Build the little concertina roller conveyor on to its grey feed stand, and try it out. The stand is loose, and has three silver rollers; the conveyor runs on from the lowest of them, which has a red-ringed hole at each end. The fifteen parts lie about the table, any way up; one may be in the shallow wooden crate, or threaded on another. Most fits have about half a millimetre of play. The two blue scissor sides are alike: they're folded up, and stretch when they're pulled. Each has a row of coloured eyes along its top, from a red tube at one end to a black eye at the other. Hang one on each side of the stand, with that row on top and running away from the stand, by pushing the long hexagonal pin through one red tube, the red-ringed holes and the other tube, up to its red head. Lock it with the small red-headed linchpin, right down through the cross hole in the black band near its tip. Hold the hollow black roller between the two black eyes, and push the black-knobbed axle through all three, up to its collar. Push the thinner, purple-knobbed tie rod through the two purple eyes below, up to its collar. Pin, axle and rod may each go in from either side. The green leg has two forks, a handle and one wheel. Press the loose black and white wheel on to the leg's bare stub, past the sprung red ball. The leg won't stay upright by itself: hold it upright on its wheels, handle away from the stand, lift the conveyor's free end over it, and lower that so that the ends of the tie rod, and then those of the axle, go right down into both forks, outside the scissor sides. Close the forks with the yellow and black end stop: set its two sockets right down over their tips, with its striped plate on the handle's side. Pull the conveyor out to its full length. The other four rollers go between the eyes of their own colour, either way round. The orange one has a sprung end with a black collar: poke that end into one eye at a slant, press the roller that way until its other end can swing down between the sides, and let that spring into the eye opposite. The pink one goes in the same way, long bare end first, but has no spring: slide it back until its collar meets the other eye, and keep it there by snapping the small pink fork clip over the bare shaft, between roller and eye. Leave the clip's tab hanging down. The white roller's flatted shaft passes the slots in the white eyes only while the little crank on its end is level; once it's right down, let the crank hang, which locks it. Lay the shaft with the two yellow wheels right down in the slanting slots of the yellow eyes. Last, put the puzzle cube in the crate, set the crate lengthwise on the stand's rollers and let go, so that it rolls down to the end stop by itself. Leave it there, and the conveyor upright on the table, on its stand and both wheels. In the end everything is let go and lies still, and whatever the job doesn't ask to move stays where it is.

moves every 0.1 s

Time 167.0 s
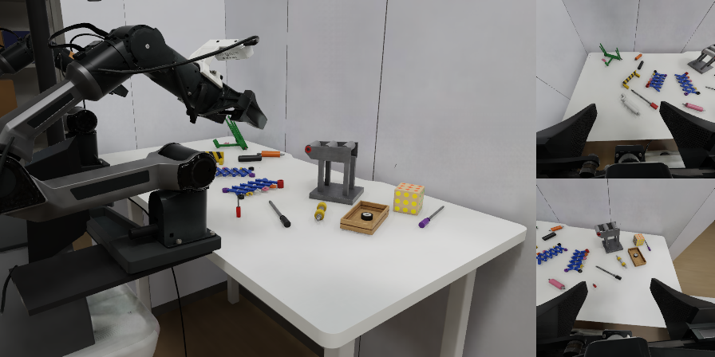C517 R487526441560557556570497429100 L390533560567557547559498419100

R503493506498498503500
R506485512496497506500
R513477523493495510500
R519472532492494513500
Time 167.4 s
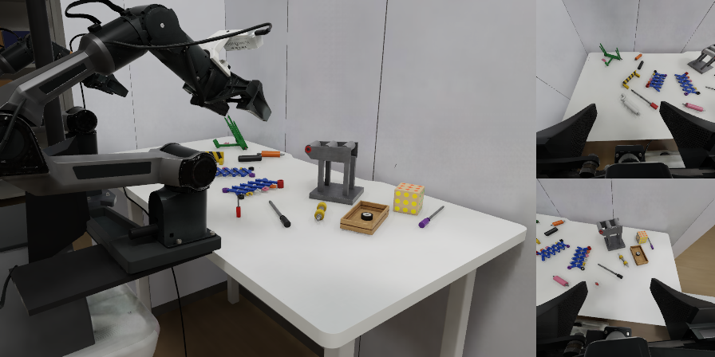C517 R489522445552566555573498432100 L390533560567557547559498419100

R522476539492494513500
R523482541492496511500
R523487539492497509500
R521492541493496508500
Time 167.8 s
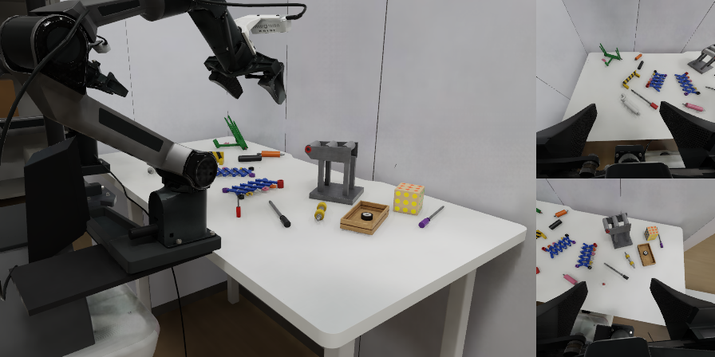C517 R496517458539578549577502436100 L390533560567557547559498419100

R518496544494495507500
R518499544494496507500
R515499532496498504500
R514503531496498503500
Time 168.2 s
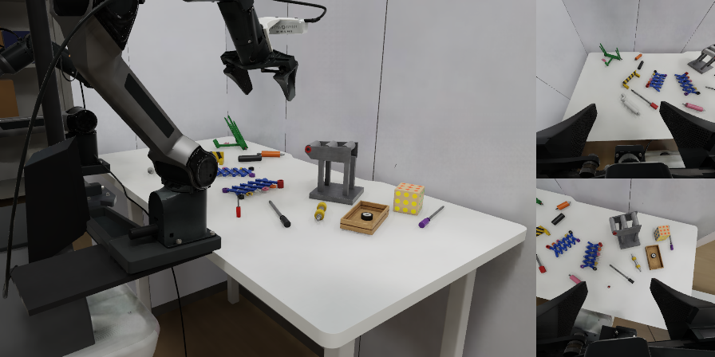C517 R500518470529585544579504439100 L390533560567557547559498419100

R512507535495497504500
R513509542494497505500
R511507532496498503500
R510510531496498502500
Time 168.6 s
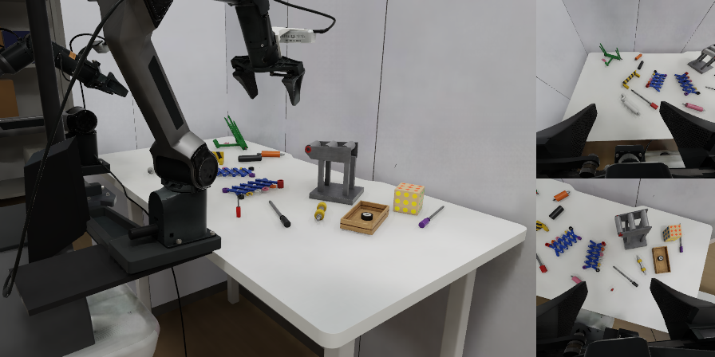C517 R503522482522590538581505442100 L390533560567557547559498419100

R509513534495498502500
R509517540494498503500
R508513530496498502500
R506515529496498501500
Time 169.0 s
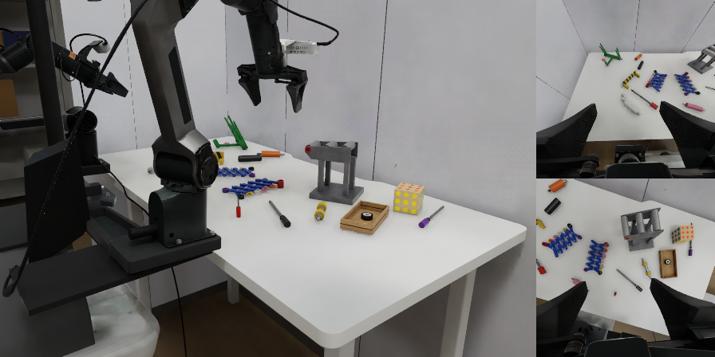C517 R504527492517593532582505443100 L390533560567557547559498419100

R505518531496498502500
R504523537495498502500
R504517528496499501500
R503519527496498501500
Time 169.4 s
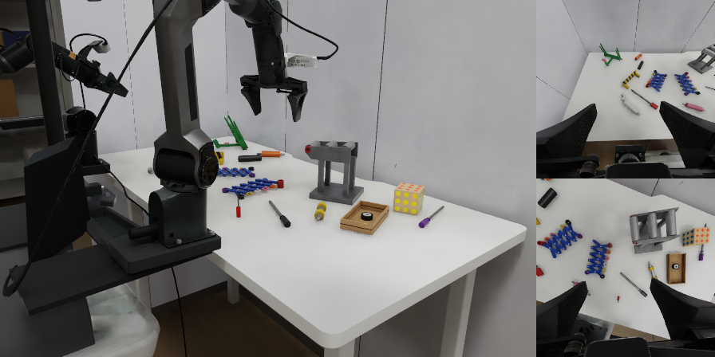C517 R505534501512596526584504445100 L390533560567557547559498419100

R502522528496498501500
R501528532495497502500
R501521525496498501500
R500522524496498501500
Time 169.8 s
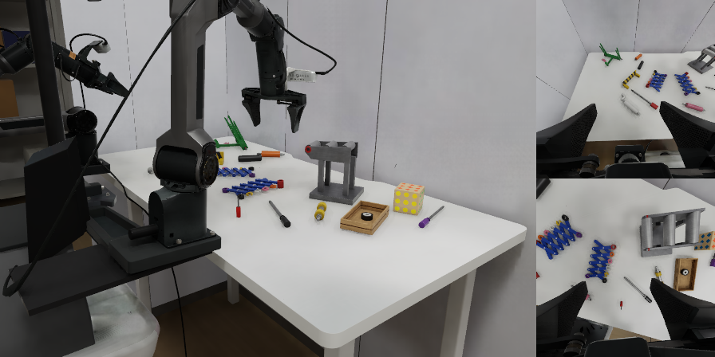C517 R504543509509598520585503447100 L390533560567557547559498419100

R498525525496498501500
R496531528495498501500
R498524521497499500500
R497525520497499500500
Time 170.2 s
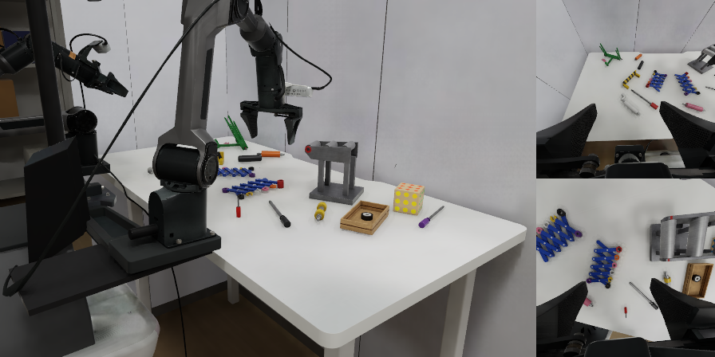C517 R502552516506599514586502449100 L390533560567557547559498419100

R496528522496498500500
R495534525495498501500
R496526518497498500500
R496525515497498500500
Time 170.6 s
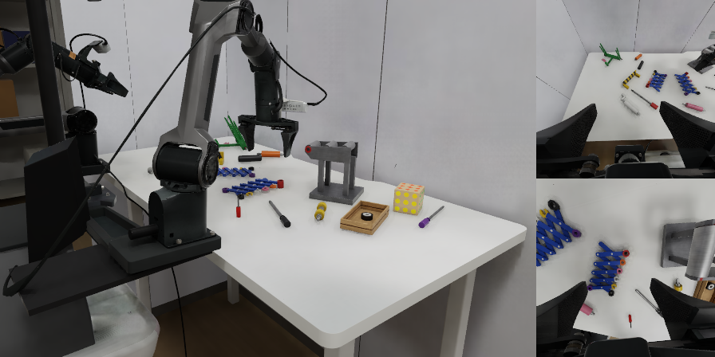C517 R499562522503600509587501451100 L390533560567557547559498419100

R495524515497498500500
R495525516497498500500
R495524514497499500500
R498517511
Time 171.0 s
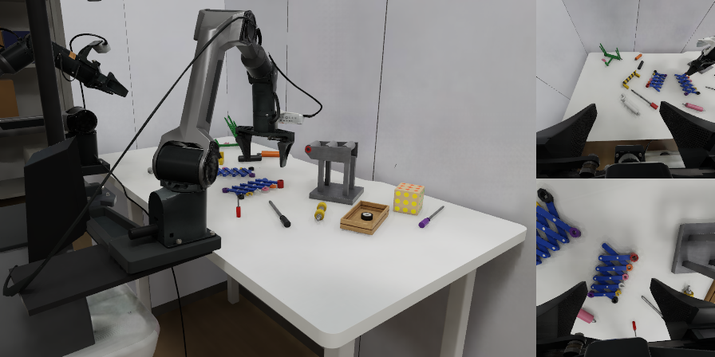C517 R497570525502600504588500452100 L390533560567557547559498419100

R499513509499499499500
R500511508
R499510507
R499510507500499499500
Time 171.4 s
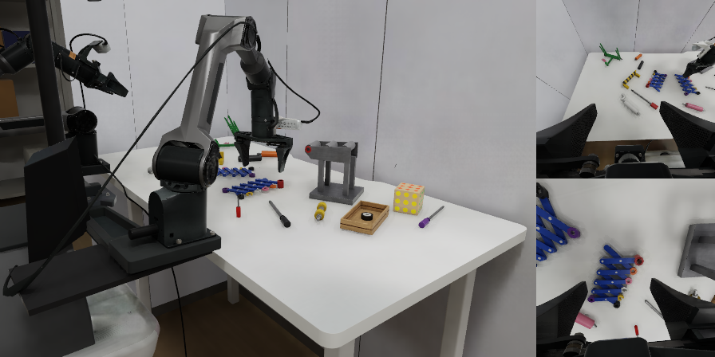C517 R496573527501600503588500452100 L390533560567557547559498419100

R500509507
R500509506499499499500
R500509506
R500507505
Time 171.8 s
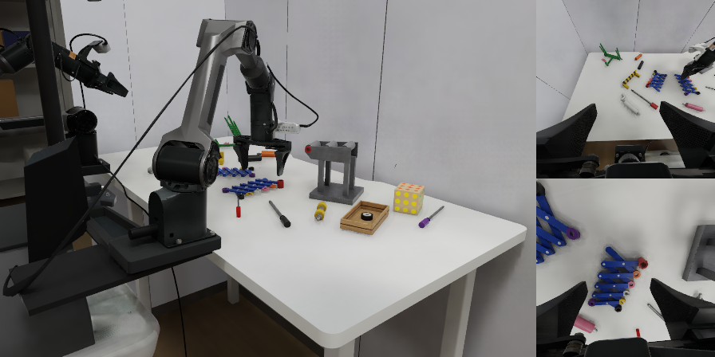C517 R495576528501600501588500453100 L390533560567557547559498419100

R501504504
R502502503
R502501503
R502501503
R502500503
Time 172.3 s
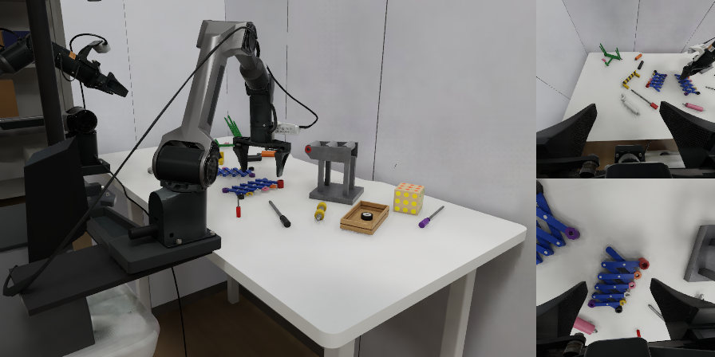C517 R495577528501600501588499453100 L390533560567557547559498419100

R502500503
R501500502
hold
hold
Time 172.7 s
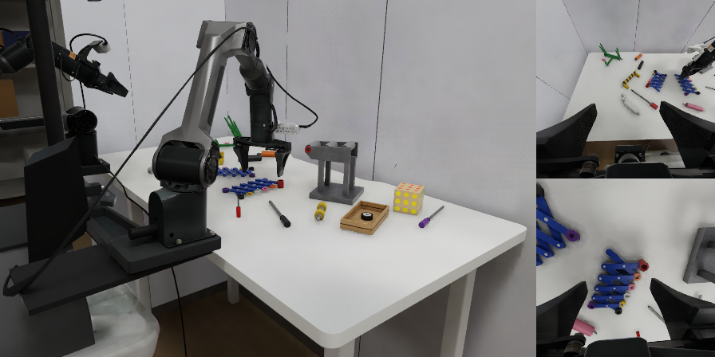C517 R495577529502600502588499453100 L390533560567557547559498419100

hold
R499509498
R499515497500501500500
R499518495499502499500
R499519494
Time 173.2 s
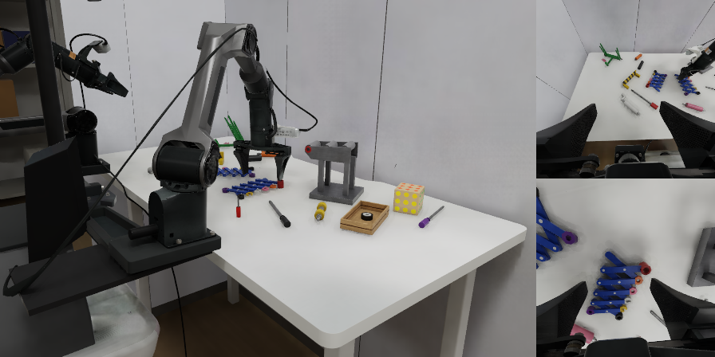C517 R495580529503600503588499452100 L390533560567557547559498419100

R499517494
R499514495
R499512495
R499511495
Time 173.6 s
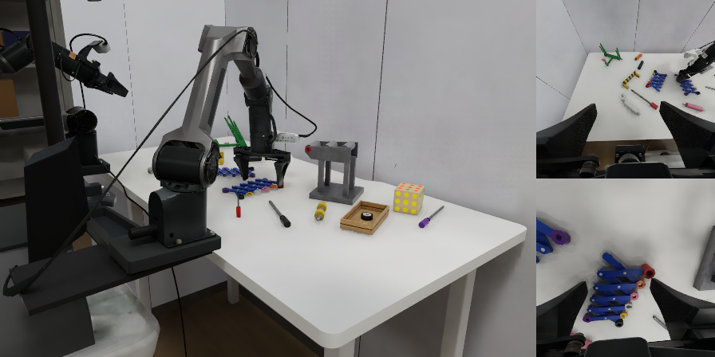C517 R495584529504600503588498452100 L390533560567557547559498419100

R499511495
R500512495
R500509495
R500506495
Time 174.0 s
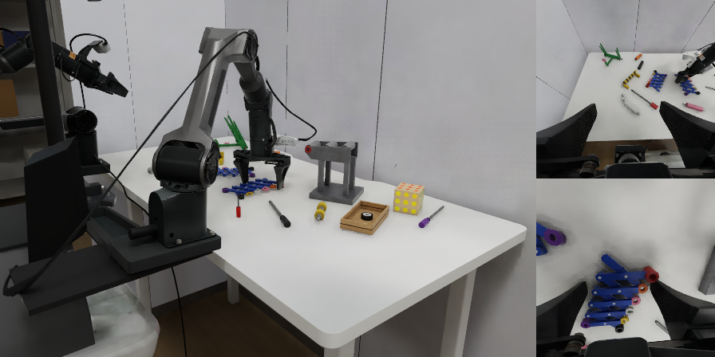C517 R495586529504600503588498452100 L390533560567557547559498419100

R500504494499500501460
R500503494499500501460
R500503495499500501460
R500503494499501501460
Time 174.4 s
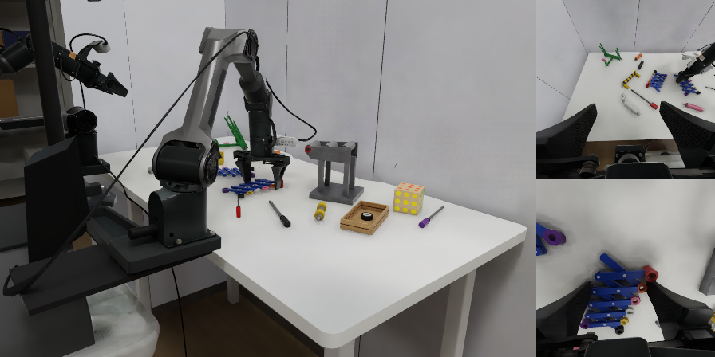C517 R495586529504600503588498452086 L390533560567557547559498419100

R500503495499501501460
R499503495
R499503496
R499503496
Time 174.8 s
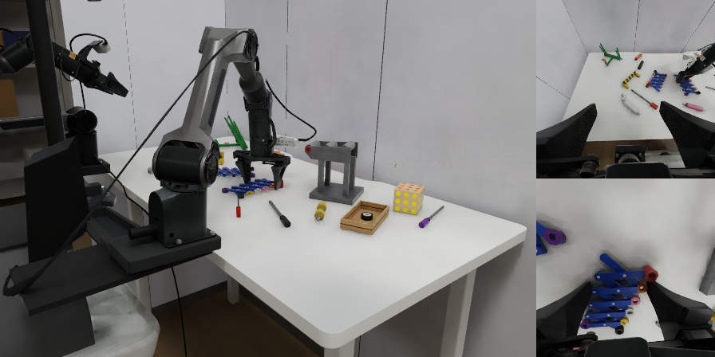C517 R495586529504600503588498452086 L390533560567557547559498419100

R499502496
R499502496
R499502497
R499502497
R500502498
R500502498
R500502499
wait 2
R499493500 L502497505503502501460
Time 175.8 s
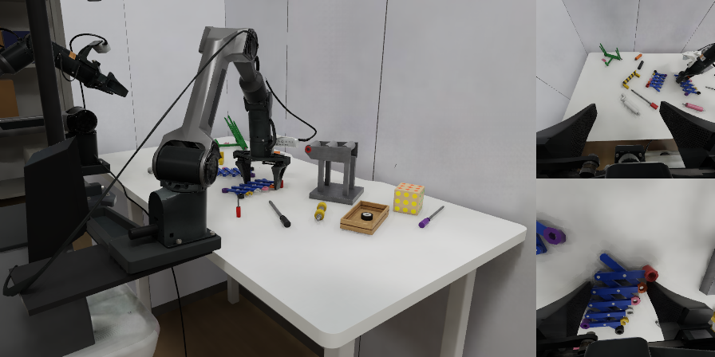C517 R495586529504600503588498452086 L390533560567557547559498419093

R499485500 L503495510507503502460
R497475500501502501490 L508492515512506504460
R496466501502504501490 L512491519515507506466
R495458505506509502490 L516491520517509508479
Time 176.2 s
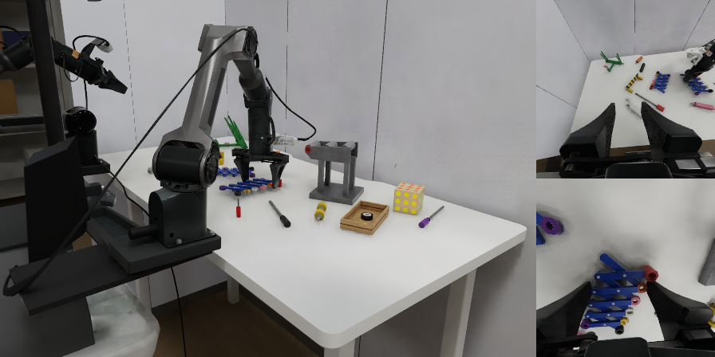C517 R494583526501600500586499450086 L392530565567555550554510416036

R494454508509513502490 L518491520518510509493
R491456509510517503490 L519491518519510509500
R490459508511519504490 L520491517519511509500
R489461507510520505490 L521492514519511509500
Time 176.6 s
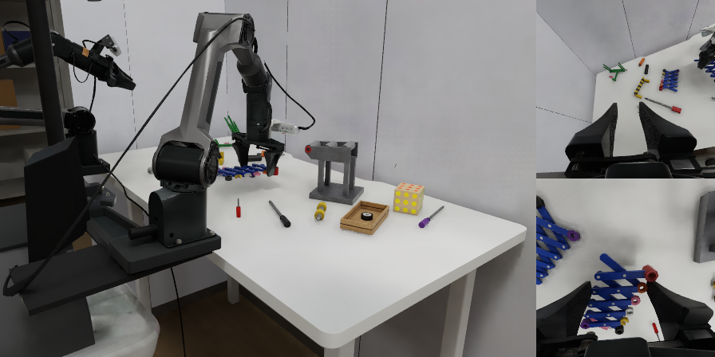C517 R492574525497600506575506434086 L398527571568551553542532415033

R489462508511520506490 L521493513518511508500
R488462508510520506490 L522493511518512508500
R488463508510520506490 L522494509518512508500
R488464508510520506490 L523494507518513508500
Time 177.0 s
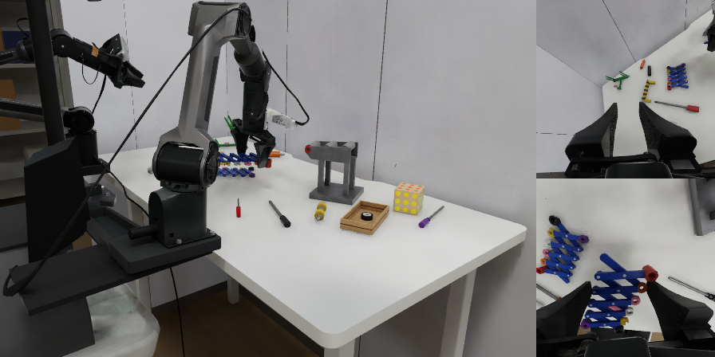C517 R489567524492599512557515419086 L404524575570547553527551419033

R488465508510520507490 L524495505518513508500
R487466509510520507490 L524496503518513507500
R487466510510520507490 L524496501517514507500
R487467510510519507490 L525497499517514507500
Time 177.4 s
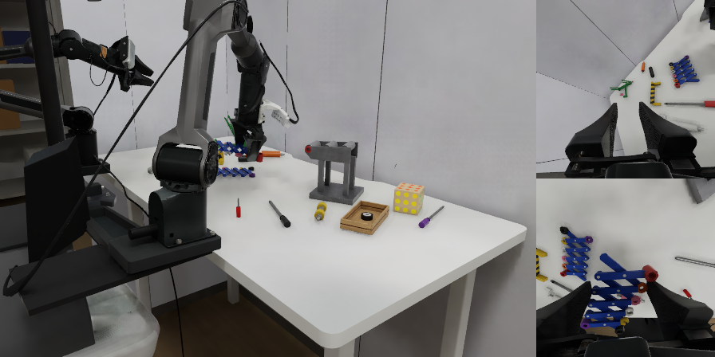C517 R485561522487597518534522409086 L411522577574543552511568427033

R487467510510519508490 L525497497517514507500
R487469510509519508490 L525499495517515507500
R488469510509519508490 L525499493516515507500
R488471510508519509490 L525500491516516506500
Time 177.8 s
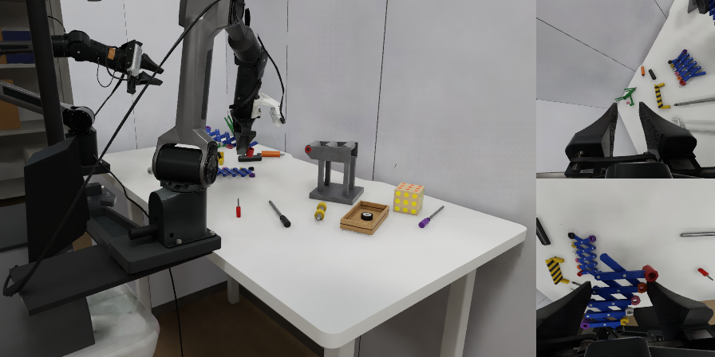C517 R482556521482595524511527404086 L419520576578540547495580440033

R488471510508519509490 L525501490516516506500
R488473509507519509490 L524502488516516505500
R488474509507519509490 L524503487516517505500
R488475509506519510490 L524504485515517505500
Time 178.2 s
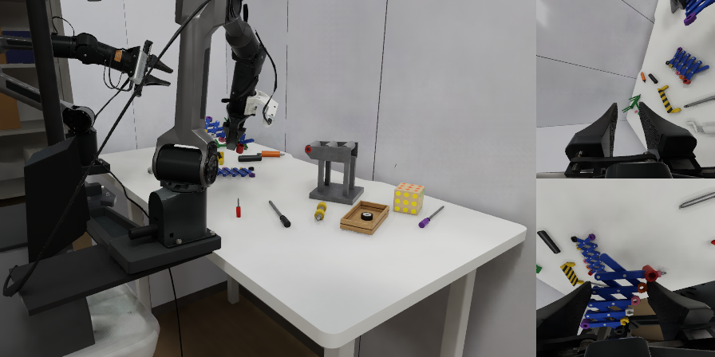C517 R479553520477593529486527405086 L427520572583538540480589458033

R488475509506519510490 L523505483515517505500
R489477508505519510490 L522505481514517505500
R489478508505519510490 L521506479514518504500
R489479507504519511490 L520507478514518504500
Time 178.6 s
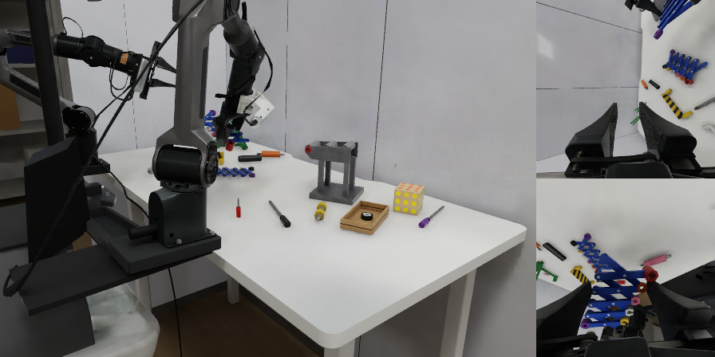C517 R475552519473590533462522410086 L435521567588537530469592477033

R489480507503518511490 L519508477514518504500
R489481507503517511490 L518509476513518504500
R490482507503517510490 L517510475513519503500
R492483507503515508490 L516511473513519503500
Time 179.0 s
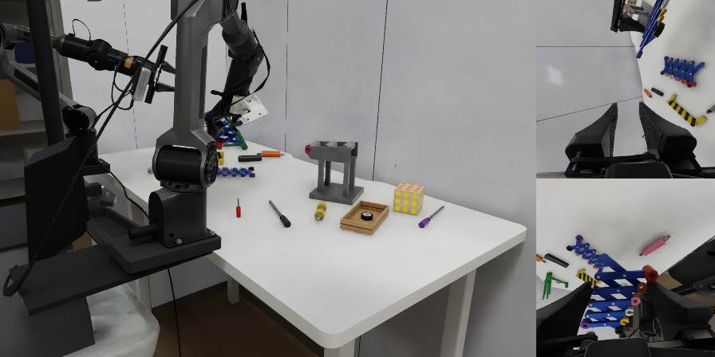C517 R472551518468588536443512419086 L441523559591537518463593498033

R494483508503512506490 L515511472513520503500
R496483508504507503490 L513511471512520503500
R497483509505503501490 L511512470511520502500
R498484509506501499490 L509513470510520502500
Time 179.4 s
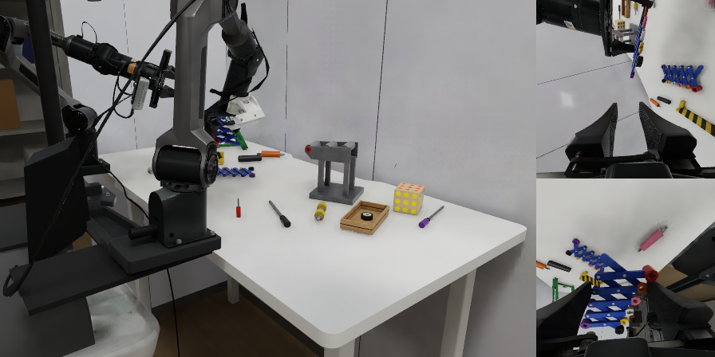C517 R471551518467587536436507424086 L446525550593537505462591519033

R498484508506500499490 L507513472508519502500
R499484508506500498490 L504510477505515502500
R499483509506500498490 L502509481504512502500
R499486508505500498490 L502509485503509502500
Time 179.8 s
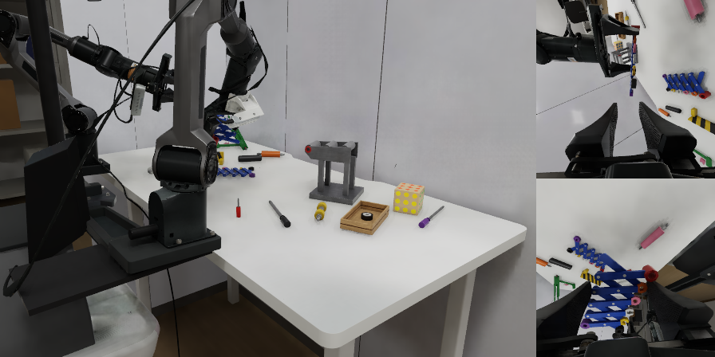C517 R470550518467586539436509424086 L448527542592538492466588533033

R500490507504500499490 L502509487502507502500
R502493505 L501509489502506502500
R502496503 L500507491501505501500
R501498501 L500506491501505501500
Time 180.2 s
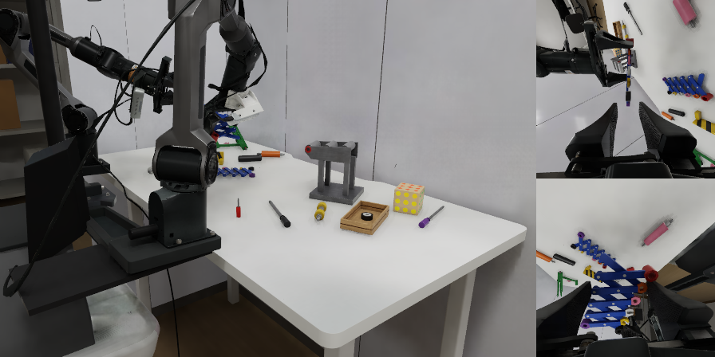C517 R470548519468585541435512425086 L449529539591540488468586539033

L501506490501505501500
L501507490501505501500
L500506492501504501500
L500505495
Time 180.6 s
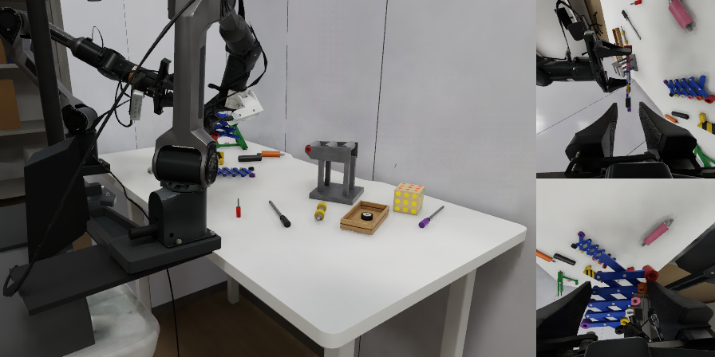C517 R470548520468585541435512425086 L449530537590540485470585543033

L500504497
L500504497
L500503498
L500503498
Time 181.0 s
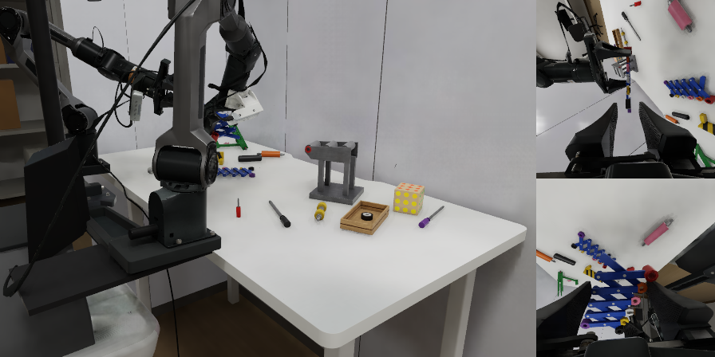C517 R470548520468585541435512425086 L449530536590540484470585543033

L500503499
L500502499
hold
hold
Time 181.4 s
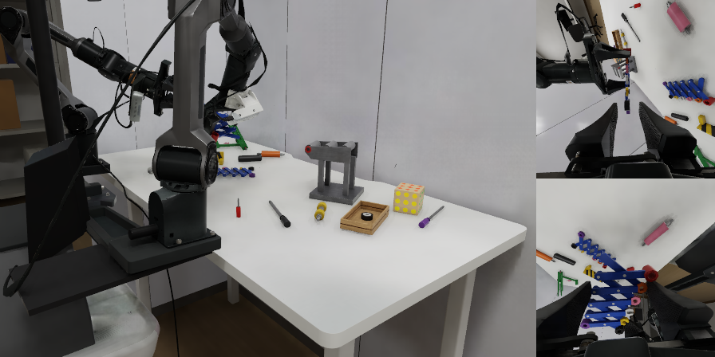C517 R470548520468585541436512425086 L449531536590541484469585542033

hold
L503499500500499500500
L505498501501498500500
L507499501502497501500
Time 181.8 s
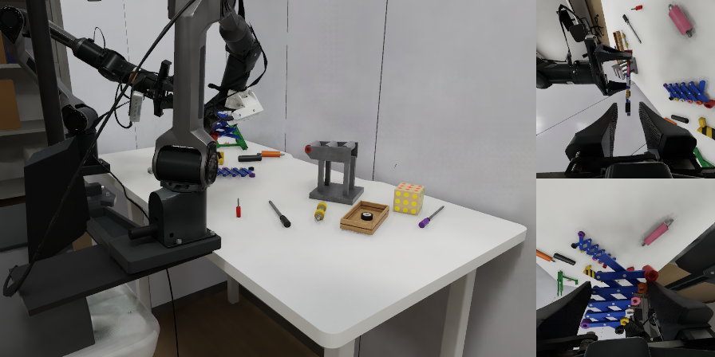C517 R470547520468585541436512425086 L450531535590541483469586541033

L509499502503495502500
L511501502503496503500
L511502501503496503500
L513504501502497502500
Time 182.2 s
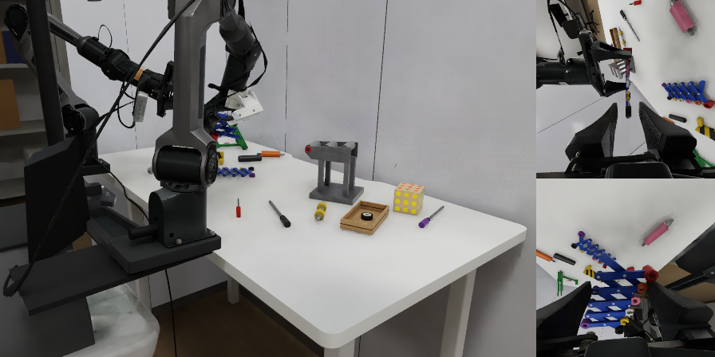C517 R470547520468585541436512425086 L453533535589544487464584541033

L515504500503498500500
L517504500
L518502499
L515498499501500497500
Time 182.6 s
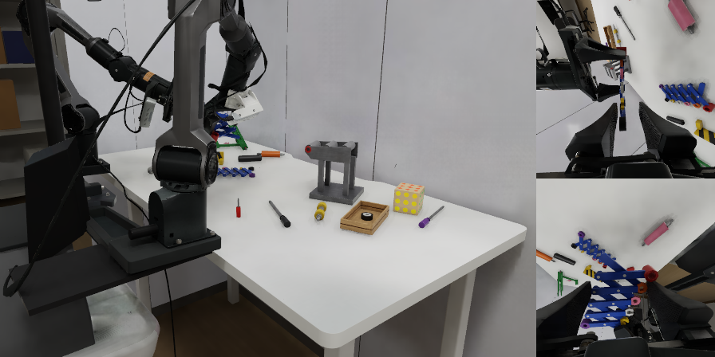C517 R470547520468585541436512425086 L457537535588547489461582541033

L513497499501501497500
L511497499
L511497499
L510496499
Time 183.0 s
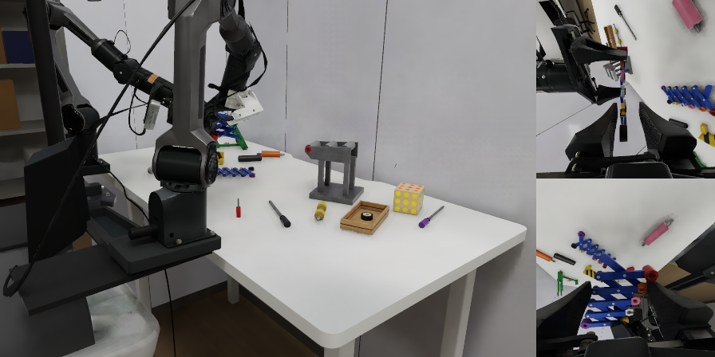C517 R470547520468585541436512425086 L460538534588547488462583541033

L510496500
L511497500
L509496501
L507495501
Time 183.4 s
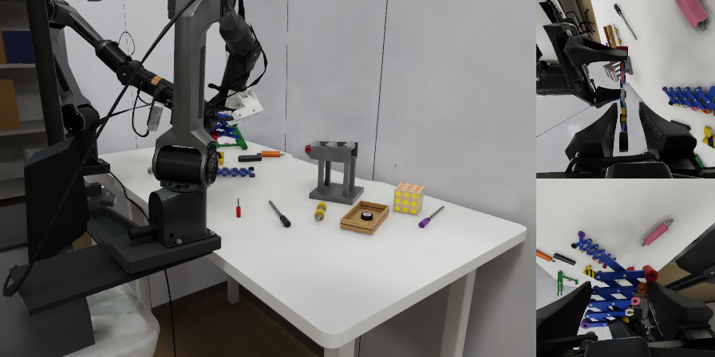C517 R470547520468585541436512425086 L462539533588547488462583541033

L505494501
L504494501501500498468
L503494502501500498468
L503494502501500498482
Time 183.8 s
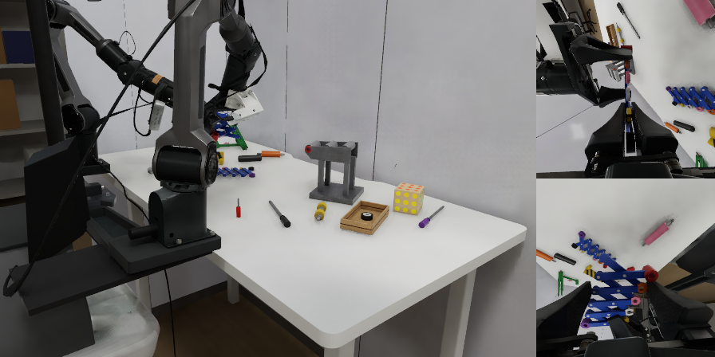C517 R471547520468585541435512425086 L463538533588545487464583542008

L500499502501499500493
L500499502501499500493
L500500502501500500493
hold
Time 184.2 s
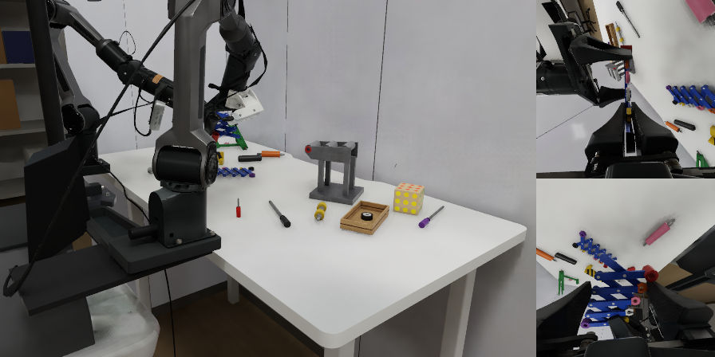C517 R471547520468585542435513425086 L463537533589545488464583543008

hold
hold
hold
hold
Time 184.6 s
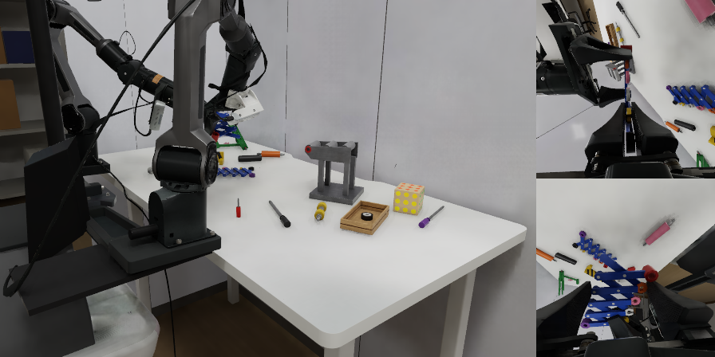C517 R471547520468585542435513425086 L463537533589545488464583543008

R500500500500500500514
R500500500500500500512
R500500500500500500509
L500499498
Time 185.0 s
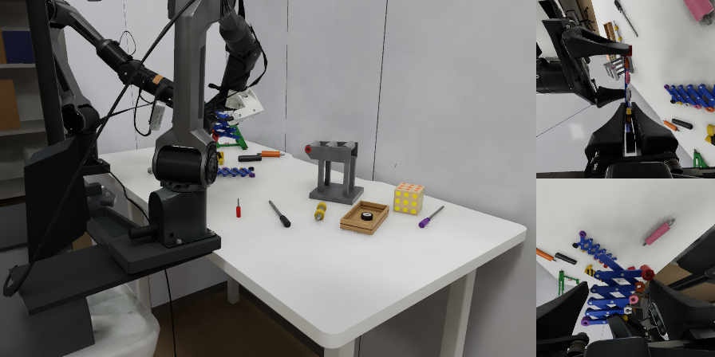C517 R471547520468585542435513425096 L463538534588546489462583542008

L501498497
L501498497
R504492496 L501498497
R507485493 L501498498
R508479490 L501498498
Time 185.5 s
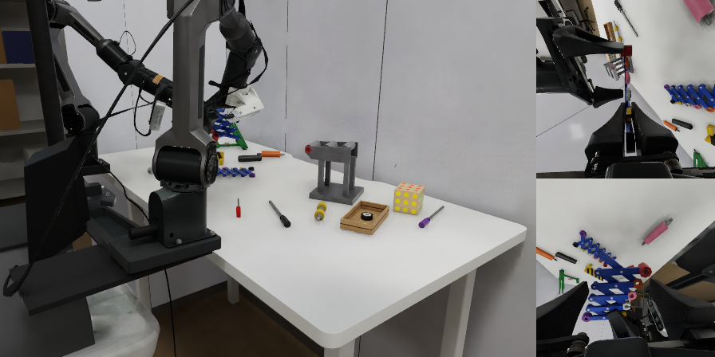C517 R471545519468585542435513425096 L463538534588546489462583542008

R510476489 L501498499
R508483492 L501498499
R505492495
R503498498
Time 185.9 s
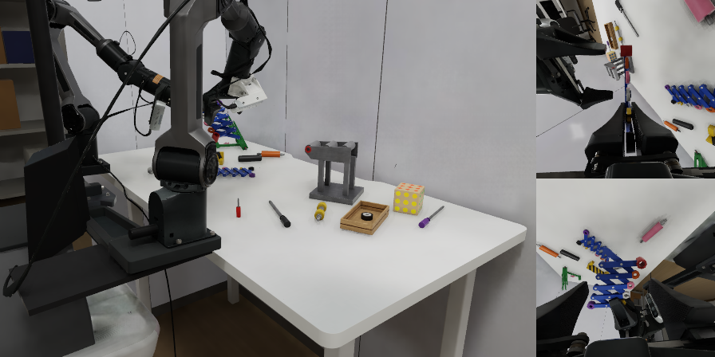C517 R473540517467584542435513425096 L463538534588545489463583542008

R503500499
R503500500
R503500500
R503499500
R502500500
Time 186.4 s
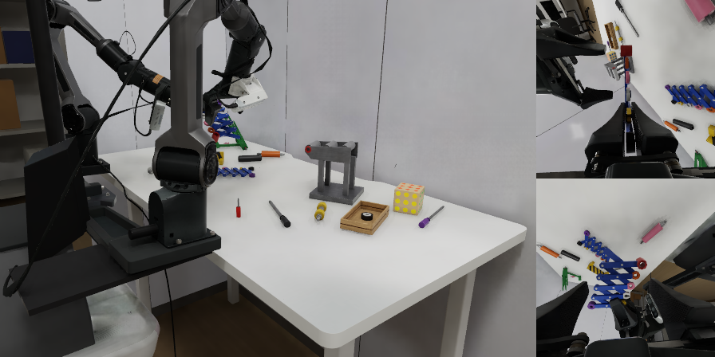C517 R473539516468585542436513425096 L463538534588545488463583542008

hold
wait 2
L499501509499496502493
L497502517497493503493
L494504529494487505493
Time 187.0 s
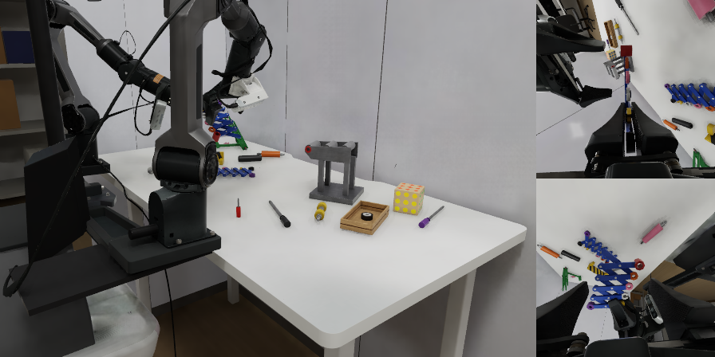C517 R473539516468585542436513425096 L463538536588546491461583540008

L491506538492483507493
L487508542491480508493
L485509543489479509493
L482509542488478509493
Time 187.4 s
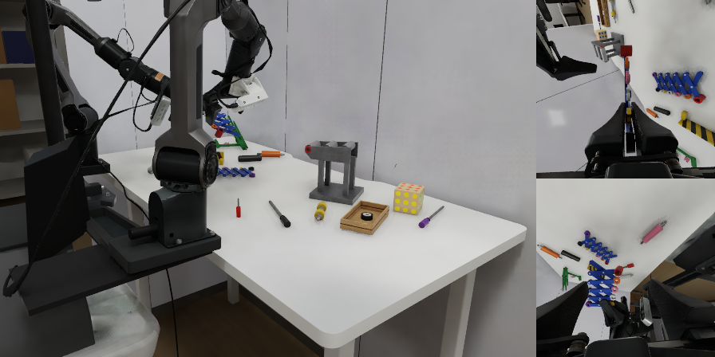C517 R473539516468585542436513425096 L459540549586552504449583524008

L480509541488479508493
R499504503500497497460 L479507539487479507493
R499508506500494495460 L477507537487478507493
R497513508500489491460 L475507534486478506493
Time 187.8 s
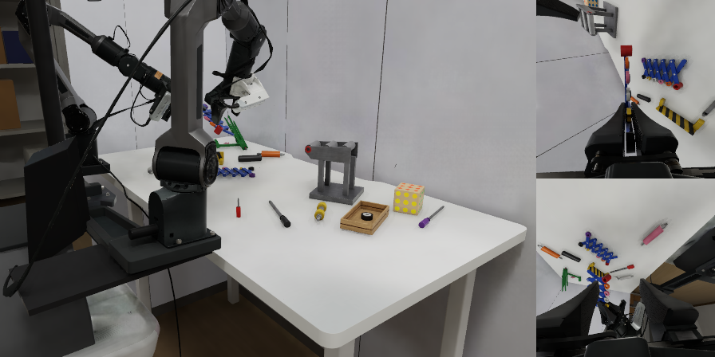C517 R474540517469586541438514423057 L453542562579559517440580503008

R495517508499485489473 L474507532486478506493
R493518510500483487485 L473507529486479505493
R494518511501482485500 L472507526486479505493
R494518513502482485500 L472507523485479504493
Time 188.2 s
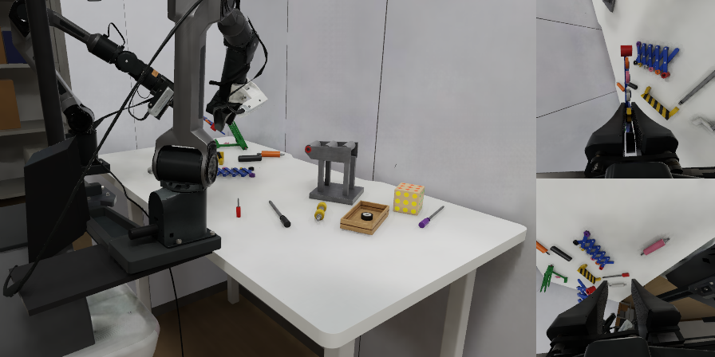C517 R472546519474590534454520413036 L444544572572565526439576479008

R493517513503481485500 L471507522485478504493
R493516514503481485500 L470506519484478503493
R492516514503481486500 L470506517484479502493
R491515514503480486500 L470506514485480502493
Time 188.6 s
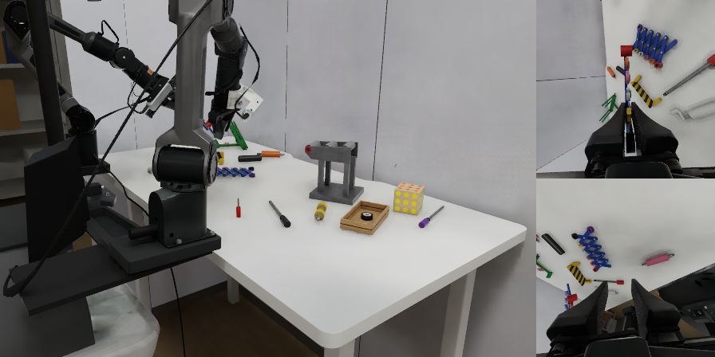C517 R470551523481593531476526407036 L434546579563571531445570455008

R491515514503480486500 L470506511485480501493
R490514515504480486500 L470505509485480501493
R489514515504480486500 L470505507484479501493
R488513515504479487500 L471506504483479500493
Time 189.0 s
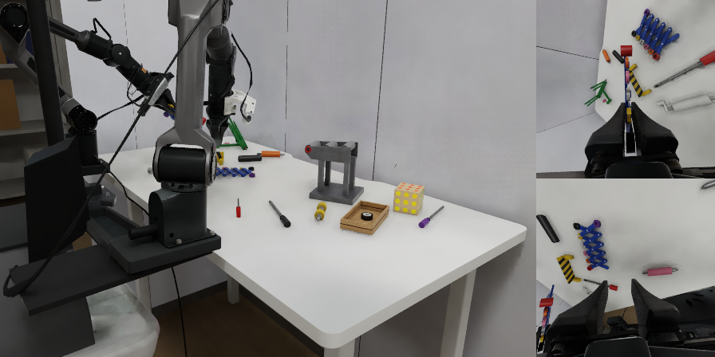C517 R467556526488595529499530404036 L425547583556575534456562435008

R487512515503479487500 L472505501483479499493
R487512515504479487500 L473504499483480498493
R486512515504479487500 L474503497483480498493
R484512516504479488500 L475503495483480497493
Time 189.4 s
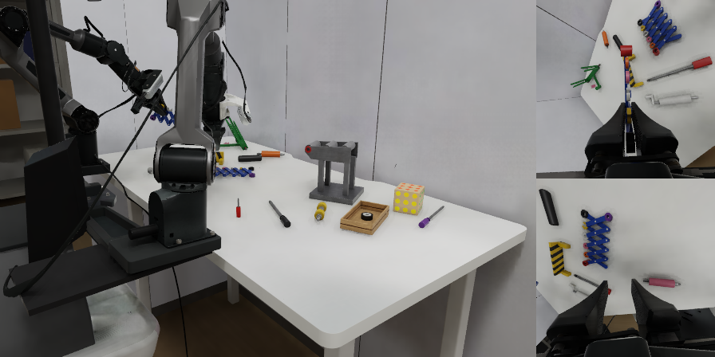C517 R464560530495595529524530407036 L416548583550580534473552419008

R483511516504479488500 L477502493483480496493
R482510515504479488500 L478501491483480496493
R482510515504478488500 L480501489483481495493
R481510515504478488500 L482501487483481494493
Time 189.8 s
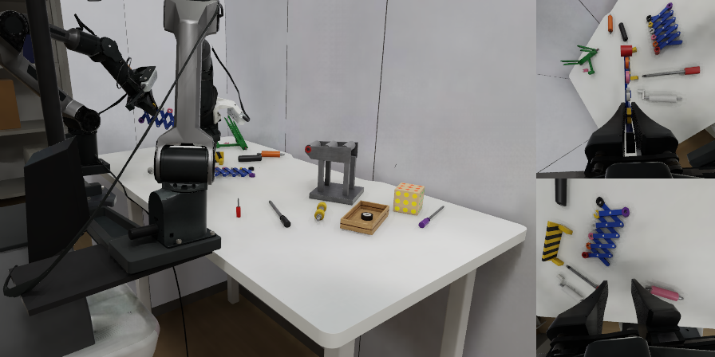C517 R459563534500595531546527416036 L408549582547582532494539408008

R480510515504478488500 L483500486483481494493
R478510514504478489500 L485499484483481493493
R477509514504478489500 L487499483483481493493
R476509514505478489500 L490498482483482492493
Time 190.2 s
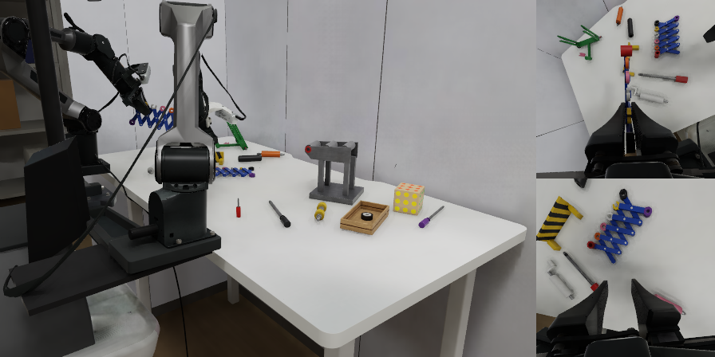C517 R453567537504594533566522429036 L403548578546583530516526405008

R476509513505477489500 L491497482483482491493
R474509513504477490500 L493496481484482491493
R473509512504477490500 L496495480485483491493
R472509511504477490500 L499496482487486491493
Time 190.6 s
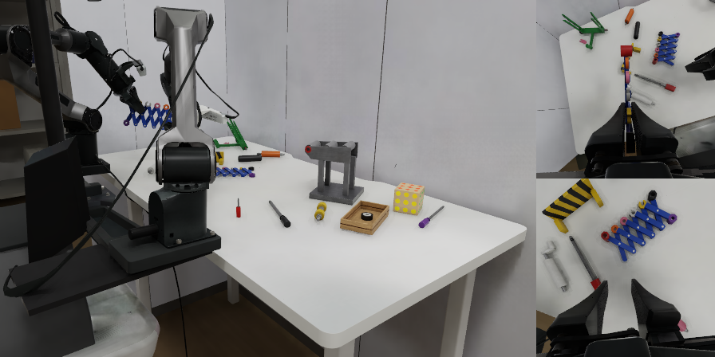C517 R446570540507593537583515446036 L400547573548583529536511407008

R471509511505477490500 L500496484488488492493
R471508510505477490500 L501498488491493495493
R472508509504479491500 L502499490494497497493
R477505508503483494500 L502500493496499498493
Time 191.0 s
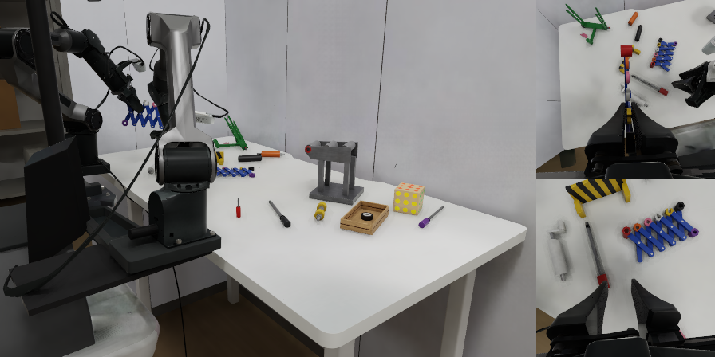C517 R439573542508591541594507465036 L400546570549583527544504410008

R479504506503486495500 L502500494497499498493
R481503505503487496500 L501500494497500498493
R481503505503488496500 L502500494497500498493
R482503505503489497500 L502501495
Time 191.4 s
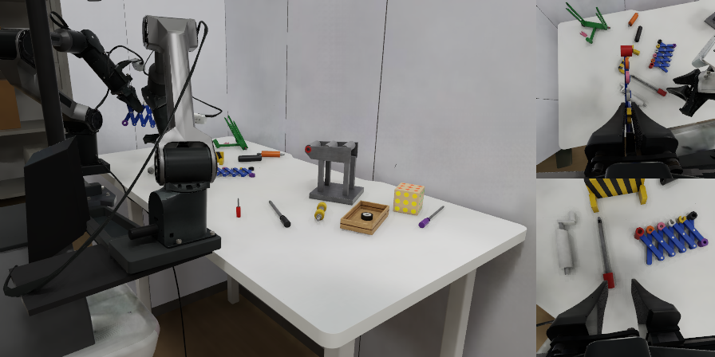C517 R435575543508590543597503476036 L400546570550582526545501411008

R485502504502491498500 L501501497
R486502503502491498500 L501501498
R485502503502491498500 L500501498
R484502503503491498500
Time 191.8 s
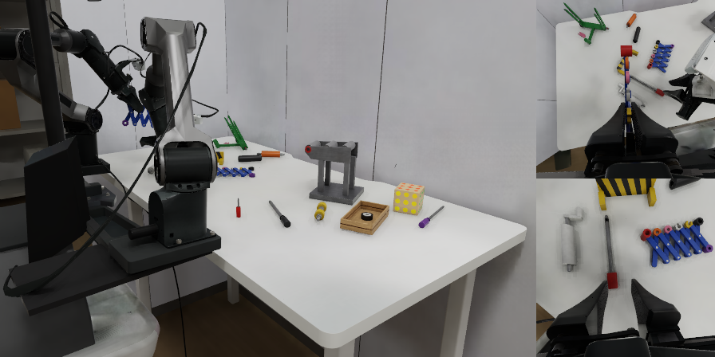C517 R432576544507589544598501482036 L401546569551582526544501410008

R485501503502492498500
R488500503502494499500
R491500502502496500500
R492500501501496500500
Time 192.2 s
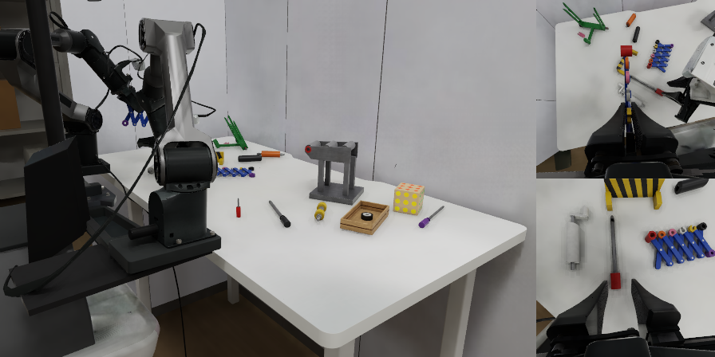C517 R431576544507589545599499486036 L400546569551582525544501410008

R492500501501497500500
R492500501501497501500
R493500501
R495500501
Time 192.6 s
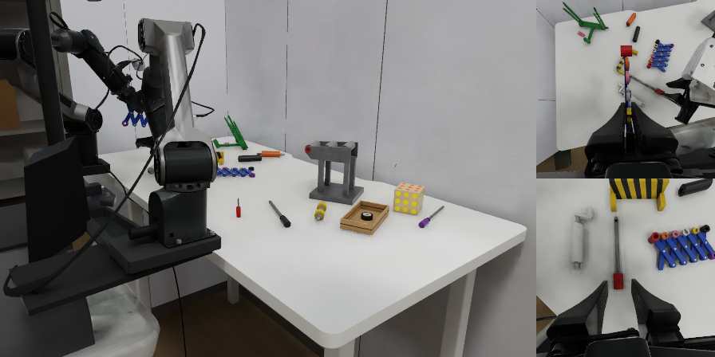C517 R430576544506588546599500488036 L400546569551582525544500410008

R498500500
hold
hold
hold
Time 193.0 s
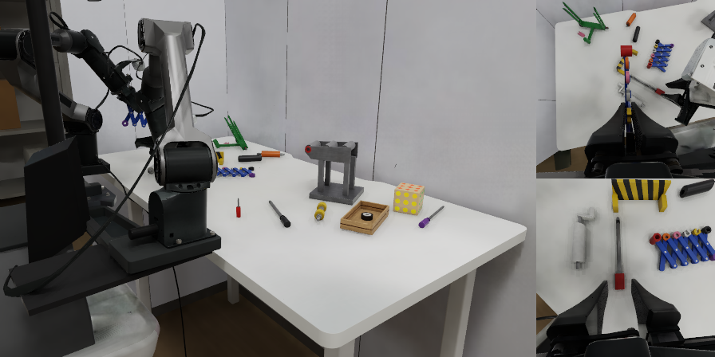C517 R429576544505588547599500489036 L400546569551582525544500410008

R500509500
R501515500
R501518500500501501500
R503518501
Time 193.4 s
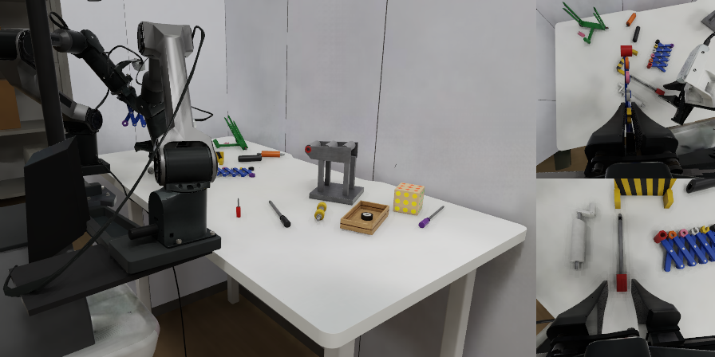C517 R428579545504588547599501489036 L400546569551582525544500410008

R504516501
R505514501
R506511501
R506509502
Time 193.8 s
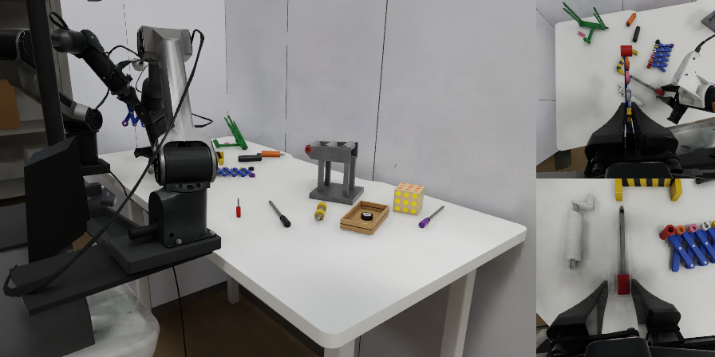C517 R428583545504588547599501490036 L400546569551582525544500410008

R506509502
R506509503
R505506503
R506503503
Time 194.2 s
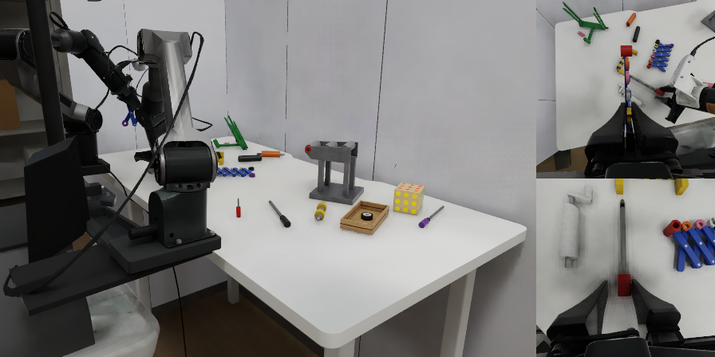C517 R427586545504589546599501490036 L400546569551582525544500410008

R506500503
R506500503500502500464
R506501502500502500464
R505501502500502500479
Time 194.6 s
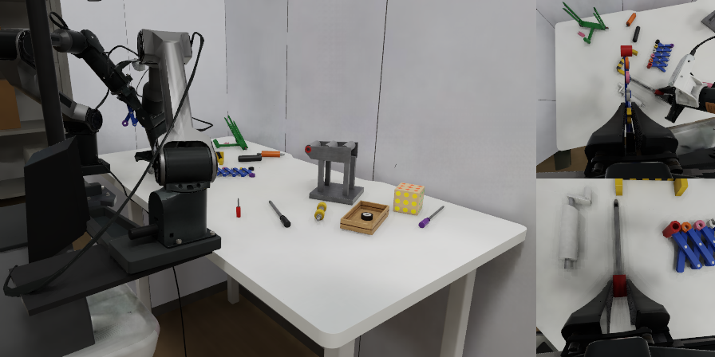C517 R428586545504588547599501490020 L400546569551582525544500410008

R505500501500502500481
R504500501500501500481
R503501500500501499481
R502501500
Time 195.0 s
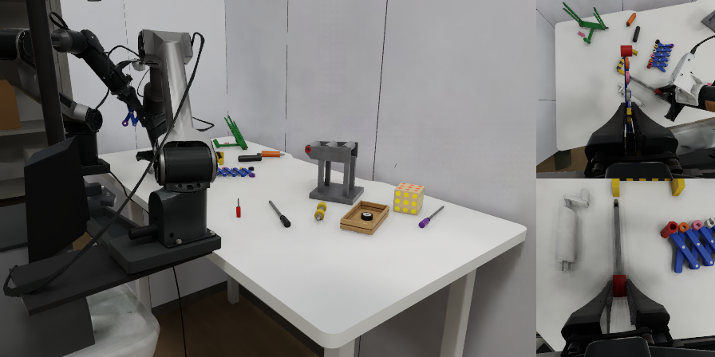C517 R429586546504588547599501488020 L400546569551582525544500410008

hold
hold
hold
R500493499 L497503512501498504493
R500485499 L495505524501496507493
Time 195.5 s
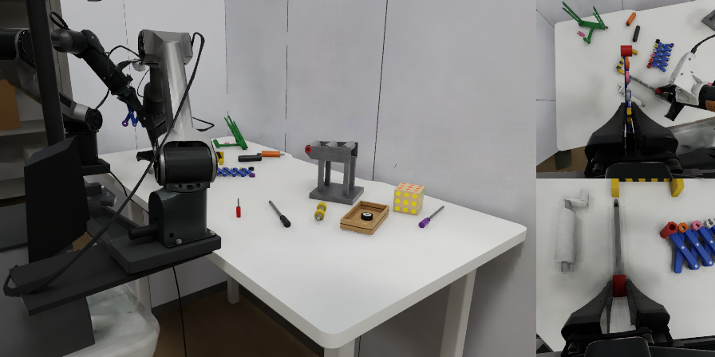C517 R429586546505588547599501488020 L400547569550583525544501410008

R506480498 L497506538504494509493
R511474498500501501490 L501505548507494509493
R512471498 L505503549509495508493
R520475495500502501490 L513501547511497506493
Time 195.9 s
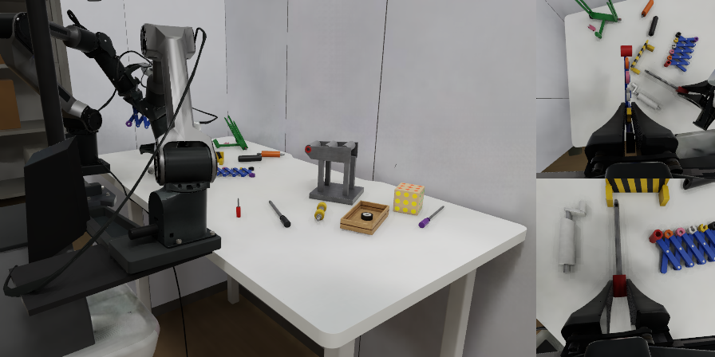C517 R432580546506589546599500487020 L400549581540586530548508413008

R527479491498502501490 L521499544512500504493
R532481489497502500490 L527498543513501503493
R523486492 L521496532511501502493
R524486490499502501490 L527496526510503499493
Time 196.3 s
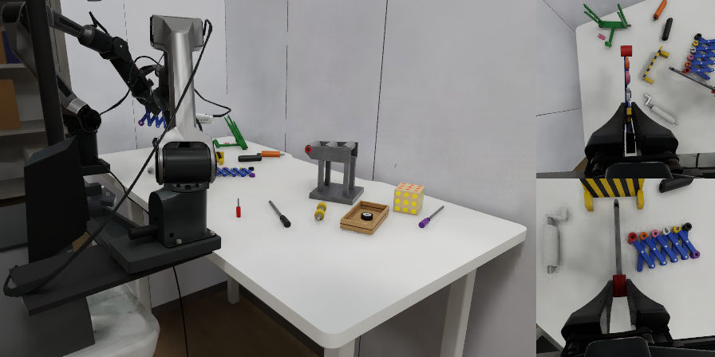C517 R442576544507590543599499484020 L407551592537585537546518413008

R528486488499502501490 L534497523510505498493
R534485485499502501490 L542496524512506497493
R526486491 L533494520510504497493
R526486489500502502490 L535494515509506495493
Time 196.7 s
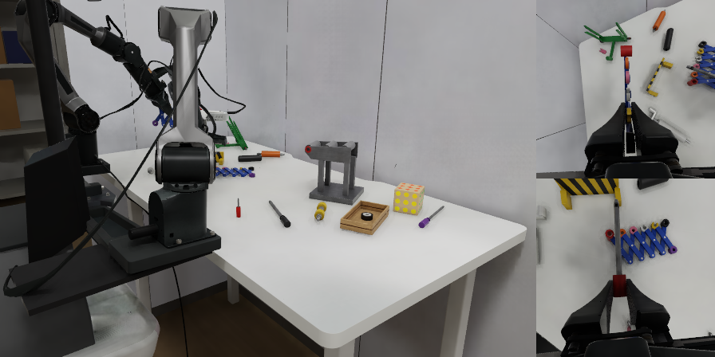C517 R453573540509591541598499482020 L416552598540582542541525412008

R528486487500502502490 L541495509508508494493
R531485483499502502490 L548495507509510493493
R523487488 L538494507508507494493
R523487486 L539494503507508494493
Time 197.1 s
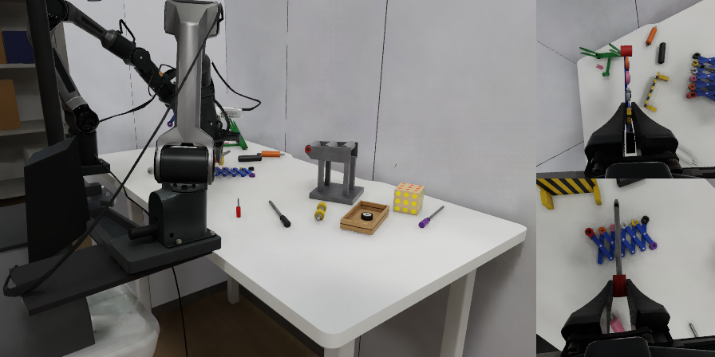C517 R462570536509592539598499479020 L428552599547577543535528411008

R526487481500502502490 L543495498506509493493
R530486477 L549495494506511491493
R523488484 L539494495505508492493
R522488483501502501490 L539494491504509492493
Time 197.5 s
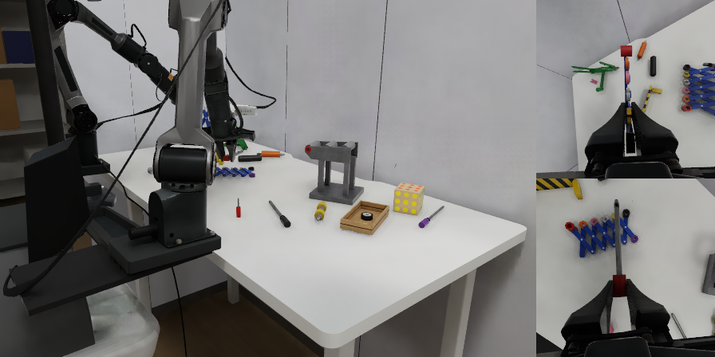C517 R472567530509593537597500477020 L439553597555573541529529409008

R523487480501502502490 L542495487503510492493
R527486476502502502490 L547496482503512491493
R521488482502502502490 L537495487503510492493
R519489480502502501490 L536495483502510491493
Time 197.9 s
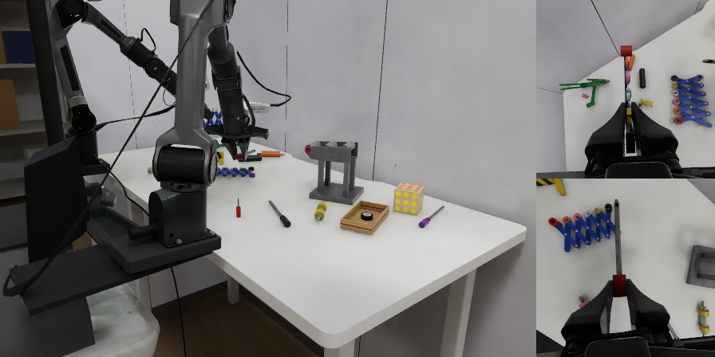C517 R481565523509593536597500474020 L450554593563569536521529407008

R520488477502502501490 L538496479501511491493
R523487472502502501490 L543496473501512490493
R518490479502502501490 L534495479501510492493
R516490477503502501490 L533495476500510492493
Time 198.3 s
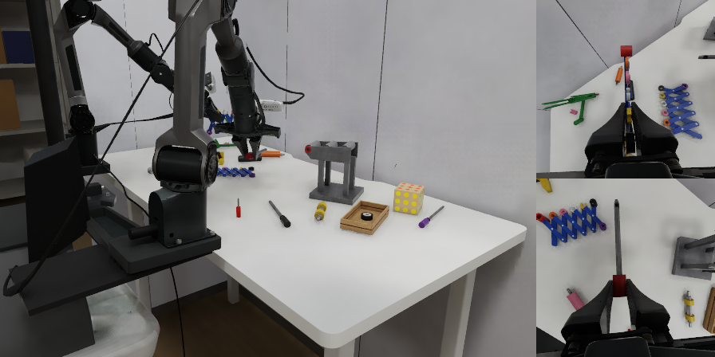C517 R488562515510593536596501472020 L460556586570566528513527405008

R517491472503503501490 L533496472499511492493
R520490467503503501490 L537497466498513491493
R515491478503503501490 L530496473499511492493
R513491477504502500490 L528496471498511492493
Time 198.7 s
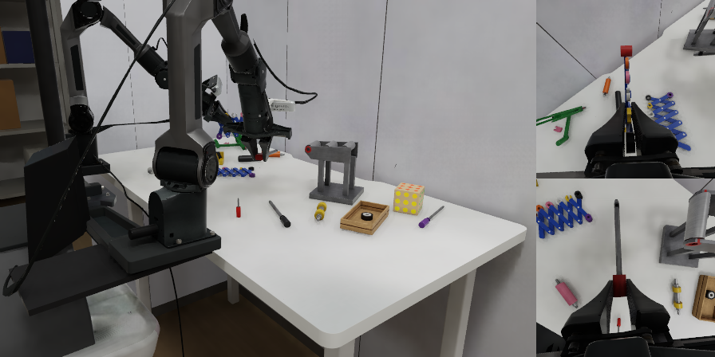C517 R495560505510593536595502468020 L468557578576562519505524403008

R513491472504503500490 L528497466497512492493
R515491464504503500490 L531498460496513491493
R511492475504503500490 L525497468497511493493
R509493474504503499490 L523496466496511493493
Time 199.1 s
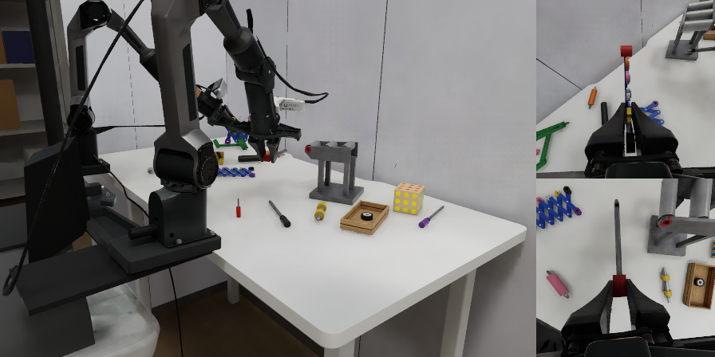C517 R500558495511592537594503465020 L475559569580559509496521402008

R508494469504503499490 L522497462495512493493
R510495462504504499490 L523499454495514492493
R506495472504503499490 L519497464496511493493
R503496473504503498490 L517497463495511494493
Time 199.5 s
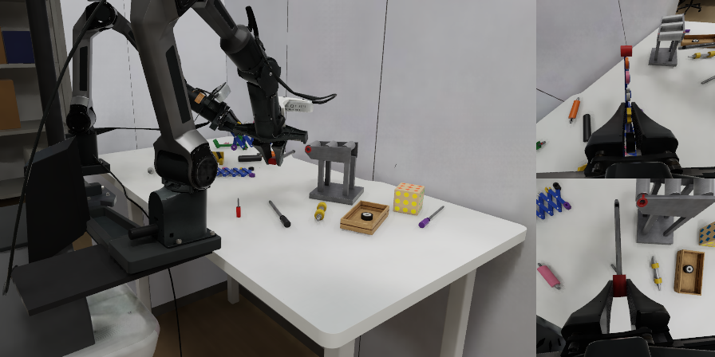C517 R503557484514591539592502461020 L481561558583556498486516402008

R501497470504504498490 L516498459494512494493
R502499464504505497490 L517499452493514494493
R501499474504503498490 L513498461494512494493
R498500480503502498490 L511497461494511494493
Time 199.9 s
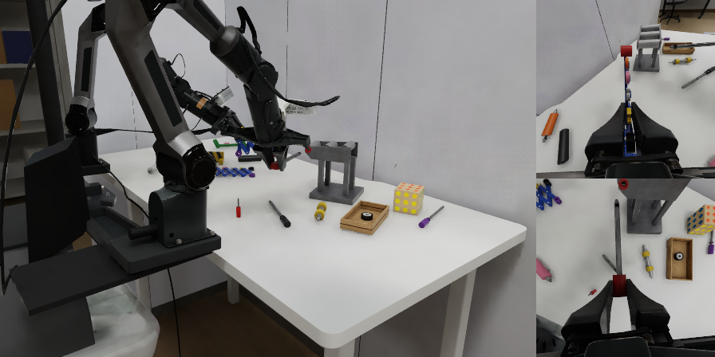C517 R504557474518589541590501457020 L484563547584553485476511404008

R497500482503502498490 L510498457493512495493
R497500480503503497490 L510499449492514495493
R497500485503503498490 L508498460493512496493
R497500493 L510499460493511496493
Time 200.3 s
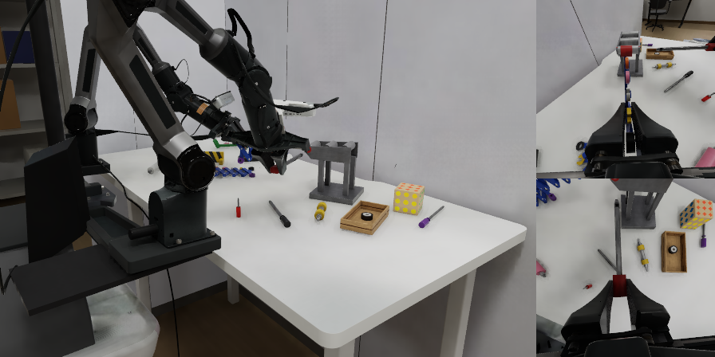C517 R504557468522588542589499455020 L486564536582550473466506406008

R497499499 L513501458493511496493
R498499501 L514502457493511496493
R498499501 L519504461494509496493
R498499501 L521504468496507497493
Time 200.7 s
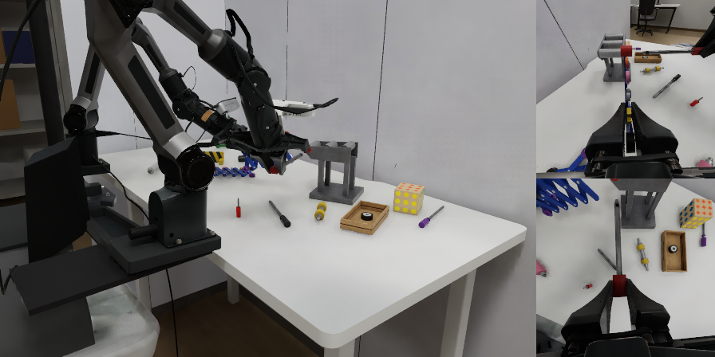C517 R504557468522588543589500455020 L491568525580548464458501409008

R498499500 L522504474496505497493
L519503478496503498493
L514501484497502498493
L512499486497502498493
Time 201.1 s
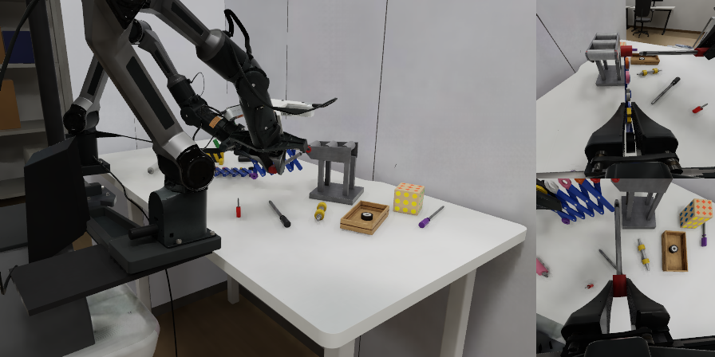C517 R503557468522587544589500454020 L496571520580547461456500410008

L511499488498502498493
L511500488498502498493
L510501488
L509501489
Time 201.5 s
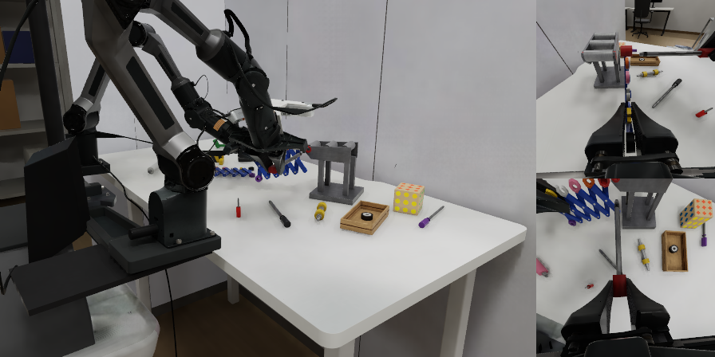C517 R503557468522587544589500454020 L499572519580546461456500410008

L509500489
L508499490
L506499491
L504498492
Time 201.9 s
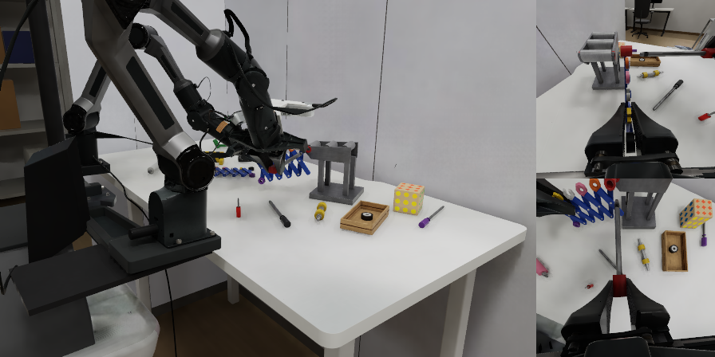C517 R503557468522587544589500454020 L501573518580546460456499410008

L503497493
L503496493
L503496494
L502496493
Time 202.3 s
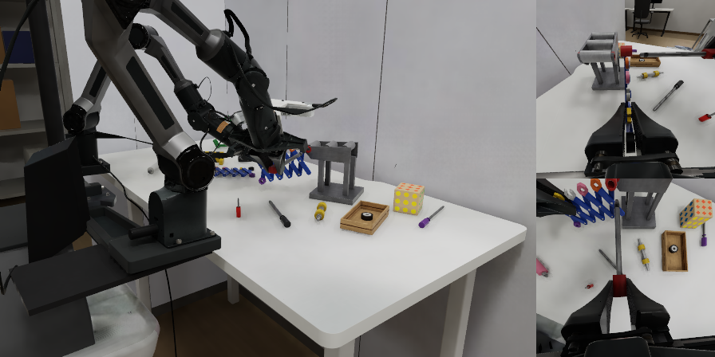C517 R503557468522587544589500454020 L501573517580545460456500410008

L501497494
L501498496
L501499498
hold
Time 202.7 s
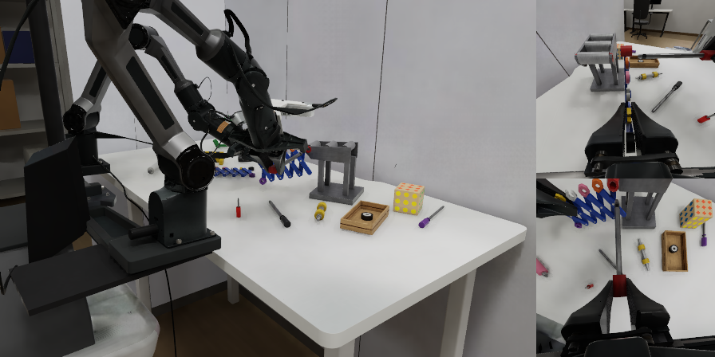C517 R503557468522587544589500454020 L501573516580545460455499411008

hold
hold
hold
hold
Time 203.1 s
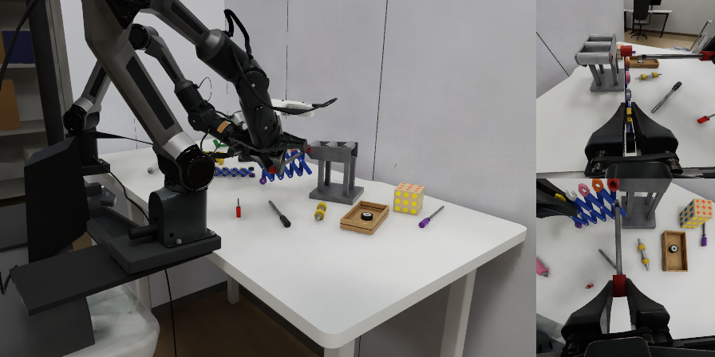C517 R503557468522587544589500454020 L502572516580545459455499411008

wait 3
R500501501 L500503499
R500501502 L501506498500500499493
R500502502 L501508497500500498493
R501502502 L502508497
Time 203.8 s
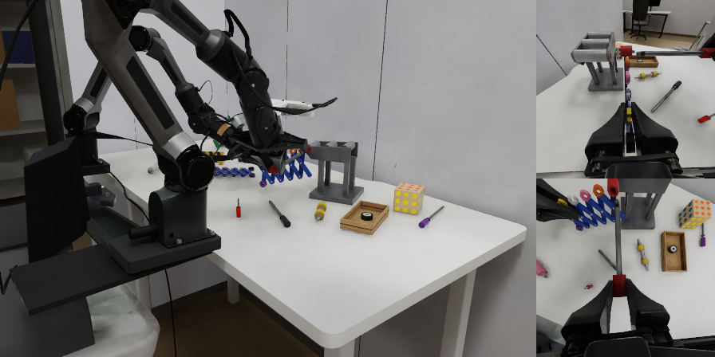C517 R504557468523587544589500454020 L502574515580544459455499411008

R500502502 L502507497501499497493
R500502502 L502506497501499497493
R499502501 L502504498
R499502501 L501502500
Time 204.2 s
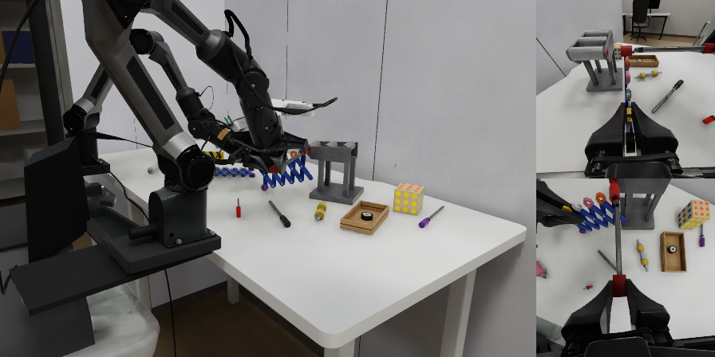C517 R504557468523587544589500454020 L502576514581542459455501411008

R499502501
hold
hold
hold
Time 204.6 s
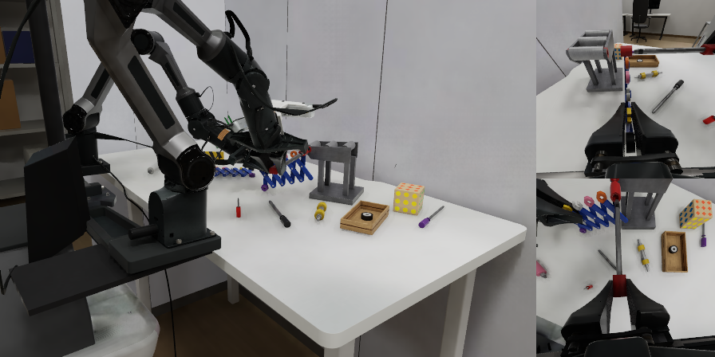C517 R504557468522587544589500454020 L502576514581542459455501411008

hold
hold
hold
hold
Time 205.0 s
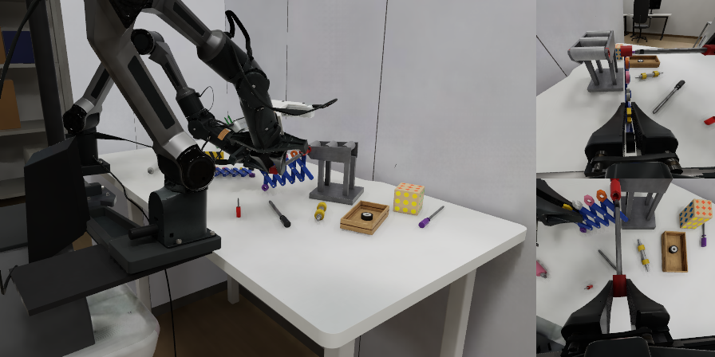C517 R504557468522587544589500454020 L503576515581542460455501411008

hold
R500499501
R500499502
R501498503
R502498504
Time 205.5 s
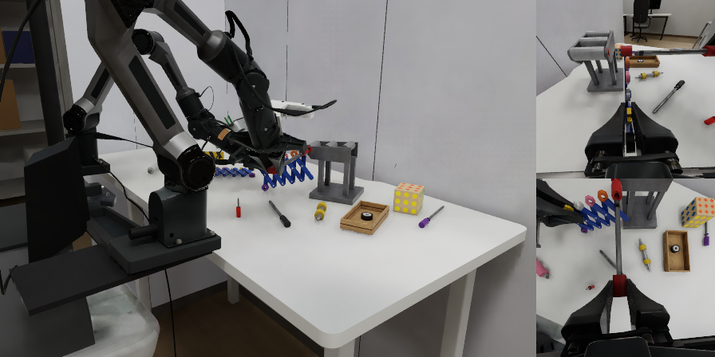C517 R503558469521587544589502453020 L503576515581542460455501411008

R503498504
R505497504
R506496505
R507495506
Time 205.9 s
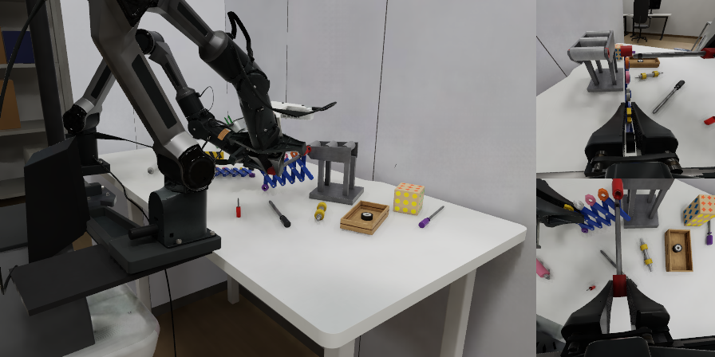C517 R503558470521588543588502453020 L503576514581542460455501411008

R507495506
R506495505
R506495504
R506495503
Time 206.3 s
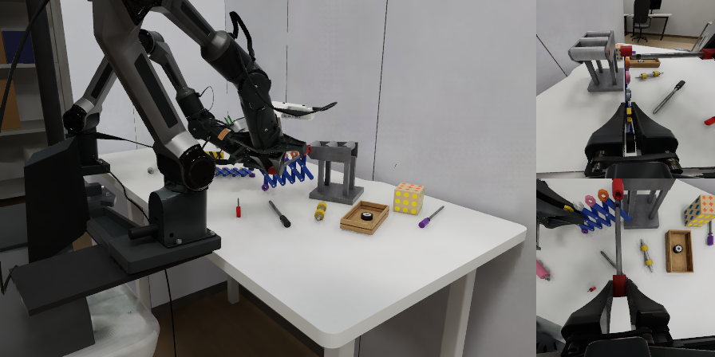C517 R503558471520588543588503453020 L503576515582542460456501410008

R506494503
R506494503
R506494503
R505495503
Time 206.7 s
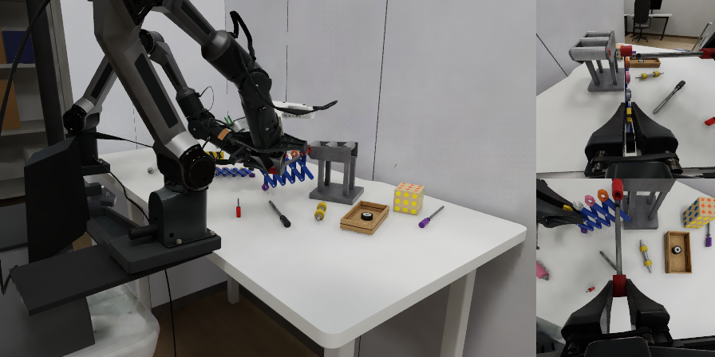C517 R504558471521588543589501454020 L503576515582542460456501410008

R504496502
R503497502
R502498501 L499500498
R501498501 L499500498
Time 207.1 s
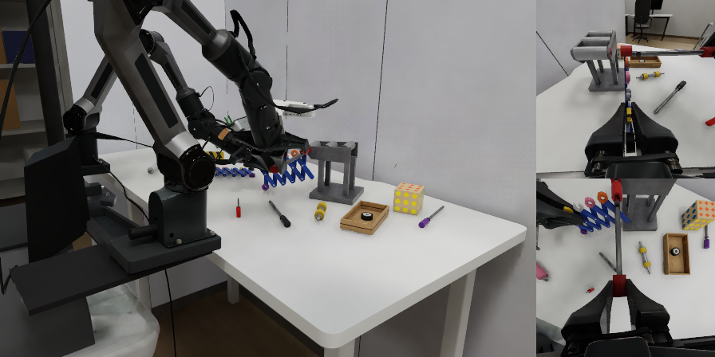C517 R504558471522588543589501454020 L503576515582542460456500410008

L499500498
L499500498
L500500498
R499499498 L500500498
R498500495
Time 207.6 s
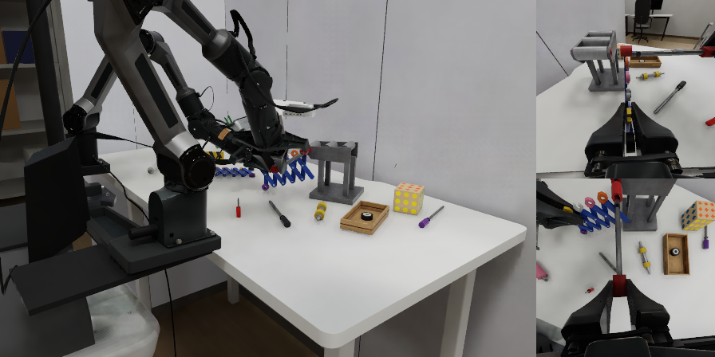C517 R504557471522588543589500454020 L503576515582542460456500410008

R497500493
R495501492
R494503493
R493504494 L501501504
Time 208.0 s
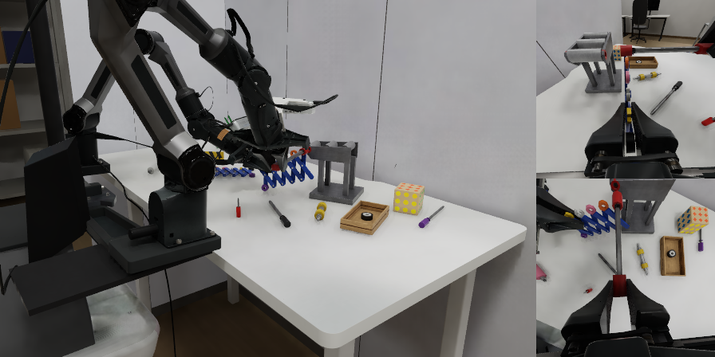C517 R505556471524587544589499455020 L502576513581541459454501411008

R493505494 L501501506
R493505494499500503490 L501501505
R493505494499500503490 L501502505
R493505495499500503490 L501501505
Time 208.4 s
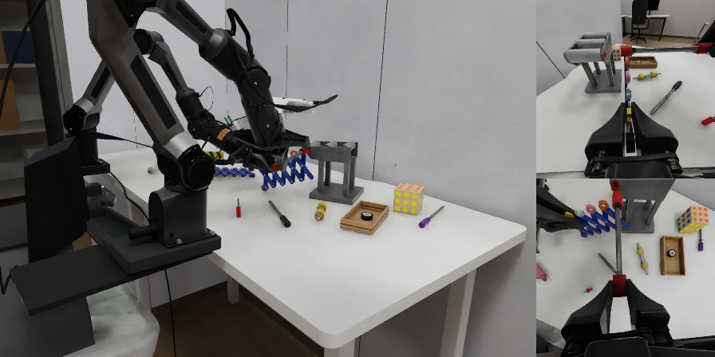C517 R505556470524587544589499455020 L502576513581541459454501411008

R494504496 L501501504
R495504497 L500501503
R496503497
R497503498
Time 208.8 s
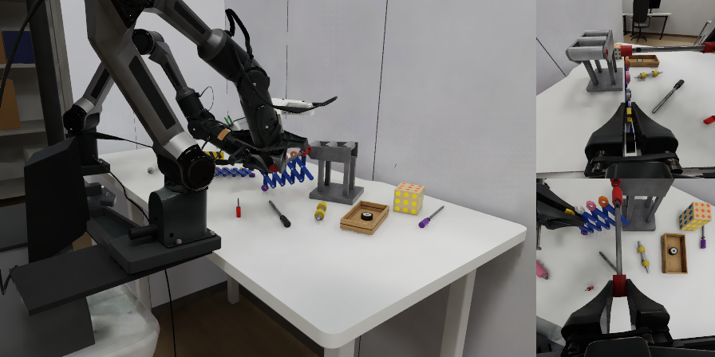C517 R504557469522587544589500454020 L502576514581542460455501411008

R498502499
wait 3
R501500501
R502499502
R503499502
R503499503
R504498504
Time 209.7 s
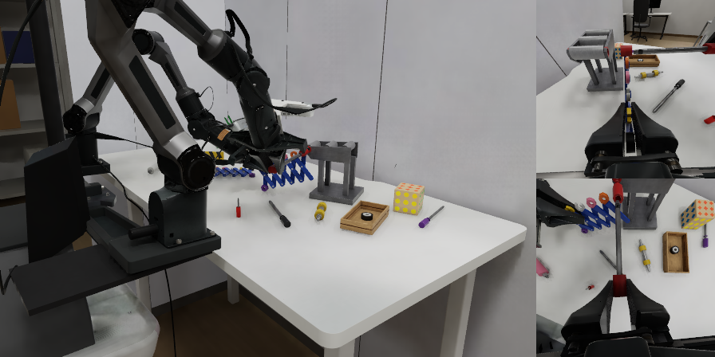C517 R503557469521587543589501455020 L502576514581542460455501411008

R505498506
R505498507
R505498507
R506497507
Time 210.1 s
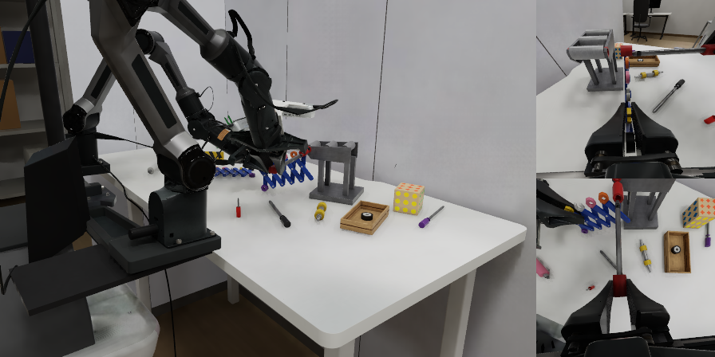C517 R503558470520588543589502454020 L502576515581542460455501411008

R507497507
R507496506
R507496505
R507496505
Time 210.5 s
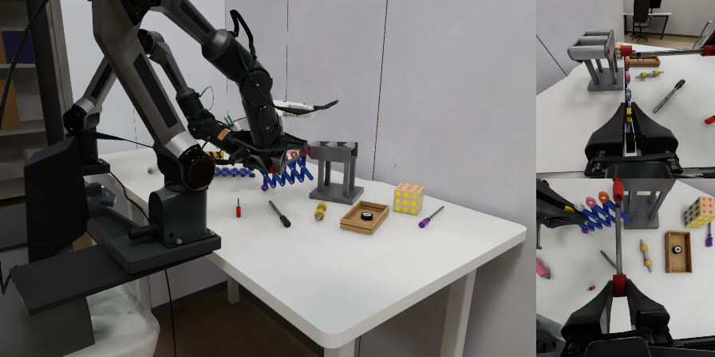C517 R503558470520588543589502454020 L502576515581542460455501411008

R507496505
R507496504
R506496504
R505497503 L500500498
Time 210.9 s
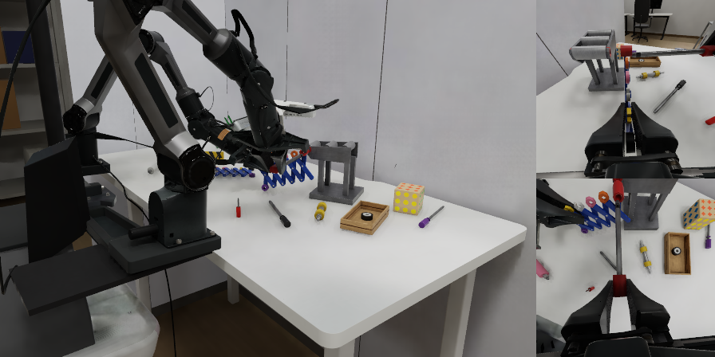C517 R504558471520588543589501455020 L503576515582542460456501410008

R504497502 L500500498
R503497502 L500500497
R503498501 L499500497
R503498501 L499500498
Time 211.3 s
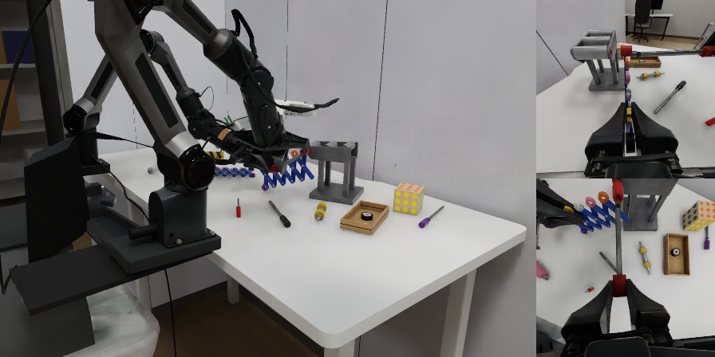C517 R504557471521588543589501455020 L503576515582542460457500410008

R502498501 L500500498
R501498501 L500500498
R501498501
R502499501 L500500498
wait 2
L499501498
L499501498
R499500498 L499501498
R498500495 L499501499
R497500494
R495500492
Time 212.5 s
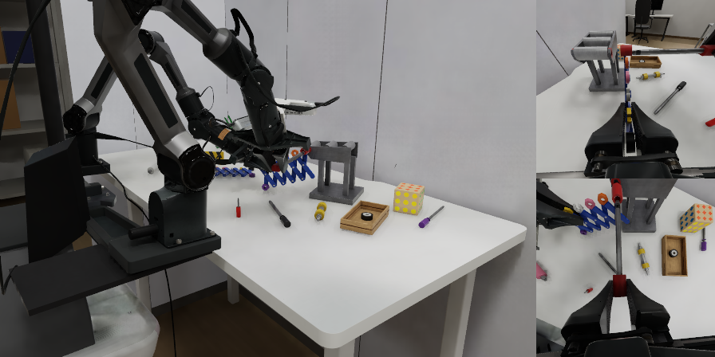C517 R505556471522587544589499455020 L503576515582542460456500410008

R494501493
R493504494
R492505494 L501502507
R492506494499500503490 L502502509498497501493
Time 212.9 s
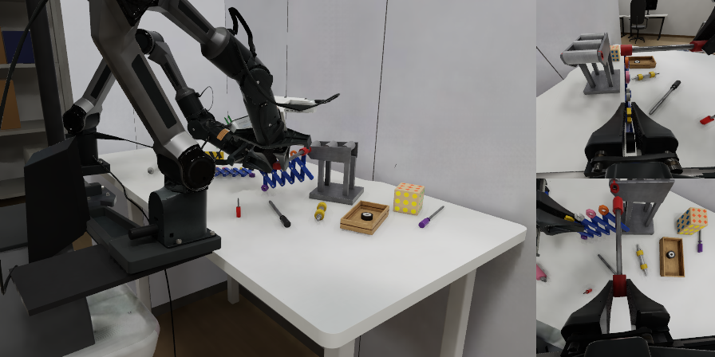C517 R506556471523587544589499455020 L502576512581541458453502412008

R492506494499500503490 L502502509498497501493
R492506494499500503490 L501502507499497501493
R492505495 L501502506
R493505496 L501502504
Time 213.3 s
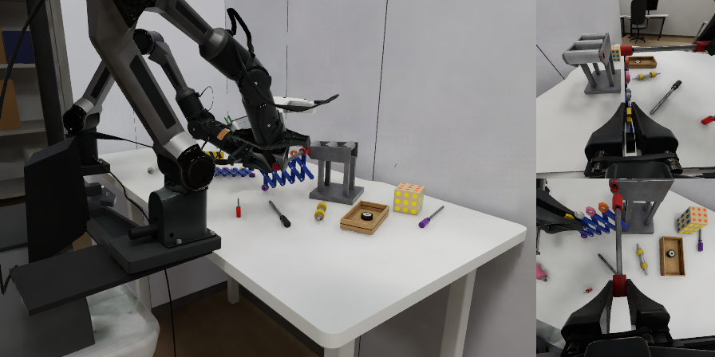C517 R505556470524586545589499455020 L502576513581541458453502412008

R494504496 L501502504
R495504497 L500501503
R496503498
R497502499
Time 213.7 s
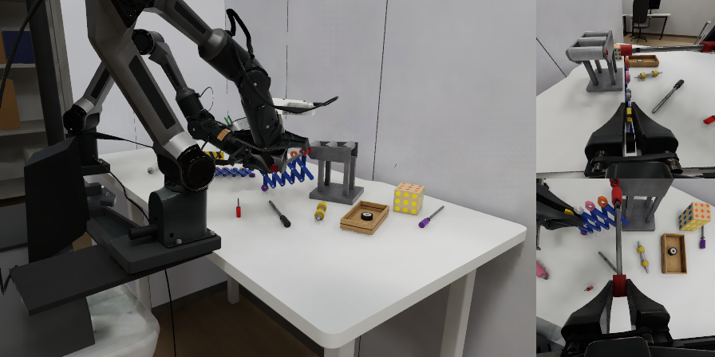C517 R504557469522587544589500455020 L502576514581542460455501411008

R498501500
hold
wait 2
R500499501
R500498502
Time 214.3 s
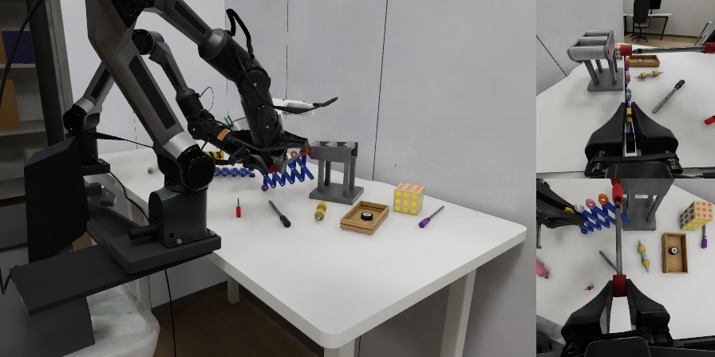C517 R504557469522587544589501455020 L502576514582542460455501411008

R501497503
R502497503
R503497504
R504496505
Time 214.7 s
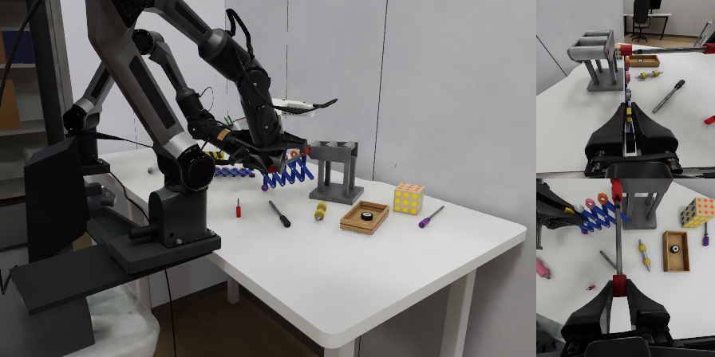C517 R503557469521587544588502453020 L502576515582542460455501411008

R505497506
R506497507
R506498506
R506497506
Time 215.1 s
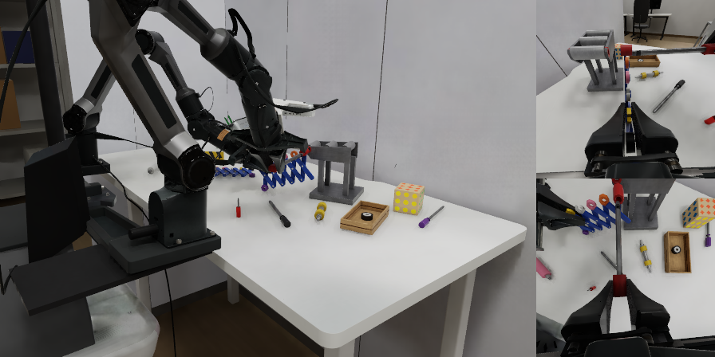C517 R503557470520588543589503454020 L502576515581542460455501410008

R506497505
R507497505
R507496505500500497490
R507496505501500497490
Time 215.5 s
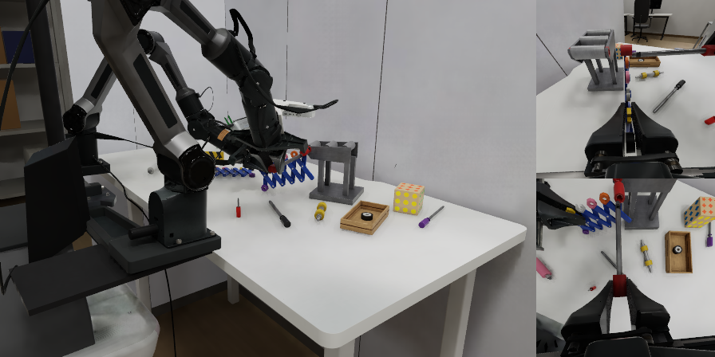C517 R503557471520588543589502454020 L502577515582542460456501410008

R507496504501500497490
R506497503
R505497502 L500499498
R504497502 L500500498
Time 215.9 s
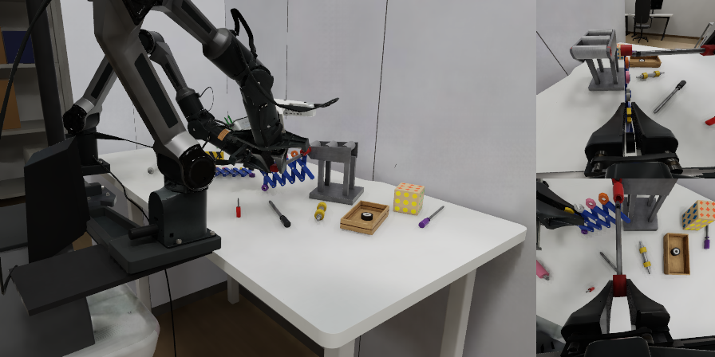C517 R504557471521588543589501455020 L502576515582542461456500410008

R503497502 L500500497
R502498502 L500500497
R501498501 L500500497
L500500497
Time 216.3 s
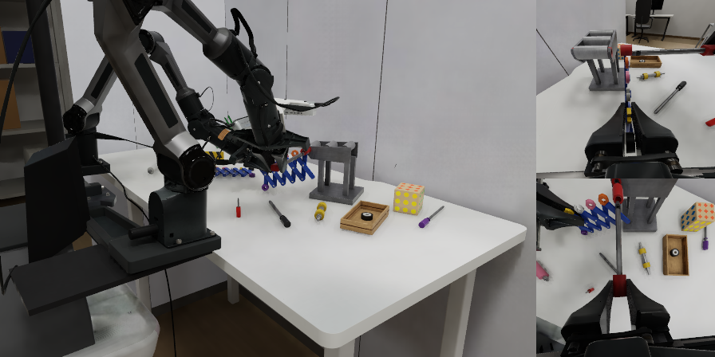C517 R505557471521588543589501455020 L503576515582542461457500410008

L499500497
L499500498
R499499498 L499500498
R498500495 L499500498
R497500494 L499500498
R495500492 L499500498
R494503492
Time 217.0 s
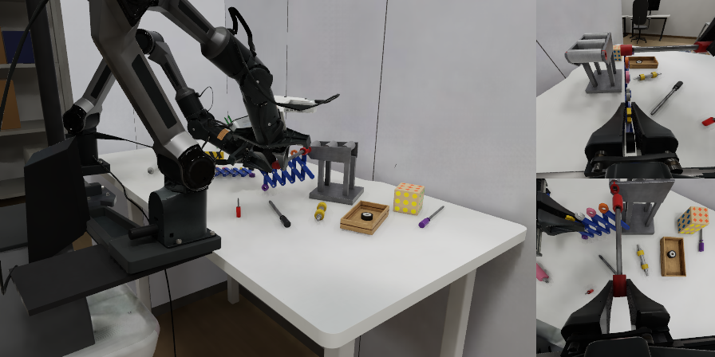C517 R505555471523586545589500454020 L502576513582541459454501411008

R493504492 L501502505
R493505494 L501503507
R493505494498500502490 L501503507
R493505494498500502490 L501503506
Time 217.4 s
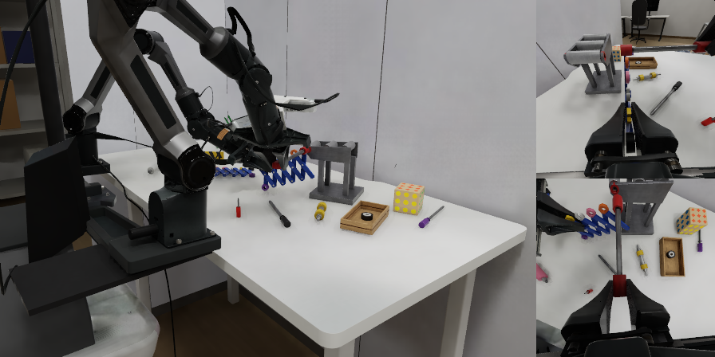C517 R505555471524586545589499454020 L502575513581541459454502411008

R493505494498500503490 L500503504
R493505495 L500503504
R494505496 L500503504
R496504496 L500502502
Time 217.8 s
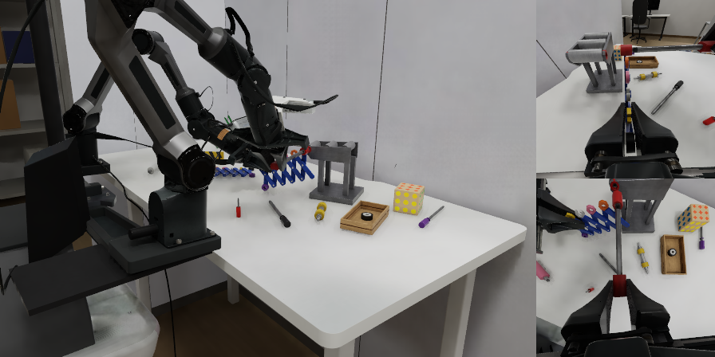C517 R504556470523587544589500454020 L502576514581541459455502411008

R497503497
R497503498
R498502499
R498501500
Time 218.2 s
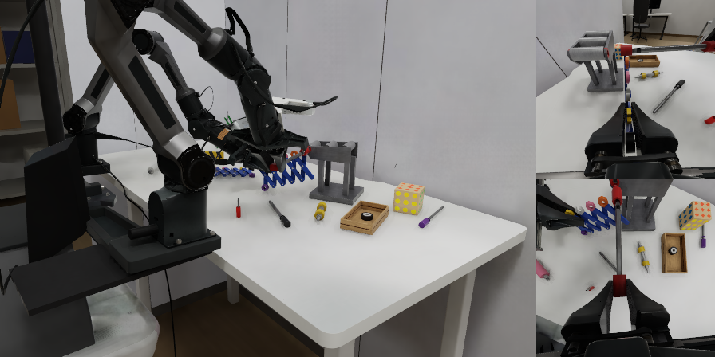C517 R504556469522587544589501454020 L502576514581542460455502411008

R499501500
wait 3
R499500498
R499500496
R499498497
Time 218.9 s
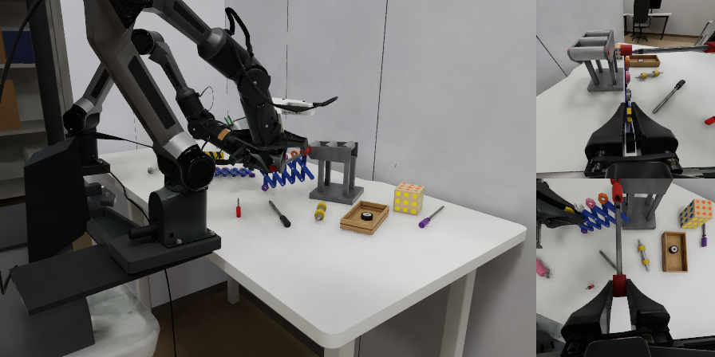C517 R504556469522588543589501454020 L502576515582542460455501410008

R500496500
R500496501
R501496502
R502496502
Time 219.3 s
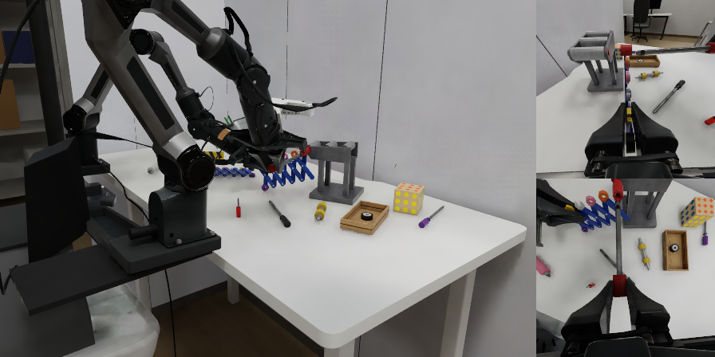C517 R503556468521588543589501454020 L502576514582542460455501411008

R502496502
R503496502
R502496502
R502496502
R502497502
R502498502
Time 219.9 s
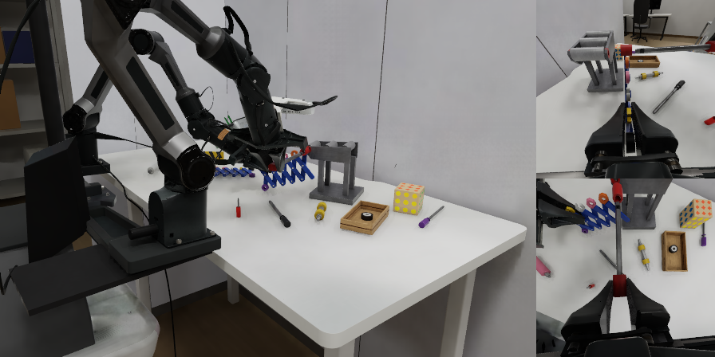C517 R503556469521588543589501454020 L503576514582542460455501411008

hold
hold
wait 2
R501501500501499499490
R502501500
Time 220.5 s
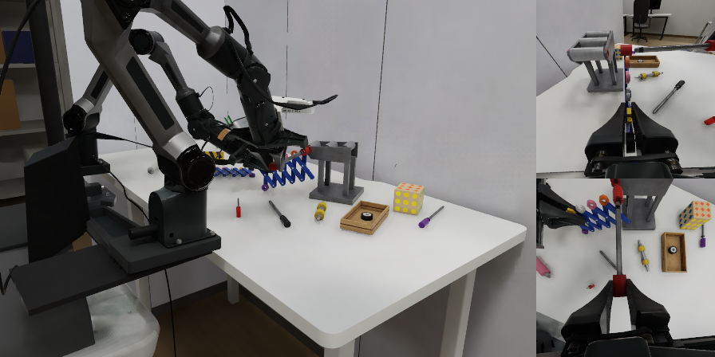C517 R503555469522587544589500455020 L502576514582542460455501411008

R503502501502498499490
R504502501503499499490
R504502502
R502503502
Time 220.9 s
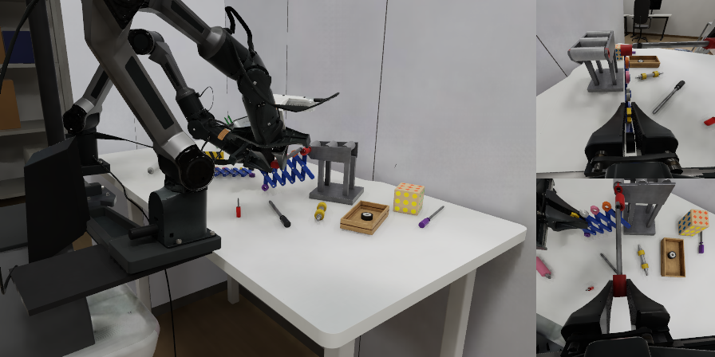C517 R504555470522586547590500457020 L503576514582542460456501410008

R502504501
R502504502
R503504503
R503504504
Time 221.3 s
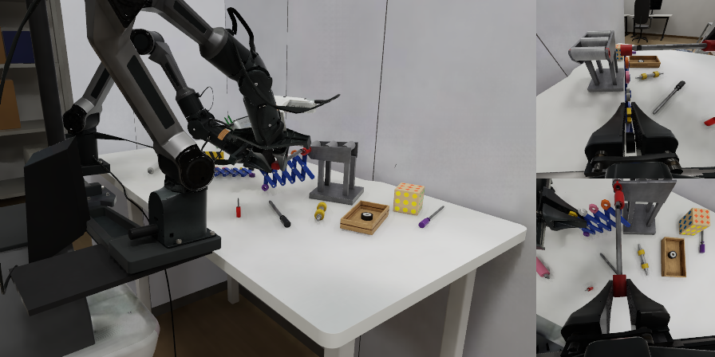C517 R505555470521586546590500457020 L503576515582542460456500410008

R503503504
R503502504
R503501503
R503501503
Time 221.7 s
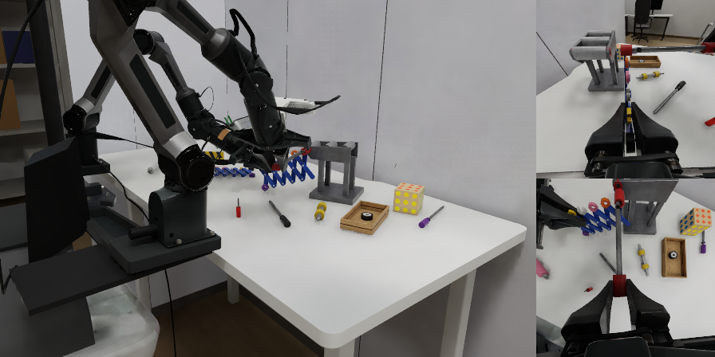C517 R505556470521586546591500458020 L503576515582542460456500410008

R503500503
R503500503
R502500502
R502499502
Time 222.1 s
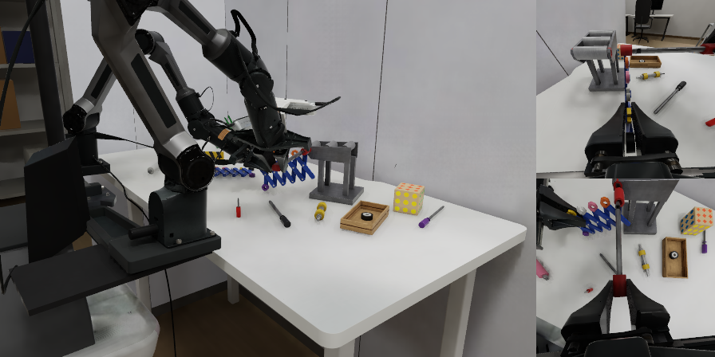C517 R505556471521586546590501457020 L503576515582542461457500410008

R502499501
R502499501
R502499500
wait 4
R500499498
R498500496
R497500494
R496500492
R495501493
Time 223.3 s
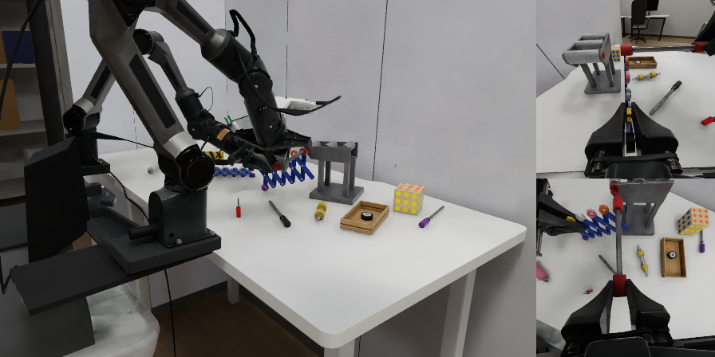C517 R506556470523585547590501456020 L502576512581541458453502412008

R494502494 L502502508
R494502495 L502503510499497502493
R494502495 L502503510499497502493
R494502495 L501502508
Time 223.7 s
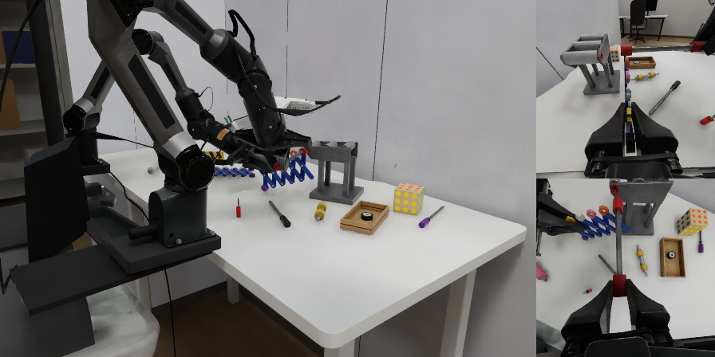C517 R505556470523585547590500456020 L502575512581541458453502412008

R494502496 L501502507
R495502497 L501502506
R496502498 L500502504
R497502498 L500501502
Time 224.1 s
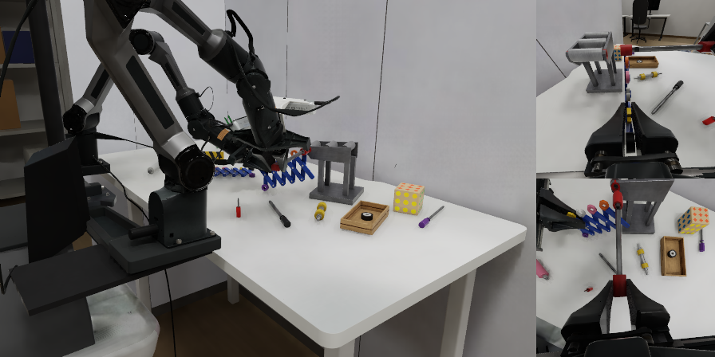C517 R505556469522585547590501456020 L502576514581541459455501411008

R498502499
R498501499
R498502500 L501498498
R498502500 L501497497
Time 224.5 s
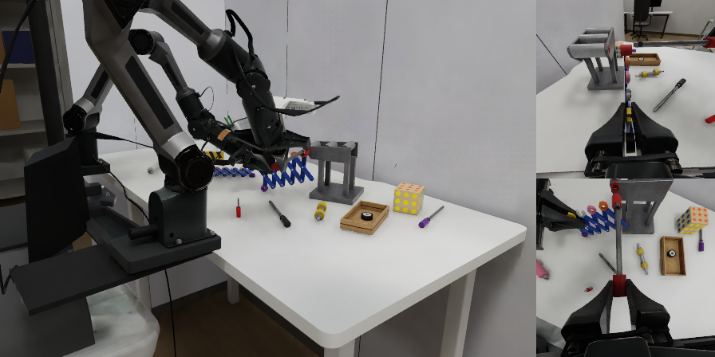C517 R505556469523585547590501456020 L502577515581543460456501410008

R498502500 L501497497
R498502500 L501497497
R498502500 L501497497
R498501500 L501497498
R499501499 L500498498
L500498498
hold
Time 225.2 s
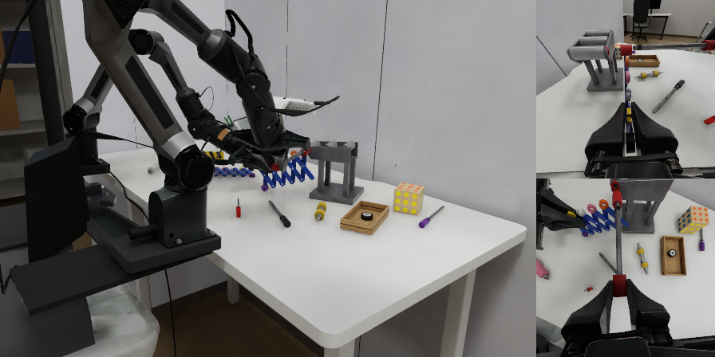C517 R505556469522585547590501456020 L502576514581542460455501411008

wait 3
R500501501
R500502501
R500504501
R500504501
R501503501
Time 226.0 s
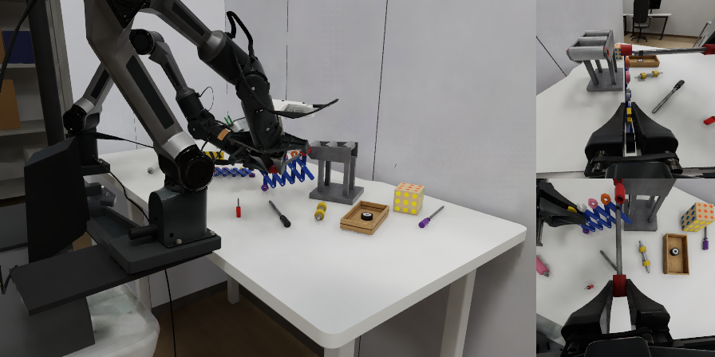C517 R504557469521586546590501457020 L502576514581542460455501411008

R503500502
R503499502
R504499502
R504499502
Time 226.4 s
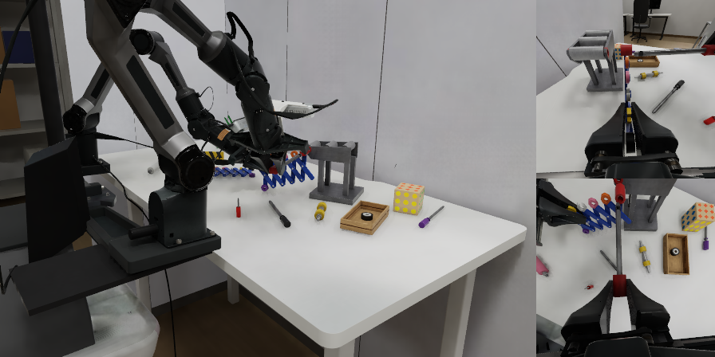C517 R504557469521586546590501457020 L502576514581542460455501411008

R503499502
R502499501
hold
hold
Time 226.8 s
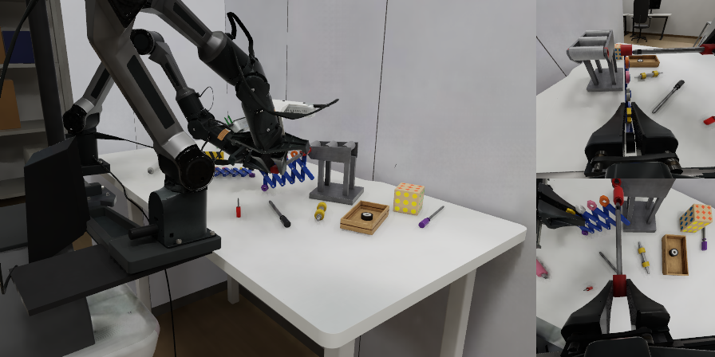C517 R504557469522586546590501456020 L502576514581542460455501411008

hold
R499499498
R498499496
R500496496
R501493497
R501494498
R501494500
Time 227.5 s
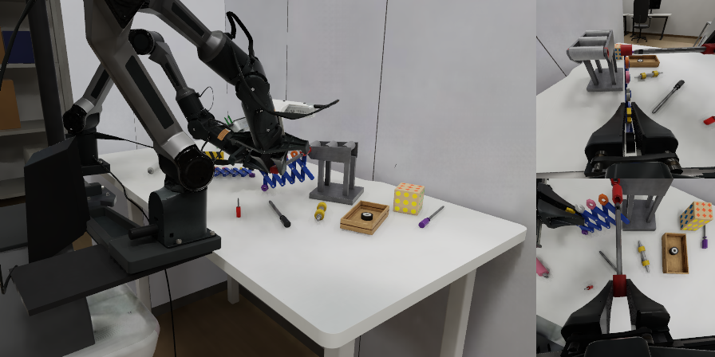C517 R504557468522586546589502455020 L502576514581542460455501411008

R501495500
R501495500
R501495500
R501495500
R501496500
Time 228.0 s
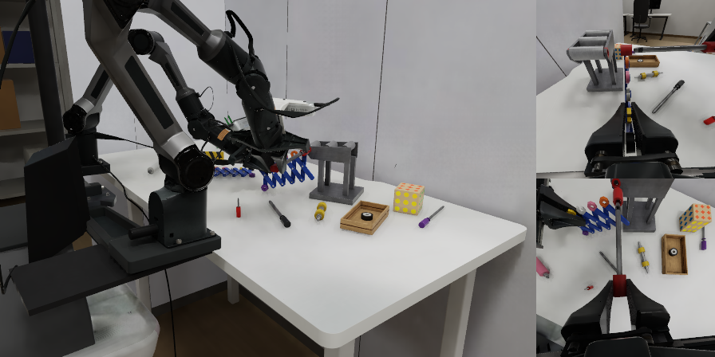C517 R504556468522586547590501456020 L502576514581542460455501411008

R501497499
hold
hold
hold
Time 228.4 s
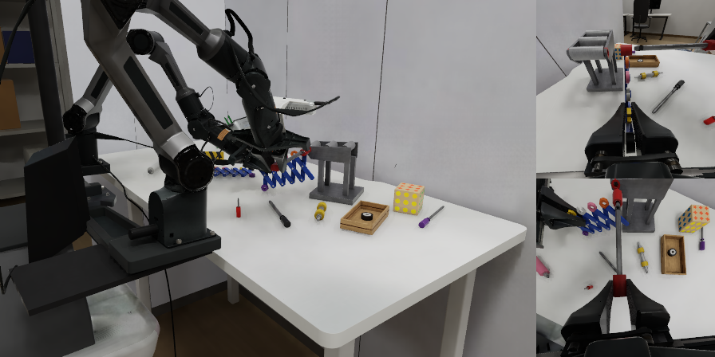C517 R504556468522586547590501456020 L502576514581542460455501411008

hold
R501500501
R501500502
R501500503
R501501504
R502502504
R502502505
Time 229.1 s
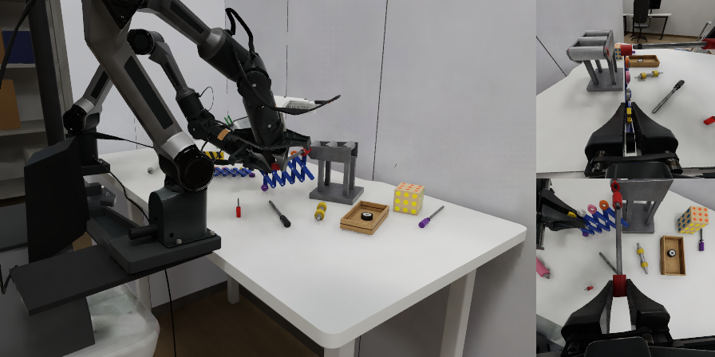C517 R505555469522586547590501456020 L502576514581542460455501411008

R503503505
R503503506
R503503505
R504503505
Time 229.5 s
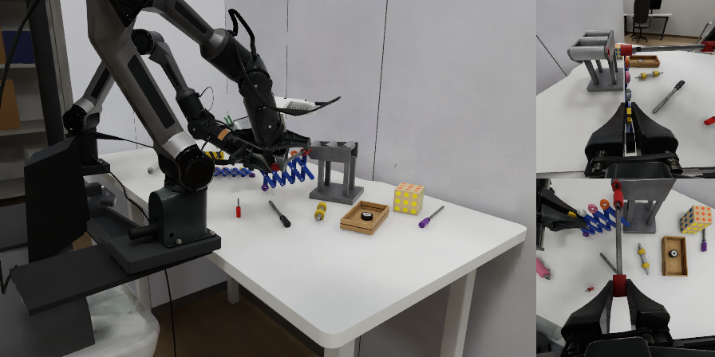C517 R505556470521586546590502456020 L502576514581542460456501410008

R504502504
R503501503
R502501503
R502501503
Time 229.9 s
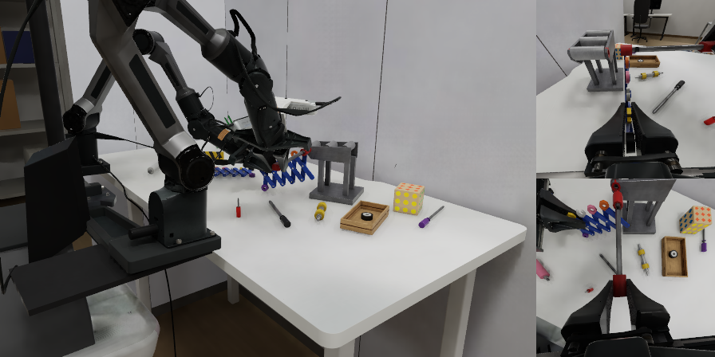C517 R505556470521586546590502456020 L502576514581542460456501410008

R502501502
R502501501
hold
hold
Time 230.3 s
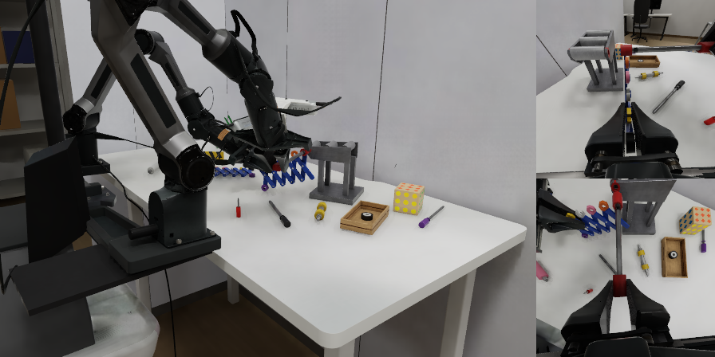C517 R505556471522586546590501456020 L502576514581542460456501410008

hold
hold
R501500502
R502499505
R504499508
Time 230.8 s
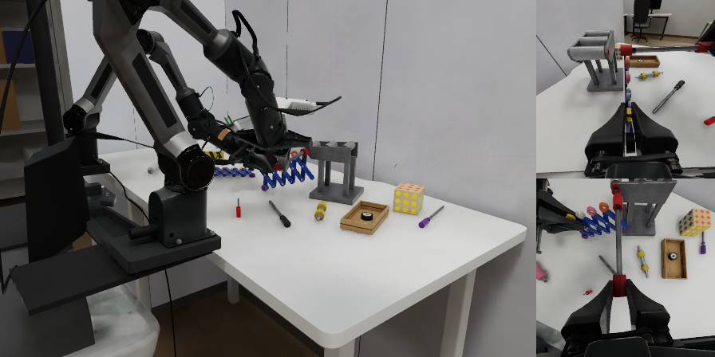C517 R506556472522586547590501456020 L502576514581542460456501410008

R505499510
R504499508
R503500507
R503500507
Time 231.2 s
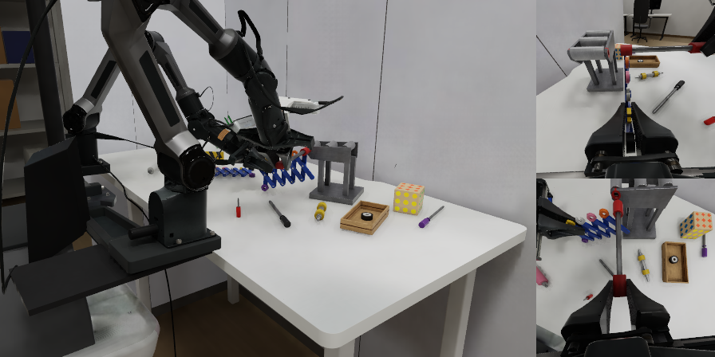C517 R507556475522586547590501456020 L502576514581542460455501410008

R504500507
R503500505
R502500505
R502500505
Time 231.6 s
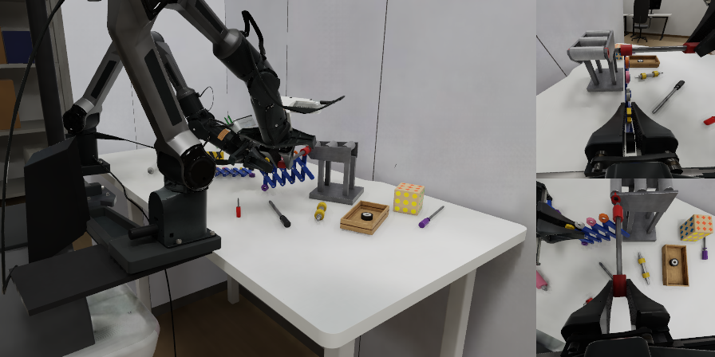C517 R508556477522586547590501456020 L502576514581542460455501410008

R502500504
R501500502
hold
hold
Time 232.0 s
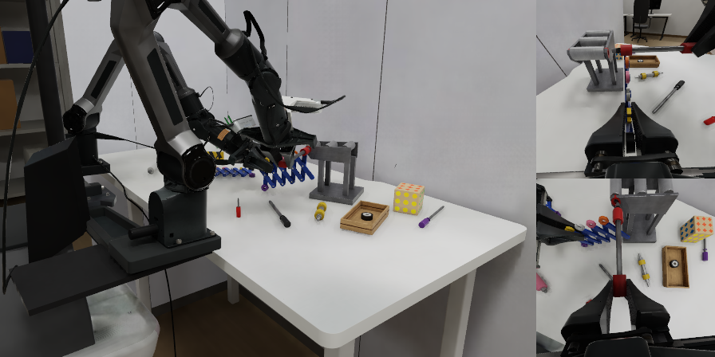C517 R509556477522586547590501456020 L502576514581542460455501410008

hold
L500501500500500500520
L500500500500500500520
L500500500500500500514
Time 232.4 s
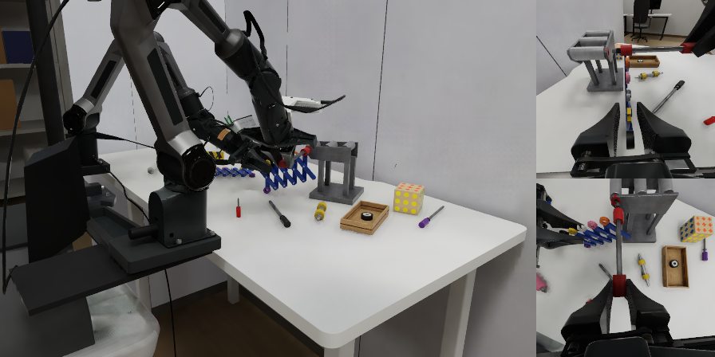C517 R509556477522586546590501456020 L502576514581542460455501410026

hold
hold
hold
L496498503
L491495505
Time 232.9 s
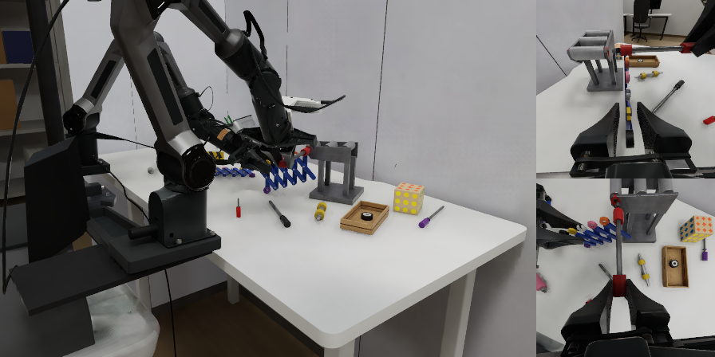C517 R509556477522586546590501456020 L502576514581542460455500411027

L486492508
L483490511
L481489513
L481490514
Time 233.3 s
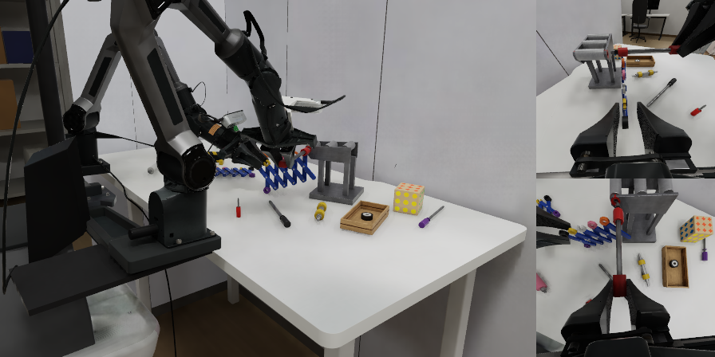C517 R509556477522586546590501456020 L496573516581542459455500411027

L485492512
L488494510
L490494509
L491495508
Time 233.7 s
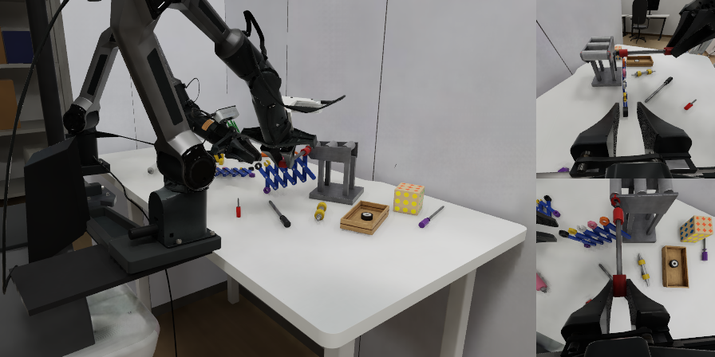C517 R509556477522586546590501456020 L491570518581542459454501411027

L492496508
L494497506
L494497506
L494497507
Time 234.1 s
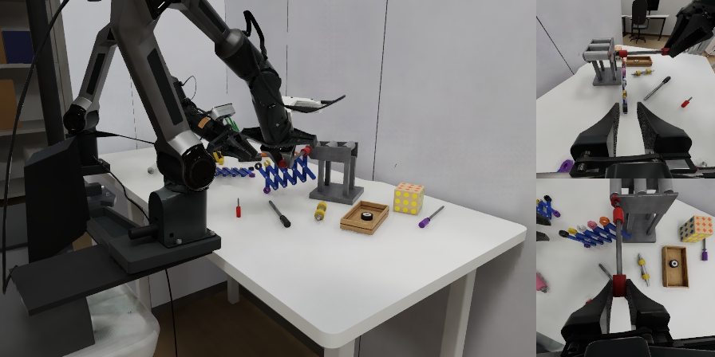C517 R509556477522586546590501456020 L489569519581542459454501411027

L494497507
L495498506
L497499505
L499499504
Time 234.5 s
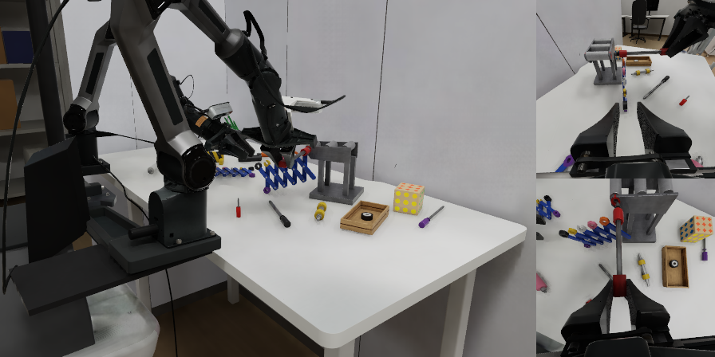C517 R509556477522586546590501456020 L487568520581542459454501411027

L500500504
L500500504
L500500504
L500500503
hold
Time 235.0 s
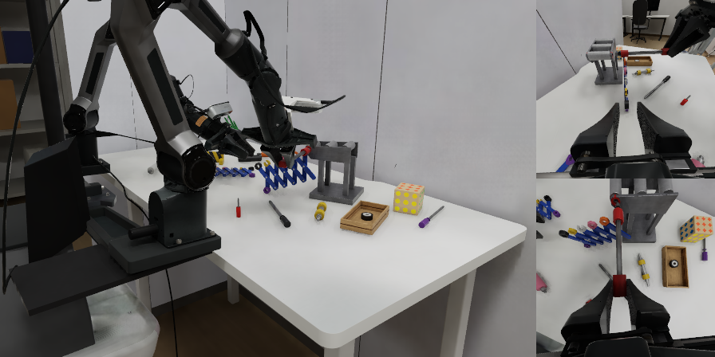C517 R509556477522586546590501456020 L487568521581541459455501411027

hold
hold
R499501502499501499490
R497503504499501498490
R499502504499501497490
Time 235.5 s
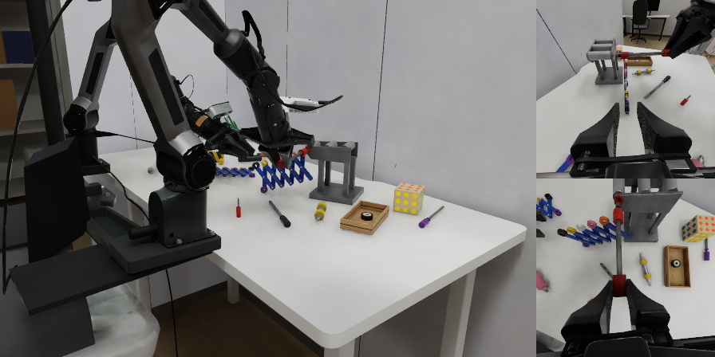C517 R507557478522586546590500456020 L487568521581541459455501411027

R502501502500501497490
R503502500
R502502499
R502502499
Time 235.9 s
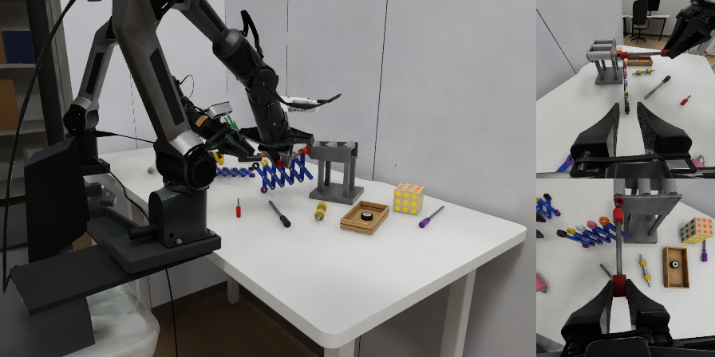C517 R507557479523586545590499456020 L487568521581541459455501411027

R502502499
R501502499
R500502499
hold
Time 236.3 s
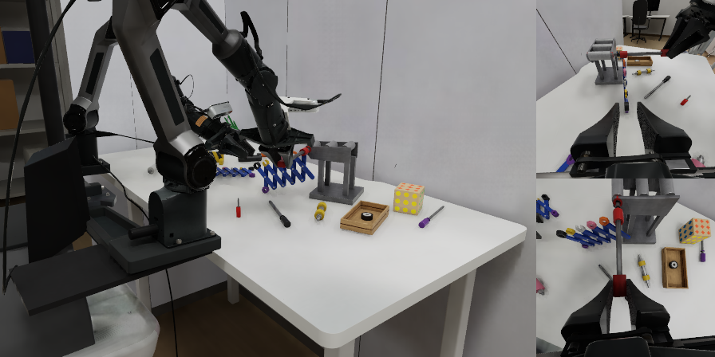C517 R508557479525586545589498455020 L487568521581541459455501411027

hold
hold
hold
R500500501
R501499502
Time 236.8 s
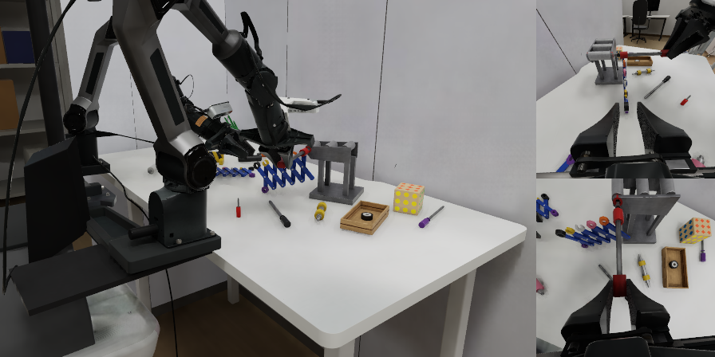C517 R508557479524586545589498455020 L487568521581541459455501411027

R502499503
R502498504
R503497505
R504496505
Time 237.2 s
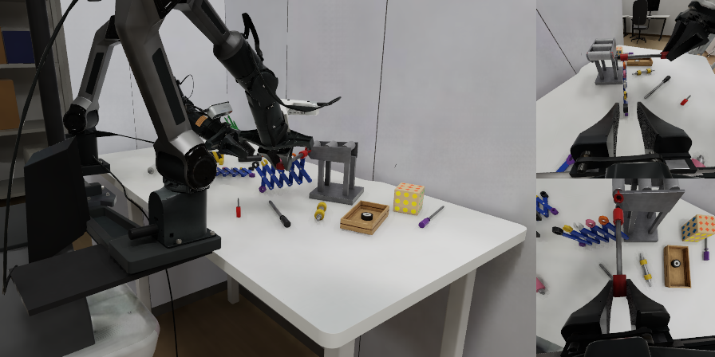C517 R507558479523586545589499455020 L487568521581541459455501411027

R505496506
R506495506
R506495507
R506494507
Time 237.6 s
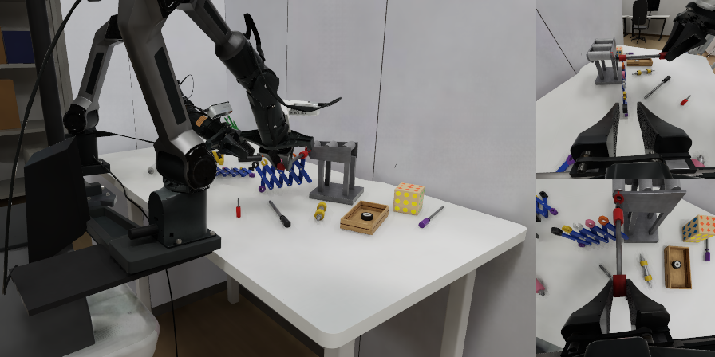C517 R508558480523587544589499455020 L487568521581541459455501411027

R506495507
R506494507
R506493507
R506493506
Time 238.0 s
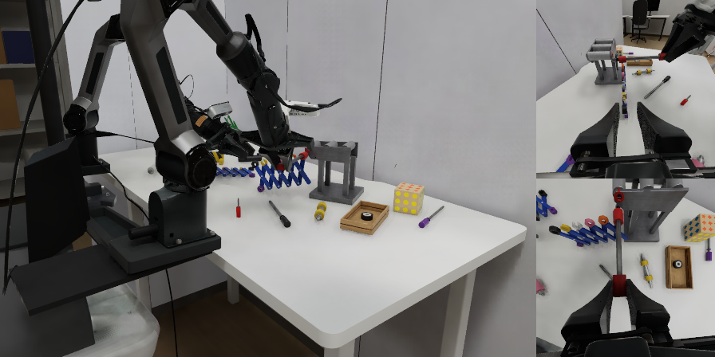C517 R508559480523587544589499455020 L487568521581541459455501411027

R506492506502500498490
R506492506502500498490
R506493506502500498490
R506493505
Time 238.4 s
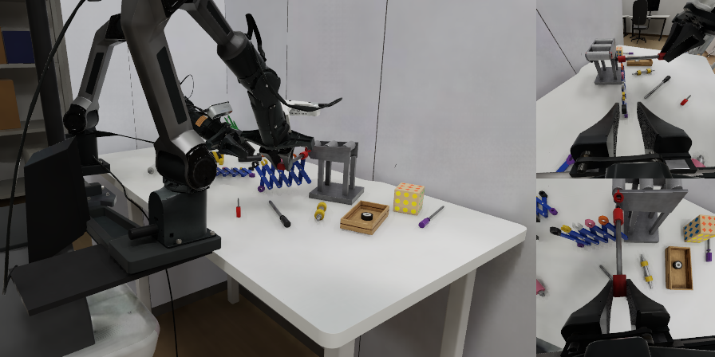C517 R508559481523587544589499455020 L487568521581541459455501411027

R505494504
R504495503
R503497502
R502498501
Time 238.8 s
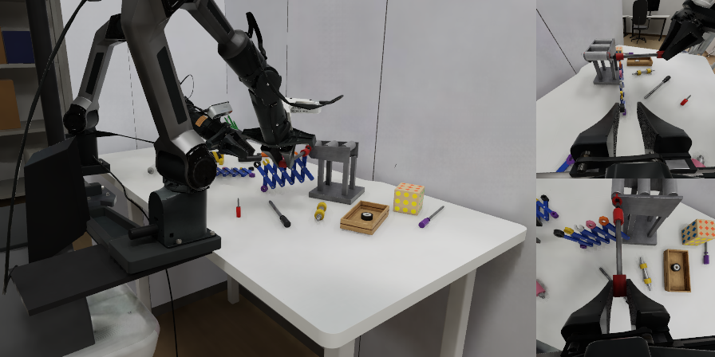C517 R509557481523586545590499455020 L487568521581541459455501411027

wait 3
R499500497
R498500495
R498500495
R496501493
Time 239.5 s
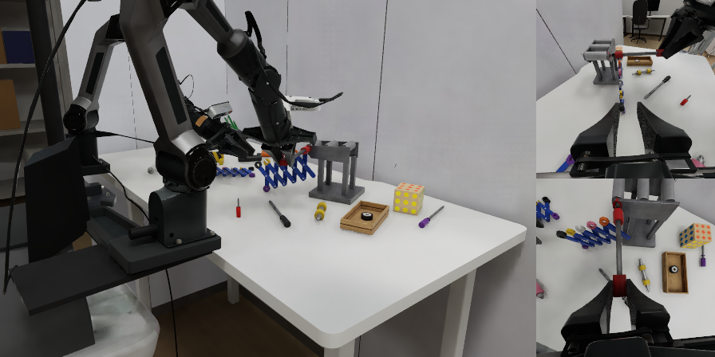C517 R509556482524586546590497457020 L487568521581541459455501411027

R493503490
R493504491
R493505492
R493508492498501503490
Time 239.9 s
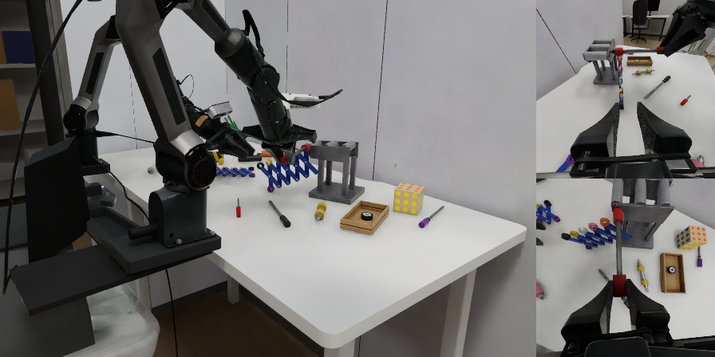C517 R509555481526584547590497456020 L487568521581541459455501411027

R493508492498501503490
R493508492498501503490
R493508492498501503490
R493507493498500503490
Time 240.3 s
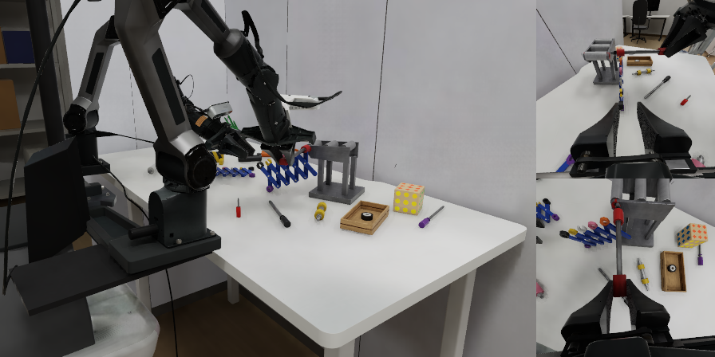C517 R509556480526585546590497456020 L487568521581541459455501411027

R495505496
R496503498
R496502499
R497502499
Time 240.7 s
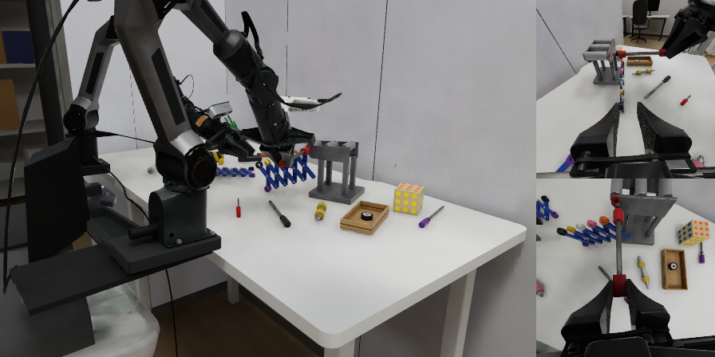C517 R508557479525585546589498455020 L487568521581541459455501411027

R497502499
R498501500
hold
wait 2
R499499502500502500490
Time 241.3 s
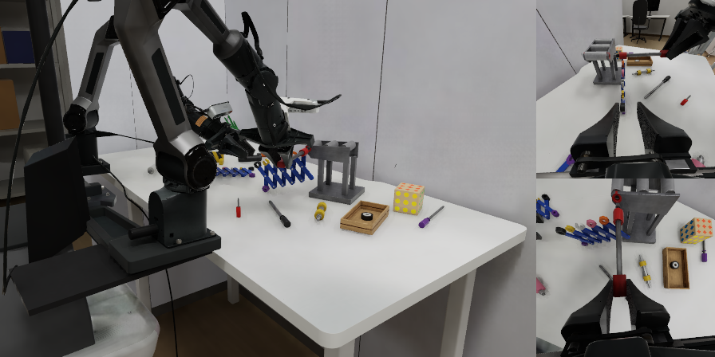C517 R508557479524586545589499455020 L487568521581541459455501411027

R497499504500503500490
R496499506501505499490
R496499508501504498490
R499498508502504498490
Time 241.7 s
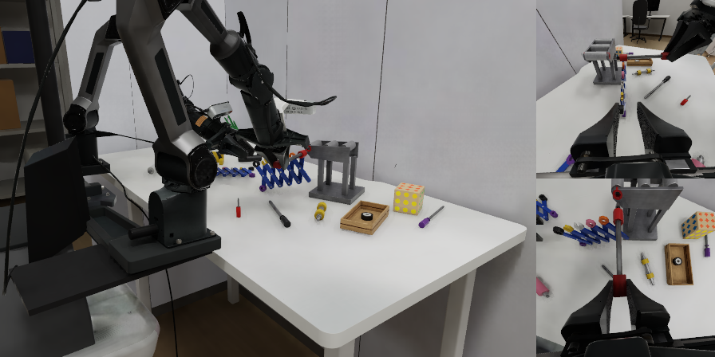C517 R506558480525587543587499451020 L487568521581541459455501411027

R502497507502502498490
R504496508502501498490
R504496507
R504496507501499497490
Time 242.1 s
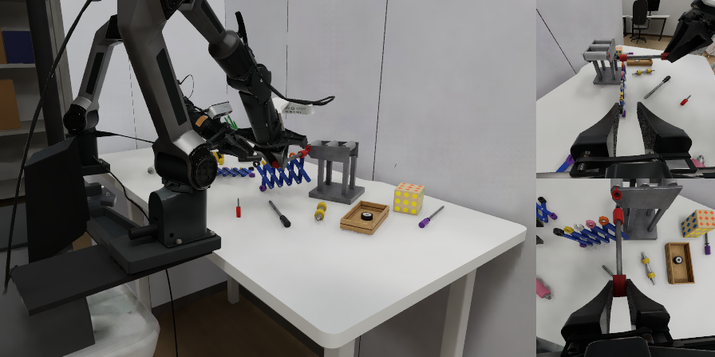C517 R505558480526587543586500449020 L487568521581541459455501411027

R505496506501499497490
R505496506502499497490
R505496507502500498490
R505496507
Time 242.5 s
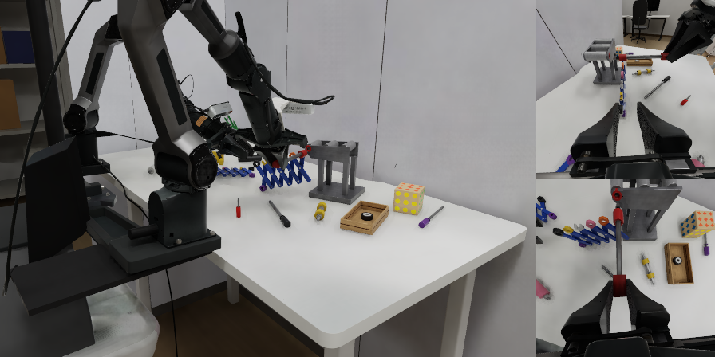C517 R506558481526587543586499449020 L487568521581541459455501411027

R504496506
R503497504
R502498502
hold
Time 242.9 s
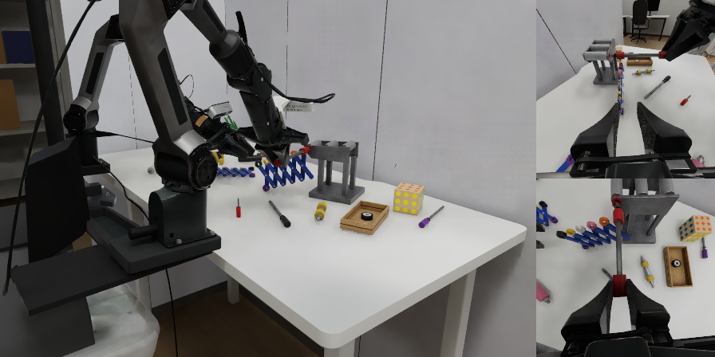C517 R506557482527586544586499449020 L487568521581541459455501411027

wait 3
R500500501
hold
R501500502
R501500503
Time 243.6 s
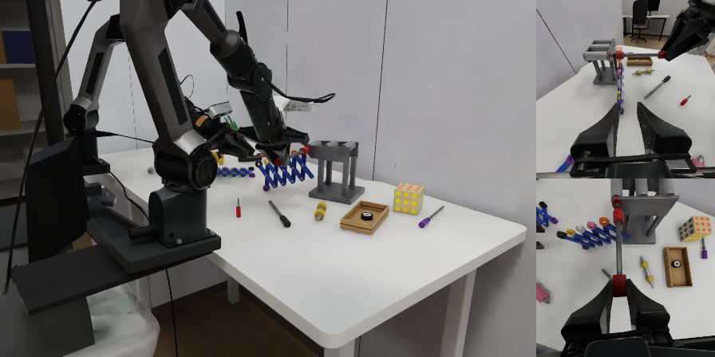C517 R507557482527586544586499449020 L487568521581541459455501411027

R501499503
R501499503
R501500503
R501500503
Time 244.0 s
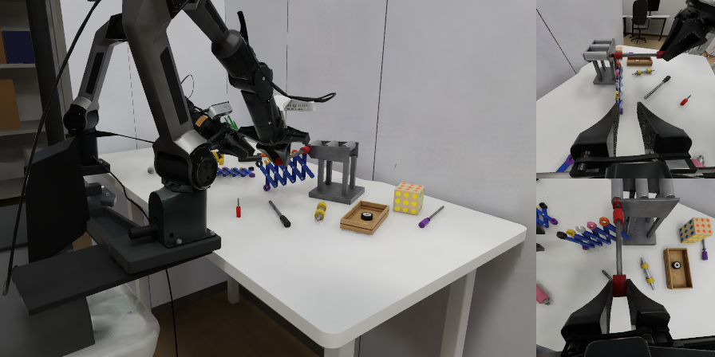C517 R507557483527586544586498449020 L487568521581541459455501411027

R502500504
R502500504
R502500504
R502500503
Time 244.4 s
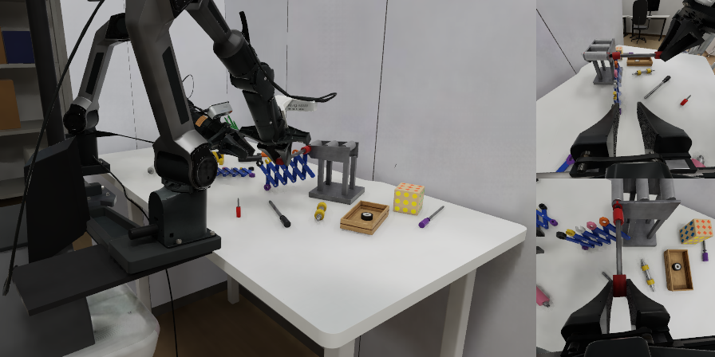C517 R508557484527586544586498450020 L487568521581541459455501411027

hold
hold
hold
hold
R502500503
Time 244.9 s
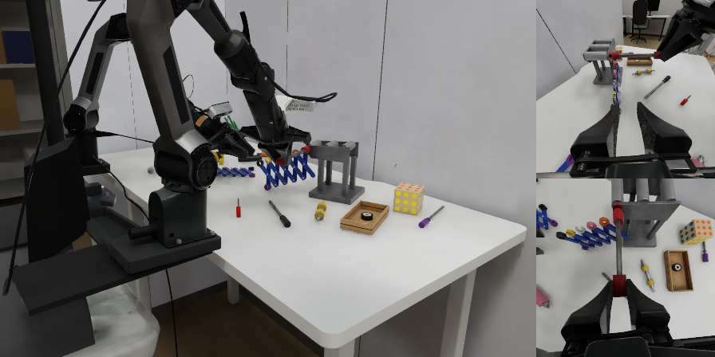C517 R508557485527586544586498450020 L487568521581541459455501411027

R504500505
R506500509
R507500512
R508500513
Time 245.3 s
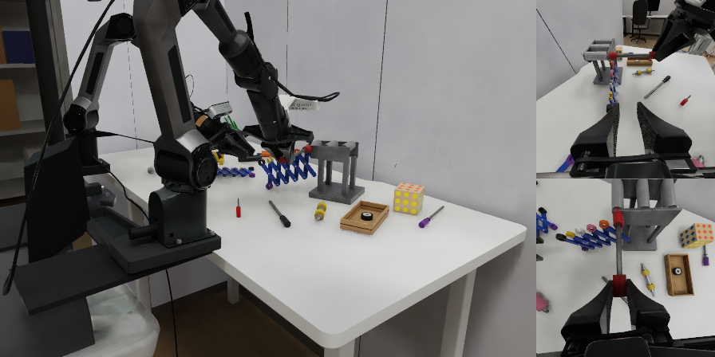C517 R510557488527586544586498450020 L487568521581541459455501411027

R507500513
R505500509
R505500508
R504500507
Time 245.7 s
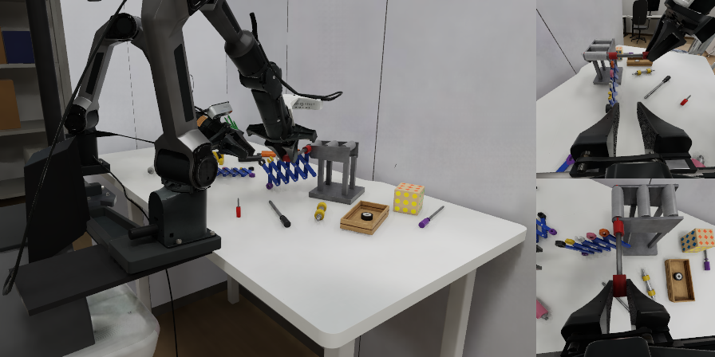C517 R512557492527586544586498450020 L487568521581541459455501411027

R504501507
R503501505
R503501506
R504501506
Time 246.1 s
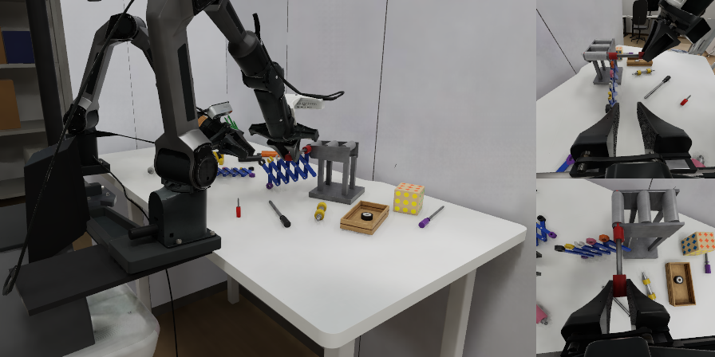C517 R513557494527586544586498450020 L487568521581541459455501411027

R503500504
hold
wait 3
R500501500
R501501502
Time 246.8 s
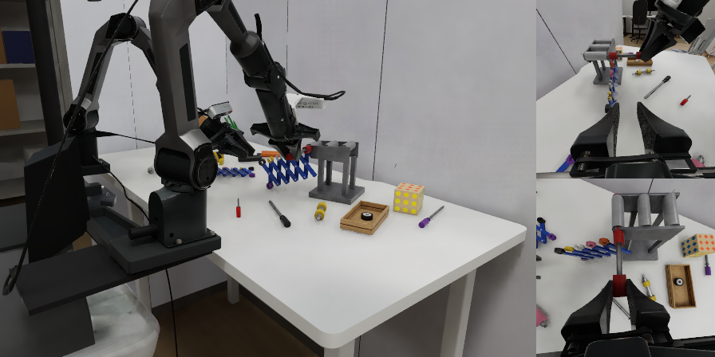C517 R513557495527585544586498450020 L487568521581541459455501411027

R502501503
R503501505
R503501506
R503501506
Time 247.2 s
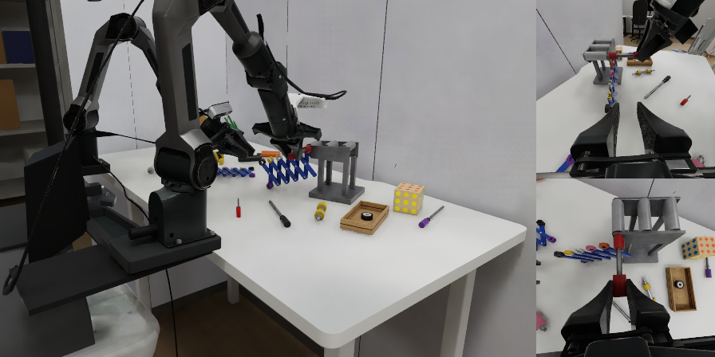C517 R515557497527585544586498449020 L487568521581541459455501411027

R504501506
R504501507
R505501508
R505501509
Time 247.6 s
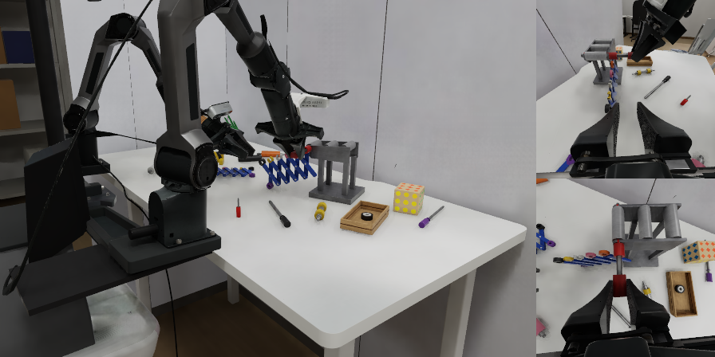C517 R516557500528585544586498450020 L487568521581541459455501411027

R505501510
R505501509
R503501506
R502501504
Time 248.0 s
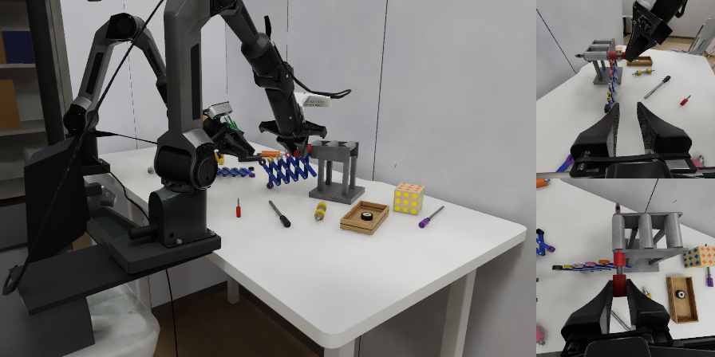C517 R518557503528585544586498449020 L487568521581541459455501411027

R502501504
R502501504
R502501504
R502501504
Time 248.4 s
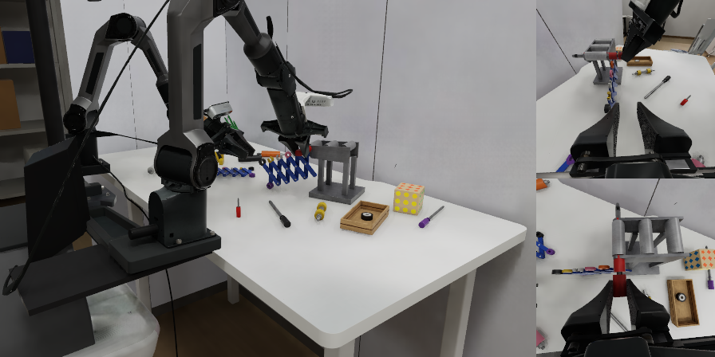C517 R519557505528585544586498449020 L487568521581541459455501411027

R502501503
R501501502
hold
hold
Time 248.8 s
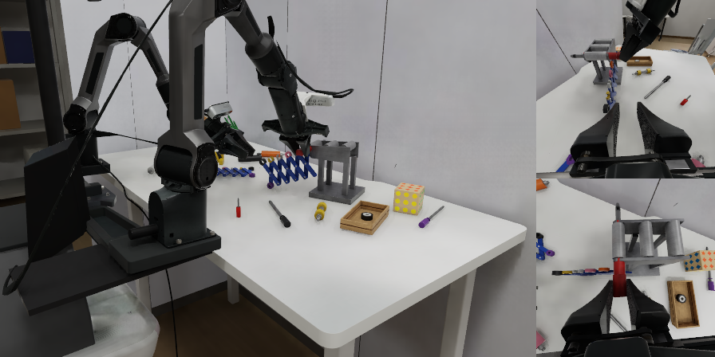C517 R520557506527585544586499449020 L487568521581541459455501411027

hold
hold
R500501500499499500514 L501498512502497500540
R500501500499499500514 L502496525504493500540
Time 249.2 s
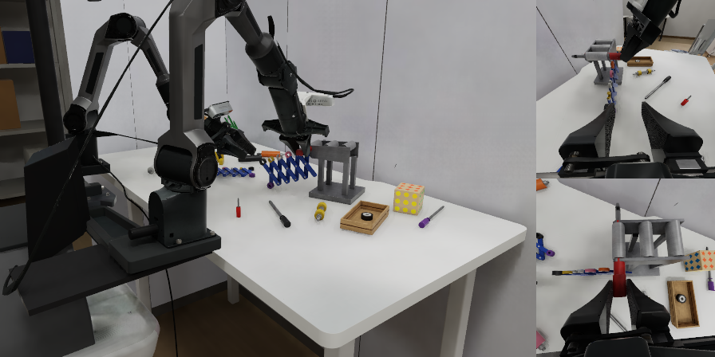C517 R520557507527585544586499449026 L488568522582541460456501410051

R500501500499499500511 L502495537507490501540
R499502498 L501496545509488502539
R498502497 L499498544508488503526
R497499496 L496498544508488504510
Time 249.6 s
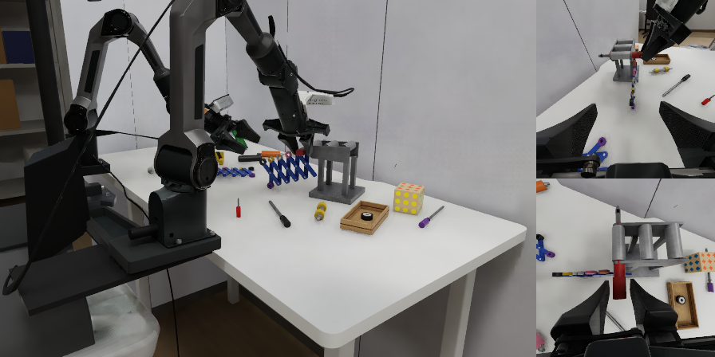C517 R520557507528585544586498449032 L488565535586544473466508406099

R496495494500500500500 L494498545508487505500
R495492492 L493497547508487505500
R494487492 L490497548508486505500
R492485491500501501500 L488497547507487505500
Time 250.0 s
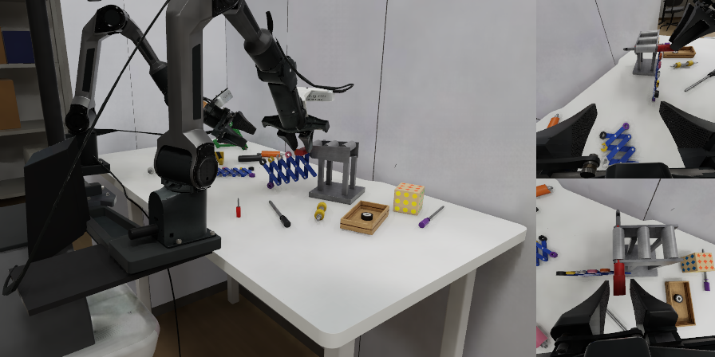C517 R520554506528585545586498450032 L485562550587548489479515403099

R491485491 L486497546507487506500
R490485499500502503540 L483498545506487506500
R490485506500502503540 L481498544506487507500
R490484511500502503540 L479498543505487507500
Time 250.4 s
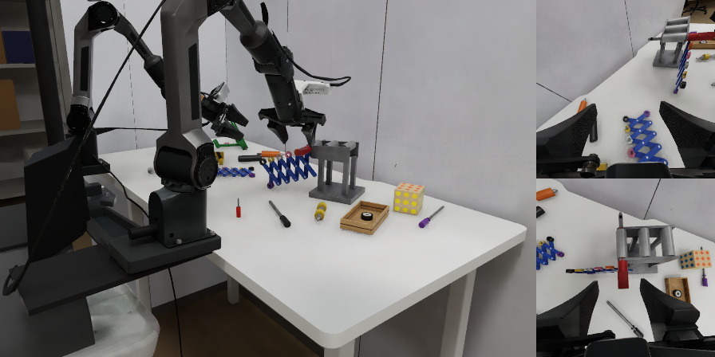C517 R517550506527586544586500448071 L480560564585553504492521403099

R490485520500504504534 L477498542505487507500
R488487528500505505521 L474498541504487507500
R487491533500506505508 L473498539504487508500
R491496521499505504500 L481500526502491506500
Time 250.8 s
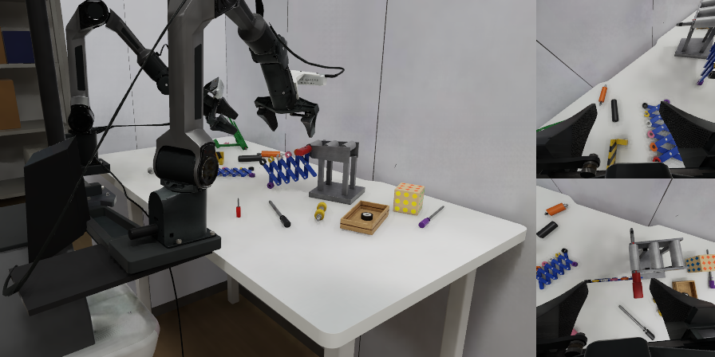C517 R514545515525586544583504444099 L472557577580557518503526404099

R489500522499506504500 L478500524501491506500
R486502526498506505500 L474500526501490507500
R482503534498508505500 L468499532501489508500
R480506535497509505500 L465499531501488509500
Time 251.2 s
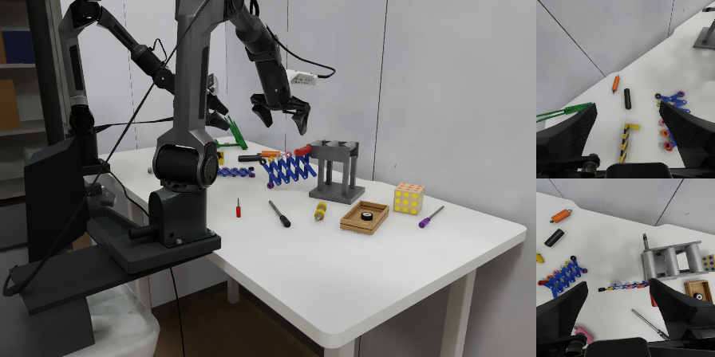C517 R510546525524588541579507439099 L463555586574561528513529405099

R479508533497510504500 L462499529500488509500
R479510532497510504500 L461499526500488509500
R486507520498507502500 L473501517499492506500
R485510519498507502500 L472501514498492506500
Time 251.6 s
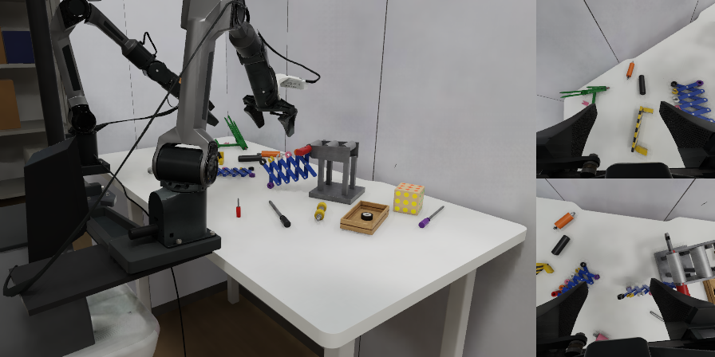C517 R504549536524590537573508432099 L452554594566565537521531407099

R483512521497508501500 L467501514498491507500
R478515526497510501500 L459500517497489508500
R483511517497507501500 L470502511497492507500
R483513515498508501500 L469502507496492507500
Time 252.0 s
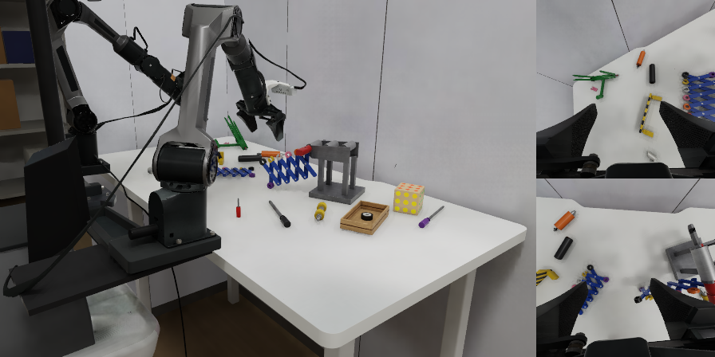C517 R498554543526591532567507426099 L442552598559569542529530409099

R482515516498509500500 L464501506496492507500
R477519521498510500500 L456501507495490508500
R482514514498507499500 L468502503496493506500
R482515512498507499500 L468503498494494505500
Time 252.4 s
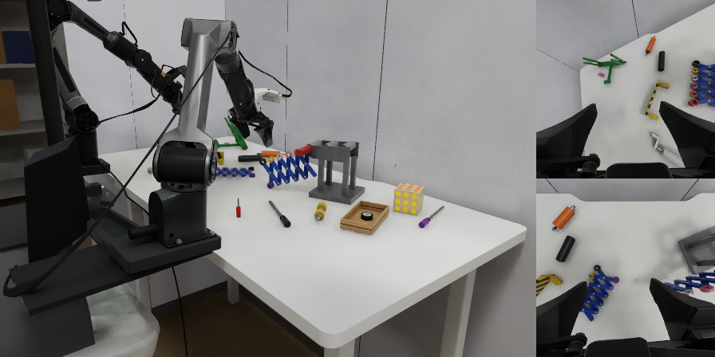C517 R491559550529591529561506421099 L430551600551574545536530411099

R481517513498509498500 L464502495493493505500
R476521516499511498500 L456501494492492506500
R474524514499511498500 L456501487490492505500
R474525512499510497500 L457501481489493504500
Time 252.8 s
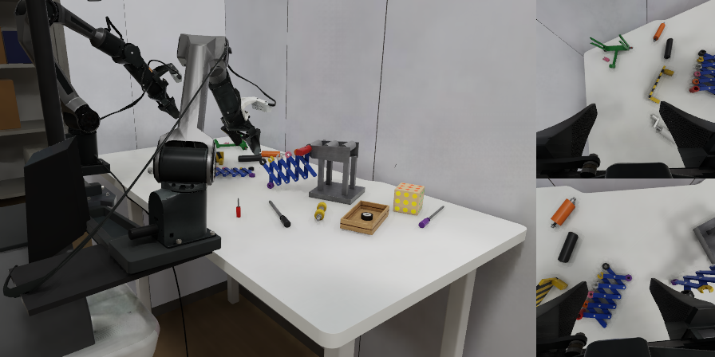C517 R483567556533591526553505415099 L416550598543578545543526413099

R476523510499510497500 L459502477488494504500
R480519507500509497500 L464501470487496502500
R483516505500508497500 L469500464487498500500
R486513503500507497500 L473500460487499498500
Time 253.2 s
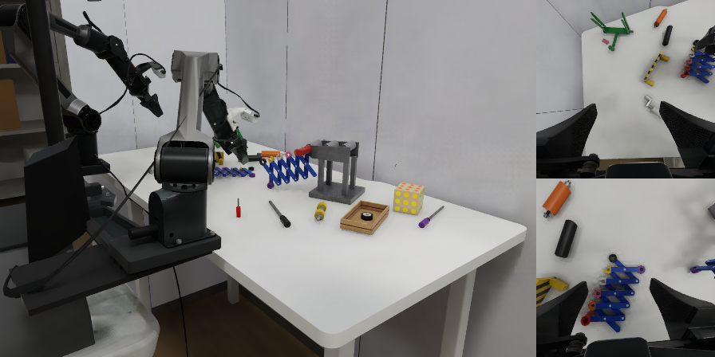C517 R476575559537590523546504411099 L404549590540583539549517414099

R492507501500505498500 L482499458489501496500
R497502499500503498500 L490498460490503495500
R501498498 L496498464492504495500
R502497498 L499498469493504495500
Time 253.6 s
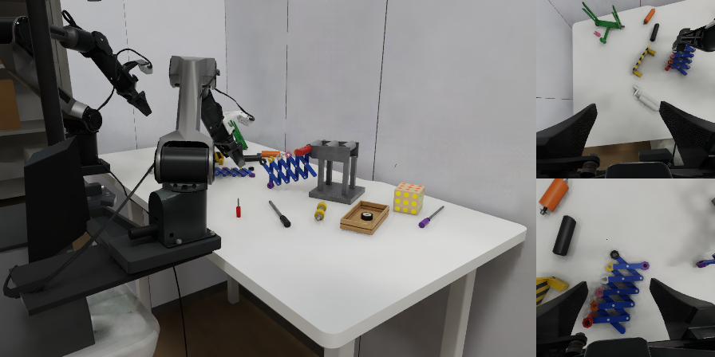C517 R474576559539589522543504410099 L399547579544583533549509413099

R501497498 L500499476494504496500
R501497498 L502499480495504497500
R500498498 L504499482496504497500
R500498499 L505499483496504497500
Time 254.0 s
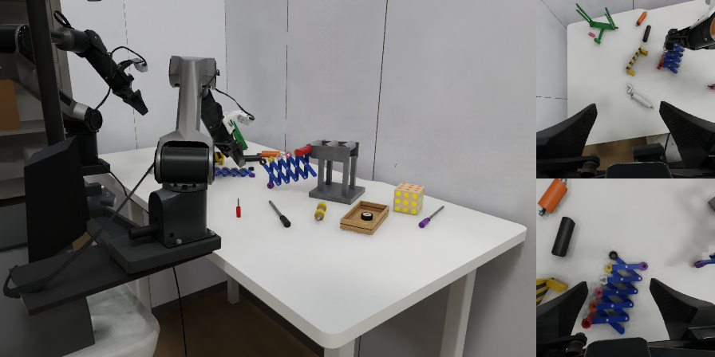C517 R475576559540589522543503410099 L399546574547583531548506412099

L505499484496504497500
L504499485496504497500
L504499485497504497500
L505499485497504497500
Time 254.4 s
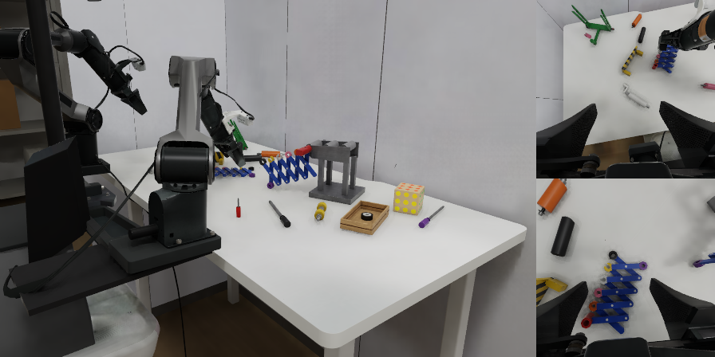C517 R474576559540589521543503410099 L399546571549582529546504411099

L505500488497503497500
L504500491497503498500
L503500493497502498500
L503500494497502499500
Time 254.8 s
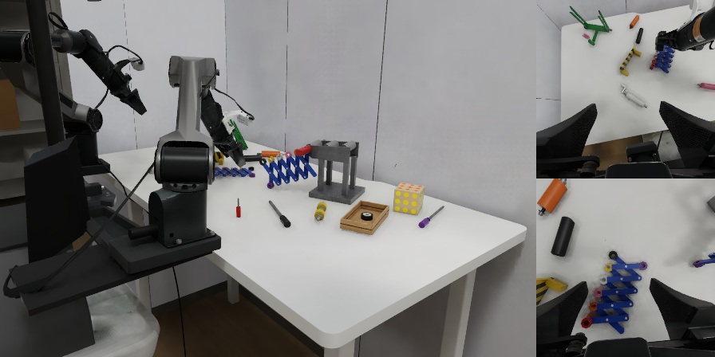C517 R474576559540589521543503410099 L400546570550581529546503411099

L504500494498502499500
L504500495498502499500
L502500496
L501501498
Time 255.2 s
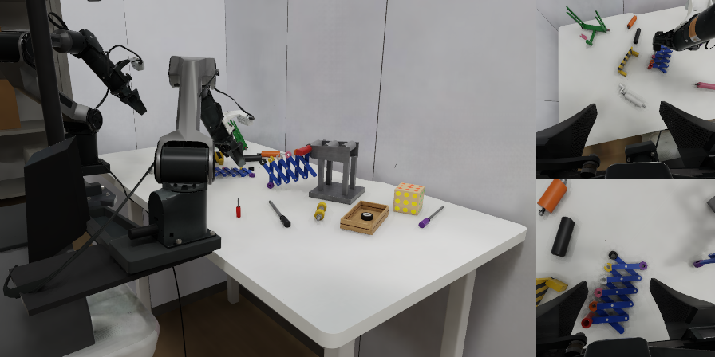C517 R474576559540589521543503410099 L400546569551581527544502410099

hold
hold
hold
hold
R502507500
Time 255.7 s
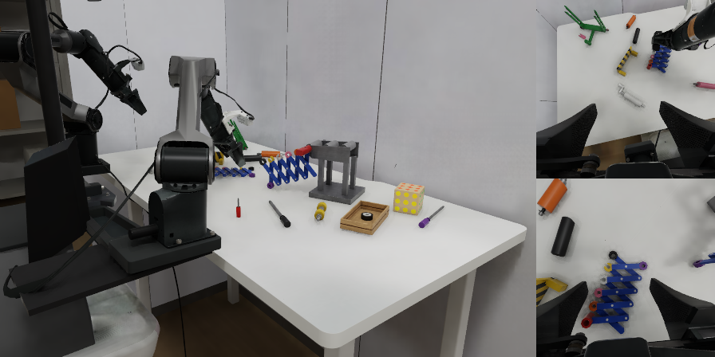C517 R474576559540589521543503410099 L401546569551582526544501410099

R504514501
R505516501
R506520500
R507522500
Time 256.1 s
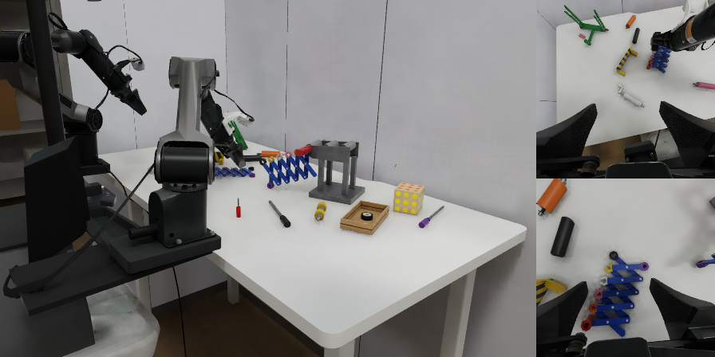C517 R475578559540589522543503410099 L401546568552582526544501410099

R507522500
R506521500
R506519499
R506518500
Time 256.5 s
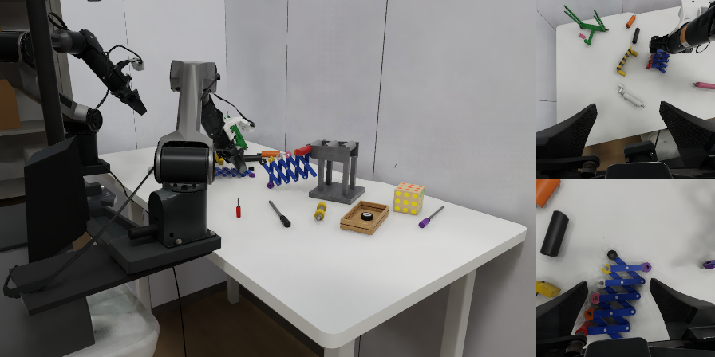C517 R475581560540589522543503410099 L401546568552582526544501410099

R506518500
R505516500
R505513499
R504510499499500500460
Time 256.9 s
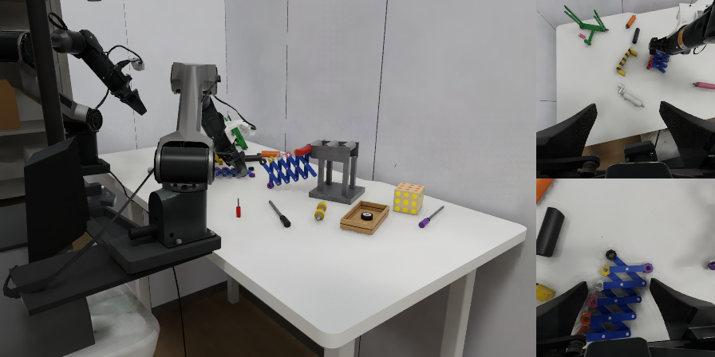C517 R476583560540589521543502410092 L401546568552582526544501410099

R504509499499500500460
R504509499499500500460
R504509499499500500460
R502508499499500500460
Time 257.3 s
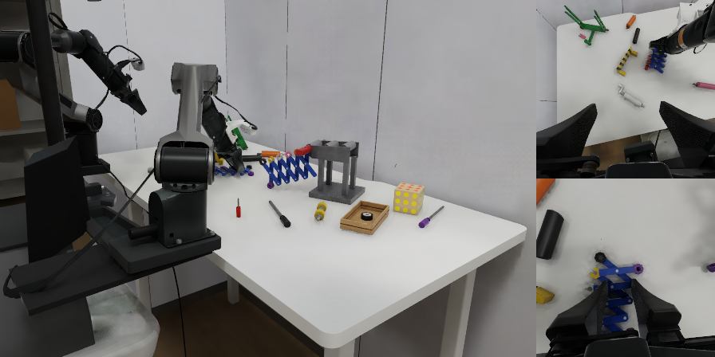C517 R477583560541589521542502409029 L401546569552582526544501410099

R501508499499500500463
R499507499499500501479
R498507499
R498507499
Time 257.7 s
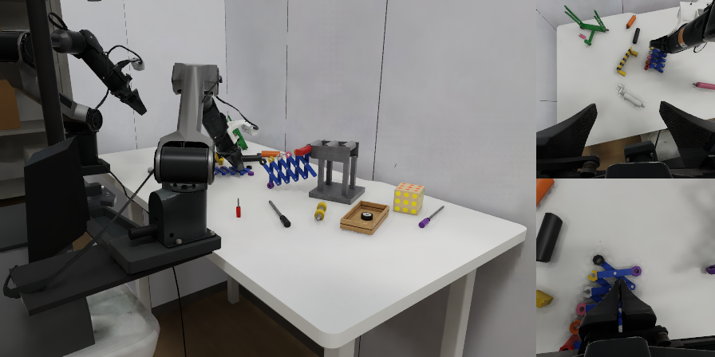C517 R478583560542588521542502409000 L401546569552582526544501410099

R498506499
R498506499
R498506499
R498505499
R498505499
R498505499
R499504499
R499504499
R498504498
R498504498
R499504498
R499504498
R499504498
R499504498
R499504498
R499504498499500500540
R499504498499500500540
R500504496498500500540
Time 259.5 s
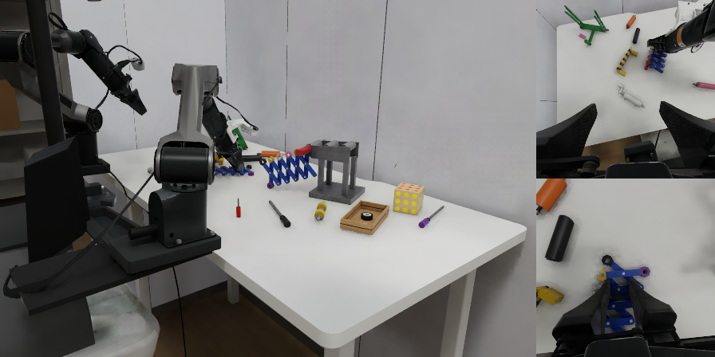C517 R477583563540588526544507411037 L401546569552582526544501410099

R503505491496502499540
R503505490496502499540
R503505490496502499540
R503505491496501499524
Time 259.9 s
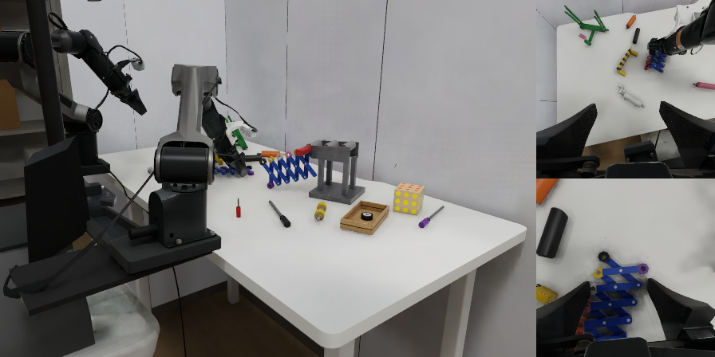C517 R476585561540589523543505410094 L401546569552582526544501410099

R502499497499501499509
R501499499
hold
R502499500
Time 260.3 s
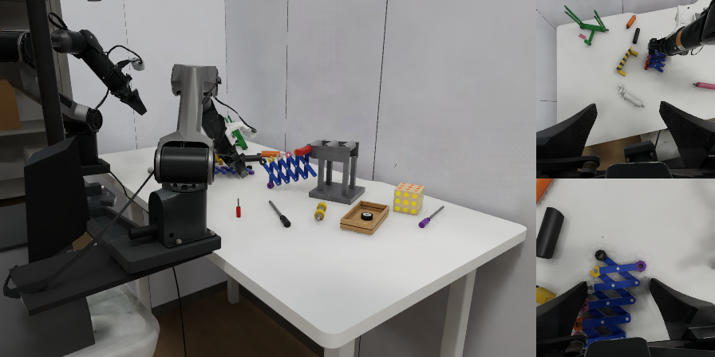C517 R476585561540589523542504409099 L401546569552582526544501410099

R502491500
R503482500
R502477500
R502472501
R501474503
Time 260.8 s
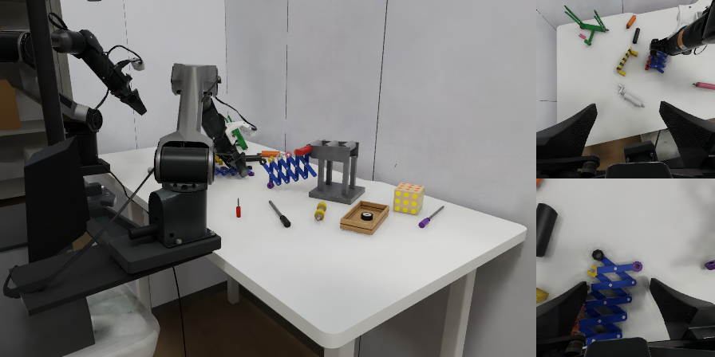C517 R477584558541589518542499409099 L401546569552581526544501410099

R501475507504499500500
R500475511506499500500
R500476511506499500500
R500476511506499501500
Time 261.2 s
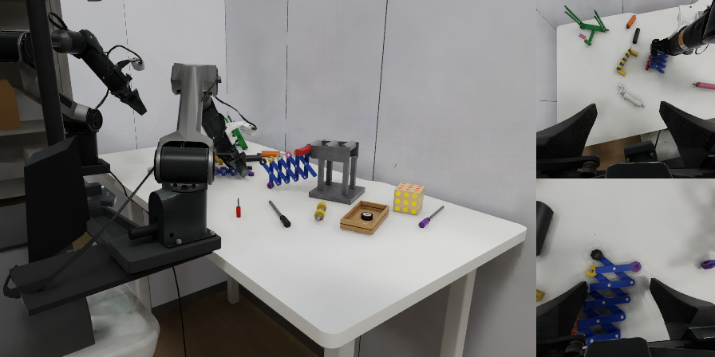C517 R477584557541590517542498409099 L401546569552581526544501410099

R500476511506499501500
R500477511506499500500
R501480511506499500500
R501486509505499500500
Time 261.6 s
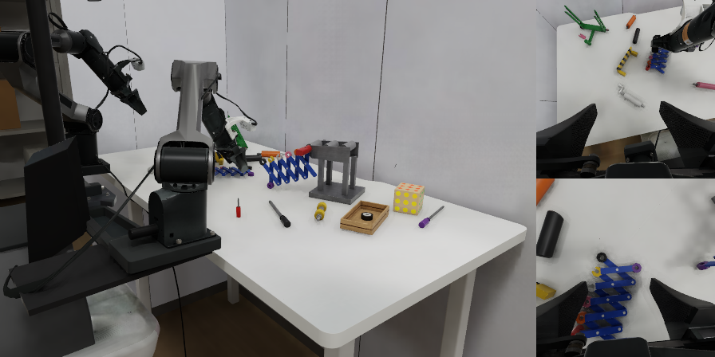C517 R477580558540590519542501409099 L401546569552581526544501410099

R501492507503499500500
R500496505
R500499503
hold
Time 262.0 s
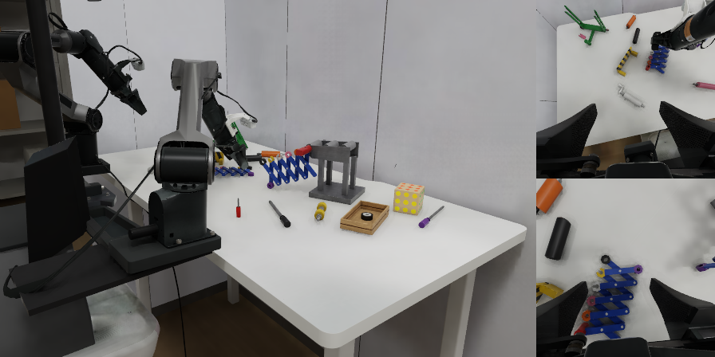C517 R477578559540589521543502410099 L401546569552581526544501410099

hold
R494496503499497499500
R487491507499494500500
R490493505499495500500
R491499500498496500500
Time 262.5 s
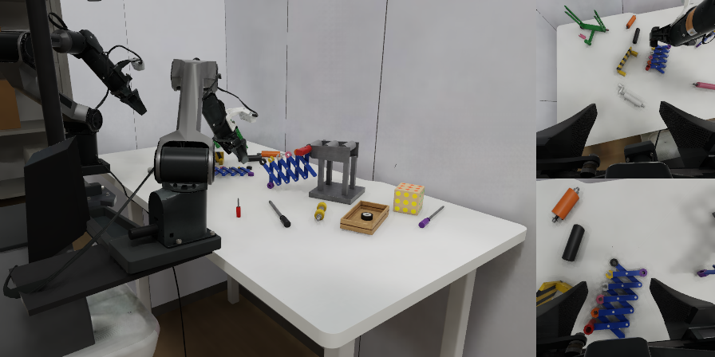C517 R476574563540588525547504412099 L401546569552581526544501410099

R492505496497498500500
R493506496497499501500
R493506496
R493506496
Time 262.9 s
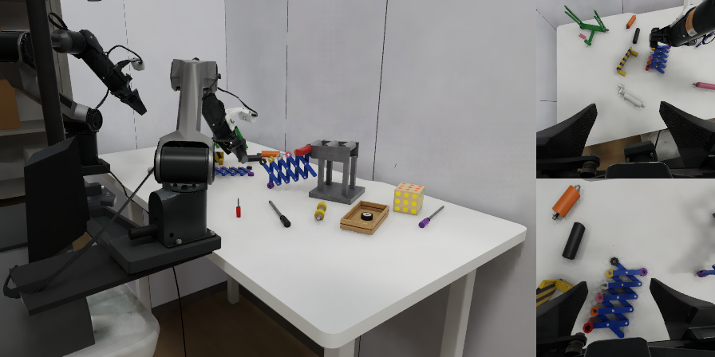C517 R475575562539589524548503412099 L401546569552581526544501410099

R494505496
R496503498
R498502499
hold
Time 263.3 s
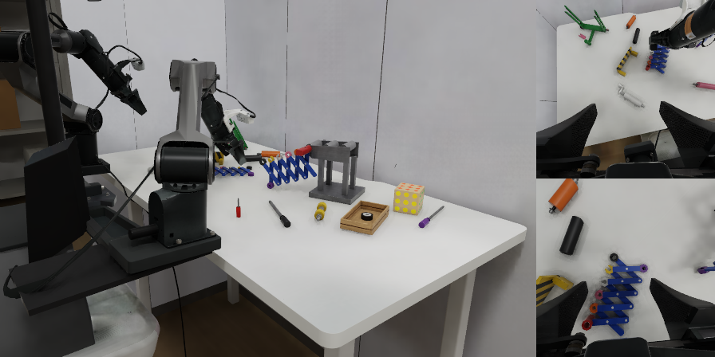C517 R474576562539589523548502412099 L401546569552581526544501410099

hold
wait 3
R501508500
R502514499500501499500
R502519499
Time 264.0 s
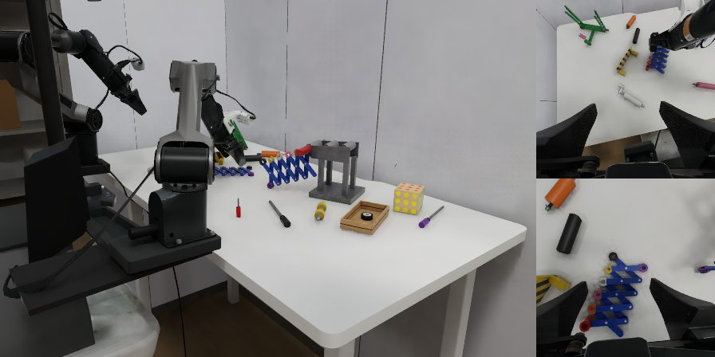C517 R474578561539590522548501412099 L401546569552581526544501410099

R503516498
R503514500
R504511502
R505511503
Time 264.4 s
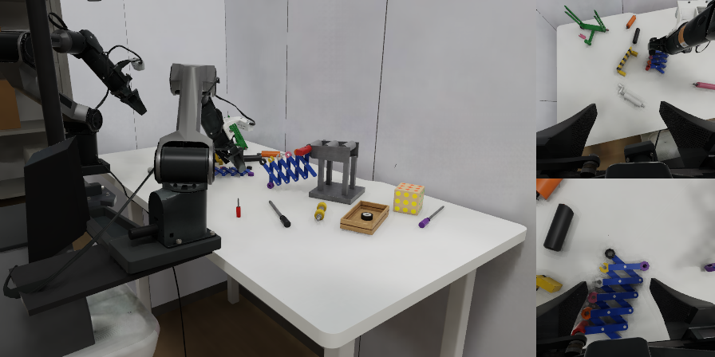C517 R474581561539590521547500412099 L401546569552581526544501410099

R505512503
R506511502
R507510503
R508509503
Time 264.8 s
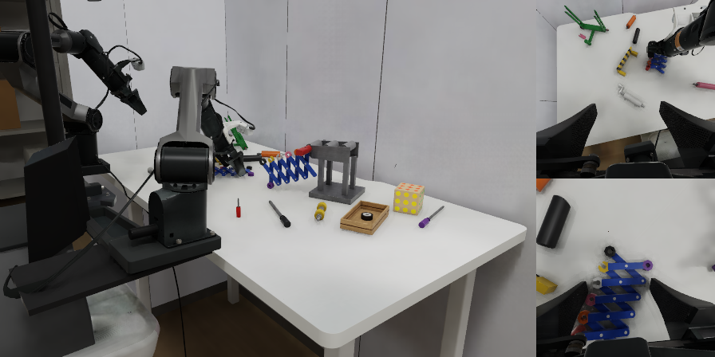C517 R474585561539590521548500412099 L401546569552581526544501410099

R507507503
R507504503
R506501503502501500460
R506501503502501500460
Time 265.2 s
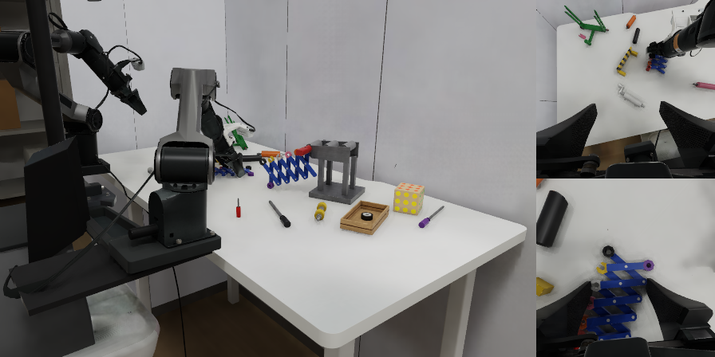C517 R474586561539590521548500412085 L401546569552581526544501410099

R506501503502501500460
R506501503502501500460
R505501502502501500460
R504501501501500500460
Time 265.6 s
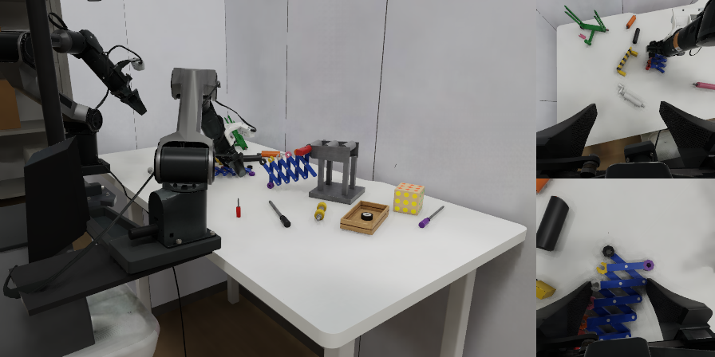C517 R475586562539589522547501412085 L401546569552581526544501410099

R502501500
hold
hold
hold
hold
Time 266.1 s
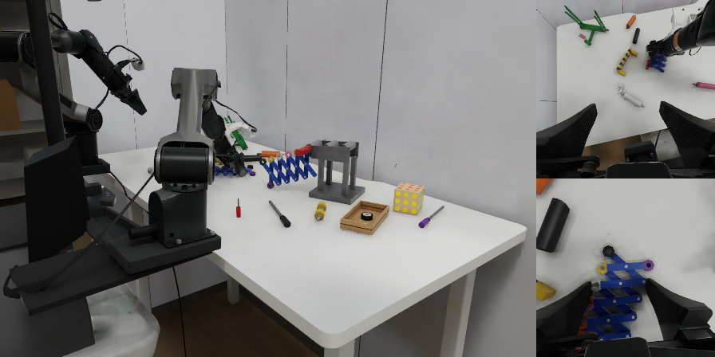C517 R475586562539589523547502412085 L401546569552581526544501410099

hold
hold
R499493499 L495502507502500503460
R498486499 L491505514505500506460
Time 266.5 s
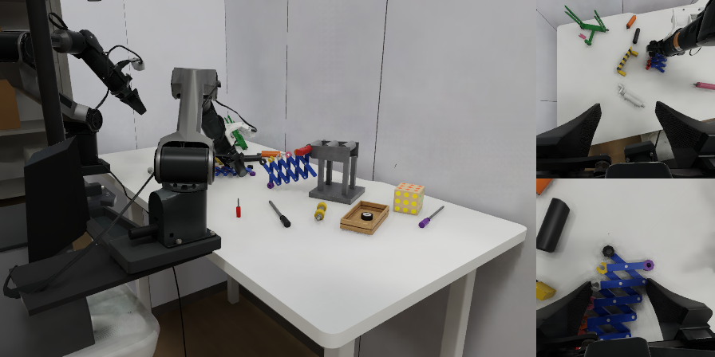C517 R475586562539589523547502412085 L400546569551582527544502410076

R499479496498498501490 L486506523509501510460
R499471495497496502490 L482508529512501514466
R500469492495492503490 L482507533515503516479
R500470489493488504490 L484504535517504516493
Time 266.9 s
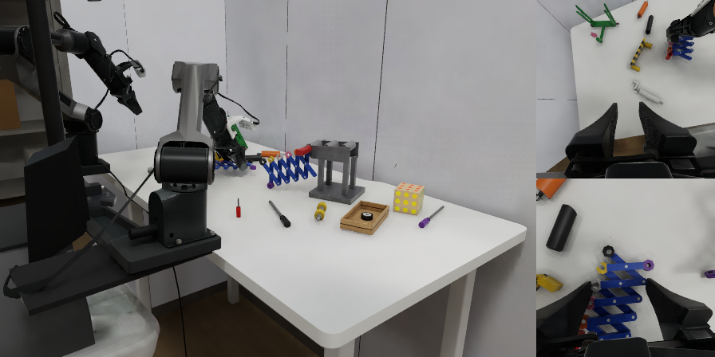C517 R475580561535591522553500415085 L396547578541584537541519411033

R499476486492484506490 L487501536518504514500
R498480484492482507490 L490499535518505513500
R497481483493481507490 L495496534518507512500
R496480484493480507490 L498493532519508512500
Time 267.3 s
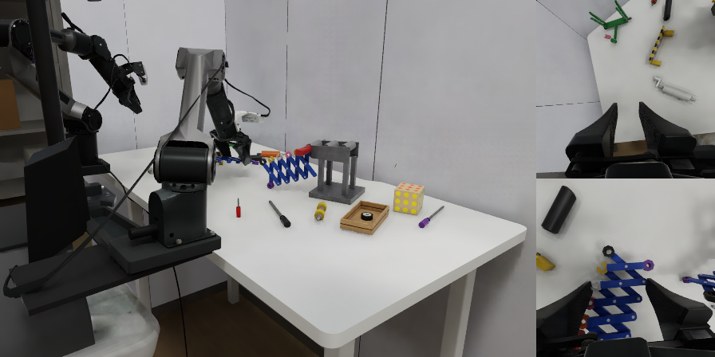C517 R477575555525595517567495426085 L393546589533580550531541414033

R494478486496479508490 L503491530519510511500
R493477488497478508490 L506490529519510510500
R493477487499478508490 L511488526518511509500
R492477488500478509490 L514487524518512508500
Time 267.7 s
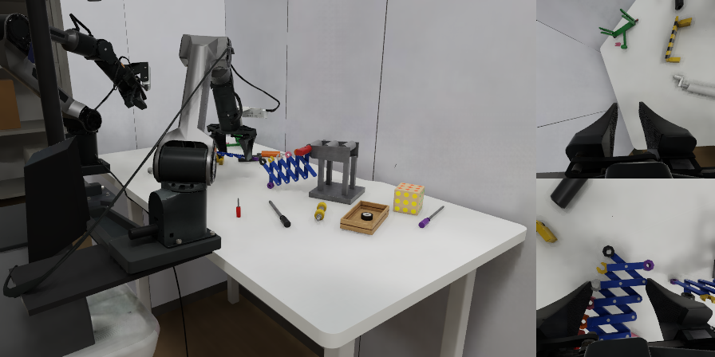C517 R476570549513598515582498444085 L396542598531573561515560421033

R492476488502478509490 L518486521518513507500
R492475488503478508490 L521485519518514505500
R491474488505477508490 L524484515517515504500
R491473489506477508490 L526485512517516504500
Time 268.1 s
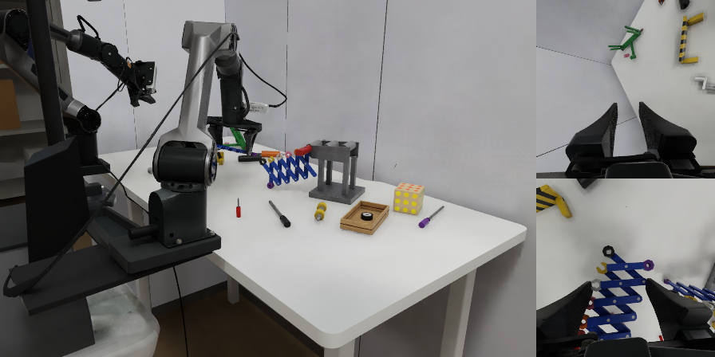C517 R475565544500599517593507464085 L403537604538562568501574432033

R491473489507478507490 L529485507517517504500
R490472490508478507490 L531485505517518504500
R490472489510479506490 L533486501516518503500
R490471490511479506490 L534486498515518502500
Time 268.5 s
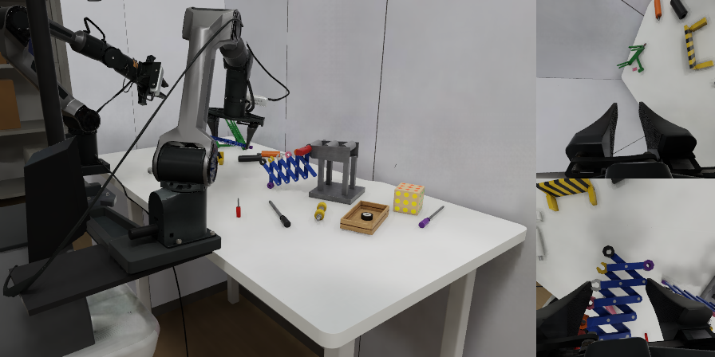C517 R473558538487597521598516487085 L413533606549552570487584447033

R490471490512479505490 L535487493514519501500
R491470490513479505490 L535487490514520501500
R491470490515480504490 L536489486513521501500
R491470491516481504490 L536489484513521500500
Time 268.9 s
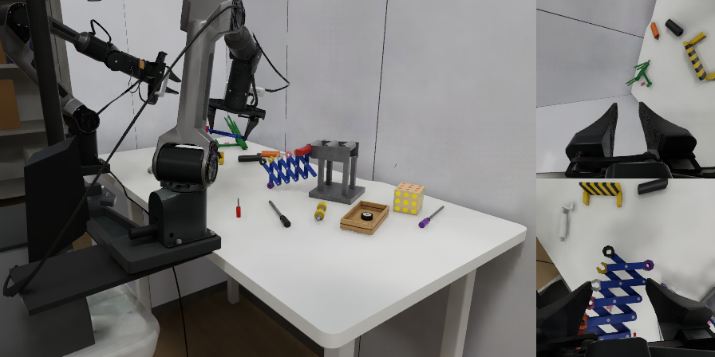C517 R471551533476593528597522511085 L425529603563543564477590463033

R491470491517481503490 L535491480512521500500
R491469492517482502490 L534492476510521499500
R492469492518483500490 L533493472509522499500
R492469492519483500490 L532493470508522498500
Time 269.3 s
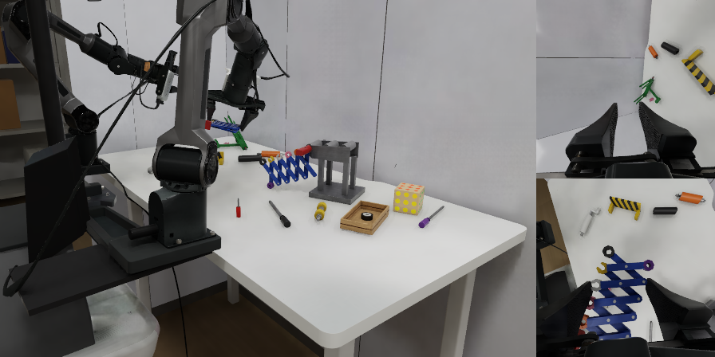C517 R470544528468587537592520533085 L437527596577537552470593479033

R493470491520484499490 L531495467508522498500
R493470491520485498490 L529496465507522498500
R494470492521486497490 L527497462507522498500
R494471493520487497490 L525498460507523498500
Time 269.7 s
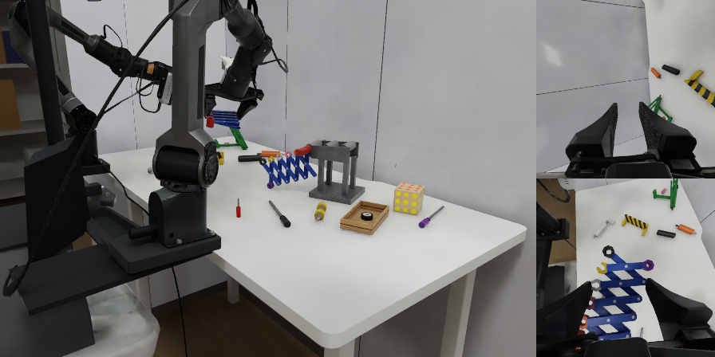C517 R469537523462579548586511550085 L447525585588532535469595493033

R495474495518490497490 L522499458506523498500
R496477497515492497490 L519500457506523498500
R497483500511495498490 L516501454505523499500
R497487502507497499490 L514501453504523499500
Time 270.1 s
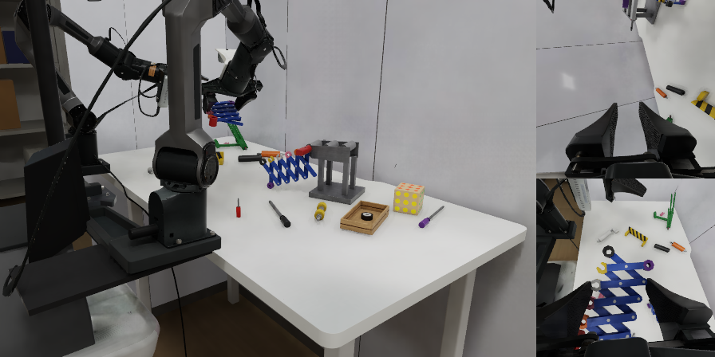C517 R468532521460574554581501558085 L455525571595528513471595506033

R497490503504499500490 L510502452503523499500
R497491503503499501490 L508503452502523499500
R497491503503500501490 L505503451502523499500
R497491503503500501490 L502504451501523499500
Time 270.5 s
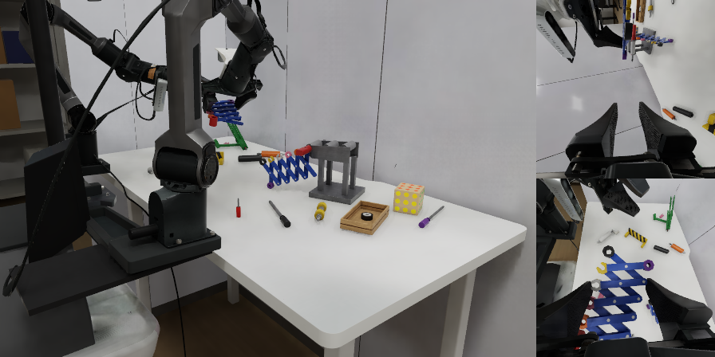C517 R468532521460573555581500558085 L458525555596527490475596516033

R497492502 L498504453500523499500
R498495502 L496505457500521499500
R498497502 L496504467500516500500
R499498501 L495504473500513500500
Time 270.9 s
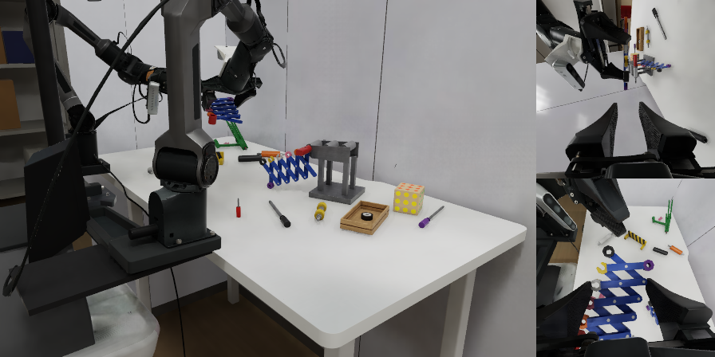C517 R468531521460572556581500558085 L458526543592525470480596520033

L495504477500511501500
L495503479500510501500
L495503482499509501500
L496503486499507501500
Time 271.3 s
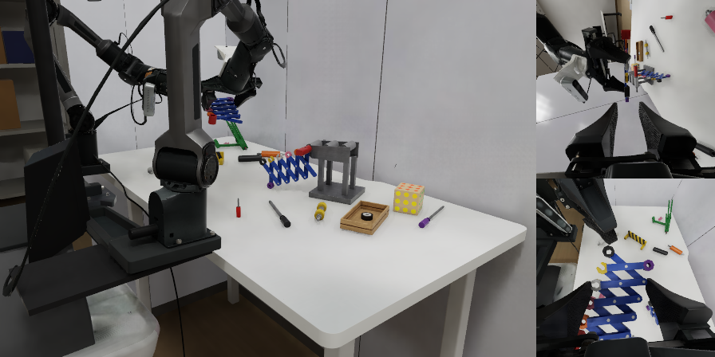C517 R468531521460572556581500558085 L457526537589525462482596522033

L497502488499506501500
L497502489499506501500
L496502489499506500500
L496502489500506500500
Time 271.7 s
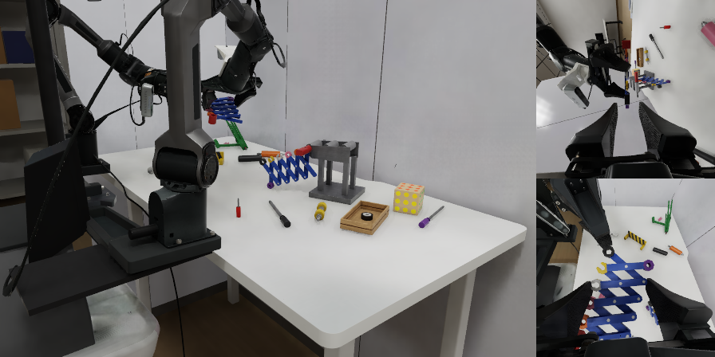C517 R468530521460572557581500558085 L457527534587525457483596522033

L497502490500505500500
L497503493501504501500
L498502495
L498502497
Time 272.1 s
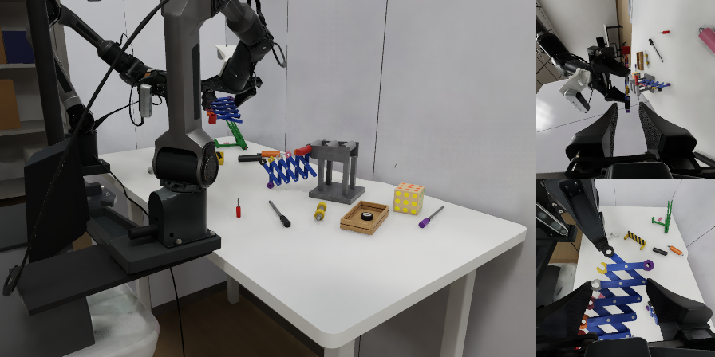C517 R468530521460572557581500558085 L456527532585526454484596523033

L499501498
hold
hold
hold
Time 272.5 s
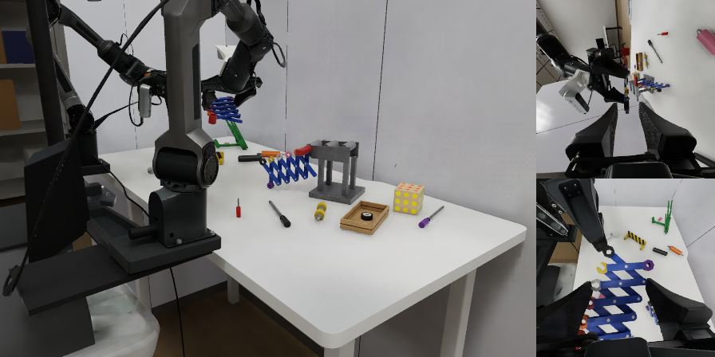C517 R468530521460572557581500558085 L456527531585526454483596523033

hold
hold
L505499499500499499500
L508499498501498499500
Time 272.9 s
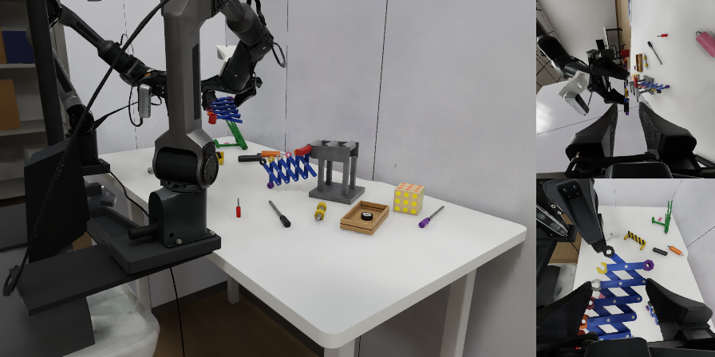C517 R468530521460572557581500558085 L456527530584526453483596523033

L513500496
L516502497502496500500
L518504497502496501500
L518504496501496501500
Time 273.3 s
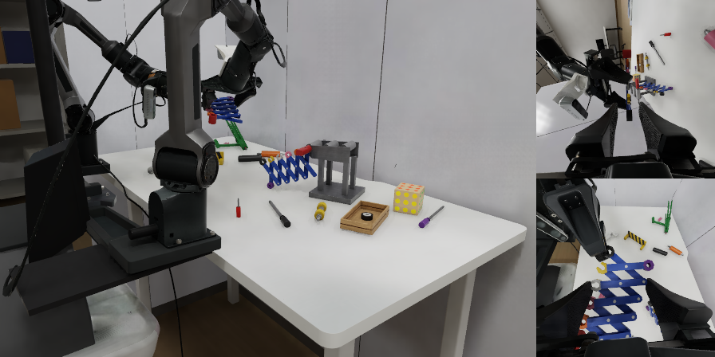C517 R468530521460572557581500558085 L460528527584526453483596523033

L518505496501497500500
L517504497
L513503499
L511503499
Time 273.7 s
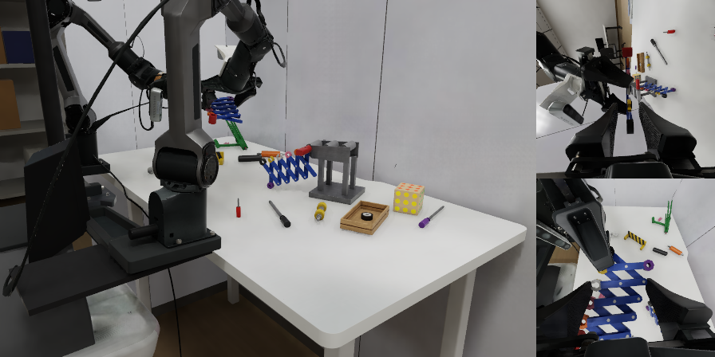C517 R468530521460572557581500558085 L465529525585526454483596523033

L510503499
L510503499
L509502501
L509502500
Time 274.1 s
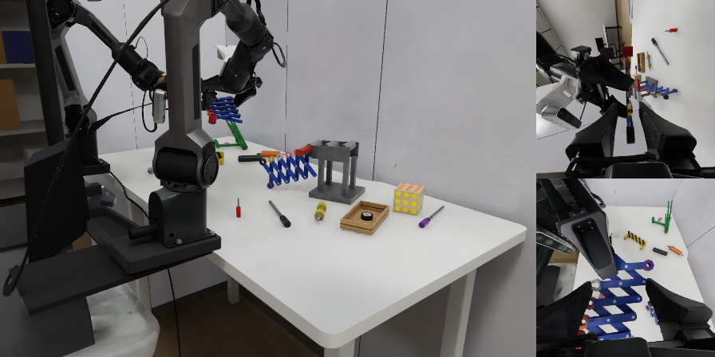C517 R468530521460572557581500558085 L467530524585526454483596523033

L509503500
L507502500
L505502502
L503501503
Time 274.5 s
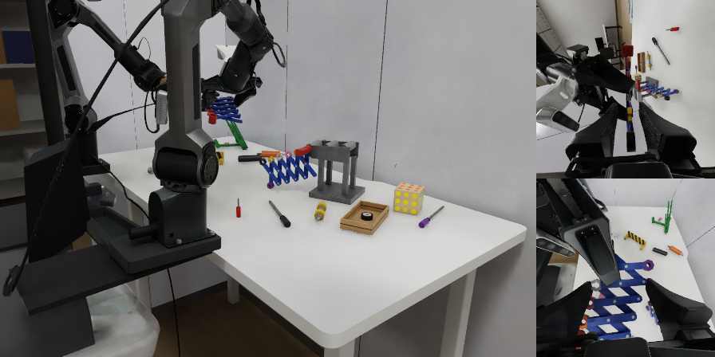C517 R468530521460572557581500558085 L469530523585526454483596523033

L502501503501498500468
L502500503501498500468
L502501503502499500483
L501500502501499500493
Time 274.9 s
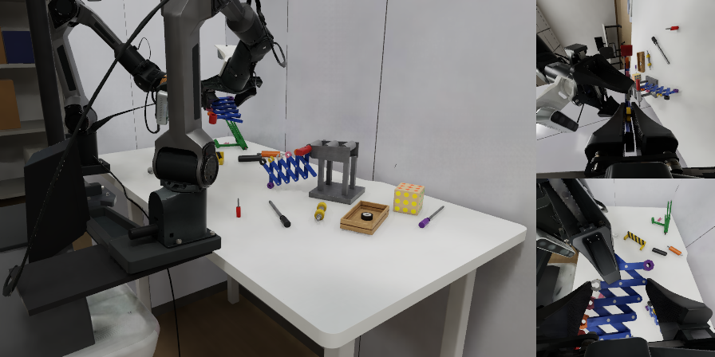C517 R468530521460572557581499558085 L469531524585527455483596524008

L501500502501499500493
L501500502501499500493
hold
hold
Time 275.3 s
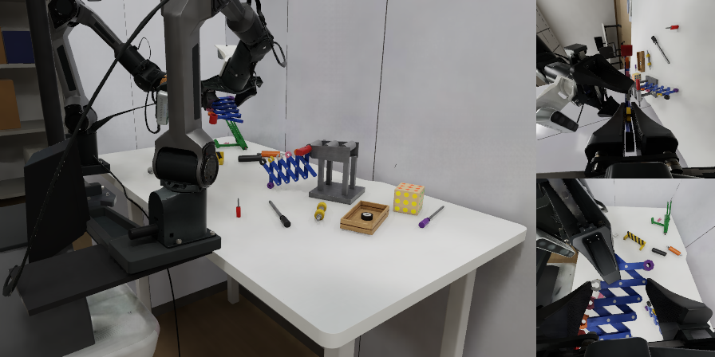C517 R468530521460572557581499558085 L469531524585527455483596524008

hold
hold
R499500500500499500514
R499500500500499500512
R499500500500500500509
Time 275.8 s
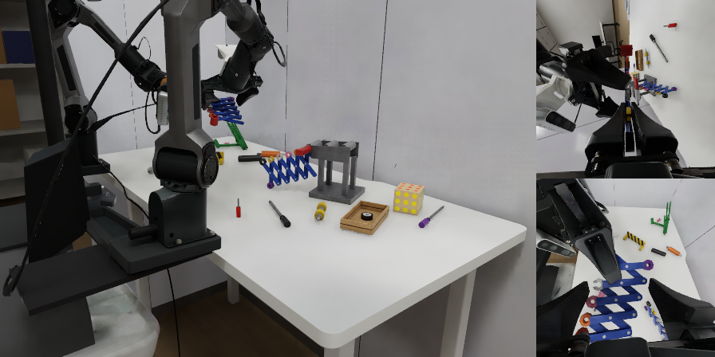C517 R468530521460572557581499558095 L469532525586528457481595525008

L499498499
L499496498
L499496497
R503497495 L499496497
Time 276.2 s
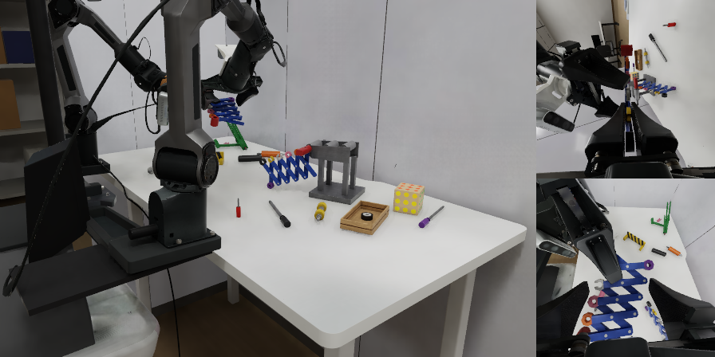C517 R468530521460572557582499558095 L469532525586529457481595525008

R506492492 L499497497
R509487488 L500497498
R512485485
R513485485
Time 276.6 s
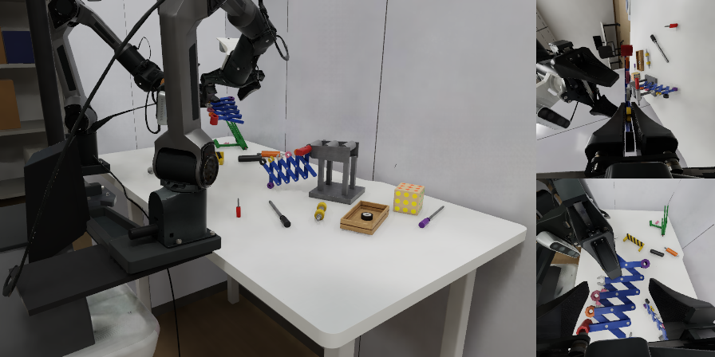C517 R470525519460571558582499558095 L469531524586527456482595525008

R512487485
R508492489
R506497493
R504500496
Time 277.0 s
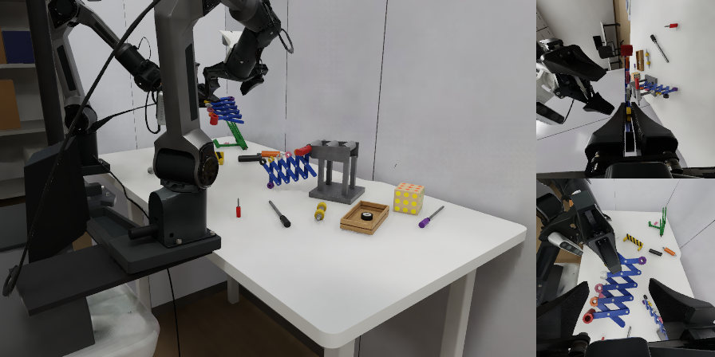C517 R472522516460571558581499558095 L469531524586527456482595525008

R504502498
R504502498
R504502498
R503501498
R502501499
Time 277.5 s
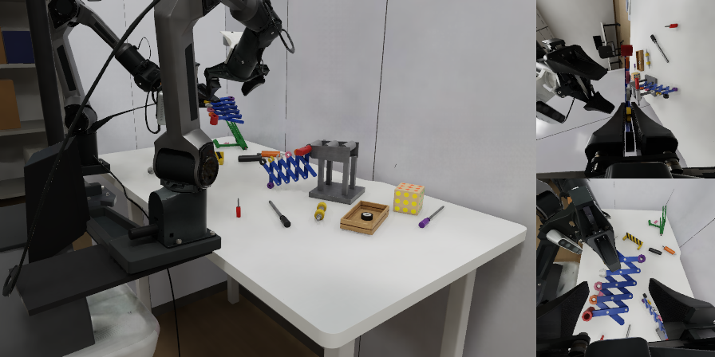C517 R472523516460571558581498558095 L469531524586527456482595524008

hold
hold
hold
L502505505498498503493
L504509511495496505493
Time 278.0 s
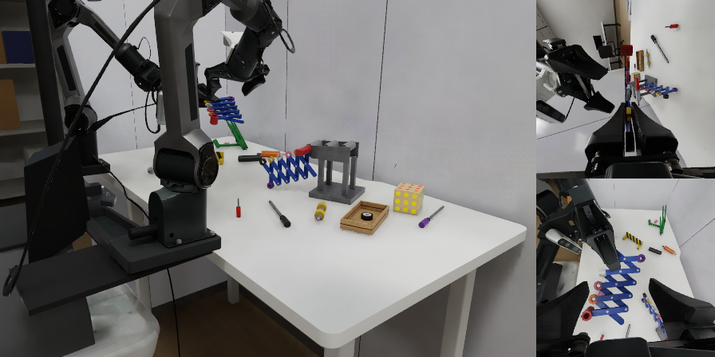C517 R473523516460572558581498558095 L469531524586527456481595523008

L508515519492493509493
L510522524490492512493
R505504500497503500460 L511526527488491514493
R510509501495506500460 L511527528487490515493
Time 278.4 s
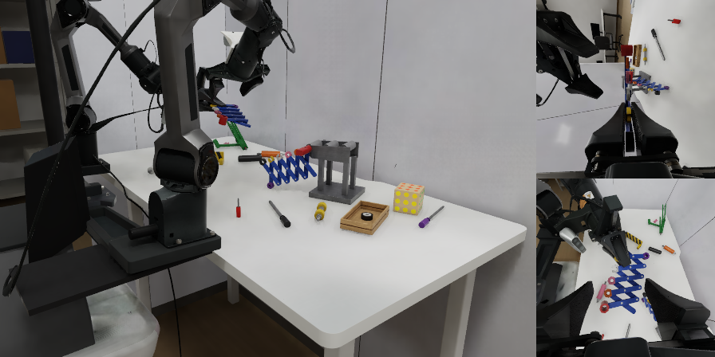C517 R473523515461572557582499557071 L472537532586532461469595509008

R517516499493511500460 L510526528486490514493
R522521498491515500474 L510524529485489514493
R526526497489518500487 L509523529485489514493
R529529496489520500500 L509522528484489513493
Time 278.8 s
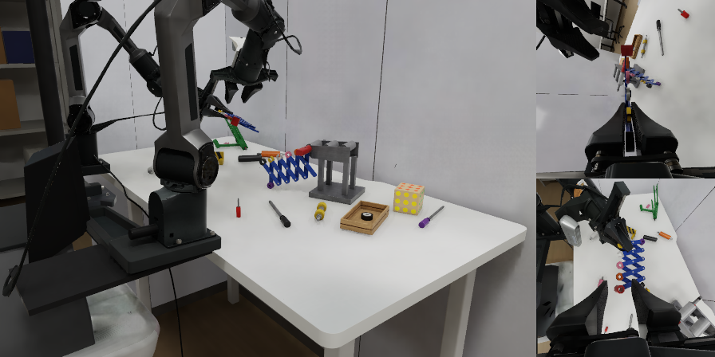C517 R479527515469577555589504545036 L476543541586537466457589487008

R530530494489521500500 L510521528484489512493
R531529493490521499500 L510520528484489512493
R531527493491522499500 L511517527483490511493
R531526493491522498500 L512516526483490511493
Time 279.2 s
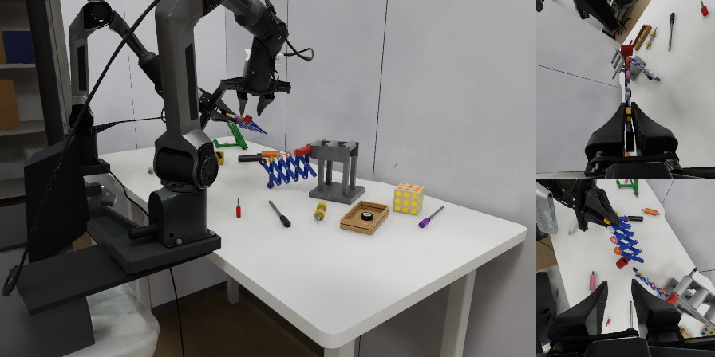C517 R488534513482583552597506523036 L479548550586540469450579465008

R532526492492522498500 L514515525482490511493
R532525491493522498500 L516514524482490510493
R532524490494523498500 L519513523482491510493
R532522490495523498500 L520513523482491510493
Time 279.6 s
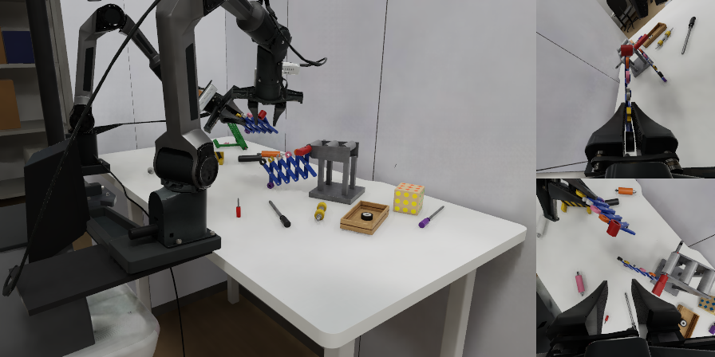C517 R498540510496587548600505498036 L485551557586541470449565444008

R532521490496523498500 L524514521481492510493
R532520490497522497500 L526515519481492510493
R532519490498522497500 L531517515480493510493
R532518490499522497500 L534519511480494510493
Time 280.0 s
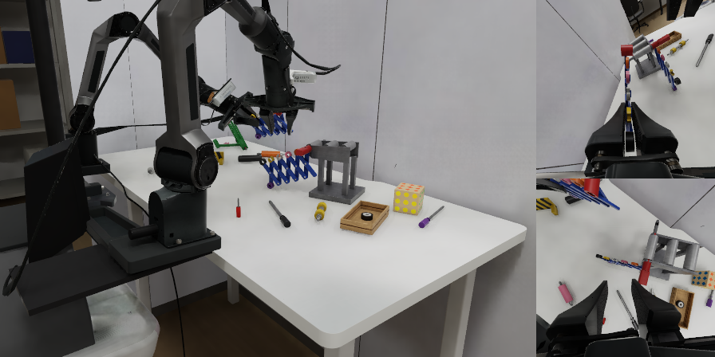C517 R508544507510589545596502474036 L495554562585541468450546427008

R529516491501520497500 L536523506481495510493
R525514492502518497500 L537525501482496510493
R518512495501513497500 L528523498487498509493
R514510497501510498500 L526526494489499509493
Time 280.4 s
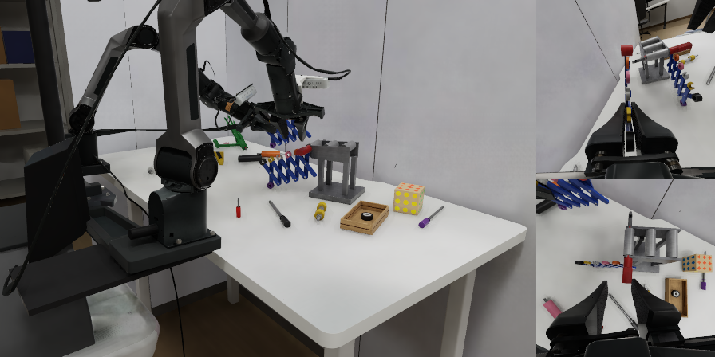C517 R515547505521588542590500456036 L507560562584540463451526417008

R512509497501508498500 L527530492489499509493
R510508497501507499500 L527531491490499508493
R507507498501504499500 L523531490491499508493
R503507500 L518528491494500507493
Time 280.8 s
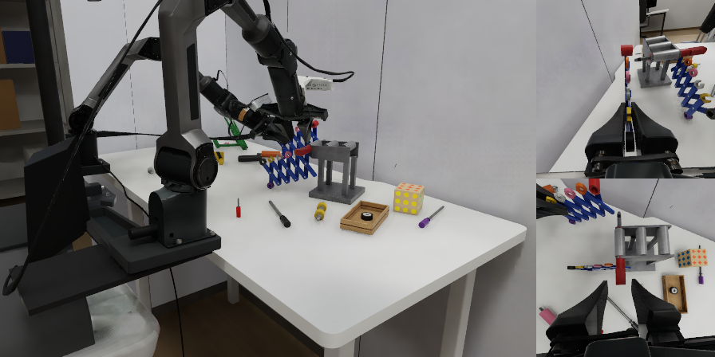C517 R518548504524588542586500449036 L515568558581541458450512414008

R501506500 L514525493495500506493
R501506500 L511522495497500505493
R501506500 L509519496498499505493
R501506500 L505515498500499504493
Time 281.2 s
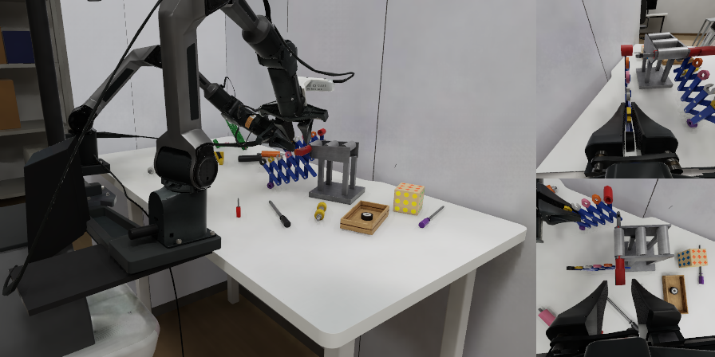C517 R518548504525587542586500449036 L519572556579541455449504414008

R500505500 L504514499500500503493
R500503500 L503514499
L503515499500500503493
L503515498500500503493
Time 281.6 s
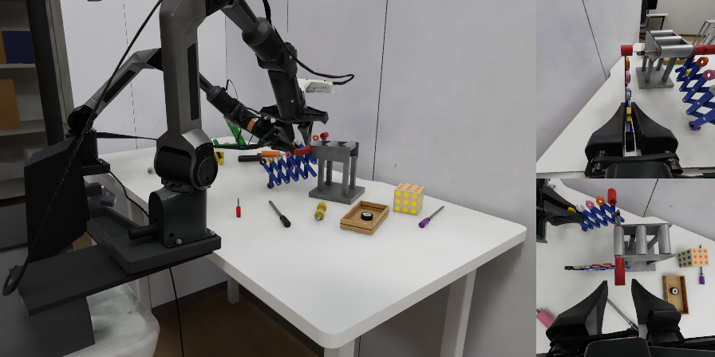C517 R518549504525587542586500449036 L520575555579541455449502414008

L504514497500500503493
L503513498
L501511499
L500509501
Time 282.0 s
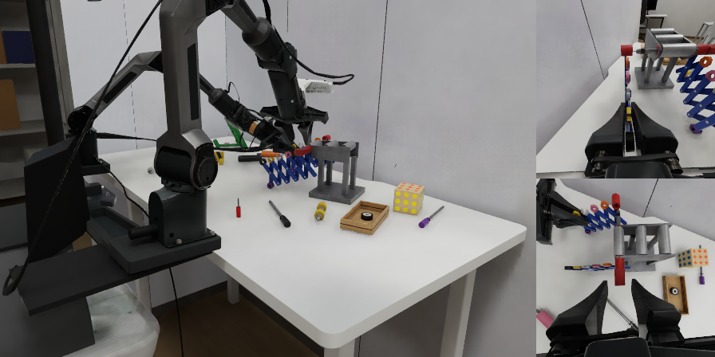C517 R518549504525587542586500449036 L521576553578541454449500414008

L499508502
L499508503
L499508503
L499507502
L500505502
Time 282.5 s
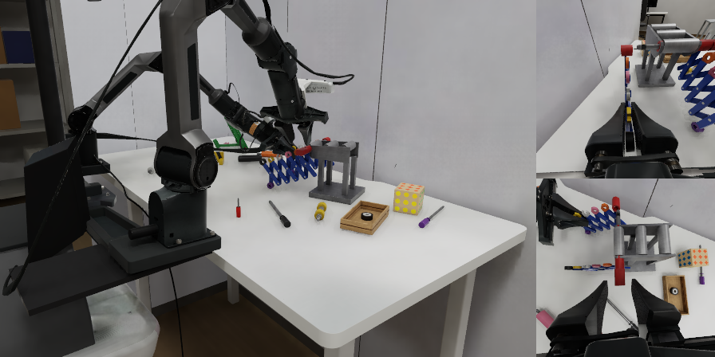C517 R518549504525587542586500449036 L521578554578543454449500414008

L500502501
hold
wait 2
R501504502 L501498499
R502507503 L502495498
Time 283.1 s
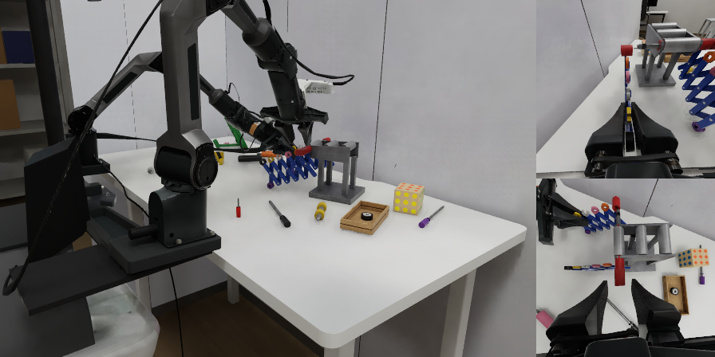C517 R518550504525587542586500449036 L521578554578543454449501414008

R503510505501501500500 L502495496
R503511506 L501496495499499500493
R503510505 L500496495
R503508504 L499496496
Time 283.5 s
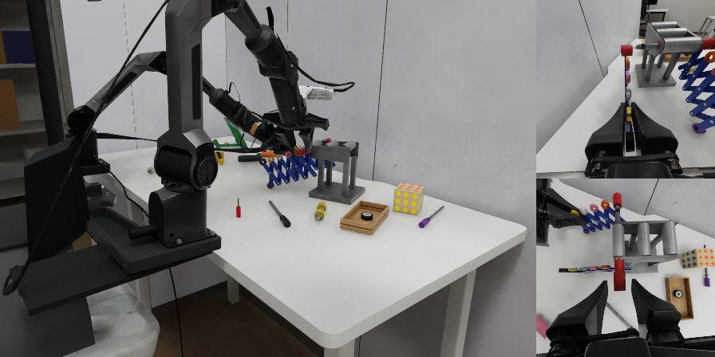C517 R519554505525587542586500449036 L522578553578544455449501414008

R503507504 L499496497
R502507505 L499496499
R502505504 L499496499
R502505504 L499496499
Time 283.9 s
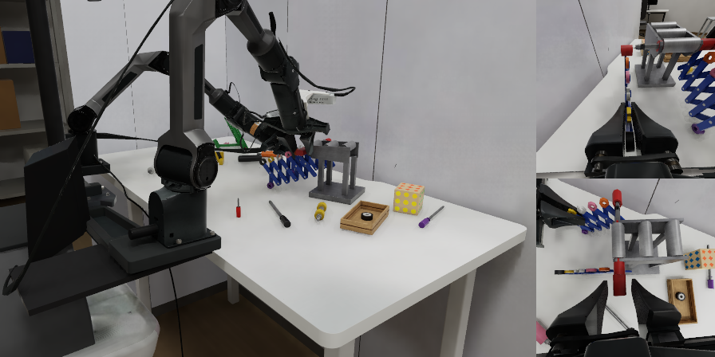C517 R520556506525587542586500449036 L522578552578544455449501414008

R502505504 L500496499
R502503503 L500496499
R501501502 L501497499
L501497500
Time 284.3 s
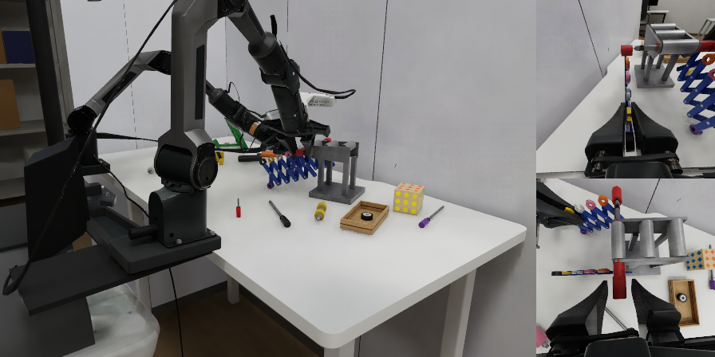C517 R520557507525587542586500449036 L521577552578544455450500414008

R501498501 L500498501
hold
hold
R500499501501501501463
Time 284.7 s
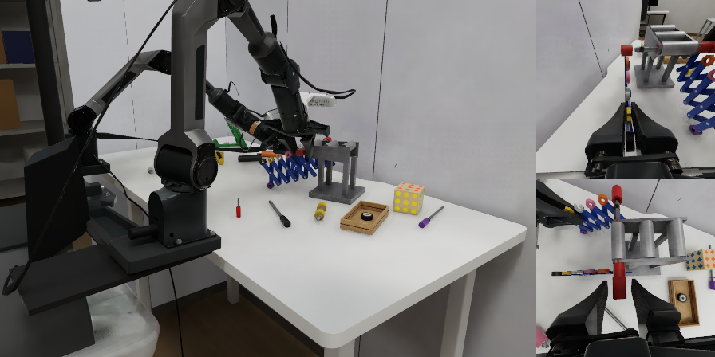C517 R520557507525587542586500449029 L521577552578544455450500414008

R500499501501501501463
R501499501501500500478
R501499501501500500481
R501499501500500500481
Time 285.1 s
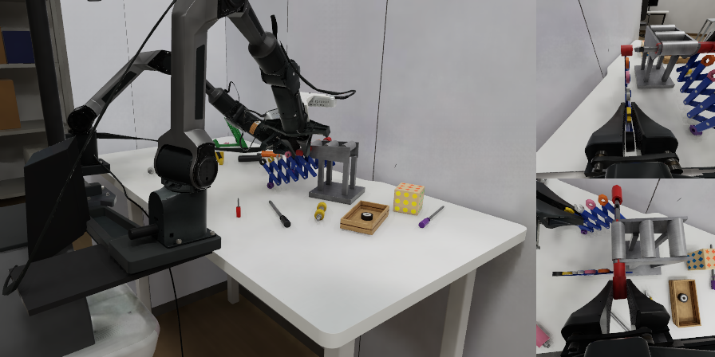C517 R520557507525587542586501448020 L521577552578544455450500414008

R501499500500500500481
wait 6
L500500499
L499499499
L499499498
L498499498
L499499497
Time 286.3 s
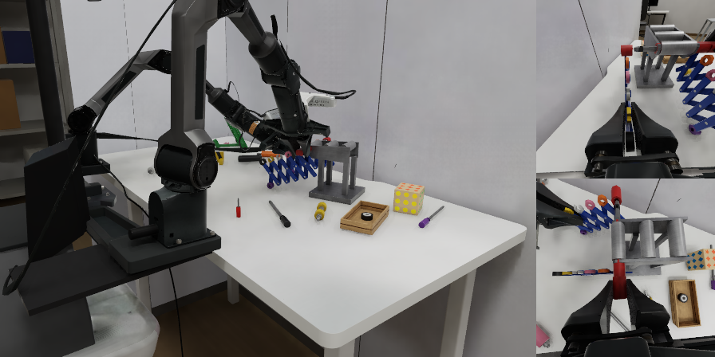C517 R520557507525587542586501449020 L521577552578544455450500413008

L499499497
L499499496
L498499495
L498499494
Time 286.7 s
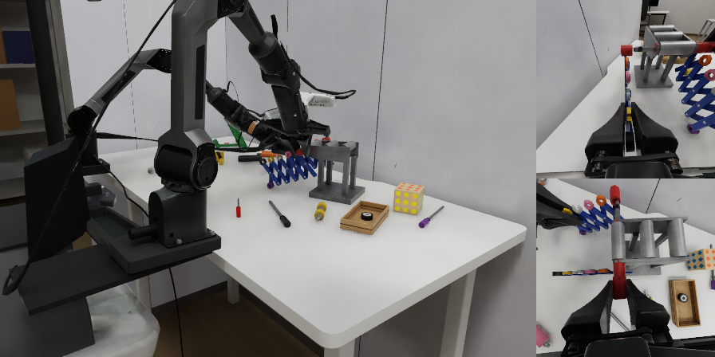C517 R520557507525587542586501449020 L520577552578543455450500413008

L498499493
L499500492
L499500492
L500500493
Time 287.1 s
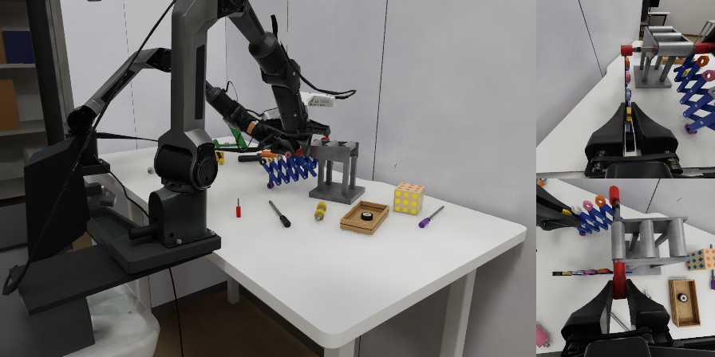C517 R520557507525587542586501449020 L520577551578543455451500413008

L500500493
L500500494
L500500494
L500500493
L500500494
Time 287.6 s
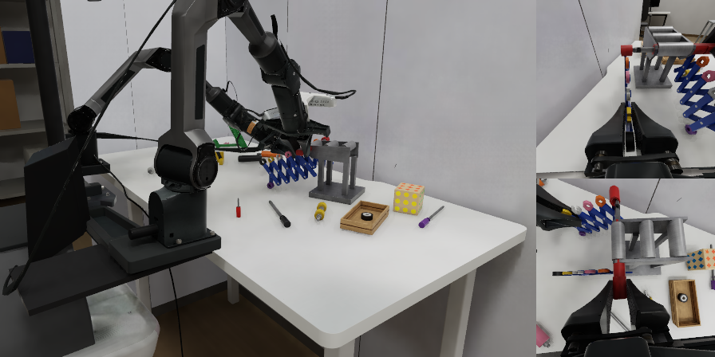C517 R520557507525587542586501449020 L520576551579543456451500413008

L500500494
L500500495
L500500495
L499500496
L499500496
L500500496
L500500496
L500500497
L500500497
L500500497
L500500497
L500500498
L500500498
L500500498
hold
L500500498
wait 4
L501500501
L502501504
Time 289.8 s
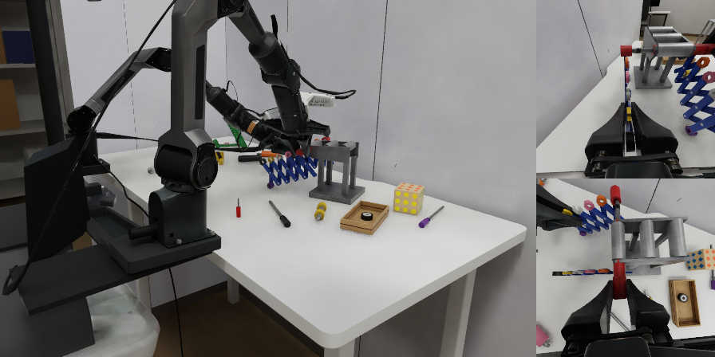C517 R520557507525587542586501449020 L520576550578543455450501414008

L503501506
L504501514
L505500519498495501493
L504501519498495501493
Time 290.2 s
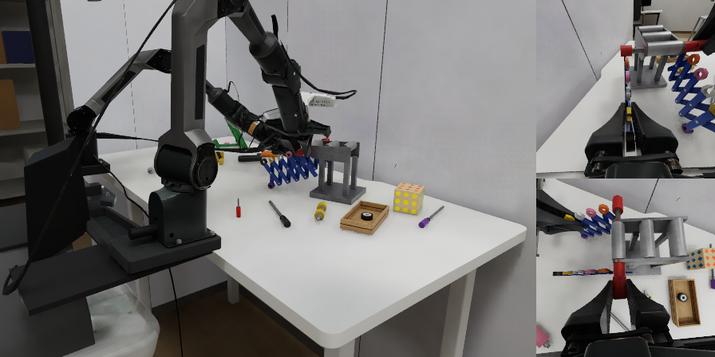C517 R520557507525587542585501448020 L521576548576543452445503416008

L503501518497494502493
L503500518497494502493
L503500518497494502493
L503500518498493502493
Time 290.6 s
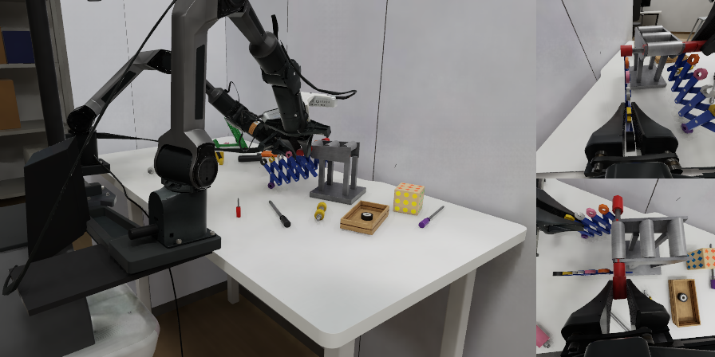C517 R520557507525587542585501448020 L521576548576543451445502417008

L503501517498494501493
L502501516499494501493
L502501514499495501493
L502501511499496501493
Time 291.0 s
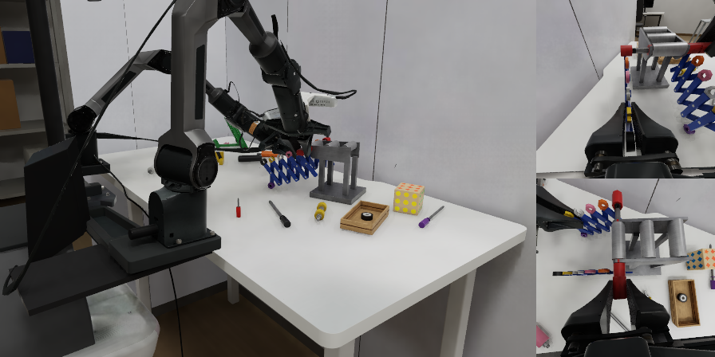C517 R521557507525587542586501448020 L521576550577543453447501415008

L501501507
L500501505
L500501502
hold
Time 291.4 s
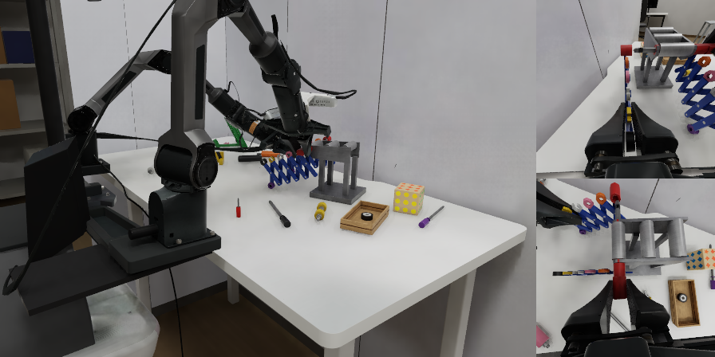C517 R521557507525587542586501448020 L521576552578543454450500414008

L499501498
L499501498
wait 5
L502501497
L504502495
L504501495
L503501496
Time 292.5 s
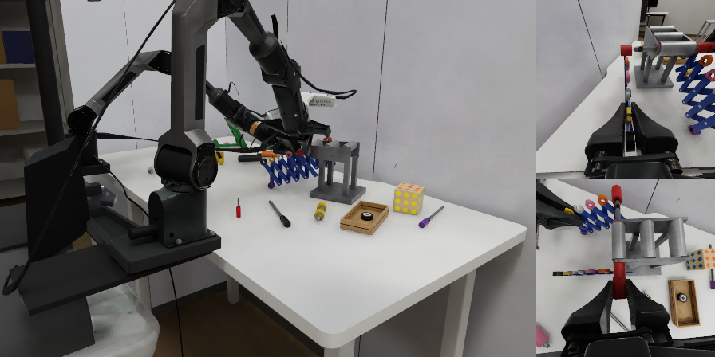C517 R521557507525587542586501448020 L522577551578543454449500414008

L502500498
L502499499
hold
hold
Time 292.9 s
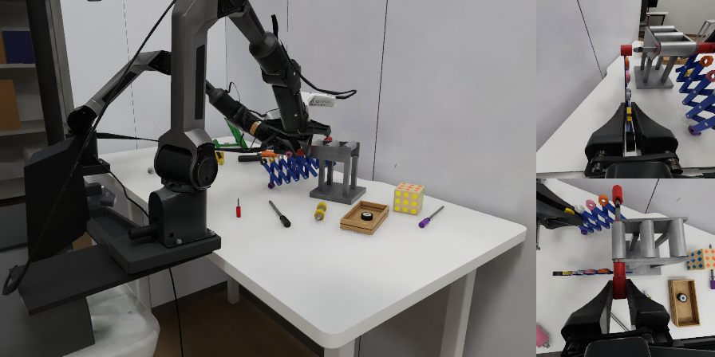C517 R521557507525587542586501448020 L522577551578543454449500414008

hold
hold
hold
hold
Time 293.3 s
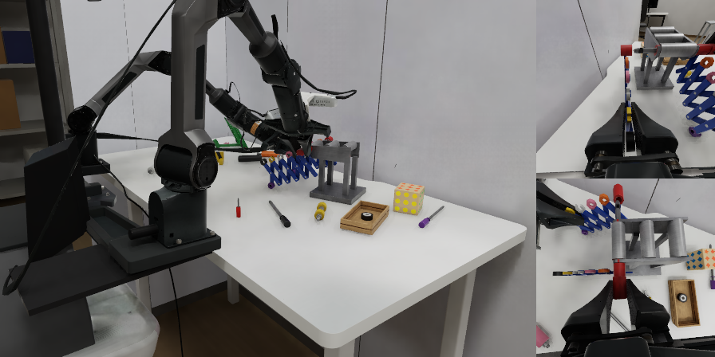C517 R521557507525587542586501448020 L522577551578543454450500414008

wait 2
L499500499
L499499499
L498498498
L498498498
L497498497
L497498497
L496498496
L496496495
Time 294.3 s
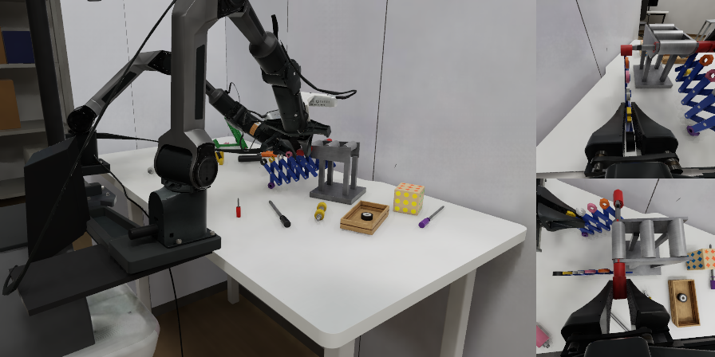C517 R520557507525587542586501448020 L521578550578544455450499413008

L497495495
L497495494
L497495495
L498495495
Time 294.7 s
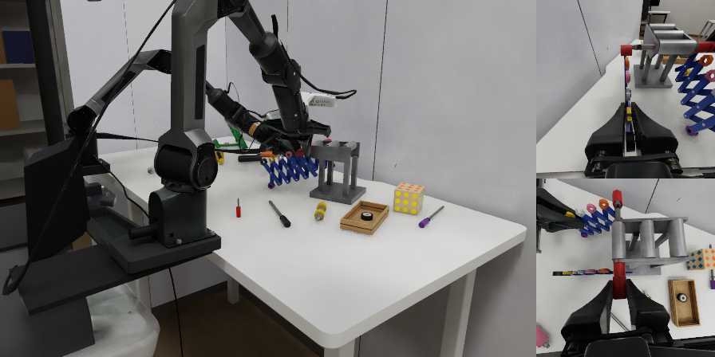C517 R520557507525587542586501448020 L521578550578544455451499413008

L498495495
L498495495
L498495495
L499496495
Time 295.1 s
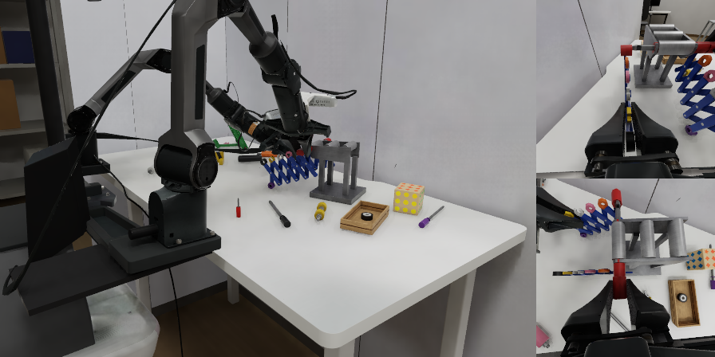C517 R520557507525587542586501448020 L521577550578544456451499413008

L500497495
L500497495
L500498495
L500498495
L500498496
L500498496
L500498496
L500498496
L500498496
L500498497
L500499497
L500499497
L500499497
L500498497
L500499498
L500499498
L500499498
L500499498
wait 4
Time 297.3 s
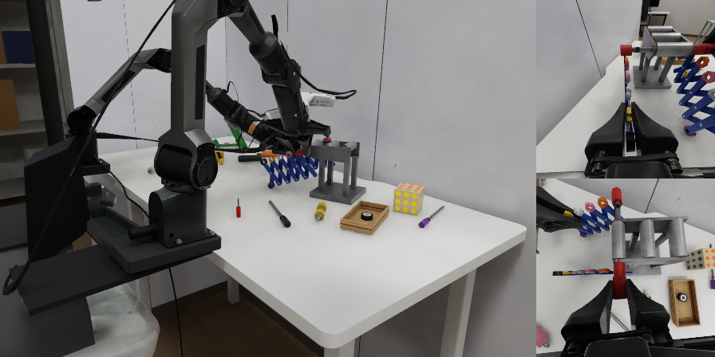C517 R521557507525587542585501448020 L521576549578543454449500414008

hold
L501502509500497501493
L502502512500496501493
L502502511500496501493
L503502513500496501493
L504503515500496501493
L505502517500496501493
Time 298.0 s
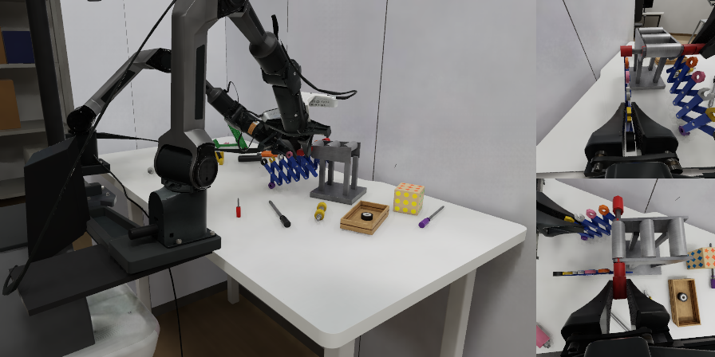C517 R521557507525587542585501447020 L520576547577543452447501416008

L506502518500496501493
L505502517499496501493
L505502516498495502493
L504503514498495502493
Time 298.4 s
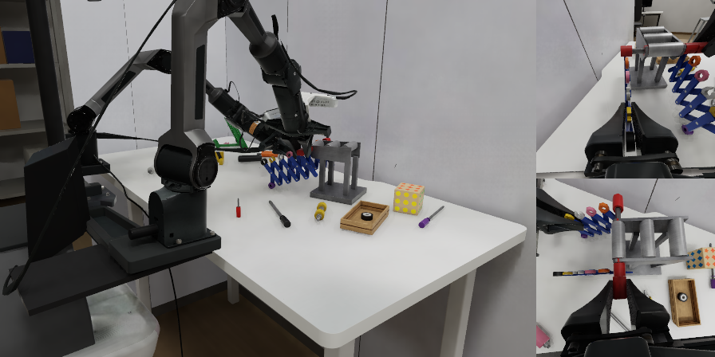C517 R521557507525587542585501447020 L521576548576543452446502416008

L503503514498495502493
L503503514499495501493
L503503514499495501493
L503503512499496501493
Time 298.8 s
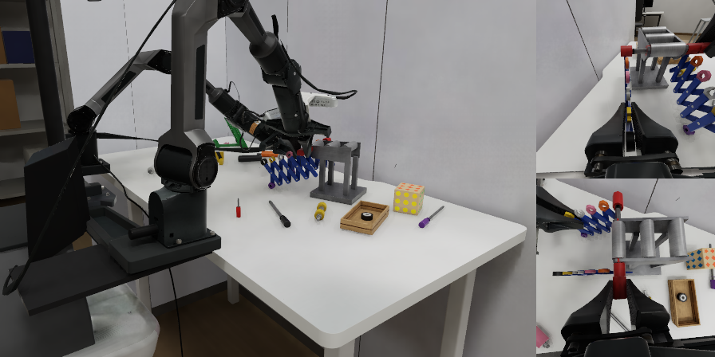C517 R521557507525587542585501448020 L521576549577543452447501415008

L502502509499497501493
L501502507
L500502504
L499503502
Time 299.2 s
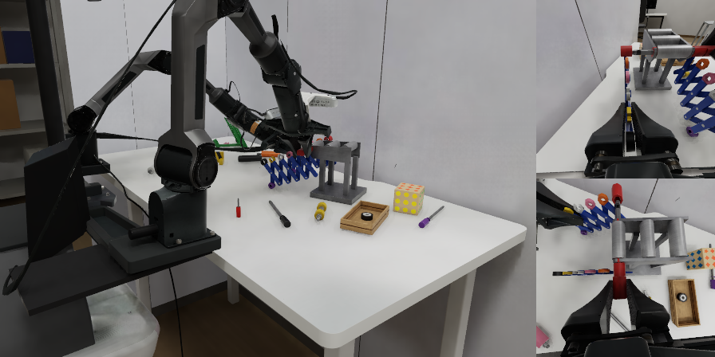C517 R521557507525587542585501448020 L522576551578542454449500414008

L499503500
L498504500
L498503499
L498503499
L499503500
L499503500
L499502499
L499502499
L499502499
L500502499
L501501499
L501501498
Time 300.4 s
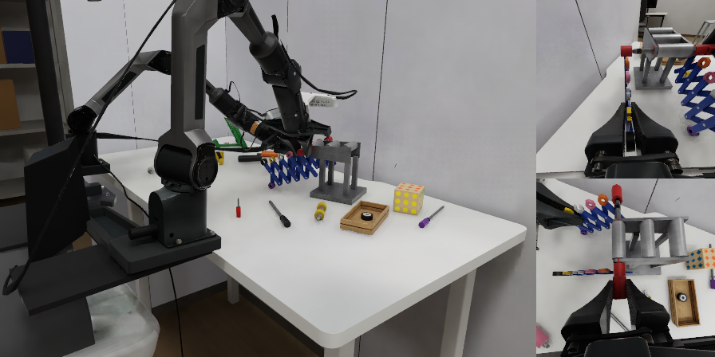C517 R521557507525587542585501448020 L522576551578543454449500414008

L501501498
L501499498
L501498498
L500498496
L499498495
L498499494
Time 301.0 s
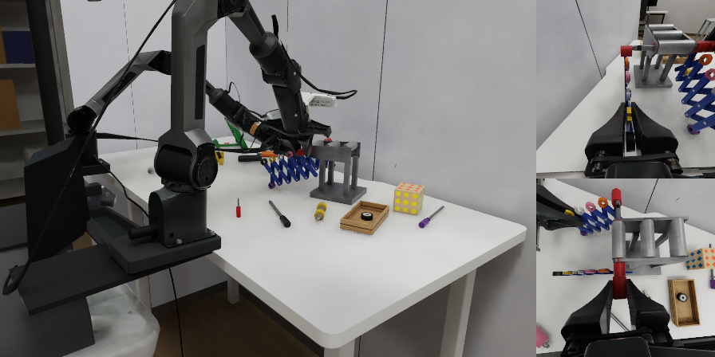C517 R521557507525587542585501448020 L522578551577544454449500414008

L498497493
L499495492
L499495492
L499495492
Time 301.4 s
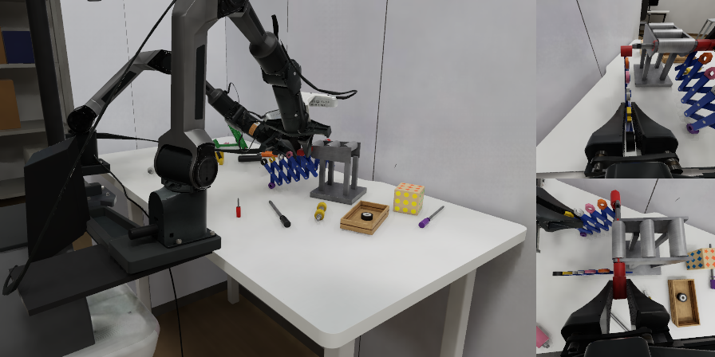C517 R521557507525587542585501448020 L521578551578544455450500413008

L500495492
L500495492
L500495492
L500495492
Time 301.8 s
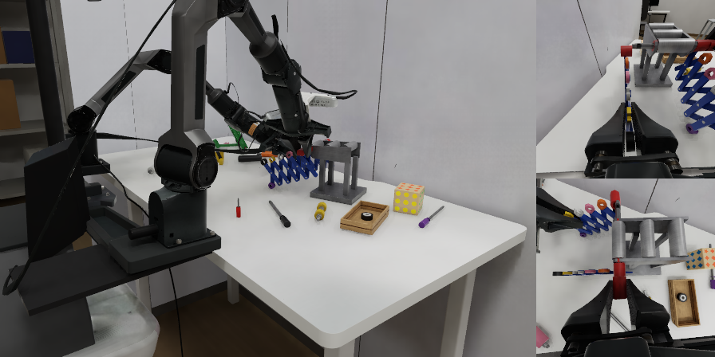C517 R521557507525587542585501448020 L521578551578544455451500413008

L500495493
L500496493
L501496494
L501496494
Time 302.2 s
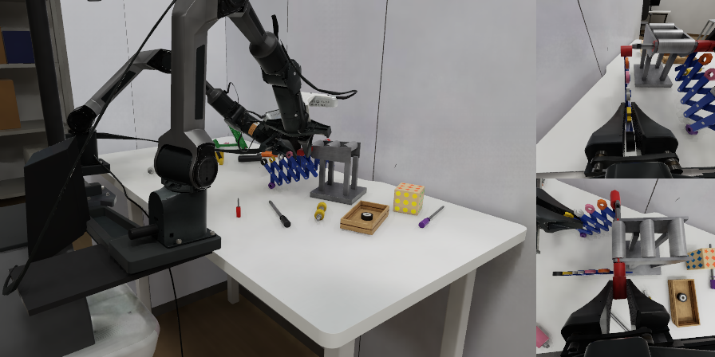C517 R521557507525587542585501448020 L521578550578544456451499413008

L500496495
L500496495
L500497495
L500497495
L500497496
L500498496
L500499496
L500499497
L500499497
L500499497
L500499497
L500499497
L500499497
L500499497
L500499498
L500499498
L500499498
L500499498
L500499498
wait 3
L501500501
L502501504
L503502507
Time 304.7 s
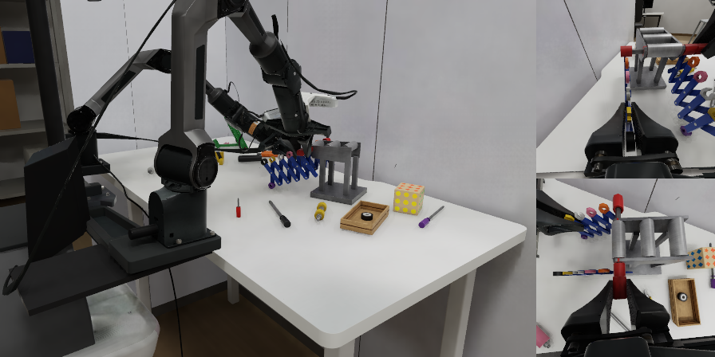C517 R521557506525587542585501447020 L521576547577542452446501416008

L506503518499495502493
L507503521499493502493
L506503520498493503493
L505503519498493503493
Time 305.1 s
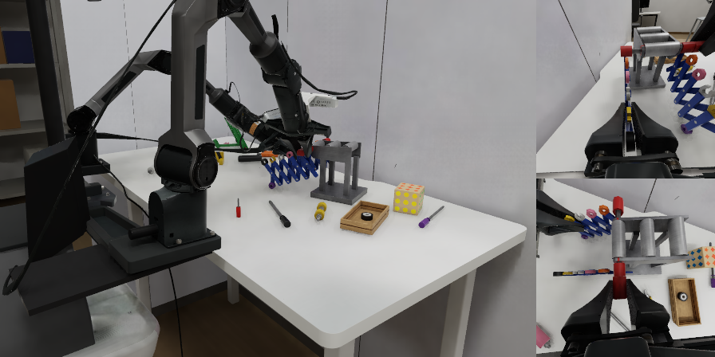C517 R521557506525587542585501447020 L521576547576542450444503417008

L505503519498492503493
L505503519498492503493
L505503519498492503493
L504503518498492502493
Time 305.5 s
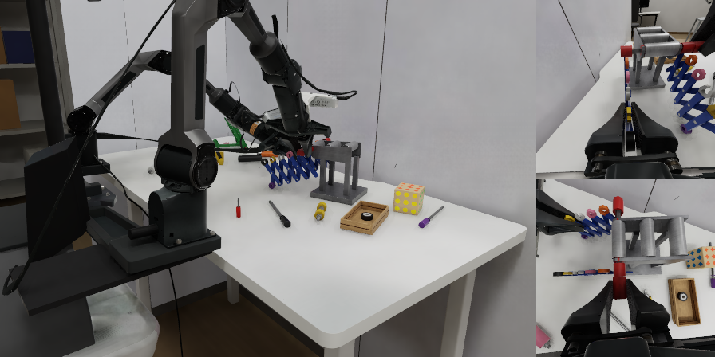C517 R521557506525587542585501447020 L521576547576543450444502417008

L504503518498493502493
L504503517499493502493
L503503515499494502493
L501503512500496501493
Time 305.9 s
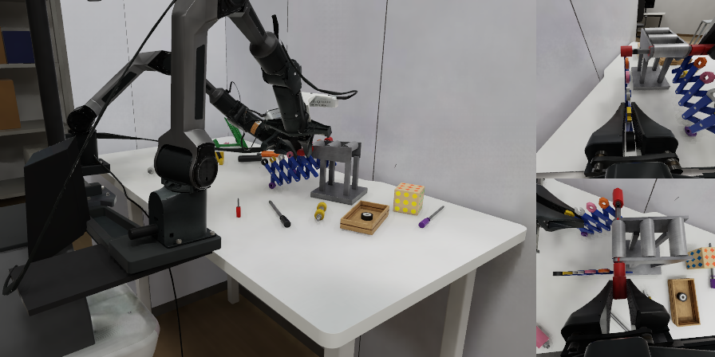C517 R521557506525587542585501448020 L522576549577542453448500414008

L499503507
L498503503
L498504501
L498504500
L498504499
L498503499
L498503499
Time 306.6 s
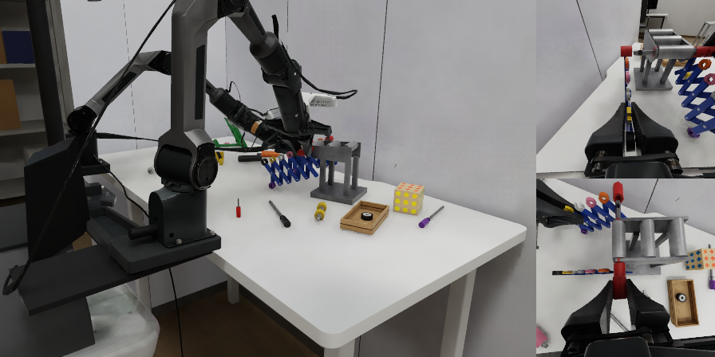C517 R521557506525587542586500448020 L523576551578542454449500414008

L498503499
L498503499
L498502499
L499502499
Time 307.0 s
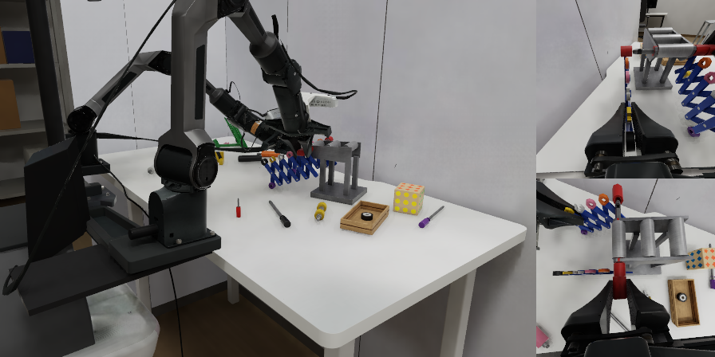C517 R521557506525587542585501448020 L523576551578543454449500414008

hold
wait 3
L501500501
L502500503
L502498501
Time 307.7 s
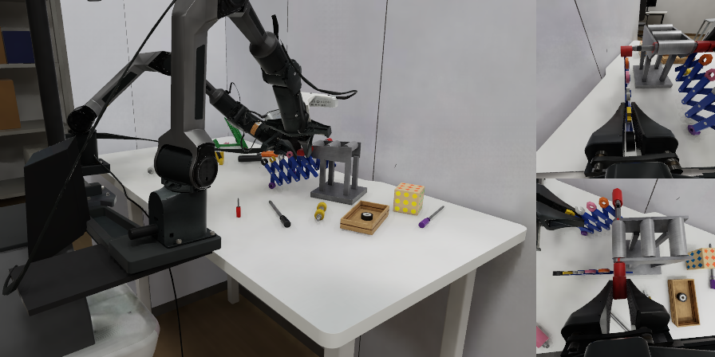C517 R521557506525587542585501448020 L522577551577543454449500414008

L502495499
L503493499
L503493500
L503493500
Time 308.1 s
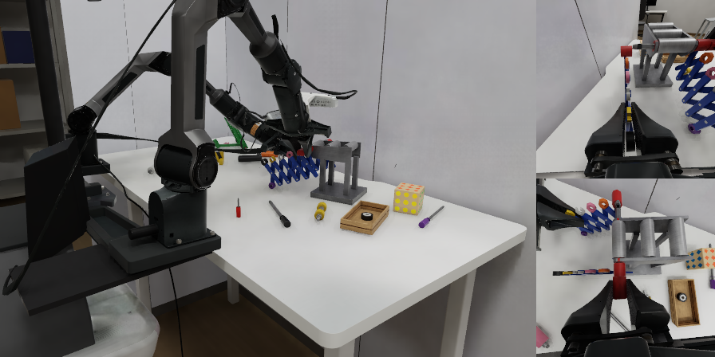C517 R521557506525587542585501448020 L522578551577544454449500414008

L503493500
L503493500
L503494500
L502495500
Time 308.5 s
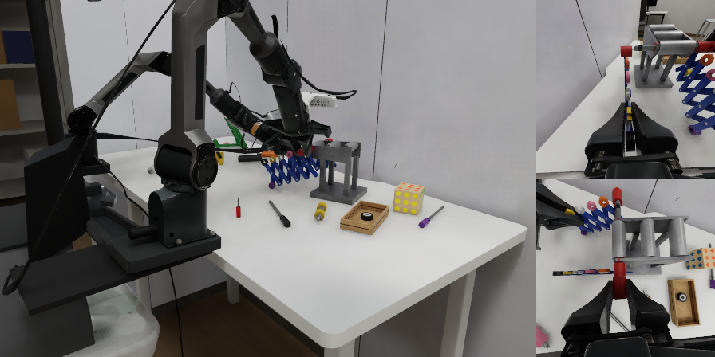C517 R521557506525587542585501448020 L522577551577543454449500414008

L501496500
L501497500
L501497500
hold
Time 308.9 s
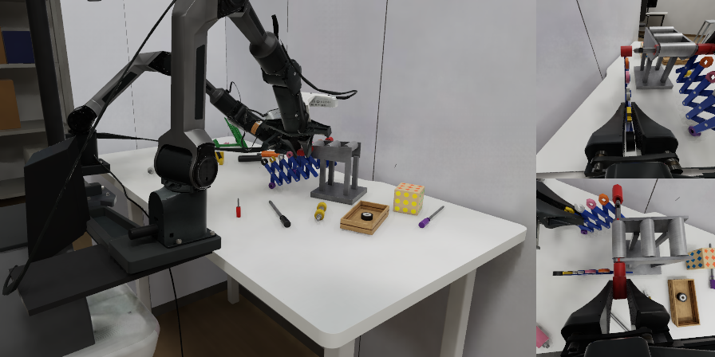C517 R521557506525587542585501448020 L523576551578543454449500414008

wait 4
L500500499
L500499498
L499498497
L499498497
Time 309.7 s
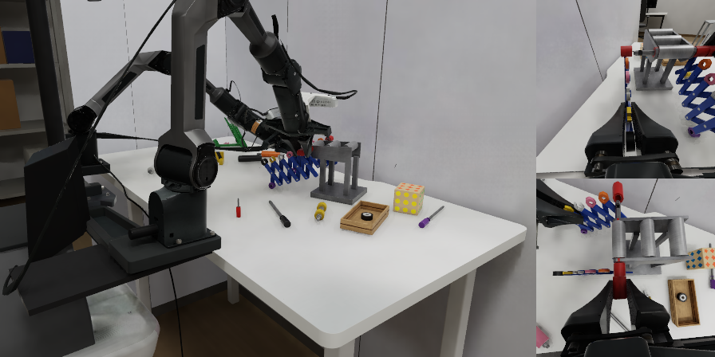C517 R521557506525587542585501448020 L523575551578542454449501414008

L498499497
L498502497
L496504496
L496505496
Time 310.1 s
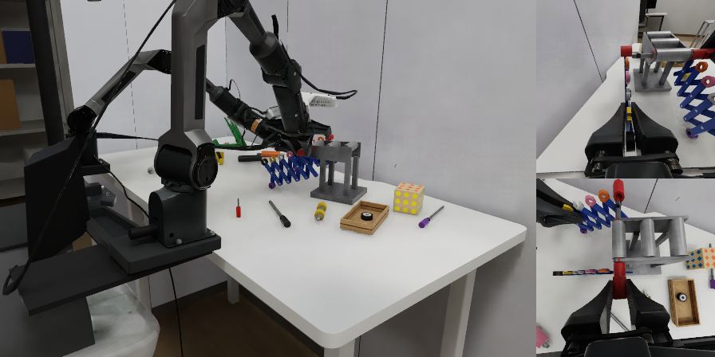C517 R521557506525587542585501448020 L523574550578542454449501414008

L495505496
L495504495
L495504494
L496504493
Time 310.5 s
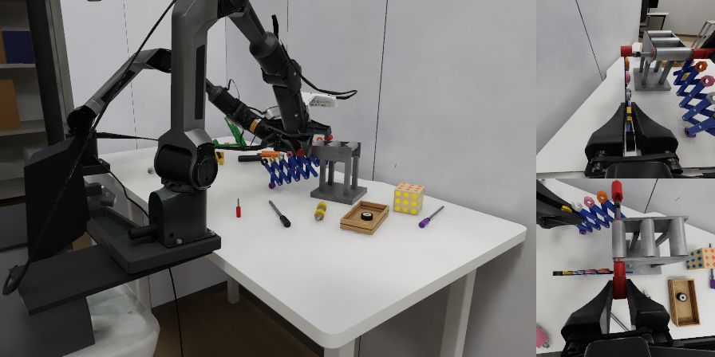C517 R521557506525587542585501448020 L522575550578543455450500413008

L497504494
L497504494
L497504494
L497504494
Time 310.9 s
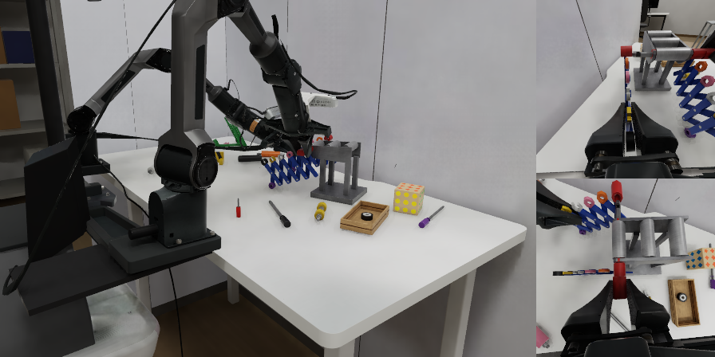C517 R521557506525587542585501448020 L522575550579543455450500413008

L497504494
L497503494
L498503494
L498502495
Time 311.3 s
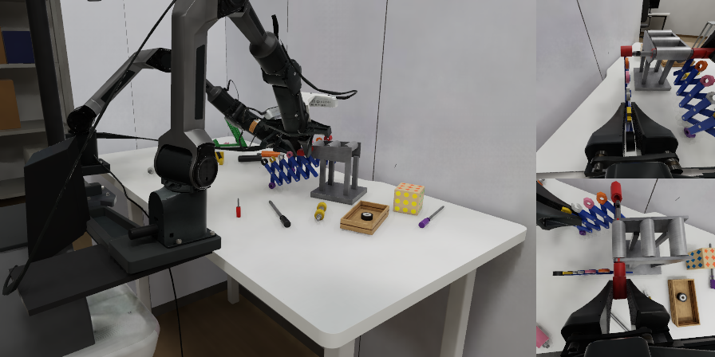C517 R521557506525587542585501448020 L522575550579543456451500413008

L499502495
L499501495
L499501496
L499501496
L499501496
L499501496
L499501496
L499501497
L499501497
L499501497
L499501497
L499501497
L499501497
L499500497
L499500498
L500500498
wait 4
L501501501
L502501504
L504500506
L505500508
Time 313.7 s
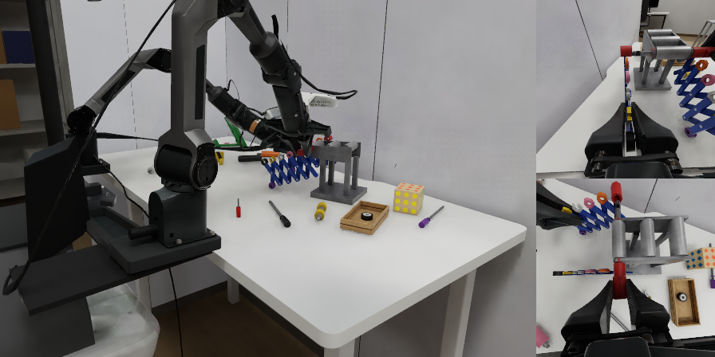C517 R521557506525587542585501448020 L522575550578543455450501413008

L504501507
L503500507
L502500506
L502500506
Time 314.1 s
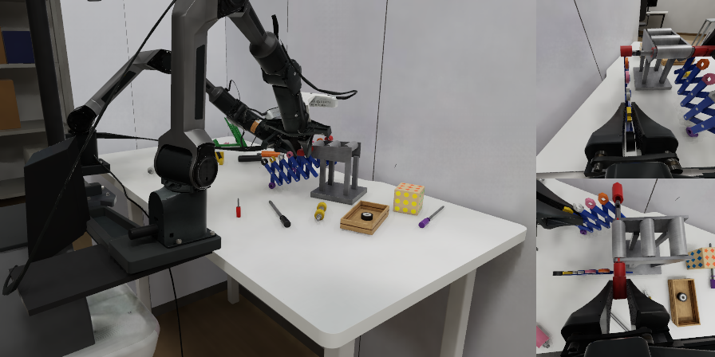C517 R521557506525587542585501448020 L522575550578543455449501414008

L502500507
L502500507
L501499506
L501499506
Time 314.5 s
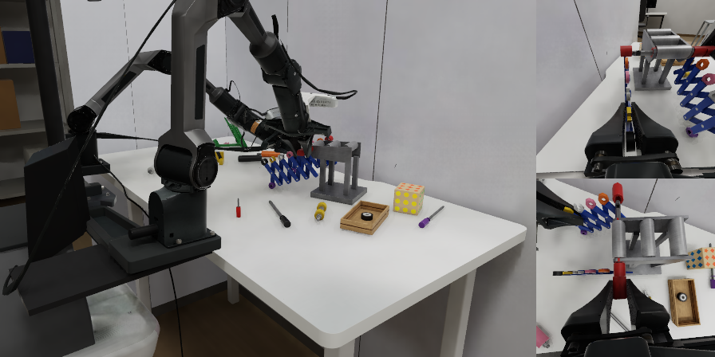C517 R521557506525587542585501448020 L522576550578543454449500414008

L501499506
L501499506
L501499505
L501500505
L501500505
L501500504
L500500504
L500500504
L500500504
L500500503
L500500503
L500500503
L500500503
L500500503
L500500502
L500500502
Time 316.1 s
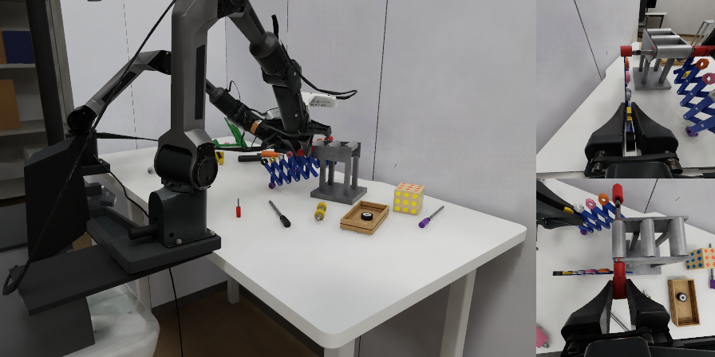C517 R521557506525587542585501448020 L522576550578543454449500414008

L501500502
L501499502
L501499502
L501500500
L501501498
L500501497
L500500497
L500500496
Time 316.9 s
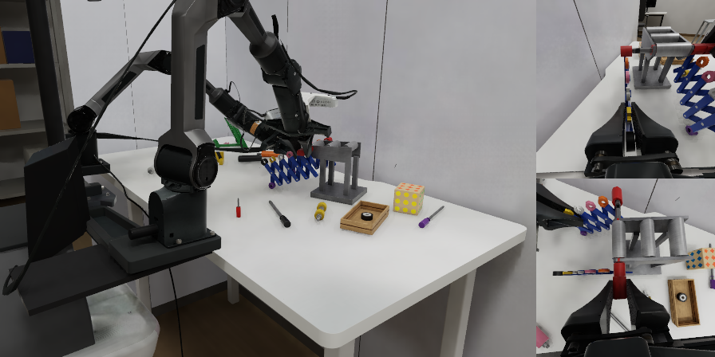C517 R521557506525587542585501448020 L522576550578543454449500414008

L500499496
L499499495
L499499495
L498499494
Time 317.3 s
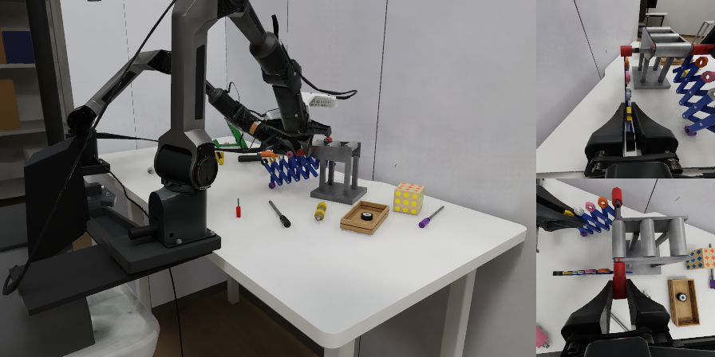C517 R521557506525587542585501448020 L521577550578543454449500414008

L498499495
L499499495
L500499496
L500499496
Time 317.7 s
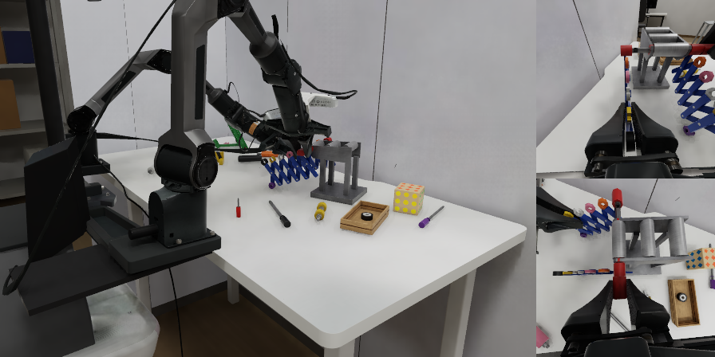C517 R521557506525587542585501448020 L521577549578543454449500414008

L500499497
L500499497
L500499497
L501499499
hold
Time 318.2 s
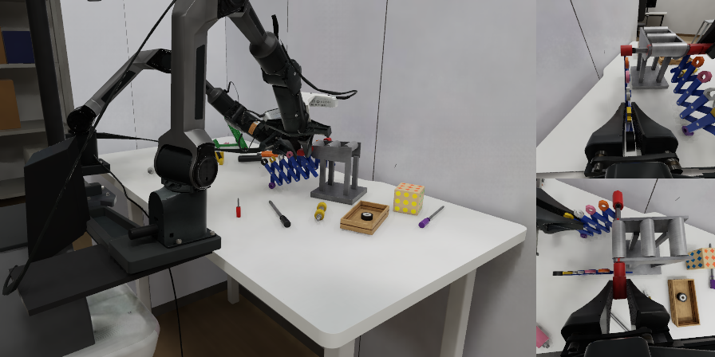C517 R521557506525587542585501448020 L521576548578543454449500414008

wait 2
L500499498
L499499497
L497499495
L496499493
L495499491
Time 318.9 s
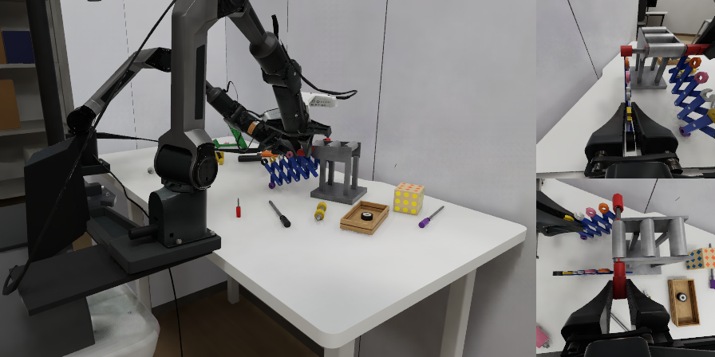C517 R521557506525587542585501448020 L520576547578543454449500414008

L495499491
L495499492
L495499492
L497499495
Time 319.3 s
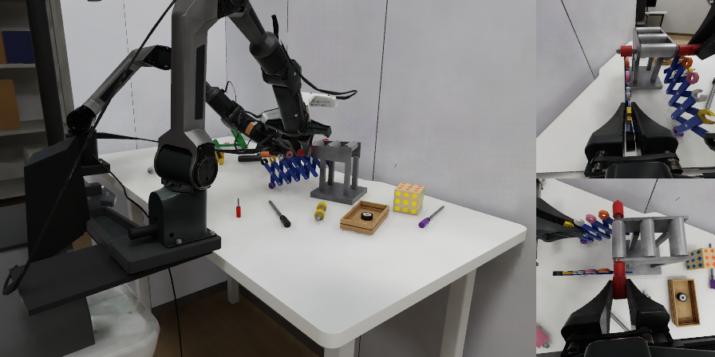C517 R521557506525587542585501448020 L519576544578543454449500414008

L497499495
L497499494
L496499493
L496499494
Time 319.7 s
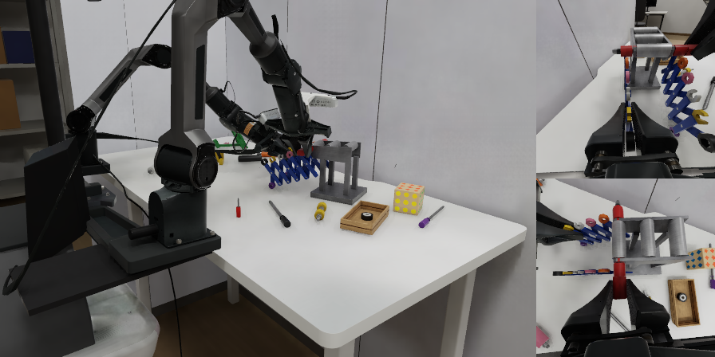C517 R521557506525587542585501448020 L518576543578543455450500414008

L498499496
L499499497
L499499498
L499499498
L499499498
L499499498
L499499498
L499499498
L499499498
L499499498
L499499498
hold
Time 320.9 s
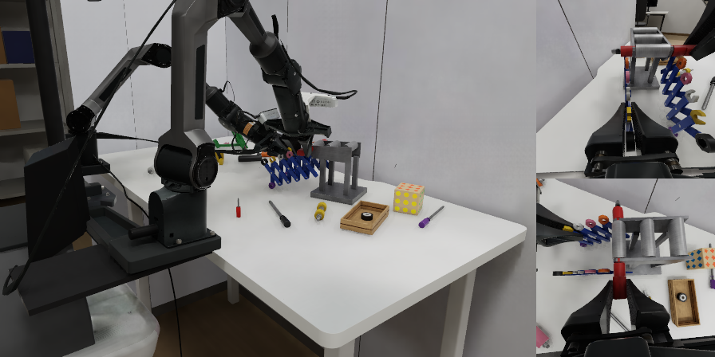C517 R521557506525587542585501448020 L517576542578543455450500413008

L500499498
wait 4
L499499498
L498499497
L498499496
L497499495
L498499495
L499499495
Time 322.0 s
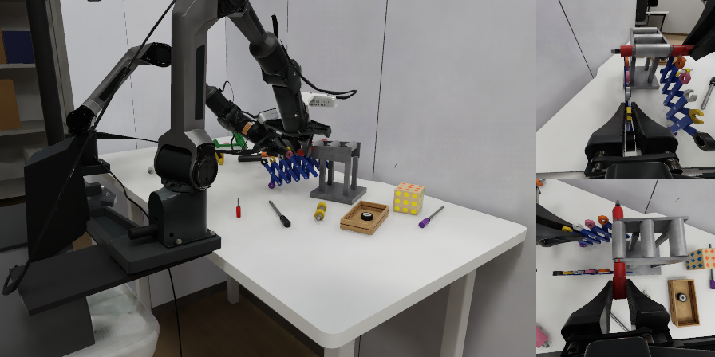C517 R521557507525587542586500448020 L517576542578543455450500413008

L499499495
L499499495
L499499495
L500499495
L500500496
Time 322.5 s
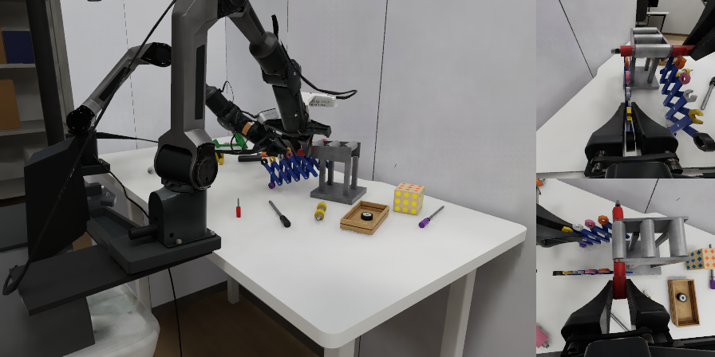C517 R521557507525587542586500448020 L517576542578543455451500413008

L500500496
L500499496
L500499497
L500499497
L500500497
L500500498
L500500498
L500500498
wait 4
R500500500500500500514 L500500499500500500520
R500500500500500500514 L500500499500500500520
R500500500500500500511 L500500501500499501514
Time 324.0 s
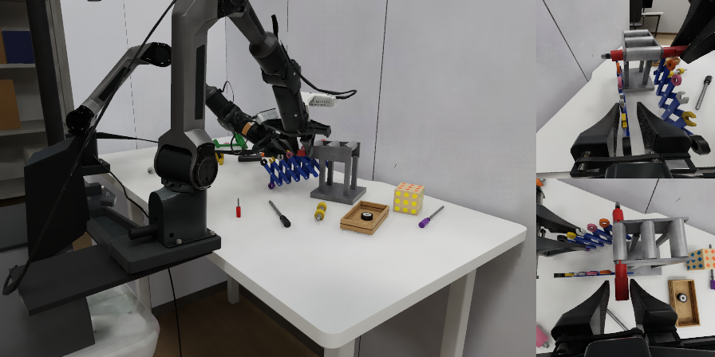C517 R521557507525587542586500448031 L517575538577542453447502415027

L501501511499496502500
L501502513498496502500
L501502512499496502500
L501502511499496502500
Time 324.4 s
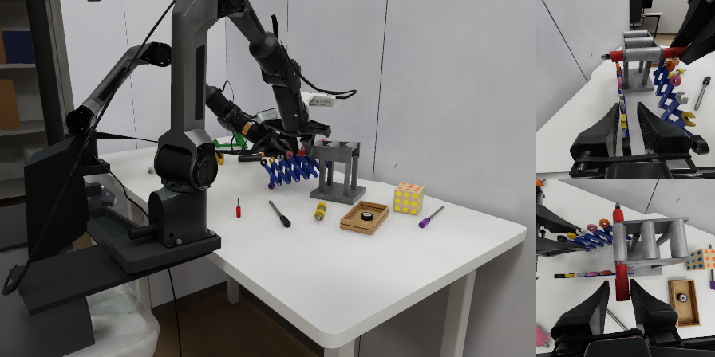C517 R521557507525587542586500448032 L517575538577542452447501415027

L501502511499496501500
L500503509500497501500
R499495497 L495501511
R497489494 L490499512
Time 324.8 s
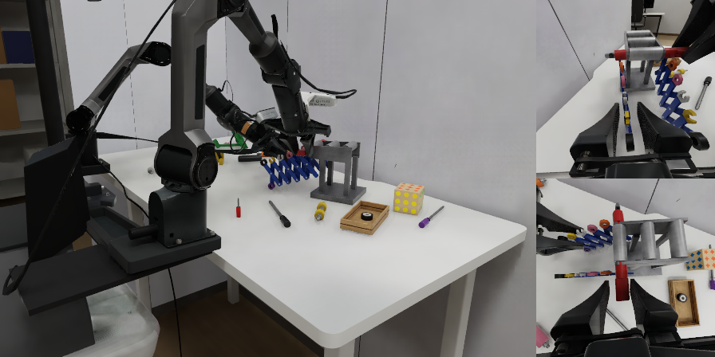C517 R521556507525587543586500448032 L516575540577543454448500414027

R492484489499500501500 L484494514
R487482485498500502500 L479490514
R476489480496502506488 L477487513
R467497477494503509488 L475487512
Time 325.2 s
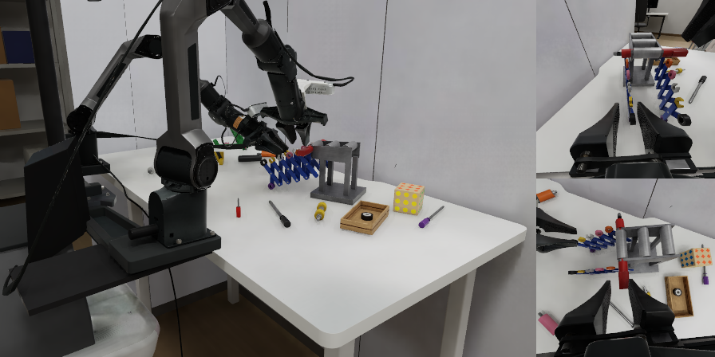C517 R517549504524587544585503447024 L509572545578543455451499413027

R460507473492504511494 L480490508
R458514470490505512500 L484493505
R459516471490505512500 L488495503
R461518469490506511500 L492498501
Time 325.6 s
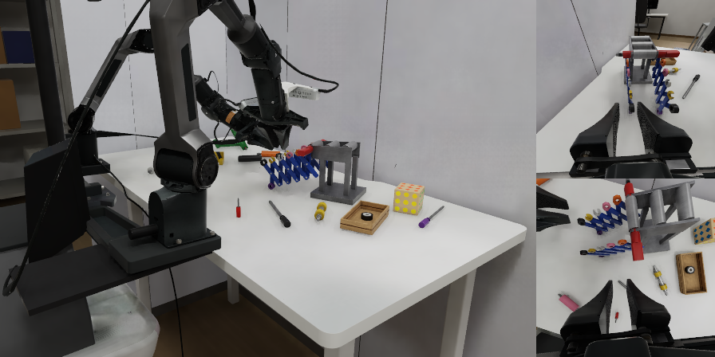C517 R505551497516592537581509442021 L504569548579543455451499413027

R462518468489506510500 L496499499
R463519467489507510500 L498500497
R465522465487507510500 L499501498
R468524465485507510500 L499500498
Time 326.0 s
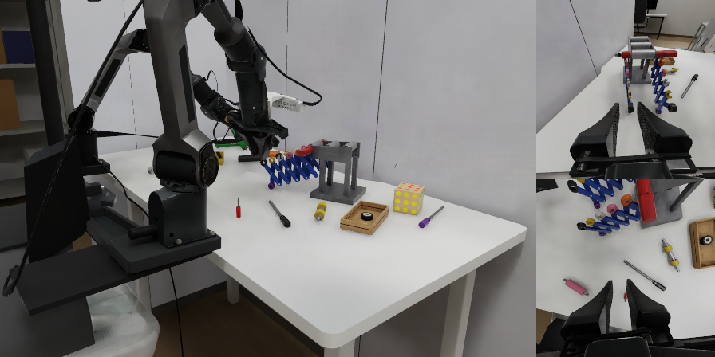C517 R494556489509596527575512434021 L504569548578543455450500413027

R472523467485506508500 L499500498
R477522470485505507500 L499501498
R482521473486504505500
R486520476487503504500
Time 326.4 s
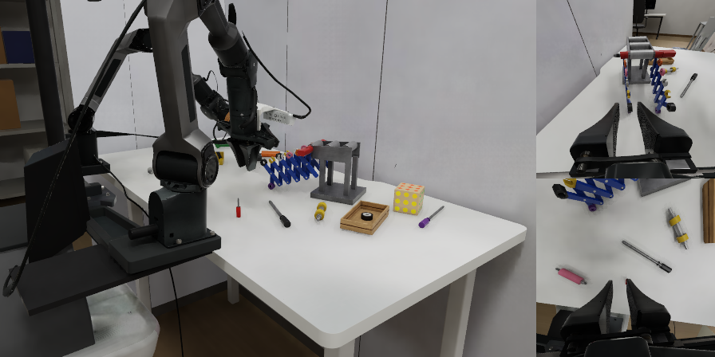C517 R488561484504599517570509429021 L504568548578543454449500414027

R488519478487502504500
R490516480488501503500
R492515481489501503500
R493514481490501502500
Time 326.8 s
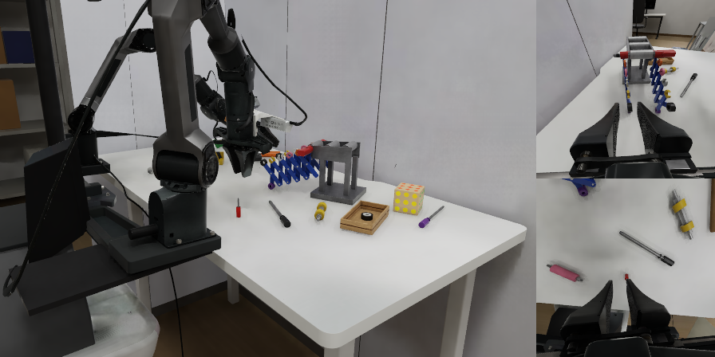C517 R486564482502599511568507427021 L504568548578543454449501414027

R493514481490500502500
R493513481490500502500
R493513482490500503500
R494511483491500502500
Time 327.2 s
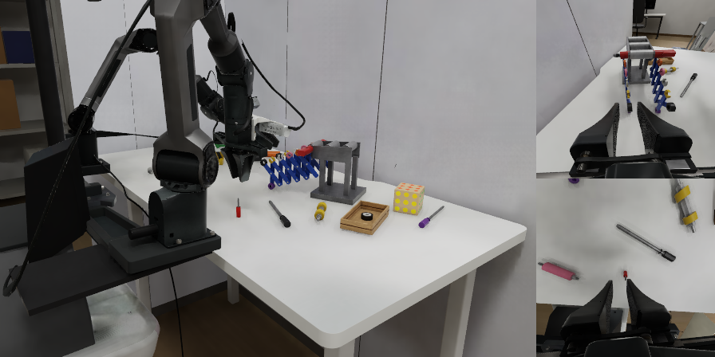C517 R485566480501600507567505426021 L504568548578543454449500414027

R495509485492500502500
R496508486493500501500
R497507487493499501500
R497506487494499501500
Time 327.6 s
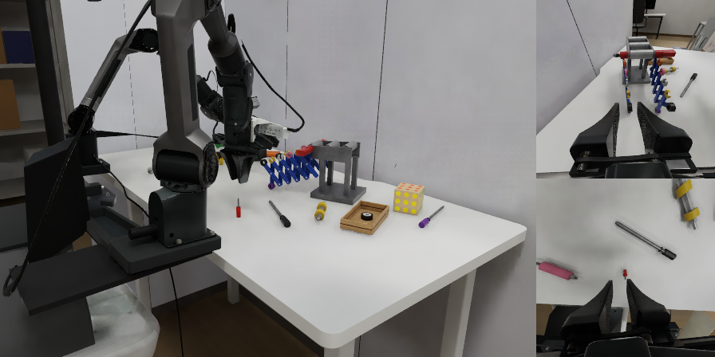C517 R484567479500600505566504425021 L504568548578543454449500414027

R497506487494499501500
R498505489495499501500
R499503493497499500500
R499502497
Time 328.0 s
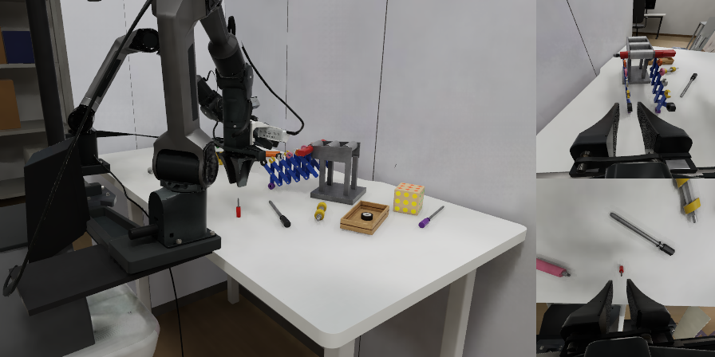C517 R484568477499600500567501426021 L504568548578543454449500414027

hold
hold
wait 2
R501505500
R502511500
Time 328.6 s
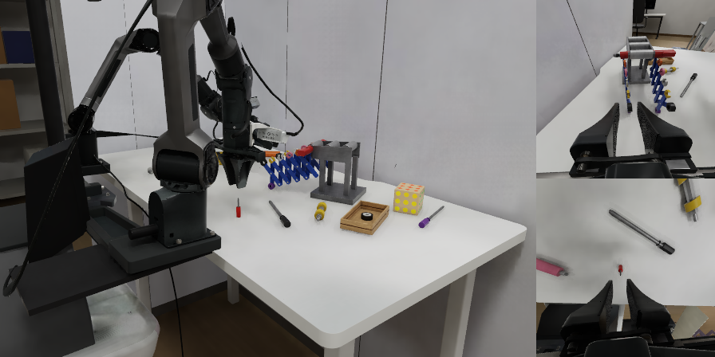C517 R483569476499600499567500426021 L504568548578543454449500414027

R502516500500501500500
R502517502
R503515503
R503510504
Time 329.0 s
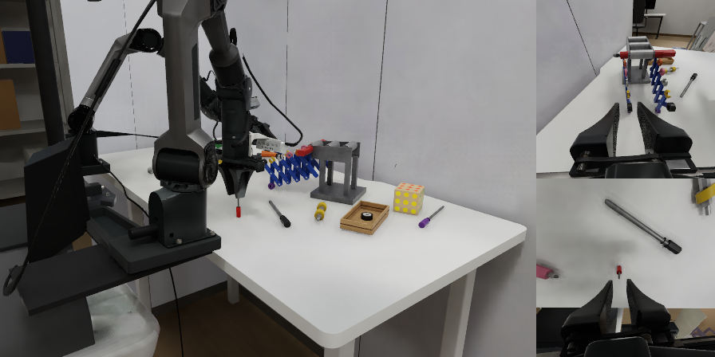C517 R483574475499600497568499427021 L504568548578543454449500414027

R503508504
R504508503
R504509503
R503509503501501499500
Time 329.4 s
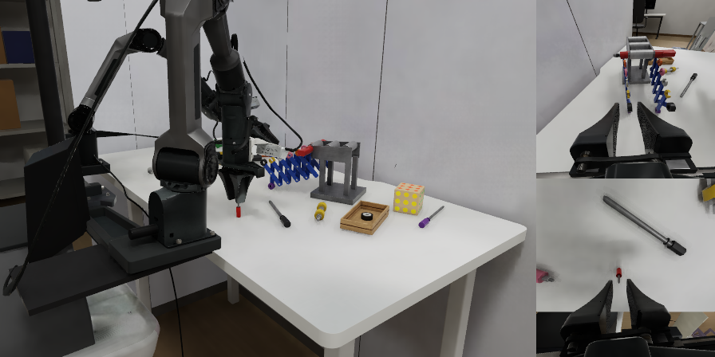C517 R483577475499600497568499426021 L504568548578543454449500414027

R503508503
R503507503
R503504503
R502502504
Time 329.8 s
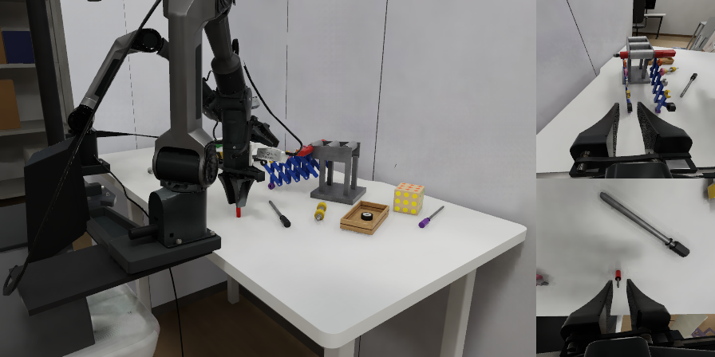C517 R483579474499600496568498426021 L504568548578543454449500414027

R502500504502501499479
R502500504502501499479
R502500504502501500492
R502500503
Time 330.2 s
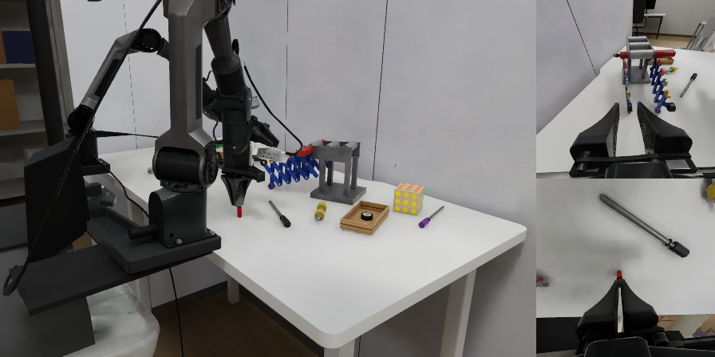C517 R484579475500600497567498426003 L504569548578543454449500414027

R502500503
R501500502
hold
hold
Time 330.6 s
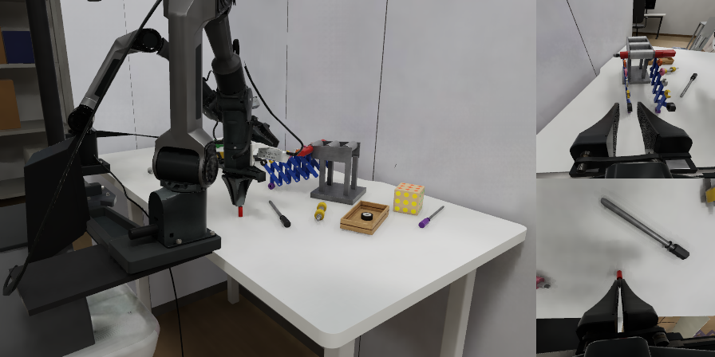C517 R484579475500600498567498426003 L504569548578543454449500414027

hold
hold
R500492501 L502498508499496501500
R500485501 L504497516499491501500
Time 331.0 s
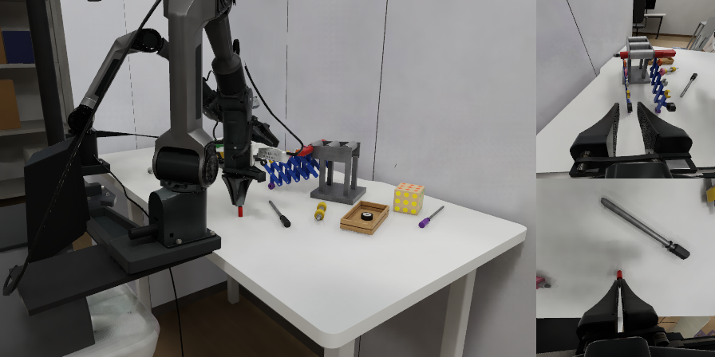C517 R484579475500600498567499426003 L504569548578543455450500413027

R502478505502500499498 L506493526499485501500
R504473510505500497498 L508489535499480501500
R507476519510500495498 L508485540499477501500
R509480526514500494498 L506483542498476501500
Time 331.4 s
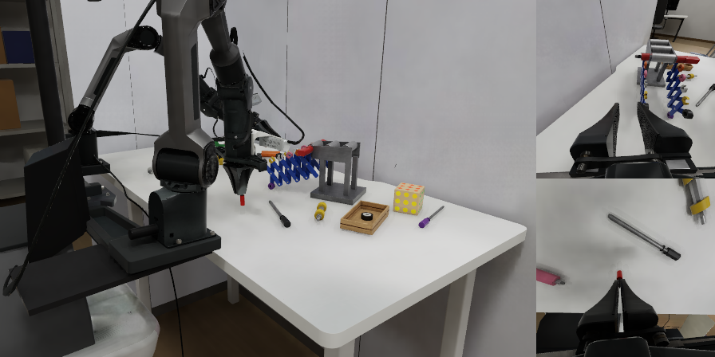C517 R485573478502600504566502425002 L505566557585543470468497405027

R510484534518500492498 L502484542497475502500
R511484541522499491498 L498485542497475502500
R509482545524499491498 L494487540496476503500
R507481544524498492498 L491488539495476504500
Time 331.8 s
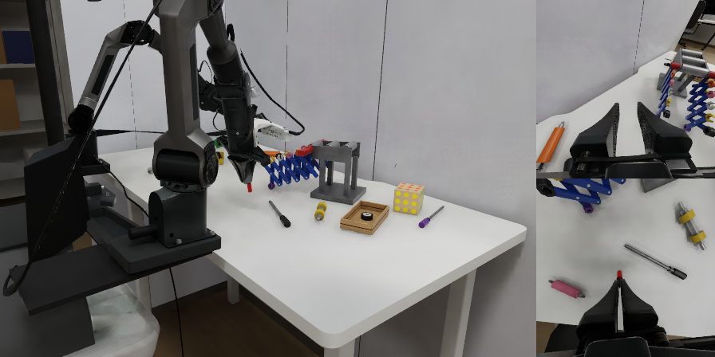C517 R488569489509596525566513426002 L504562569589544491494493400027

R503479541524497494498 L488489536493477505500
R501477540524497495498 L485490534493477505500
R497474539525496496498 L482492531492478505500
R494472539525496497498 L480493528491478506500
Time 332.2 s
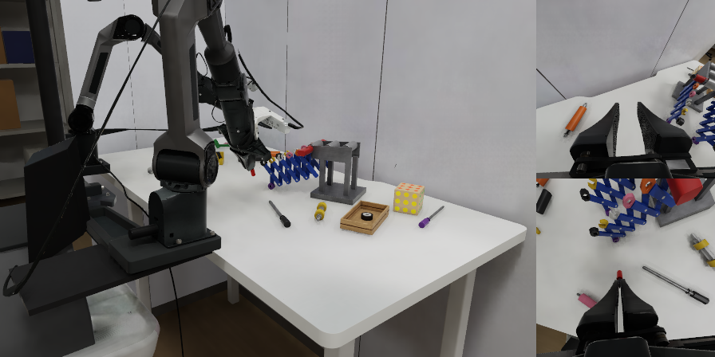C517 R489563500513587548568528432003 L499560579587549509519486403027

R491469537525495498498 L477495524489479506500
R489466536525494498498 L476496520488480506500
R486463533525493499498 L474497515486481506500
R483461531525493500498 L473499512485482507500
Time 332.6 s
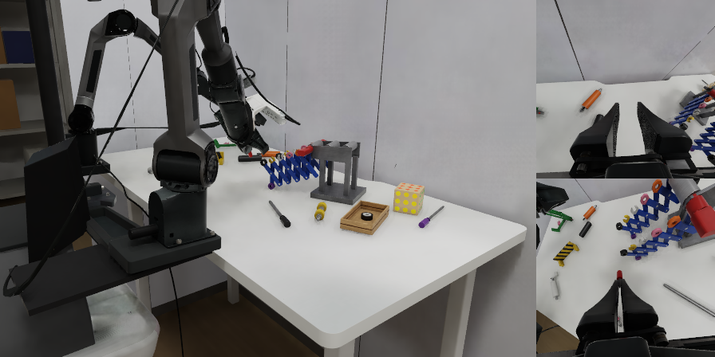C517 R486555510511572569571543444003 L491559584580557521541475412027

R479459528525492502498 L472500507484483507500
R477459526524491502498 L472501503484484507500
R475457522524491503498 L472502497482485506500
R473456519524490503498 L473502493481486506500
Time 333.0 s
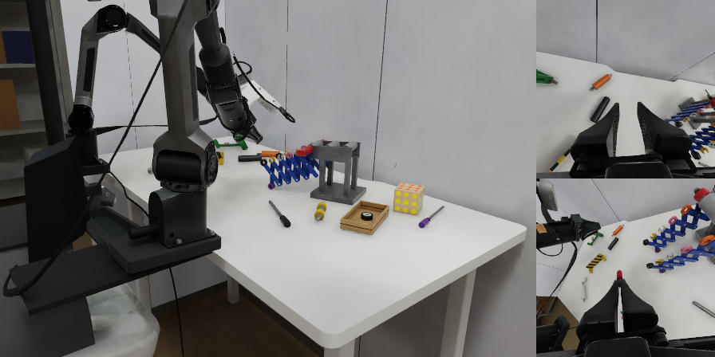C517 R481545516504554584572557461003 L482560583572566523557464426027

R471456515523490504498 L474502488480487506500
R470456512522489504498 L474502484479488505500
R473461508519490504498 L476501479478489505500
R476466505516491504498 L477500476478491505500
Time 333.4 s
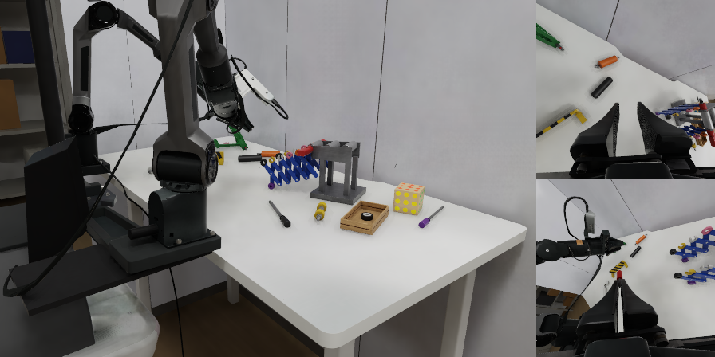C517 R474535520494535593572567480003 L475560577565574517568453444027

R483476503511494502498 L479498472478493504500
R488484501507496501498 L480497469477494503500
R492489500504497500498 L482496466477495503500
R494491500503497499498 L484494464476496502500
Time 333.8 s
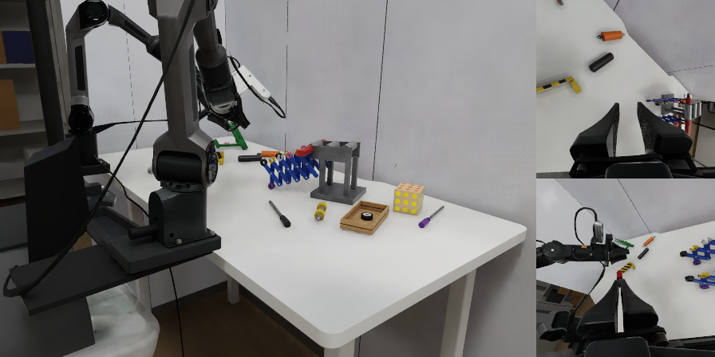C517 R472532520491530595571569485003 L469559567562578504574443463027

R494491500503498500498 L486491462476497502500
R495491500503498499498 L487489461476498501500
R495492500503498500498 L489486460475499500500
R497495500 L490484459475500499500
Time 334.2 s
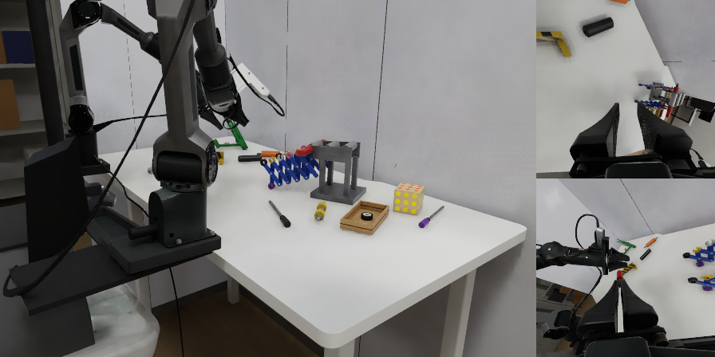C517 R471531520489528595571569487003 L466555555562577486575437482027

R498498500 L491481459475500498500
L492478458476501497500
L494475459476502497500
L494473460476502496500
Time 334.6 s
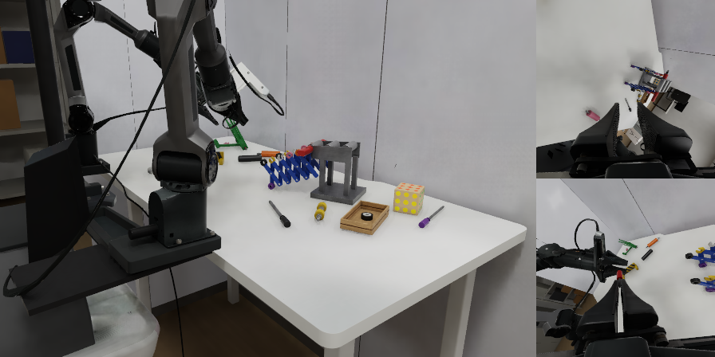C517 R470530520489527595571569489003 L464548544565570469573432501027

L495472462476503495500
L495473466479503495500
L497477474484503496500
L497479479486502496500
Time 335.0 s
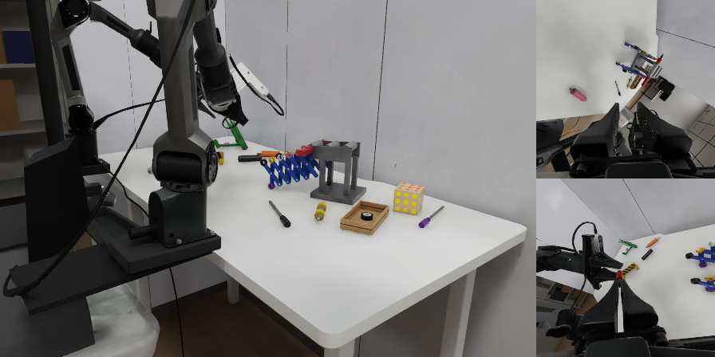C517 R470530520488527595571569489003 L464541535567559456570431515027

L497481482488502496500
L497482483489503496500
L497483486491503496500
L497486488493503497500
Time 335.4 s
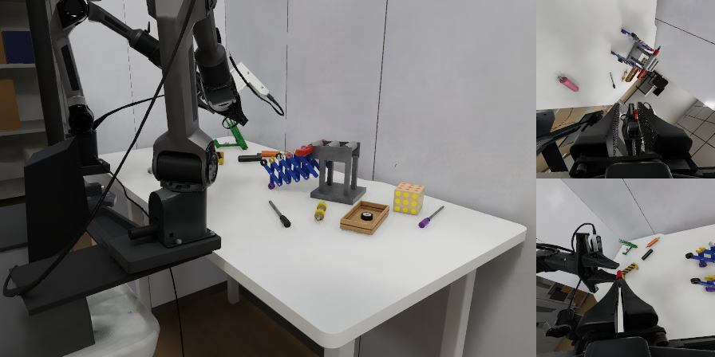C517 R470530520488527595571569489003 L464537532569552450568430522027

L497487489494503497500
L497487489494503497500
L497486489493503497500
L497486489493503497500
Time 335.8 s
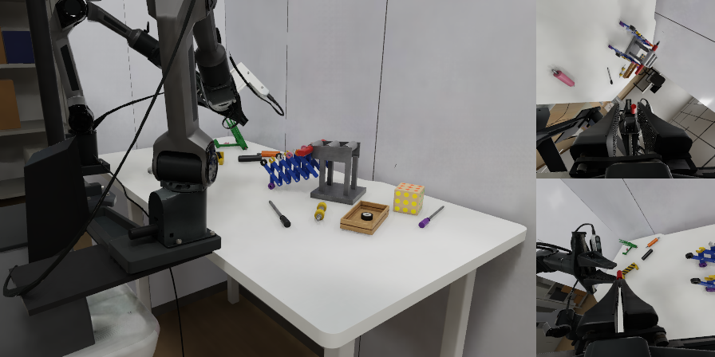C517 R470530520488527595571569489003 L463535530570549447567431525027

L497489491495502497500
L497491492497502497500
L498493494498502498500
L498493494498503498500
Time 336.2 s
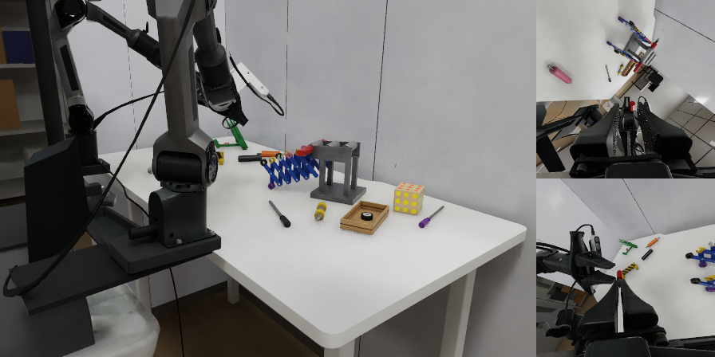C517 R470530520488527595571569489003 L463534529570547447567431527027

L498494495498503498500
L498493495498503498500
L499494496
L499496497
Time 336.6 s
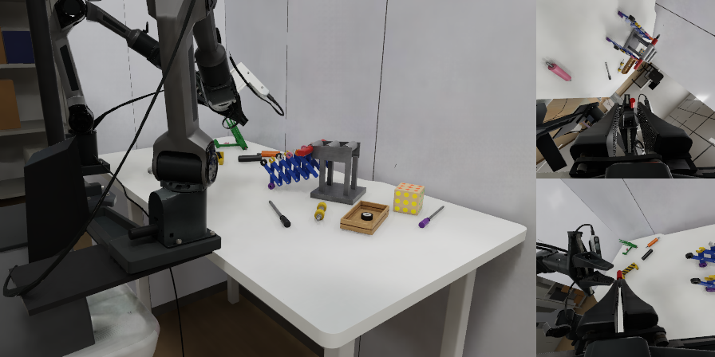C517 R470530520488527595571569489003 L463533528570545444567430527027

L500497499
L500498500
hold
hold
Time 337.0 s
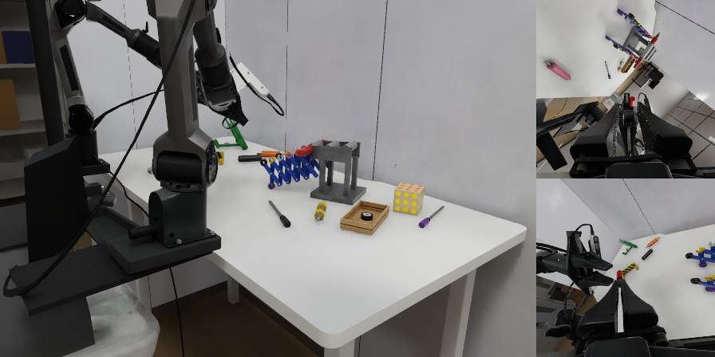C517 R470530520488527595571569489003 L463532528570545444566430527027

L504500498
L508501496501500501500
L511502495
L513504494
L511507496
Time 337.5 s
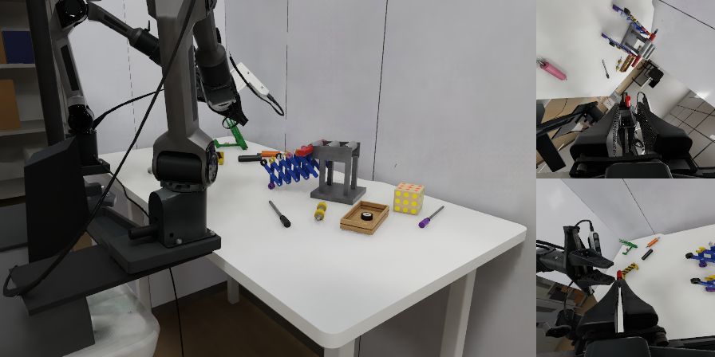C517 R470530520488527595571569489003 L465531526569544443566429525027

L510508496501498502500
L510508497
L510509496
L508508498
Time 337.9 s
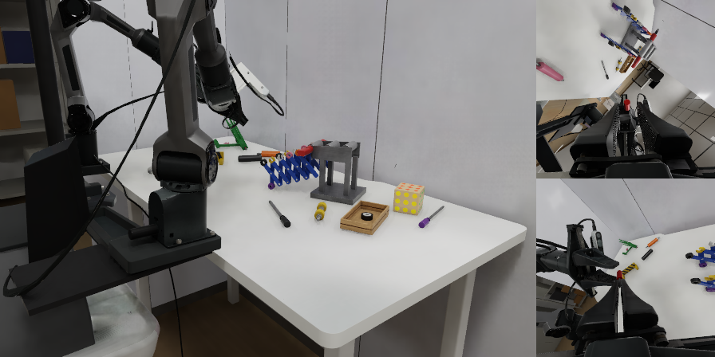C517 R470530520488527595571569489003 L467532524570545444566429526027

L508508498
L508508498
L506507498
L505506499
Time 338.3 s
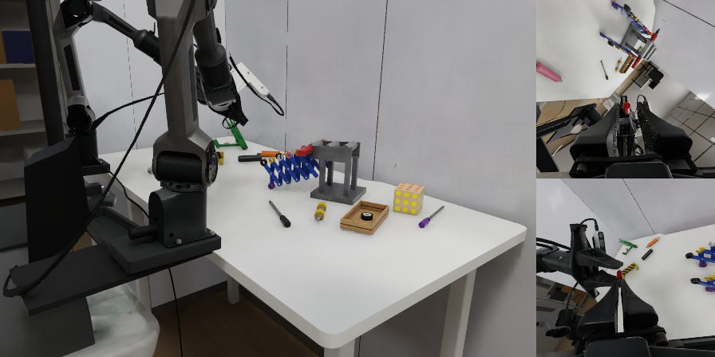C517 R470530520488527595571569489003 L469533524570545444566430526027

L503506500501499501473
L503506501501499501473
L503506501501500501487
L503505501501499501492
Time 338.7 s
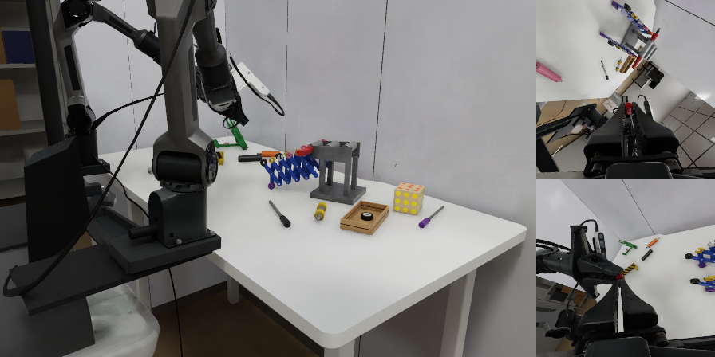C517 R471530520489527596571569489003 L469533523570545444566430526009

L503504501501499501492
L502504502501499501492
L502503501
R499499501 L501502501
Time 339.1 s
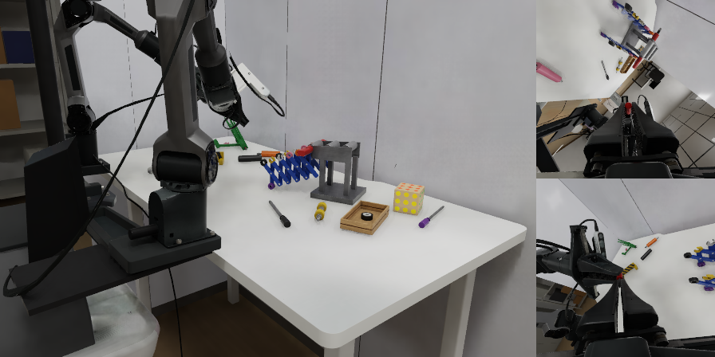C517 R471531520489528595571569488003 L469534523569545444567430526009

R499498501 L501501501
R498498501
R498498501
R498498501
R498498501
R498498501
R498498501
R498498501
R499498501
R499498501
R499498501
R499499501500500499516
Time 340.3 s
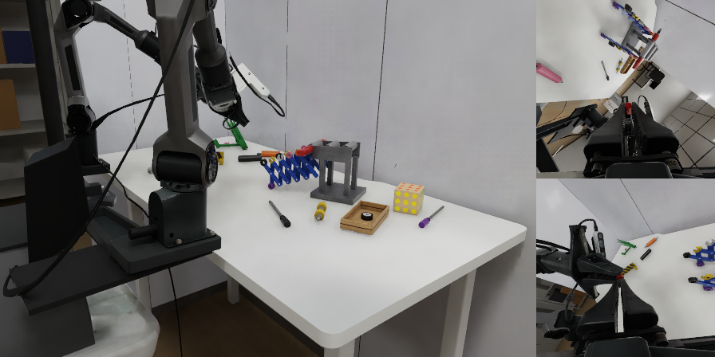C517 R471531520489528595571569487004 L469534523569546444567430525009

R499499501500500499516
R499499500500500499511
R502501499
R503502499
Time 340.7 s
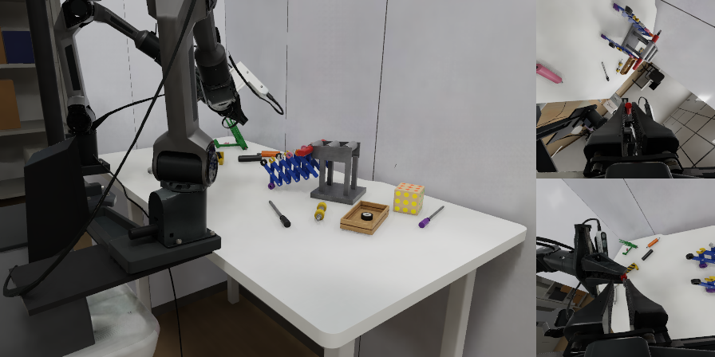C517 R470530520489527595572569489017 L469534523569546445567430526009

R502502499
R504501492
R505500486
R506500483499501502500
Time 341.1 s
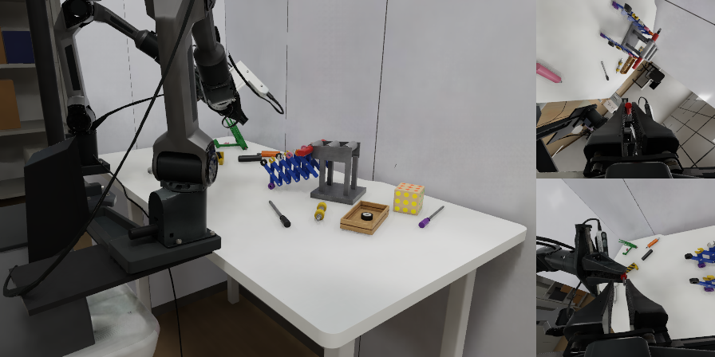C517 R470529519489527596572569489017 L469534523569546444567430525009

R505501486
R505502487
R505502488
R505501488
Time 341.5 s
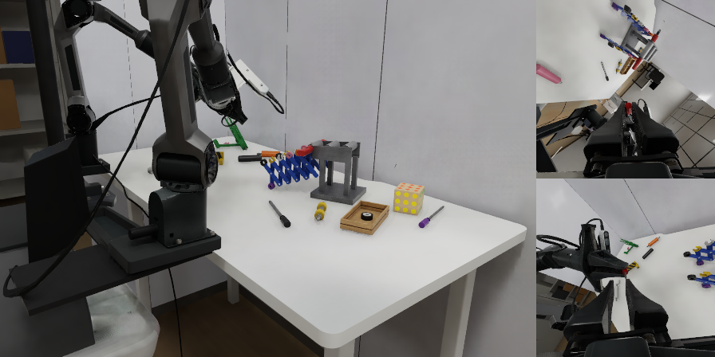C517 R469528515487526596572569491017 L470534524570546445566430525010

R506502488
R508504487497503501500 L498500498
R508506488497503501500 L498500497
R508508491496503501500 L498500498
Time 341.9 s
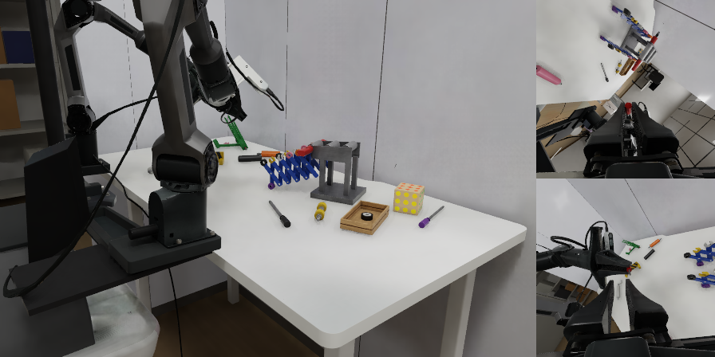C517 R469526513486525596572569492017 L470534524570546446566430526010

R509510493496503501500 L498500498
R509511494496503501500 L499500498
R509510495496503500500 L499500498
R508510496497503500500 L499500498
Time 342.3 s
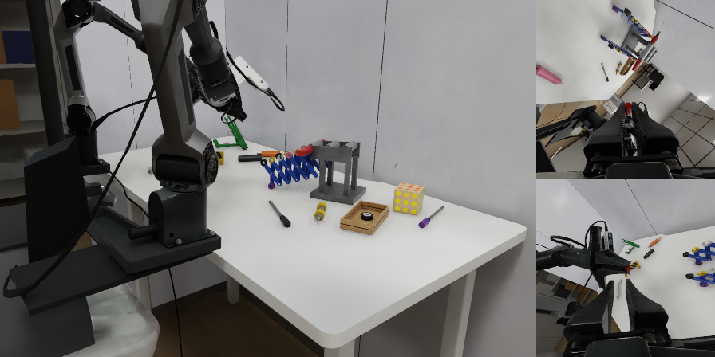C517 R470526512486526596572569491017 L470534524570546445566430526010

R508509496497503501500
R506508496497503501500
R504505498
R502503499
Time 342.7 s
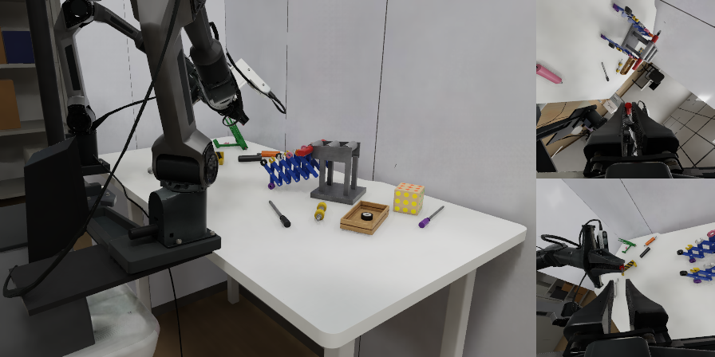C517 R471528511488528595571569488017 L469534524570546445567430526010

hold
hold
hold
hold
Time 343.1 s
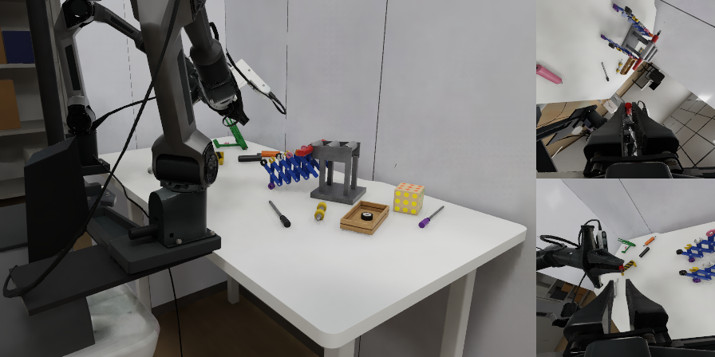C517 R471528511489529595571569488017 L469534524570546445567430525010

hold
hold
R507499499500502497540 L504500501503502498492
R515498498500504494540 L509501503506503496492
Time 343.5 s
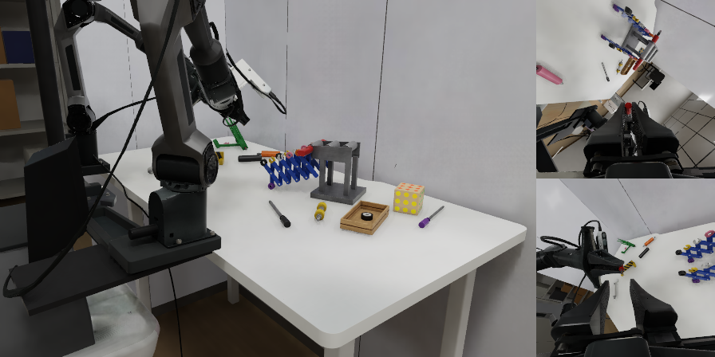C517 R472528511490529595572568487041 L470535524569546445567429524010

R526497496498507489540 L516500504511506493492
R534496493497510486540 L522498506515507490492
R540494492496511483535 L526498507517508489492
R543492491496512482519 L527499507519509488492
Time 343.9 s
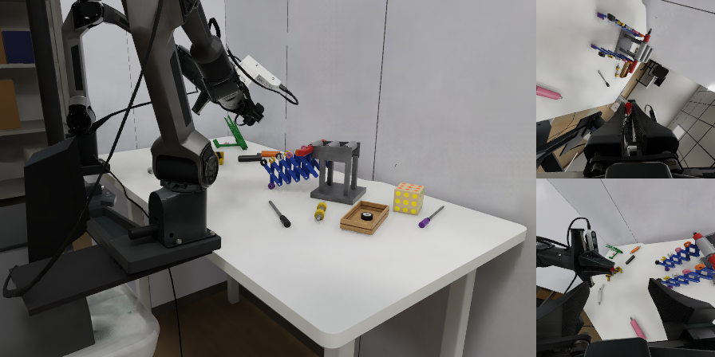C517 R482528508505533594579556476096 L476536525569547445561422509010

R544490491495512482505 L528500507520509488492
R544490491494512482500 L528500507520509488492
R544489491492511482500 L528501507520509488492
R544489490491511482500 L528501507520509487492
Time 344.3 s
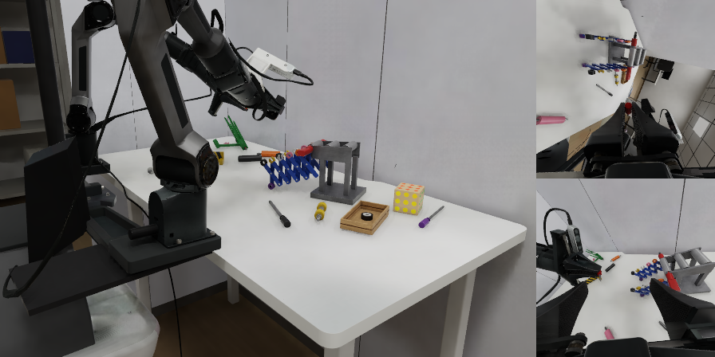C517 R495526505523538589585537462098 L484538527569549447551415487010

R544490491489510483500 L529501507520509487492
R543491491488509484500 L529500506520509487492
R543492492486508485500 L529500506521509487492
R542494492484507486500 L528500506521508487492
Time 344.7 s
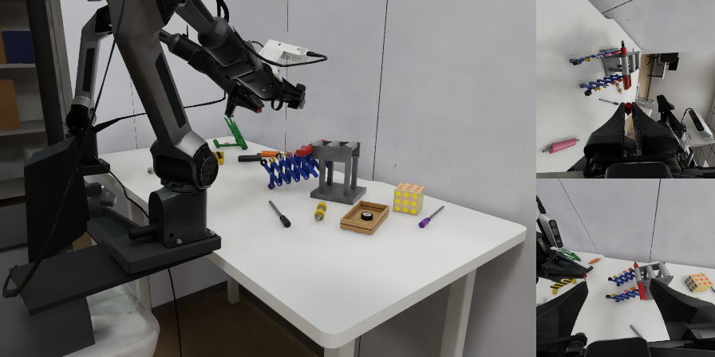C517 R508524502539544581585517450098 L493540530569551449538414466010

R541497494482505488500 L528501506520508487492
R540499495480504489500 L529501505520508487492
R539501497479501490500 L529500505520509487492
R538502498478500492500 L529500505521509487492
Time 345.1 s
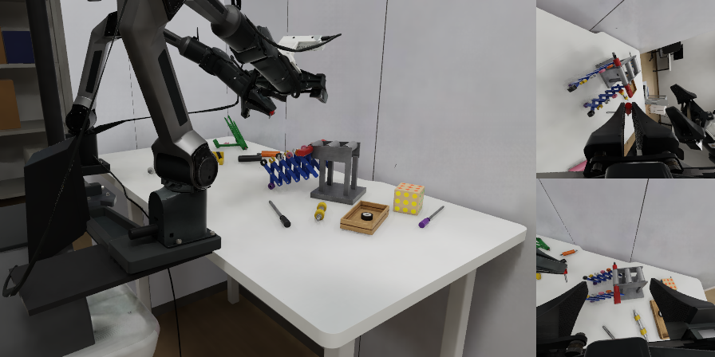C517 R521523501549554568583494445098 L501542531570552451523419446010

R535506501478498495500 L528500505521508487492
R534508502479497497500 L528500504520508487492
R533512504479495499500 L528500504520508487492
R531514505479493500500 L528499504520508487492
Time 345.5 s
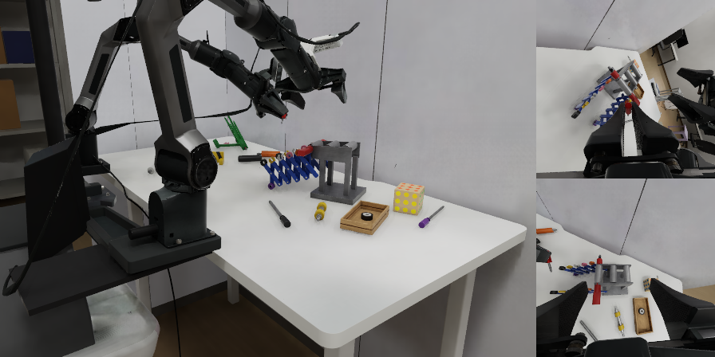C517 R531526502549568555585478452098 L509545533571553453507429430010

R529518506479492502500 L528499504521508487492
R528521507480491503500 L527499503521508487492
R526524507482490505500 L527499503521508487492
R524525506483489506500 L527499502520508487492
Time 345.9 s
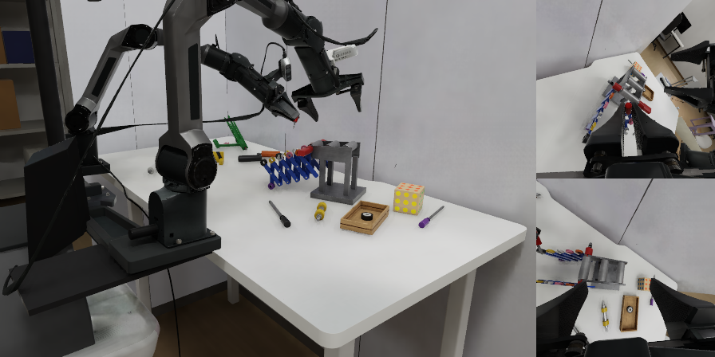C517 R540534505541580543590472467098 L517548534572554456491445417010

R519523505487490506500 L527498502520507487492
R515520504489491505500 L526498502520507486492
R510512503494495503500 L526498502520507486492
R506504502497498501500 L526498502521507486492
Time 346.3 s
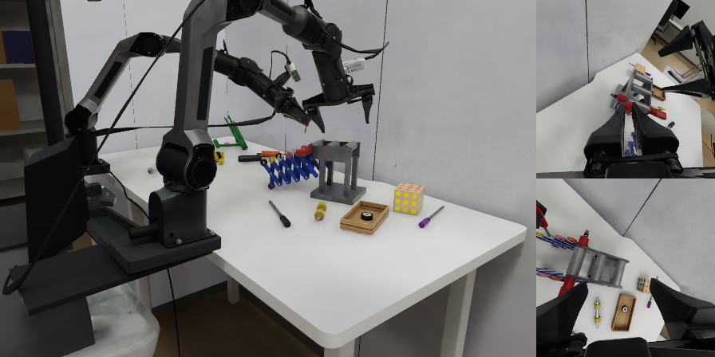C517 R544540506533587537594474479098 L525550535574553459476464410010

R503500501 L525497501520507487492
R503498501 L522496501518506488492
R503498502 L517495501514504490492
R503498502 L515494501512503491492
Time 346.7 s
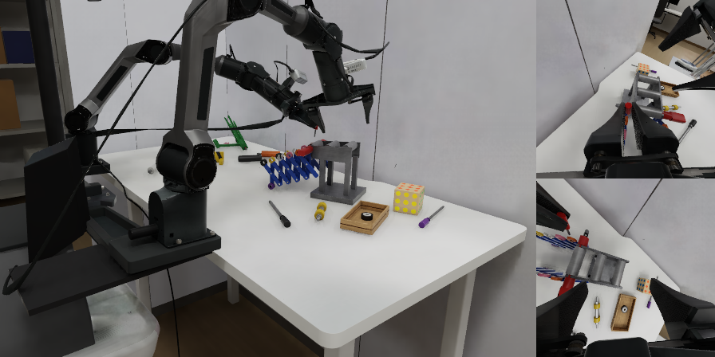C517 R544540506533587537594474479098 L531552535575553461465482408010

R503499501 L514493501511502492492
L514492501511502492492
L512492501509502493492
L512492501509502493492
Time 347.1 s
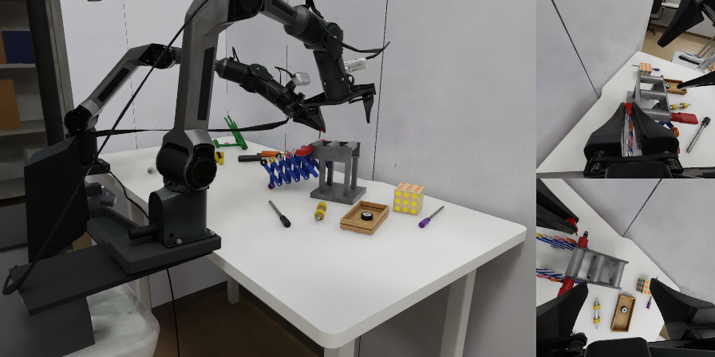C517 R545540507533587537594474479098 L534553535576553463460492408010

L512492501509501492492
L510492501507500494492
L508491501505500495492
L506490502502499496492
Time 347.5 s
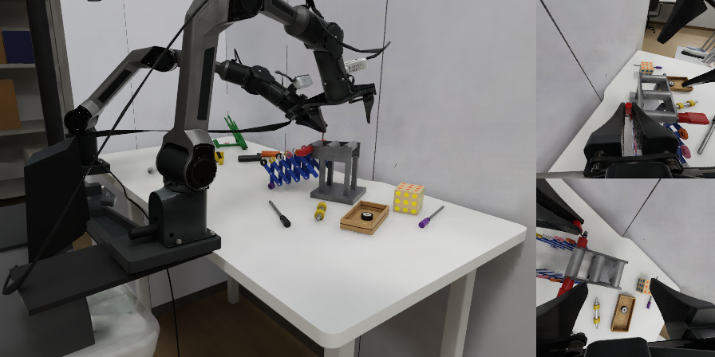C517 R545540507533587537594474478098 L536554535577552464458499409010

L505489502502498496492
L504489502501498497492
L504489502501498497492
L503490502501499497492
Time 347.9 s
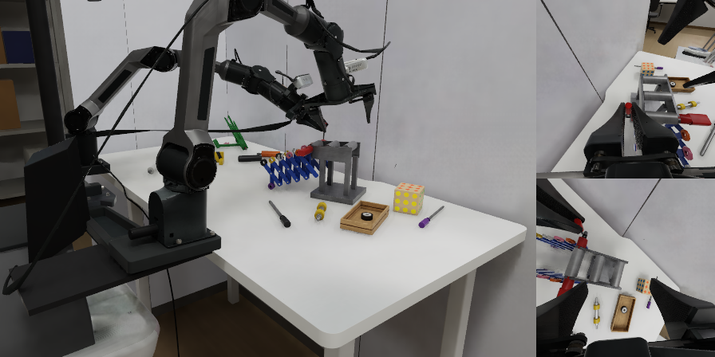C517 R545540507533587537594474478098 L537553535578552465458501409010

L502492501
L501494500
L501494500
L500495500
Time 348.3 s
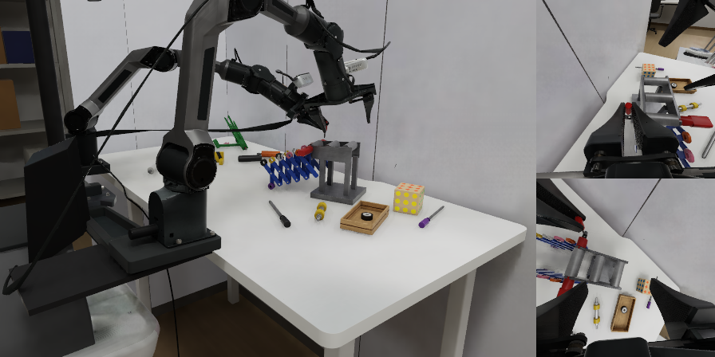C517 R545540507533587537594474478098 L537552536579551465459501409010

L500496500
hold
hold
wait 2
L499502500
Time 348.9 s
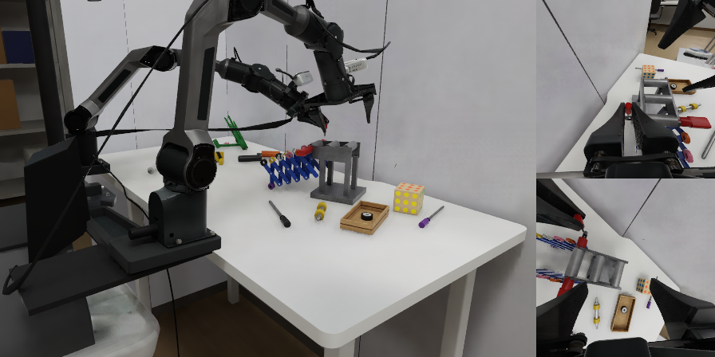C517 R545540507533587537594474478098 L537551536579551465459502409010

L498503500498500500492
L498506499
L498508499
L499508501
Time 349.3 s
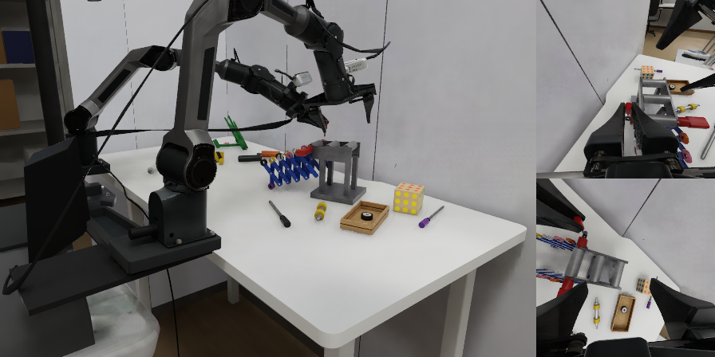C517 R545540507533587537594474478098 L537552535579549464458501409010

L499506501
L499505501
L499506501
L499506501
L499506501
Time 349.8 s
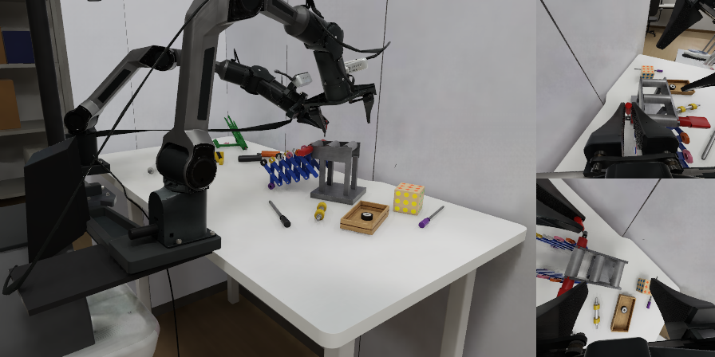C517 R545540507533587537594474478098 L537552535579549464458501409010

L499505501
L500504501
L500502501
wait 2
L500502501
L500503500
L500504501
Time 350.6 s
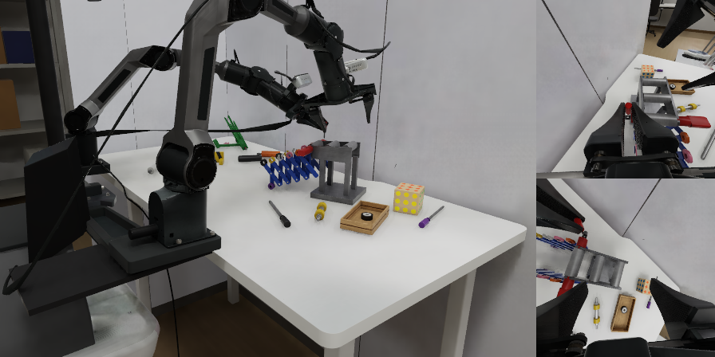C517 R545540507533587537594474478098 L537553535579550464459501409010

L500504502
L500505502
L501506502
L500507502
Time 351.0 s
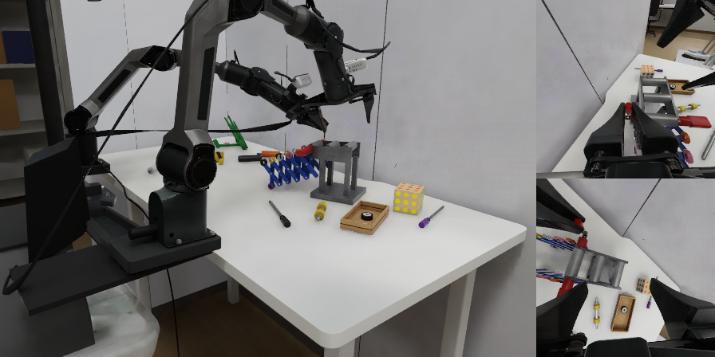C517 R545540507533587537594474478098 L537553535579549464459501409010

L500508502
L500508502
L500508502
L500508502
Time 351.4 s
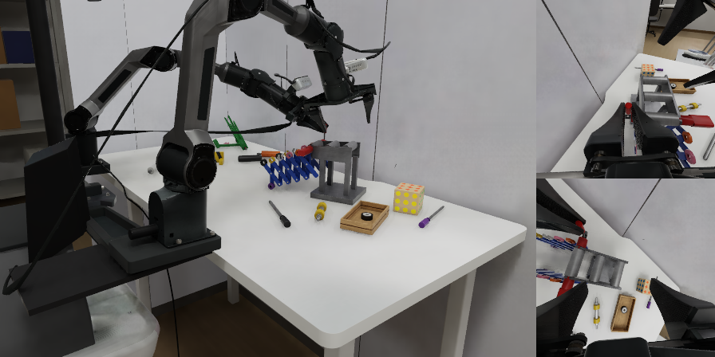C517 R545540507533587537594474478098 L537554535579549464459501409010

L500507502
L500506502
L500505502
L500504502
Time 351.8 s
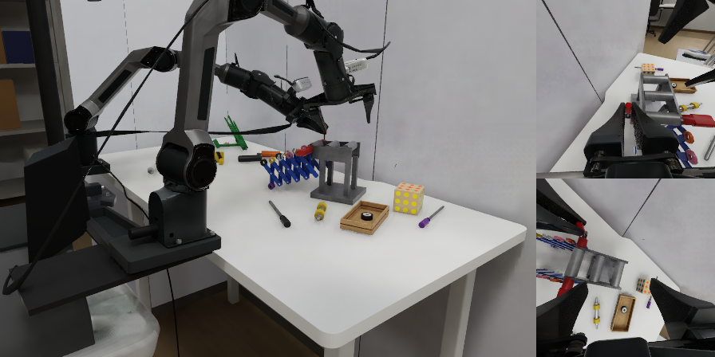C517 R545540507533587537594474478098 L537555535579549464459501409010

L500504502
L500504502
L500504501
L500502501
hold
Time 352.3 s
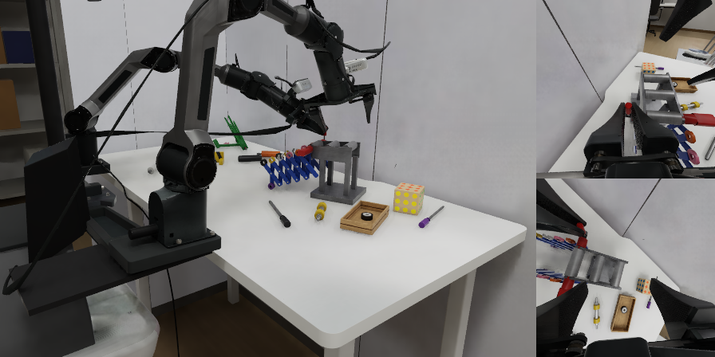C517 R545540507533587537594474478098 L537556535579550464459500409010

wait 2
L500502500
L500505500
L500506500
L500507501
L500504500
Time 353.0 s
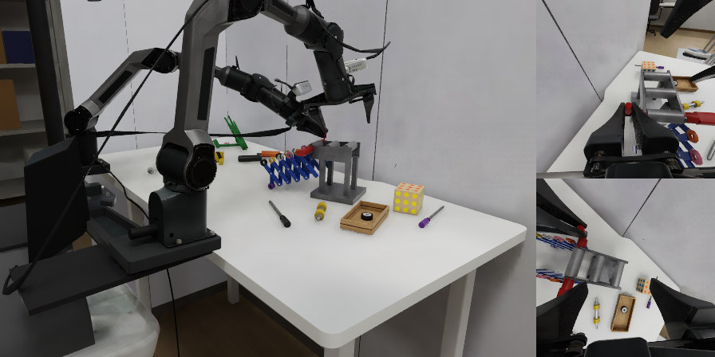C517 R545540507533587537594474478098 L537558535579550464459500409010

L500502500
hold
hold
hold
L500500500500500500514
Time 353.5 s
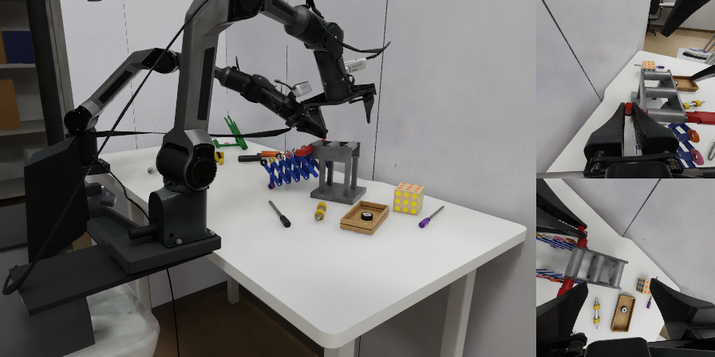C517 R545540507533587537594474478098 L537558535579550464459500409011

L500500500500500500508
hold
hold
hold
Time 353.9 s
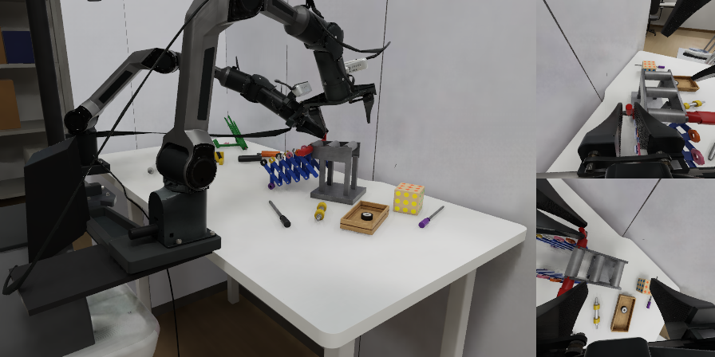C517 R545540507533587537594474478098 L537558535579550464459500409017

hold
hold
L493495503
L485491506
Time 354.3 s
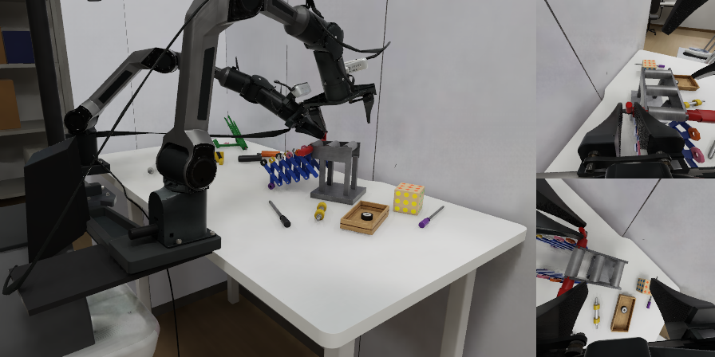C517 R545540507533587537594474478098 L536559536578551464459500409017

L484488506
L489484506
L492484504
L493487503
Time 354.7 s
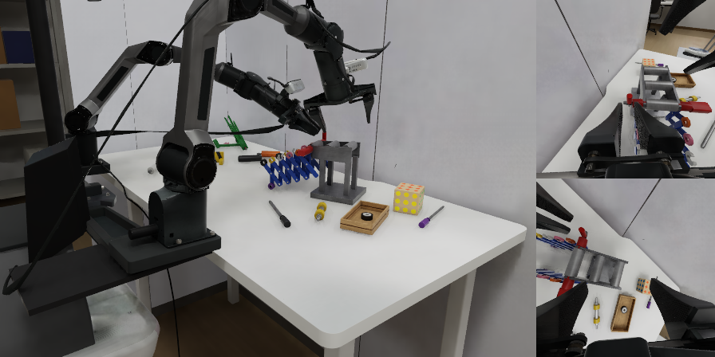C517 R545540507533587537594474478098 L532557538579551465459500409017

L492488502
L493489501
L495490500
L497491499
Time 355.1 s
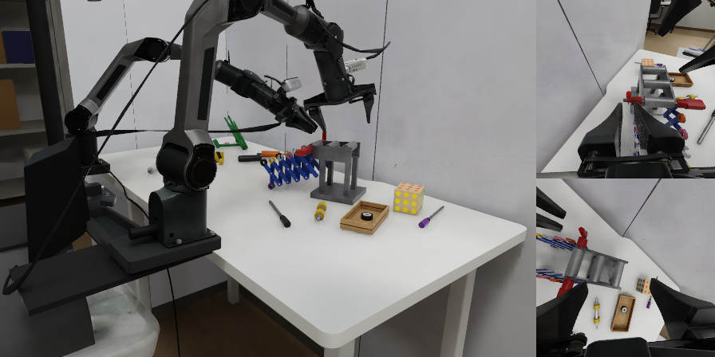C517 R545540507533587537594474478098 L530555539579551465459500409017

L499492499
L499492499
L500492499
L500493499
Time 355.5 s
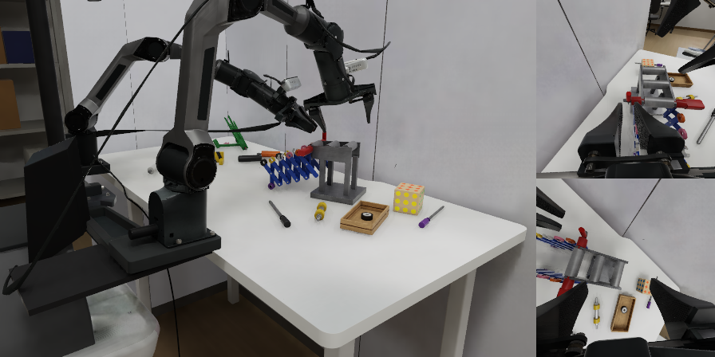C517 R545540507533587537594474478098 L530555539579550465459500409017

L500494499
L500495500
L500497500
hold
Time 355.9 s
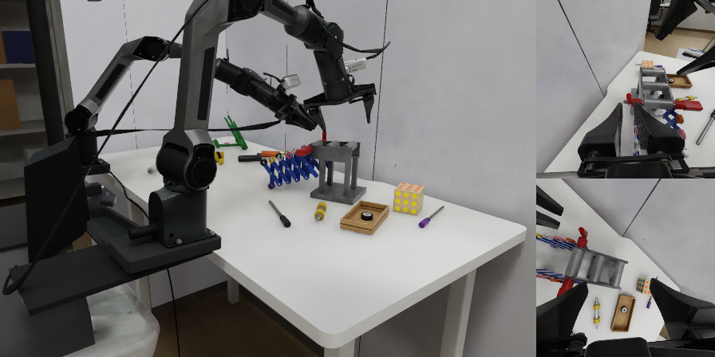C517 R545540507533587537594474478098 L530554539579550465459501409017

hold
hold
L495506508500500504521
L489511517500498508521
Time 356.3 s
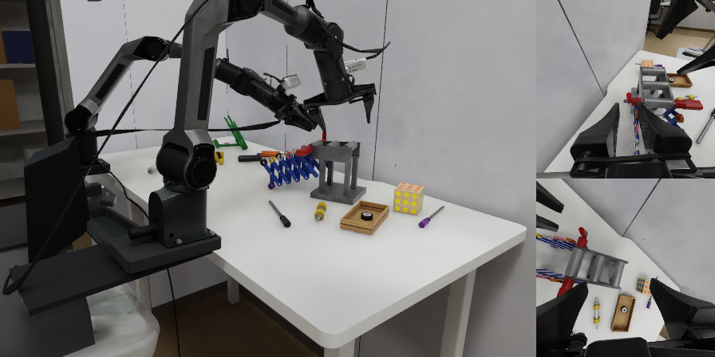C517 R545540507533587537594474478098 L529554540579551465459500409032

L482516526499497512511
L478519531499495514500
L479519527499496513500
L477519527499495514500
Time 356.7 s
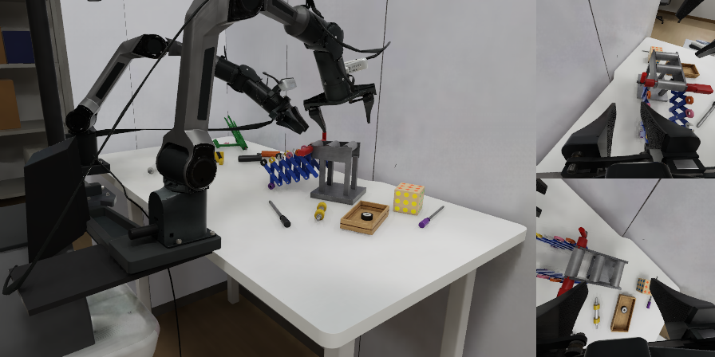C517 R545540507533587537594474478098 L523558550574560469465496407038

L474519528500494515500
L474518526500494515500
L473518528500493515500
L472518530501492515500
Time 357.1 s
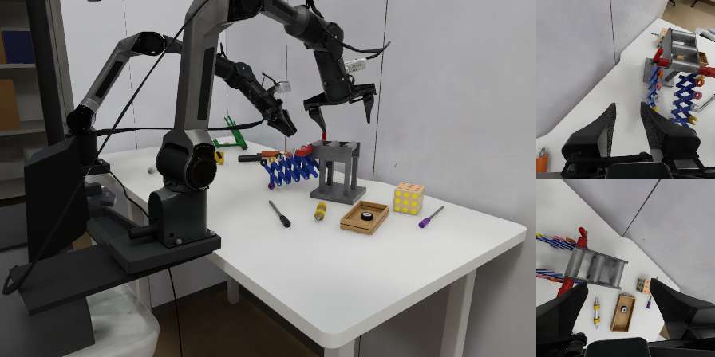C517 R545540507533587537594474478098 L514562559565571474472491405038

L473518529501492514500
L473518530501491514500
L472518531501491514500
L473517528501491513500
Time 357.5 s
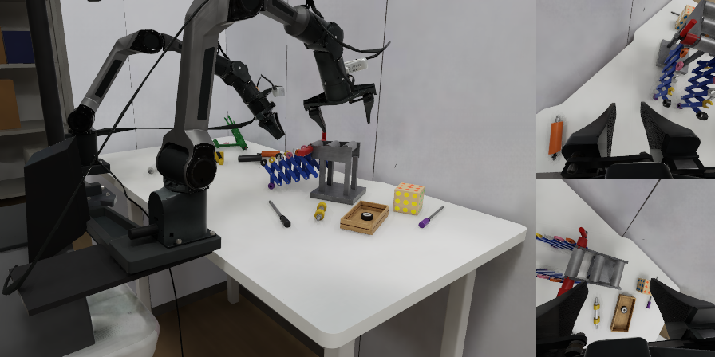C517 R545540507533587537594474478098 L505567569557580481482489402038

L472518529502491513500
L471519529502490514500
L474518526502491513500
L473519527502490513500
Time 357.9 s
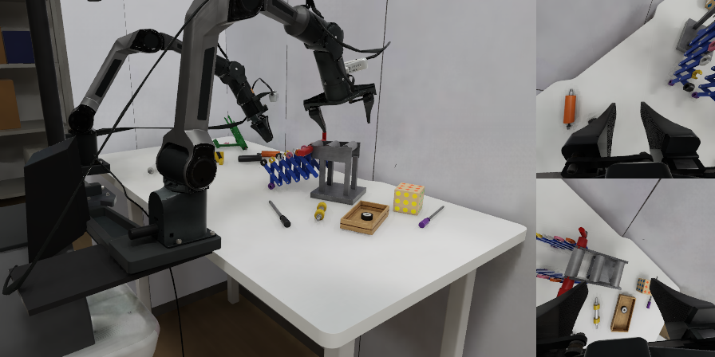C517 R545540507533587537594474478098 L497571578547587488494490401038

L471521529503489513500
L473521526502490512500
L474520524502491512500
L477518521502492511500
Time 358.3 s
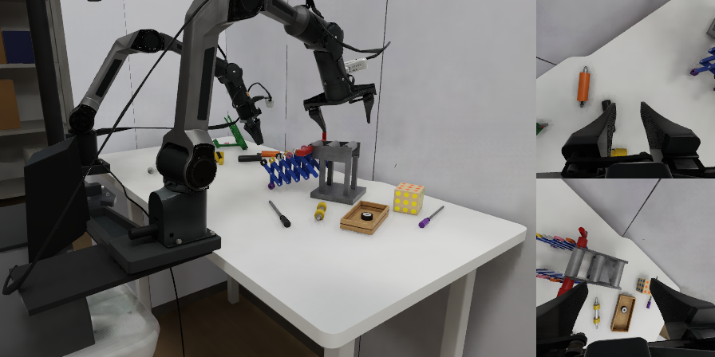C517 R545540507533587537594474478098 L488574586538592496505493400038

L479518518502492510500
L482518515501493508500
L486516510501495507500
L488515508500496506500
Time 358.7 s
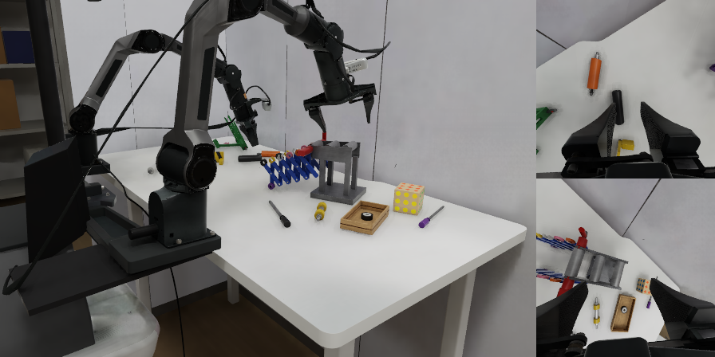C517 R545540507533587537594474478098 L484576591532595500512496401038

L489515506500497506500
L489514506500497505500
L490514506500497505500
L490513506500497505500
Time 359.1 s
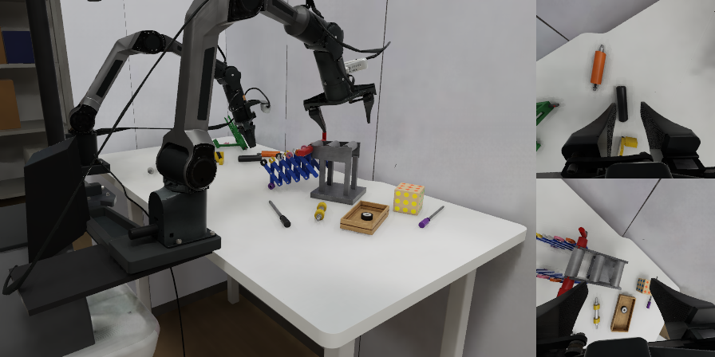C517 R545540507533587537594474478098 L482578593529596502514497401038

L490513505500497505500
L491512504500498505500
L493511502500498504500
L495510500500499503500
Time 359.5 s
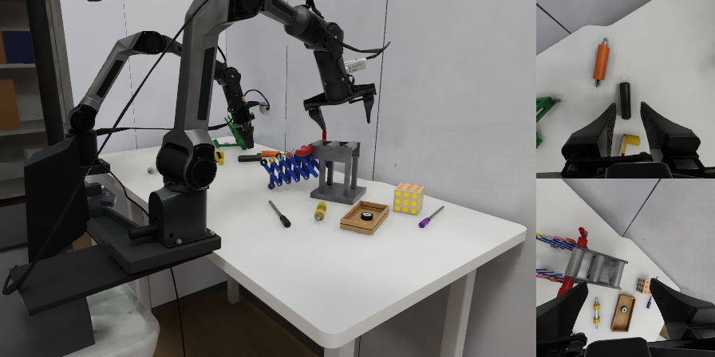C517 R545540507533587537594474478098 L480579594527596503516498401038

L496509500
L496509499
L496509499
L497508499
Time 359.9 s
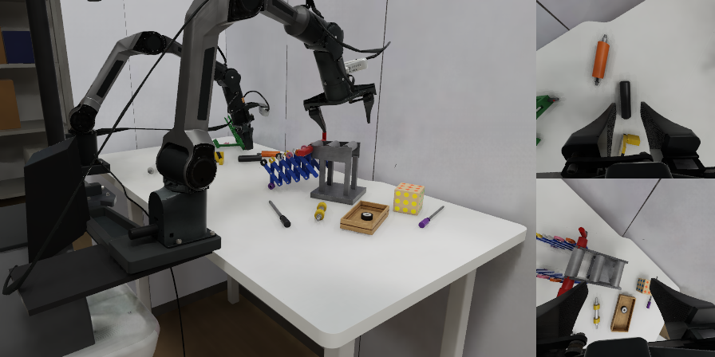C517 R545540507533587537594474478098 L479580594526597503517498401038

L499505500
hold
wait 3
L501505501
L502510501
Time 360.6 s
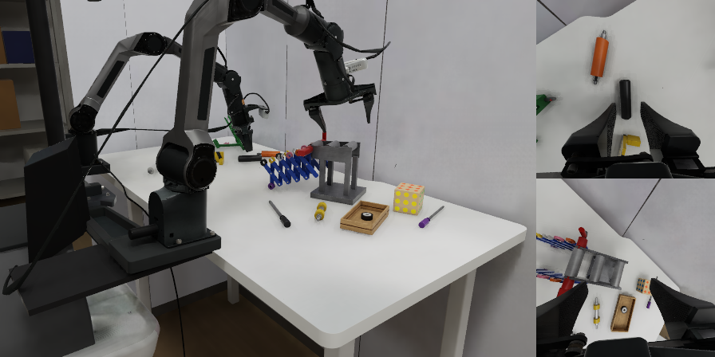C517 R545540507533587537594474478098 L479582594525597503517498401038

L503516502
L503517502
L503516502
L502510502
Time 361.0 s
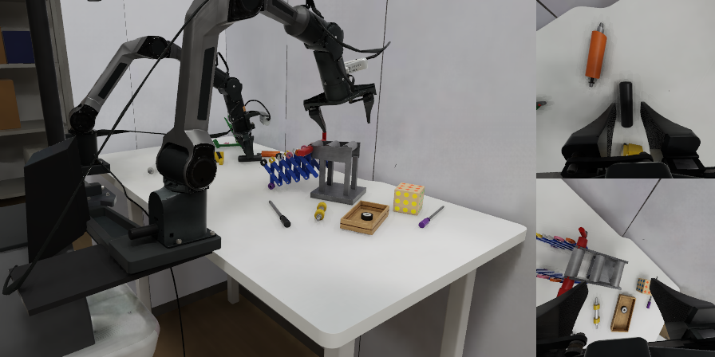C517 R545540507533587537594474478098 L479587595524597503517498402038

L502507502
L502507502
L502508502
L502508502
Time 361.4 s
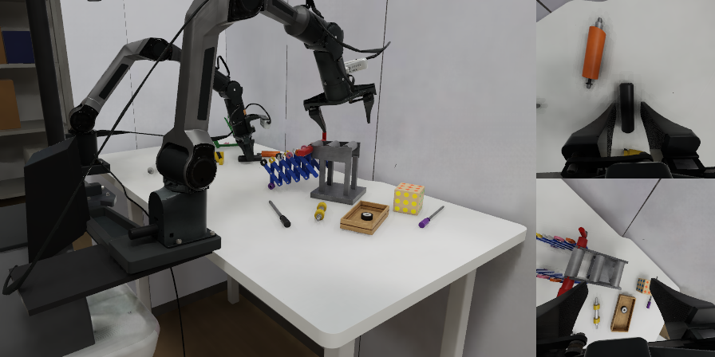C517 R545540507533587537594474478098 L480590595524597503518499402038

L502507502
L502506501
L502504501
L502502501
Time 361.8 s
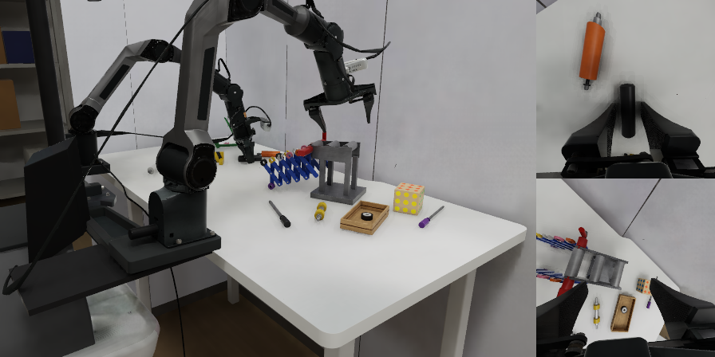C517 R545540507533587537594474478098 L480591595524597503518499402038

hold
hold
L502501501500500499463
L501501500500500499463
L501500500499500499477
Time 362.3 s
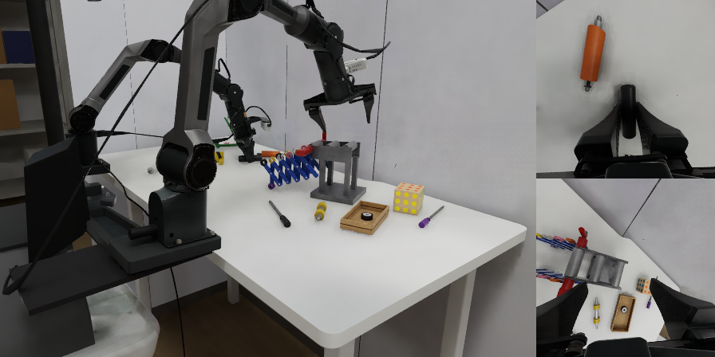C517 R545540507533587537594474478098 L480591596525597503517499401022

L500501500499500500480
L499501500499500500480
L499501499500500500480
hold
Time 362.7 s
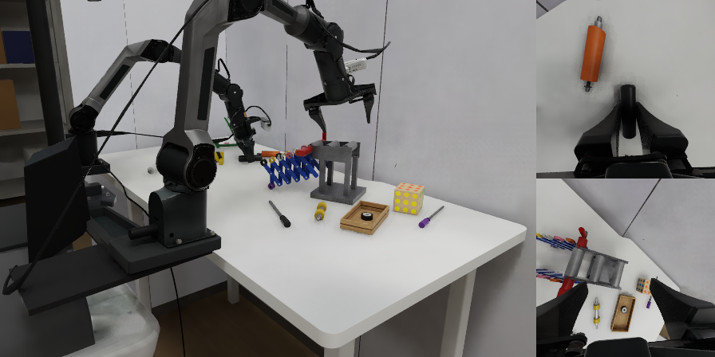C517 R545540507533587537594474478098 L480591596525597503517498401022

hold
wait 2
R499503497501503502460 L499491500
R498506493502506505460 L499481500
R497511488503512508460 L499474500
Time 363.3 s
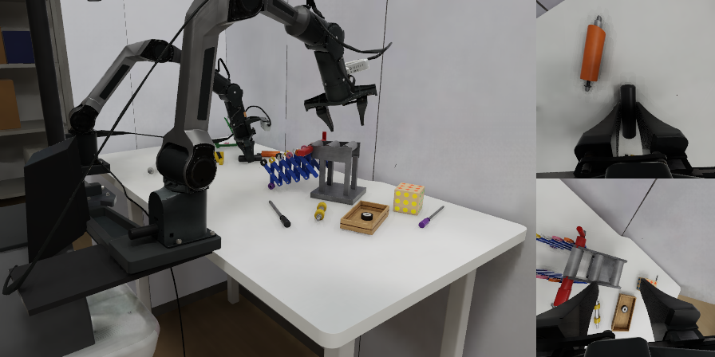C517 R545541506532587536594476475059 L480591595525597502517498401022

R494515484504515511465 L499467500
R492515482505518513478 L501470501
R492513482506519513492 L502477502
R491511482506520513500 L502484502
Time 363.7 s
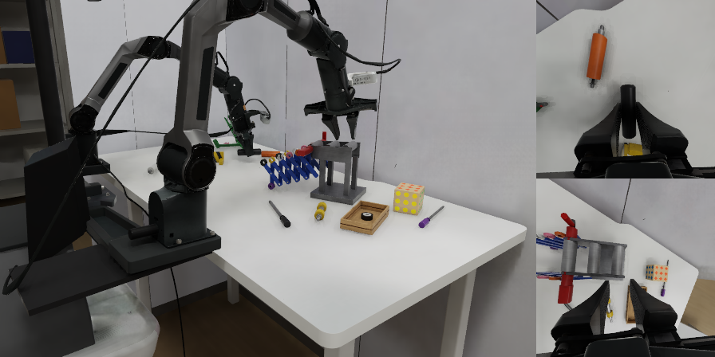C517 R544546500527590533590489458031 L480586595525597502517498401022

R491510482506520513500 L502487502
R490509482507520513500 L502488502
R489509482507520513500 L502488502
R489509482506520513500 L502489502
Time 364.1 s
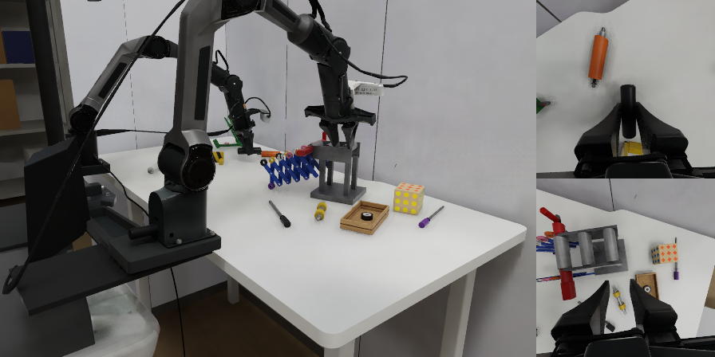C517 R543549493521592533579503439031 L480584595525597502517498401022

R489508483506520512500 L501492501
R488507483506521512500 L501496501
R487507483506521512500
R487507484506521512500
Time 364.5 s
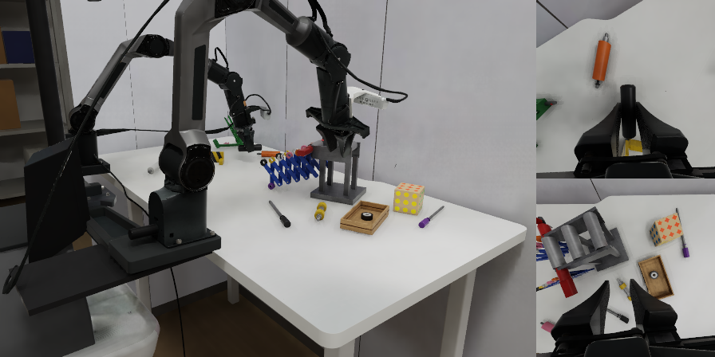C517 R540552487517593533562516423031 L480582596525597503517498401022

R487507484506521512500
R487507484506521512500
R487506485506521512500
R487506485506521511500
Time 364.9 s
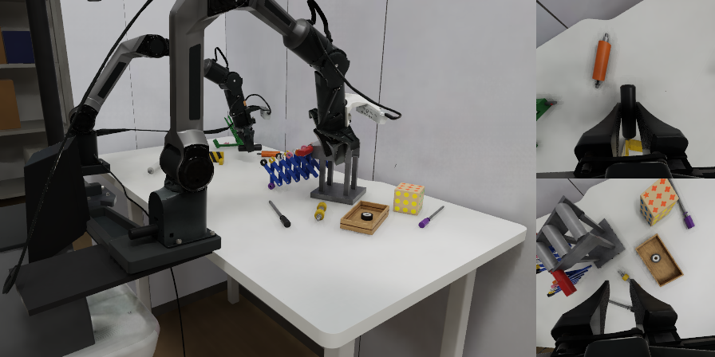C517 R537555481512593534540526412031 L480582596525597503517498401022

R486506486505521511500
R486507486505521512500
R487507487505521511500
R487507487505521512500
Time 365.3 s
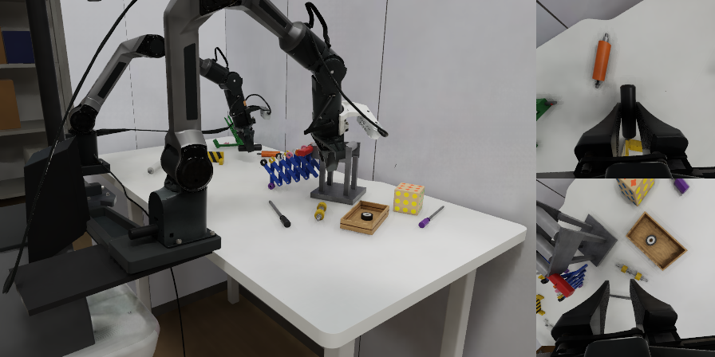C517 R534557476509593535516534407031 L480582596525597503517498401022

R486507487505521512500
R486507488505521512500
R485508488504521512500
R485508489504521512500
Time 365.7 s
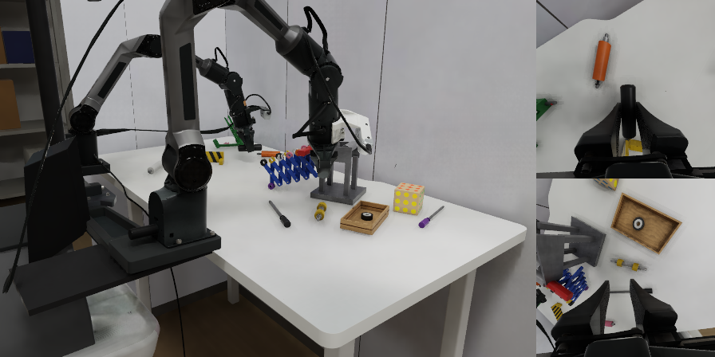C517 R531560471505593537491537408031 L480582596525597503517498401022

R485508489504521512500
R485508490504521512500
R485509490504521512500
R485509490504521512500
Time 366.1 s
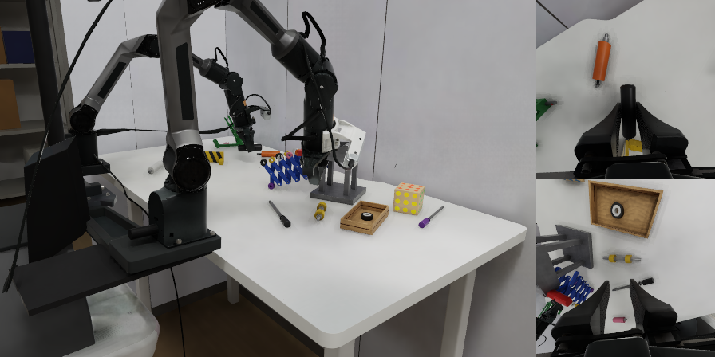C517 R527563467502592539466537414031 L480582596525597503517498401022

R485509490504521512500
R486510491503521513500
R486510492503521513500
R486511492502521513500
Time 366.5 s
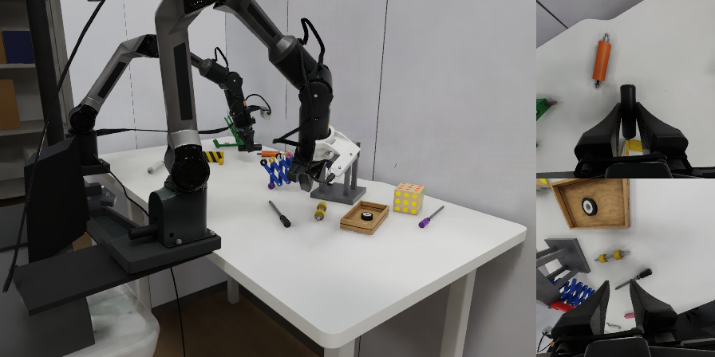C517 R523566464499591541443533425031 L480582596525597503517498401022

R485512492502521514500
R485512492502521514500
R485513492502521514500
R484514493502521515500
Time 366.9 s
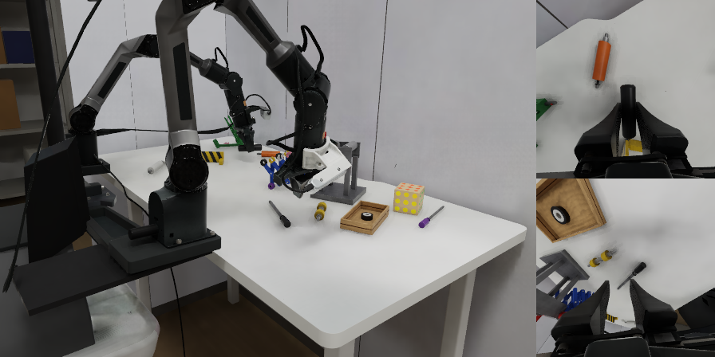C517 R519569461496590543424525440031 L480582596525597503517498401022

R484514493501521515500
R484514494501520515500
R485514494501519514500
R488511495501514511500
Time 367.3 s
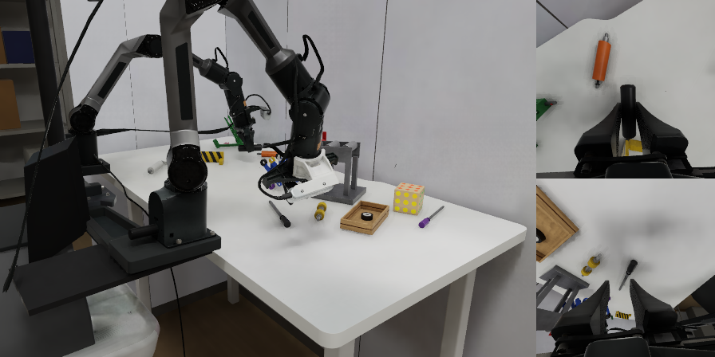C517 R516573458492589545411514457031 L480582596525597503517498401022

R490510496500512510500
R490509497500511509500
R489510497500512510500
R489508497500510508500
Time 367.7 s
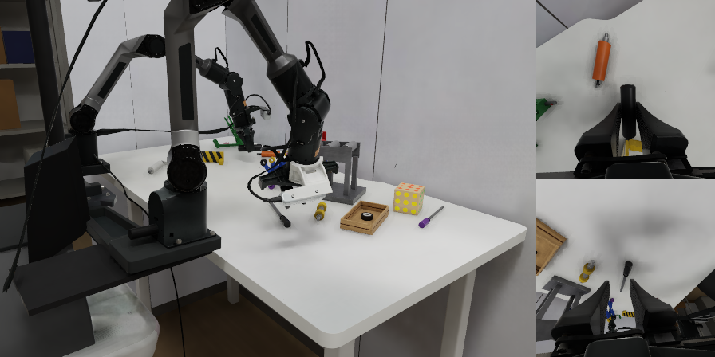C517 R514575457490588546406507466031 L480582596525597503517498401022

R490508497500510508500
R490508497500511509500
R491507498500508507500
R492506499500506505500
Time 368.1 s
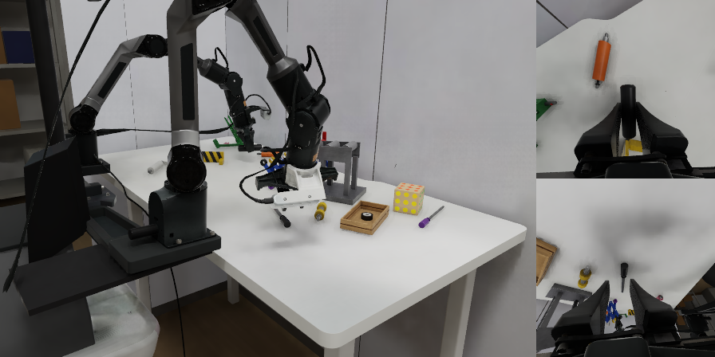C517 R513576456489588547403502474031 L480582596525597503517498401022

R493504499500503503500
R494504499500503503500
R494504499500502503500
R494504499500502503500
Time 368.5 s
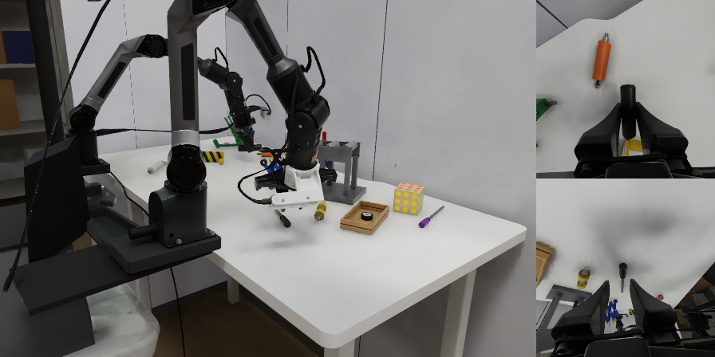C517 R512577456489587547403501475031 L480582596525597503517498401022

R495503499
R498501500
hold
hold
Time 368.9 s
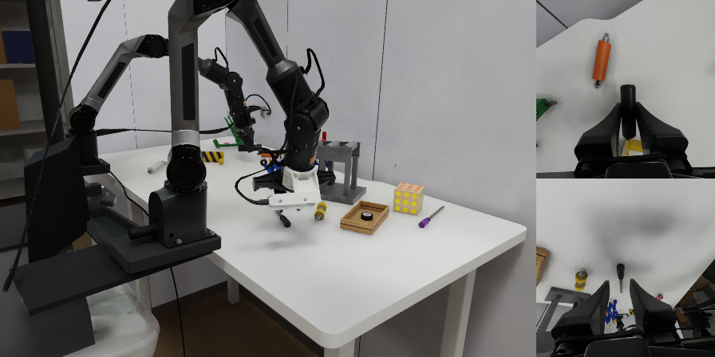C517 R511577456488587547403499477031 L480582596525597503517498401022

hold
R499505502
R499510503
R498515505
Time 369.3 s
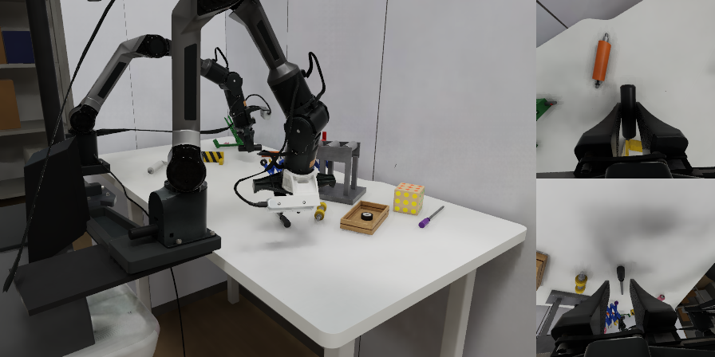C517 R511579456488587547402498479031 L480582596525597503517498401022

R498516505
R498515505
R498509504
R498508504
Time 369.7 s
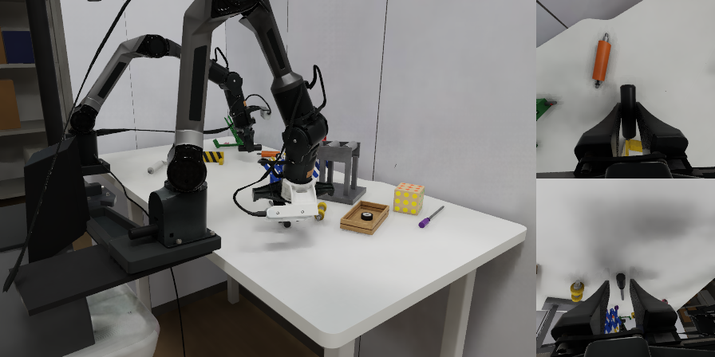C517 R511584457488587547402498479031 L480582596525597503517498401022

R498507504
R498508503
R498508503
R497508503499498500500
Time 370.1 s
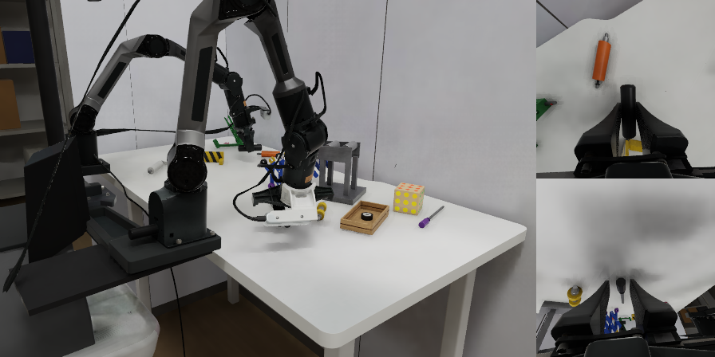C517 R511586458488587547402498479031 L480582596525597503517498401022

R497508503
R498505503
R498503502
R498503501
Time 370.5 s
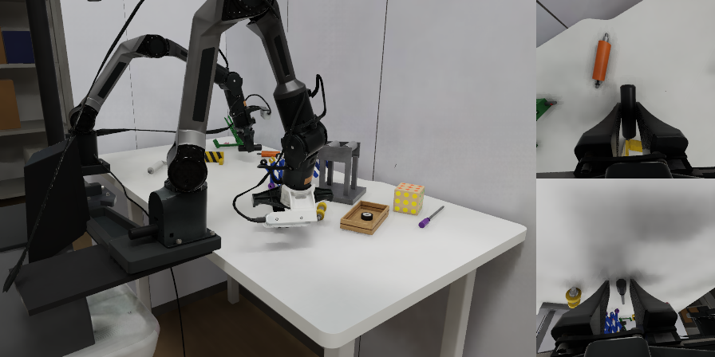C517 R511587458488587548402498480031 L480582596525597503517498401022

R497503500
R498503500499498500469
R498503500499498500469
R498502500499498499483
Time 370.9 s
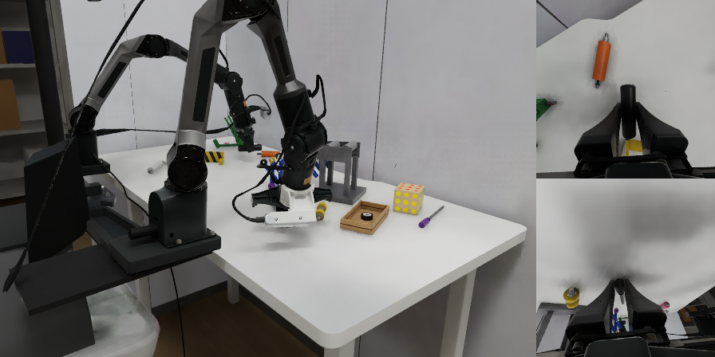C517 R510587459488587548402497480015 L480582596525597503517498401022

R498502500499498499486
R498502500499498499486
R498502500499498500486
R499502499
R499502499
R499502499
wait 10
R500492500500499500490 L504498491499496500490
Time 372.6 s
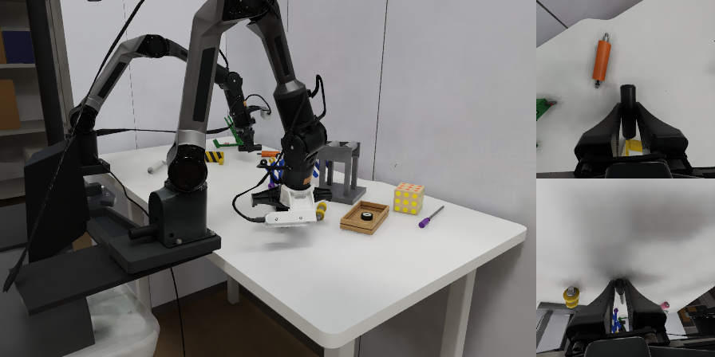C517 R510587459488587548402497479015 L480582596525597503517498402022

R501483500 L509495481498493499490
R501478500500498499490 L514491470497488498490
R501474503501495497490 L518486462497486498490
R500476505502494498490 L517485466498487497490
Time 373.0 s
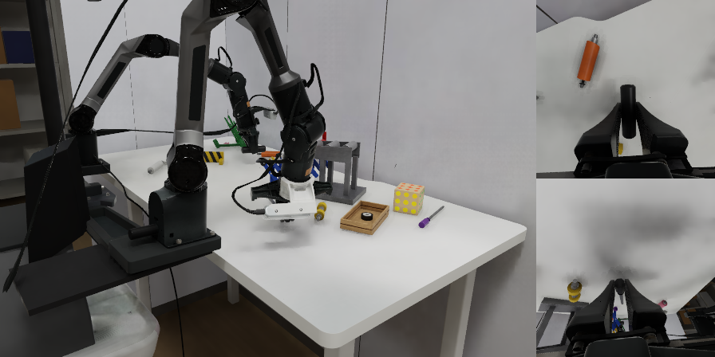C517 R510583458488588545402498478015 L484581586525597503529495405022

R499480507502491497490 L516482467498487496490
R498484509501488496490 L515479466497486496490
R498485509501487495490 L514480468497486496490
R497487510502485495490 L514479464497485495490
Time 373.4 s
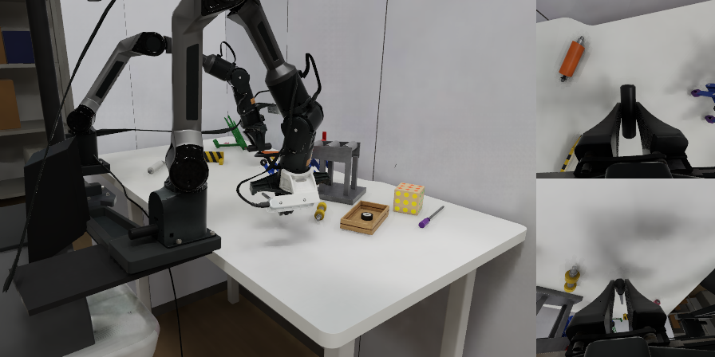C517 R509580459487589544405502468015 L489577575528596505543492410022

R497488511502483494490 L513479462497485495490
R497489511502484494490 L511480465497486495490
R498489511502483493490 L510480464496486495490
R498488511502482493490 L510480462495485494490
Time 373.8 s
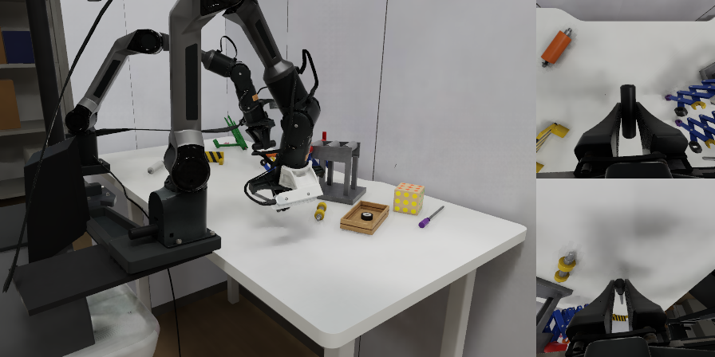C517 R508579462485590542412506453015 L493573563531595506557487419022

R498488510502483493490 L509482465496486495490
R498488510502482493490 L508484463495486495490
R497488510502482493490 L507486460495485495490
R497488509502484493490 L506488465495486496490
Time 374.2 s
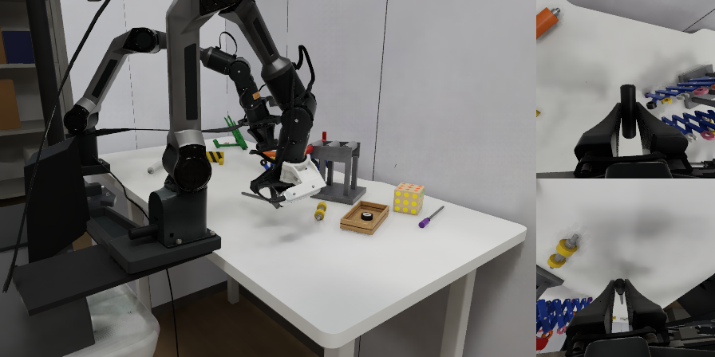C517 R507577465484590539422512439015 L496570550534594507568480430022

R497487509502482493490 L505491463495486496490
R496487510502480492490 L505494461495485496490
R498488509502484493490 L503497470496488497490
R497487509502483492490 L502500474497490498490
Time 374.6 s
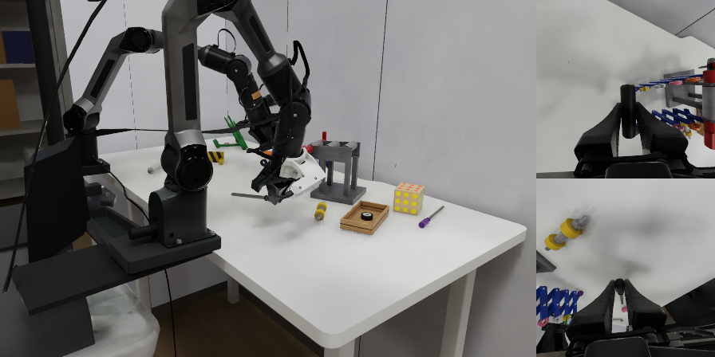C517 R506576467483591537434517427015 L498568538537593507577474441022

R497486510502481491490 L501503477497491499490
R496484511503478490490 L500503485498494500490
R496484511503477489490 L499501491499497500490
R496483510503476489490 L499500497
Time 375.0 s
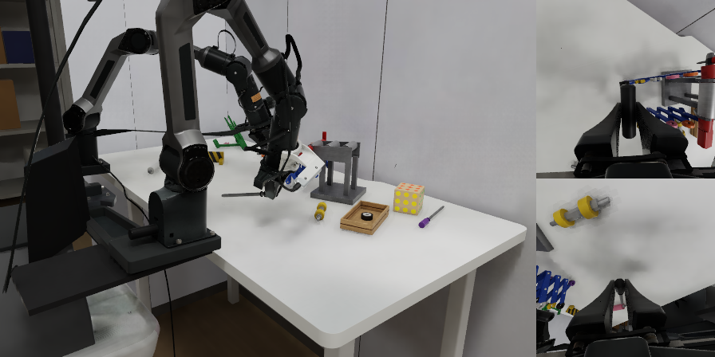C517 R504573470484592535453524415015 L498569534537593508580472447022

R495483510503476489490
R495483509503476489490
R495482509503477489490
R495482509502477488490
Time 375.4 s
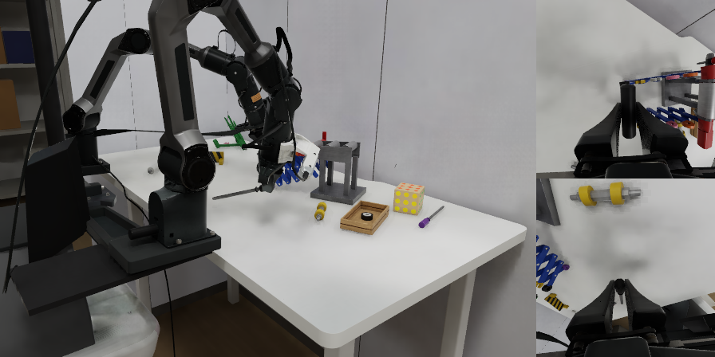C517 R502570473486593533478530407015 L498569534537593508580473447022

R495482508502477488490
R495481508503477488490
R495481507503477488490
R495481507503477488490
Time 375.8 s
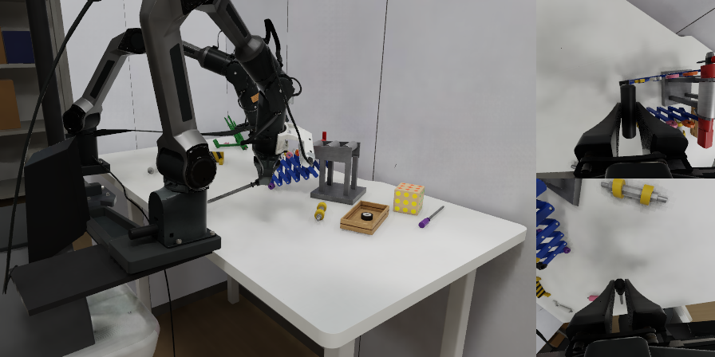C517 R499566476489594532504533406015 L498569534537593508580473447022

R495481507503477487490
R495480506503478487490
R495480506503478487490
R495480505503478487490
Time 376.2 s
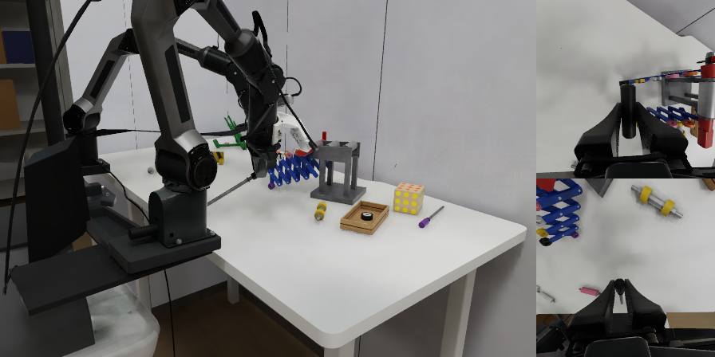C517 R496562478493594533529533410015 L498569534537593508580473447022

R495481505503478487490
R495481504503478486490
R495480503503478486490
R495480502503478486490
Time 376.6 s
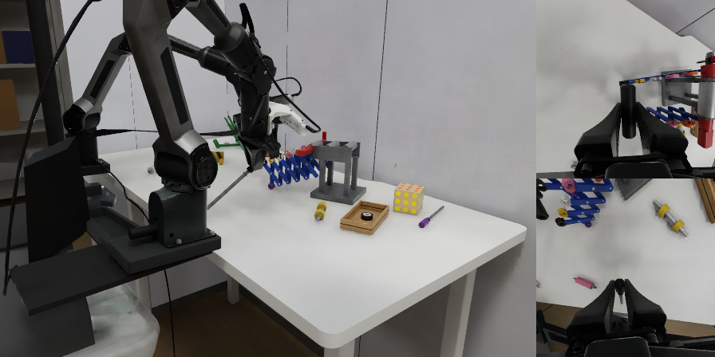C517 R493558479498594534553530421015 L498569534537593508580473447022

R495481501503479486490
R495482501502479486490
R495483500502479486490
R495483499502479486490
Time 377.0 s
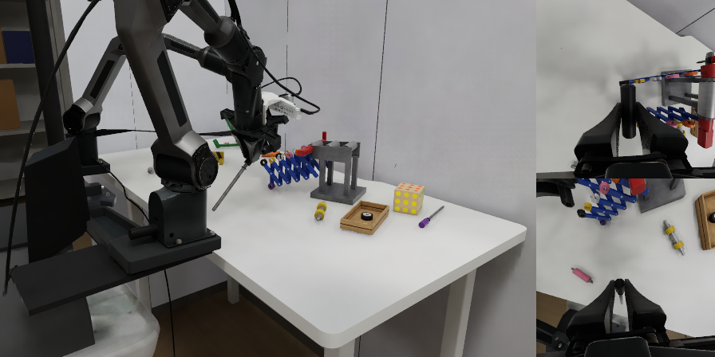C517 R491553481503593537573523436015 L498569534537593508580473447022

R495483498502479486490
R495484497502479485490
R495484497502479485490
R495485497502480485490
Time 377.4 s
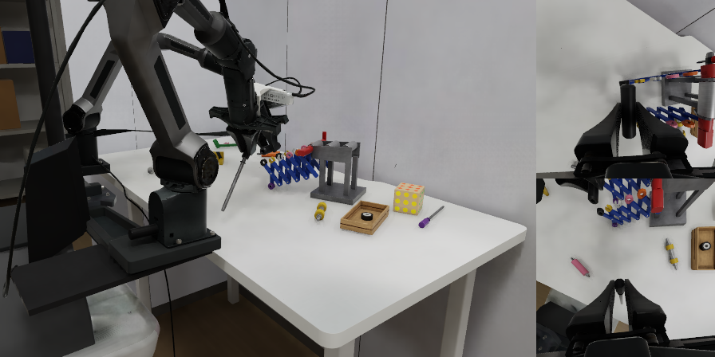C517 R488549480507591541588513455015 L498569534537593508580473447022

R496484497502480485490
R498488497501486489490
R499488497501487489490
R498489497501487489490
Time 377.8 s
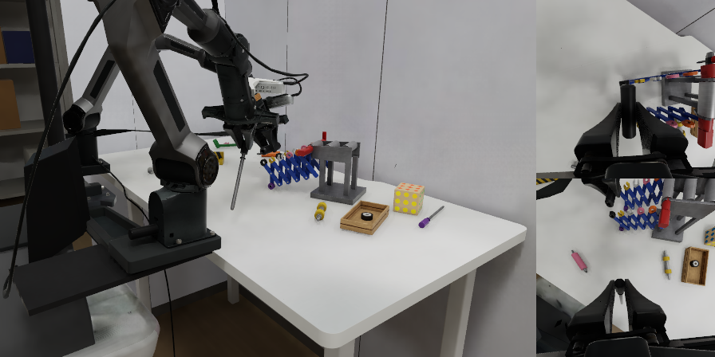C517 R486546480511589544595503470015 L498569534537593508580473447022

R499489497501488490490
R499488497501487489490
R499488497501485487490
R499489496501487489490
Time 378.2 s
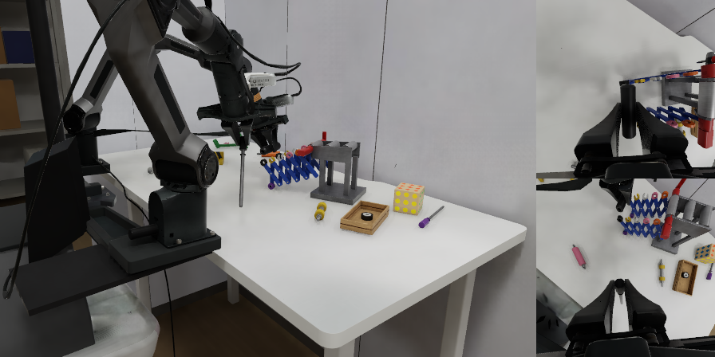C517 R485544480513588546598493484015 L498569534537593508580473447022

R500492497501492492490
R501493497501496496490
R502494498501499497490
R502494498
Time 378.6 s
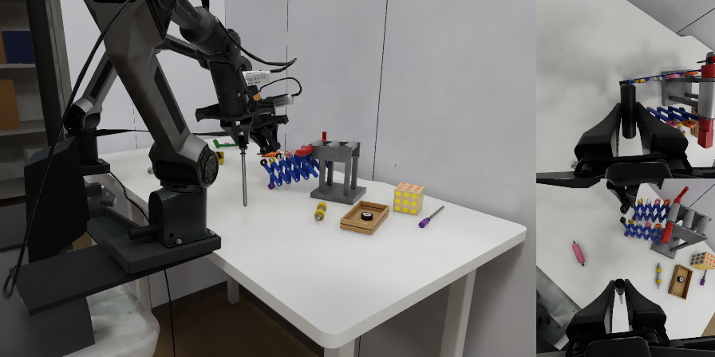C517 R485544480514587547599490489015 L498569534537593508580473447022

R502494498
R502494499
R502496499
R501497499
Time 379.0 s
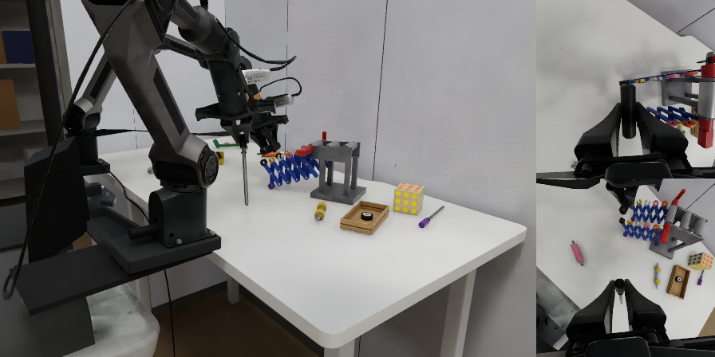C517 R485543479516586548599488489015 L498569534537593508580473447022

R501497500
R501498500
hold
R501498501
R500498501
R500498501
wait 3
R499497500500494495490
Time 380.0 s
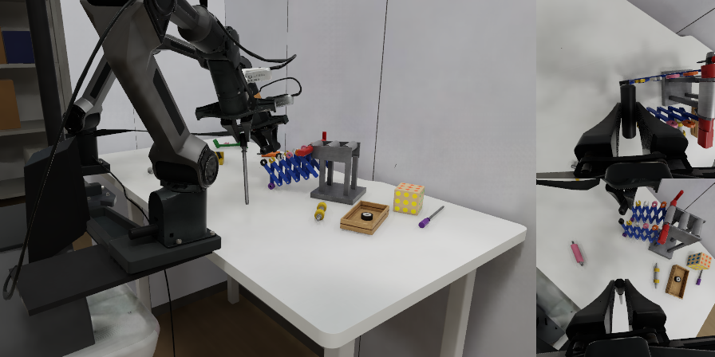C517 R485542479516586548599488489015 L498569534537593508580473447022

R498495499500488491490
R497493499500483487490
R497493498500481485490
R497495497499481484490
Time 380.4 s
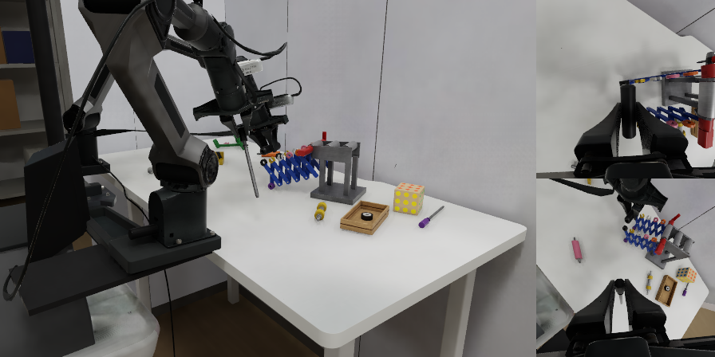C517 R484539479519583553597475505015 L498569534537593508580473447022

R497497496498482484490
R497499496497482484490
R498500496497482484490
R498501496497482484490
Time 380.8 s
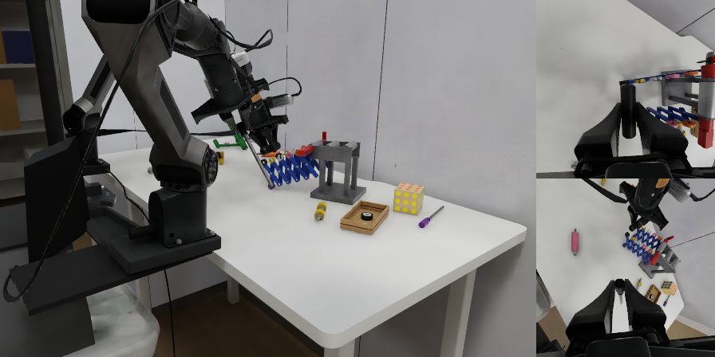C517 R483537478523579556588458523015 L498569534537593508580473447022

R498502496497482484490
R498502497496482484490
R499503498496482484490
R499503499495482484490
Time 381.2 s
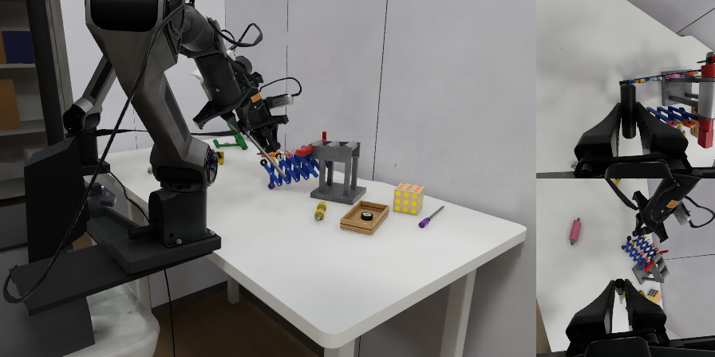C517 R482536477525577559573445540015 L498569534537593508580473447022

R499504499495482483490
R499504500495482483490
R499505501495482483490
R499506501494483483490
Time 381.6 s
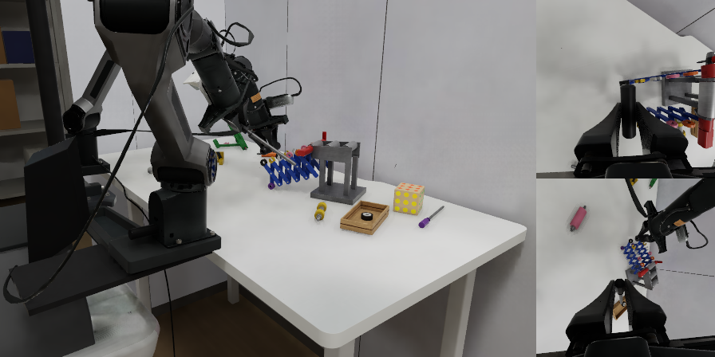C517 R481537477527575560553436555015 L498569534537593508580473447022

R499506502494482483490
R499507503493483484490
R499508503492483484490
R498509504492483484490
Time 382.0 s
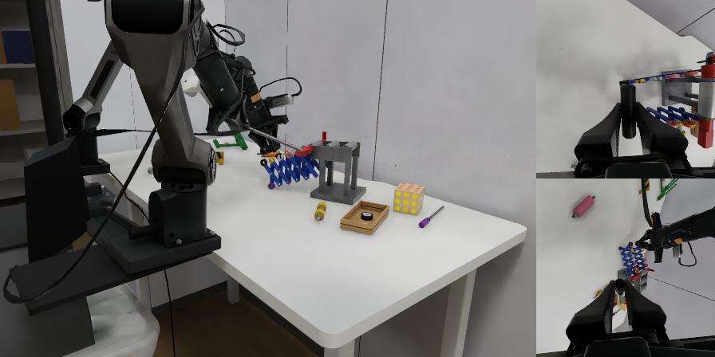C517 R481537478530573562530431566015 L498569534537593508580473447022

R498512505491483484490
R498514505490483484490
R498515505489482484490
R497515505489482484490
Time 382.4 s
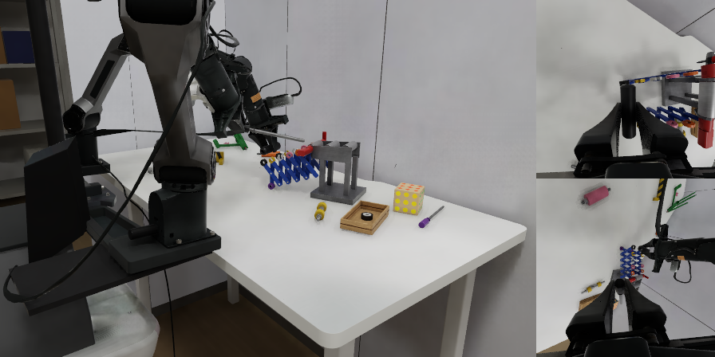C517 R481539479532573560507435575015 L498569534537593508580473447022

R496515506489482485490
R496516507488482485490
R496517507488483485490
R495517508488483485490
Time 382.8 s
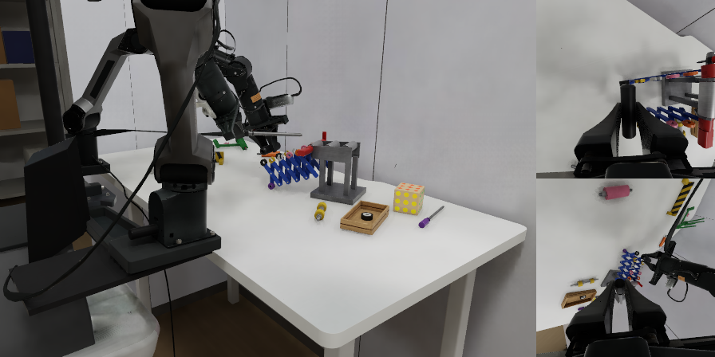C517 R480543481533575558482445582015 L498569534537593508580473447022

R495517508488483486490
R496518507487483486490
R496518507487483486490
R495519508487483486490
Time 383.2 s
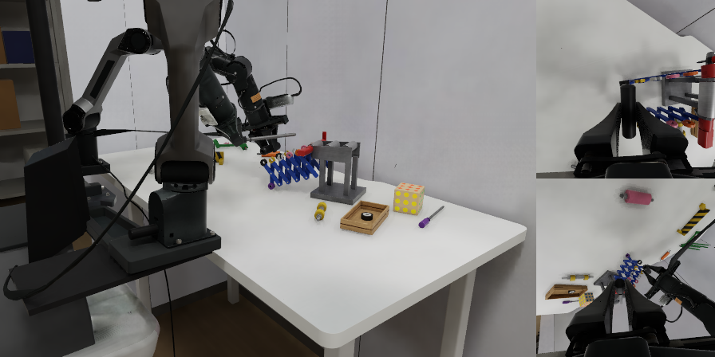C517 R479549483535577553461461583015 L498569534537593508580473447022

R495519508487483487490
R495519508487483487490
R494520508487483487490
R493521508486482488490
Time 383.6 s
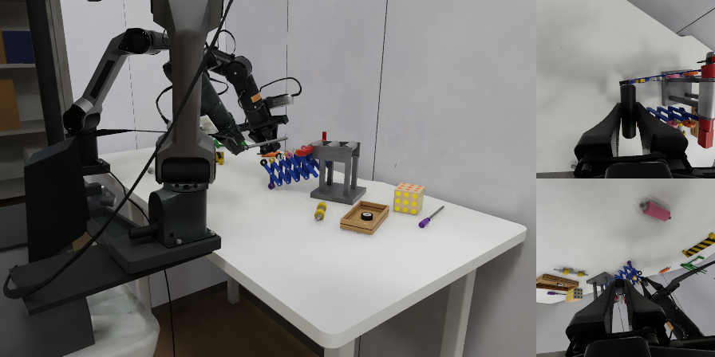C517 R478554485538579548443479579014 L498569534537593508580473447022

R494522507486483488490
R494523506486483488490
R493524506486483489490
R494525505485483489490
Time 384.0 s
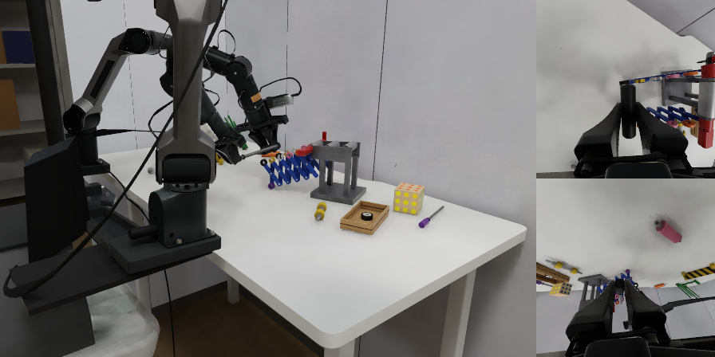C517 R477561486540581543428499570014 L498569534537593508580473447022

R494523504486484490490
R495518502490488493490
R496515501492491494490
R497514501492492495490
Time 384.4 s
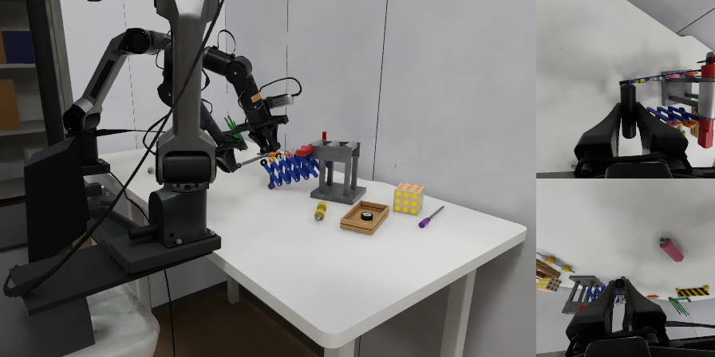C517 R475566487541582539421511560014 L498569534537593508580473447022

R497514500492492495490
R498513500492493495490
R499510499494494497490
R499510499495495497490
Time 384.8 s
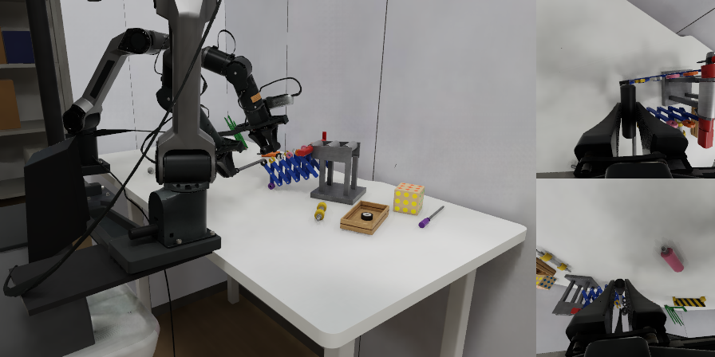C517 R475569488542583537418517554014 L498569534537593508580473447022

R499511498494494496490
R499512498494494496490
R499509498495495497490
R499506498496497498490
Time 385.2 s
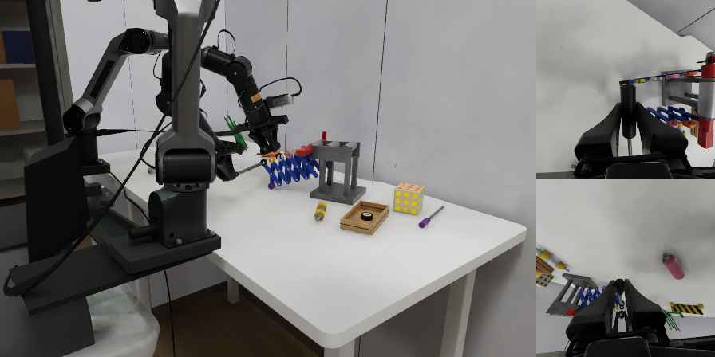C517 R474571488543583536416522550014 L498569534537593508580473447022

R499505498497498499490
R500504498
R500504497
R500504497
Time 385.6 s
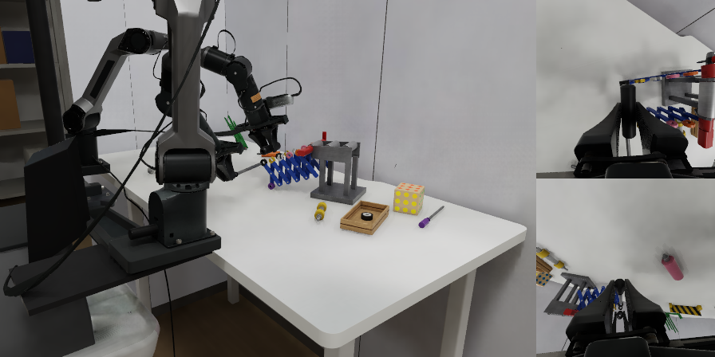C517 R474571488543583535416523549014 L498569534537593508580473447022

R500504497
R500503498
R500502498
hold
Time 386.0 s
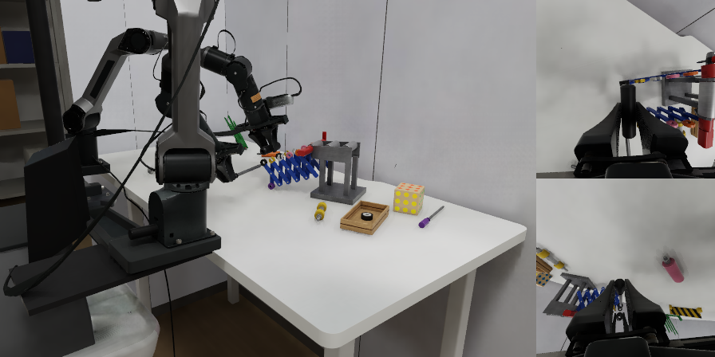C517 R474572488543583535416523548014 L498569534537593508580473447022

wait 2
R498500502500502500490 L500500499497500502490
R497499504501505500490 L499500498494500504490
R498499506501505500490 L499499497490500507490
R501497507501505499490 L499500495486500509490
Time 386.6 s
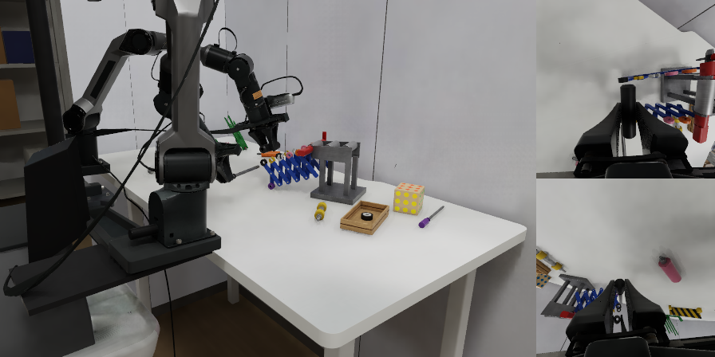C517 R473572489543584534416523549014 L498568532533594502581473449022

R503497504501504499490 L499502495486500509490
R504497502501503499490 L498504494486501509490
R504498500501503499490 L499507495490501506490
R504498500501503499490 L500509496493501504490
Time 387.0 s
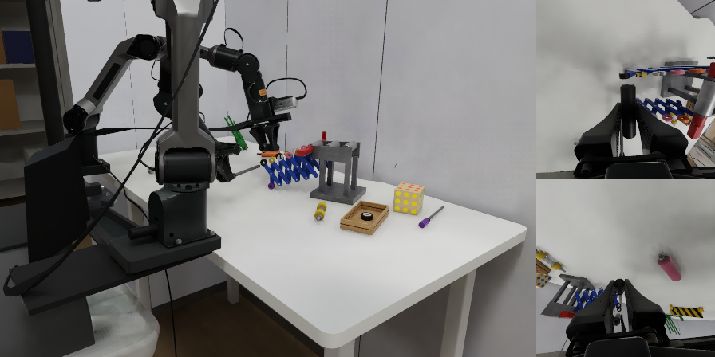C517 R473572490543584534417522551014 L497568531525596490584473452022

R504498500 L501512498496501502490
R504498500 L502512500
R503498500 L504510502
R502498501 L505509503
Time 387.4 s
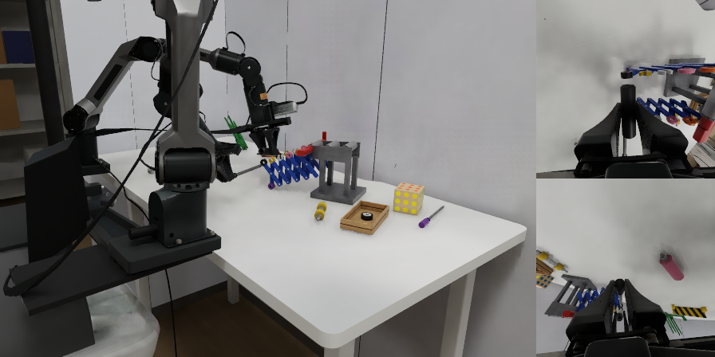C517 R473572490544583533418523552014 L497571531523597489584475452022

R502499501 L507508505
L508505507500499498490
L509503506501499497490
L509502506503499496490
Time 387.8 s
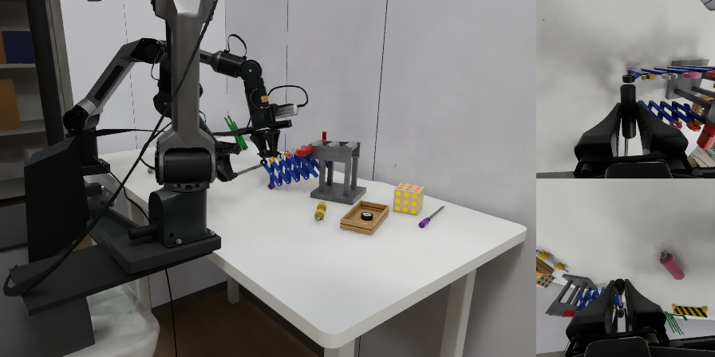C517 R473572490544583533418523553014 L497572532523597489584475452022

L508505506506499494490
L507508505508499493490
L505508502509500492490
L505505500510500491490
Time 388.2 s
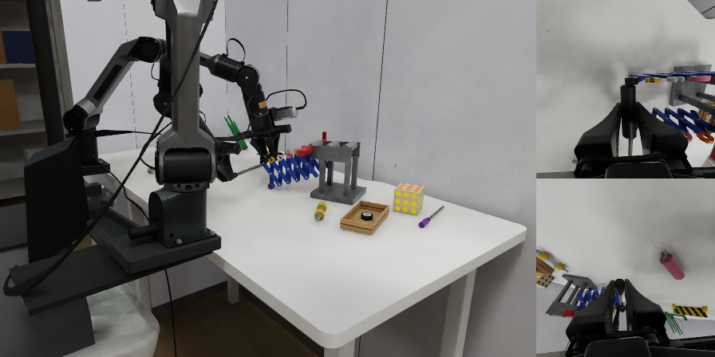C517 R473572490544583533418523553014 L498576534527596498583475450022

L506502500509500491490
L506501499507500492490
L506499500504500494490
L505498500502500496490
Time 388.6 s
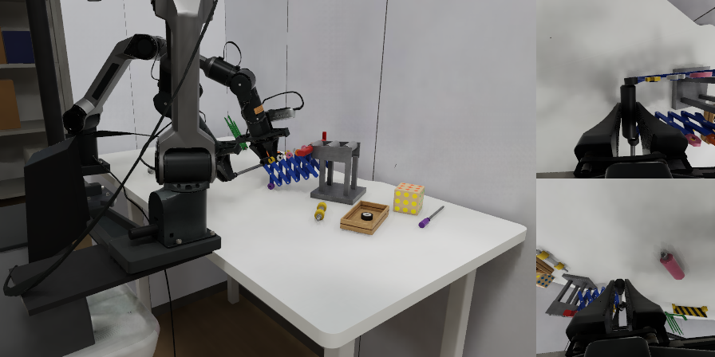C517 R473572490545583533418523552014 L498577534533594506581475448022

L505497500
L504496499
L504496499
L504496499
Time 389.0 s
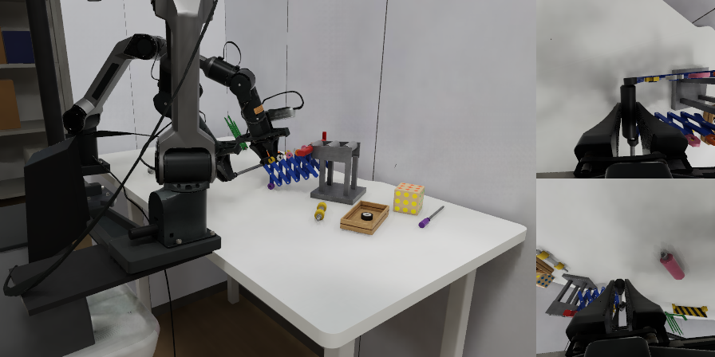C517 R473572490545583533418523552014 L498577534534594506581474448022

L503497499
L502498499
hold
hold
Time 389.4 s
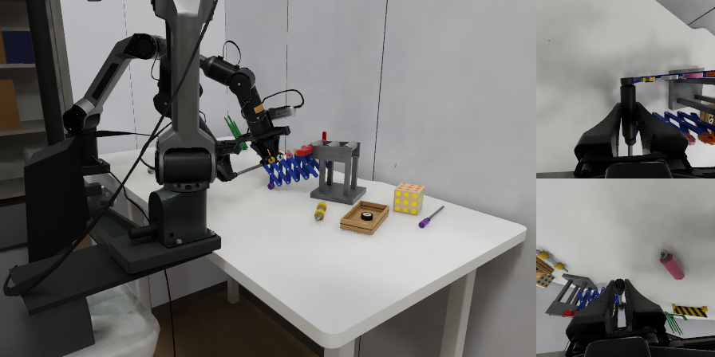C517 R473572490544583533418523552014 L499577534535594506581473447022

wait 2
R500499501
R500498501
R500498502
R501498502
R501499502
R502499502
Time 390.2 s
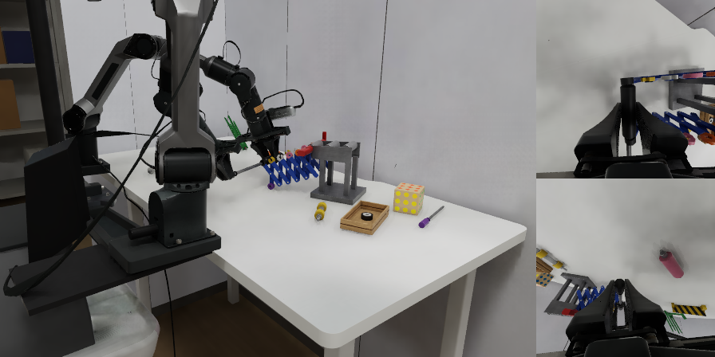C517 R473571491544583534418523552014 L499577534535594506581473447022

R502499503
R503500503
R503500503
R503500503
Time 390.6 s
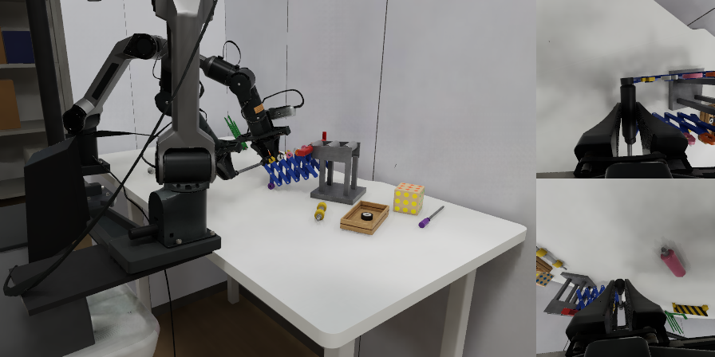C517 R474571492545583534418523553014 L499577534535593506581473447022

R502500503
R501500503
hold
hold
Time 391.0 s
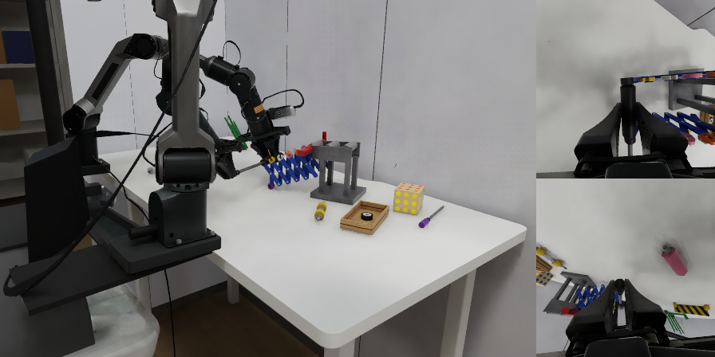C517 R474571492545583533418523553015 L499577534535593506581473447022

hold
hold
R501500500
R501499500
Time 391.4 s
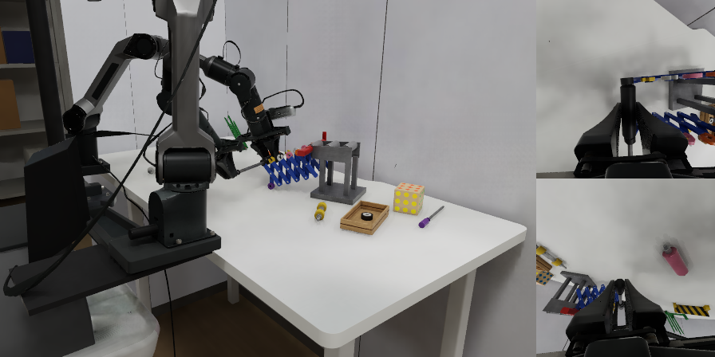C517 R475571493545583533418524552015 L499577534535593506581473447022

R501499501
R501500502
R501500503
R501500503
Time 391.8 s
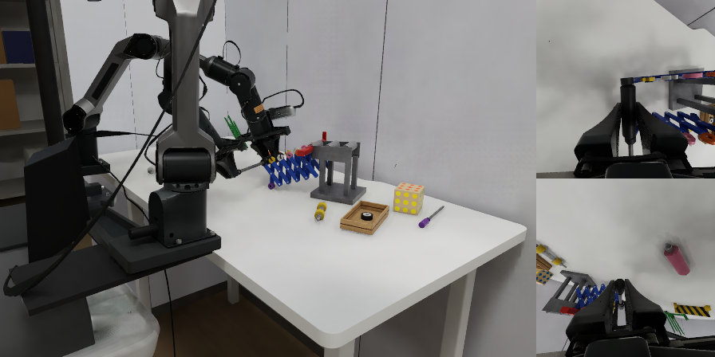C517 R475571493545583533418524552015 L499577534535593506581473447022

R501500504
R502500504
R502500504
R502500503
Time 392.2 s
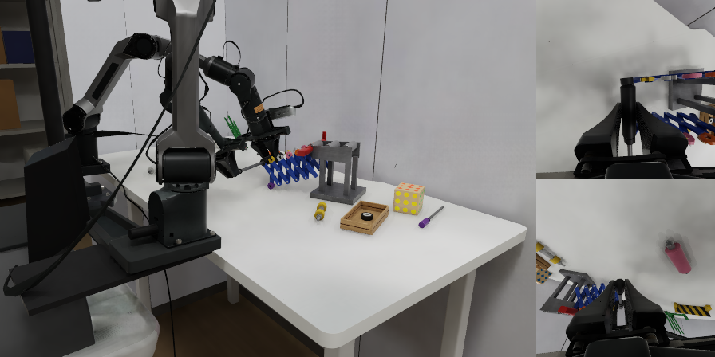C517 R476571494545583533418524552015 L499576534535593506581473447022

R501500502
hold
hold
hold
L500501500500500500509
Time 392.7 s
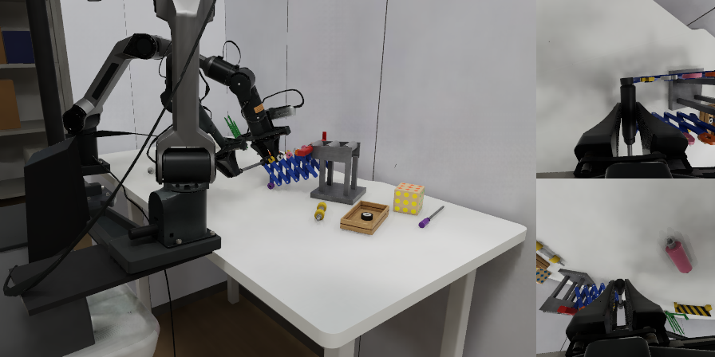C517 R476571495545583533418524552015 L499576534535593506581473447022

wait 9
R501500499 L501501500
R502500498500499499490 L500501500499499500500
R503501497500498499490
R504501496 L500501500499498501500
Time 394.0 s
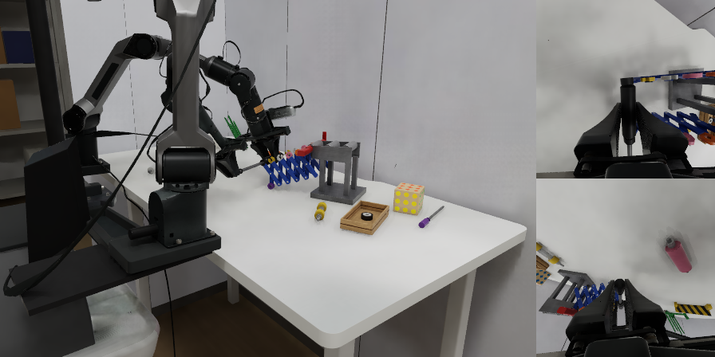C517 R476571495544583534418523552015 L499577534535593506581473448022

R505501495500497499490
R505501494500497499490 L501500501500497500500
R505501494501497499490
R505501494501497499490 L501500501500497501500
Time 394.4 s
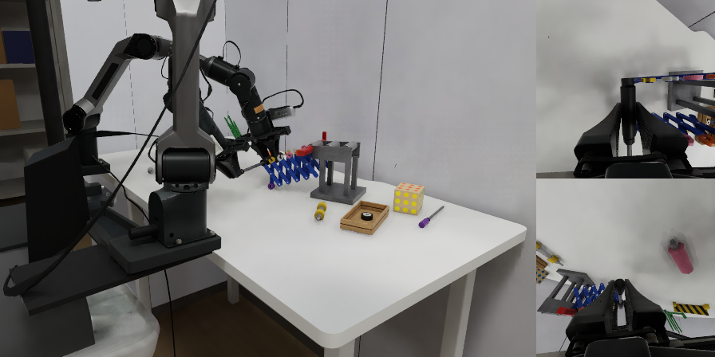C517 R477571494543583536416522550015 L499577533535593506582472450022

R505501494500497498490
R504501495 L500501500
R503501496
R502500496
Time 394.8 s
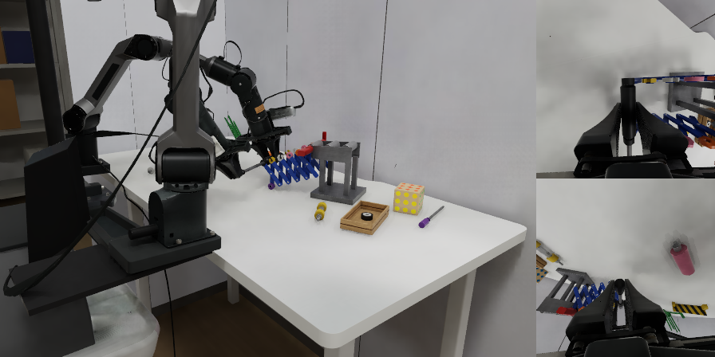C517 R478571494543582536416523549015 L499577533534594506583473451022

R502500496
R502500496
R502500497
R501500498
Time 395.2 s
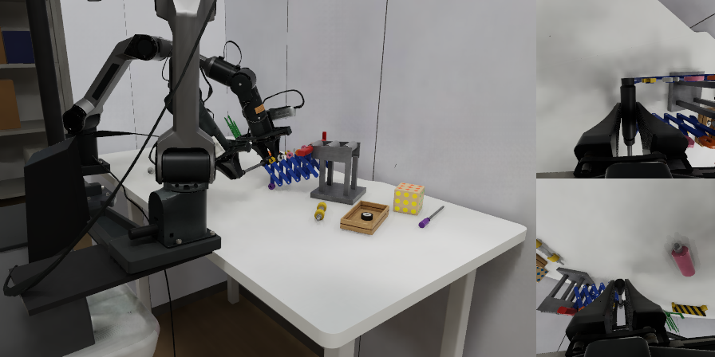C517 R478571493544582537415524548015 L499577533534594506583473451022

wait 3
R501500501
R501501503
R502501505
R503500507
R504500509
R506500511
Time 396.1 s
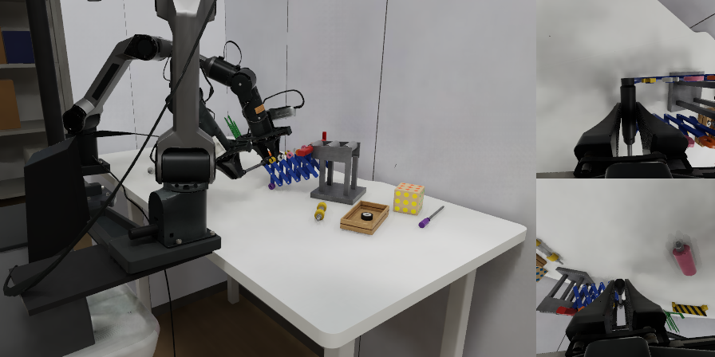C517 R479571494543582537415523548015 L500577533534594506583473451022

R505500510
R504500509
R504500508
R504500507
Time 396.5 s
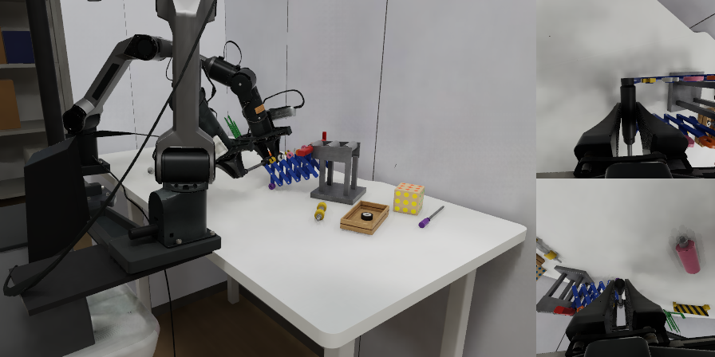C517 R480571496543582537415523548015 L500577533534594507583473451022

R503500506
R502500505
R502500505
R502500504
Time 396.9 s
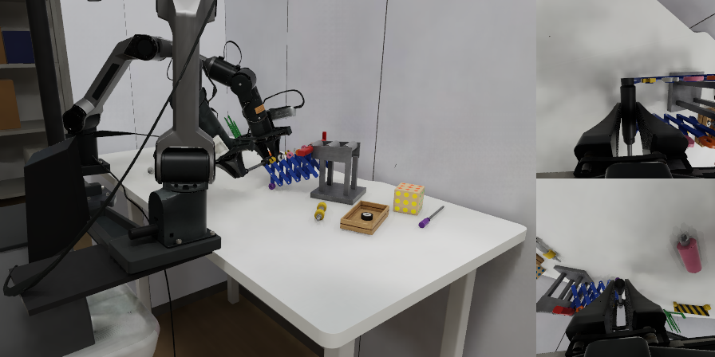C517 R480572496543582537415523548015 L500577533534594507583473451022

R501500503
R501500502
hold
hold
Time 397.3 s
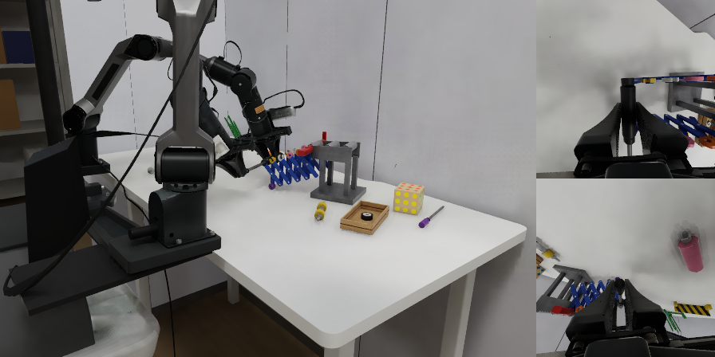C517 R480572497544582537416523548015 L500577533534594507583473451022

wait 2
R500500501
R501500501
R502500503
R503500505
R504500507
R505500508 L500500498
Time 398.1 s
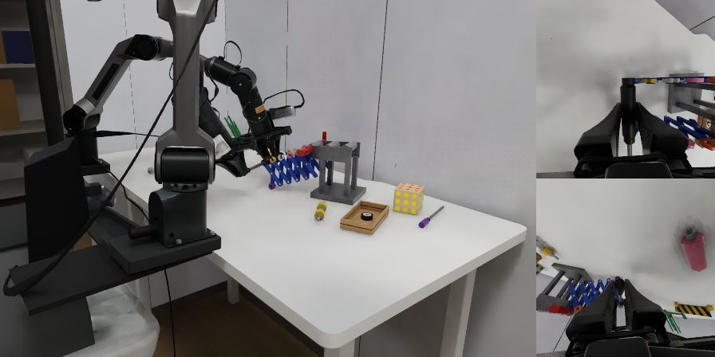C517 R481572499544582536415524547015 L500577534535594507583473452022

R504500506 L500500497
R503500505 L500500498
R502500505 L500500498
R501500504
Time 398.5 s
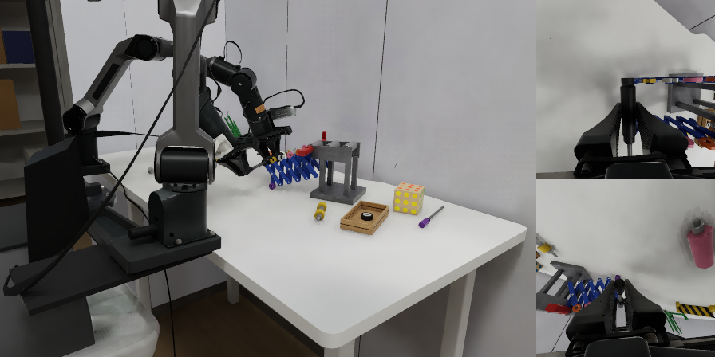C517 R483572500544582536416525547015 L500577534535594507583473451022

R500500502
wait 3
R500500501
R501500502
R502500504
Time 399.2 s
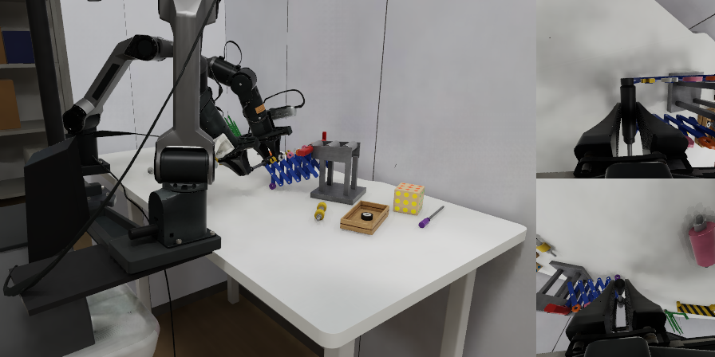C517 R483572501544582536415524548015 L500577533535594507583473451022

R503500506
R504500507
R504499508
R502500505
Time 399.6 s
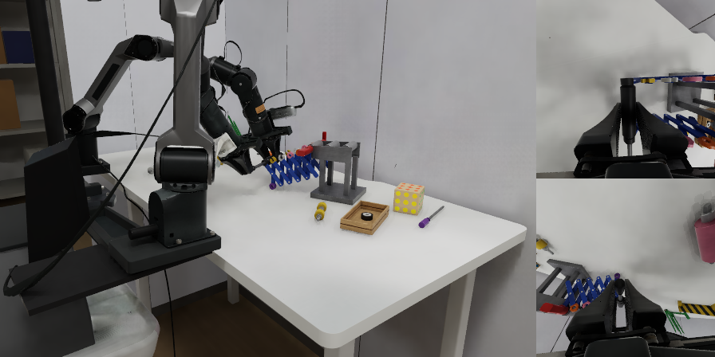C517 R484571503544582536415524548015 L500577533535594507583473451022

R502500505
R502500505
R502500504
R501500502
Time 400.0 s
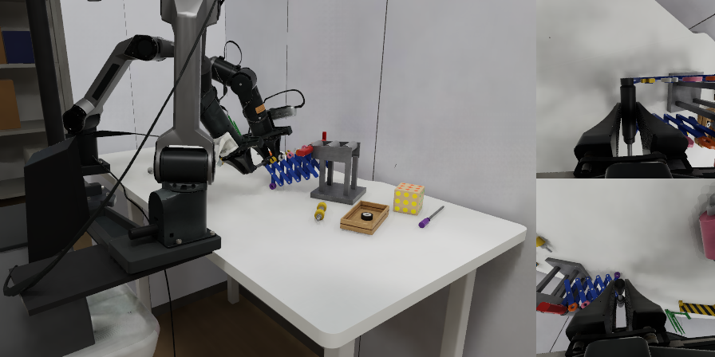C517 R485571504544582536416524548015 L500577533535594507583473451022

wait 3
R500500502
R501500503
R502500505
R503500506
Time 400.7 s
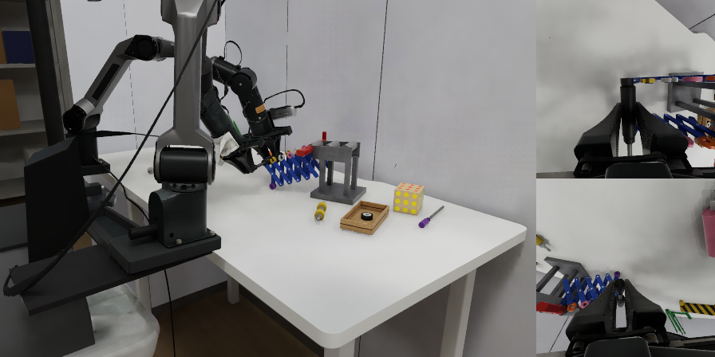C517 R486571506544582536416524548015 L500577533535594507583473451022

R502500505
R503500506
R503500507
R502500505
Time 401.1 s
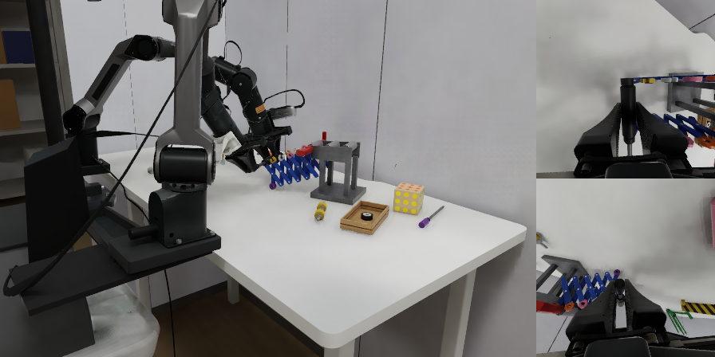C517 R487571508544582536416524548015 L500577533534594507583473451022

R501500503
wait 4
R500500501
R500500502
R501500503
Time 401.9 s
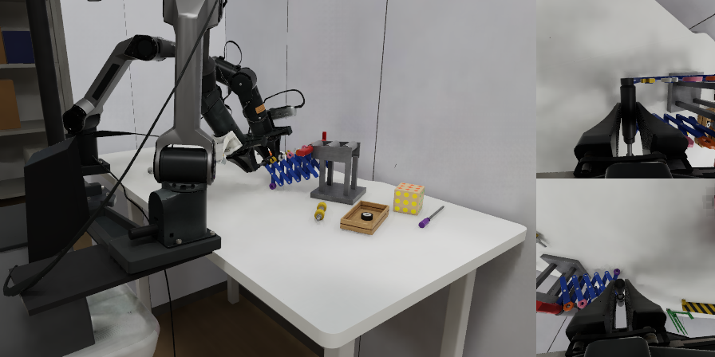C517 R487571508544582536416524548015 L500577533534594507583473451022

R501500503
R501500503
R501500503
R501500504
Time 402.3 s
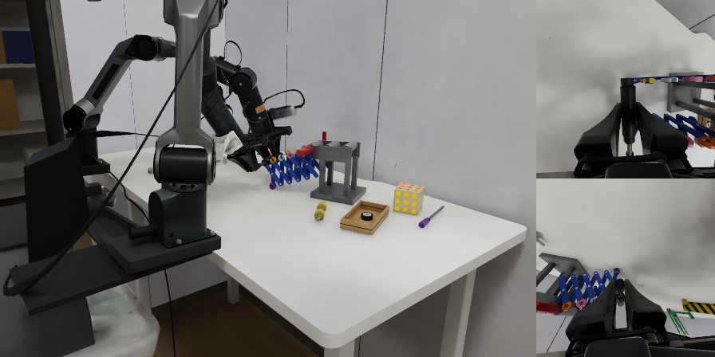C517 R487571509544582536416524548015 L500577533534594507583473451022

R501500504
R501500504
R501500503
R501500503
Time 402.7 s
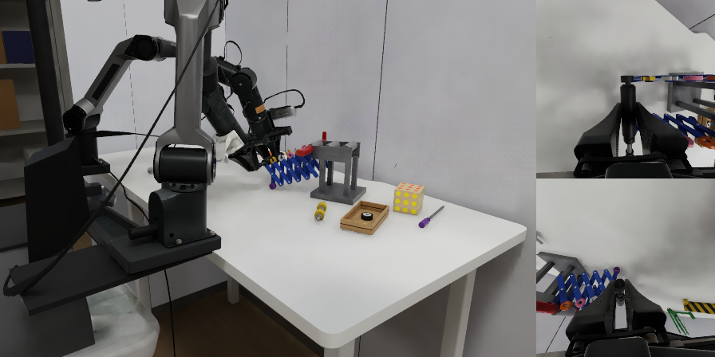C517 R488571510544582536416524548015 L500577533534594507583473451022

R501500502
hold
hold
hold
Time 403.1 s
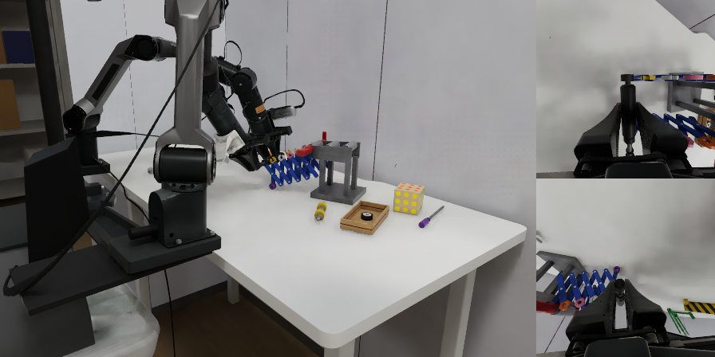C517 R488571511544582536416524548015 L500577533534594507583473451022

hold
R500501502
R501501504 L500500501
R503500507
R504500508 L500500502
R503500506
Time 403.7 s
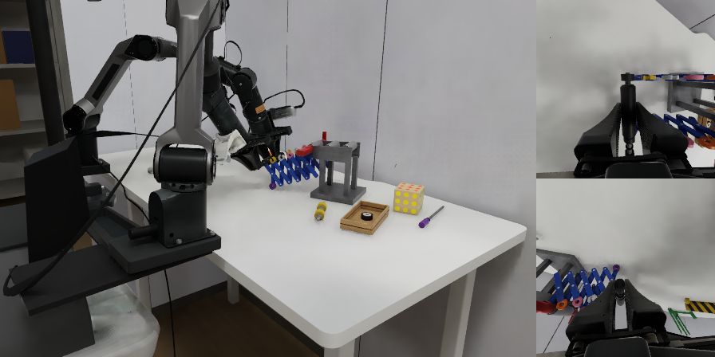C517 R489572513544582536416524548015 L500577534534594507583473451022

R503500506
R504500506 L501500501
R503500505
R503501505 L501500501
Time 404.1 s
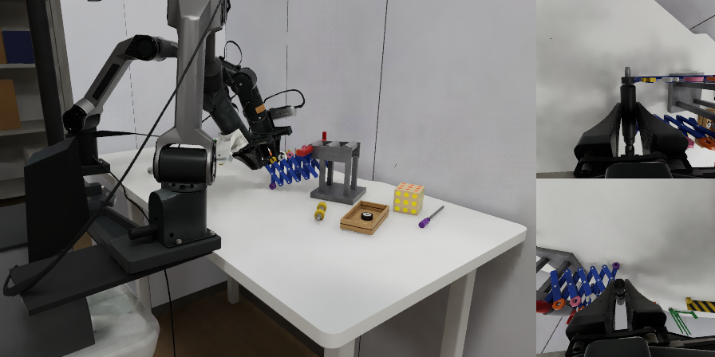C517 R490572515544582536416524548015 L500577534534594507583473451022

R503501505 L501500502
R503500504 L501500502
R503500503 L502500502
R502501502
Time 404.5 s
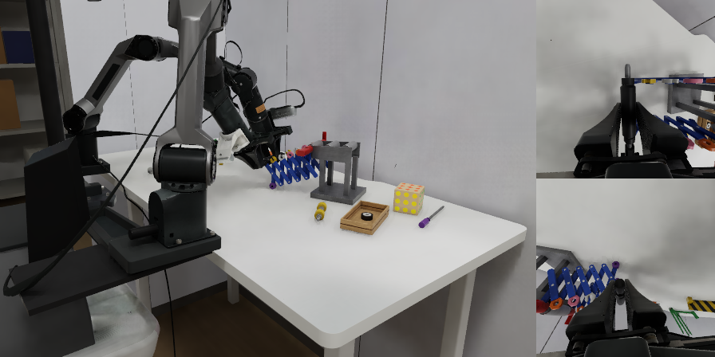C517 R491572516544582536416524548015 L500577535535594507583473451022

hold
hold
hold
hold
hold
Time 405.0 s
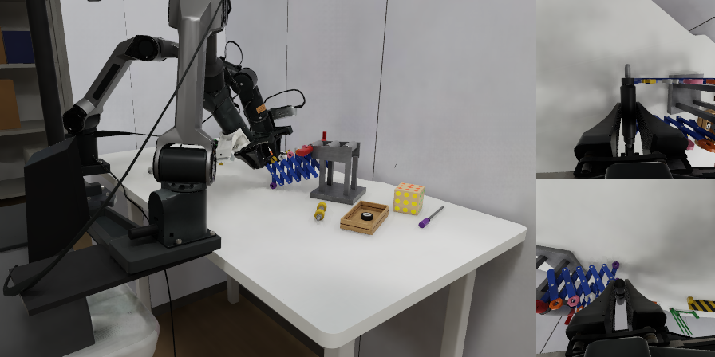C517 R491572516544582536416524548015 L500577535535594507583473451022

R500500500500500500514 L500500500499500500514
R500500500500500500510 L500500500499500500514
R500500500500500500507 L500500500500500500508
R498499501
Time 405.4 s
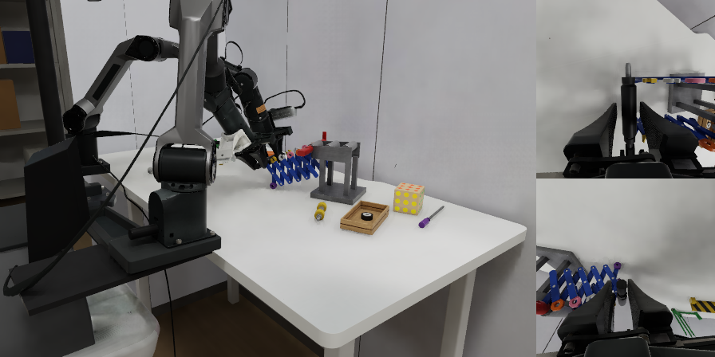C517 R492572516544582536416524549024 L500577534534594506583473452035

R497499501
R497499501
R497499501
hold
R495494497 L498492500
R492488494 L495485498
R490481487501500501500 L492478498
R489478478501502501500 L490472497
R492482465502505503505 L490473496
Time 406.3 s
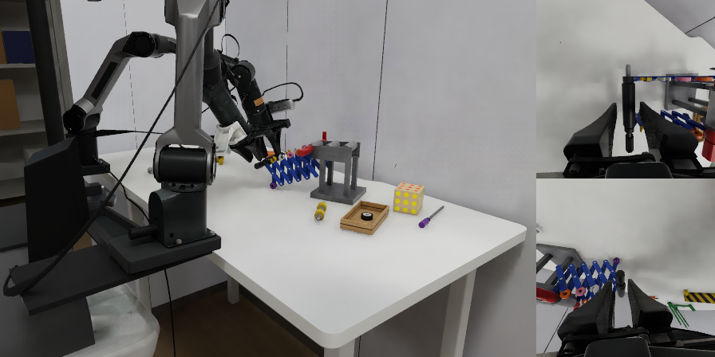C517 R489566513543582538416521550025 L498571535534594506583473452035

R494488456503507504505 L490476495
R497493461503507504500 L491483495
R499498461504508505500 L494490496
R500501459505509507500 L496495496
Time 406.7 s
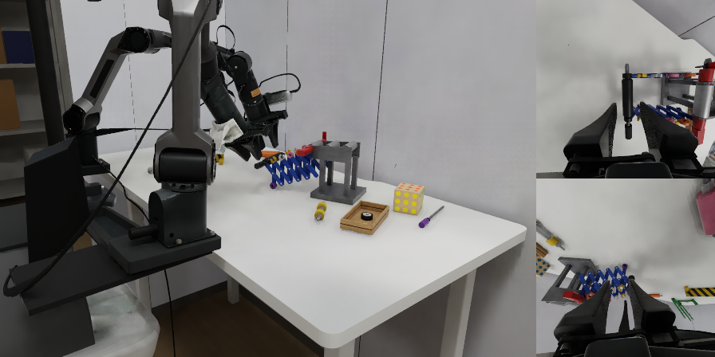C517 R488563501543582538419516556028 L497566534534594507583473452035

R500503457506510508500 L497497497
R500505457508511509500 L497497497
R500506456510513510500 L497497497
R500506465508511508500 L498497497
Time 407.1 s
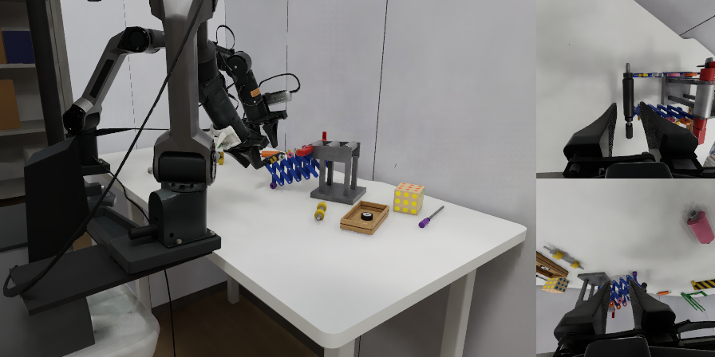C517 R488564487540583539426504567028 L496566534534594507583473452035

R500507467509511509500 L499497497
R500508468510513510500 L499498498
R499509468511516511500
R499509471511517512500
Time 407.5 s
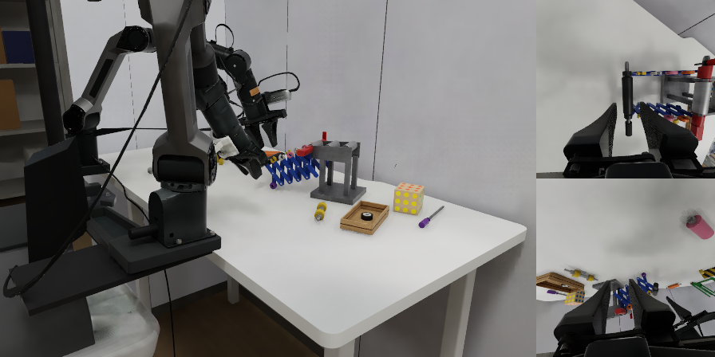C517 R488566477537583542438489577028 L496566533534594506583473451035

R500508476511517512500
R500507480511517512500
R500506485511517512500
R500505488511517512500
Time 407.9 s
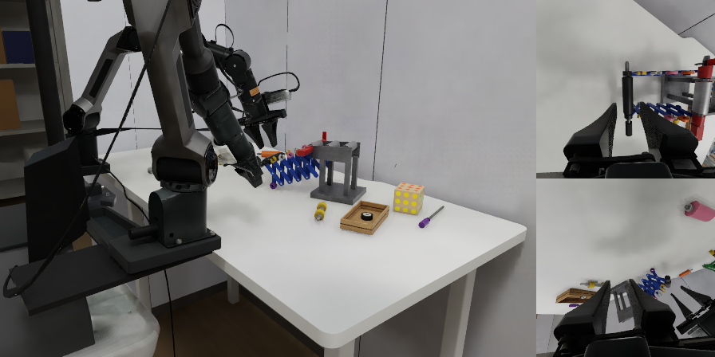C517 R489567471536582544455473585028 L496566533534594506583473451035

R501503492512518512500
R502502494513519512500
R503501497513519512500
R504500499512518512500
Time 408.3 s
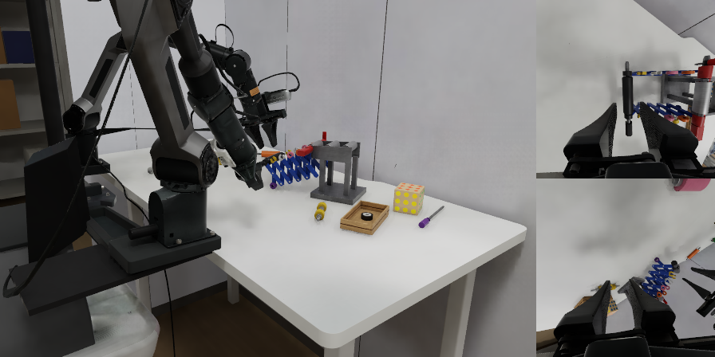C517 R491568470536580548478458588028 L496566533534594506583473451035

R506498502511518512500
R507497504511518512500
R509496506512519512500
R511494509512519512500
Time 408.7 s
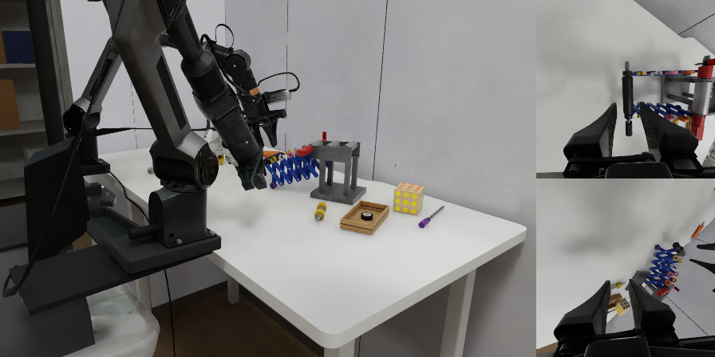C517 R493566471536579549500447585028 L496566533534594506583473451035

R514492511513519512500
R516492512513519512500
R518492513512519512500
R520491514512518511500
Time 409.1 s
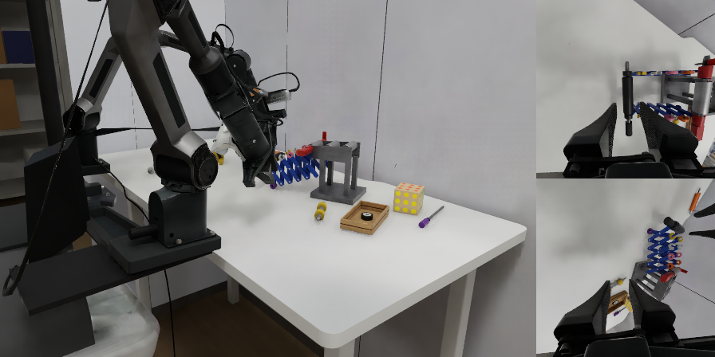C517 R499564475538578551524439576028 L496566533534594506583473451035

R523490514512518511500
R525490513513518511500
R528490512513518511500
R530490512513518512500
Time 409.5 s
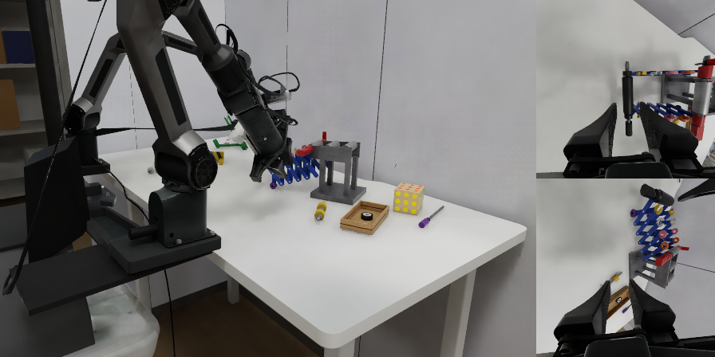C517 R507562479541575551545434560028 L496566533534594506583473451035

R532491511513518513500
R533491511513517513500
R534492510513516513500
R534494508512516512500
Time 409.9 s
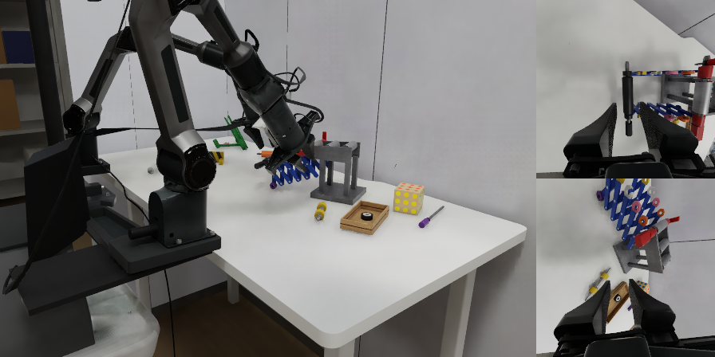C517 R519558482543573553563433540028 L496566533534594506583473451035

R535496506512516512500
R537497504512517512500
R539498502512517512500
R540499500512516511500
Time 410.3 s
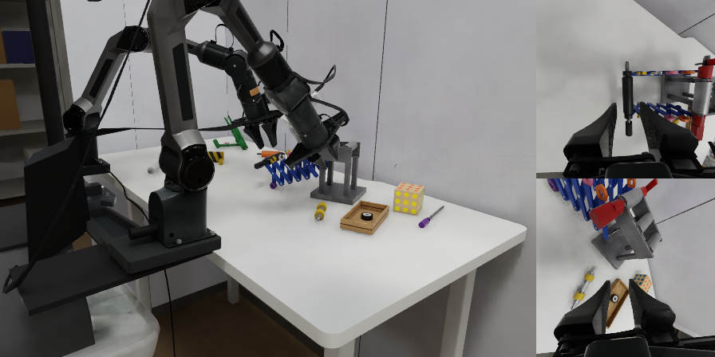C517 R533557483545572553576438519028 L496566533534594506583473451035

R540501497512515511500
R541502496512516511500
R541504493512516512500
R541505491512516512500
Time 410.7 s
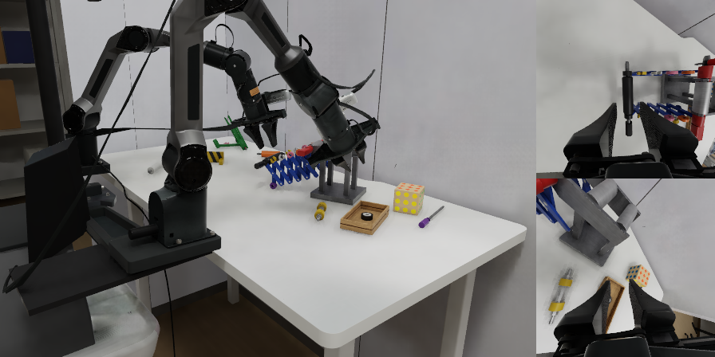C517 R548558481547571553584447497028 L496566533534594506583473451035

R539507488513516512500
R538509486513516512500
R525506491509511509500
R525507490510511509500
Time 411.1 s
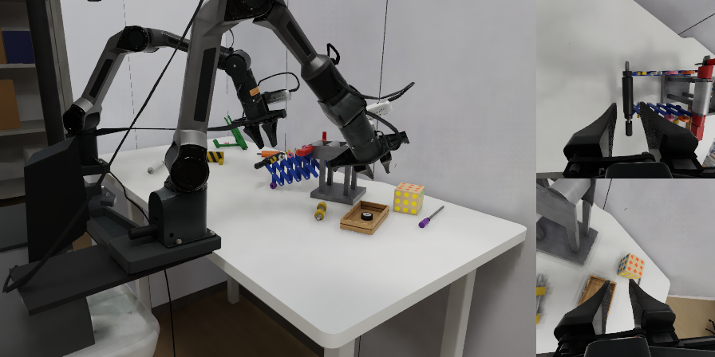C517 R560561477548571552588458477028 L496566533534594506583473451035

R527509487511512510500
R531514482512514512500
R532516478512515513500
R529517477512515513500
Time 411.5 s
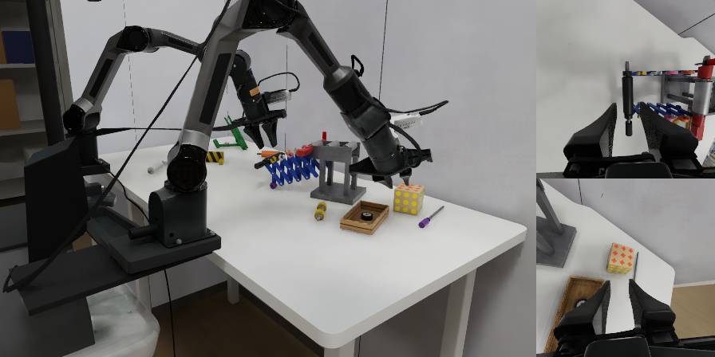C517 R570566471547571552587472460028 L496566533534594506583473451035

R524516479512513512500
R516512485510510509500
R512510488508508508500
R510509490507507507500
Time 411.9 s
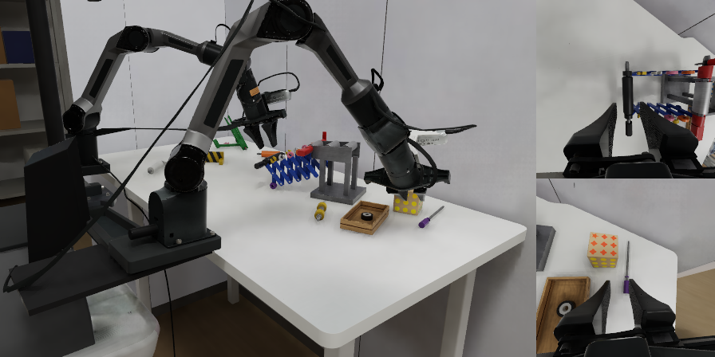C517 R577571465547571553583485447028 L496566533534594506583473451035

R509508490507506507500
R507507491506505506500
R505505493505504505500
R503504495504503504500
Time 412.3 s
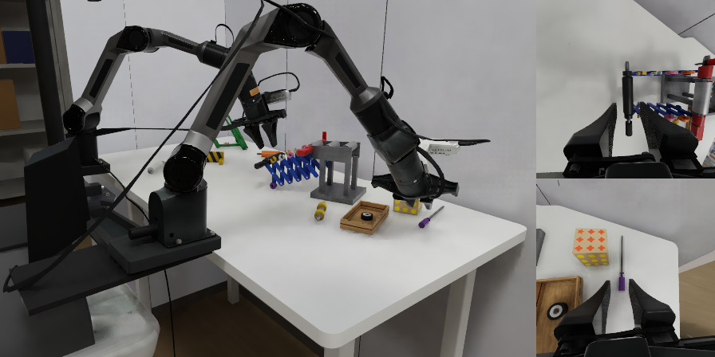C517 R580574462546571553581492441028 L496566533534594506583473451035

R503503496504503503500
R503504495504503503500
R503504494504503503500
R503503495504503503500
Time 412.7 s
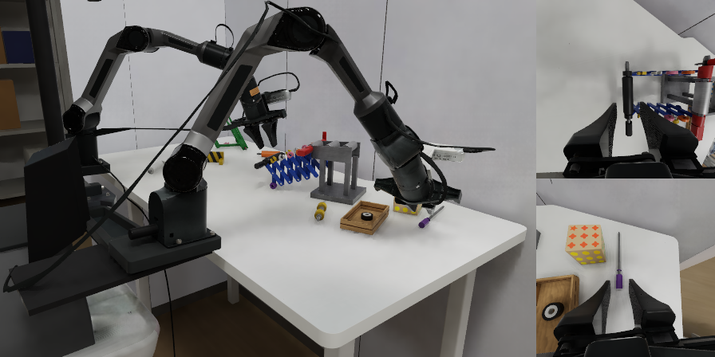C517 R581576460545571554579496439028 L496566533534594506583473451035

R503501497504502502500
R502499499503501502500
R500498500
R500498501
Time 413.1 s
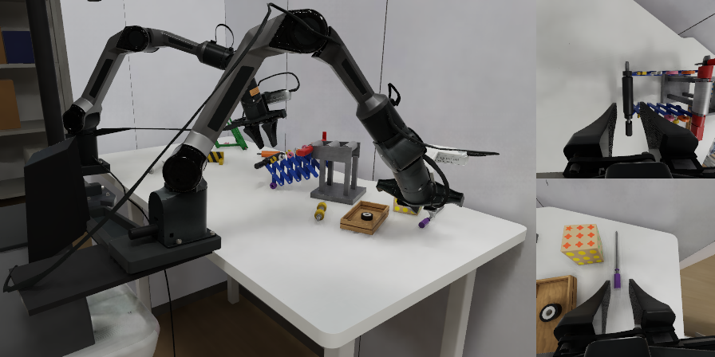C517 R581576459545571554578498438028 L496566533534594506583473451035

R499498501
R500498501
hold
hold
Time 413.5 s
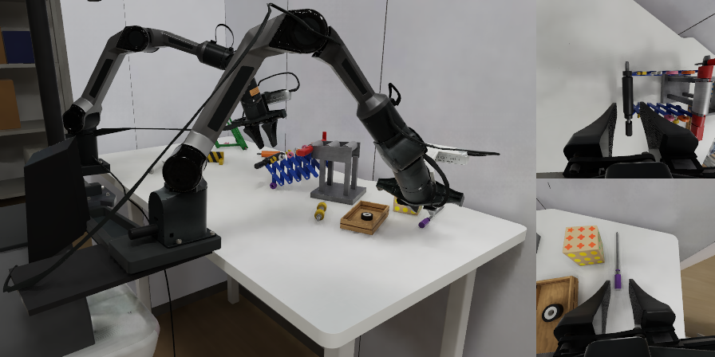C517 R581576460544571555578499438028 L496566533534594506583473451035

hold
hold
hold
R501507504
R503512507501500501500
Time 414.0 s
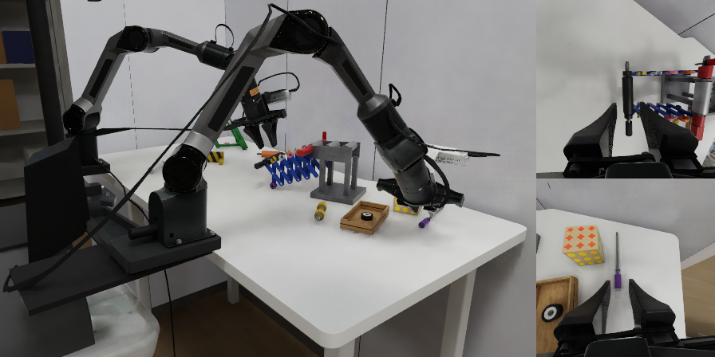C517 R581577460544571555578500438028 L496566533534594506583473451035

R503514509
R504513509
R504510509
R504508508
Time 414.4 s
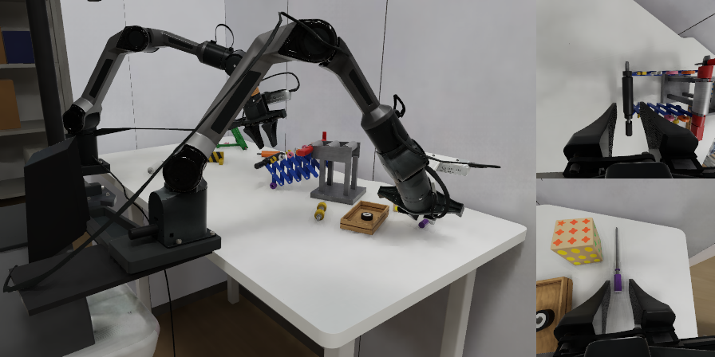C517 R582581461543571556578502437028 L496566533534594506583473451035

R503508507
R503507506
R503508506
R503508505
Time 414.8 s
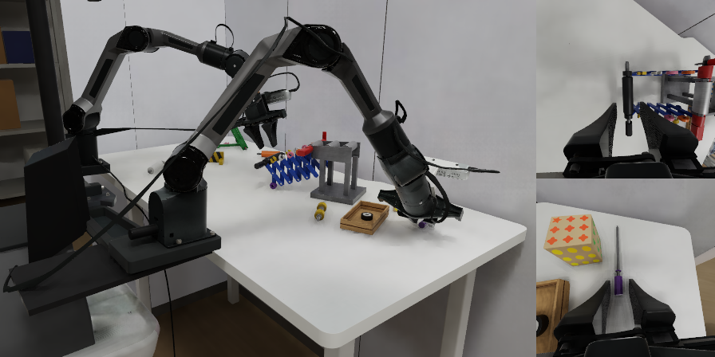C517 R583583462543571556578502438028 L496566533534594506583473451035

R503506504
R502503503
R502501502
R502500502
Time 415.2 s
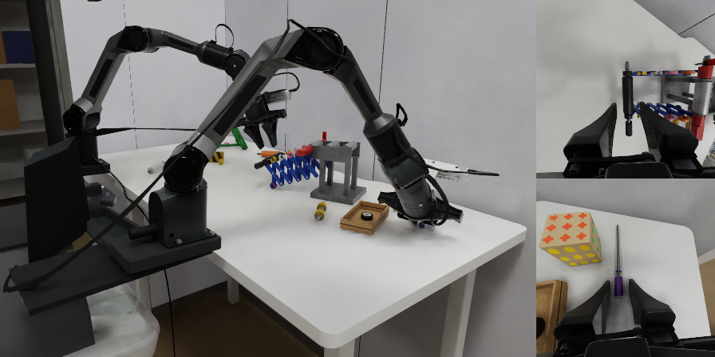C517 R583584463543571556578502438028 L496566533534594506583473451035

R502500502499501500471
R501501502499501500471
R501501501499501500485
R500501500499500500488
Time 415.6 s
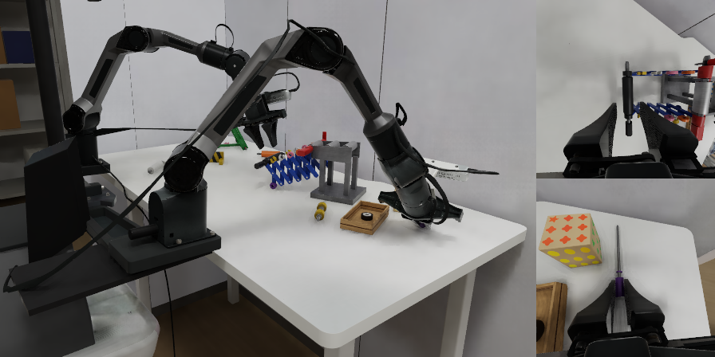C517 R584584463543571556578502438012 L496566533534594506583473451035

R500501499499500500488
R500501499499500500488
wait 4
R499493499 L492500508497500503540
R498485499 L483500516495499505540
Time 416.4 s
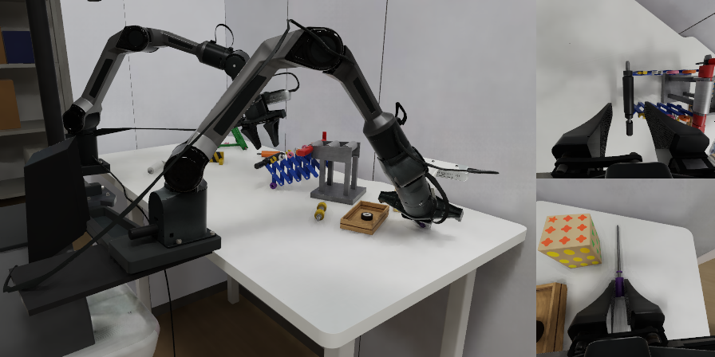C517 R584584463544571555578501437012 L495566534533594505583473451059

R497476502501499500490 L473499523491499507540
R495468507503499499490 L466499528488498508531
R494470510504498499490 L470499524488499508518
R490467516505498498490 L471502519487499507506
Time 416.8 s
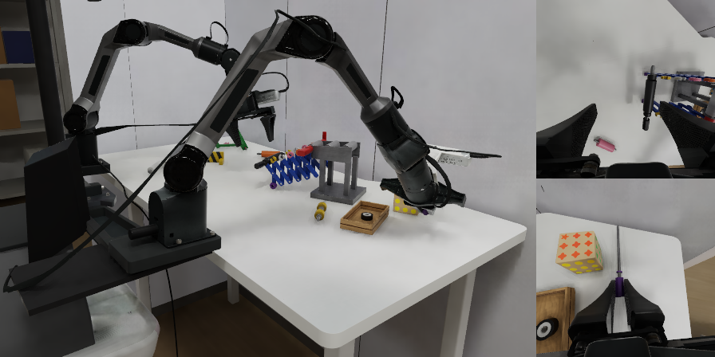C517 R584576464545570555577500436012 L485565542526596495586475457099

R486464523507497497490 L470506516486499507500
R485467524507497497490 L474507512488500507500
R484466528509497497490 L479509508490500506500
R482465530510497497490 L484510506491500505500
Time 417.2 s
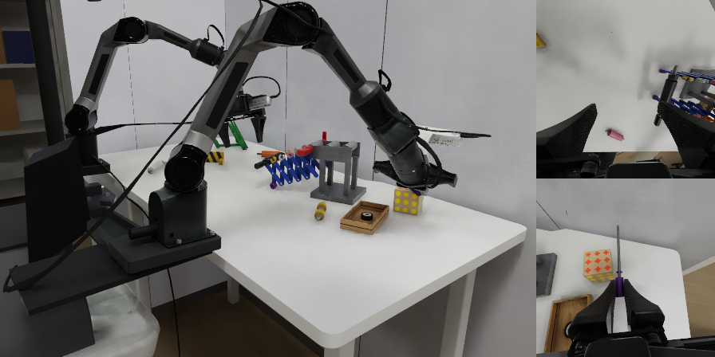C517 R581567469547566558578500437012 L478567546520597484589475461099

R481464531510496496490 L486511504492499504500
R480463532510496496490 L491507501494500503500
R478463532511496496490 L495504500497500502500
R477463532511496496490 L498501500
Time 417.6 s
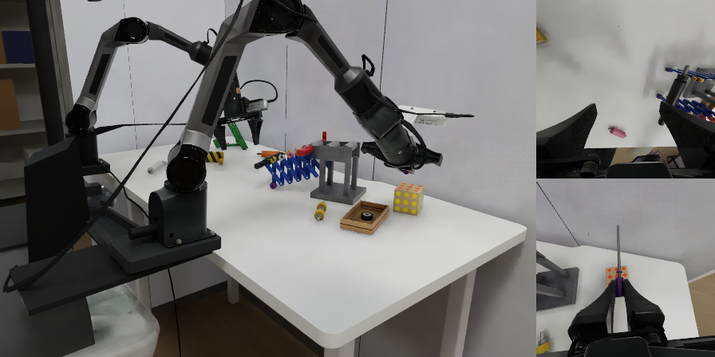C517 R575557478548560564579502439012 L475568547518596479589475462099

R475463533512496496490 L498501500
R474463533513496496490 L498501500
R473463532513496497490 L498502500
R480473523510496498490 L499501499
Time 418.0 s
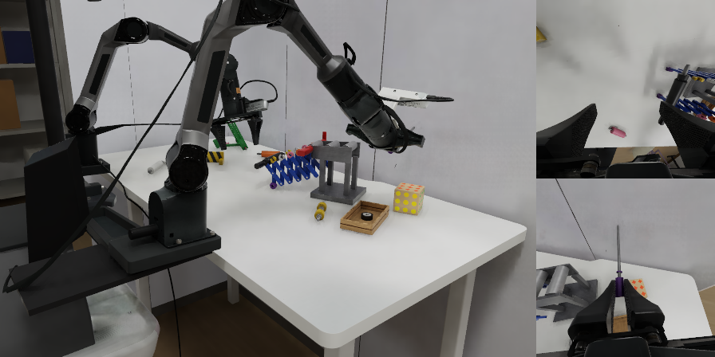C517 R568548487548552571580506441012 L475568547518596479589475462099

R478473523510497498490
R474473525511497498490
R470469528513497498490
R478475522511497498490
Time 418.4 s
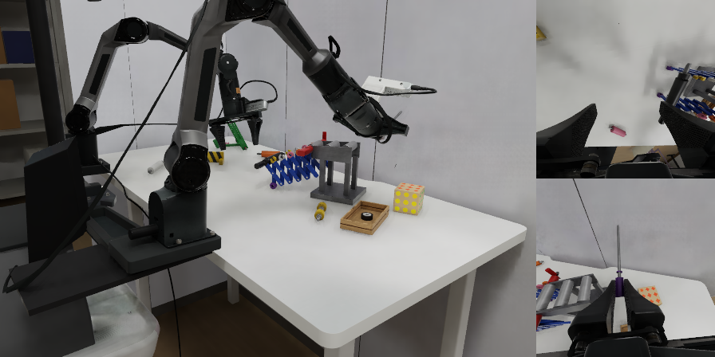C517 R561542493548545575581510442012 L475568547517596478589475462099

R477475522511497499490
R473474523513497499490
R468471526514497499490
R475476521512497499490
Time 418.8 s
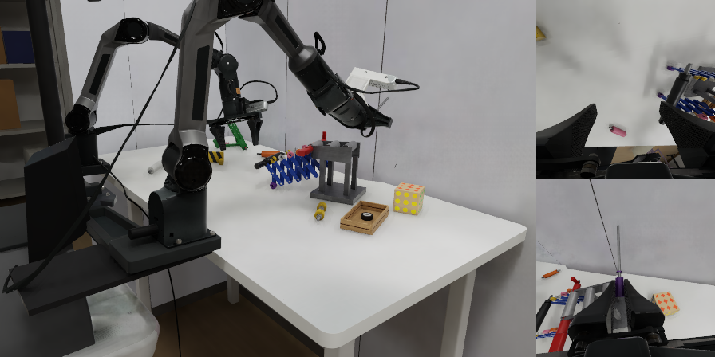C517 R554536499547538580582516444012 L475569547517596478589476462099

R474477520512497500490
R469477522513498501490
R464476524515498501490
R473479518512498500490
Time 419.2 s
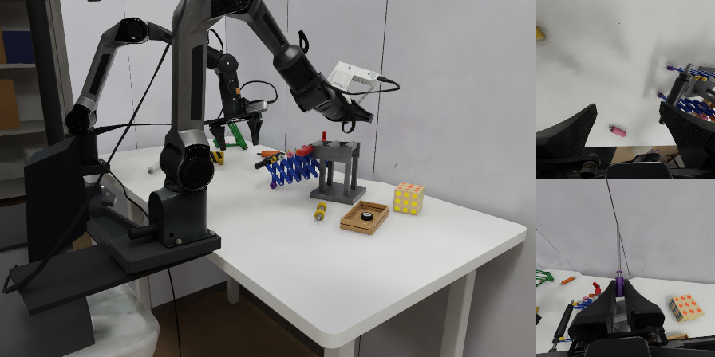C517 R545533506545531584581524447012 L475569547517596478589476462099

R472481516513499501490
R467482517513500503490
R461482519515501504490
R458484516515502505490
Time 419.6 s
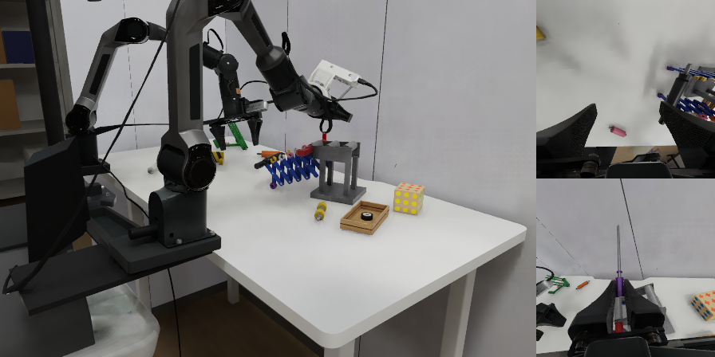C517 R534531511544526586579534449012 L475568547517596478589476462099

R458487511514504506490
R459489507513505506490
R461493498511506506490
R462495490509507505490
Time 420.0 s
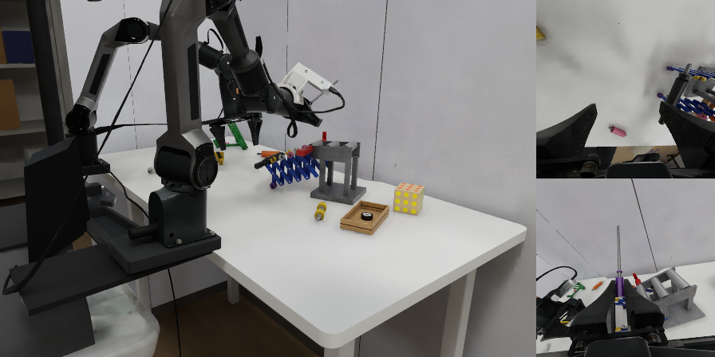C517 R519531513545523586573547450012 L475568547517596478589476462099

R465496485507507504490
R468500480505505502490
R472503475502504501490
R473505473501502499490
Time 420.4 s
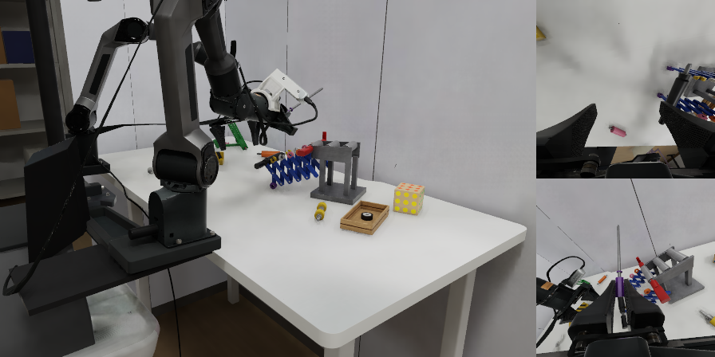C517 R507535507547525585567552447012 L475568547517596478589476462099

R475510473498500498490
R477514473496499497490
R478516474495498496490
R480520475493497495490
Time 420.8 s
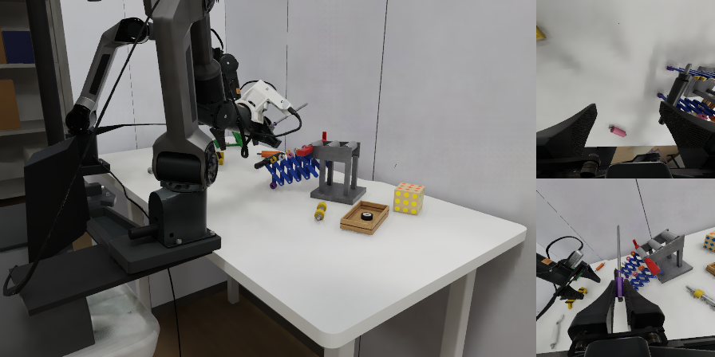C517 R498542499544533584569548445012 L475568547517596478589476462099

R483522476491497495490
R486522478491497495490
R487525480490496494490
R488528481488496494490
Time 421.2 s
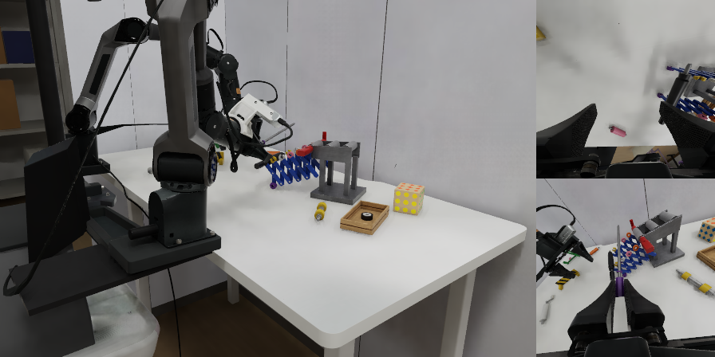C517 R492552492540543581573539444012 L475568547517596478589476462099

R492523485490497494490
R493525487488497493490
R494529488486496492490
R494532491484495491490
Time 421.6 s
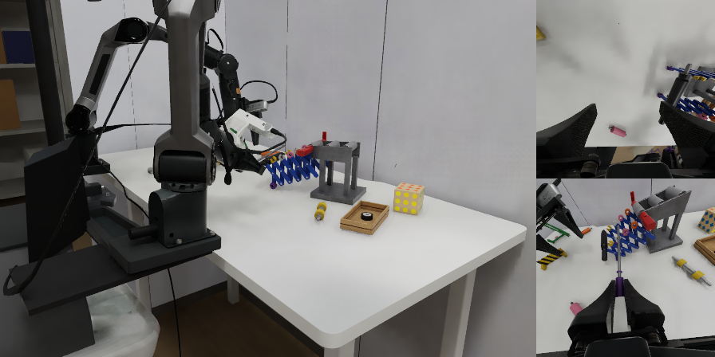C517 R487562489538554575577526442012 L475568547517596478589476462099

R495532493485495491490
R496531498486495490490
R497527502488495490490
R499517505493497492490
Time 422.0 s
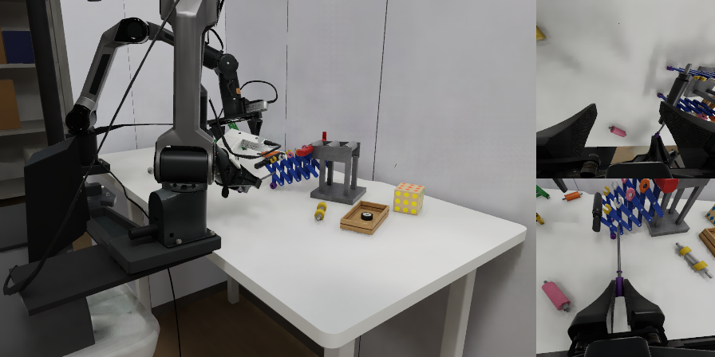C517 R484575487537566565583509444012 L475568547517596478589476462099

R500512507496497493490
R501510507497498493490
R501509507498498493490
R502507507498498494490
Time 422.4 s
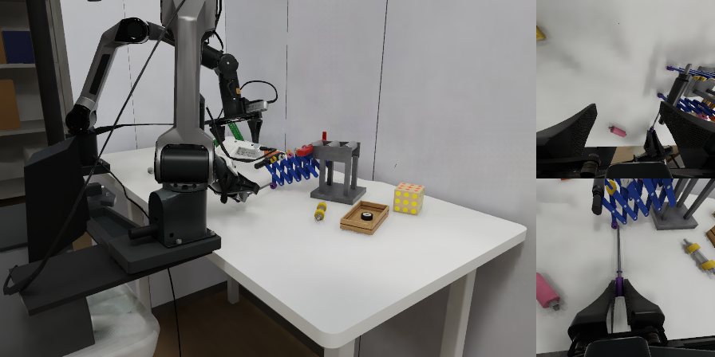C517 R483580488538569561584501446012 L475568547517596478589476462099

R503503506500499495490
R503502506500499495490
R502502506500499495490
R502502506500499495490
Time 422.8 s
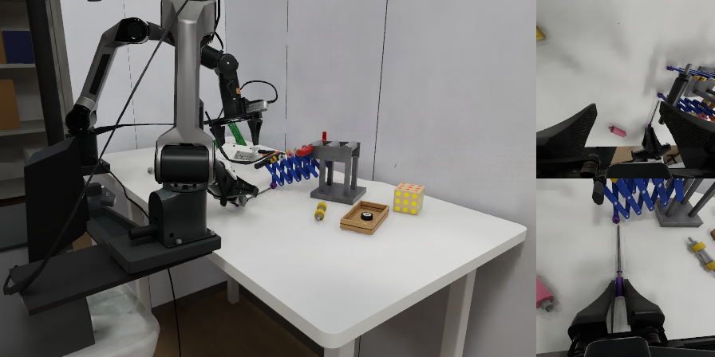C517 R482583489539570559585498447012 L475568547517596478589476462099

R502502506500499495490
R503501505501499496490
R504498505502499496490
R504497504502499497490
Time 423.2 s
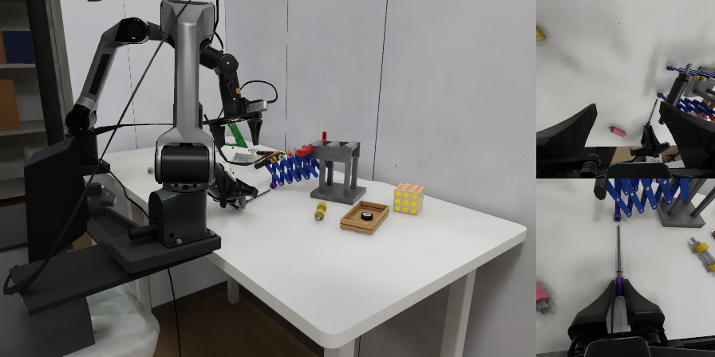C517 R482585489540570559585495448012 L475568547517596478589476462099

R503496503502500497490
R503496503502500497490
R503496503502500497490
R503496503502499497490
R503497502
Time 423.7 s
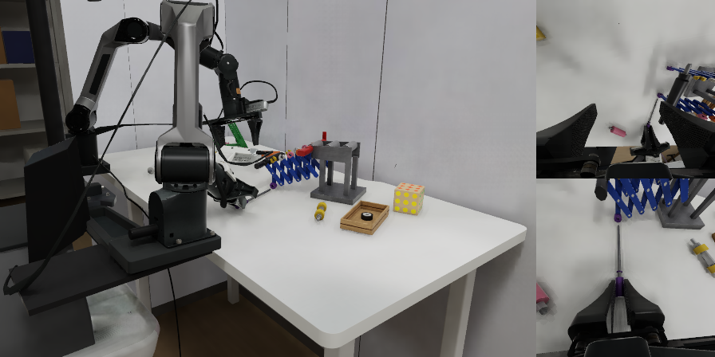C517 R482584490540570559585494448012 L475568547517596478589476462099

R503497502
R502498501
hold
hold
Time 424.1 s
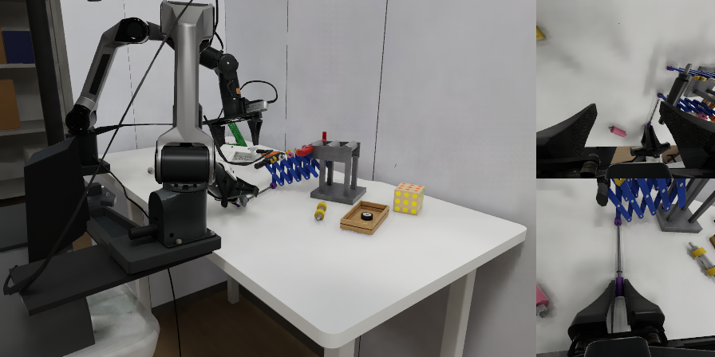C517 R483584490541568561586494449012 L475568547517596478589476462099

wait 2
R500500501
R500500504
R501500505
R502500506
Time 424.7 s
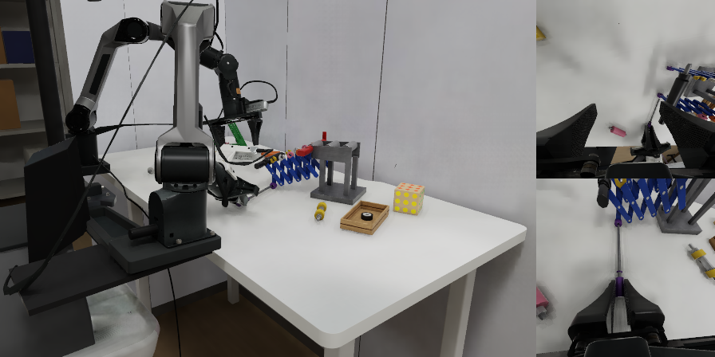C517 R483584491542568561586493449012 L475568547517596478589476462099

R502501505
R501501505
R500501505
R500501505
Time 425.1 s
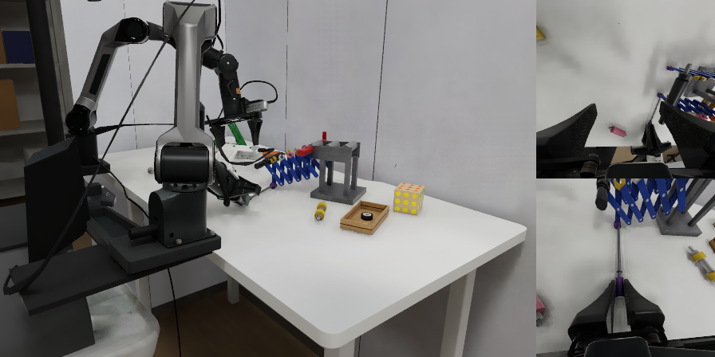C517 R484584492542568561585493449012 L475568547517596478589476462099

R500501505
R500501505
R500500505
R500500505
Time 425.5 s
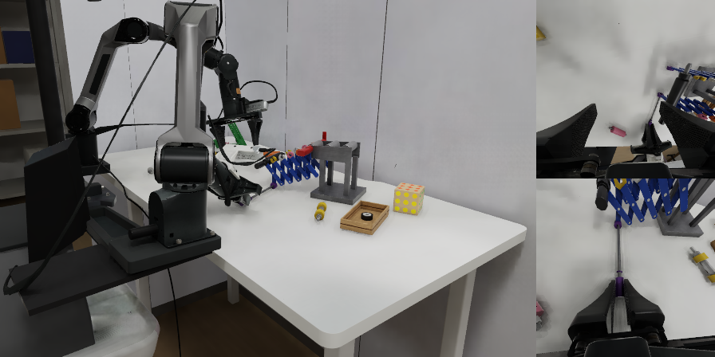C517 R485584493542568560586493449012 L475568547517596478589476462099

R500500504
R499500503
R499499502
R499500502
R499500502
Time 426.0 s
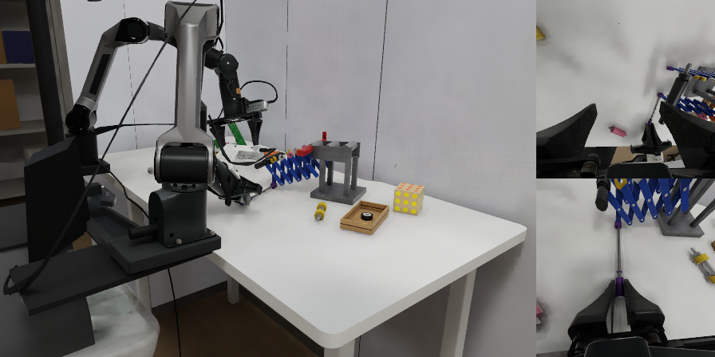C517 R485584493542568560586493449012 L475568547517596478589476462099

R499499502
hold
hold
hold
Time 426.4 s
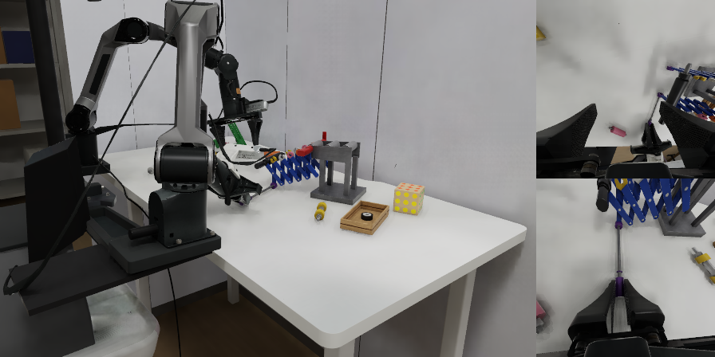C517 R484584494541568560586494449012 L475568547517596478589476462099

hold
R501500501
hold
R501500502
R501500502
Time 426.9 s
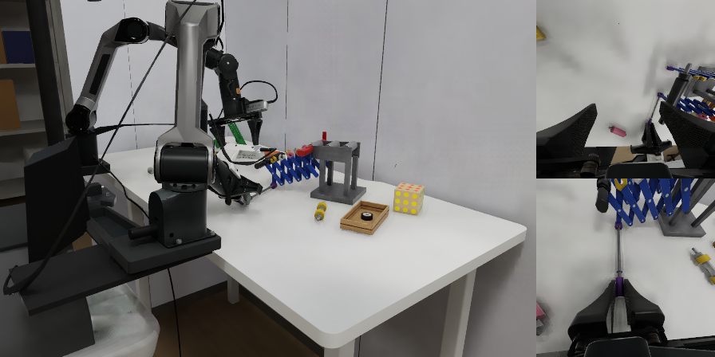C517 R485584494541568560586494449012 L475568547517596478589476462099

R501500502
R501500502
hold
hold
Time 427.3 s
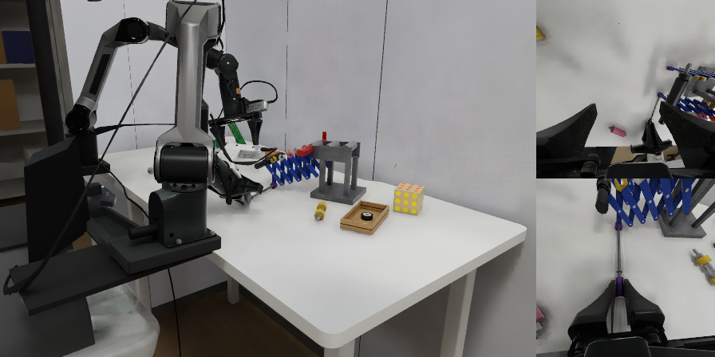C517 R485584495541568560586494449012 L475568547517596478589476462099

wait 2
R501500501
R501500502
R503500505
R504500507
R506500509
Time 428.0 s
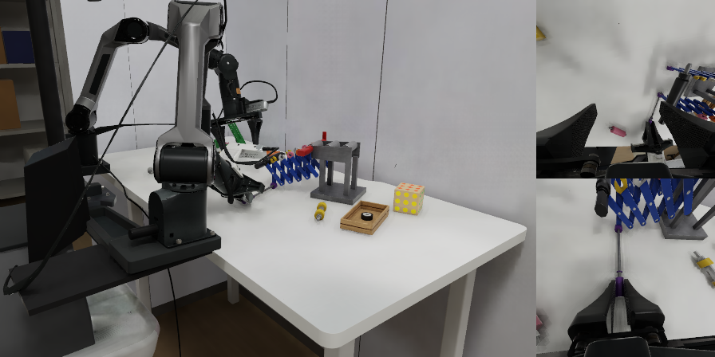C517 R486584496541568560586494449012 L475568547517596478589476462099

R506500510
R505500508
R504500507
R504500507
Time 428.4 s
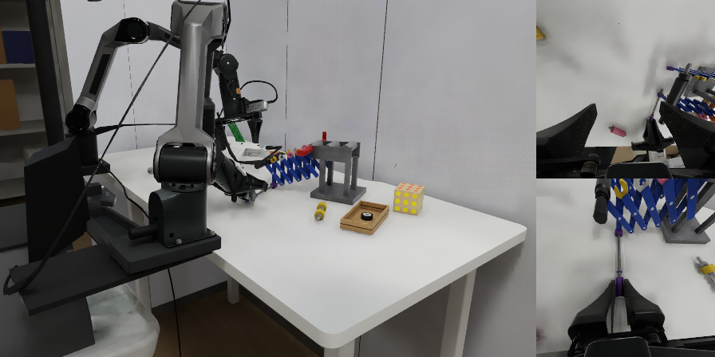C517 R488584499541568560586494449012 L475568547517596478589476462099

R504500507
R503500506
R503500505
R502500503
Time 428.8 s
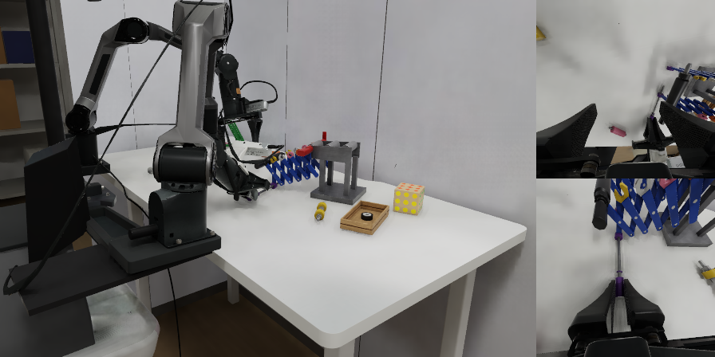C517 R489584501541568560586494449012 L475568547517596478589476462099

hold
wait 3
R500500501
R501500503
R503500507
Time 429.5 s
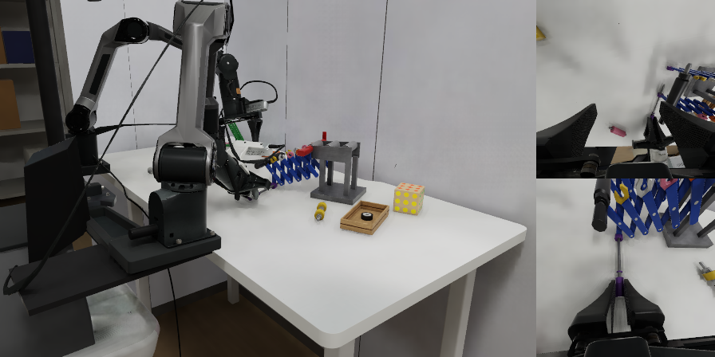C517 R489584502541569560586494449012 L475568547517596478589476462099

R505501510
R507501512
R507501512
R506501511
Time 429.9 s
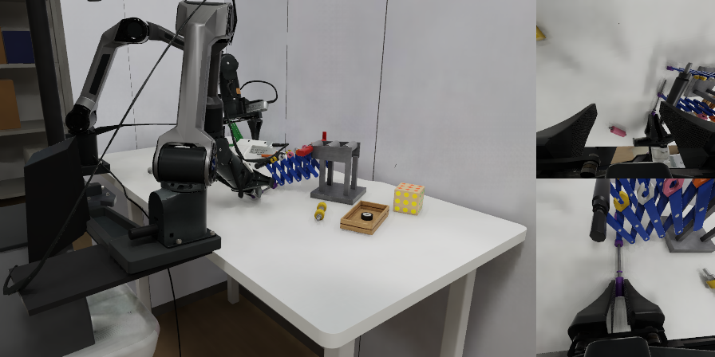C517 R491584506541569560585495448012 L475568547517596478589476462099

R505501509
R505501508
R505501508
R504501507
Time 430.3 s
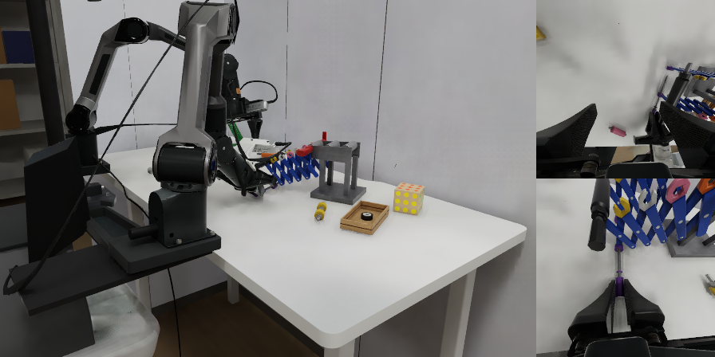C517 R493584508540569560586495448012 L475568547517596478589476462099

R504501507
R504501507
R502501505
R501501503
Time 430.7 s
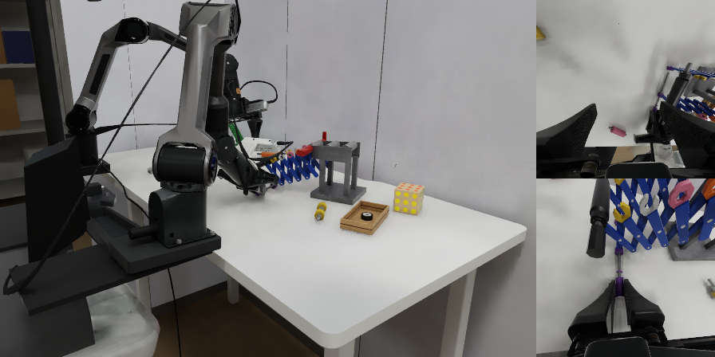C517 R494584510540569560586495449012 L475568547517596478589476462099

hold
hold
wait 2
R501500501
R501499501
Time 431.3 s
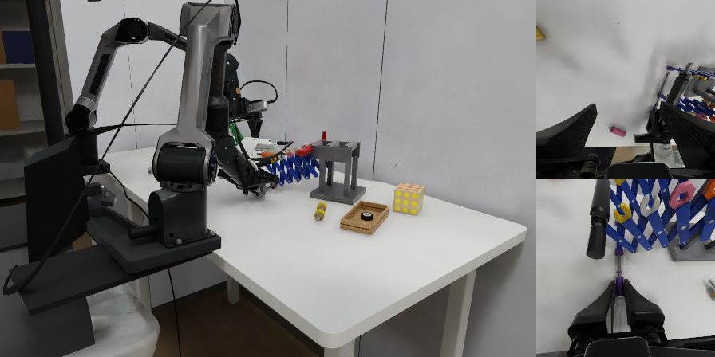C517 R494584510540569560586494449012 L475568547517596478589476462099

R501499502
R501500503
R502500504
R502500503
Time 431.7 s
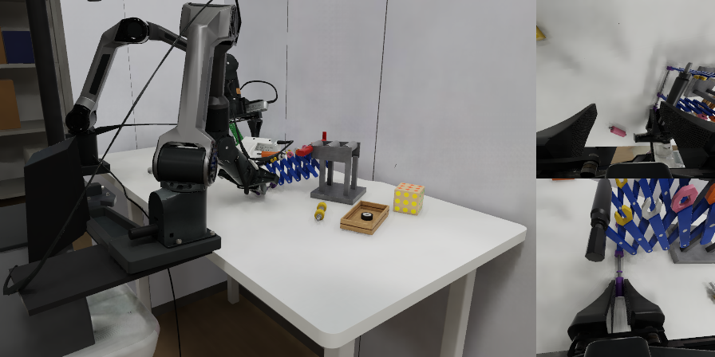C517 R494584511541568561586494449012 L475568547517596478589476462099

R503500503
R502500503
R503500503
R503500504
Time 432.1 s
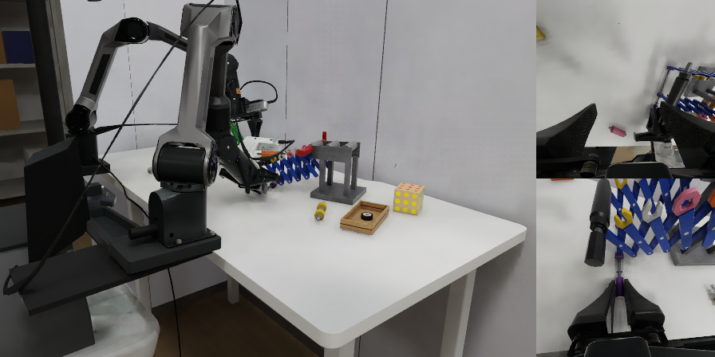C517 R495584512541569560586494449012 L475568547517596478589476462099

R503500503
R502500503
R501500502
hold
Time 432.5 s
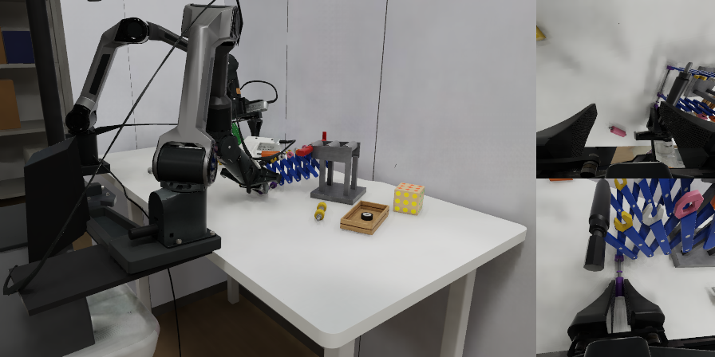C517 R495584513541569560586494449012 L475568547517596478589476462099

hold
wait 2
R501500502
R502500503
R503500506501501500490
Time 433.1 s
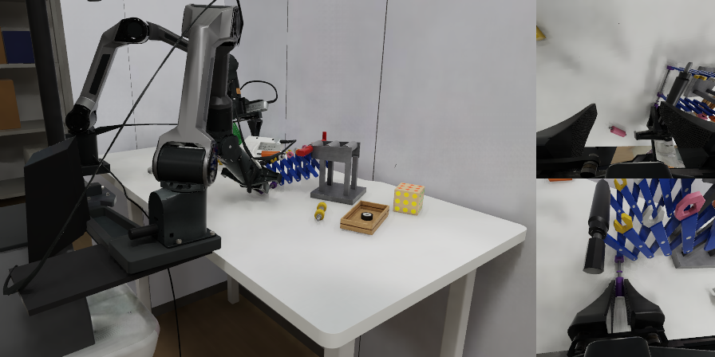C517 R496584514541569560586494449012 L475568547517596478589476462099

R504500508501502500490
R503500506
R503501505
R504501505501502499490
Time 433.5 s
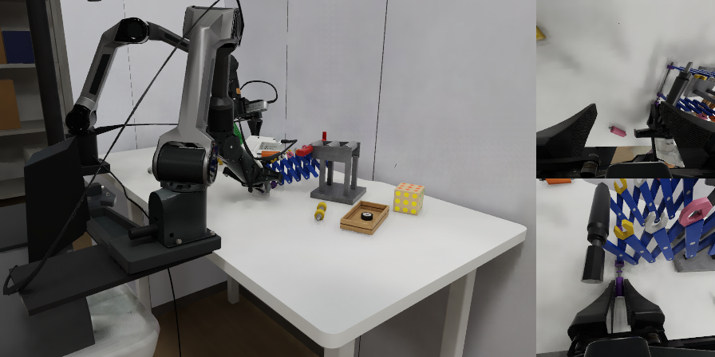C517 R497584516541568560585495448012 L475568547517596478589476462099

R504501504
R504500504
R504500504
R504500503
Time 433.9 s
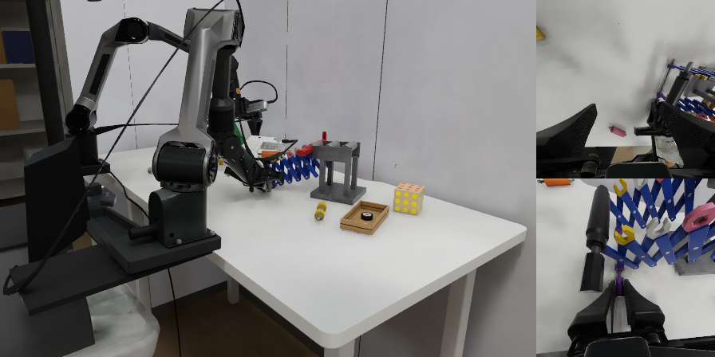C517 R497584518542567561585494447012 L475568547517596478589476462099

R503500503
R502500501
hold
hold
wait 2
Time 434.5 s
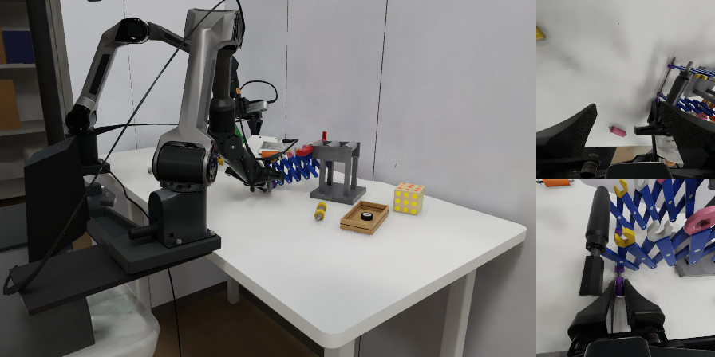C517 R498584519542567560585494447012 L475568547517596478589476462099

R501500500500501500514 L499499512503499498460
R501500500500501500508 L498499524507498496460
R501500500500500500505 L496498537511498495460
R500501498 L496496545514498493474
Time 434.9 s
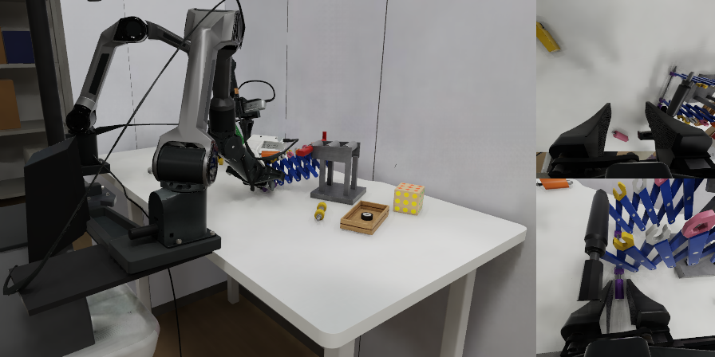C517 R498584519543567560584494446020 L474569553519597484590476463048

R499502498 L497495545514498493487
R496498494 L496494545514499492500
R493494491 L496494546515500492500
R490490487 L495493547515500492500
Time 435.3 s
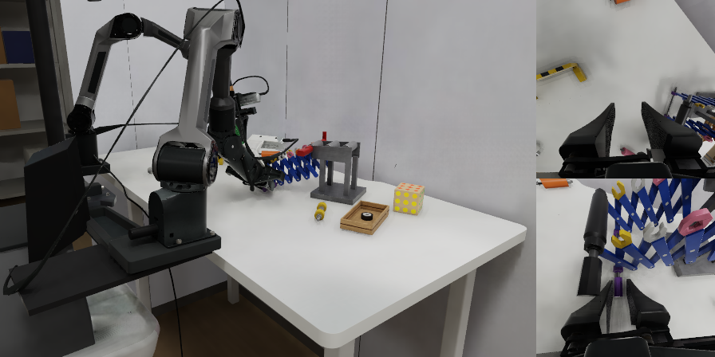C517 R498583518543567560584494446020 L472569567526597498589475462041

R489487486 L495492547516501492500
R488486485 L495490547516501492500
R488486485 L495490546516501493500
R489487485 L495488546516502493500
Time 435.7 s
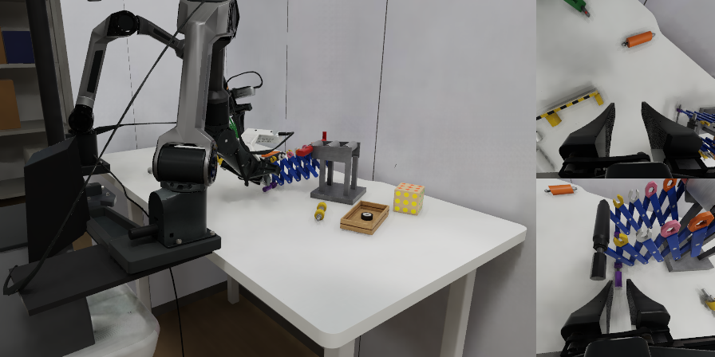C517 R495578514544566561584494446020 L470567582532594513588475459041

R489489485 L495487547517502493500
R489491486 L495487544516503493500
R491495490 L495487544517504493500
R493498493 L495486544517504493500
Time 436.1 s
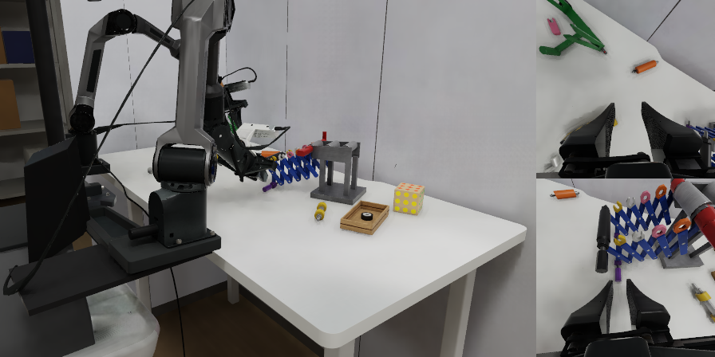C517 R494575511544566561584494446020 L468565597538589527586477454041

R495500495 L495486540516504494500
R496501496 L495484540517505494500
R496501496 L495483541518506494500
R496501496 L496484536516506495500
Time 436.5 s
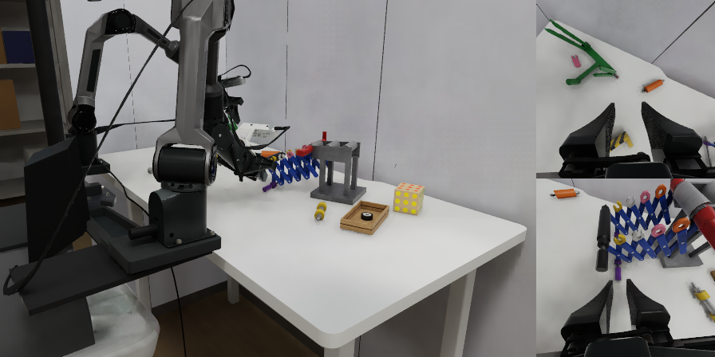C517 R493575511544567560584494446020 L465563611543581539583481448041

R496501497 L496484537516507495500
R497501498 L495485539517509495500
L496487532515508496500
L495488532516510497500
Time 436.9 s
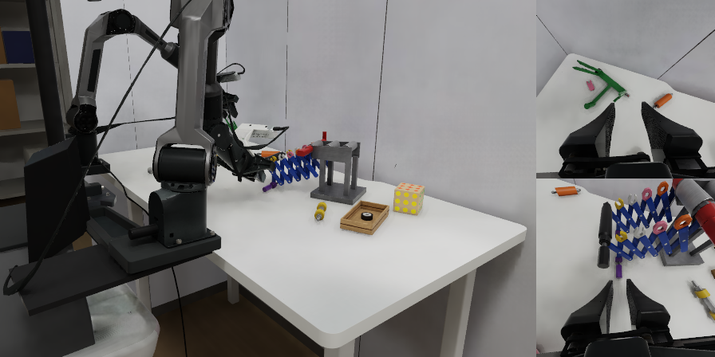C517 R492575510543567560584494446020 L463559624549572549579487440041

L495489534517511497500
L497493525513510498500
L495497525513511499500
L494500527514513499500
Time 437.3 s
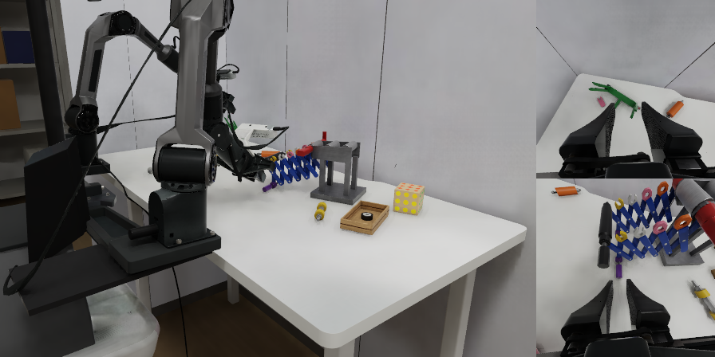C517 R492575510543567560584494446020 L460557635555564554573494432041

L493505527515518500500
L490509527515520500500
L488517519511521500500
L488522513509522500500
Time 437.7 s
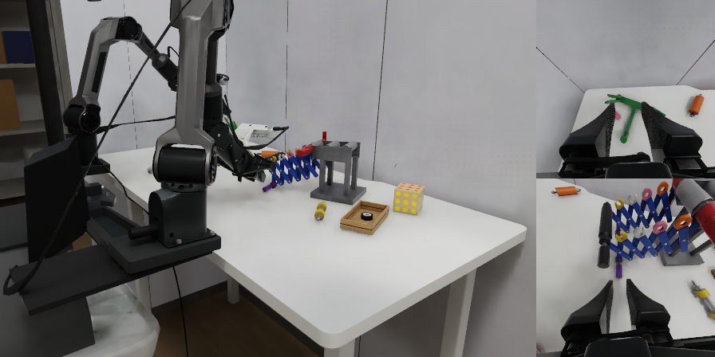C517 R492575510543567560584494447020 L456561646565556551559506419040

L485530504505523501500
L484533497503523501500
L489524494501518500500
L492520490500515499500
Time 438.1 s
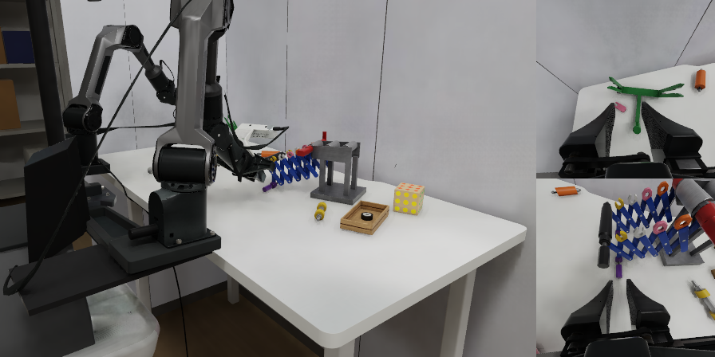C517 R492575510543567560584494447020 L450571647573556539542508409040

L493517489499513499500
L493516489499512499500
L493515490498510499500
L496510491499508499500
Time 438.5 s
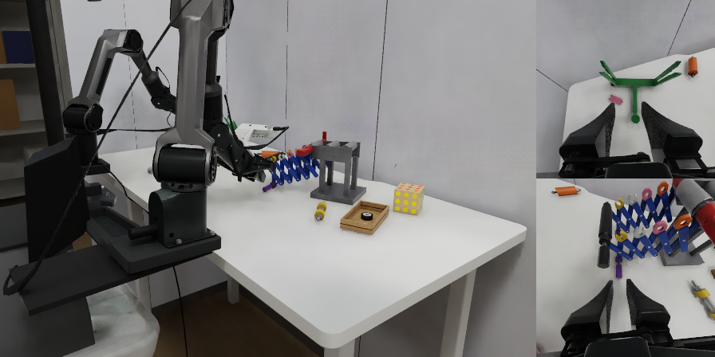C517 R492575510543567560584494447020 L447577645577556530532506406040

L498507492499507499500
L499505492499506499500
L498505492499506499500
L498505492499506498500
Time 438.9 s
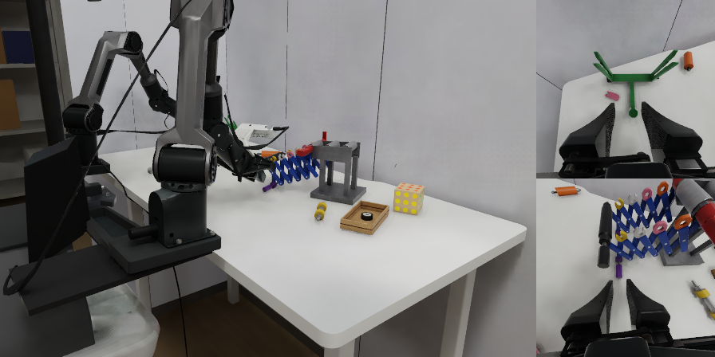C517 R492575510543567560584494447020 L445579644578557526528505404040

L498505492499506498500
L498505492499506498500
L499503493499505499500
L501500495500504499500
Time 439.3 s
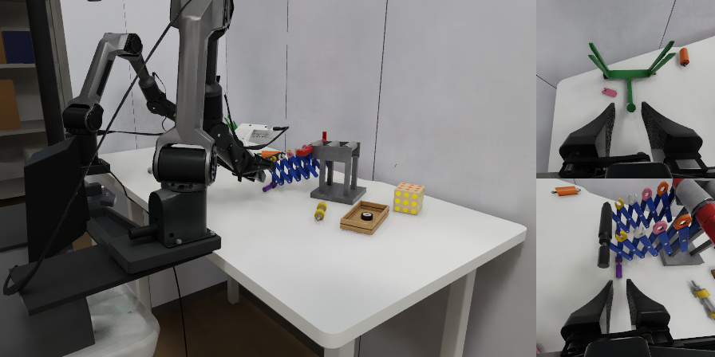C517 R492575510543567560584494447020 L444581643579557523525504403040

L502499496
L503498496
L503498496
L502498496
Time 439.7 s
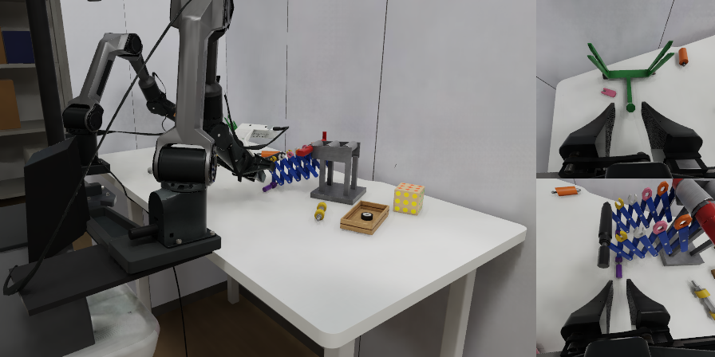C517 R492575510543567560584494447020 L444581643580556522524504403040

L502498497
L501499498
hold
hold
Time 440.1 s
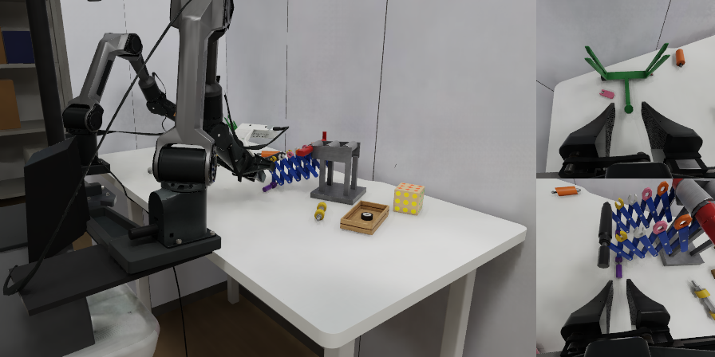C517 R492575510543567560584494447020 L445580642580556521523504403040

hold
L502505500
L505509501
L507513502
L509513503
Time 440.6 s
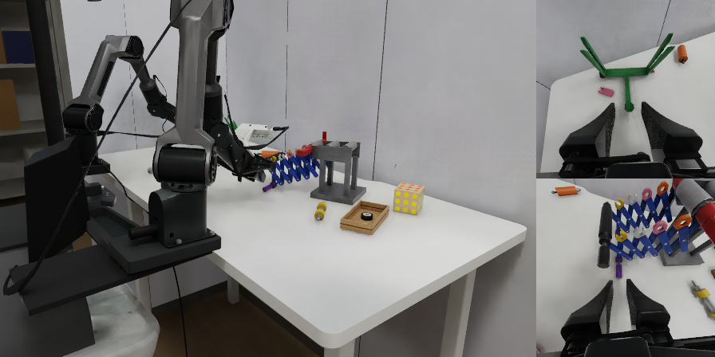C517 R492575510543567560584494447020 L445584642580556520522504403040

L509512502500498499500
L508507501
L507506502
L506506502
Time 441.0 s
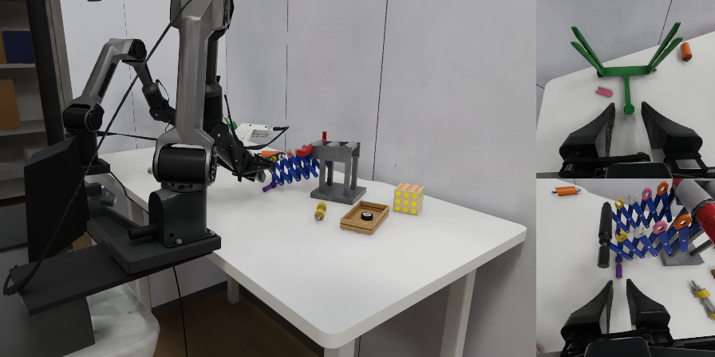C517 R492575510543567560584494447020 L447587643580556521523504403040

L506507502
L505507502
L505507502
L505506502
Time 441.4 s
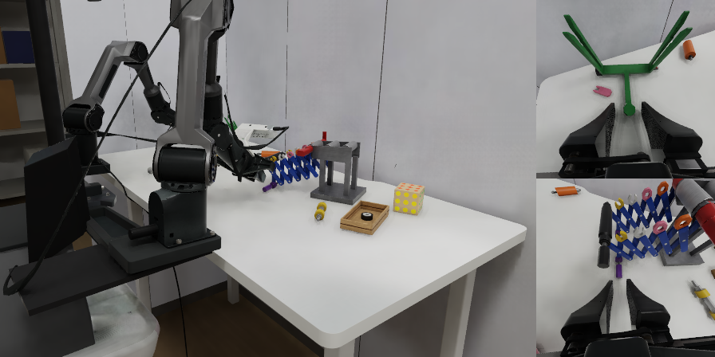C517 R492575510543567560584494447020 L448589643581555521523503403040

L504504501
L503502501
L503500501
L503500501
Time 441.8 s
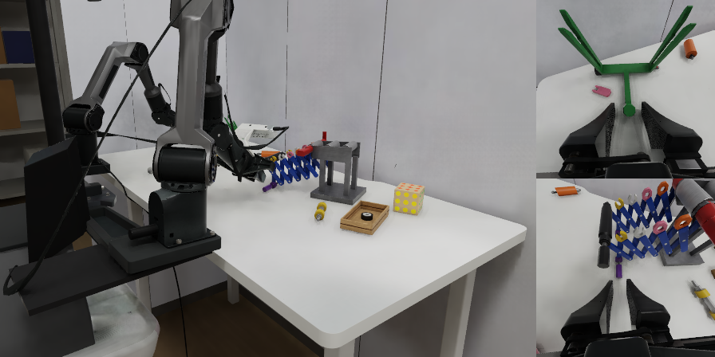C517 R492575510543567560584494446020 L448590643581555521523503403040

L503500501500498501460
L502501501500499501460
L500501501500499501475
L499500501500499500486
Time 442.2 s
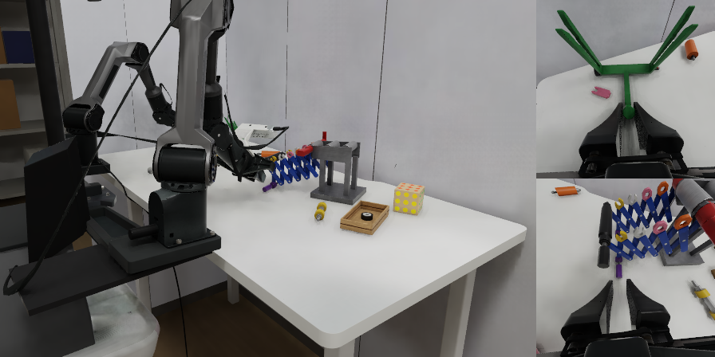C517 R492575510543567560584494446020 L449590643580556522524504403016

L499500501500499500486
L499500500500500500486
hold
hold
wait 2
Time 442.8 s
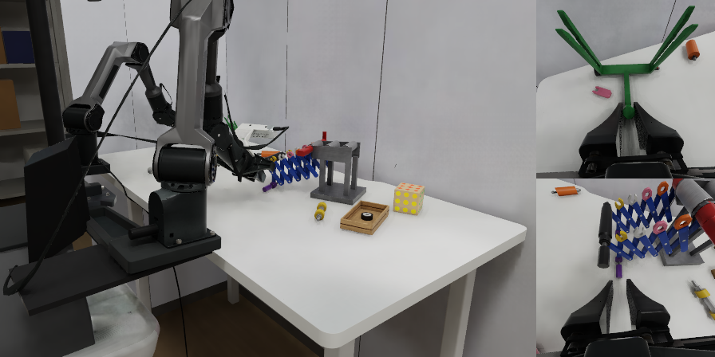C517 R492575510543567560584494446020 L449590643580556522524504403016

R499498499500501504522 L499493499
R498496498501502507522 L498486499
R498494496502504513511 L497475501502498501490
R499493494503505516500 L497466503503496500490
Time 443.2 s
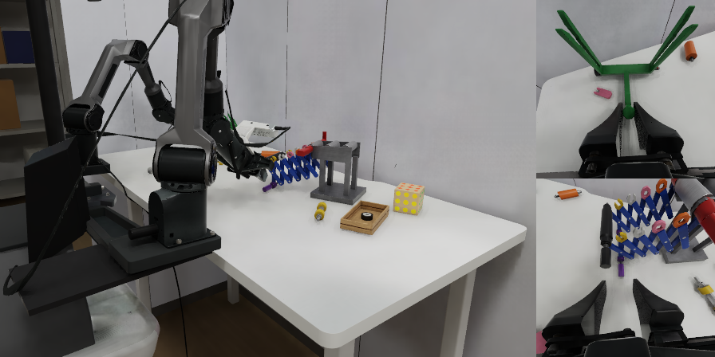C517 R492573509539570560583502444041 L448586643579557523525505403016

R500492491503506519500 L496461507507492501490
R500491489502507519500 L495461509510490502490
R502490487501508520500 L492464510512487504490
R504490485500508519500 L491466510513485506490
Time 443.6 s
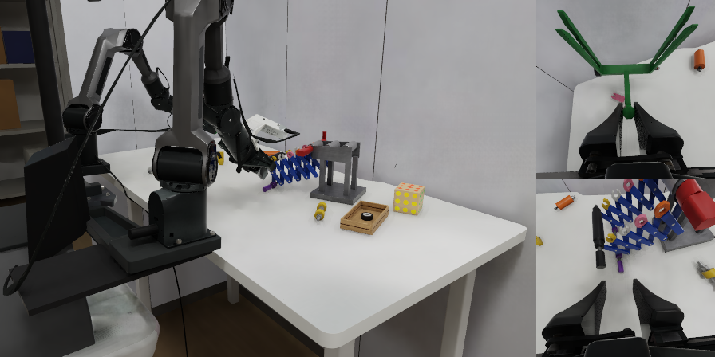C517 R493569506528575560575522437041 L445575646573557538535516408016

R507491483499510519500 L490470505511484509490
R509491482498511519500 L489474501510484511490
R513491482497512518500 L492481491505486513490
R516490483497513516500 L495487482501487514490
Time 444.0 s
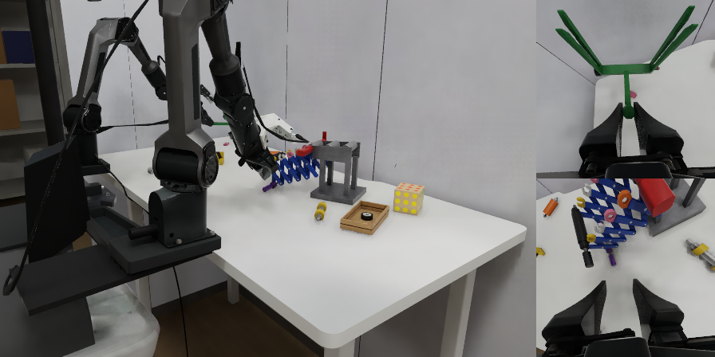C517 R496567499519582554558534427041 L442568646556562554546531417016

R519490485497513514500 L503494470496492513490
R520491486496513512500 L508498462492496512490
R518493489496510509500 L510499466491499509490
R518494490496510508500 L512500466491501506490
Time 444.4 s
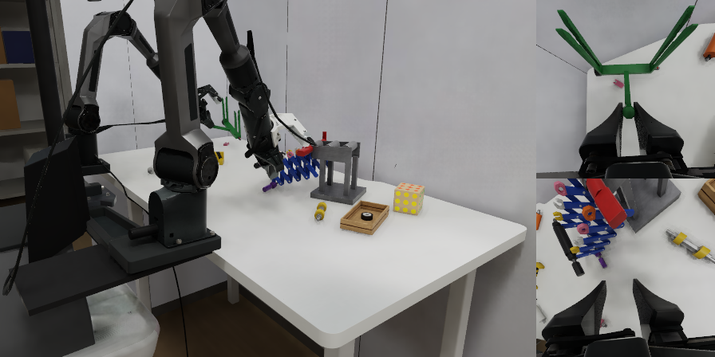C517 R502566494515587548542538418041 L443569634543575551545531416016

R520495490496509507500 L515499465490504504490
R522495489495510507500 L518498462489505503490
R516495493497507505500 L515496472492505501490
R517497492496507505500 L517494472493505500490
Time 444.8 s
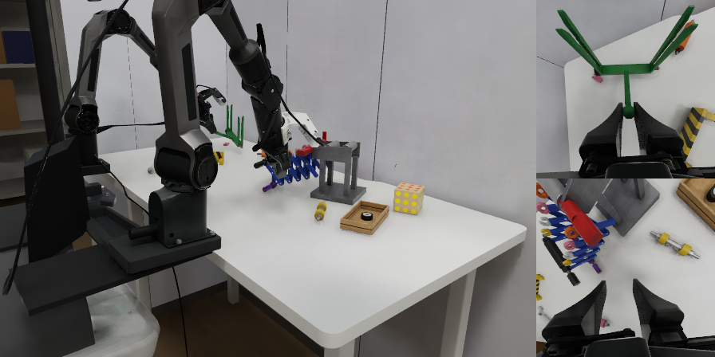C517 R507564491513589543530538412041 L447571622541583539539523411016

R520498491495508505500 L518492470493507500490
R525498489494510506500 L521492464491508500490
R519500492495508504500 L517492474494506499490
R520501491494508505500 L517491473494506498490
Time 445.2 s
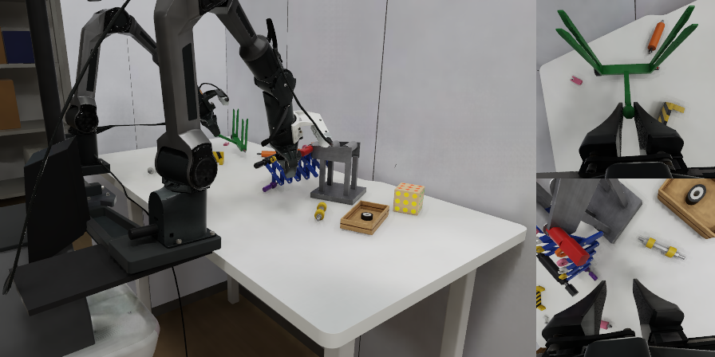C517 R513564489512592538519535408041 L451572611541587527532514406016

R523501490494509505500 L518490470493507498490
R528501487493511506500 L521489463491509498490
R521501490494508504500 L516490473494507498490
R522502489494508504500 L515489472494507497490
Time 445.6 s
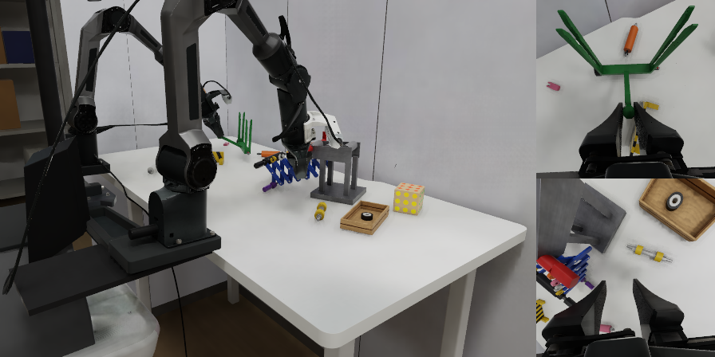C517 R519564486510594531507531405041 L456571601543589515524505403016

R525503488493509505500 L516488469493508496490
R530503486492511505500 L518486462491509496490
R533504485492512506500 L519485459491511496490
R534505484492512506500 L518483458491511495490
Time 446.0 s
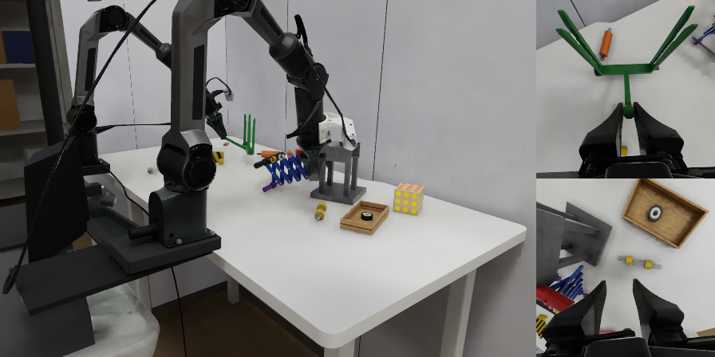C517 R528565483508597523494524403041 L460570589546589501514494401016

R534506483492512506500 L517483460491511495490
R534508482491512505500 L516481459491511494490
R535510481491512505500 L516480459490511494490
R534510481491512505500 L515479460491511494490
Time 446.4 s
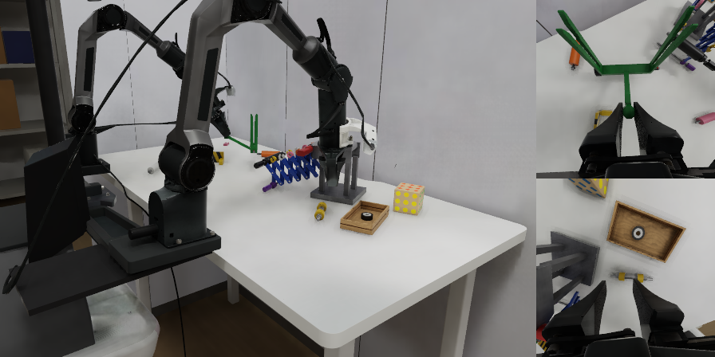C517 R539567479506599515480516403041 L465566576549586486502483401016

R535512480491512505500 L513477459491511493490
R534513478491512506500 L512476458491511493490
R532513479491511505500 L511476461491511493490
R527512481493510504500 L509477463491510493490
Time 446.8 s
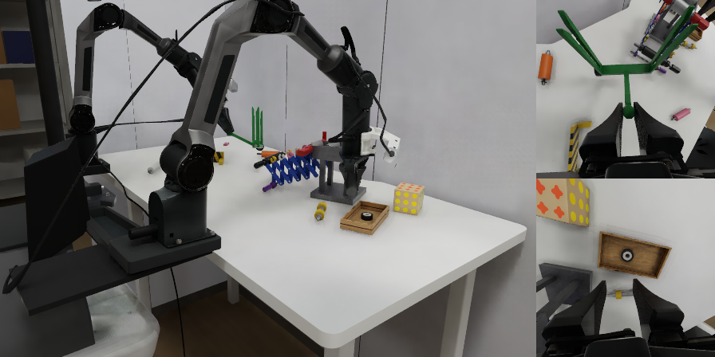C517 R550571474502600507467507406041 L469562563551581472490474404016

R521510484494508503500 L507477467492509493490
R516508486495506503500 L506478472493508493490
R513507488495504502500 L505481477495507494490
R510505489496503502500 L504485482496505495490
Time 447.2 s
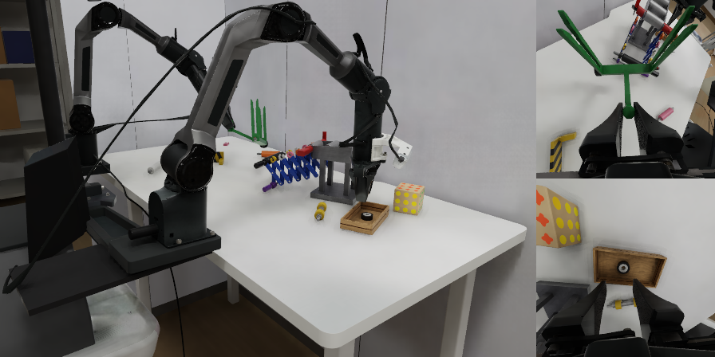C517 R554574471499600503461502408041 L470557555553576463481468407016

R508503492497502501500 L503486485497504496490
R505501493 L503487487497504496490
R504500494 L502488488497504497490
R504500494 L502488488497503497490
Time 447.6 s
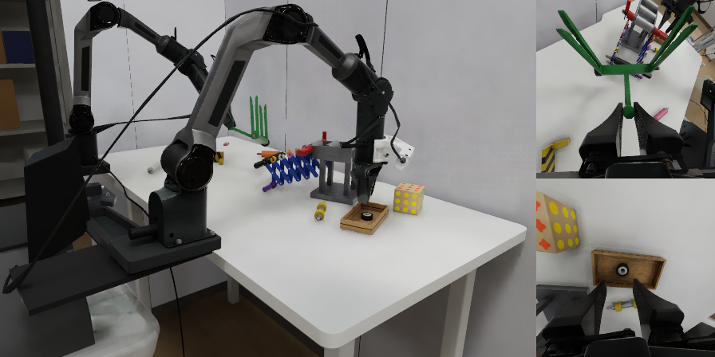C517 R555575471499600502460501408041 L471556552553574459477466409016

R504500494 L502487489497503496490
R504500494 L503487489497503496490
R503501495 L502488490498503496490
R501501497 L501490492498502497490
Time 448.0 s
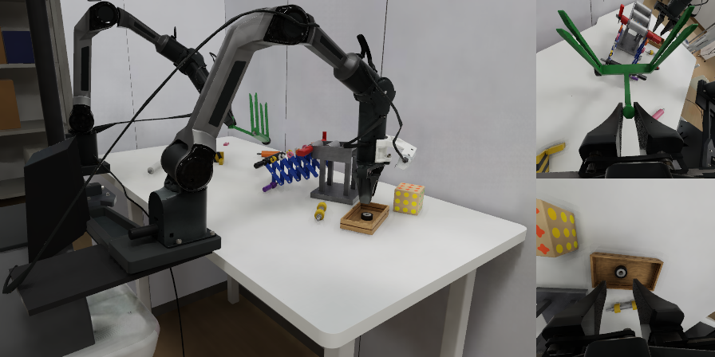C517 R556575470499600501460500408041 L472554550554572456475465410016

L501492494
L500493496
L500494496
L500494496
L500494496
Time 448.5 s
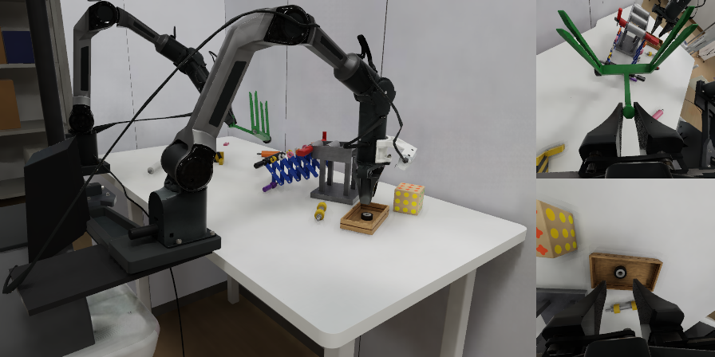C517 R556575469499600500460500408041 L472553549555571456474464410016

L500495497
L500497498
hold
hold
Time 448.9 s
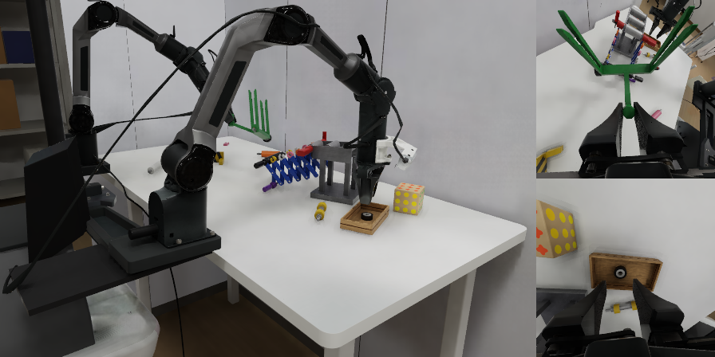C517 R556575469499600500460500408041 L472552549555571455473464411016

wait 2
R501505499
R501511499
R501516499
R501518499
R501517498
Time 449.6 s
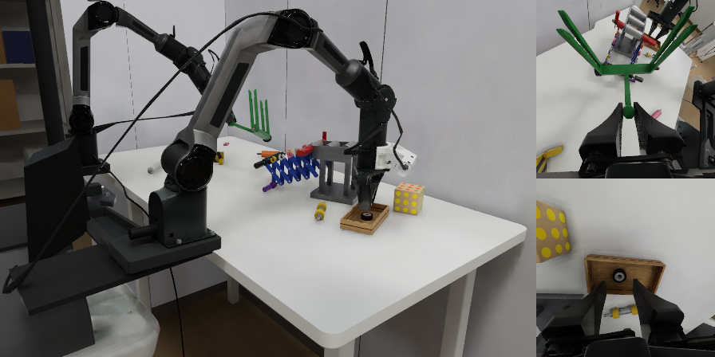C517 R556579469497600500460499409041 L472552549555571455473464411016

R501512499
R501511499
R500511499
R500511499
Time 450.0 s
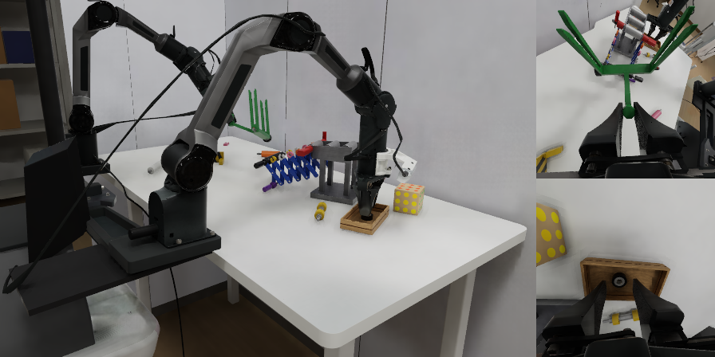C517 R556582469498600500459499409041 L472552549555571455473464411016

R500511499499499500500
R500511499
R500510500
R501506501
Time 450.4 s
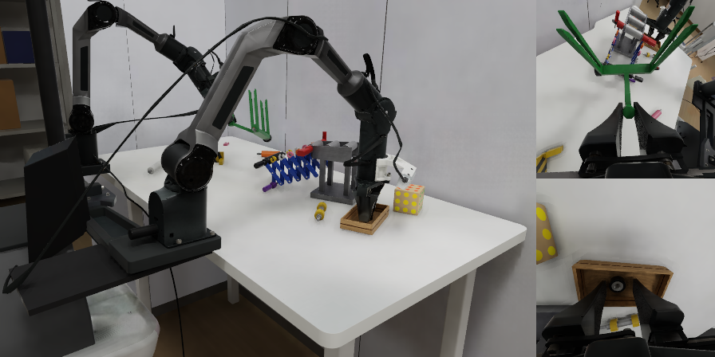C517 R556585468497600498460497409041 L472552549555571455473464411016

R501503501
R500502501
R500502501
R500502501501500499460
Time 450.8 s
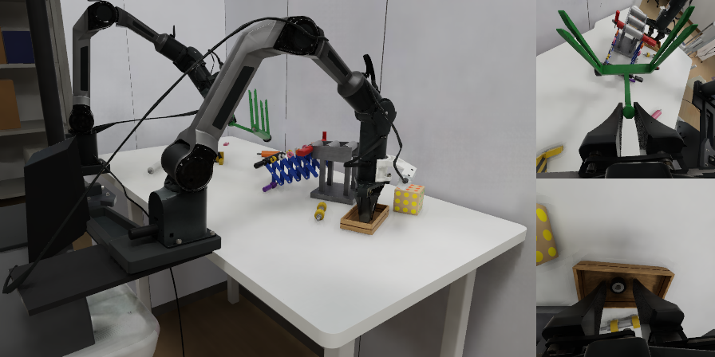C517 R556585468497600499460498408034 L472552549555571455473464411016

R500502501501500499460
R499501500500500500473
R499501500500500500476
R499501500500500500476
R499501500500500500476
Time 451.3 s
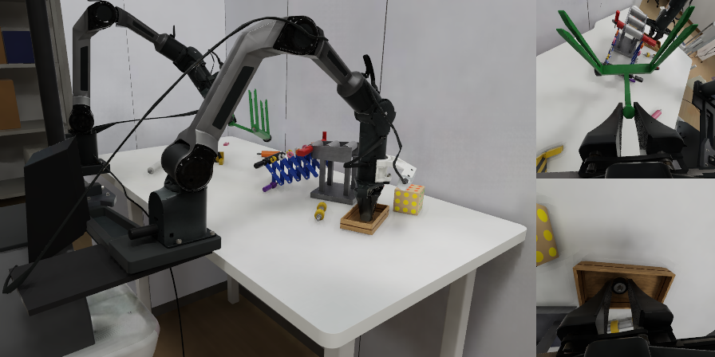C517 R556585468498600499460498408025 L472552549555571455473464411016

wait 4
R500492500
R500484500
R495473502501498499490
R491463505502495497490
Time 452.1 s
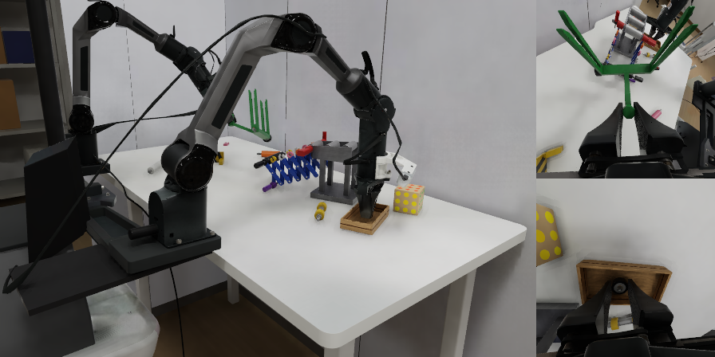C517 R556582468499600500460500408025 L472552549555571455473464411016

R482459509504491495490
R473461512505487494490
R479473510504490495490
R477476512506488494490
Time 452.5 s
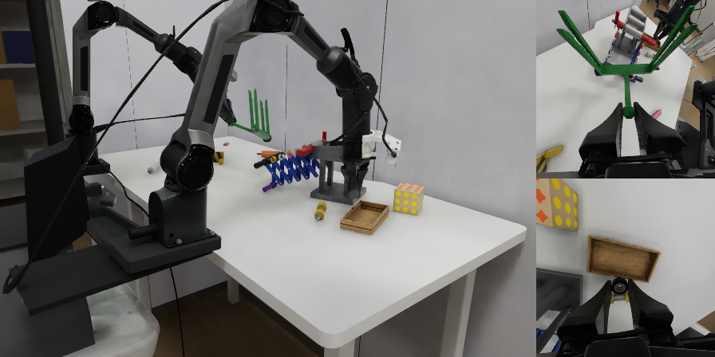C517 R548572470504600503471504404025 L472552549555571455473464411016

R474476515507486491490
R479480513506488493490
R478480514507487492490
R475480515508485490490
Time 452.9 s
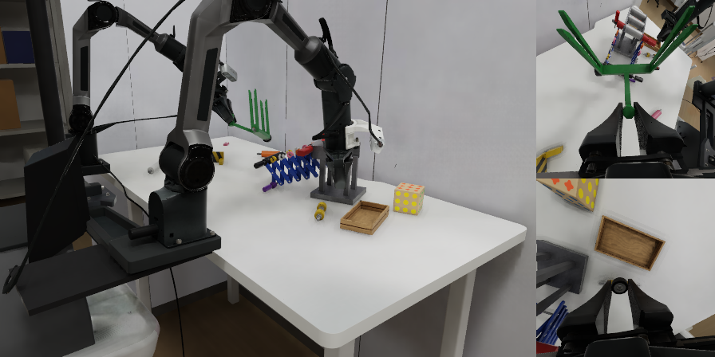C517 R540567473510599509486511402025 L472552549555571455473464411016

R471480515509483489490
R470481517509482488490
R472483518509481488490
R473484518509481487490
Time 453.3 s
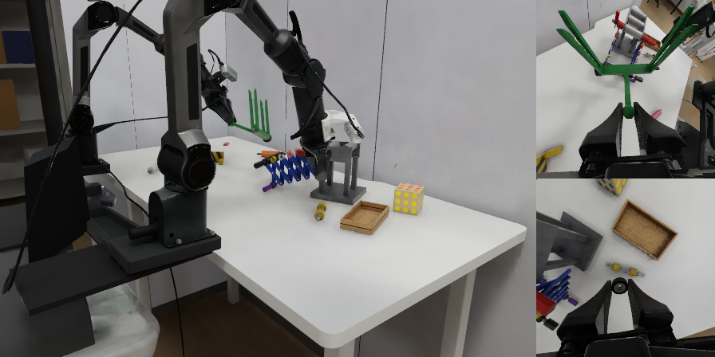C517 R529562476519596520508519402025 L472552549555571455473464411016

R475485518510481487490
R476486518510482487490
R478487519509482487490
R480487520509482487490
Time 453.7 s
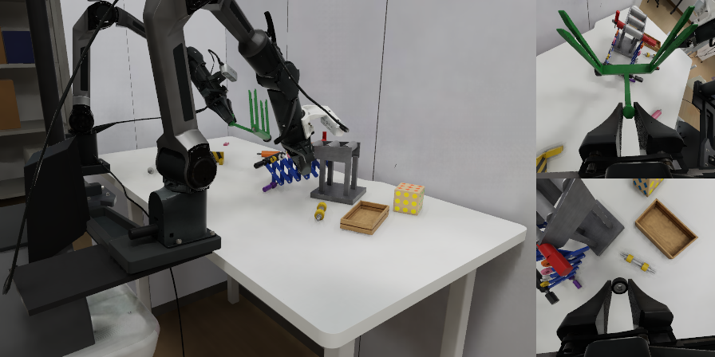C517 R519560481525591533531525408025 L472552549555571455473464411016

R482487521509482486490
R482486521509482486490
R483486522509482485490
R484485523509483485490
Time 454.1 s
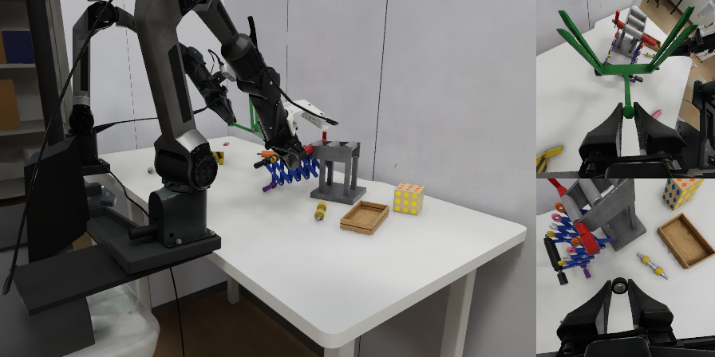C517 R512558486529584546553526419025 L472552549555571455473464411016

R485485524509483485490
R486484525509483485490
R487483526509482484490
R487483527509482484490
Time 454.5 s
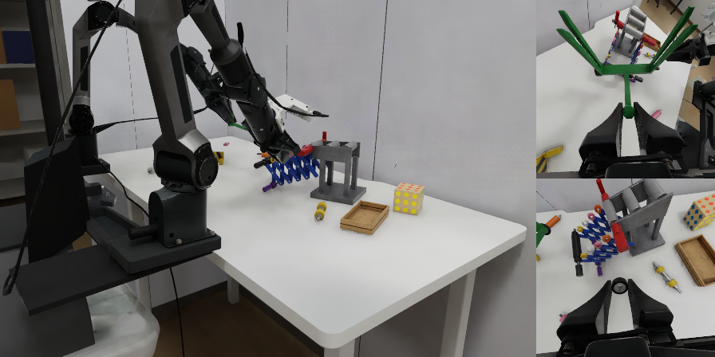C517 R506556492531576558570523432025 L472552549555571455473464411016

R487482527509483483490
R486482528509483483490
R486483528509484482490
R486484529509486483490
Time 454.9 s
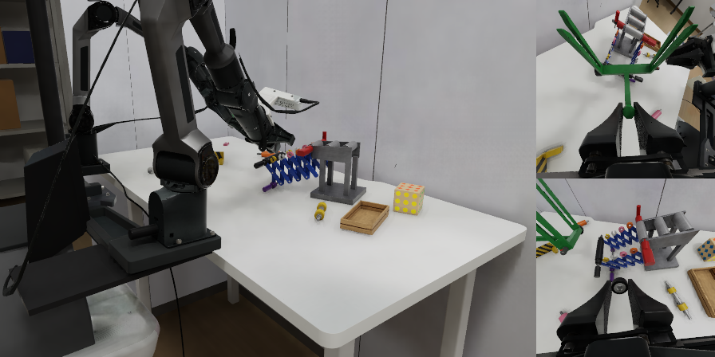C517 R500552500531564570585514450025 L472552549555571455473464411016

R486484529509486483490
R486483528509487483490
R486483527508488483490
R486484525508489484490
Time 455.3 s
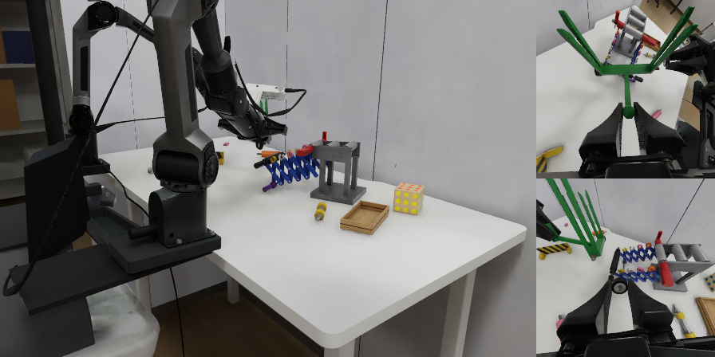C517 R494549508529552580594501465025 L472552549555571455473464411016

R490487519506492487490
R492488516506494490490
R493490514505495491490
R494491513505496492490
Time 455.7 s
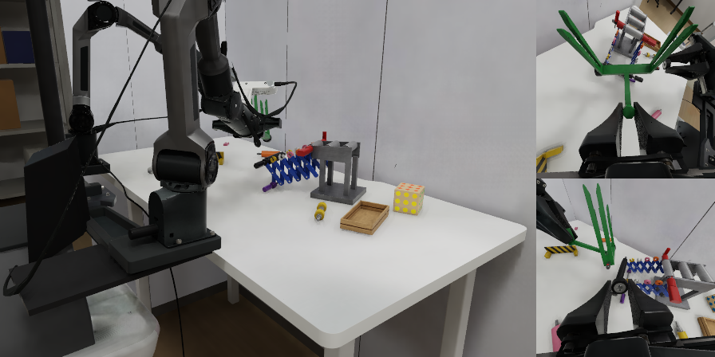C517 R490546512528545585596492473025 L472552549555571455473464411016

R495491511504497493490
R497492509504498495490
R497492508504498495490
R497492509504498495490
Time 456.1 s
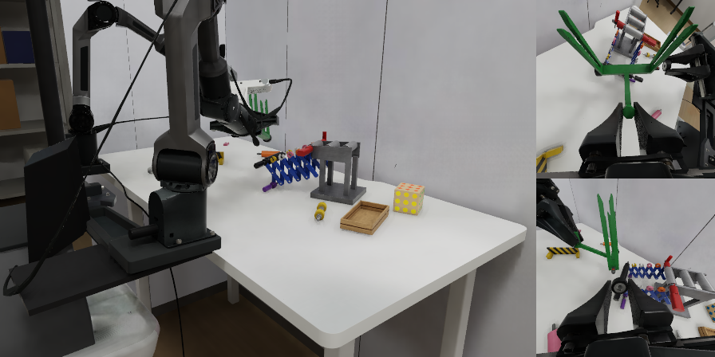C517 R489545514527541587596487476025 L472552549555571455473464411016

R496491509504498494490
R497493508503499496490
R499494506502500498490
R501495504
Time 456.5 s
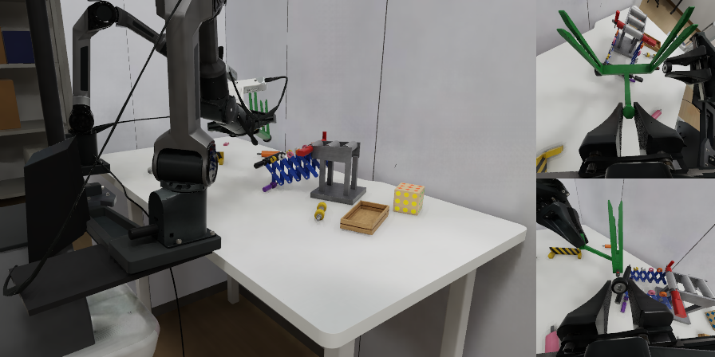C517 R487545515527539588596484478025 L472552549555571455473464411016

R502494504
R502494504
R502494504
R501495504
R501495504
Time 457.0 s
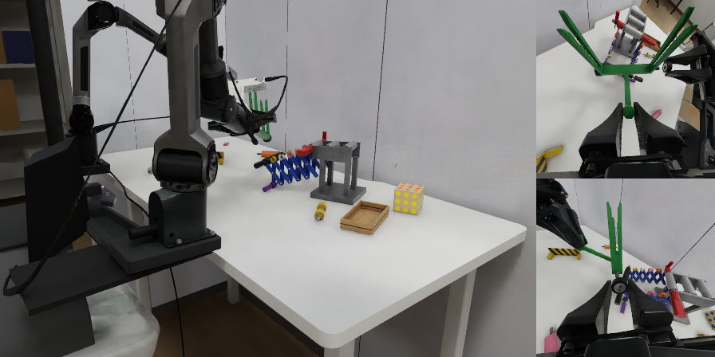C517 R487544516527538588596484477025 L472552549555571455473464411016

R501496503
R501498501
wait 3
R499501502500499500490
R498503505
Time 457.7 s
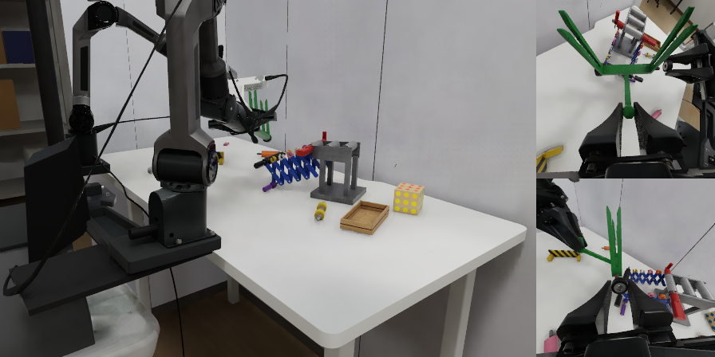C517 R488544517528537588596484477025 L472552549555571455473464411016

R498503505500498501490
R499502506
R499501507
R500501506
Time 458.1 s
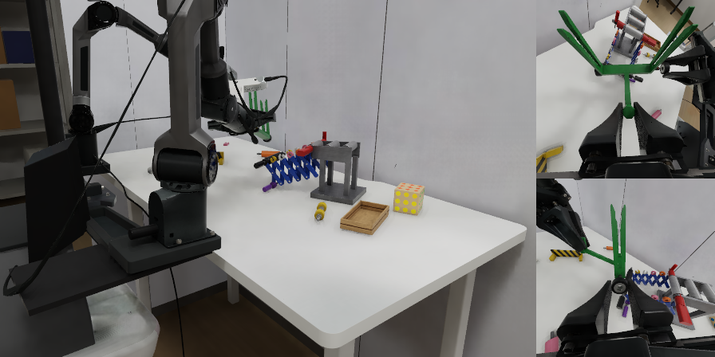C517 R487545518526538589596484479025 L472552549555571455473464411016

R500501503
hold
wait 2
R501500501
R502500501
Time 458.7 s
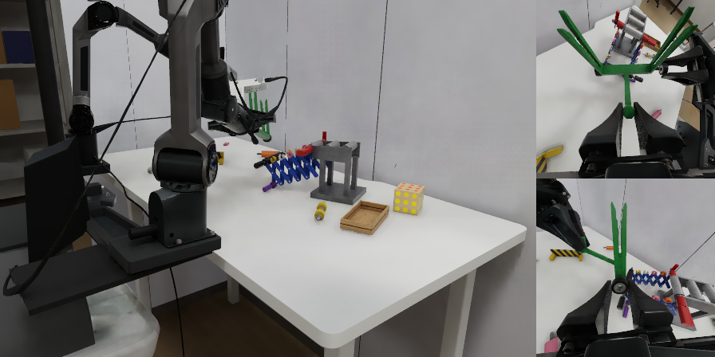C517 R487545519525538589597484479025 L472552549555571455473464411016

R502500502
R502500503
R502500503
R502500503
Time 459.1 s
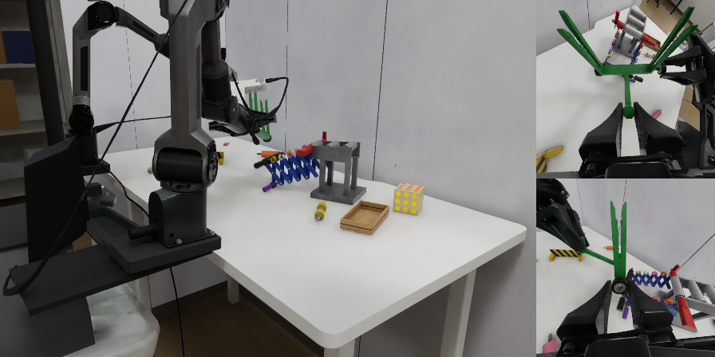C517 R487545520525538589597484479025 L472552549555571455473464411016

R502501503
R502501503
R501501503
R501501503
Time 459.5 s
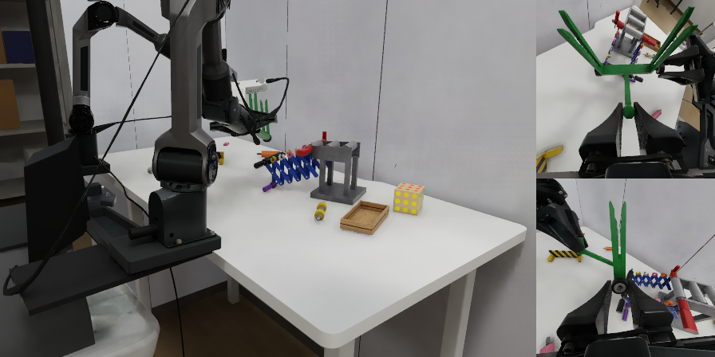C517 R488546521525538589597484479025 L472552549555571455473464411016

hold
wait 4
R501501502
R501502503
R501503504
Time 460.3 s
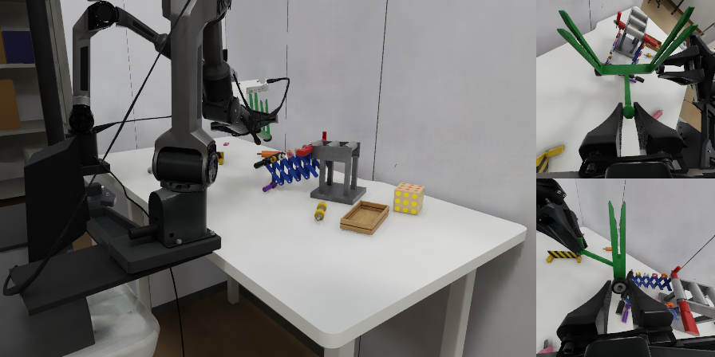C517 R488546522526537589596485479025 L472552549555571456474465410016

R501503504 L499500498
R501503505 L499500498
R501503504
R501503504
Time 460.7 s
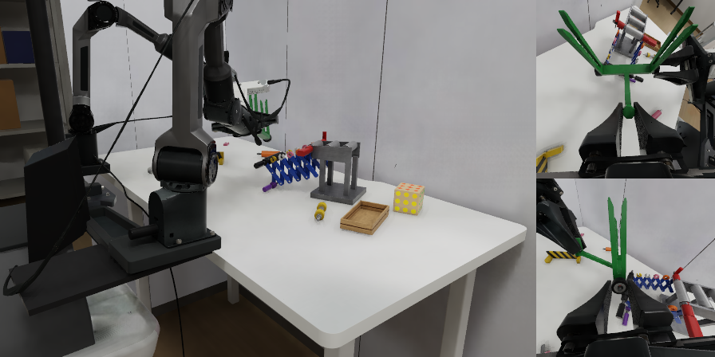C517 R488547524525537589597484479025 L472552549555571455473464411016

R501503503
R501502502
R501501502
hold
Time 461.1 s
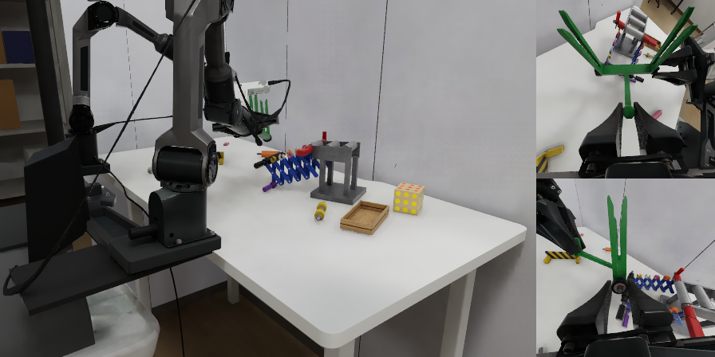C517 R489547524526537589596484479025 L472552549555571456473464410016

hold
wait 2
R500501500499500500514
R500501500499500500512
R500501500499500500509
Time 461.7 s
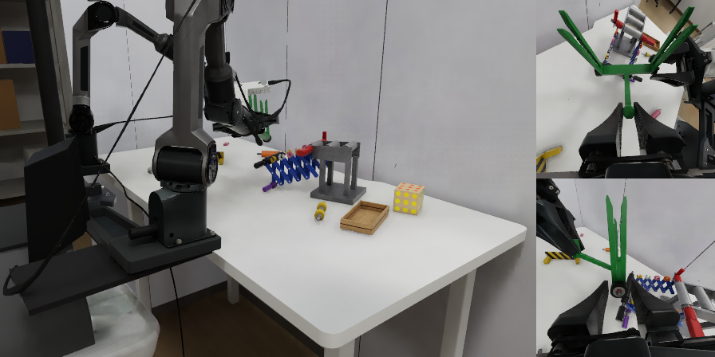C517 R489547525526537589596484479035 L472552548554570454472463411016

R500502498 L501501502
R500502498 L502501504
L502501504
L501501504
L501501504
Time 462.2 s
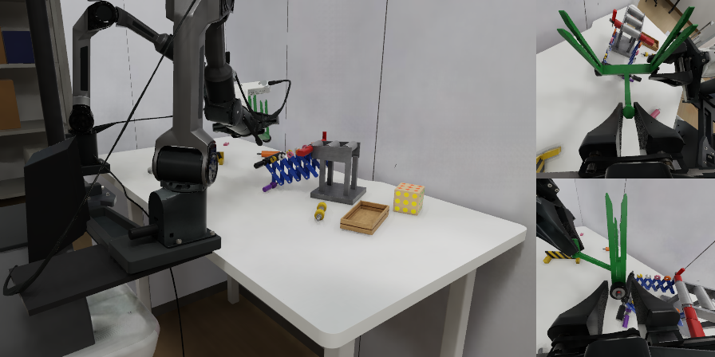C517 R489547525525538589597485479035 L472552548554570454472463411016

R498498493 L501501504
R496495487 L501501503
R494495482501501501500
R493496480501503501500
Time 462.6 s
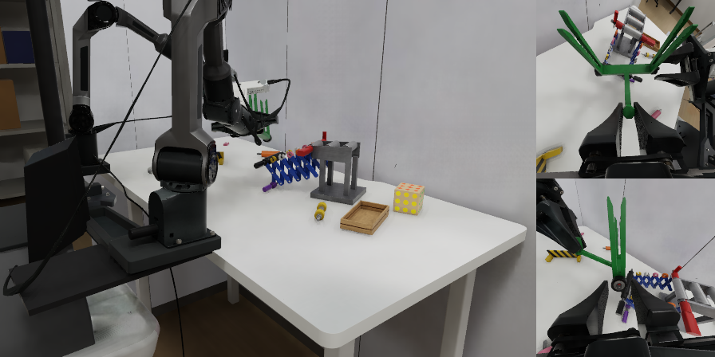C517 R488547521526539589597485479035 L472552548555570455472464411016

R494506485499507502495
R496512491498511503495
R499523494496516502500
R501533495494519501500
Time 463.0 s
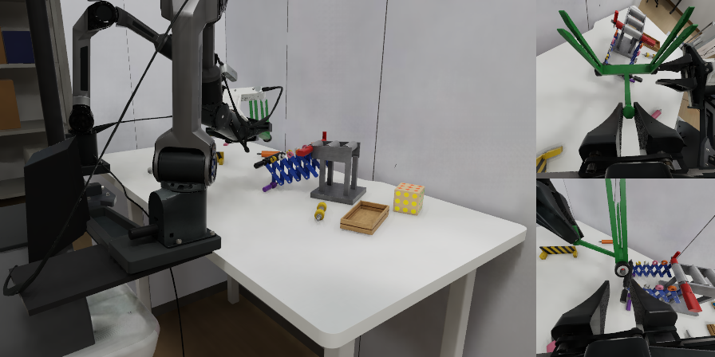C517 R486552518534544583594487468031 L472552548555570455472464411016

R503536491492520498500
R504533489492519496500
R503524488494516495500
R503518489495513495500
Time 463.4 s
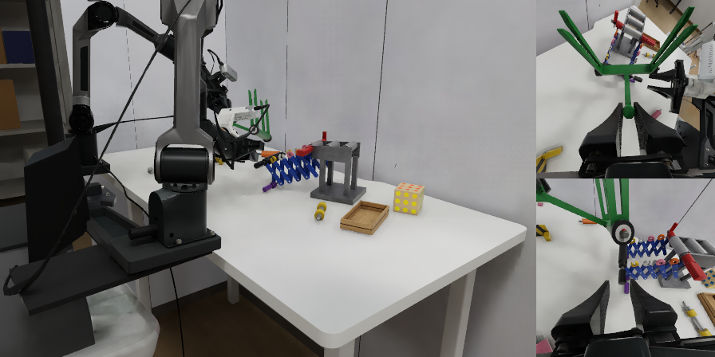C517 R486564515550551570586481452031 L472552548555570455472464411016

R503508493497508496500 L501500506501499500490
R502501497499504497500 L503500512502498499490
R501497500501501497500 L504498524505496498490
R500496502 L506497533507495497490
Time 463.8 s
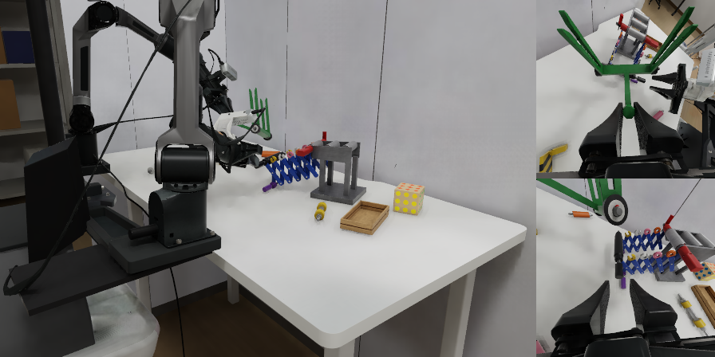C517 R487566513554552566583478449031 L472552552557570457475466410016

R500496502 L503494540510494495490
R499496502 L500491544513495494490
R499497502 L498493532511497496490
R500498501 L493489524513499495490
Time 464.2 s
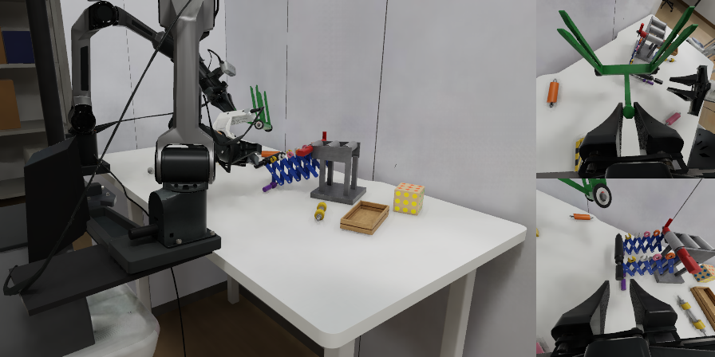C517 R486565514555550567583478449031 L473550565563571469479477405016

L488486521516500495490
L485490510518505496490
L483497500519508497490
L487513487516512501490
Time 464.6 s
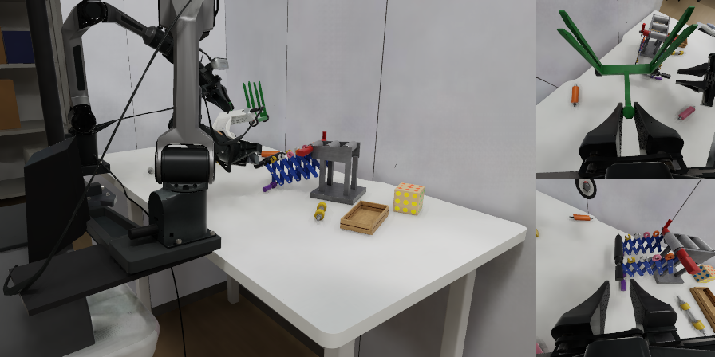C517 R486565514555550567583477449031 L469547568565573478474495404016

L492525479514514504490
L498535477510515507490
L502541479508514508490
L504539484505511508490
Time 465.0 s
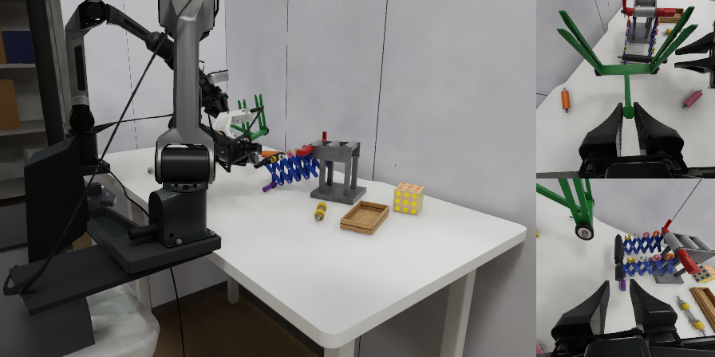C517 R486565514555550567583477449031 L469556562557579477460502409016

L504539487504509508490
L504536489503508508490
L505532491503507507490
L505524494503506505490
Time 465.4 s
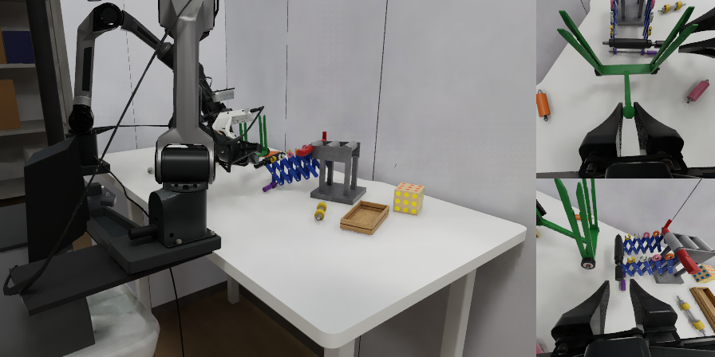C517 R486565514555550567583477449031 L470567558548584474453500412016

L505519495502505503490
L504516496502504502490
L503515496502503502490
L503512496501503502490
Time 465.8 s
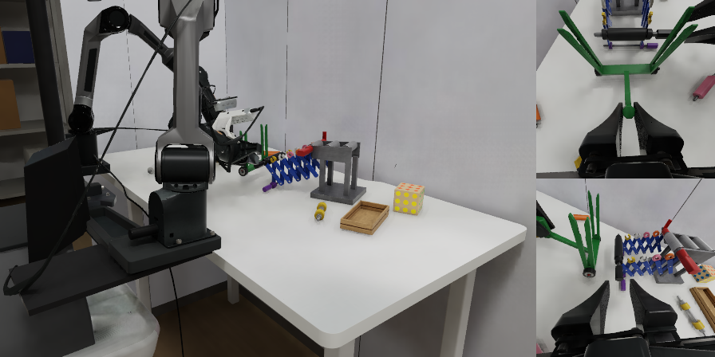C517 R486565514555550567583477449031 L470572557545585473450500414016

L503510496
L503508497
L502508497
L502509497500501501490
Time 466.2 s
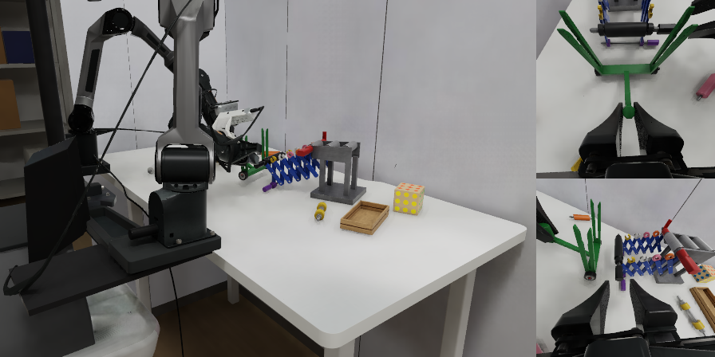C517 R486565514555550567583477449031 L471575557544586473449499414016

L502509497
L501507496
L501504497
L501502497
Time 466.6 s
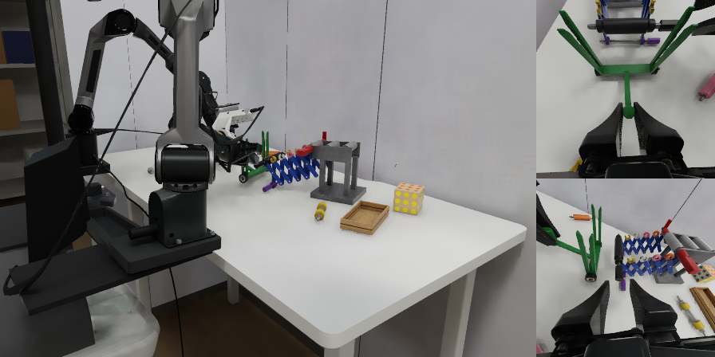C517 R486565514555550567583477449031 L471576557543586473448499414016

L501502497
L500502497
L500502497
L500501498
hold
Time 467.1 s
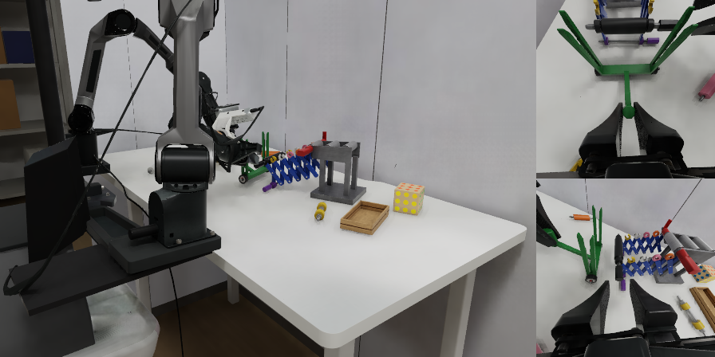C517 R486565514555550567583477449031 L471577556543586473448499415016

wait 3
R502502503
R505504506
R507506510
R508506512
R507505511
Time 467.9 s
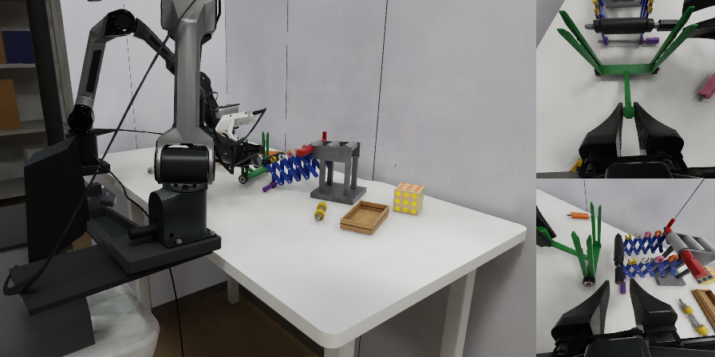C517 R488567516556550567582476449031 L471577556543586473448499415016

R505505510502499500500
R504505508
R505504508
R505502508
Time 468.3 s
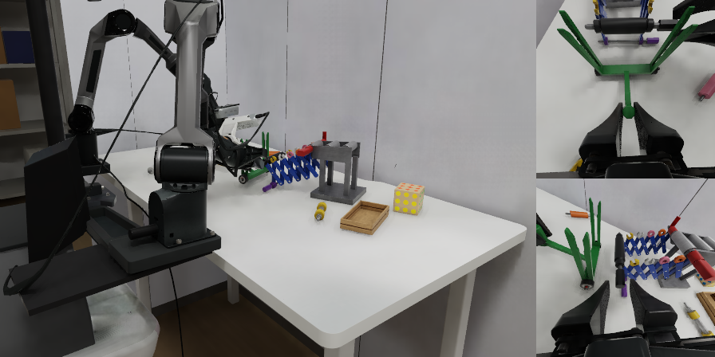C517 R490569518555549567583476449031 L471577556543586473448499415016

R505501508
R504502507
R503501505
R502500504
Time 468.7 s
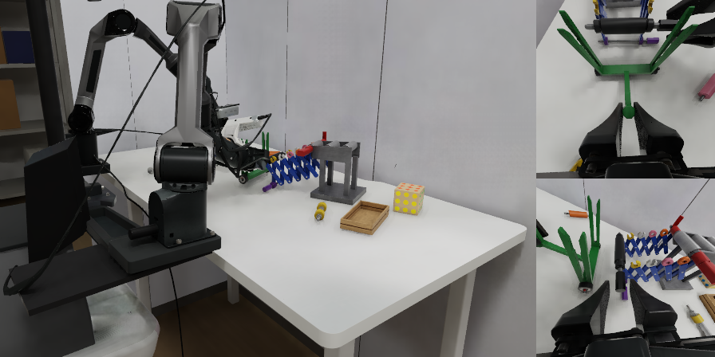C517 R491570520555549567583476449031 L471577556543586473448499415016

R501498503
R501498503
R501498502501500501469
R501498502501500501469
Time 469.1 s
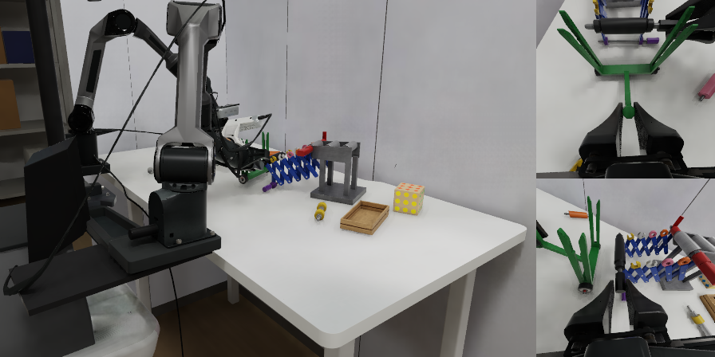C517 R491570520555549567583476449016 L471577556543586473448499415016

R501499502501500501484
R500499501500500501486
R500499501500500500486
R500499501500500500486
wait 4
R499494501
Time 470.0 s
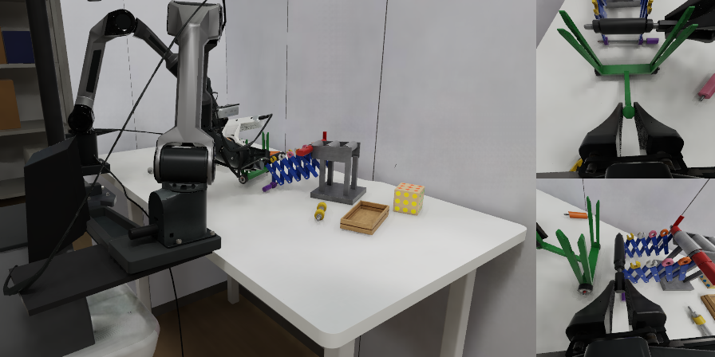C517 R491570520555549567583477449015 L471577556543586473448499415016

R497490501
R496483502
R496476502
R496470503
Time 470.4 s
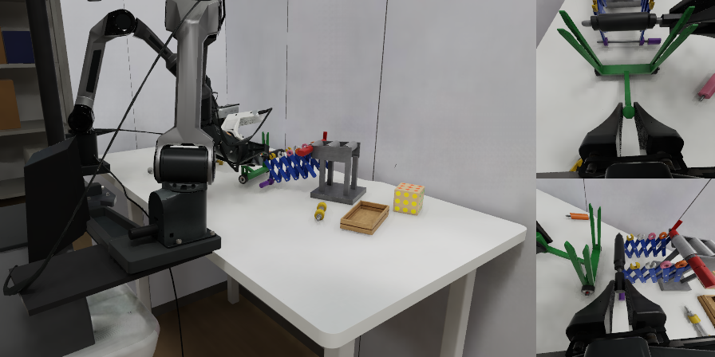C517 R490566520554551567583477449015 L471577556543586473448499415016

R496467502
R498466501
R500466500
R503466499
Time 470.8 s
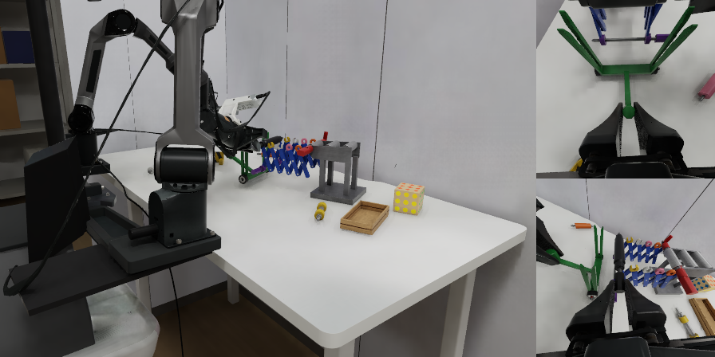C517 R489557521554551567584478450015 L471577556543586473448499415016

R505466498
R508466497
R509467496501501499490
R510469495
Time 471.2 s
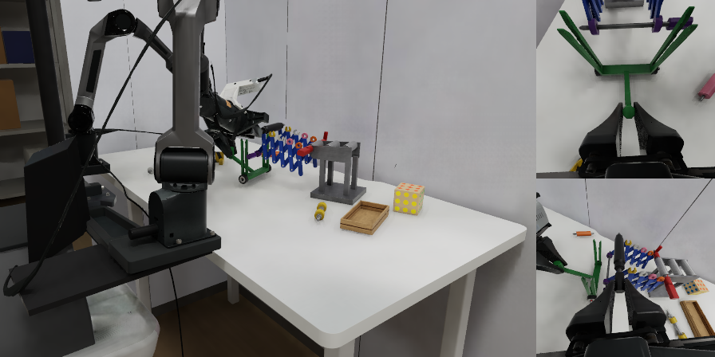C517 R490547520554551567584478450015 L471577556543586473448499415016

R510471495
R510476495
R509481495
R506488497
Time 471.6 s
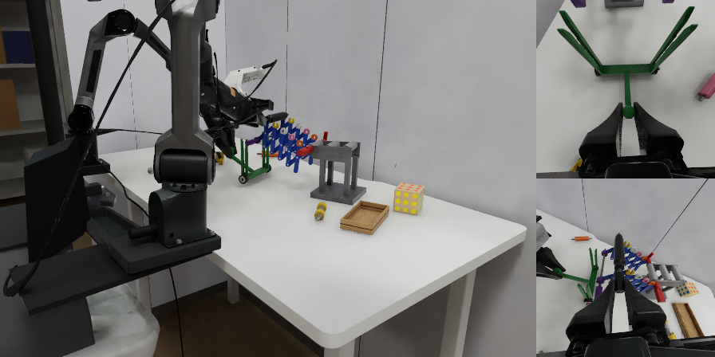C517 R493541519554550567584478450015 L471577556543586473448499415016

R503492498
R502495499
R502496499
R502496500
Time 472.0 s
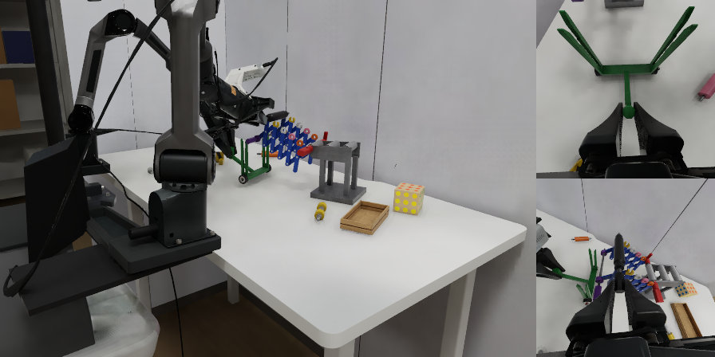C517 R493540519554551567584477450015 L471577556543586473448499415016

R502496500
R502496500
R501497500
R501498500
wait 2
L503501499
L505502499
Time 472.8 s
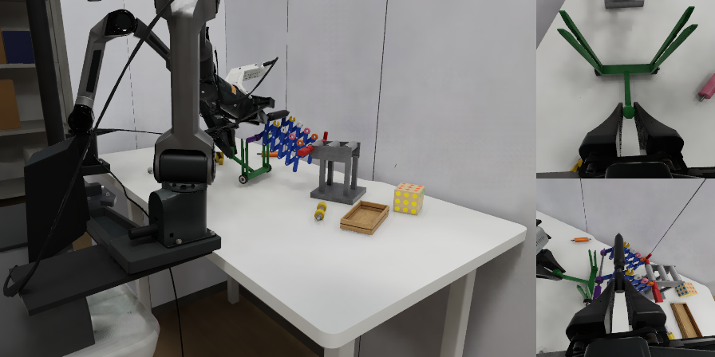C517 R493540518554550567583478449015 L472577556543586473448499415016

L508503497
L509504496
L510504495
L510503495500500501490
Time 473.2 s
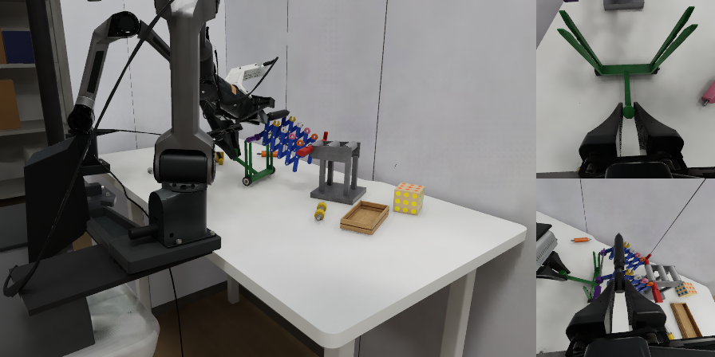C517 R493540519554550567583478449015 L474578555543586472447499415016

L508502496
L507501496
L507501496
L506501496
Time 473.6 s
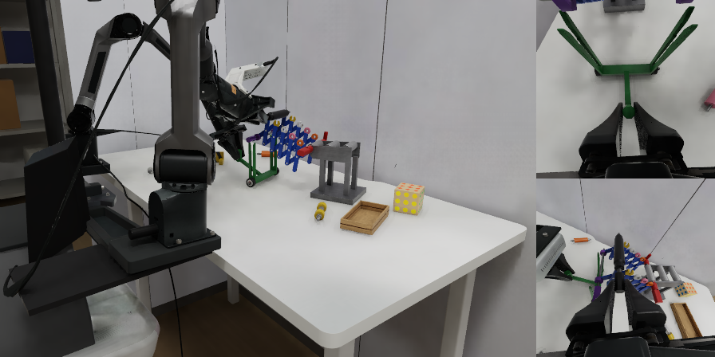C517 R494539518554550567583478449015 L477578554542586473446500416016

L505501496
L505501496
L503501497
L501501498
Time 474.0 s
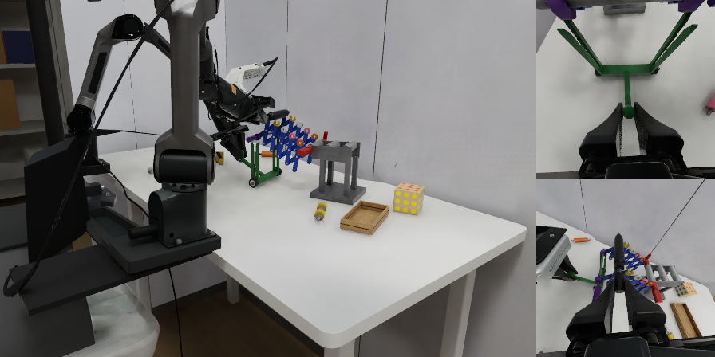C517 R494539518554550567583478449015 L479578553542586473446499416016

hold
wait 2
R499501500
R498503501
R497505501 L499500498
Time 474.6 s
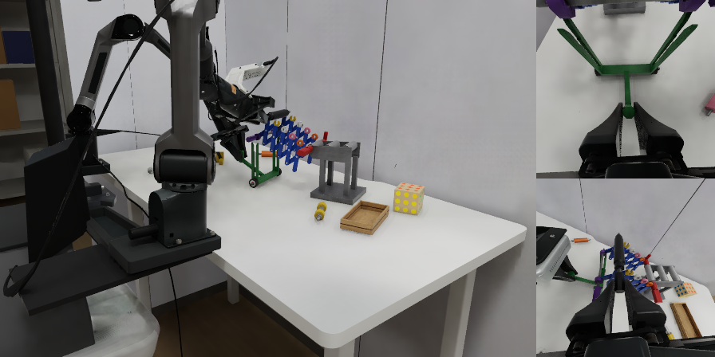C517 R494539518555550567583478449015 L479578553542586473447499415016

R497506501 L499500498499499500490
R497508501
R496510502 L499500500
R496511502
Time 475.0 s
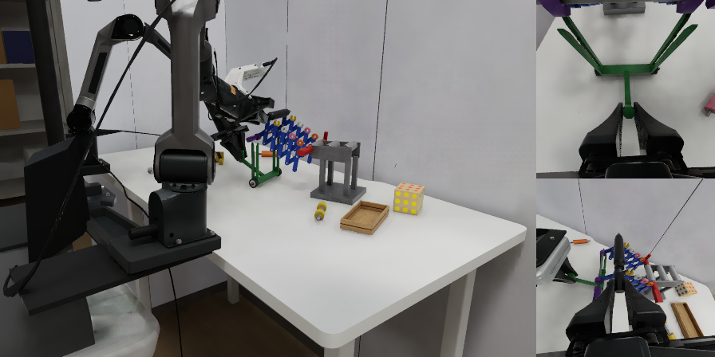C517 R493540519555549567583479448015 L479578553542586472447499415016

R496511501
R496511501
R496511500
R495512500 L500500500
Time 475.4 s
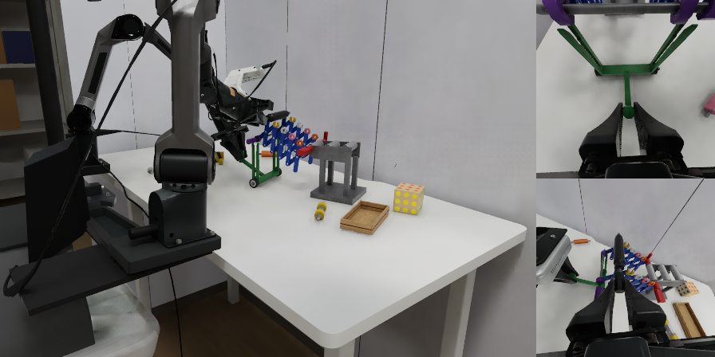C517 R493541520555549567582479447015 L479578552542586472448498415016

R495513500
R495514500497499499490
R495513500497499499490
R495513499497498500490
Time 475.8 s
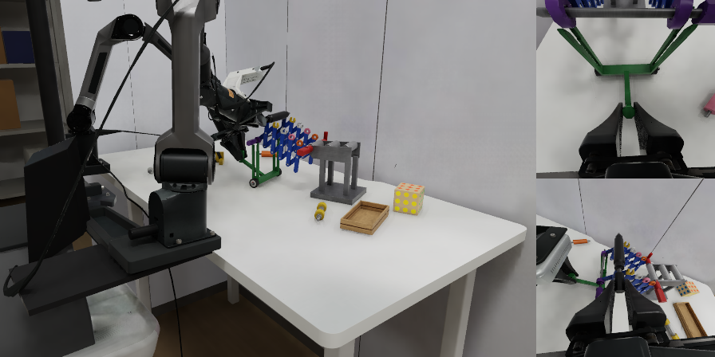C517 R493541520557548567582478447015 L479578552543586472448498415016

R495512499497498500490
R495512499497498501490
R496512499496498500490
R496512499496498500490
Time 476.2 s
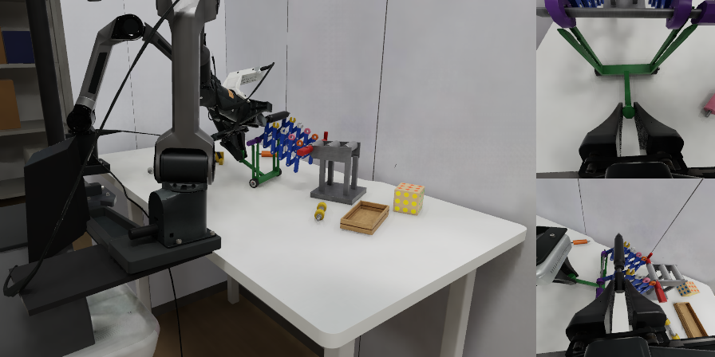C517 R493542520557547567582478446015 L479579552543586472447498415016

R496511499496498500490
R496511498497498501490
R495510498497498501490
R496509498497498502490
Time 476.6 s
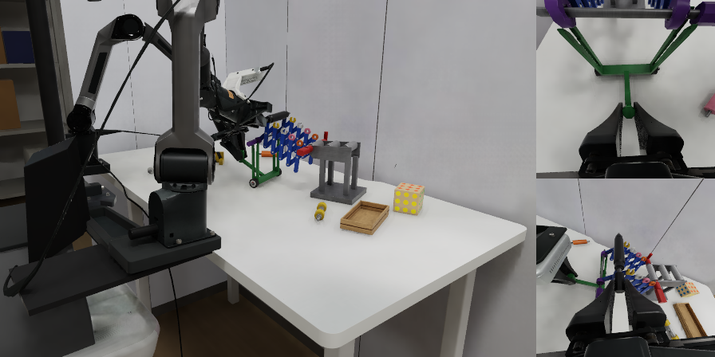C517 R493542520557547567582478446015 L479579552543586472447498415016

R496509499497498502490
R496508499497498501490
R497507498
R497506498
R497506499
R498505500
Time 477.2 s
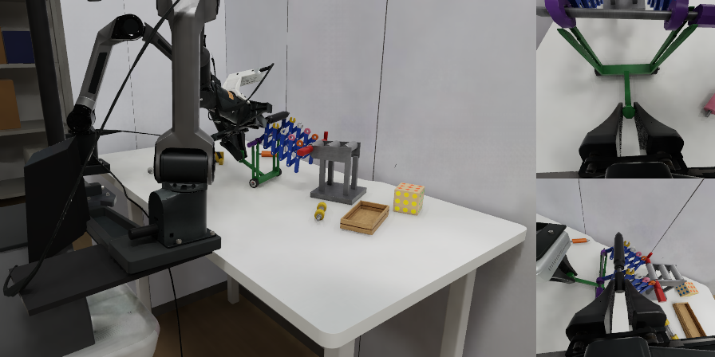C517 R493542520557547567582477447015 L479579553542586472447498415016

R498504500
R498503500
R498503500
R498502500
R498502500
R498502501
R498502500
R498501500
R498501500
R499501501
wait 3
R501497499
R503494498
R503494498
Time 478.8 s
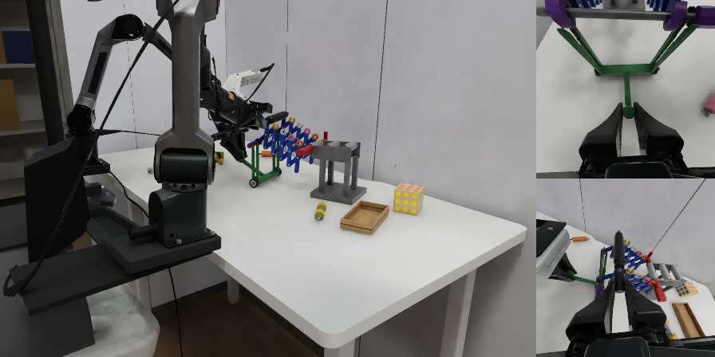C517 R493543519556548567582476448015 L479579553542586472448498415016

R504491498
R505489498
R505488498
R506485498502502499490
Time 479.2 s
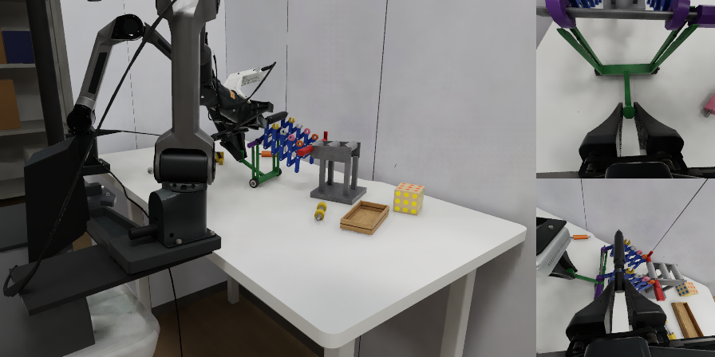C517 R493543519555550567583476450015 L479579553542586472448498415016

R508483498503502499490 L500500501
R508483498503503499490
R511480499505505498490 L501500501
R515473501508506495490 L501500502
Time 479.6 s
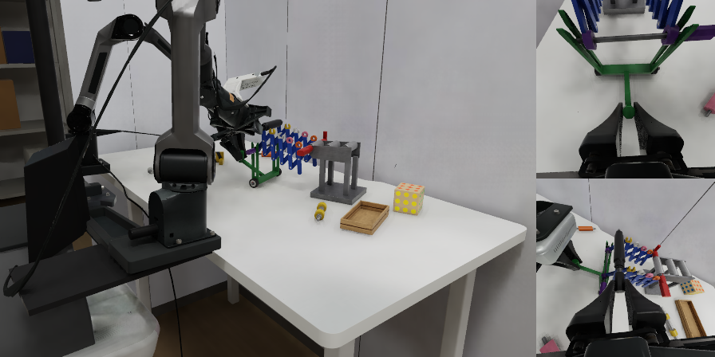C517 R490546518550556566586477455015 L479579553542586472448498415016

R516471501509506495490 L501500502
R516471501509506496490 L501500502
R516472501509506496490
R515473501508506495490
R514476501507506496490
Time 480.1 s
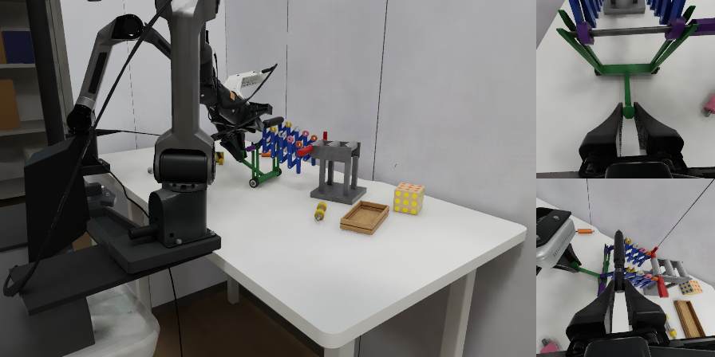C517 R491544518551554566585477453015 L479579553542586472448498415016

R512481501506505496490
R509486502504504497490
R505493501502502498490
R502497501
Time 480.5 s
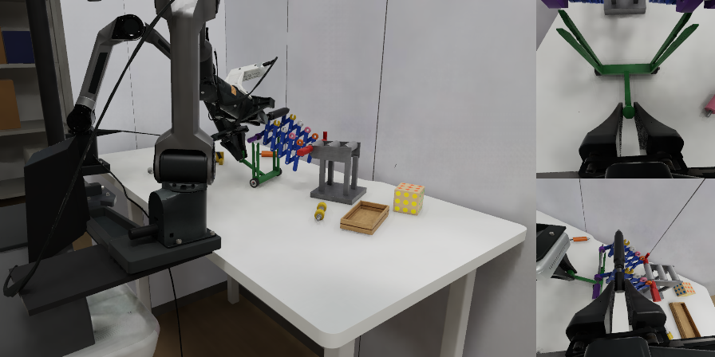C517 R494540518555550567583477449015 L479579553543586472448498415016

hold
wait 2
R499501500499500501490
R498501500497500502490
R497502501496500502490
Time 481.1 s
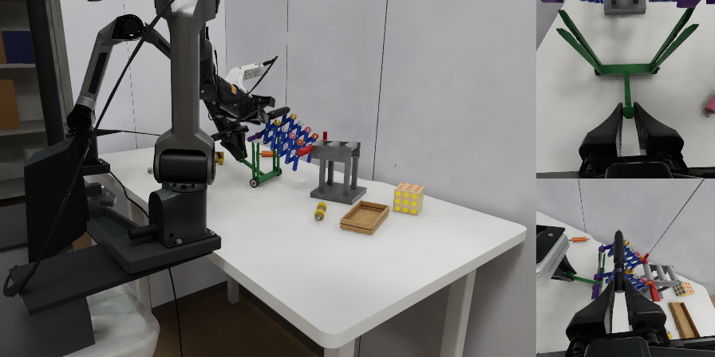C517 R494539518556550566582476449015 L479579553543586472448498415016

R496504501496499503490
R495505500497499503490
R495506499498499503490
R496505499498499502490
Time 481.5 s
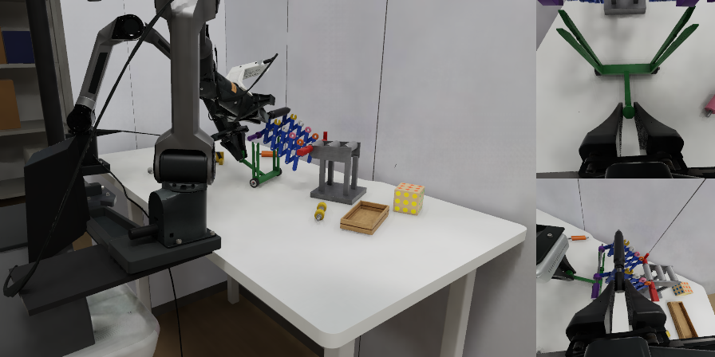C517 R494539519556552565582475449015 L479579553543586472448498415016

R496505499
R496505499
R496505499
R497503500
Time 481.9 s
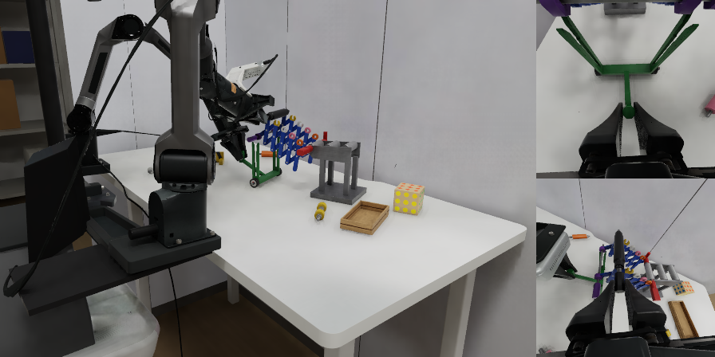C517 R493540519555553565583476450015 L479579553543586472448498415016

R498502500
R499502500
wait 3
L500500501
hold
L501500502
L501500503
L501500503
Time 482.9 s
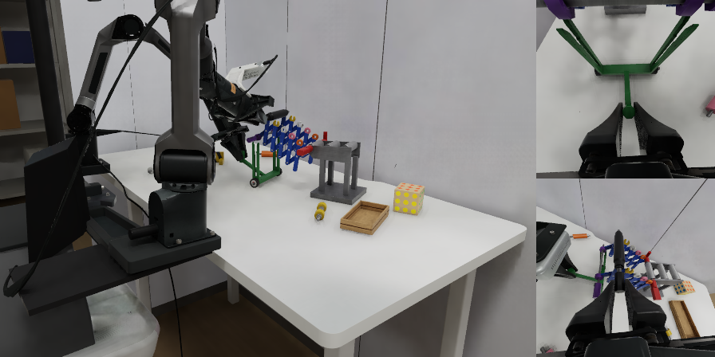C517 R493540519554554565583476450015 L479579553543586472448499415016

hold
hold
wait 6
R500502500
R500502500
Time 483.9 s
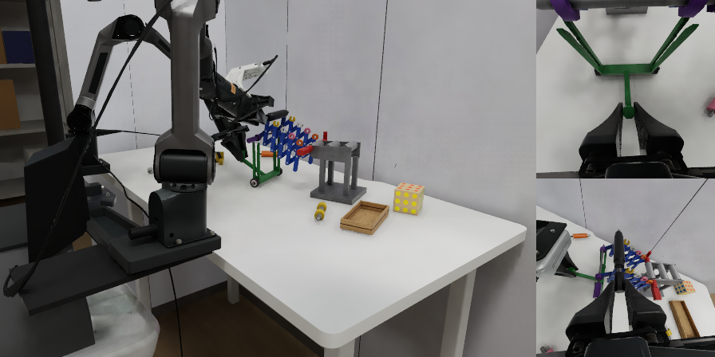C517 R493540519554554565583476450015 L479579554543586473448499415016

R499503500
R499504500 L500500501500501501490
R498504500 L499499501
R498504500
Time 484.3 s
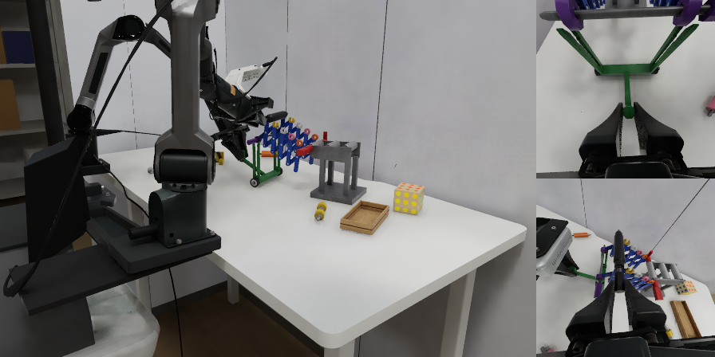C517 R493541519554554565583476450015 L479578554542586472447498415016

R498504500
R499503500 L500500501
R499503500
R500502499 L499500501
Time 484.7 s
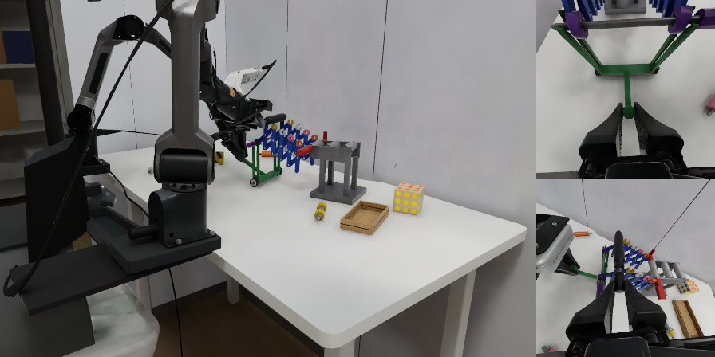C517 R492543519553555565584477450015 L479578554542586472447499415016

R500502499 L500501501
R500502500
R500503500 L500500500
R499503500
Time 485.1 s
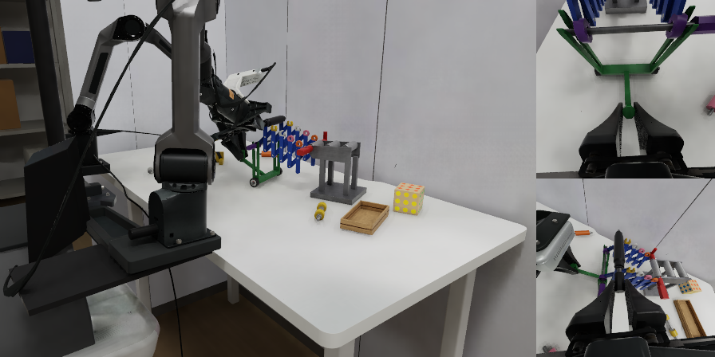C517 R491544520553555565584477451015 L479579554542586472447498415016

R500503500 L500500499
R500502500
hold
hold
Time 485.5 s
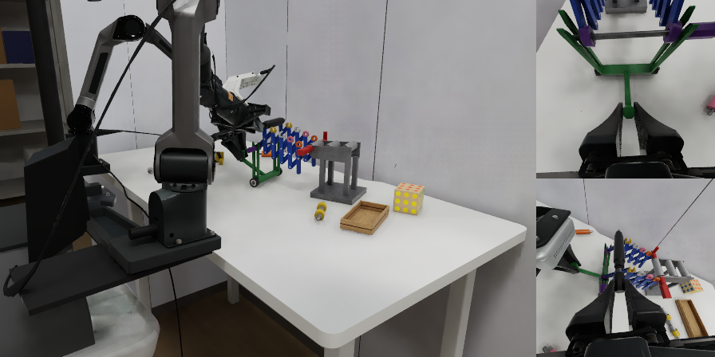C517 R491545520553555565584477451015 L479579554542586472447498415016

R501498498
R501498498
R501498499
R502498499
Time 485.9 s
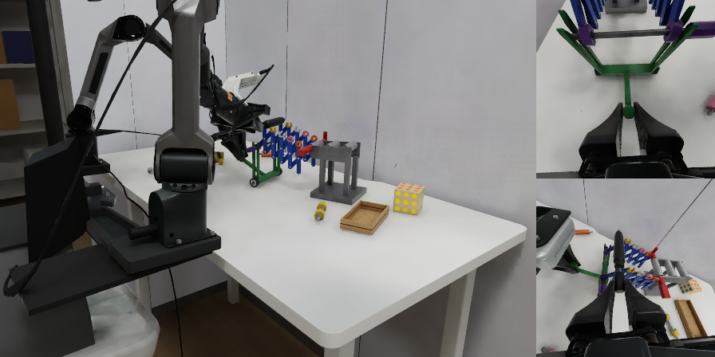C517 R491545520554554565583476450015 L479579554542586472447498415016

hold
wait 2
R500502500 L500500499
R500504500 L499500498
R499507501 L499500497501499501490
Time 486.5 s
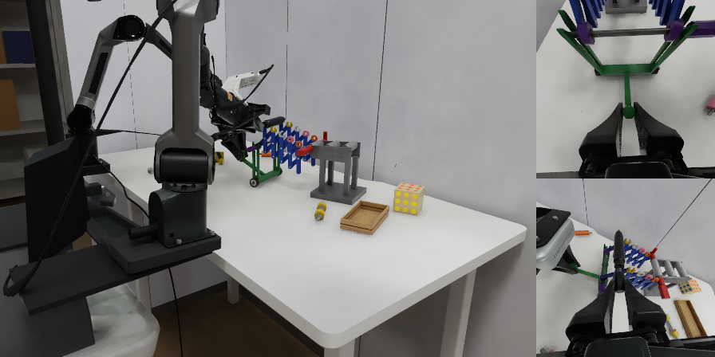C517 R491545520554554565583476450015 L479578554542586472447498415016

R498510502 L499500496
R497513502 L499499495502499502490
R497514501 L499499494502500503490
R498511501 L499499495502500503490
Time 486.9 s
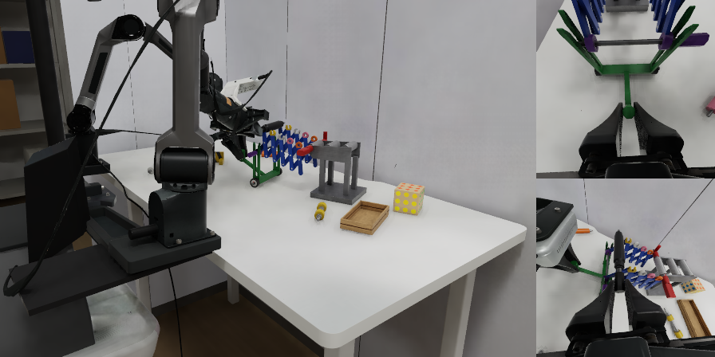C517 R490549520554554565583476450015 L479578554541588474448499414016

R498510501 L500498495501500503490
R498510501 L500498495502500503490
R499510501 L500498496502501503490
R499510500 L501499495
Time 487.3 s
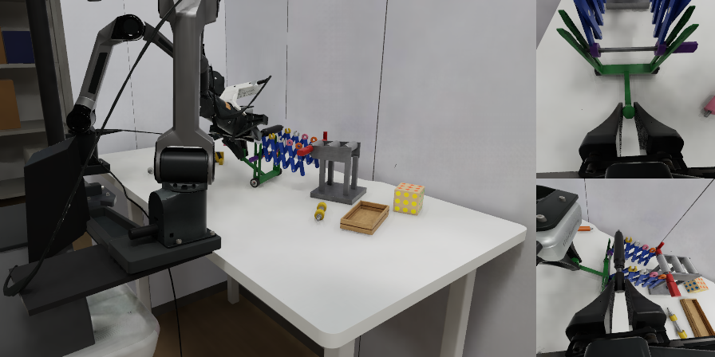C517 R490551521554554565583476450015 L479577553538589476449499414016

R499509500 L502499495
R499507500 L501500496
R500504500 L501500497
R500503499 L501501497
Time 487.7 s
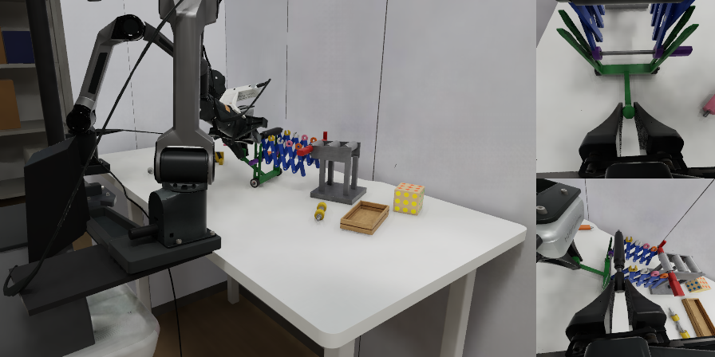C517 R489553521554554565583476450015 L480577553537590476449499414016

R500502499 L501500497
R500502499 L501500497
R500502499 L500500498
R500502499
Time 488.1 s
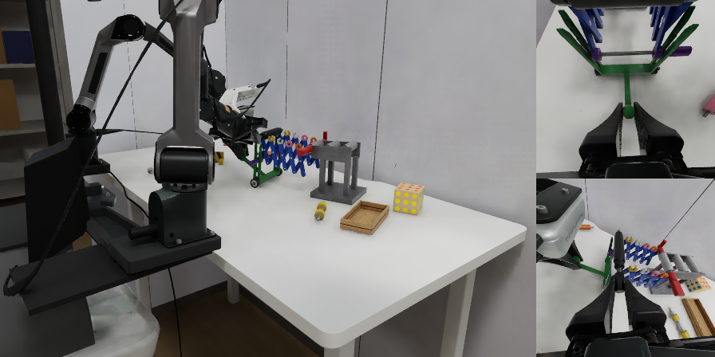C517 R489553521554554565583476450015 L480577553537590476448499414016

hold
hold
hold
hold
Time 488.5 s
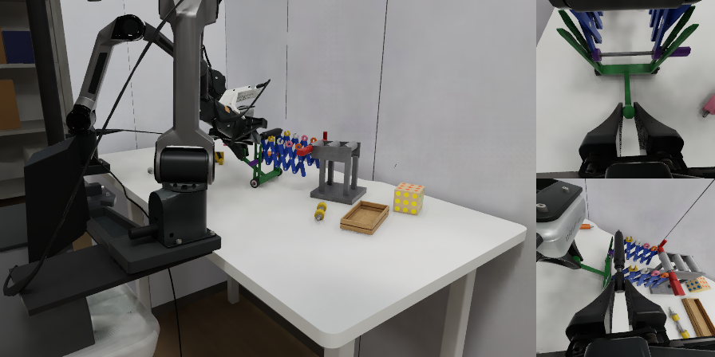C517 R489553521554554565583476450015 L480577552537590476448499415016

hold
R501502500 L500500499
R501504500 L501499498500501502490
R500505500 L501499498
R500505501 L501499499
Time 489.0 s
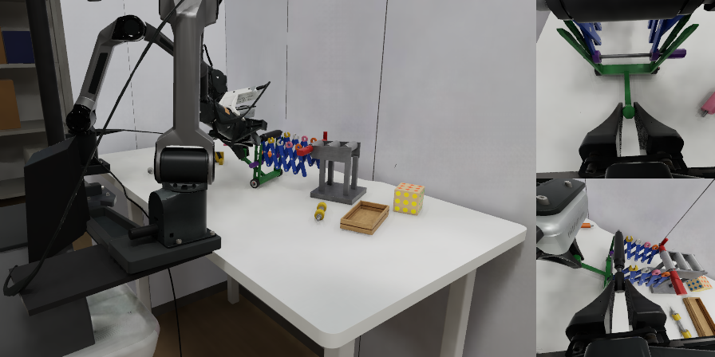C517 R489554521554554564583476450015 L480577552536590476447498415016

R501504501 L501500499499500500490
R502504500 L502501500
R501502500
R502501500
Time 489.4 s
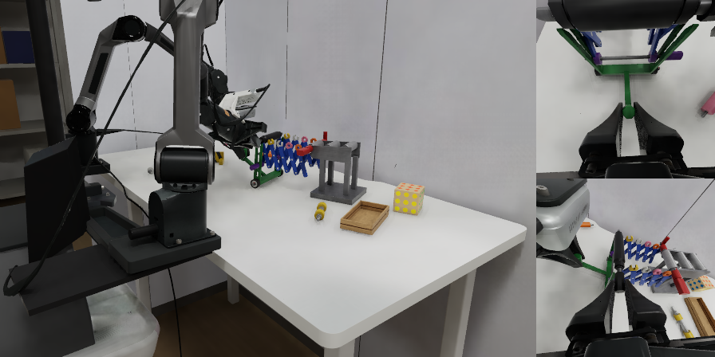C517 R489556521554554564583476450015 L480577552536590476447498415016

R502501500
hold
hold
hold
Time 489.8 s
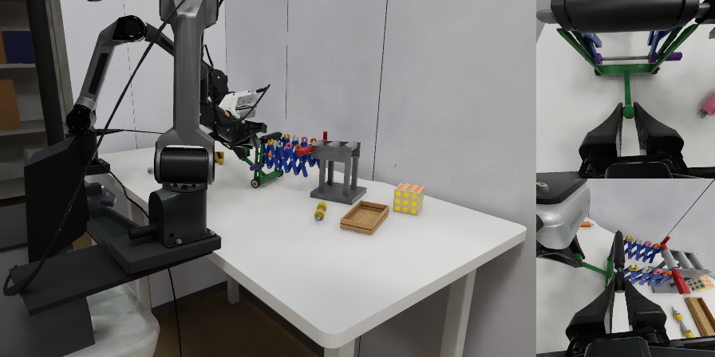C517 R489556521554554564583476450015 L481577551536590475447498415016

hold
hold
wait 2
L499501500500500499490
L500502500499500498490
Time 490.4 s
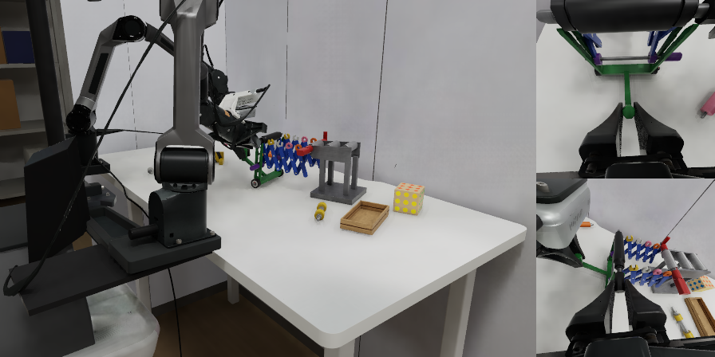C517 R489556521554554565583476450015 L481577551536590475447497415016

R499501500 L500503500
R500502500 L500503500499499497490
R500503500 L500504500499499496490
R500504500 L501504501499499496490
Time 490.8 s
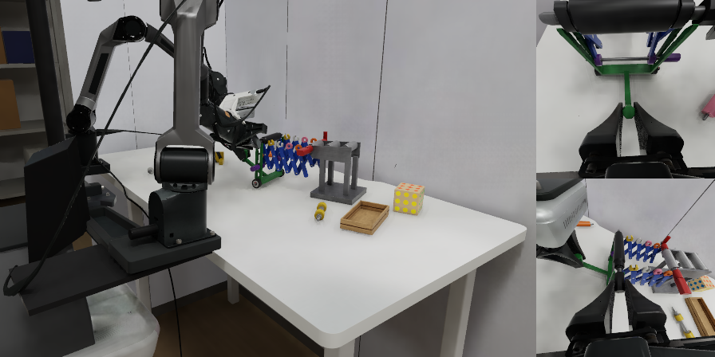C517 R489556521554554565583476450015 L481578551539588473447498415016

R500504500 L501504501499499496490
R500505500 L501503500499500497490
R500506500 L501503501499499497490
R500507499 L501503501
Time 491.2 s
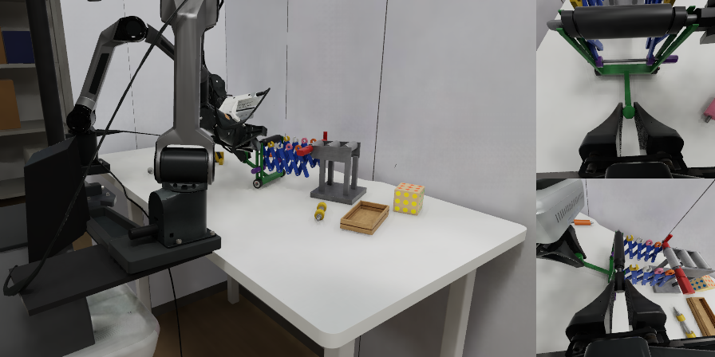C517 R489558521554554565583476450015 L482579551542586471447498415016

R500507499 L500502501
R501508499 L500502501
R500509499 L499502502501500499514
R500509499 L499501502501500499514
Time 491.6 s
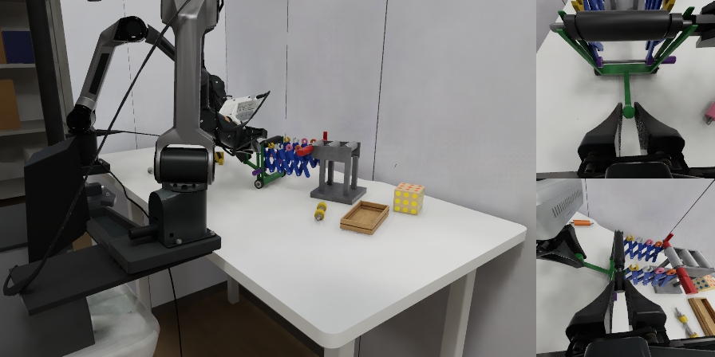C517 R489560521554553565583476450015 L482579551543586471447498415022

R499508498 L499501501500500500511
R500504499
R500502499500500501516
R500501499500500501516
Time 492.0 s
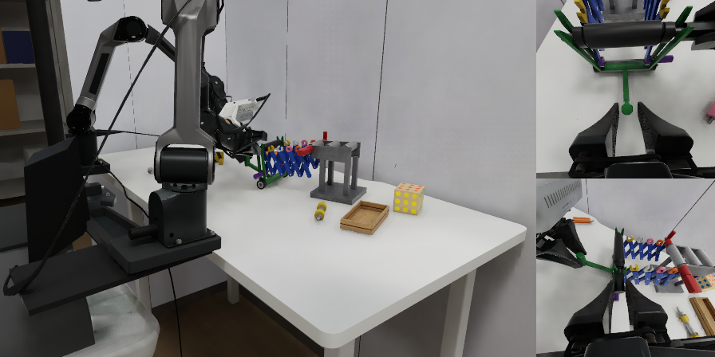C517 R489561521554553565584476451022 L482579551543586471447498415028

R500501499500500501512
R500502498
R500503497
R500502497
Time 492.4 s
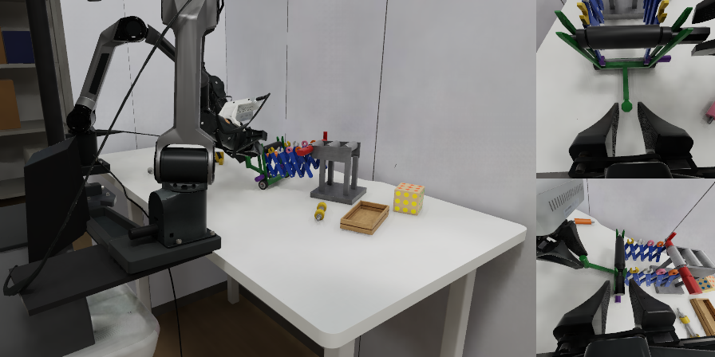C517 R489560522554553566584476451029 L482579551543586471447498415028

R500502498
R500502498
R500502498
R500502498
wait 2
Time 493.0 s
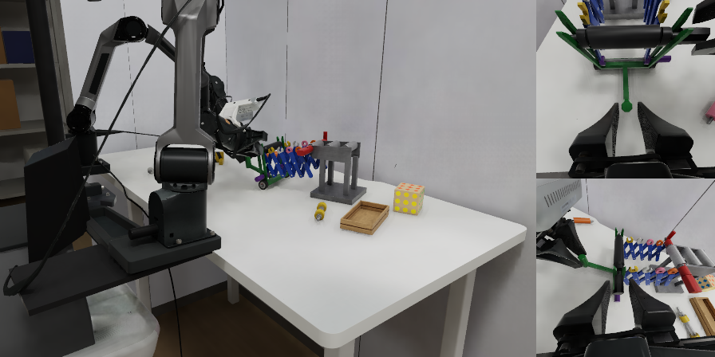C517 R489561521554553565584476451029 L482579551543586471447498415028

hold
hold
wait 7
R495495494 L500500500500500499508
R490489488 L500500500500500499508
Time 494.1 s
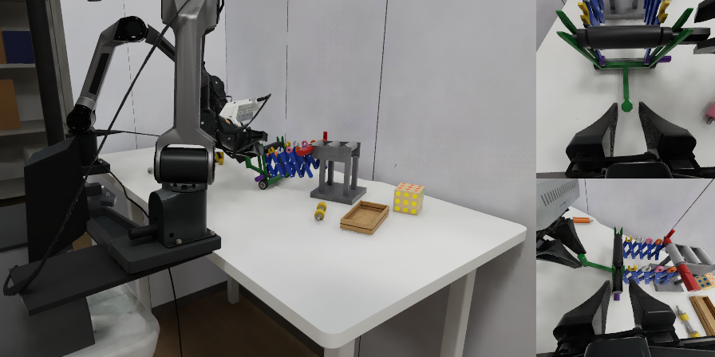C517 R489560520554554565583477450029 L482579551543585471447498415034

R487486483
R483486483
R488490489 L496495502
R495494495 L493490503500500501500
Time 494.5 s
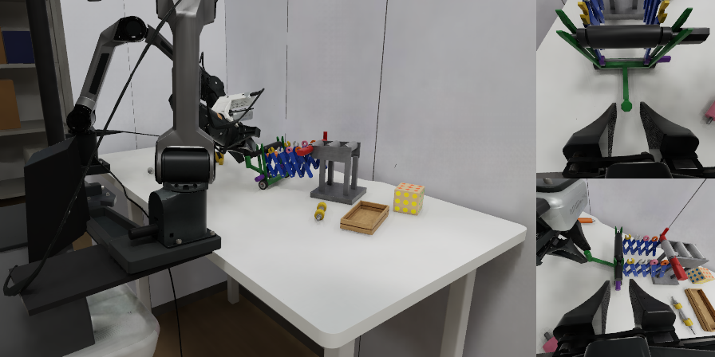C517 R485557515553555565584479450029 L481579551544585471448498415036

R499496499500500497500 L490483506500499501500
R500497500500499497500 L488479508499498501500
R499497501500499497500 L486482508497494503491
R499497501500499497500 L487487508495491504491
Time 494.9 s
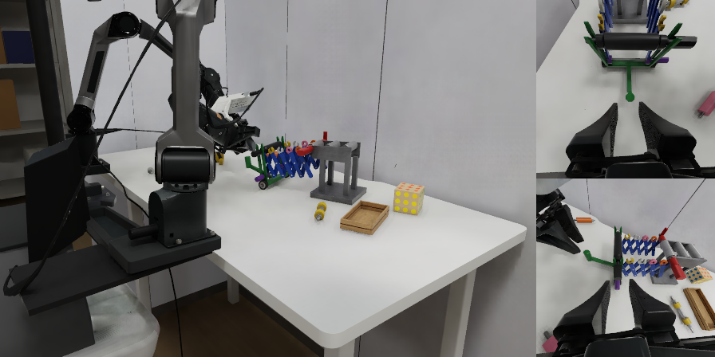C517 R485557515553555564584478450029 L479573554545585472452497412030

R499497501 L489493509492486505495
R500498501 L491497509491483506500
L492499510490481506500
L492499509490480506500
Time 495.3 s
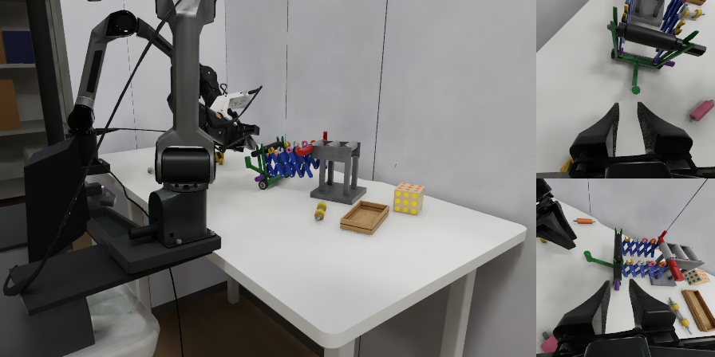C517 R485556515554554565583476450029 L476573557545585474470487406028

L492499509490480506500
L493499509490480505500
L494499510490480505500
L494499510489480505500
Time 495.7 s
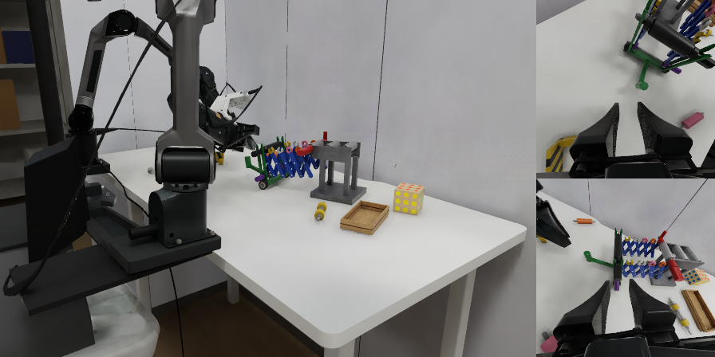C517 R485556515554554565583476450029 L473574560545586475492475403028

L494498510489480505500
L494498510489480504500
L494498509490479504500
L494498509490479504500
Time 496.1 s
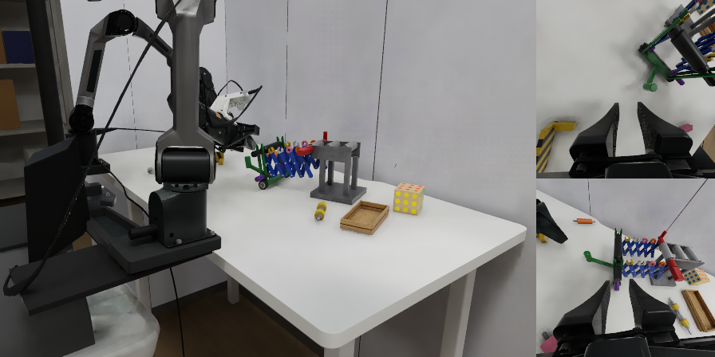C517 R485556515554554565583476450029 L470574562546585476516465408028

L493498509489479505500
L494498511490479504500
L494498511490479504500
L494498509490480504500
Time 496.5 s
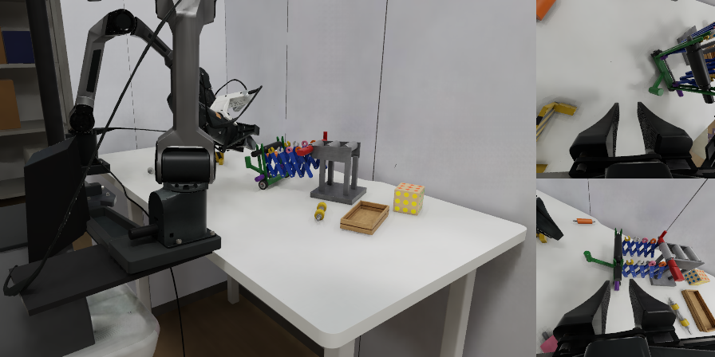C517 R485556515554554565583476450029 L468574565547585477538457418028

L494498510490480503500
L494498510490479503500
L494499510490479503500
L494499510490479503500
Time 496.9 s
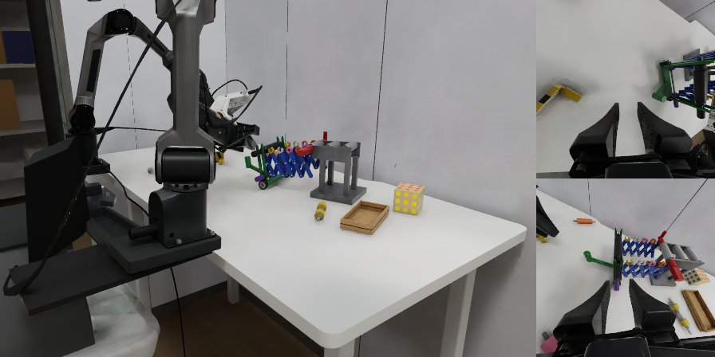C517 R485556515554554565583476450029 L466575567548585478557451434028

L494498511490479503500
L494498511490479503500
L494498511490479503500
L494498510490479503500
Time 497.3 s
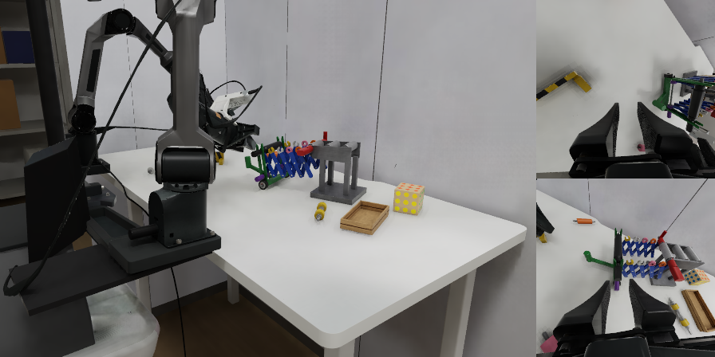C517 R485556515554554565583476450029 L464575569549585480572448454028

L494498510491479503500
L494498510491479503500
L494498511491479503500
L493499511490479503500
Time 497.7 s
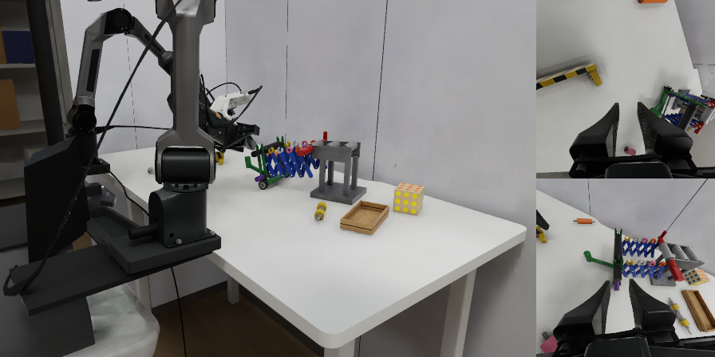C517 R485556515554554565583476450029 L462575572549585482582448478028

L493499511490479503500
L493499510490479503500
L493499509490479502500
L492499509490479502500
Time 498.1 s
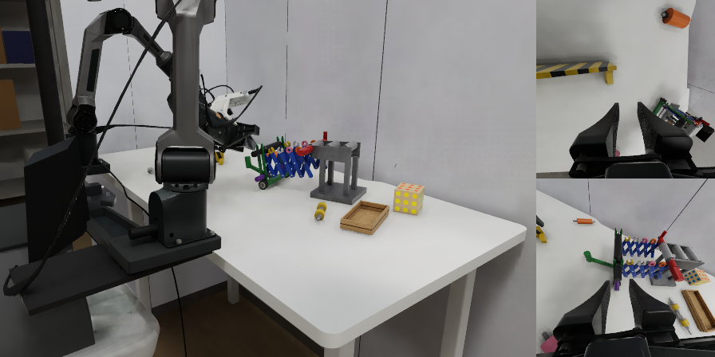C517 R485556515554554565583476450029 L460575574550585484587450504028

L492499509491479502500
L493498510491479502500
L493498510491479502500
L493498510490479502500
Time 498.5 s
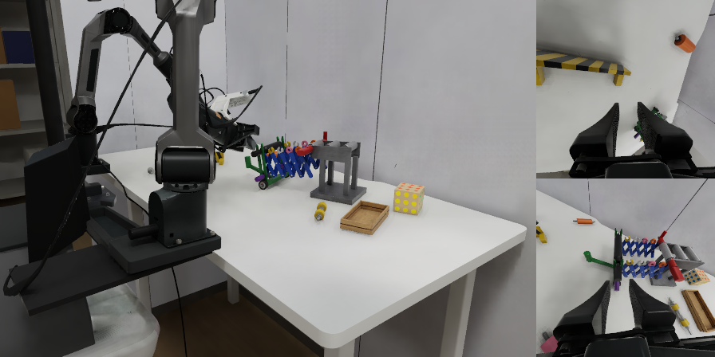C517 R485556515554554565583476450029 L458575577550585487584454528028

L492499509490479502500
L492499509490479502500
L492499508490479502500
L492499509490479502500
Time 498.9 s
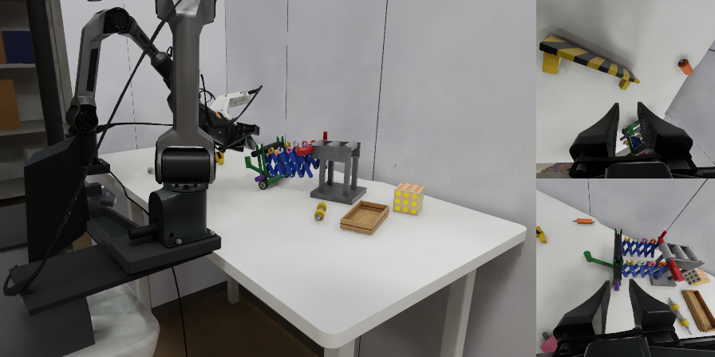C517 R485556515554554565583476450029 L457575579551586489577461551028

L492499509490479502500
L492499509491479502500
L492499508491479501500
L492499508491479501500
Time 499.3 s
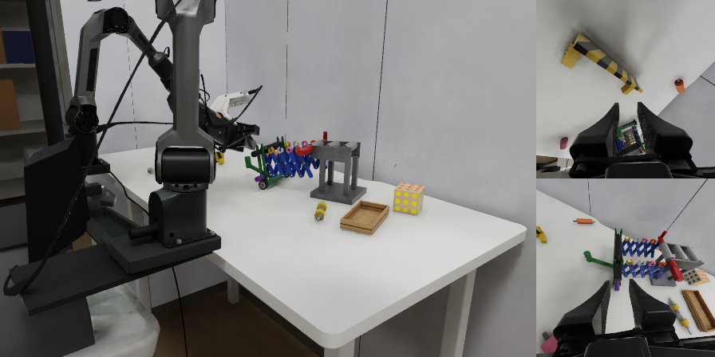C517 R485556515554554565583476450029 L455575582551586491563470571028

L492499508491480501500
L492499508491480501500
L492499507491480501500
L492499507491481501500
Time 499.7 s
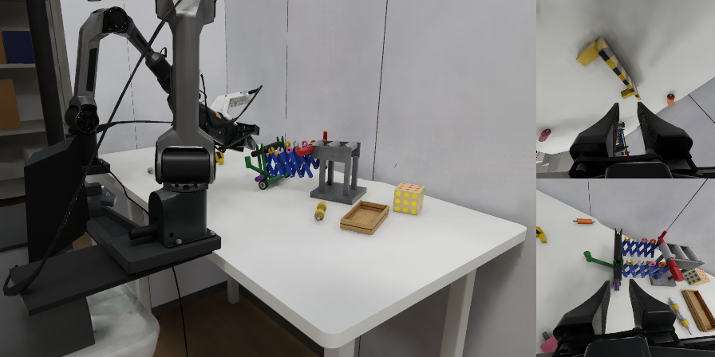C517 R485556515554554565583476450029 L453575585551586494547479586028

L492499507491481501500
L492499507491481501500
L493499506491481501500
L493499505491482501500
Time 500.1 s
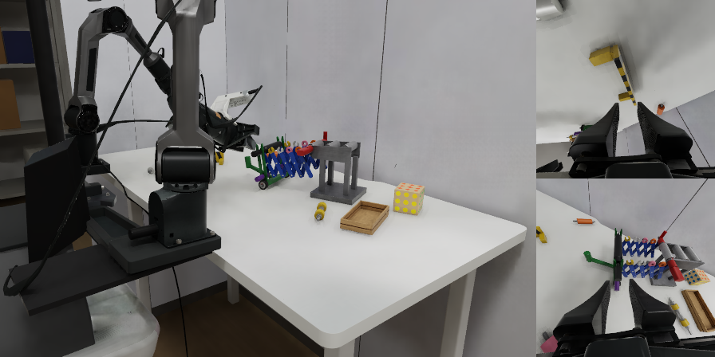C517 R485556515554554565583476450029 L451575587550586496528488595028

L495499504494487500500
L495499504495488500500
L494499504494487500500
L494499504494487500500
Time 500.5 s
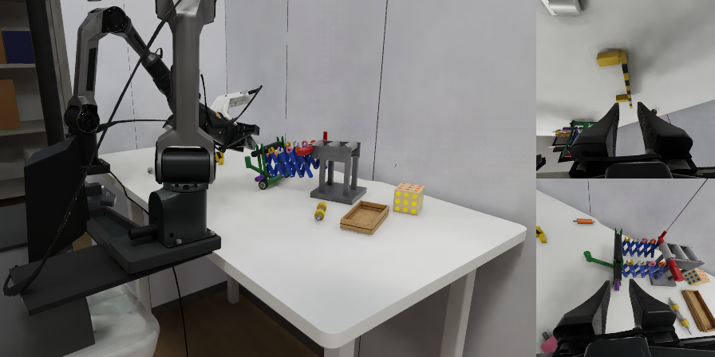C517 R485556515554554565583476450029 L450575589550586497515495599028

L495499504495488500500
L497498502497492500500
L498498501498495500500
L499498500
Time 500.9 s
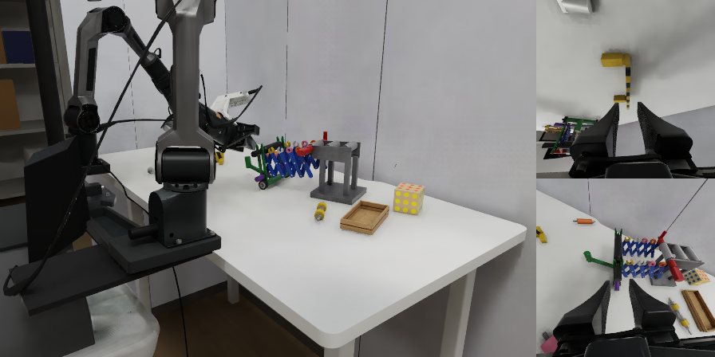C517 R485556515554554565583476450029 L449575590550586498507499600028

hold
hold
hold
hold
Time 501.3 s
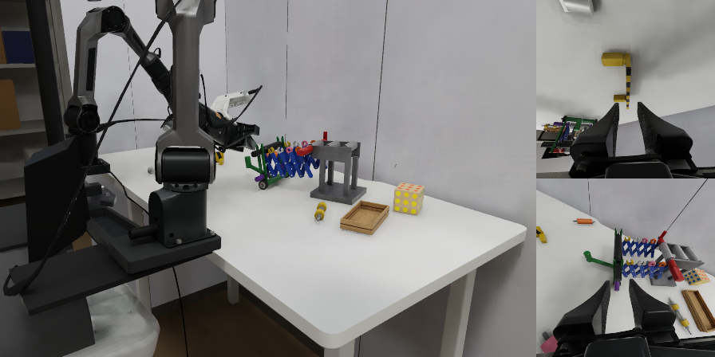C517 R485556515554554565583476450029 L449575590550586498506499600028

hold
hold
hold
L501508500
L503515500501501500500
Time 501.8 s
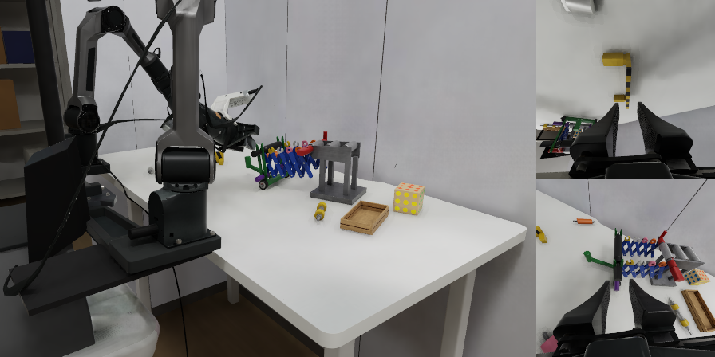C517 R485556515554554565583476450029 L449575590551586499505499600028

L503517500
L503518499
L503517499
L503515498
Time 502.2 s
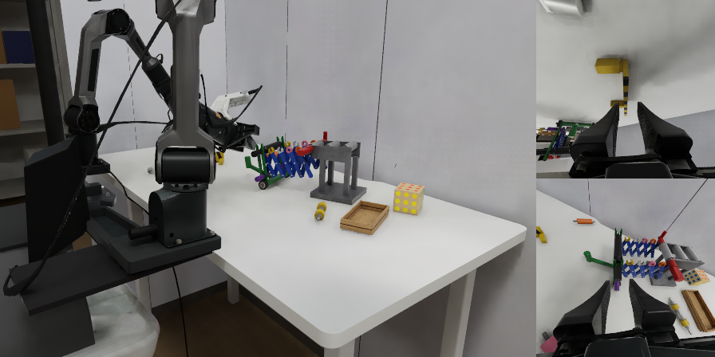C517 R485556515554554565583476450029 L449580591551586500504498600028

L503514497
L503513497
L503513497
L504513497
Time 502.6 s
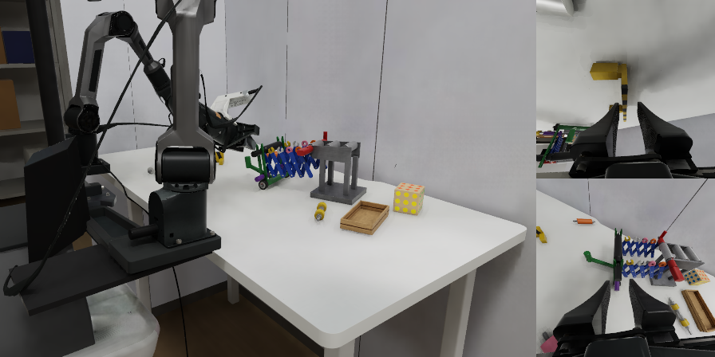C517 R485556515554554565583476450029 L450583592551586500504497600028

L503510496
L502507496
L502505497
L501504497
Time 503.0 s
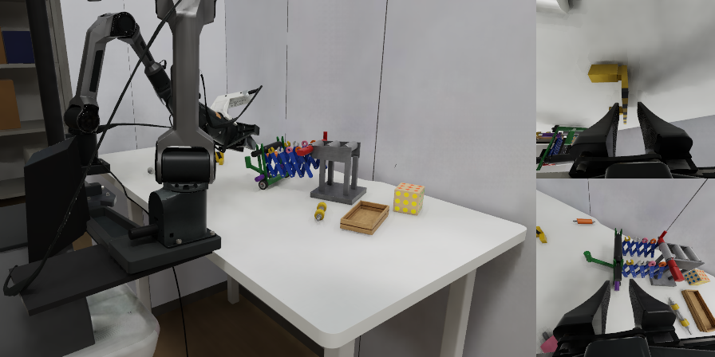C517 R485556515554554565583476450029 L450584591551586500504497600028

L501504497
L501504497500502500473
L501504497500502500473
L501502498500501500487
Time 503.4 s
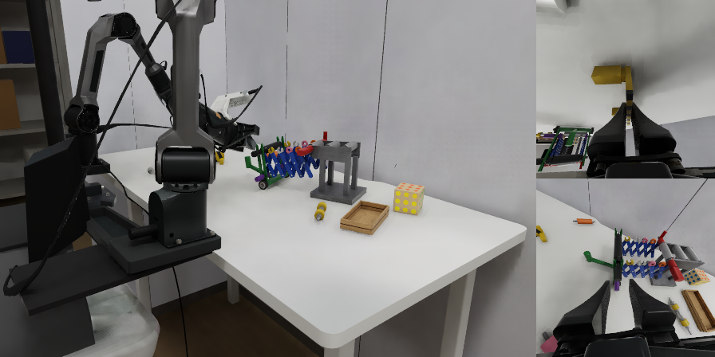C517 R485556515554554565583476450029 L451584591551586500505497600006

hold
hold
hold
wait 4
R496498503501498503540 L500493500
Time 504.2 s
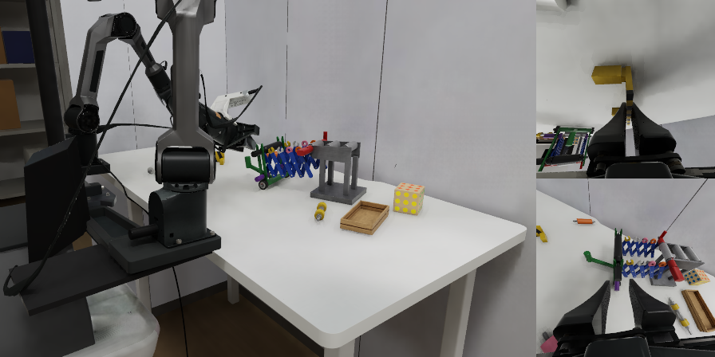C517 R485556515554554565583476450036 L451584591551586500505497600006

R491495506502496506540 L500484500
R485491510503492511540 L501477499501503500496
R481486514504489515537 L502471498503506499496
R480483518505488517524 L507471497505511498496
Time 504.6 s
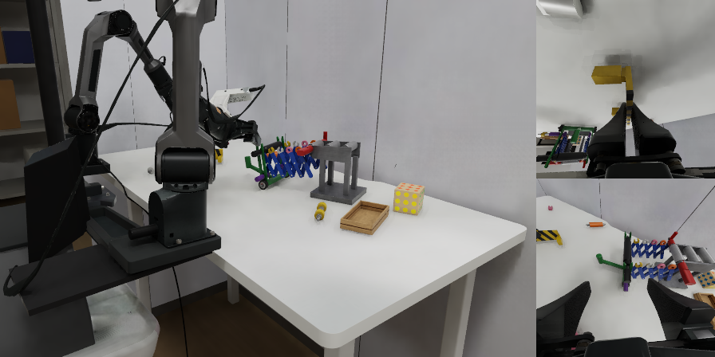C517 R481553518543557570589487456094 L450581590549587499509497600006

R480481521505487518509 L509475496507515498496
R485479525504487519500 L511482495509519498496
R490477527502486519500 L511486494509521498496
R503476528500487518500 L512487494510522498496
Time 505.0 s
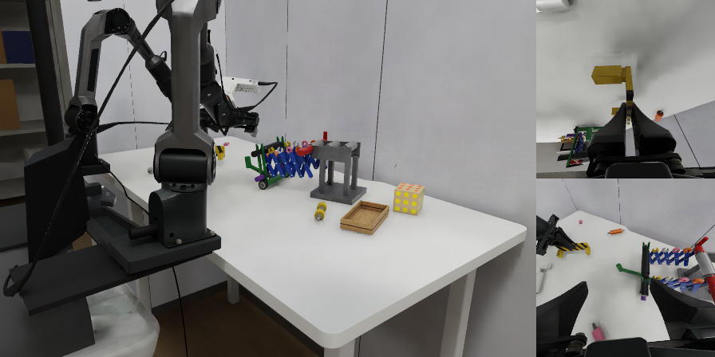C517 R478546526521561577594508468099 L452578587548587496526490596006

R514477527497488517500 L512487494510522498496
R513485518497491512500 L509489496508516498496
R521492510494493509500 L507490497507515498496
R528497505492494507500 L507490497507515498496
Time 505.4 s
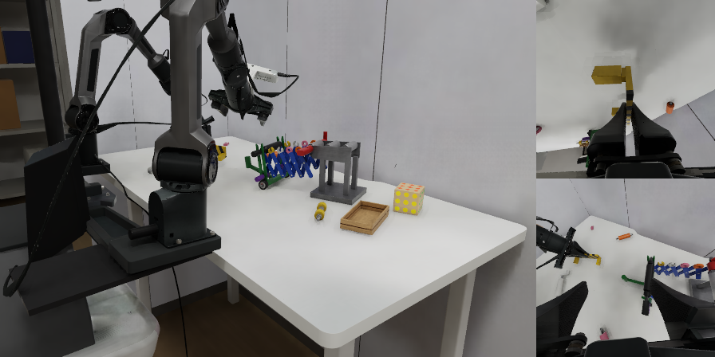C517 R484540533506564576595521476099 L453577584548588494543483589006

R533497504491494507500 L508490497507515498496
R538497498490496507500 L508490497507516498496
R539499492490497506500 L508490497507516498496
R540501488489498506500 L508490496507516498496
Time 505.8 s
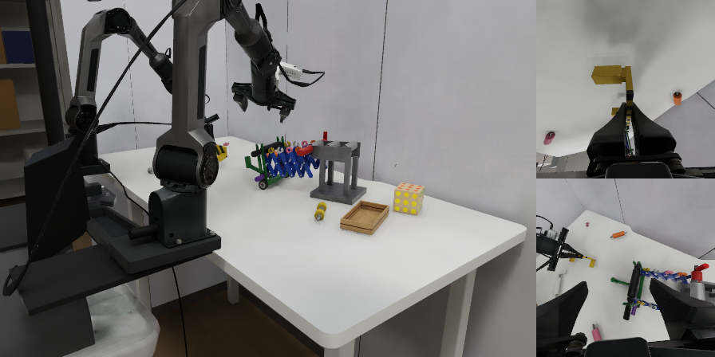C517 R498538535499571571594525476099 L455576582548588492556477580006

R539502482488499505500 L508491496507516499496
R538502478488500505500 L508491496507516499496
R537502475487501504500 L507491497508516499496
R536502471487501504500 L507491496508516498496
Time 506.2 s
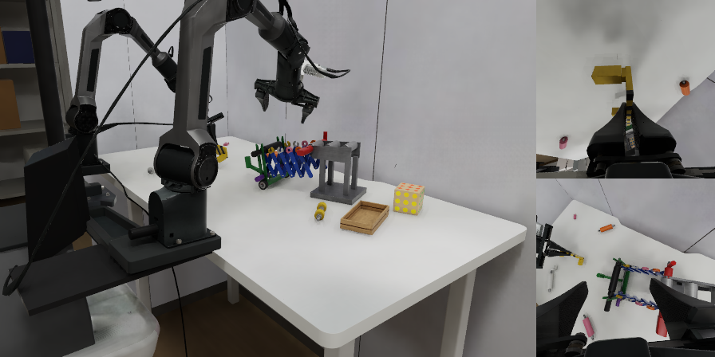C517 R511537530497578562593526473099 L456576580546588490568472568006

R534502468487502504500 L507491496508517498496
R530502468488502504500 L507491497507516498496
R525501468489502504500 L508490497508518498496
R522500468489502504500 L509490495509520498496
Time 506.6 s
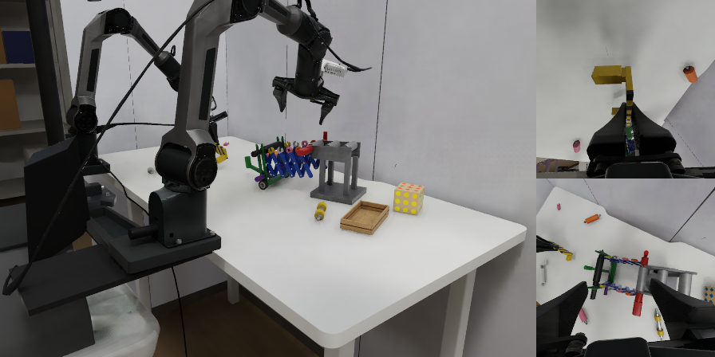C517 R522536521496585553591525468099 L457575578545588489578467554006

R514501476492501503500 L509490494510522498496
R507502485494501503500 L509490494511523498496
R501503492496500502500 L508489495511523498496
R500503495497500502500 L508489495511523498496
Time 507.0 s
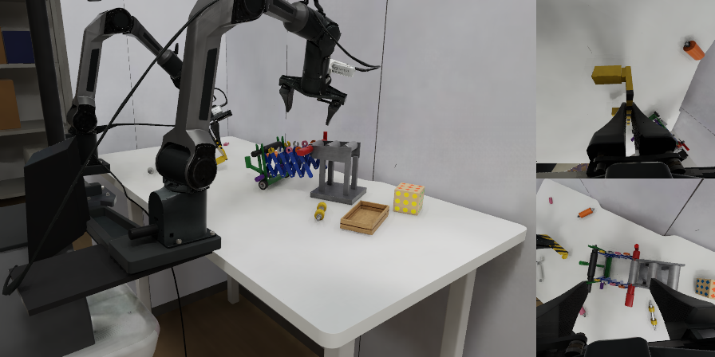C517 R524536518495587549591525466099 L459575575543589487587462530006

R500502495 L508489495511522498496
R500502495 L509489495511522498496
R500502496 L508489495511522498496
R501501497 L509488495511523498496
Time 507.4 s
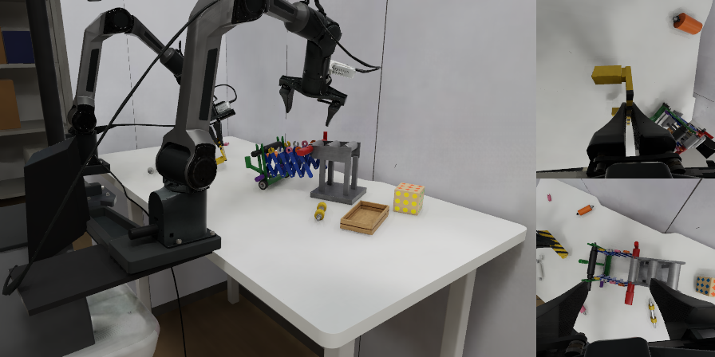C517 R524537517494588548590525466099 L460574573541590486591459505006

L508488495511523498496
L508488496511523498496
L508488496511522498496
L508488496511522498496
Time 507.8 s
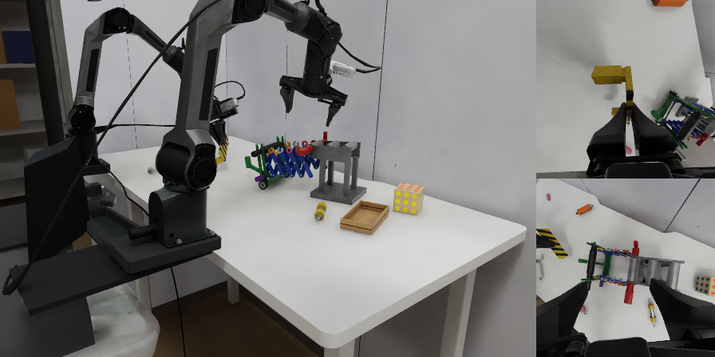C517 R525537517494588548590525465099 L461573571538591486589460479006

L508488496511522498496
L508488496511523497496
L507488497511523497496
L507488497511523498496
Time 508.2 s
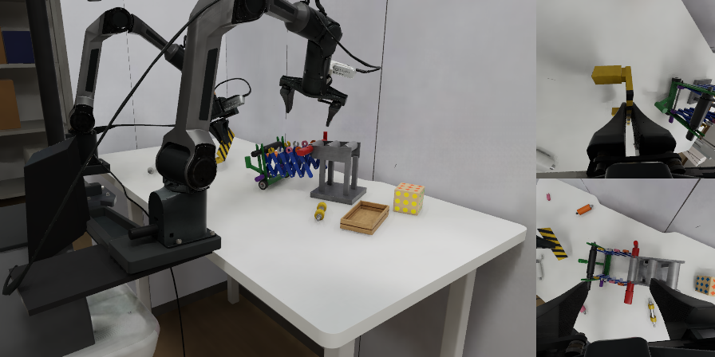C517 R525537517494588548590525465099 L463572569536592486580462455006

L508487497511522498496
L508487497511522498496
L508487497511522498496
L507487497511522498496
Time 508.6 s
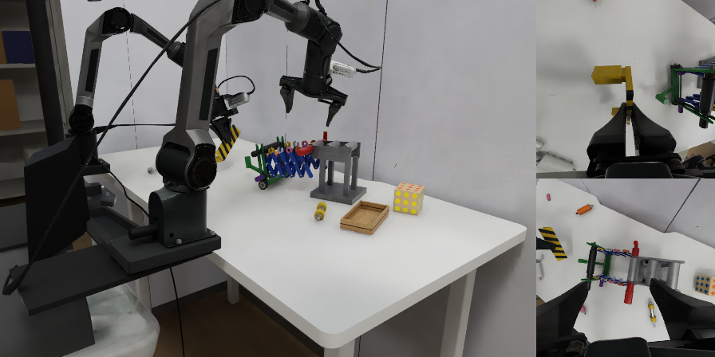C517 R525537517494588548590525465099 L464570568534593487567467433006

L505489499508515498496
L505489499508514498496
L506489500508515498496
L506488500508514498496
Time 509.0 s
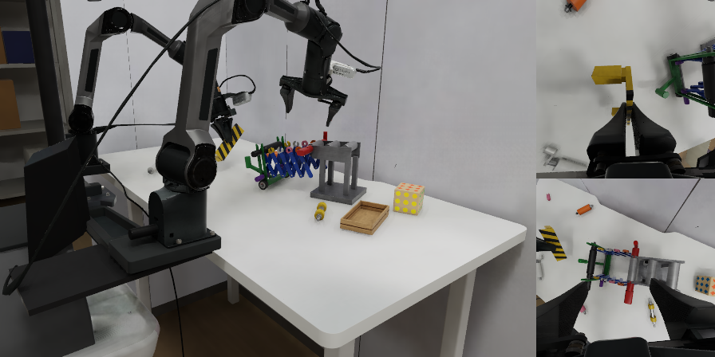C517 R525537517494588548590525465099 L465569567532594488555471421006

L507487500508515498496
L507488499509516498496
L506488500508514498496
L504490502505509498496
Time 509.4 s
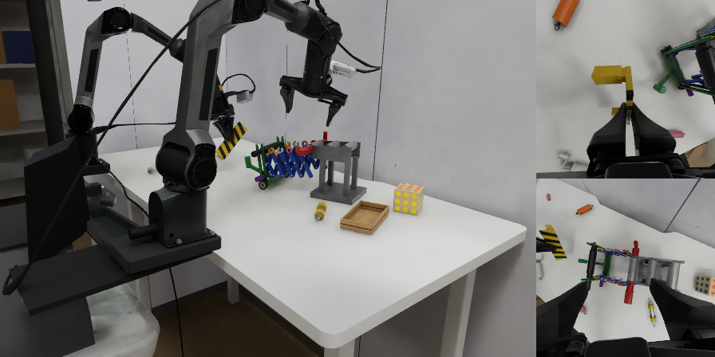C517 R525537517494588548590525465099 L467568566531594490542477412006

L503491503503504499496
L502491504502502499496
L502491504
L503491504
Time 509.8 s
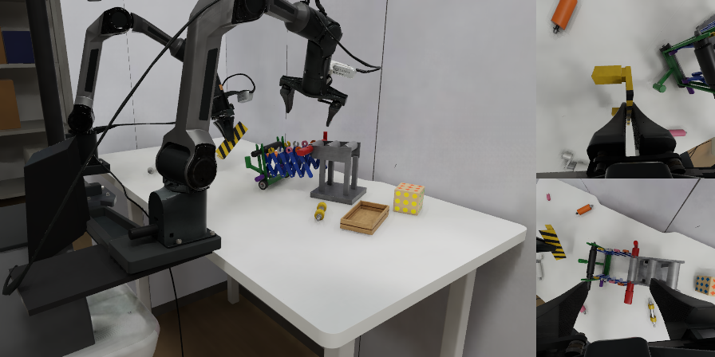C517 R525537517494588548590525465099 L467568566531595490540477411006

L502493504
L501494503
L500496502
L500496502
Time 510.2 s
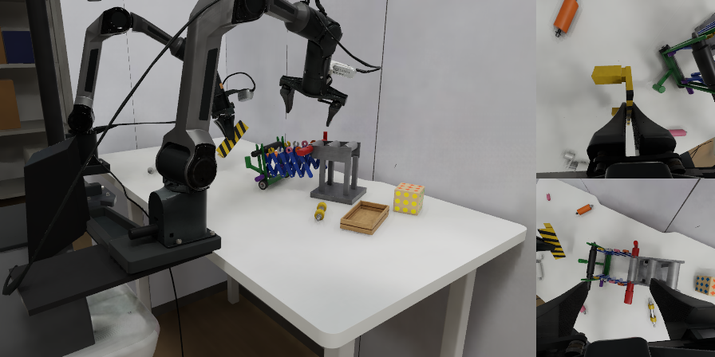C517 R525537517494588548590525465099 L467567567531595490539478411006

L500497501
L501498501
hold
hold
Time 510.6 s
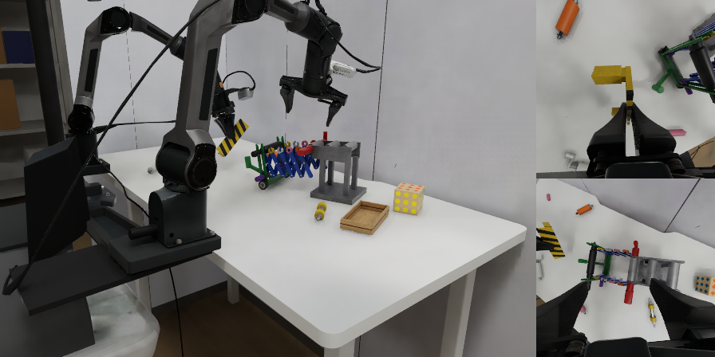C517 R525537517494588548590525465099 L467566567532594490539478410006

L502499498503507500496
L504497496506513499496
L505495495509518499496
L506495492510520500496
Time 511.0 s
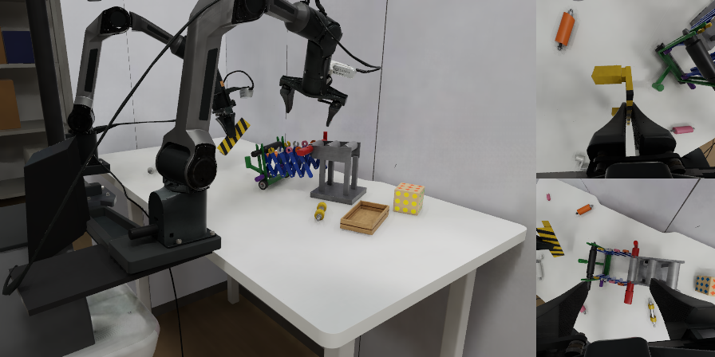C517 R525537517494588548590525465099 L468565567531595493526484405006

L506495491510521500496
L506495491510521500496
L506496491510521500496
L506496491510521501496
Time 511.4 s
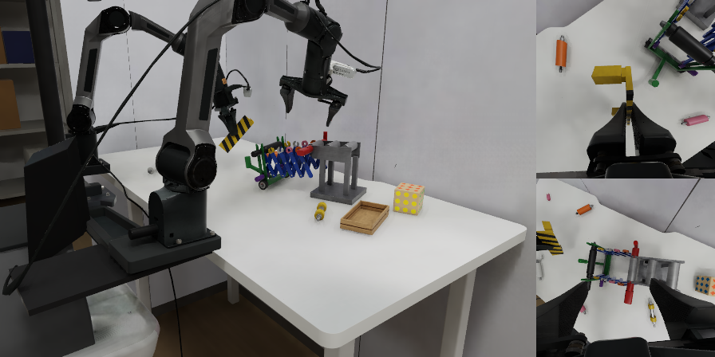C517 R525537517494588548590525465099 L471563566530595496503495400006

L506496492510521501496
L506497492510521501496
L506498492510521501496
L506499491510521502496
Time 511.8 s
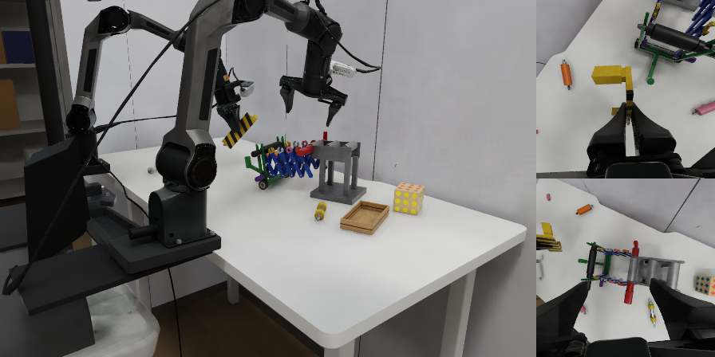C517 R525537517494588548590525465099 L473560565530595500480506402006

L506500491511521502496
L506500492511521502496
L506501492511520502496
L506500492510520503496
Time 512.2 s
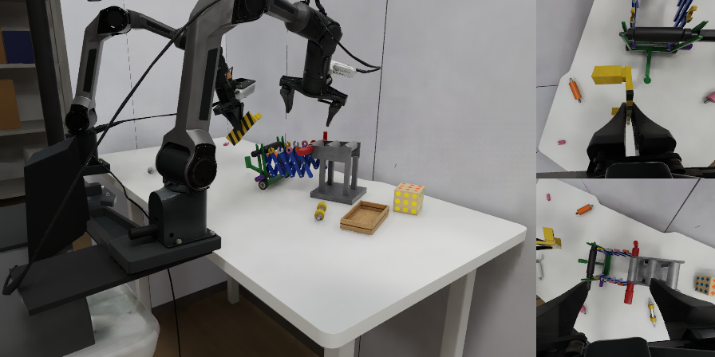C517 R525537517494588548590525465099 L476557563530595504458517411006

L506501492510520503496
L506501491511521503496
L506501491511521503496
L507501491511521503496
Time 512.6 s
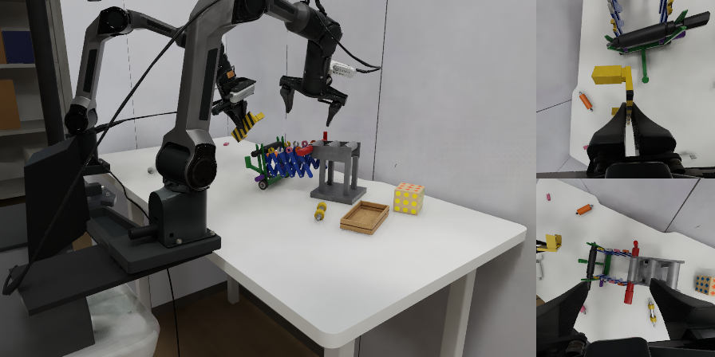C517 R525537517494588548590525465099 L479555562530595509439526425006

L507501492511520503496
L507501491511520503496
L507501491511520504496
L507501491512520504496
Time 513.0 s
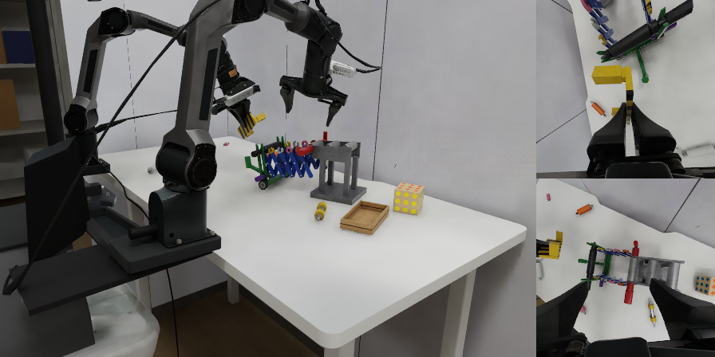C517 R525537517494588548590525465099 L483553560530594514423532445006

L507501491512520504496
L507502491512520504496
L507502491512519504496
L507502491512519505496
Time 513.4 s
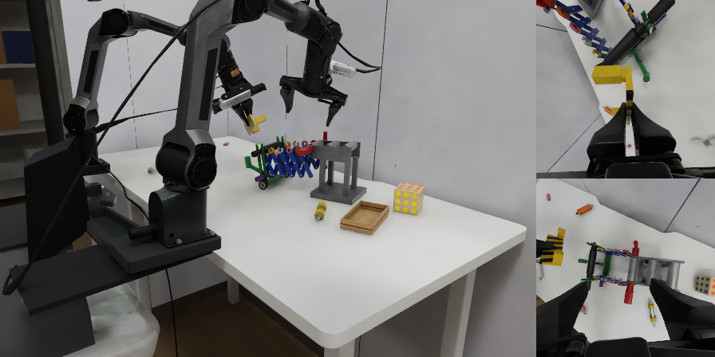C517 R525537517494588548590525465099 L486551558531593519412536468006

L507502491512519505496
L507503491512520505496
L507503490512520505496
L507504490512519505496
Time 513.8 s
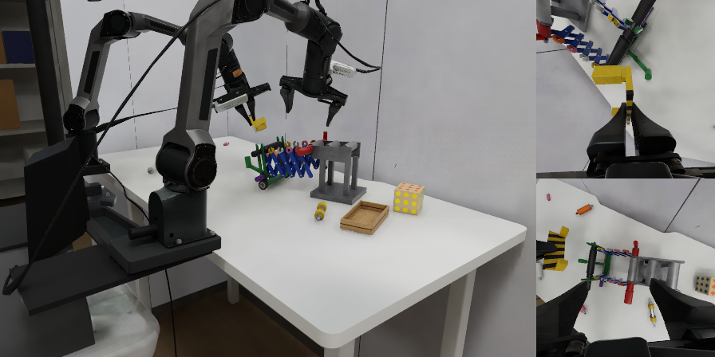C517 R525537517494588548590525465099 L489550555532592524406535492006

L507504490513519505496
L507504490513519506496
L508504490513519506496
L508504490513518506496
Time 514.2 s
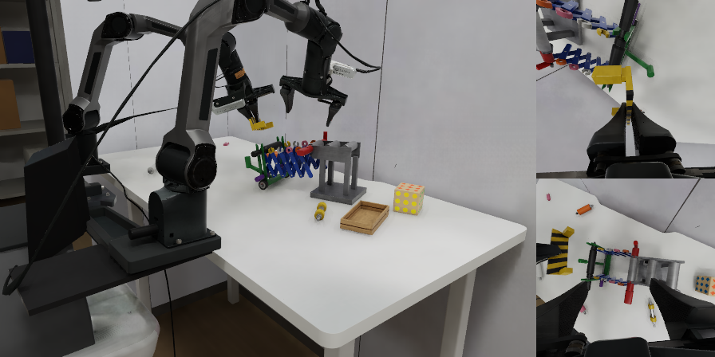C517 R525537517494588548590525465099 L493549552533589530406530517006

L507505490513518506496
L506505490512516506496
L504506492509512505496
L504506493508511505496
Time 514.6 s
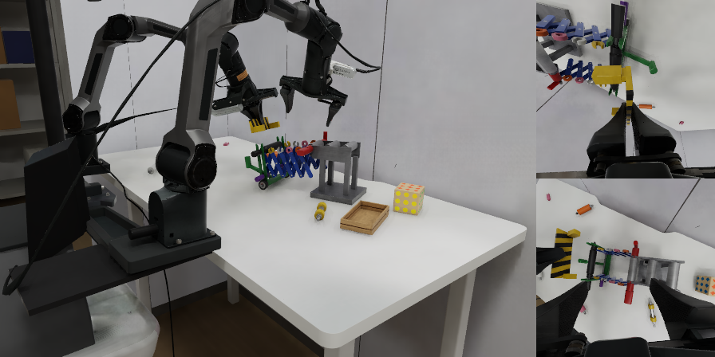C517 R525537517494588548590525465099 L496549549535587534409523535006

L504506493508511505496
L504506493507510504496
L503506493507509504496
L503506493507508504496
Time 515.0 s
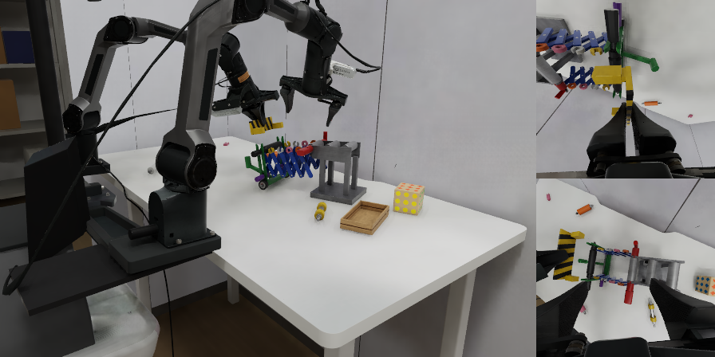C517 R525537517494588548590525465099 L498549547536586536413517546006

L502506495505506503496
L500506497503504503496
L500506498502502502496
L500506498
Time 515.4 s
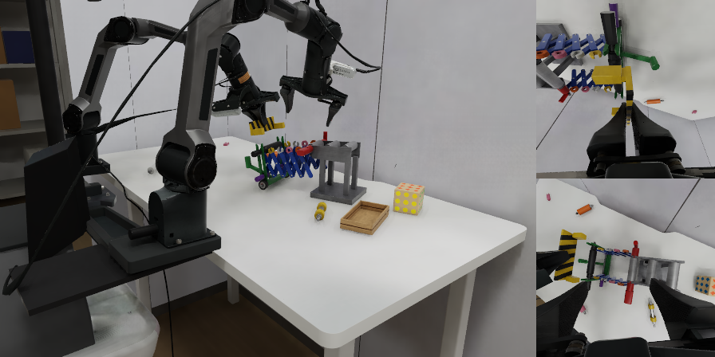C517 R525537517494588548590525465099 L498549546537585537415515550006

L500506498
L499506498
L499505498
L499503499
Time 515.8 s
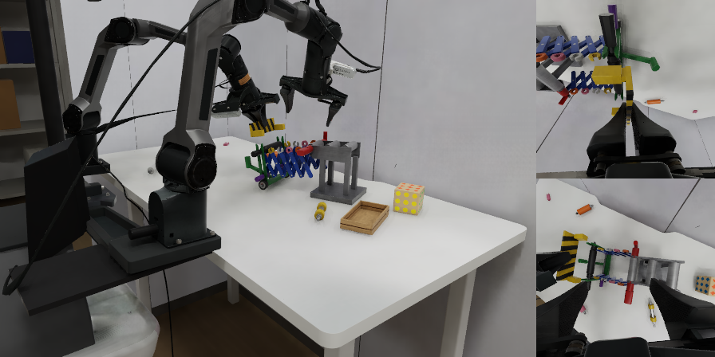C517 R525537517494588548590525465099 L498550545536585537415514551006

L499502499
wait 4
L499503499
L499506498501499501496
L499508497
L499509496501498501496
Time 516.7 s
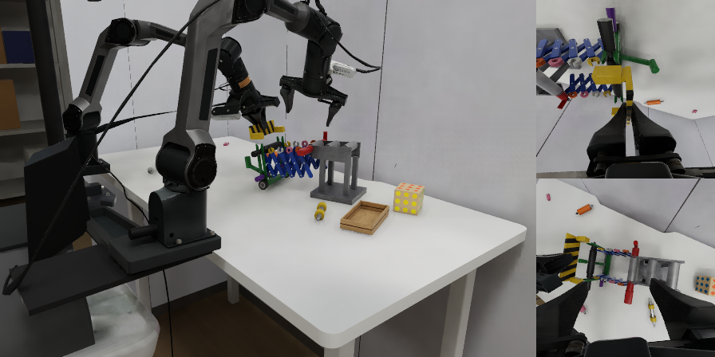C517 R525537517494588548590525465099 L498552545535585539415512551006

L499507497
L499505499
L500505499
L500504500
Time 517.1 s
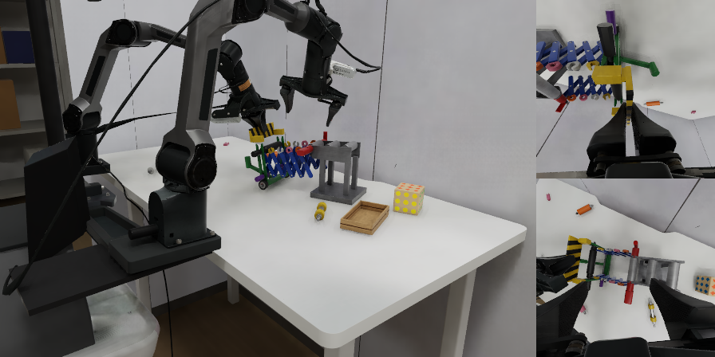C517 R525537517494588548590525465099 L498553544534585540414511550006

L500503500
hold
hold
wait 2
L500501501
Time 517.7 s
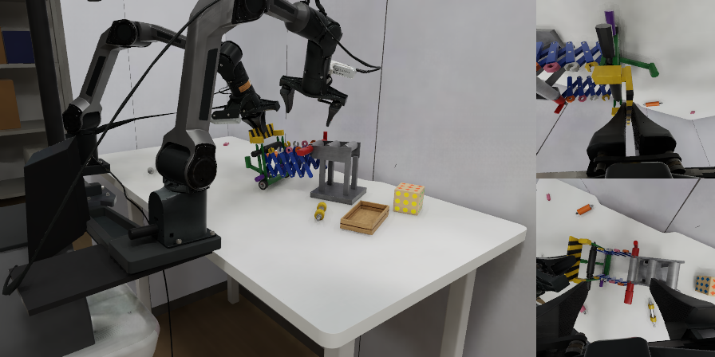C517 R525537517494588548590525465099 L498554544534585540414511550006

L501502501
L501503501
L501503501
L502504501
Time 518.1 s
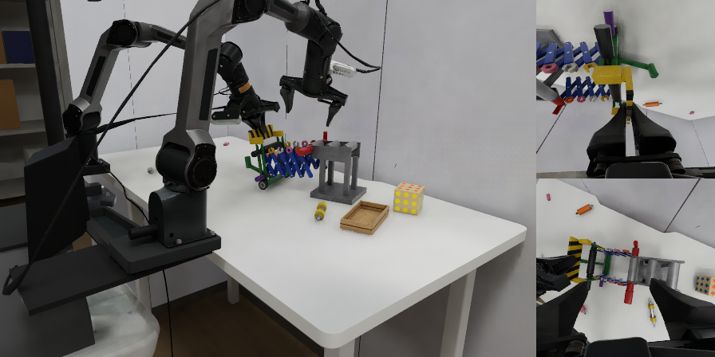C517 R525537517494588548590525465099 L497554544534585540414511550006

L502505501
L502506500
L502506500
L501507500
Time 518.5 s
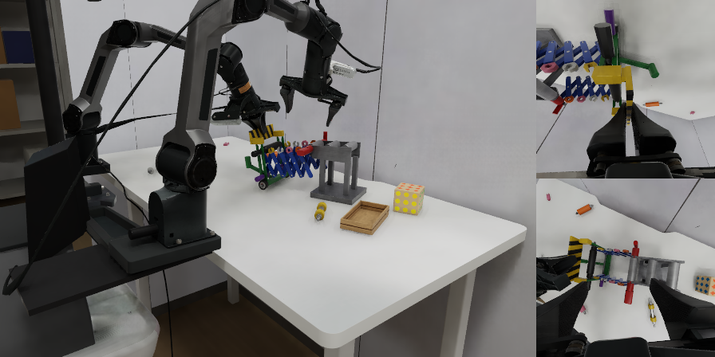C517 R525537517494588548590525465099 L498554544534585540414511549006

L501507500
L501507500
L501507500
L501507500
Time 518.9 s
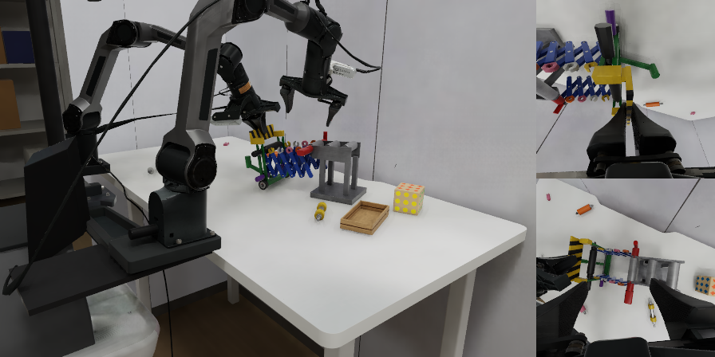C517 R525537517494588548590525465099 L498554544535585540414512549006

L500506500
L500506501
L500505501
L499505501
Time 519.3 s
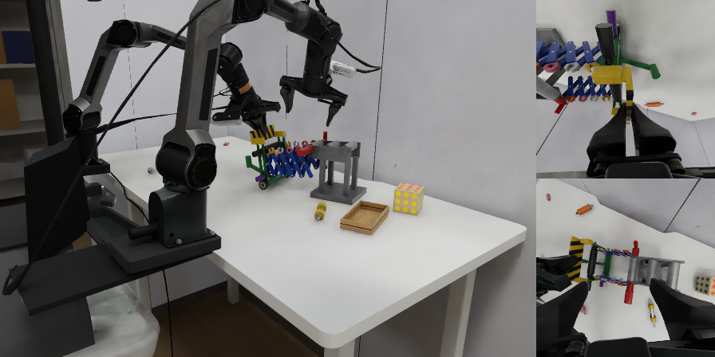C517 R525537517494588548590525465099 L498554544535585540414512550006

L499505500
L499504500
L499504500
L499504500
L499504500
L499503500
L499503500
L499504500
L499504500
L499504500
L499503500
L499503499
L499502498
L500502499
L500502500
L500503499
L500503498
L501503499
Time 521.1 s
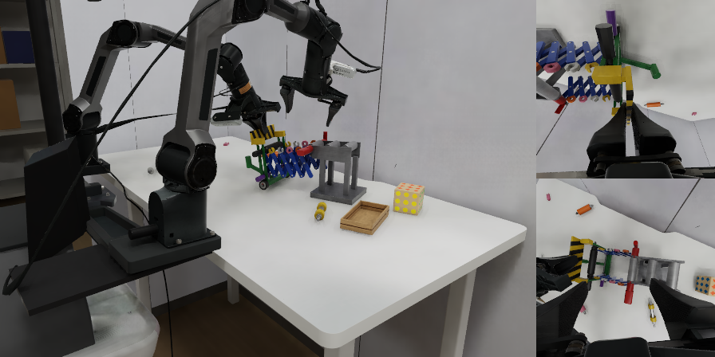C517 R525537517494588548590525465099 L498556544535585540414512550006

L501504499
L501495500
L500495500
L500495500
L500495501
L499495501
L499495501
L500495500
L500495500
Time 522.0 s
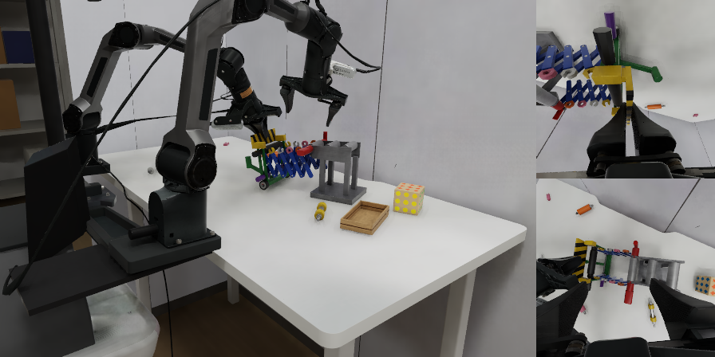C517 R525537517494588548590525465099 L499557544534585540414511550006

L500495500
L500496500
L500496500
L500496500
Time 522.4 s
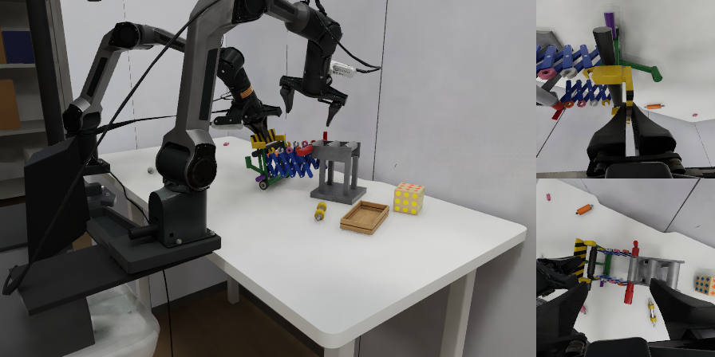C517 R525537517494588548590525465099 L499557544534585540414511550006

L500497500
L500497500
L500497500
L500497500
L500497500
L500498500
L501498500
L501498500
L500498500
L501498500
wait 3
L500500500
L500501501
L500503501
L500504501
L500504500
L499504501
L499503501
L499503501
L500503500
L500503500
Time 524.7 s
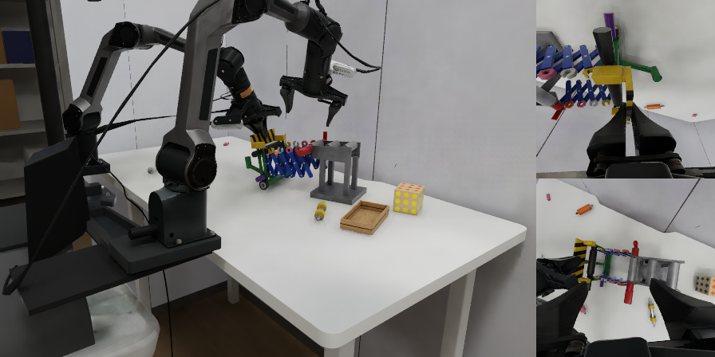C517 R525537517494588548590525465099 L499557544534585540414511550006

L500503501
L500503501
L500502500
L500502500
L499502500
L499502500
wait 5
L500501500500500501514
L500501500500500501510
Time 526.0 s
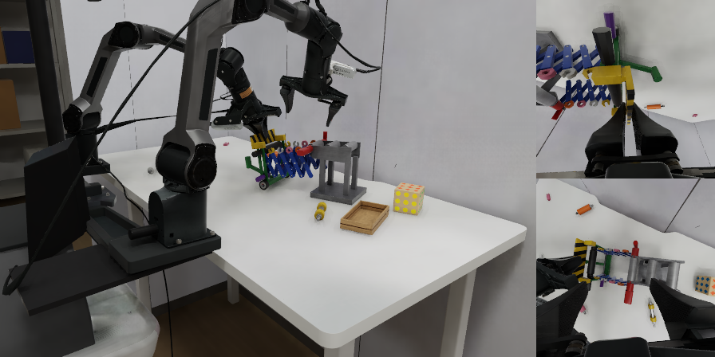C517 R525537517494588548590525465099 L499558544534585540414511550012

L500501500500501501506
hold
L501498499
L501498499
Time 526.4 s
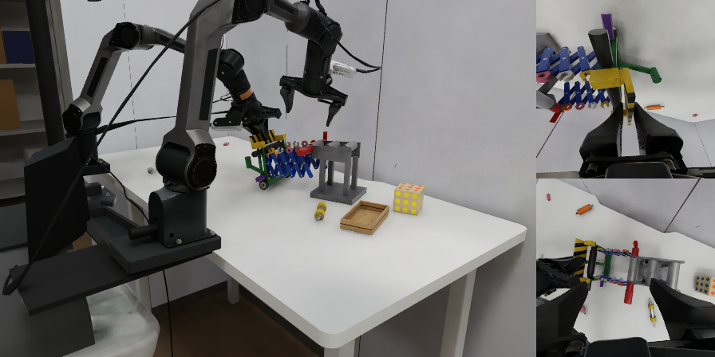C517 R525537517494588548590525465099 L498558544534585540414510550015

L498491496
L496485493499500499500
L493477490
L490469487
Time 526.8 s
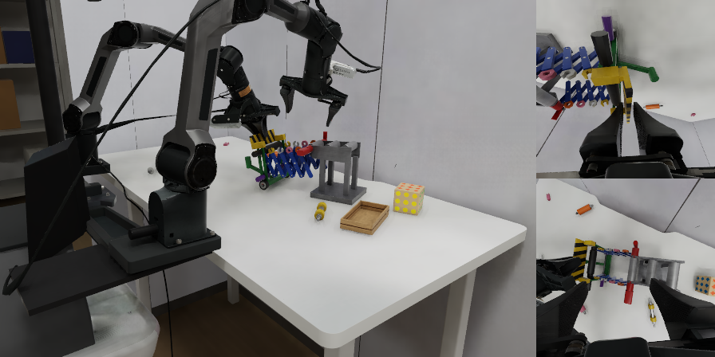C517 R525537517494588548590525465099 L497556543533586540414510550015

L492468488499498496500
L495469492499497494500
L502475503497494490525
L508480511496491486525
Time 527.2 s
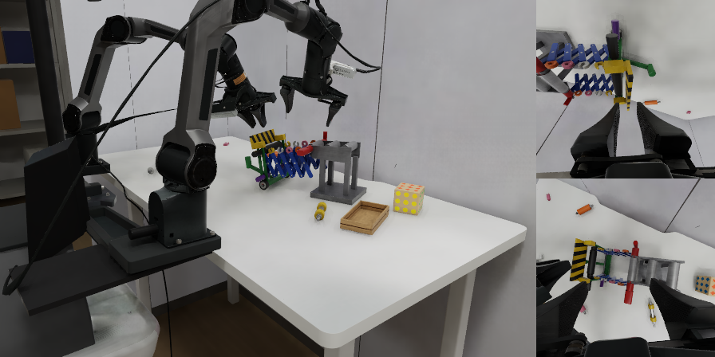C517 R525537517494588548590525465099 L495548541536585539413516547032

L513485520494489483514
L517488526493488481500
L517490529492488480500
L516490528492488479500
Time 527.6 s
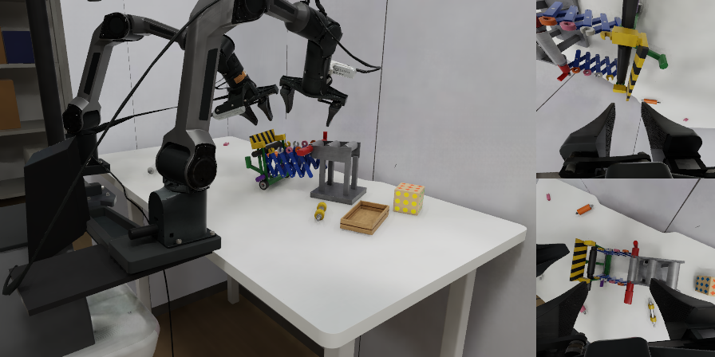C517 R525537517494588548590525465099 L498546550545580539412534533040

L513490528490489479500
L512490527489489480500
L509492526488490480500
L507493526488490481500
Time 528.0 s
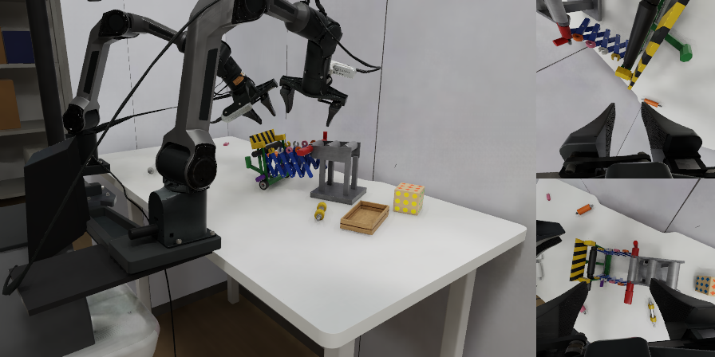C517 R525537517494588548590525465099 L500546560555575537417553516040

L504495524486490481500
L502496522485491482500
L500498519483492483500
L498499517483492484500
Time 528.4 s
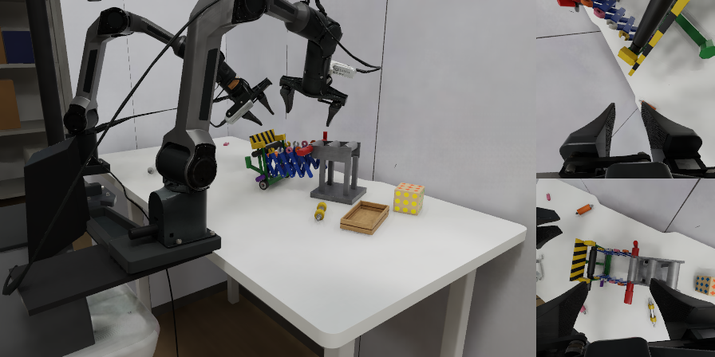C517 R525537517494588548590525465099 L498548569562571533426567497040

L496501513481493485500
L494503510480494486500
L493505506479495488500
L493506503479495489500
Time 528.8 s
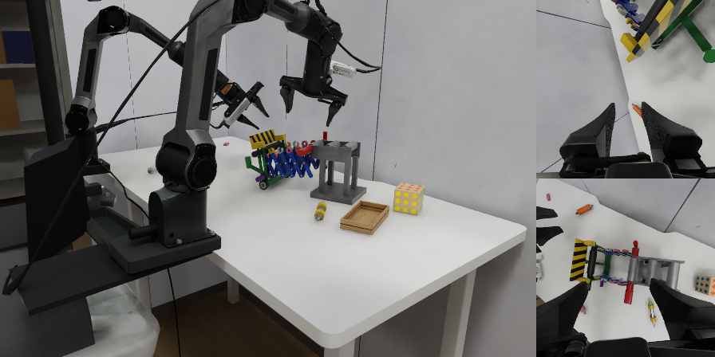C517 R525537517494588548590525465099 L494553574568569524435572477040

L492507499478495490500
L491508497477495491500
L491508493476495492500
L491509491475496494500
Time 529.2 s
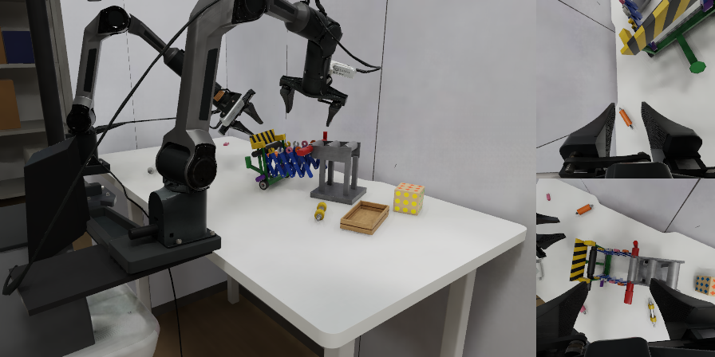C517 R525537517494588548590525465099 L490559574572568513443569455040

L491509488475498496500
L490510485475498497500
L490512483475498498500
L490513481475498499500
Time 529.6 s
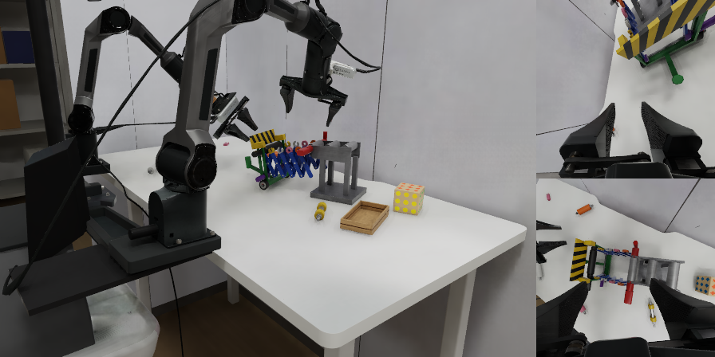C517 R525537517494588548590525465099 L486564571574567499447557437040

L491514480475499500500
L491515479475499501500
L491514478475500502500
L491513477475500503500
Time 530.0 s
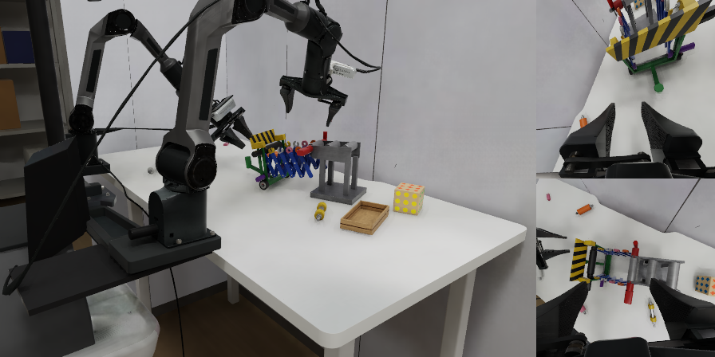C517 R525537517494588548590525465099 L483570566573566483448538423040

L491512476476500503500
L492511477478500504500
L494508481483501503500
L495506484486501503500
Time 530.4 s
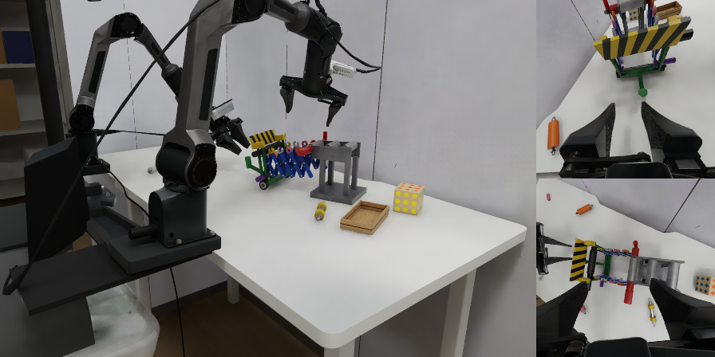C517 R525537517494588548590525465099 L481574560571564471448519417040

L496505486487501502500
L496504486488501502500
L496504487489501503500
L497502489492501502500
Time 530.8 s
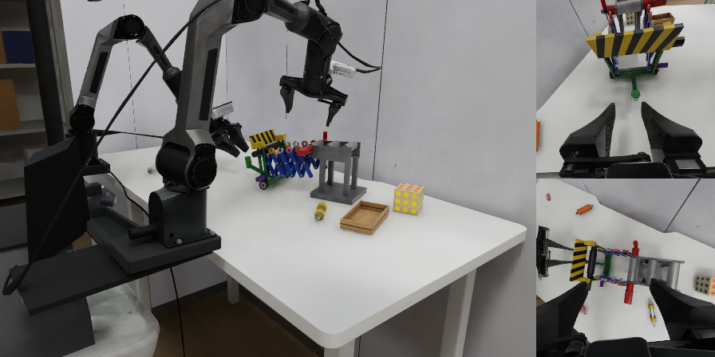C517 R525537517494588548590525465099 L480576556570562464448509415040

L497502490492501502500
L497502489491501502500
L497502489491501502500
L498501491493501501500
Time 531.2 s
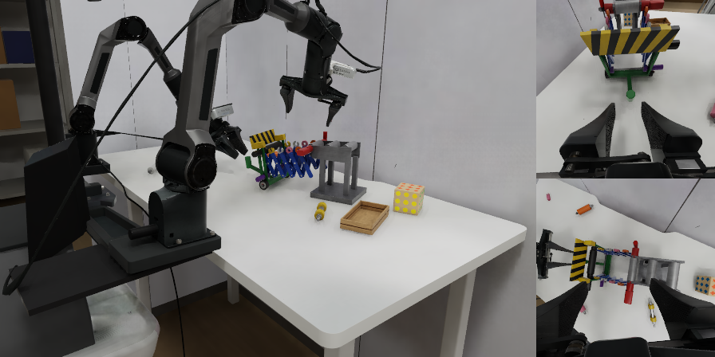C517 R525537517494588548590525465099 L479577554568561460448503415040

L498500494495501500500
L499499495497501500500
L499499496
L499499496
L499500496
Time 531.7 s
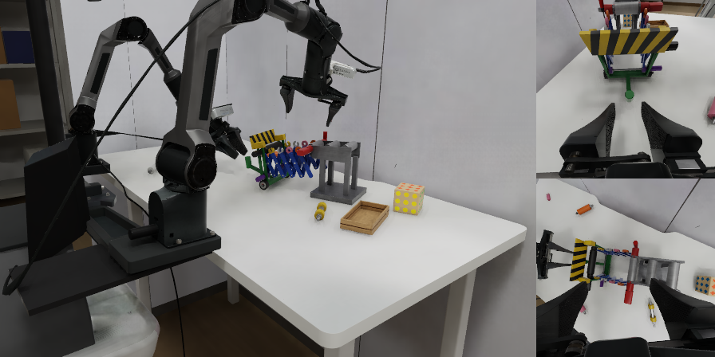C517 R525537517494588548590525465099 L479577554568560459448501415040

L499500496
L499500497
hold
hold
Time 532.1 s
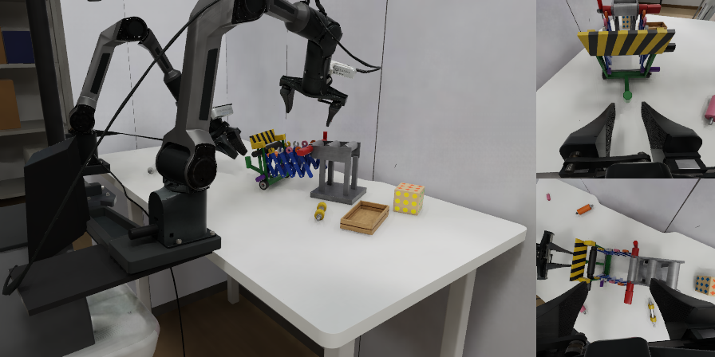C517 R525537517494588548590525465099 L479577553568560458448500415040

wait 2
L504502498
L508505496500500499500
L512507495
L515506494500500497500
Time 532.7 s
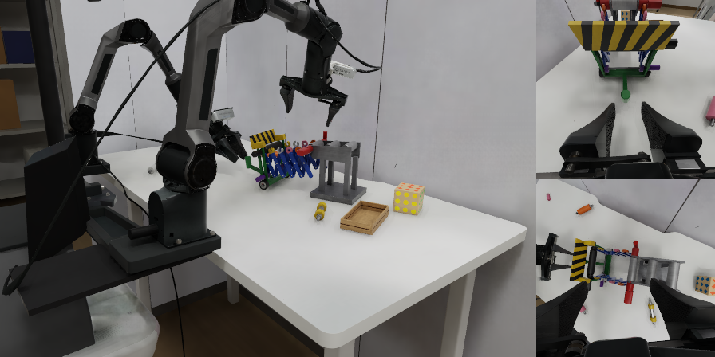C517 R525537517494588548590525465099 L479579551567560457448498415040

L515504495500500497500
L514503497501500497500
L513502497
L513501497501500497500
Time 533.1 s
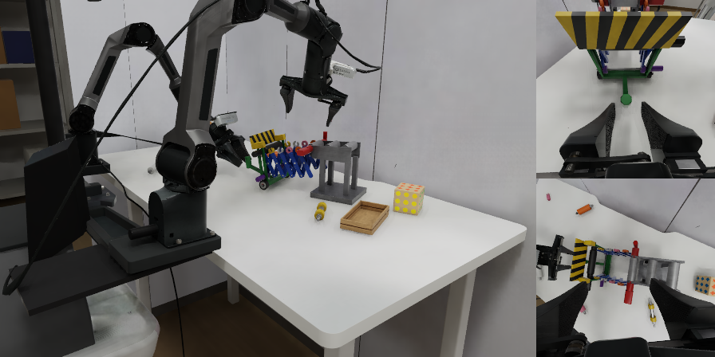C517 R525537517494588548590525465099 L482582550568559456447498415040

L512501497
L511500498
L511500498
L509499499
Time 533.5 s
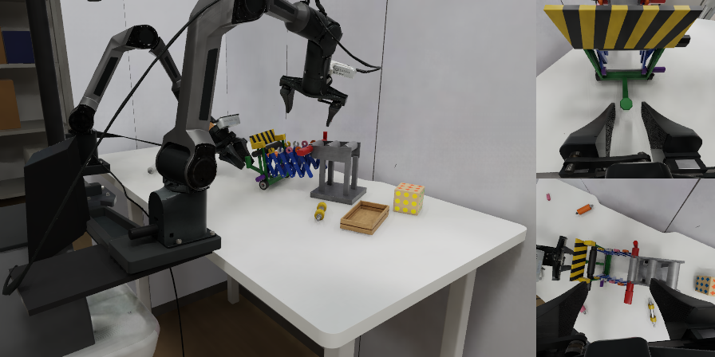C517 R525537517494588548590525465099 L484583549568559456447498415040

L507498500
L506497501
L506497501
L506497501501499498460
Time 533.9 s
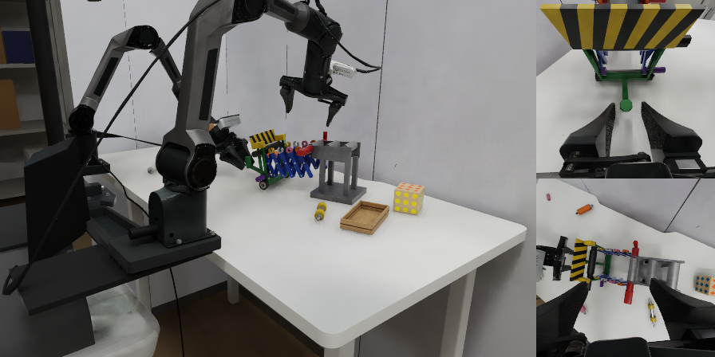C517 R525537517494588548590525465099 L484583549568559456447498415033

L506497501501500498460
L504498502501500499475
L503498501501500499485
L502498501501500500486
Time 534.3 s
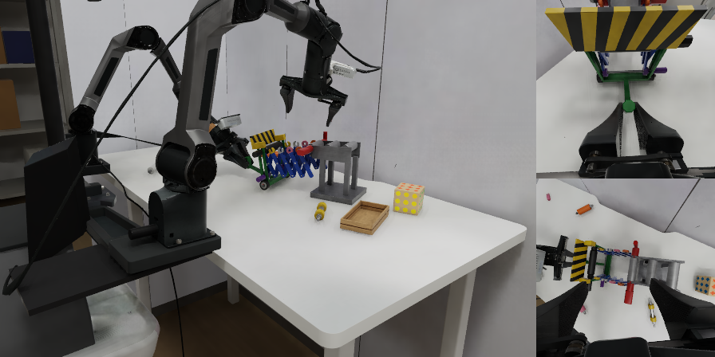C517 R525537517494588548590525465099 L485583549569558457447499415016

L502498501501500500486
L502498501
L501498500
hold
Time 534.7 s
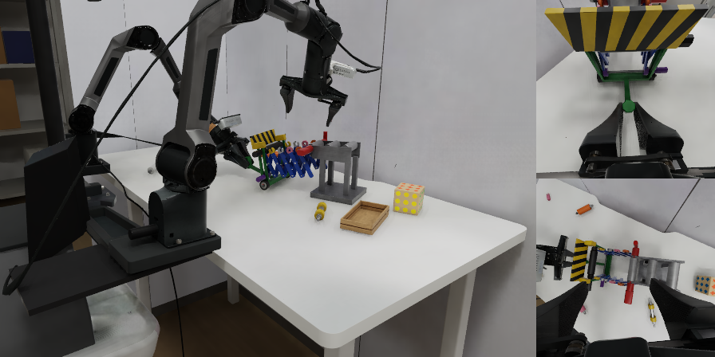C517 R525537517494588548590525465099 L485583549568559457447500415016

hold
L496499502
L492500504500500501490
L486499507
L481499510501500502490
L477499512
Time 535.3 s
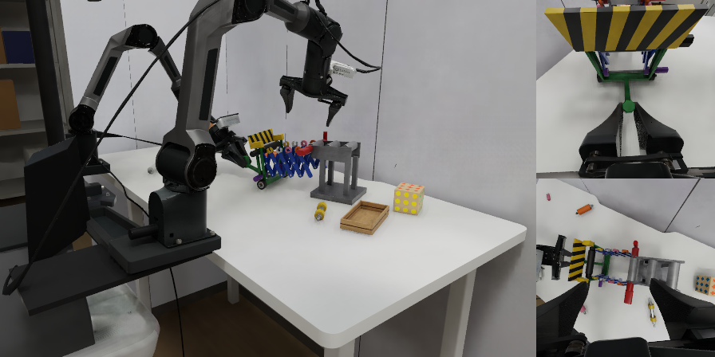C517 R525537517494588548590525465099 L483583550568560457447500415016

L475499513501501502490
L474499513
L473500513501501502490
L472500512
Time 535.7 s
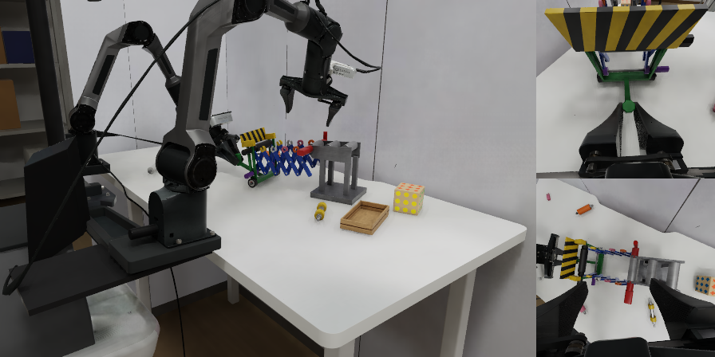C517 R525537517494588548590525465099 L476582554567562458447500415016

L472500512
L473500511501501501490
L475500509
L480500506
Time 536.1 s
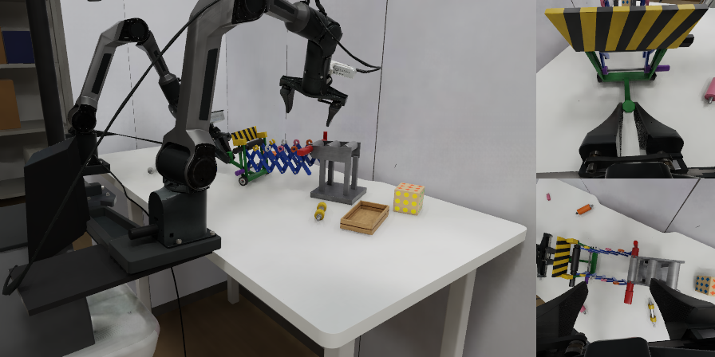C517 R525537517494588548590525465099 L470582558566563459448500415016

L482500505
L484500504500502501490
L484500504
L484500503
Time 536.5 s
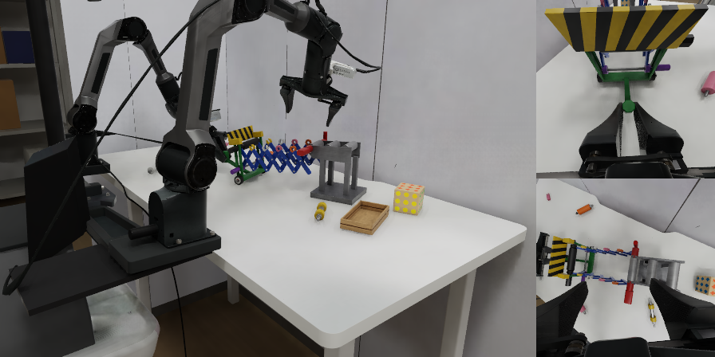C517 R525537517494588548590525465099 L467582560565564459447500415016

L484501503
L486501502
L487501501
L487501501
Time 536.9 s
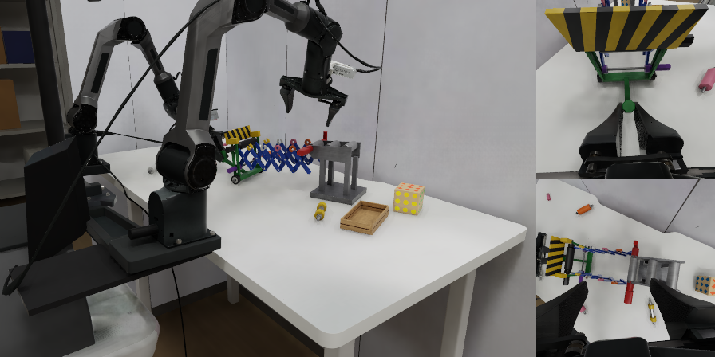C517 R525537517494588548590525465099 L465582561565564459447500415016

L489500500
L490500499
L491500499
L492501498
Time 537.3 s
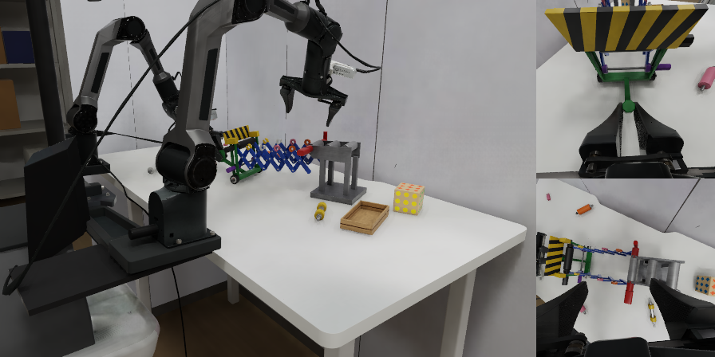C517 R525537517494588548590525465099 L464582561565564459447500415016

L492501498
L492500498
L494500498
L496500497
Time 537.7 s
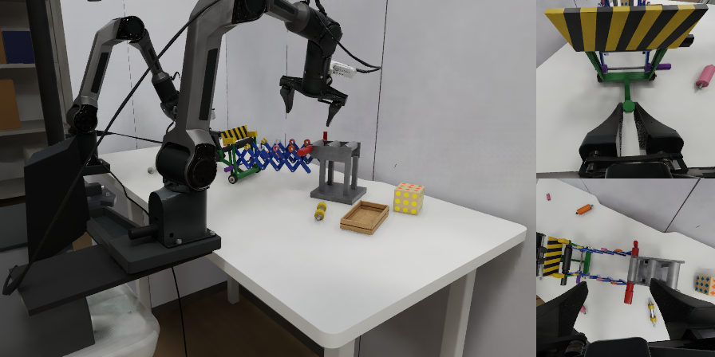C517 R525537517494588548590525465099 L463582561565564459447500415016

L498500498
L499500498
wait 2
L499500499500500500522
L500500499500500500522
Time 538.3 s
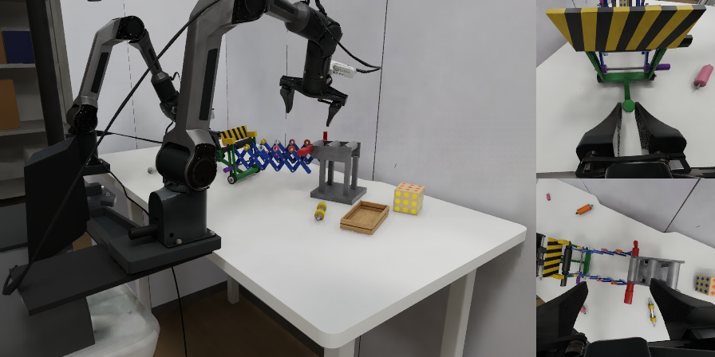C517 R525537517494588548590525465099 L462581561565563458446499416027

L500500500500500500517
hold
L501501502
L501501501
L501501501
L497497504
L494493507
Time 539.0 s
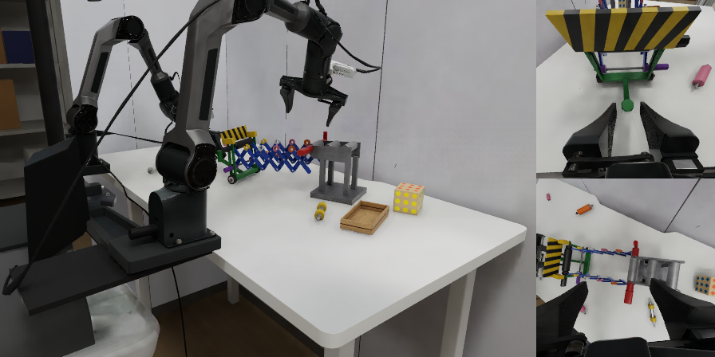C517 R525537517494588548590525465099 L462581561565563458446500416036

L488487511
L483483512
L487481516502498499500
L493481519505497498500
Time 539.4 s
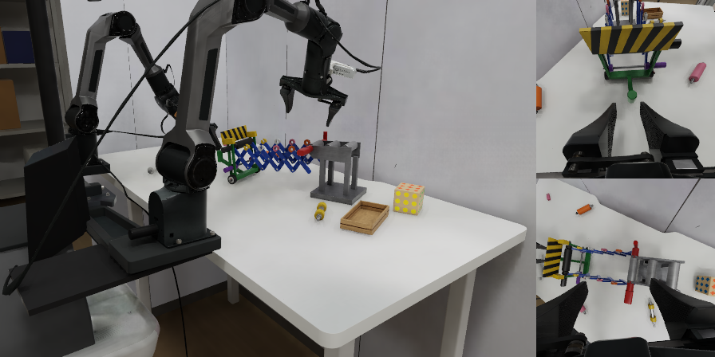C517 R525537517494588548590525465099 L458575567566564461447503415036

L505481525509495496500
L514481531511493495500
L515487527510494496500
L518486531511492495500
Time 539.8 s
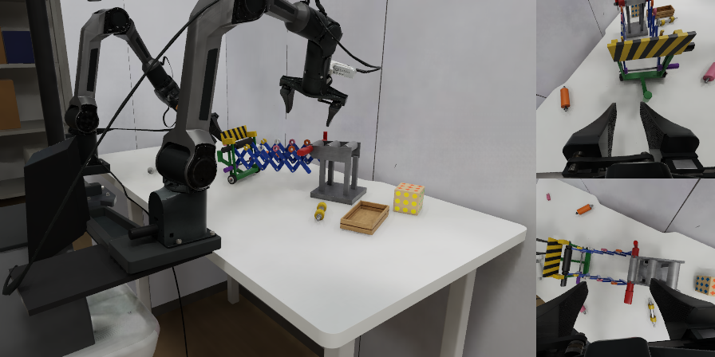C517 R525537517494588548590525465099 L461570574571564470451514414036

L521483534513491494500
L520483532513491495500
L521481534513490495500
L522479534513490495500
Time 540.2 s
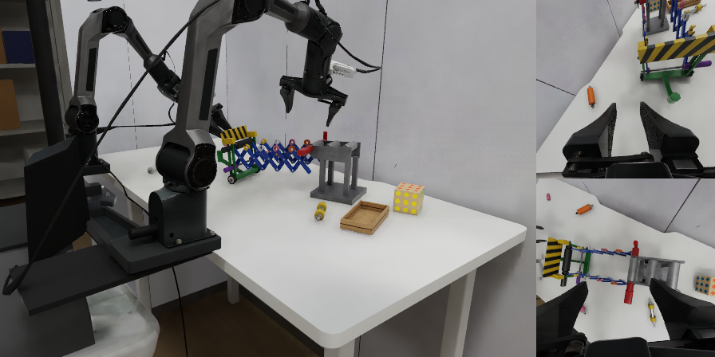C517 R525537517494588548590525465099 L466565584576563485459528413036

L521480532512491495500
L521479534512490495500
L521478536512489495500
L519479533511490495500
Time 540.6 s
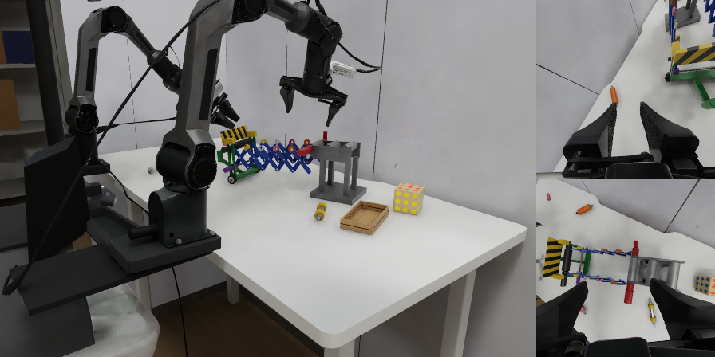C517 R525537517494588548590525465099 L472558595580560501469542415036

L519478535511489496500
L518479536511488497500
L517481535510488498500
L516483536509486499500
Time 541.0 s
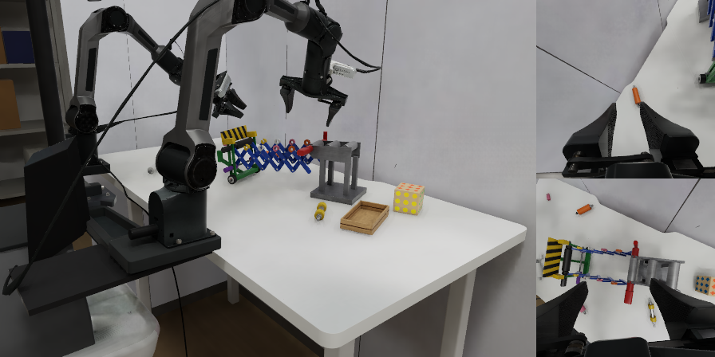C517 R525537517494588548590525465099 L478551606581556517480554418036

L517485538508485499500
L515487535507486499500
L514489537506485501500
L514491539506483502500
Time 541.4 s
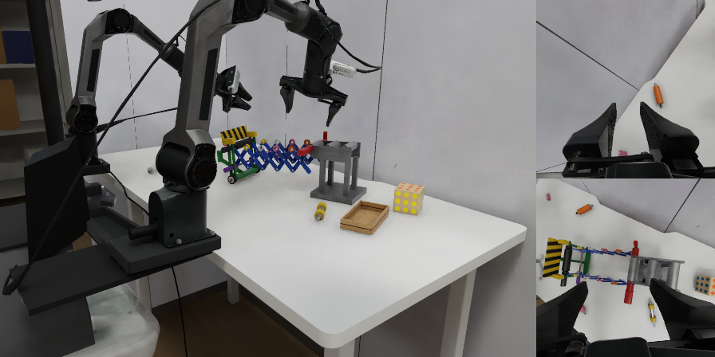C517 R525537517494588548590525465099 L482545618578553534492562422036

L512494532504485503500
L512501531502484505500
L513507532500482507500
L514516528497481510500
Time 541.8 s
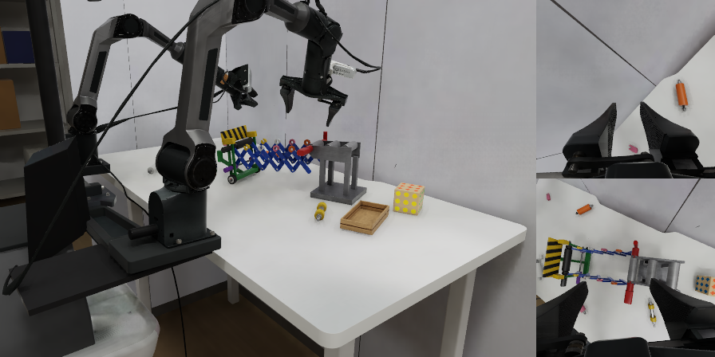C517 R525537517494588548590525465099 L486545629568554549503565424036

L513524523494482513500
L512535509489485515500
L511542499486487515500
L511545488485491516500
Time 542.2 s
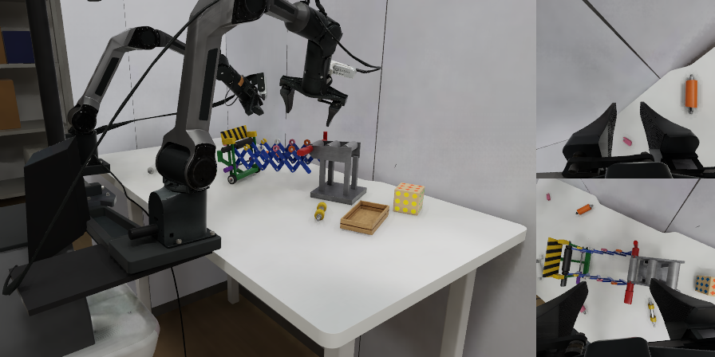C517 R525537517494588548590525465099 L489555632550568553506559419036

L511545481484494515500
L508533482488497511500
L508530477487499510500
L509530473486500510500
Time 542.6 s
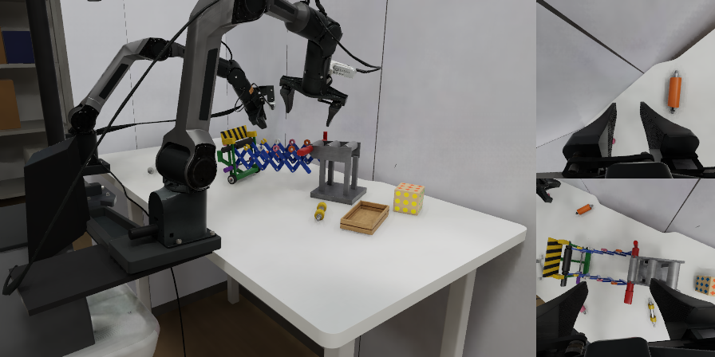C517 R525537517494588548590525465099 L492566627538581545502548412036

L508526474487501509500
L507524472488502508500
L506521473489503507500
L506517476490503506500
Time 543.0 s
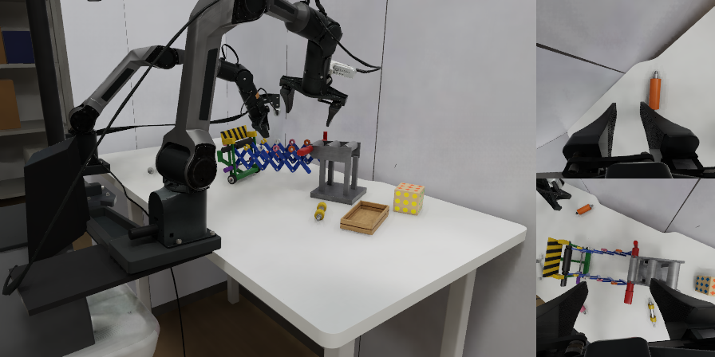C517 R525537517494588548590525465099 L494573620532588534496537407036

L505515478491502505500
L504511482493502504500
L503509484495501503500
L503507485495502503500
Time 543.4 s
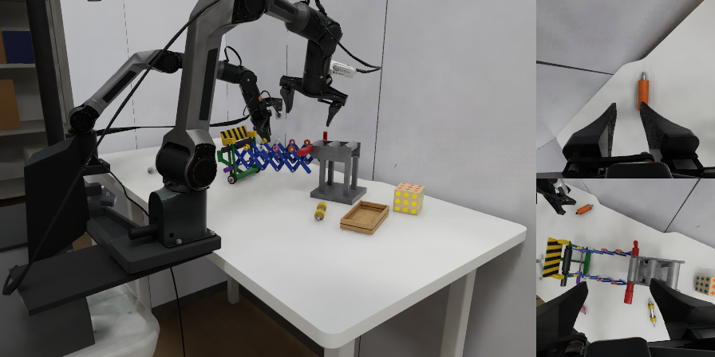C517 R525537517494588548590525465099 L495576616530591528494531405036

L503507486495502503500
L503507486495502503500
L503507486495502502500
L503507486495501502500
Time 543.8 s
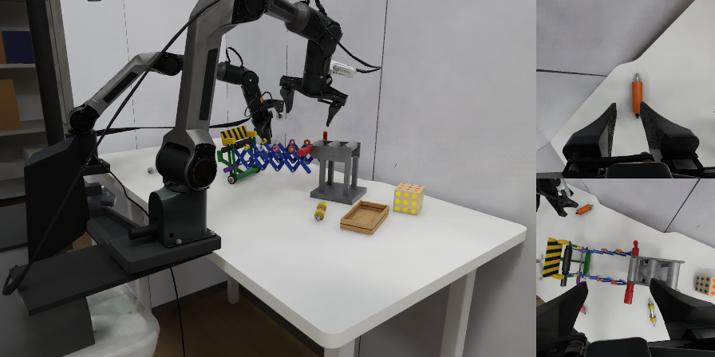C517 R525537517494588548590525465099 L496578613528593524491527404036

L502506488496501502500
L502504490497501502500
L501503492
L501502493
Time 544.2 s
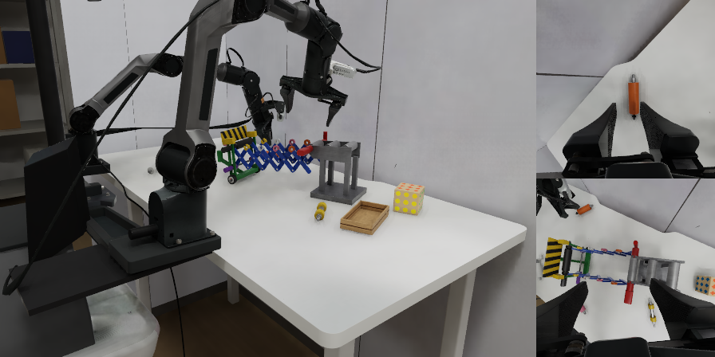C517 R525537517494588548590525465099 L496578612528594522491526404036

L501502494
L501502494
L501502495
L500501497
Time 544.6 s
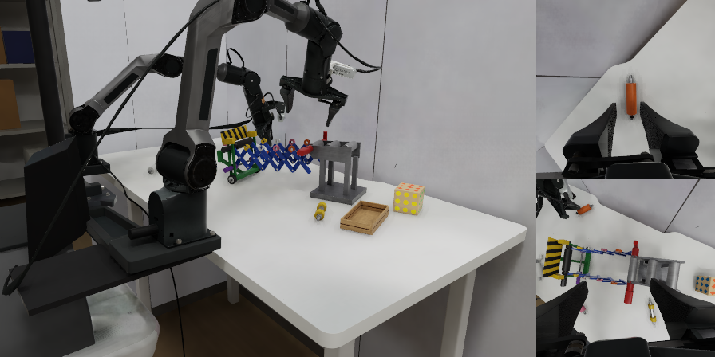C517 R525537517494588548590525465099 L496579611527594521490524403036

hold
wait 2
L500505501
L501511502
L502517503
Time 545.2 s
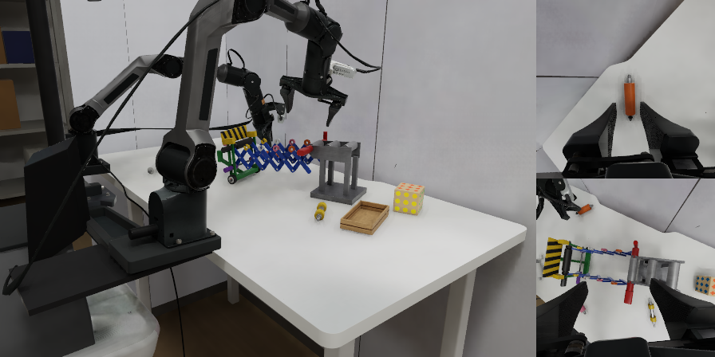C517 R525537517494588548590525465099 L496580610526594520490523403036

L503519504
L504516504
L503509504
L503507505
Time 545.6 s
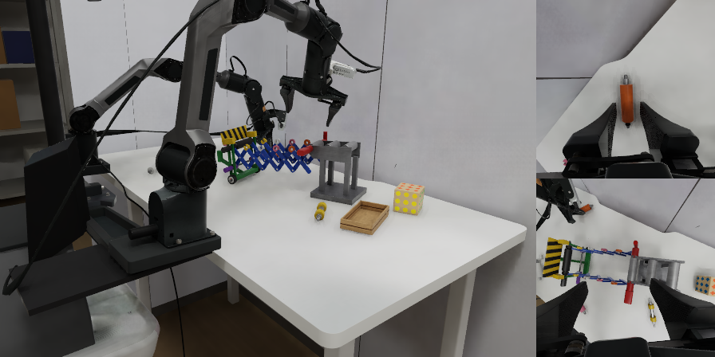C517 R525537517494588548590525465099 L497585610526595520489523403036

L503507505502499498500
L502509505
L502510505
L501510505
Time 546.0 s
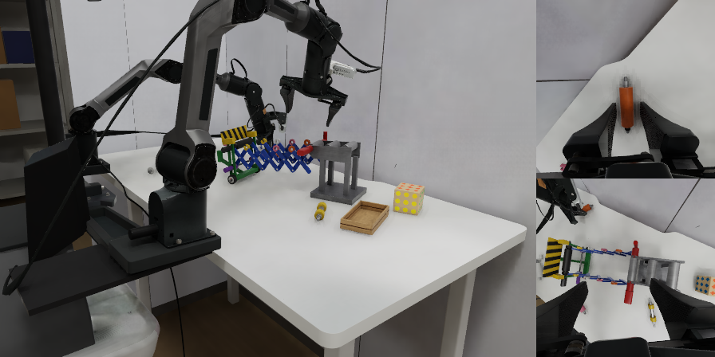C517 R525537517494588548590525465099 L497588610527594520490523403036

L501509505
L501505505
L501502505
L501500506
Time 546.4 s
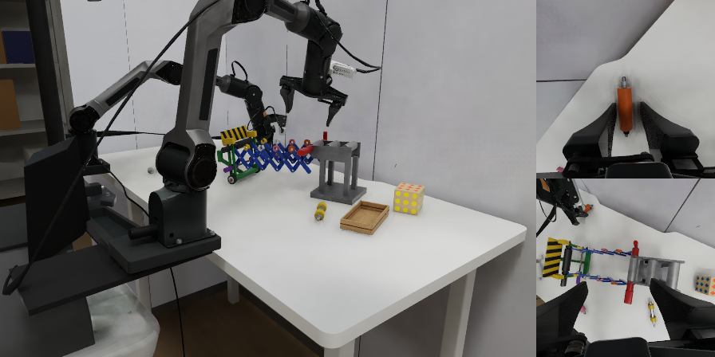C517 R525537517494588548590525465099 L497589610526594520490523403036

L501500505
L501500505501499499464
L500500504501499499464
L499500502500499500479
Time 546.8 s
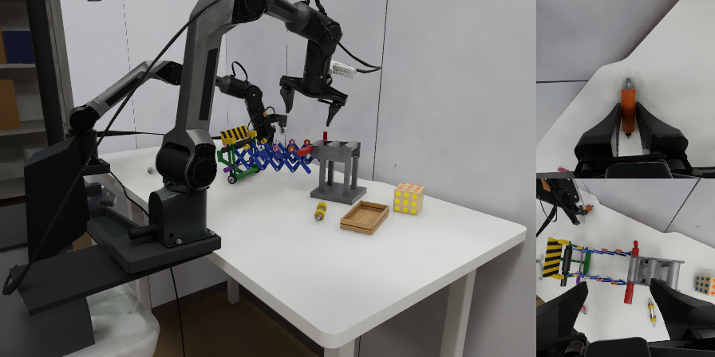C517 R525537517494588548590525465099 L498589611527594521490524403021

L500500501500499500480
L499501500500500500480
L500500500500500500480
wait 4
R505503497500503498500 L500493499
R510506494500507496500 L499485498
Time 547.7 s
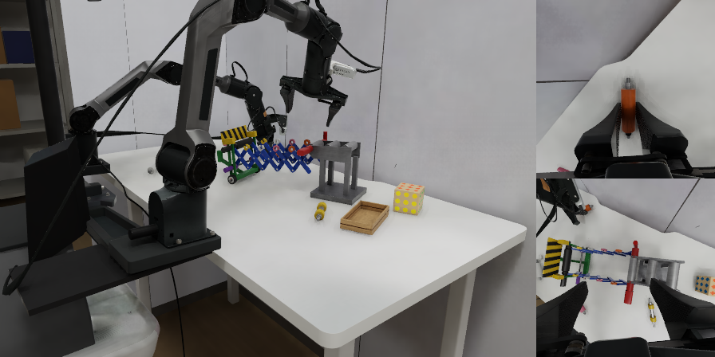C517 R525537516495588548590525465099 L498589611527594521491524403021

R517509490501512492500 L502477494500498499490
R522509487502516489500 L504468490499496498490
R525504485504518487500 L510463481499491494490
R526499484506518485500 L517462471499488491490
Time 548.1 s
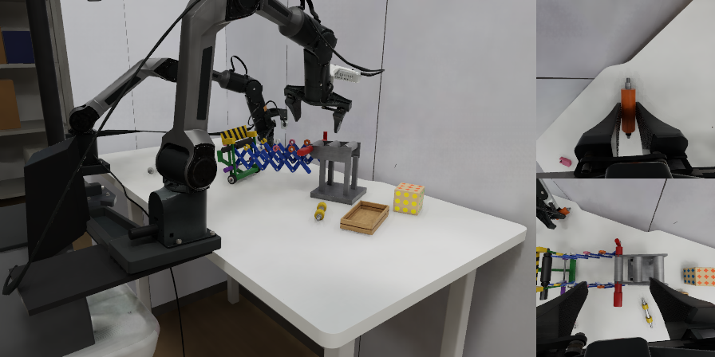C517 R530541513511587548586516451099 L499583609528593522498524403021

R523493483508517485500 L521464464498486489490
R520489483509515485500 L521469461497485488490
R515490486507511488500 L516476470497488490490
R512488486508510488500 L515475472497488489490
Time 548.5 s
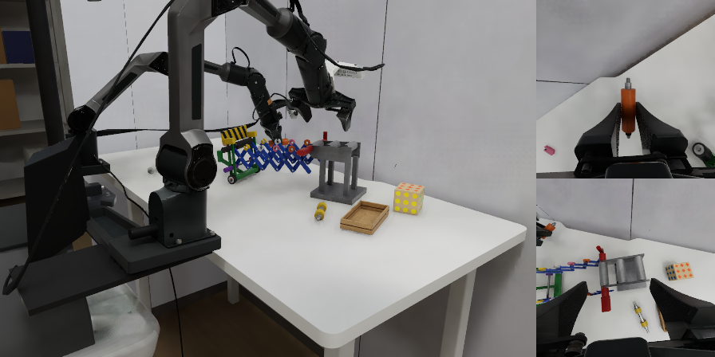C517 R535539507530580552579509440099 L504576597533591525515520403021

R510487485509510487500 L516472470497488488490
R508488487508508489500 L514474474497490489490
R506486487510508488500 L515471470497490488490
R503485486512507487500 L515469468496489487490
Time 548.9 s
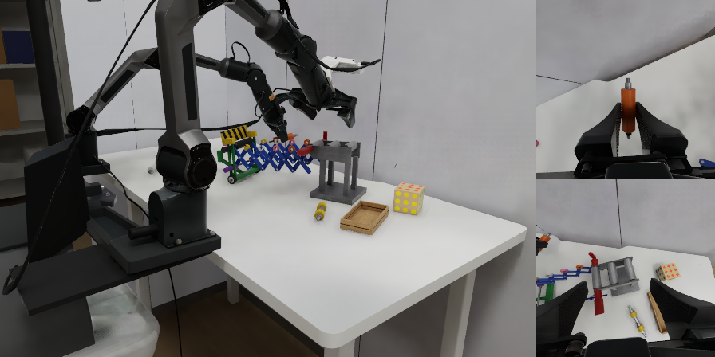C517 R537536503544571555574506433099 L508571588539588526530515406021

R502487487511506489500 L513473472496490489490
R499489488512505489500 L513471469495490488490
R497490488514504489500 L512470467494490487490
R496492489513504490500 L511473471495491488490
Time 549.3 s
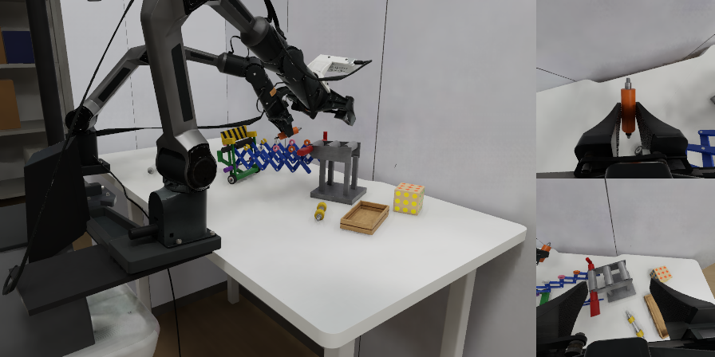C517 R536534498555559559570506429099 L512565578545585527542506410021

R490499492515501492500 L511472468494491487490
R484505495516498494500 L510471465493491487490
R483506497514497495500 L508475470494492489490
R480513500512496499500 L508476469493493489490
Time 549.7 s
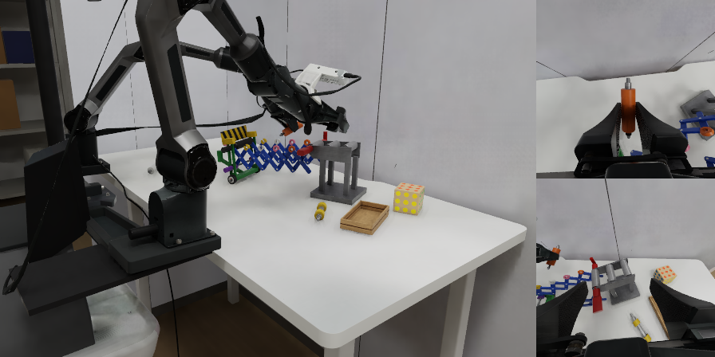C517 R532537495557548567571512431099 L515560568552581527552495415021

R478520501512496502500 L507477469493493489490
R477525502511495504500 L506478469492492489490
R476532502509495507500 L506479467492493489490
R476534503507494509500 L505481466491493489490
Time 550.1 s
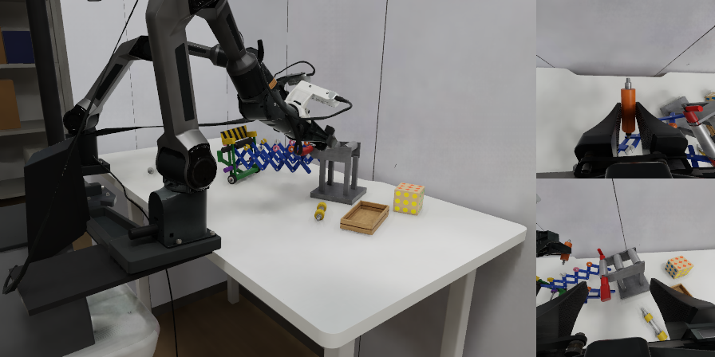C517 R525546495552544574573523435099 L517557558557578525559483421021

R476537503506494510500 L505482465491493489490
R482525502504496507500 L504485475494495492490
R482525501503497509500 L503487473493495492490
R481529501502497511500 L503489469491494492490
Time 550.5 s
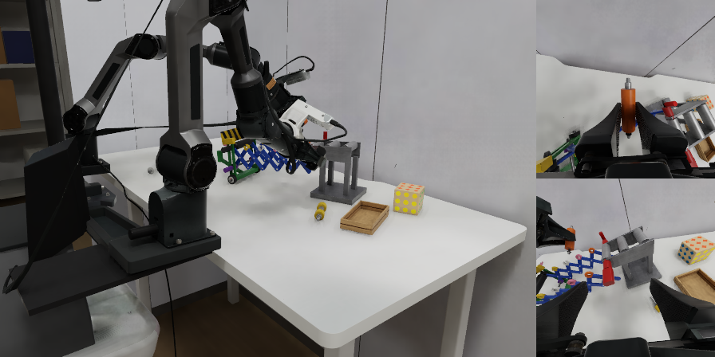C517 R520556495545546577572532439099 L518555549561576524563473427021

R478533501502496512500 L503489466490493491490
R480529500502496511500 L502492464490494492490
R483521499502497508500 L502495466491495493490
R487515499502498507500 L501497471492496494490
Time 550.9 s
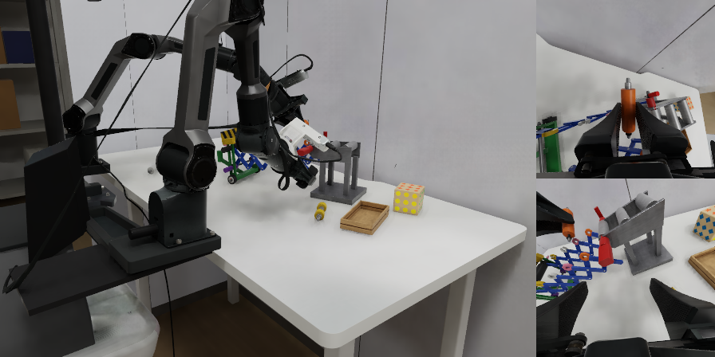C517 R516566495537551578570541441099 L519556538564574521566461436021

R489512498501499506500 L501497476493497495490
R491509498501499504500 L501497483495498496490
R493505498 L501497486497498497490
R494502499 L500498487498499498490
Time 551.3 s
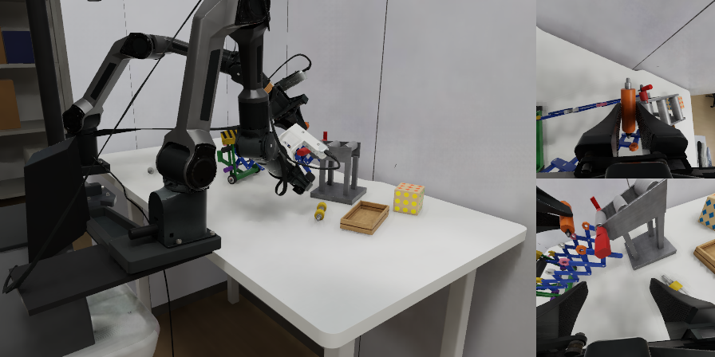C517 R514568495535552578568543441099 L519556533566573519567455441021

R495501499 L500499487498499498490
R495501499 L500501487498499499490
R495501499 L500502488498500499490
R495500498 L500502488498500499490
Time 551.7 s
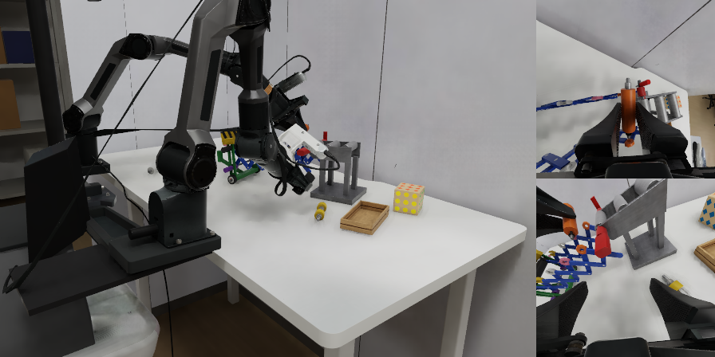C517 R514568495534552578568544441099 L519557530566573519568453444021

R496500499 L500500490
R497500500 L500499492
L500498494
L500498496
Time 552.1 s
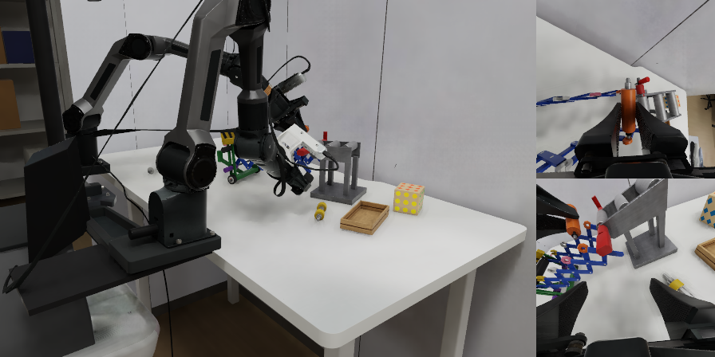C517 R513568495534551579568544442099 L519557529566573518568452445021

L500498496
L500498496
L500498497
L501498498
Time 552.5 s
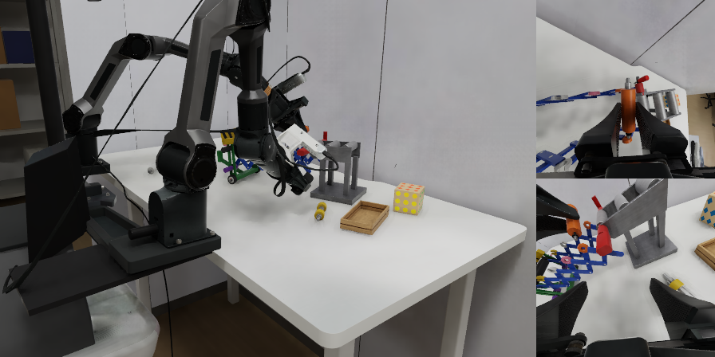C517 R513568495534551579568544442099 L519558528566573518568452444021

L500498499
L500498500
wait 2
L501502500498500500490
L501505500496499501490
L501505500496499501490
L500508501496499502490
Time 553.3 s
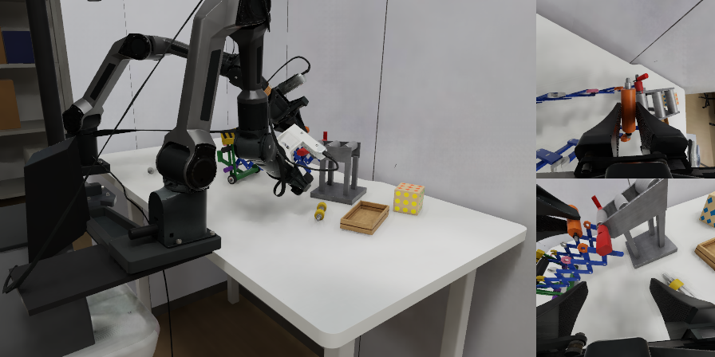C517 R513568495534551579568544442099 L519558527566573516568451445021

L501510502496499503490
L502510503496500503490
L502509502495500503490
L501508502495499503490
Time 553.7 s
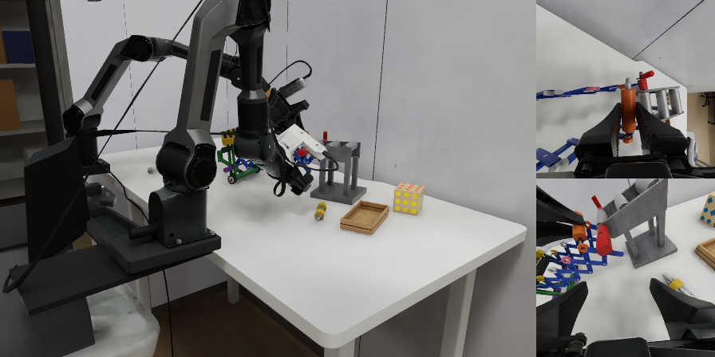C517 R513568495534551579568544442099 L519561527564576513569451447021

L501505502496499502490
L501503502
L501502503
L501502503
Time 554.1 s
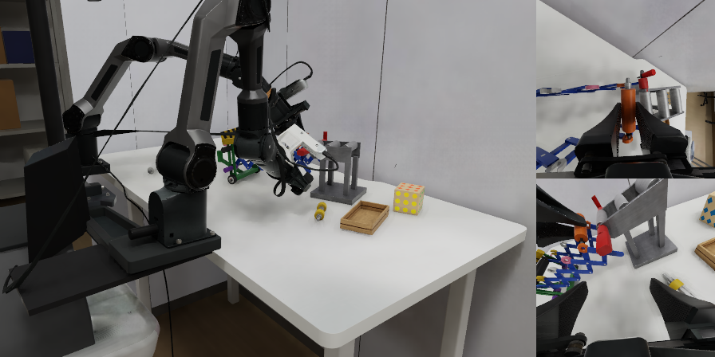C517 R513568495534551579568544442099 L519561526564576512569450448021

L501502503
L501502504
L500502503
L499501502
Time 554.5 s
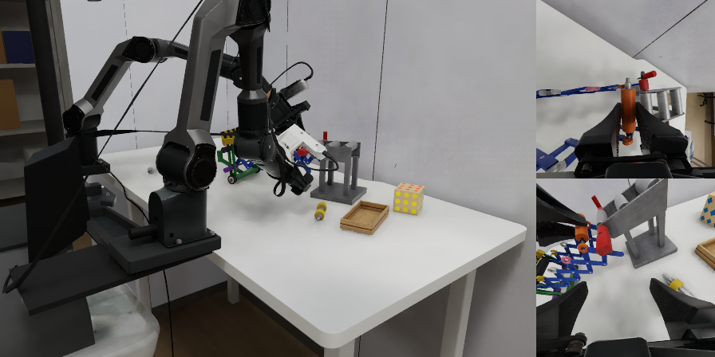C517 R513568495534551579568544442099 L519561527563576511570450449021

hold
hold
hold
L499501500
L499502500
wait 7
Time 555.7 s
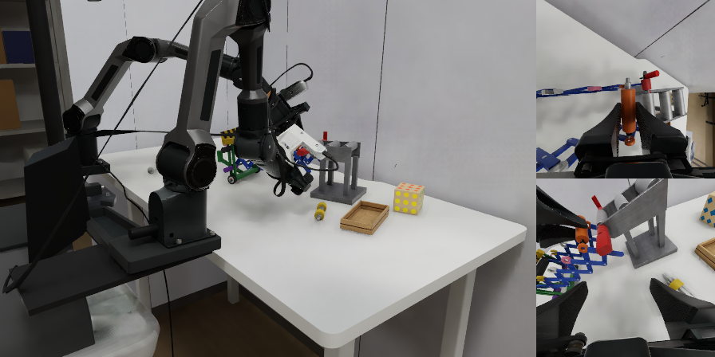C517 R513568495534551579568544442099 L519562527563577512570450449021

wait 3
L500500499
L499500498
L499500497
L499499496
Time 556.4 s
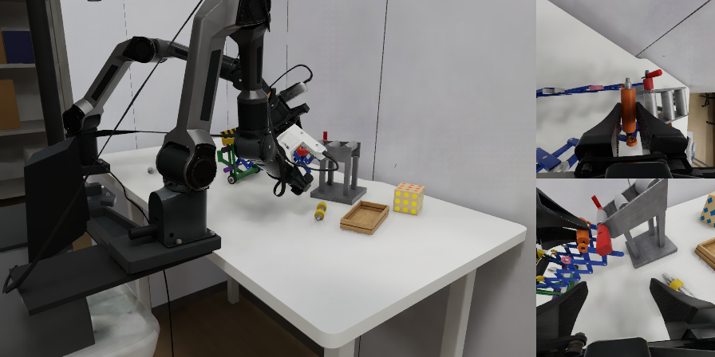C517 R513568495534551579568544442099 L519563527562577512571451450021

L499498496
L499498495
L498498494
L498498494
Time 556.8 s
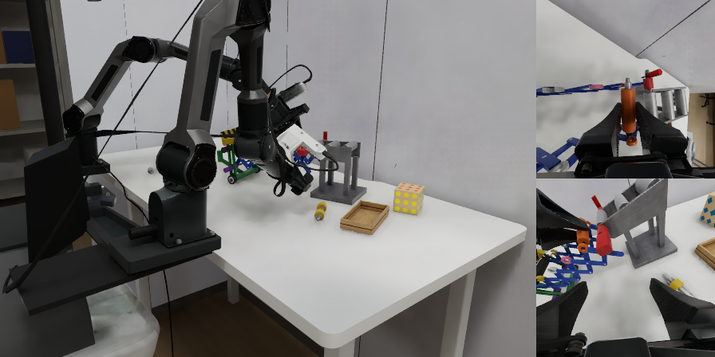C517 R513568495534551579568544442099 L518563527563577512571450450021

L498498494
L499498494
L499498495
L499498495
L499498495
L499498495
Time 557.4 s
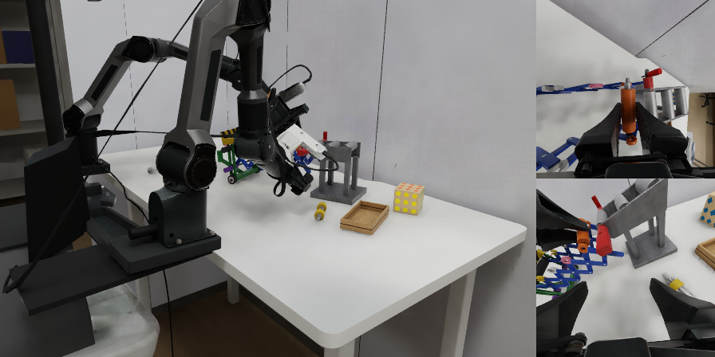C517 R513568495534551579568544442099 L518563526563577512571450450021

L499499496
L499498497
L499498498
L500499498
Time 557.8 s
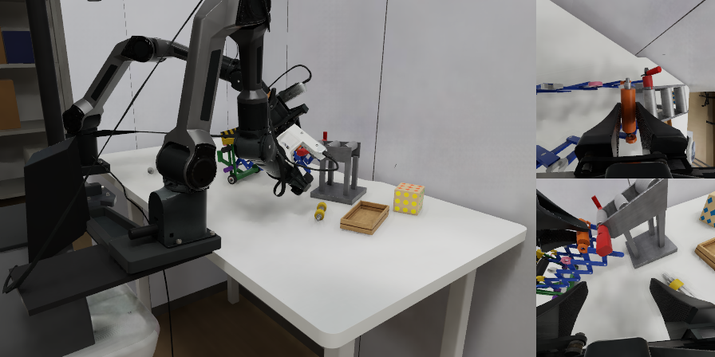C517 R513568495534551579568544442099 L518563526563577512570450449021

hold
hold
hold
hold
L500499500
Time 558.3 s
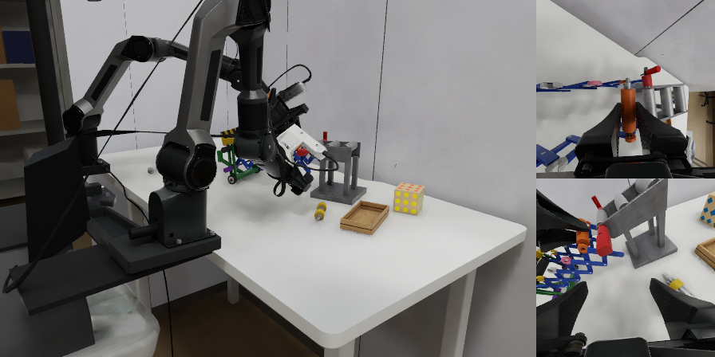C517 R513568495534551579568544442099 L518563525563577512570450449021

L501498500500500499490
L501497500
L501497499
hold
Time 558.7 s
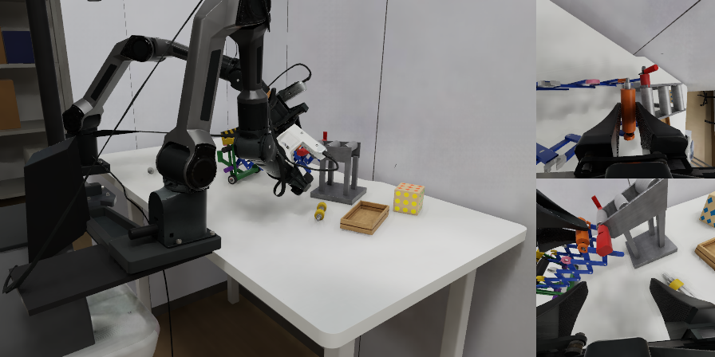C517 R513568495534551579568544442099 L518562524563577511570450449021

L501499502
L501499502
L501499502
L501499502
L501499502
L501499502
L501499502
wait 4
L500501500498501500490
L500502500497501501490
L499503499497501501490
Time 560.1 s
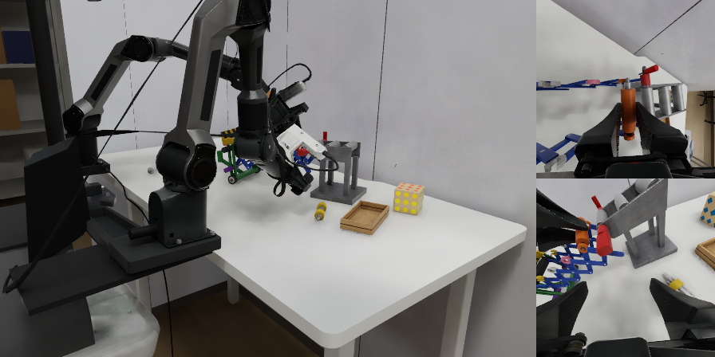C517 R513568495534551579568544442099 L518562525563577510570450450021

L499502498497501501490
L498502496497501501490
L498502495497501501490
L498502495
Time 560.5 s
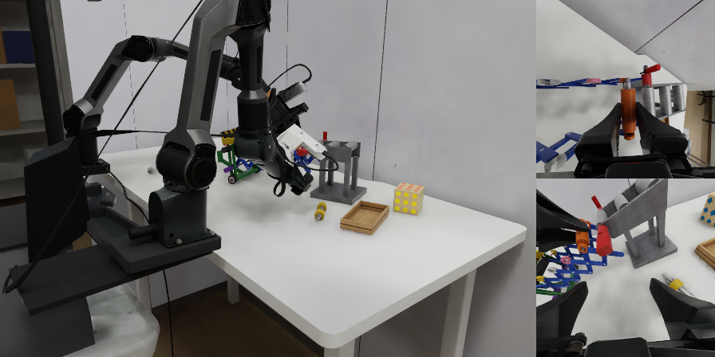C517 R513568495534551579568544442099 L518563524562578509571449451021

L498502496
L499501496
L499501496
L499501496
L499501496
L499501497
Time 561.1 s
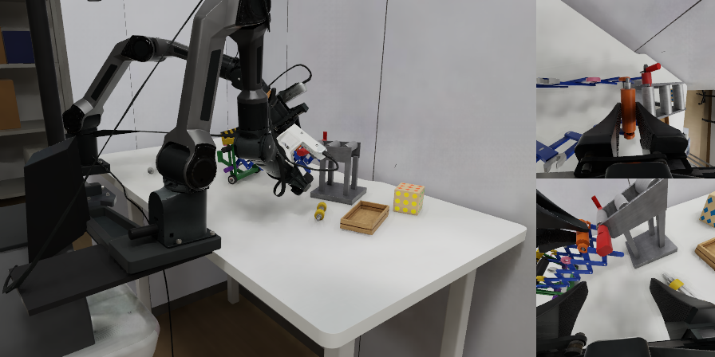C517 R513568495534551579568544442099 L518563524562578508571449451021

L499501498
L499501498
hold
hold
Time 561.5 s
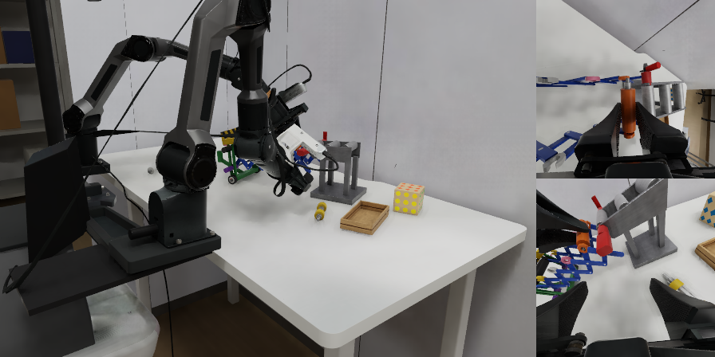C517 R513568495534551579568544442099 L518563524562578508570449451021

hold
L499500498
L498500497
L497501496
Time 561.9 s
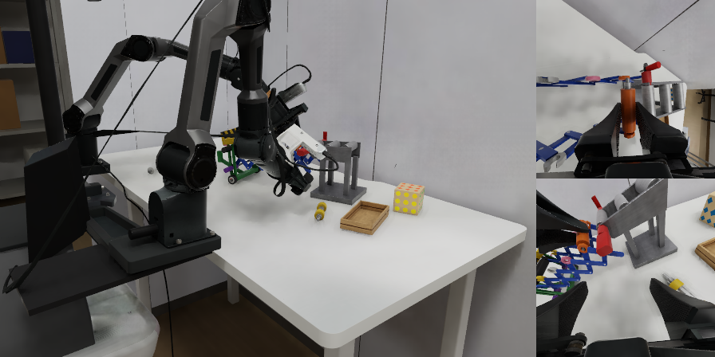C517 R513568495534551579568544442099 L517563524562578507570449451021

L497501495499500501490
L498501495
L498501496
L498500497
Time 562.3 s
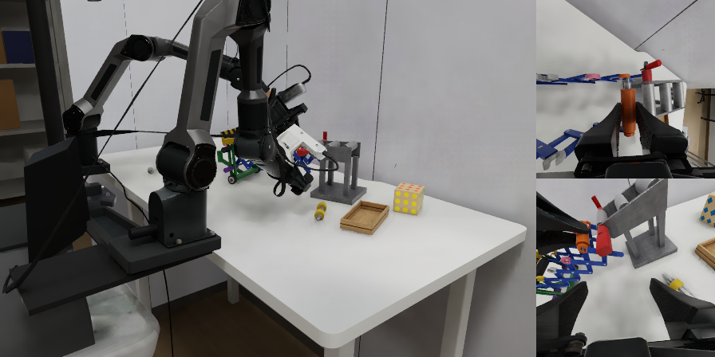C517 R513568495534551579568544442099 L517563523562578507570448451021

L499501497
L499501497
L499500497
L499500497
L499500498
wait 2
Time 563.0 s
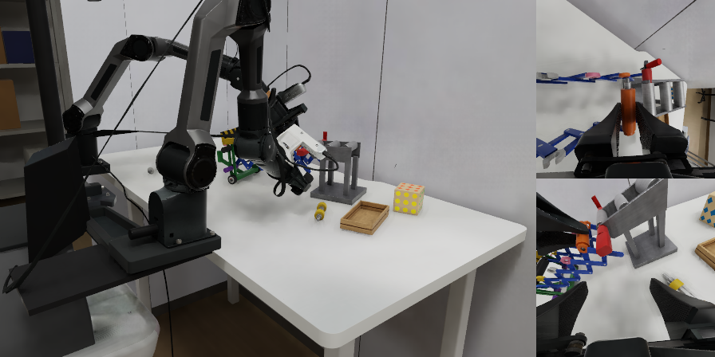C517 R513568495534551579568544442099 L517563523562578507571449451021

hold
hold
hold
L500503499496501502490
L500505500492501504490
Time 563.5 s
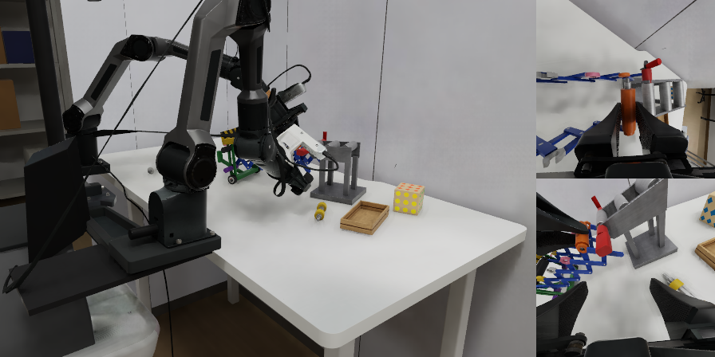C517 R513568495534551579568544442099 L517563522561579505571448452021

L501506500490502506490
L501505501490502506490
L501504501494502504490
L501503501497501502490
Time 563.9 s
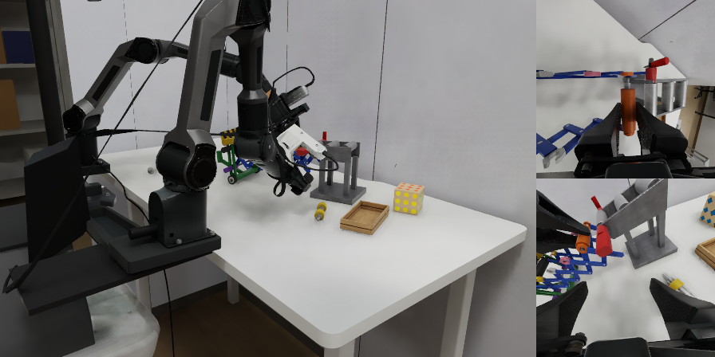C517 R513568495534551579568544442099 L517564522556583497573448456021

L501502501
L501502501
L501502501
L501502502
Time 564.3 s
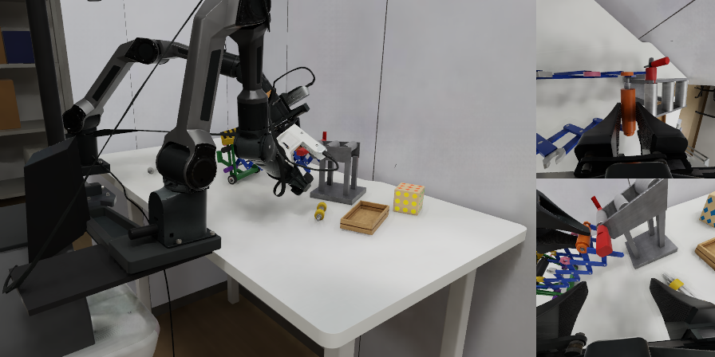C517 R513568495534551579568544442099 L517564522556583496574448456021

L500502501
L500502501
L500502501
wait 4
L501501502
L501501502
L501501502
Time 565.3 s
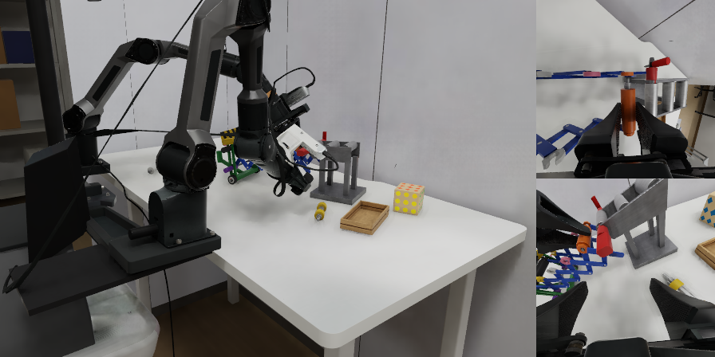C517 R513568495534551579568544442099 L517564522556583496574448457021

L501501503
L502501504
L502501505
L502501505
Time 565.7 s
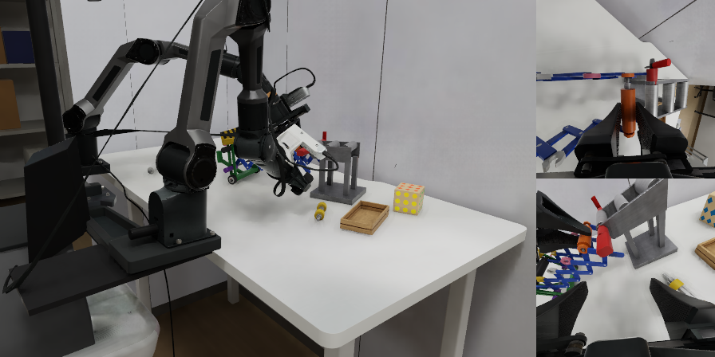C517 R513568495534551579568544442099 L517564522556583496573448457021

L502500505
L502500505
L502500505
L502500505
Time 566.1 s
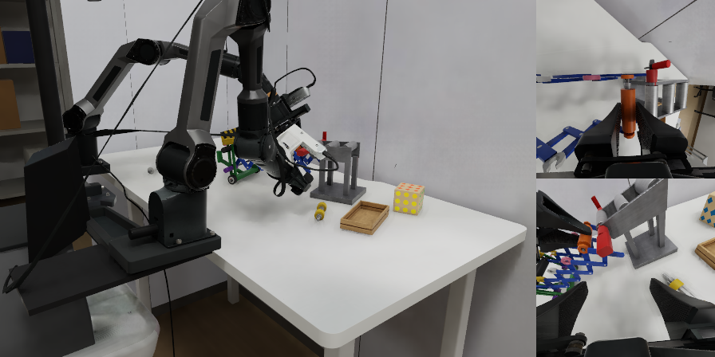C517 R513568495534551579568544442099 L517564523556583495573448456021

L501500505
L501500505
L501500505
L501500505
L501500504
L501500504
L501500504
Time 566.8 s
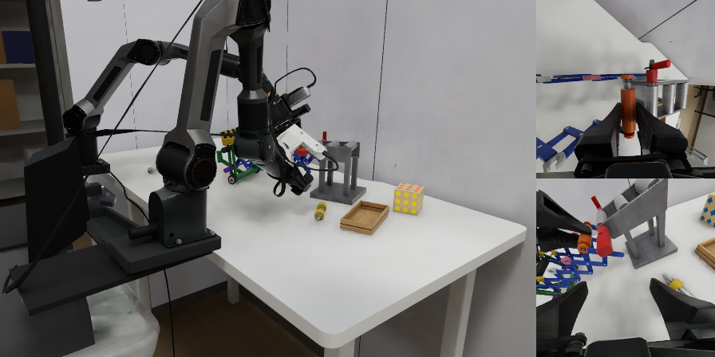C517 R513568495534551579568544442099 L517564523556583495573448456021

L501500503
L500500502
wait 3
L500500501
L499499502
L500499502
L500500503
L501500503
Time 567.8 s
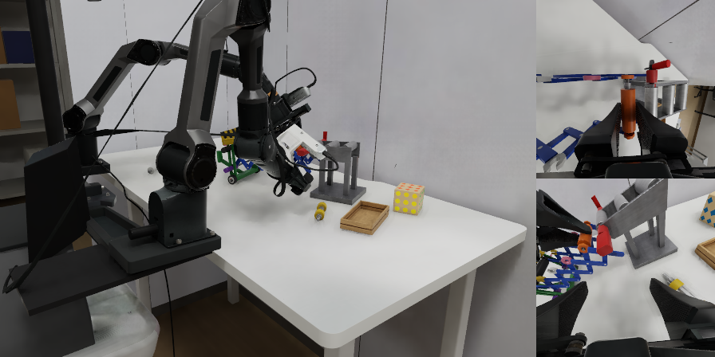C517 R513568495534551579568544442099 L518564523556583495573448456021

L501500504
L501500504
hold
hold
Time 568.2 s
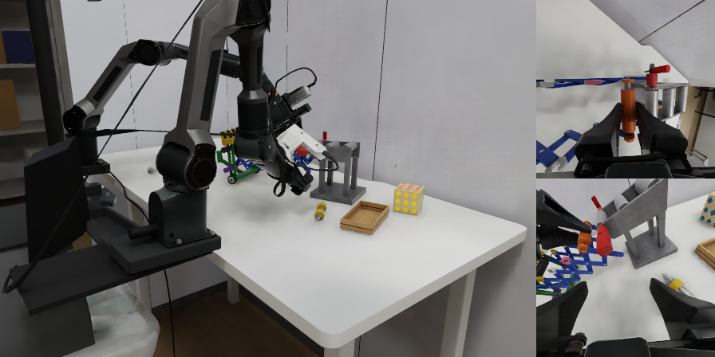C517 R513568495534551579568544442099 L518564525556583496573448456021

hold
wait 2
R506500498497501497460 L500500500500500500514
R512500496494501494460 L500500500500500500510
R520500492489502490460 L500500500500500500507
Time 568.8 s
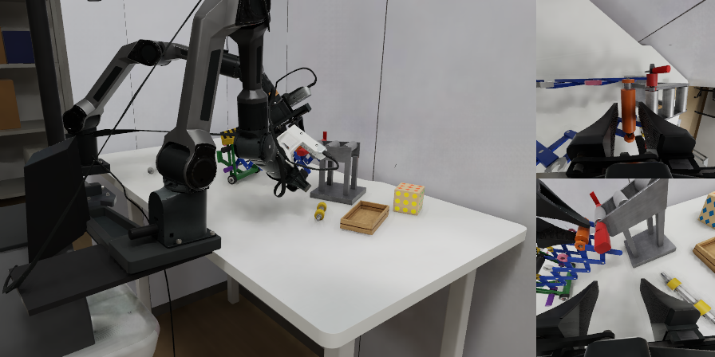C517 R514569494535554577570540441059 L518564525556583496573448456031

R528498491487502487465
R532496488485502486478 L496494500
R534496486483502486492 L492489500
R533497483481502488500 L487484500
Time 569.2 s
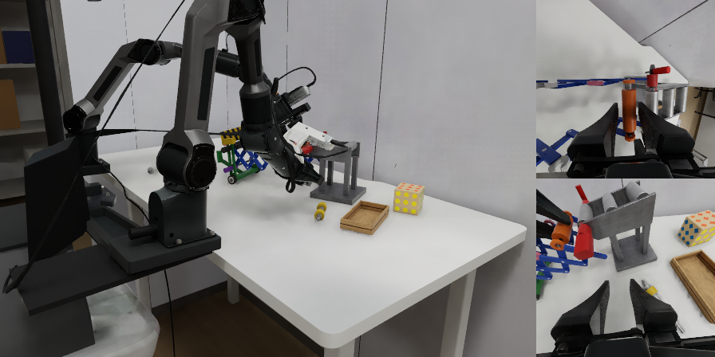C517 R521570491543561567574519436031 L517563525556583496573448457030

R533498482480502489500 L484479499
R530498480480501491500 L484478499
R528499479480500493500 L485480499
R524499479479498496500 L489487498
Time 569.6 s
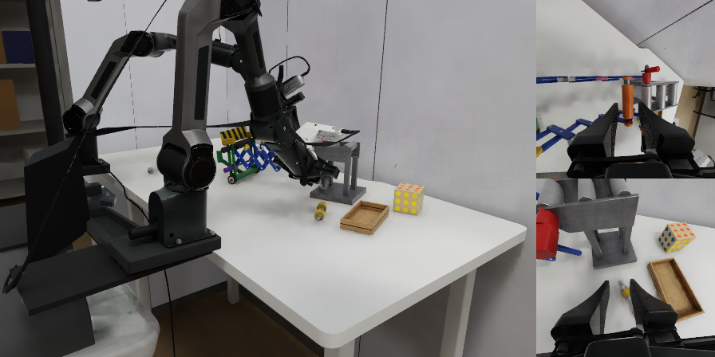C517 R529571485548570552576497435031 L514557526557582496573447457030

R521500480479497498500 L493493497
R516500481480496501500 L495497496
R512501482481495503500 L496499496
R507502483482493506500 L496499496
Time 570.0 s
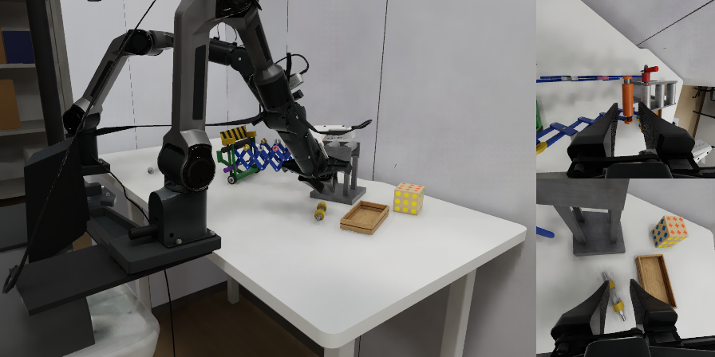C517 R533573480544581538579484441031 L513556526557582496573447457030

R504503485482490507500 L496498496
R501502488484488509500 L497498497
R498503491487487512500 L498498498
R493504496491487514500
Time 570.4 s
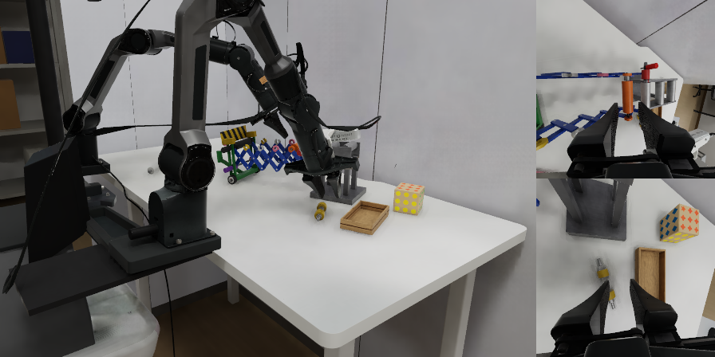C517 R534574477532591527588482456031 L512555525556583496573448456030

R490504499493487514500
R492502500495491510500
R493501501497492510500
R493501502498492510500
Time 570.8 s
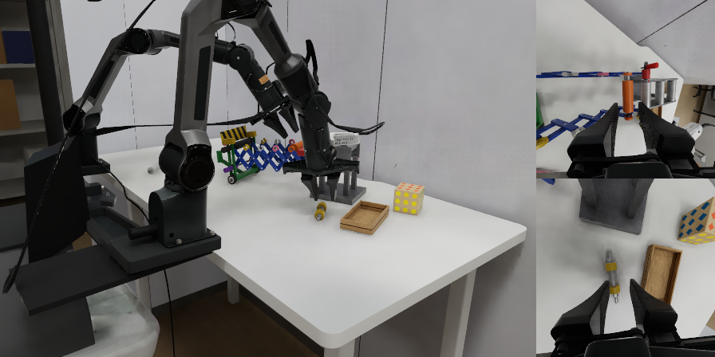C517 R531576477519595524594490468031 L512556525556583496573448457030

R494500502498492509500
R494499503499493508500
R495499504500494508500
R497498503500496506500
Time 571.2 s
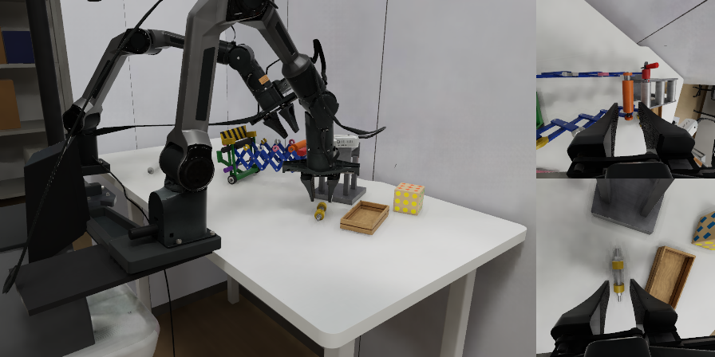C517 R529576477509597523597497476031 L512556525556583496573448457030

R498497503501498504500
R500497502
R501497502
R501497502
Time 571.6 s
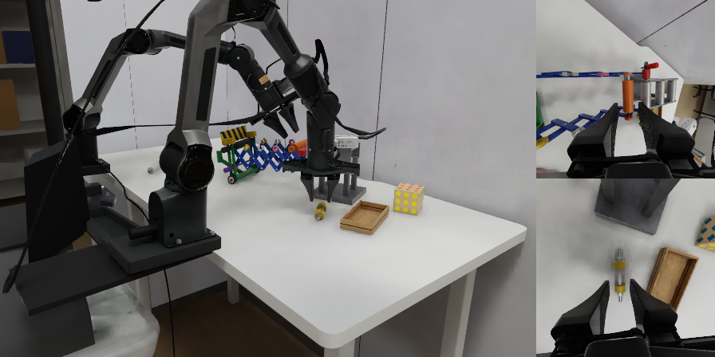C517 R529576477507597523597498477031 L512556525556583496573448457030

R502497502
R501498501
hold
hold
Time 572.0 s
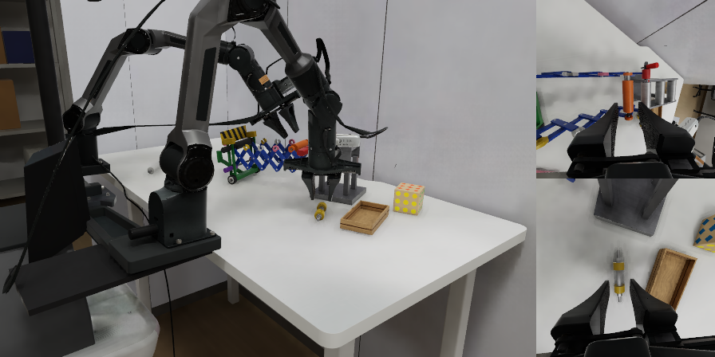C517 R529576478507597524597499477031 L512556525556583496573448457030

hold
hold
R500505501
R500510502
R500515502
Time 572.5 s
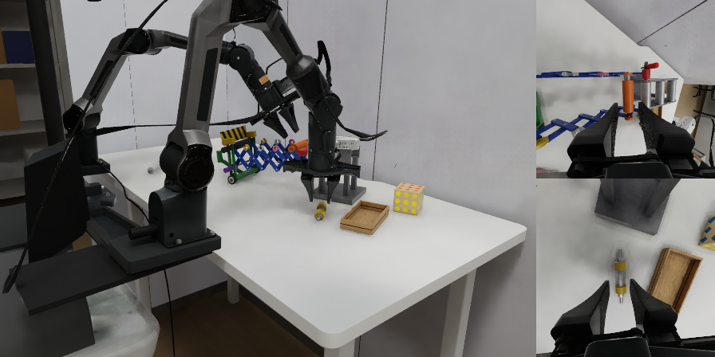C517 R529577478505597524597501477031 L512556525556583496573448457030

R500517503
R501516503
R500511502
R499510501
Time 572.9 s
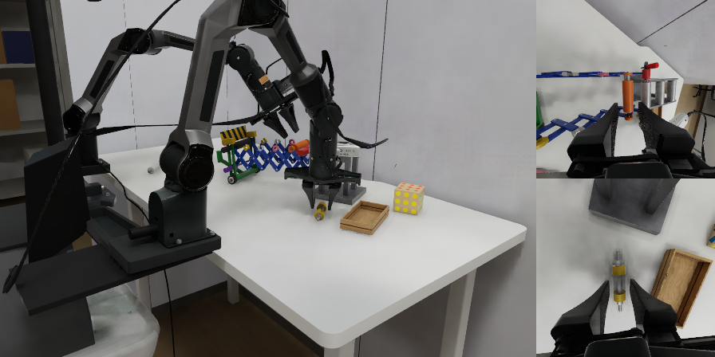C517 R530581478505597524597501476031 L512556525556583496573448457030

R498510500
R498511500
R498511500499500500500
R498510500
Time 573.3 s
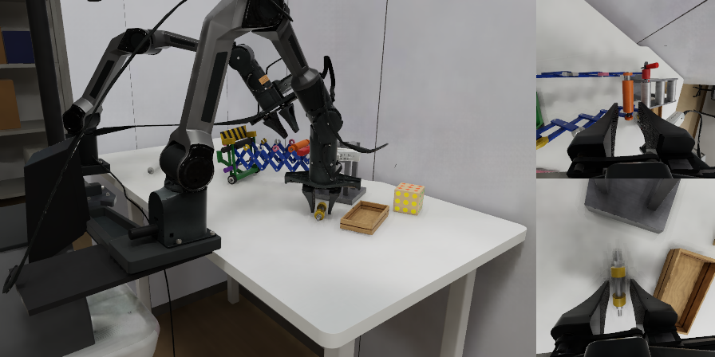C517 R530584478505597524597501476031 L512556525556583496573448457030

R498509501
R499506501
R499503501
R499502501
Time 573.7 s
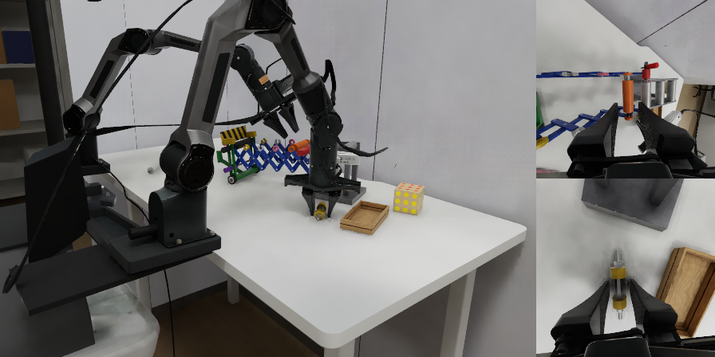C517 R529586478504597523597502476031 L512556525556583496573448457030

R498502501
R498502501500500498469
R498502501500500498469
R498501500500500499483
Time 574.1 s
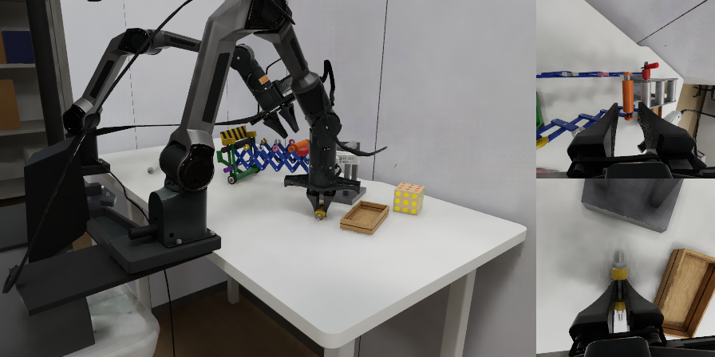C517 R530586479506597524597500475011 L512556525556583496573448457030

R498501499499500500490
R498501499499500500490
R498501499499500500490
R498501499
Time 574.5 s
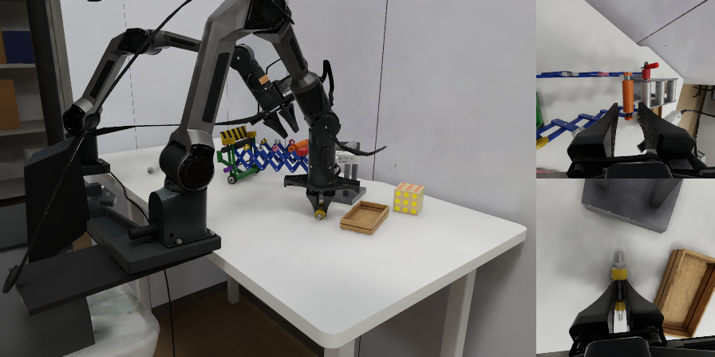C517 R530586479506597524597500475011 L512556525556583496573448457030

hold
hold
hold
hold
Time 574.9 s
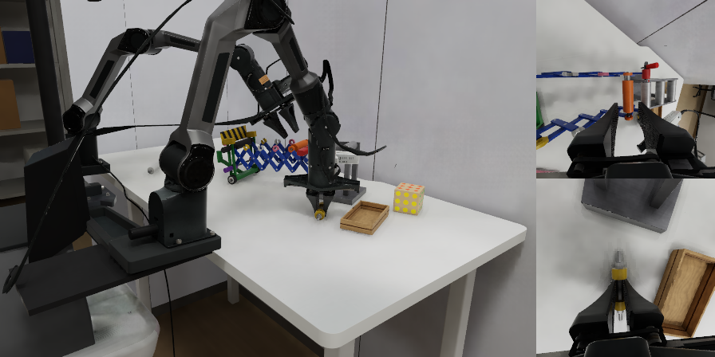C517 R530586479507597523597499475011 L512556525556583496573448457030

hold
L498500499502504500540
L495499498503507499540
L491498498506512497540
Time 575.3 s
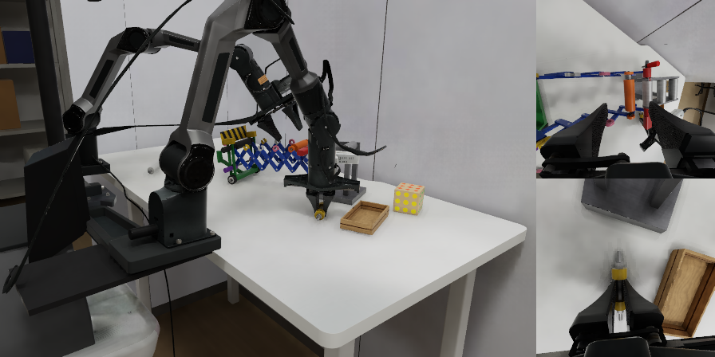C517 R530586479507597523597499475011 L510556525556583495572449452070

L489497498507516496536
L487493498509519494523
L485491498509520494508
L482487500510519493500
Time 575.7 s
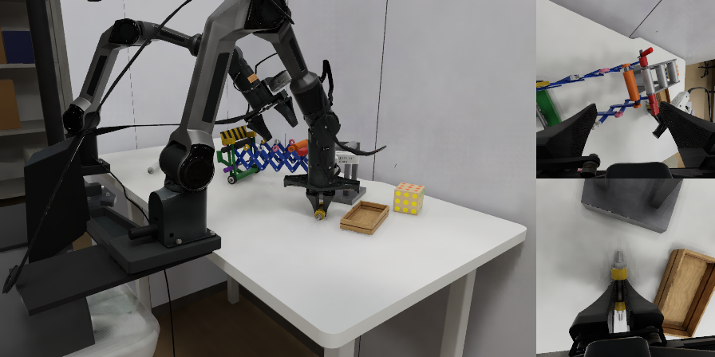C517 R530586479507597523597499475011 L505554525558581491557452434099

L481485501510519492500
R501492500 L478484503510518491500
R502484501 L476483503511518490500
R502471503502501498490 L474483505511517490500
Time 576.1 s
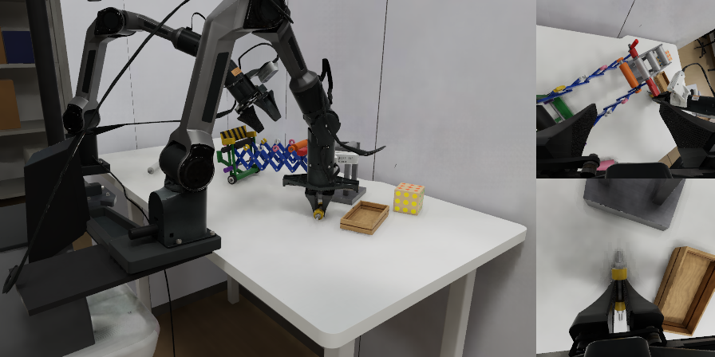C517 R528585478505597522597500476011 L496549525563577488537457418099

R504458508504501496490 L473483505512517490500
R505450513507502493490 L474485506511515490500
R505449516508502492490 L476487506511513491500
R506453517508502492490 L480490505509511492500
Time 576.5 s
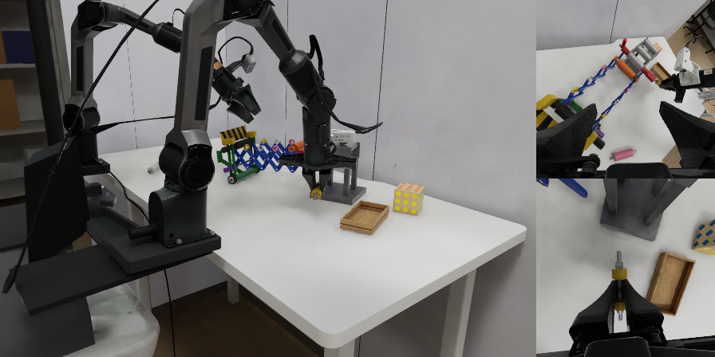C517 R527572480509596526597497475011 L487545527567572485517465408099

R504453519509502492490 L481492505509509493500
R502451521510502492490 L481493506509509493500
R502447522511502491490 L480494506509509492500
R501446524511502492490 L480495507510509492500
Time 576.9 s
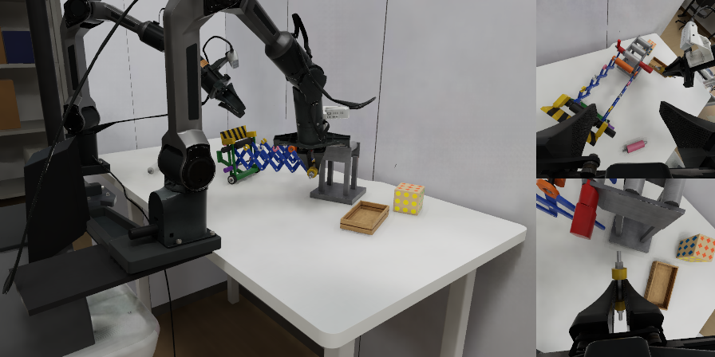C517 R525560485515593533596494474011 L480543529571569485504475403099

R499446525511503493490 L480497507510508492500
R497447525512503494490 L480498507510508493500
R500460519509502495490 L488498505507505495500
R498462521509502497490 L489499506507505495500
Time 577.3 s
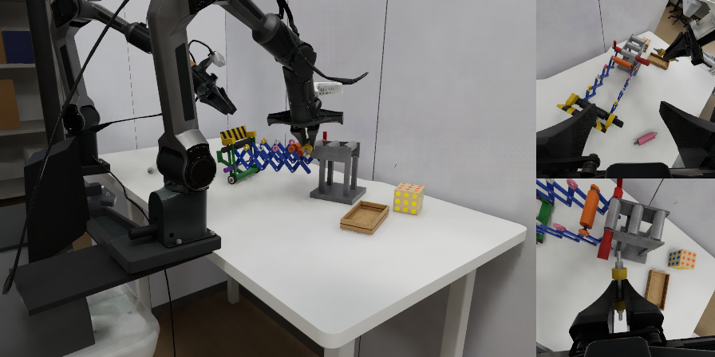C517 R522549490519590540596493471011 L473542531574566485493485401099

R495460526510503498490 L486500507508505495500
R493455530511503499490 L483502508511507494500
R491457536510504501490 L482504508512507494500
R490463540508504503490 L482505509512507494500
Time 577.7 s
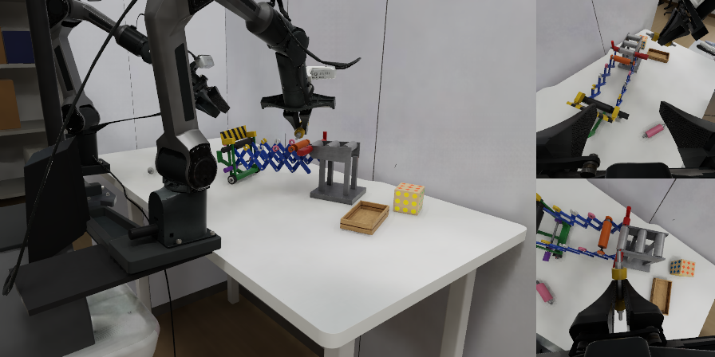C517 R518540498518587545595497469011 L467543533576564486484497401099

R490468540507504504490 L484505509511506494500
R489480542505504506490 L485507509512506495500
R489488543503504507490 L486508509513506495500
R488492544502504508490 L487509510513506496500
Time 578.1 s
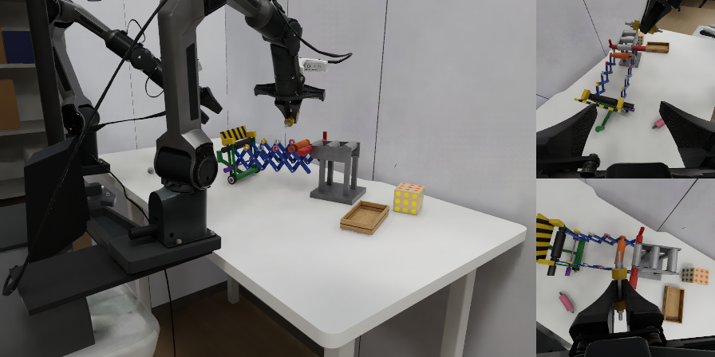C517 R513537511512588546594505466011 L461545535578562488476512404099

R488497543500505507490 L488510510513506497500
R487502542499505507490 L490511510514506497500
R486505542499505507490 L490512510514506497500
R485508540498504507490 L492514511515506498500
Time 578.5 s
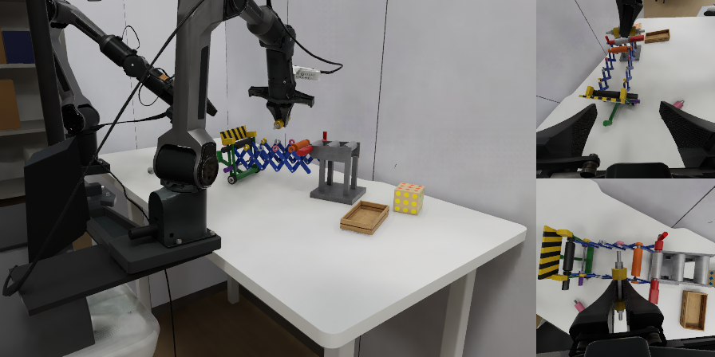C517 R507543523505591541591512461011 L457549538578562491469526408099

R484509539498504506490 L493515511515506499500
R483509538498504505490 L494516510515505499500
R481510537498505505490 L495518511514505501500
R479510535498505505490 L496521512514504502500
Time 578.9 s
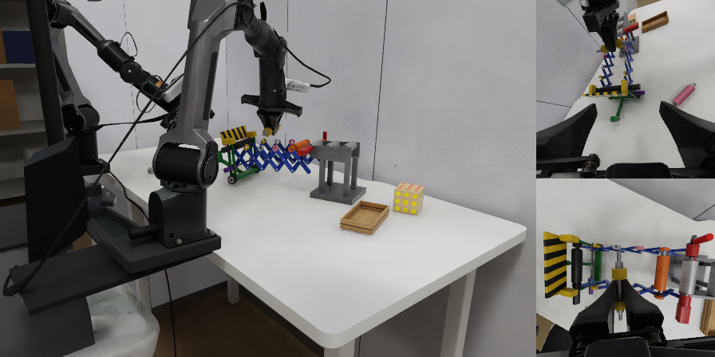C517 R500550533500594534589515457011 L455553541578562495462541417099

R479509533499505504490 L497522511513504503500
R478507531499505503490 L499526512515505504500
R478504529500505503490 L500527512515504505500
R481500525500504502490 L500524512513503505500
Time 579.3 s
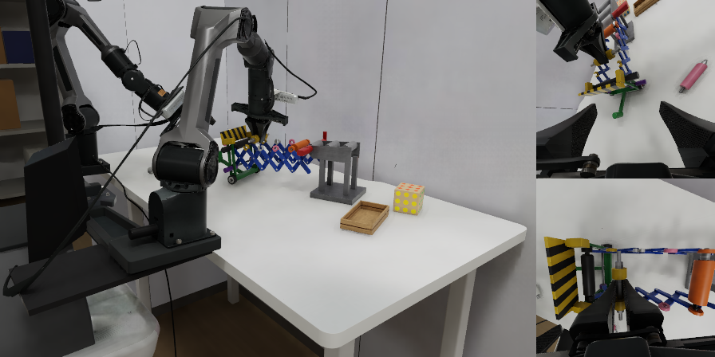C517 R492557541498596528586516452011 L454559544576565500454553428099

R486496521501504502490 L501523511512503505500
R490493517502503501490 L501523510510503505500
R493491515503503500490 L501522509509503505500
R494491513503502500490 L501519509508502505500
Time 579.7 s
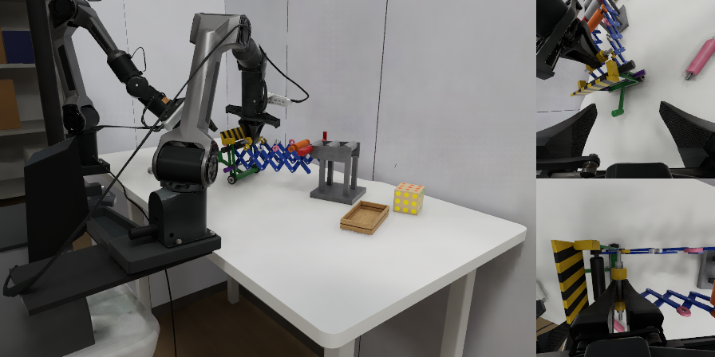C517 R488559544497597526585516449011 L455565546573569503448558437099

R497491511503502500490 L501514507506501504500
R499489510504501500490 L501512506504500503500
R502488509504501500490 L502511506503500502500
R502487509504500500490 L502511506504500502500
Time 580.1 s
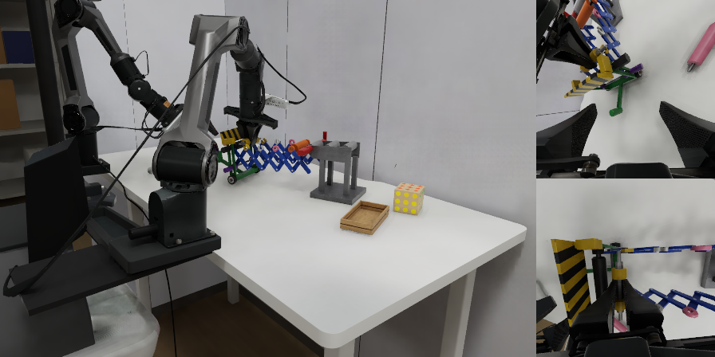C517 R487560544497597525584516448011 L455568547571571505445559441099

R502487509504500500490 L502512506504500503500
R502487509504500499490 L502512506504501503500
R502489507504500500490 L501509505503500502500
R501493504 L502505505
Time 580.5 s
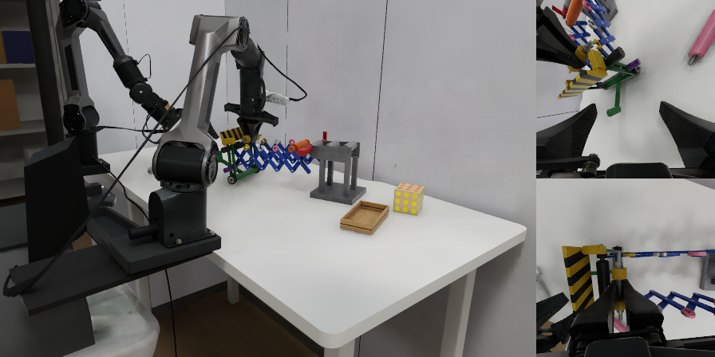C517 R487558546498596527584517449011 L455570548569572506443560444099

R501495502 L502503504
R501496502 L502503503
R501496502 L501504503
R501496502 L501504503
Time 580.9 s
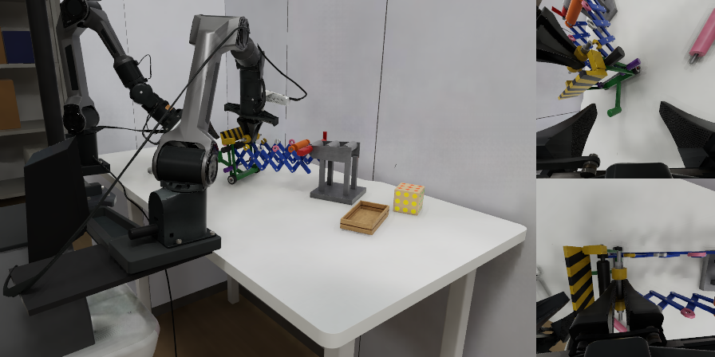C517 R487558546497596528584517449011 L455570548569572507442561445099

R501497501 L501502503
R501498501 L501501502
hold
hold
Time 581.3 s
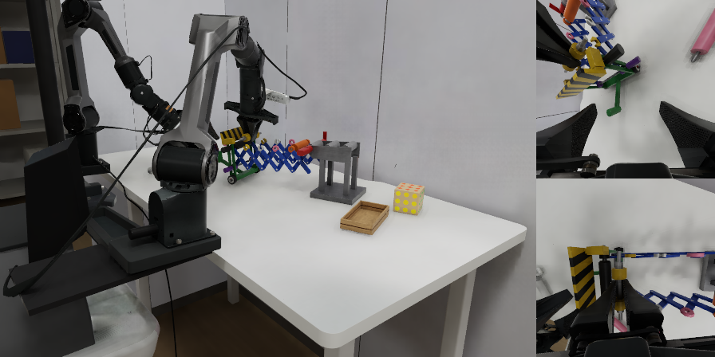C517 R487557546497596529584518449011 L455571549569572507442561445099

hold
hold
hold
R500504499
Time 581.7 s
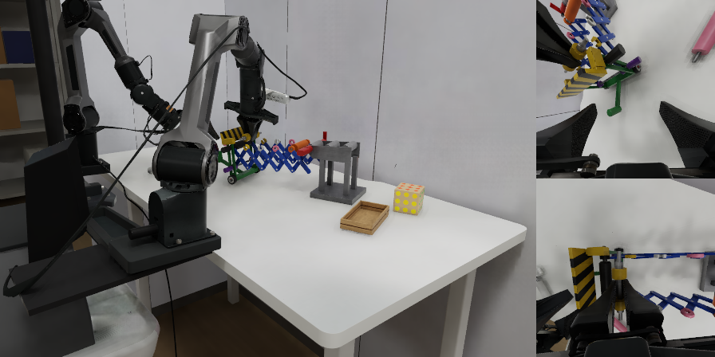C517 R487557547497596529584518449011 L455571549569572508443561445099

R501506499
R501509499
R501511498499500499490
R502511496
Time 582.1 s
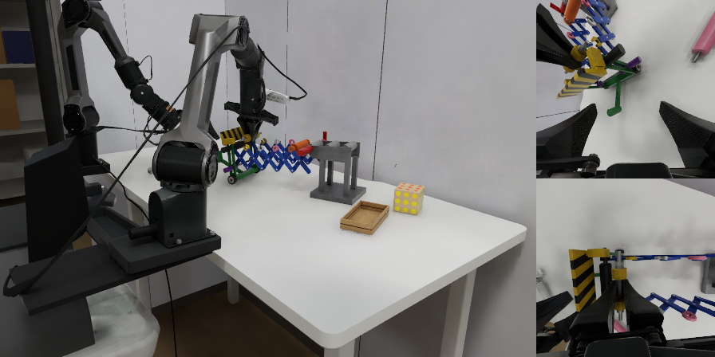C517 R487558547498595531585518450011 L455571549569572508443561445099

R502510496
R502508496
R502506496
R502506496
R502506496
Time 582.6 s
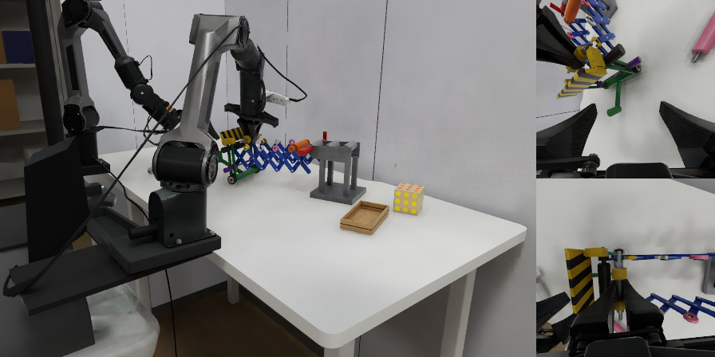C517 R487559547498595530584518450011 L455571549569572508443561445099

R501506497
R501505497
R501504498
R501503499
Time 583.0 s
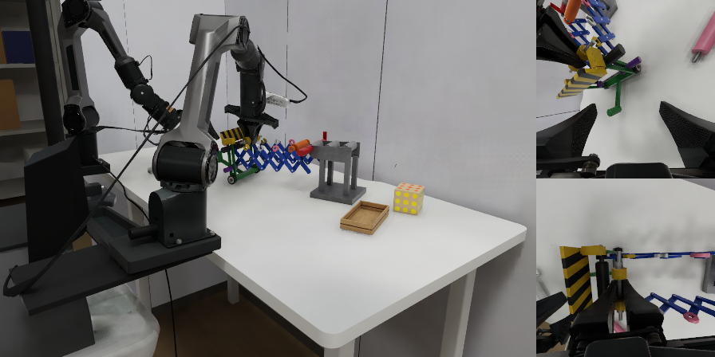C517 R487559546498596530584518449011 L455571549569572508443561445099

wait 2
R501503499
R502505499
R502505499
R502505498500499500490
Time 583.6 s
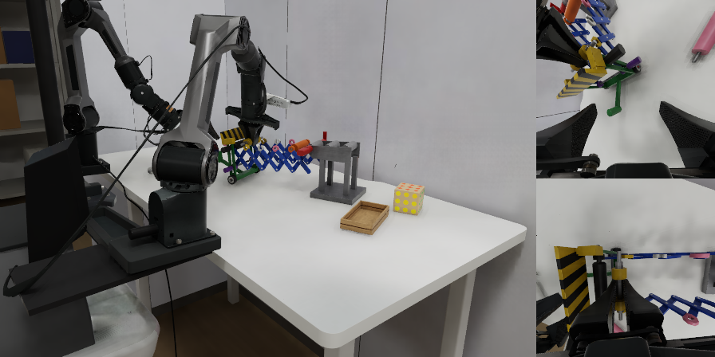C517 R488560546498596529585517449011 L455571549569572508443561445099

R501504499
R500502499
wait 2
R500501500
hold
R501502499
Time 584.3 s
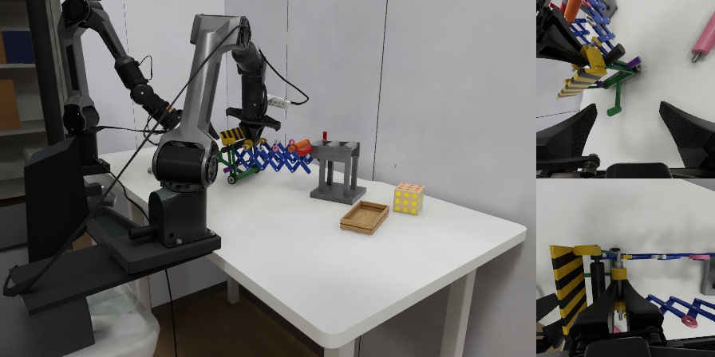C517 R488561546498596529585517450011 L455571549569572508443561445099

R502502499
R502503498
R502503497
R502504497
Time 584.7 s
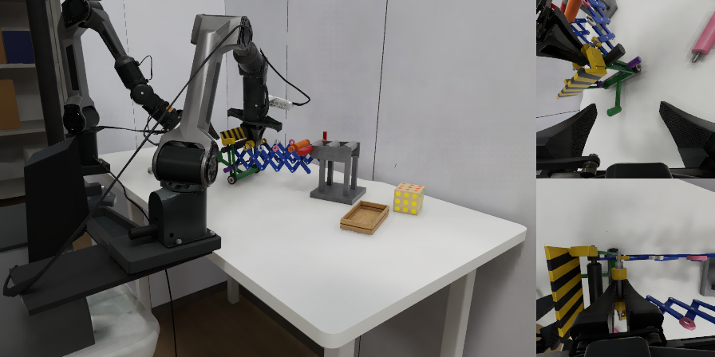C517 R490562545498596529585517450011 L455571549569572508443561445099

R502504497
hold
R500501500
hold
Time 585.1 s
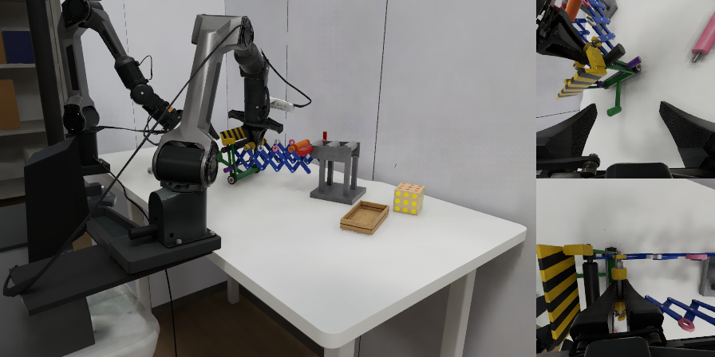C517 R490562545498596529585517450011 L455571549569572508443561445099

hold
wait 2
R500500500500500501514 L498502500501503502460
R500500500500500501512 L496503501503506504460
R500500500500500500509 L492506503506510507460
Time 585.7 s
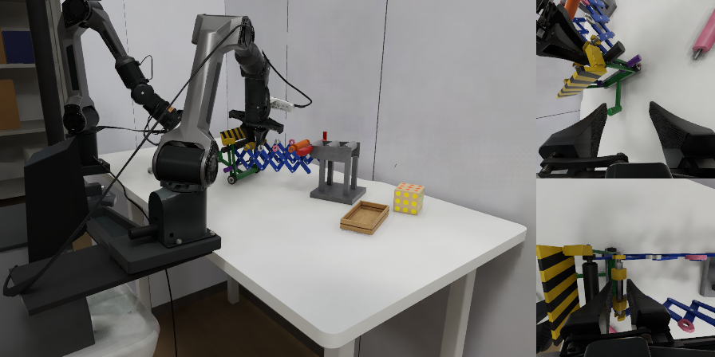C517 R490563545498596529585517450021 L455571550568573507441560447059

L489508504507513510461
R499493497 L485507508509515512473
R500486495 L483506510511516513490
R500478492 L480505514512516513500
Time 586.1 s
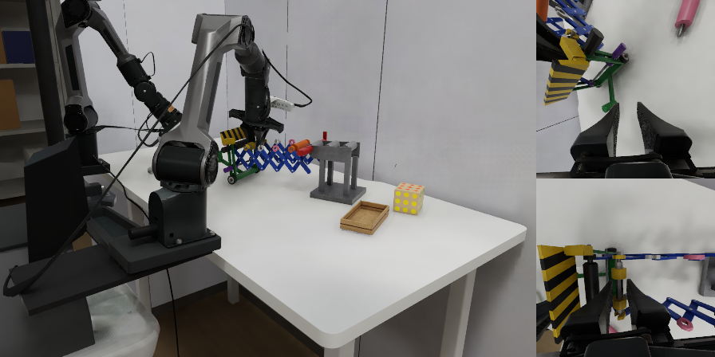C517 R490561545498595530585517450021 L451573553559580505427556462027

R500472489 L478504517513515513500
R500471488 L476504521513514514500
R500472489 L475503524514514514500
R500480492 L474503526514513515500
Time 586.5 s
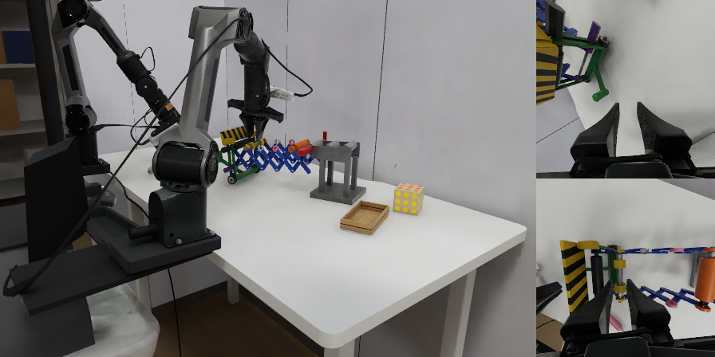C517 R490554542497596530585518451021 L445574559549587508415549480027

R501486496 L473503528514512515500
R501491498 L472504530514510516500
R501492499 L471504531514509517500
R501492499 L470505533514508518500
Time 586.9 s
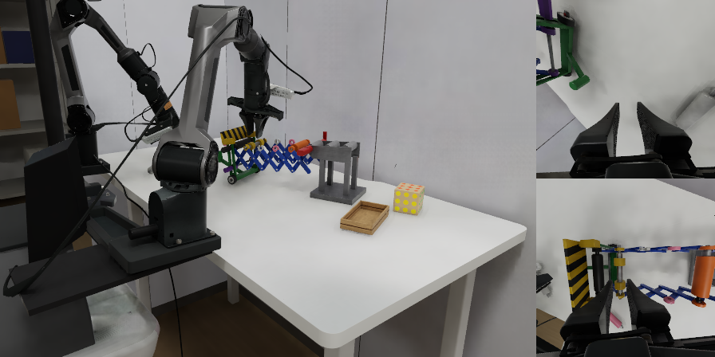C517 R490553541497596529585518451021 L438575568535592517407536497027

R501493499 L469505534513507519500
R501493499 L469505534512506519500
R501496500 L471506531511506519500
R501498500 L476506524508505515500
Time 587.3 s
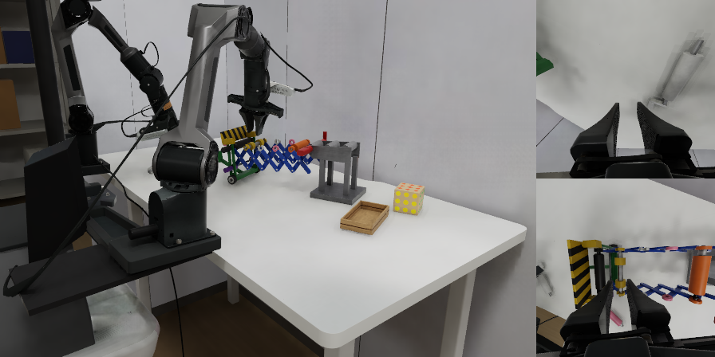C517 R490551541497596529585518450021 L431576578521594526402520505027

L479505520507504514500
L481504518506504512500
L482504517505503512500
L483504514505503511500
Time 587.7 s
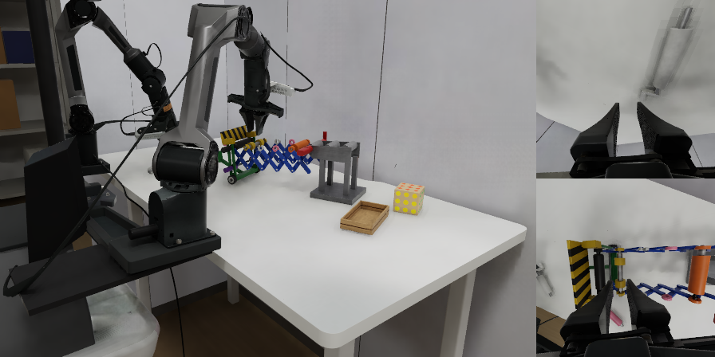C517 R490551541497596529585518450021 L427578583513595530401510509027

L486503511504502509500
L488502509503502508500
L488502509503501508500
L487502510503501508500
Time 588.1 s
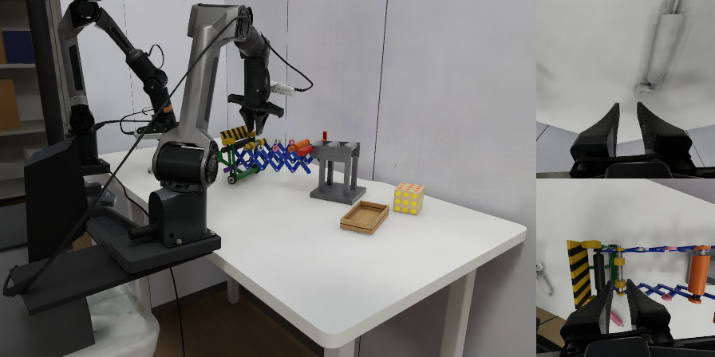C517 R490551541498596529585517450021 L425578585508594532401505511027

L487502510503501508500
L488502509503501507500
L490501506502501506500
L491501504501501505500
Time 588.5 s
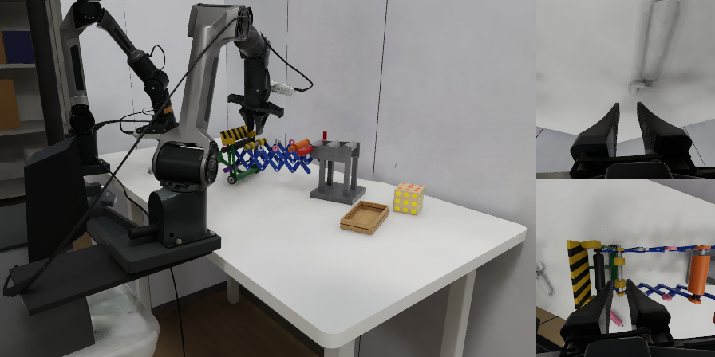C517 R490551541498596529585517450021 L424579587505594534401501512027

L492500503501501504500
L492500503501500504500
L493501502501500504500
L493501502501500504500
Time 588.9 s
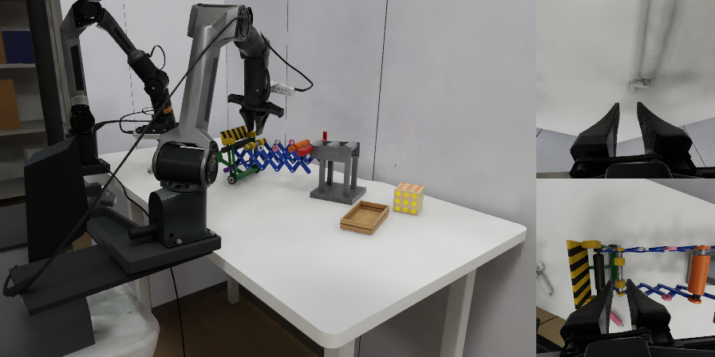C517 R490551541498596529585517450021 L423579587504594534401499512027

L494500502
L496500501
hold
hold
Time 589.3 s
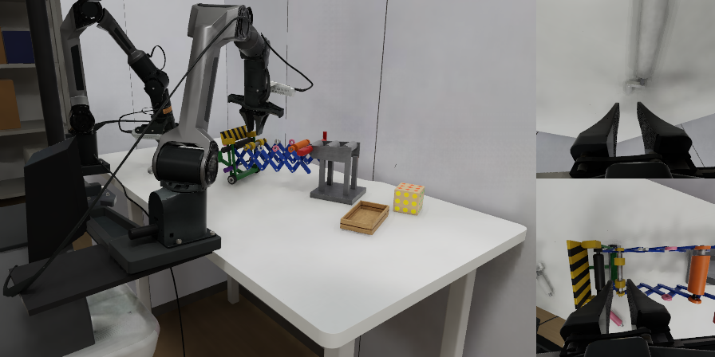C517 R490551541498596529585517450021 L422579588502594535401497512027

hold
hold
L499508501
L499515501500501500500
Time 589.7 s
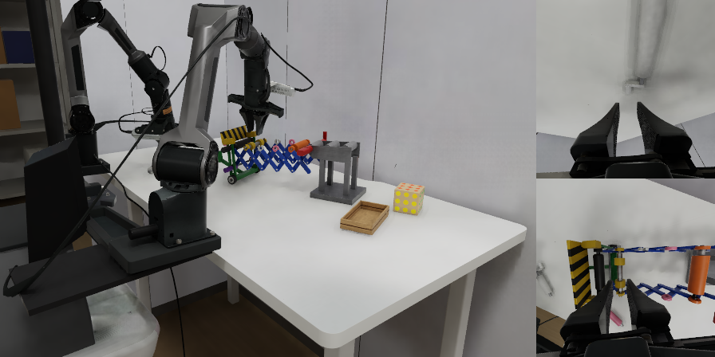C517 R490551541498596529585517450021 L422580588500594535401496513027

L500516501
L501516500
L501514500499501498500
L500513499
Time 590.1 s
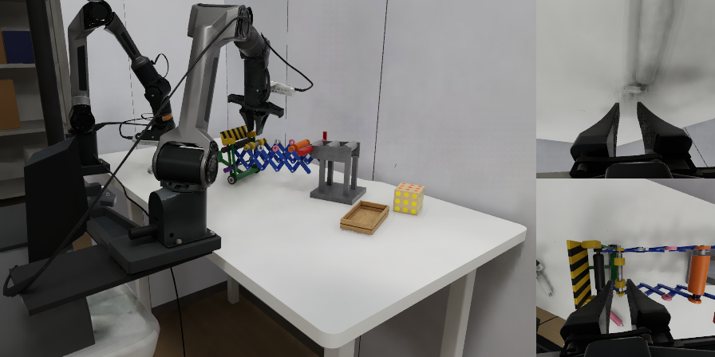C517 R490551541498596529585517450021 L422584589501593536401496514027

L500512499
L500511498
L500511498
L500511498
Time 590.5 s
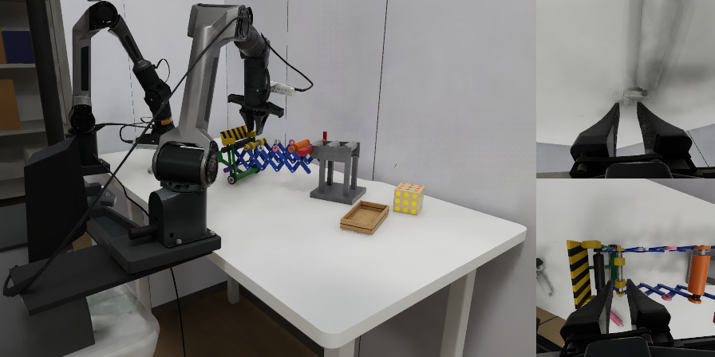C517 R490551541498596529585517450021 L422587590501593536401496515027

L500508498
L500505497
L500504497
L500503496
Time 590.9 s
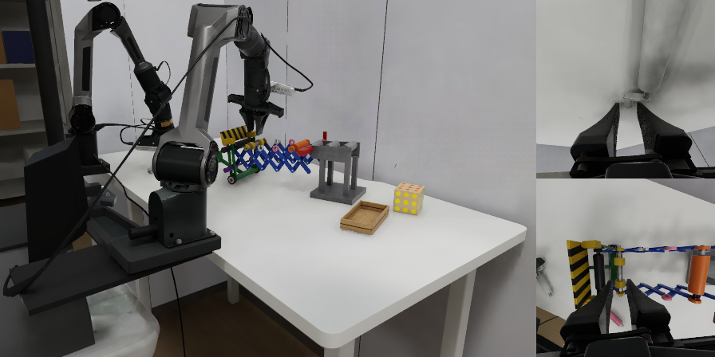C517 R490551541498596529585517450021 L422588590502593536401496515027

L499503496
L500503496498500499474
L500502497498500499474
L499501498499501499488
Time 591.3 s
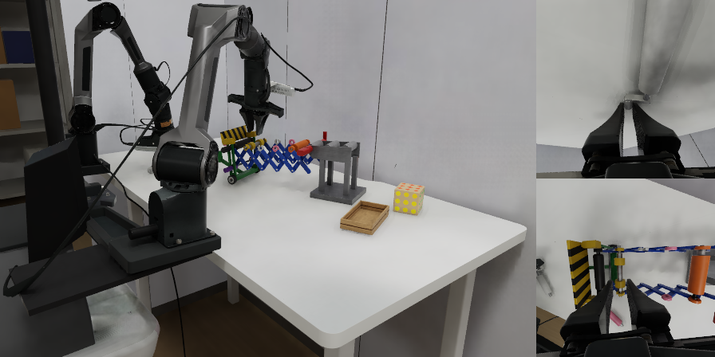C517 R490551541498596529585517450021 L422589590502594535401497515012

L499501498499500500489
L498501499499500500489
L498501498500500500489
L499501499
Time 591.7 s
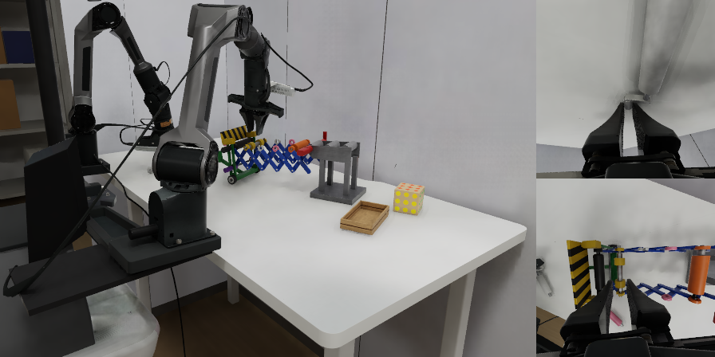C517 R490551541498596529585517450021 L422589590503594535401497515012

L499501499
L499501499
L499501499
L499501499
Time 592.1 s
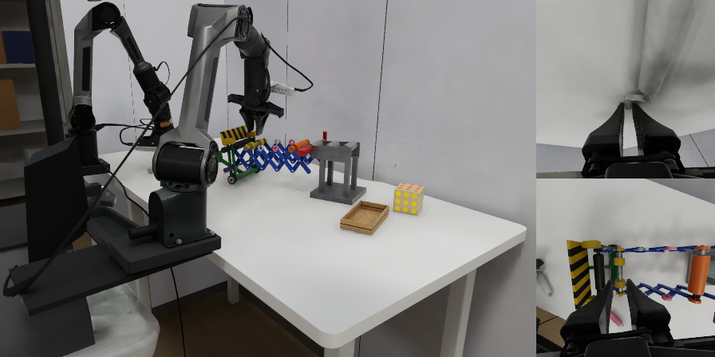C517 R490551541498596529585517450021 L422589590503594535401497515012

hold
R498498492499501497540 L500493500
R496496485498502494540 L501485501
R495495474497504489540 L506474502502501498490
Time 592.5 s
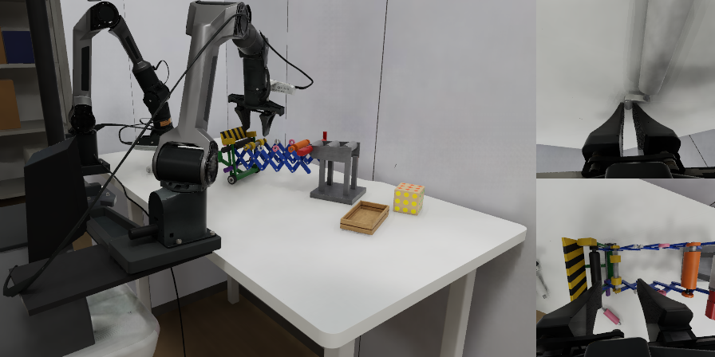C517 R491550538502596528585513449061 L421587589503594534401497515012

R492495469497504486540 L512464505503501497490
R490496469499503485532 L522458509505501494490
R490497471500502485515 L530457509505502493490
R492499477501501487500 L529462508505501492490
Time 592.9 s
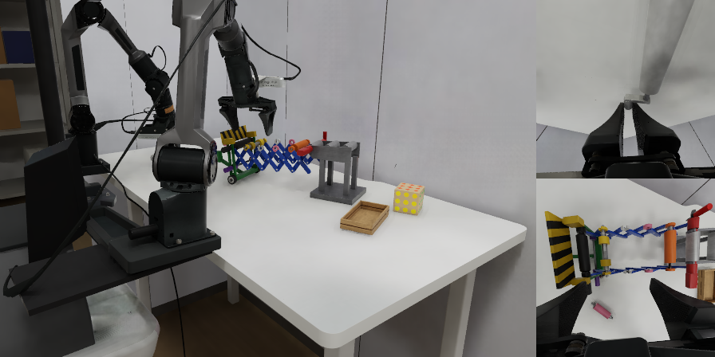C517 R488548527519595525584497446099 L426577590508593537401502516012

R492501480501500487500 L531463508505501492490
R491502482502499487500 L533462508505502492490
R490503482502498487500 L536460508506502491490
R489504485503496488500 L538459506505502491490
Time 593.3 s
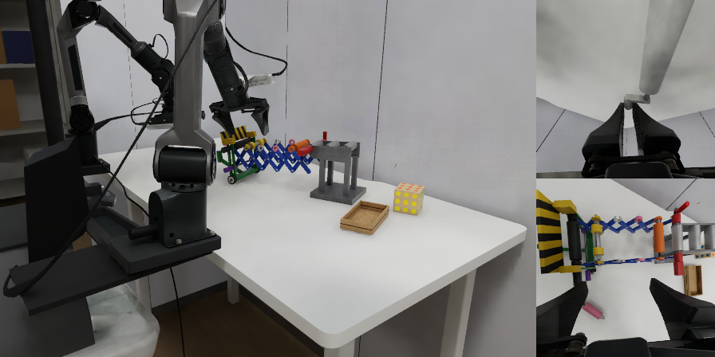C517 R486548520533591526583485446099 L436567592515590541402509518012

R488506488504495488500 L538459505505502491490
R488507489505494488500 L538459504504502491490
R487509492505493489500 L538459502504503491490
R486510495505492489500 L539460500503503492490
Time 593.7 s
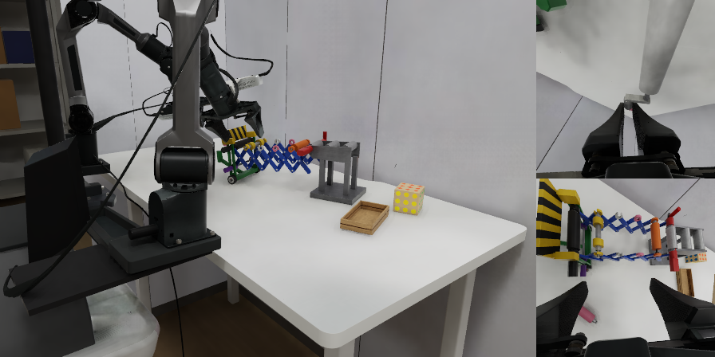C517 R482550517543584532584476450099 L447557593524587544403516520012

R485511497505491490500 L539462498503503493490
R483514500505490491500 L540465496502503494490
R482517502505490492500 L540468494501503494490
R482519503504489492500 L540469493500503495490
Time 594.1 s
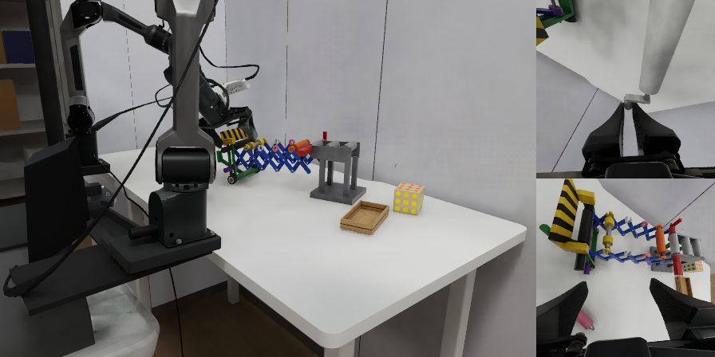C517 R478553517548577542585470457099 L459548592530585544405521524012

R481525505503489493500 L541471491500504495490
R481529506502489494500 L543473489499504496490
R481530506502489496500 L543475487499505496490
R482528505501491497500 L543479485498505497490
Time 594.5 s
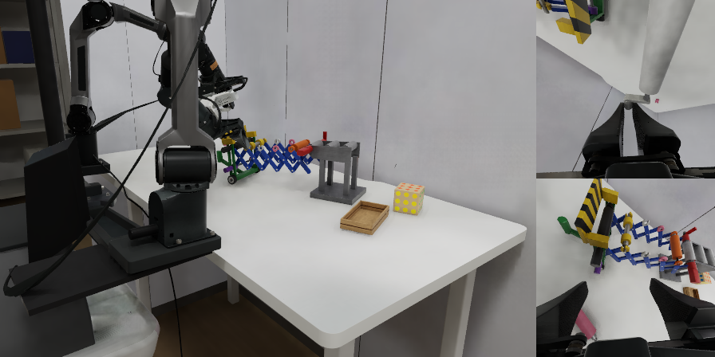C517 R472560519547572551588467466099 L472543589535584542407525527012

R484527504500492498500 L543481483498505497490
R486525503499493499500 L542483482498505498490
R490519500498495499500 L541487479498505498490
R494513497498497500500 L541490477497506499490
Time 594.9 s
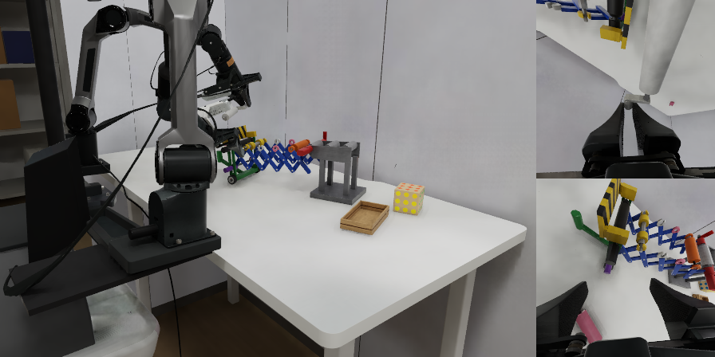C517 R469566521545571554589466471099 L486541584537585538409526532012

R496509496 L540492476497506499490
R497508495 L539496474497507500490
R497508495 L537498472497507500490
R498508495 L535499471497506500490
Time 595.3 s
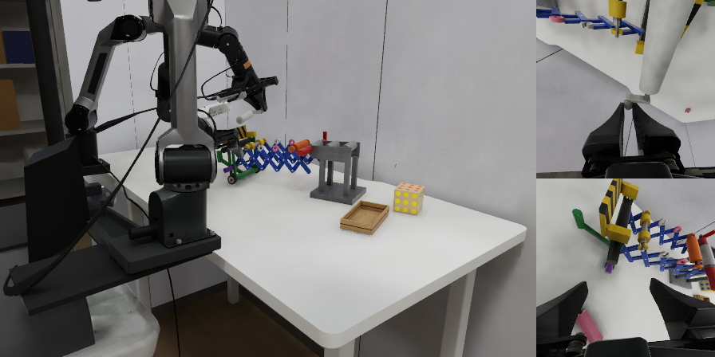C517 R469566521545571554589466471099 L498544577538587532411526537012

R498506495 L533502469497507500490
R498504497 L532503468496507500490
R499502499 L530504468496507501490
R499500500 L526504469496507501490
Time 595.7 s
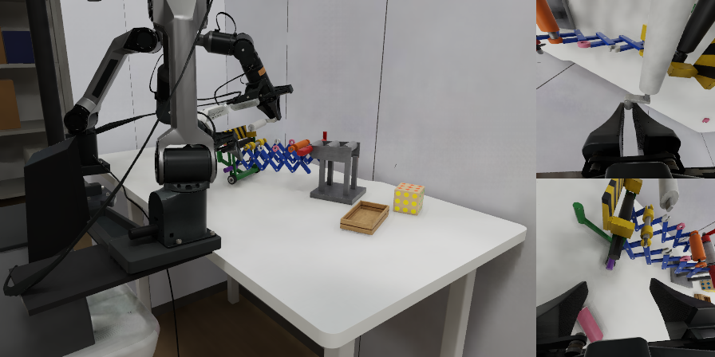C517 R468568520544572554590465472099 L509550568537589526412525541012

L521502472497506500490
L517500476498505500490
L514497480498504499490
L511494484498503499490
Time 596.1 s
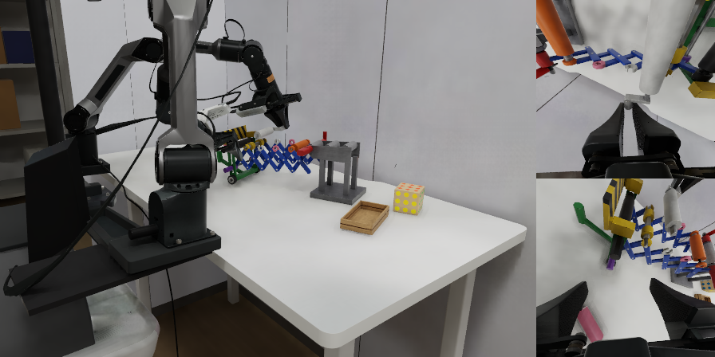C517 R468568520544572554590465472099 L514555561536590522414524545012

L509493486498503499490
L508492487499503499490
L507491488499503498490
L506491488499503498490
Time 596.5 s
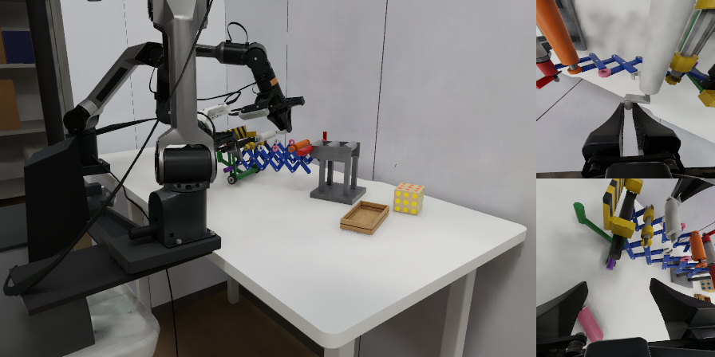C517 R468568520544572554590465472099 L515557558536591520414523546012

L506491488499503498490
L507490488499503498490
L506489490499502498490
L504488492
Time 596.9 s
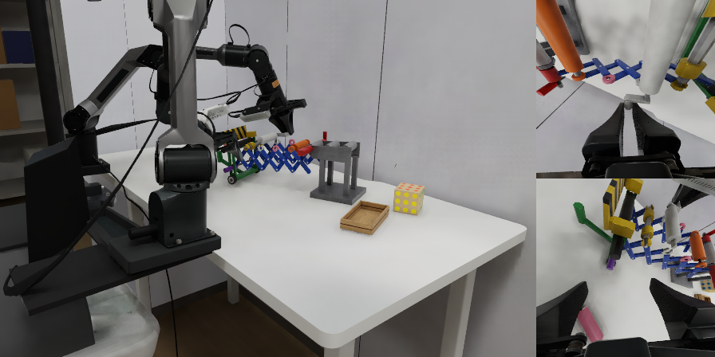C517 R468568520544572554590465472099 L517558556536591519415523548012

L503487494
L503487495
L503486495
L503486495
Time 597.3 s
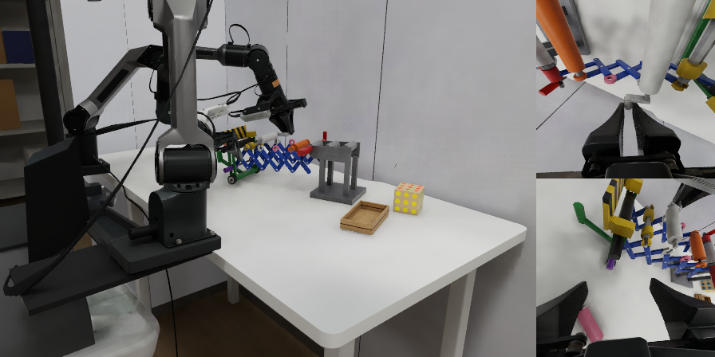C517 R468568520544572554590465472099 L517557556536591519415524548012

L502488495
L501492497
L500495499
L500495500
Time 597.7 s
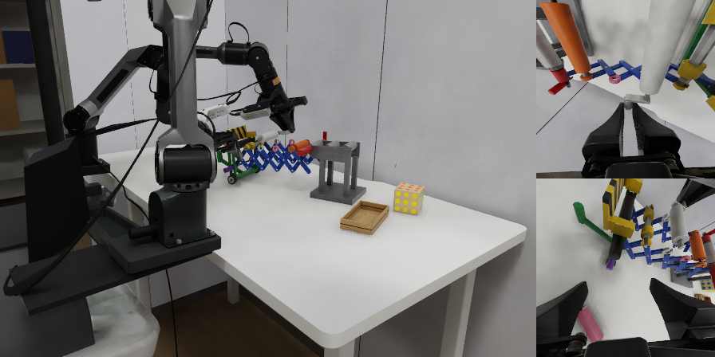C517 R468568520544572554590465472099 L517556555537591518416524548012

L500496501
L500497501
hold
hold
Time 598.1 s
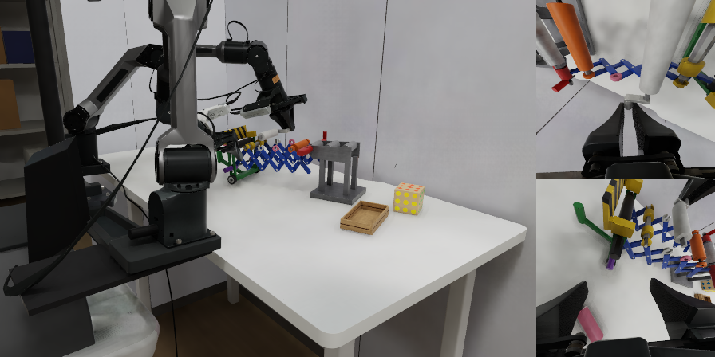C517 R468568520544572554590465472099 L517555555538591518416525548012

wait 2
L501504501
L502507502
L502506502
L502508501
L503511501501500499490
L503512501
L503511502
L502506502
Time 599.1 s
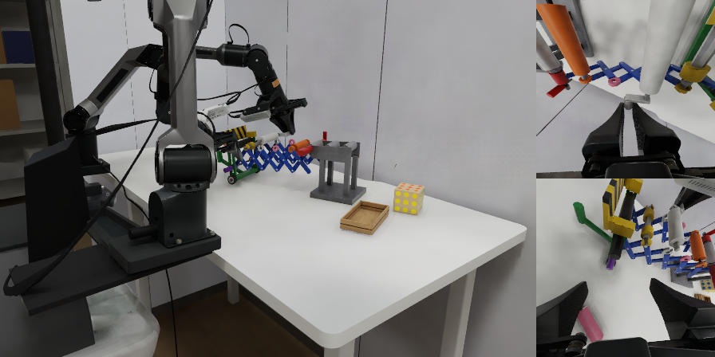C517 R468568520544572554590465472099 L518558555538591518416525549012

L502504502
L502503502
L502502502
L502502502
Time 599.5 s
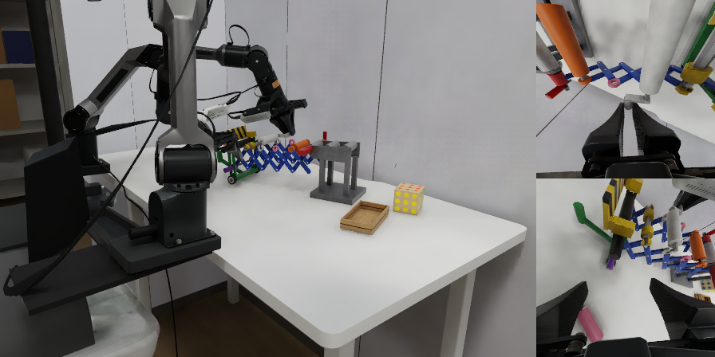C517 R468568520544572554590465472099 L518558555538591518416525549012

L502502502
L501502502
hold
hold
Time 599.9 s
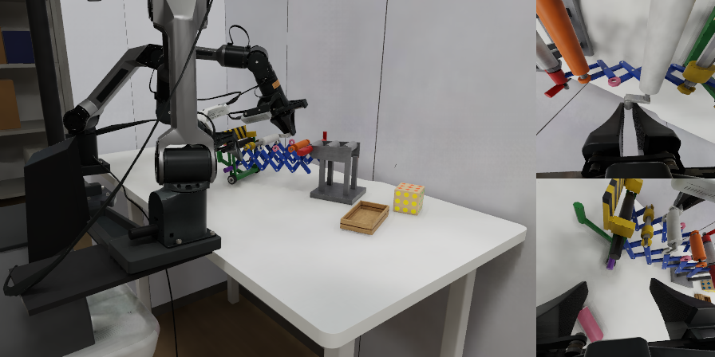C517 R468568520544572554590465472099 L518558555539590519416526549012

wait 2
L500502501
L500503501
L500504501
L500505501
L500505501
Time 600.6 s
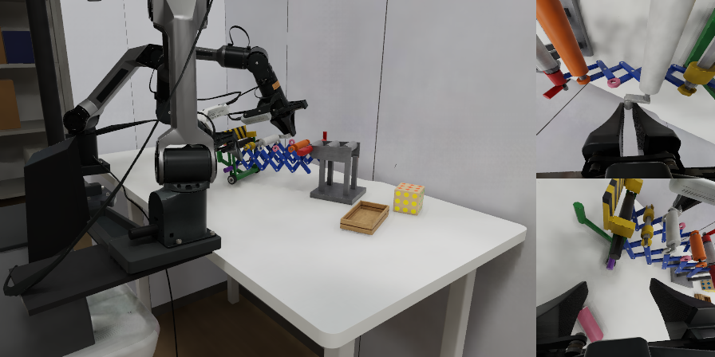C517 R468568520544572554590465472099 L518559555539590519417526549012

L500505501
L501505501
L501505501
L501505501
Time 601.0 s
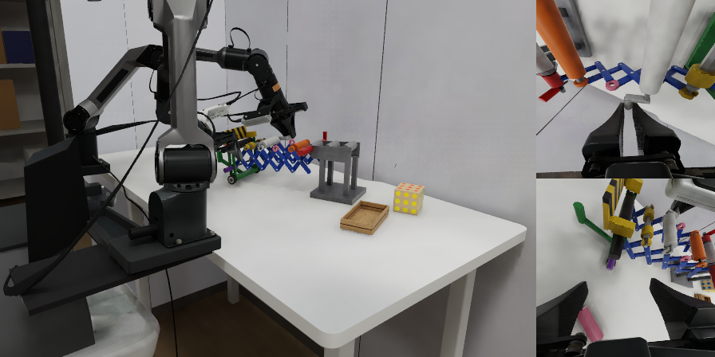C517 R468568520544572554590465472099 L518560555538590519417525549012

L501503501
L500502501
hold
hold
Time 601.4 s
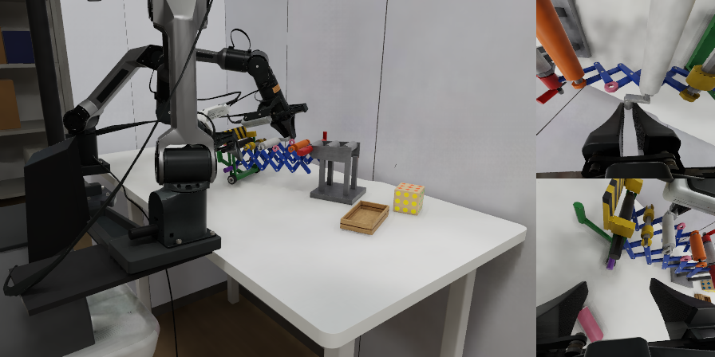C517 R468568520544572554590465472099 L518561555538590519416525549012

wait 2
L500502500
L501503500
L501504500
L500504499
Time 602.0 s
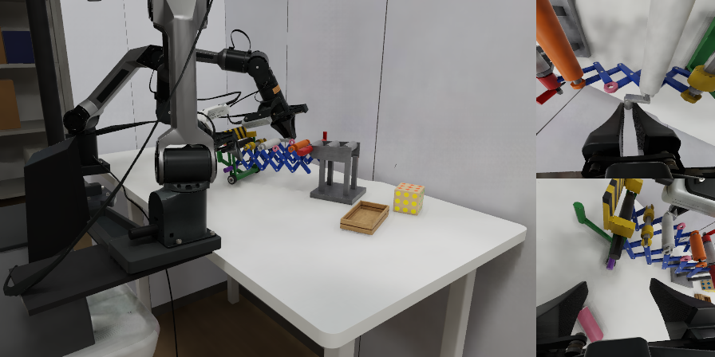C517 R468568520544572554590465472099 L518562555538590519416525549012

L500504499
L500503500
hold
hold
hold
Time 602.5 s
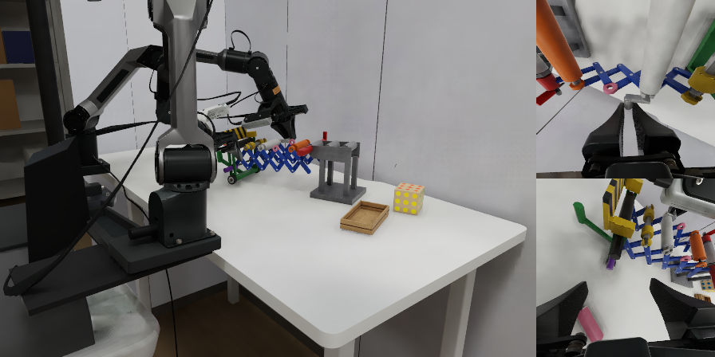C517 R468568520544572554590465472099 L518562555538590519416525549012

R499503497498498502460 L500501500500500501516
R498506494496496504460 L500501499500500501516
R496508489493492507460 L500501500500500500512
R494511485492490509470
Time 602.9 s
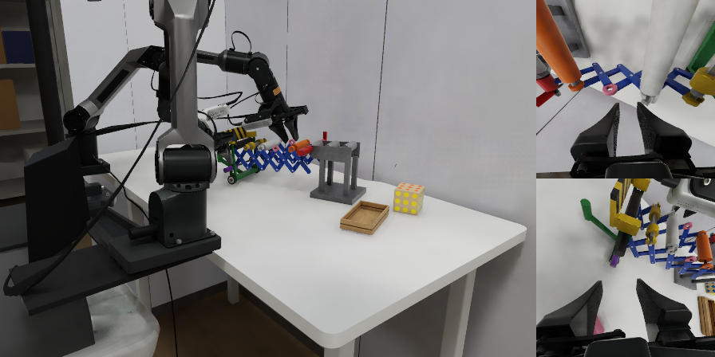C517 R467568518538575553592468479047 L518563555538590519416525549026

R491510483492487510483 L497493499
R488508482493485512494 L494485498
R485506481494484512500 L490479497
R484505481495484513500 L488475495
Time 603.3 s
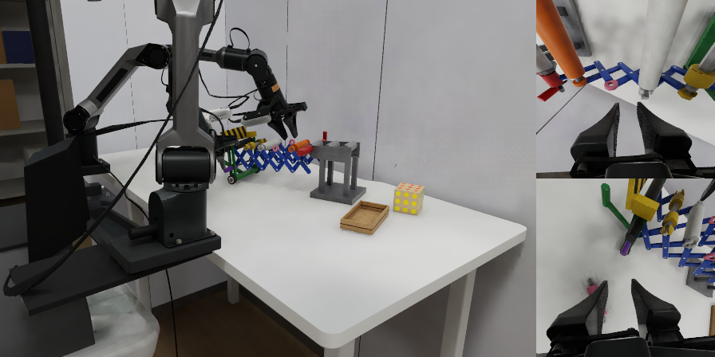C517 R464570513521583552598478496036 L517559555539590519416526548026

R482507482496484513500 L487476494
R481508483496484512500 L488479493
R485507488497488509500 L490486494
R487507490498490508500 L493492495
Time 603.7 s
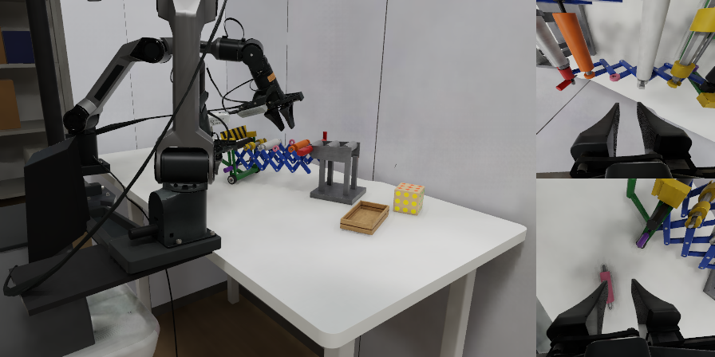C517 R460571509504586551599488511036 L515553554540590519417527548026

R489507492498492507500 L495496496
R490508492498493507500 L496498497
R491507493498493506500 L496498497
R493506494498496505500 L496498497
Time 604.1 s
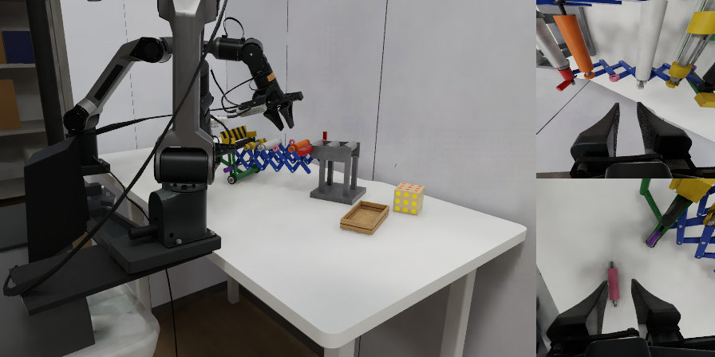C517 R457573507496586550598493519036 L515553554539590519416526548026

R494507494498496505500 L497498497
R494508494497496505500 L498498498
R493509493497496505500
R493509494496496504500
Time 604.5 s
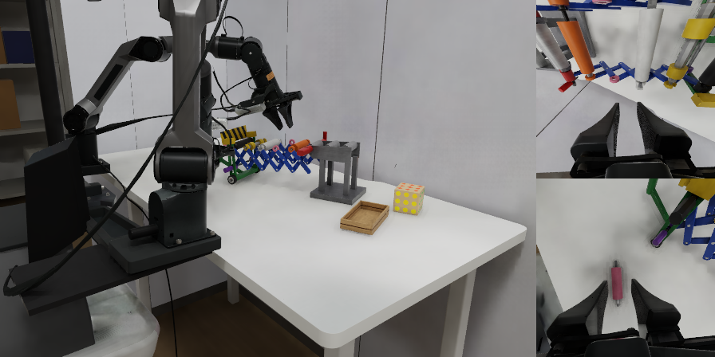C517 R456573506492586550597497522036 L514553553538590519416525549026

R495508494497497503500
R497507495497498503500
R498506495497499502500
R498506495497499502500
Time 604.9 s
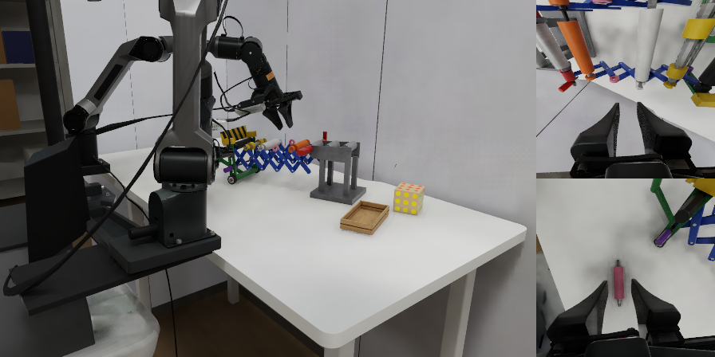C517 R455574506490587549597498524036 L514552553539590519416526549026

R498505496497500502500
R498504496
R499503497
R500502498
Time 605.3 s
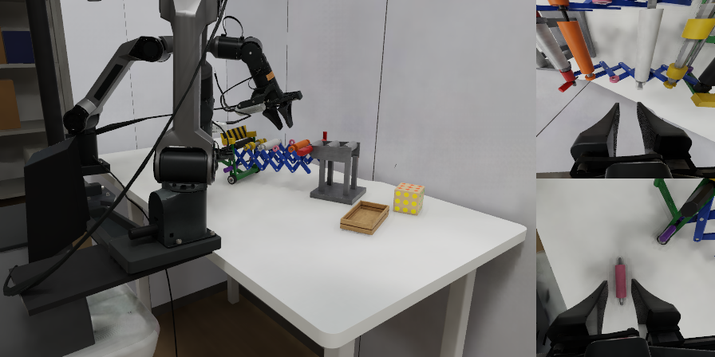C517 R455575505488587547597500524036 L514552553538590519416525549026

hold
hold
hold
hold
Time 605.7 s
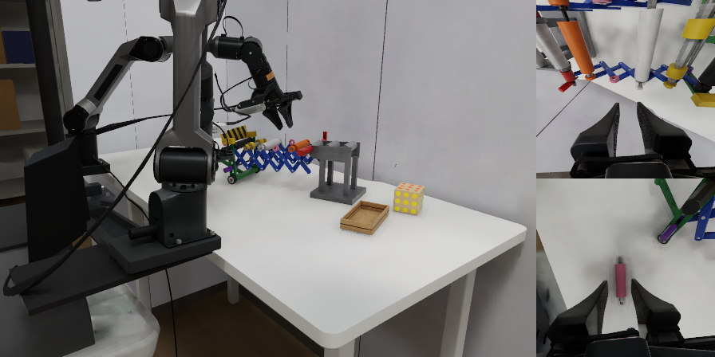C517 R455575505488588547597500524036 L514552553538590519416525549026

hold
hold
hold
R499501501
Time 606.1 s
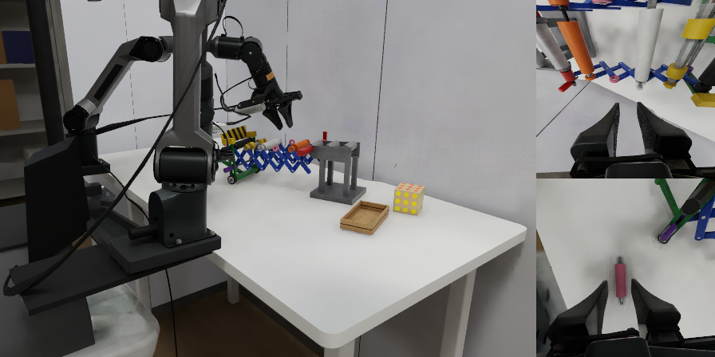C517 R455575505488588547597500524036 L514552553538590519416525549026

R499502501
R499503502
R499504503
R498507505
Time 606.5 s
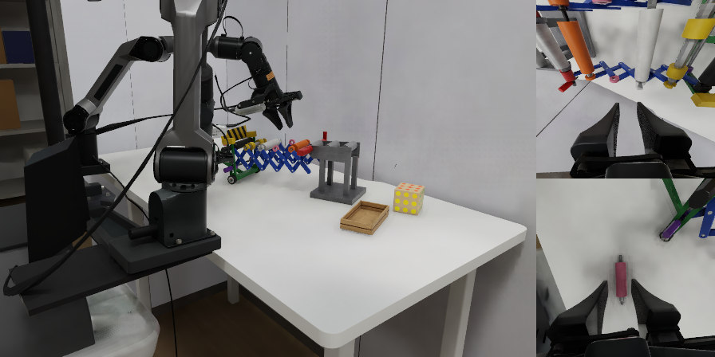C517 R455577504488588545597500524036 L514552553538590519416525549026

R498509507502500501500
R499510509503500501500
R499509511505500500500
R500507511505501499500
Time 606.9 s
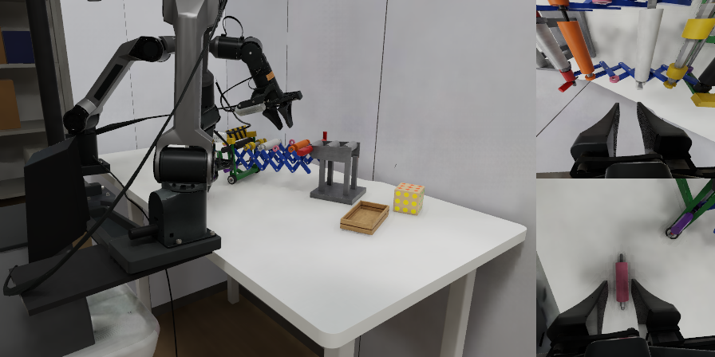C517 R455581505488588545597501525036 L514552553538590519416525549026

R501507509504501499500
R501507506
R500507505
R499506504
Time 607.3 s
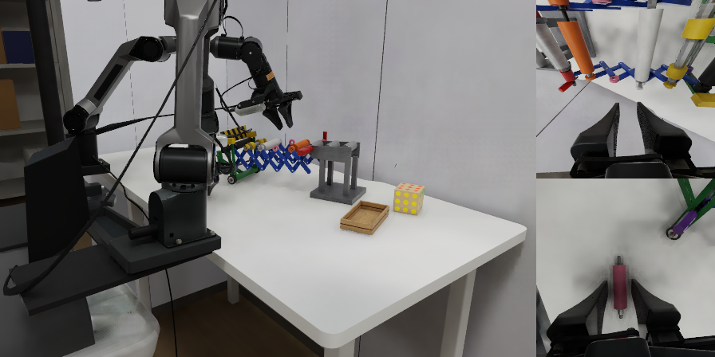C517 R455584507488588546597500524036 L514552553538590519416525549026

R499505504
R499503505
R499501504
R500499504
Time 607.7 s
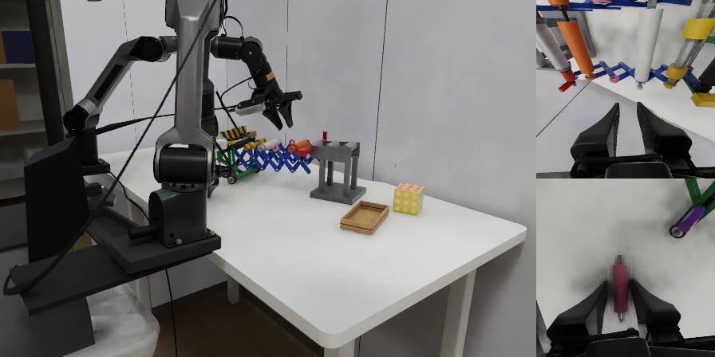C517 R455586507488588546597500525036 L514552553538590519416525549026

R500498504
R500498504
R500498504501501500464
R500499503501501500464
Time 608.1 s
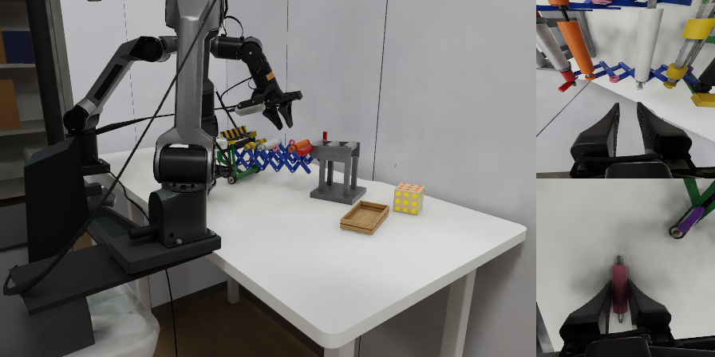C517 R455586507488588546597500524022 L514552553538590519416525549026

R500499503501501500478
R499499503501500500479
R499499502501500500479
R499499502
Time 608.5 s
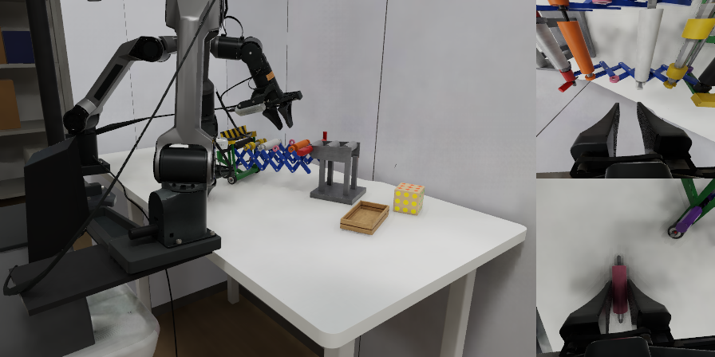C517 R455586507489588547597500523021 L514552553538590519416525549026

hold
hold
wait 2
R499493500
R498487499500500501490
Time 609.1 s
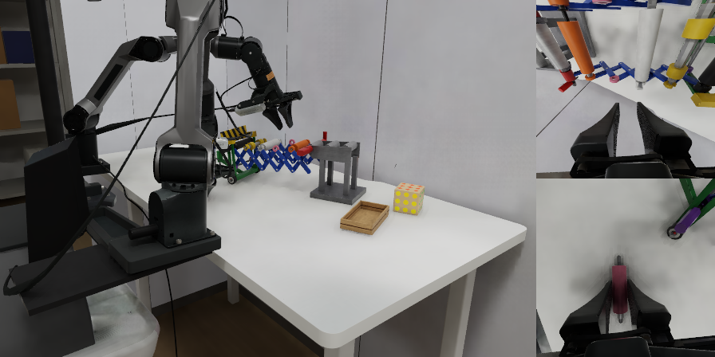C517 R455585508489587547597500523021 L514552553538590519416525549026

R498480498
R499477497
R504480496499500498490
R508484496498501497490
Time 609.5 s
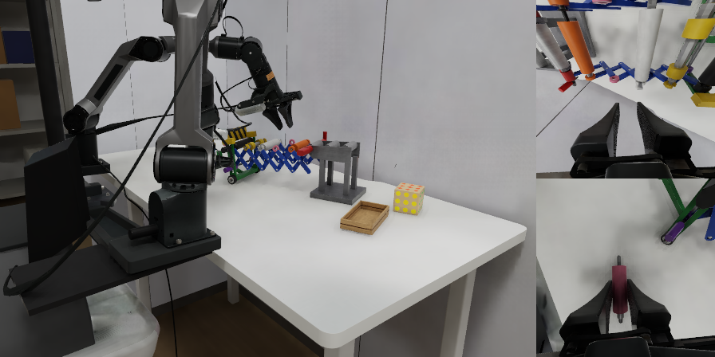C517 R455579507488587548597501522021 L514552553538590519416525549026

R514489496498503496490
R518492497498505496490
R522493497498507496490 L495497497500497500540
R525493497498508496490 L489494494501493499540
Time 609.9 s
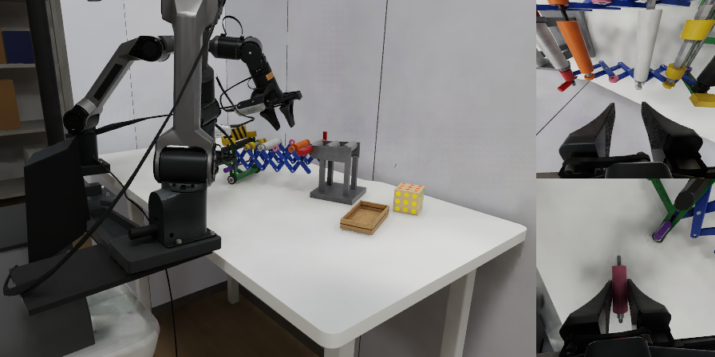C517 R458577507492588547598499518021 L513552553538590520415525547050

R528492497499509495490 L481488489501489497540
R528492497499509495490 L476483485501486495540
R527491497499508495490 L473478484501485492527
R527491497499509495490 L472474485501485489510
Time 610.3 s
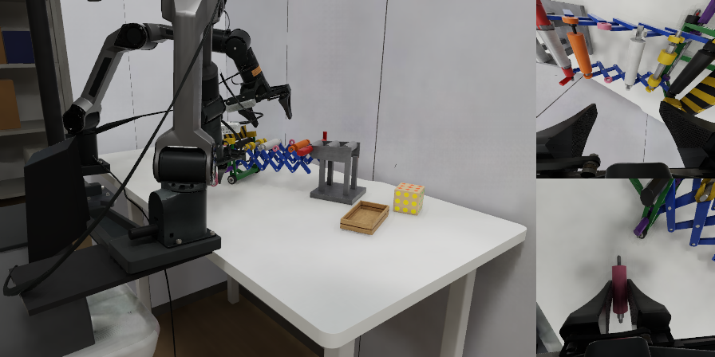C517 R465575506499588547599495510021 L503547550537588528410527534099

R521492498499507496490 L481479489501489490500
R521491498500507496490 L481479490500490489500
R523490497500508496490 L477478490500489488500
R520491497500507497490 L481483491499491490500
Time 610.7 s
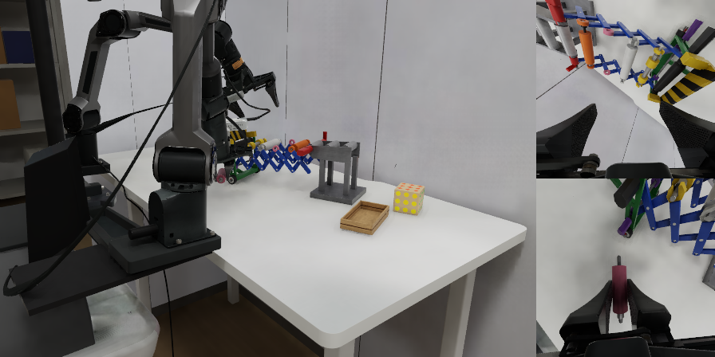C517 R470573506505588547600493504021 L494539547542584535410536523099

R522490497500508496490 L478484490499491488500
R525488498500509496490 L473485489498491486500
R521490498500508497490 L479490491498493489500
R525486498500509496490 L477496490498493489500
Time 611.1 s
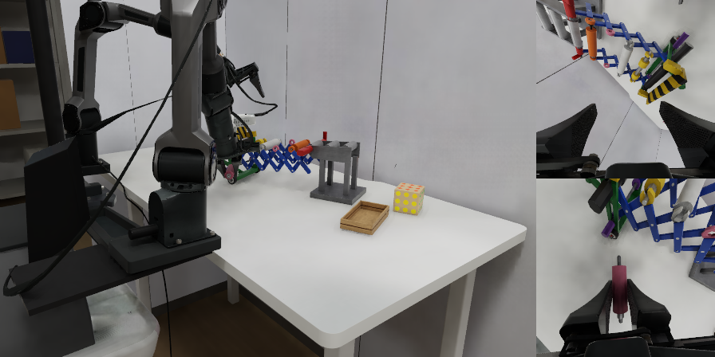C517 R475571507510588547599490497021 L485535545548578539413547513099

R529482497500511495490 L472503490498492488500
R526484497500510496490 L477505491498494490500
R530480498500512496490 L479511491498495492500
R533476498501514496490 L480516491498497493500
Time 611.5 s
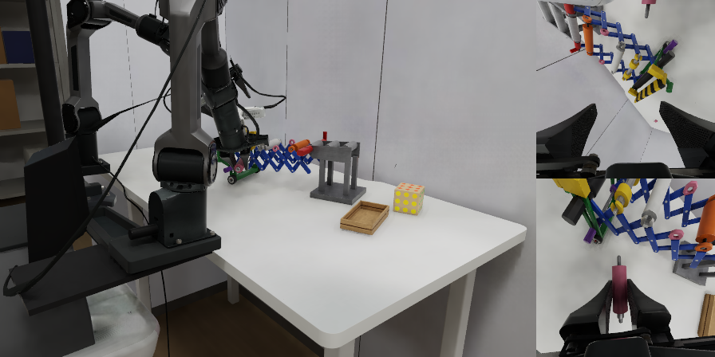C517 R483566507518587547598487486021 L475537543552574542417555506099

R532475498501513496490 L482517491498497494500
R532472498501514497490 L485517491498498495500
R532469498501514497490 L488517492499499497500
R533467499501515498490 L490517493
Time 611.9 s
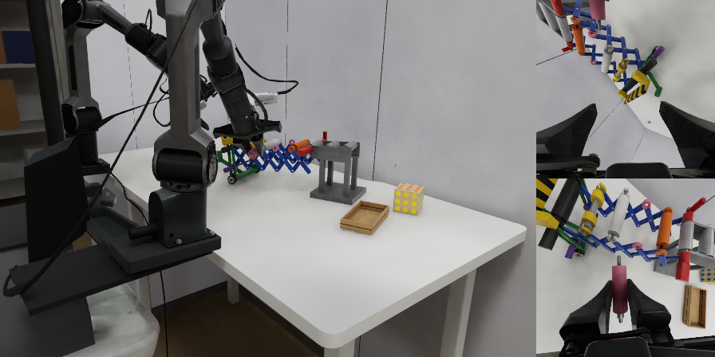C517 R492557509527585546595485472021 L469543542553572544419558503099

R532465501500515499490 L492515494
R530464503500515500490 L495513495
R529464504500514501490 L496511495
R527466509498514504490 L499507495
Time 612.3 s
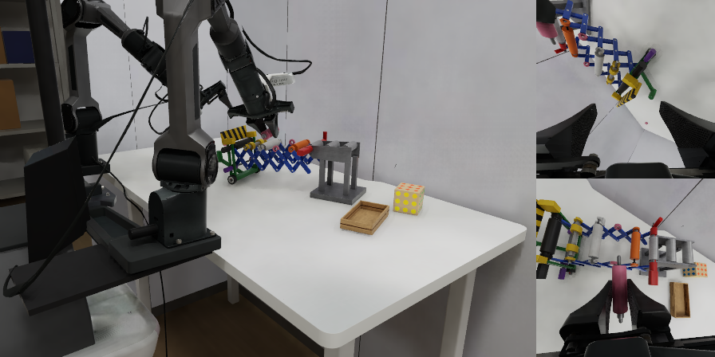C517 R501545512533584543590486458022 L466547541554572544419559503099

R525469514496514507490 L500504495
R518478513495511508490 L501502496
R513494518492509511490 L501502496
R510506524489507514490 L502501496
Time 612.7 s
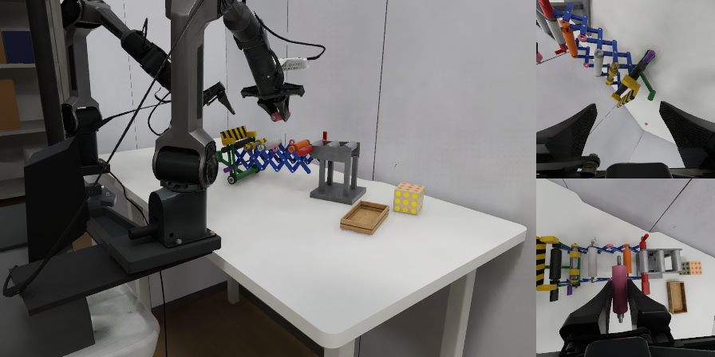C517 R507538521529588536585493448022 L466547541554572544419559503099

R506509518490505511490 L502501496
R502515512490502510490 L502501497
R501518508491501508490 L501501498
R501519508491501507490
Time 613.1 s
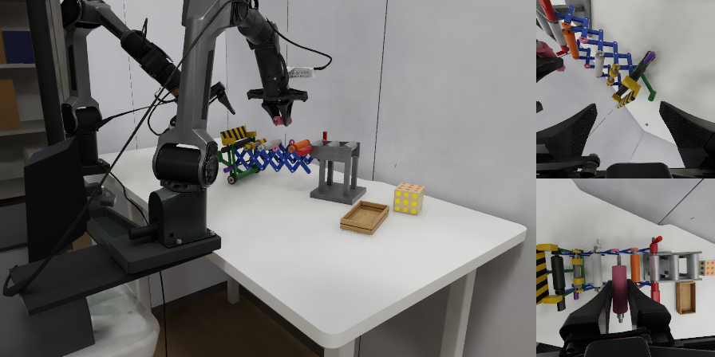C517 R508544528520594527585497447022 L466547540555572543420559504099

R501517506492501507490
R501512502494501505490
R501509500495501504490
R501507498496501503490
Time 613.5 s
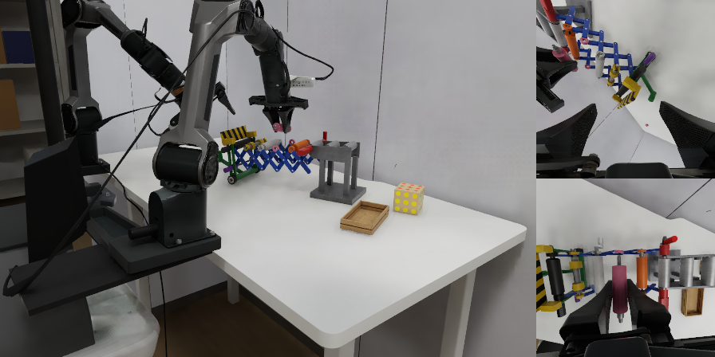C517 R508549531515596523585499447022 L466547540555572543420559504099

R501507498496501503490
R501507498496501503490
R501507498496501502490
R501507498496501502490
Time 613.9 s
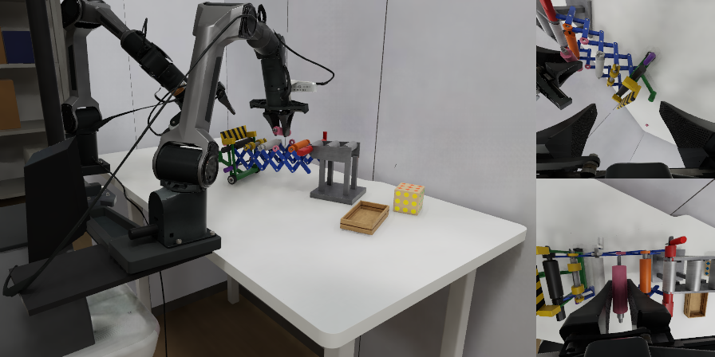C517 R508551533513597520585500447022 L466547540555572543420559504099

R501505497496501502490
R501503495497501502490
R501500494497501501490
R501499494
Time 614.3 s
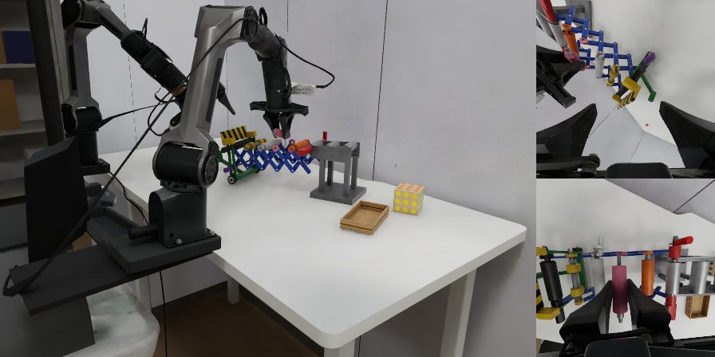C517 R508553533512597519585500447022 L466547540555572543420559504099

R501499494
R501499494
R501499495
R502499497
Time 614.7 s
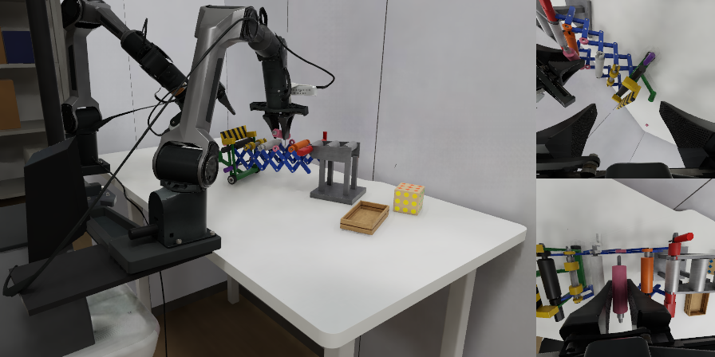C517 R508553532511598517584499446022 L466547540555572543420559504099

R502498499
R501498500
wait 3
R501502499501499500490
R501503499502499499490
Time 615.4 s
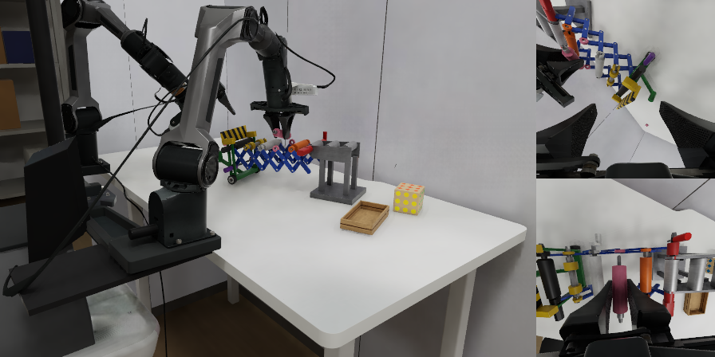C517 R508553532511598517584499446022 L466547540555572543420559504099

R501507499503499498490
R501508500504499498490
R501506501504499498490
R502506502504500498490
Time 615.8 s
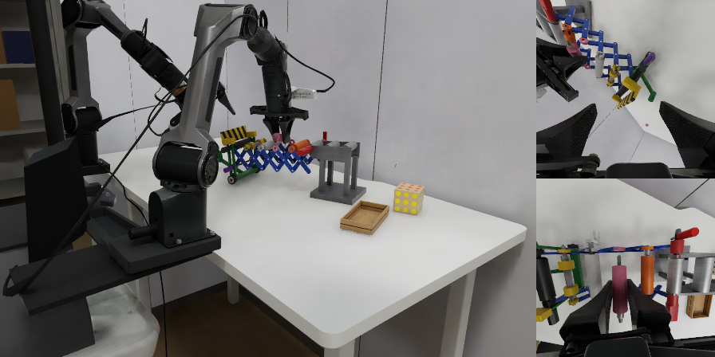C517 R508556531512597519585500447022 L466547540555572543420559504099

R502506501504500498490
R503505502503500498490
R503504503503500498490
R503502504
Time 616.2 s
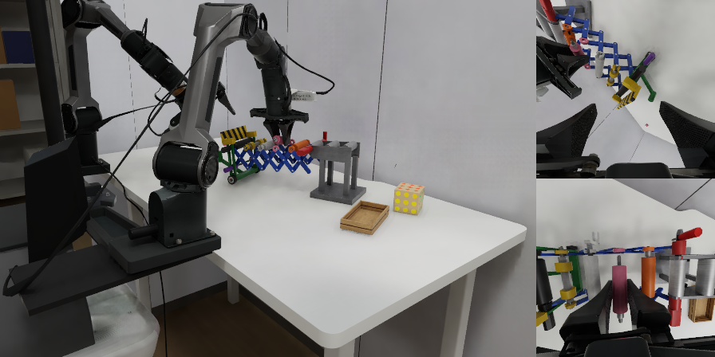C517 R508557532513597521585500447022 L466547540555572543420559504099

R503502503
R502502502
R502502501
R501502501
R501502501
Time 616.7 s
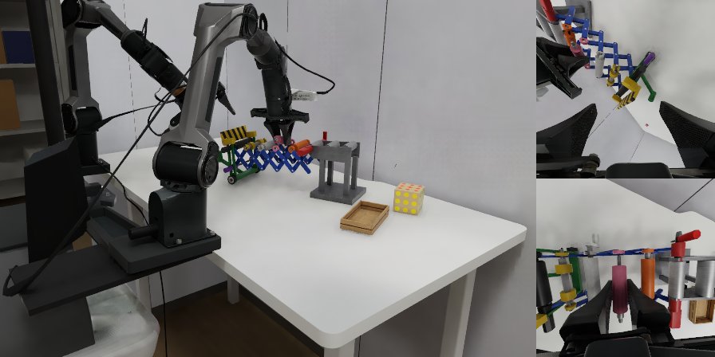C517 R509557532514597522585500447022 L466547540555572543420559504099

R501502501
hold
hold
hold
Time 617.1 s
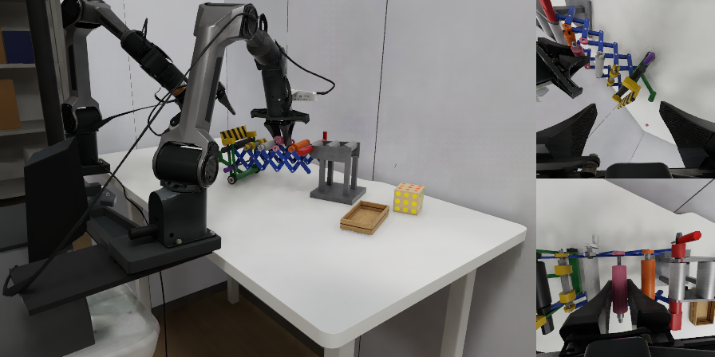C517 R509557532514596523585500447022 L466547540555572543420559504099

hold
hold
R500501501
R500502501
R501502501
R500502501
R500502501
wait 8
R501500501
R501500502
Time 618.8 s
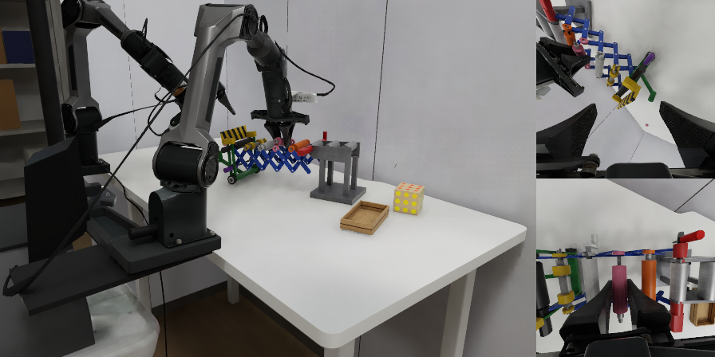C517 R509558532514596522585500447022 L466547540555572543420559504099

R501500502
R501499503
R501498503
R501498503
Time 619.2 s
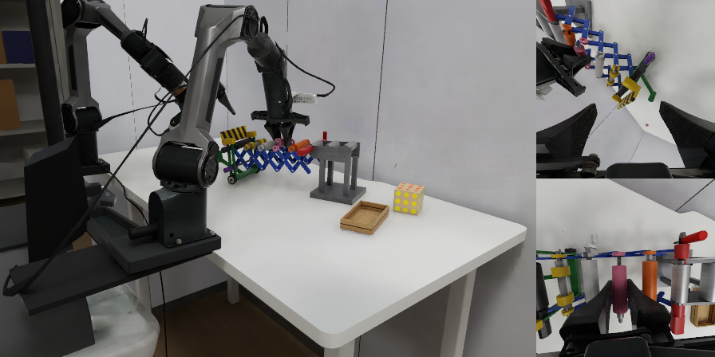C517 R509559533514597522585500447022 L466547540555572543420559504099

R501498503
R501498503
R501497503
R501498503
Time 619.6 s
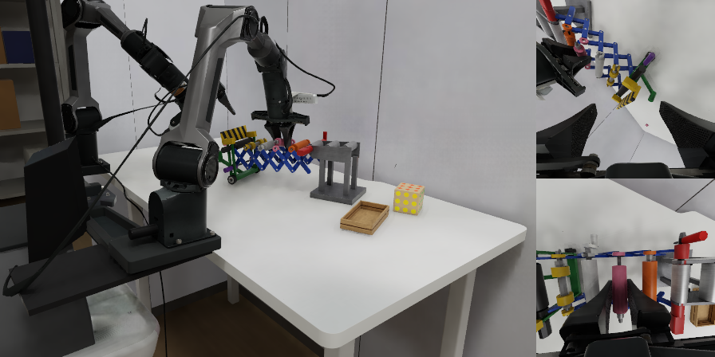C517 R509559533514597521585500447022 L466547540555572543420559504099

R501498503
R500498503
R500498503
R501498502
R501498502
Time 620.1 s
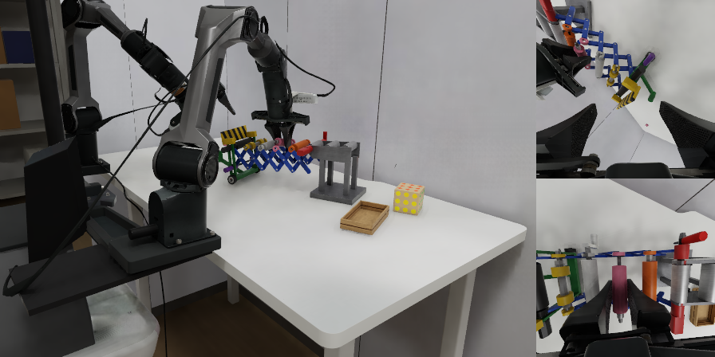C517 R509559533514597521585499447022 L466547540555572543420559504099

R501498502
R500499502
R500499502
hold
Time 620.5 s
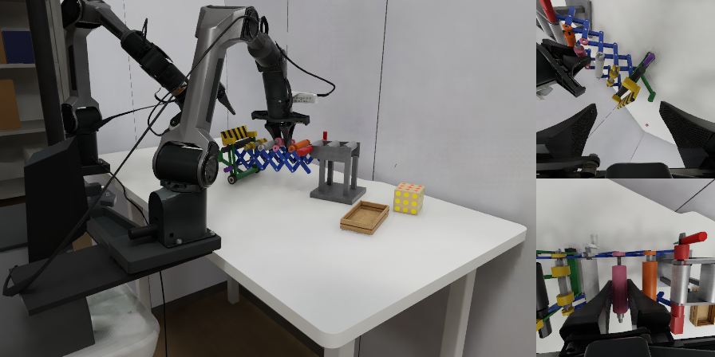C517 R509558533514597521585500447022 L466547540555572543420559504099

hold
hold
hold
hold
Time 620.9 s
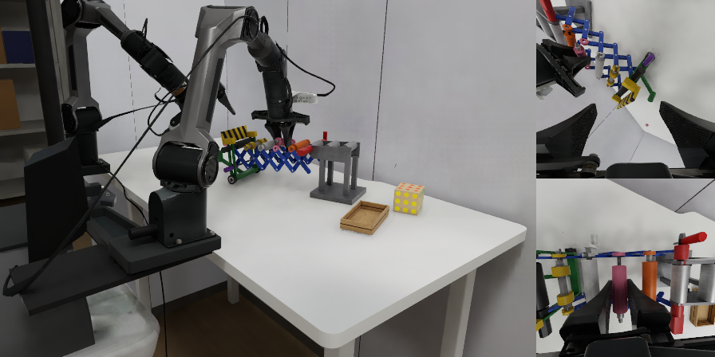C517 R509558533514597521585500447022 L466547540555572543420559504099

hold
R500498501
R501497501
R501496501
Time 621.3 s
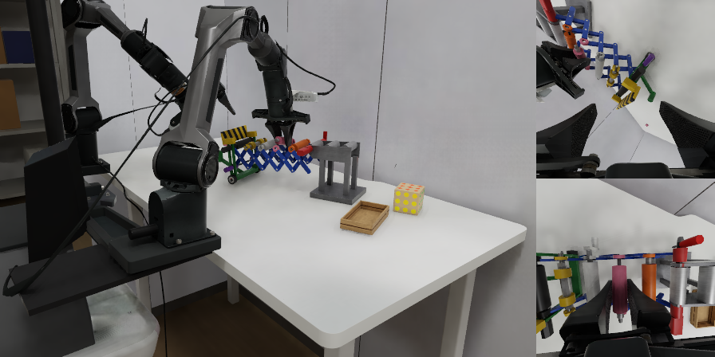C517 R510558534515596523585500447022 L466547540555572543420559504099

R500498498
R499498497
R499498497
R499498497
R499498497
R499498497
R499498497
R499498497
R499499497
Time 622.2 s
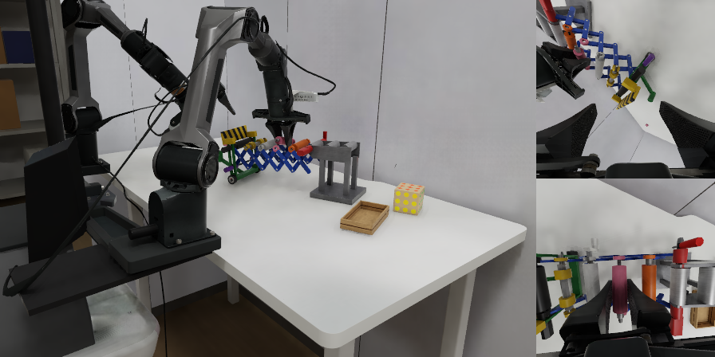C517 R510558534515596523584500447022 L466547540555572543420559504099

R499499498
R499499498
R499499498
hold
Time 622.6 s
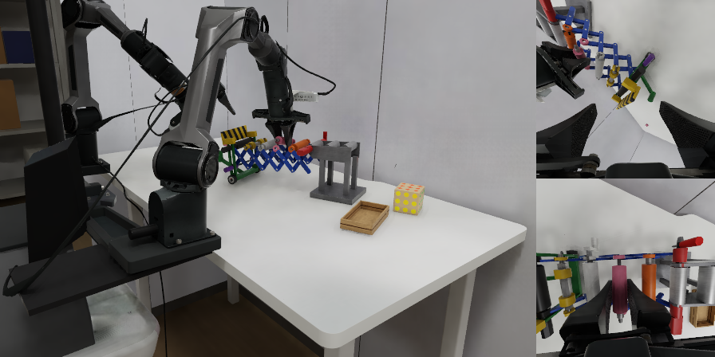C517 R510558534514596522584500446022 L466547540555572543420559504099

hold
hold
hold
R500501500502500499490
R501502501503499498490
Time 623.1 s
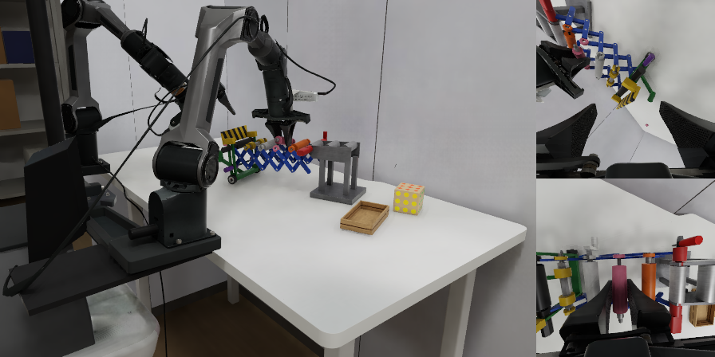C517 R510557533514596522584500447022 L466547540555572543420559504099

R502503502505499497490
R503504504507499496490
R504504506507499496490
R505504507506499496490
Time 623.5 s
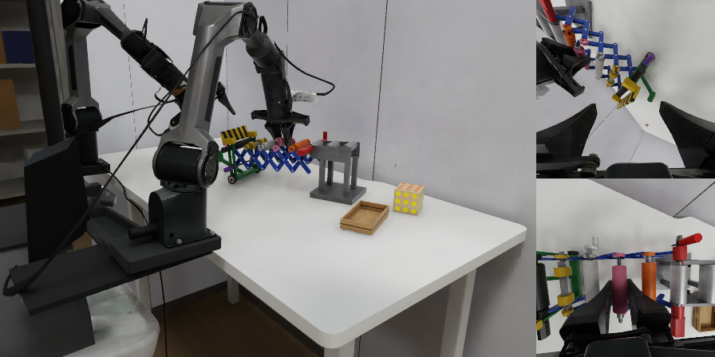C517 R510558533516595527585501447022 L466547540555572543420559504099

R505504507505499496490
R505503507504499497490
R504502505503500498490
R503502504502500498490
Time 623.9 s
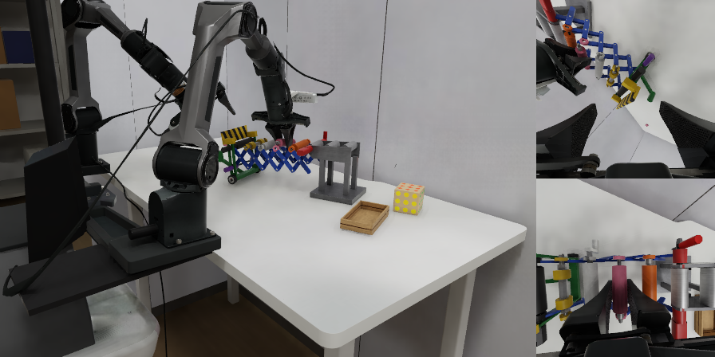C517 R510559534518594529585501447022 L466547540555572543420559504099

R503502504502499498490
R503502504
R502501503
R501501502
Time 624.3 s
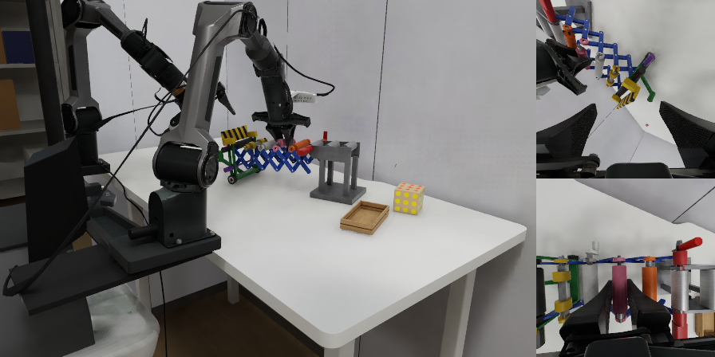C517 R511559535519593531585500448022 L466547540555572543420559504099

R501501502
hold
hold
hold
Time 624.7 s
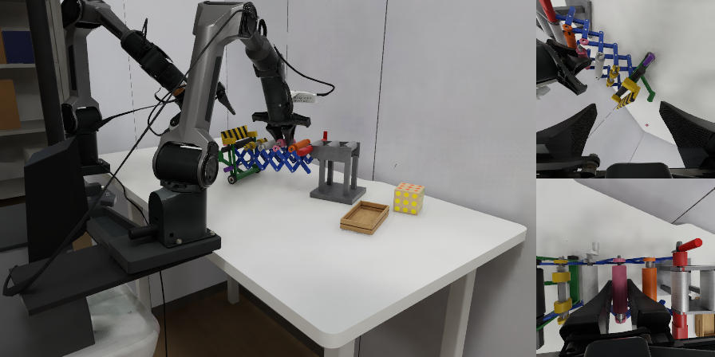C517 R511559535519593531585500448022 L466547540555572543420559504099

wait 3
R500501501501501500490
R500503502
R500503503501501499490
R500503502501501499490
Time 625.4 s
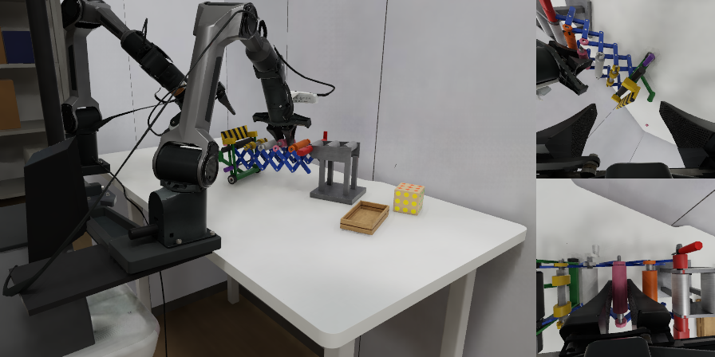C517 R511559536520592532585500447022 L466547540555572543420559504099

R500503500
R500502500
R500502500
R500502500
R500502500
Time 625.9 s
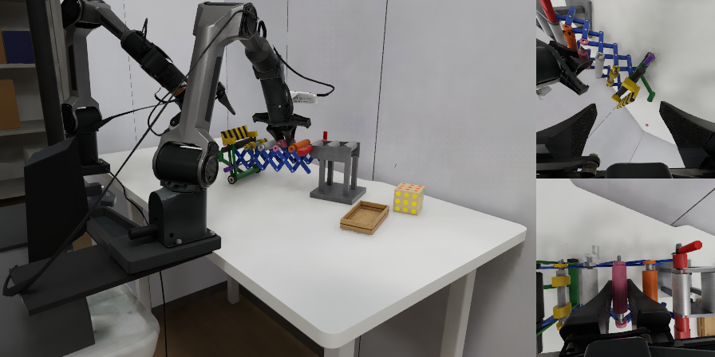C517 R511559536521592533585500447022 L466547540555572543420559504099

R500502500
hold
hold
hold
R500502500504500498490
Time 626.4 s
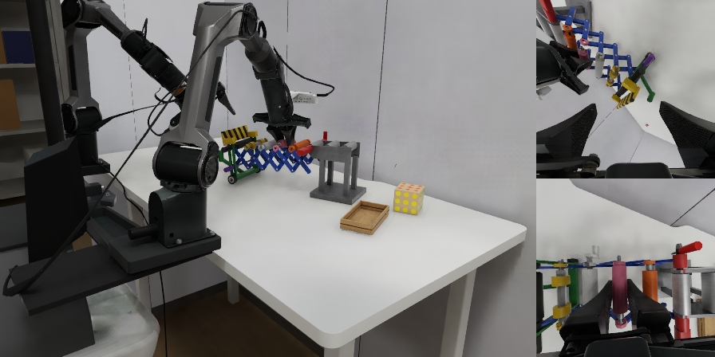C517 R511559536521592533585500447022 L466547540555572543420559504099

R501503500507500496490
R500503499508500495490
R500502499507499496490
R499502497504499498490
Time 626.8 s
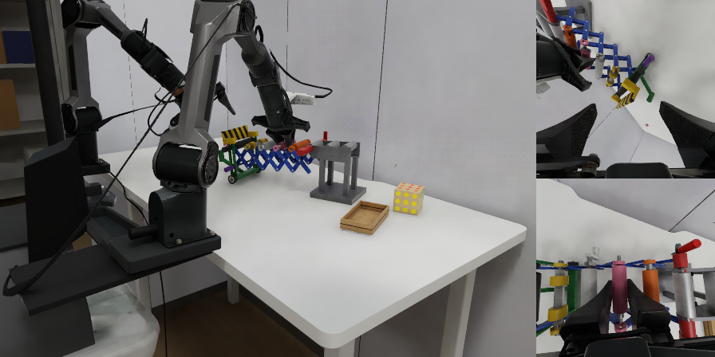C517 R511560536525588541585500447022 L466547540555572543420559504099

R498501497
R498500497
R498500497
R499500496
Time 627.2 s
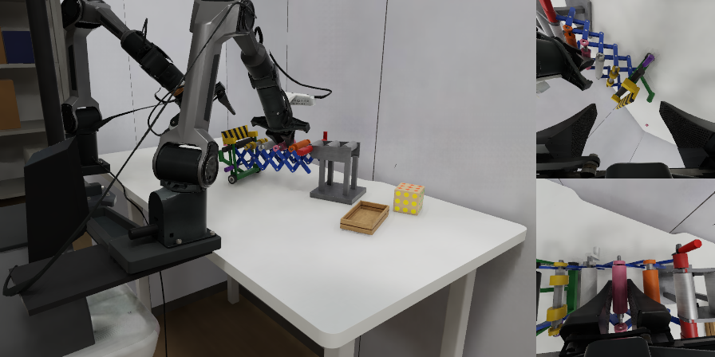C517 R511560536526587543585501448022 L466547540555572543420559504099

R499500496
R499500496
R498500497
R499500497
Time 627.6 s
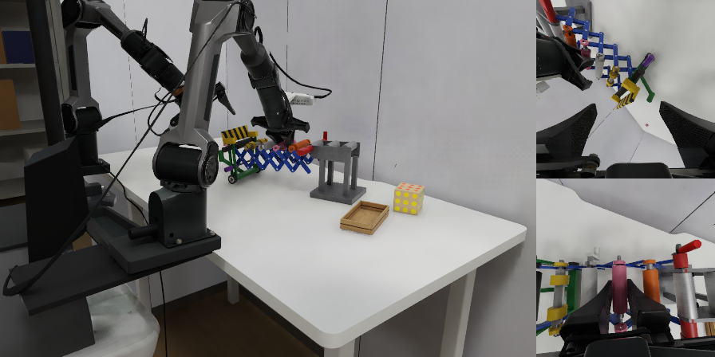C517 R511560536526587543585501448022 L466547540555572543420559504099

R499500497
R499501497
R499500497
R500500498
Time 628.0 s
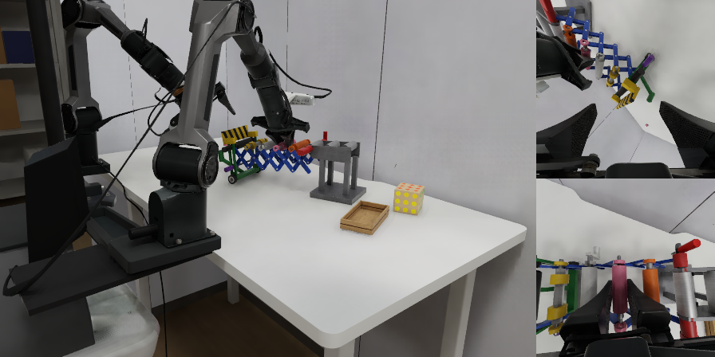C517 R511560535526587543585501448022 L466547540555572543420559504099

hold
hold
hold
hold
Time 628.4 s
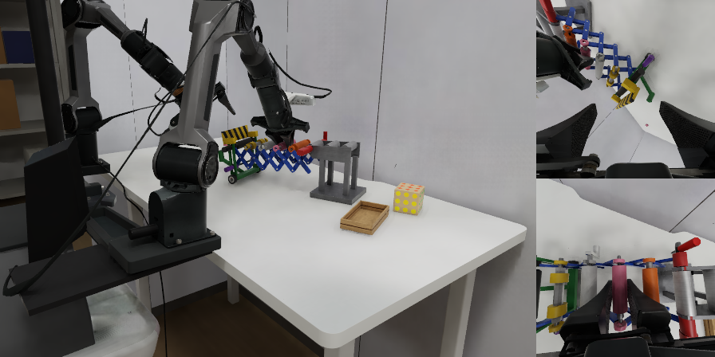C517 R511560535525587542585501448022 L466547540555572543420559504099

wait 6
R500500500
R499500500
R499500499
R499500498
R499500497
R498500496
R498500496
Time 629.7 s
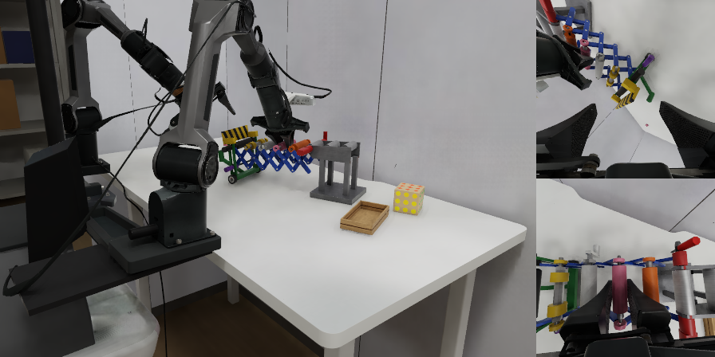C517 R511560535525587542585501448022 L466547540555572543420559504099

R497500495
R497501495
R497501496
R498500497
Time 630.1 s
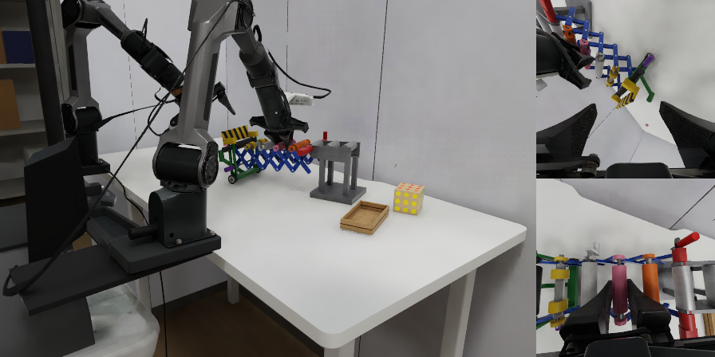C517 R510560534525587542585501447022 L466547540555572543420559504099

R498501497
R499501498
hold
hold
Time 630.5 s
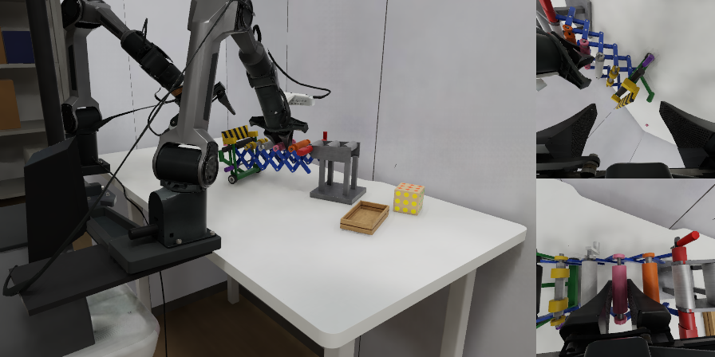C517 R510560533525587542585501447022 L466547540555572543420559504099

hold
hold
hold
hold
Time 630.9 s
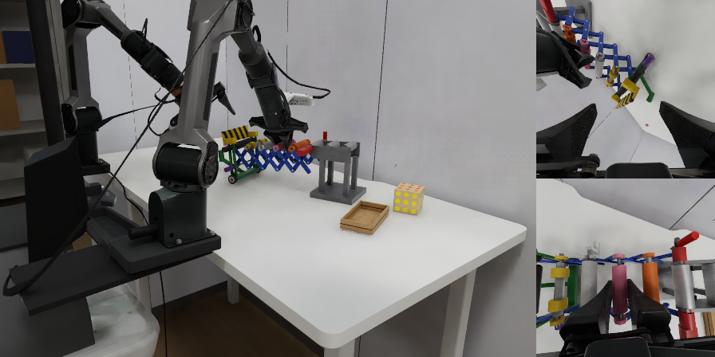C517 R510560533525587542585501447022 L466547540555572543420559504099

hold
hold
R500500499500500500514 L500499501497497501460
R500500499500500500510 L500498503494495501460
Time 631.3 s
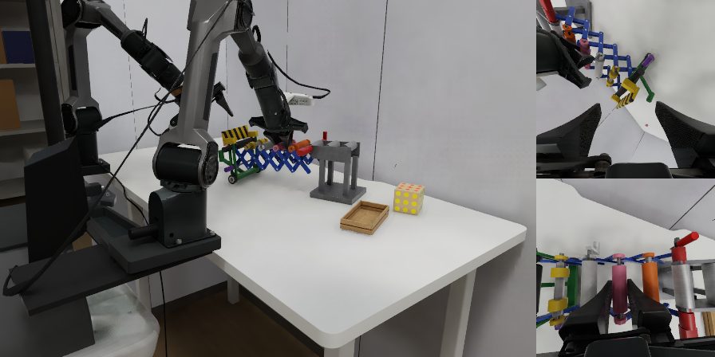C517 R510560533525587542585501448027 L466547540554572542419559503076

R500500499500500500507 L500496503489492502460
L500495503486489502460
R498496498 L500493501483488502460
R497491496499500501500 L500492500481487502464
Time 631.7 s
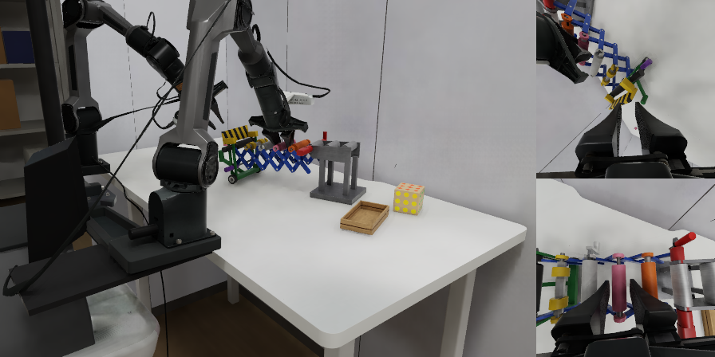C517 R510559533526587543585501448031 L466548541547580538418556485011

R494483491 L501490498480488502480
R492478487 L503489496479489501500
R495475481499501501500 L504489493479490501500
R498476476498502501500 L506489492478490501500
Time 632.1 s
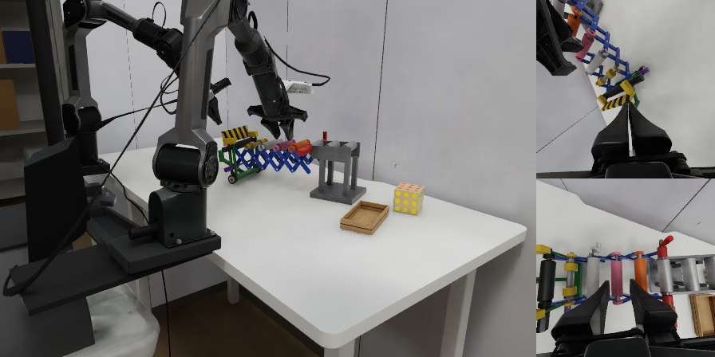C517 R509551529526586543585500447031 L466547540541588526420548463000

R506482469497503502540 L508488490479491500500
R513486464496504502540 L509488490481492499500
R515492467496503502540 L508490491484494499500
R515494465496504502535 L509491492485495499500
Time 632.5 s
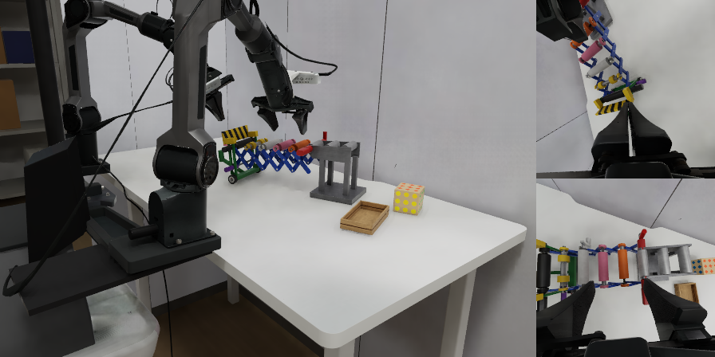C517 R513545519527587540583500444084 L468545538539591512424539448000

R515494463497503502522 L510491491485496499500
R516494459497504502508 L512491491485496499500
R510497471497503502500 L509493493489497499500
R508497471498503502500 L511492493489497499500
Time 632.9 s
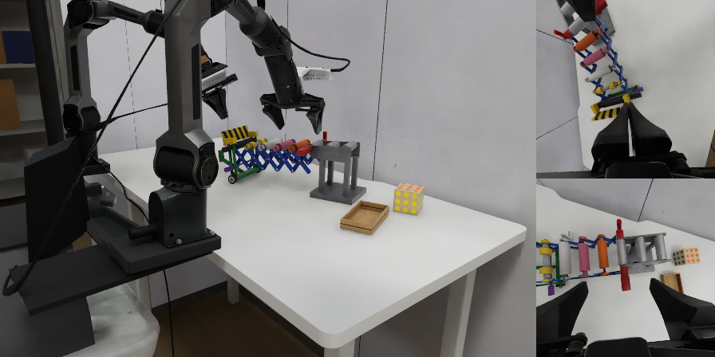C517 R518542508529588537581498441098 L470544536538592502427532439000

R508497466497503503500 L513491492488497498500
R509495459497504503500 L515490492486496498500
R506497470498503503500 L511492494489497498500
R503497469498502503500 L512492494489497498500
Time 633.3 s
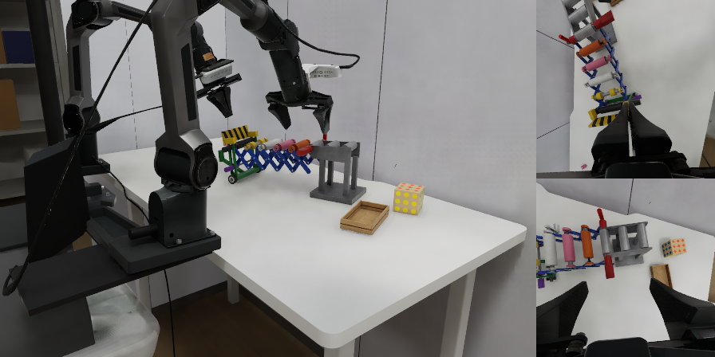C517 R522540497529589534578498438098 L473543534539592492430524433000

R502497465499502503500 L515491494488497498500
R502496458498503503500 L519489493486496497500
R500498470499502503500 L514491495489497497500
R497498470499502503500 L515491495488497497500
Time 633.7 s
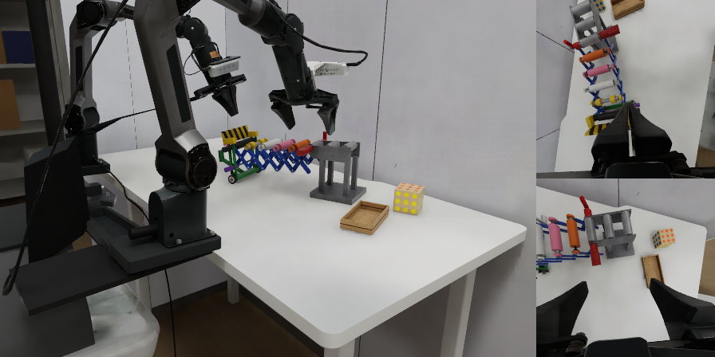C517 R523538486529590532577498436098 L477543532540590483433517428000

R494498466500502503500 L518491495487497497500
R493498459500503503500 L522489495486496497500
R494499471500502503500 L517490497489497497500
R490500472500501503500 L518491498489497497500
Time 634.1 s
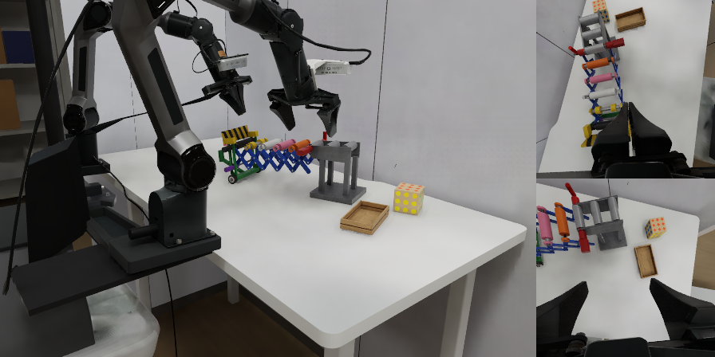C517 R522537474529590532574499433098 L482542531542587474436508424000

R487500468501501503500 L520492498488497497500
R484499461501502503500 L524492499486496496500
R487500473501501503500 L518492499489497497500
R483501476502500502500 L520493501489497496500
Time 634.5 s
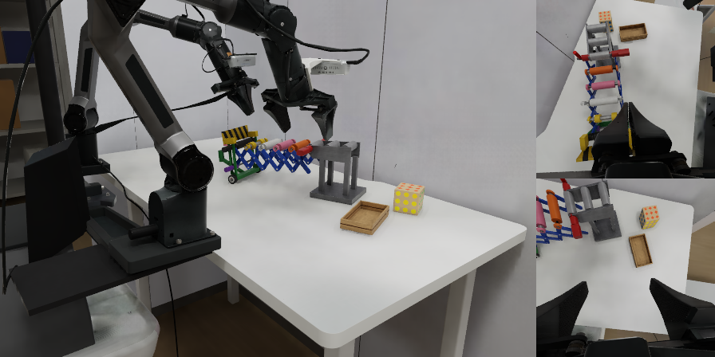C517 R519536463530590532573500431098 L487542530545583466439500420000

R478502474503501501500 L523493502488496496500
R473503469503501501500 L527493503487495496500
R479502478503500501500 L521493503490496496500
R476504483504499499500 L523495506489496496500
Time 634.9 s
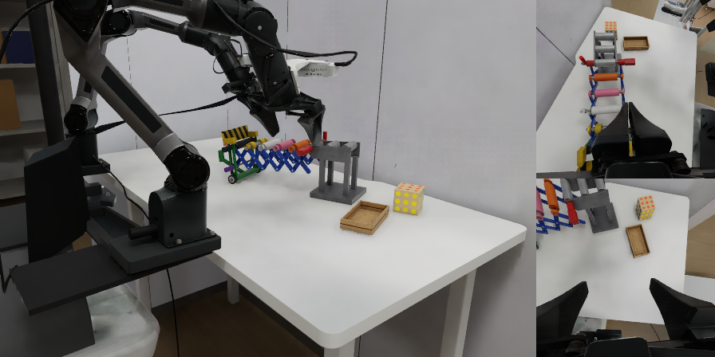C517 R512536453532589533571501430098 L494543531548578459443491418000

R470506484505499497500 L528496508487495495500
R468507484506499497500 L529497508486494495500
R471509490505499496500 L532502513485493495500
R474508497505498494500 L536505517484492495500
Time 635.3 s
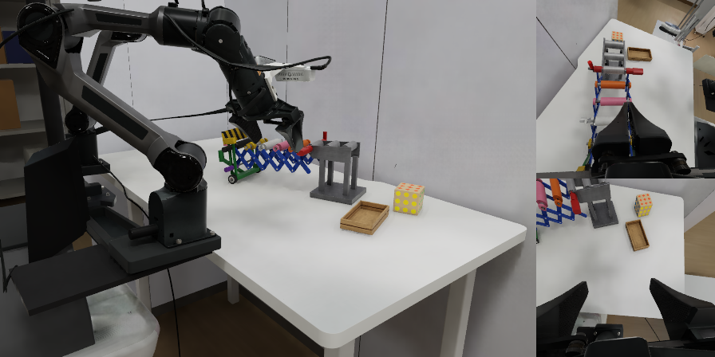C517 R503538447538585537570499429098 L502546533552570451448480417000

R481507502505498495500 L531503515486493495500
R489504504504497498500 L530505518487493495500
R495500505503497500500 L530508520487492495500
R498499505502498500500 L529507519488493495500
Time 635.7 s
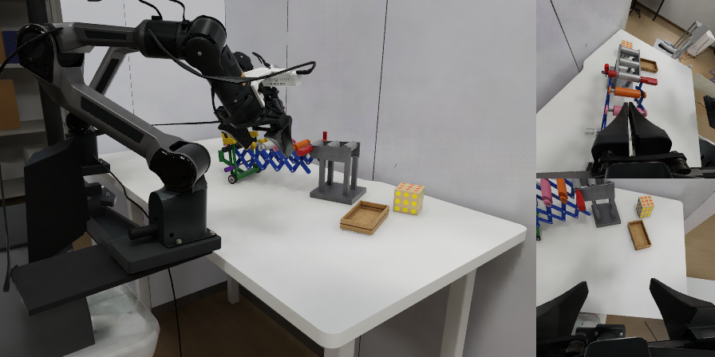C517 R500540446541583539571497430098 L511552538558562446455469416000

R498499504 L525509519489493496500
R499499504 L521508519490494496500
R499499504 L518505517492494496500
R499499504 L516502514493495496500
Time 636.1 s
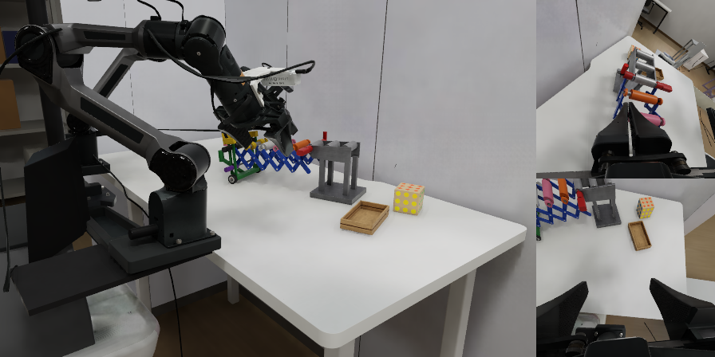C517 R499540446541582539572497430098 L516559543562556445461461417000

R499500503 L513499511495496496500
L511497510496497496500
L509497509497498497500
L508496509497498497500
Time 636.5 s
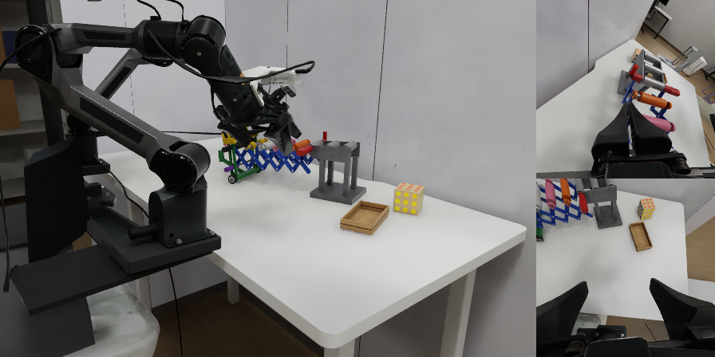C517 R499540447541582540572498430098 L519562545564554445463459417000

L507497508497498497500
L507496508496498497500
L507496507496498497500
L506494506497498497500
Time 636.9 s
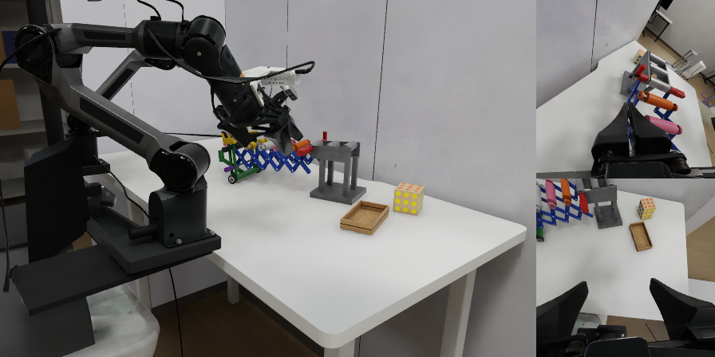C517 R499540447541582540572498431098 L520564547566552445465456417000

L504492504498499497500
L504491503499500497500
L503490503499500497500
L503490502499500497500
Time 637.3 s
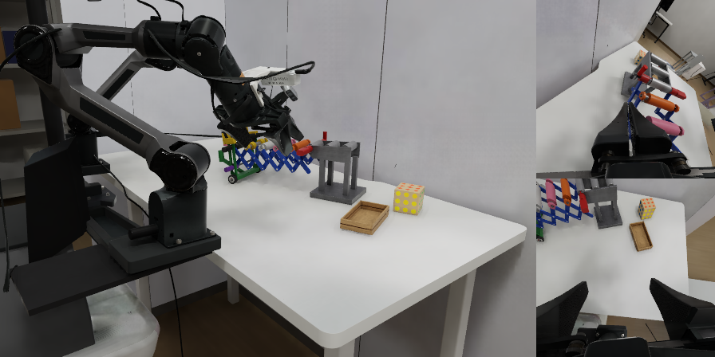C517 R499540447541582540572498431098 L521564547566552446466456417000

L502491502499500497500
L502492502
L501493501
L500495500
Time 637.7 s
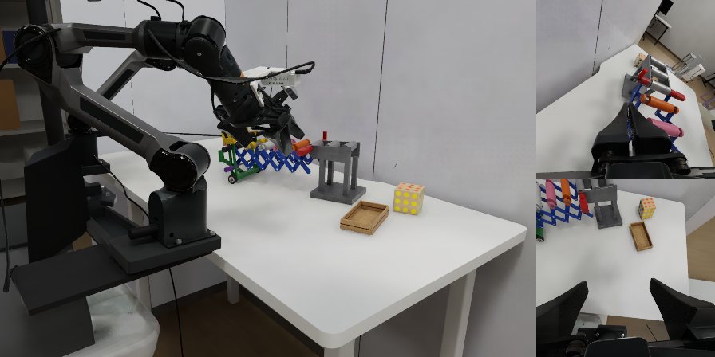C517 R499540447541582540572498431098 L522563548567550446465456417000

L500497499
L500498498
L500498499
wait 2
L499501498
L498503496
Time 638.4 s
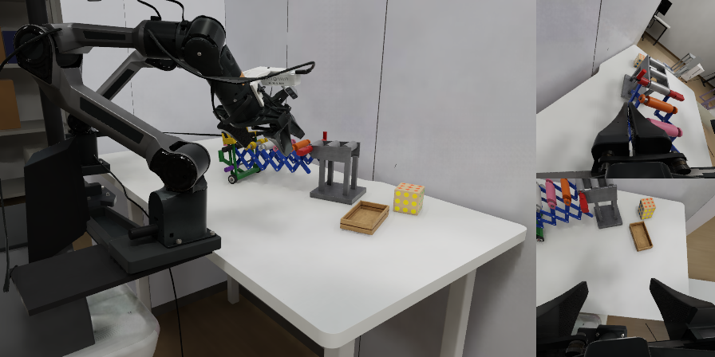C517 R499540447541582540572498431098 L522562548567550445465456417000

L496506494
L495509494
L497508495
L498507494
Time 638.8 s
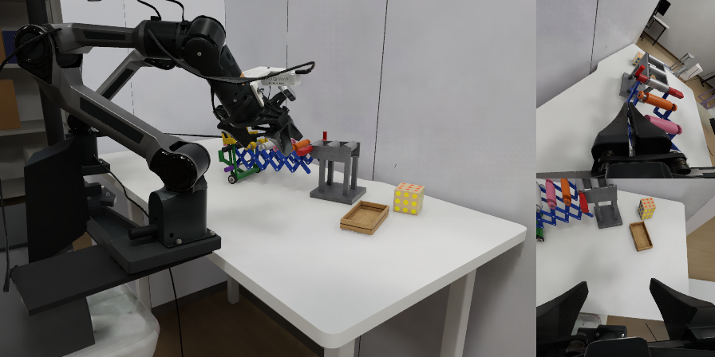C517 R499540447541582540572498431098 L520564547567549444464456418000

L497506493
L497505493
L497505494
L498504495
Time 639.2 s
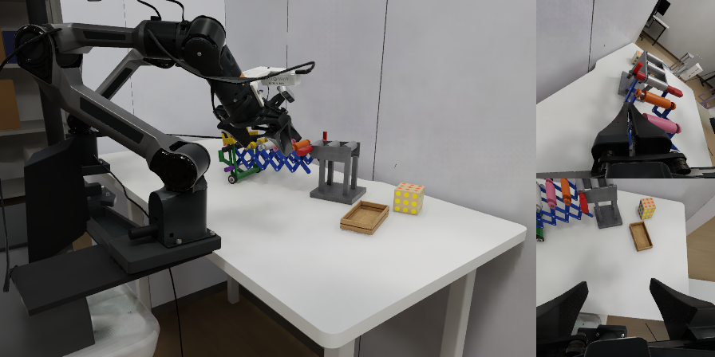C517 R499540447541582540572498431098 L519565545567549444464456418000

L498503495
L498503495
L498503495
L499503496
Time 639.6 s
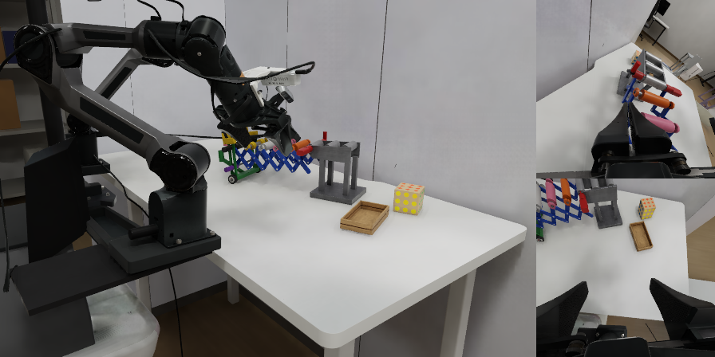C517 R499540447541582540572498431098 L519564544567549445464456418000

L500503497
L500503498
L500503498
L500503499
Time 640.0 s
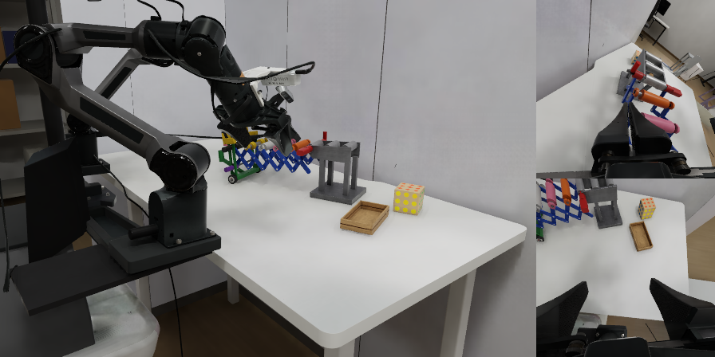C517 R499540447541582540572498431098 L519565544568549445464456417000

L500503498
L499502498
L499502499
L499502498
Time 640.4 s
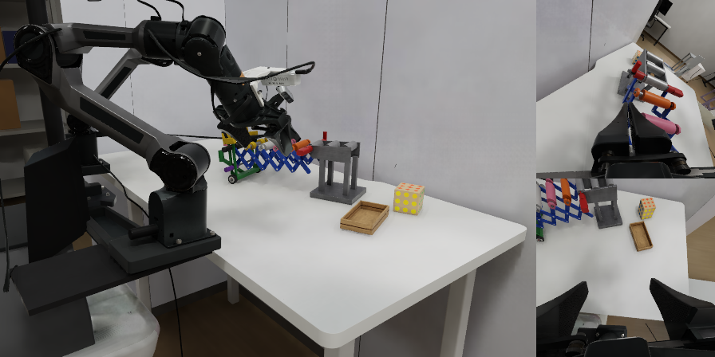C517 R499540447541582540572498431098 L519565544568550446465457417000

L499501498
L499501498
L499501498
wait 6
L499501498
L498502497
L498502497
L498502497
L499501497
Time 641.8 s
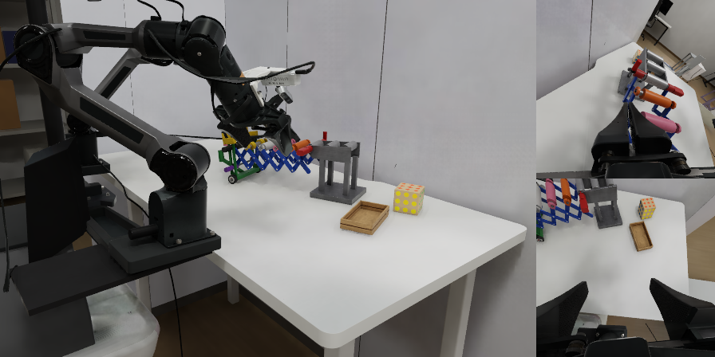C517 R499540447541582540572498431098 L518565544568550446466457417000

L500500497
L500499497
L500499498
L500499498
L500499498
L500499498
L500499498
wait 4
L502500503
L504499508
L503496513
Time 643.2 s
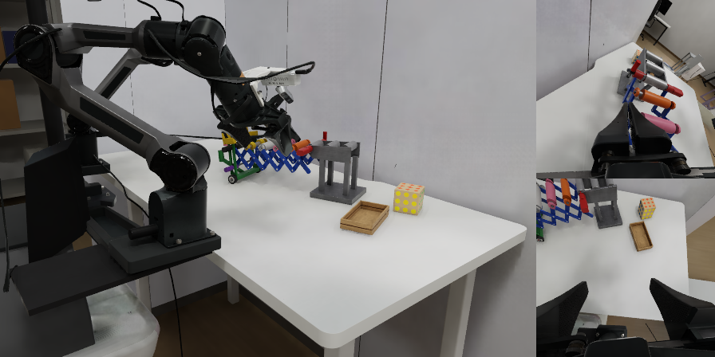C517 R499540447541582540572498431098 L519565543568549445464457417000

L501494518
L494493525501498501500
L488492532501497501500
L483491539502494504529
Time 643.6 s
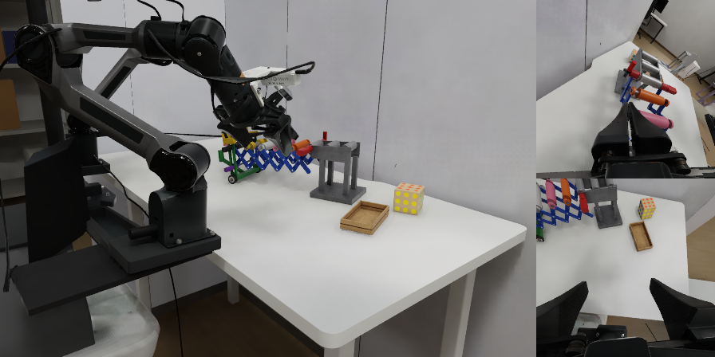C517 R499540447541582540572498431098 L516563545565550443463455419004

L480491543503492506529
L479496547503489510520
L480502549504486513500
L480508552504484516500
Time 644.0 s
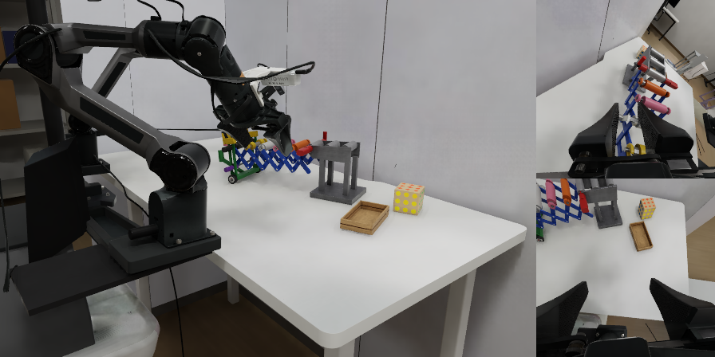C517 R499540447541582540572498431098 L509561554563558449474454415029

L480511555505482517500
L481514558505480516500
L482515560506478515500
L481516560506478514500
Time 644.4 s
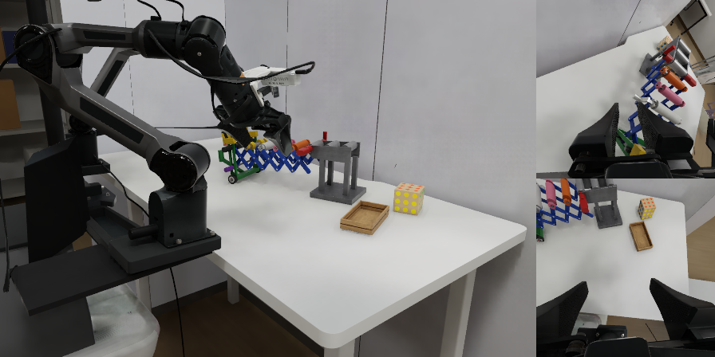C517 R499540447541582540572498431098 L501565565558571460497453412029

L481516561506477514500
L487510548505483508500
L487509548506483508500
L485510551507482508500
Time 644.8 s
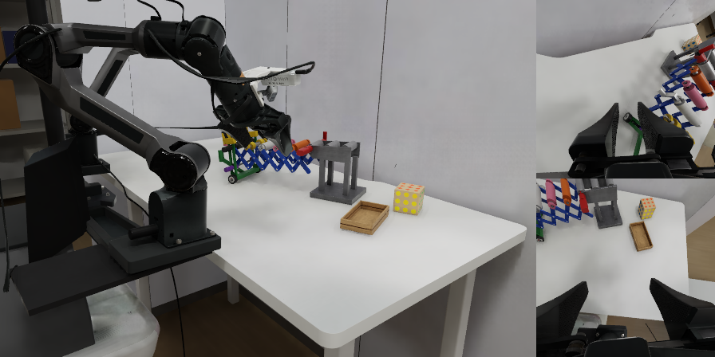C517 R499540447541582540572498431098 L495569575552580471517457411029

L488507546506483506500
L487508549506482506500
L484510553507481506500
L486508547506483505500
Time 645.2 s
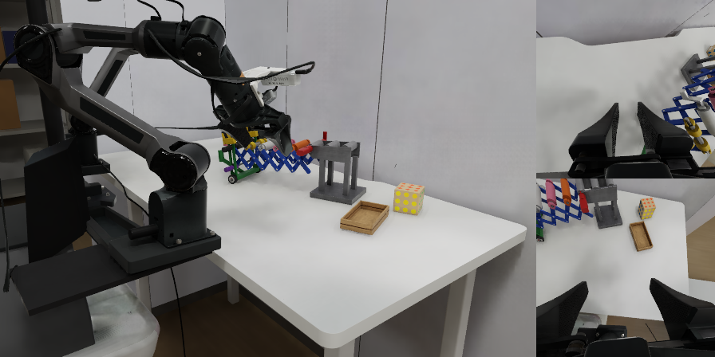C517 R499540447541582540572498431098 L491572584547586482533463413029

L484509550507482505500
L483510553507481506500
L485509547506483504500
L483510550507482504500
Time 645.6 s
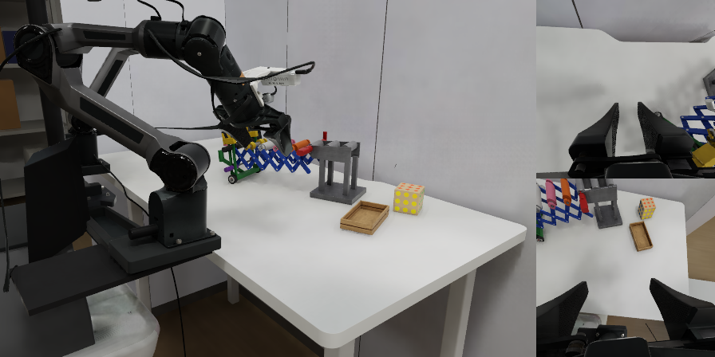C517 R499540447541582540572498431098 L485575593542590492549470418029

L482511553508481504500
L485510547507483504500
L482512549507482504500
L480512551508481504500
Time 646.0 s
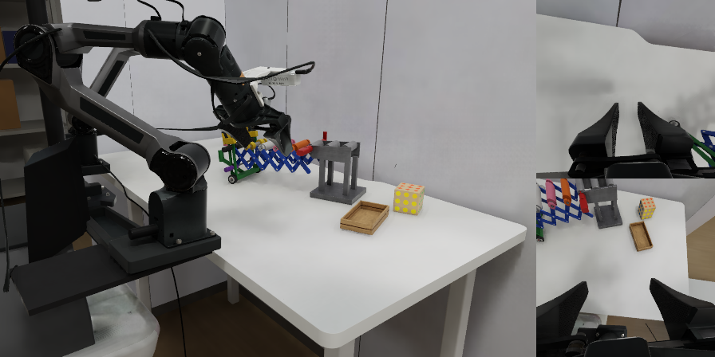C517 R499540447541582540572498431098 L480578601535594503563478425029

L484507547508484502500
L482506550509483502500
L480507552509481502500
L483506547508483500500
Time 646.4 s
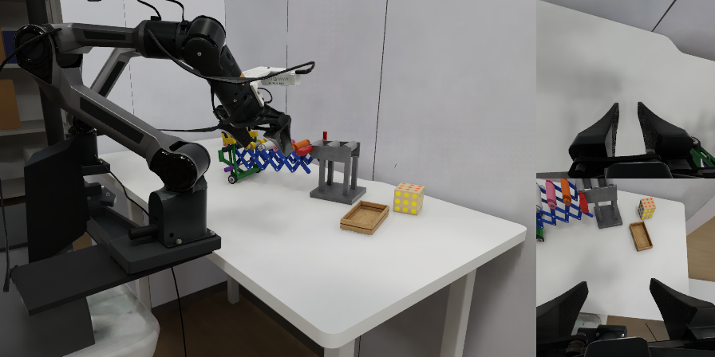C517 R499540447541582540572498431098 L474581611528595514575487435029

L481505550509483500500
L479504553511482500500
L482503546509484500500
L480502548510483499500
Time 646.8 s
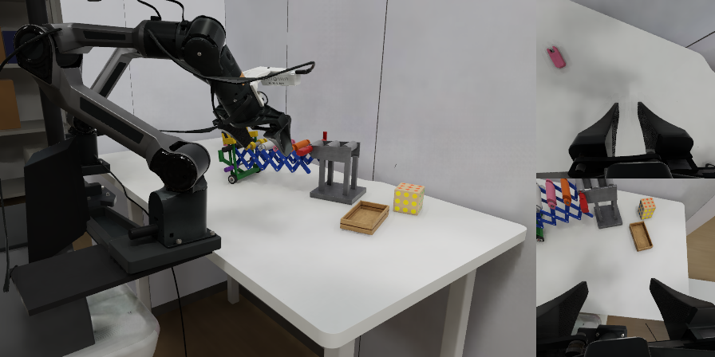C517 R499540447541582540572498431098 L468583620521595524585494447029

L479501551511483498500
L483499546510485498500
L480498548511485497500
L479497548512484497500
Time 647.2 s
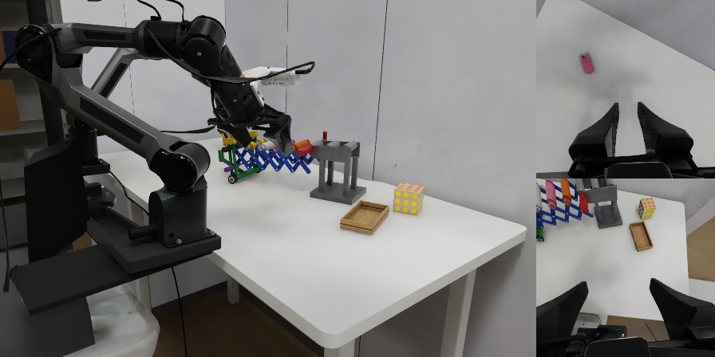C517 R499540447541582540572498431098 L463584630516592536592499461029

L482496544511486496500
L482496541510487496500
L484496537509489496500
L485496534508490496500
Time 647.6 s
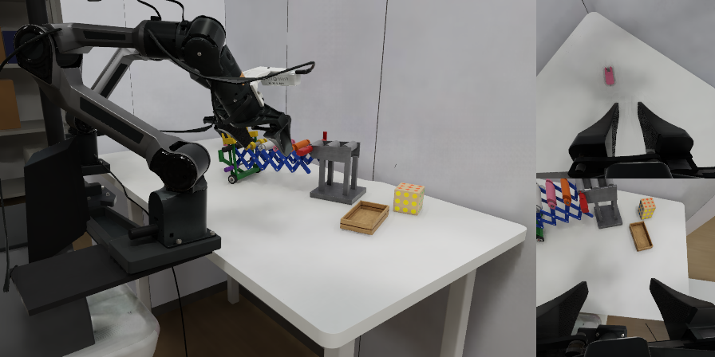C517 R499540447541582540572498431098 L459583638512588546596501473029

L487497531508492497500
L490497527506494497500
L491497525506495497500
L492496524505496496500
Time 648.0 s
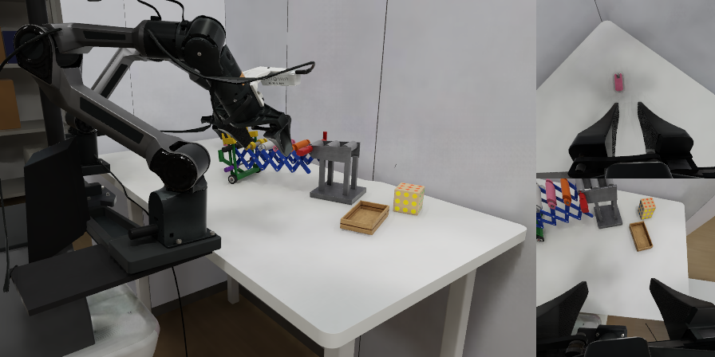C517 R499540447541582540572499431098 L456583642509586550598502479029

L492495524506496496500
L492496523505496496500
L492496522505496497500
L492497521505496497500
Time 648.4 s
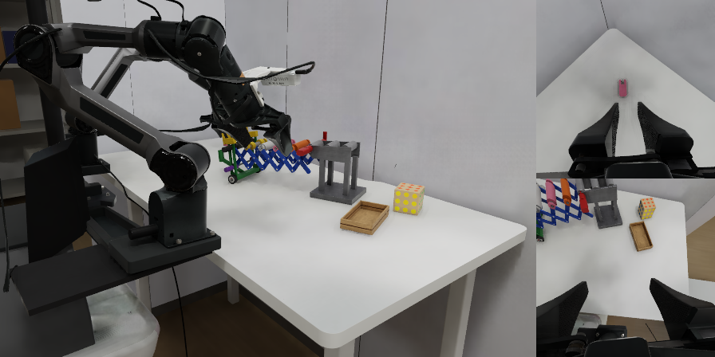C517 R499540447541582540572499431098 L455582645508584553598501483029

L494497518504497497500
L495498516503498497500
L495499515502499498500
L496499515502500498500
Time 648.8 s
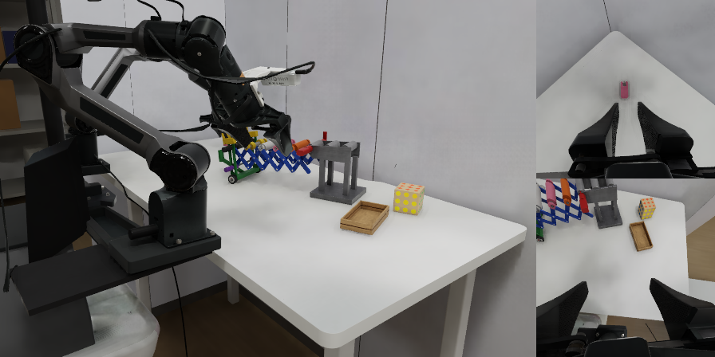C517 R499540447541582540572499431098 L454582646508584554599501484029

L496499515502500498500
L497498512
L499498507
L500499503
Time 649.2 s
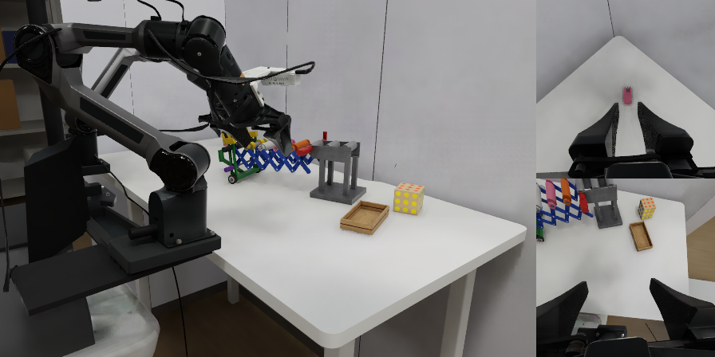C517 R499540447541582540572499431098 L453582649509583555599499485029

hold
hold
hold
hold
L500505502
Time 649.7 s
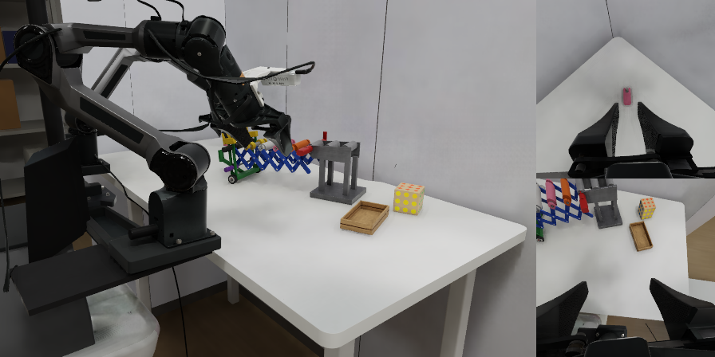C517 R499540447541582540572499431098 L454582649510583556599499484029

L501510503
L501515504500501500500
L501516505
L501514505
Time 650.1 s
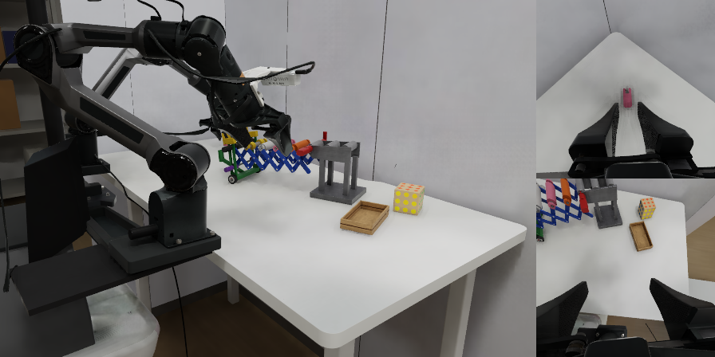C517 R499540447541582540572499431098 L454587651510583555598500482029

L501508503
L501506502
L502506503
L502507503501500499500
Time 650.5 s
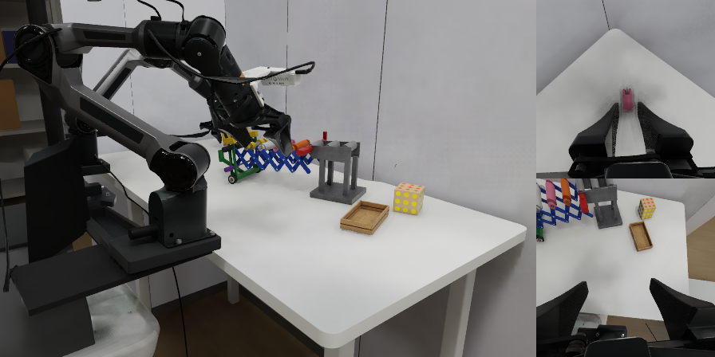C517 R499540447541582540572499431098 L454589651510583555598500482029

L501508503
L500507503
L500506502
L500504501
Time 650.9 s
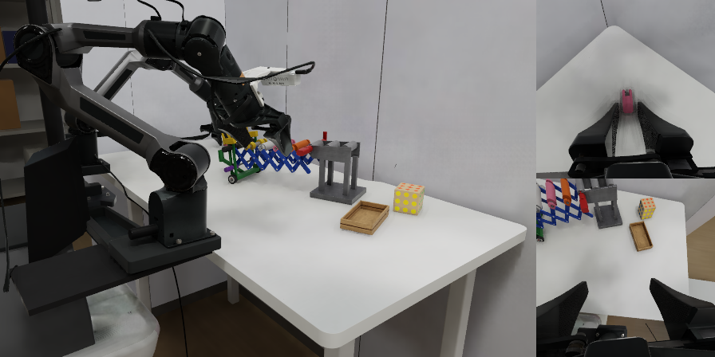C517 R499540447541582540572499431098 L454592652510582556598501481029

hold
hold
hold
L500500500499499499471
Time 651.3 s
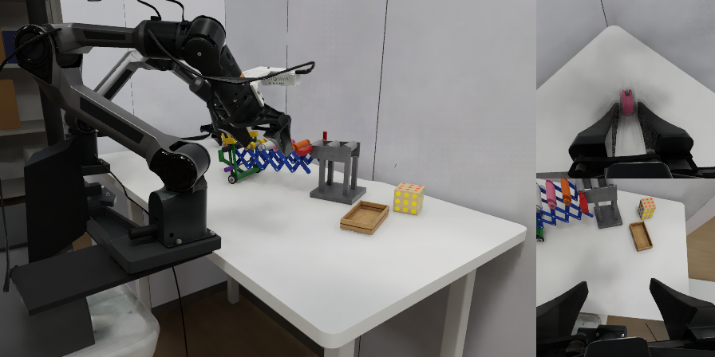C517 R499540447541582540572499431098 L454592652510582556598500481022

L500500500499499499472
L500500500500499499486
L500500499500499499487
L500500499499500499487
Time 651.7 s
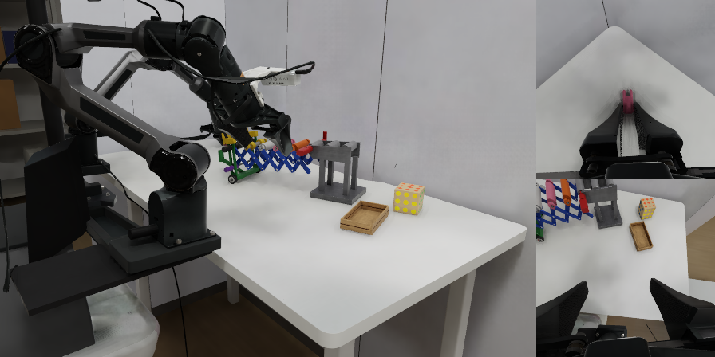C517 R499540447541582540572499431098 L454592653511582556598499483015

hold
hold
hold
hold
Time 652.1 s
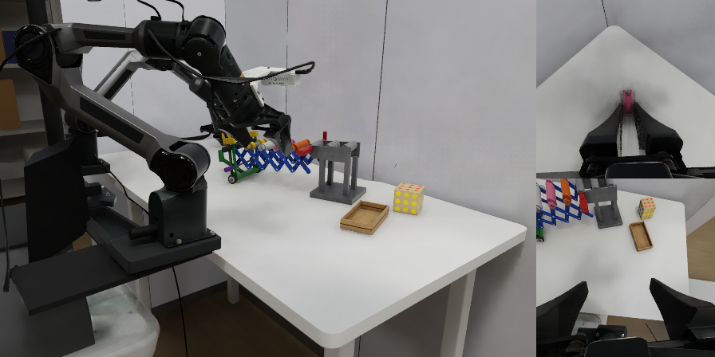C517 R499540447541582540572499431098 L454592653511582556598499482015

R503494503503502502500 L500493499
R506489506505504503500 L500485498
R513481511509507506500 L503477495501502501490
R518475515512510507500 L505472493501504503490
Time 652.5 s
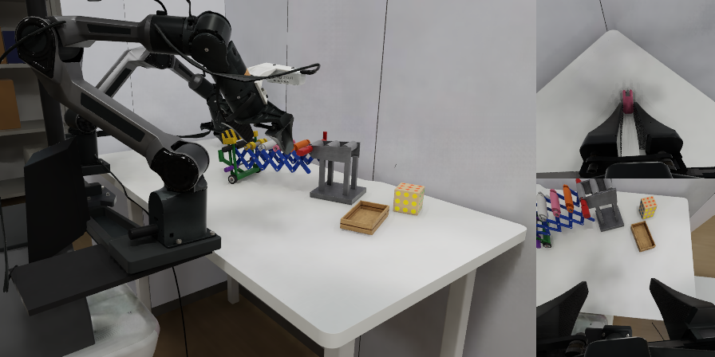C517 R501537449537582543569507428098 L455588652512582556598499481015

R523472518514512509500 L509474488502509506490
R524471520515512510500 L515479483503513509490
R525472522515512511500 L522482479504517510490
R526473522515512511500 L524484477505519512490
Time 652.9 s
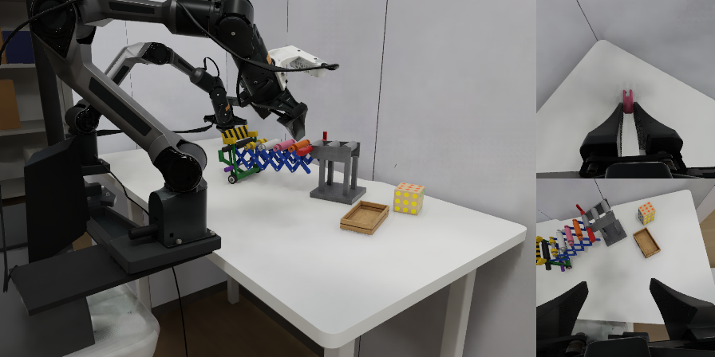C517 R508530455532580551556528422098 L459582648514582555594506467015

R526474523515512512500 L524483477506520512490
R526475524515512512500 L523482478507520512490
R526477526514511513500 L523479478507520512490
R525478526513511513500 L522478477508519512490
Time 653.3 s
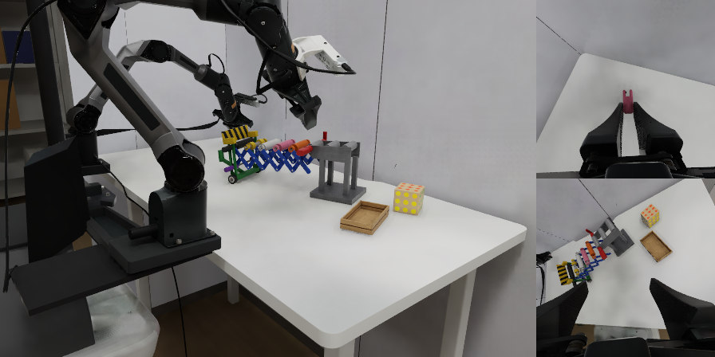C517 R516524462526576559540548422098 L467578642517581556583519447015

R525480527513511514500 L522477476508519512490
R525481527513511514500 L523475476509519511490
R525482528512511514500 L522473476509520511490
R525483529512511515500 L522472476510520511490
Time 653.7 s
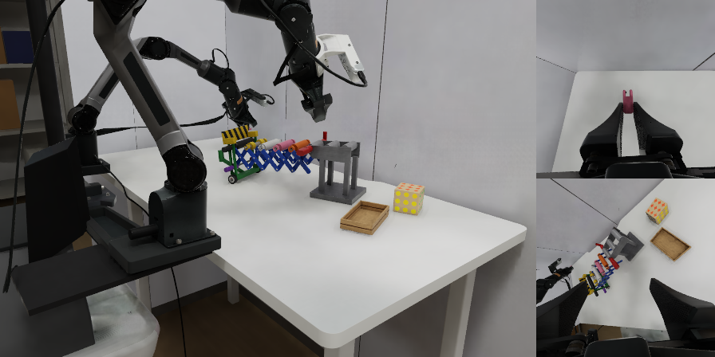C517 R524521470519573566520563425098 L474572635521579558566532432015

R524485531512511515500 L521470475510520511490
R524486531511510516500 L521470474511519510490
R523488532511510516500 L520469473511519510490
R522489532510510516500 L520468473511519510490
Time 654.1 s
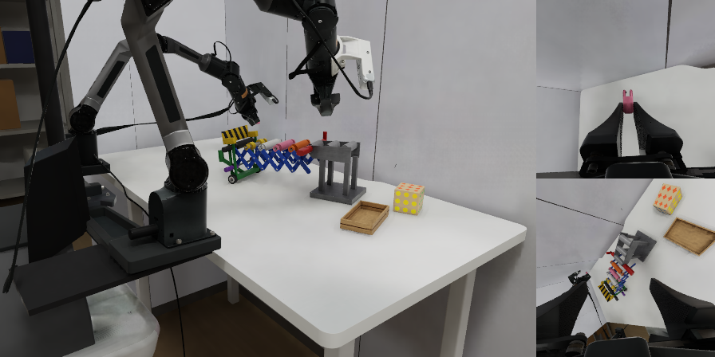C517 R532519480512569572497573431098 L481563627526575560546545423015

R520490533510510517500 L518469473511519510490
R520491534510509517500 L517468472512518510490
R519493535509509517500 L517467472512518509490
R518494536509509518500 L516467471512518509490
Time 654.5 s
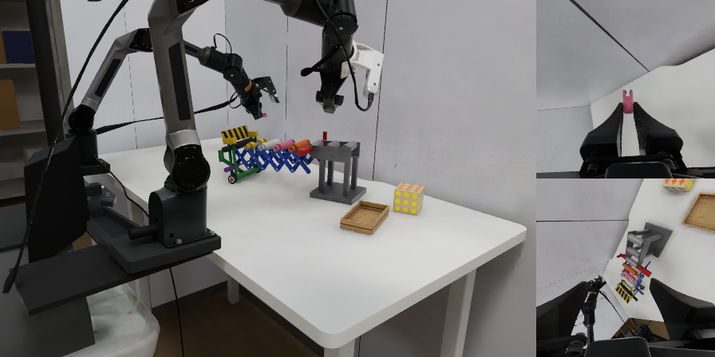C517 R538520491506564577474575439098 L487555619532572562523557421015

R517496536508509518500 L515467470513518509490
R516497536508509518500 L514467470513518509490
R514498536508508518500 L513468470513517509490
R513499537507508518500 L512470470513517510490
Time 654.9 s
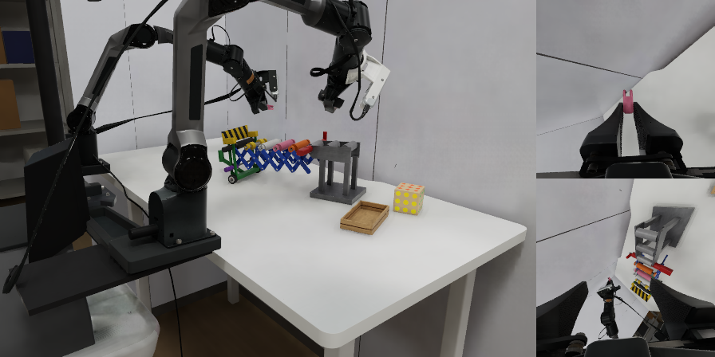C517 R542523502499559580452570448098 L493546610538568562500567426015

R512500537507508519500 L511471469514517510490
R511501538506508519500 L511471469514517509490
R509503538506508519500 L510471469514516509490
R507504538506507519500 L509473469514516509490
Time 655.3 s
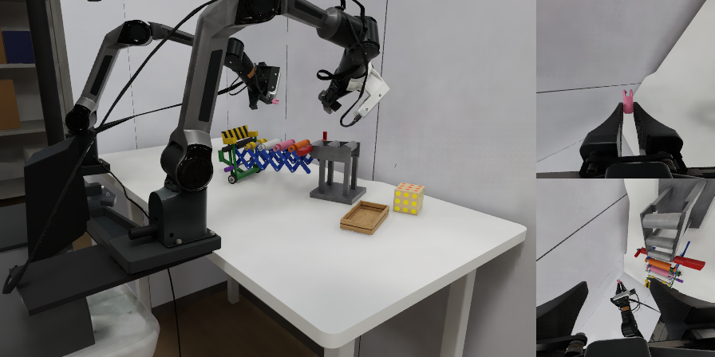C517 R545527514493555583432559456098 L498539600543565563479575437015

R505504537505507519500 L508475469514516509490
R504504536505507519500 L508476469515516509490
R503503530504506516500 L507478469515515510490
R502501525503504513500 L506481469515515510490
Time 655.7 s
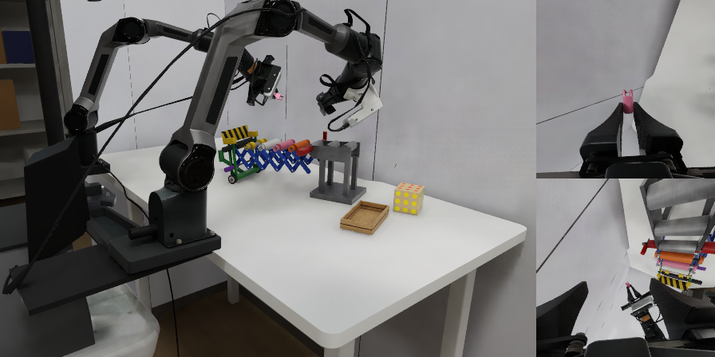C517 R546532525488551585418544463098 L502533589549561562459579454015

R502497516503503507500 L506483469515515510490
R502493508502501503500 L506484469515515510490
R501491503 L505488469515514510490
R502490502 L505491470515514511490
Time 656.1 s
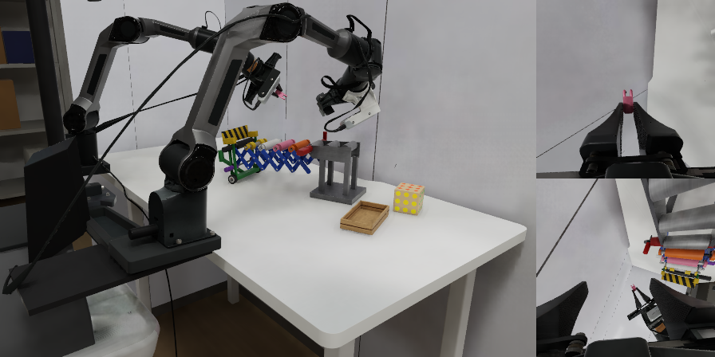C517 R546533528487550586415539464098 L505530579553558561443578475015

R501491501 L505494471515513511490
R501491501 L505497471515513512490
R501493501 L505501471515513512490
R501494500 L505505470515513512490
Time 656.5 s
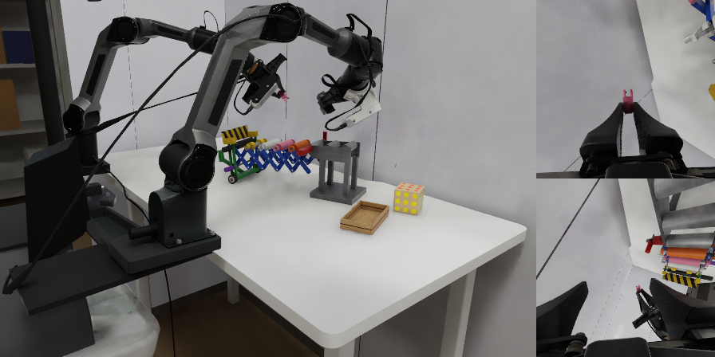C517 R547532528488549586415540465098 L508530568556557560431572496015

R500496500 L505508471516513512490
R500497500 L505511471516513513490
R499498500 L504514472516512514490
R500498500 L503516472516512514490
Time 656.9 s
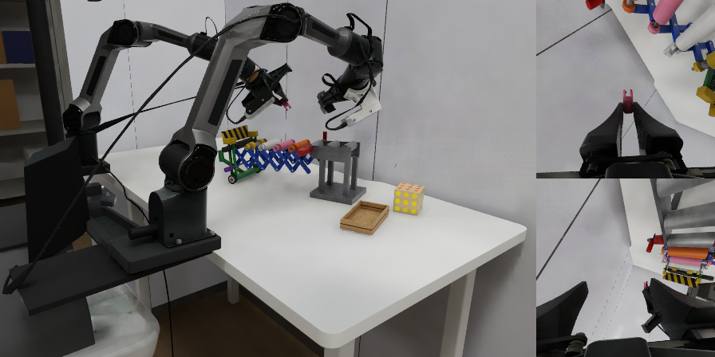C517 R547532528488549586415540465098 L511534558558556560422560518015

L502518473516512513490
L502517475515511512490
L501512482511507509490
L500512486510506508490
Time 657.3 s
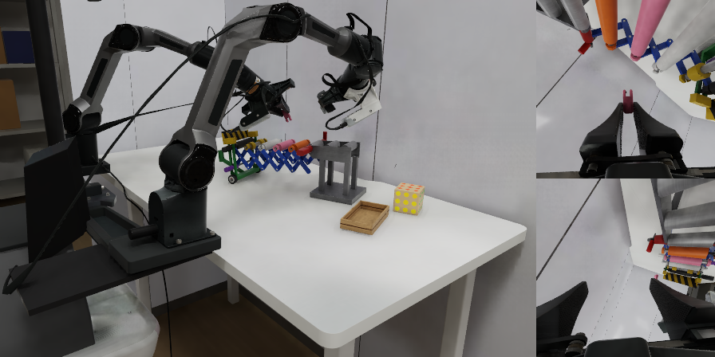C517 R547532528488549586416541465098 L512540550558556559419547535015

L500510489509505506490
L500508489509504505490
L500507490508504505490
L499506493507502504490
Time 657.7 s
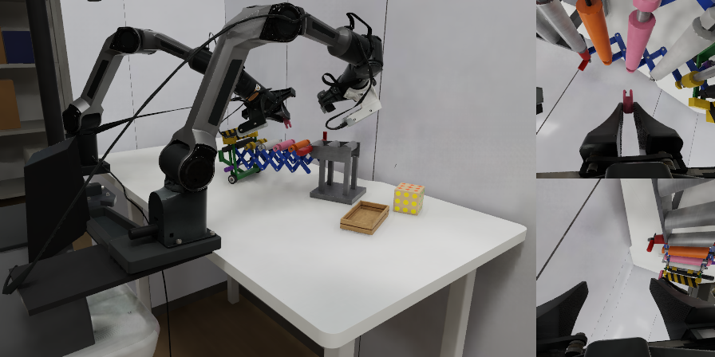C517 R547532528488549586416541465098 L513544546558556559419540542015

L499504494506502504490
L499503495506502503490
L500503494506502503490
L500503494505502503490
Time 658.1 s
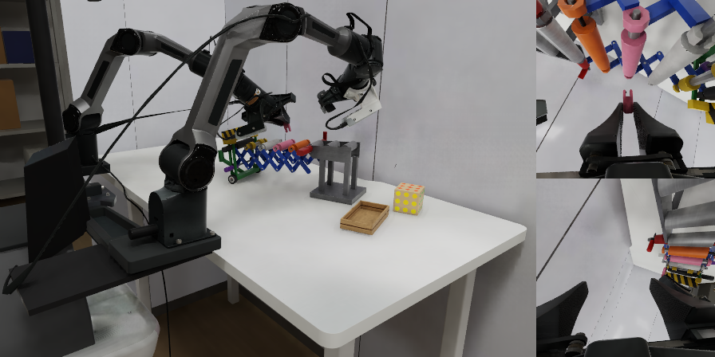C517 R547532528488549586416541465098 L513546544558556560418535546015

L500502495505502502490
L500499497504501501490
L500498498503500500490
L499498499
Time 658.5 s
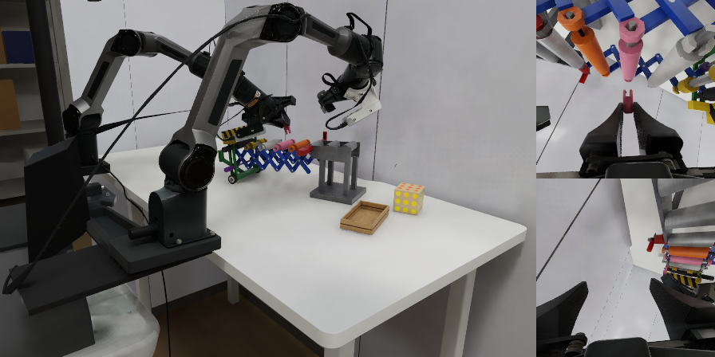C517 R547532528488549586416541465098 L513547543558556559419533548015

L499498499
L499498499
L499498499
L499498500
hold
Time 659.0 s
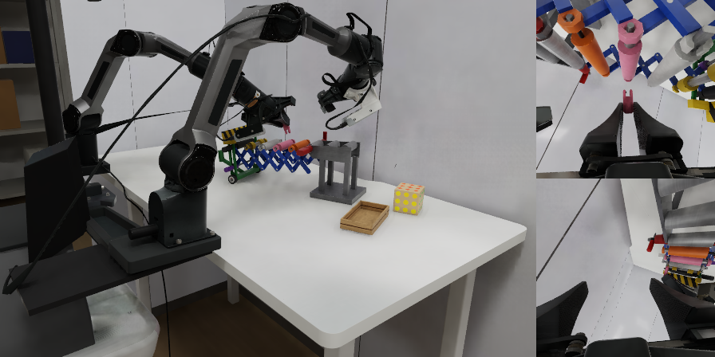C517 R547532528488549586416541465098 L512546543558555560419532549015

hold
hold
hold
hold
L501503500501499500490
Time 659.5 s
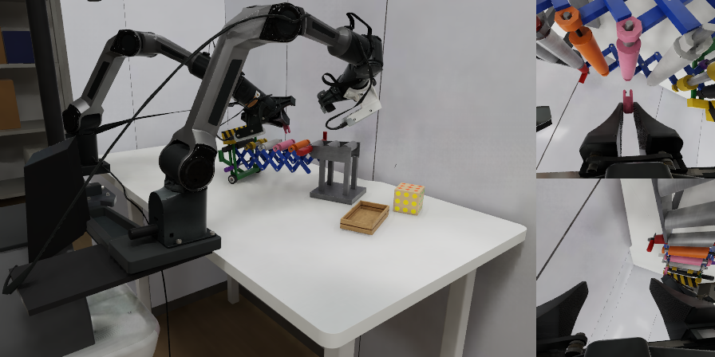C517 R547532528488549586416541465098 L512546543558554561419532548015

L502505500501498499490
L501505500
L501506500
L501505501501498499490
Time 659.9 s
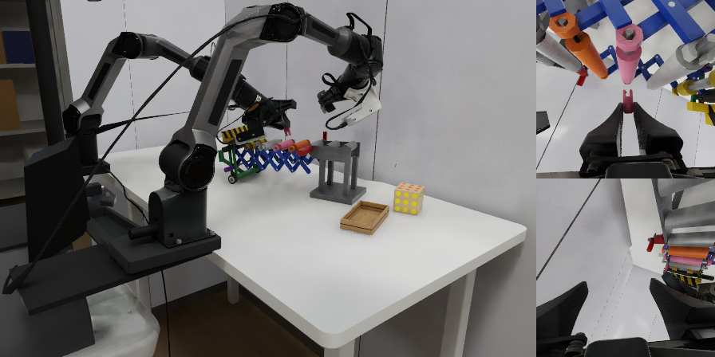C517 R547532528488549586416541465098 L513548543557553563418532548015

L502505500
L502505500
L501503500
hold
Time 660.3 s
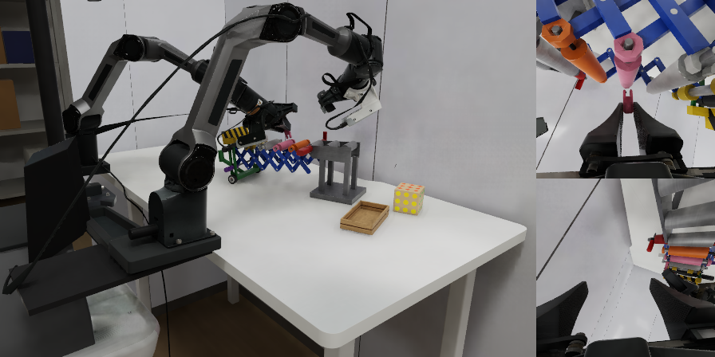C517 R547532528488549586416541465098 L513550543556553564417531547015

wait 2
L500500500
L501500499
L501501499
L501503499
L501504499
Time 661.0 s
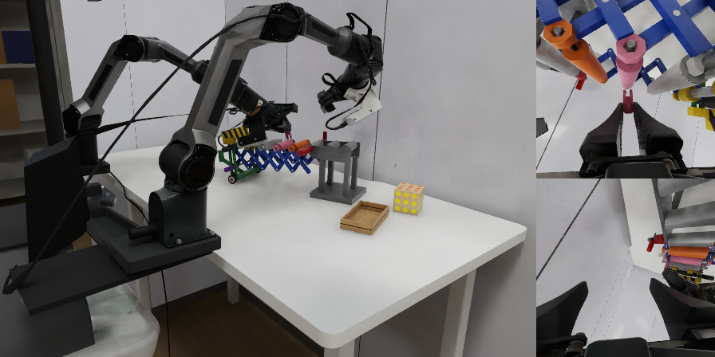C517 R547532528488549586416541465098 L513550543556553564417532547015

L502504498
L502503498
L502503498
L501503499
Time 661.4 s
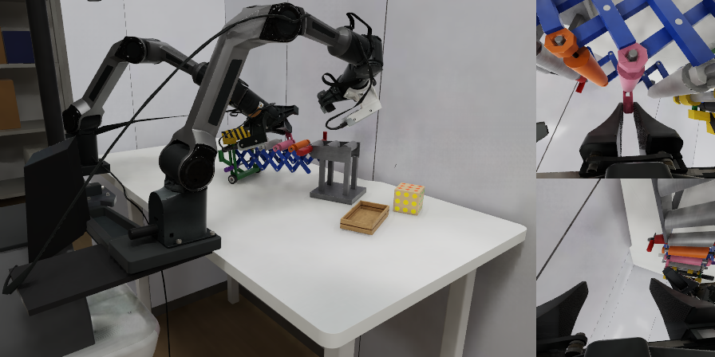C517 R547532528488549586416541465098 L514551543556553564417532547015

L501503500
L501503500
L501502499
hold
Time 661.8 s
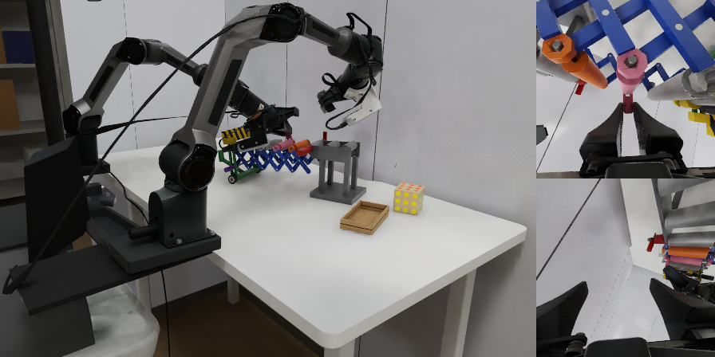C517 R547532528488549586416541465098 L514552543556553564417532547015

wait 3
L500501501
L500502501
L501503501
L501503501
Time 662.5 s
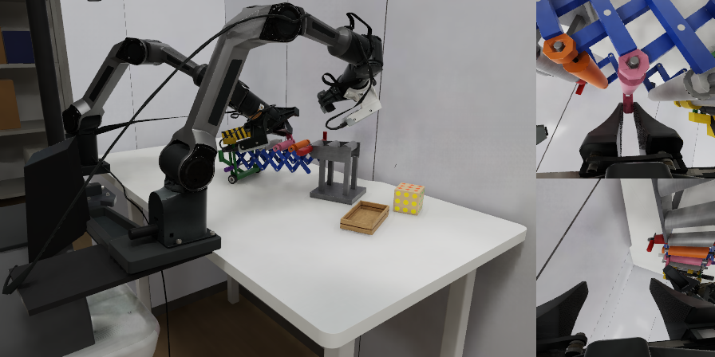C517 R547532528488549586416541465098 L514552542556552564417532547015

L501505500
L501505500
L502505499
L502505499
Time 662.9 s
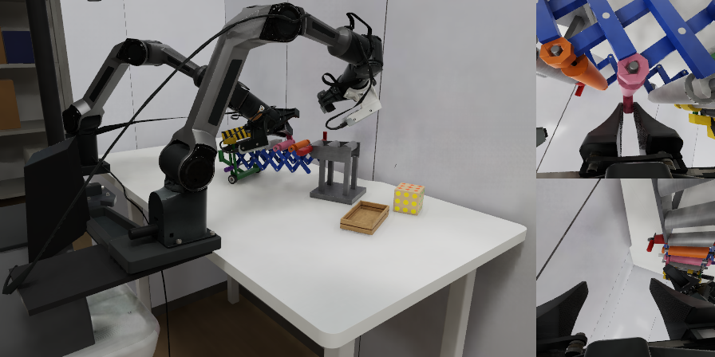C517 R547532528488549586416541465098 L514553543556552564417532546015

L502506498
L502506498
L501506498
L501505498
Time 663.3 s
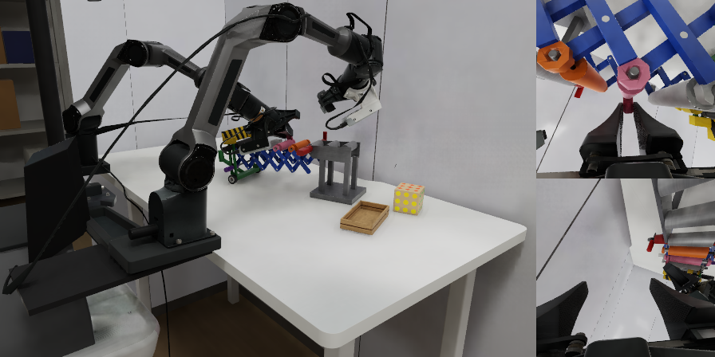C517 R547532528488549586416541465098 L515554543556552565417532546015

L501504498
L501504498
L501504498
L501504499
L501503498
L501503498
L500503499
L500503499
L500502500
L500502500
L500502500
L500502500
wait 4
L500502499
L500503499
L500504499
L501505498
L501505498
L500504499
L500504499
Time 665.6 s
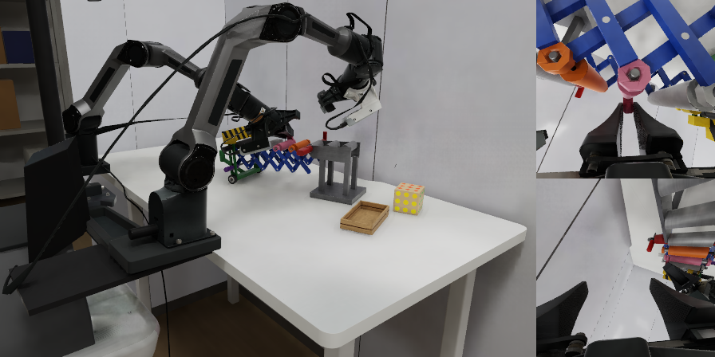C517 R547532528488549586416541465098 L515554542556551565418532546015

L500505499
L500504499
L500504499
L500504499
L499504499
L499503499
L499503499
L499503499
L499503499
L499503499
L499503499
L499503499
L499501499
L498500500
L497498500
L496497500
L496496501
L495495500
L495495500
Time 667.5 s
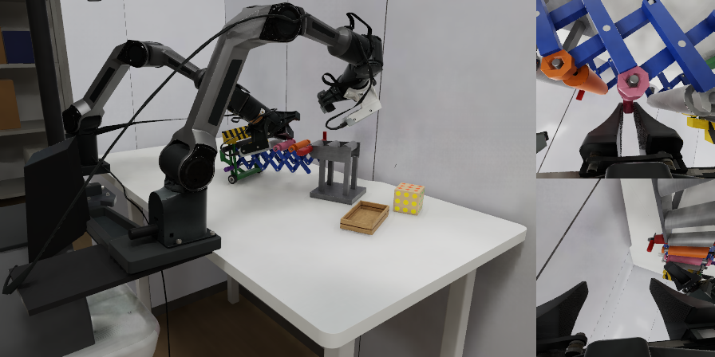C517 R547532528488549586416541465098 L515555542557552564418532547015

L496492502
L496492503
L496492503
L496492502
L496492502
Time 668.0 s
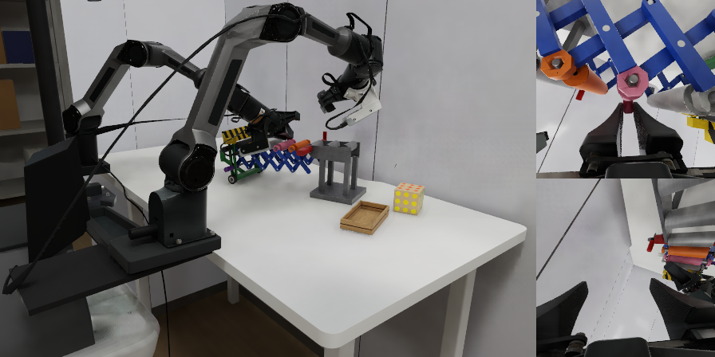C517 R547532528488549586416541465098 L515555542557552564418532547015

L496493502
L497493502
L498493501
L498494501
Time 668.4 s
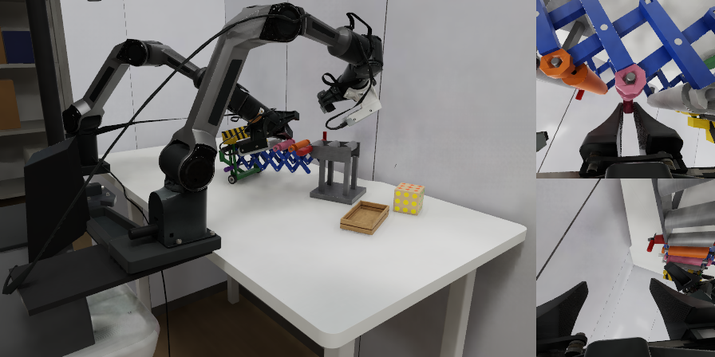C517 R547532528488549586416541465098 L514555542557553563418532547015

L499495501
L499495501
L499495501
L500496501
L500496501
L500496501
L500497501
L500497501
L500497501
L500497501
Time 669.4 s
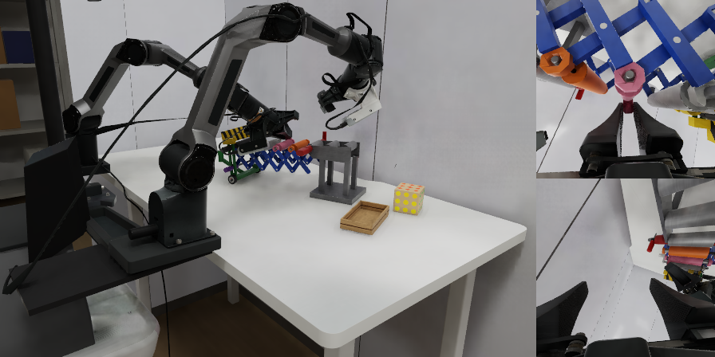C517 R547532528488549586416541465098 L514554542556553563418532547015

L500497501
L500498501
L500498501
hold
hold
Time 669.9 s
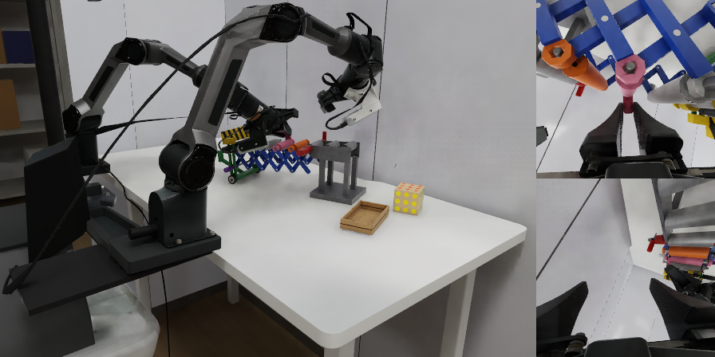C517 R547532528488549586416541465098 L514553542556552564417532546015

L502502500
L502503499
L502503499
L502503499
L502504499
L503504499
L503505499
L503506498
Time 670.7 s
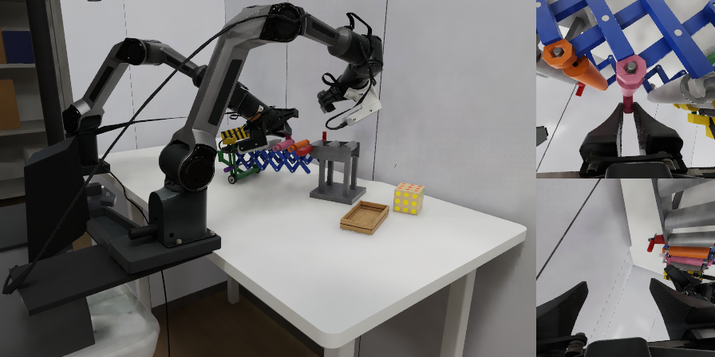C517 R547532528488549586416541465098 L514553542556552564417532546015

L503506498
L503507498
L502508498
L502508498
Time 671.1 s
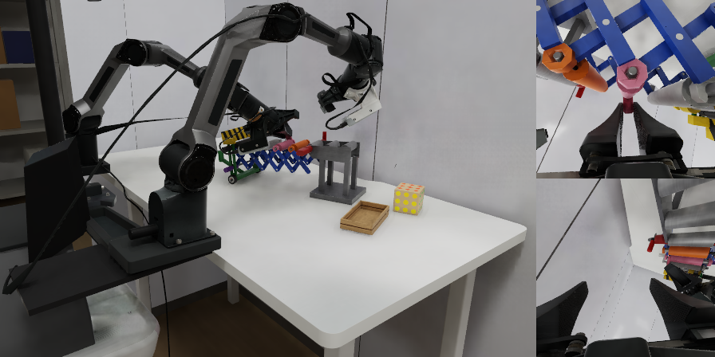C517 R547532528488549586416541465098 L514554542556552564417532546015

L502506498
L502505499
L501504499
L501504499
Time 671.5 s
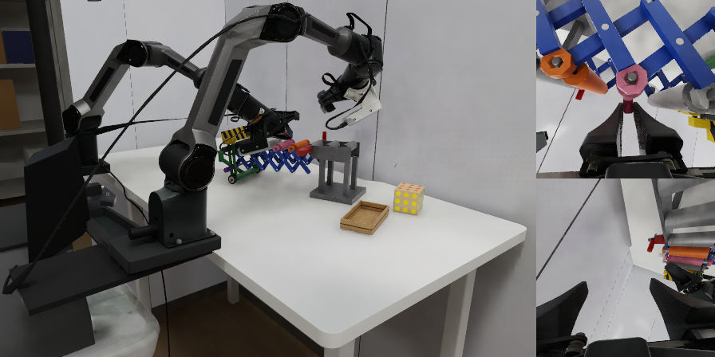C517 R547532528488549586416541465098 L514555542556552564417532547015

L501503499
L501502499
L501502499
L501502499
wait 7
L499501500500500500514
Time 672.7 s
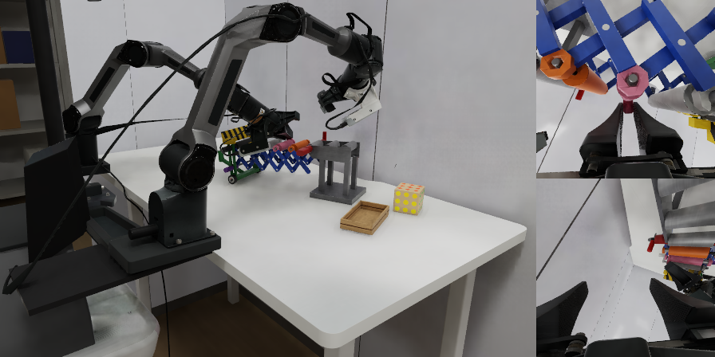C517 R547532528488549586416541465098 L515555542556552564417532546016

L499501500500500500512
L499501500500500500509
L499497501
L499495502
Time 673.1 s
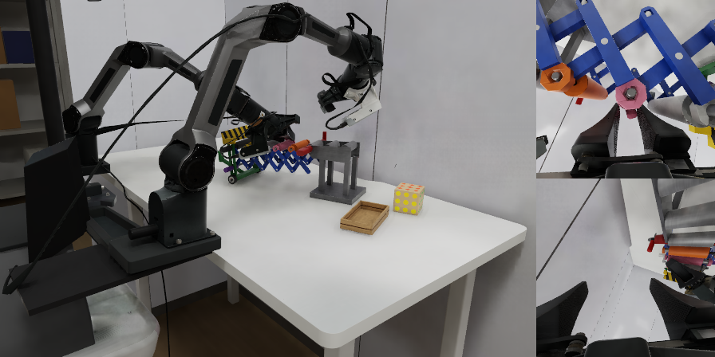C517 R547532528488549586416541465098 L515557541556553563418532547026

L499495501
L495491498
L491487494
L488485491
L488485490
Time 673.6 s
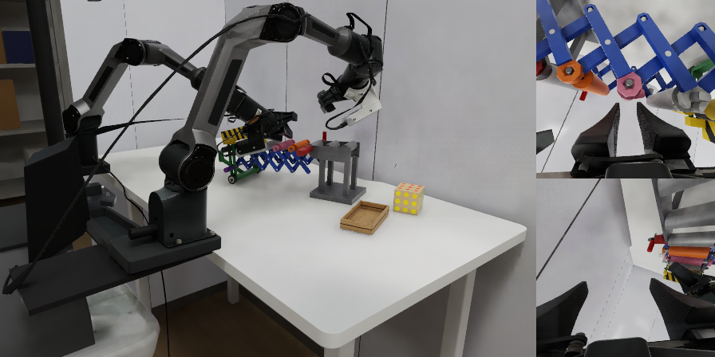C517 R547532528488549586416541465098 L513554539557552563418532548026

L489488492
L491491495
L492493496
L492493497
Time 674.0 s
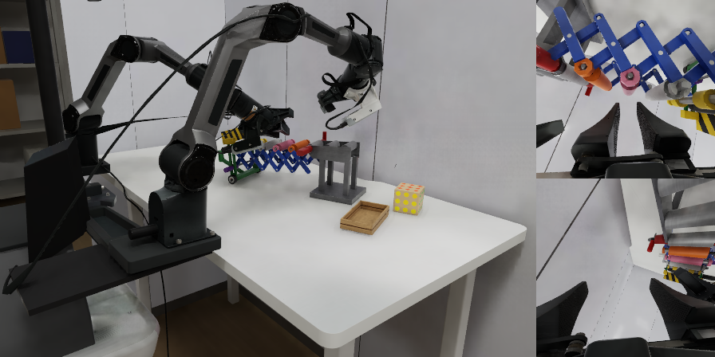C517 R547532528488549586416541465098 L511552536558552563418532548026

L492493496
L491493496
L493494497
L495496499
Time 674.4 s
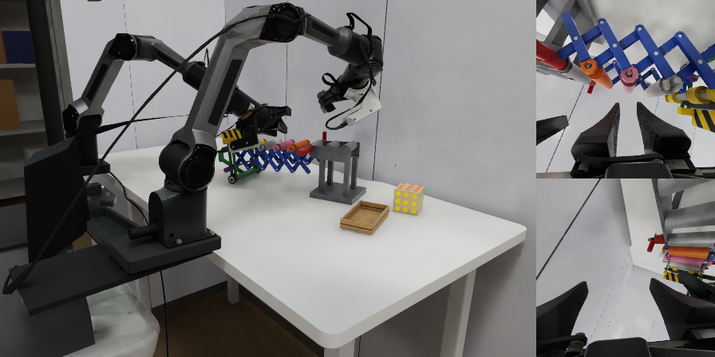C517 R547532528488549586416541465098 L509550535558552563418532548026

L496497501
L497497501
L497497501
L498497501
L499498500
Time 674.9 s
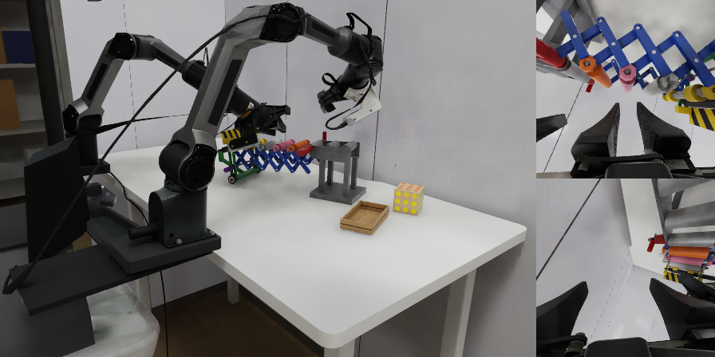C517 R547532528488549586416541465098 L508550535557552564418532547026

hold
hold
hold
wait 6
R506499490498501497482 L497493509498498500540
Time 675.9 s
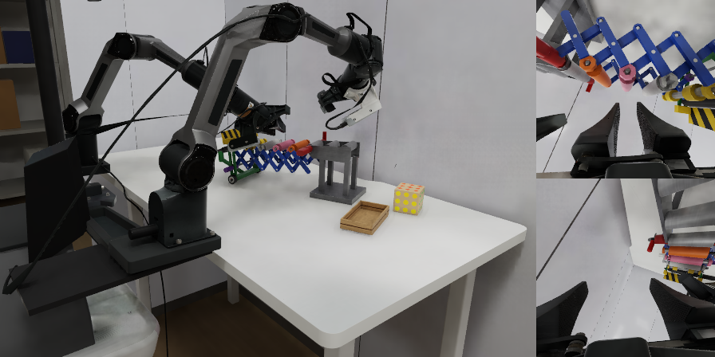C517 R547531528488549586416541465095 L508550535557552564418532547033

R511497480495502495482 L494487517497495499540
R515498471491503492490 L490480527495493498540
R518502463488504491500 L486478535494491498540
R516504466489504492500 L486482534495492499528
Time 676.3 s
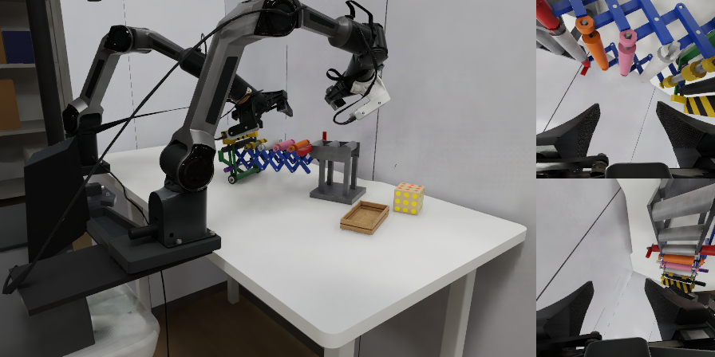C517 R551529520495556583419546464081 L505542542554554564416538539094

R514508468488503493500 L484483533495492499511
R512512469487502494500 L482484534494491500500
R512514468486503494500 L481483533493491499500
R511515469486502494500 L479483534493491499500
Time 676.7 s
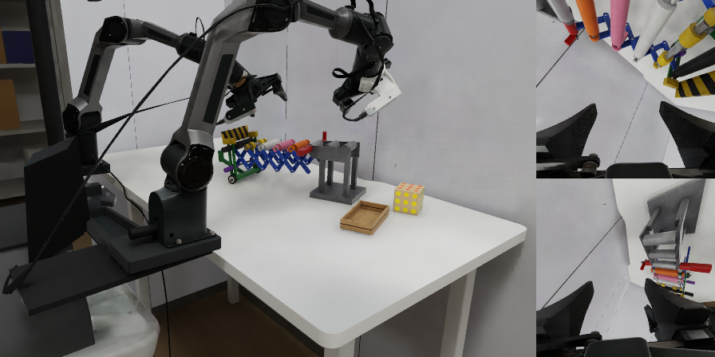C517 R555530511502566575422548460081 L500534552550558565414543527099

R511516471485502494500 L477483535493490499500
R511518472485502495500 L475484535493490499500
R510521474484501495500 L473485535493490499500
R510521476485500495500 L471487534493490499500
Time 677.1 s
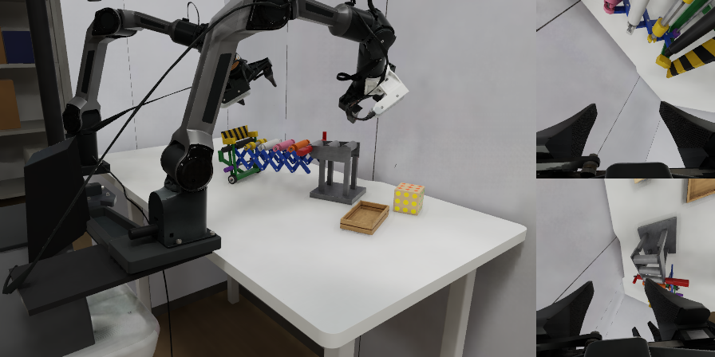C517 R558534504507576564424546454081 L492527563544561565413548514099

R509521477485500495500 L471487533493490498500
R509522479485499495500 L469489532492490498500
R509523481484499495500 L468490531492490498500
R509524483484498496500 L467491530492490498500
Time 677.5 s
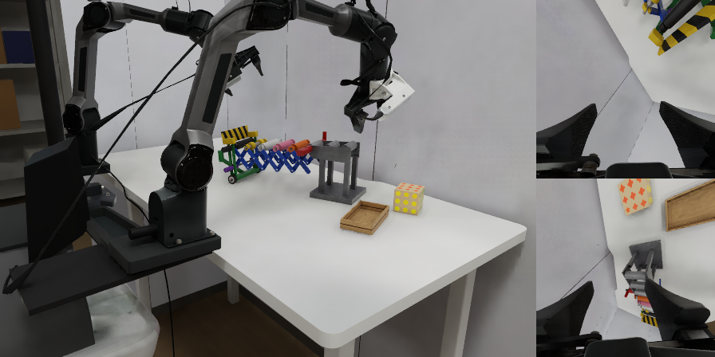C517 R560538497511585552427543446081 L482522573540565565415552499099

R509526485484498496500 L466492528491490498500
R508528488484497496500 L464493527491490498500
R508527489484497496500 L464495526491490498500
R509527490484497496500 L462497524491489498500
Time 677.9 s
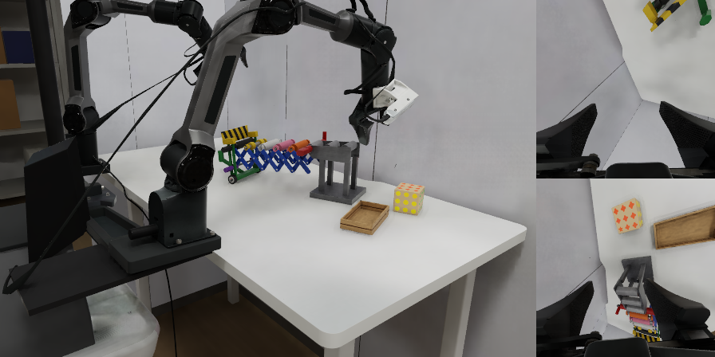C517 R563545494514591538431537438081 L470518582535570562418555484099

R509527490484497496500 L461498522491489498500
R508526490485497496500 L462499520491489498500
R509527491484496496500 L461500518491489497500
R510527491483495495500 L460501516490489497500
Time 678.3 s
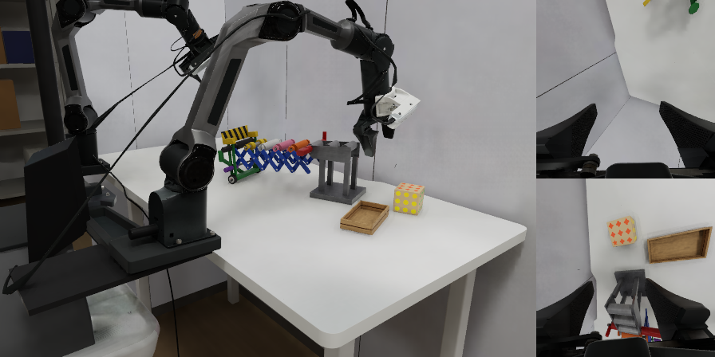C517 R565551491517595524435529430081 L456516588530575559424556467099

R510525493485495495500 L464503514491490497500
R510525492484495495500 L463504511490490497500
R511525493484495494500 L460506510490489496500
R511522494486496494500 L465506508491490497500
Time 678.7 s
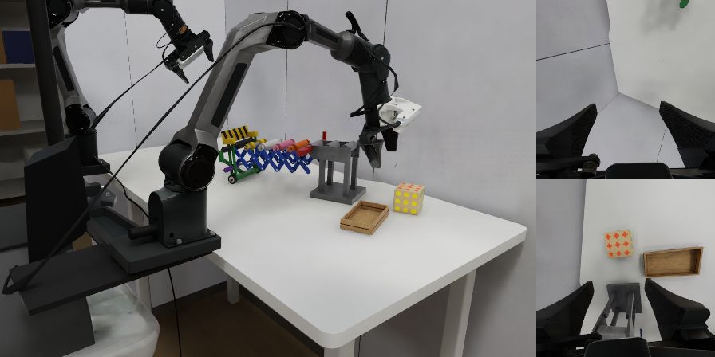C517 R568558490522597510441521422081 L443515592527579555432556452099

R512522494485495494500 L464508505490489496500
R515522494484495493500 L462510503489488496500
R513519495486495494500 L469509502491491497500
R514519494485495493500 L468511500490490496500
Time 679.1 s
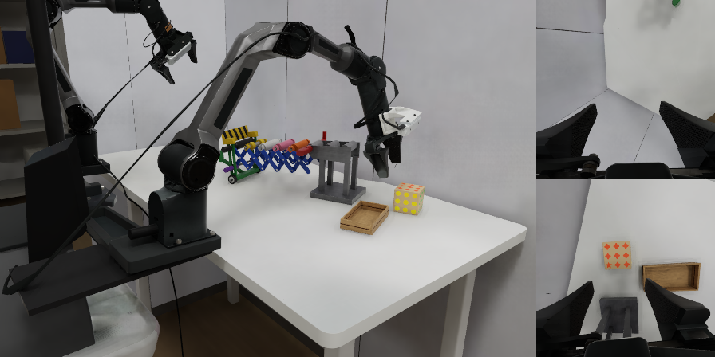C517 R572563489528596497446514417081 L431517593524583550442553439099

R516519493484494491500 L465513498489488495500
R513514495488496493500 L474511498492491496500
R514513494488496493500 L474512495491490495500
R516512494487495492500 L471514493489488494500
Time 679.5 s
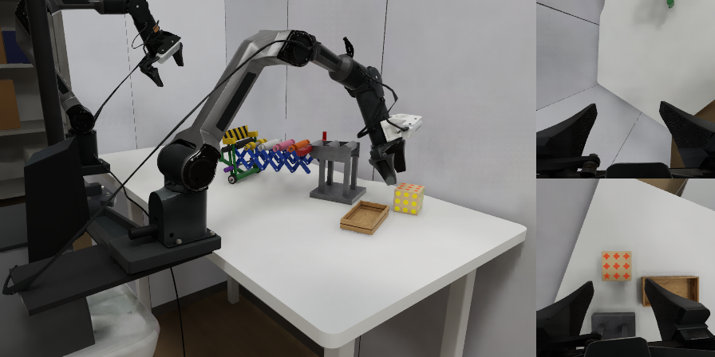C517 R576567487536592486450506414081 L420520592524587544453550427099

R517511494488495492500 L468517490487486493500
R515510495489496493500 L469519487486485492500
R510507498493497495500 L472520485486485492500
R506504500496498497500 L475520484486485491500
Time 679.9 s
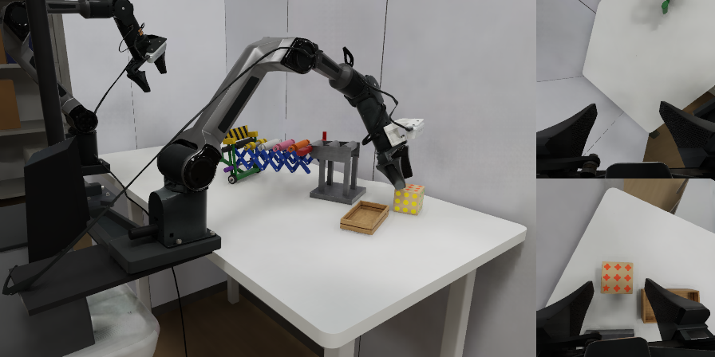C517 R579569486542588479453501412081 L409525587525590536472542414099

R503503501498498498500 L479520483487485491500
R502503501 L482521482487485490500
R502504501 L485521482487485490500
R501504501 L488520482487485490500
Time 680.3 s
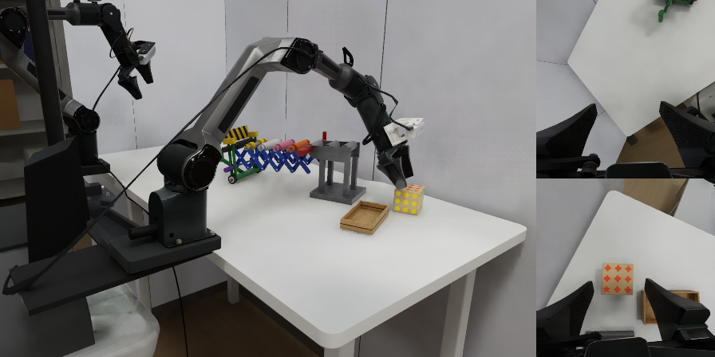C517 R580569486543588478454501411081 L401532581530591528492532406099

R501504501 L492519483488485489500
R500504500 L494519483488484489500
R500503500 L497519485489484488500
L499518486489484487500
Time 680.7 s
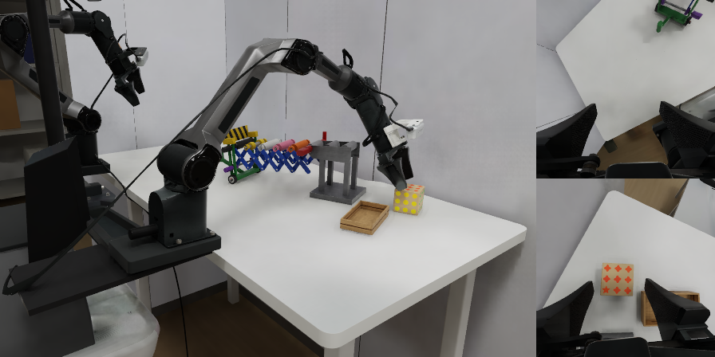C517 R580570486543587477454500411081 L399538574537590524513520403099

L501513491493489491500
L503512492493490491500
L503511493494490491500
L502511495494489492500
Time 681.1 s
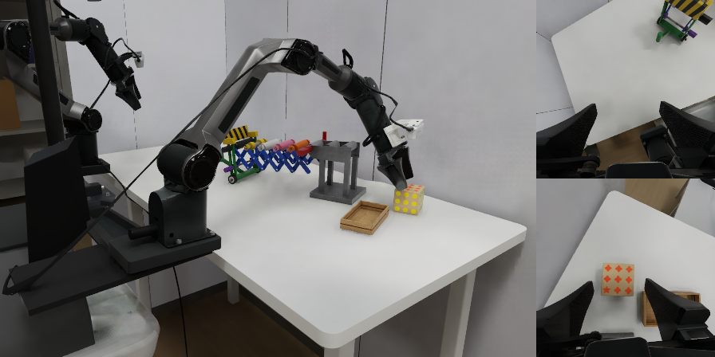C517 R580570486544587478454500411081 L399541571543588522526512404099

L503510496495490492500
L504509497495491492500
L504509497496490492500
L504507499497492493500
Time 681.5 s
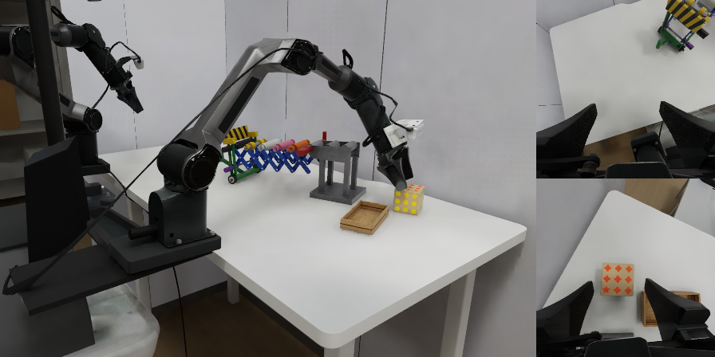C517 R580570486543587478454500411081 L400544568547585522535505406099

L503507500497492493500
L504507501497491493500
L503506501498494495500
L502504501499496497500
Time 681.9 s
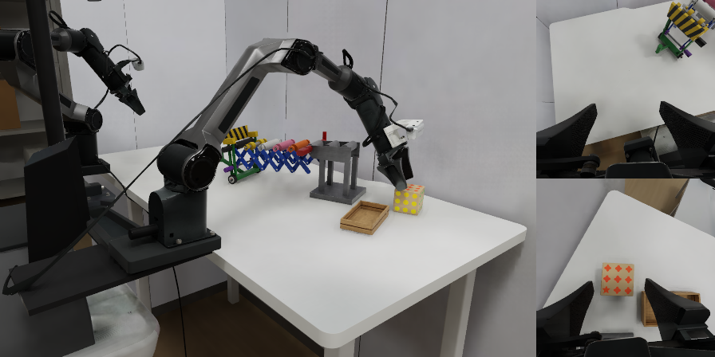C517 R580570486543587478454500411081 L400546567551583523541500409099

L501502504500497498500
L501501504500497498500
L501502504500497498500
L501502503
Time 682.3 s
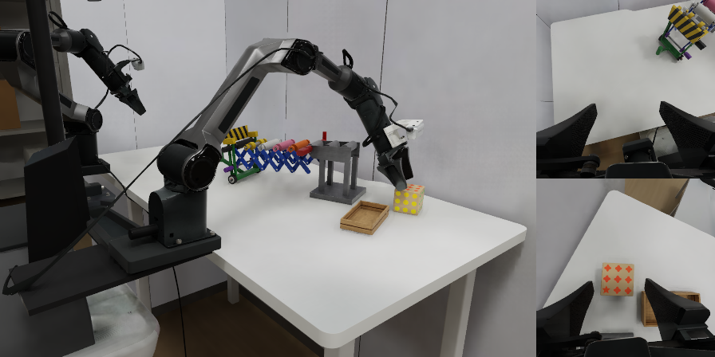C517 R580570486543587478454500411081 L401546567551583523542499409099

L501502503
L500500503
L500500502
hold
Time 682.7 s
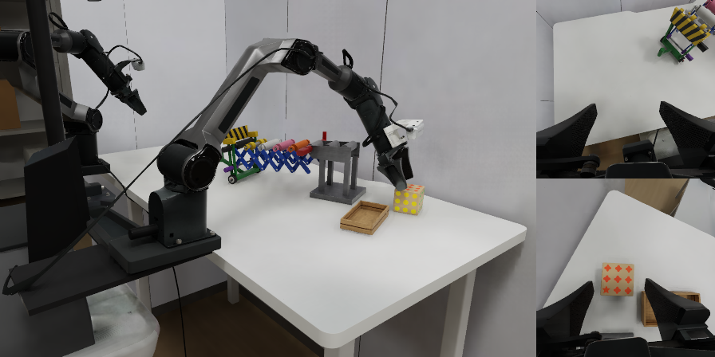C517 R580570486543587478454500411081 L401546568552582525544499410099

hold
hold
R502506500500503500500
R503511500500505501500
R505515500500506500500
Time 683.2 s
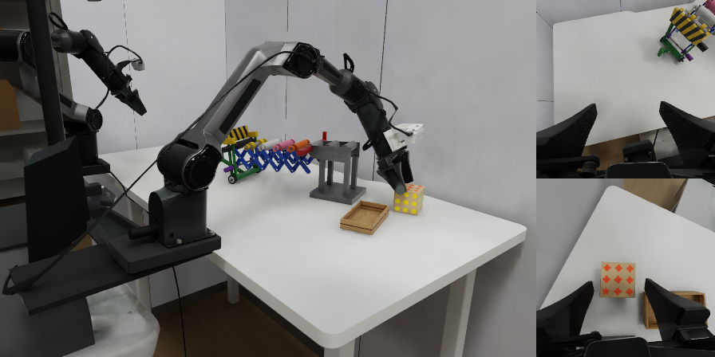C517 R580573487543588477453500412081 L401546568552582524544499410099

R507513499500506500500
R506510498500505500500
R505505497500504500500
R504503497500503500500
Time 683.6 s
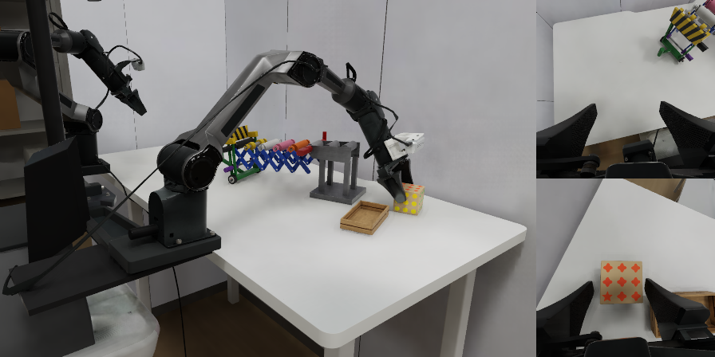C517 R581578487541588476450500413081 L401546568552582524543500410099

R504502497500503499500
R505503497500503499500
R505504496
R506503497
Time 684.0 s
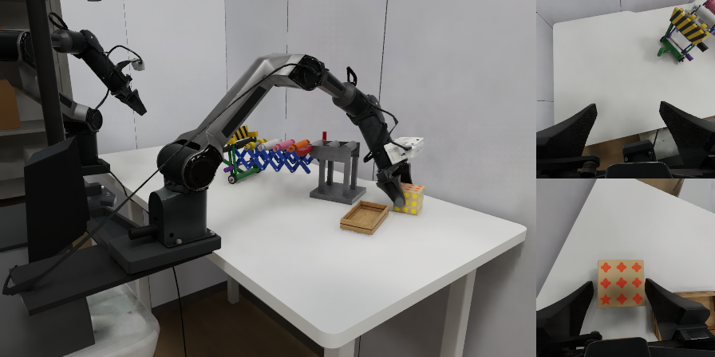C517 R581581487541588475449499414081 L401546568552582524543500410099

R506502497
R506499497
R506497497
R506496497
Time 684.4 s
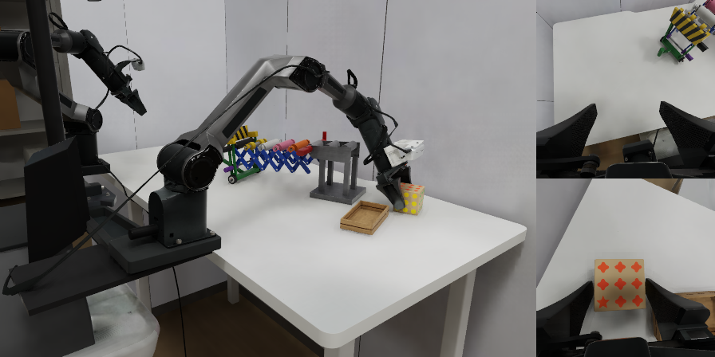C517 R581582487540588474448498414081 L401546568552582524543500410099

R506496497
R505496497500501499460
R505495497500501499460
R505496498500501499460
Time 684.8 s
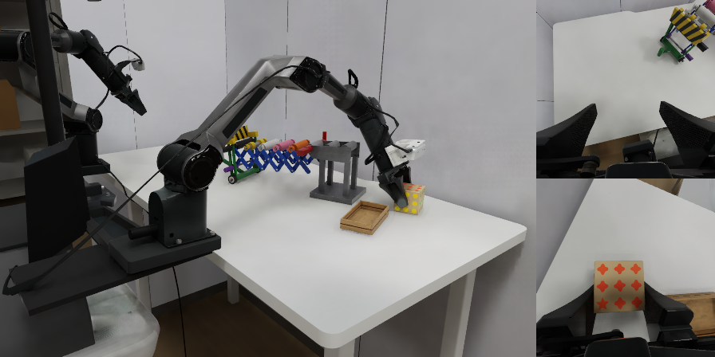C517 R582581486541588474448499415055 L401546568552582524543500410099

R503497499500501499460
R502497500501500499460
R501498500500500500460
hold
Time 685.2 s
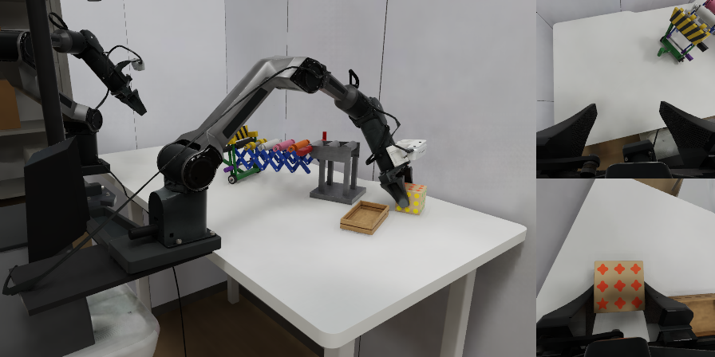C517 R582581486541587474448500415055 L401546568552582524543499410099

hold
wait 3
R499493500
R498486501
R493478498
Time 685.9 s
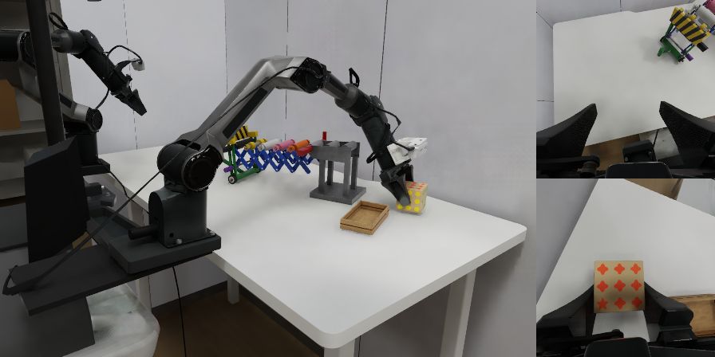C517 R583579486541587474448499415055 L401546568552582524543499410099

R488470496
R478466491501500499490
R469467485
R463474481
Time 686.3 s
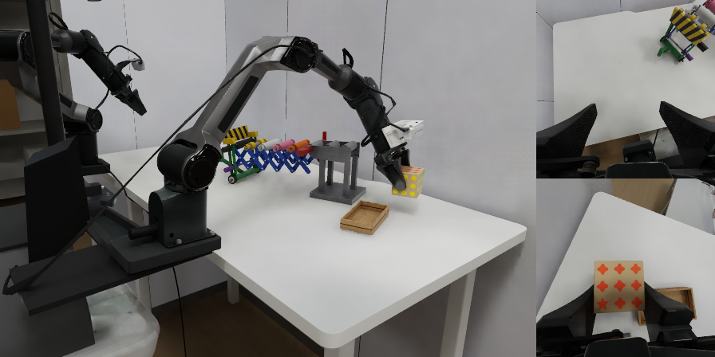C517 R577568481541587473446499416055 L401546568552582524543499410099

R463479482501499499490
R466484485501498498490
R466492485501498498490
R466498485
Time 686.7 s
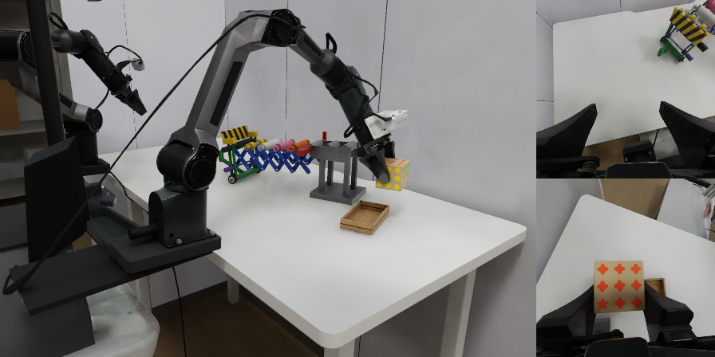C517 R565563474542587473446499416055 L401546568552582524543499410099

R470502487
R476508491
R481511495501498500490
R485512498
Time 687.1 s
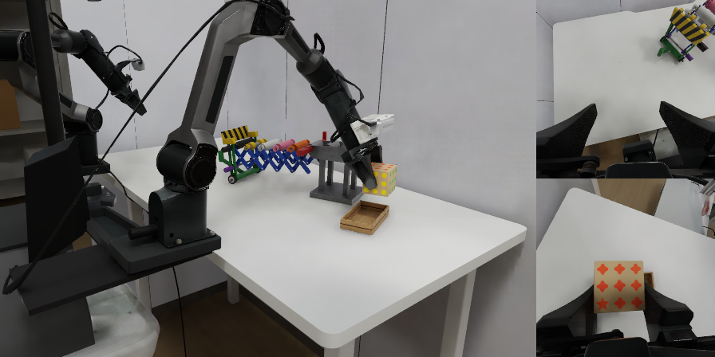C517 R558565470542587474447500415055 L401546568552582524543499410099

R487511499
R490507500
R493507502501499501490
R495508503
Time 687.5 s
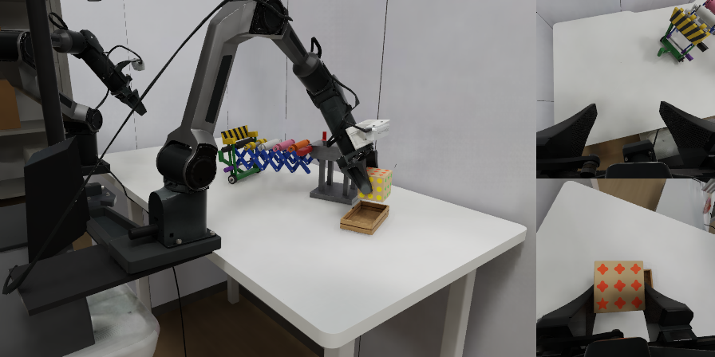C517 R556567469542587474447501415055 L401546568552582524543499410099

R495509504
R495512503
R494514502499499502490
R494513502
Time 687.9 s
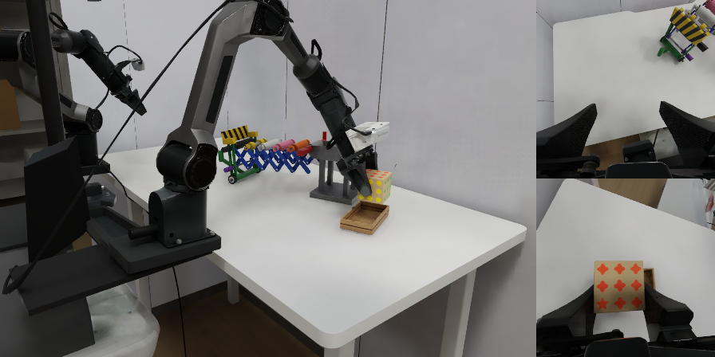C517 R556569469542587475447501415055 L401546568552582524543499410099

R494510502
R495507502
R496506502
R496506502
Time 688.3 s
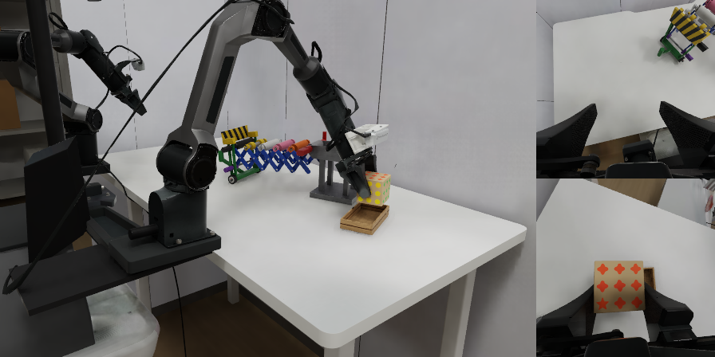C517 R556570470541587474447500415055 L401546568552582524543499410099

R496505501
R497503501
R498502500
hold
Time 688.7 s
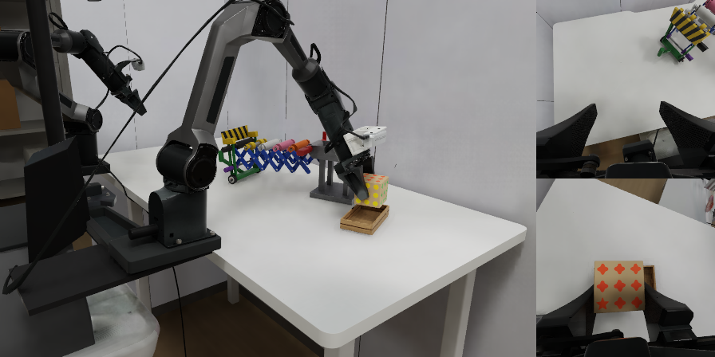C517 R555571470541587474448499415055 L401546568552582524543499410099

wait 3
R499502500
R499505501500499500490
R498507501499498501490
R498508502
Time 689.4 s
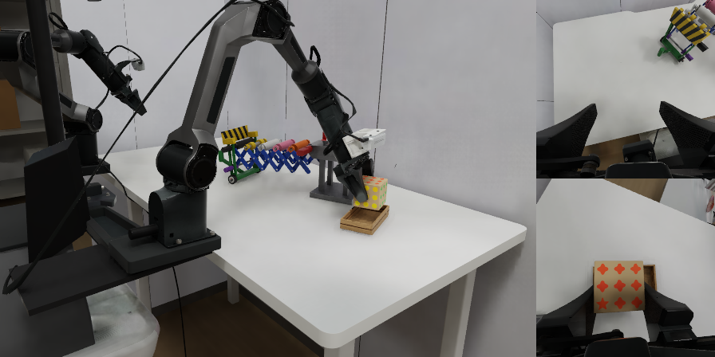C517 R554573470541588474449499414055 L401546568552582524543499410099

R498506501
R499505501
R499505500
R500503500
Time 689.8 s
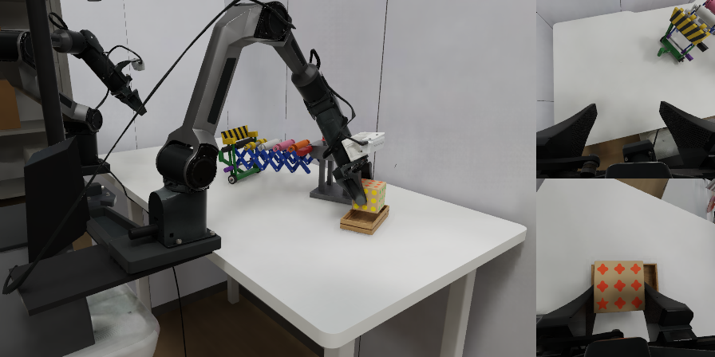C517 R554574470541588474449498414055 L401546568552582524543499410099

hold
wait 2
R500502500
R500504499
R500507499
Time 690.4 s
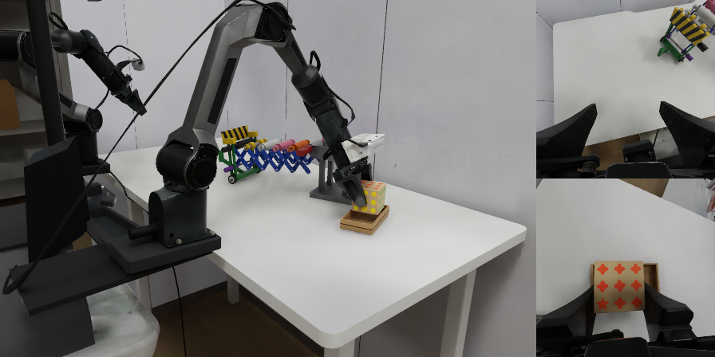C517 R554575470541588474449498414055 L401546568552582524543499410099

R500509499
R500507499
R500506499
R500507499
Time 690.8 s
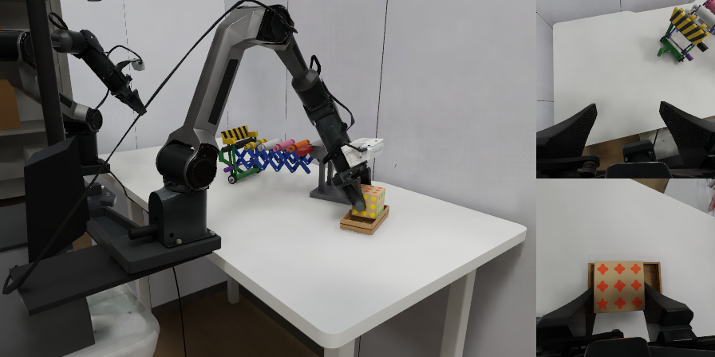C517 R554578470541588474450498414055 L401546568552582524543499410099

R501507499
R501507499
R500506499
R500504499
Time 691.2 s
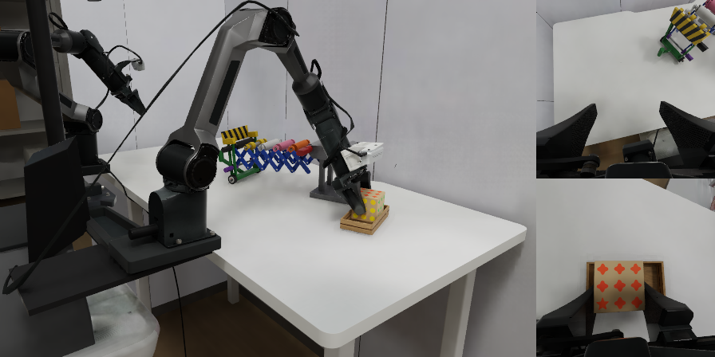C517 R554580471541588475450498414055 L401546568552582524543499410099

R500502499
hold
hold
hold
R500500499500500500514
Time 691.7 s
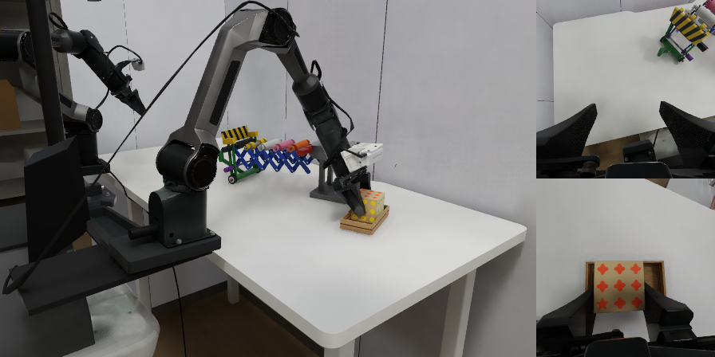C517 R554580470541588474450498414055 L401546568552582524543499410099

R500500499500500500512
R501500499500500500510
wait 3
R497495502
R493490505
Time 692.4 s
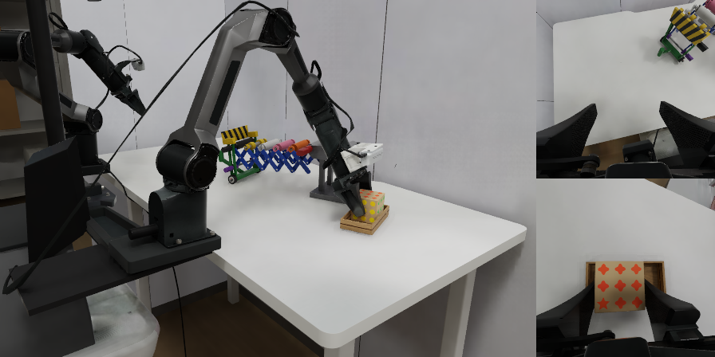C517 R554580471541588475450499413065 L401546568552582524543499410099

R490482506
R487475507
R485471506
R485470506
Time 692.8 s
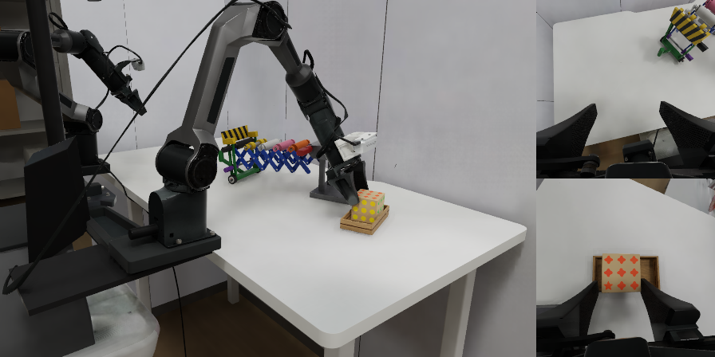C517 R550574473542587475450499413065 L401546568552582524543499410099

R485469507
R485467508
R486469503501501501500
R486472499502500502500
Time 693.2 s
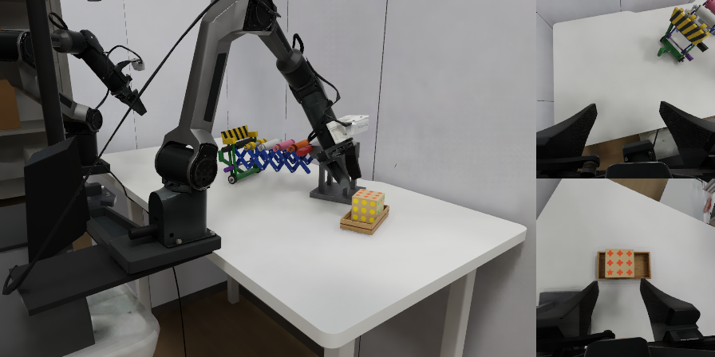C517 R546565475541588476450499413065 L401546568552582524543499410099

R488477486505499503460
R488482476506498503460
R490496466507498505467
R495506462508499505486
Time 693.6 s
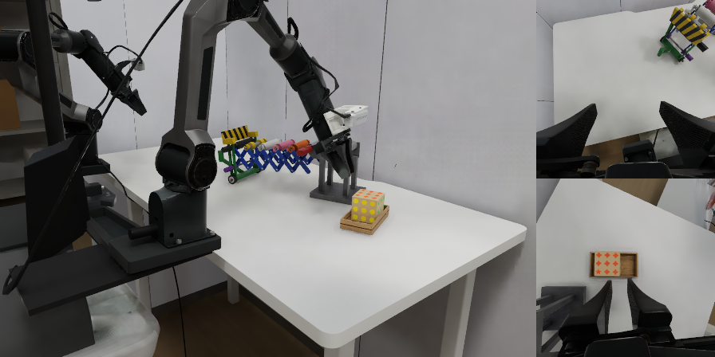C517 R543560466538590481452502412021 L401546568552582524543499410099

R498508473506500504495
R500513482504500504500
R503515487503501504500
R503517487502502504500
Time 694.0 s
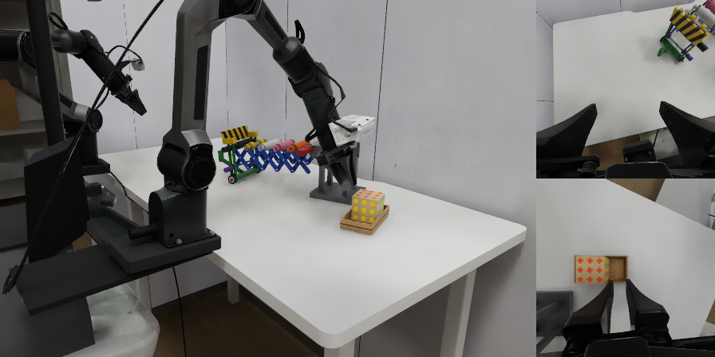C517 R543564459534592484451503413019 L401546568552582524543499410099

R503517488501502504500
R501513492501501503500
R501512495500501503500
R501511496500501503500
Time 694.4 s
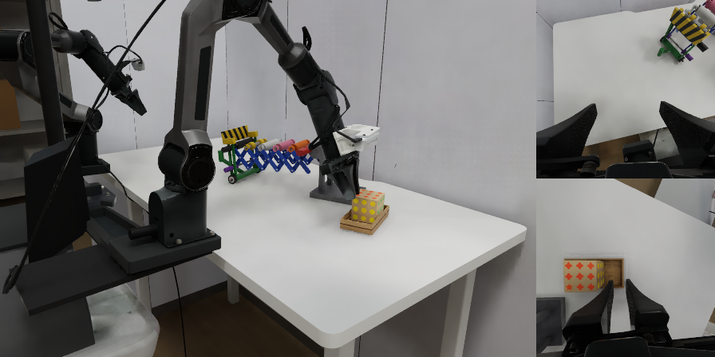C517 R544568456532593483451501413019 L401546568552582524543499410099

R501511496500502503500
R502510496500502503500
R502510497500502502500
R503509497500502502500
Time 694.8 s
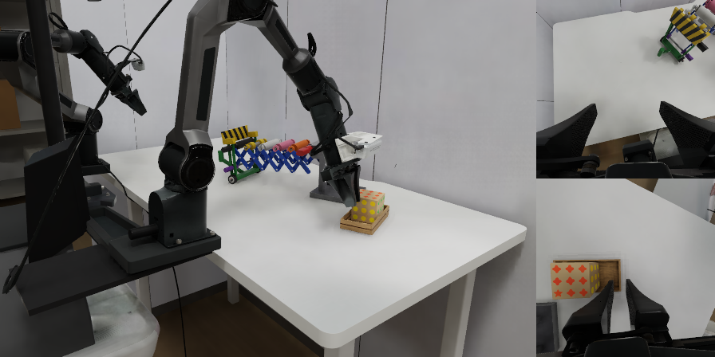C517 R544571454529594482450499414019 L401546568552582524543499410099

R503507498
R503504499
R503502500
R502501500
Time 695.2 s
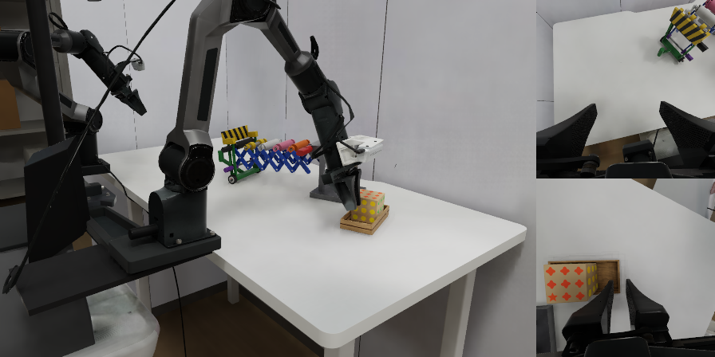C517 R544573454528594481449498414019 L401546568552582524543499410099

R502500500
R502500501
R502500500
R502500501
R502500501
R502500502
R501499502
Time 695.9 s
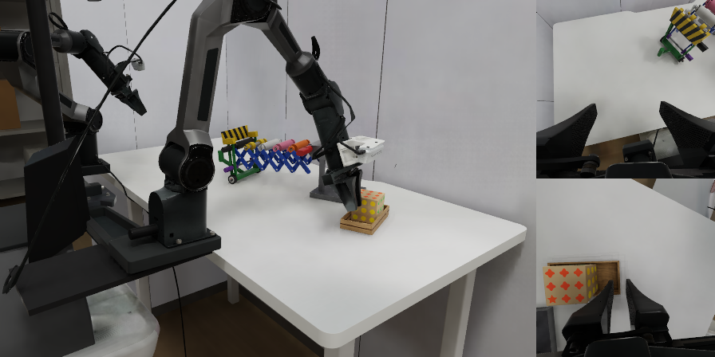C517 R545573454528594482448499414019 L401546568552582524543499410099

hold
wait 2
R501505499
R502511498
R503516497
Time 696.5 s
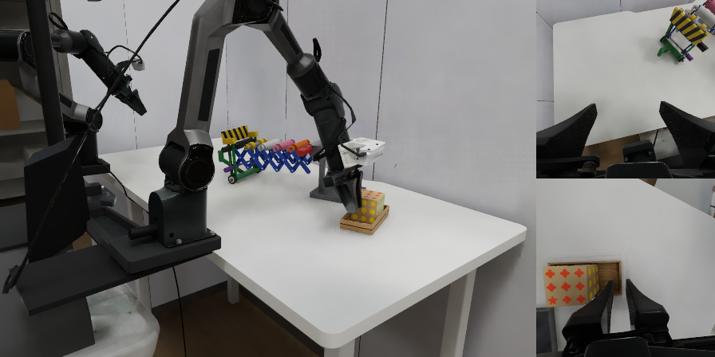C517 R545575454528594483448499414019 L401546568552582524543499410099

R503517496
R502516495
R500512495
R499511495
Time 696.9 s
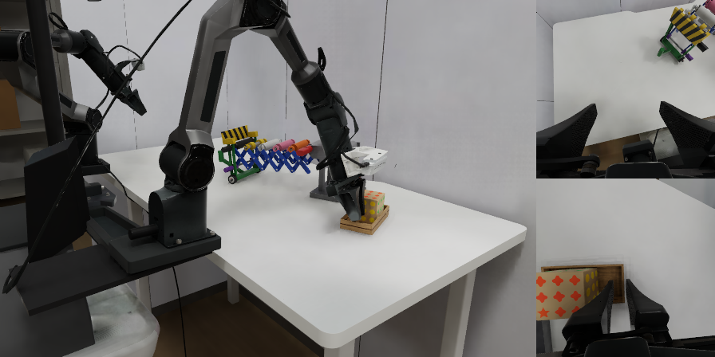C517 R547579454528594483448500414019 L401546568552582524543499410099

R498510495
R498511494
R498511494
R497511494
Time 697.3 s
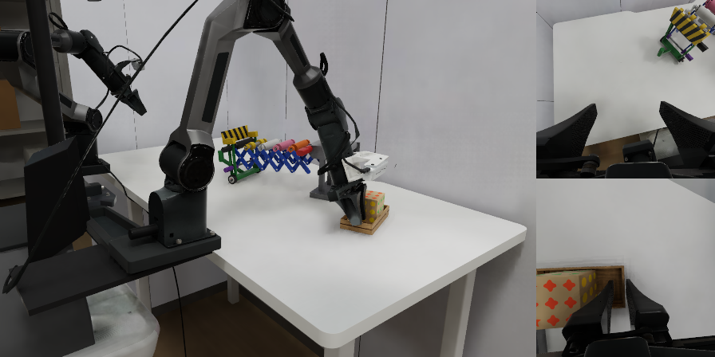C517 R548581454528594483448500414019 L401546568552582524543499410099

R497510495
R497507495
R497505496
R497504495
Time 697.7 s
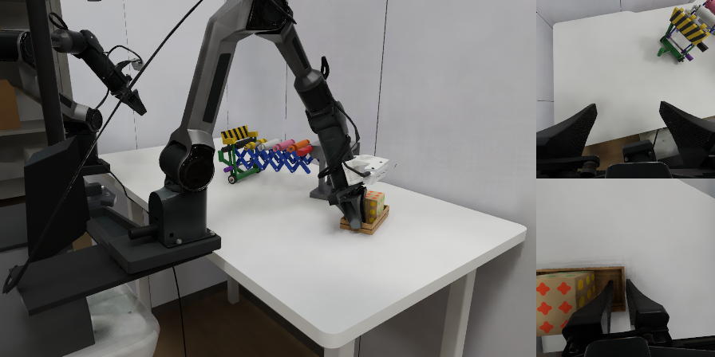C517 R548583454529594483448500414019 L401546568552582524543499410099

R496503495
R496503496499500501481
R496503496499500501481
R497502497499500501494
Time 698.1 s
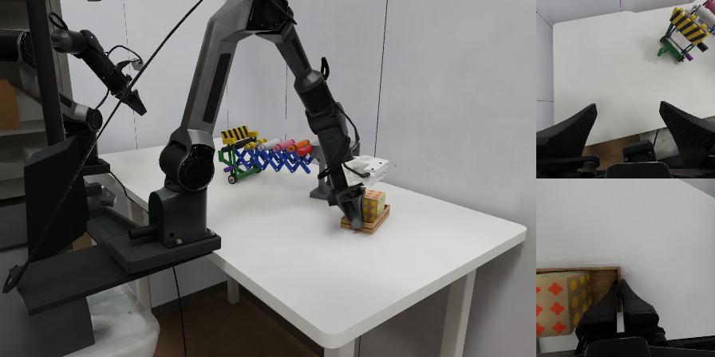C517 R548583454528594483448500414004 L401546568552582524543499410099

R498501497
R498501497
R498501498
R498501498
R498501498
hold
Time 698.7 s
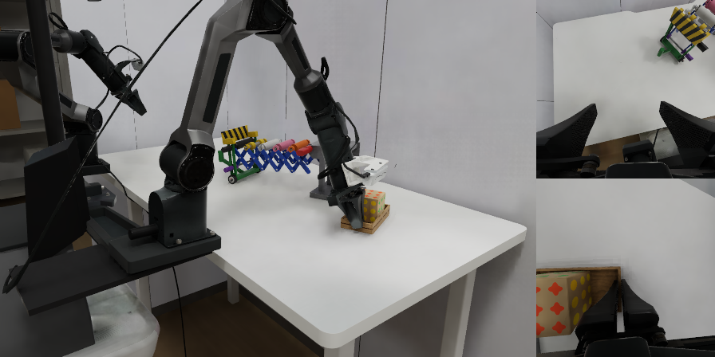C517 R548583454528594483449500414004 L401546568552582524543499410099

hold
hold
R499489500
R499476501
R499467501
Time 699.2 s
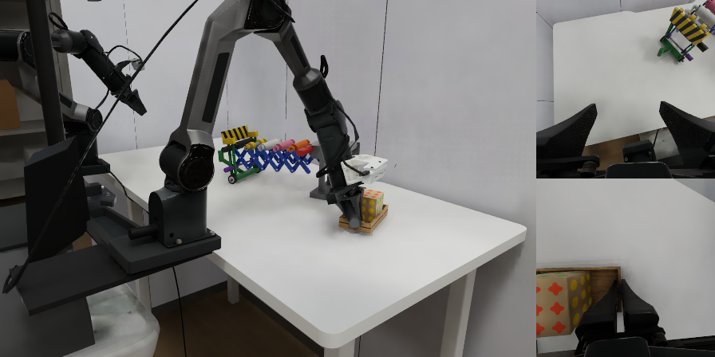C517 R546581452526595482449498414004 L401546568552582524543499410099

R502459503
R506467506502500497497
R508477508503499496497
R508485508503499497497
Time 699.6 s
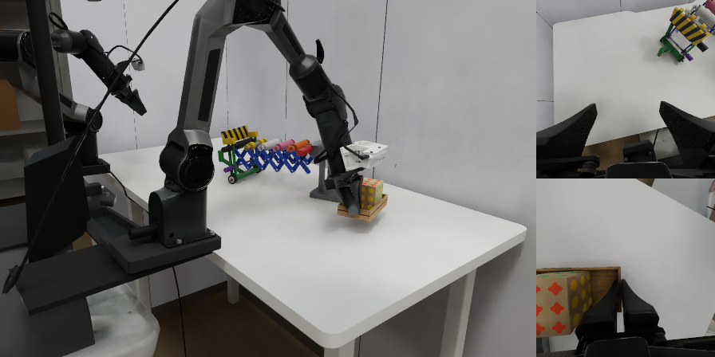C517 R545575452526595481449497414004 L401546568552582524543499410099

R508488508502500497497
R508488508502500497497
R508488507502500496497
R507490507502500497497
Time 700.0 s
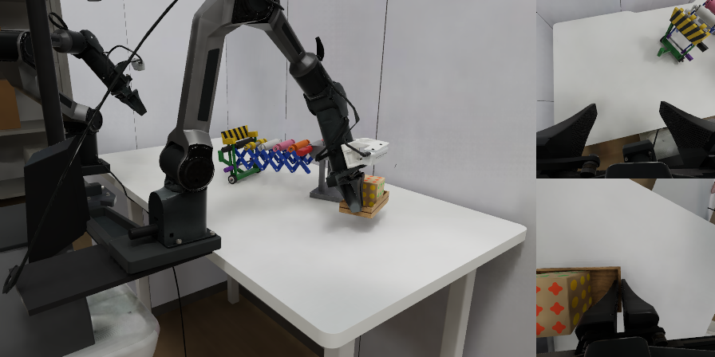C517 R546573452527595482449498414004 L401546568552582524543499410099

R504493505
R502496503
hold
hold
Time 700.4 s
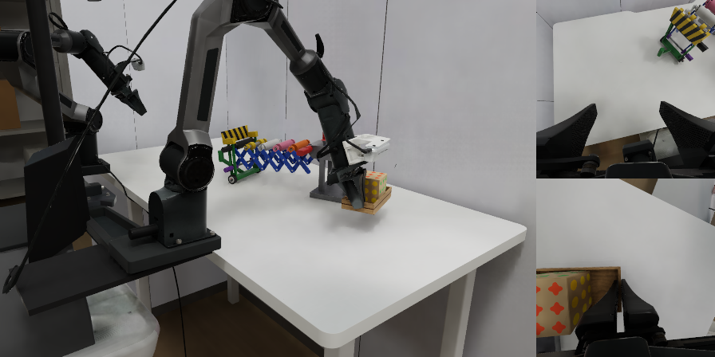C517 R547572453528594483449500414004 L401546568552582524543499410099

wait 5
R507491500501498499497
R515481500501495497497
R523468502501490496497
R528459503501486495497
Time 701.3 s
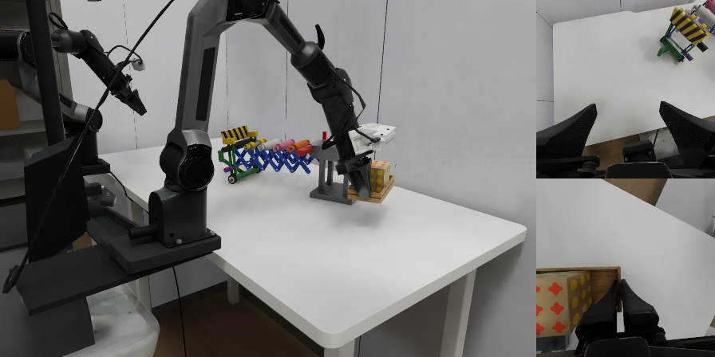C517 R552565455532594486455503411004 L401546568552582524543499410099

R527456507500482495497
R524457511499480495497
R518462516498479496497
R514466520498478496497
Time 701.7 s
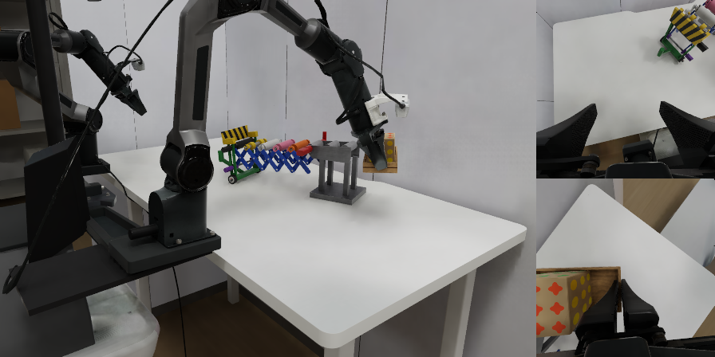C517 R559551460539592494475504403004 L401546568552582524543499410099

R510471523498478497497
R508474526498477498497
R505478529498477498497
R503480530497477498497
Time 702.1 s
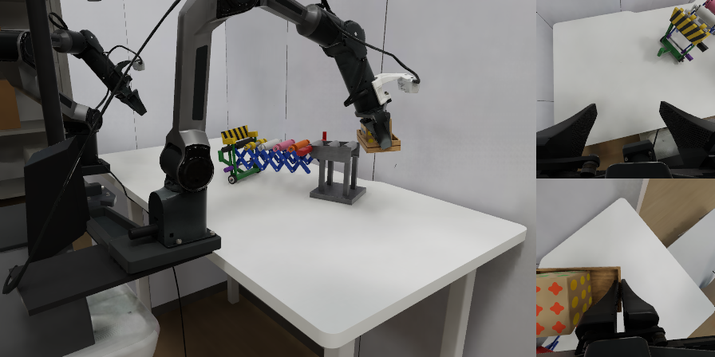C517 R561542468542591502500502400004 L401546568552582524543499410099

R501484531497477499497
R500487532497477499497
R499492533497477500497
R497495533496478500497
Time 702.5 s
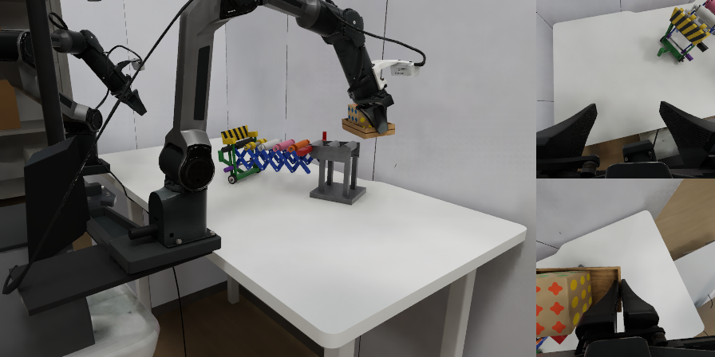C517 R560537478541590510525499403004 L401546568552582524543499410099

R496497533496478500497
R495498533496478500497
R495500533496477500497
R495502533496477500497
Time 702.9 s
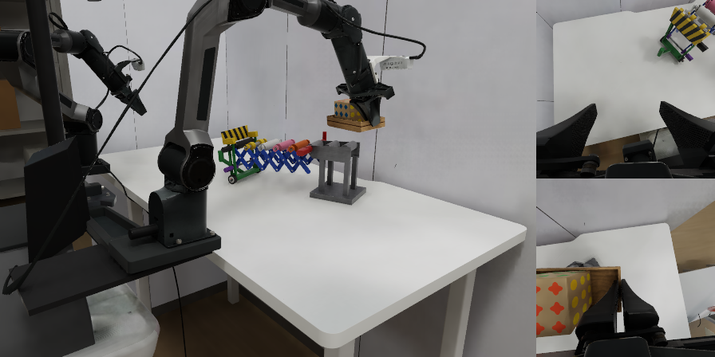C517 R558535489538591516548495412004 L401546568552582524543499410099

R494504532496478500497
R493506532496478501497
R493508531496478501497
R494509528497479501497
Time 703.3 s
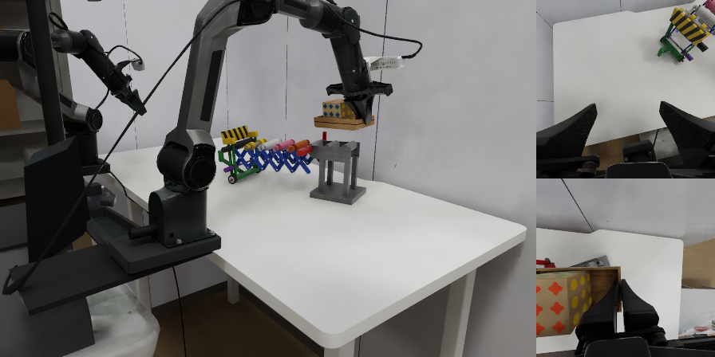C517 R556536499533592521568492427004 L401546568552582524543499410099

R495508521498485501497
R496508517498487501497
R497508515498489501497
R498509514498490500497
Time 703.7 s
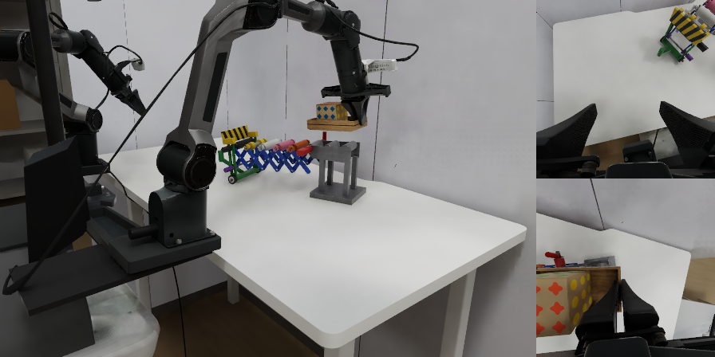C517 R554538504529593523578491438004 L401546568552582524543499410099

R498508512499491500497
R499507510499494501497
R499506509500494501497
R499507509499494501497
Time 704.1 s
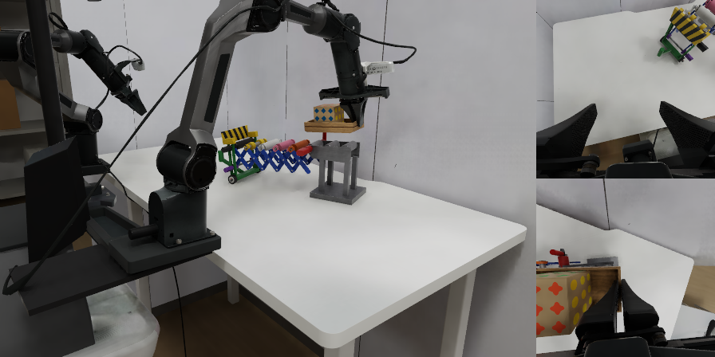C517 R553539507527593524583491444004 L401546568552582524543499410099

R499508510499493500497
R499507509499494500497
R499506506500496501497
R500504504
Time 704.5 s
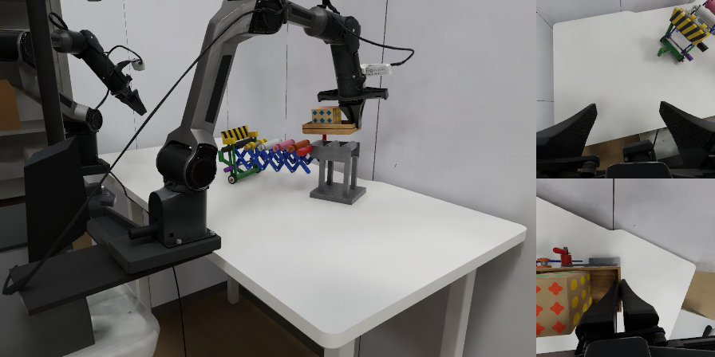C517 R552541509525594524586490449004 L401546568552582524543499410099

R501503503
R502503502
R502504502
R502503501
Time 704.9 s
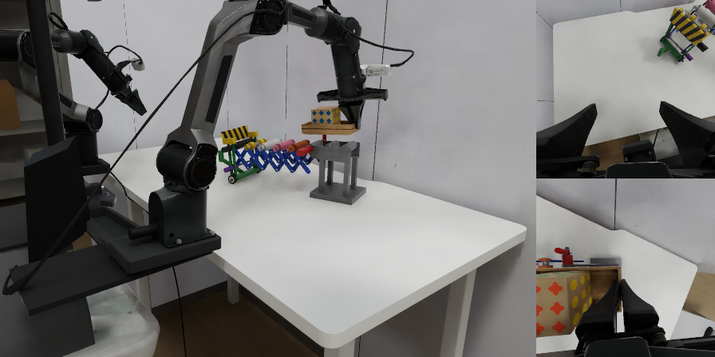C517 R552541509524594525586491450004 L401546568552582524543499410099

R501502501
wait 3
R502503500500501499497
R502506501501501498497
R503510501
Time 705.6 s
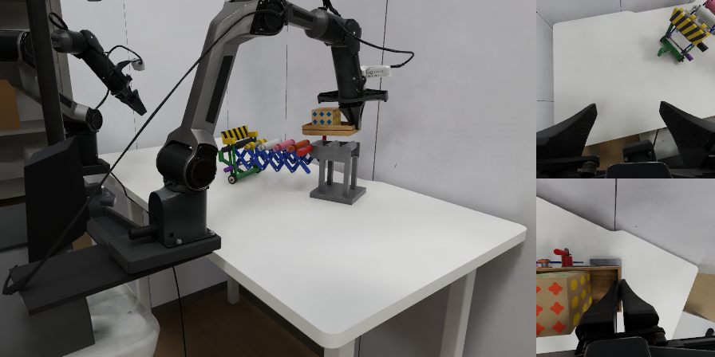C517 R553542510525594525586491450004 L401546568552582524543499410099

R502512499
R502511498
R502512498
R502512498
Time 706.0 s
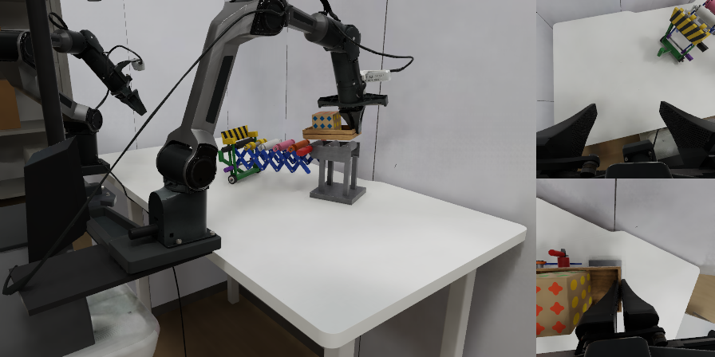C517 R553544510525593526586491450004 L401546568552582524543499410099

R501511498
R500509498
R500507498
R500505498
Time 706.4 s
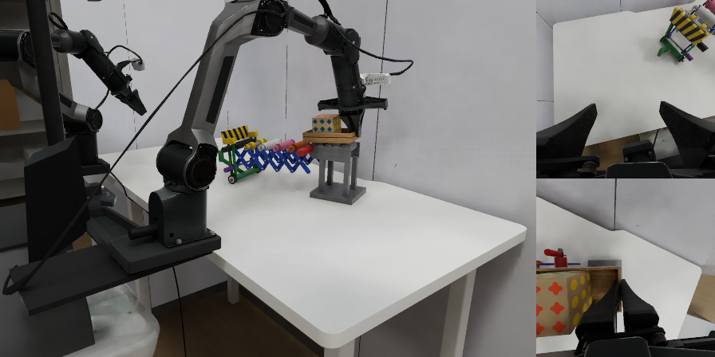C517 R553546510525593526586491450004 L401546568552582524543499410099

R500505498
R500505498
R500505498
R500503498
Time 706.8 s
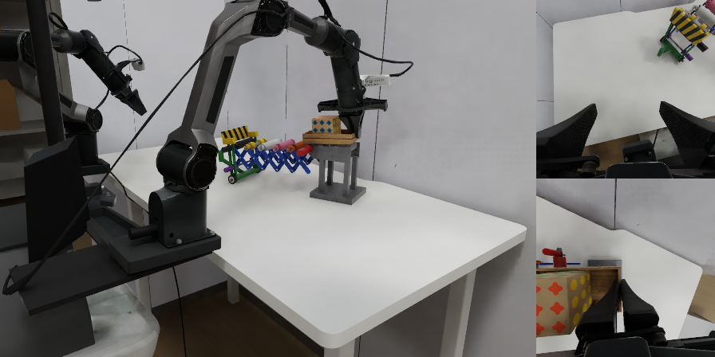C517 R553547510525593526586491450004 L401546568552582524544499410099

R500502498
hold
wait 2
R501500499500501499516
R501500499500501499516
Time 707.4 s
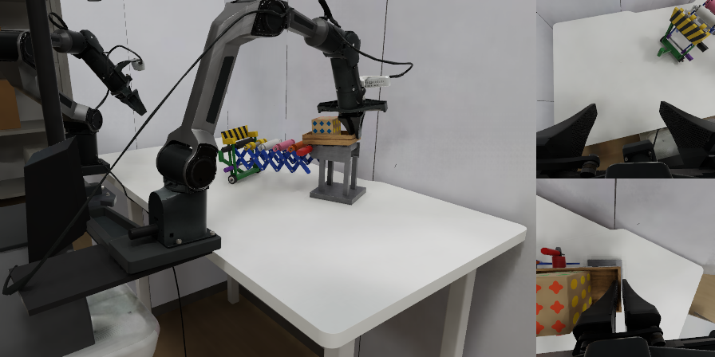C517 R553547510525593526586491449012 L401546568552582524544499410099

R500500499500501499511
hold
hold
hold
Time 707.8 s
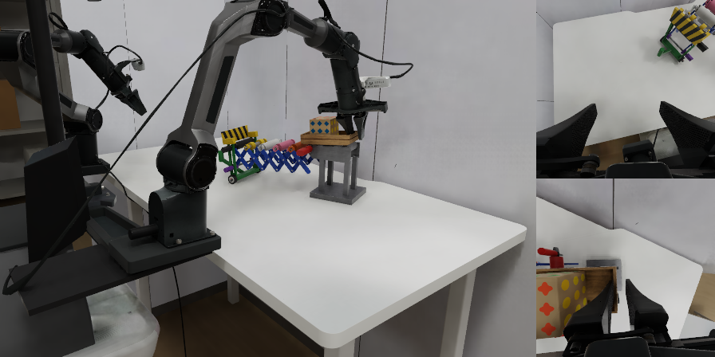C517 R553548510526593525585490449018 L401546568552582524544499410099

R498492499500499500500
R496486497
R494480495
R492477494
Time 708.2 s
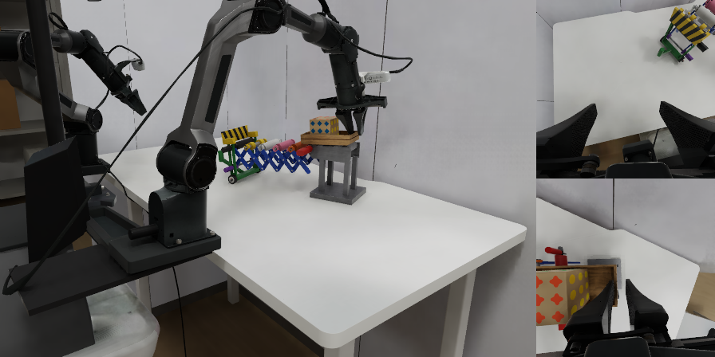C517 R552544509526593526585490449018 L401546568552582524544499410099

R492477494
R493478494
R495485496
R496492498
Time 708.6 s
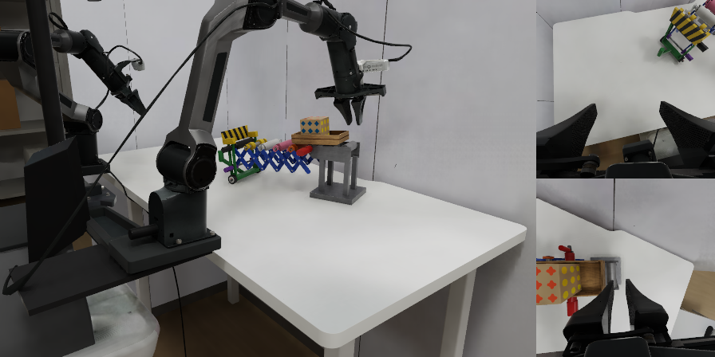C517 R551538507527593526585490448018 L401546568552582524543499410099

R498496500
R498498500
R498498500
R498498500
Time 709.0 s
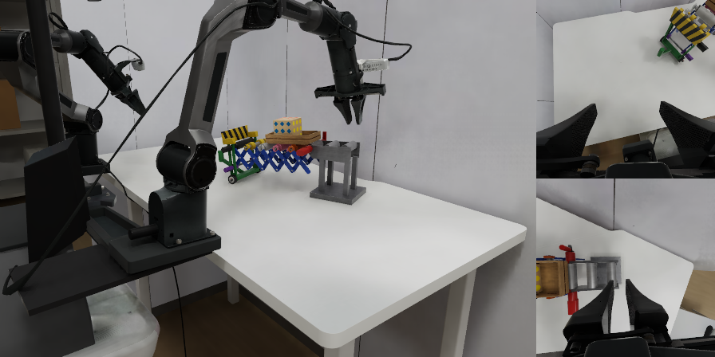C517 R551538507526593526585490449018 L401546568552582524543499410099

R499498500
hold
hold
hold
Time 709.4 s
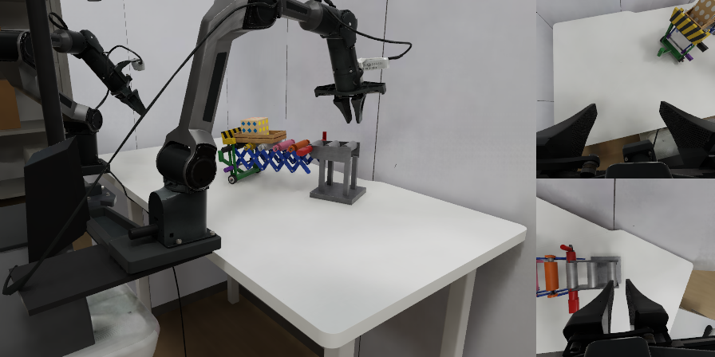C517 R550537507526593526585490449018 L401546568552582524544499410099

hold
hold
hold
hold
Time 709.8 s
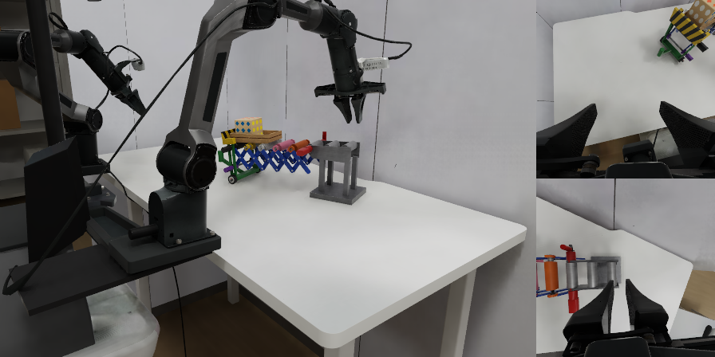C517 R550537507526593526585490449018 L401546568552582524544499410099

hold
hold
hold
hold
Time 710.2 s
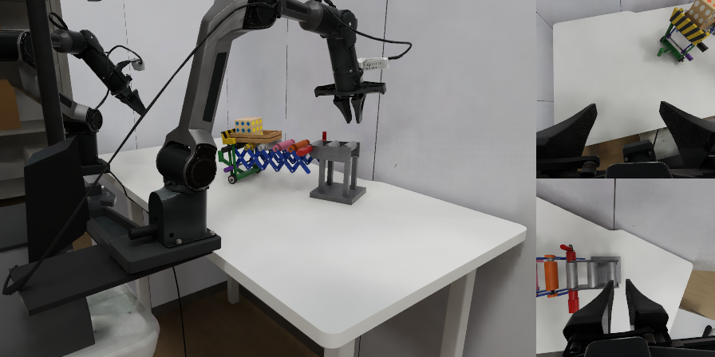C517 R550537507526593526585490449018 L401546568552582524544499410099

hold
hold
hold
hold
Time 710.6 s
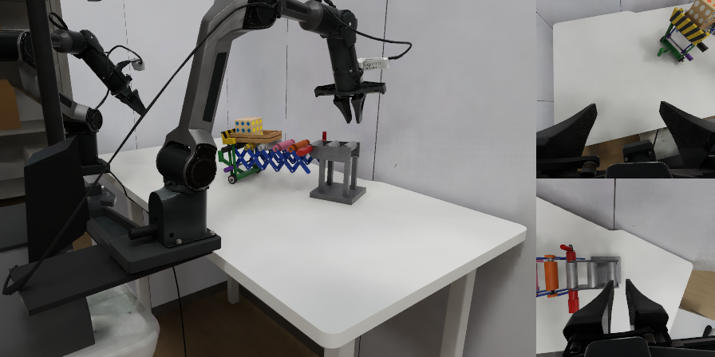C517 R550537507526593526585490449018 L401546568552582524544499410099

done
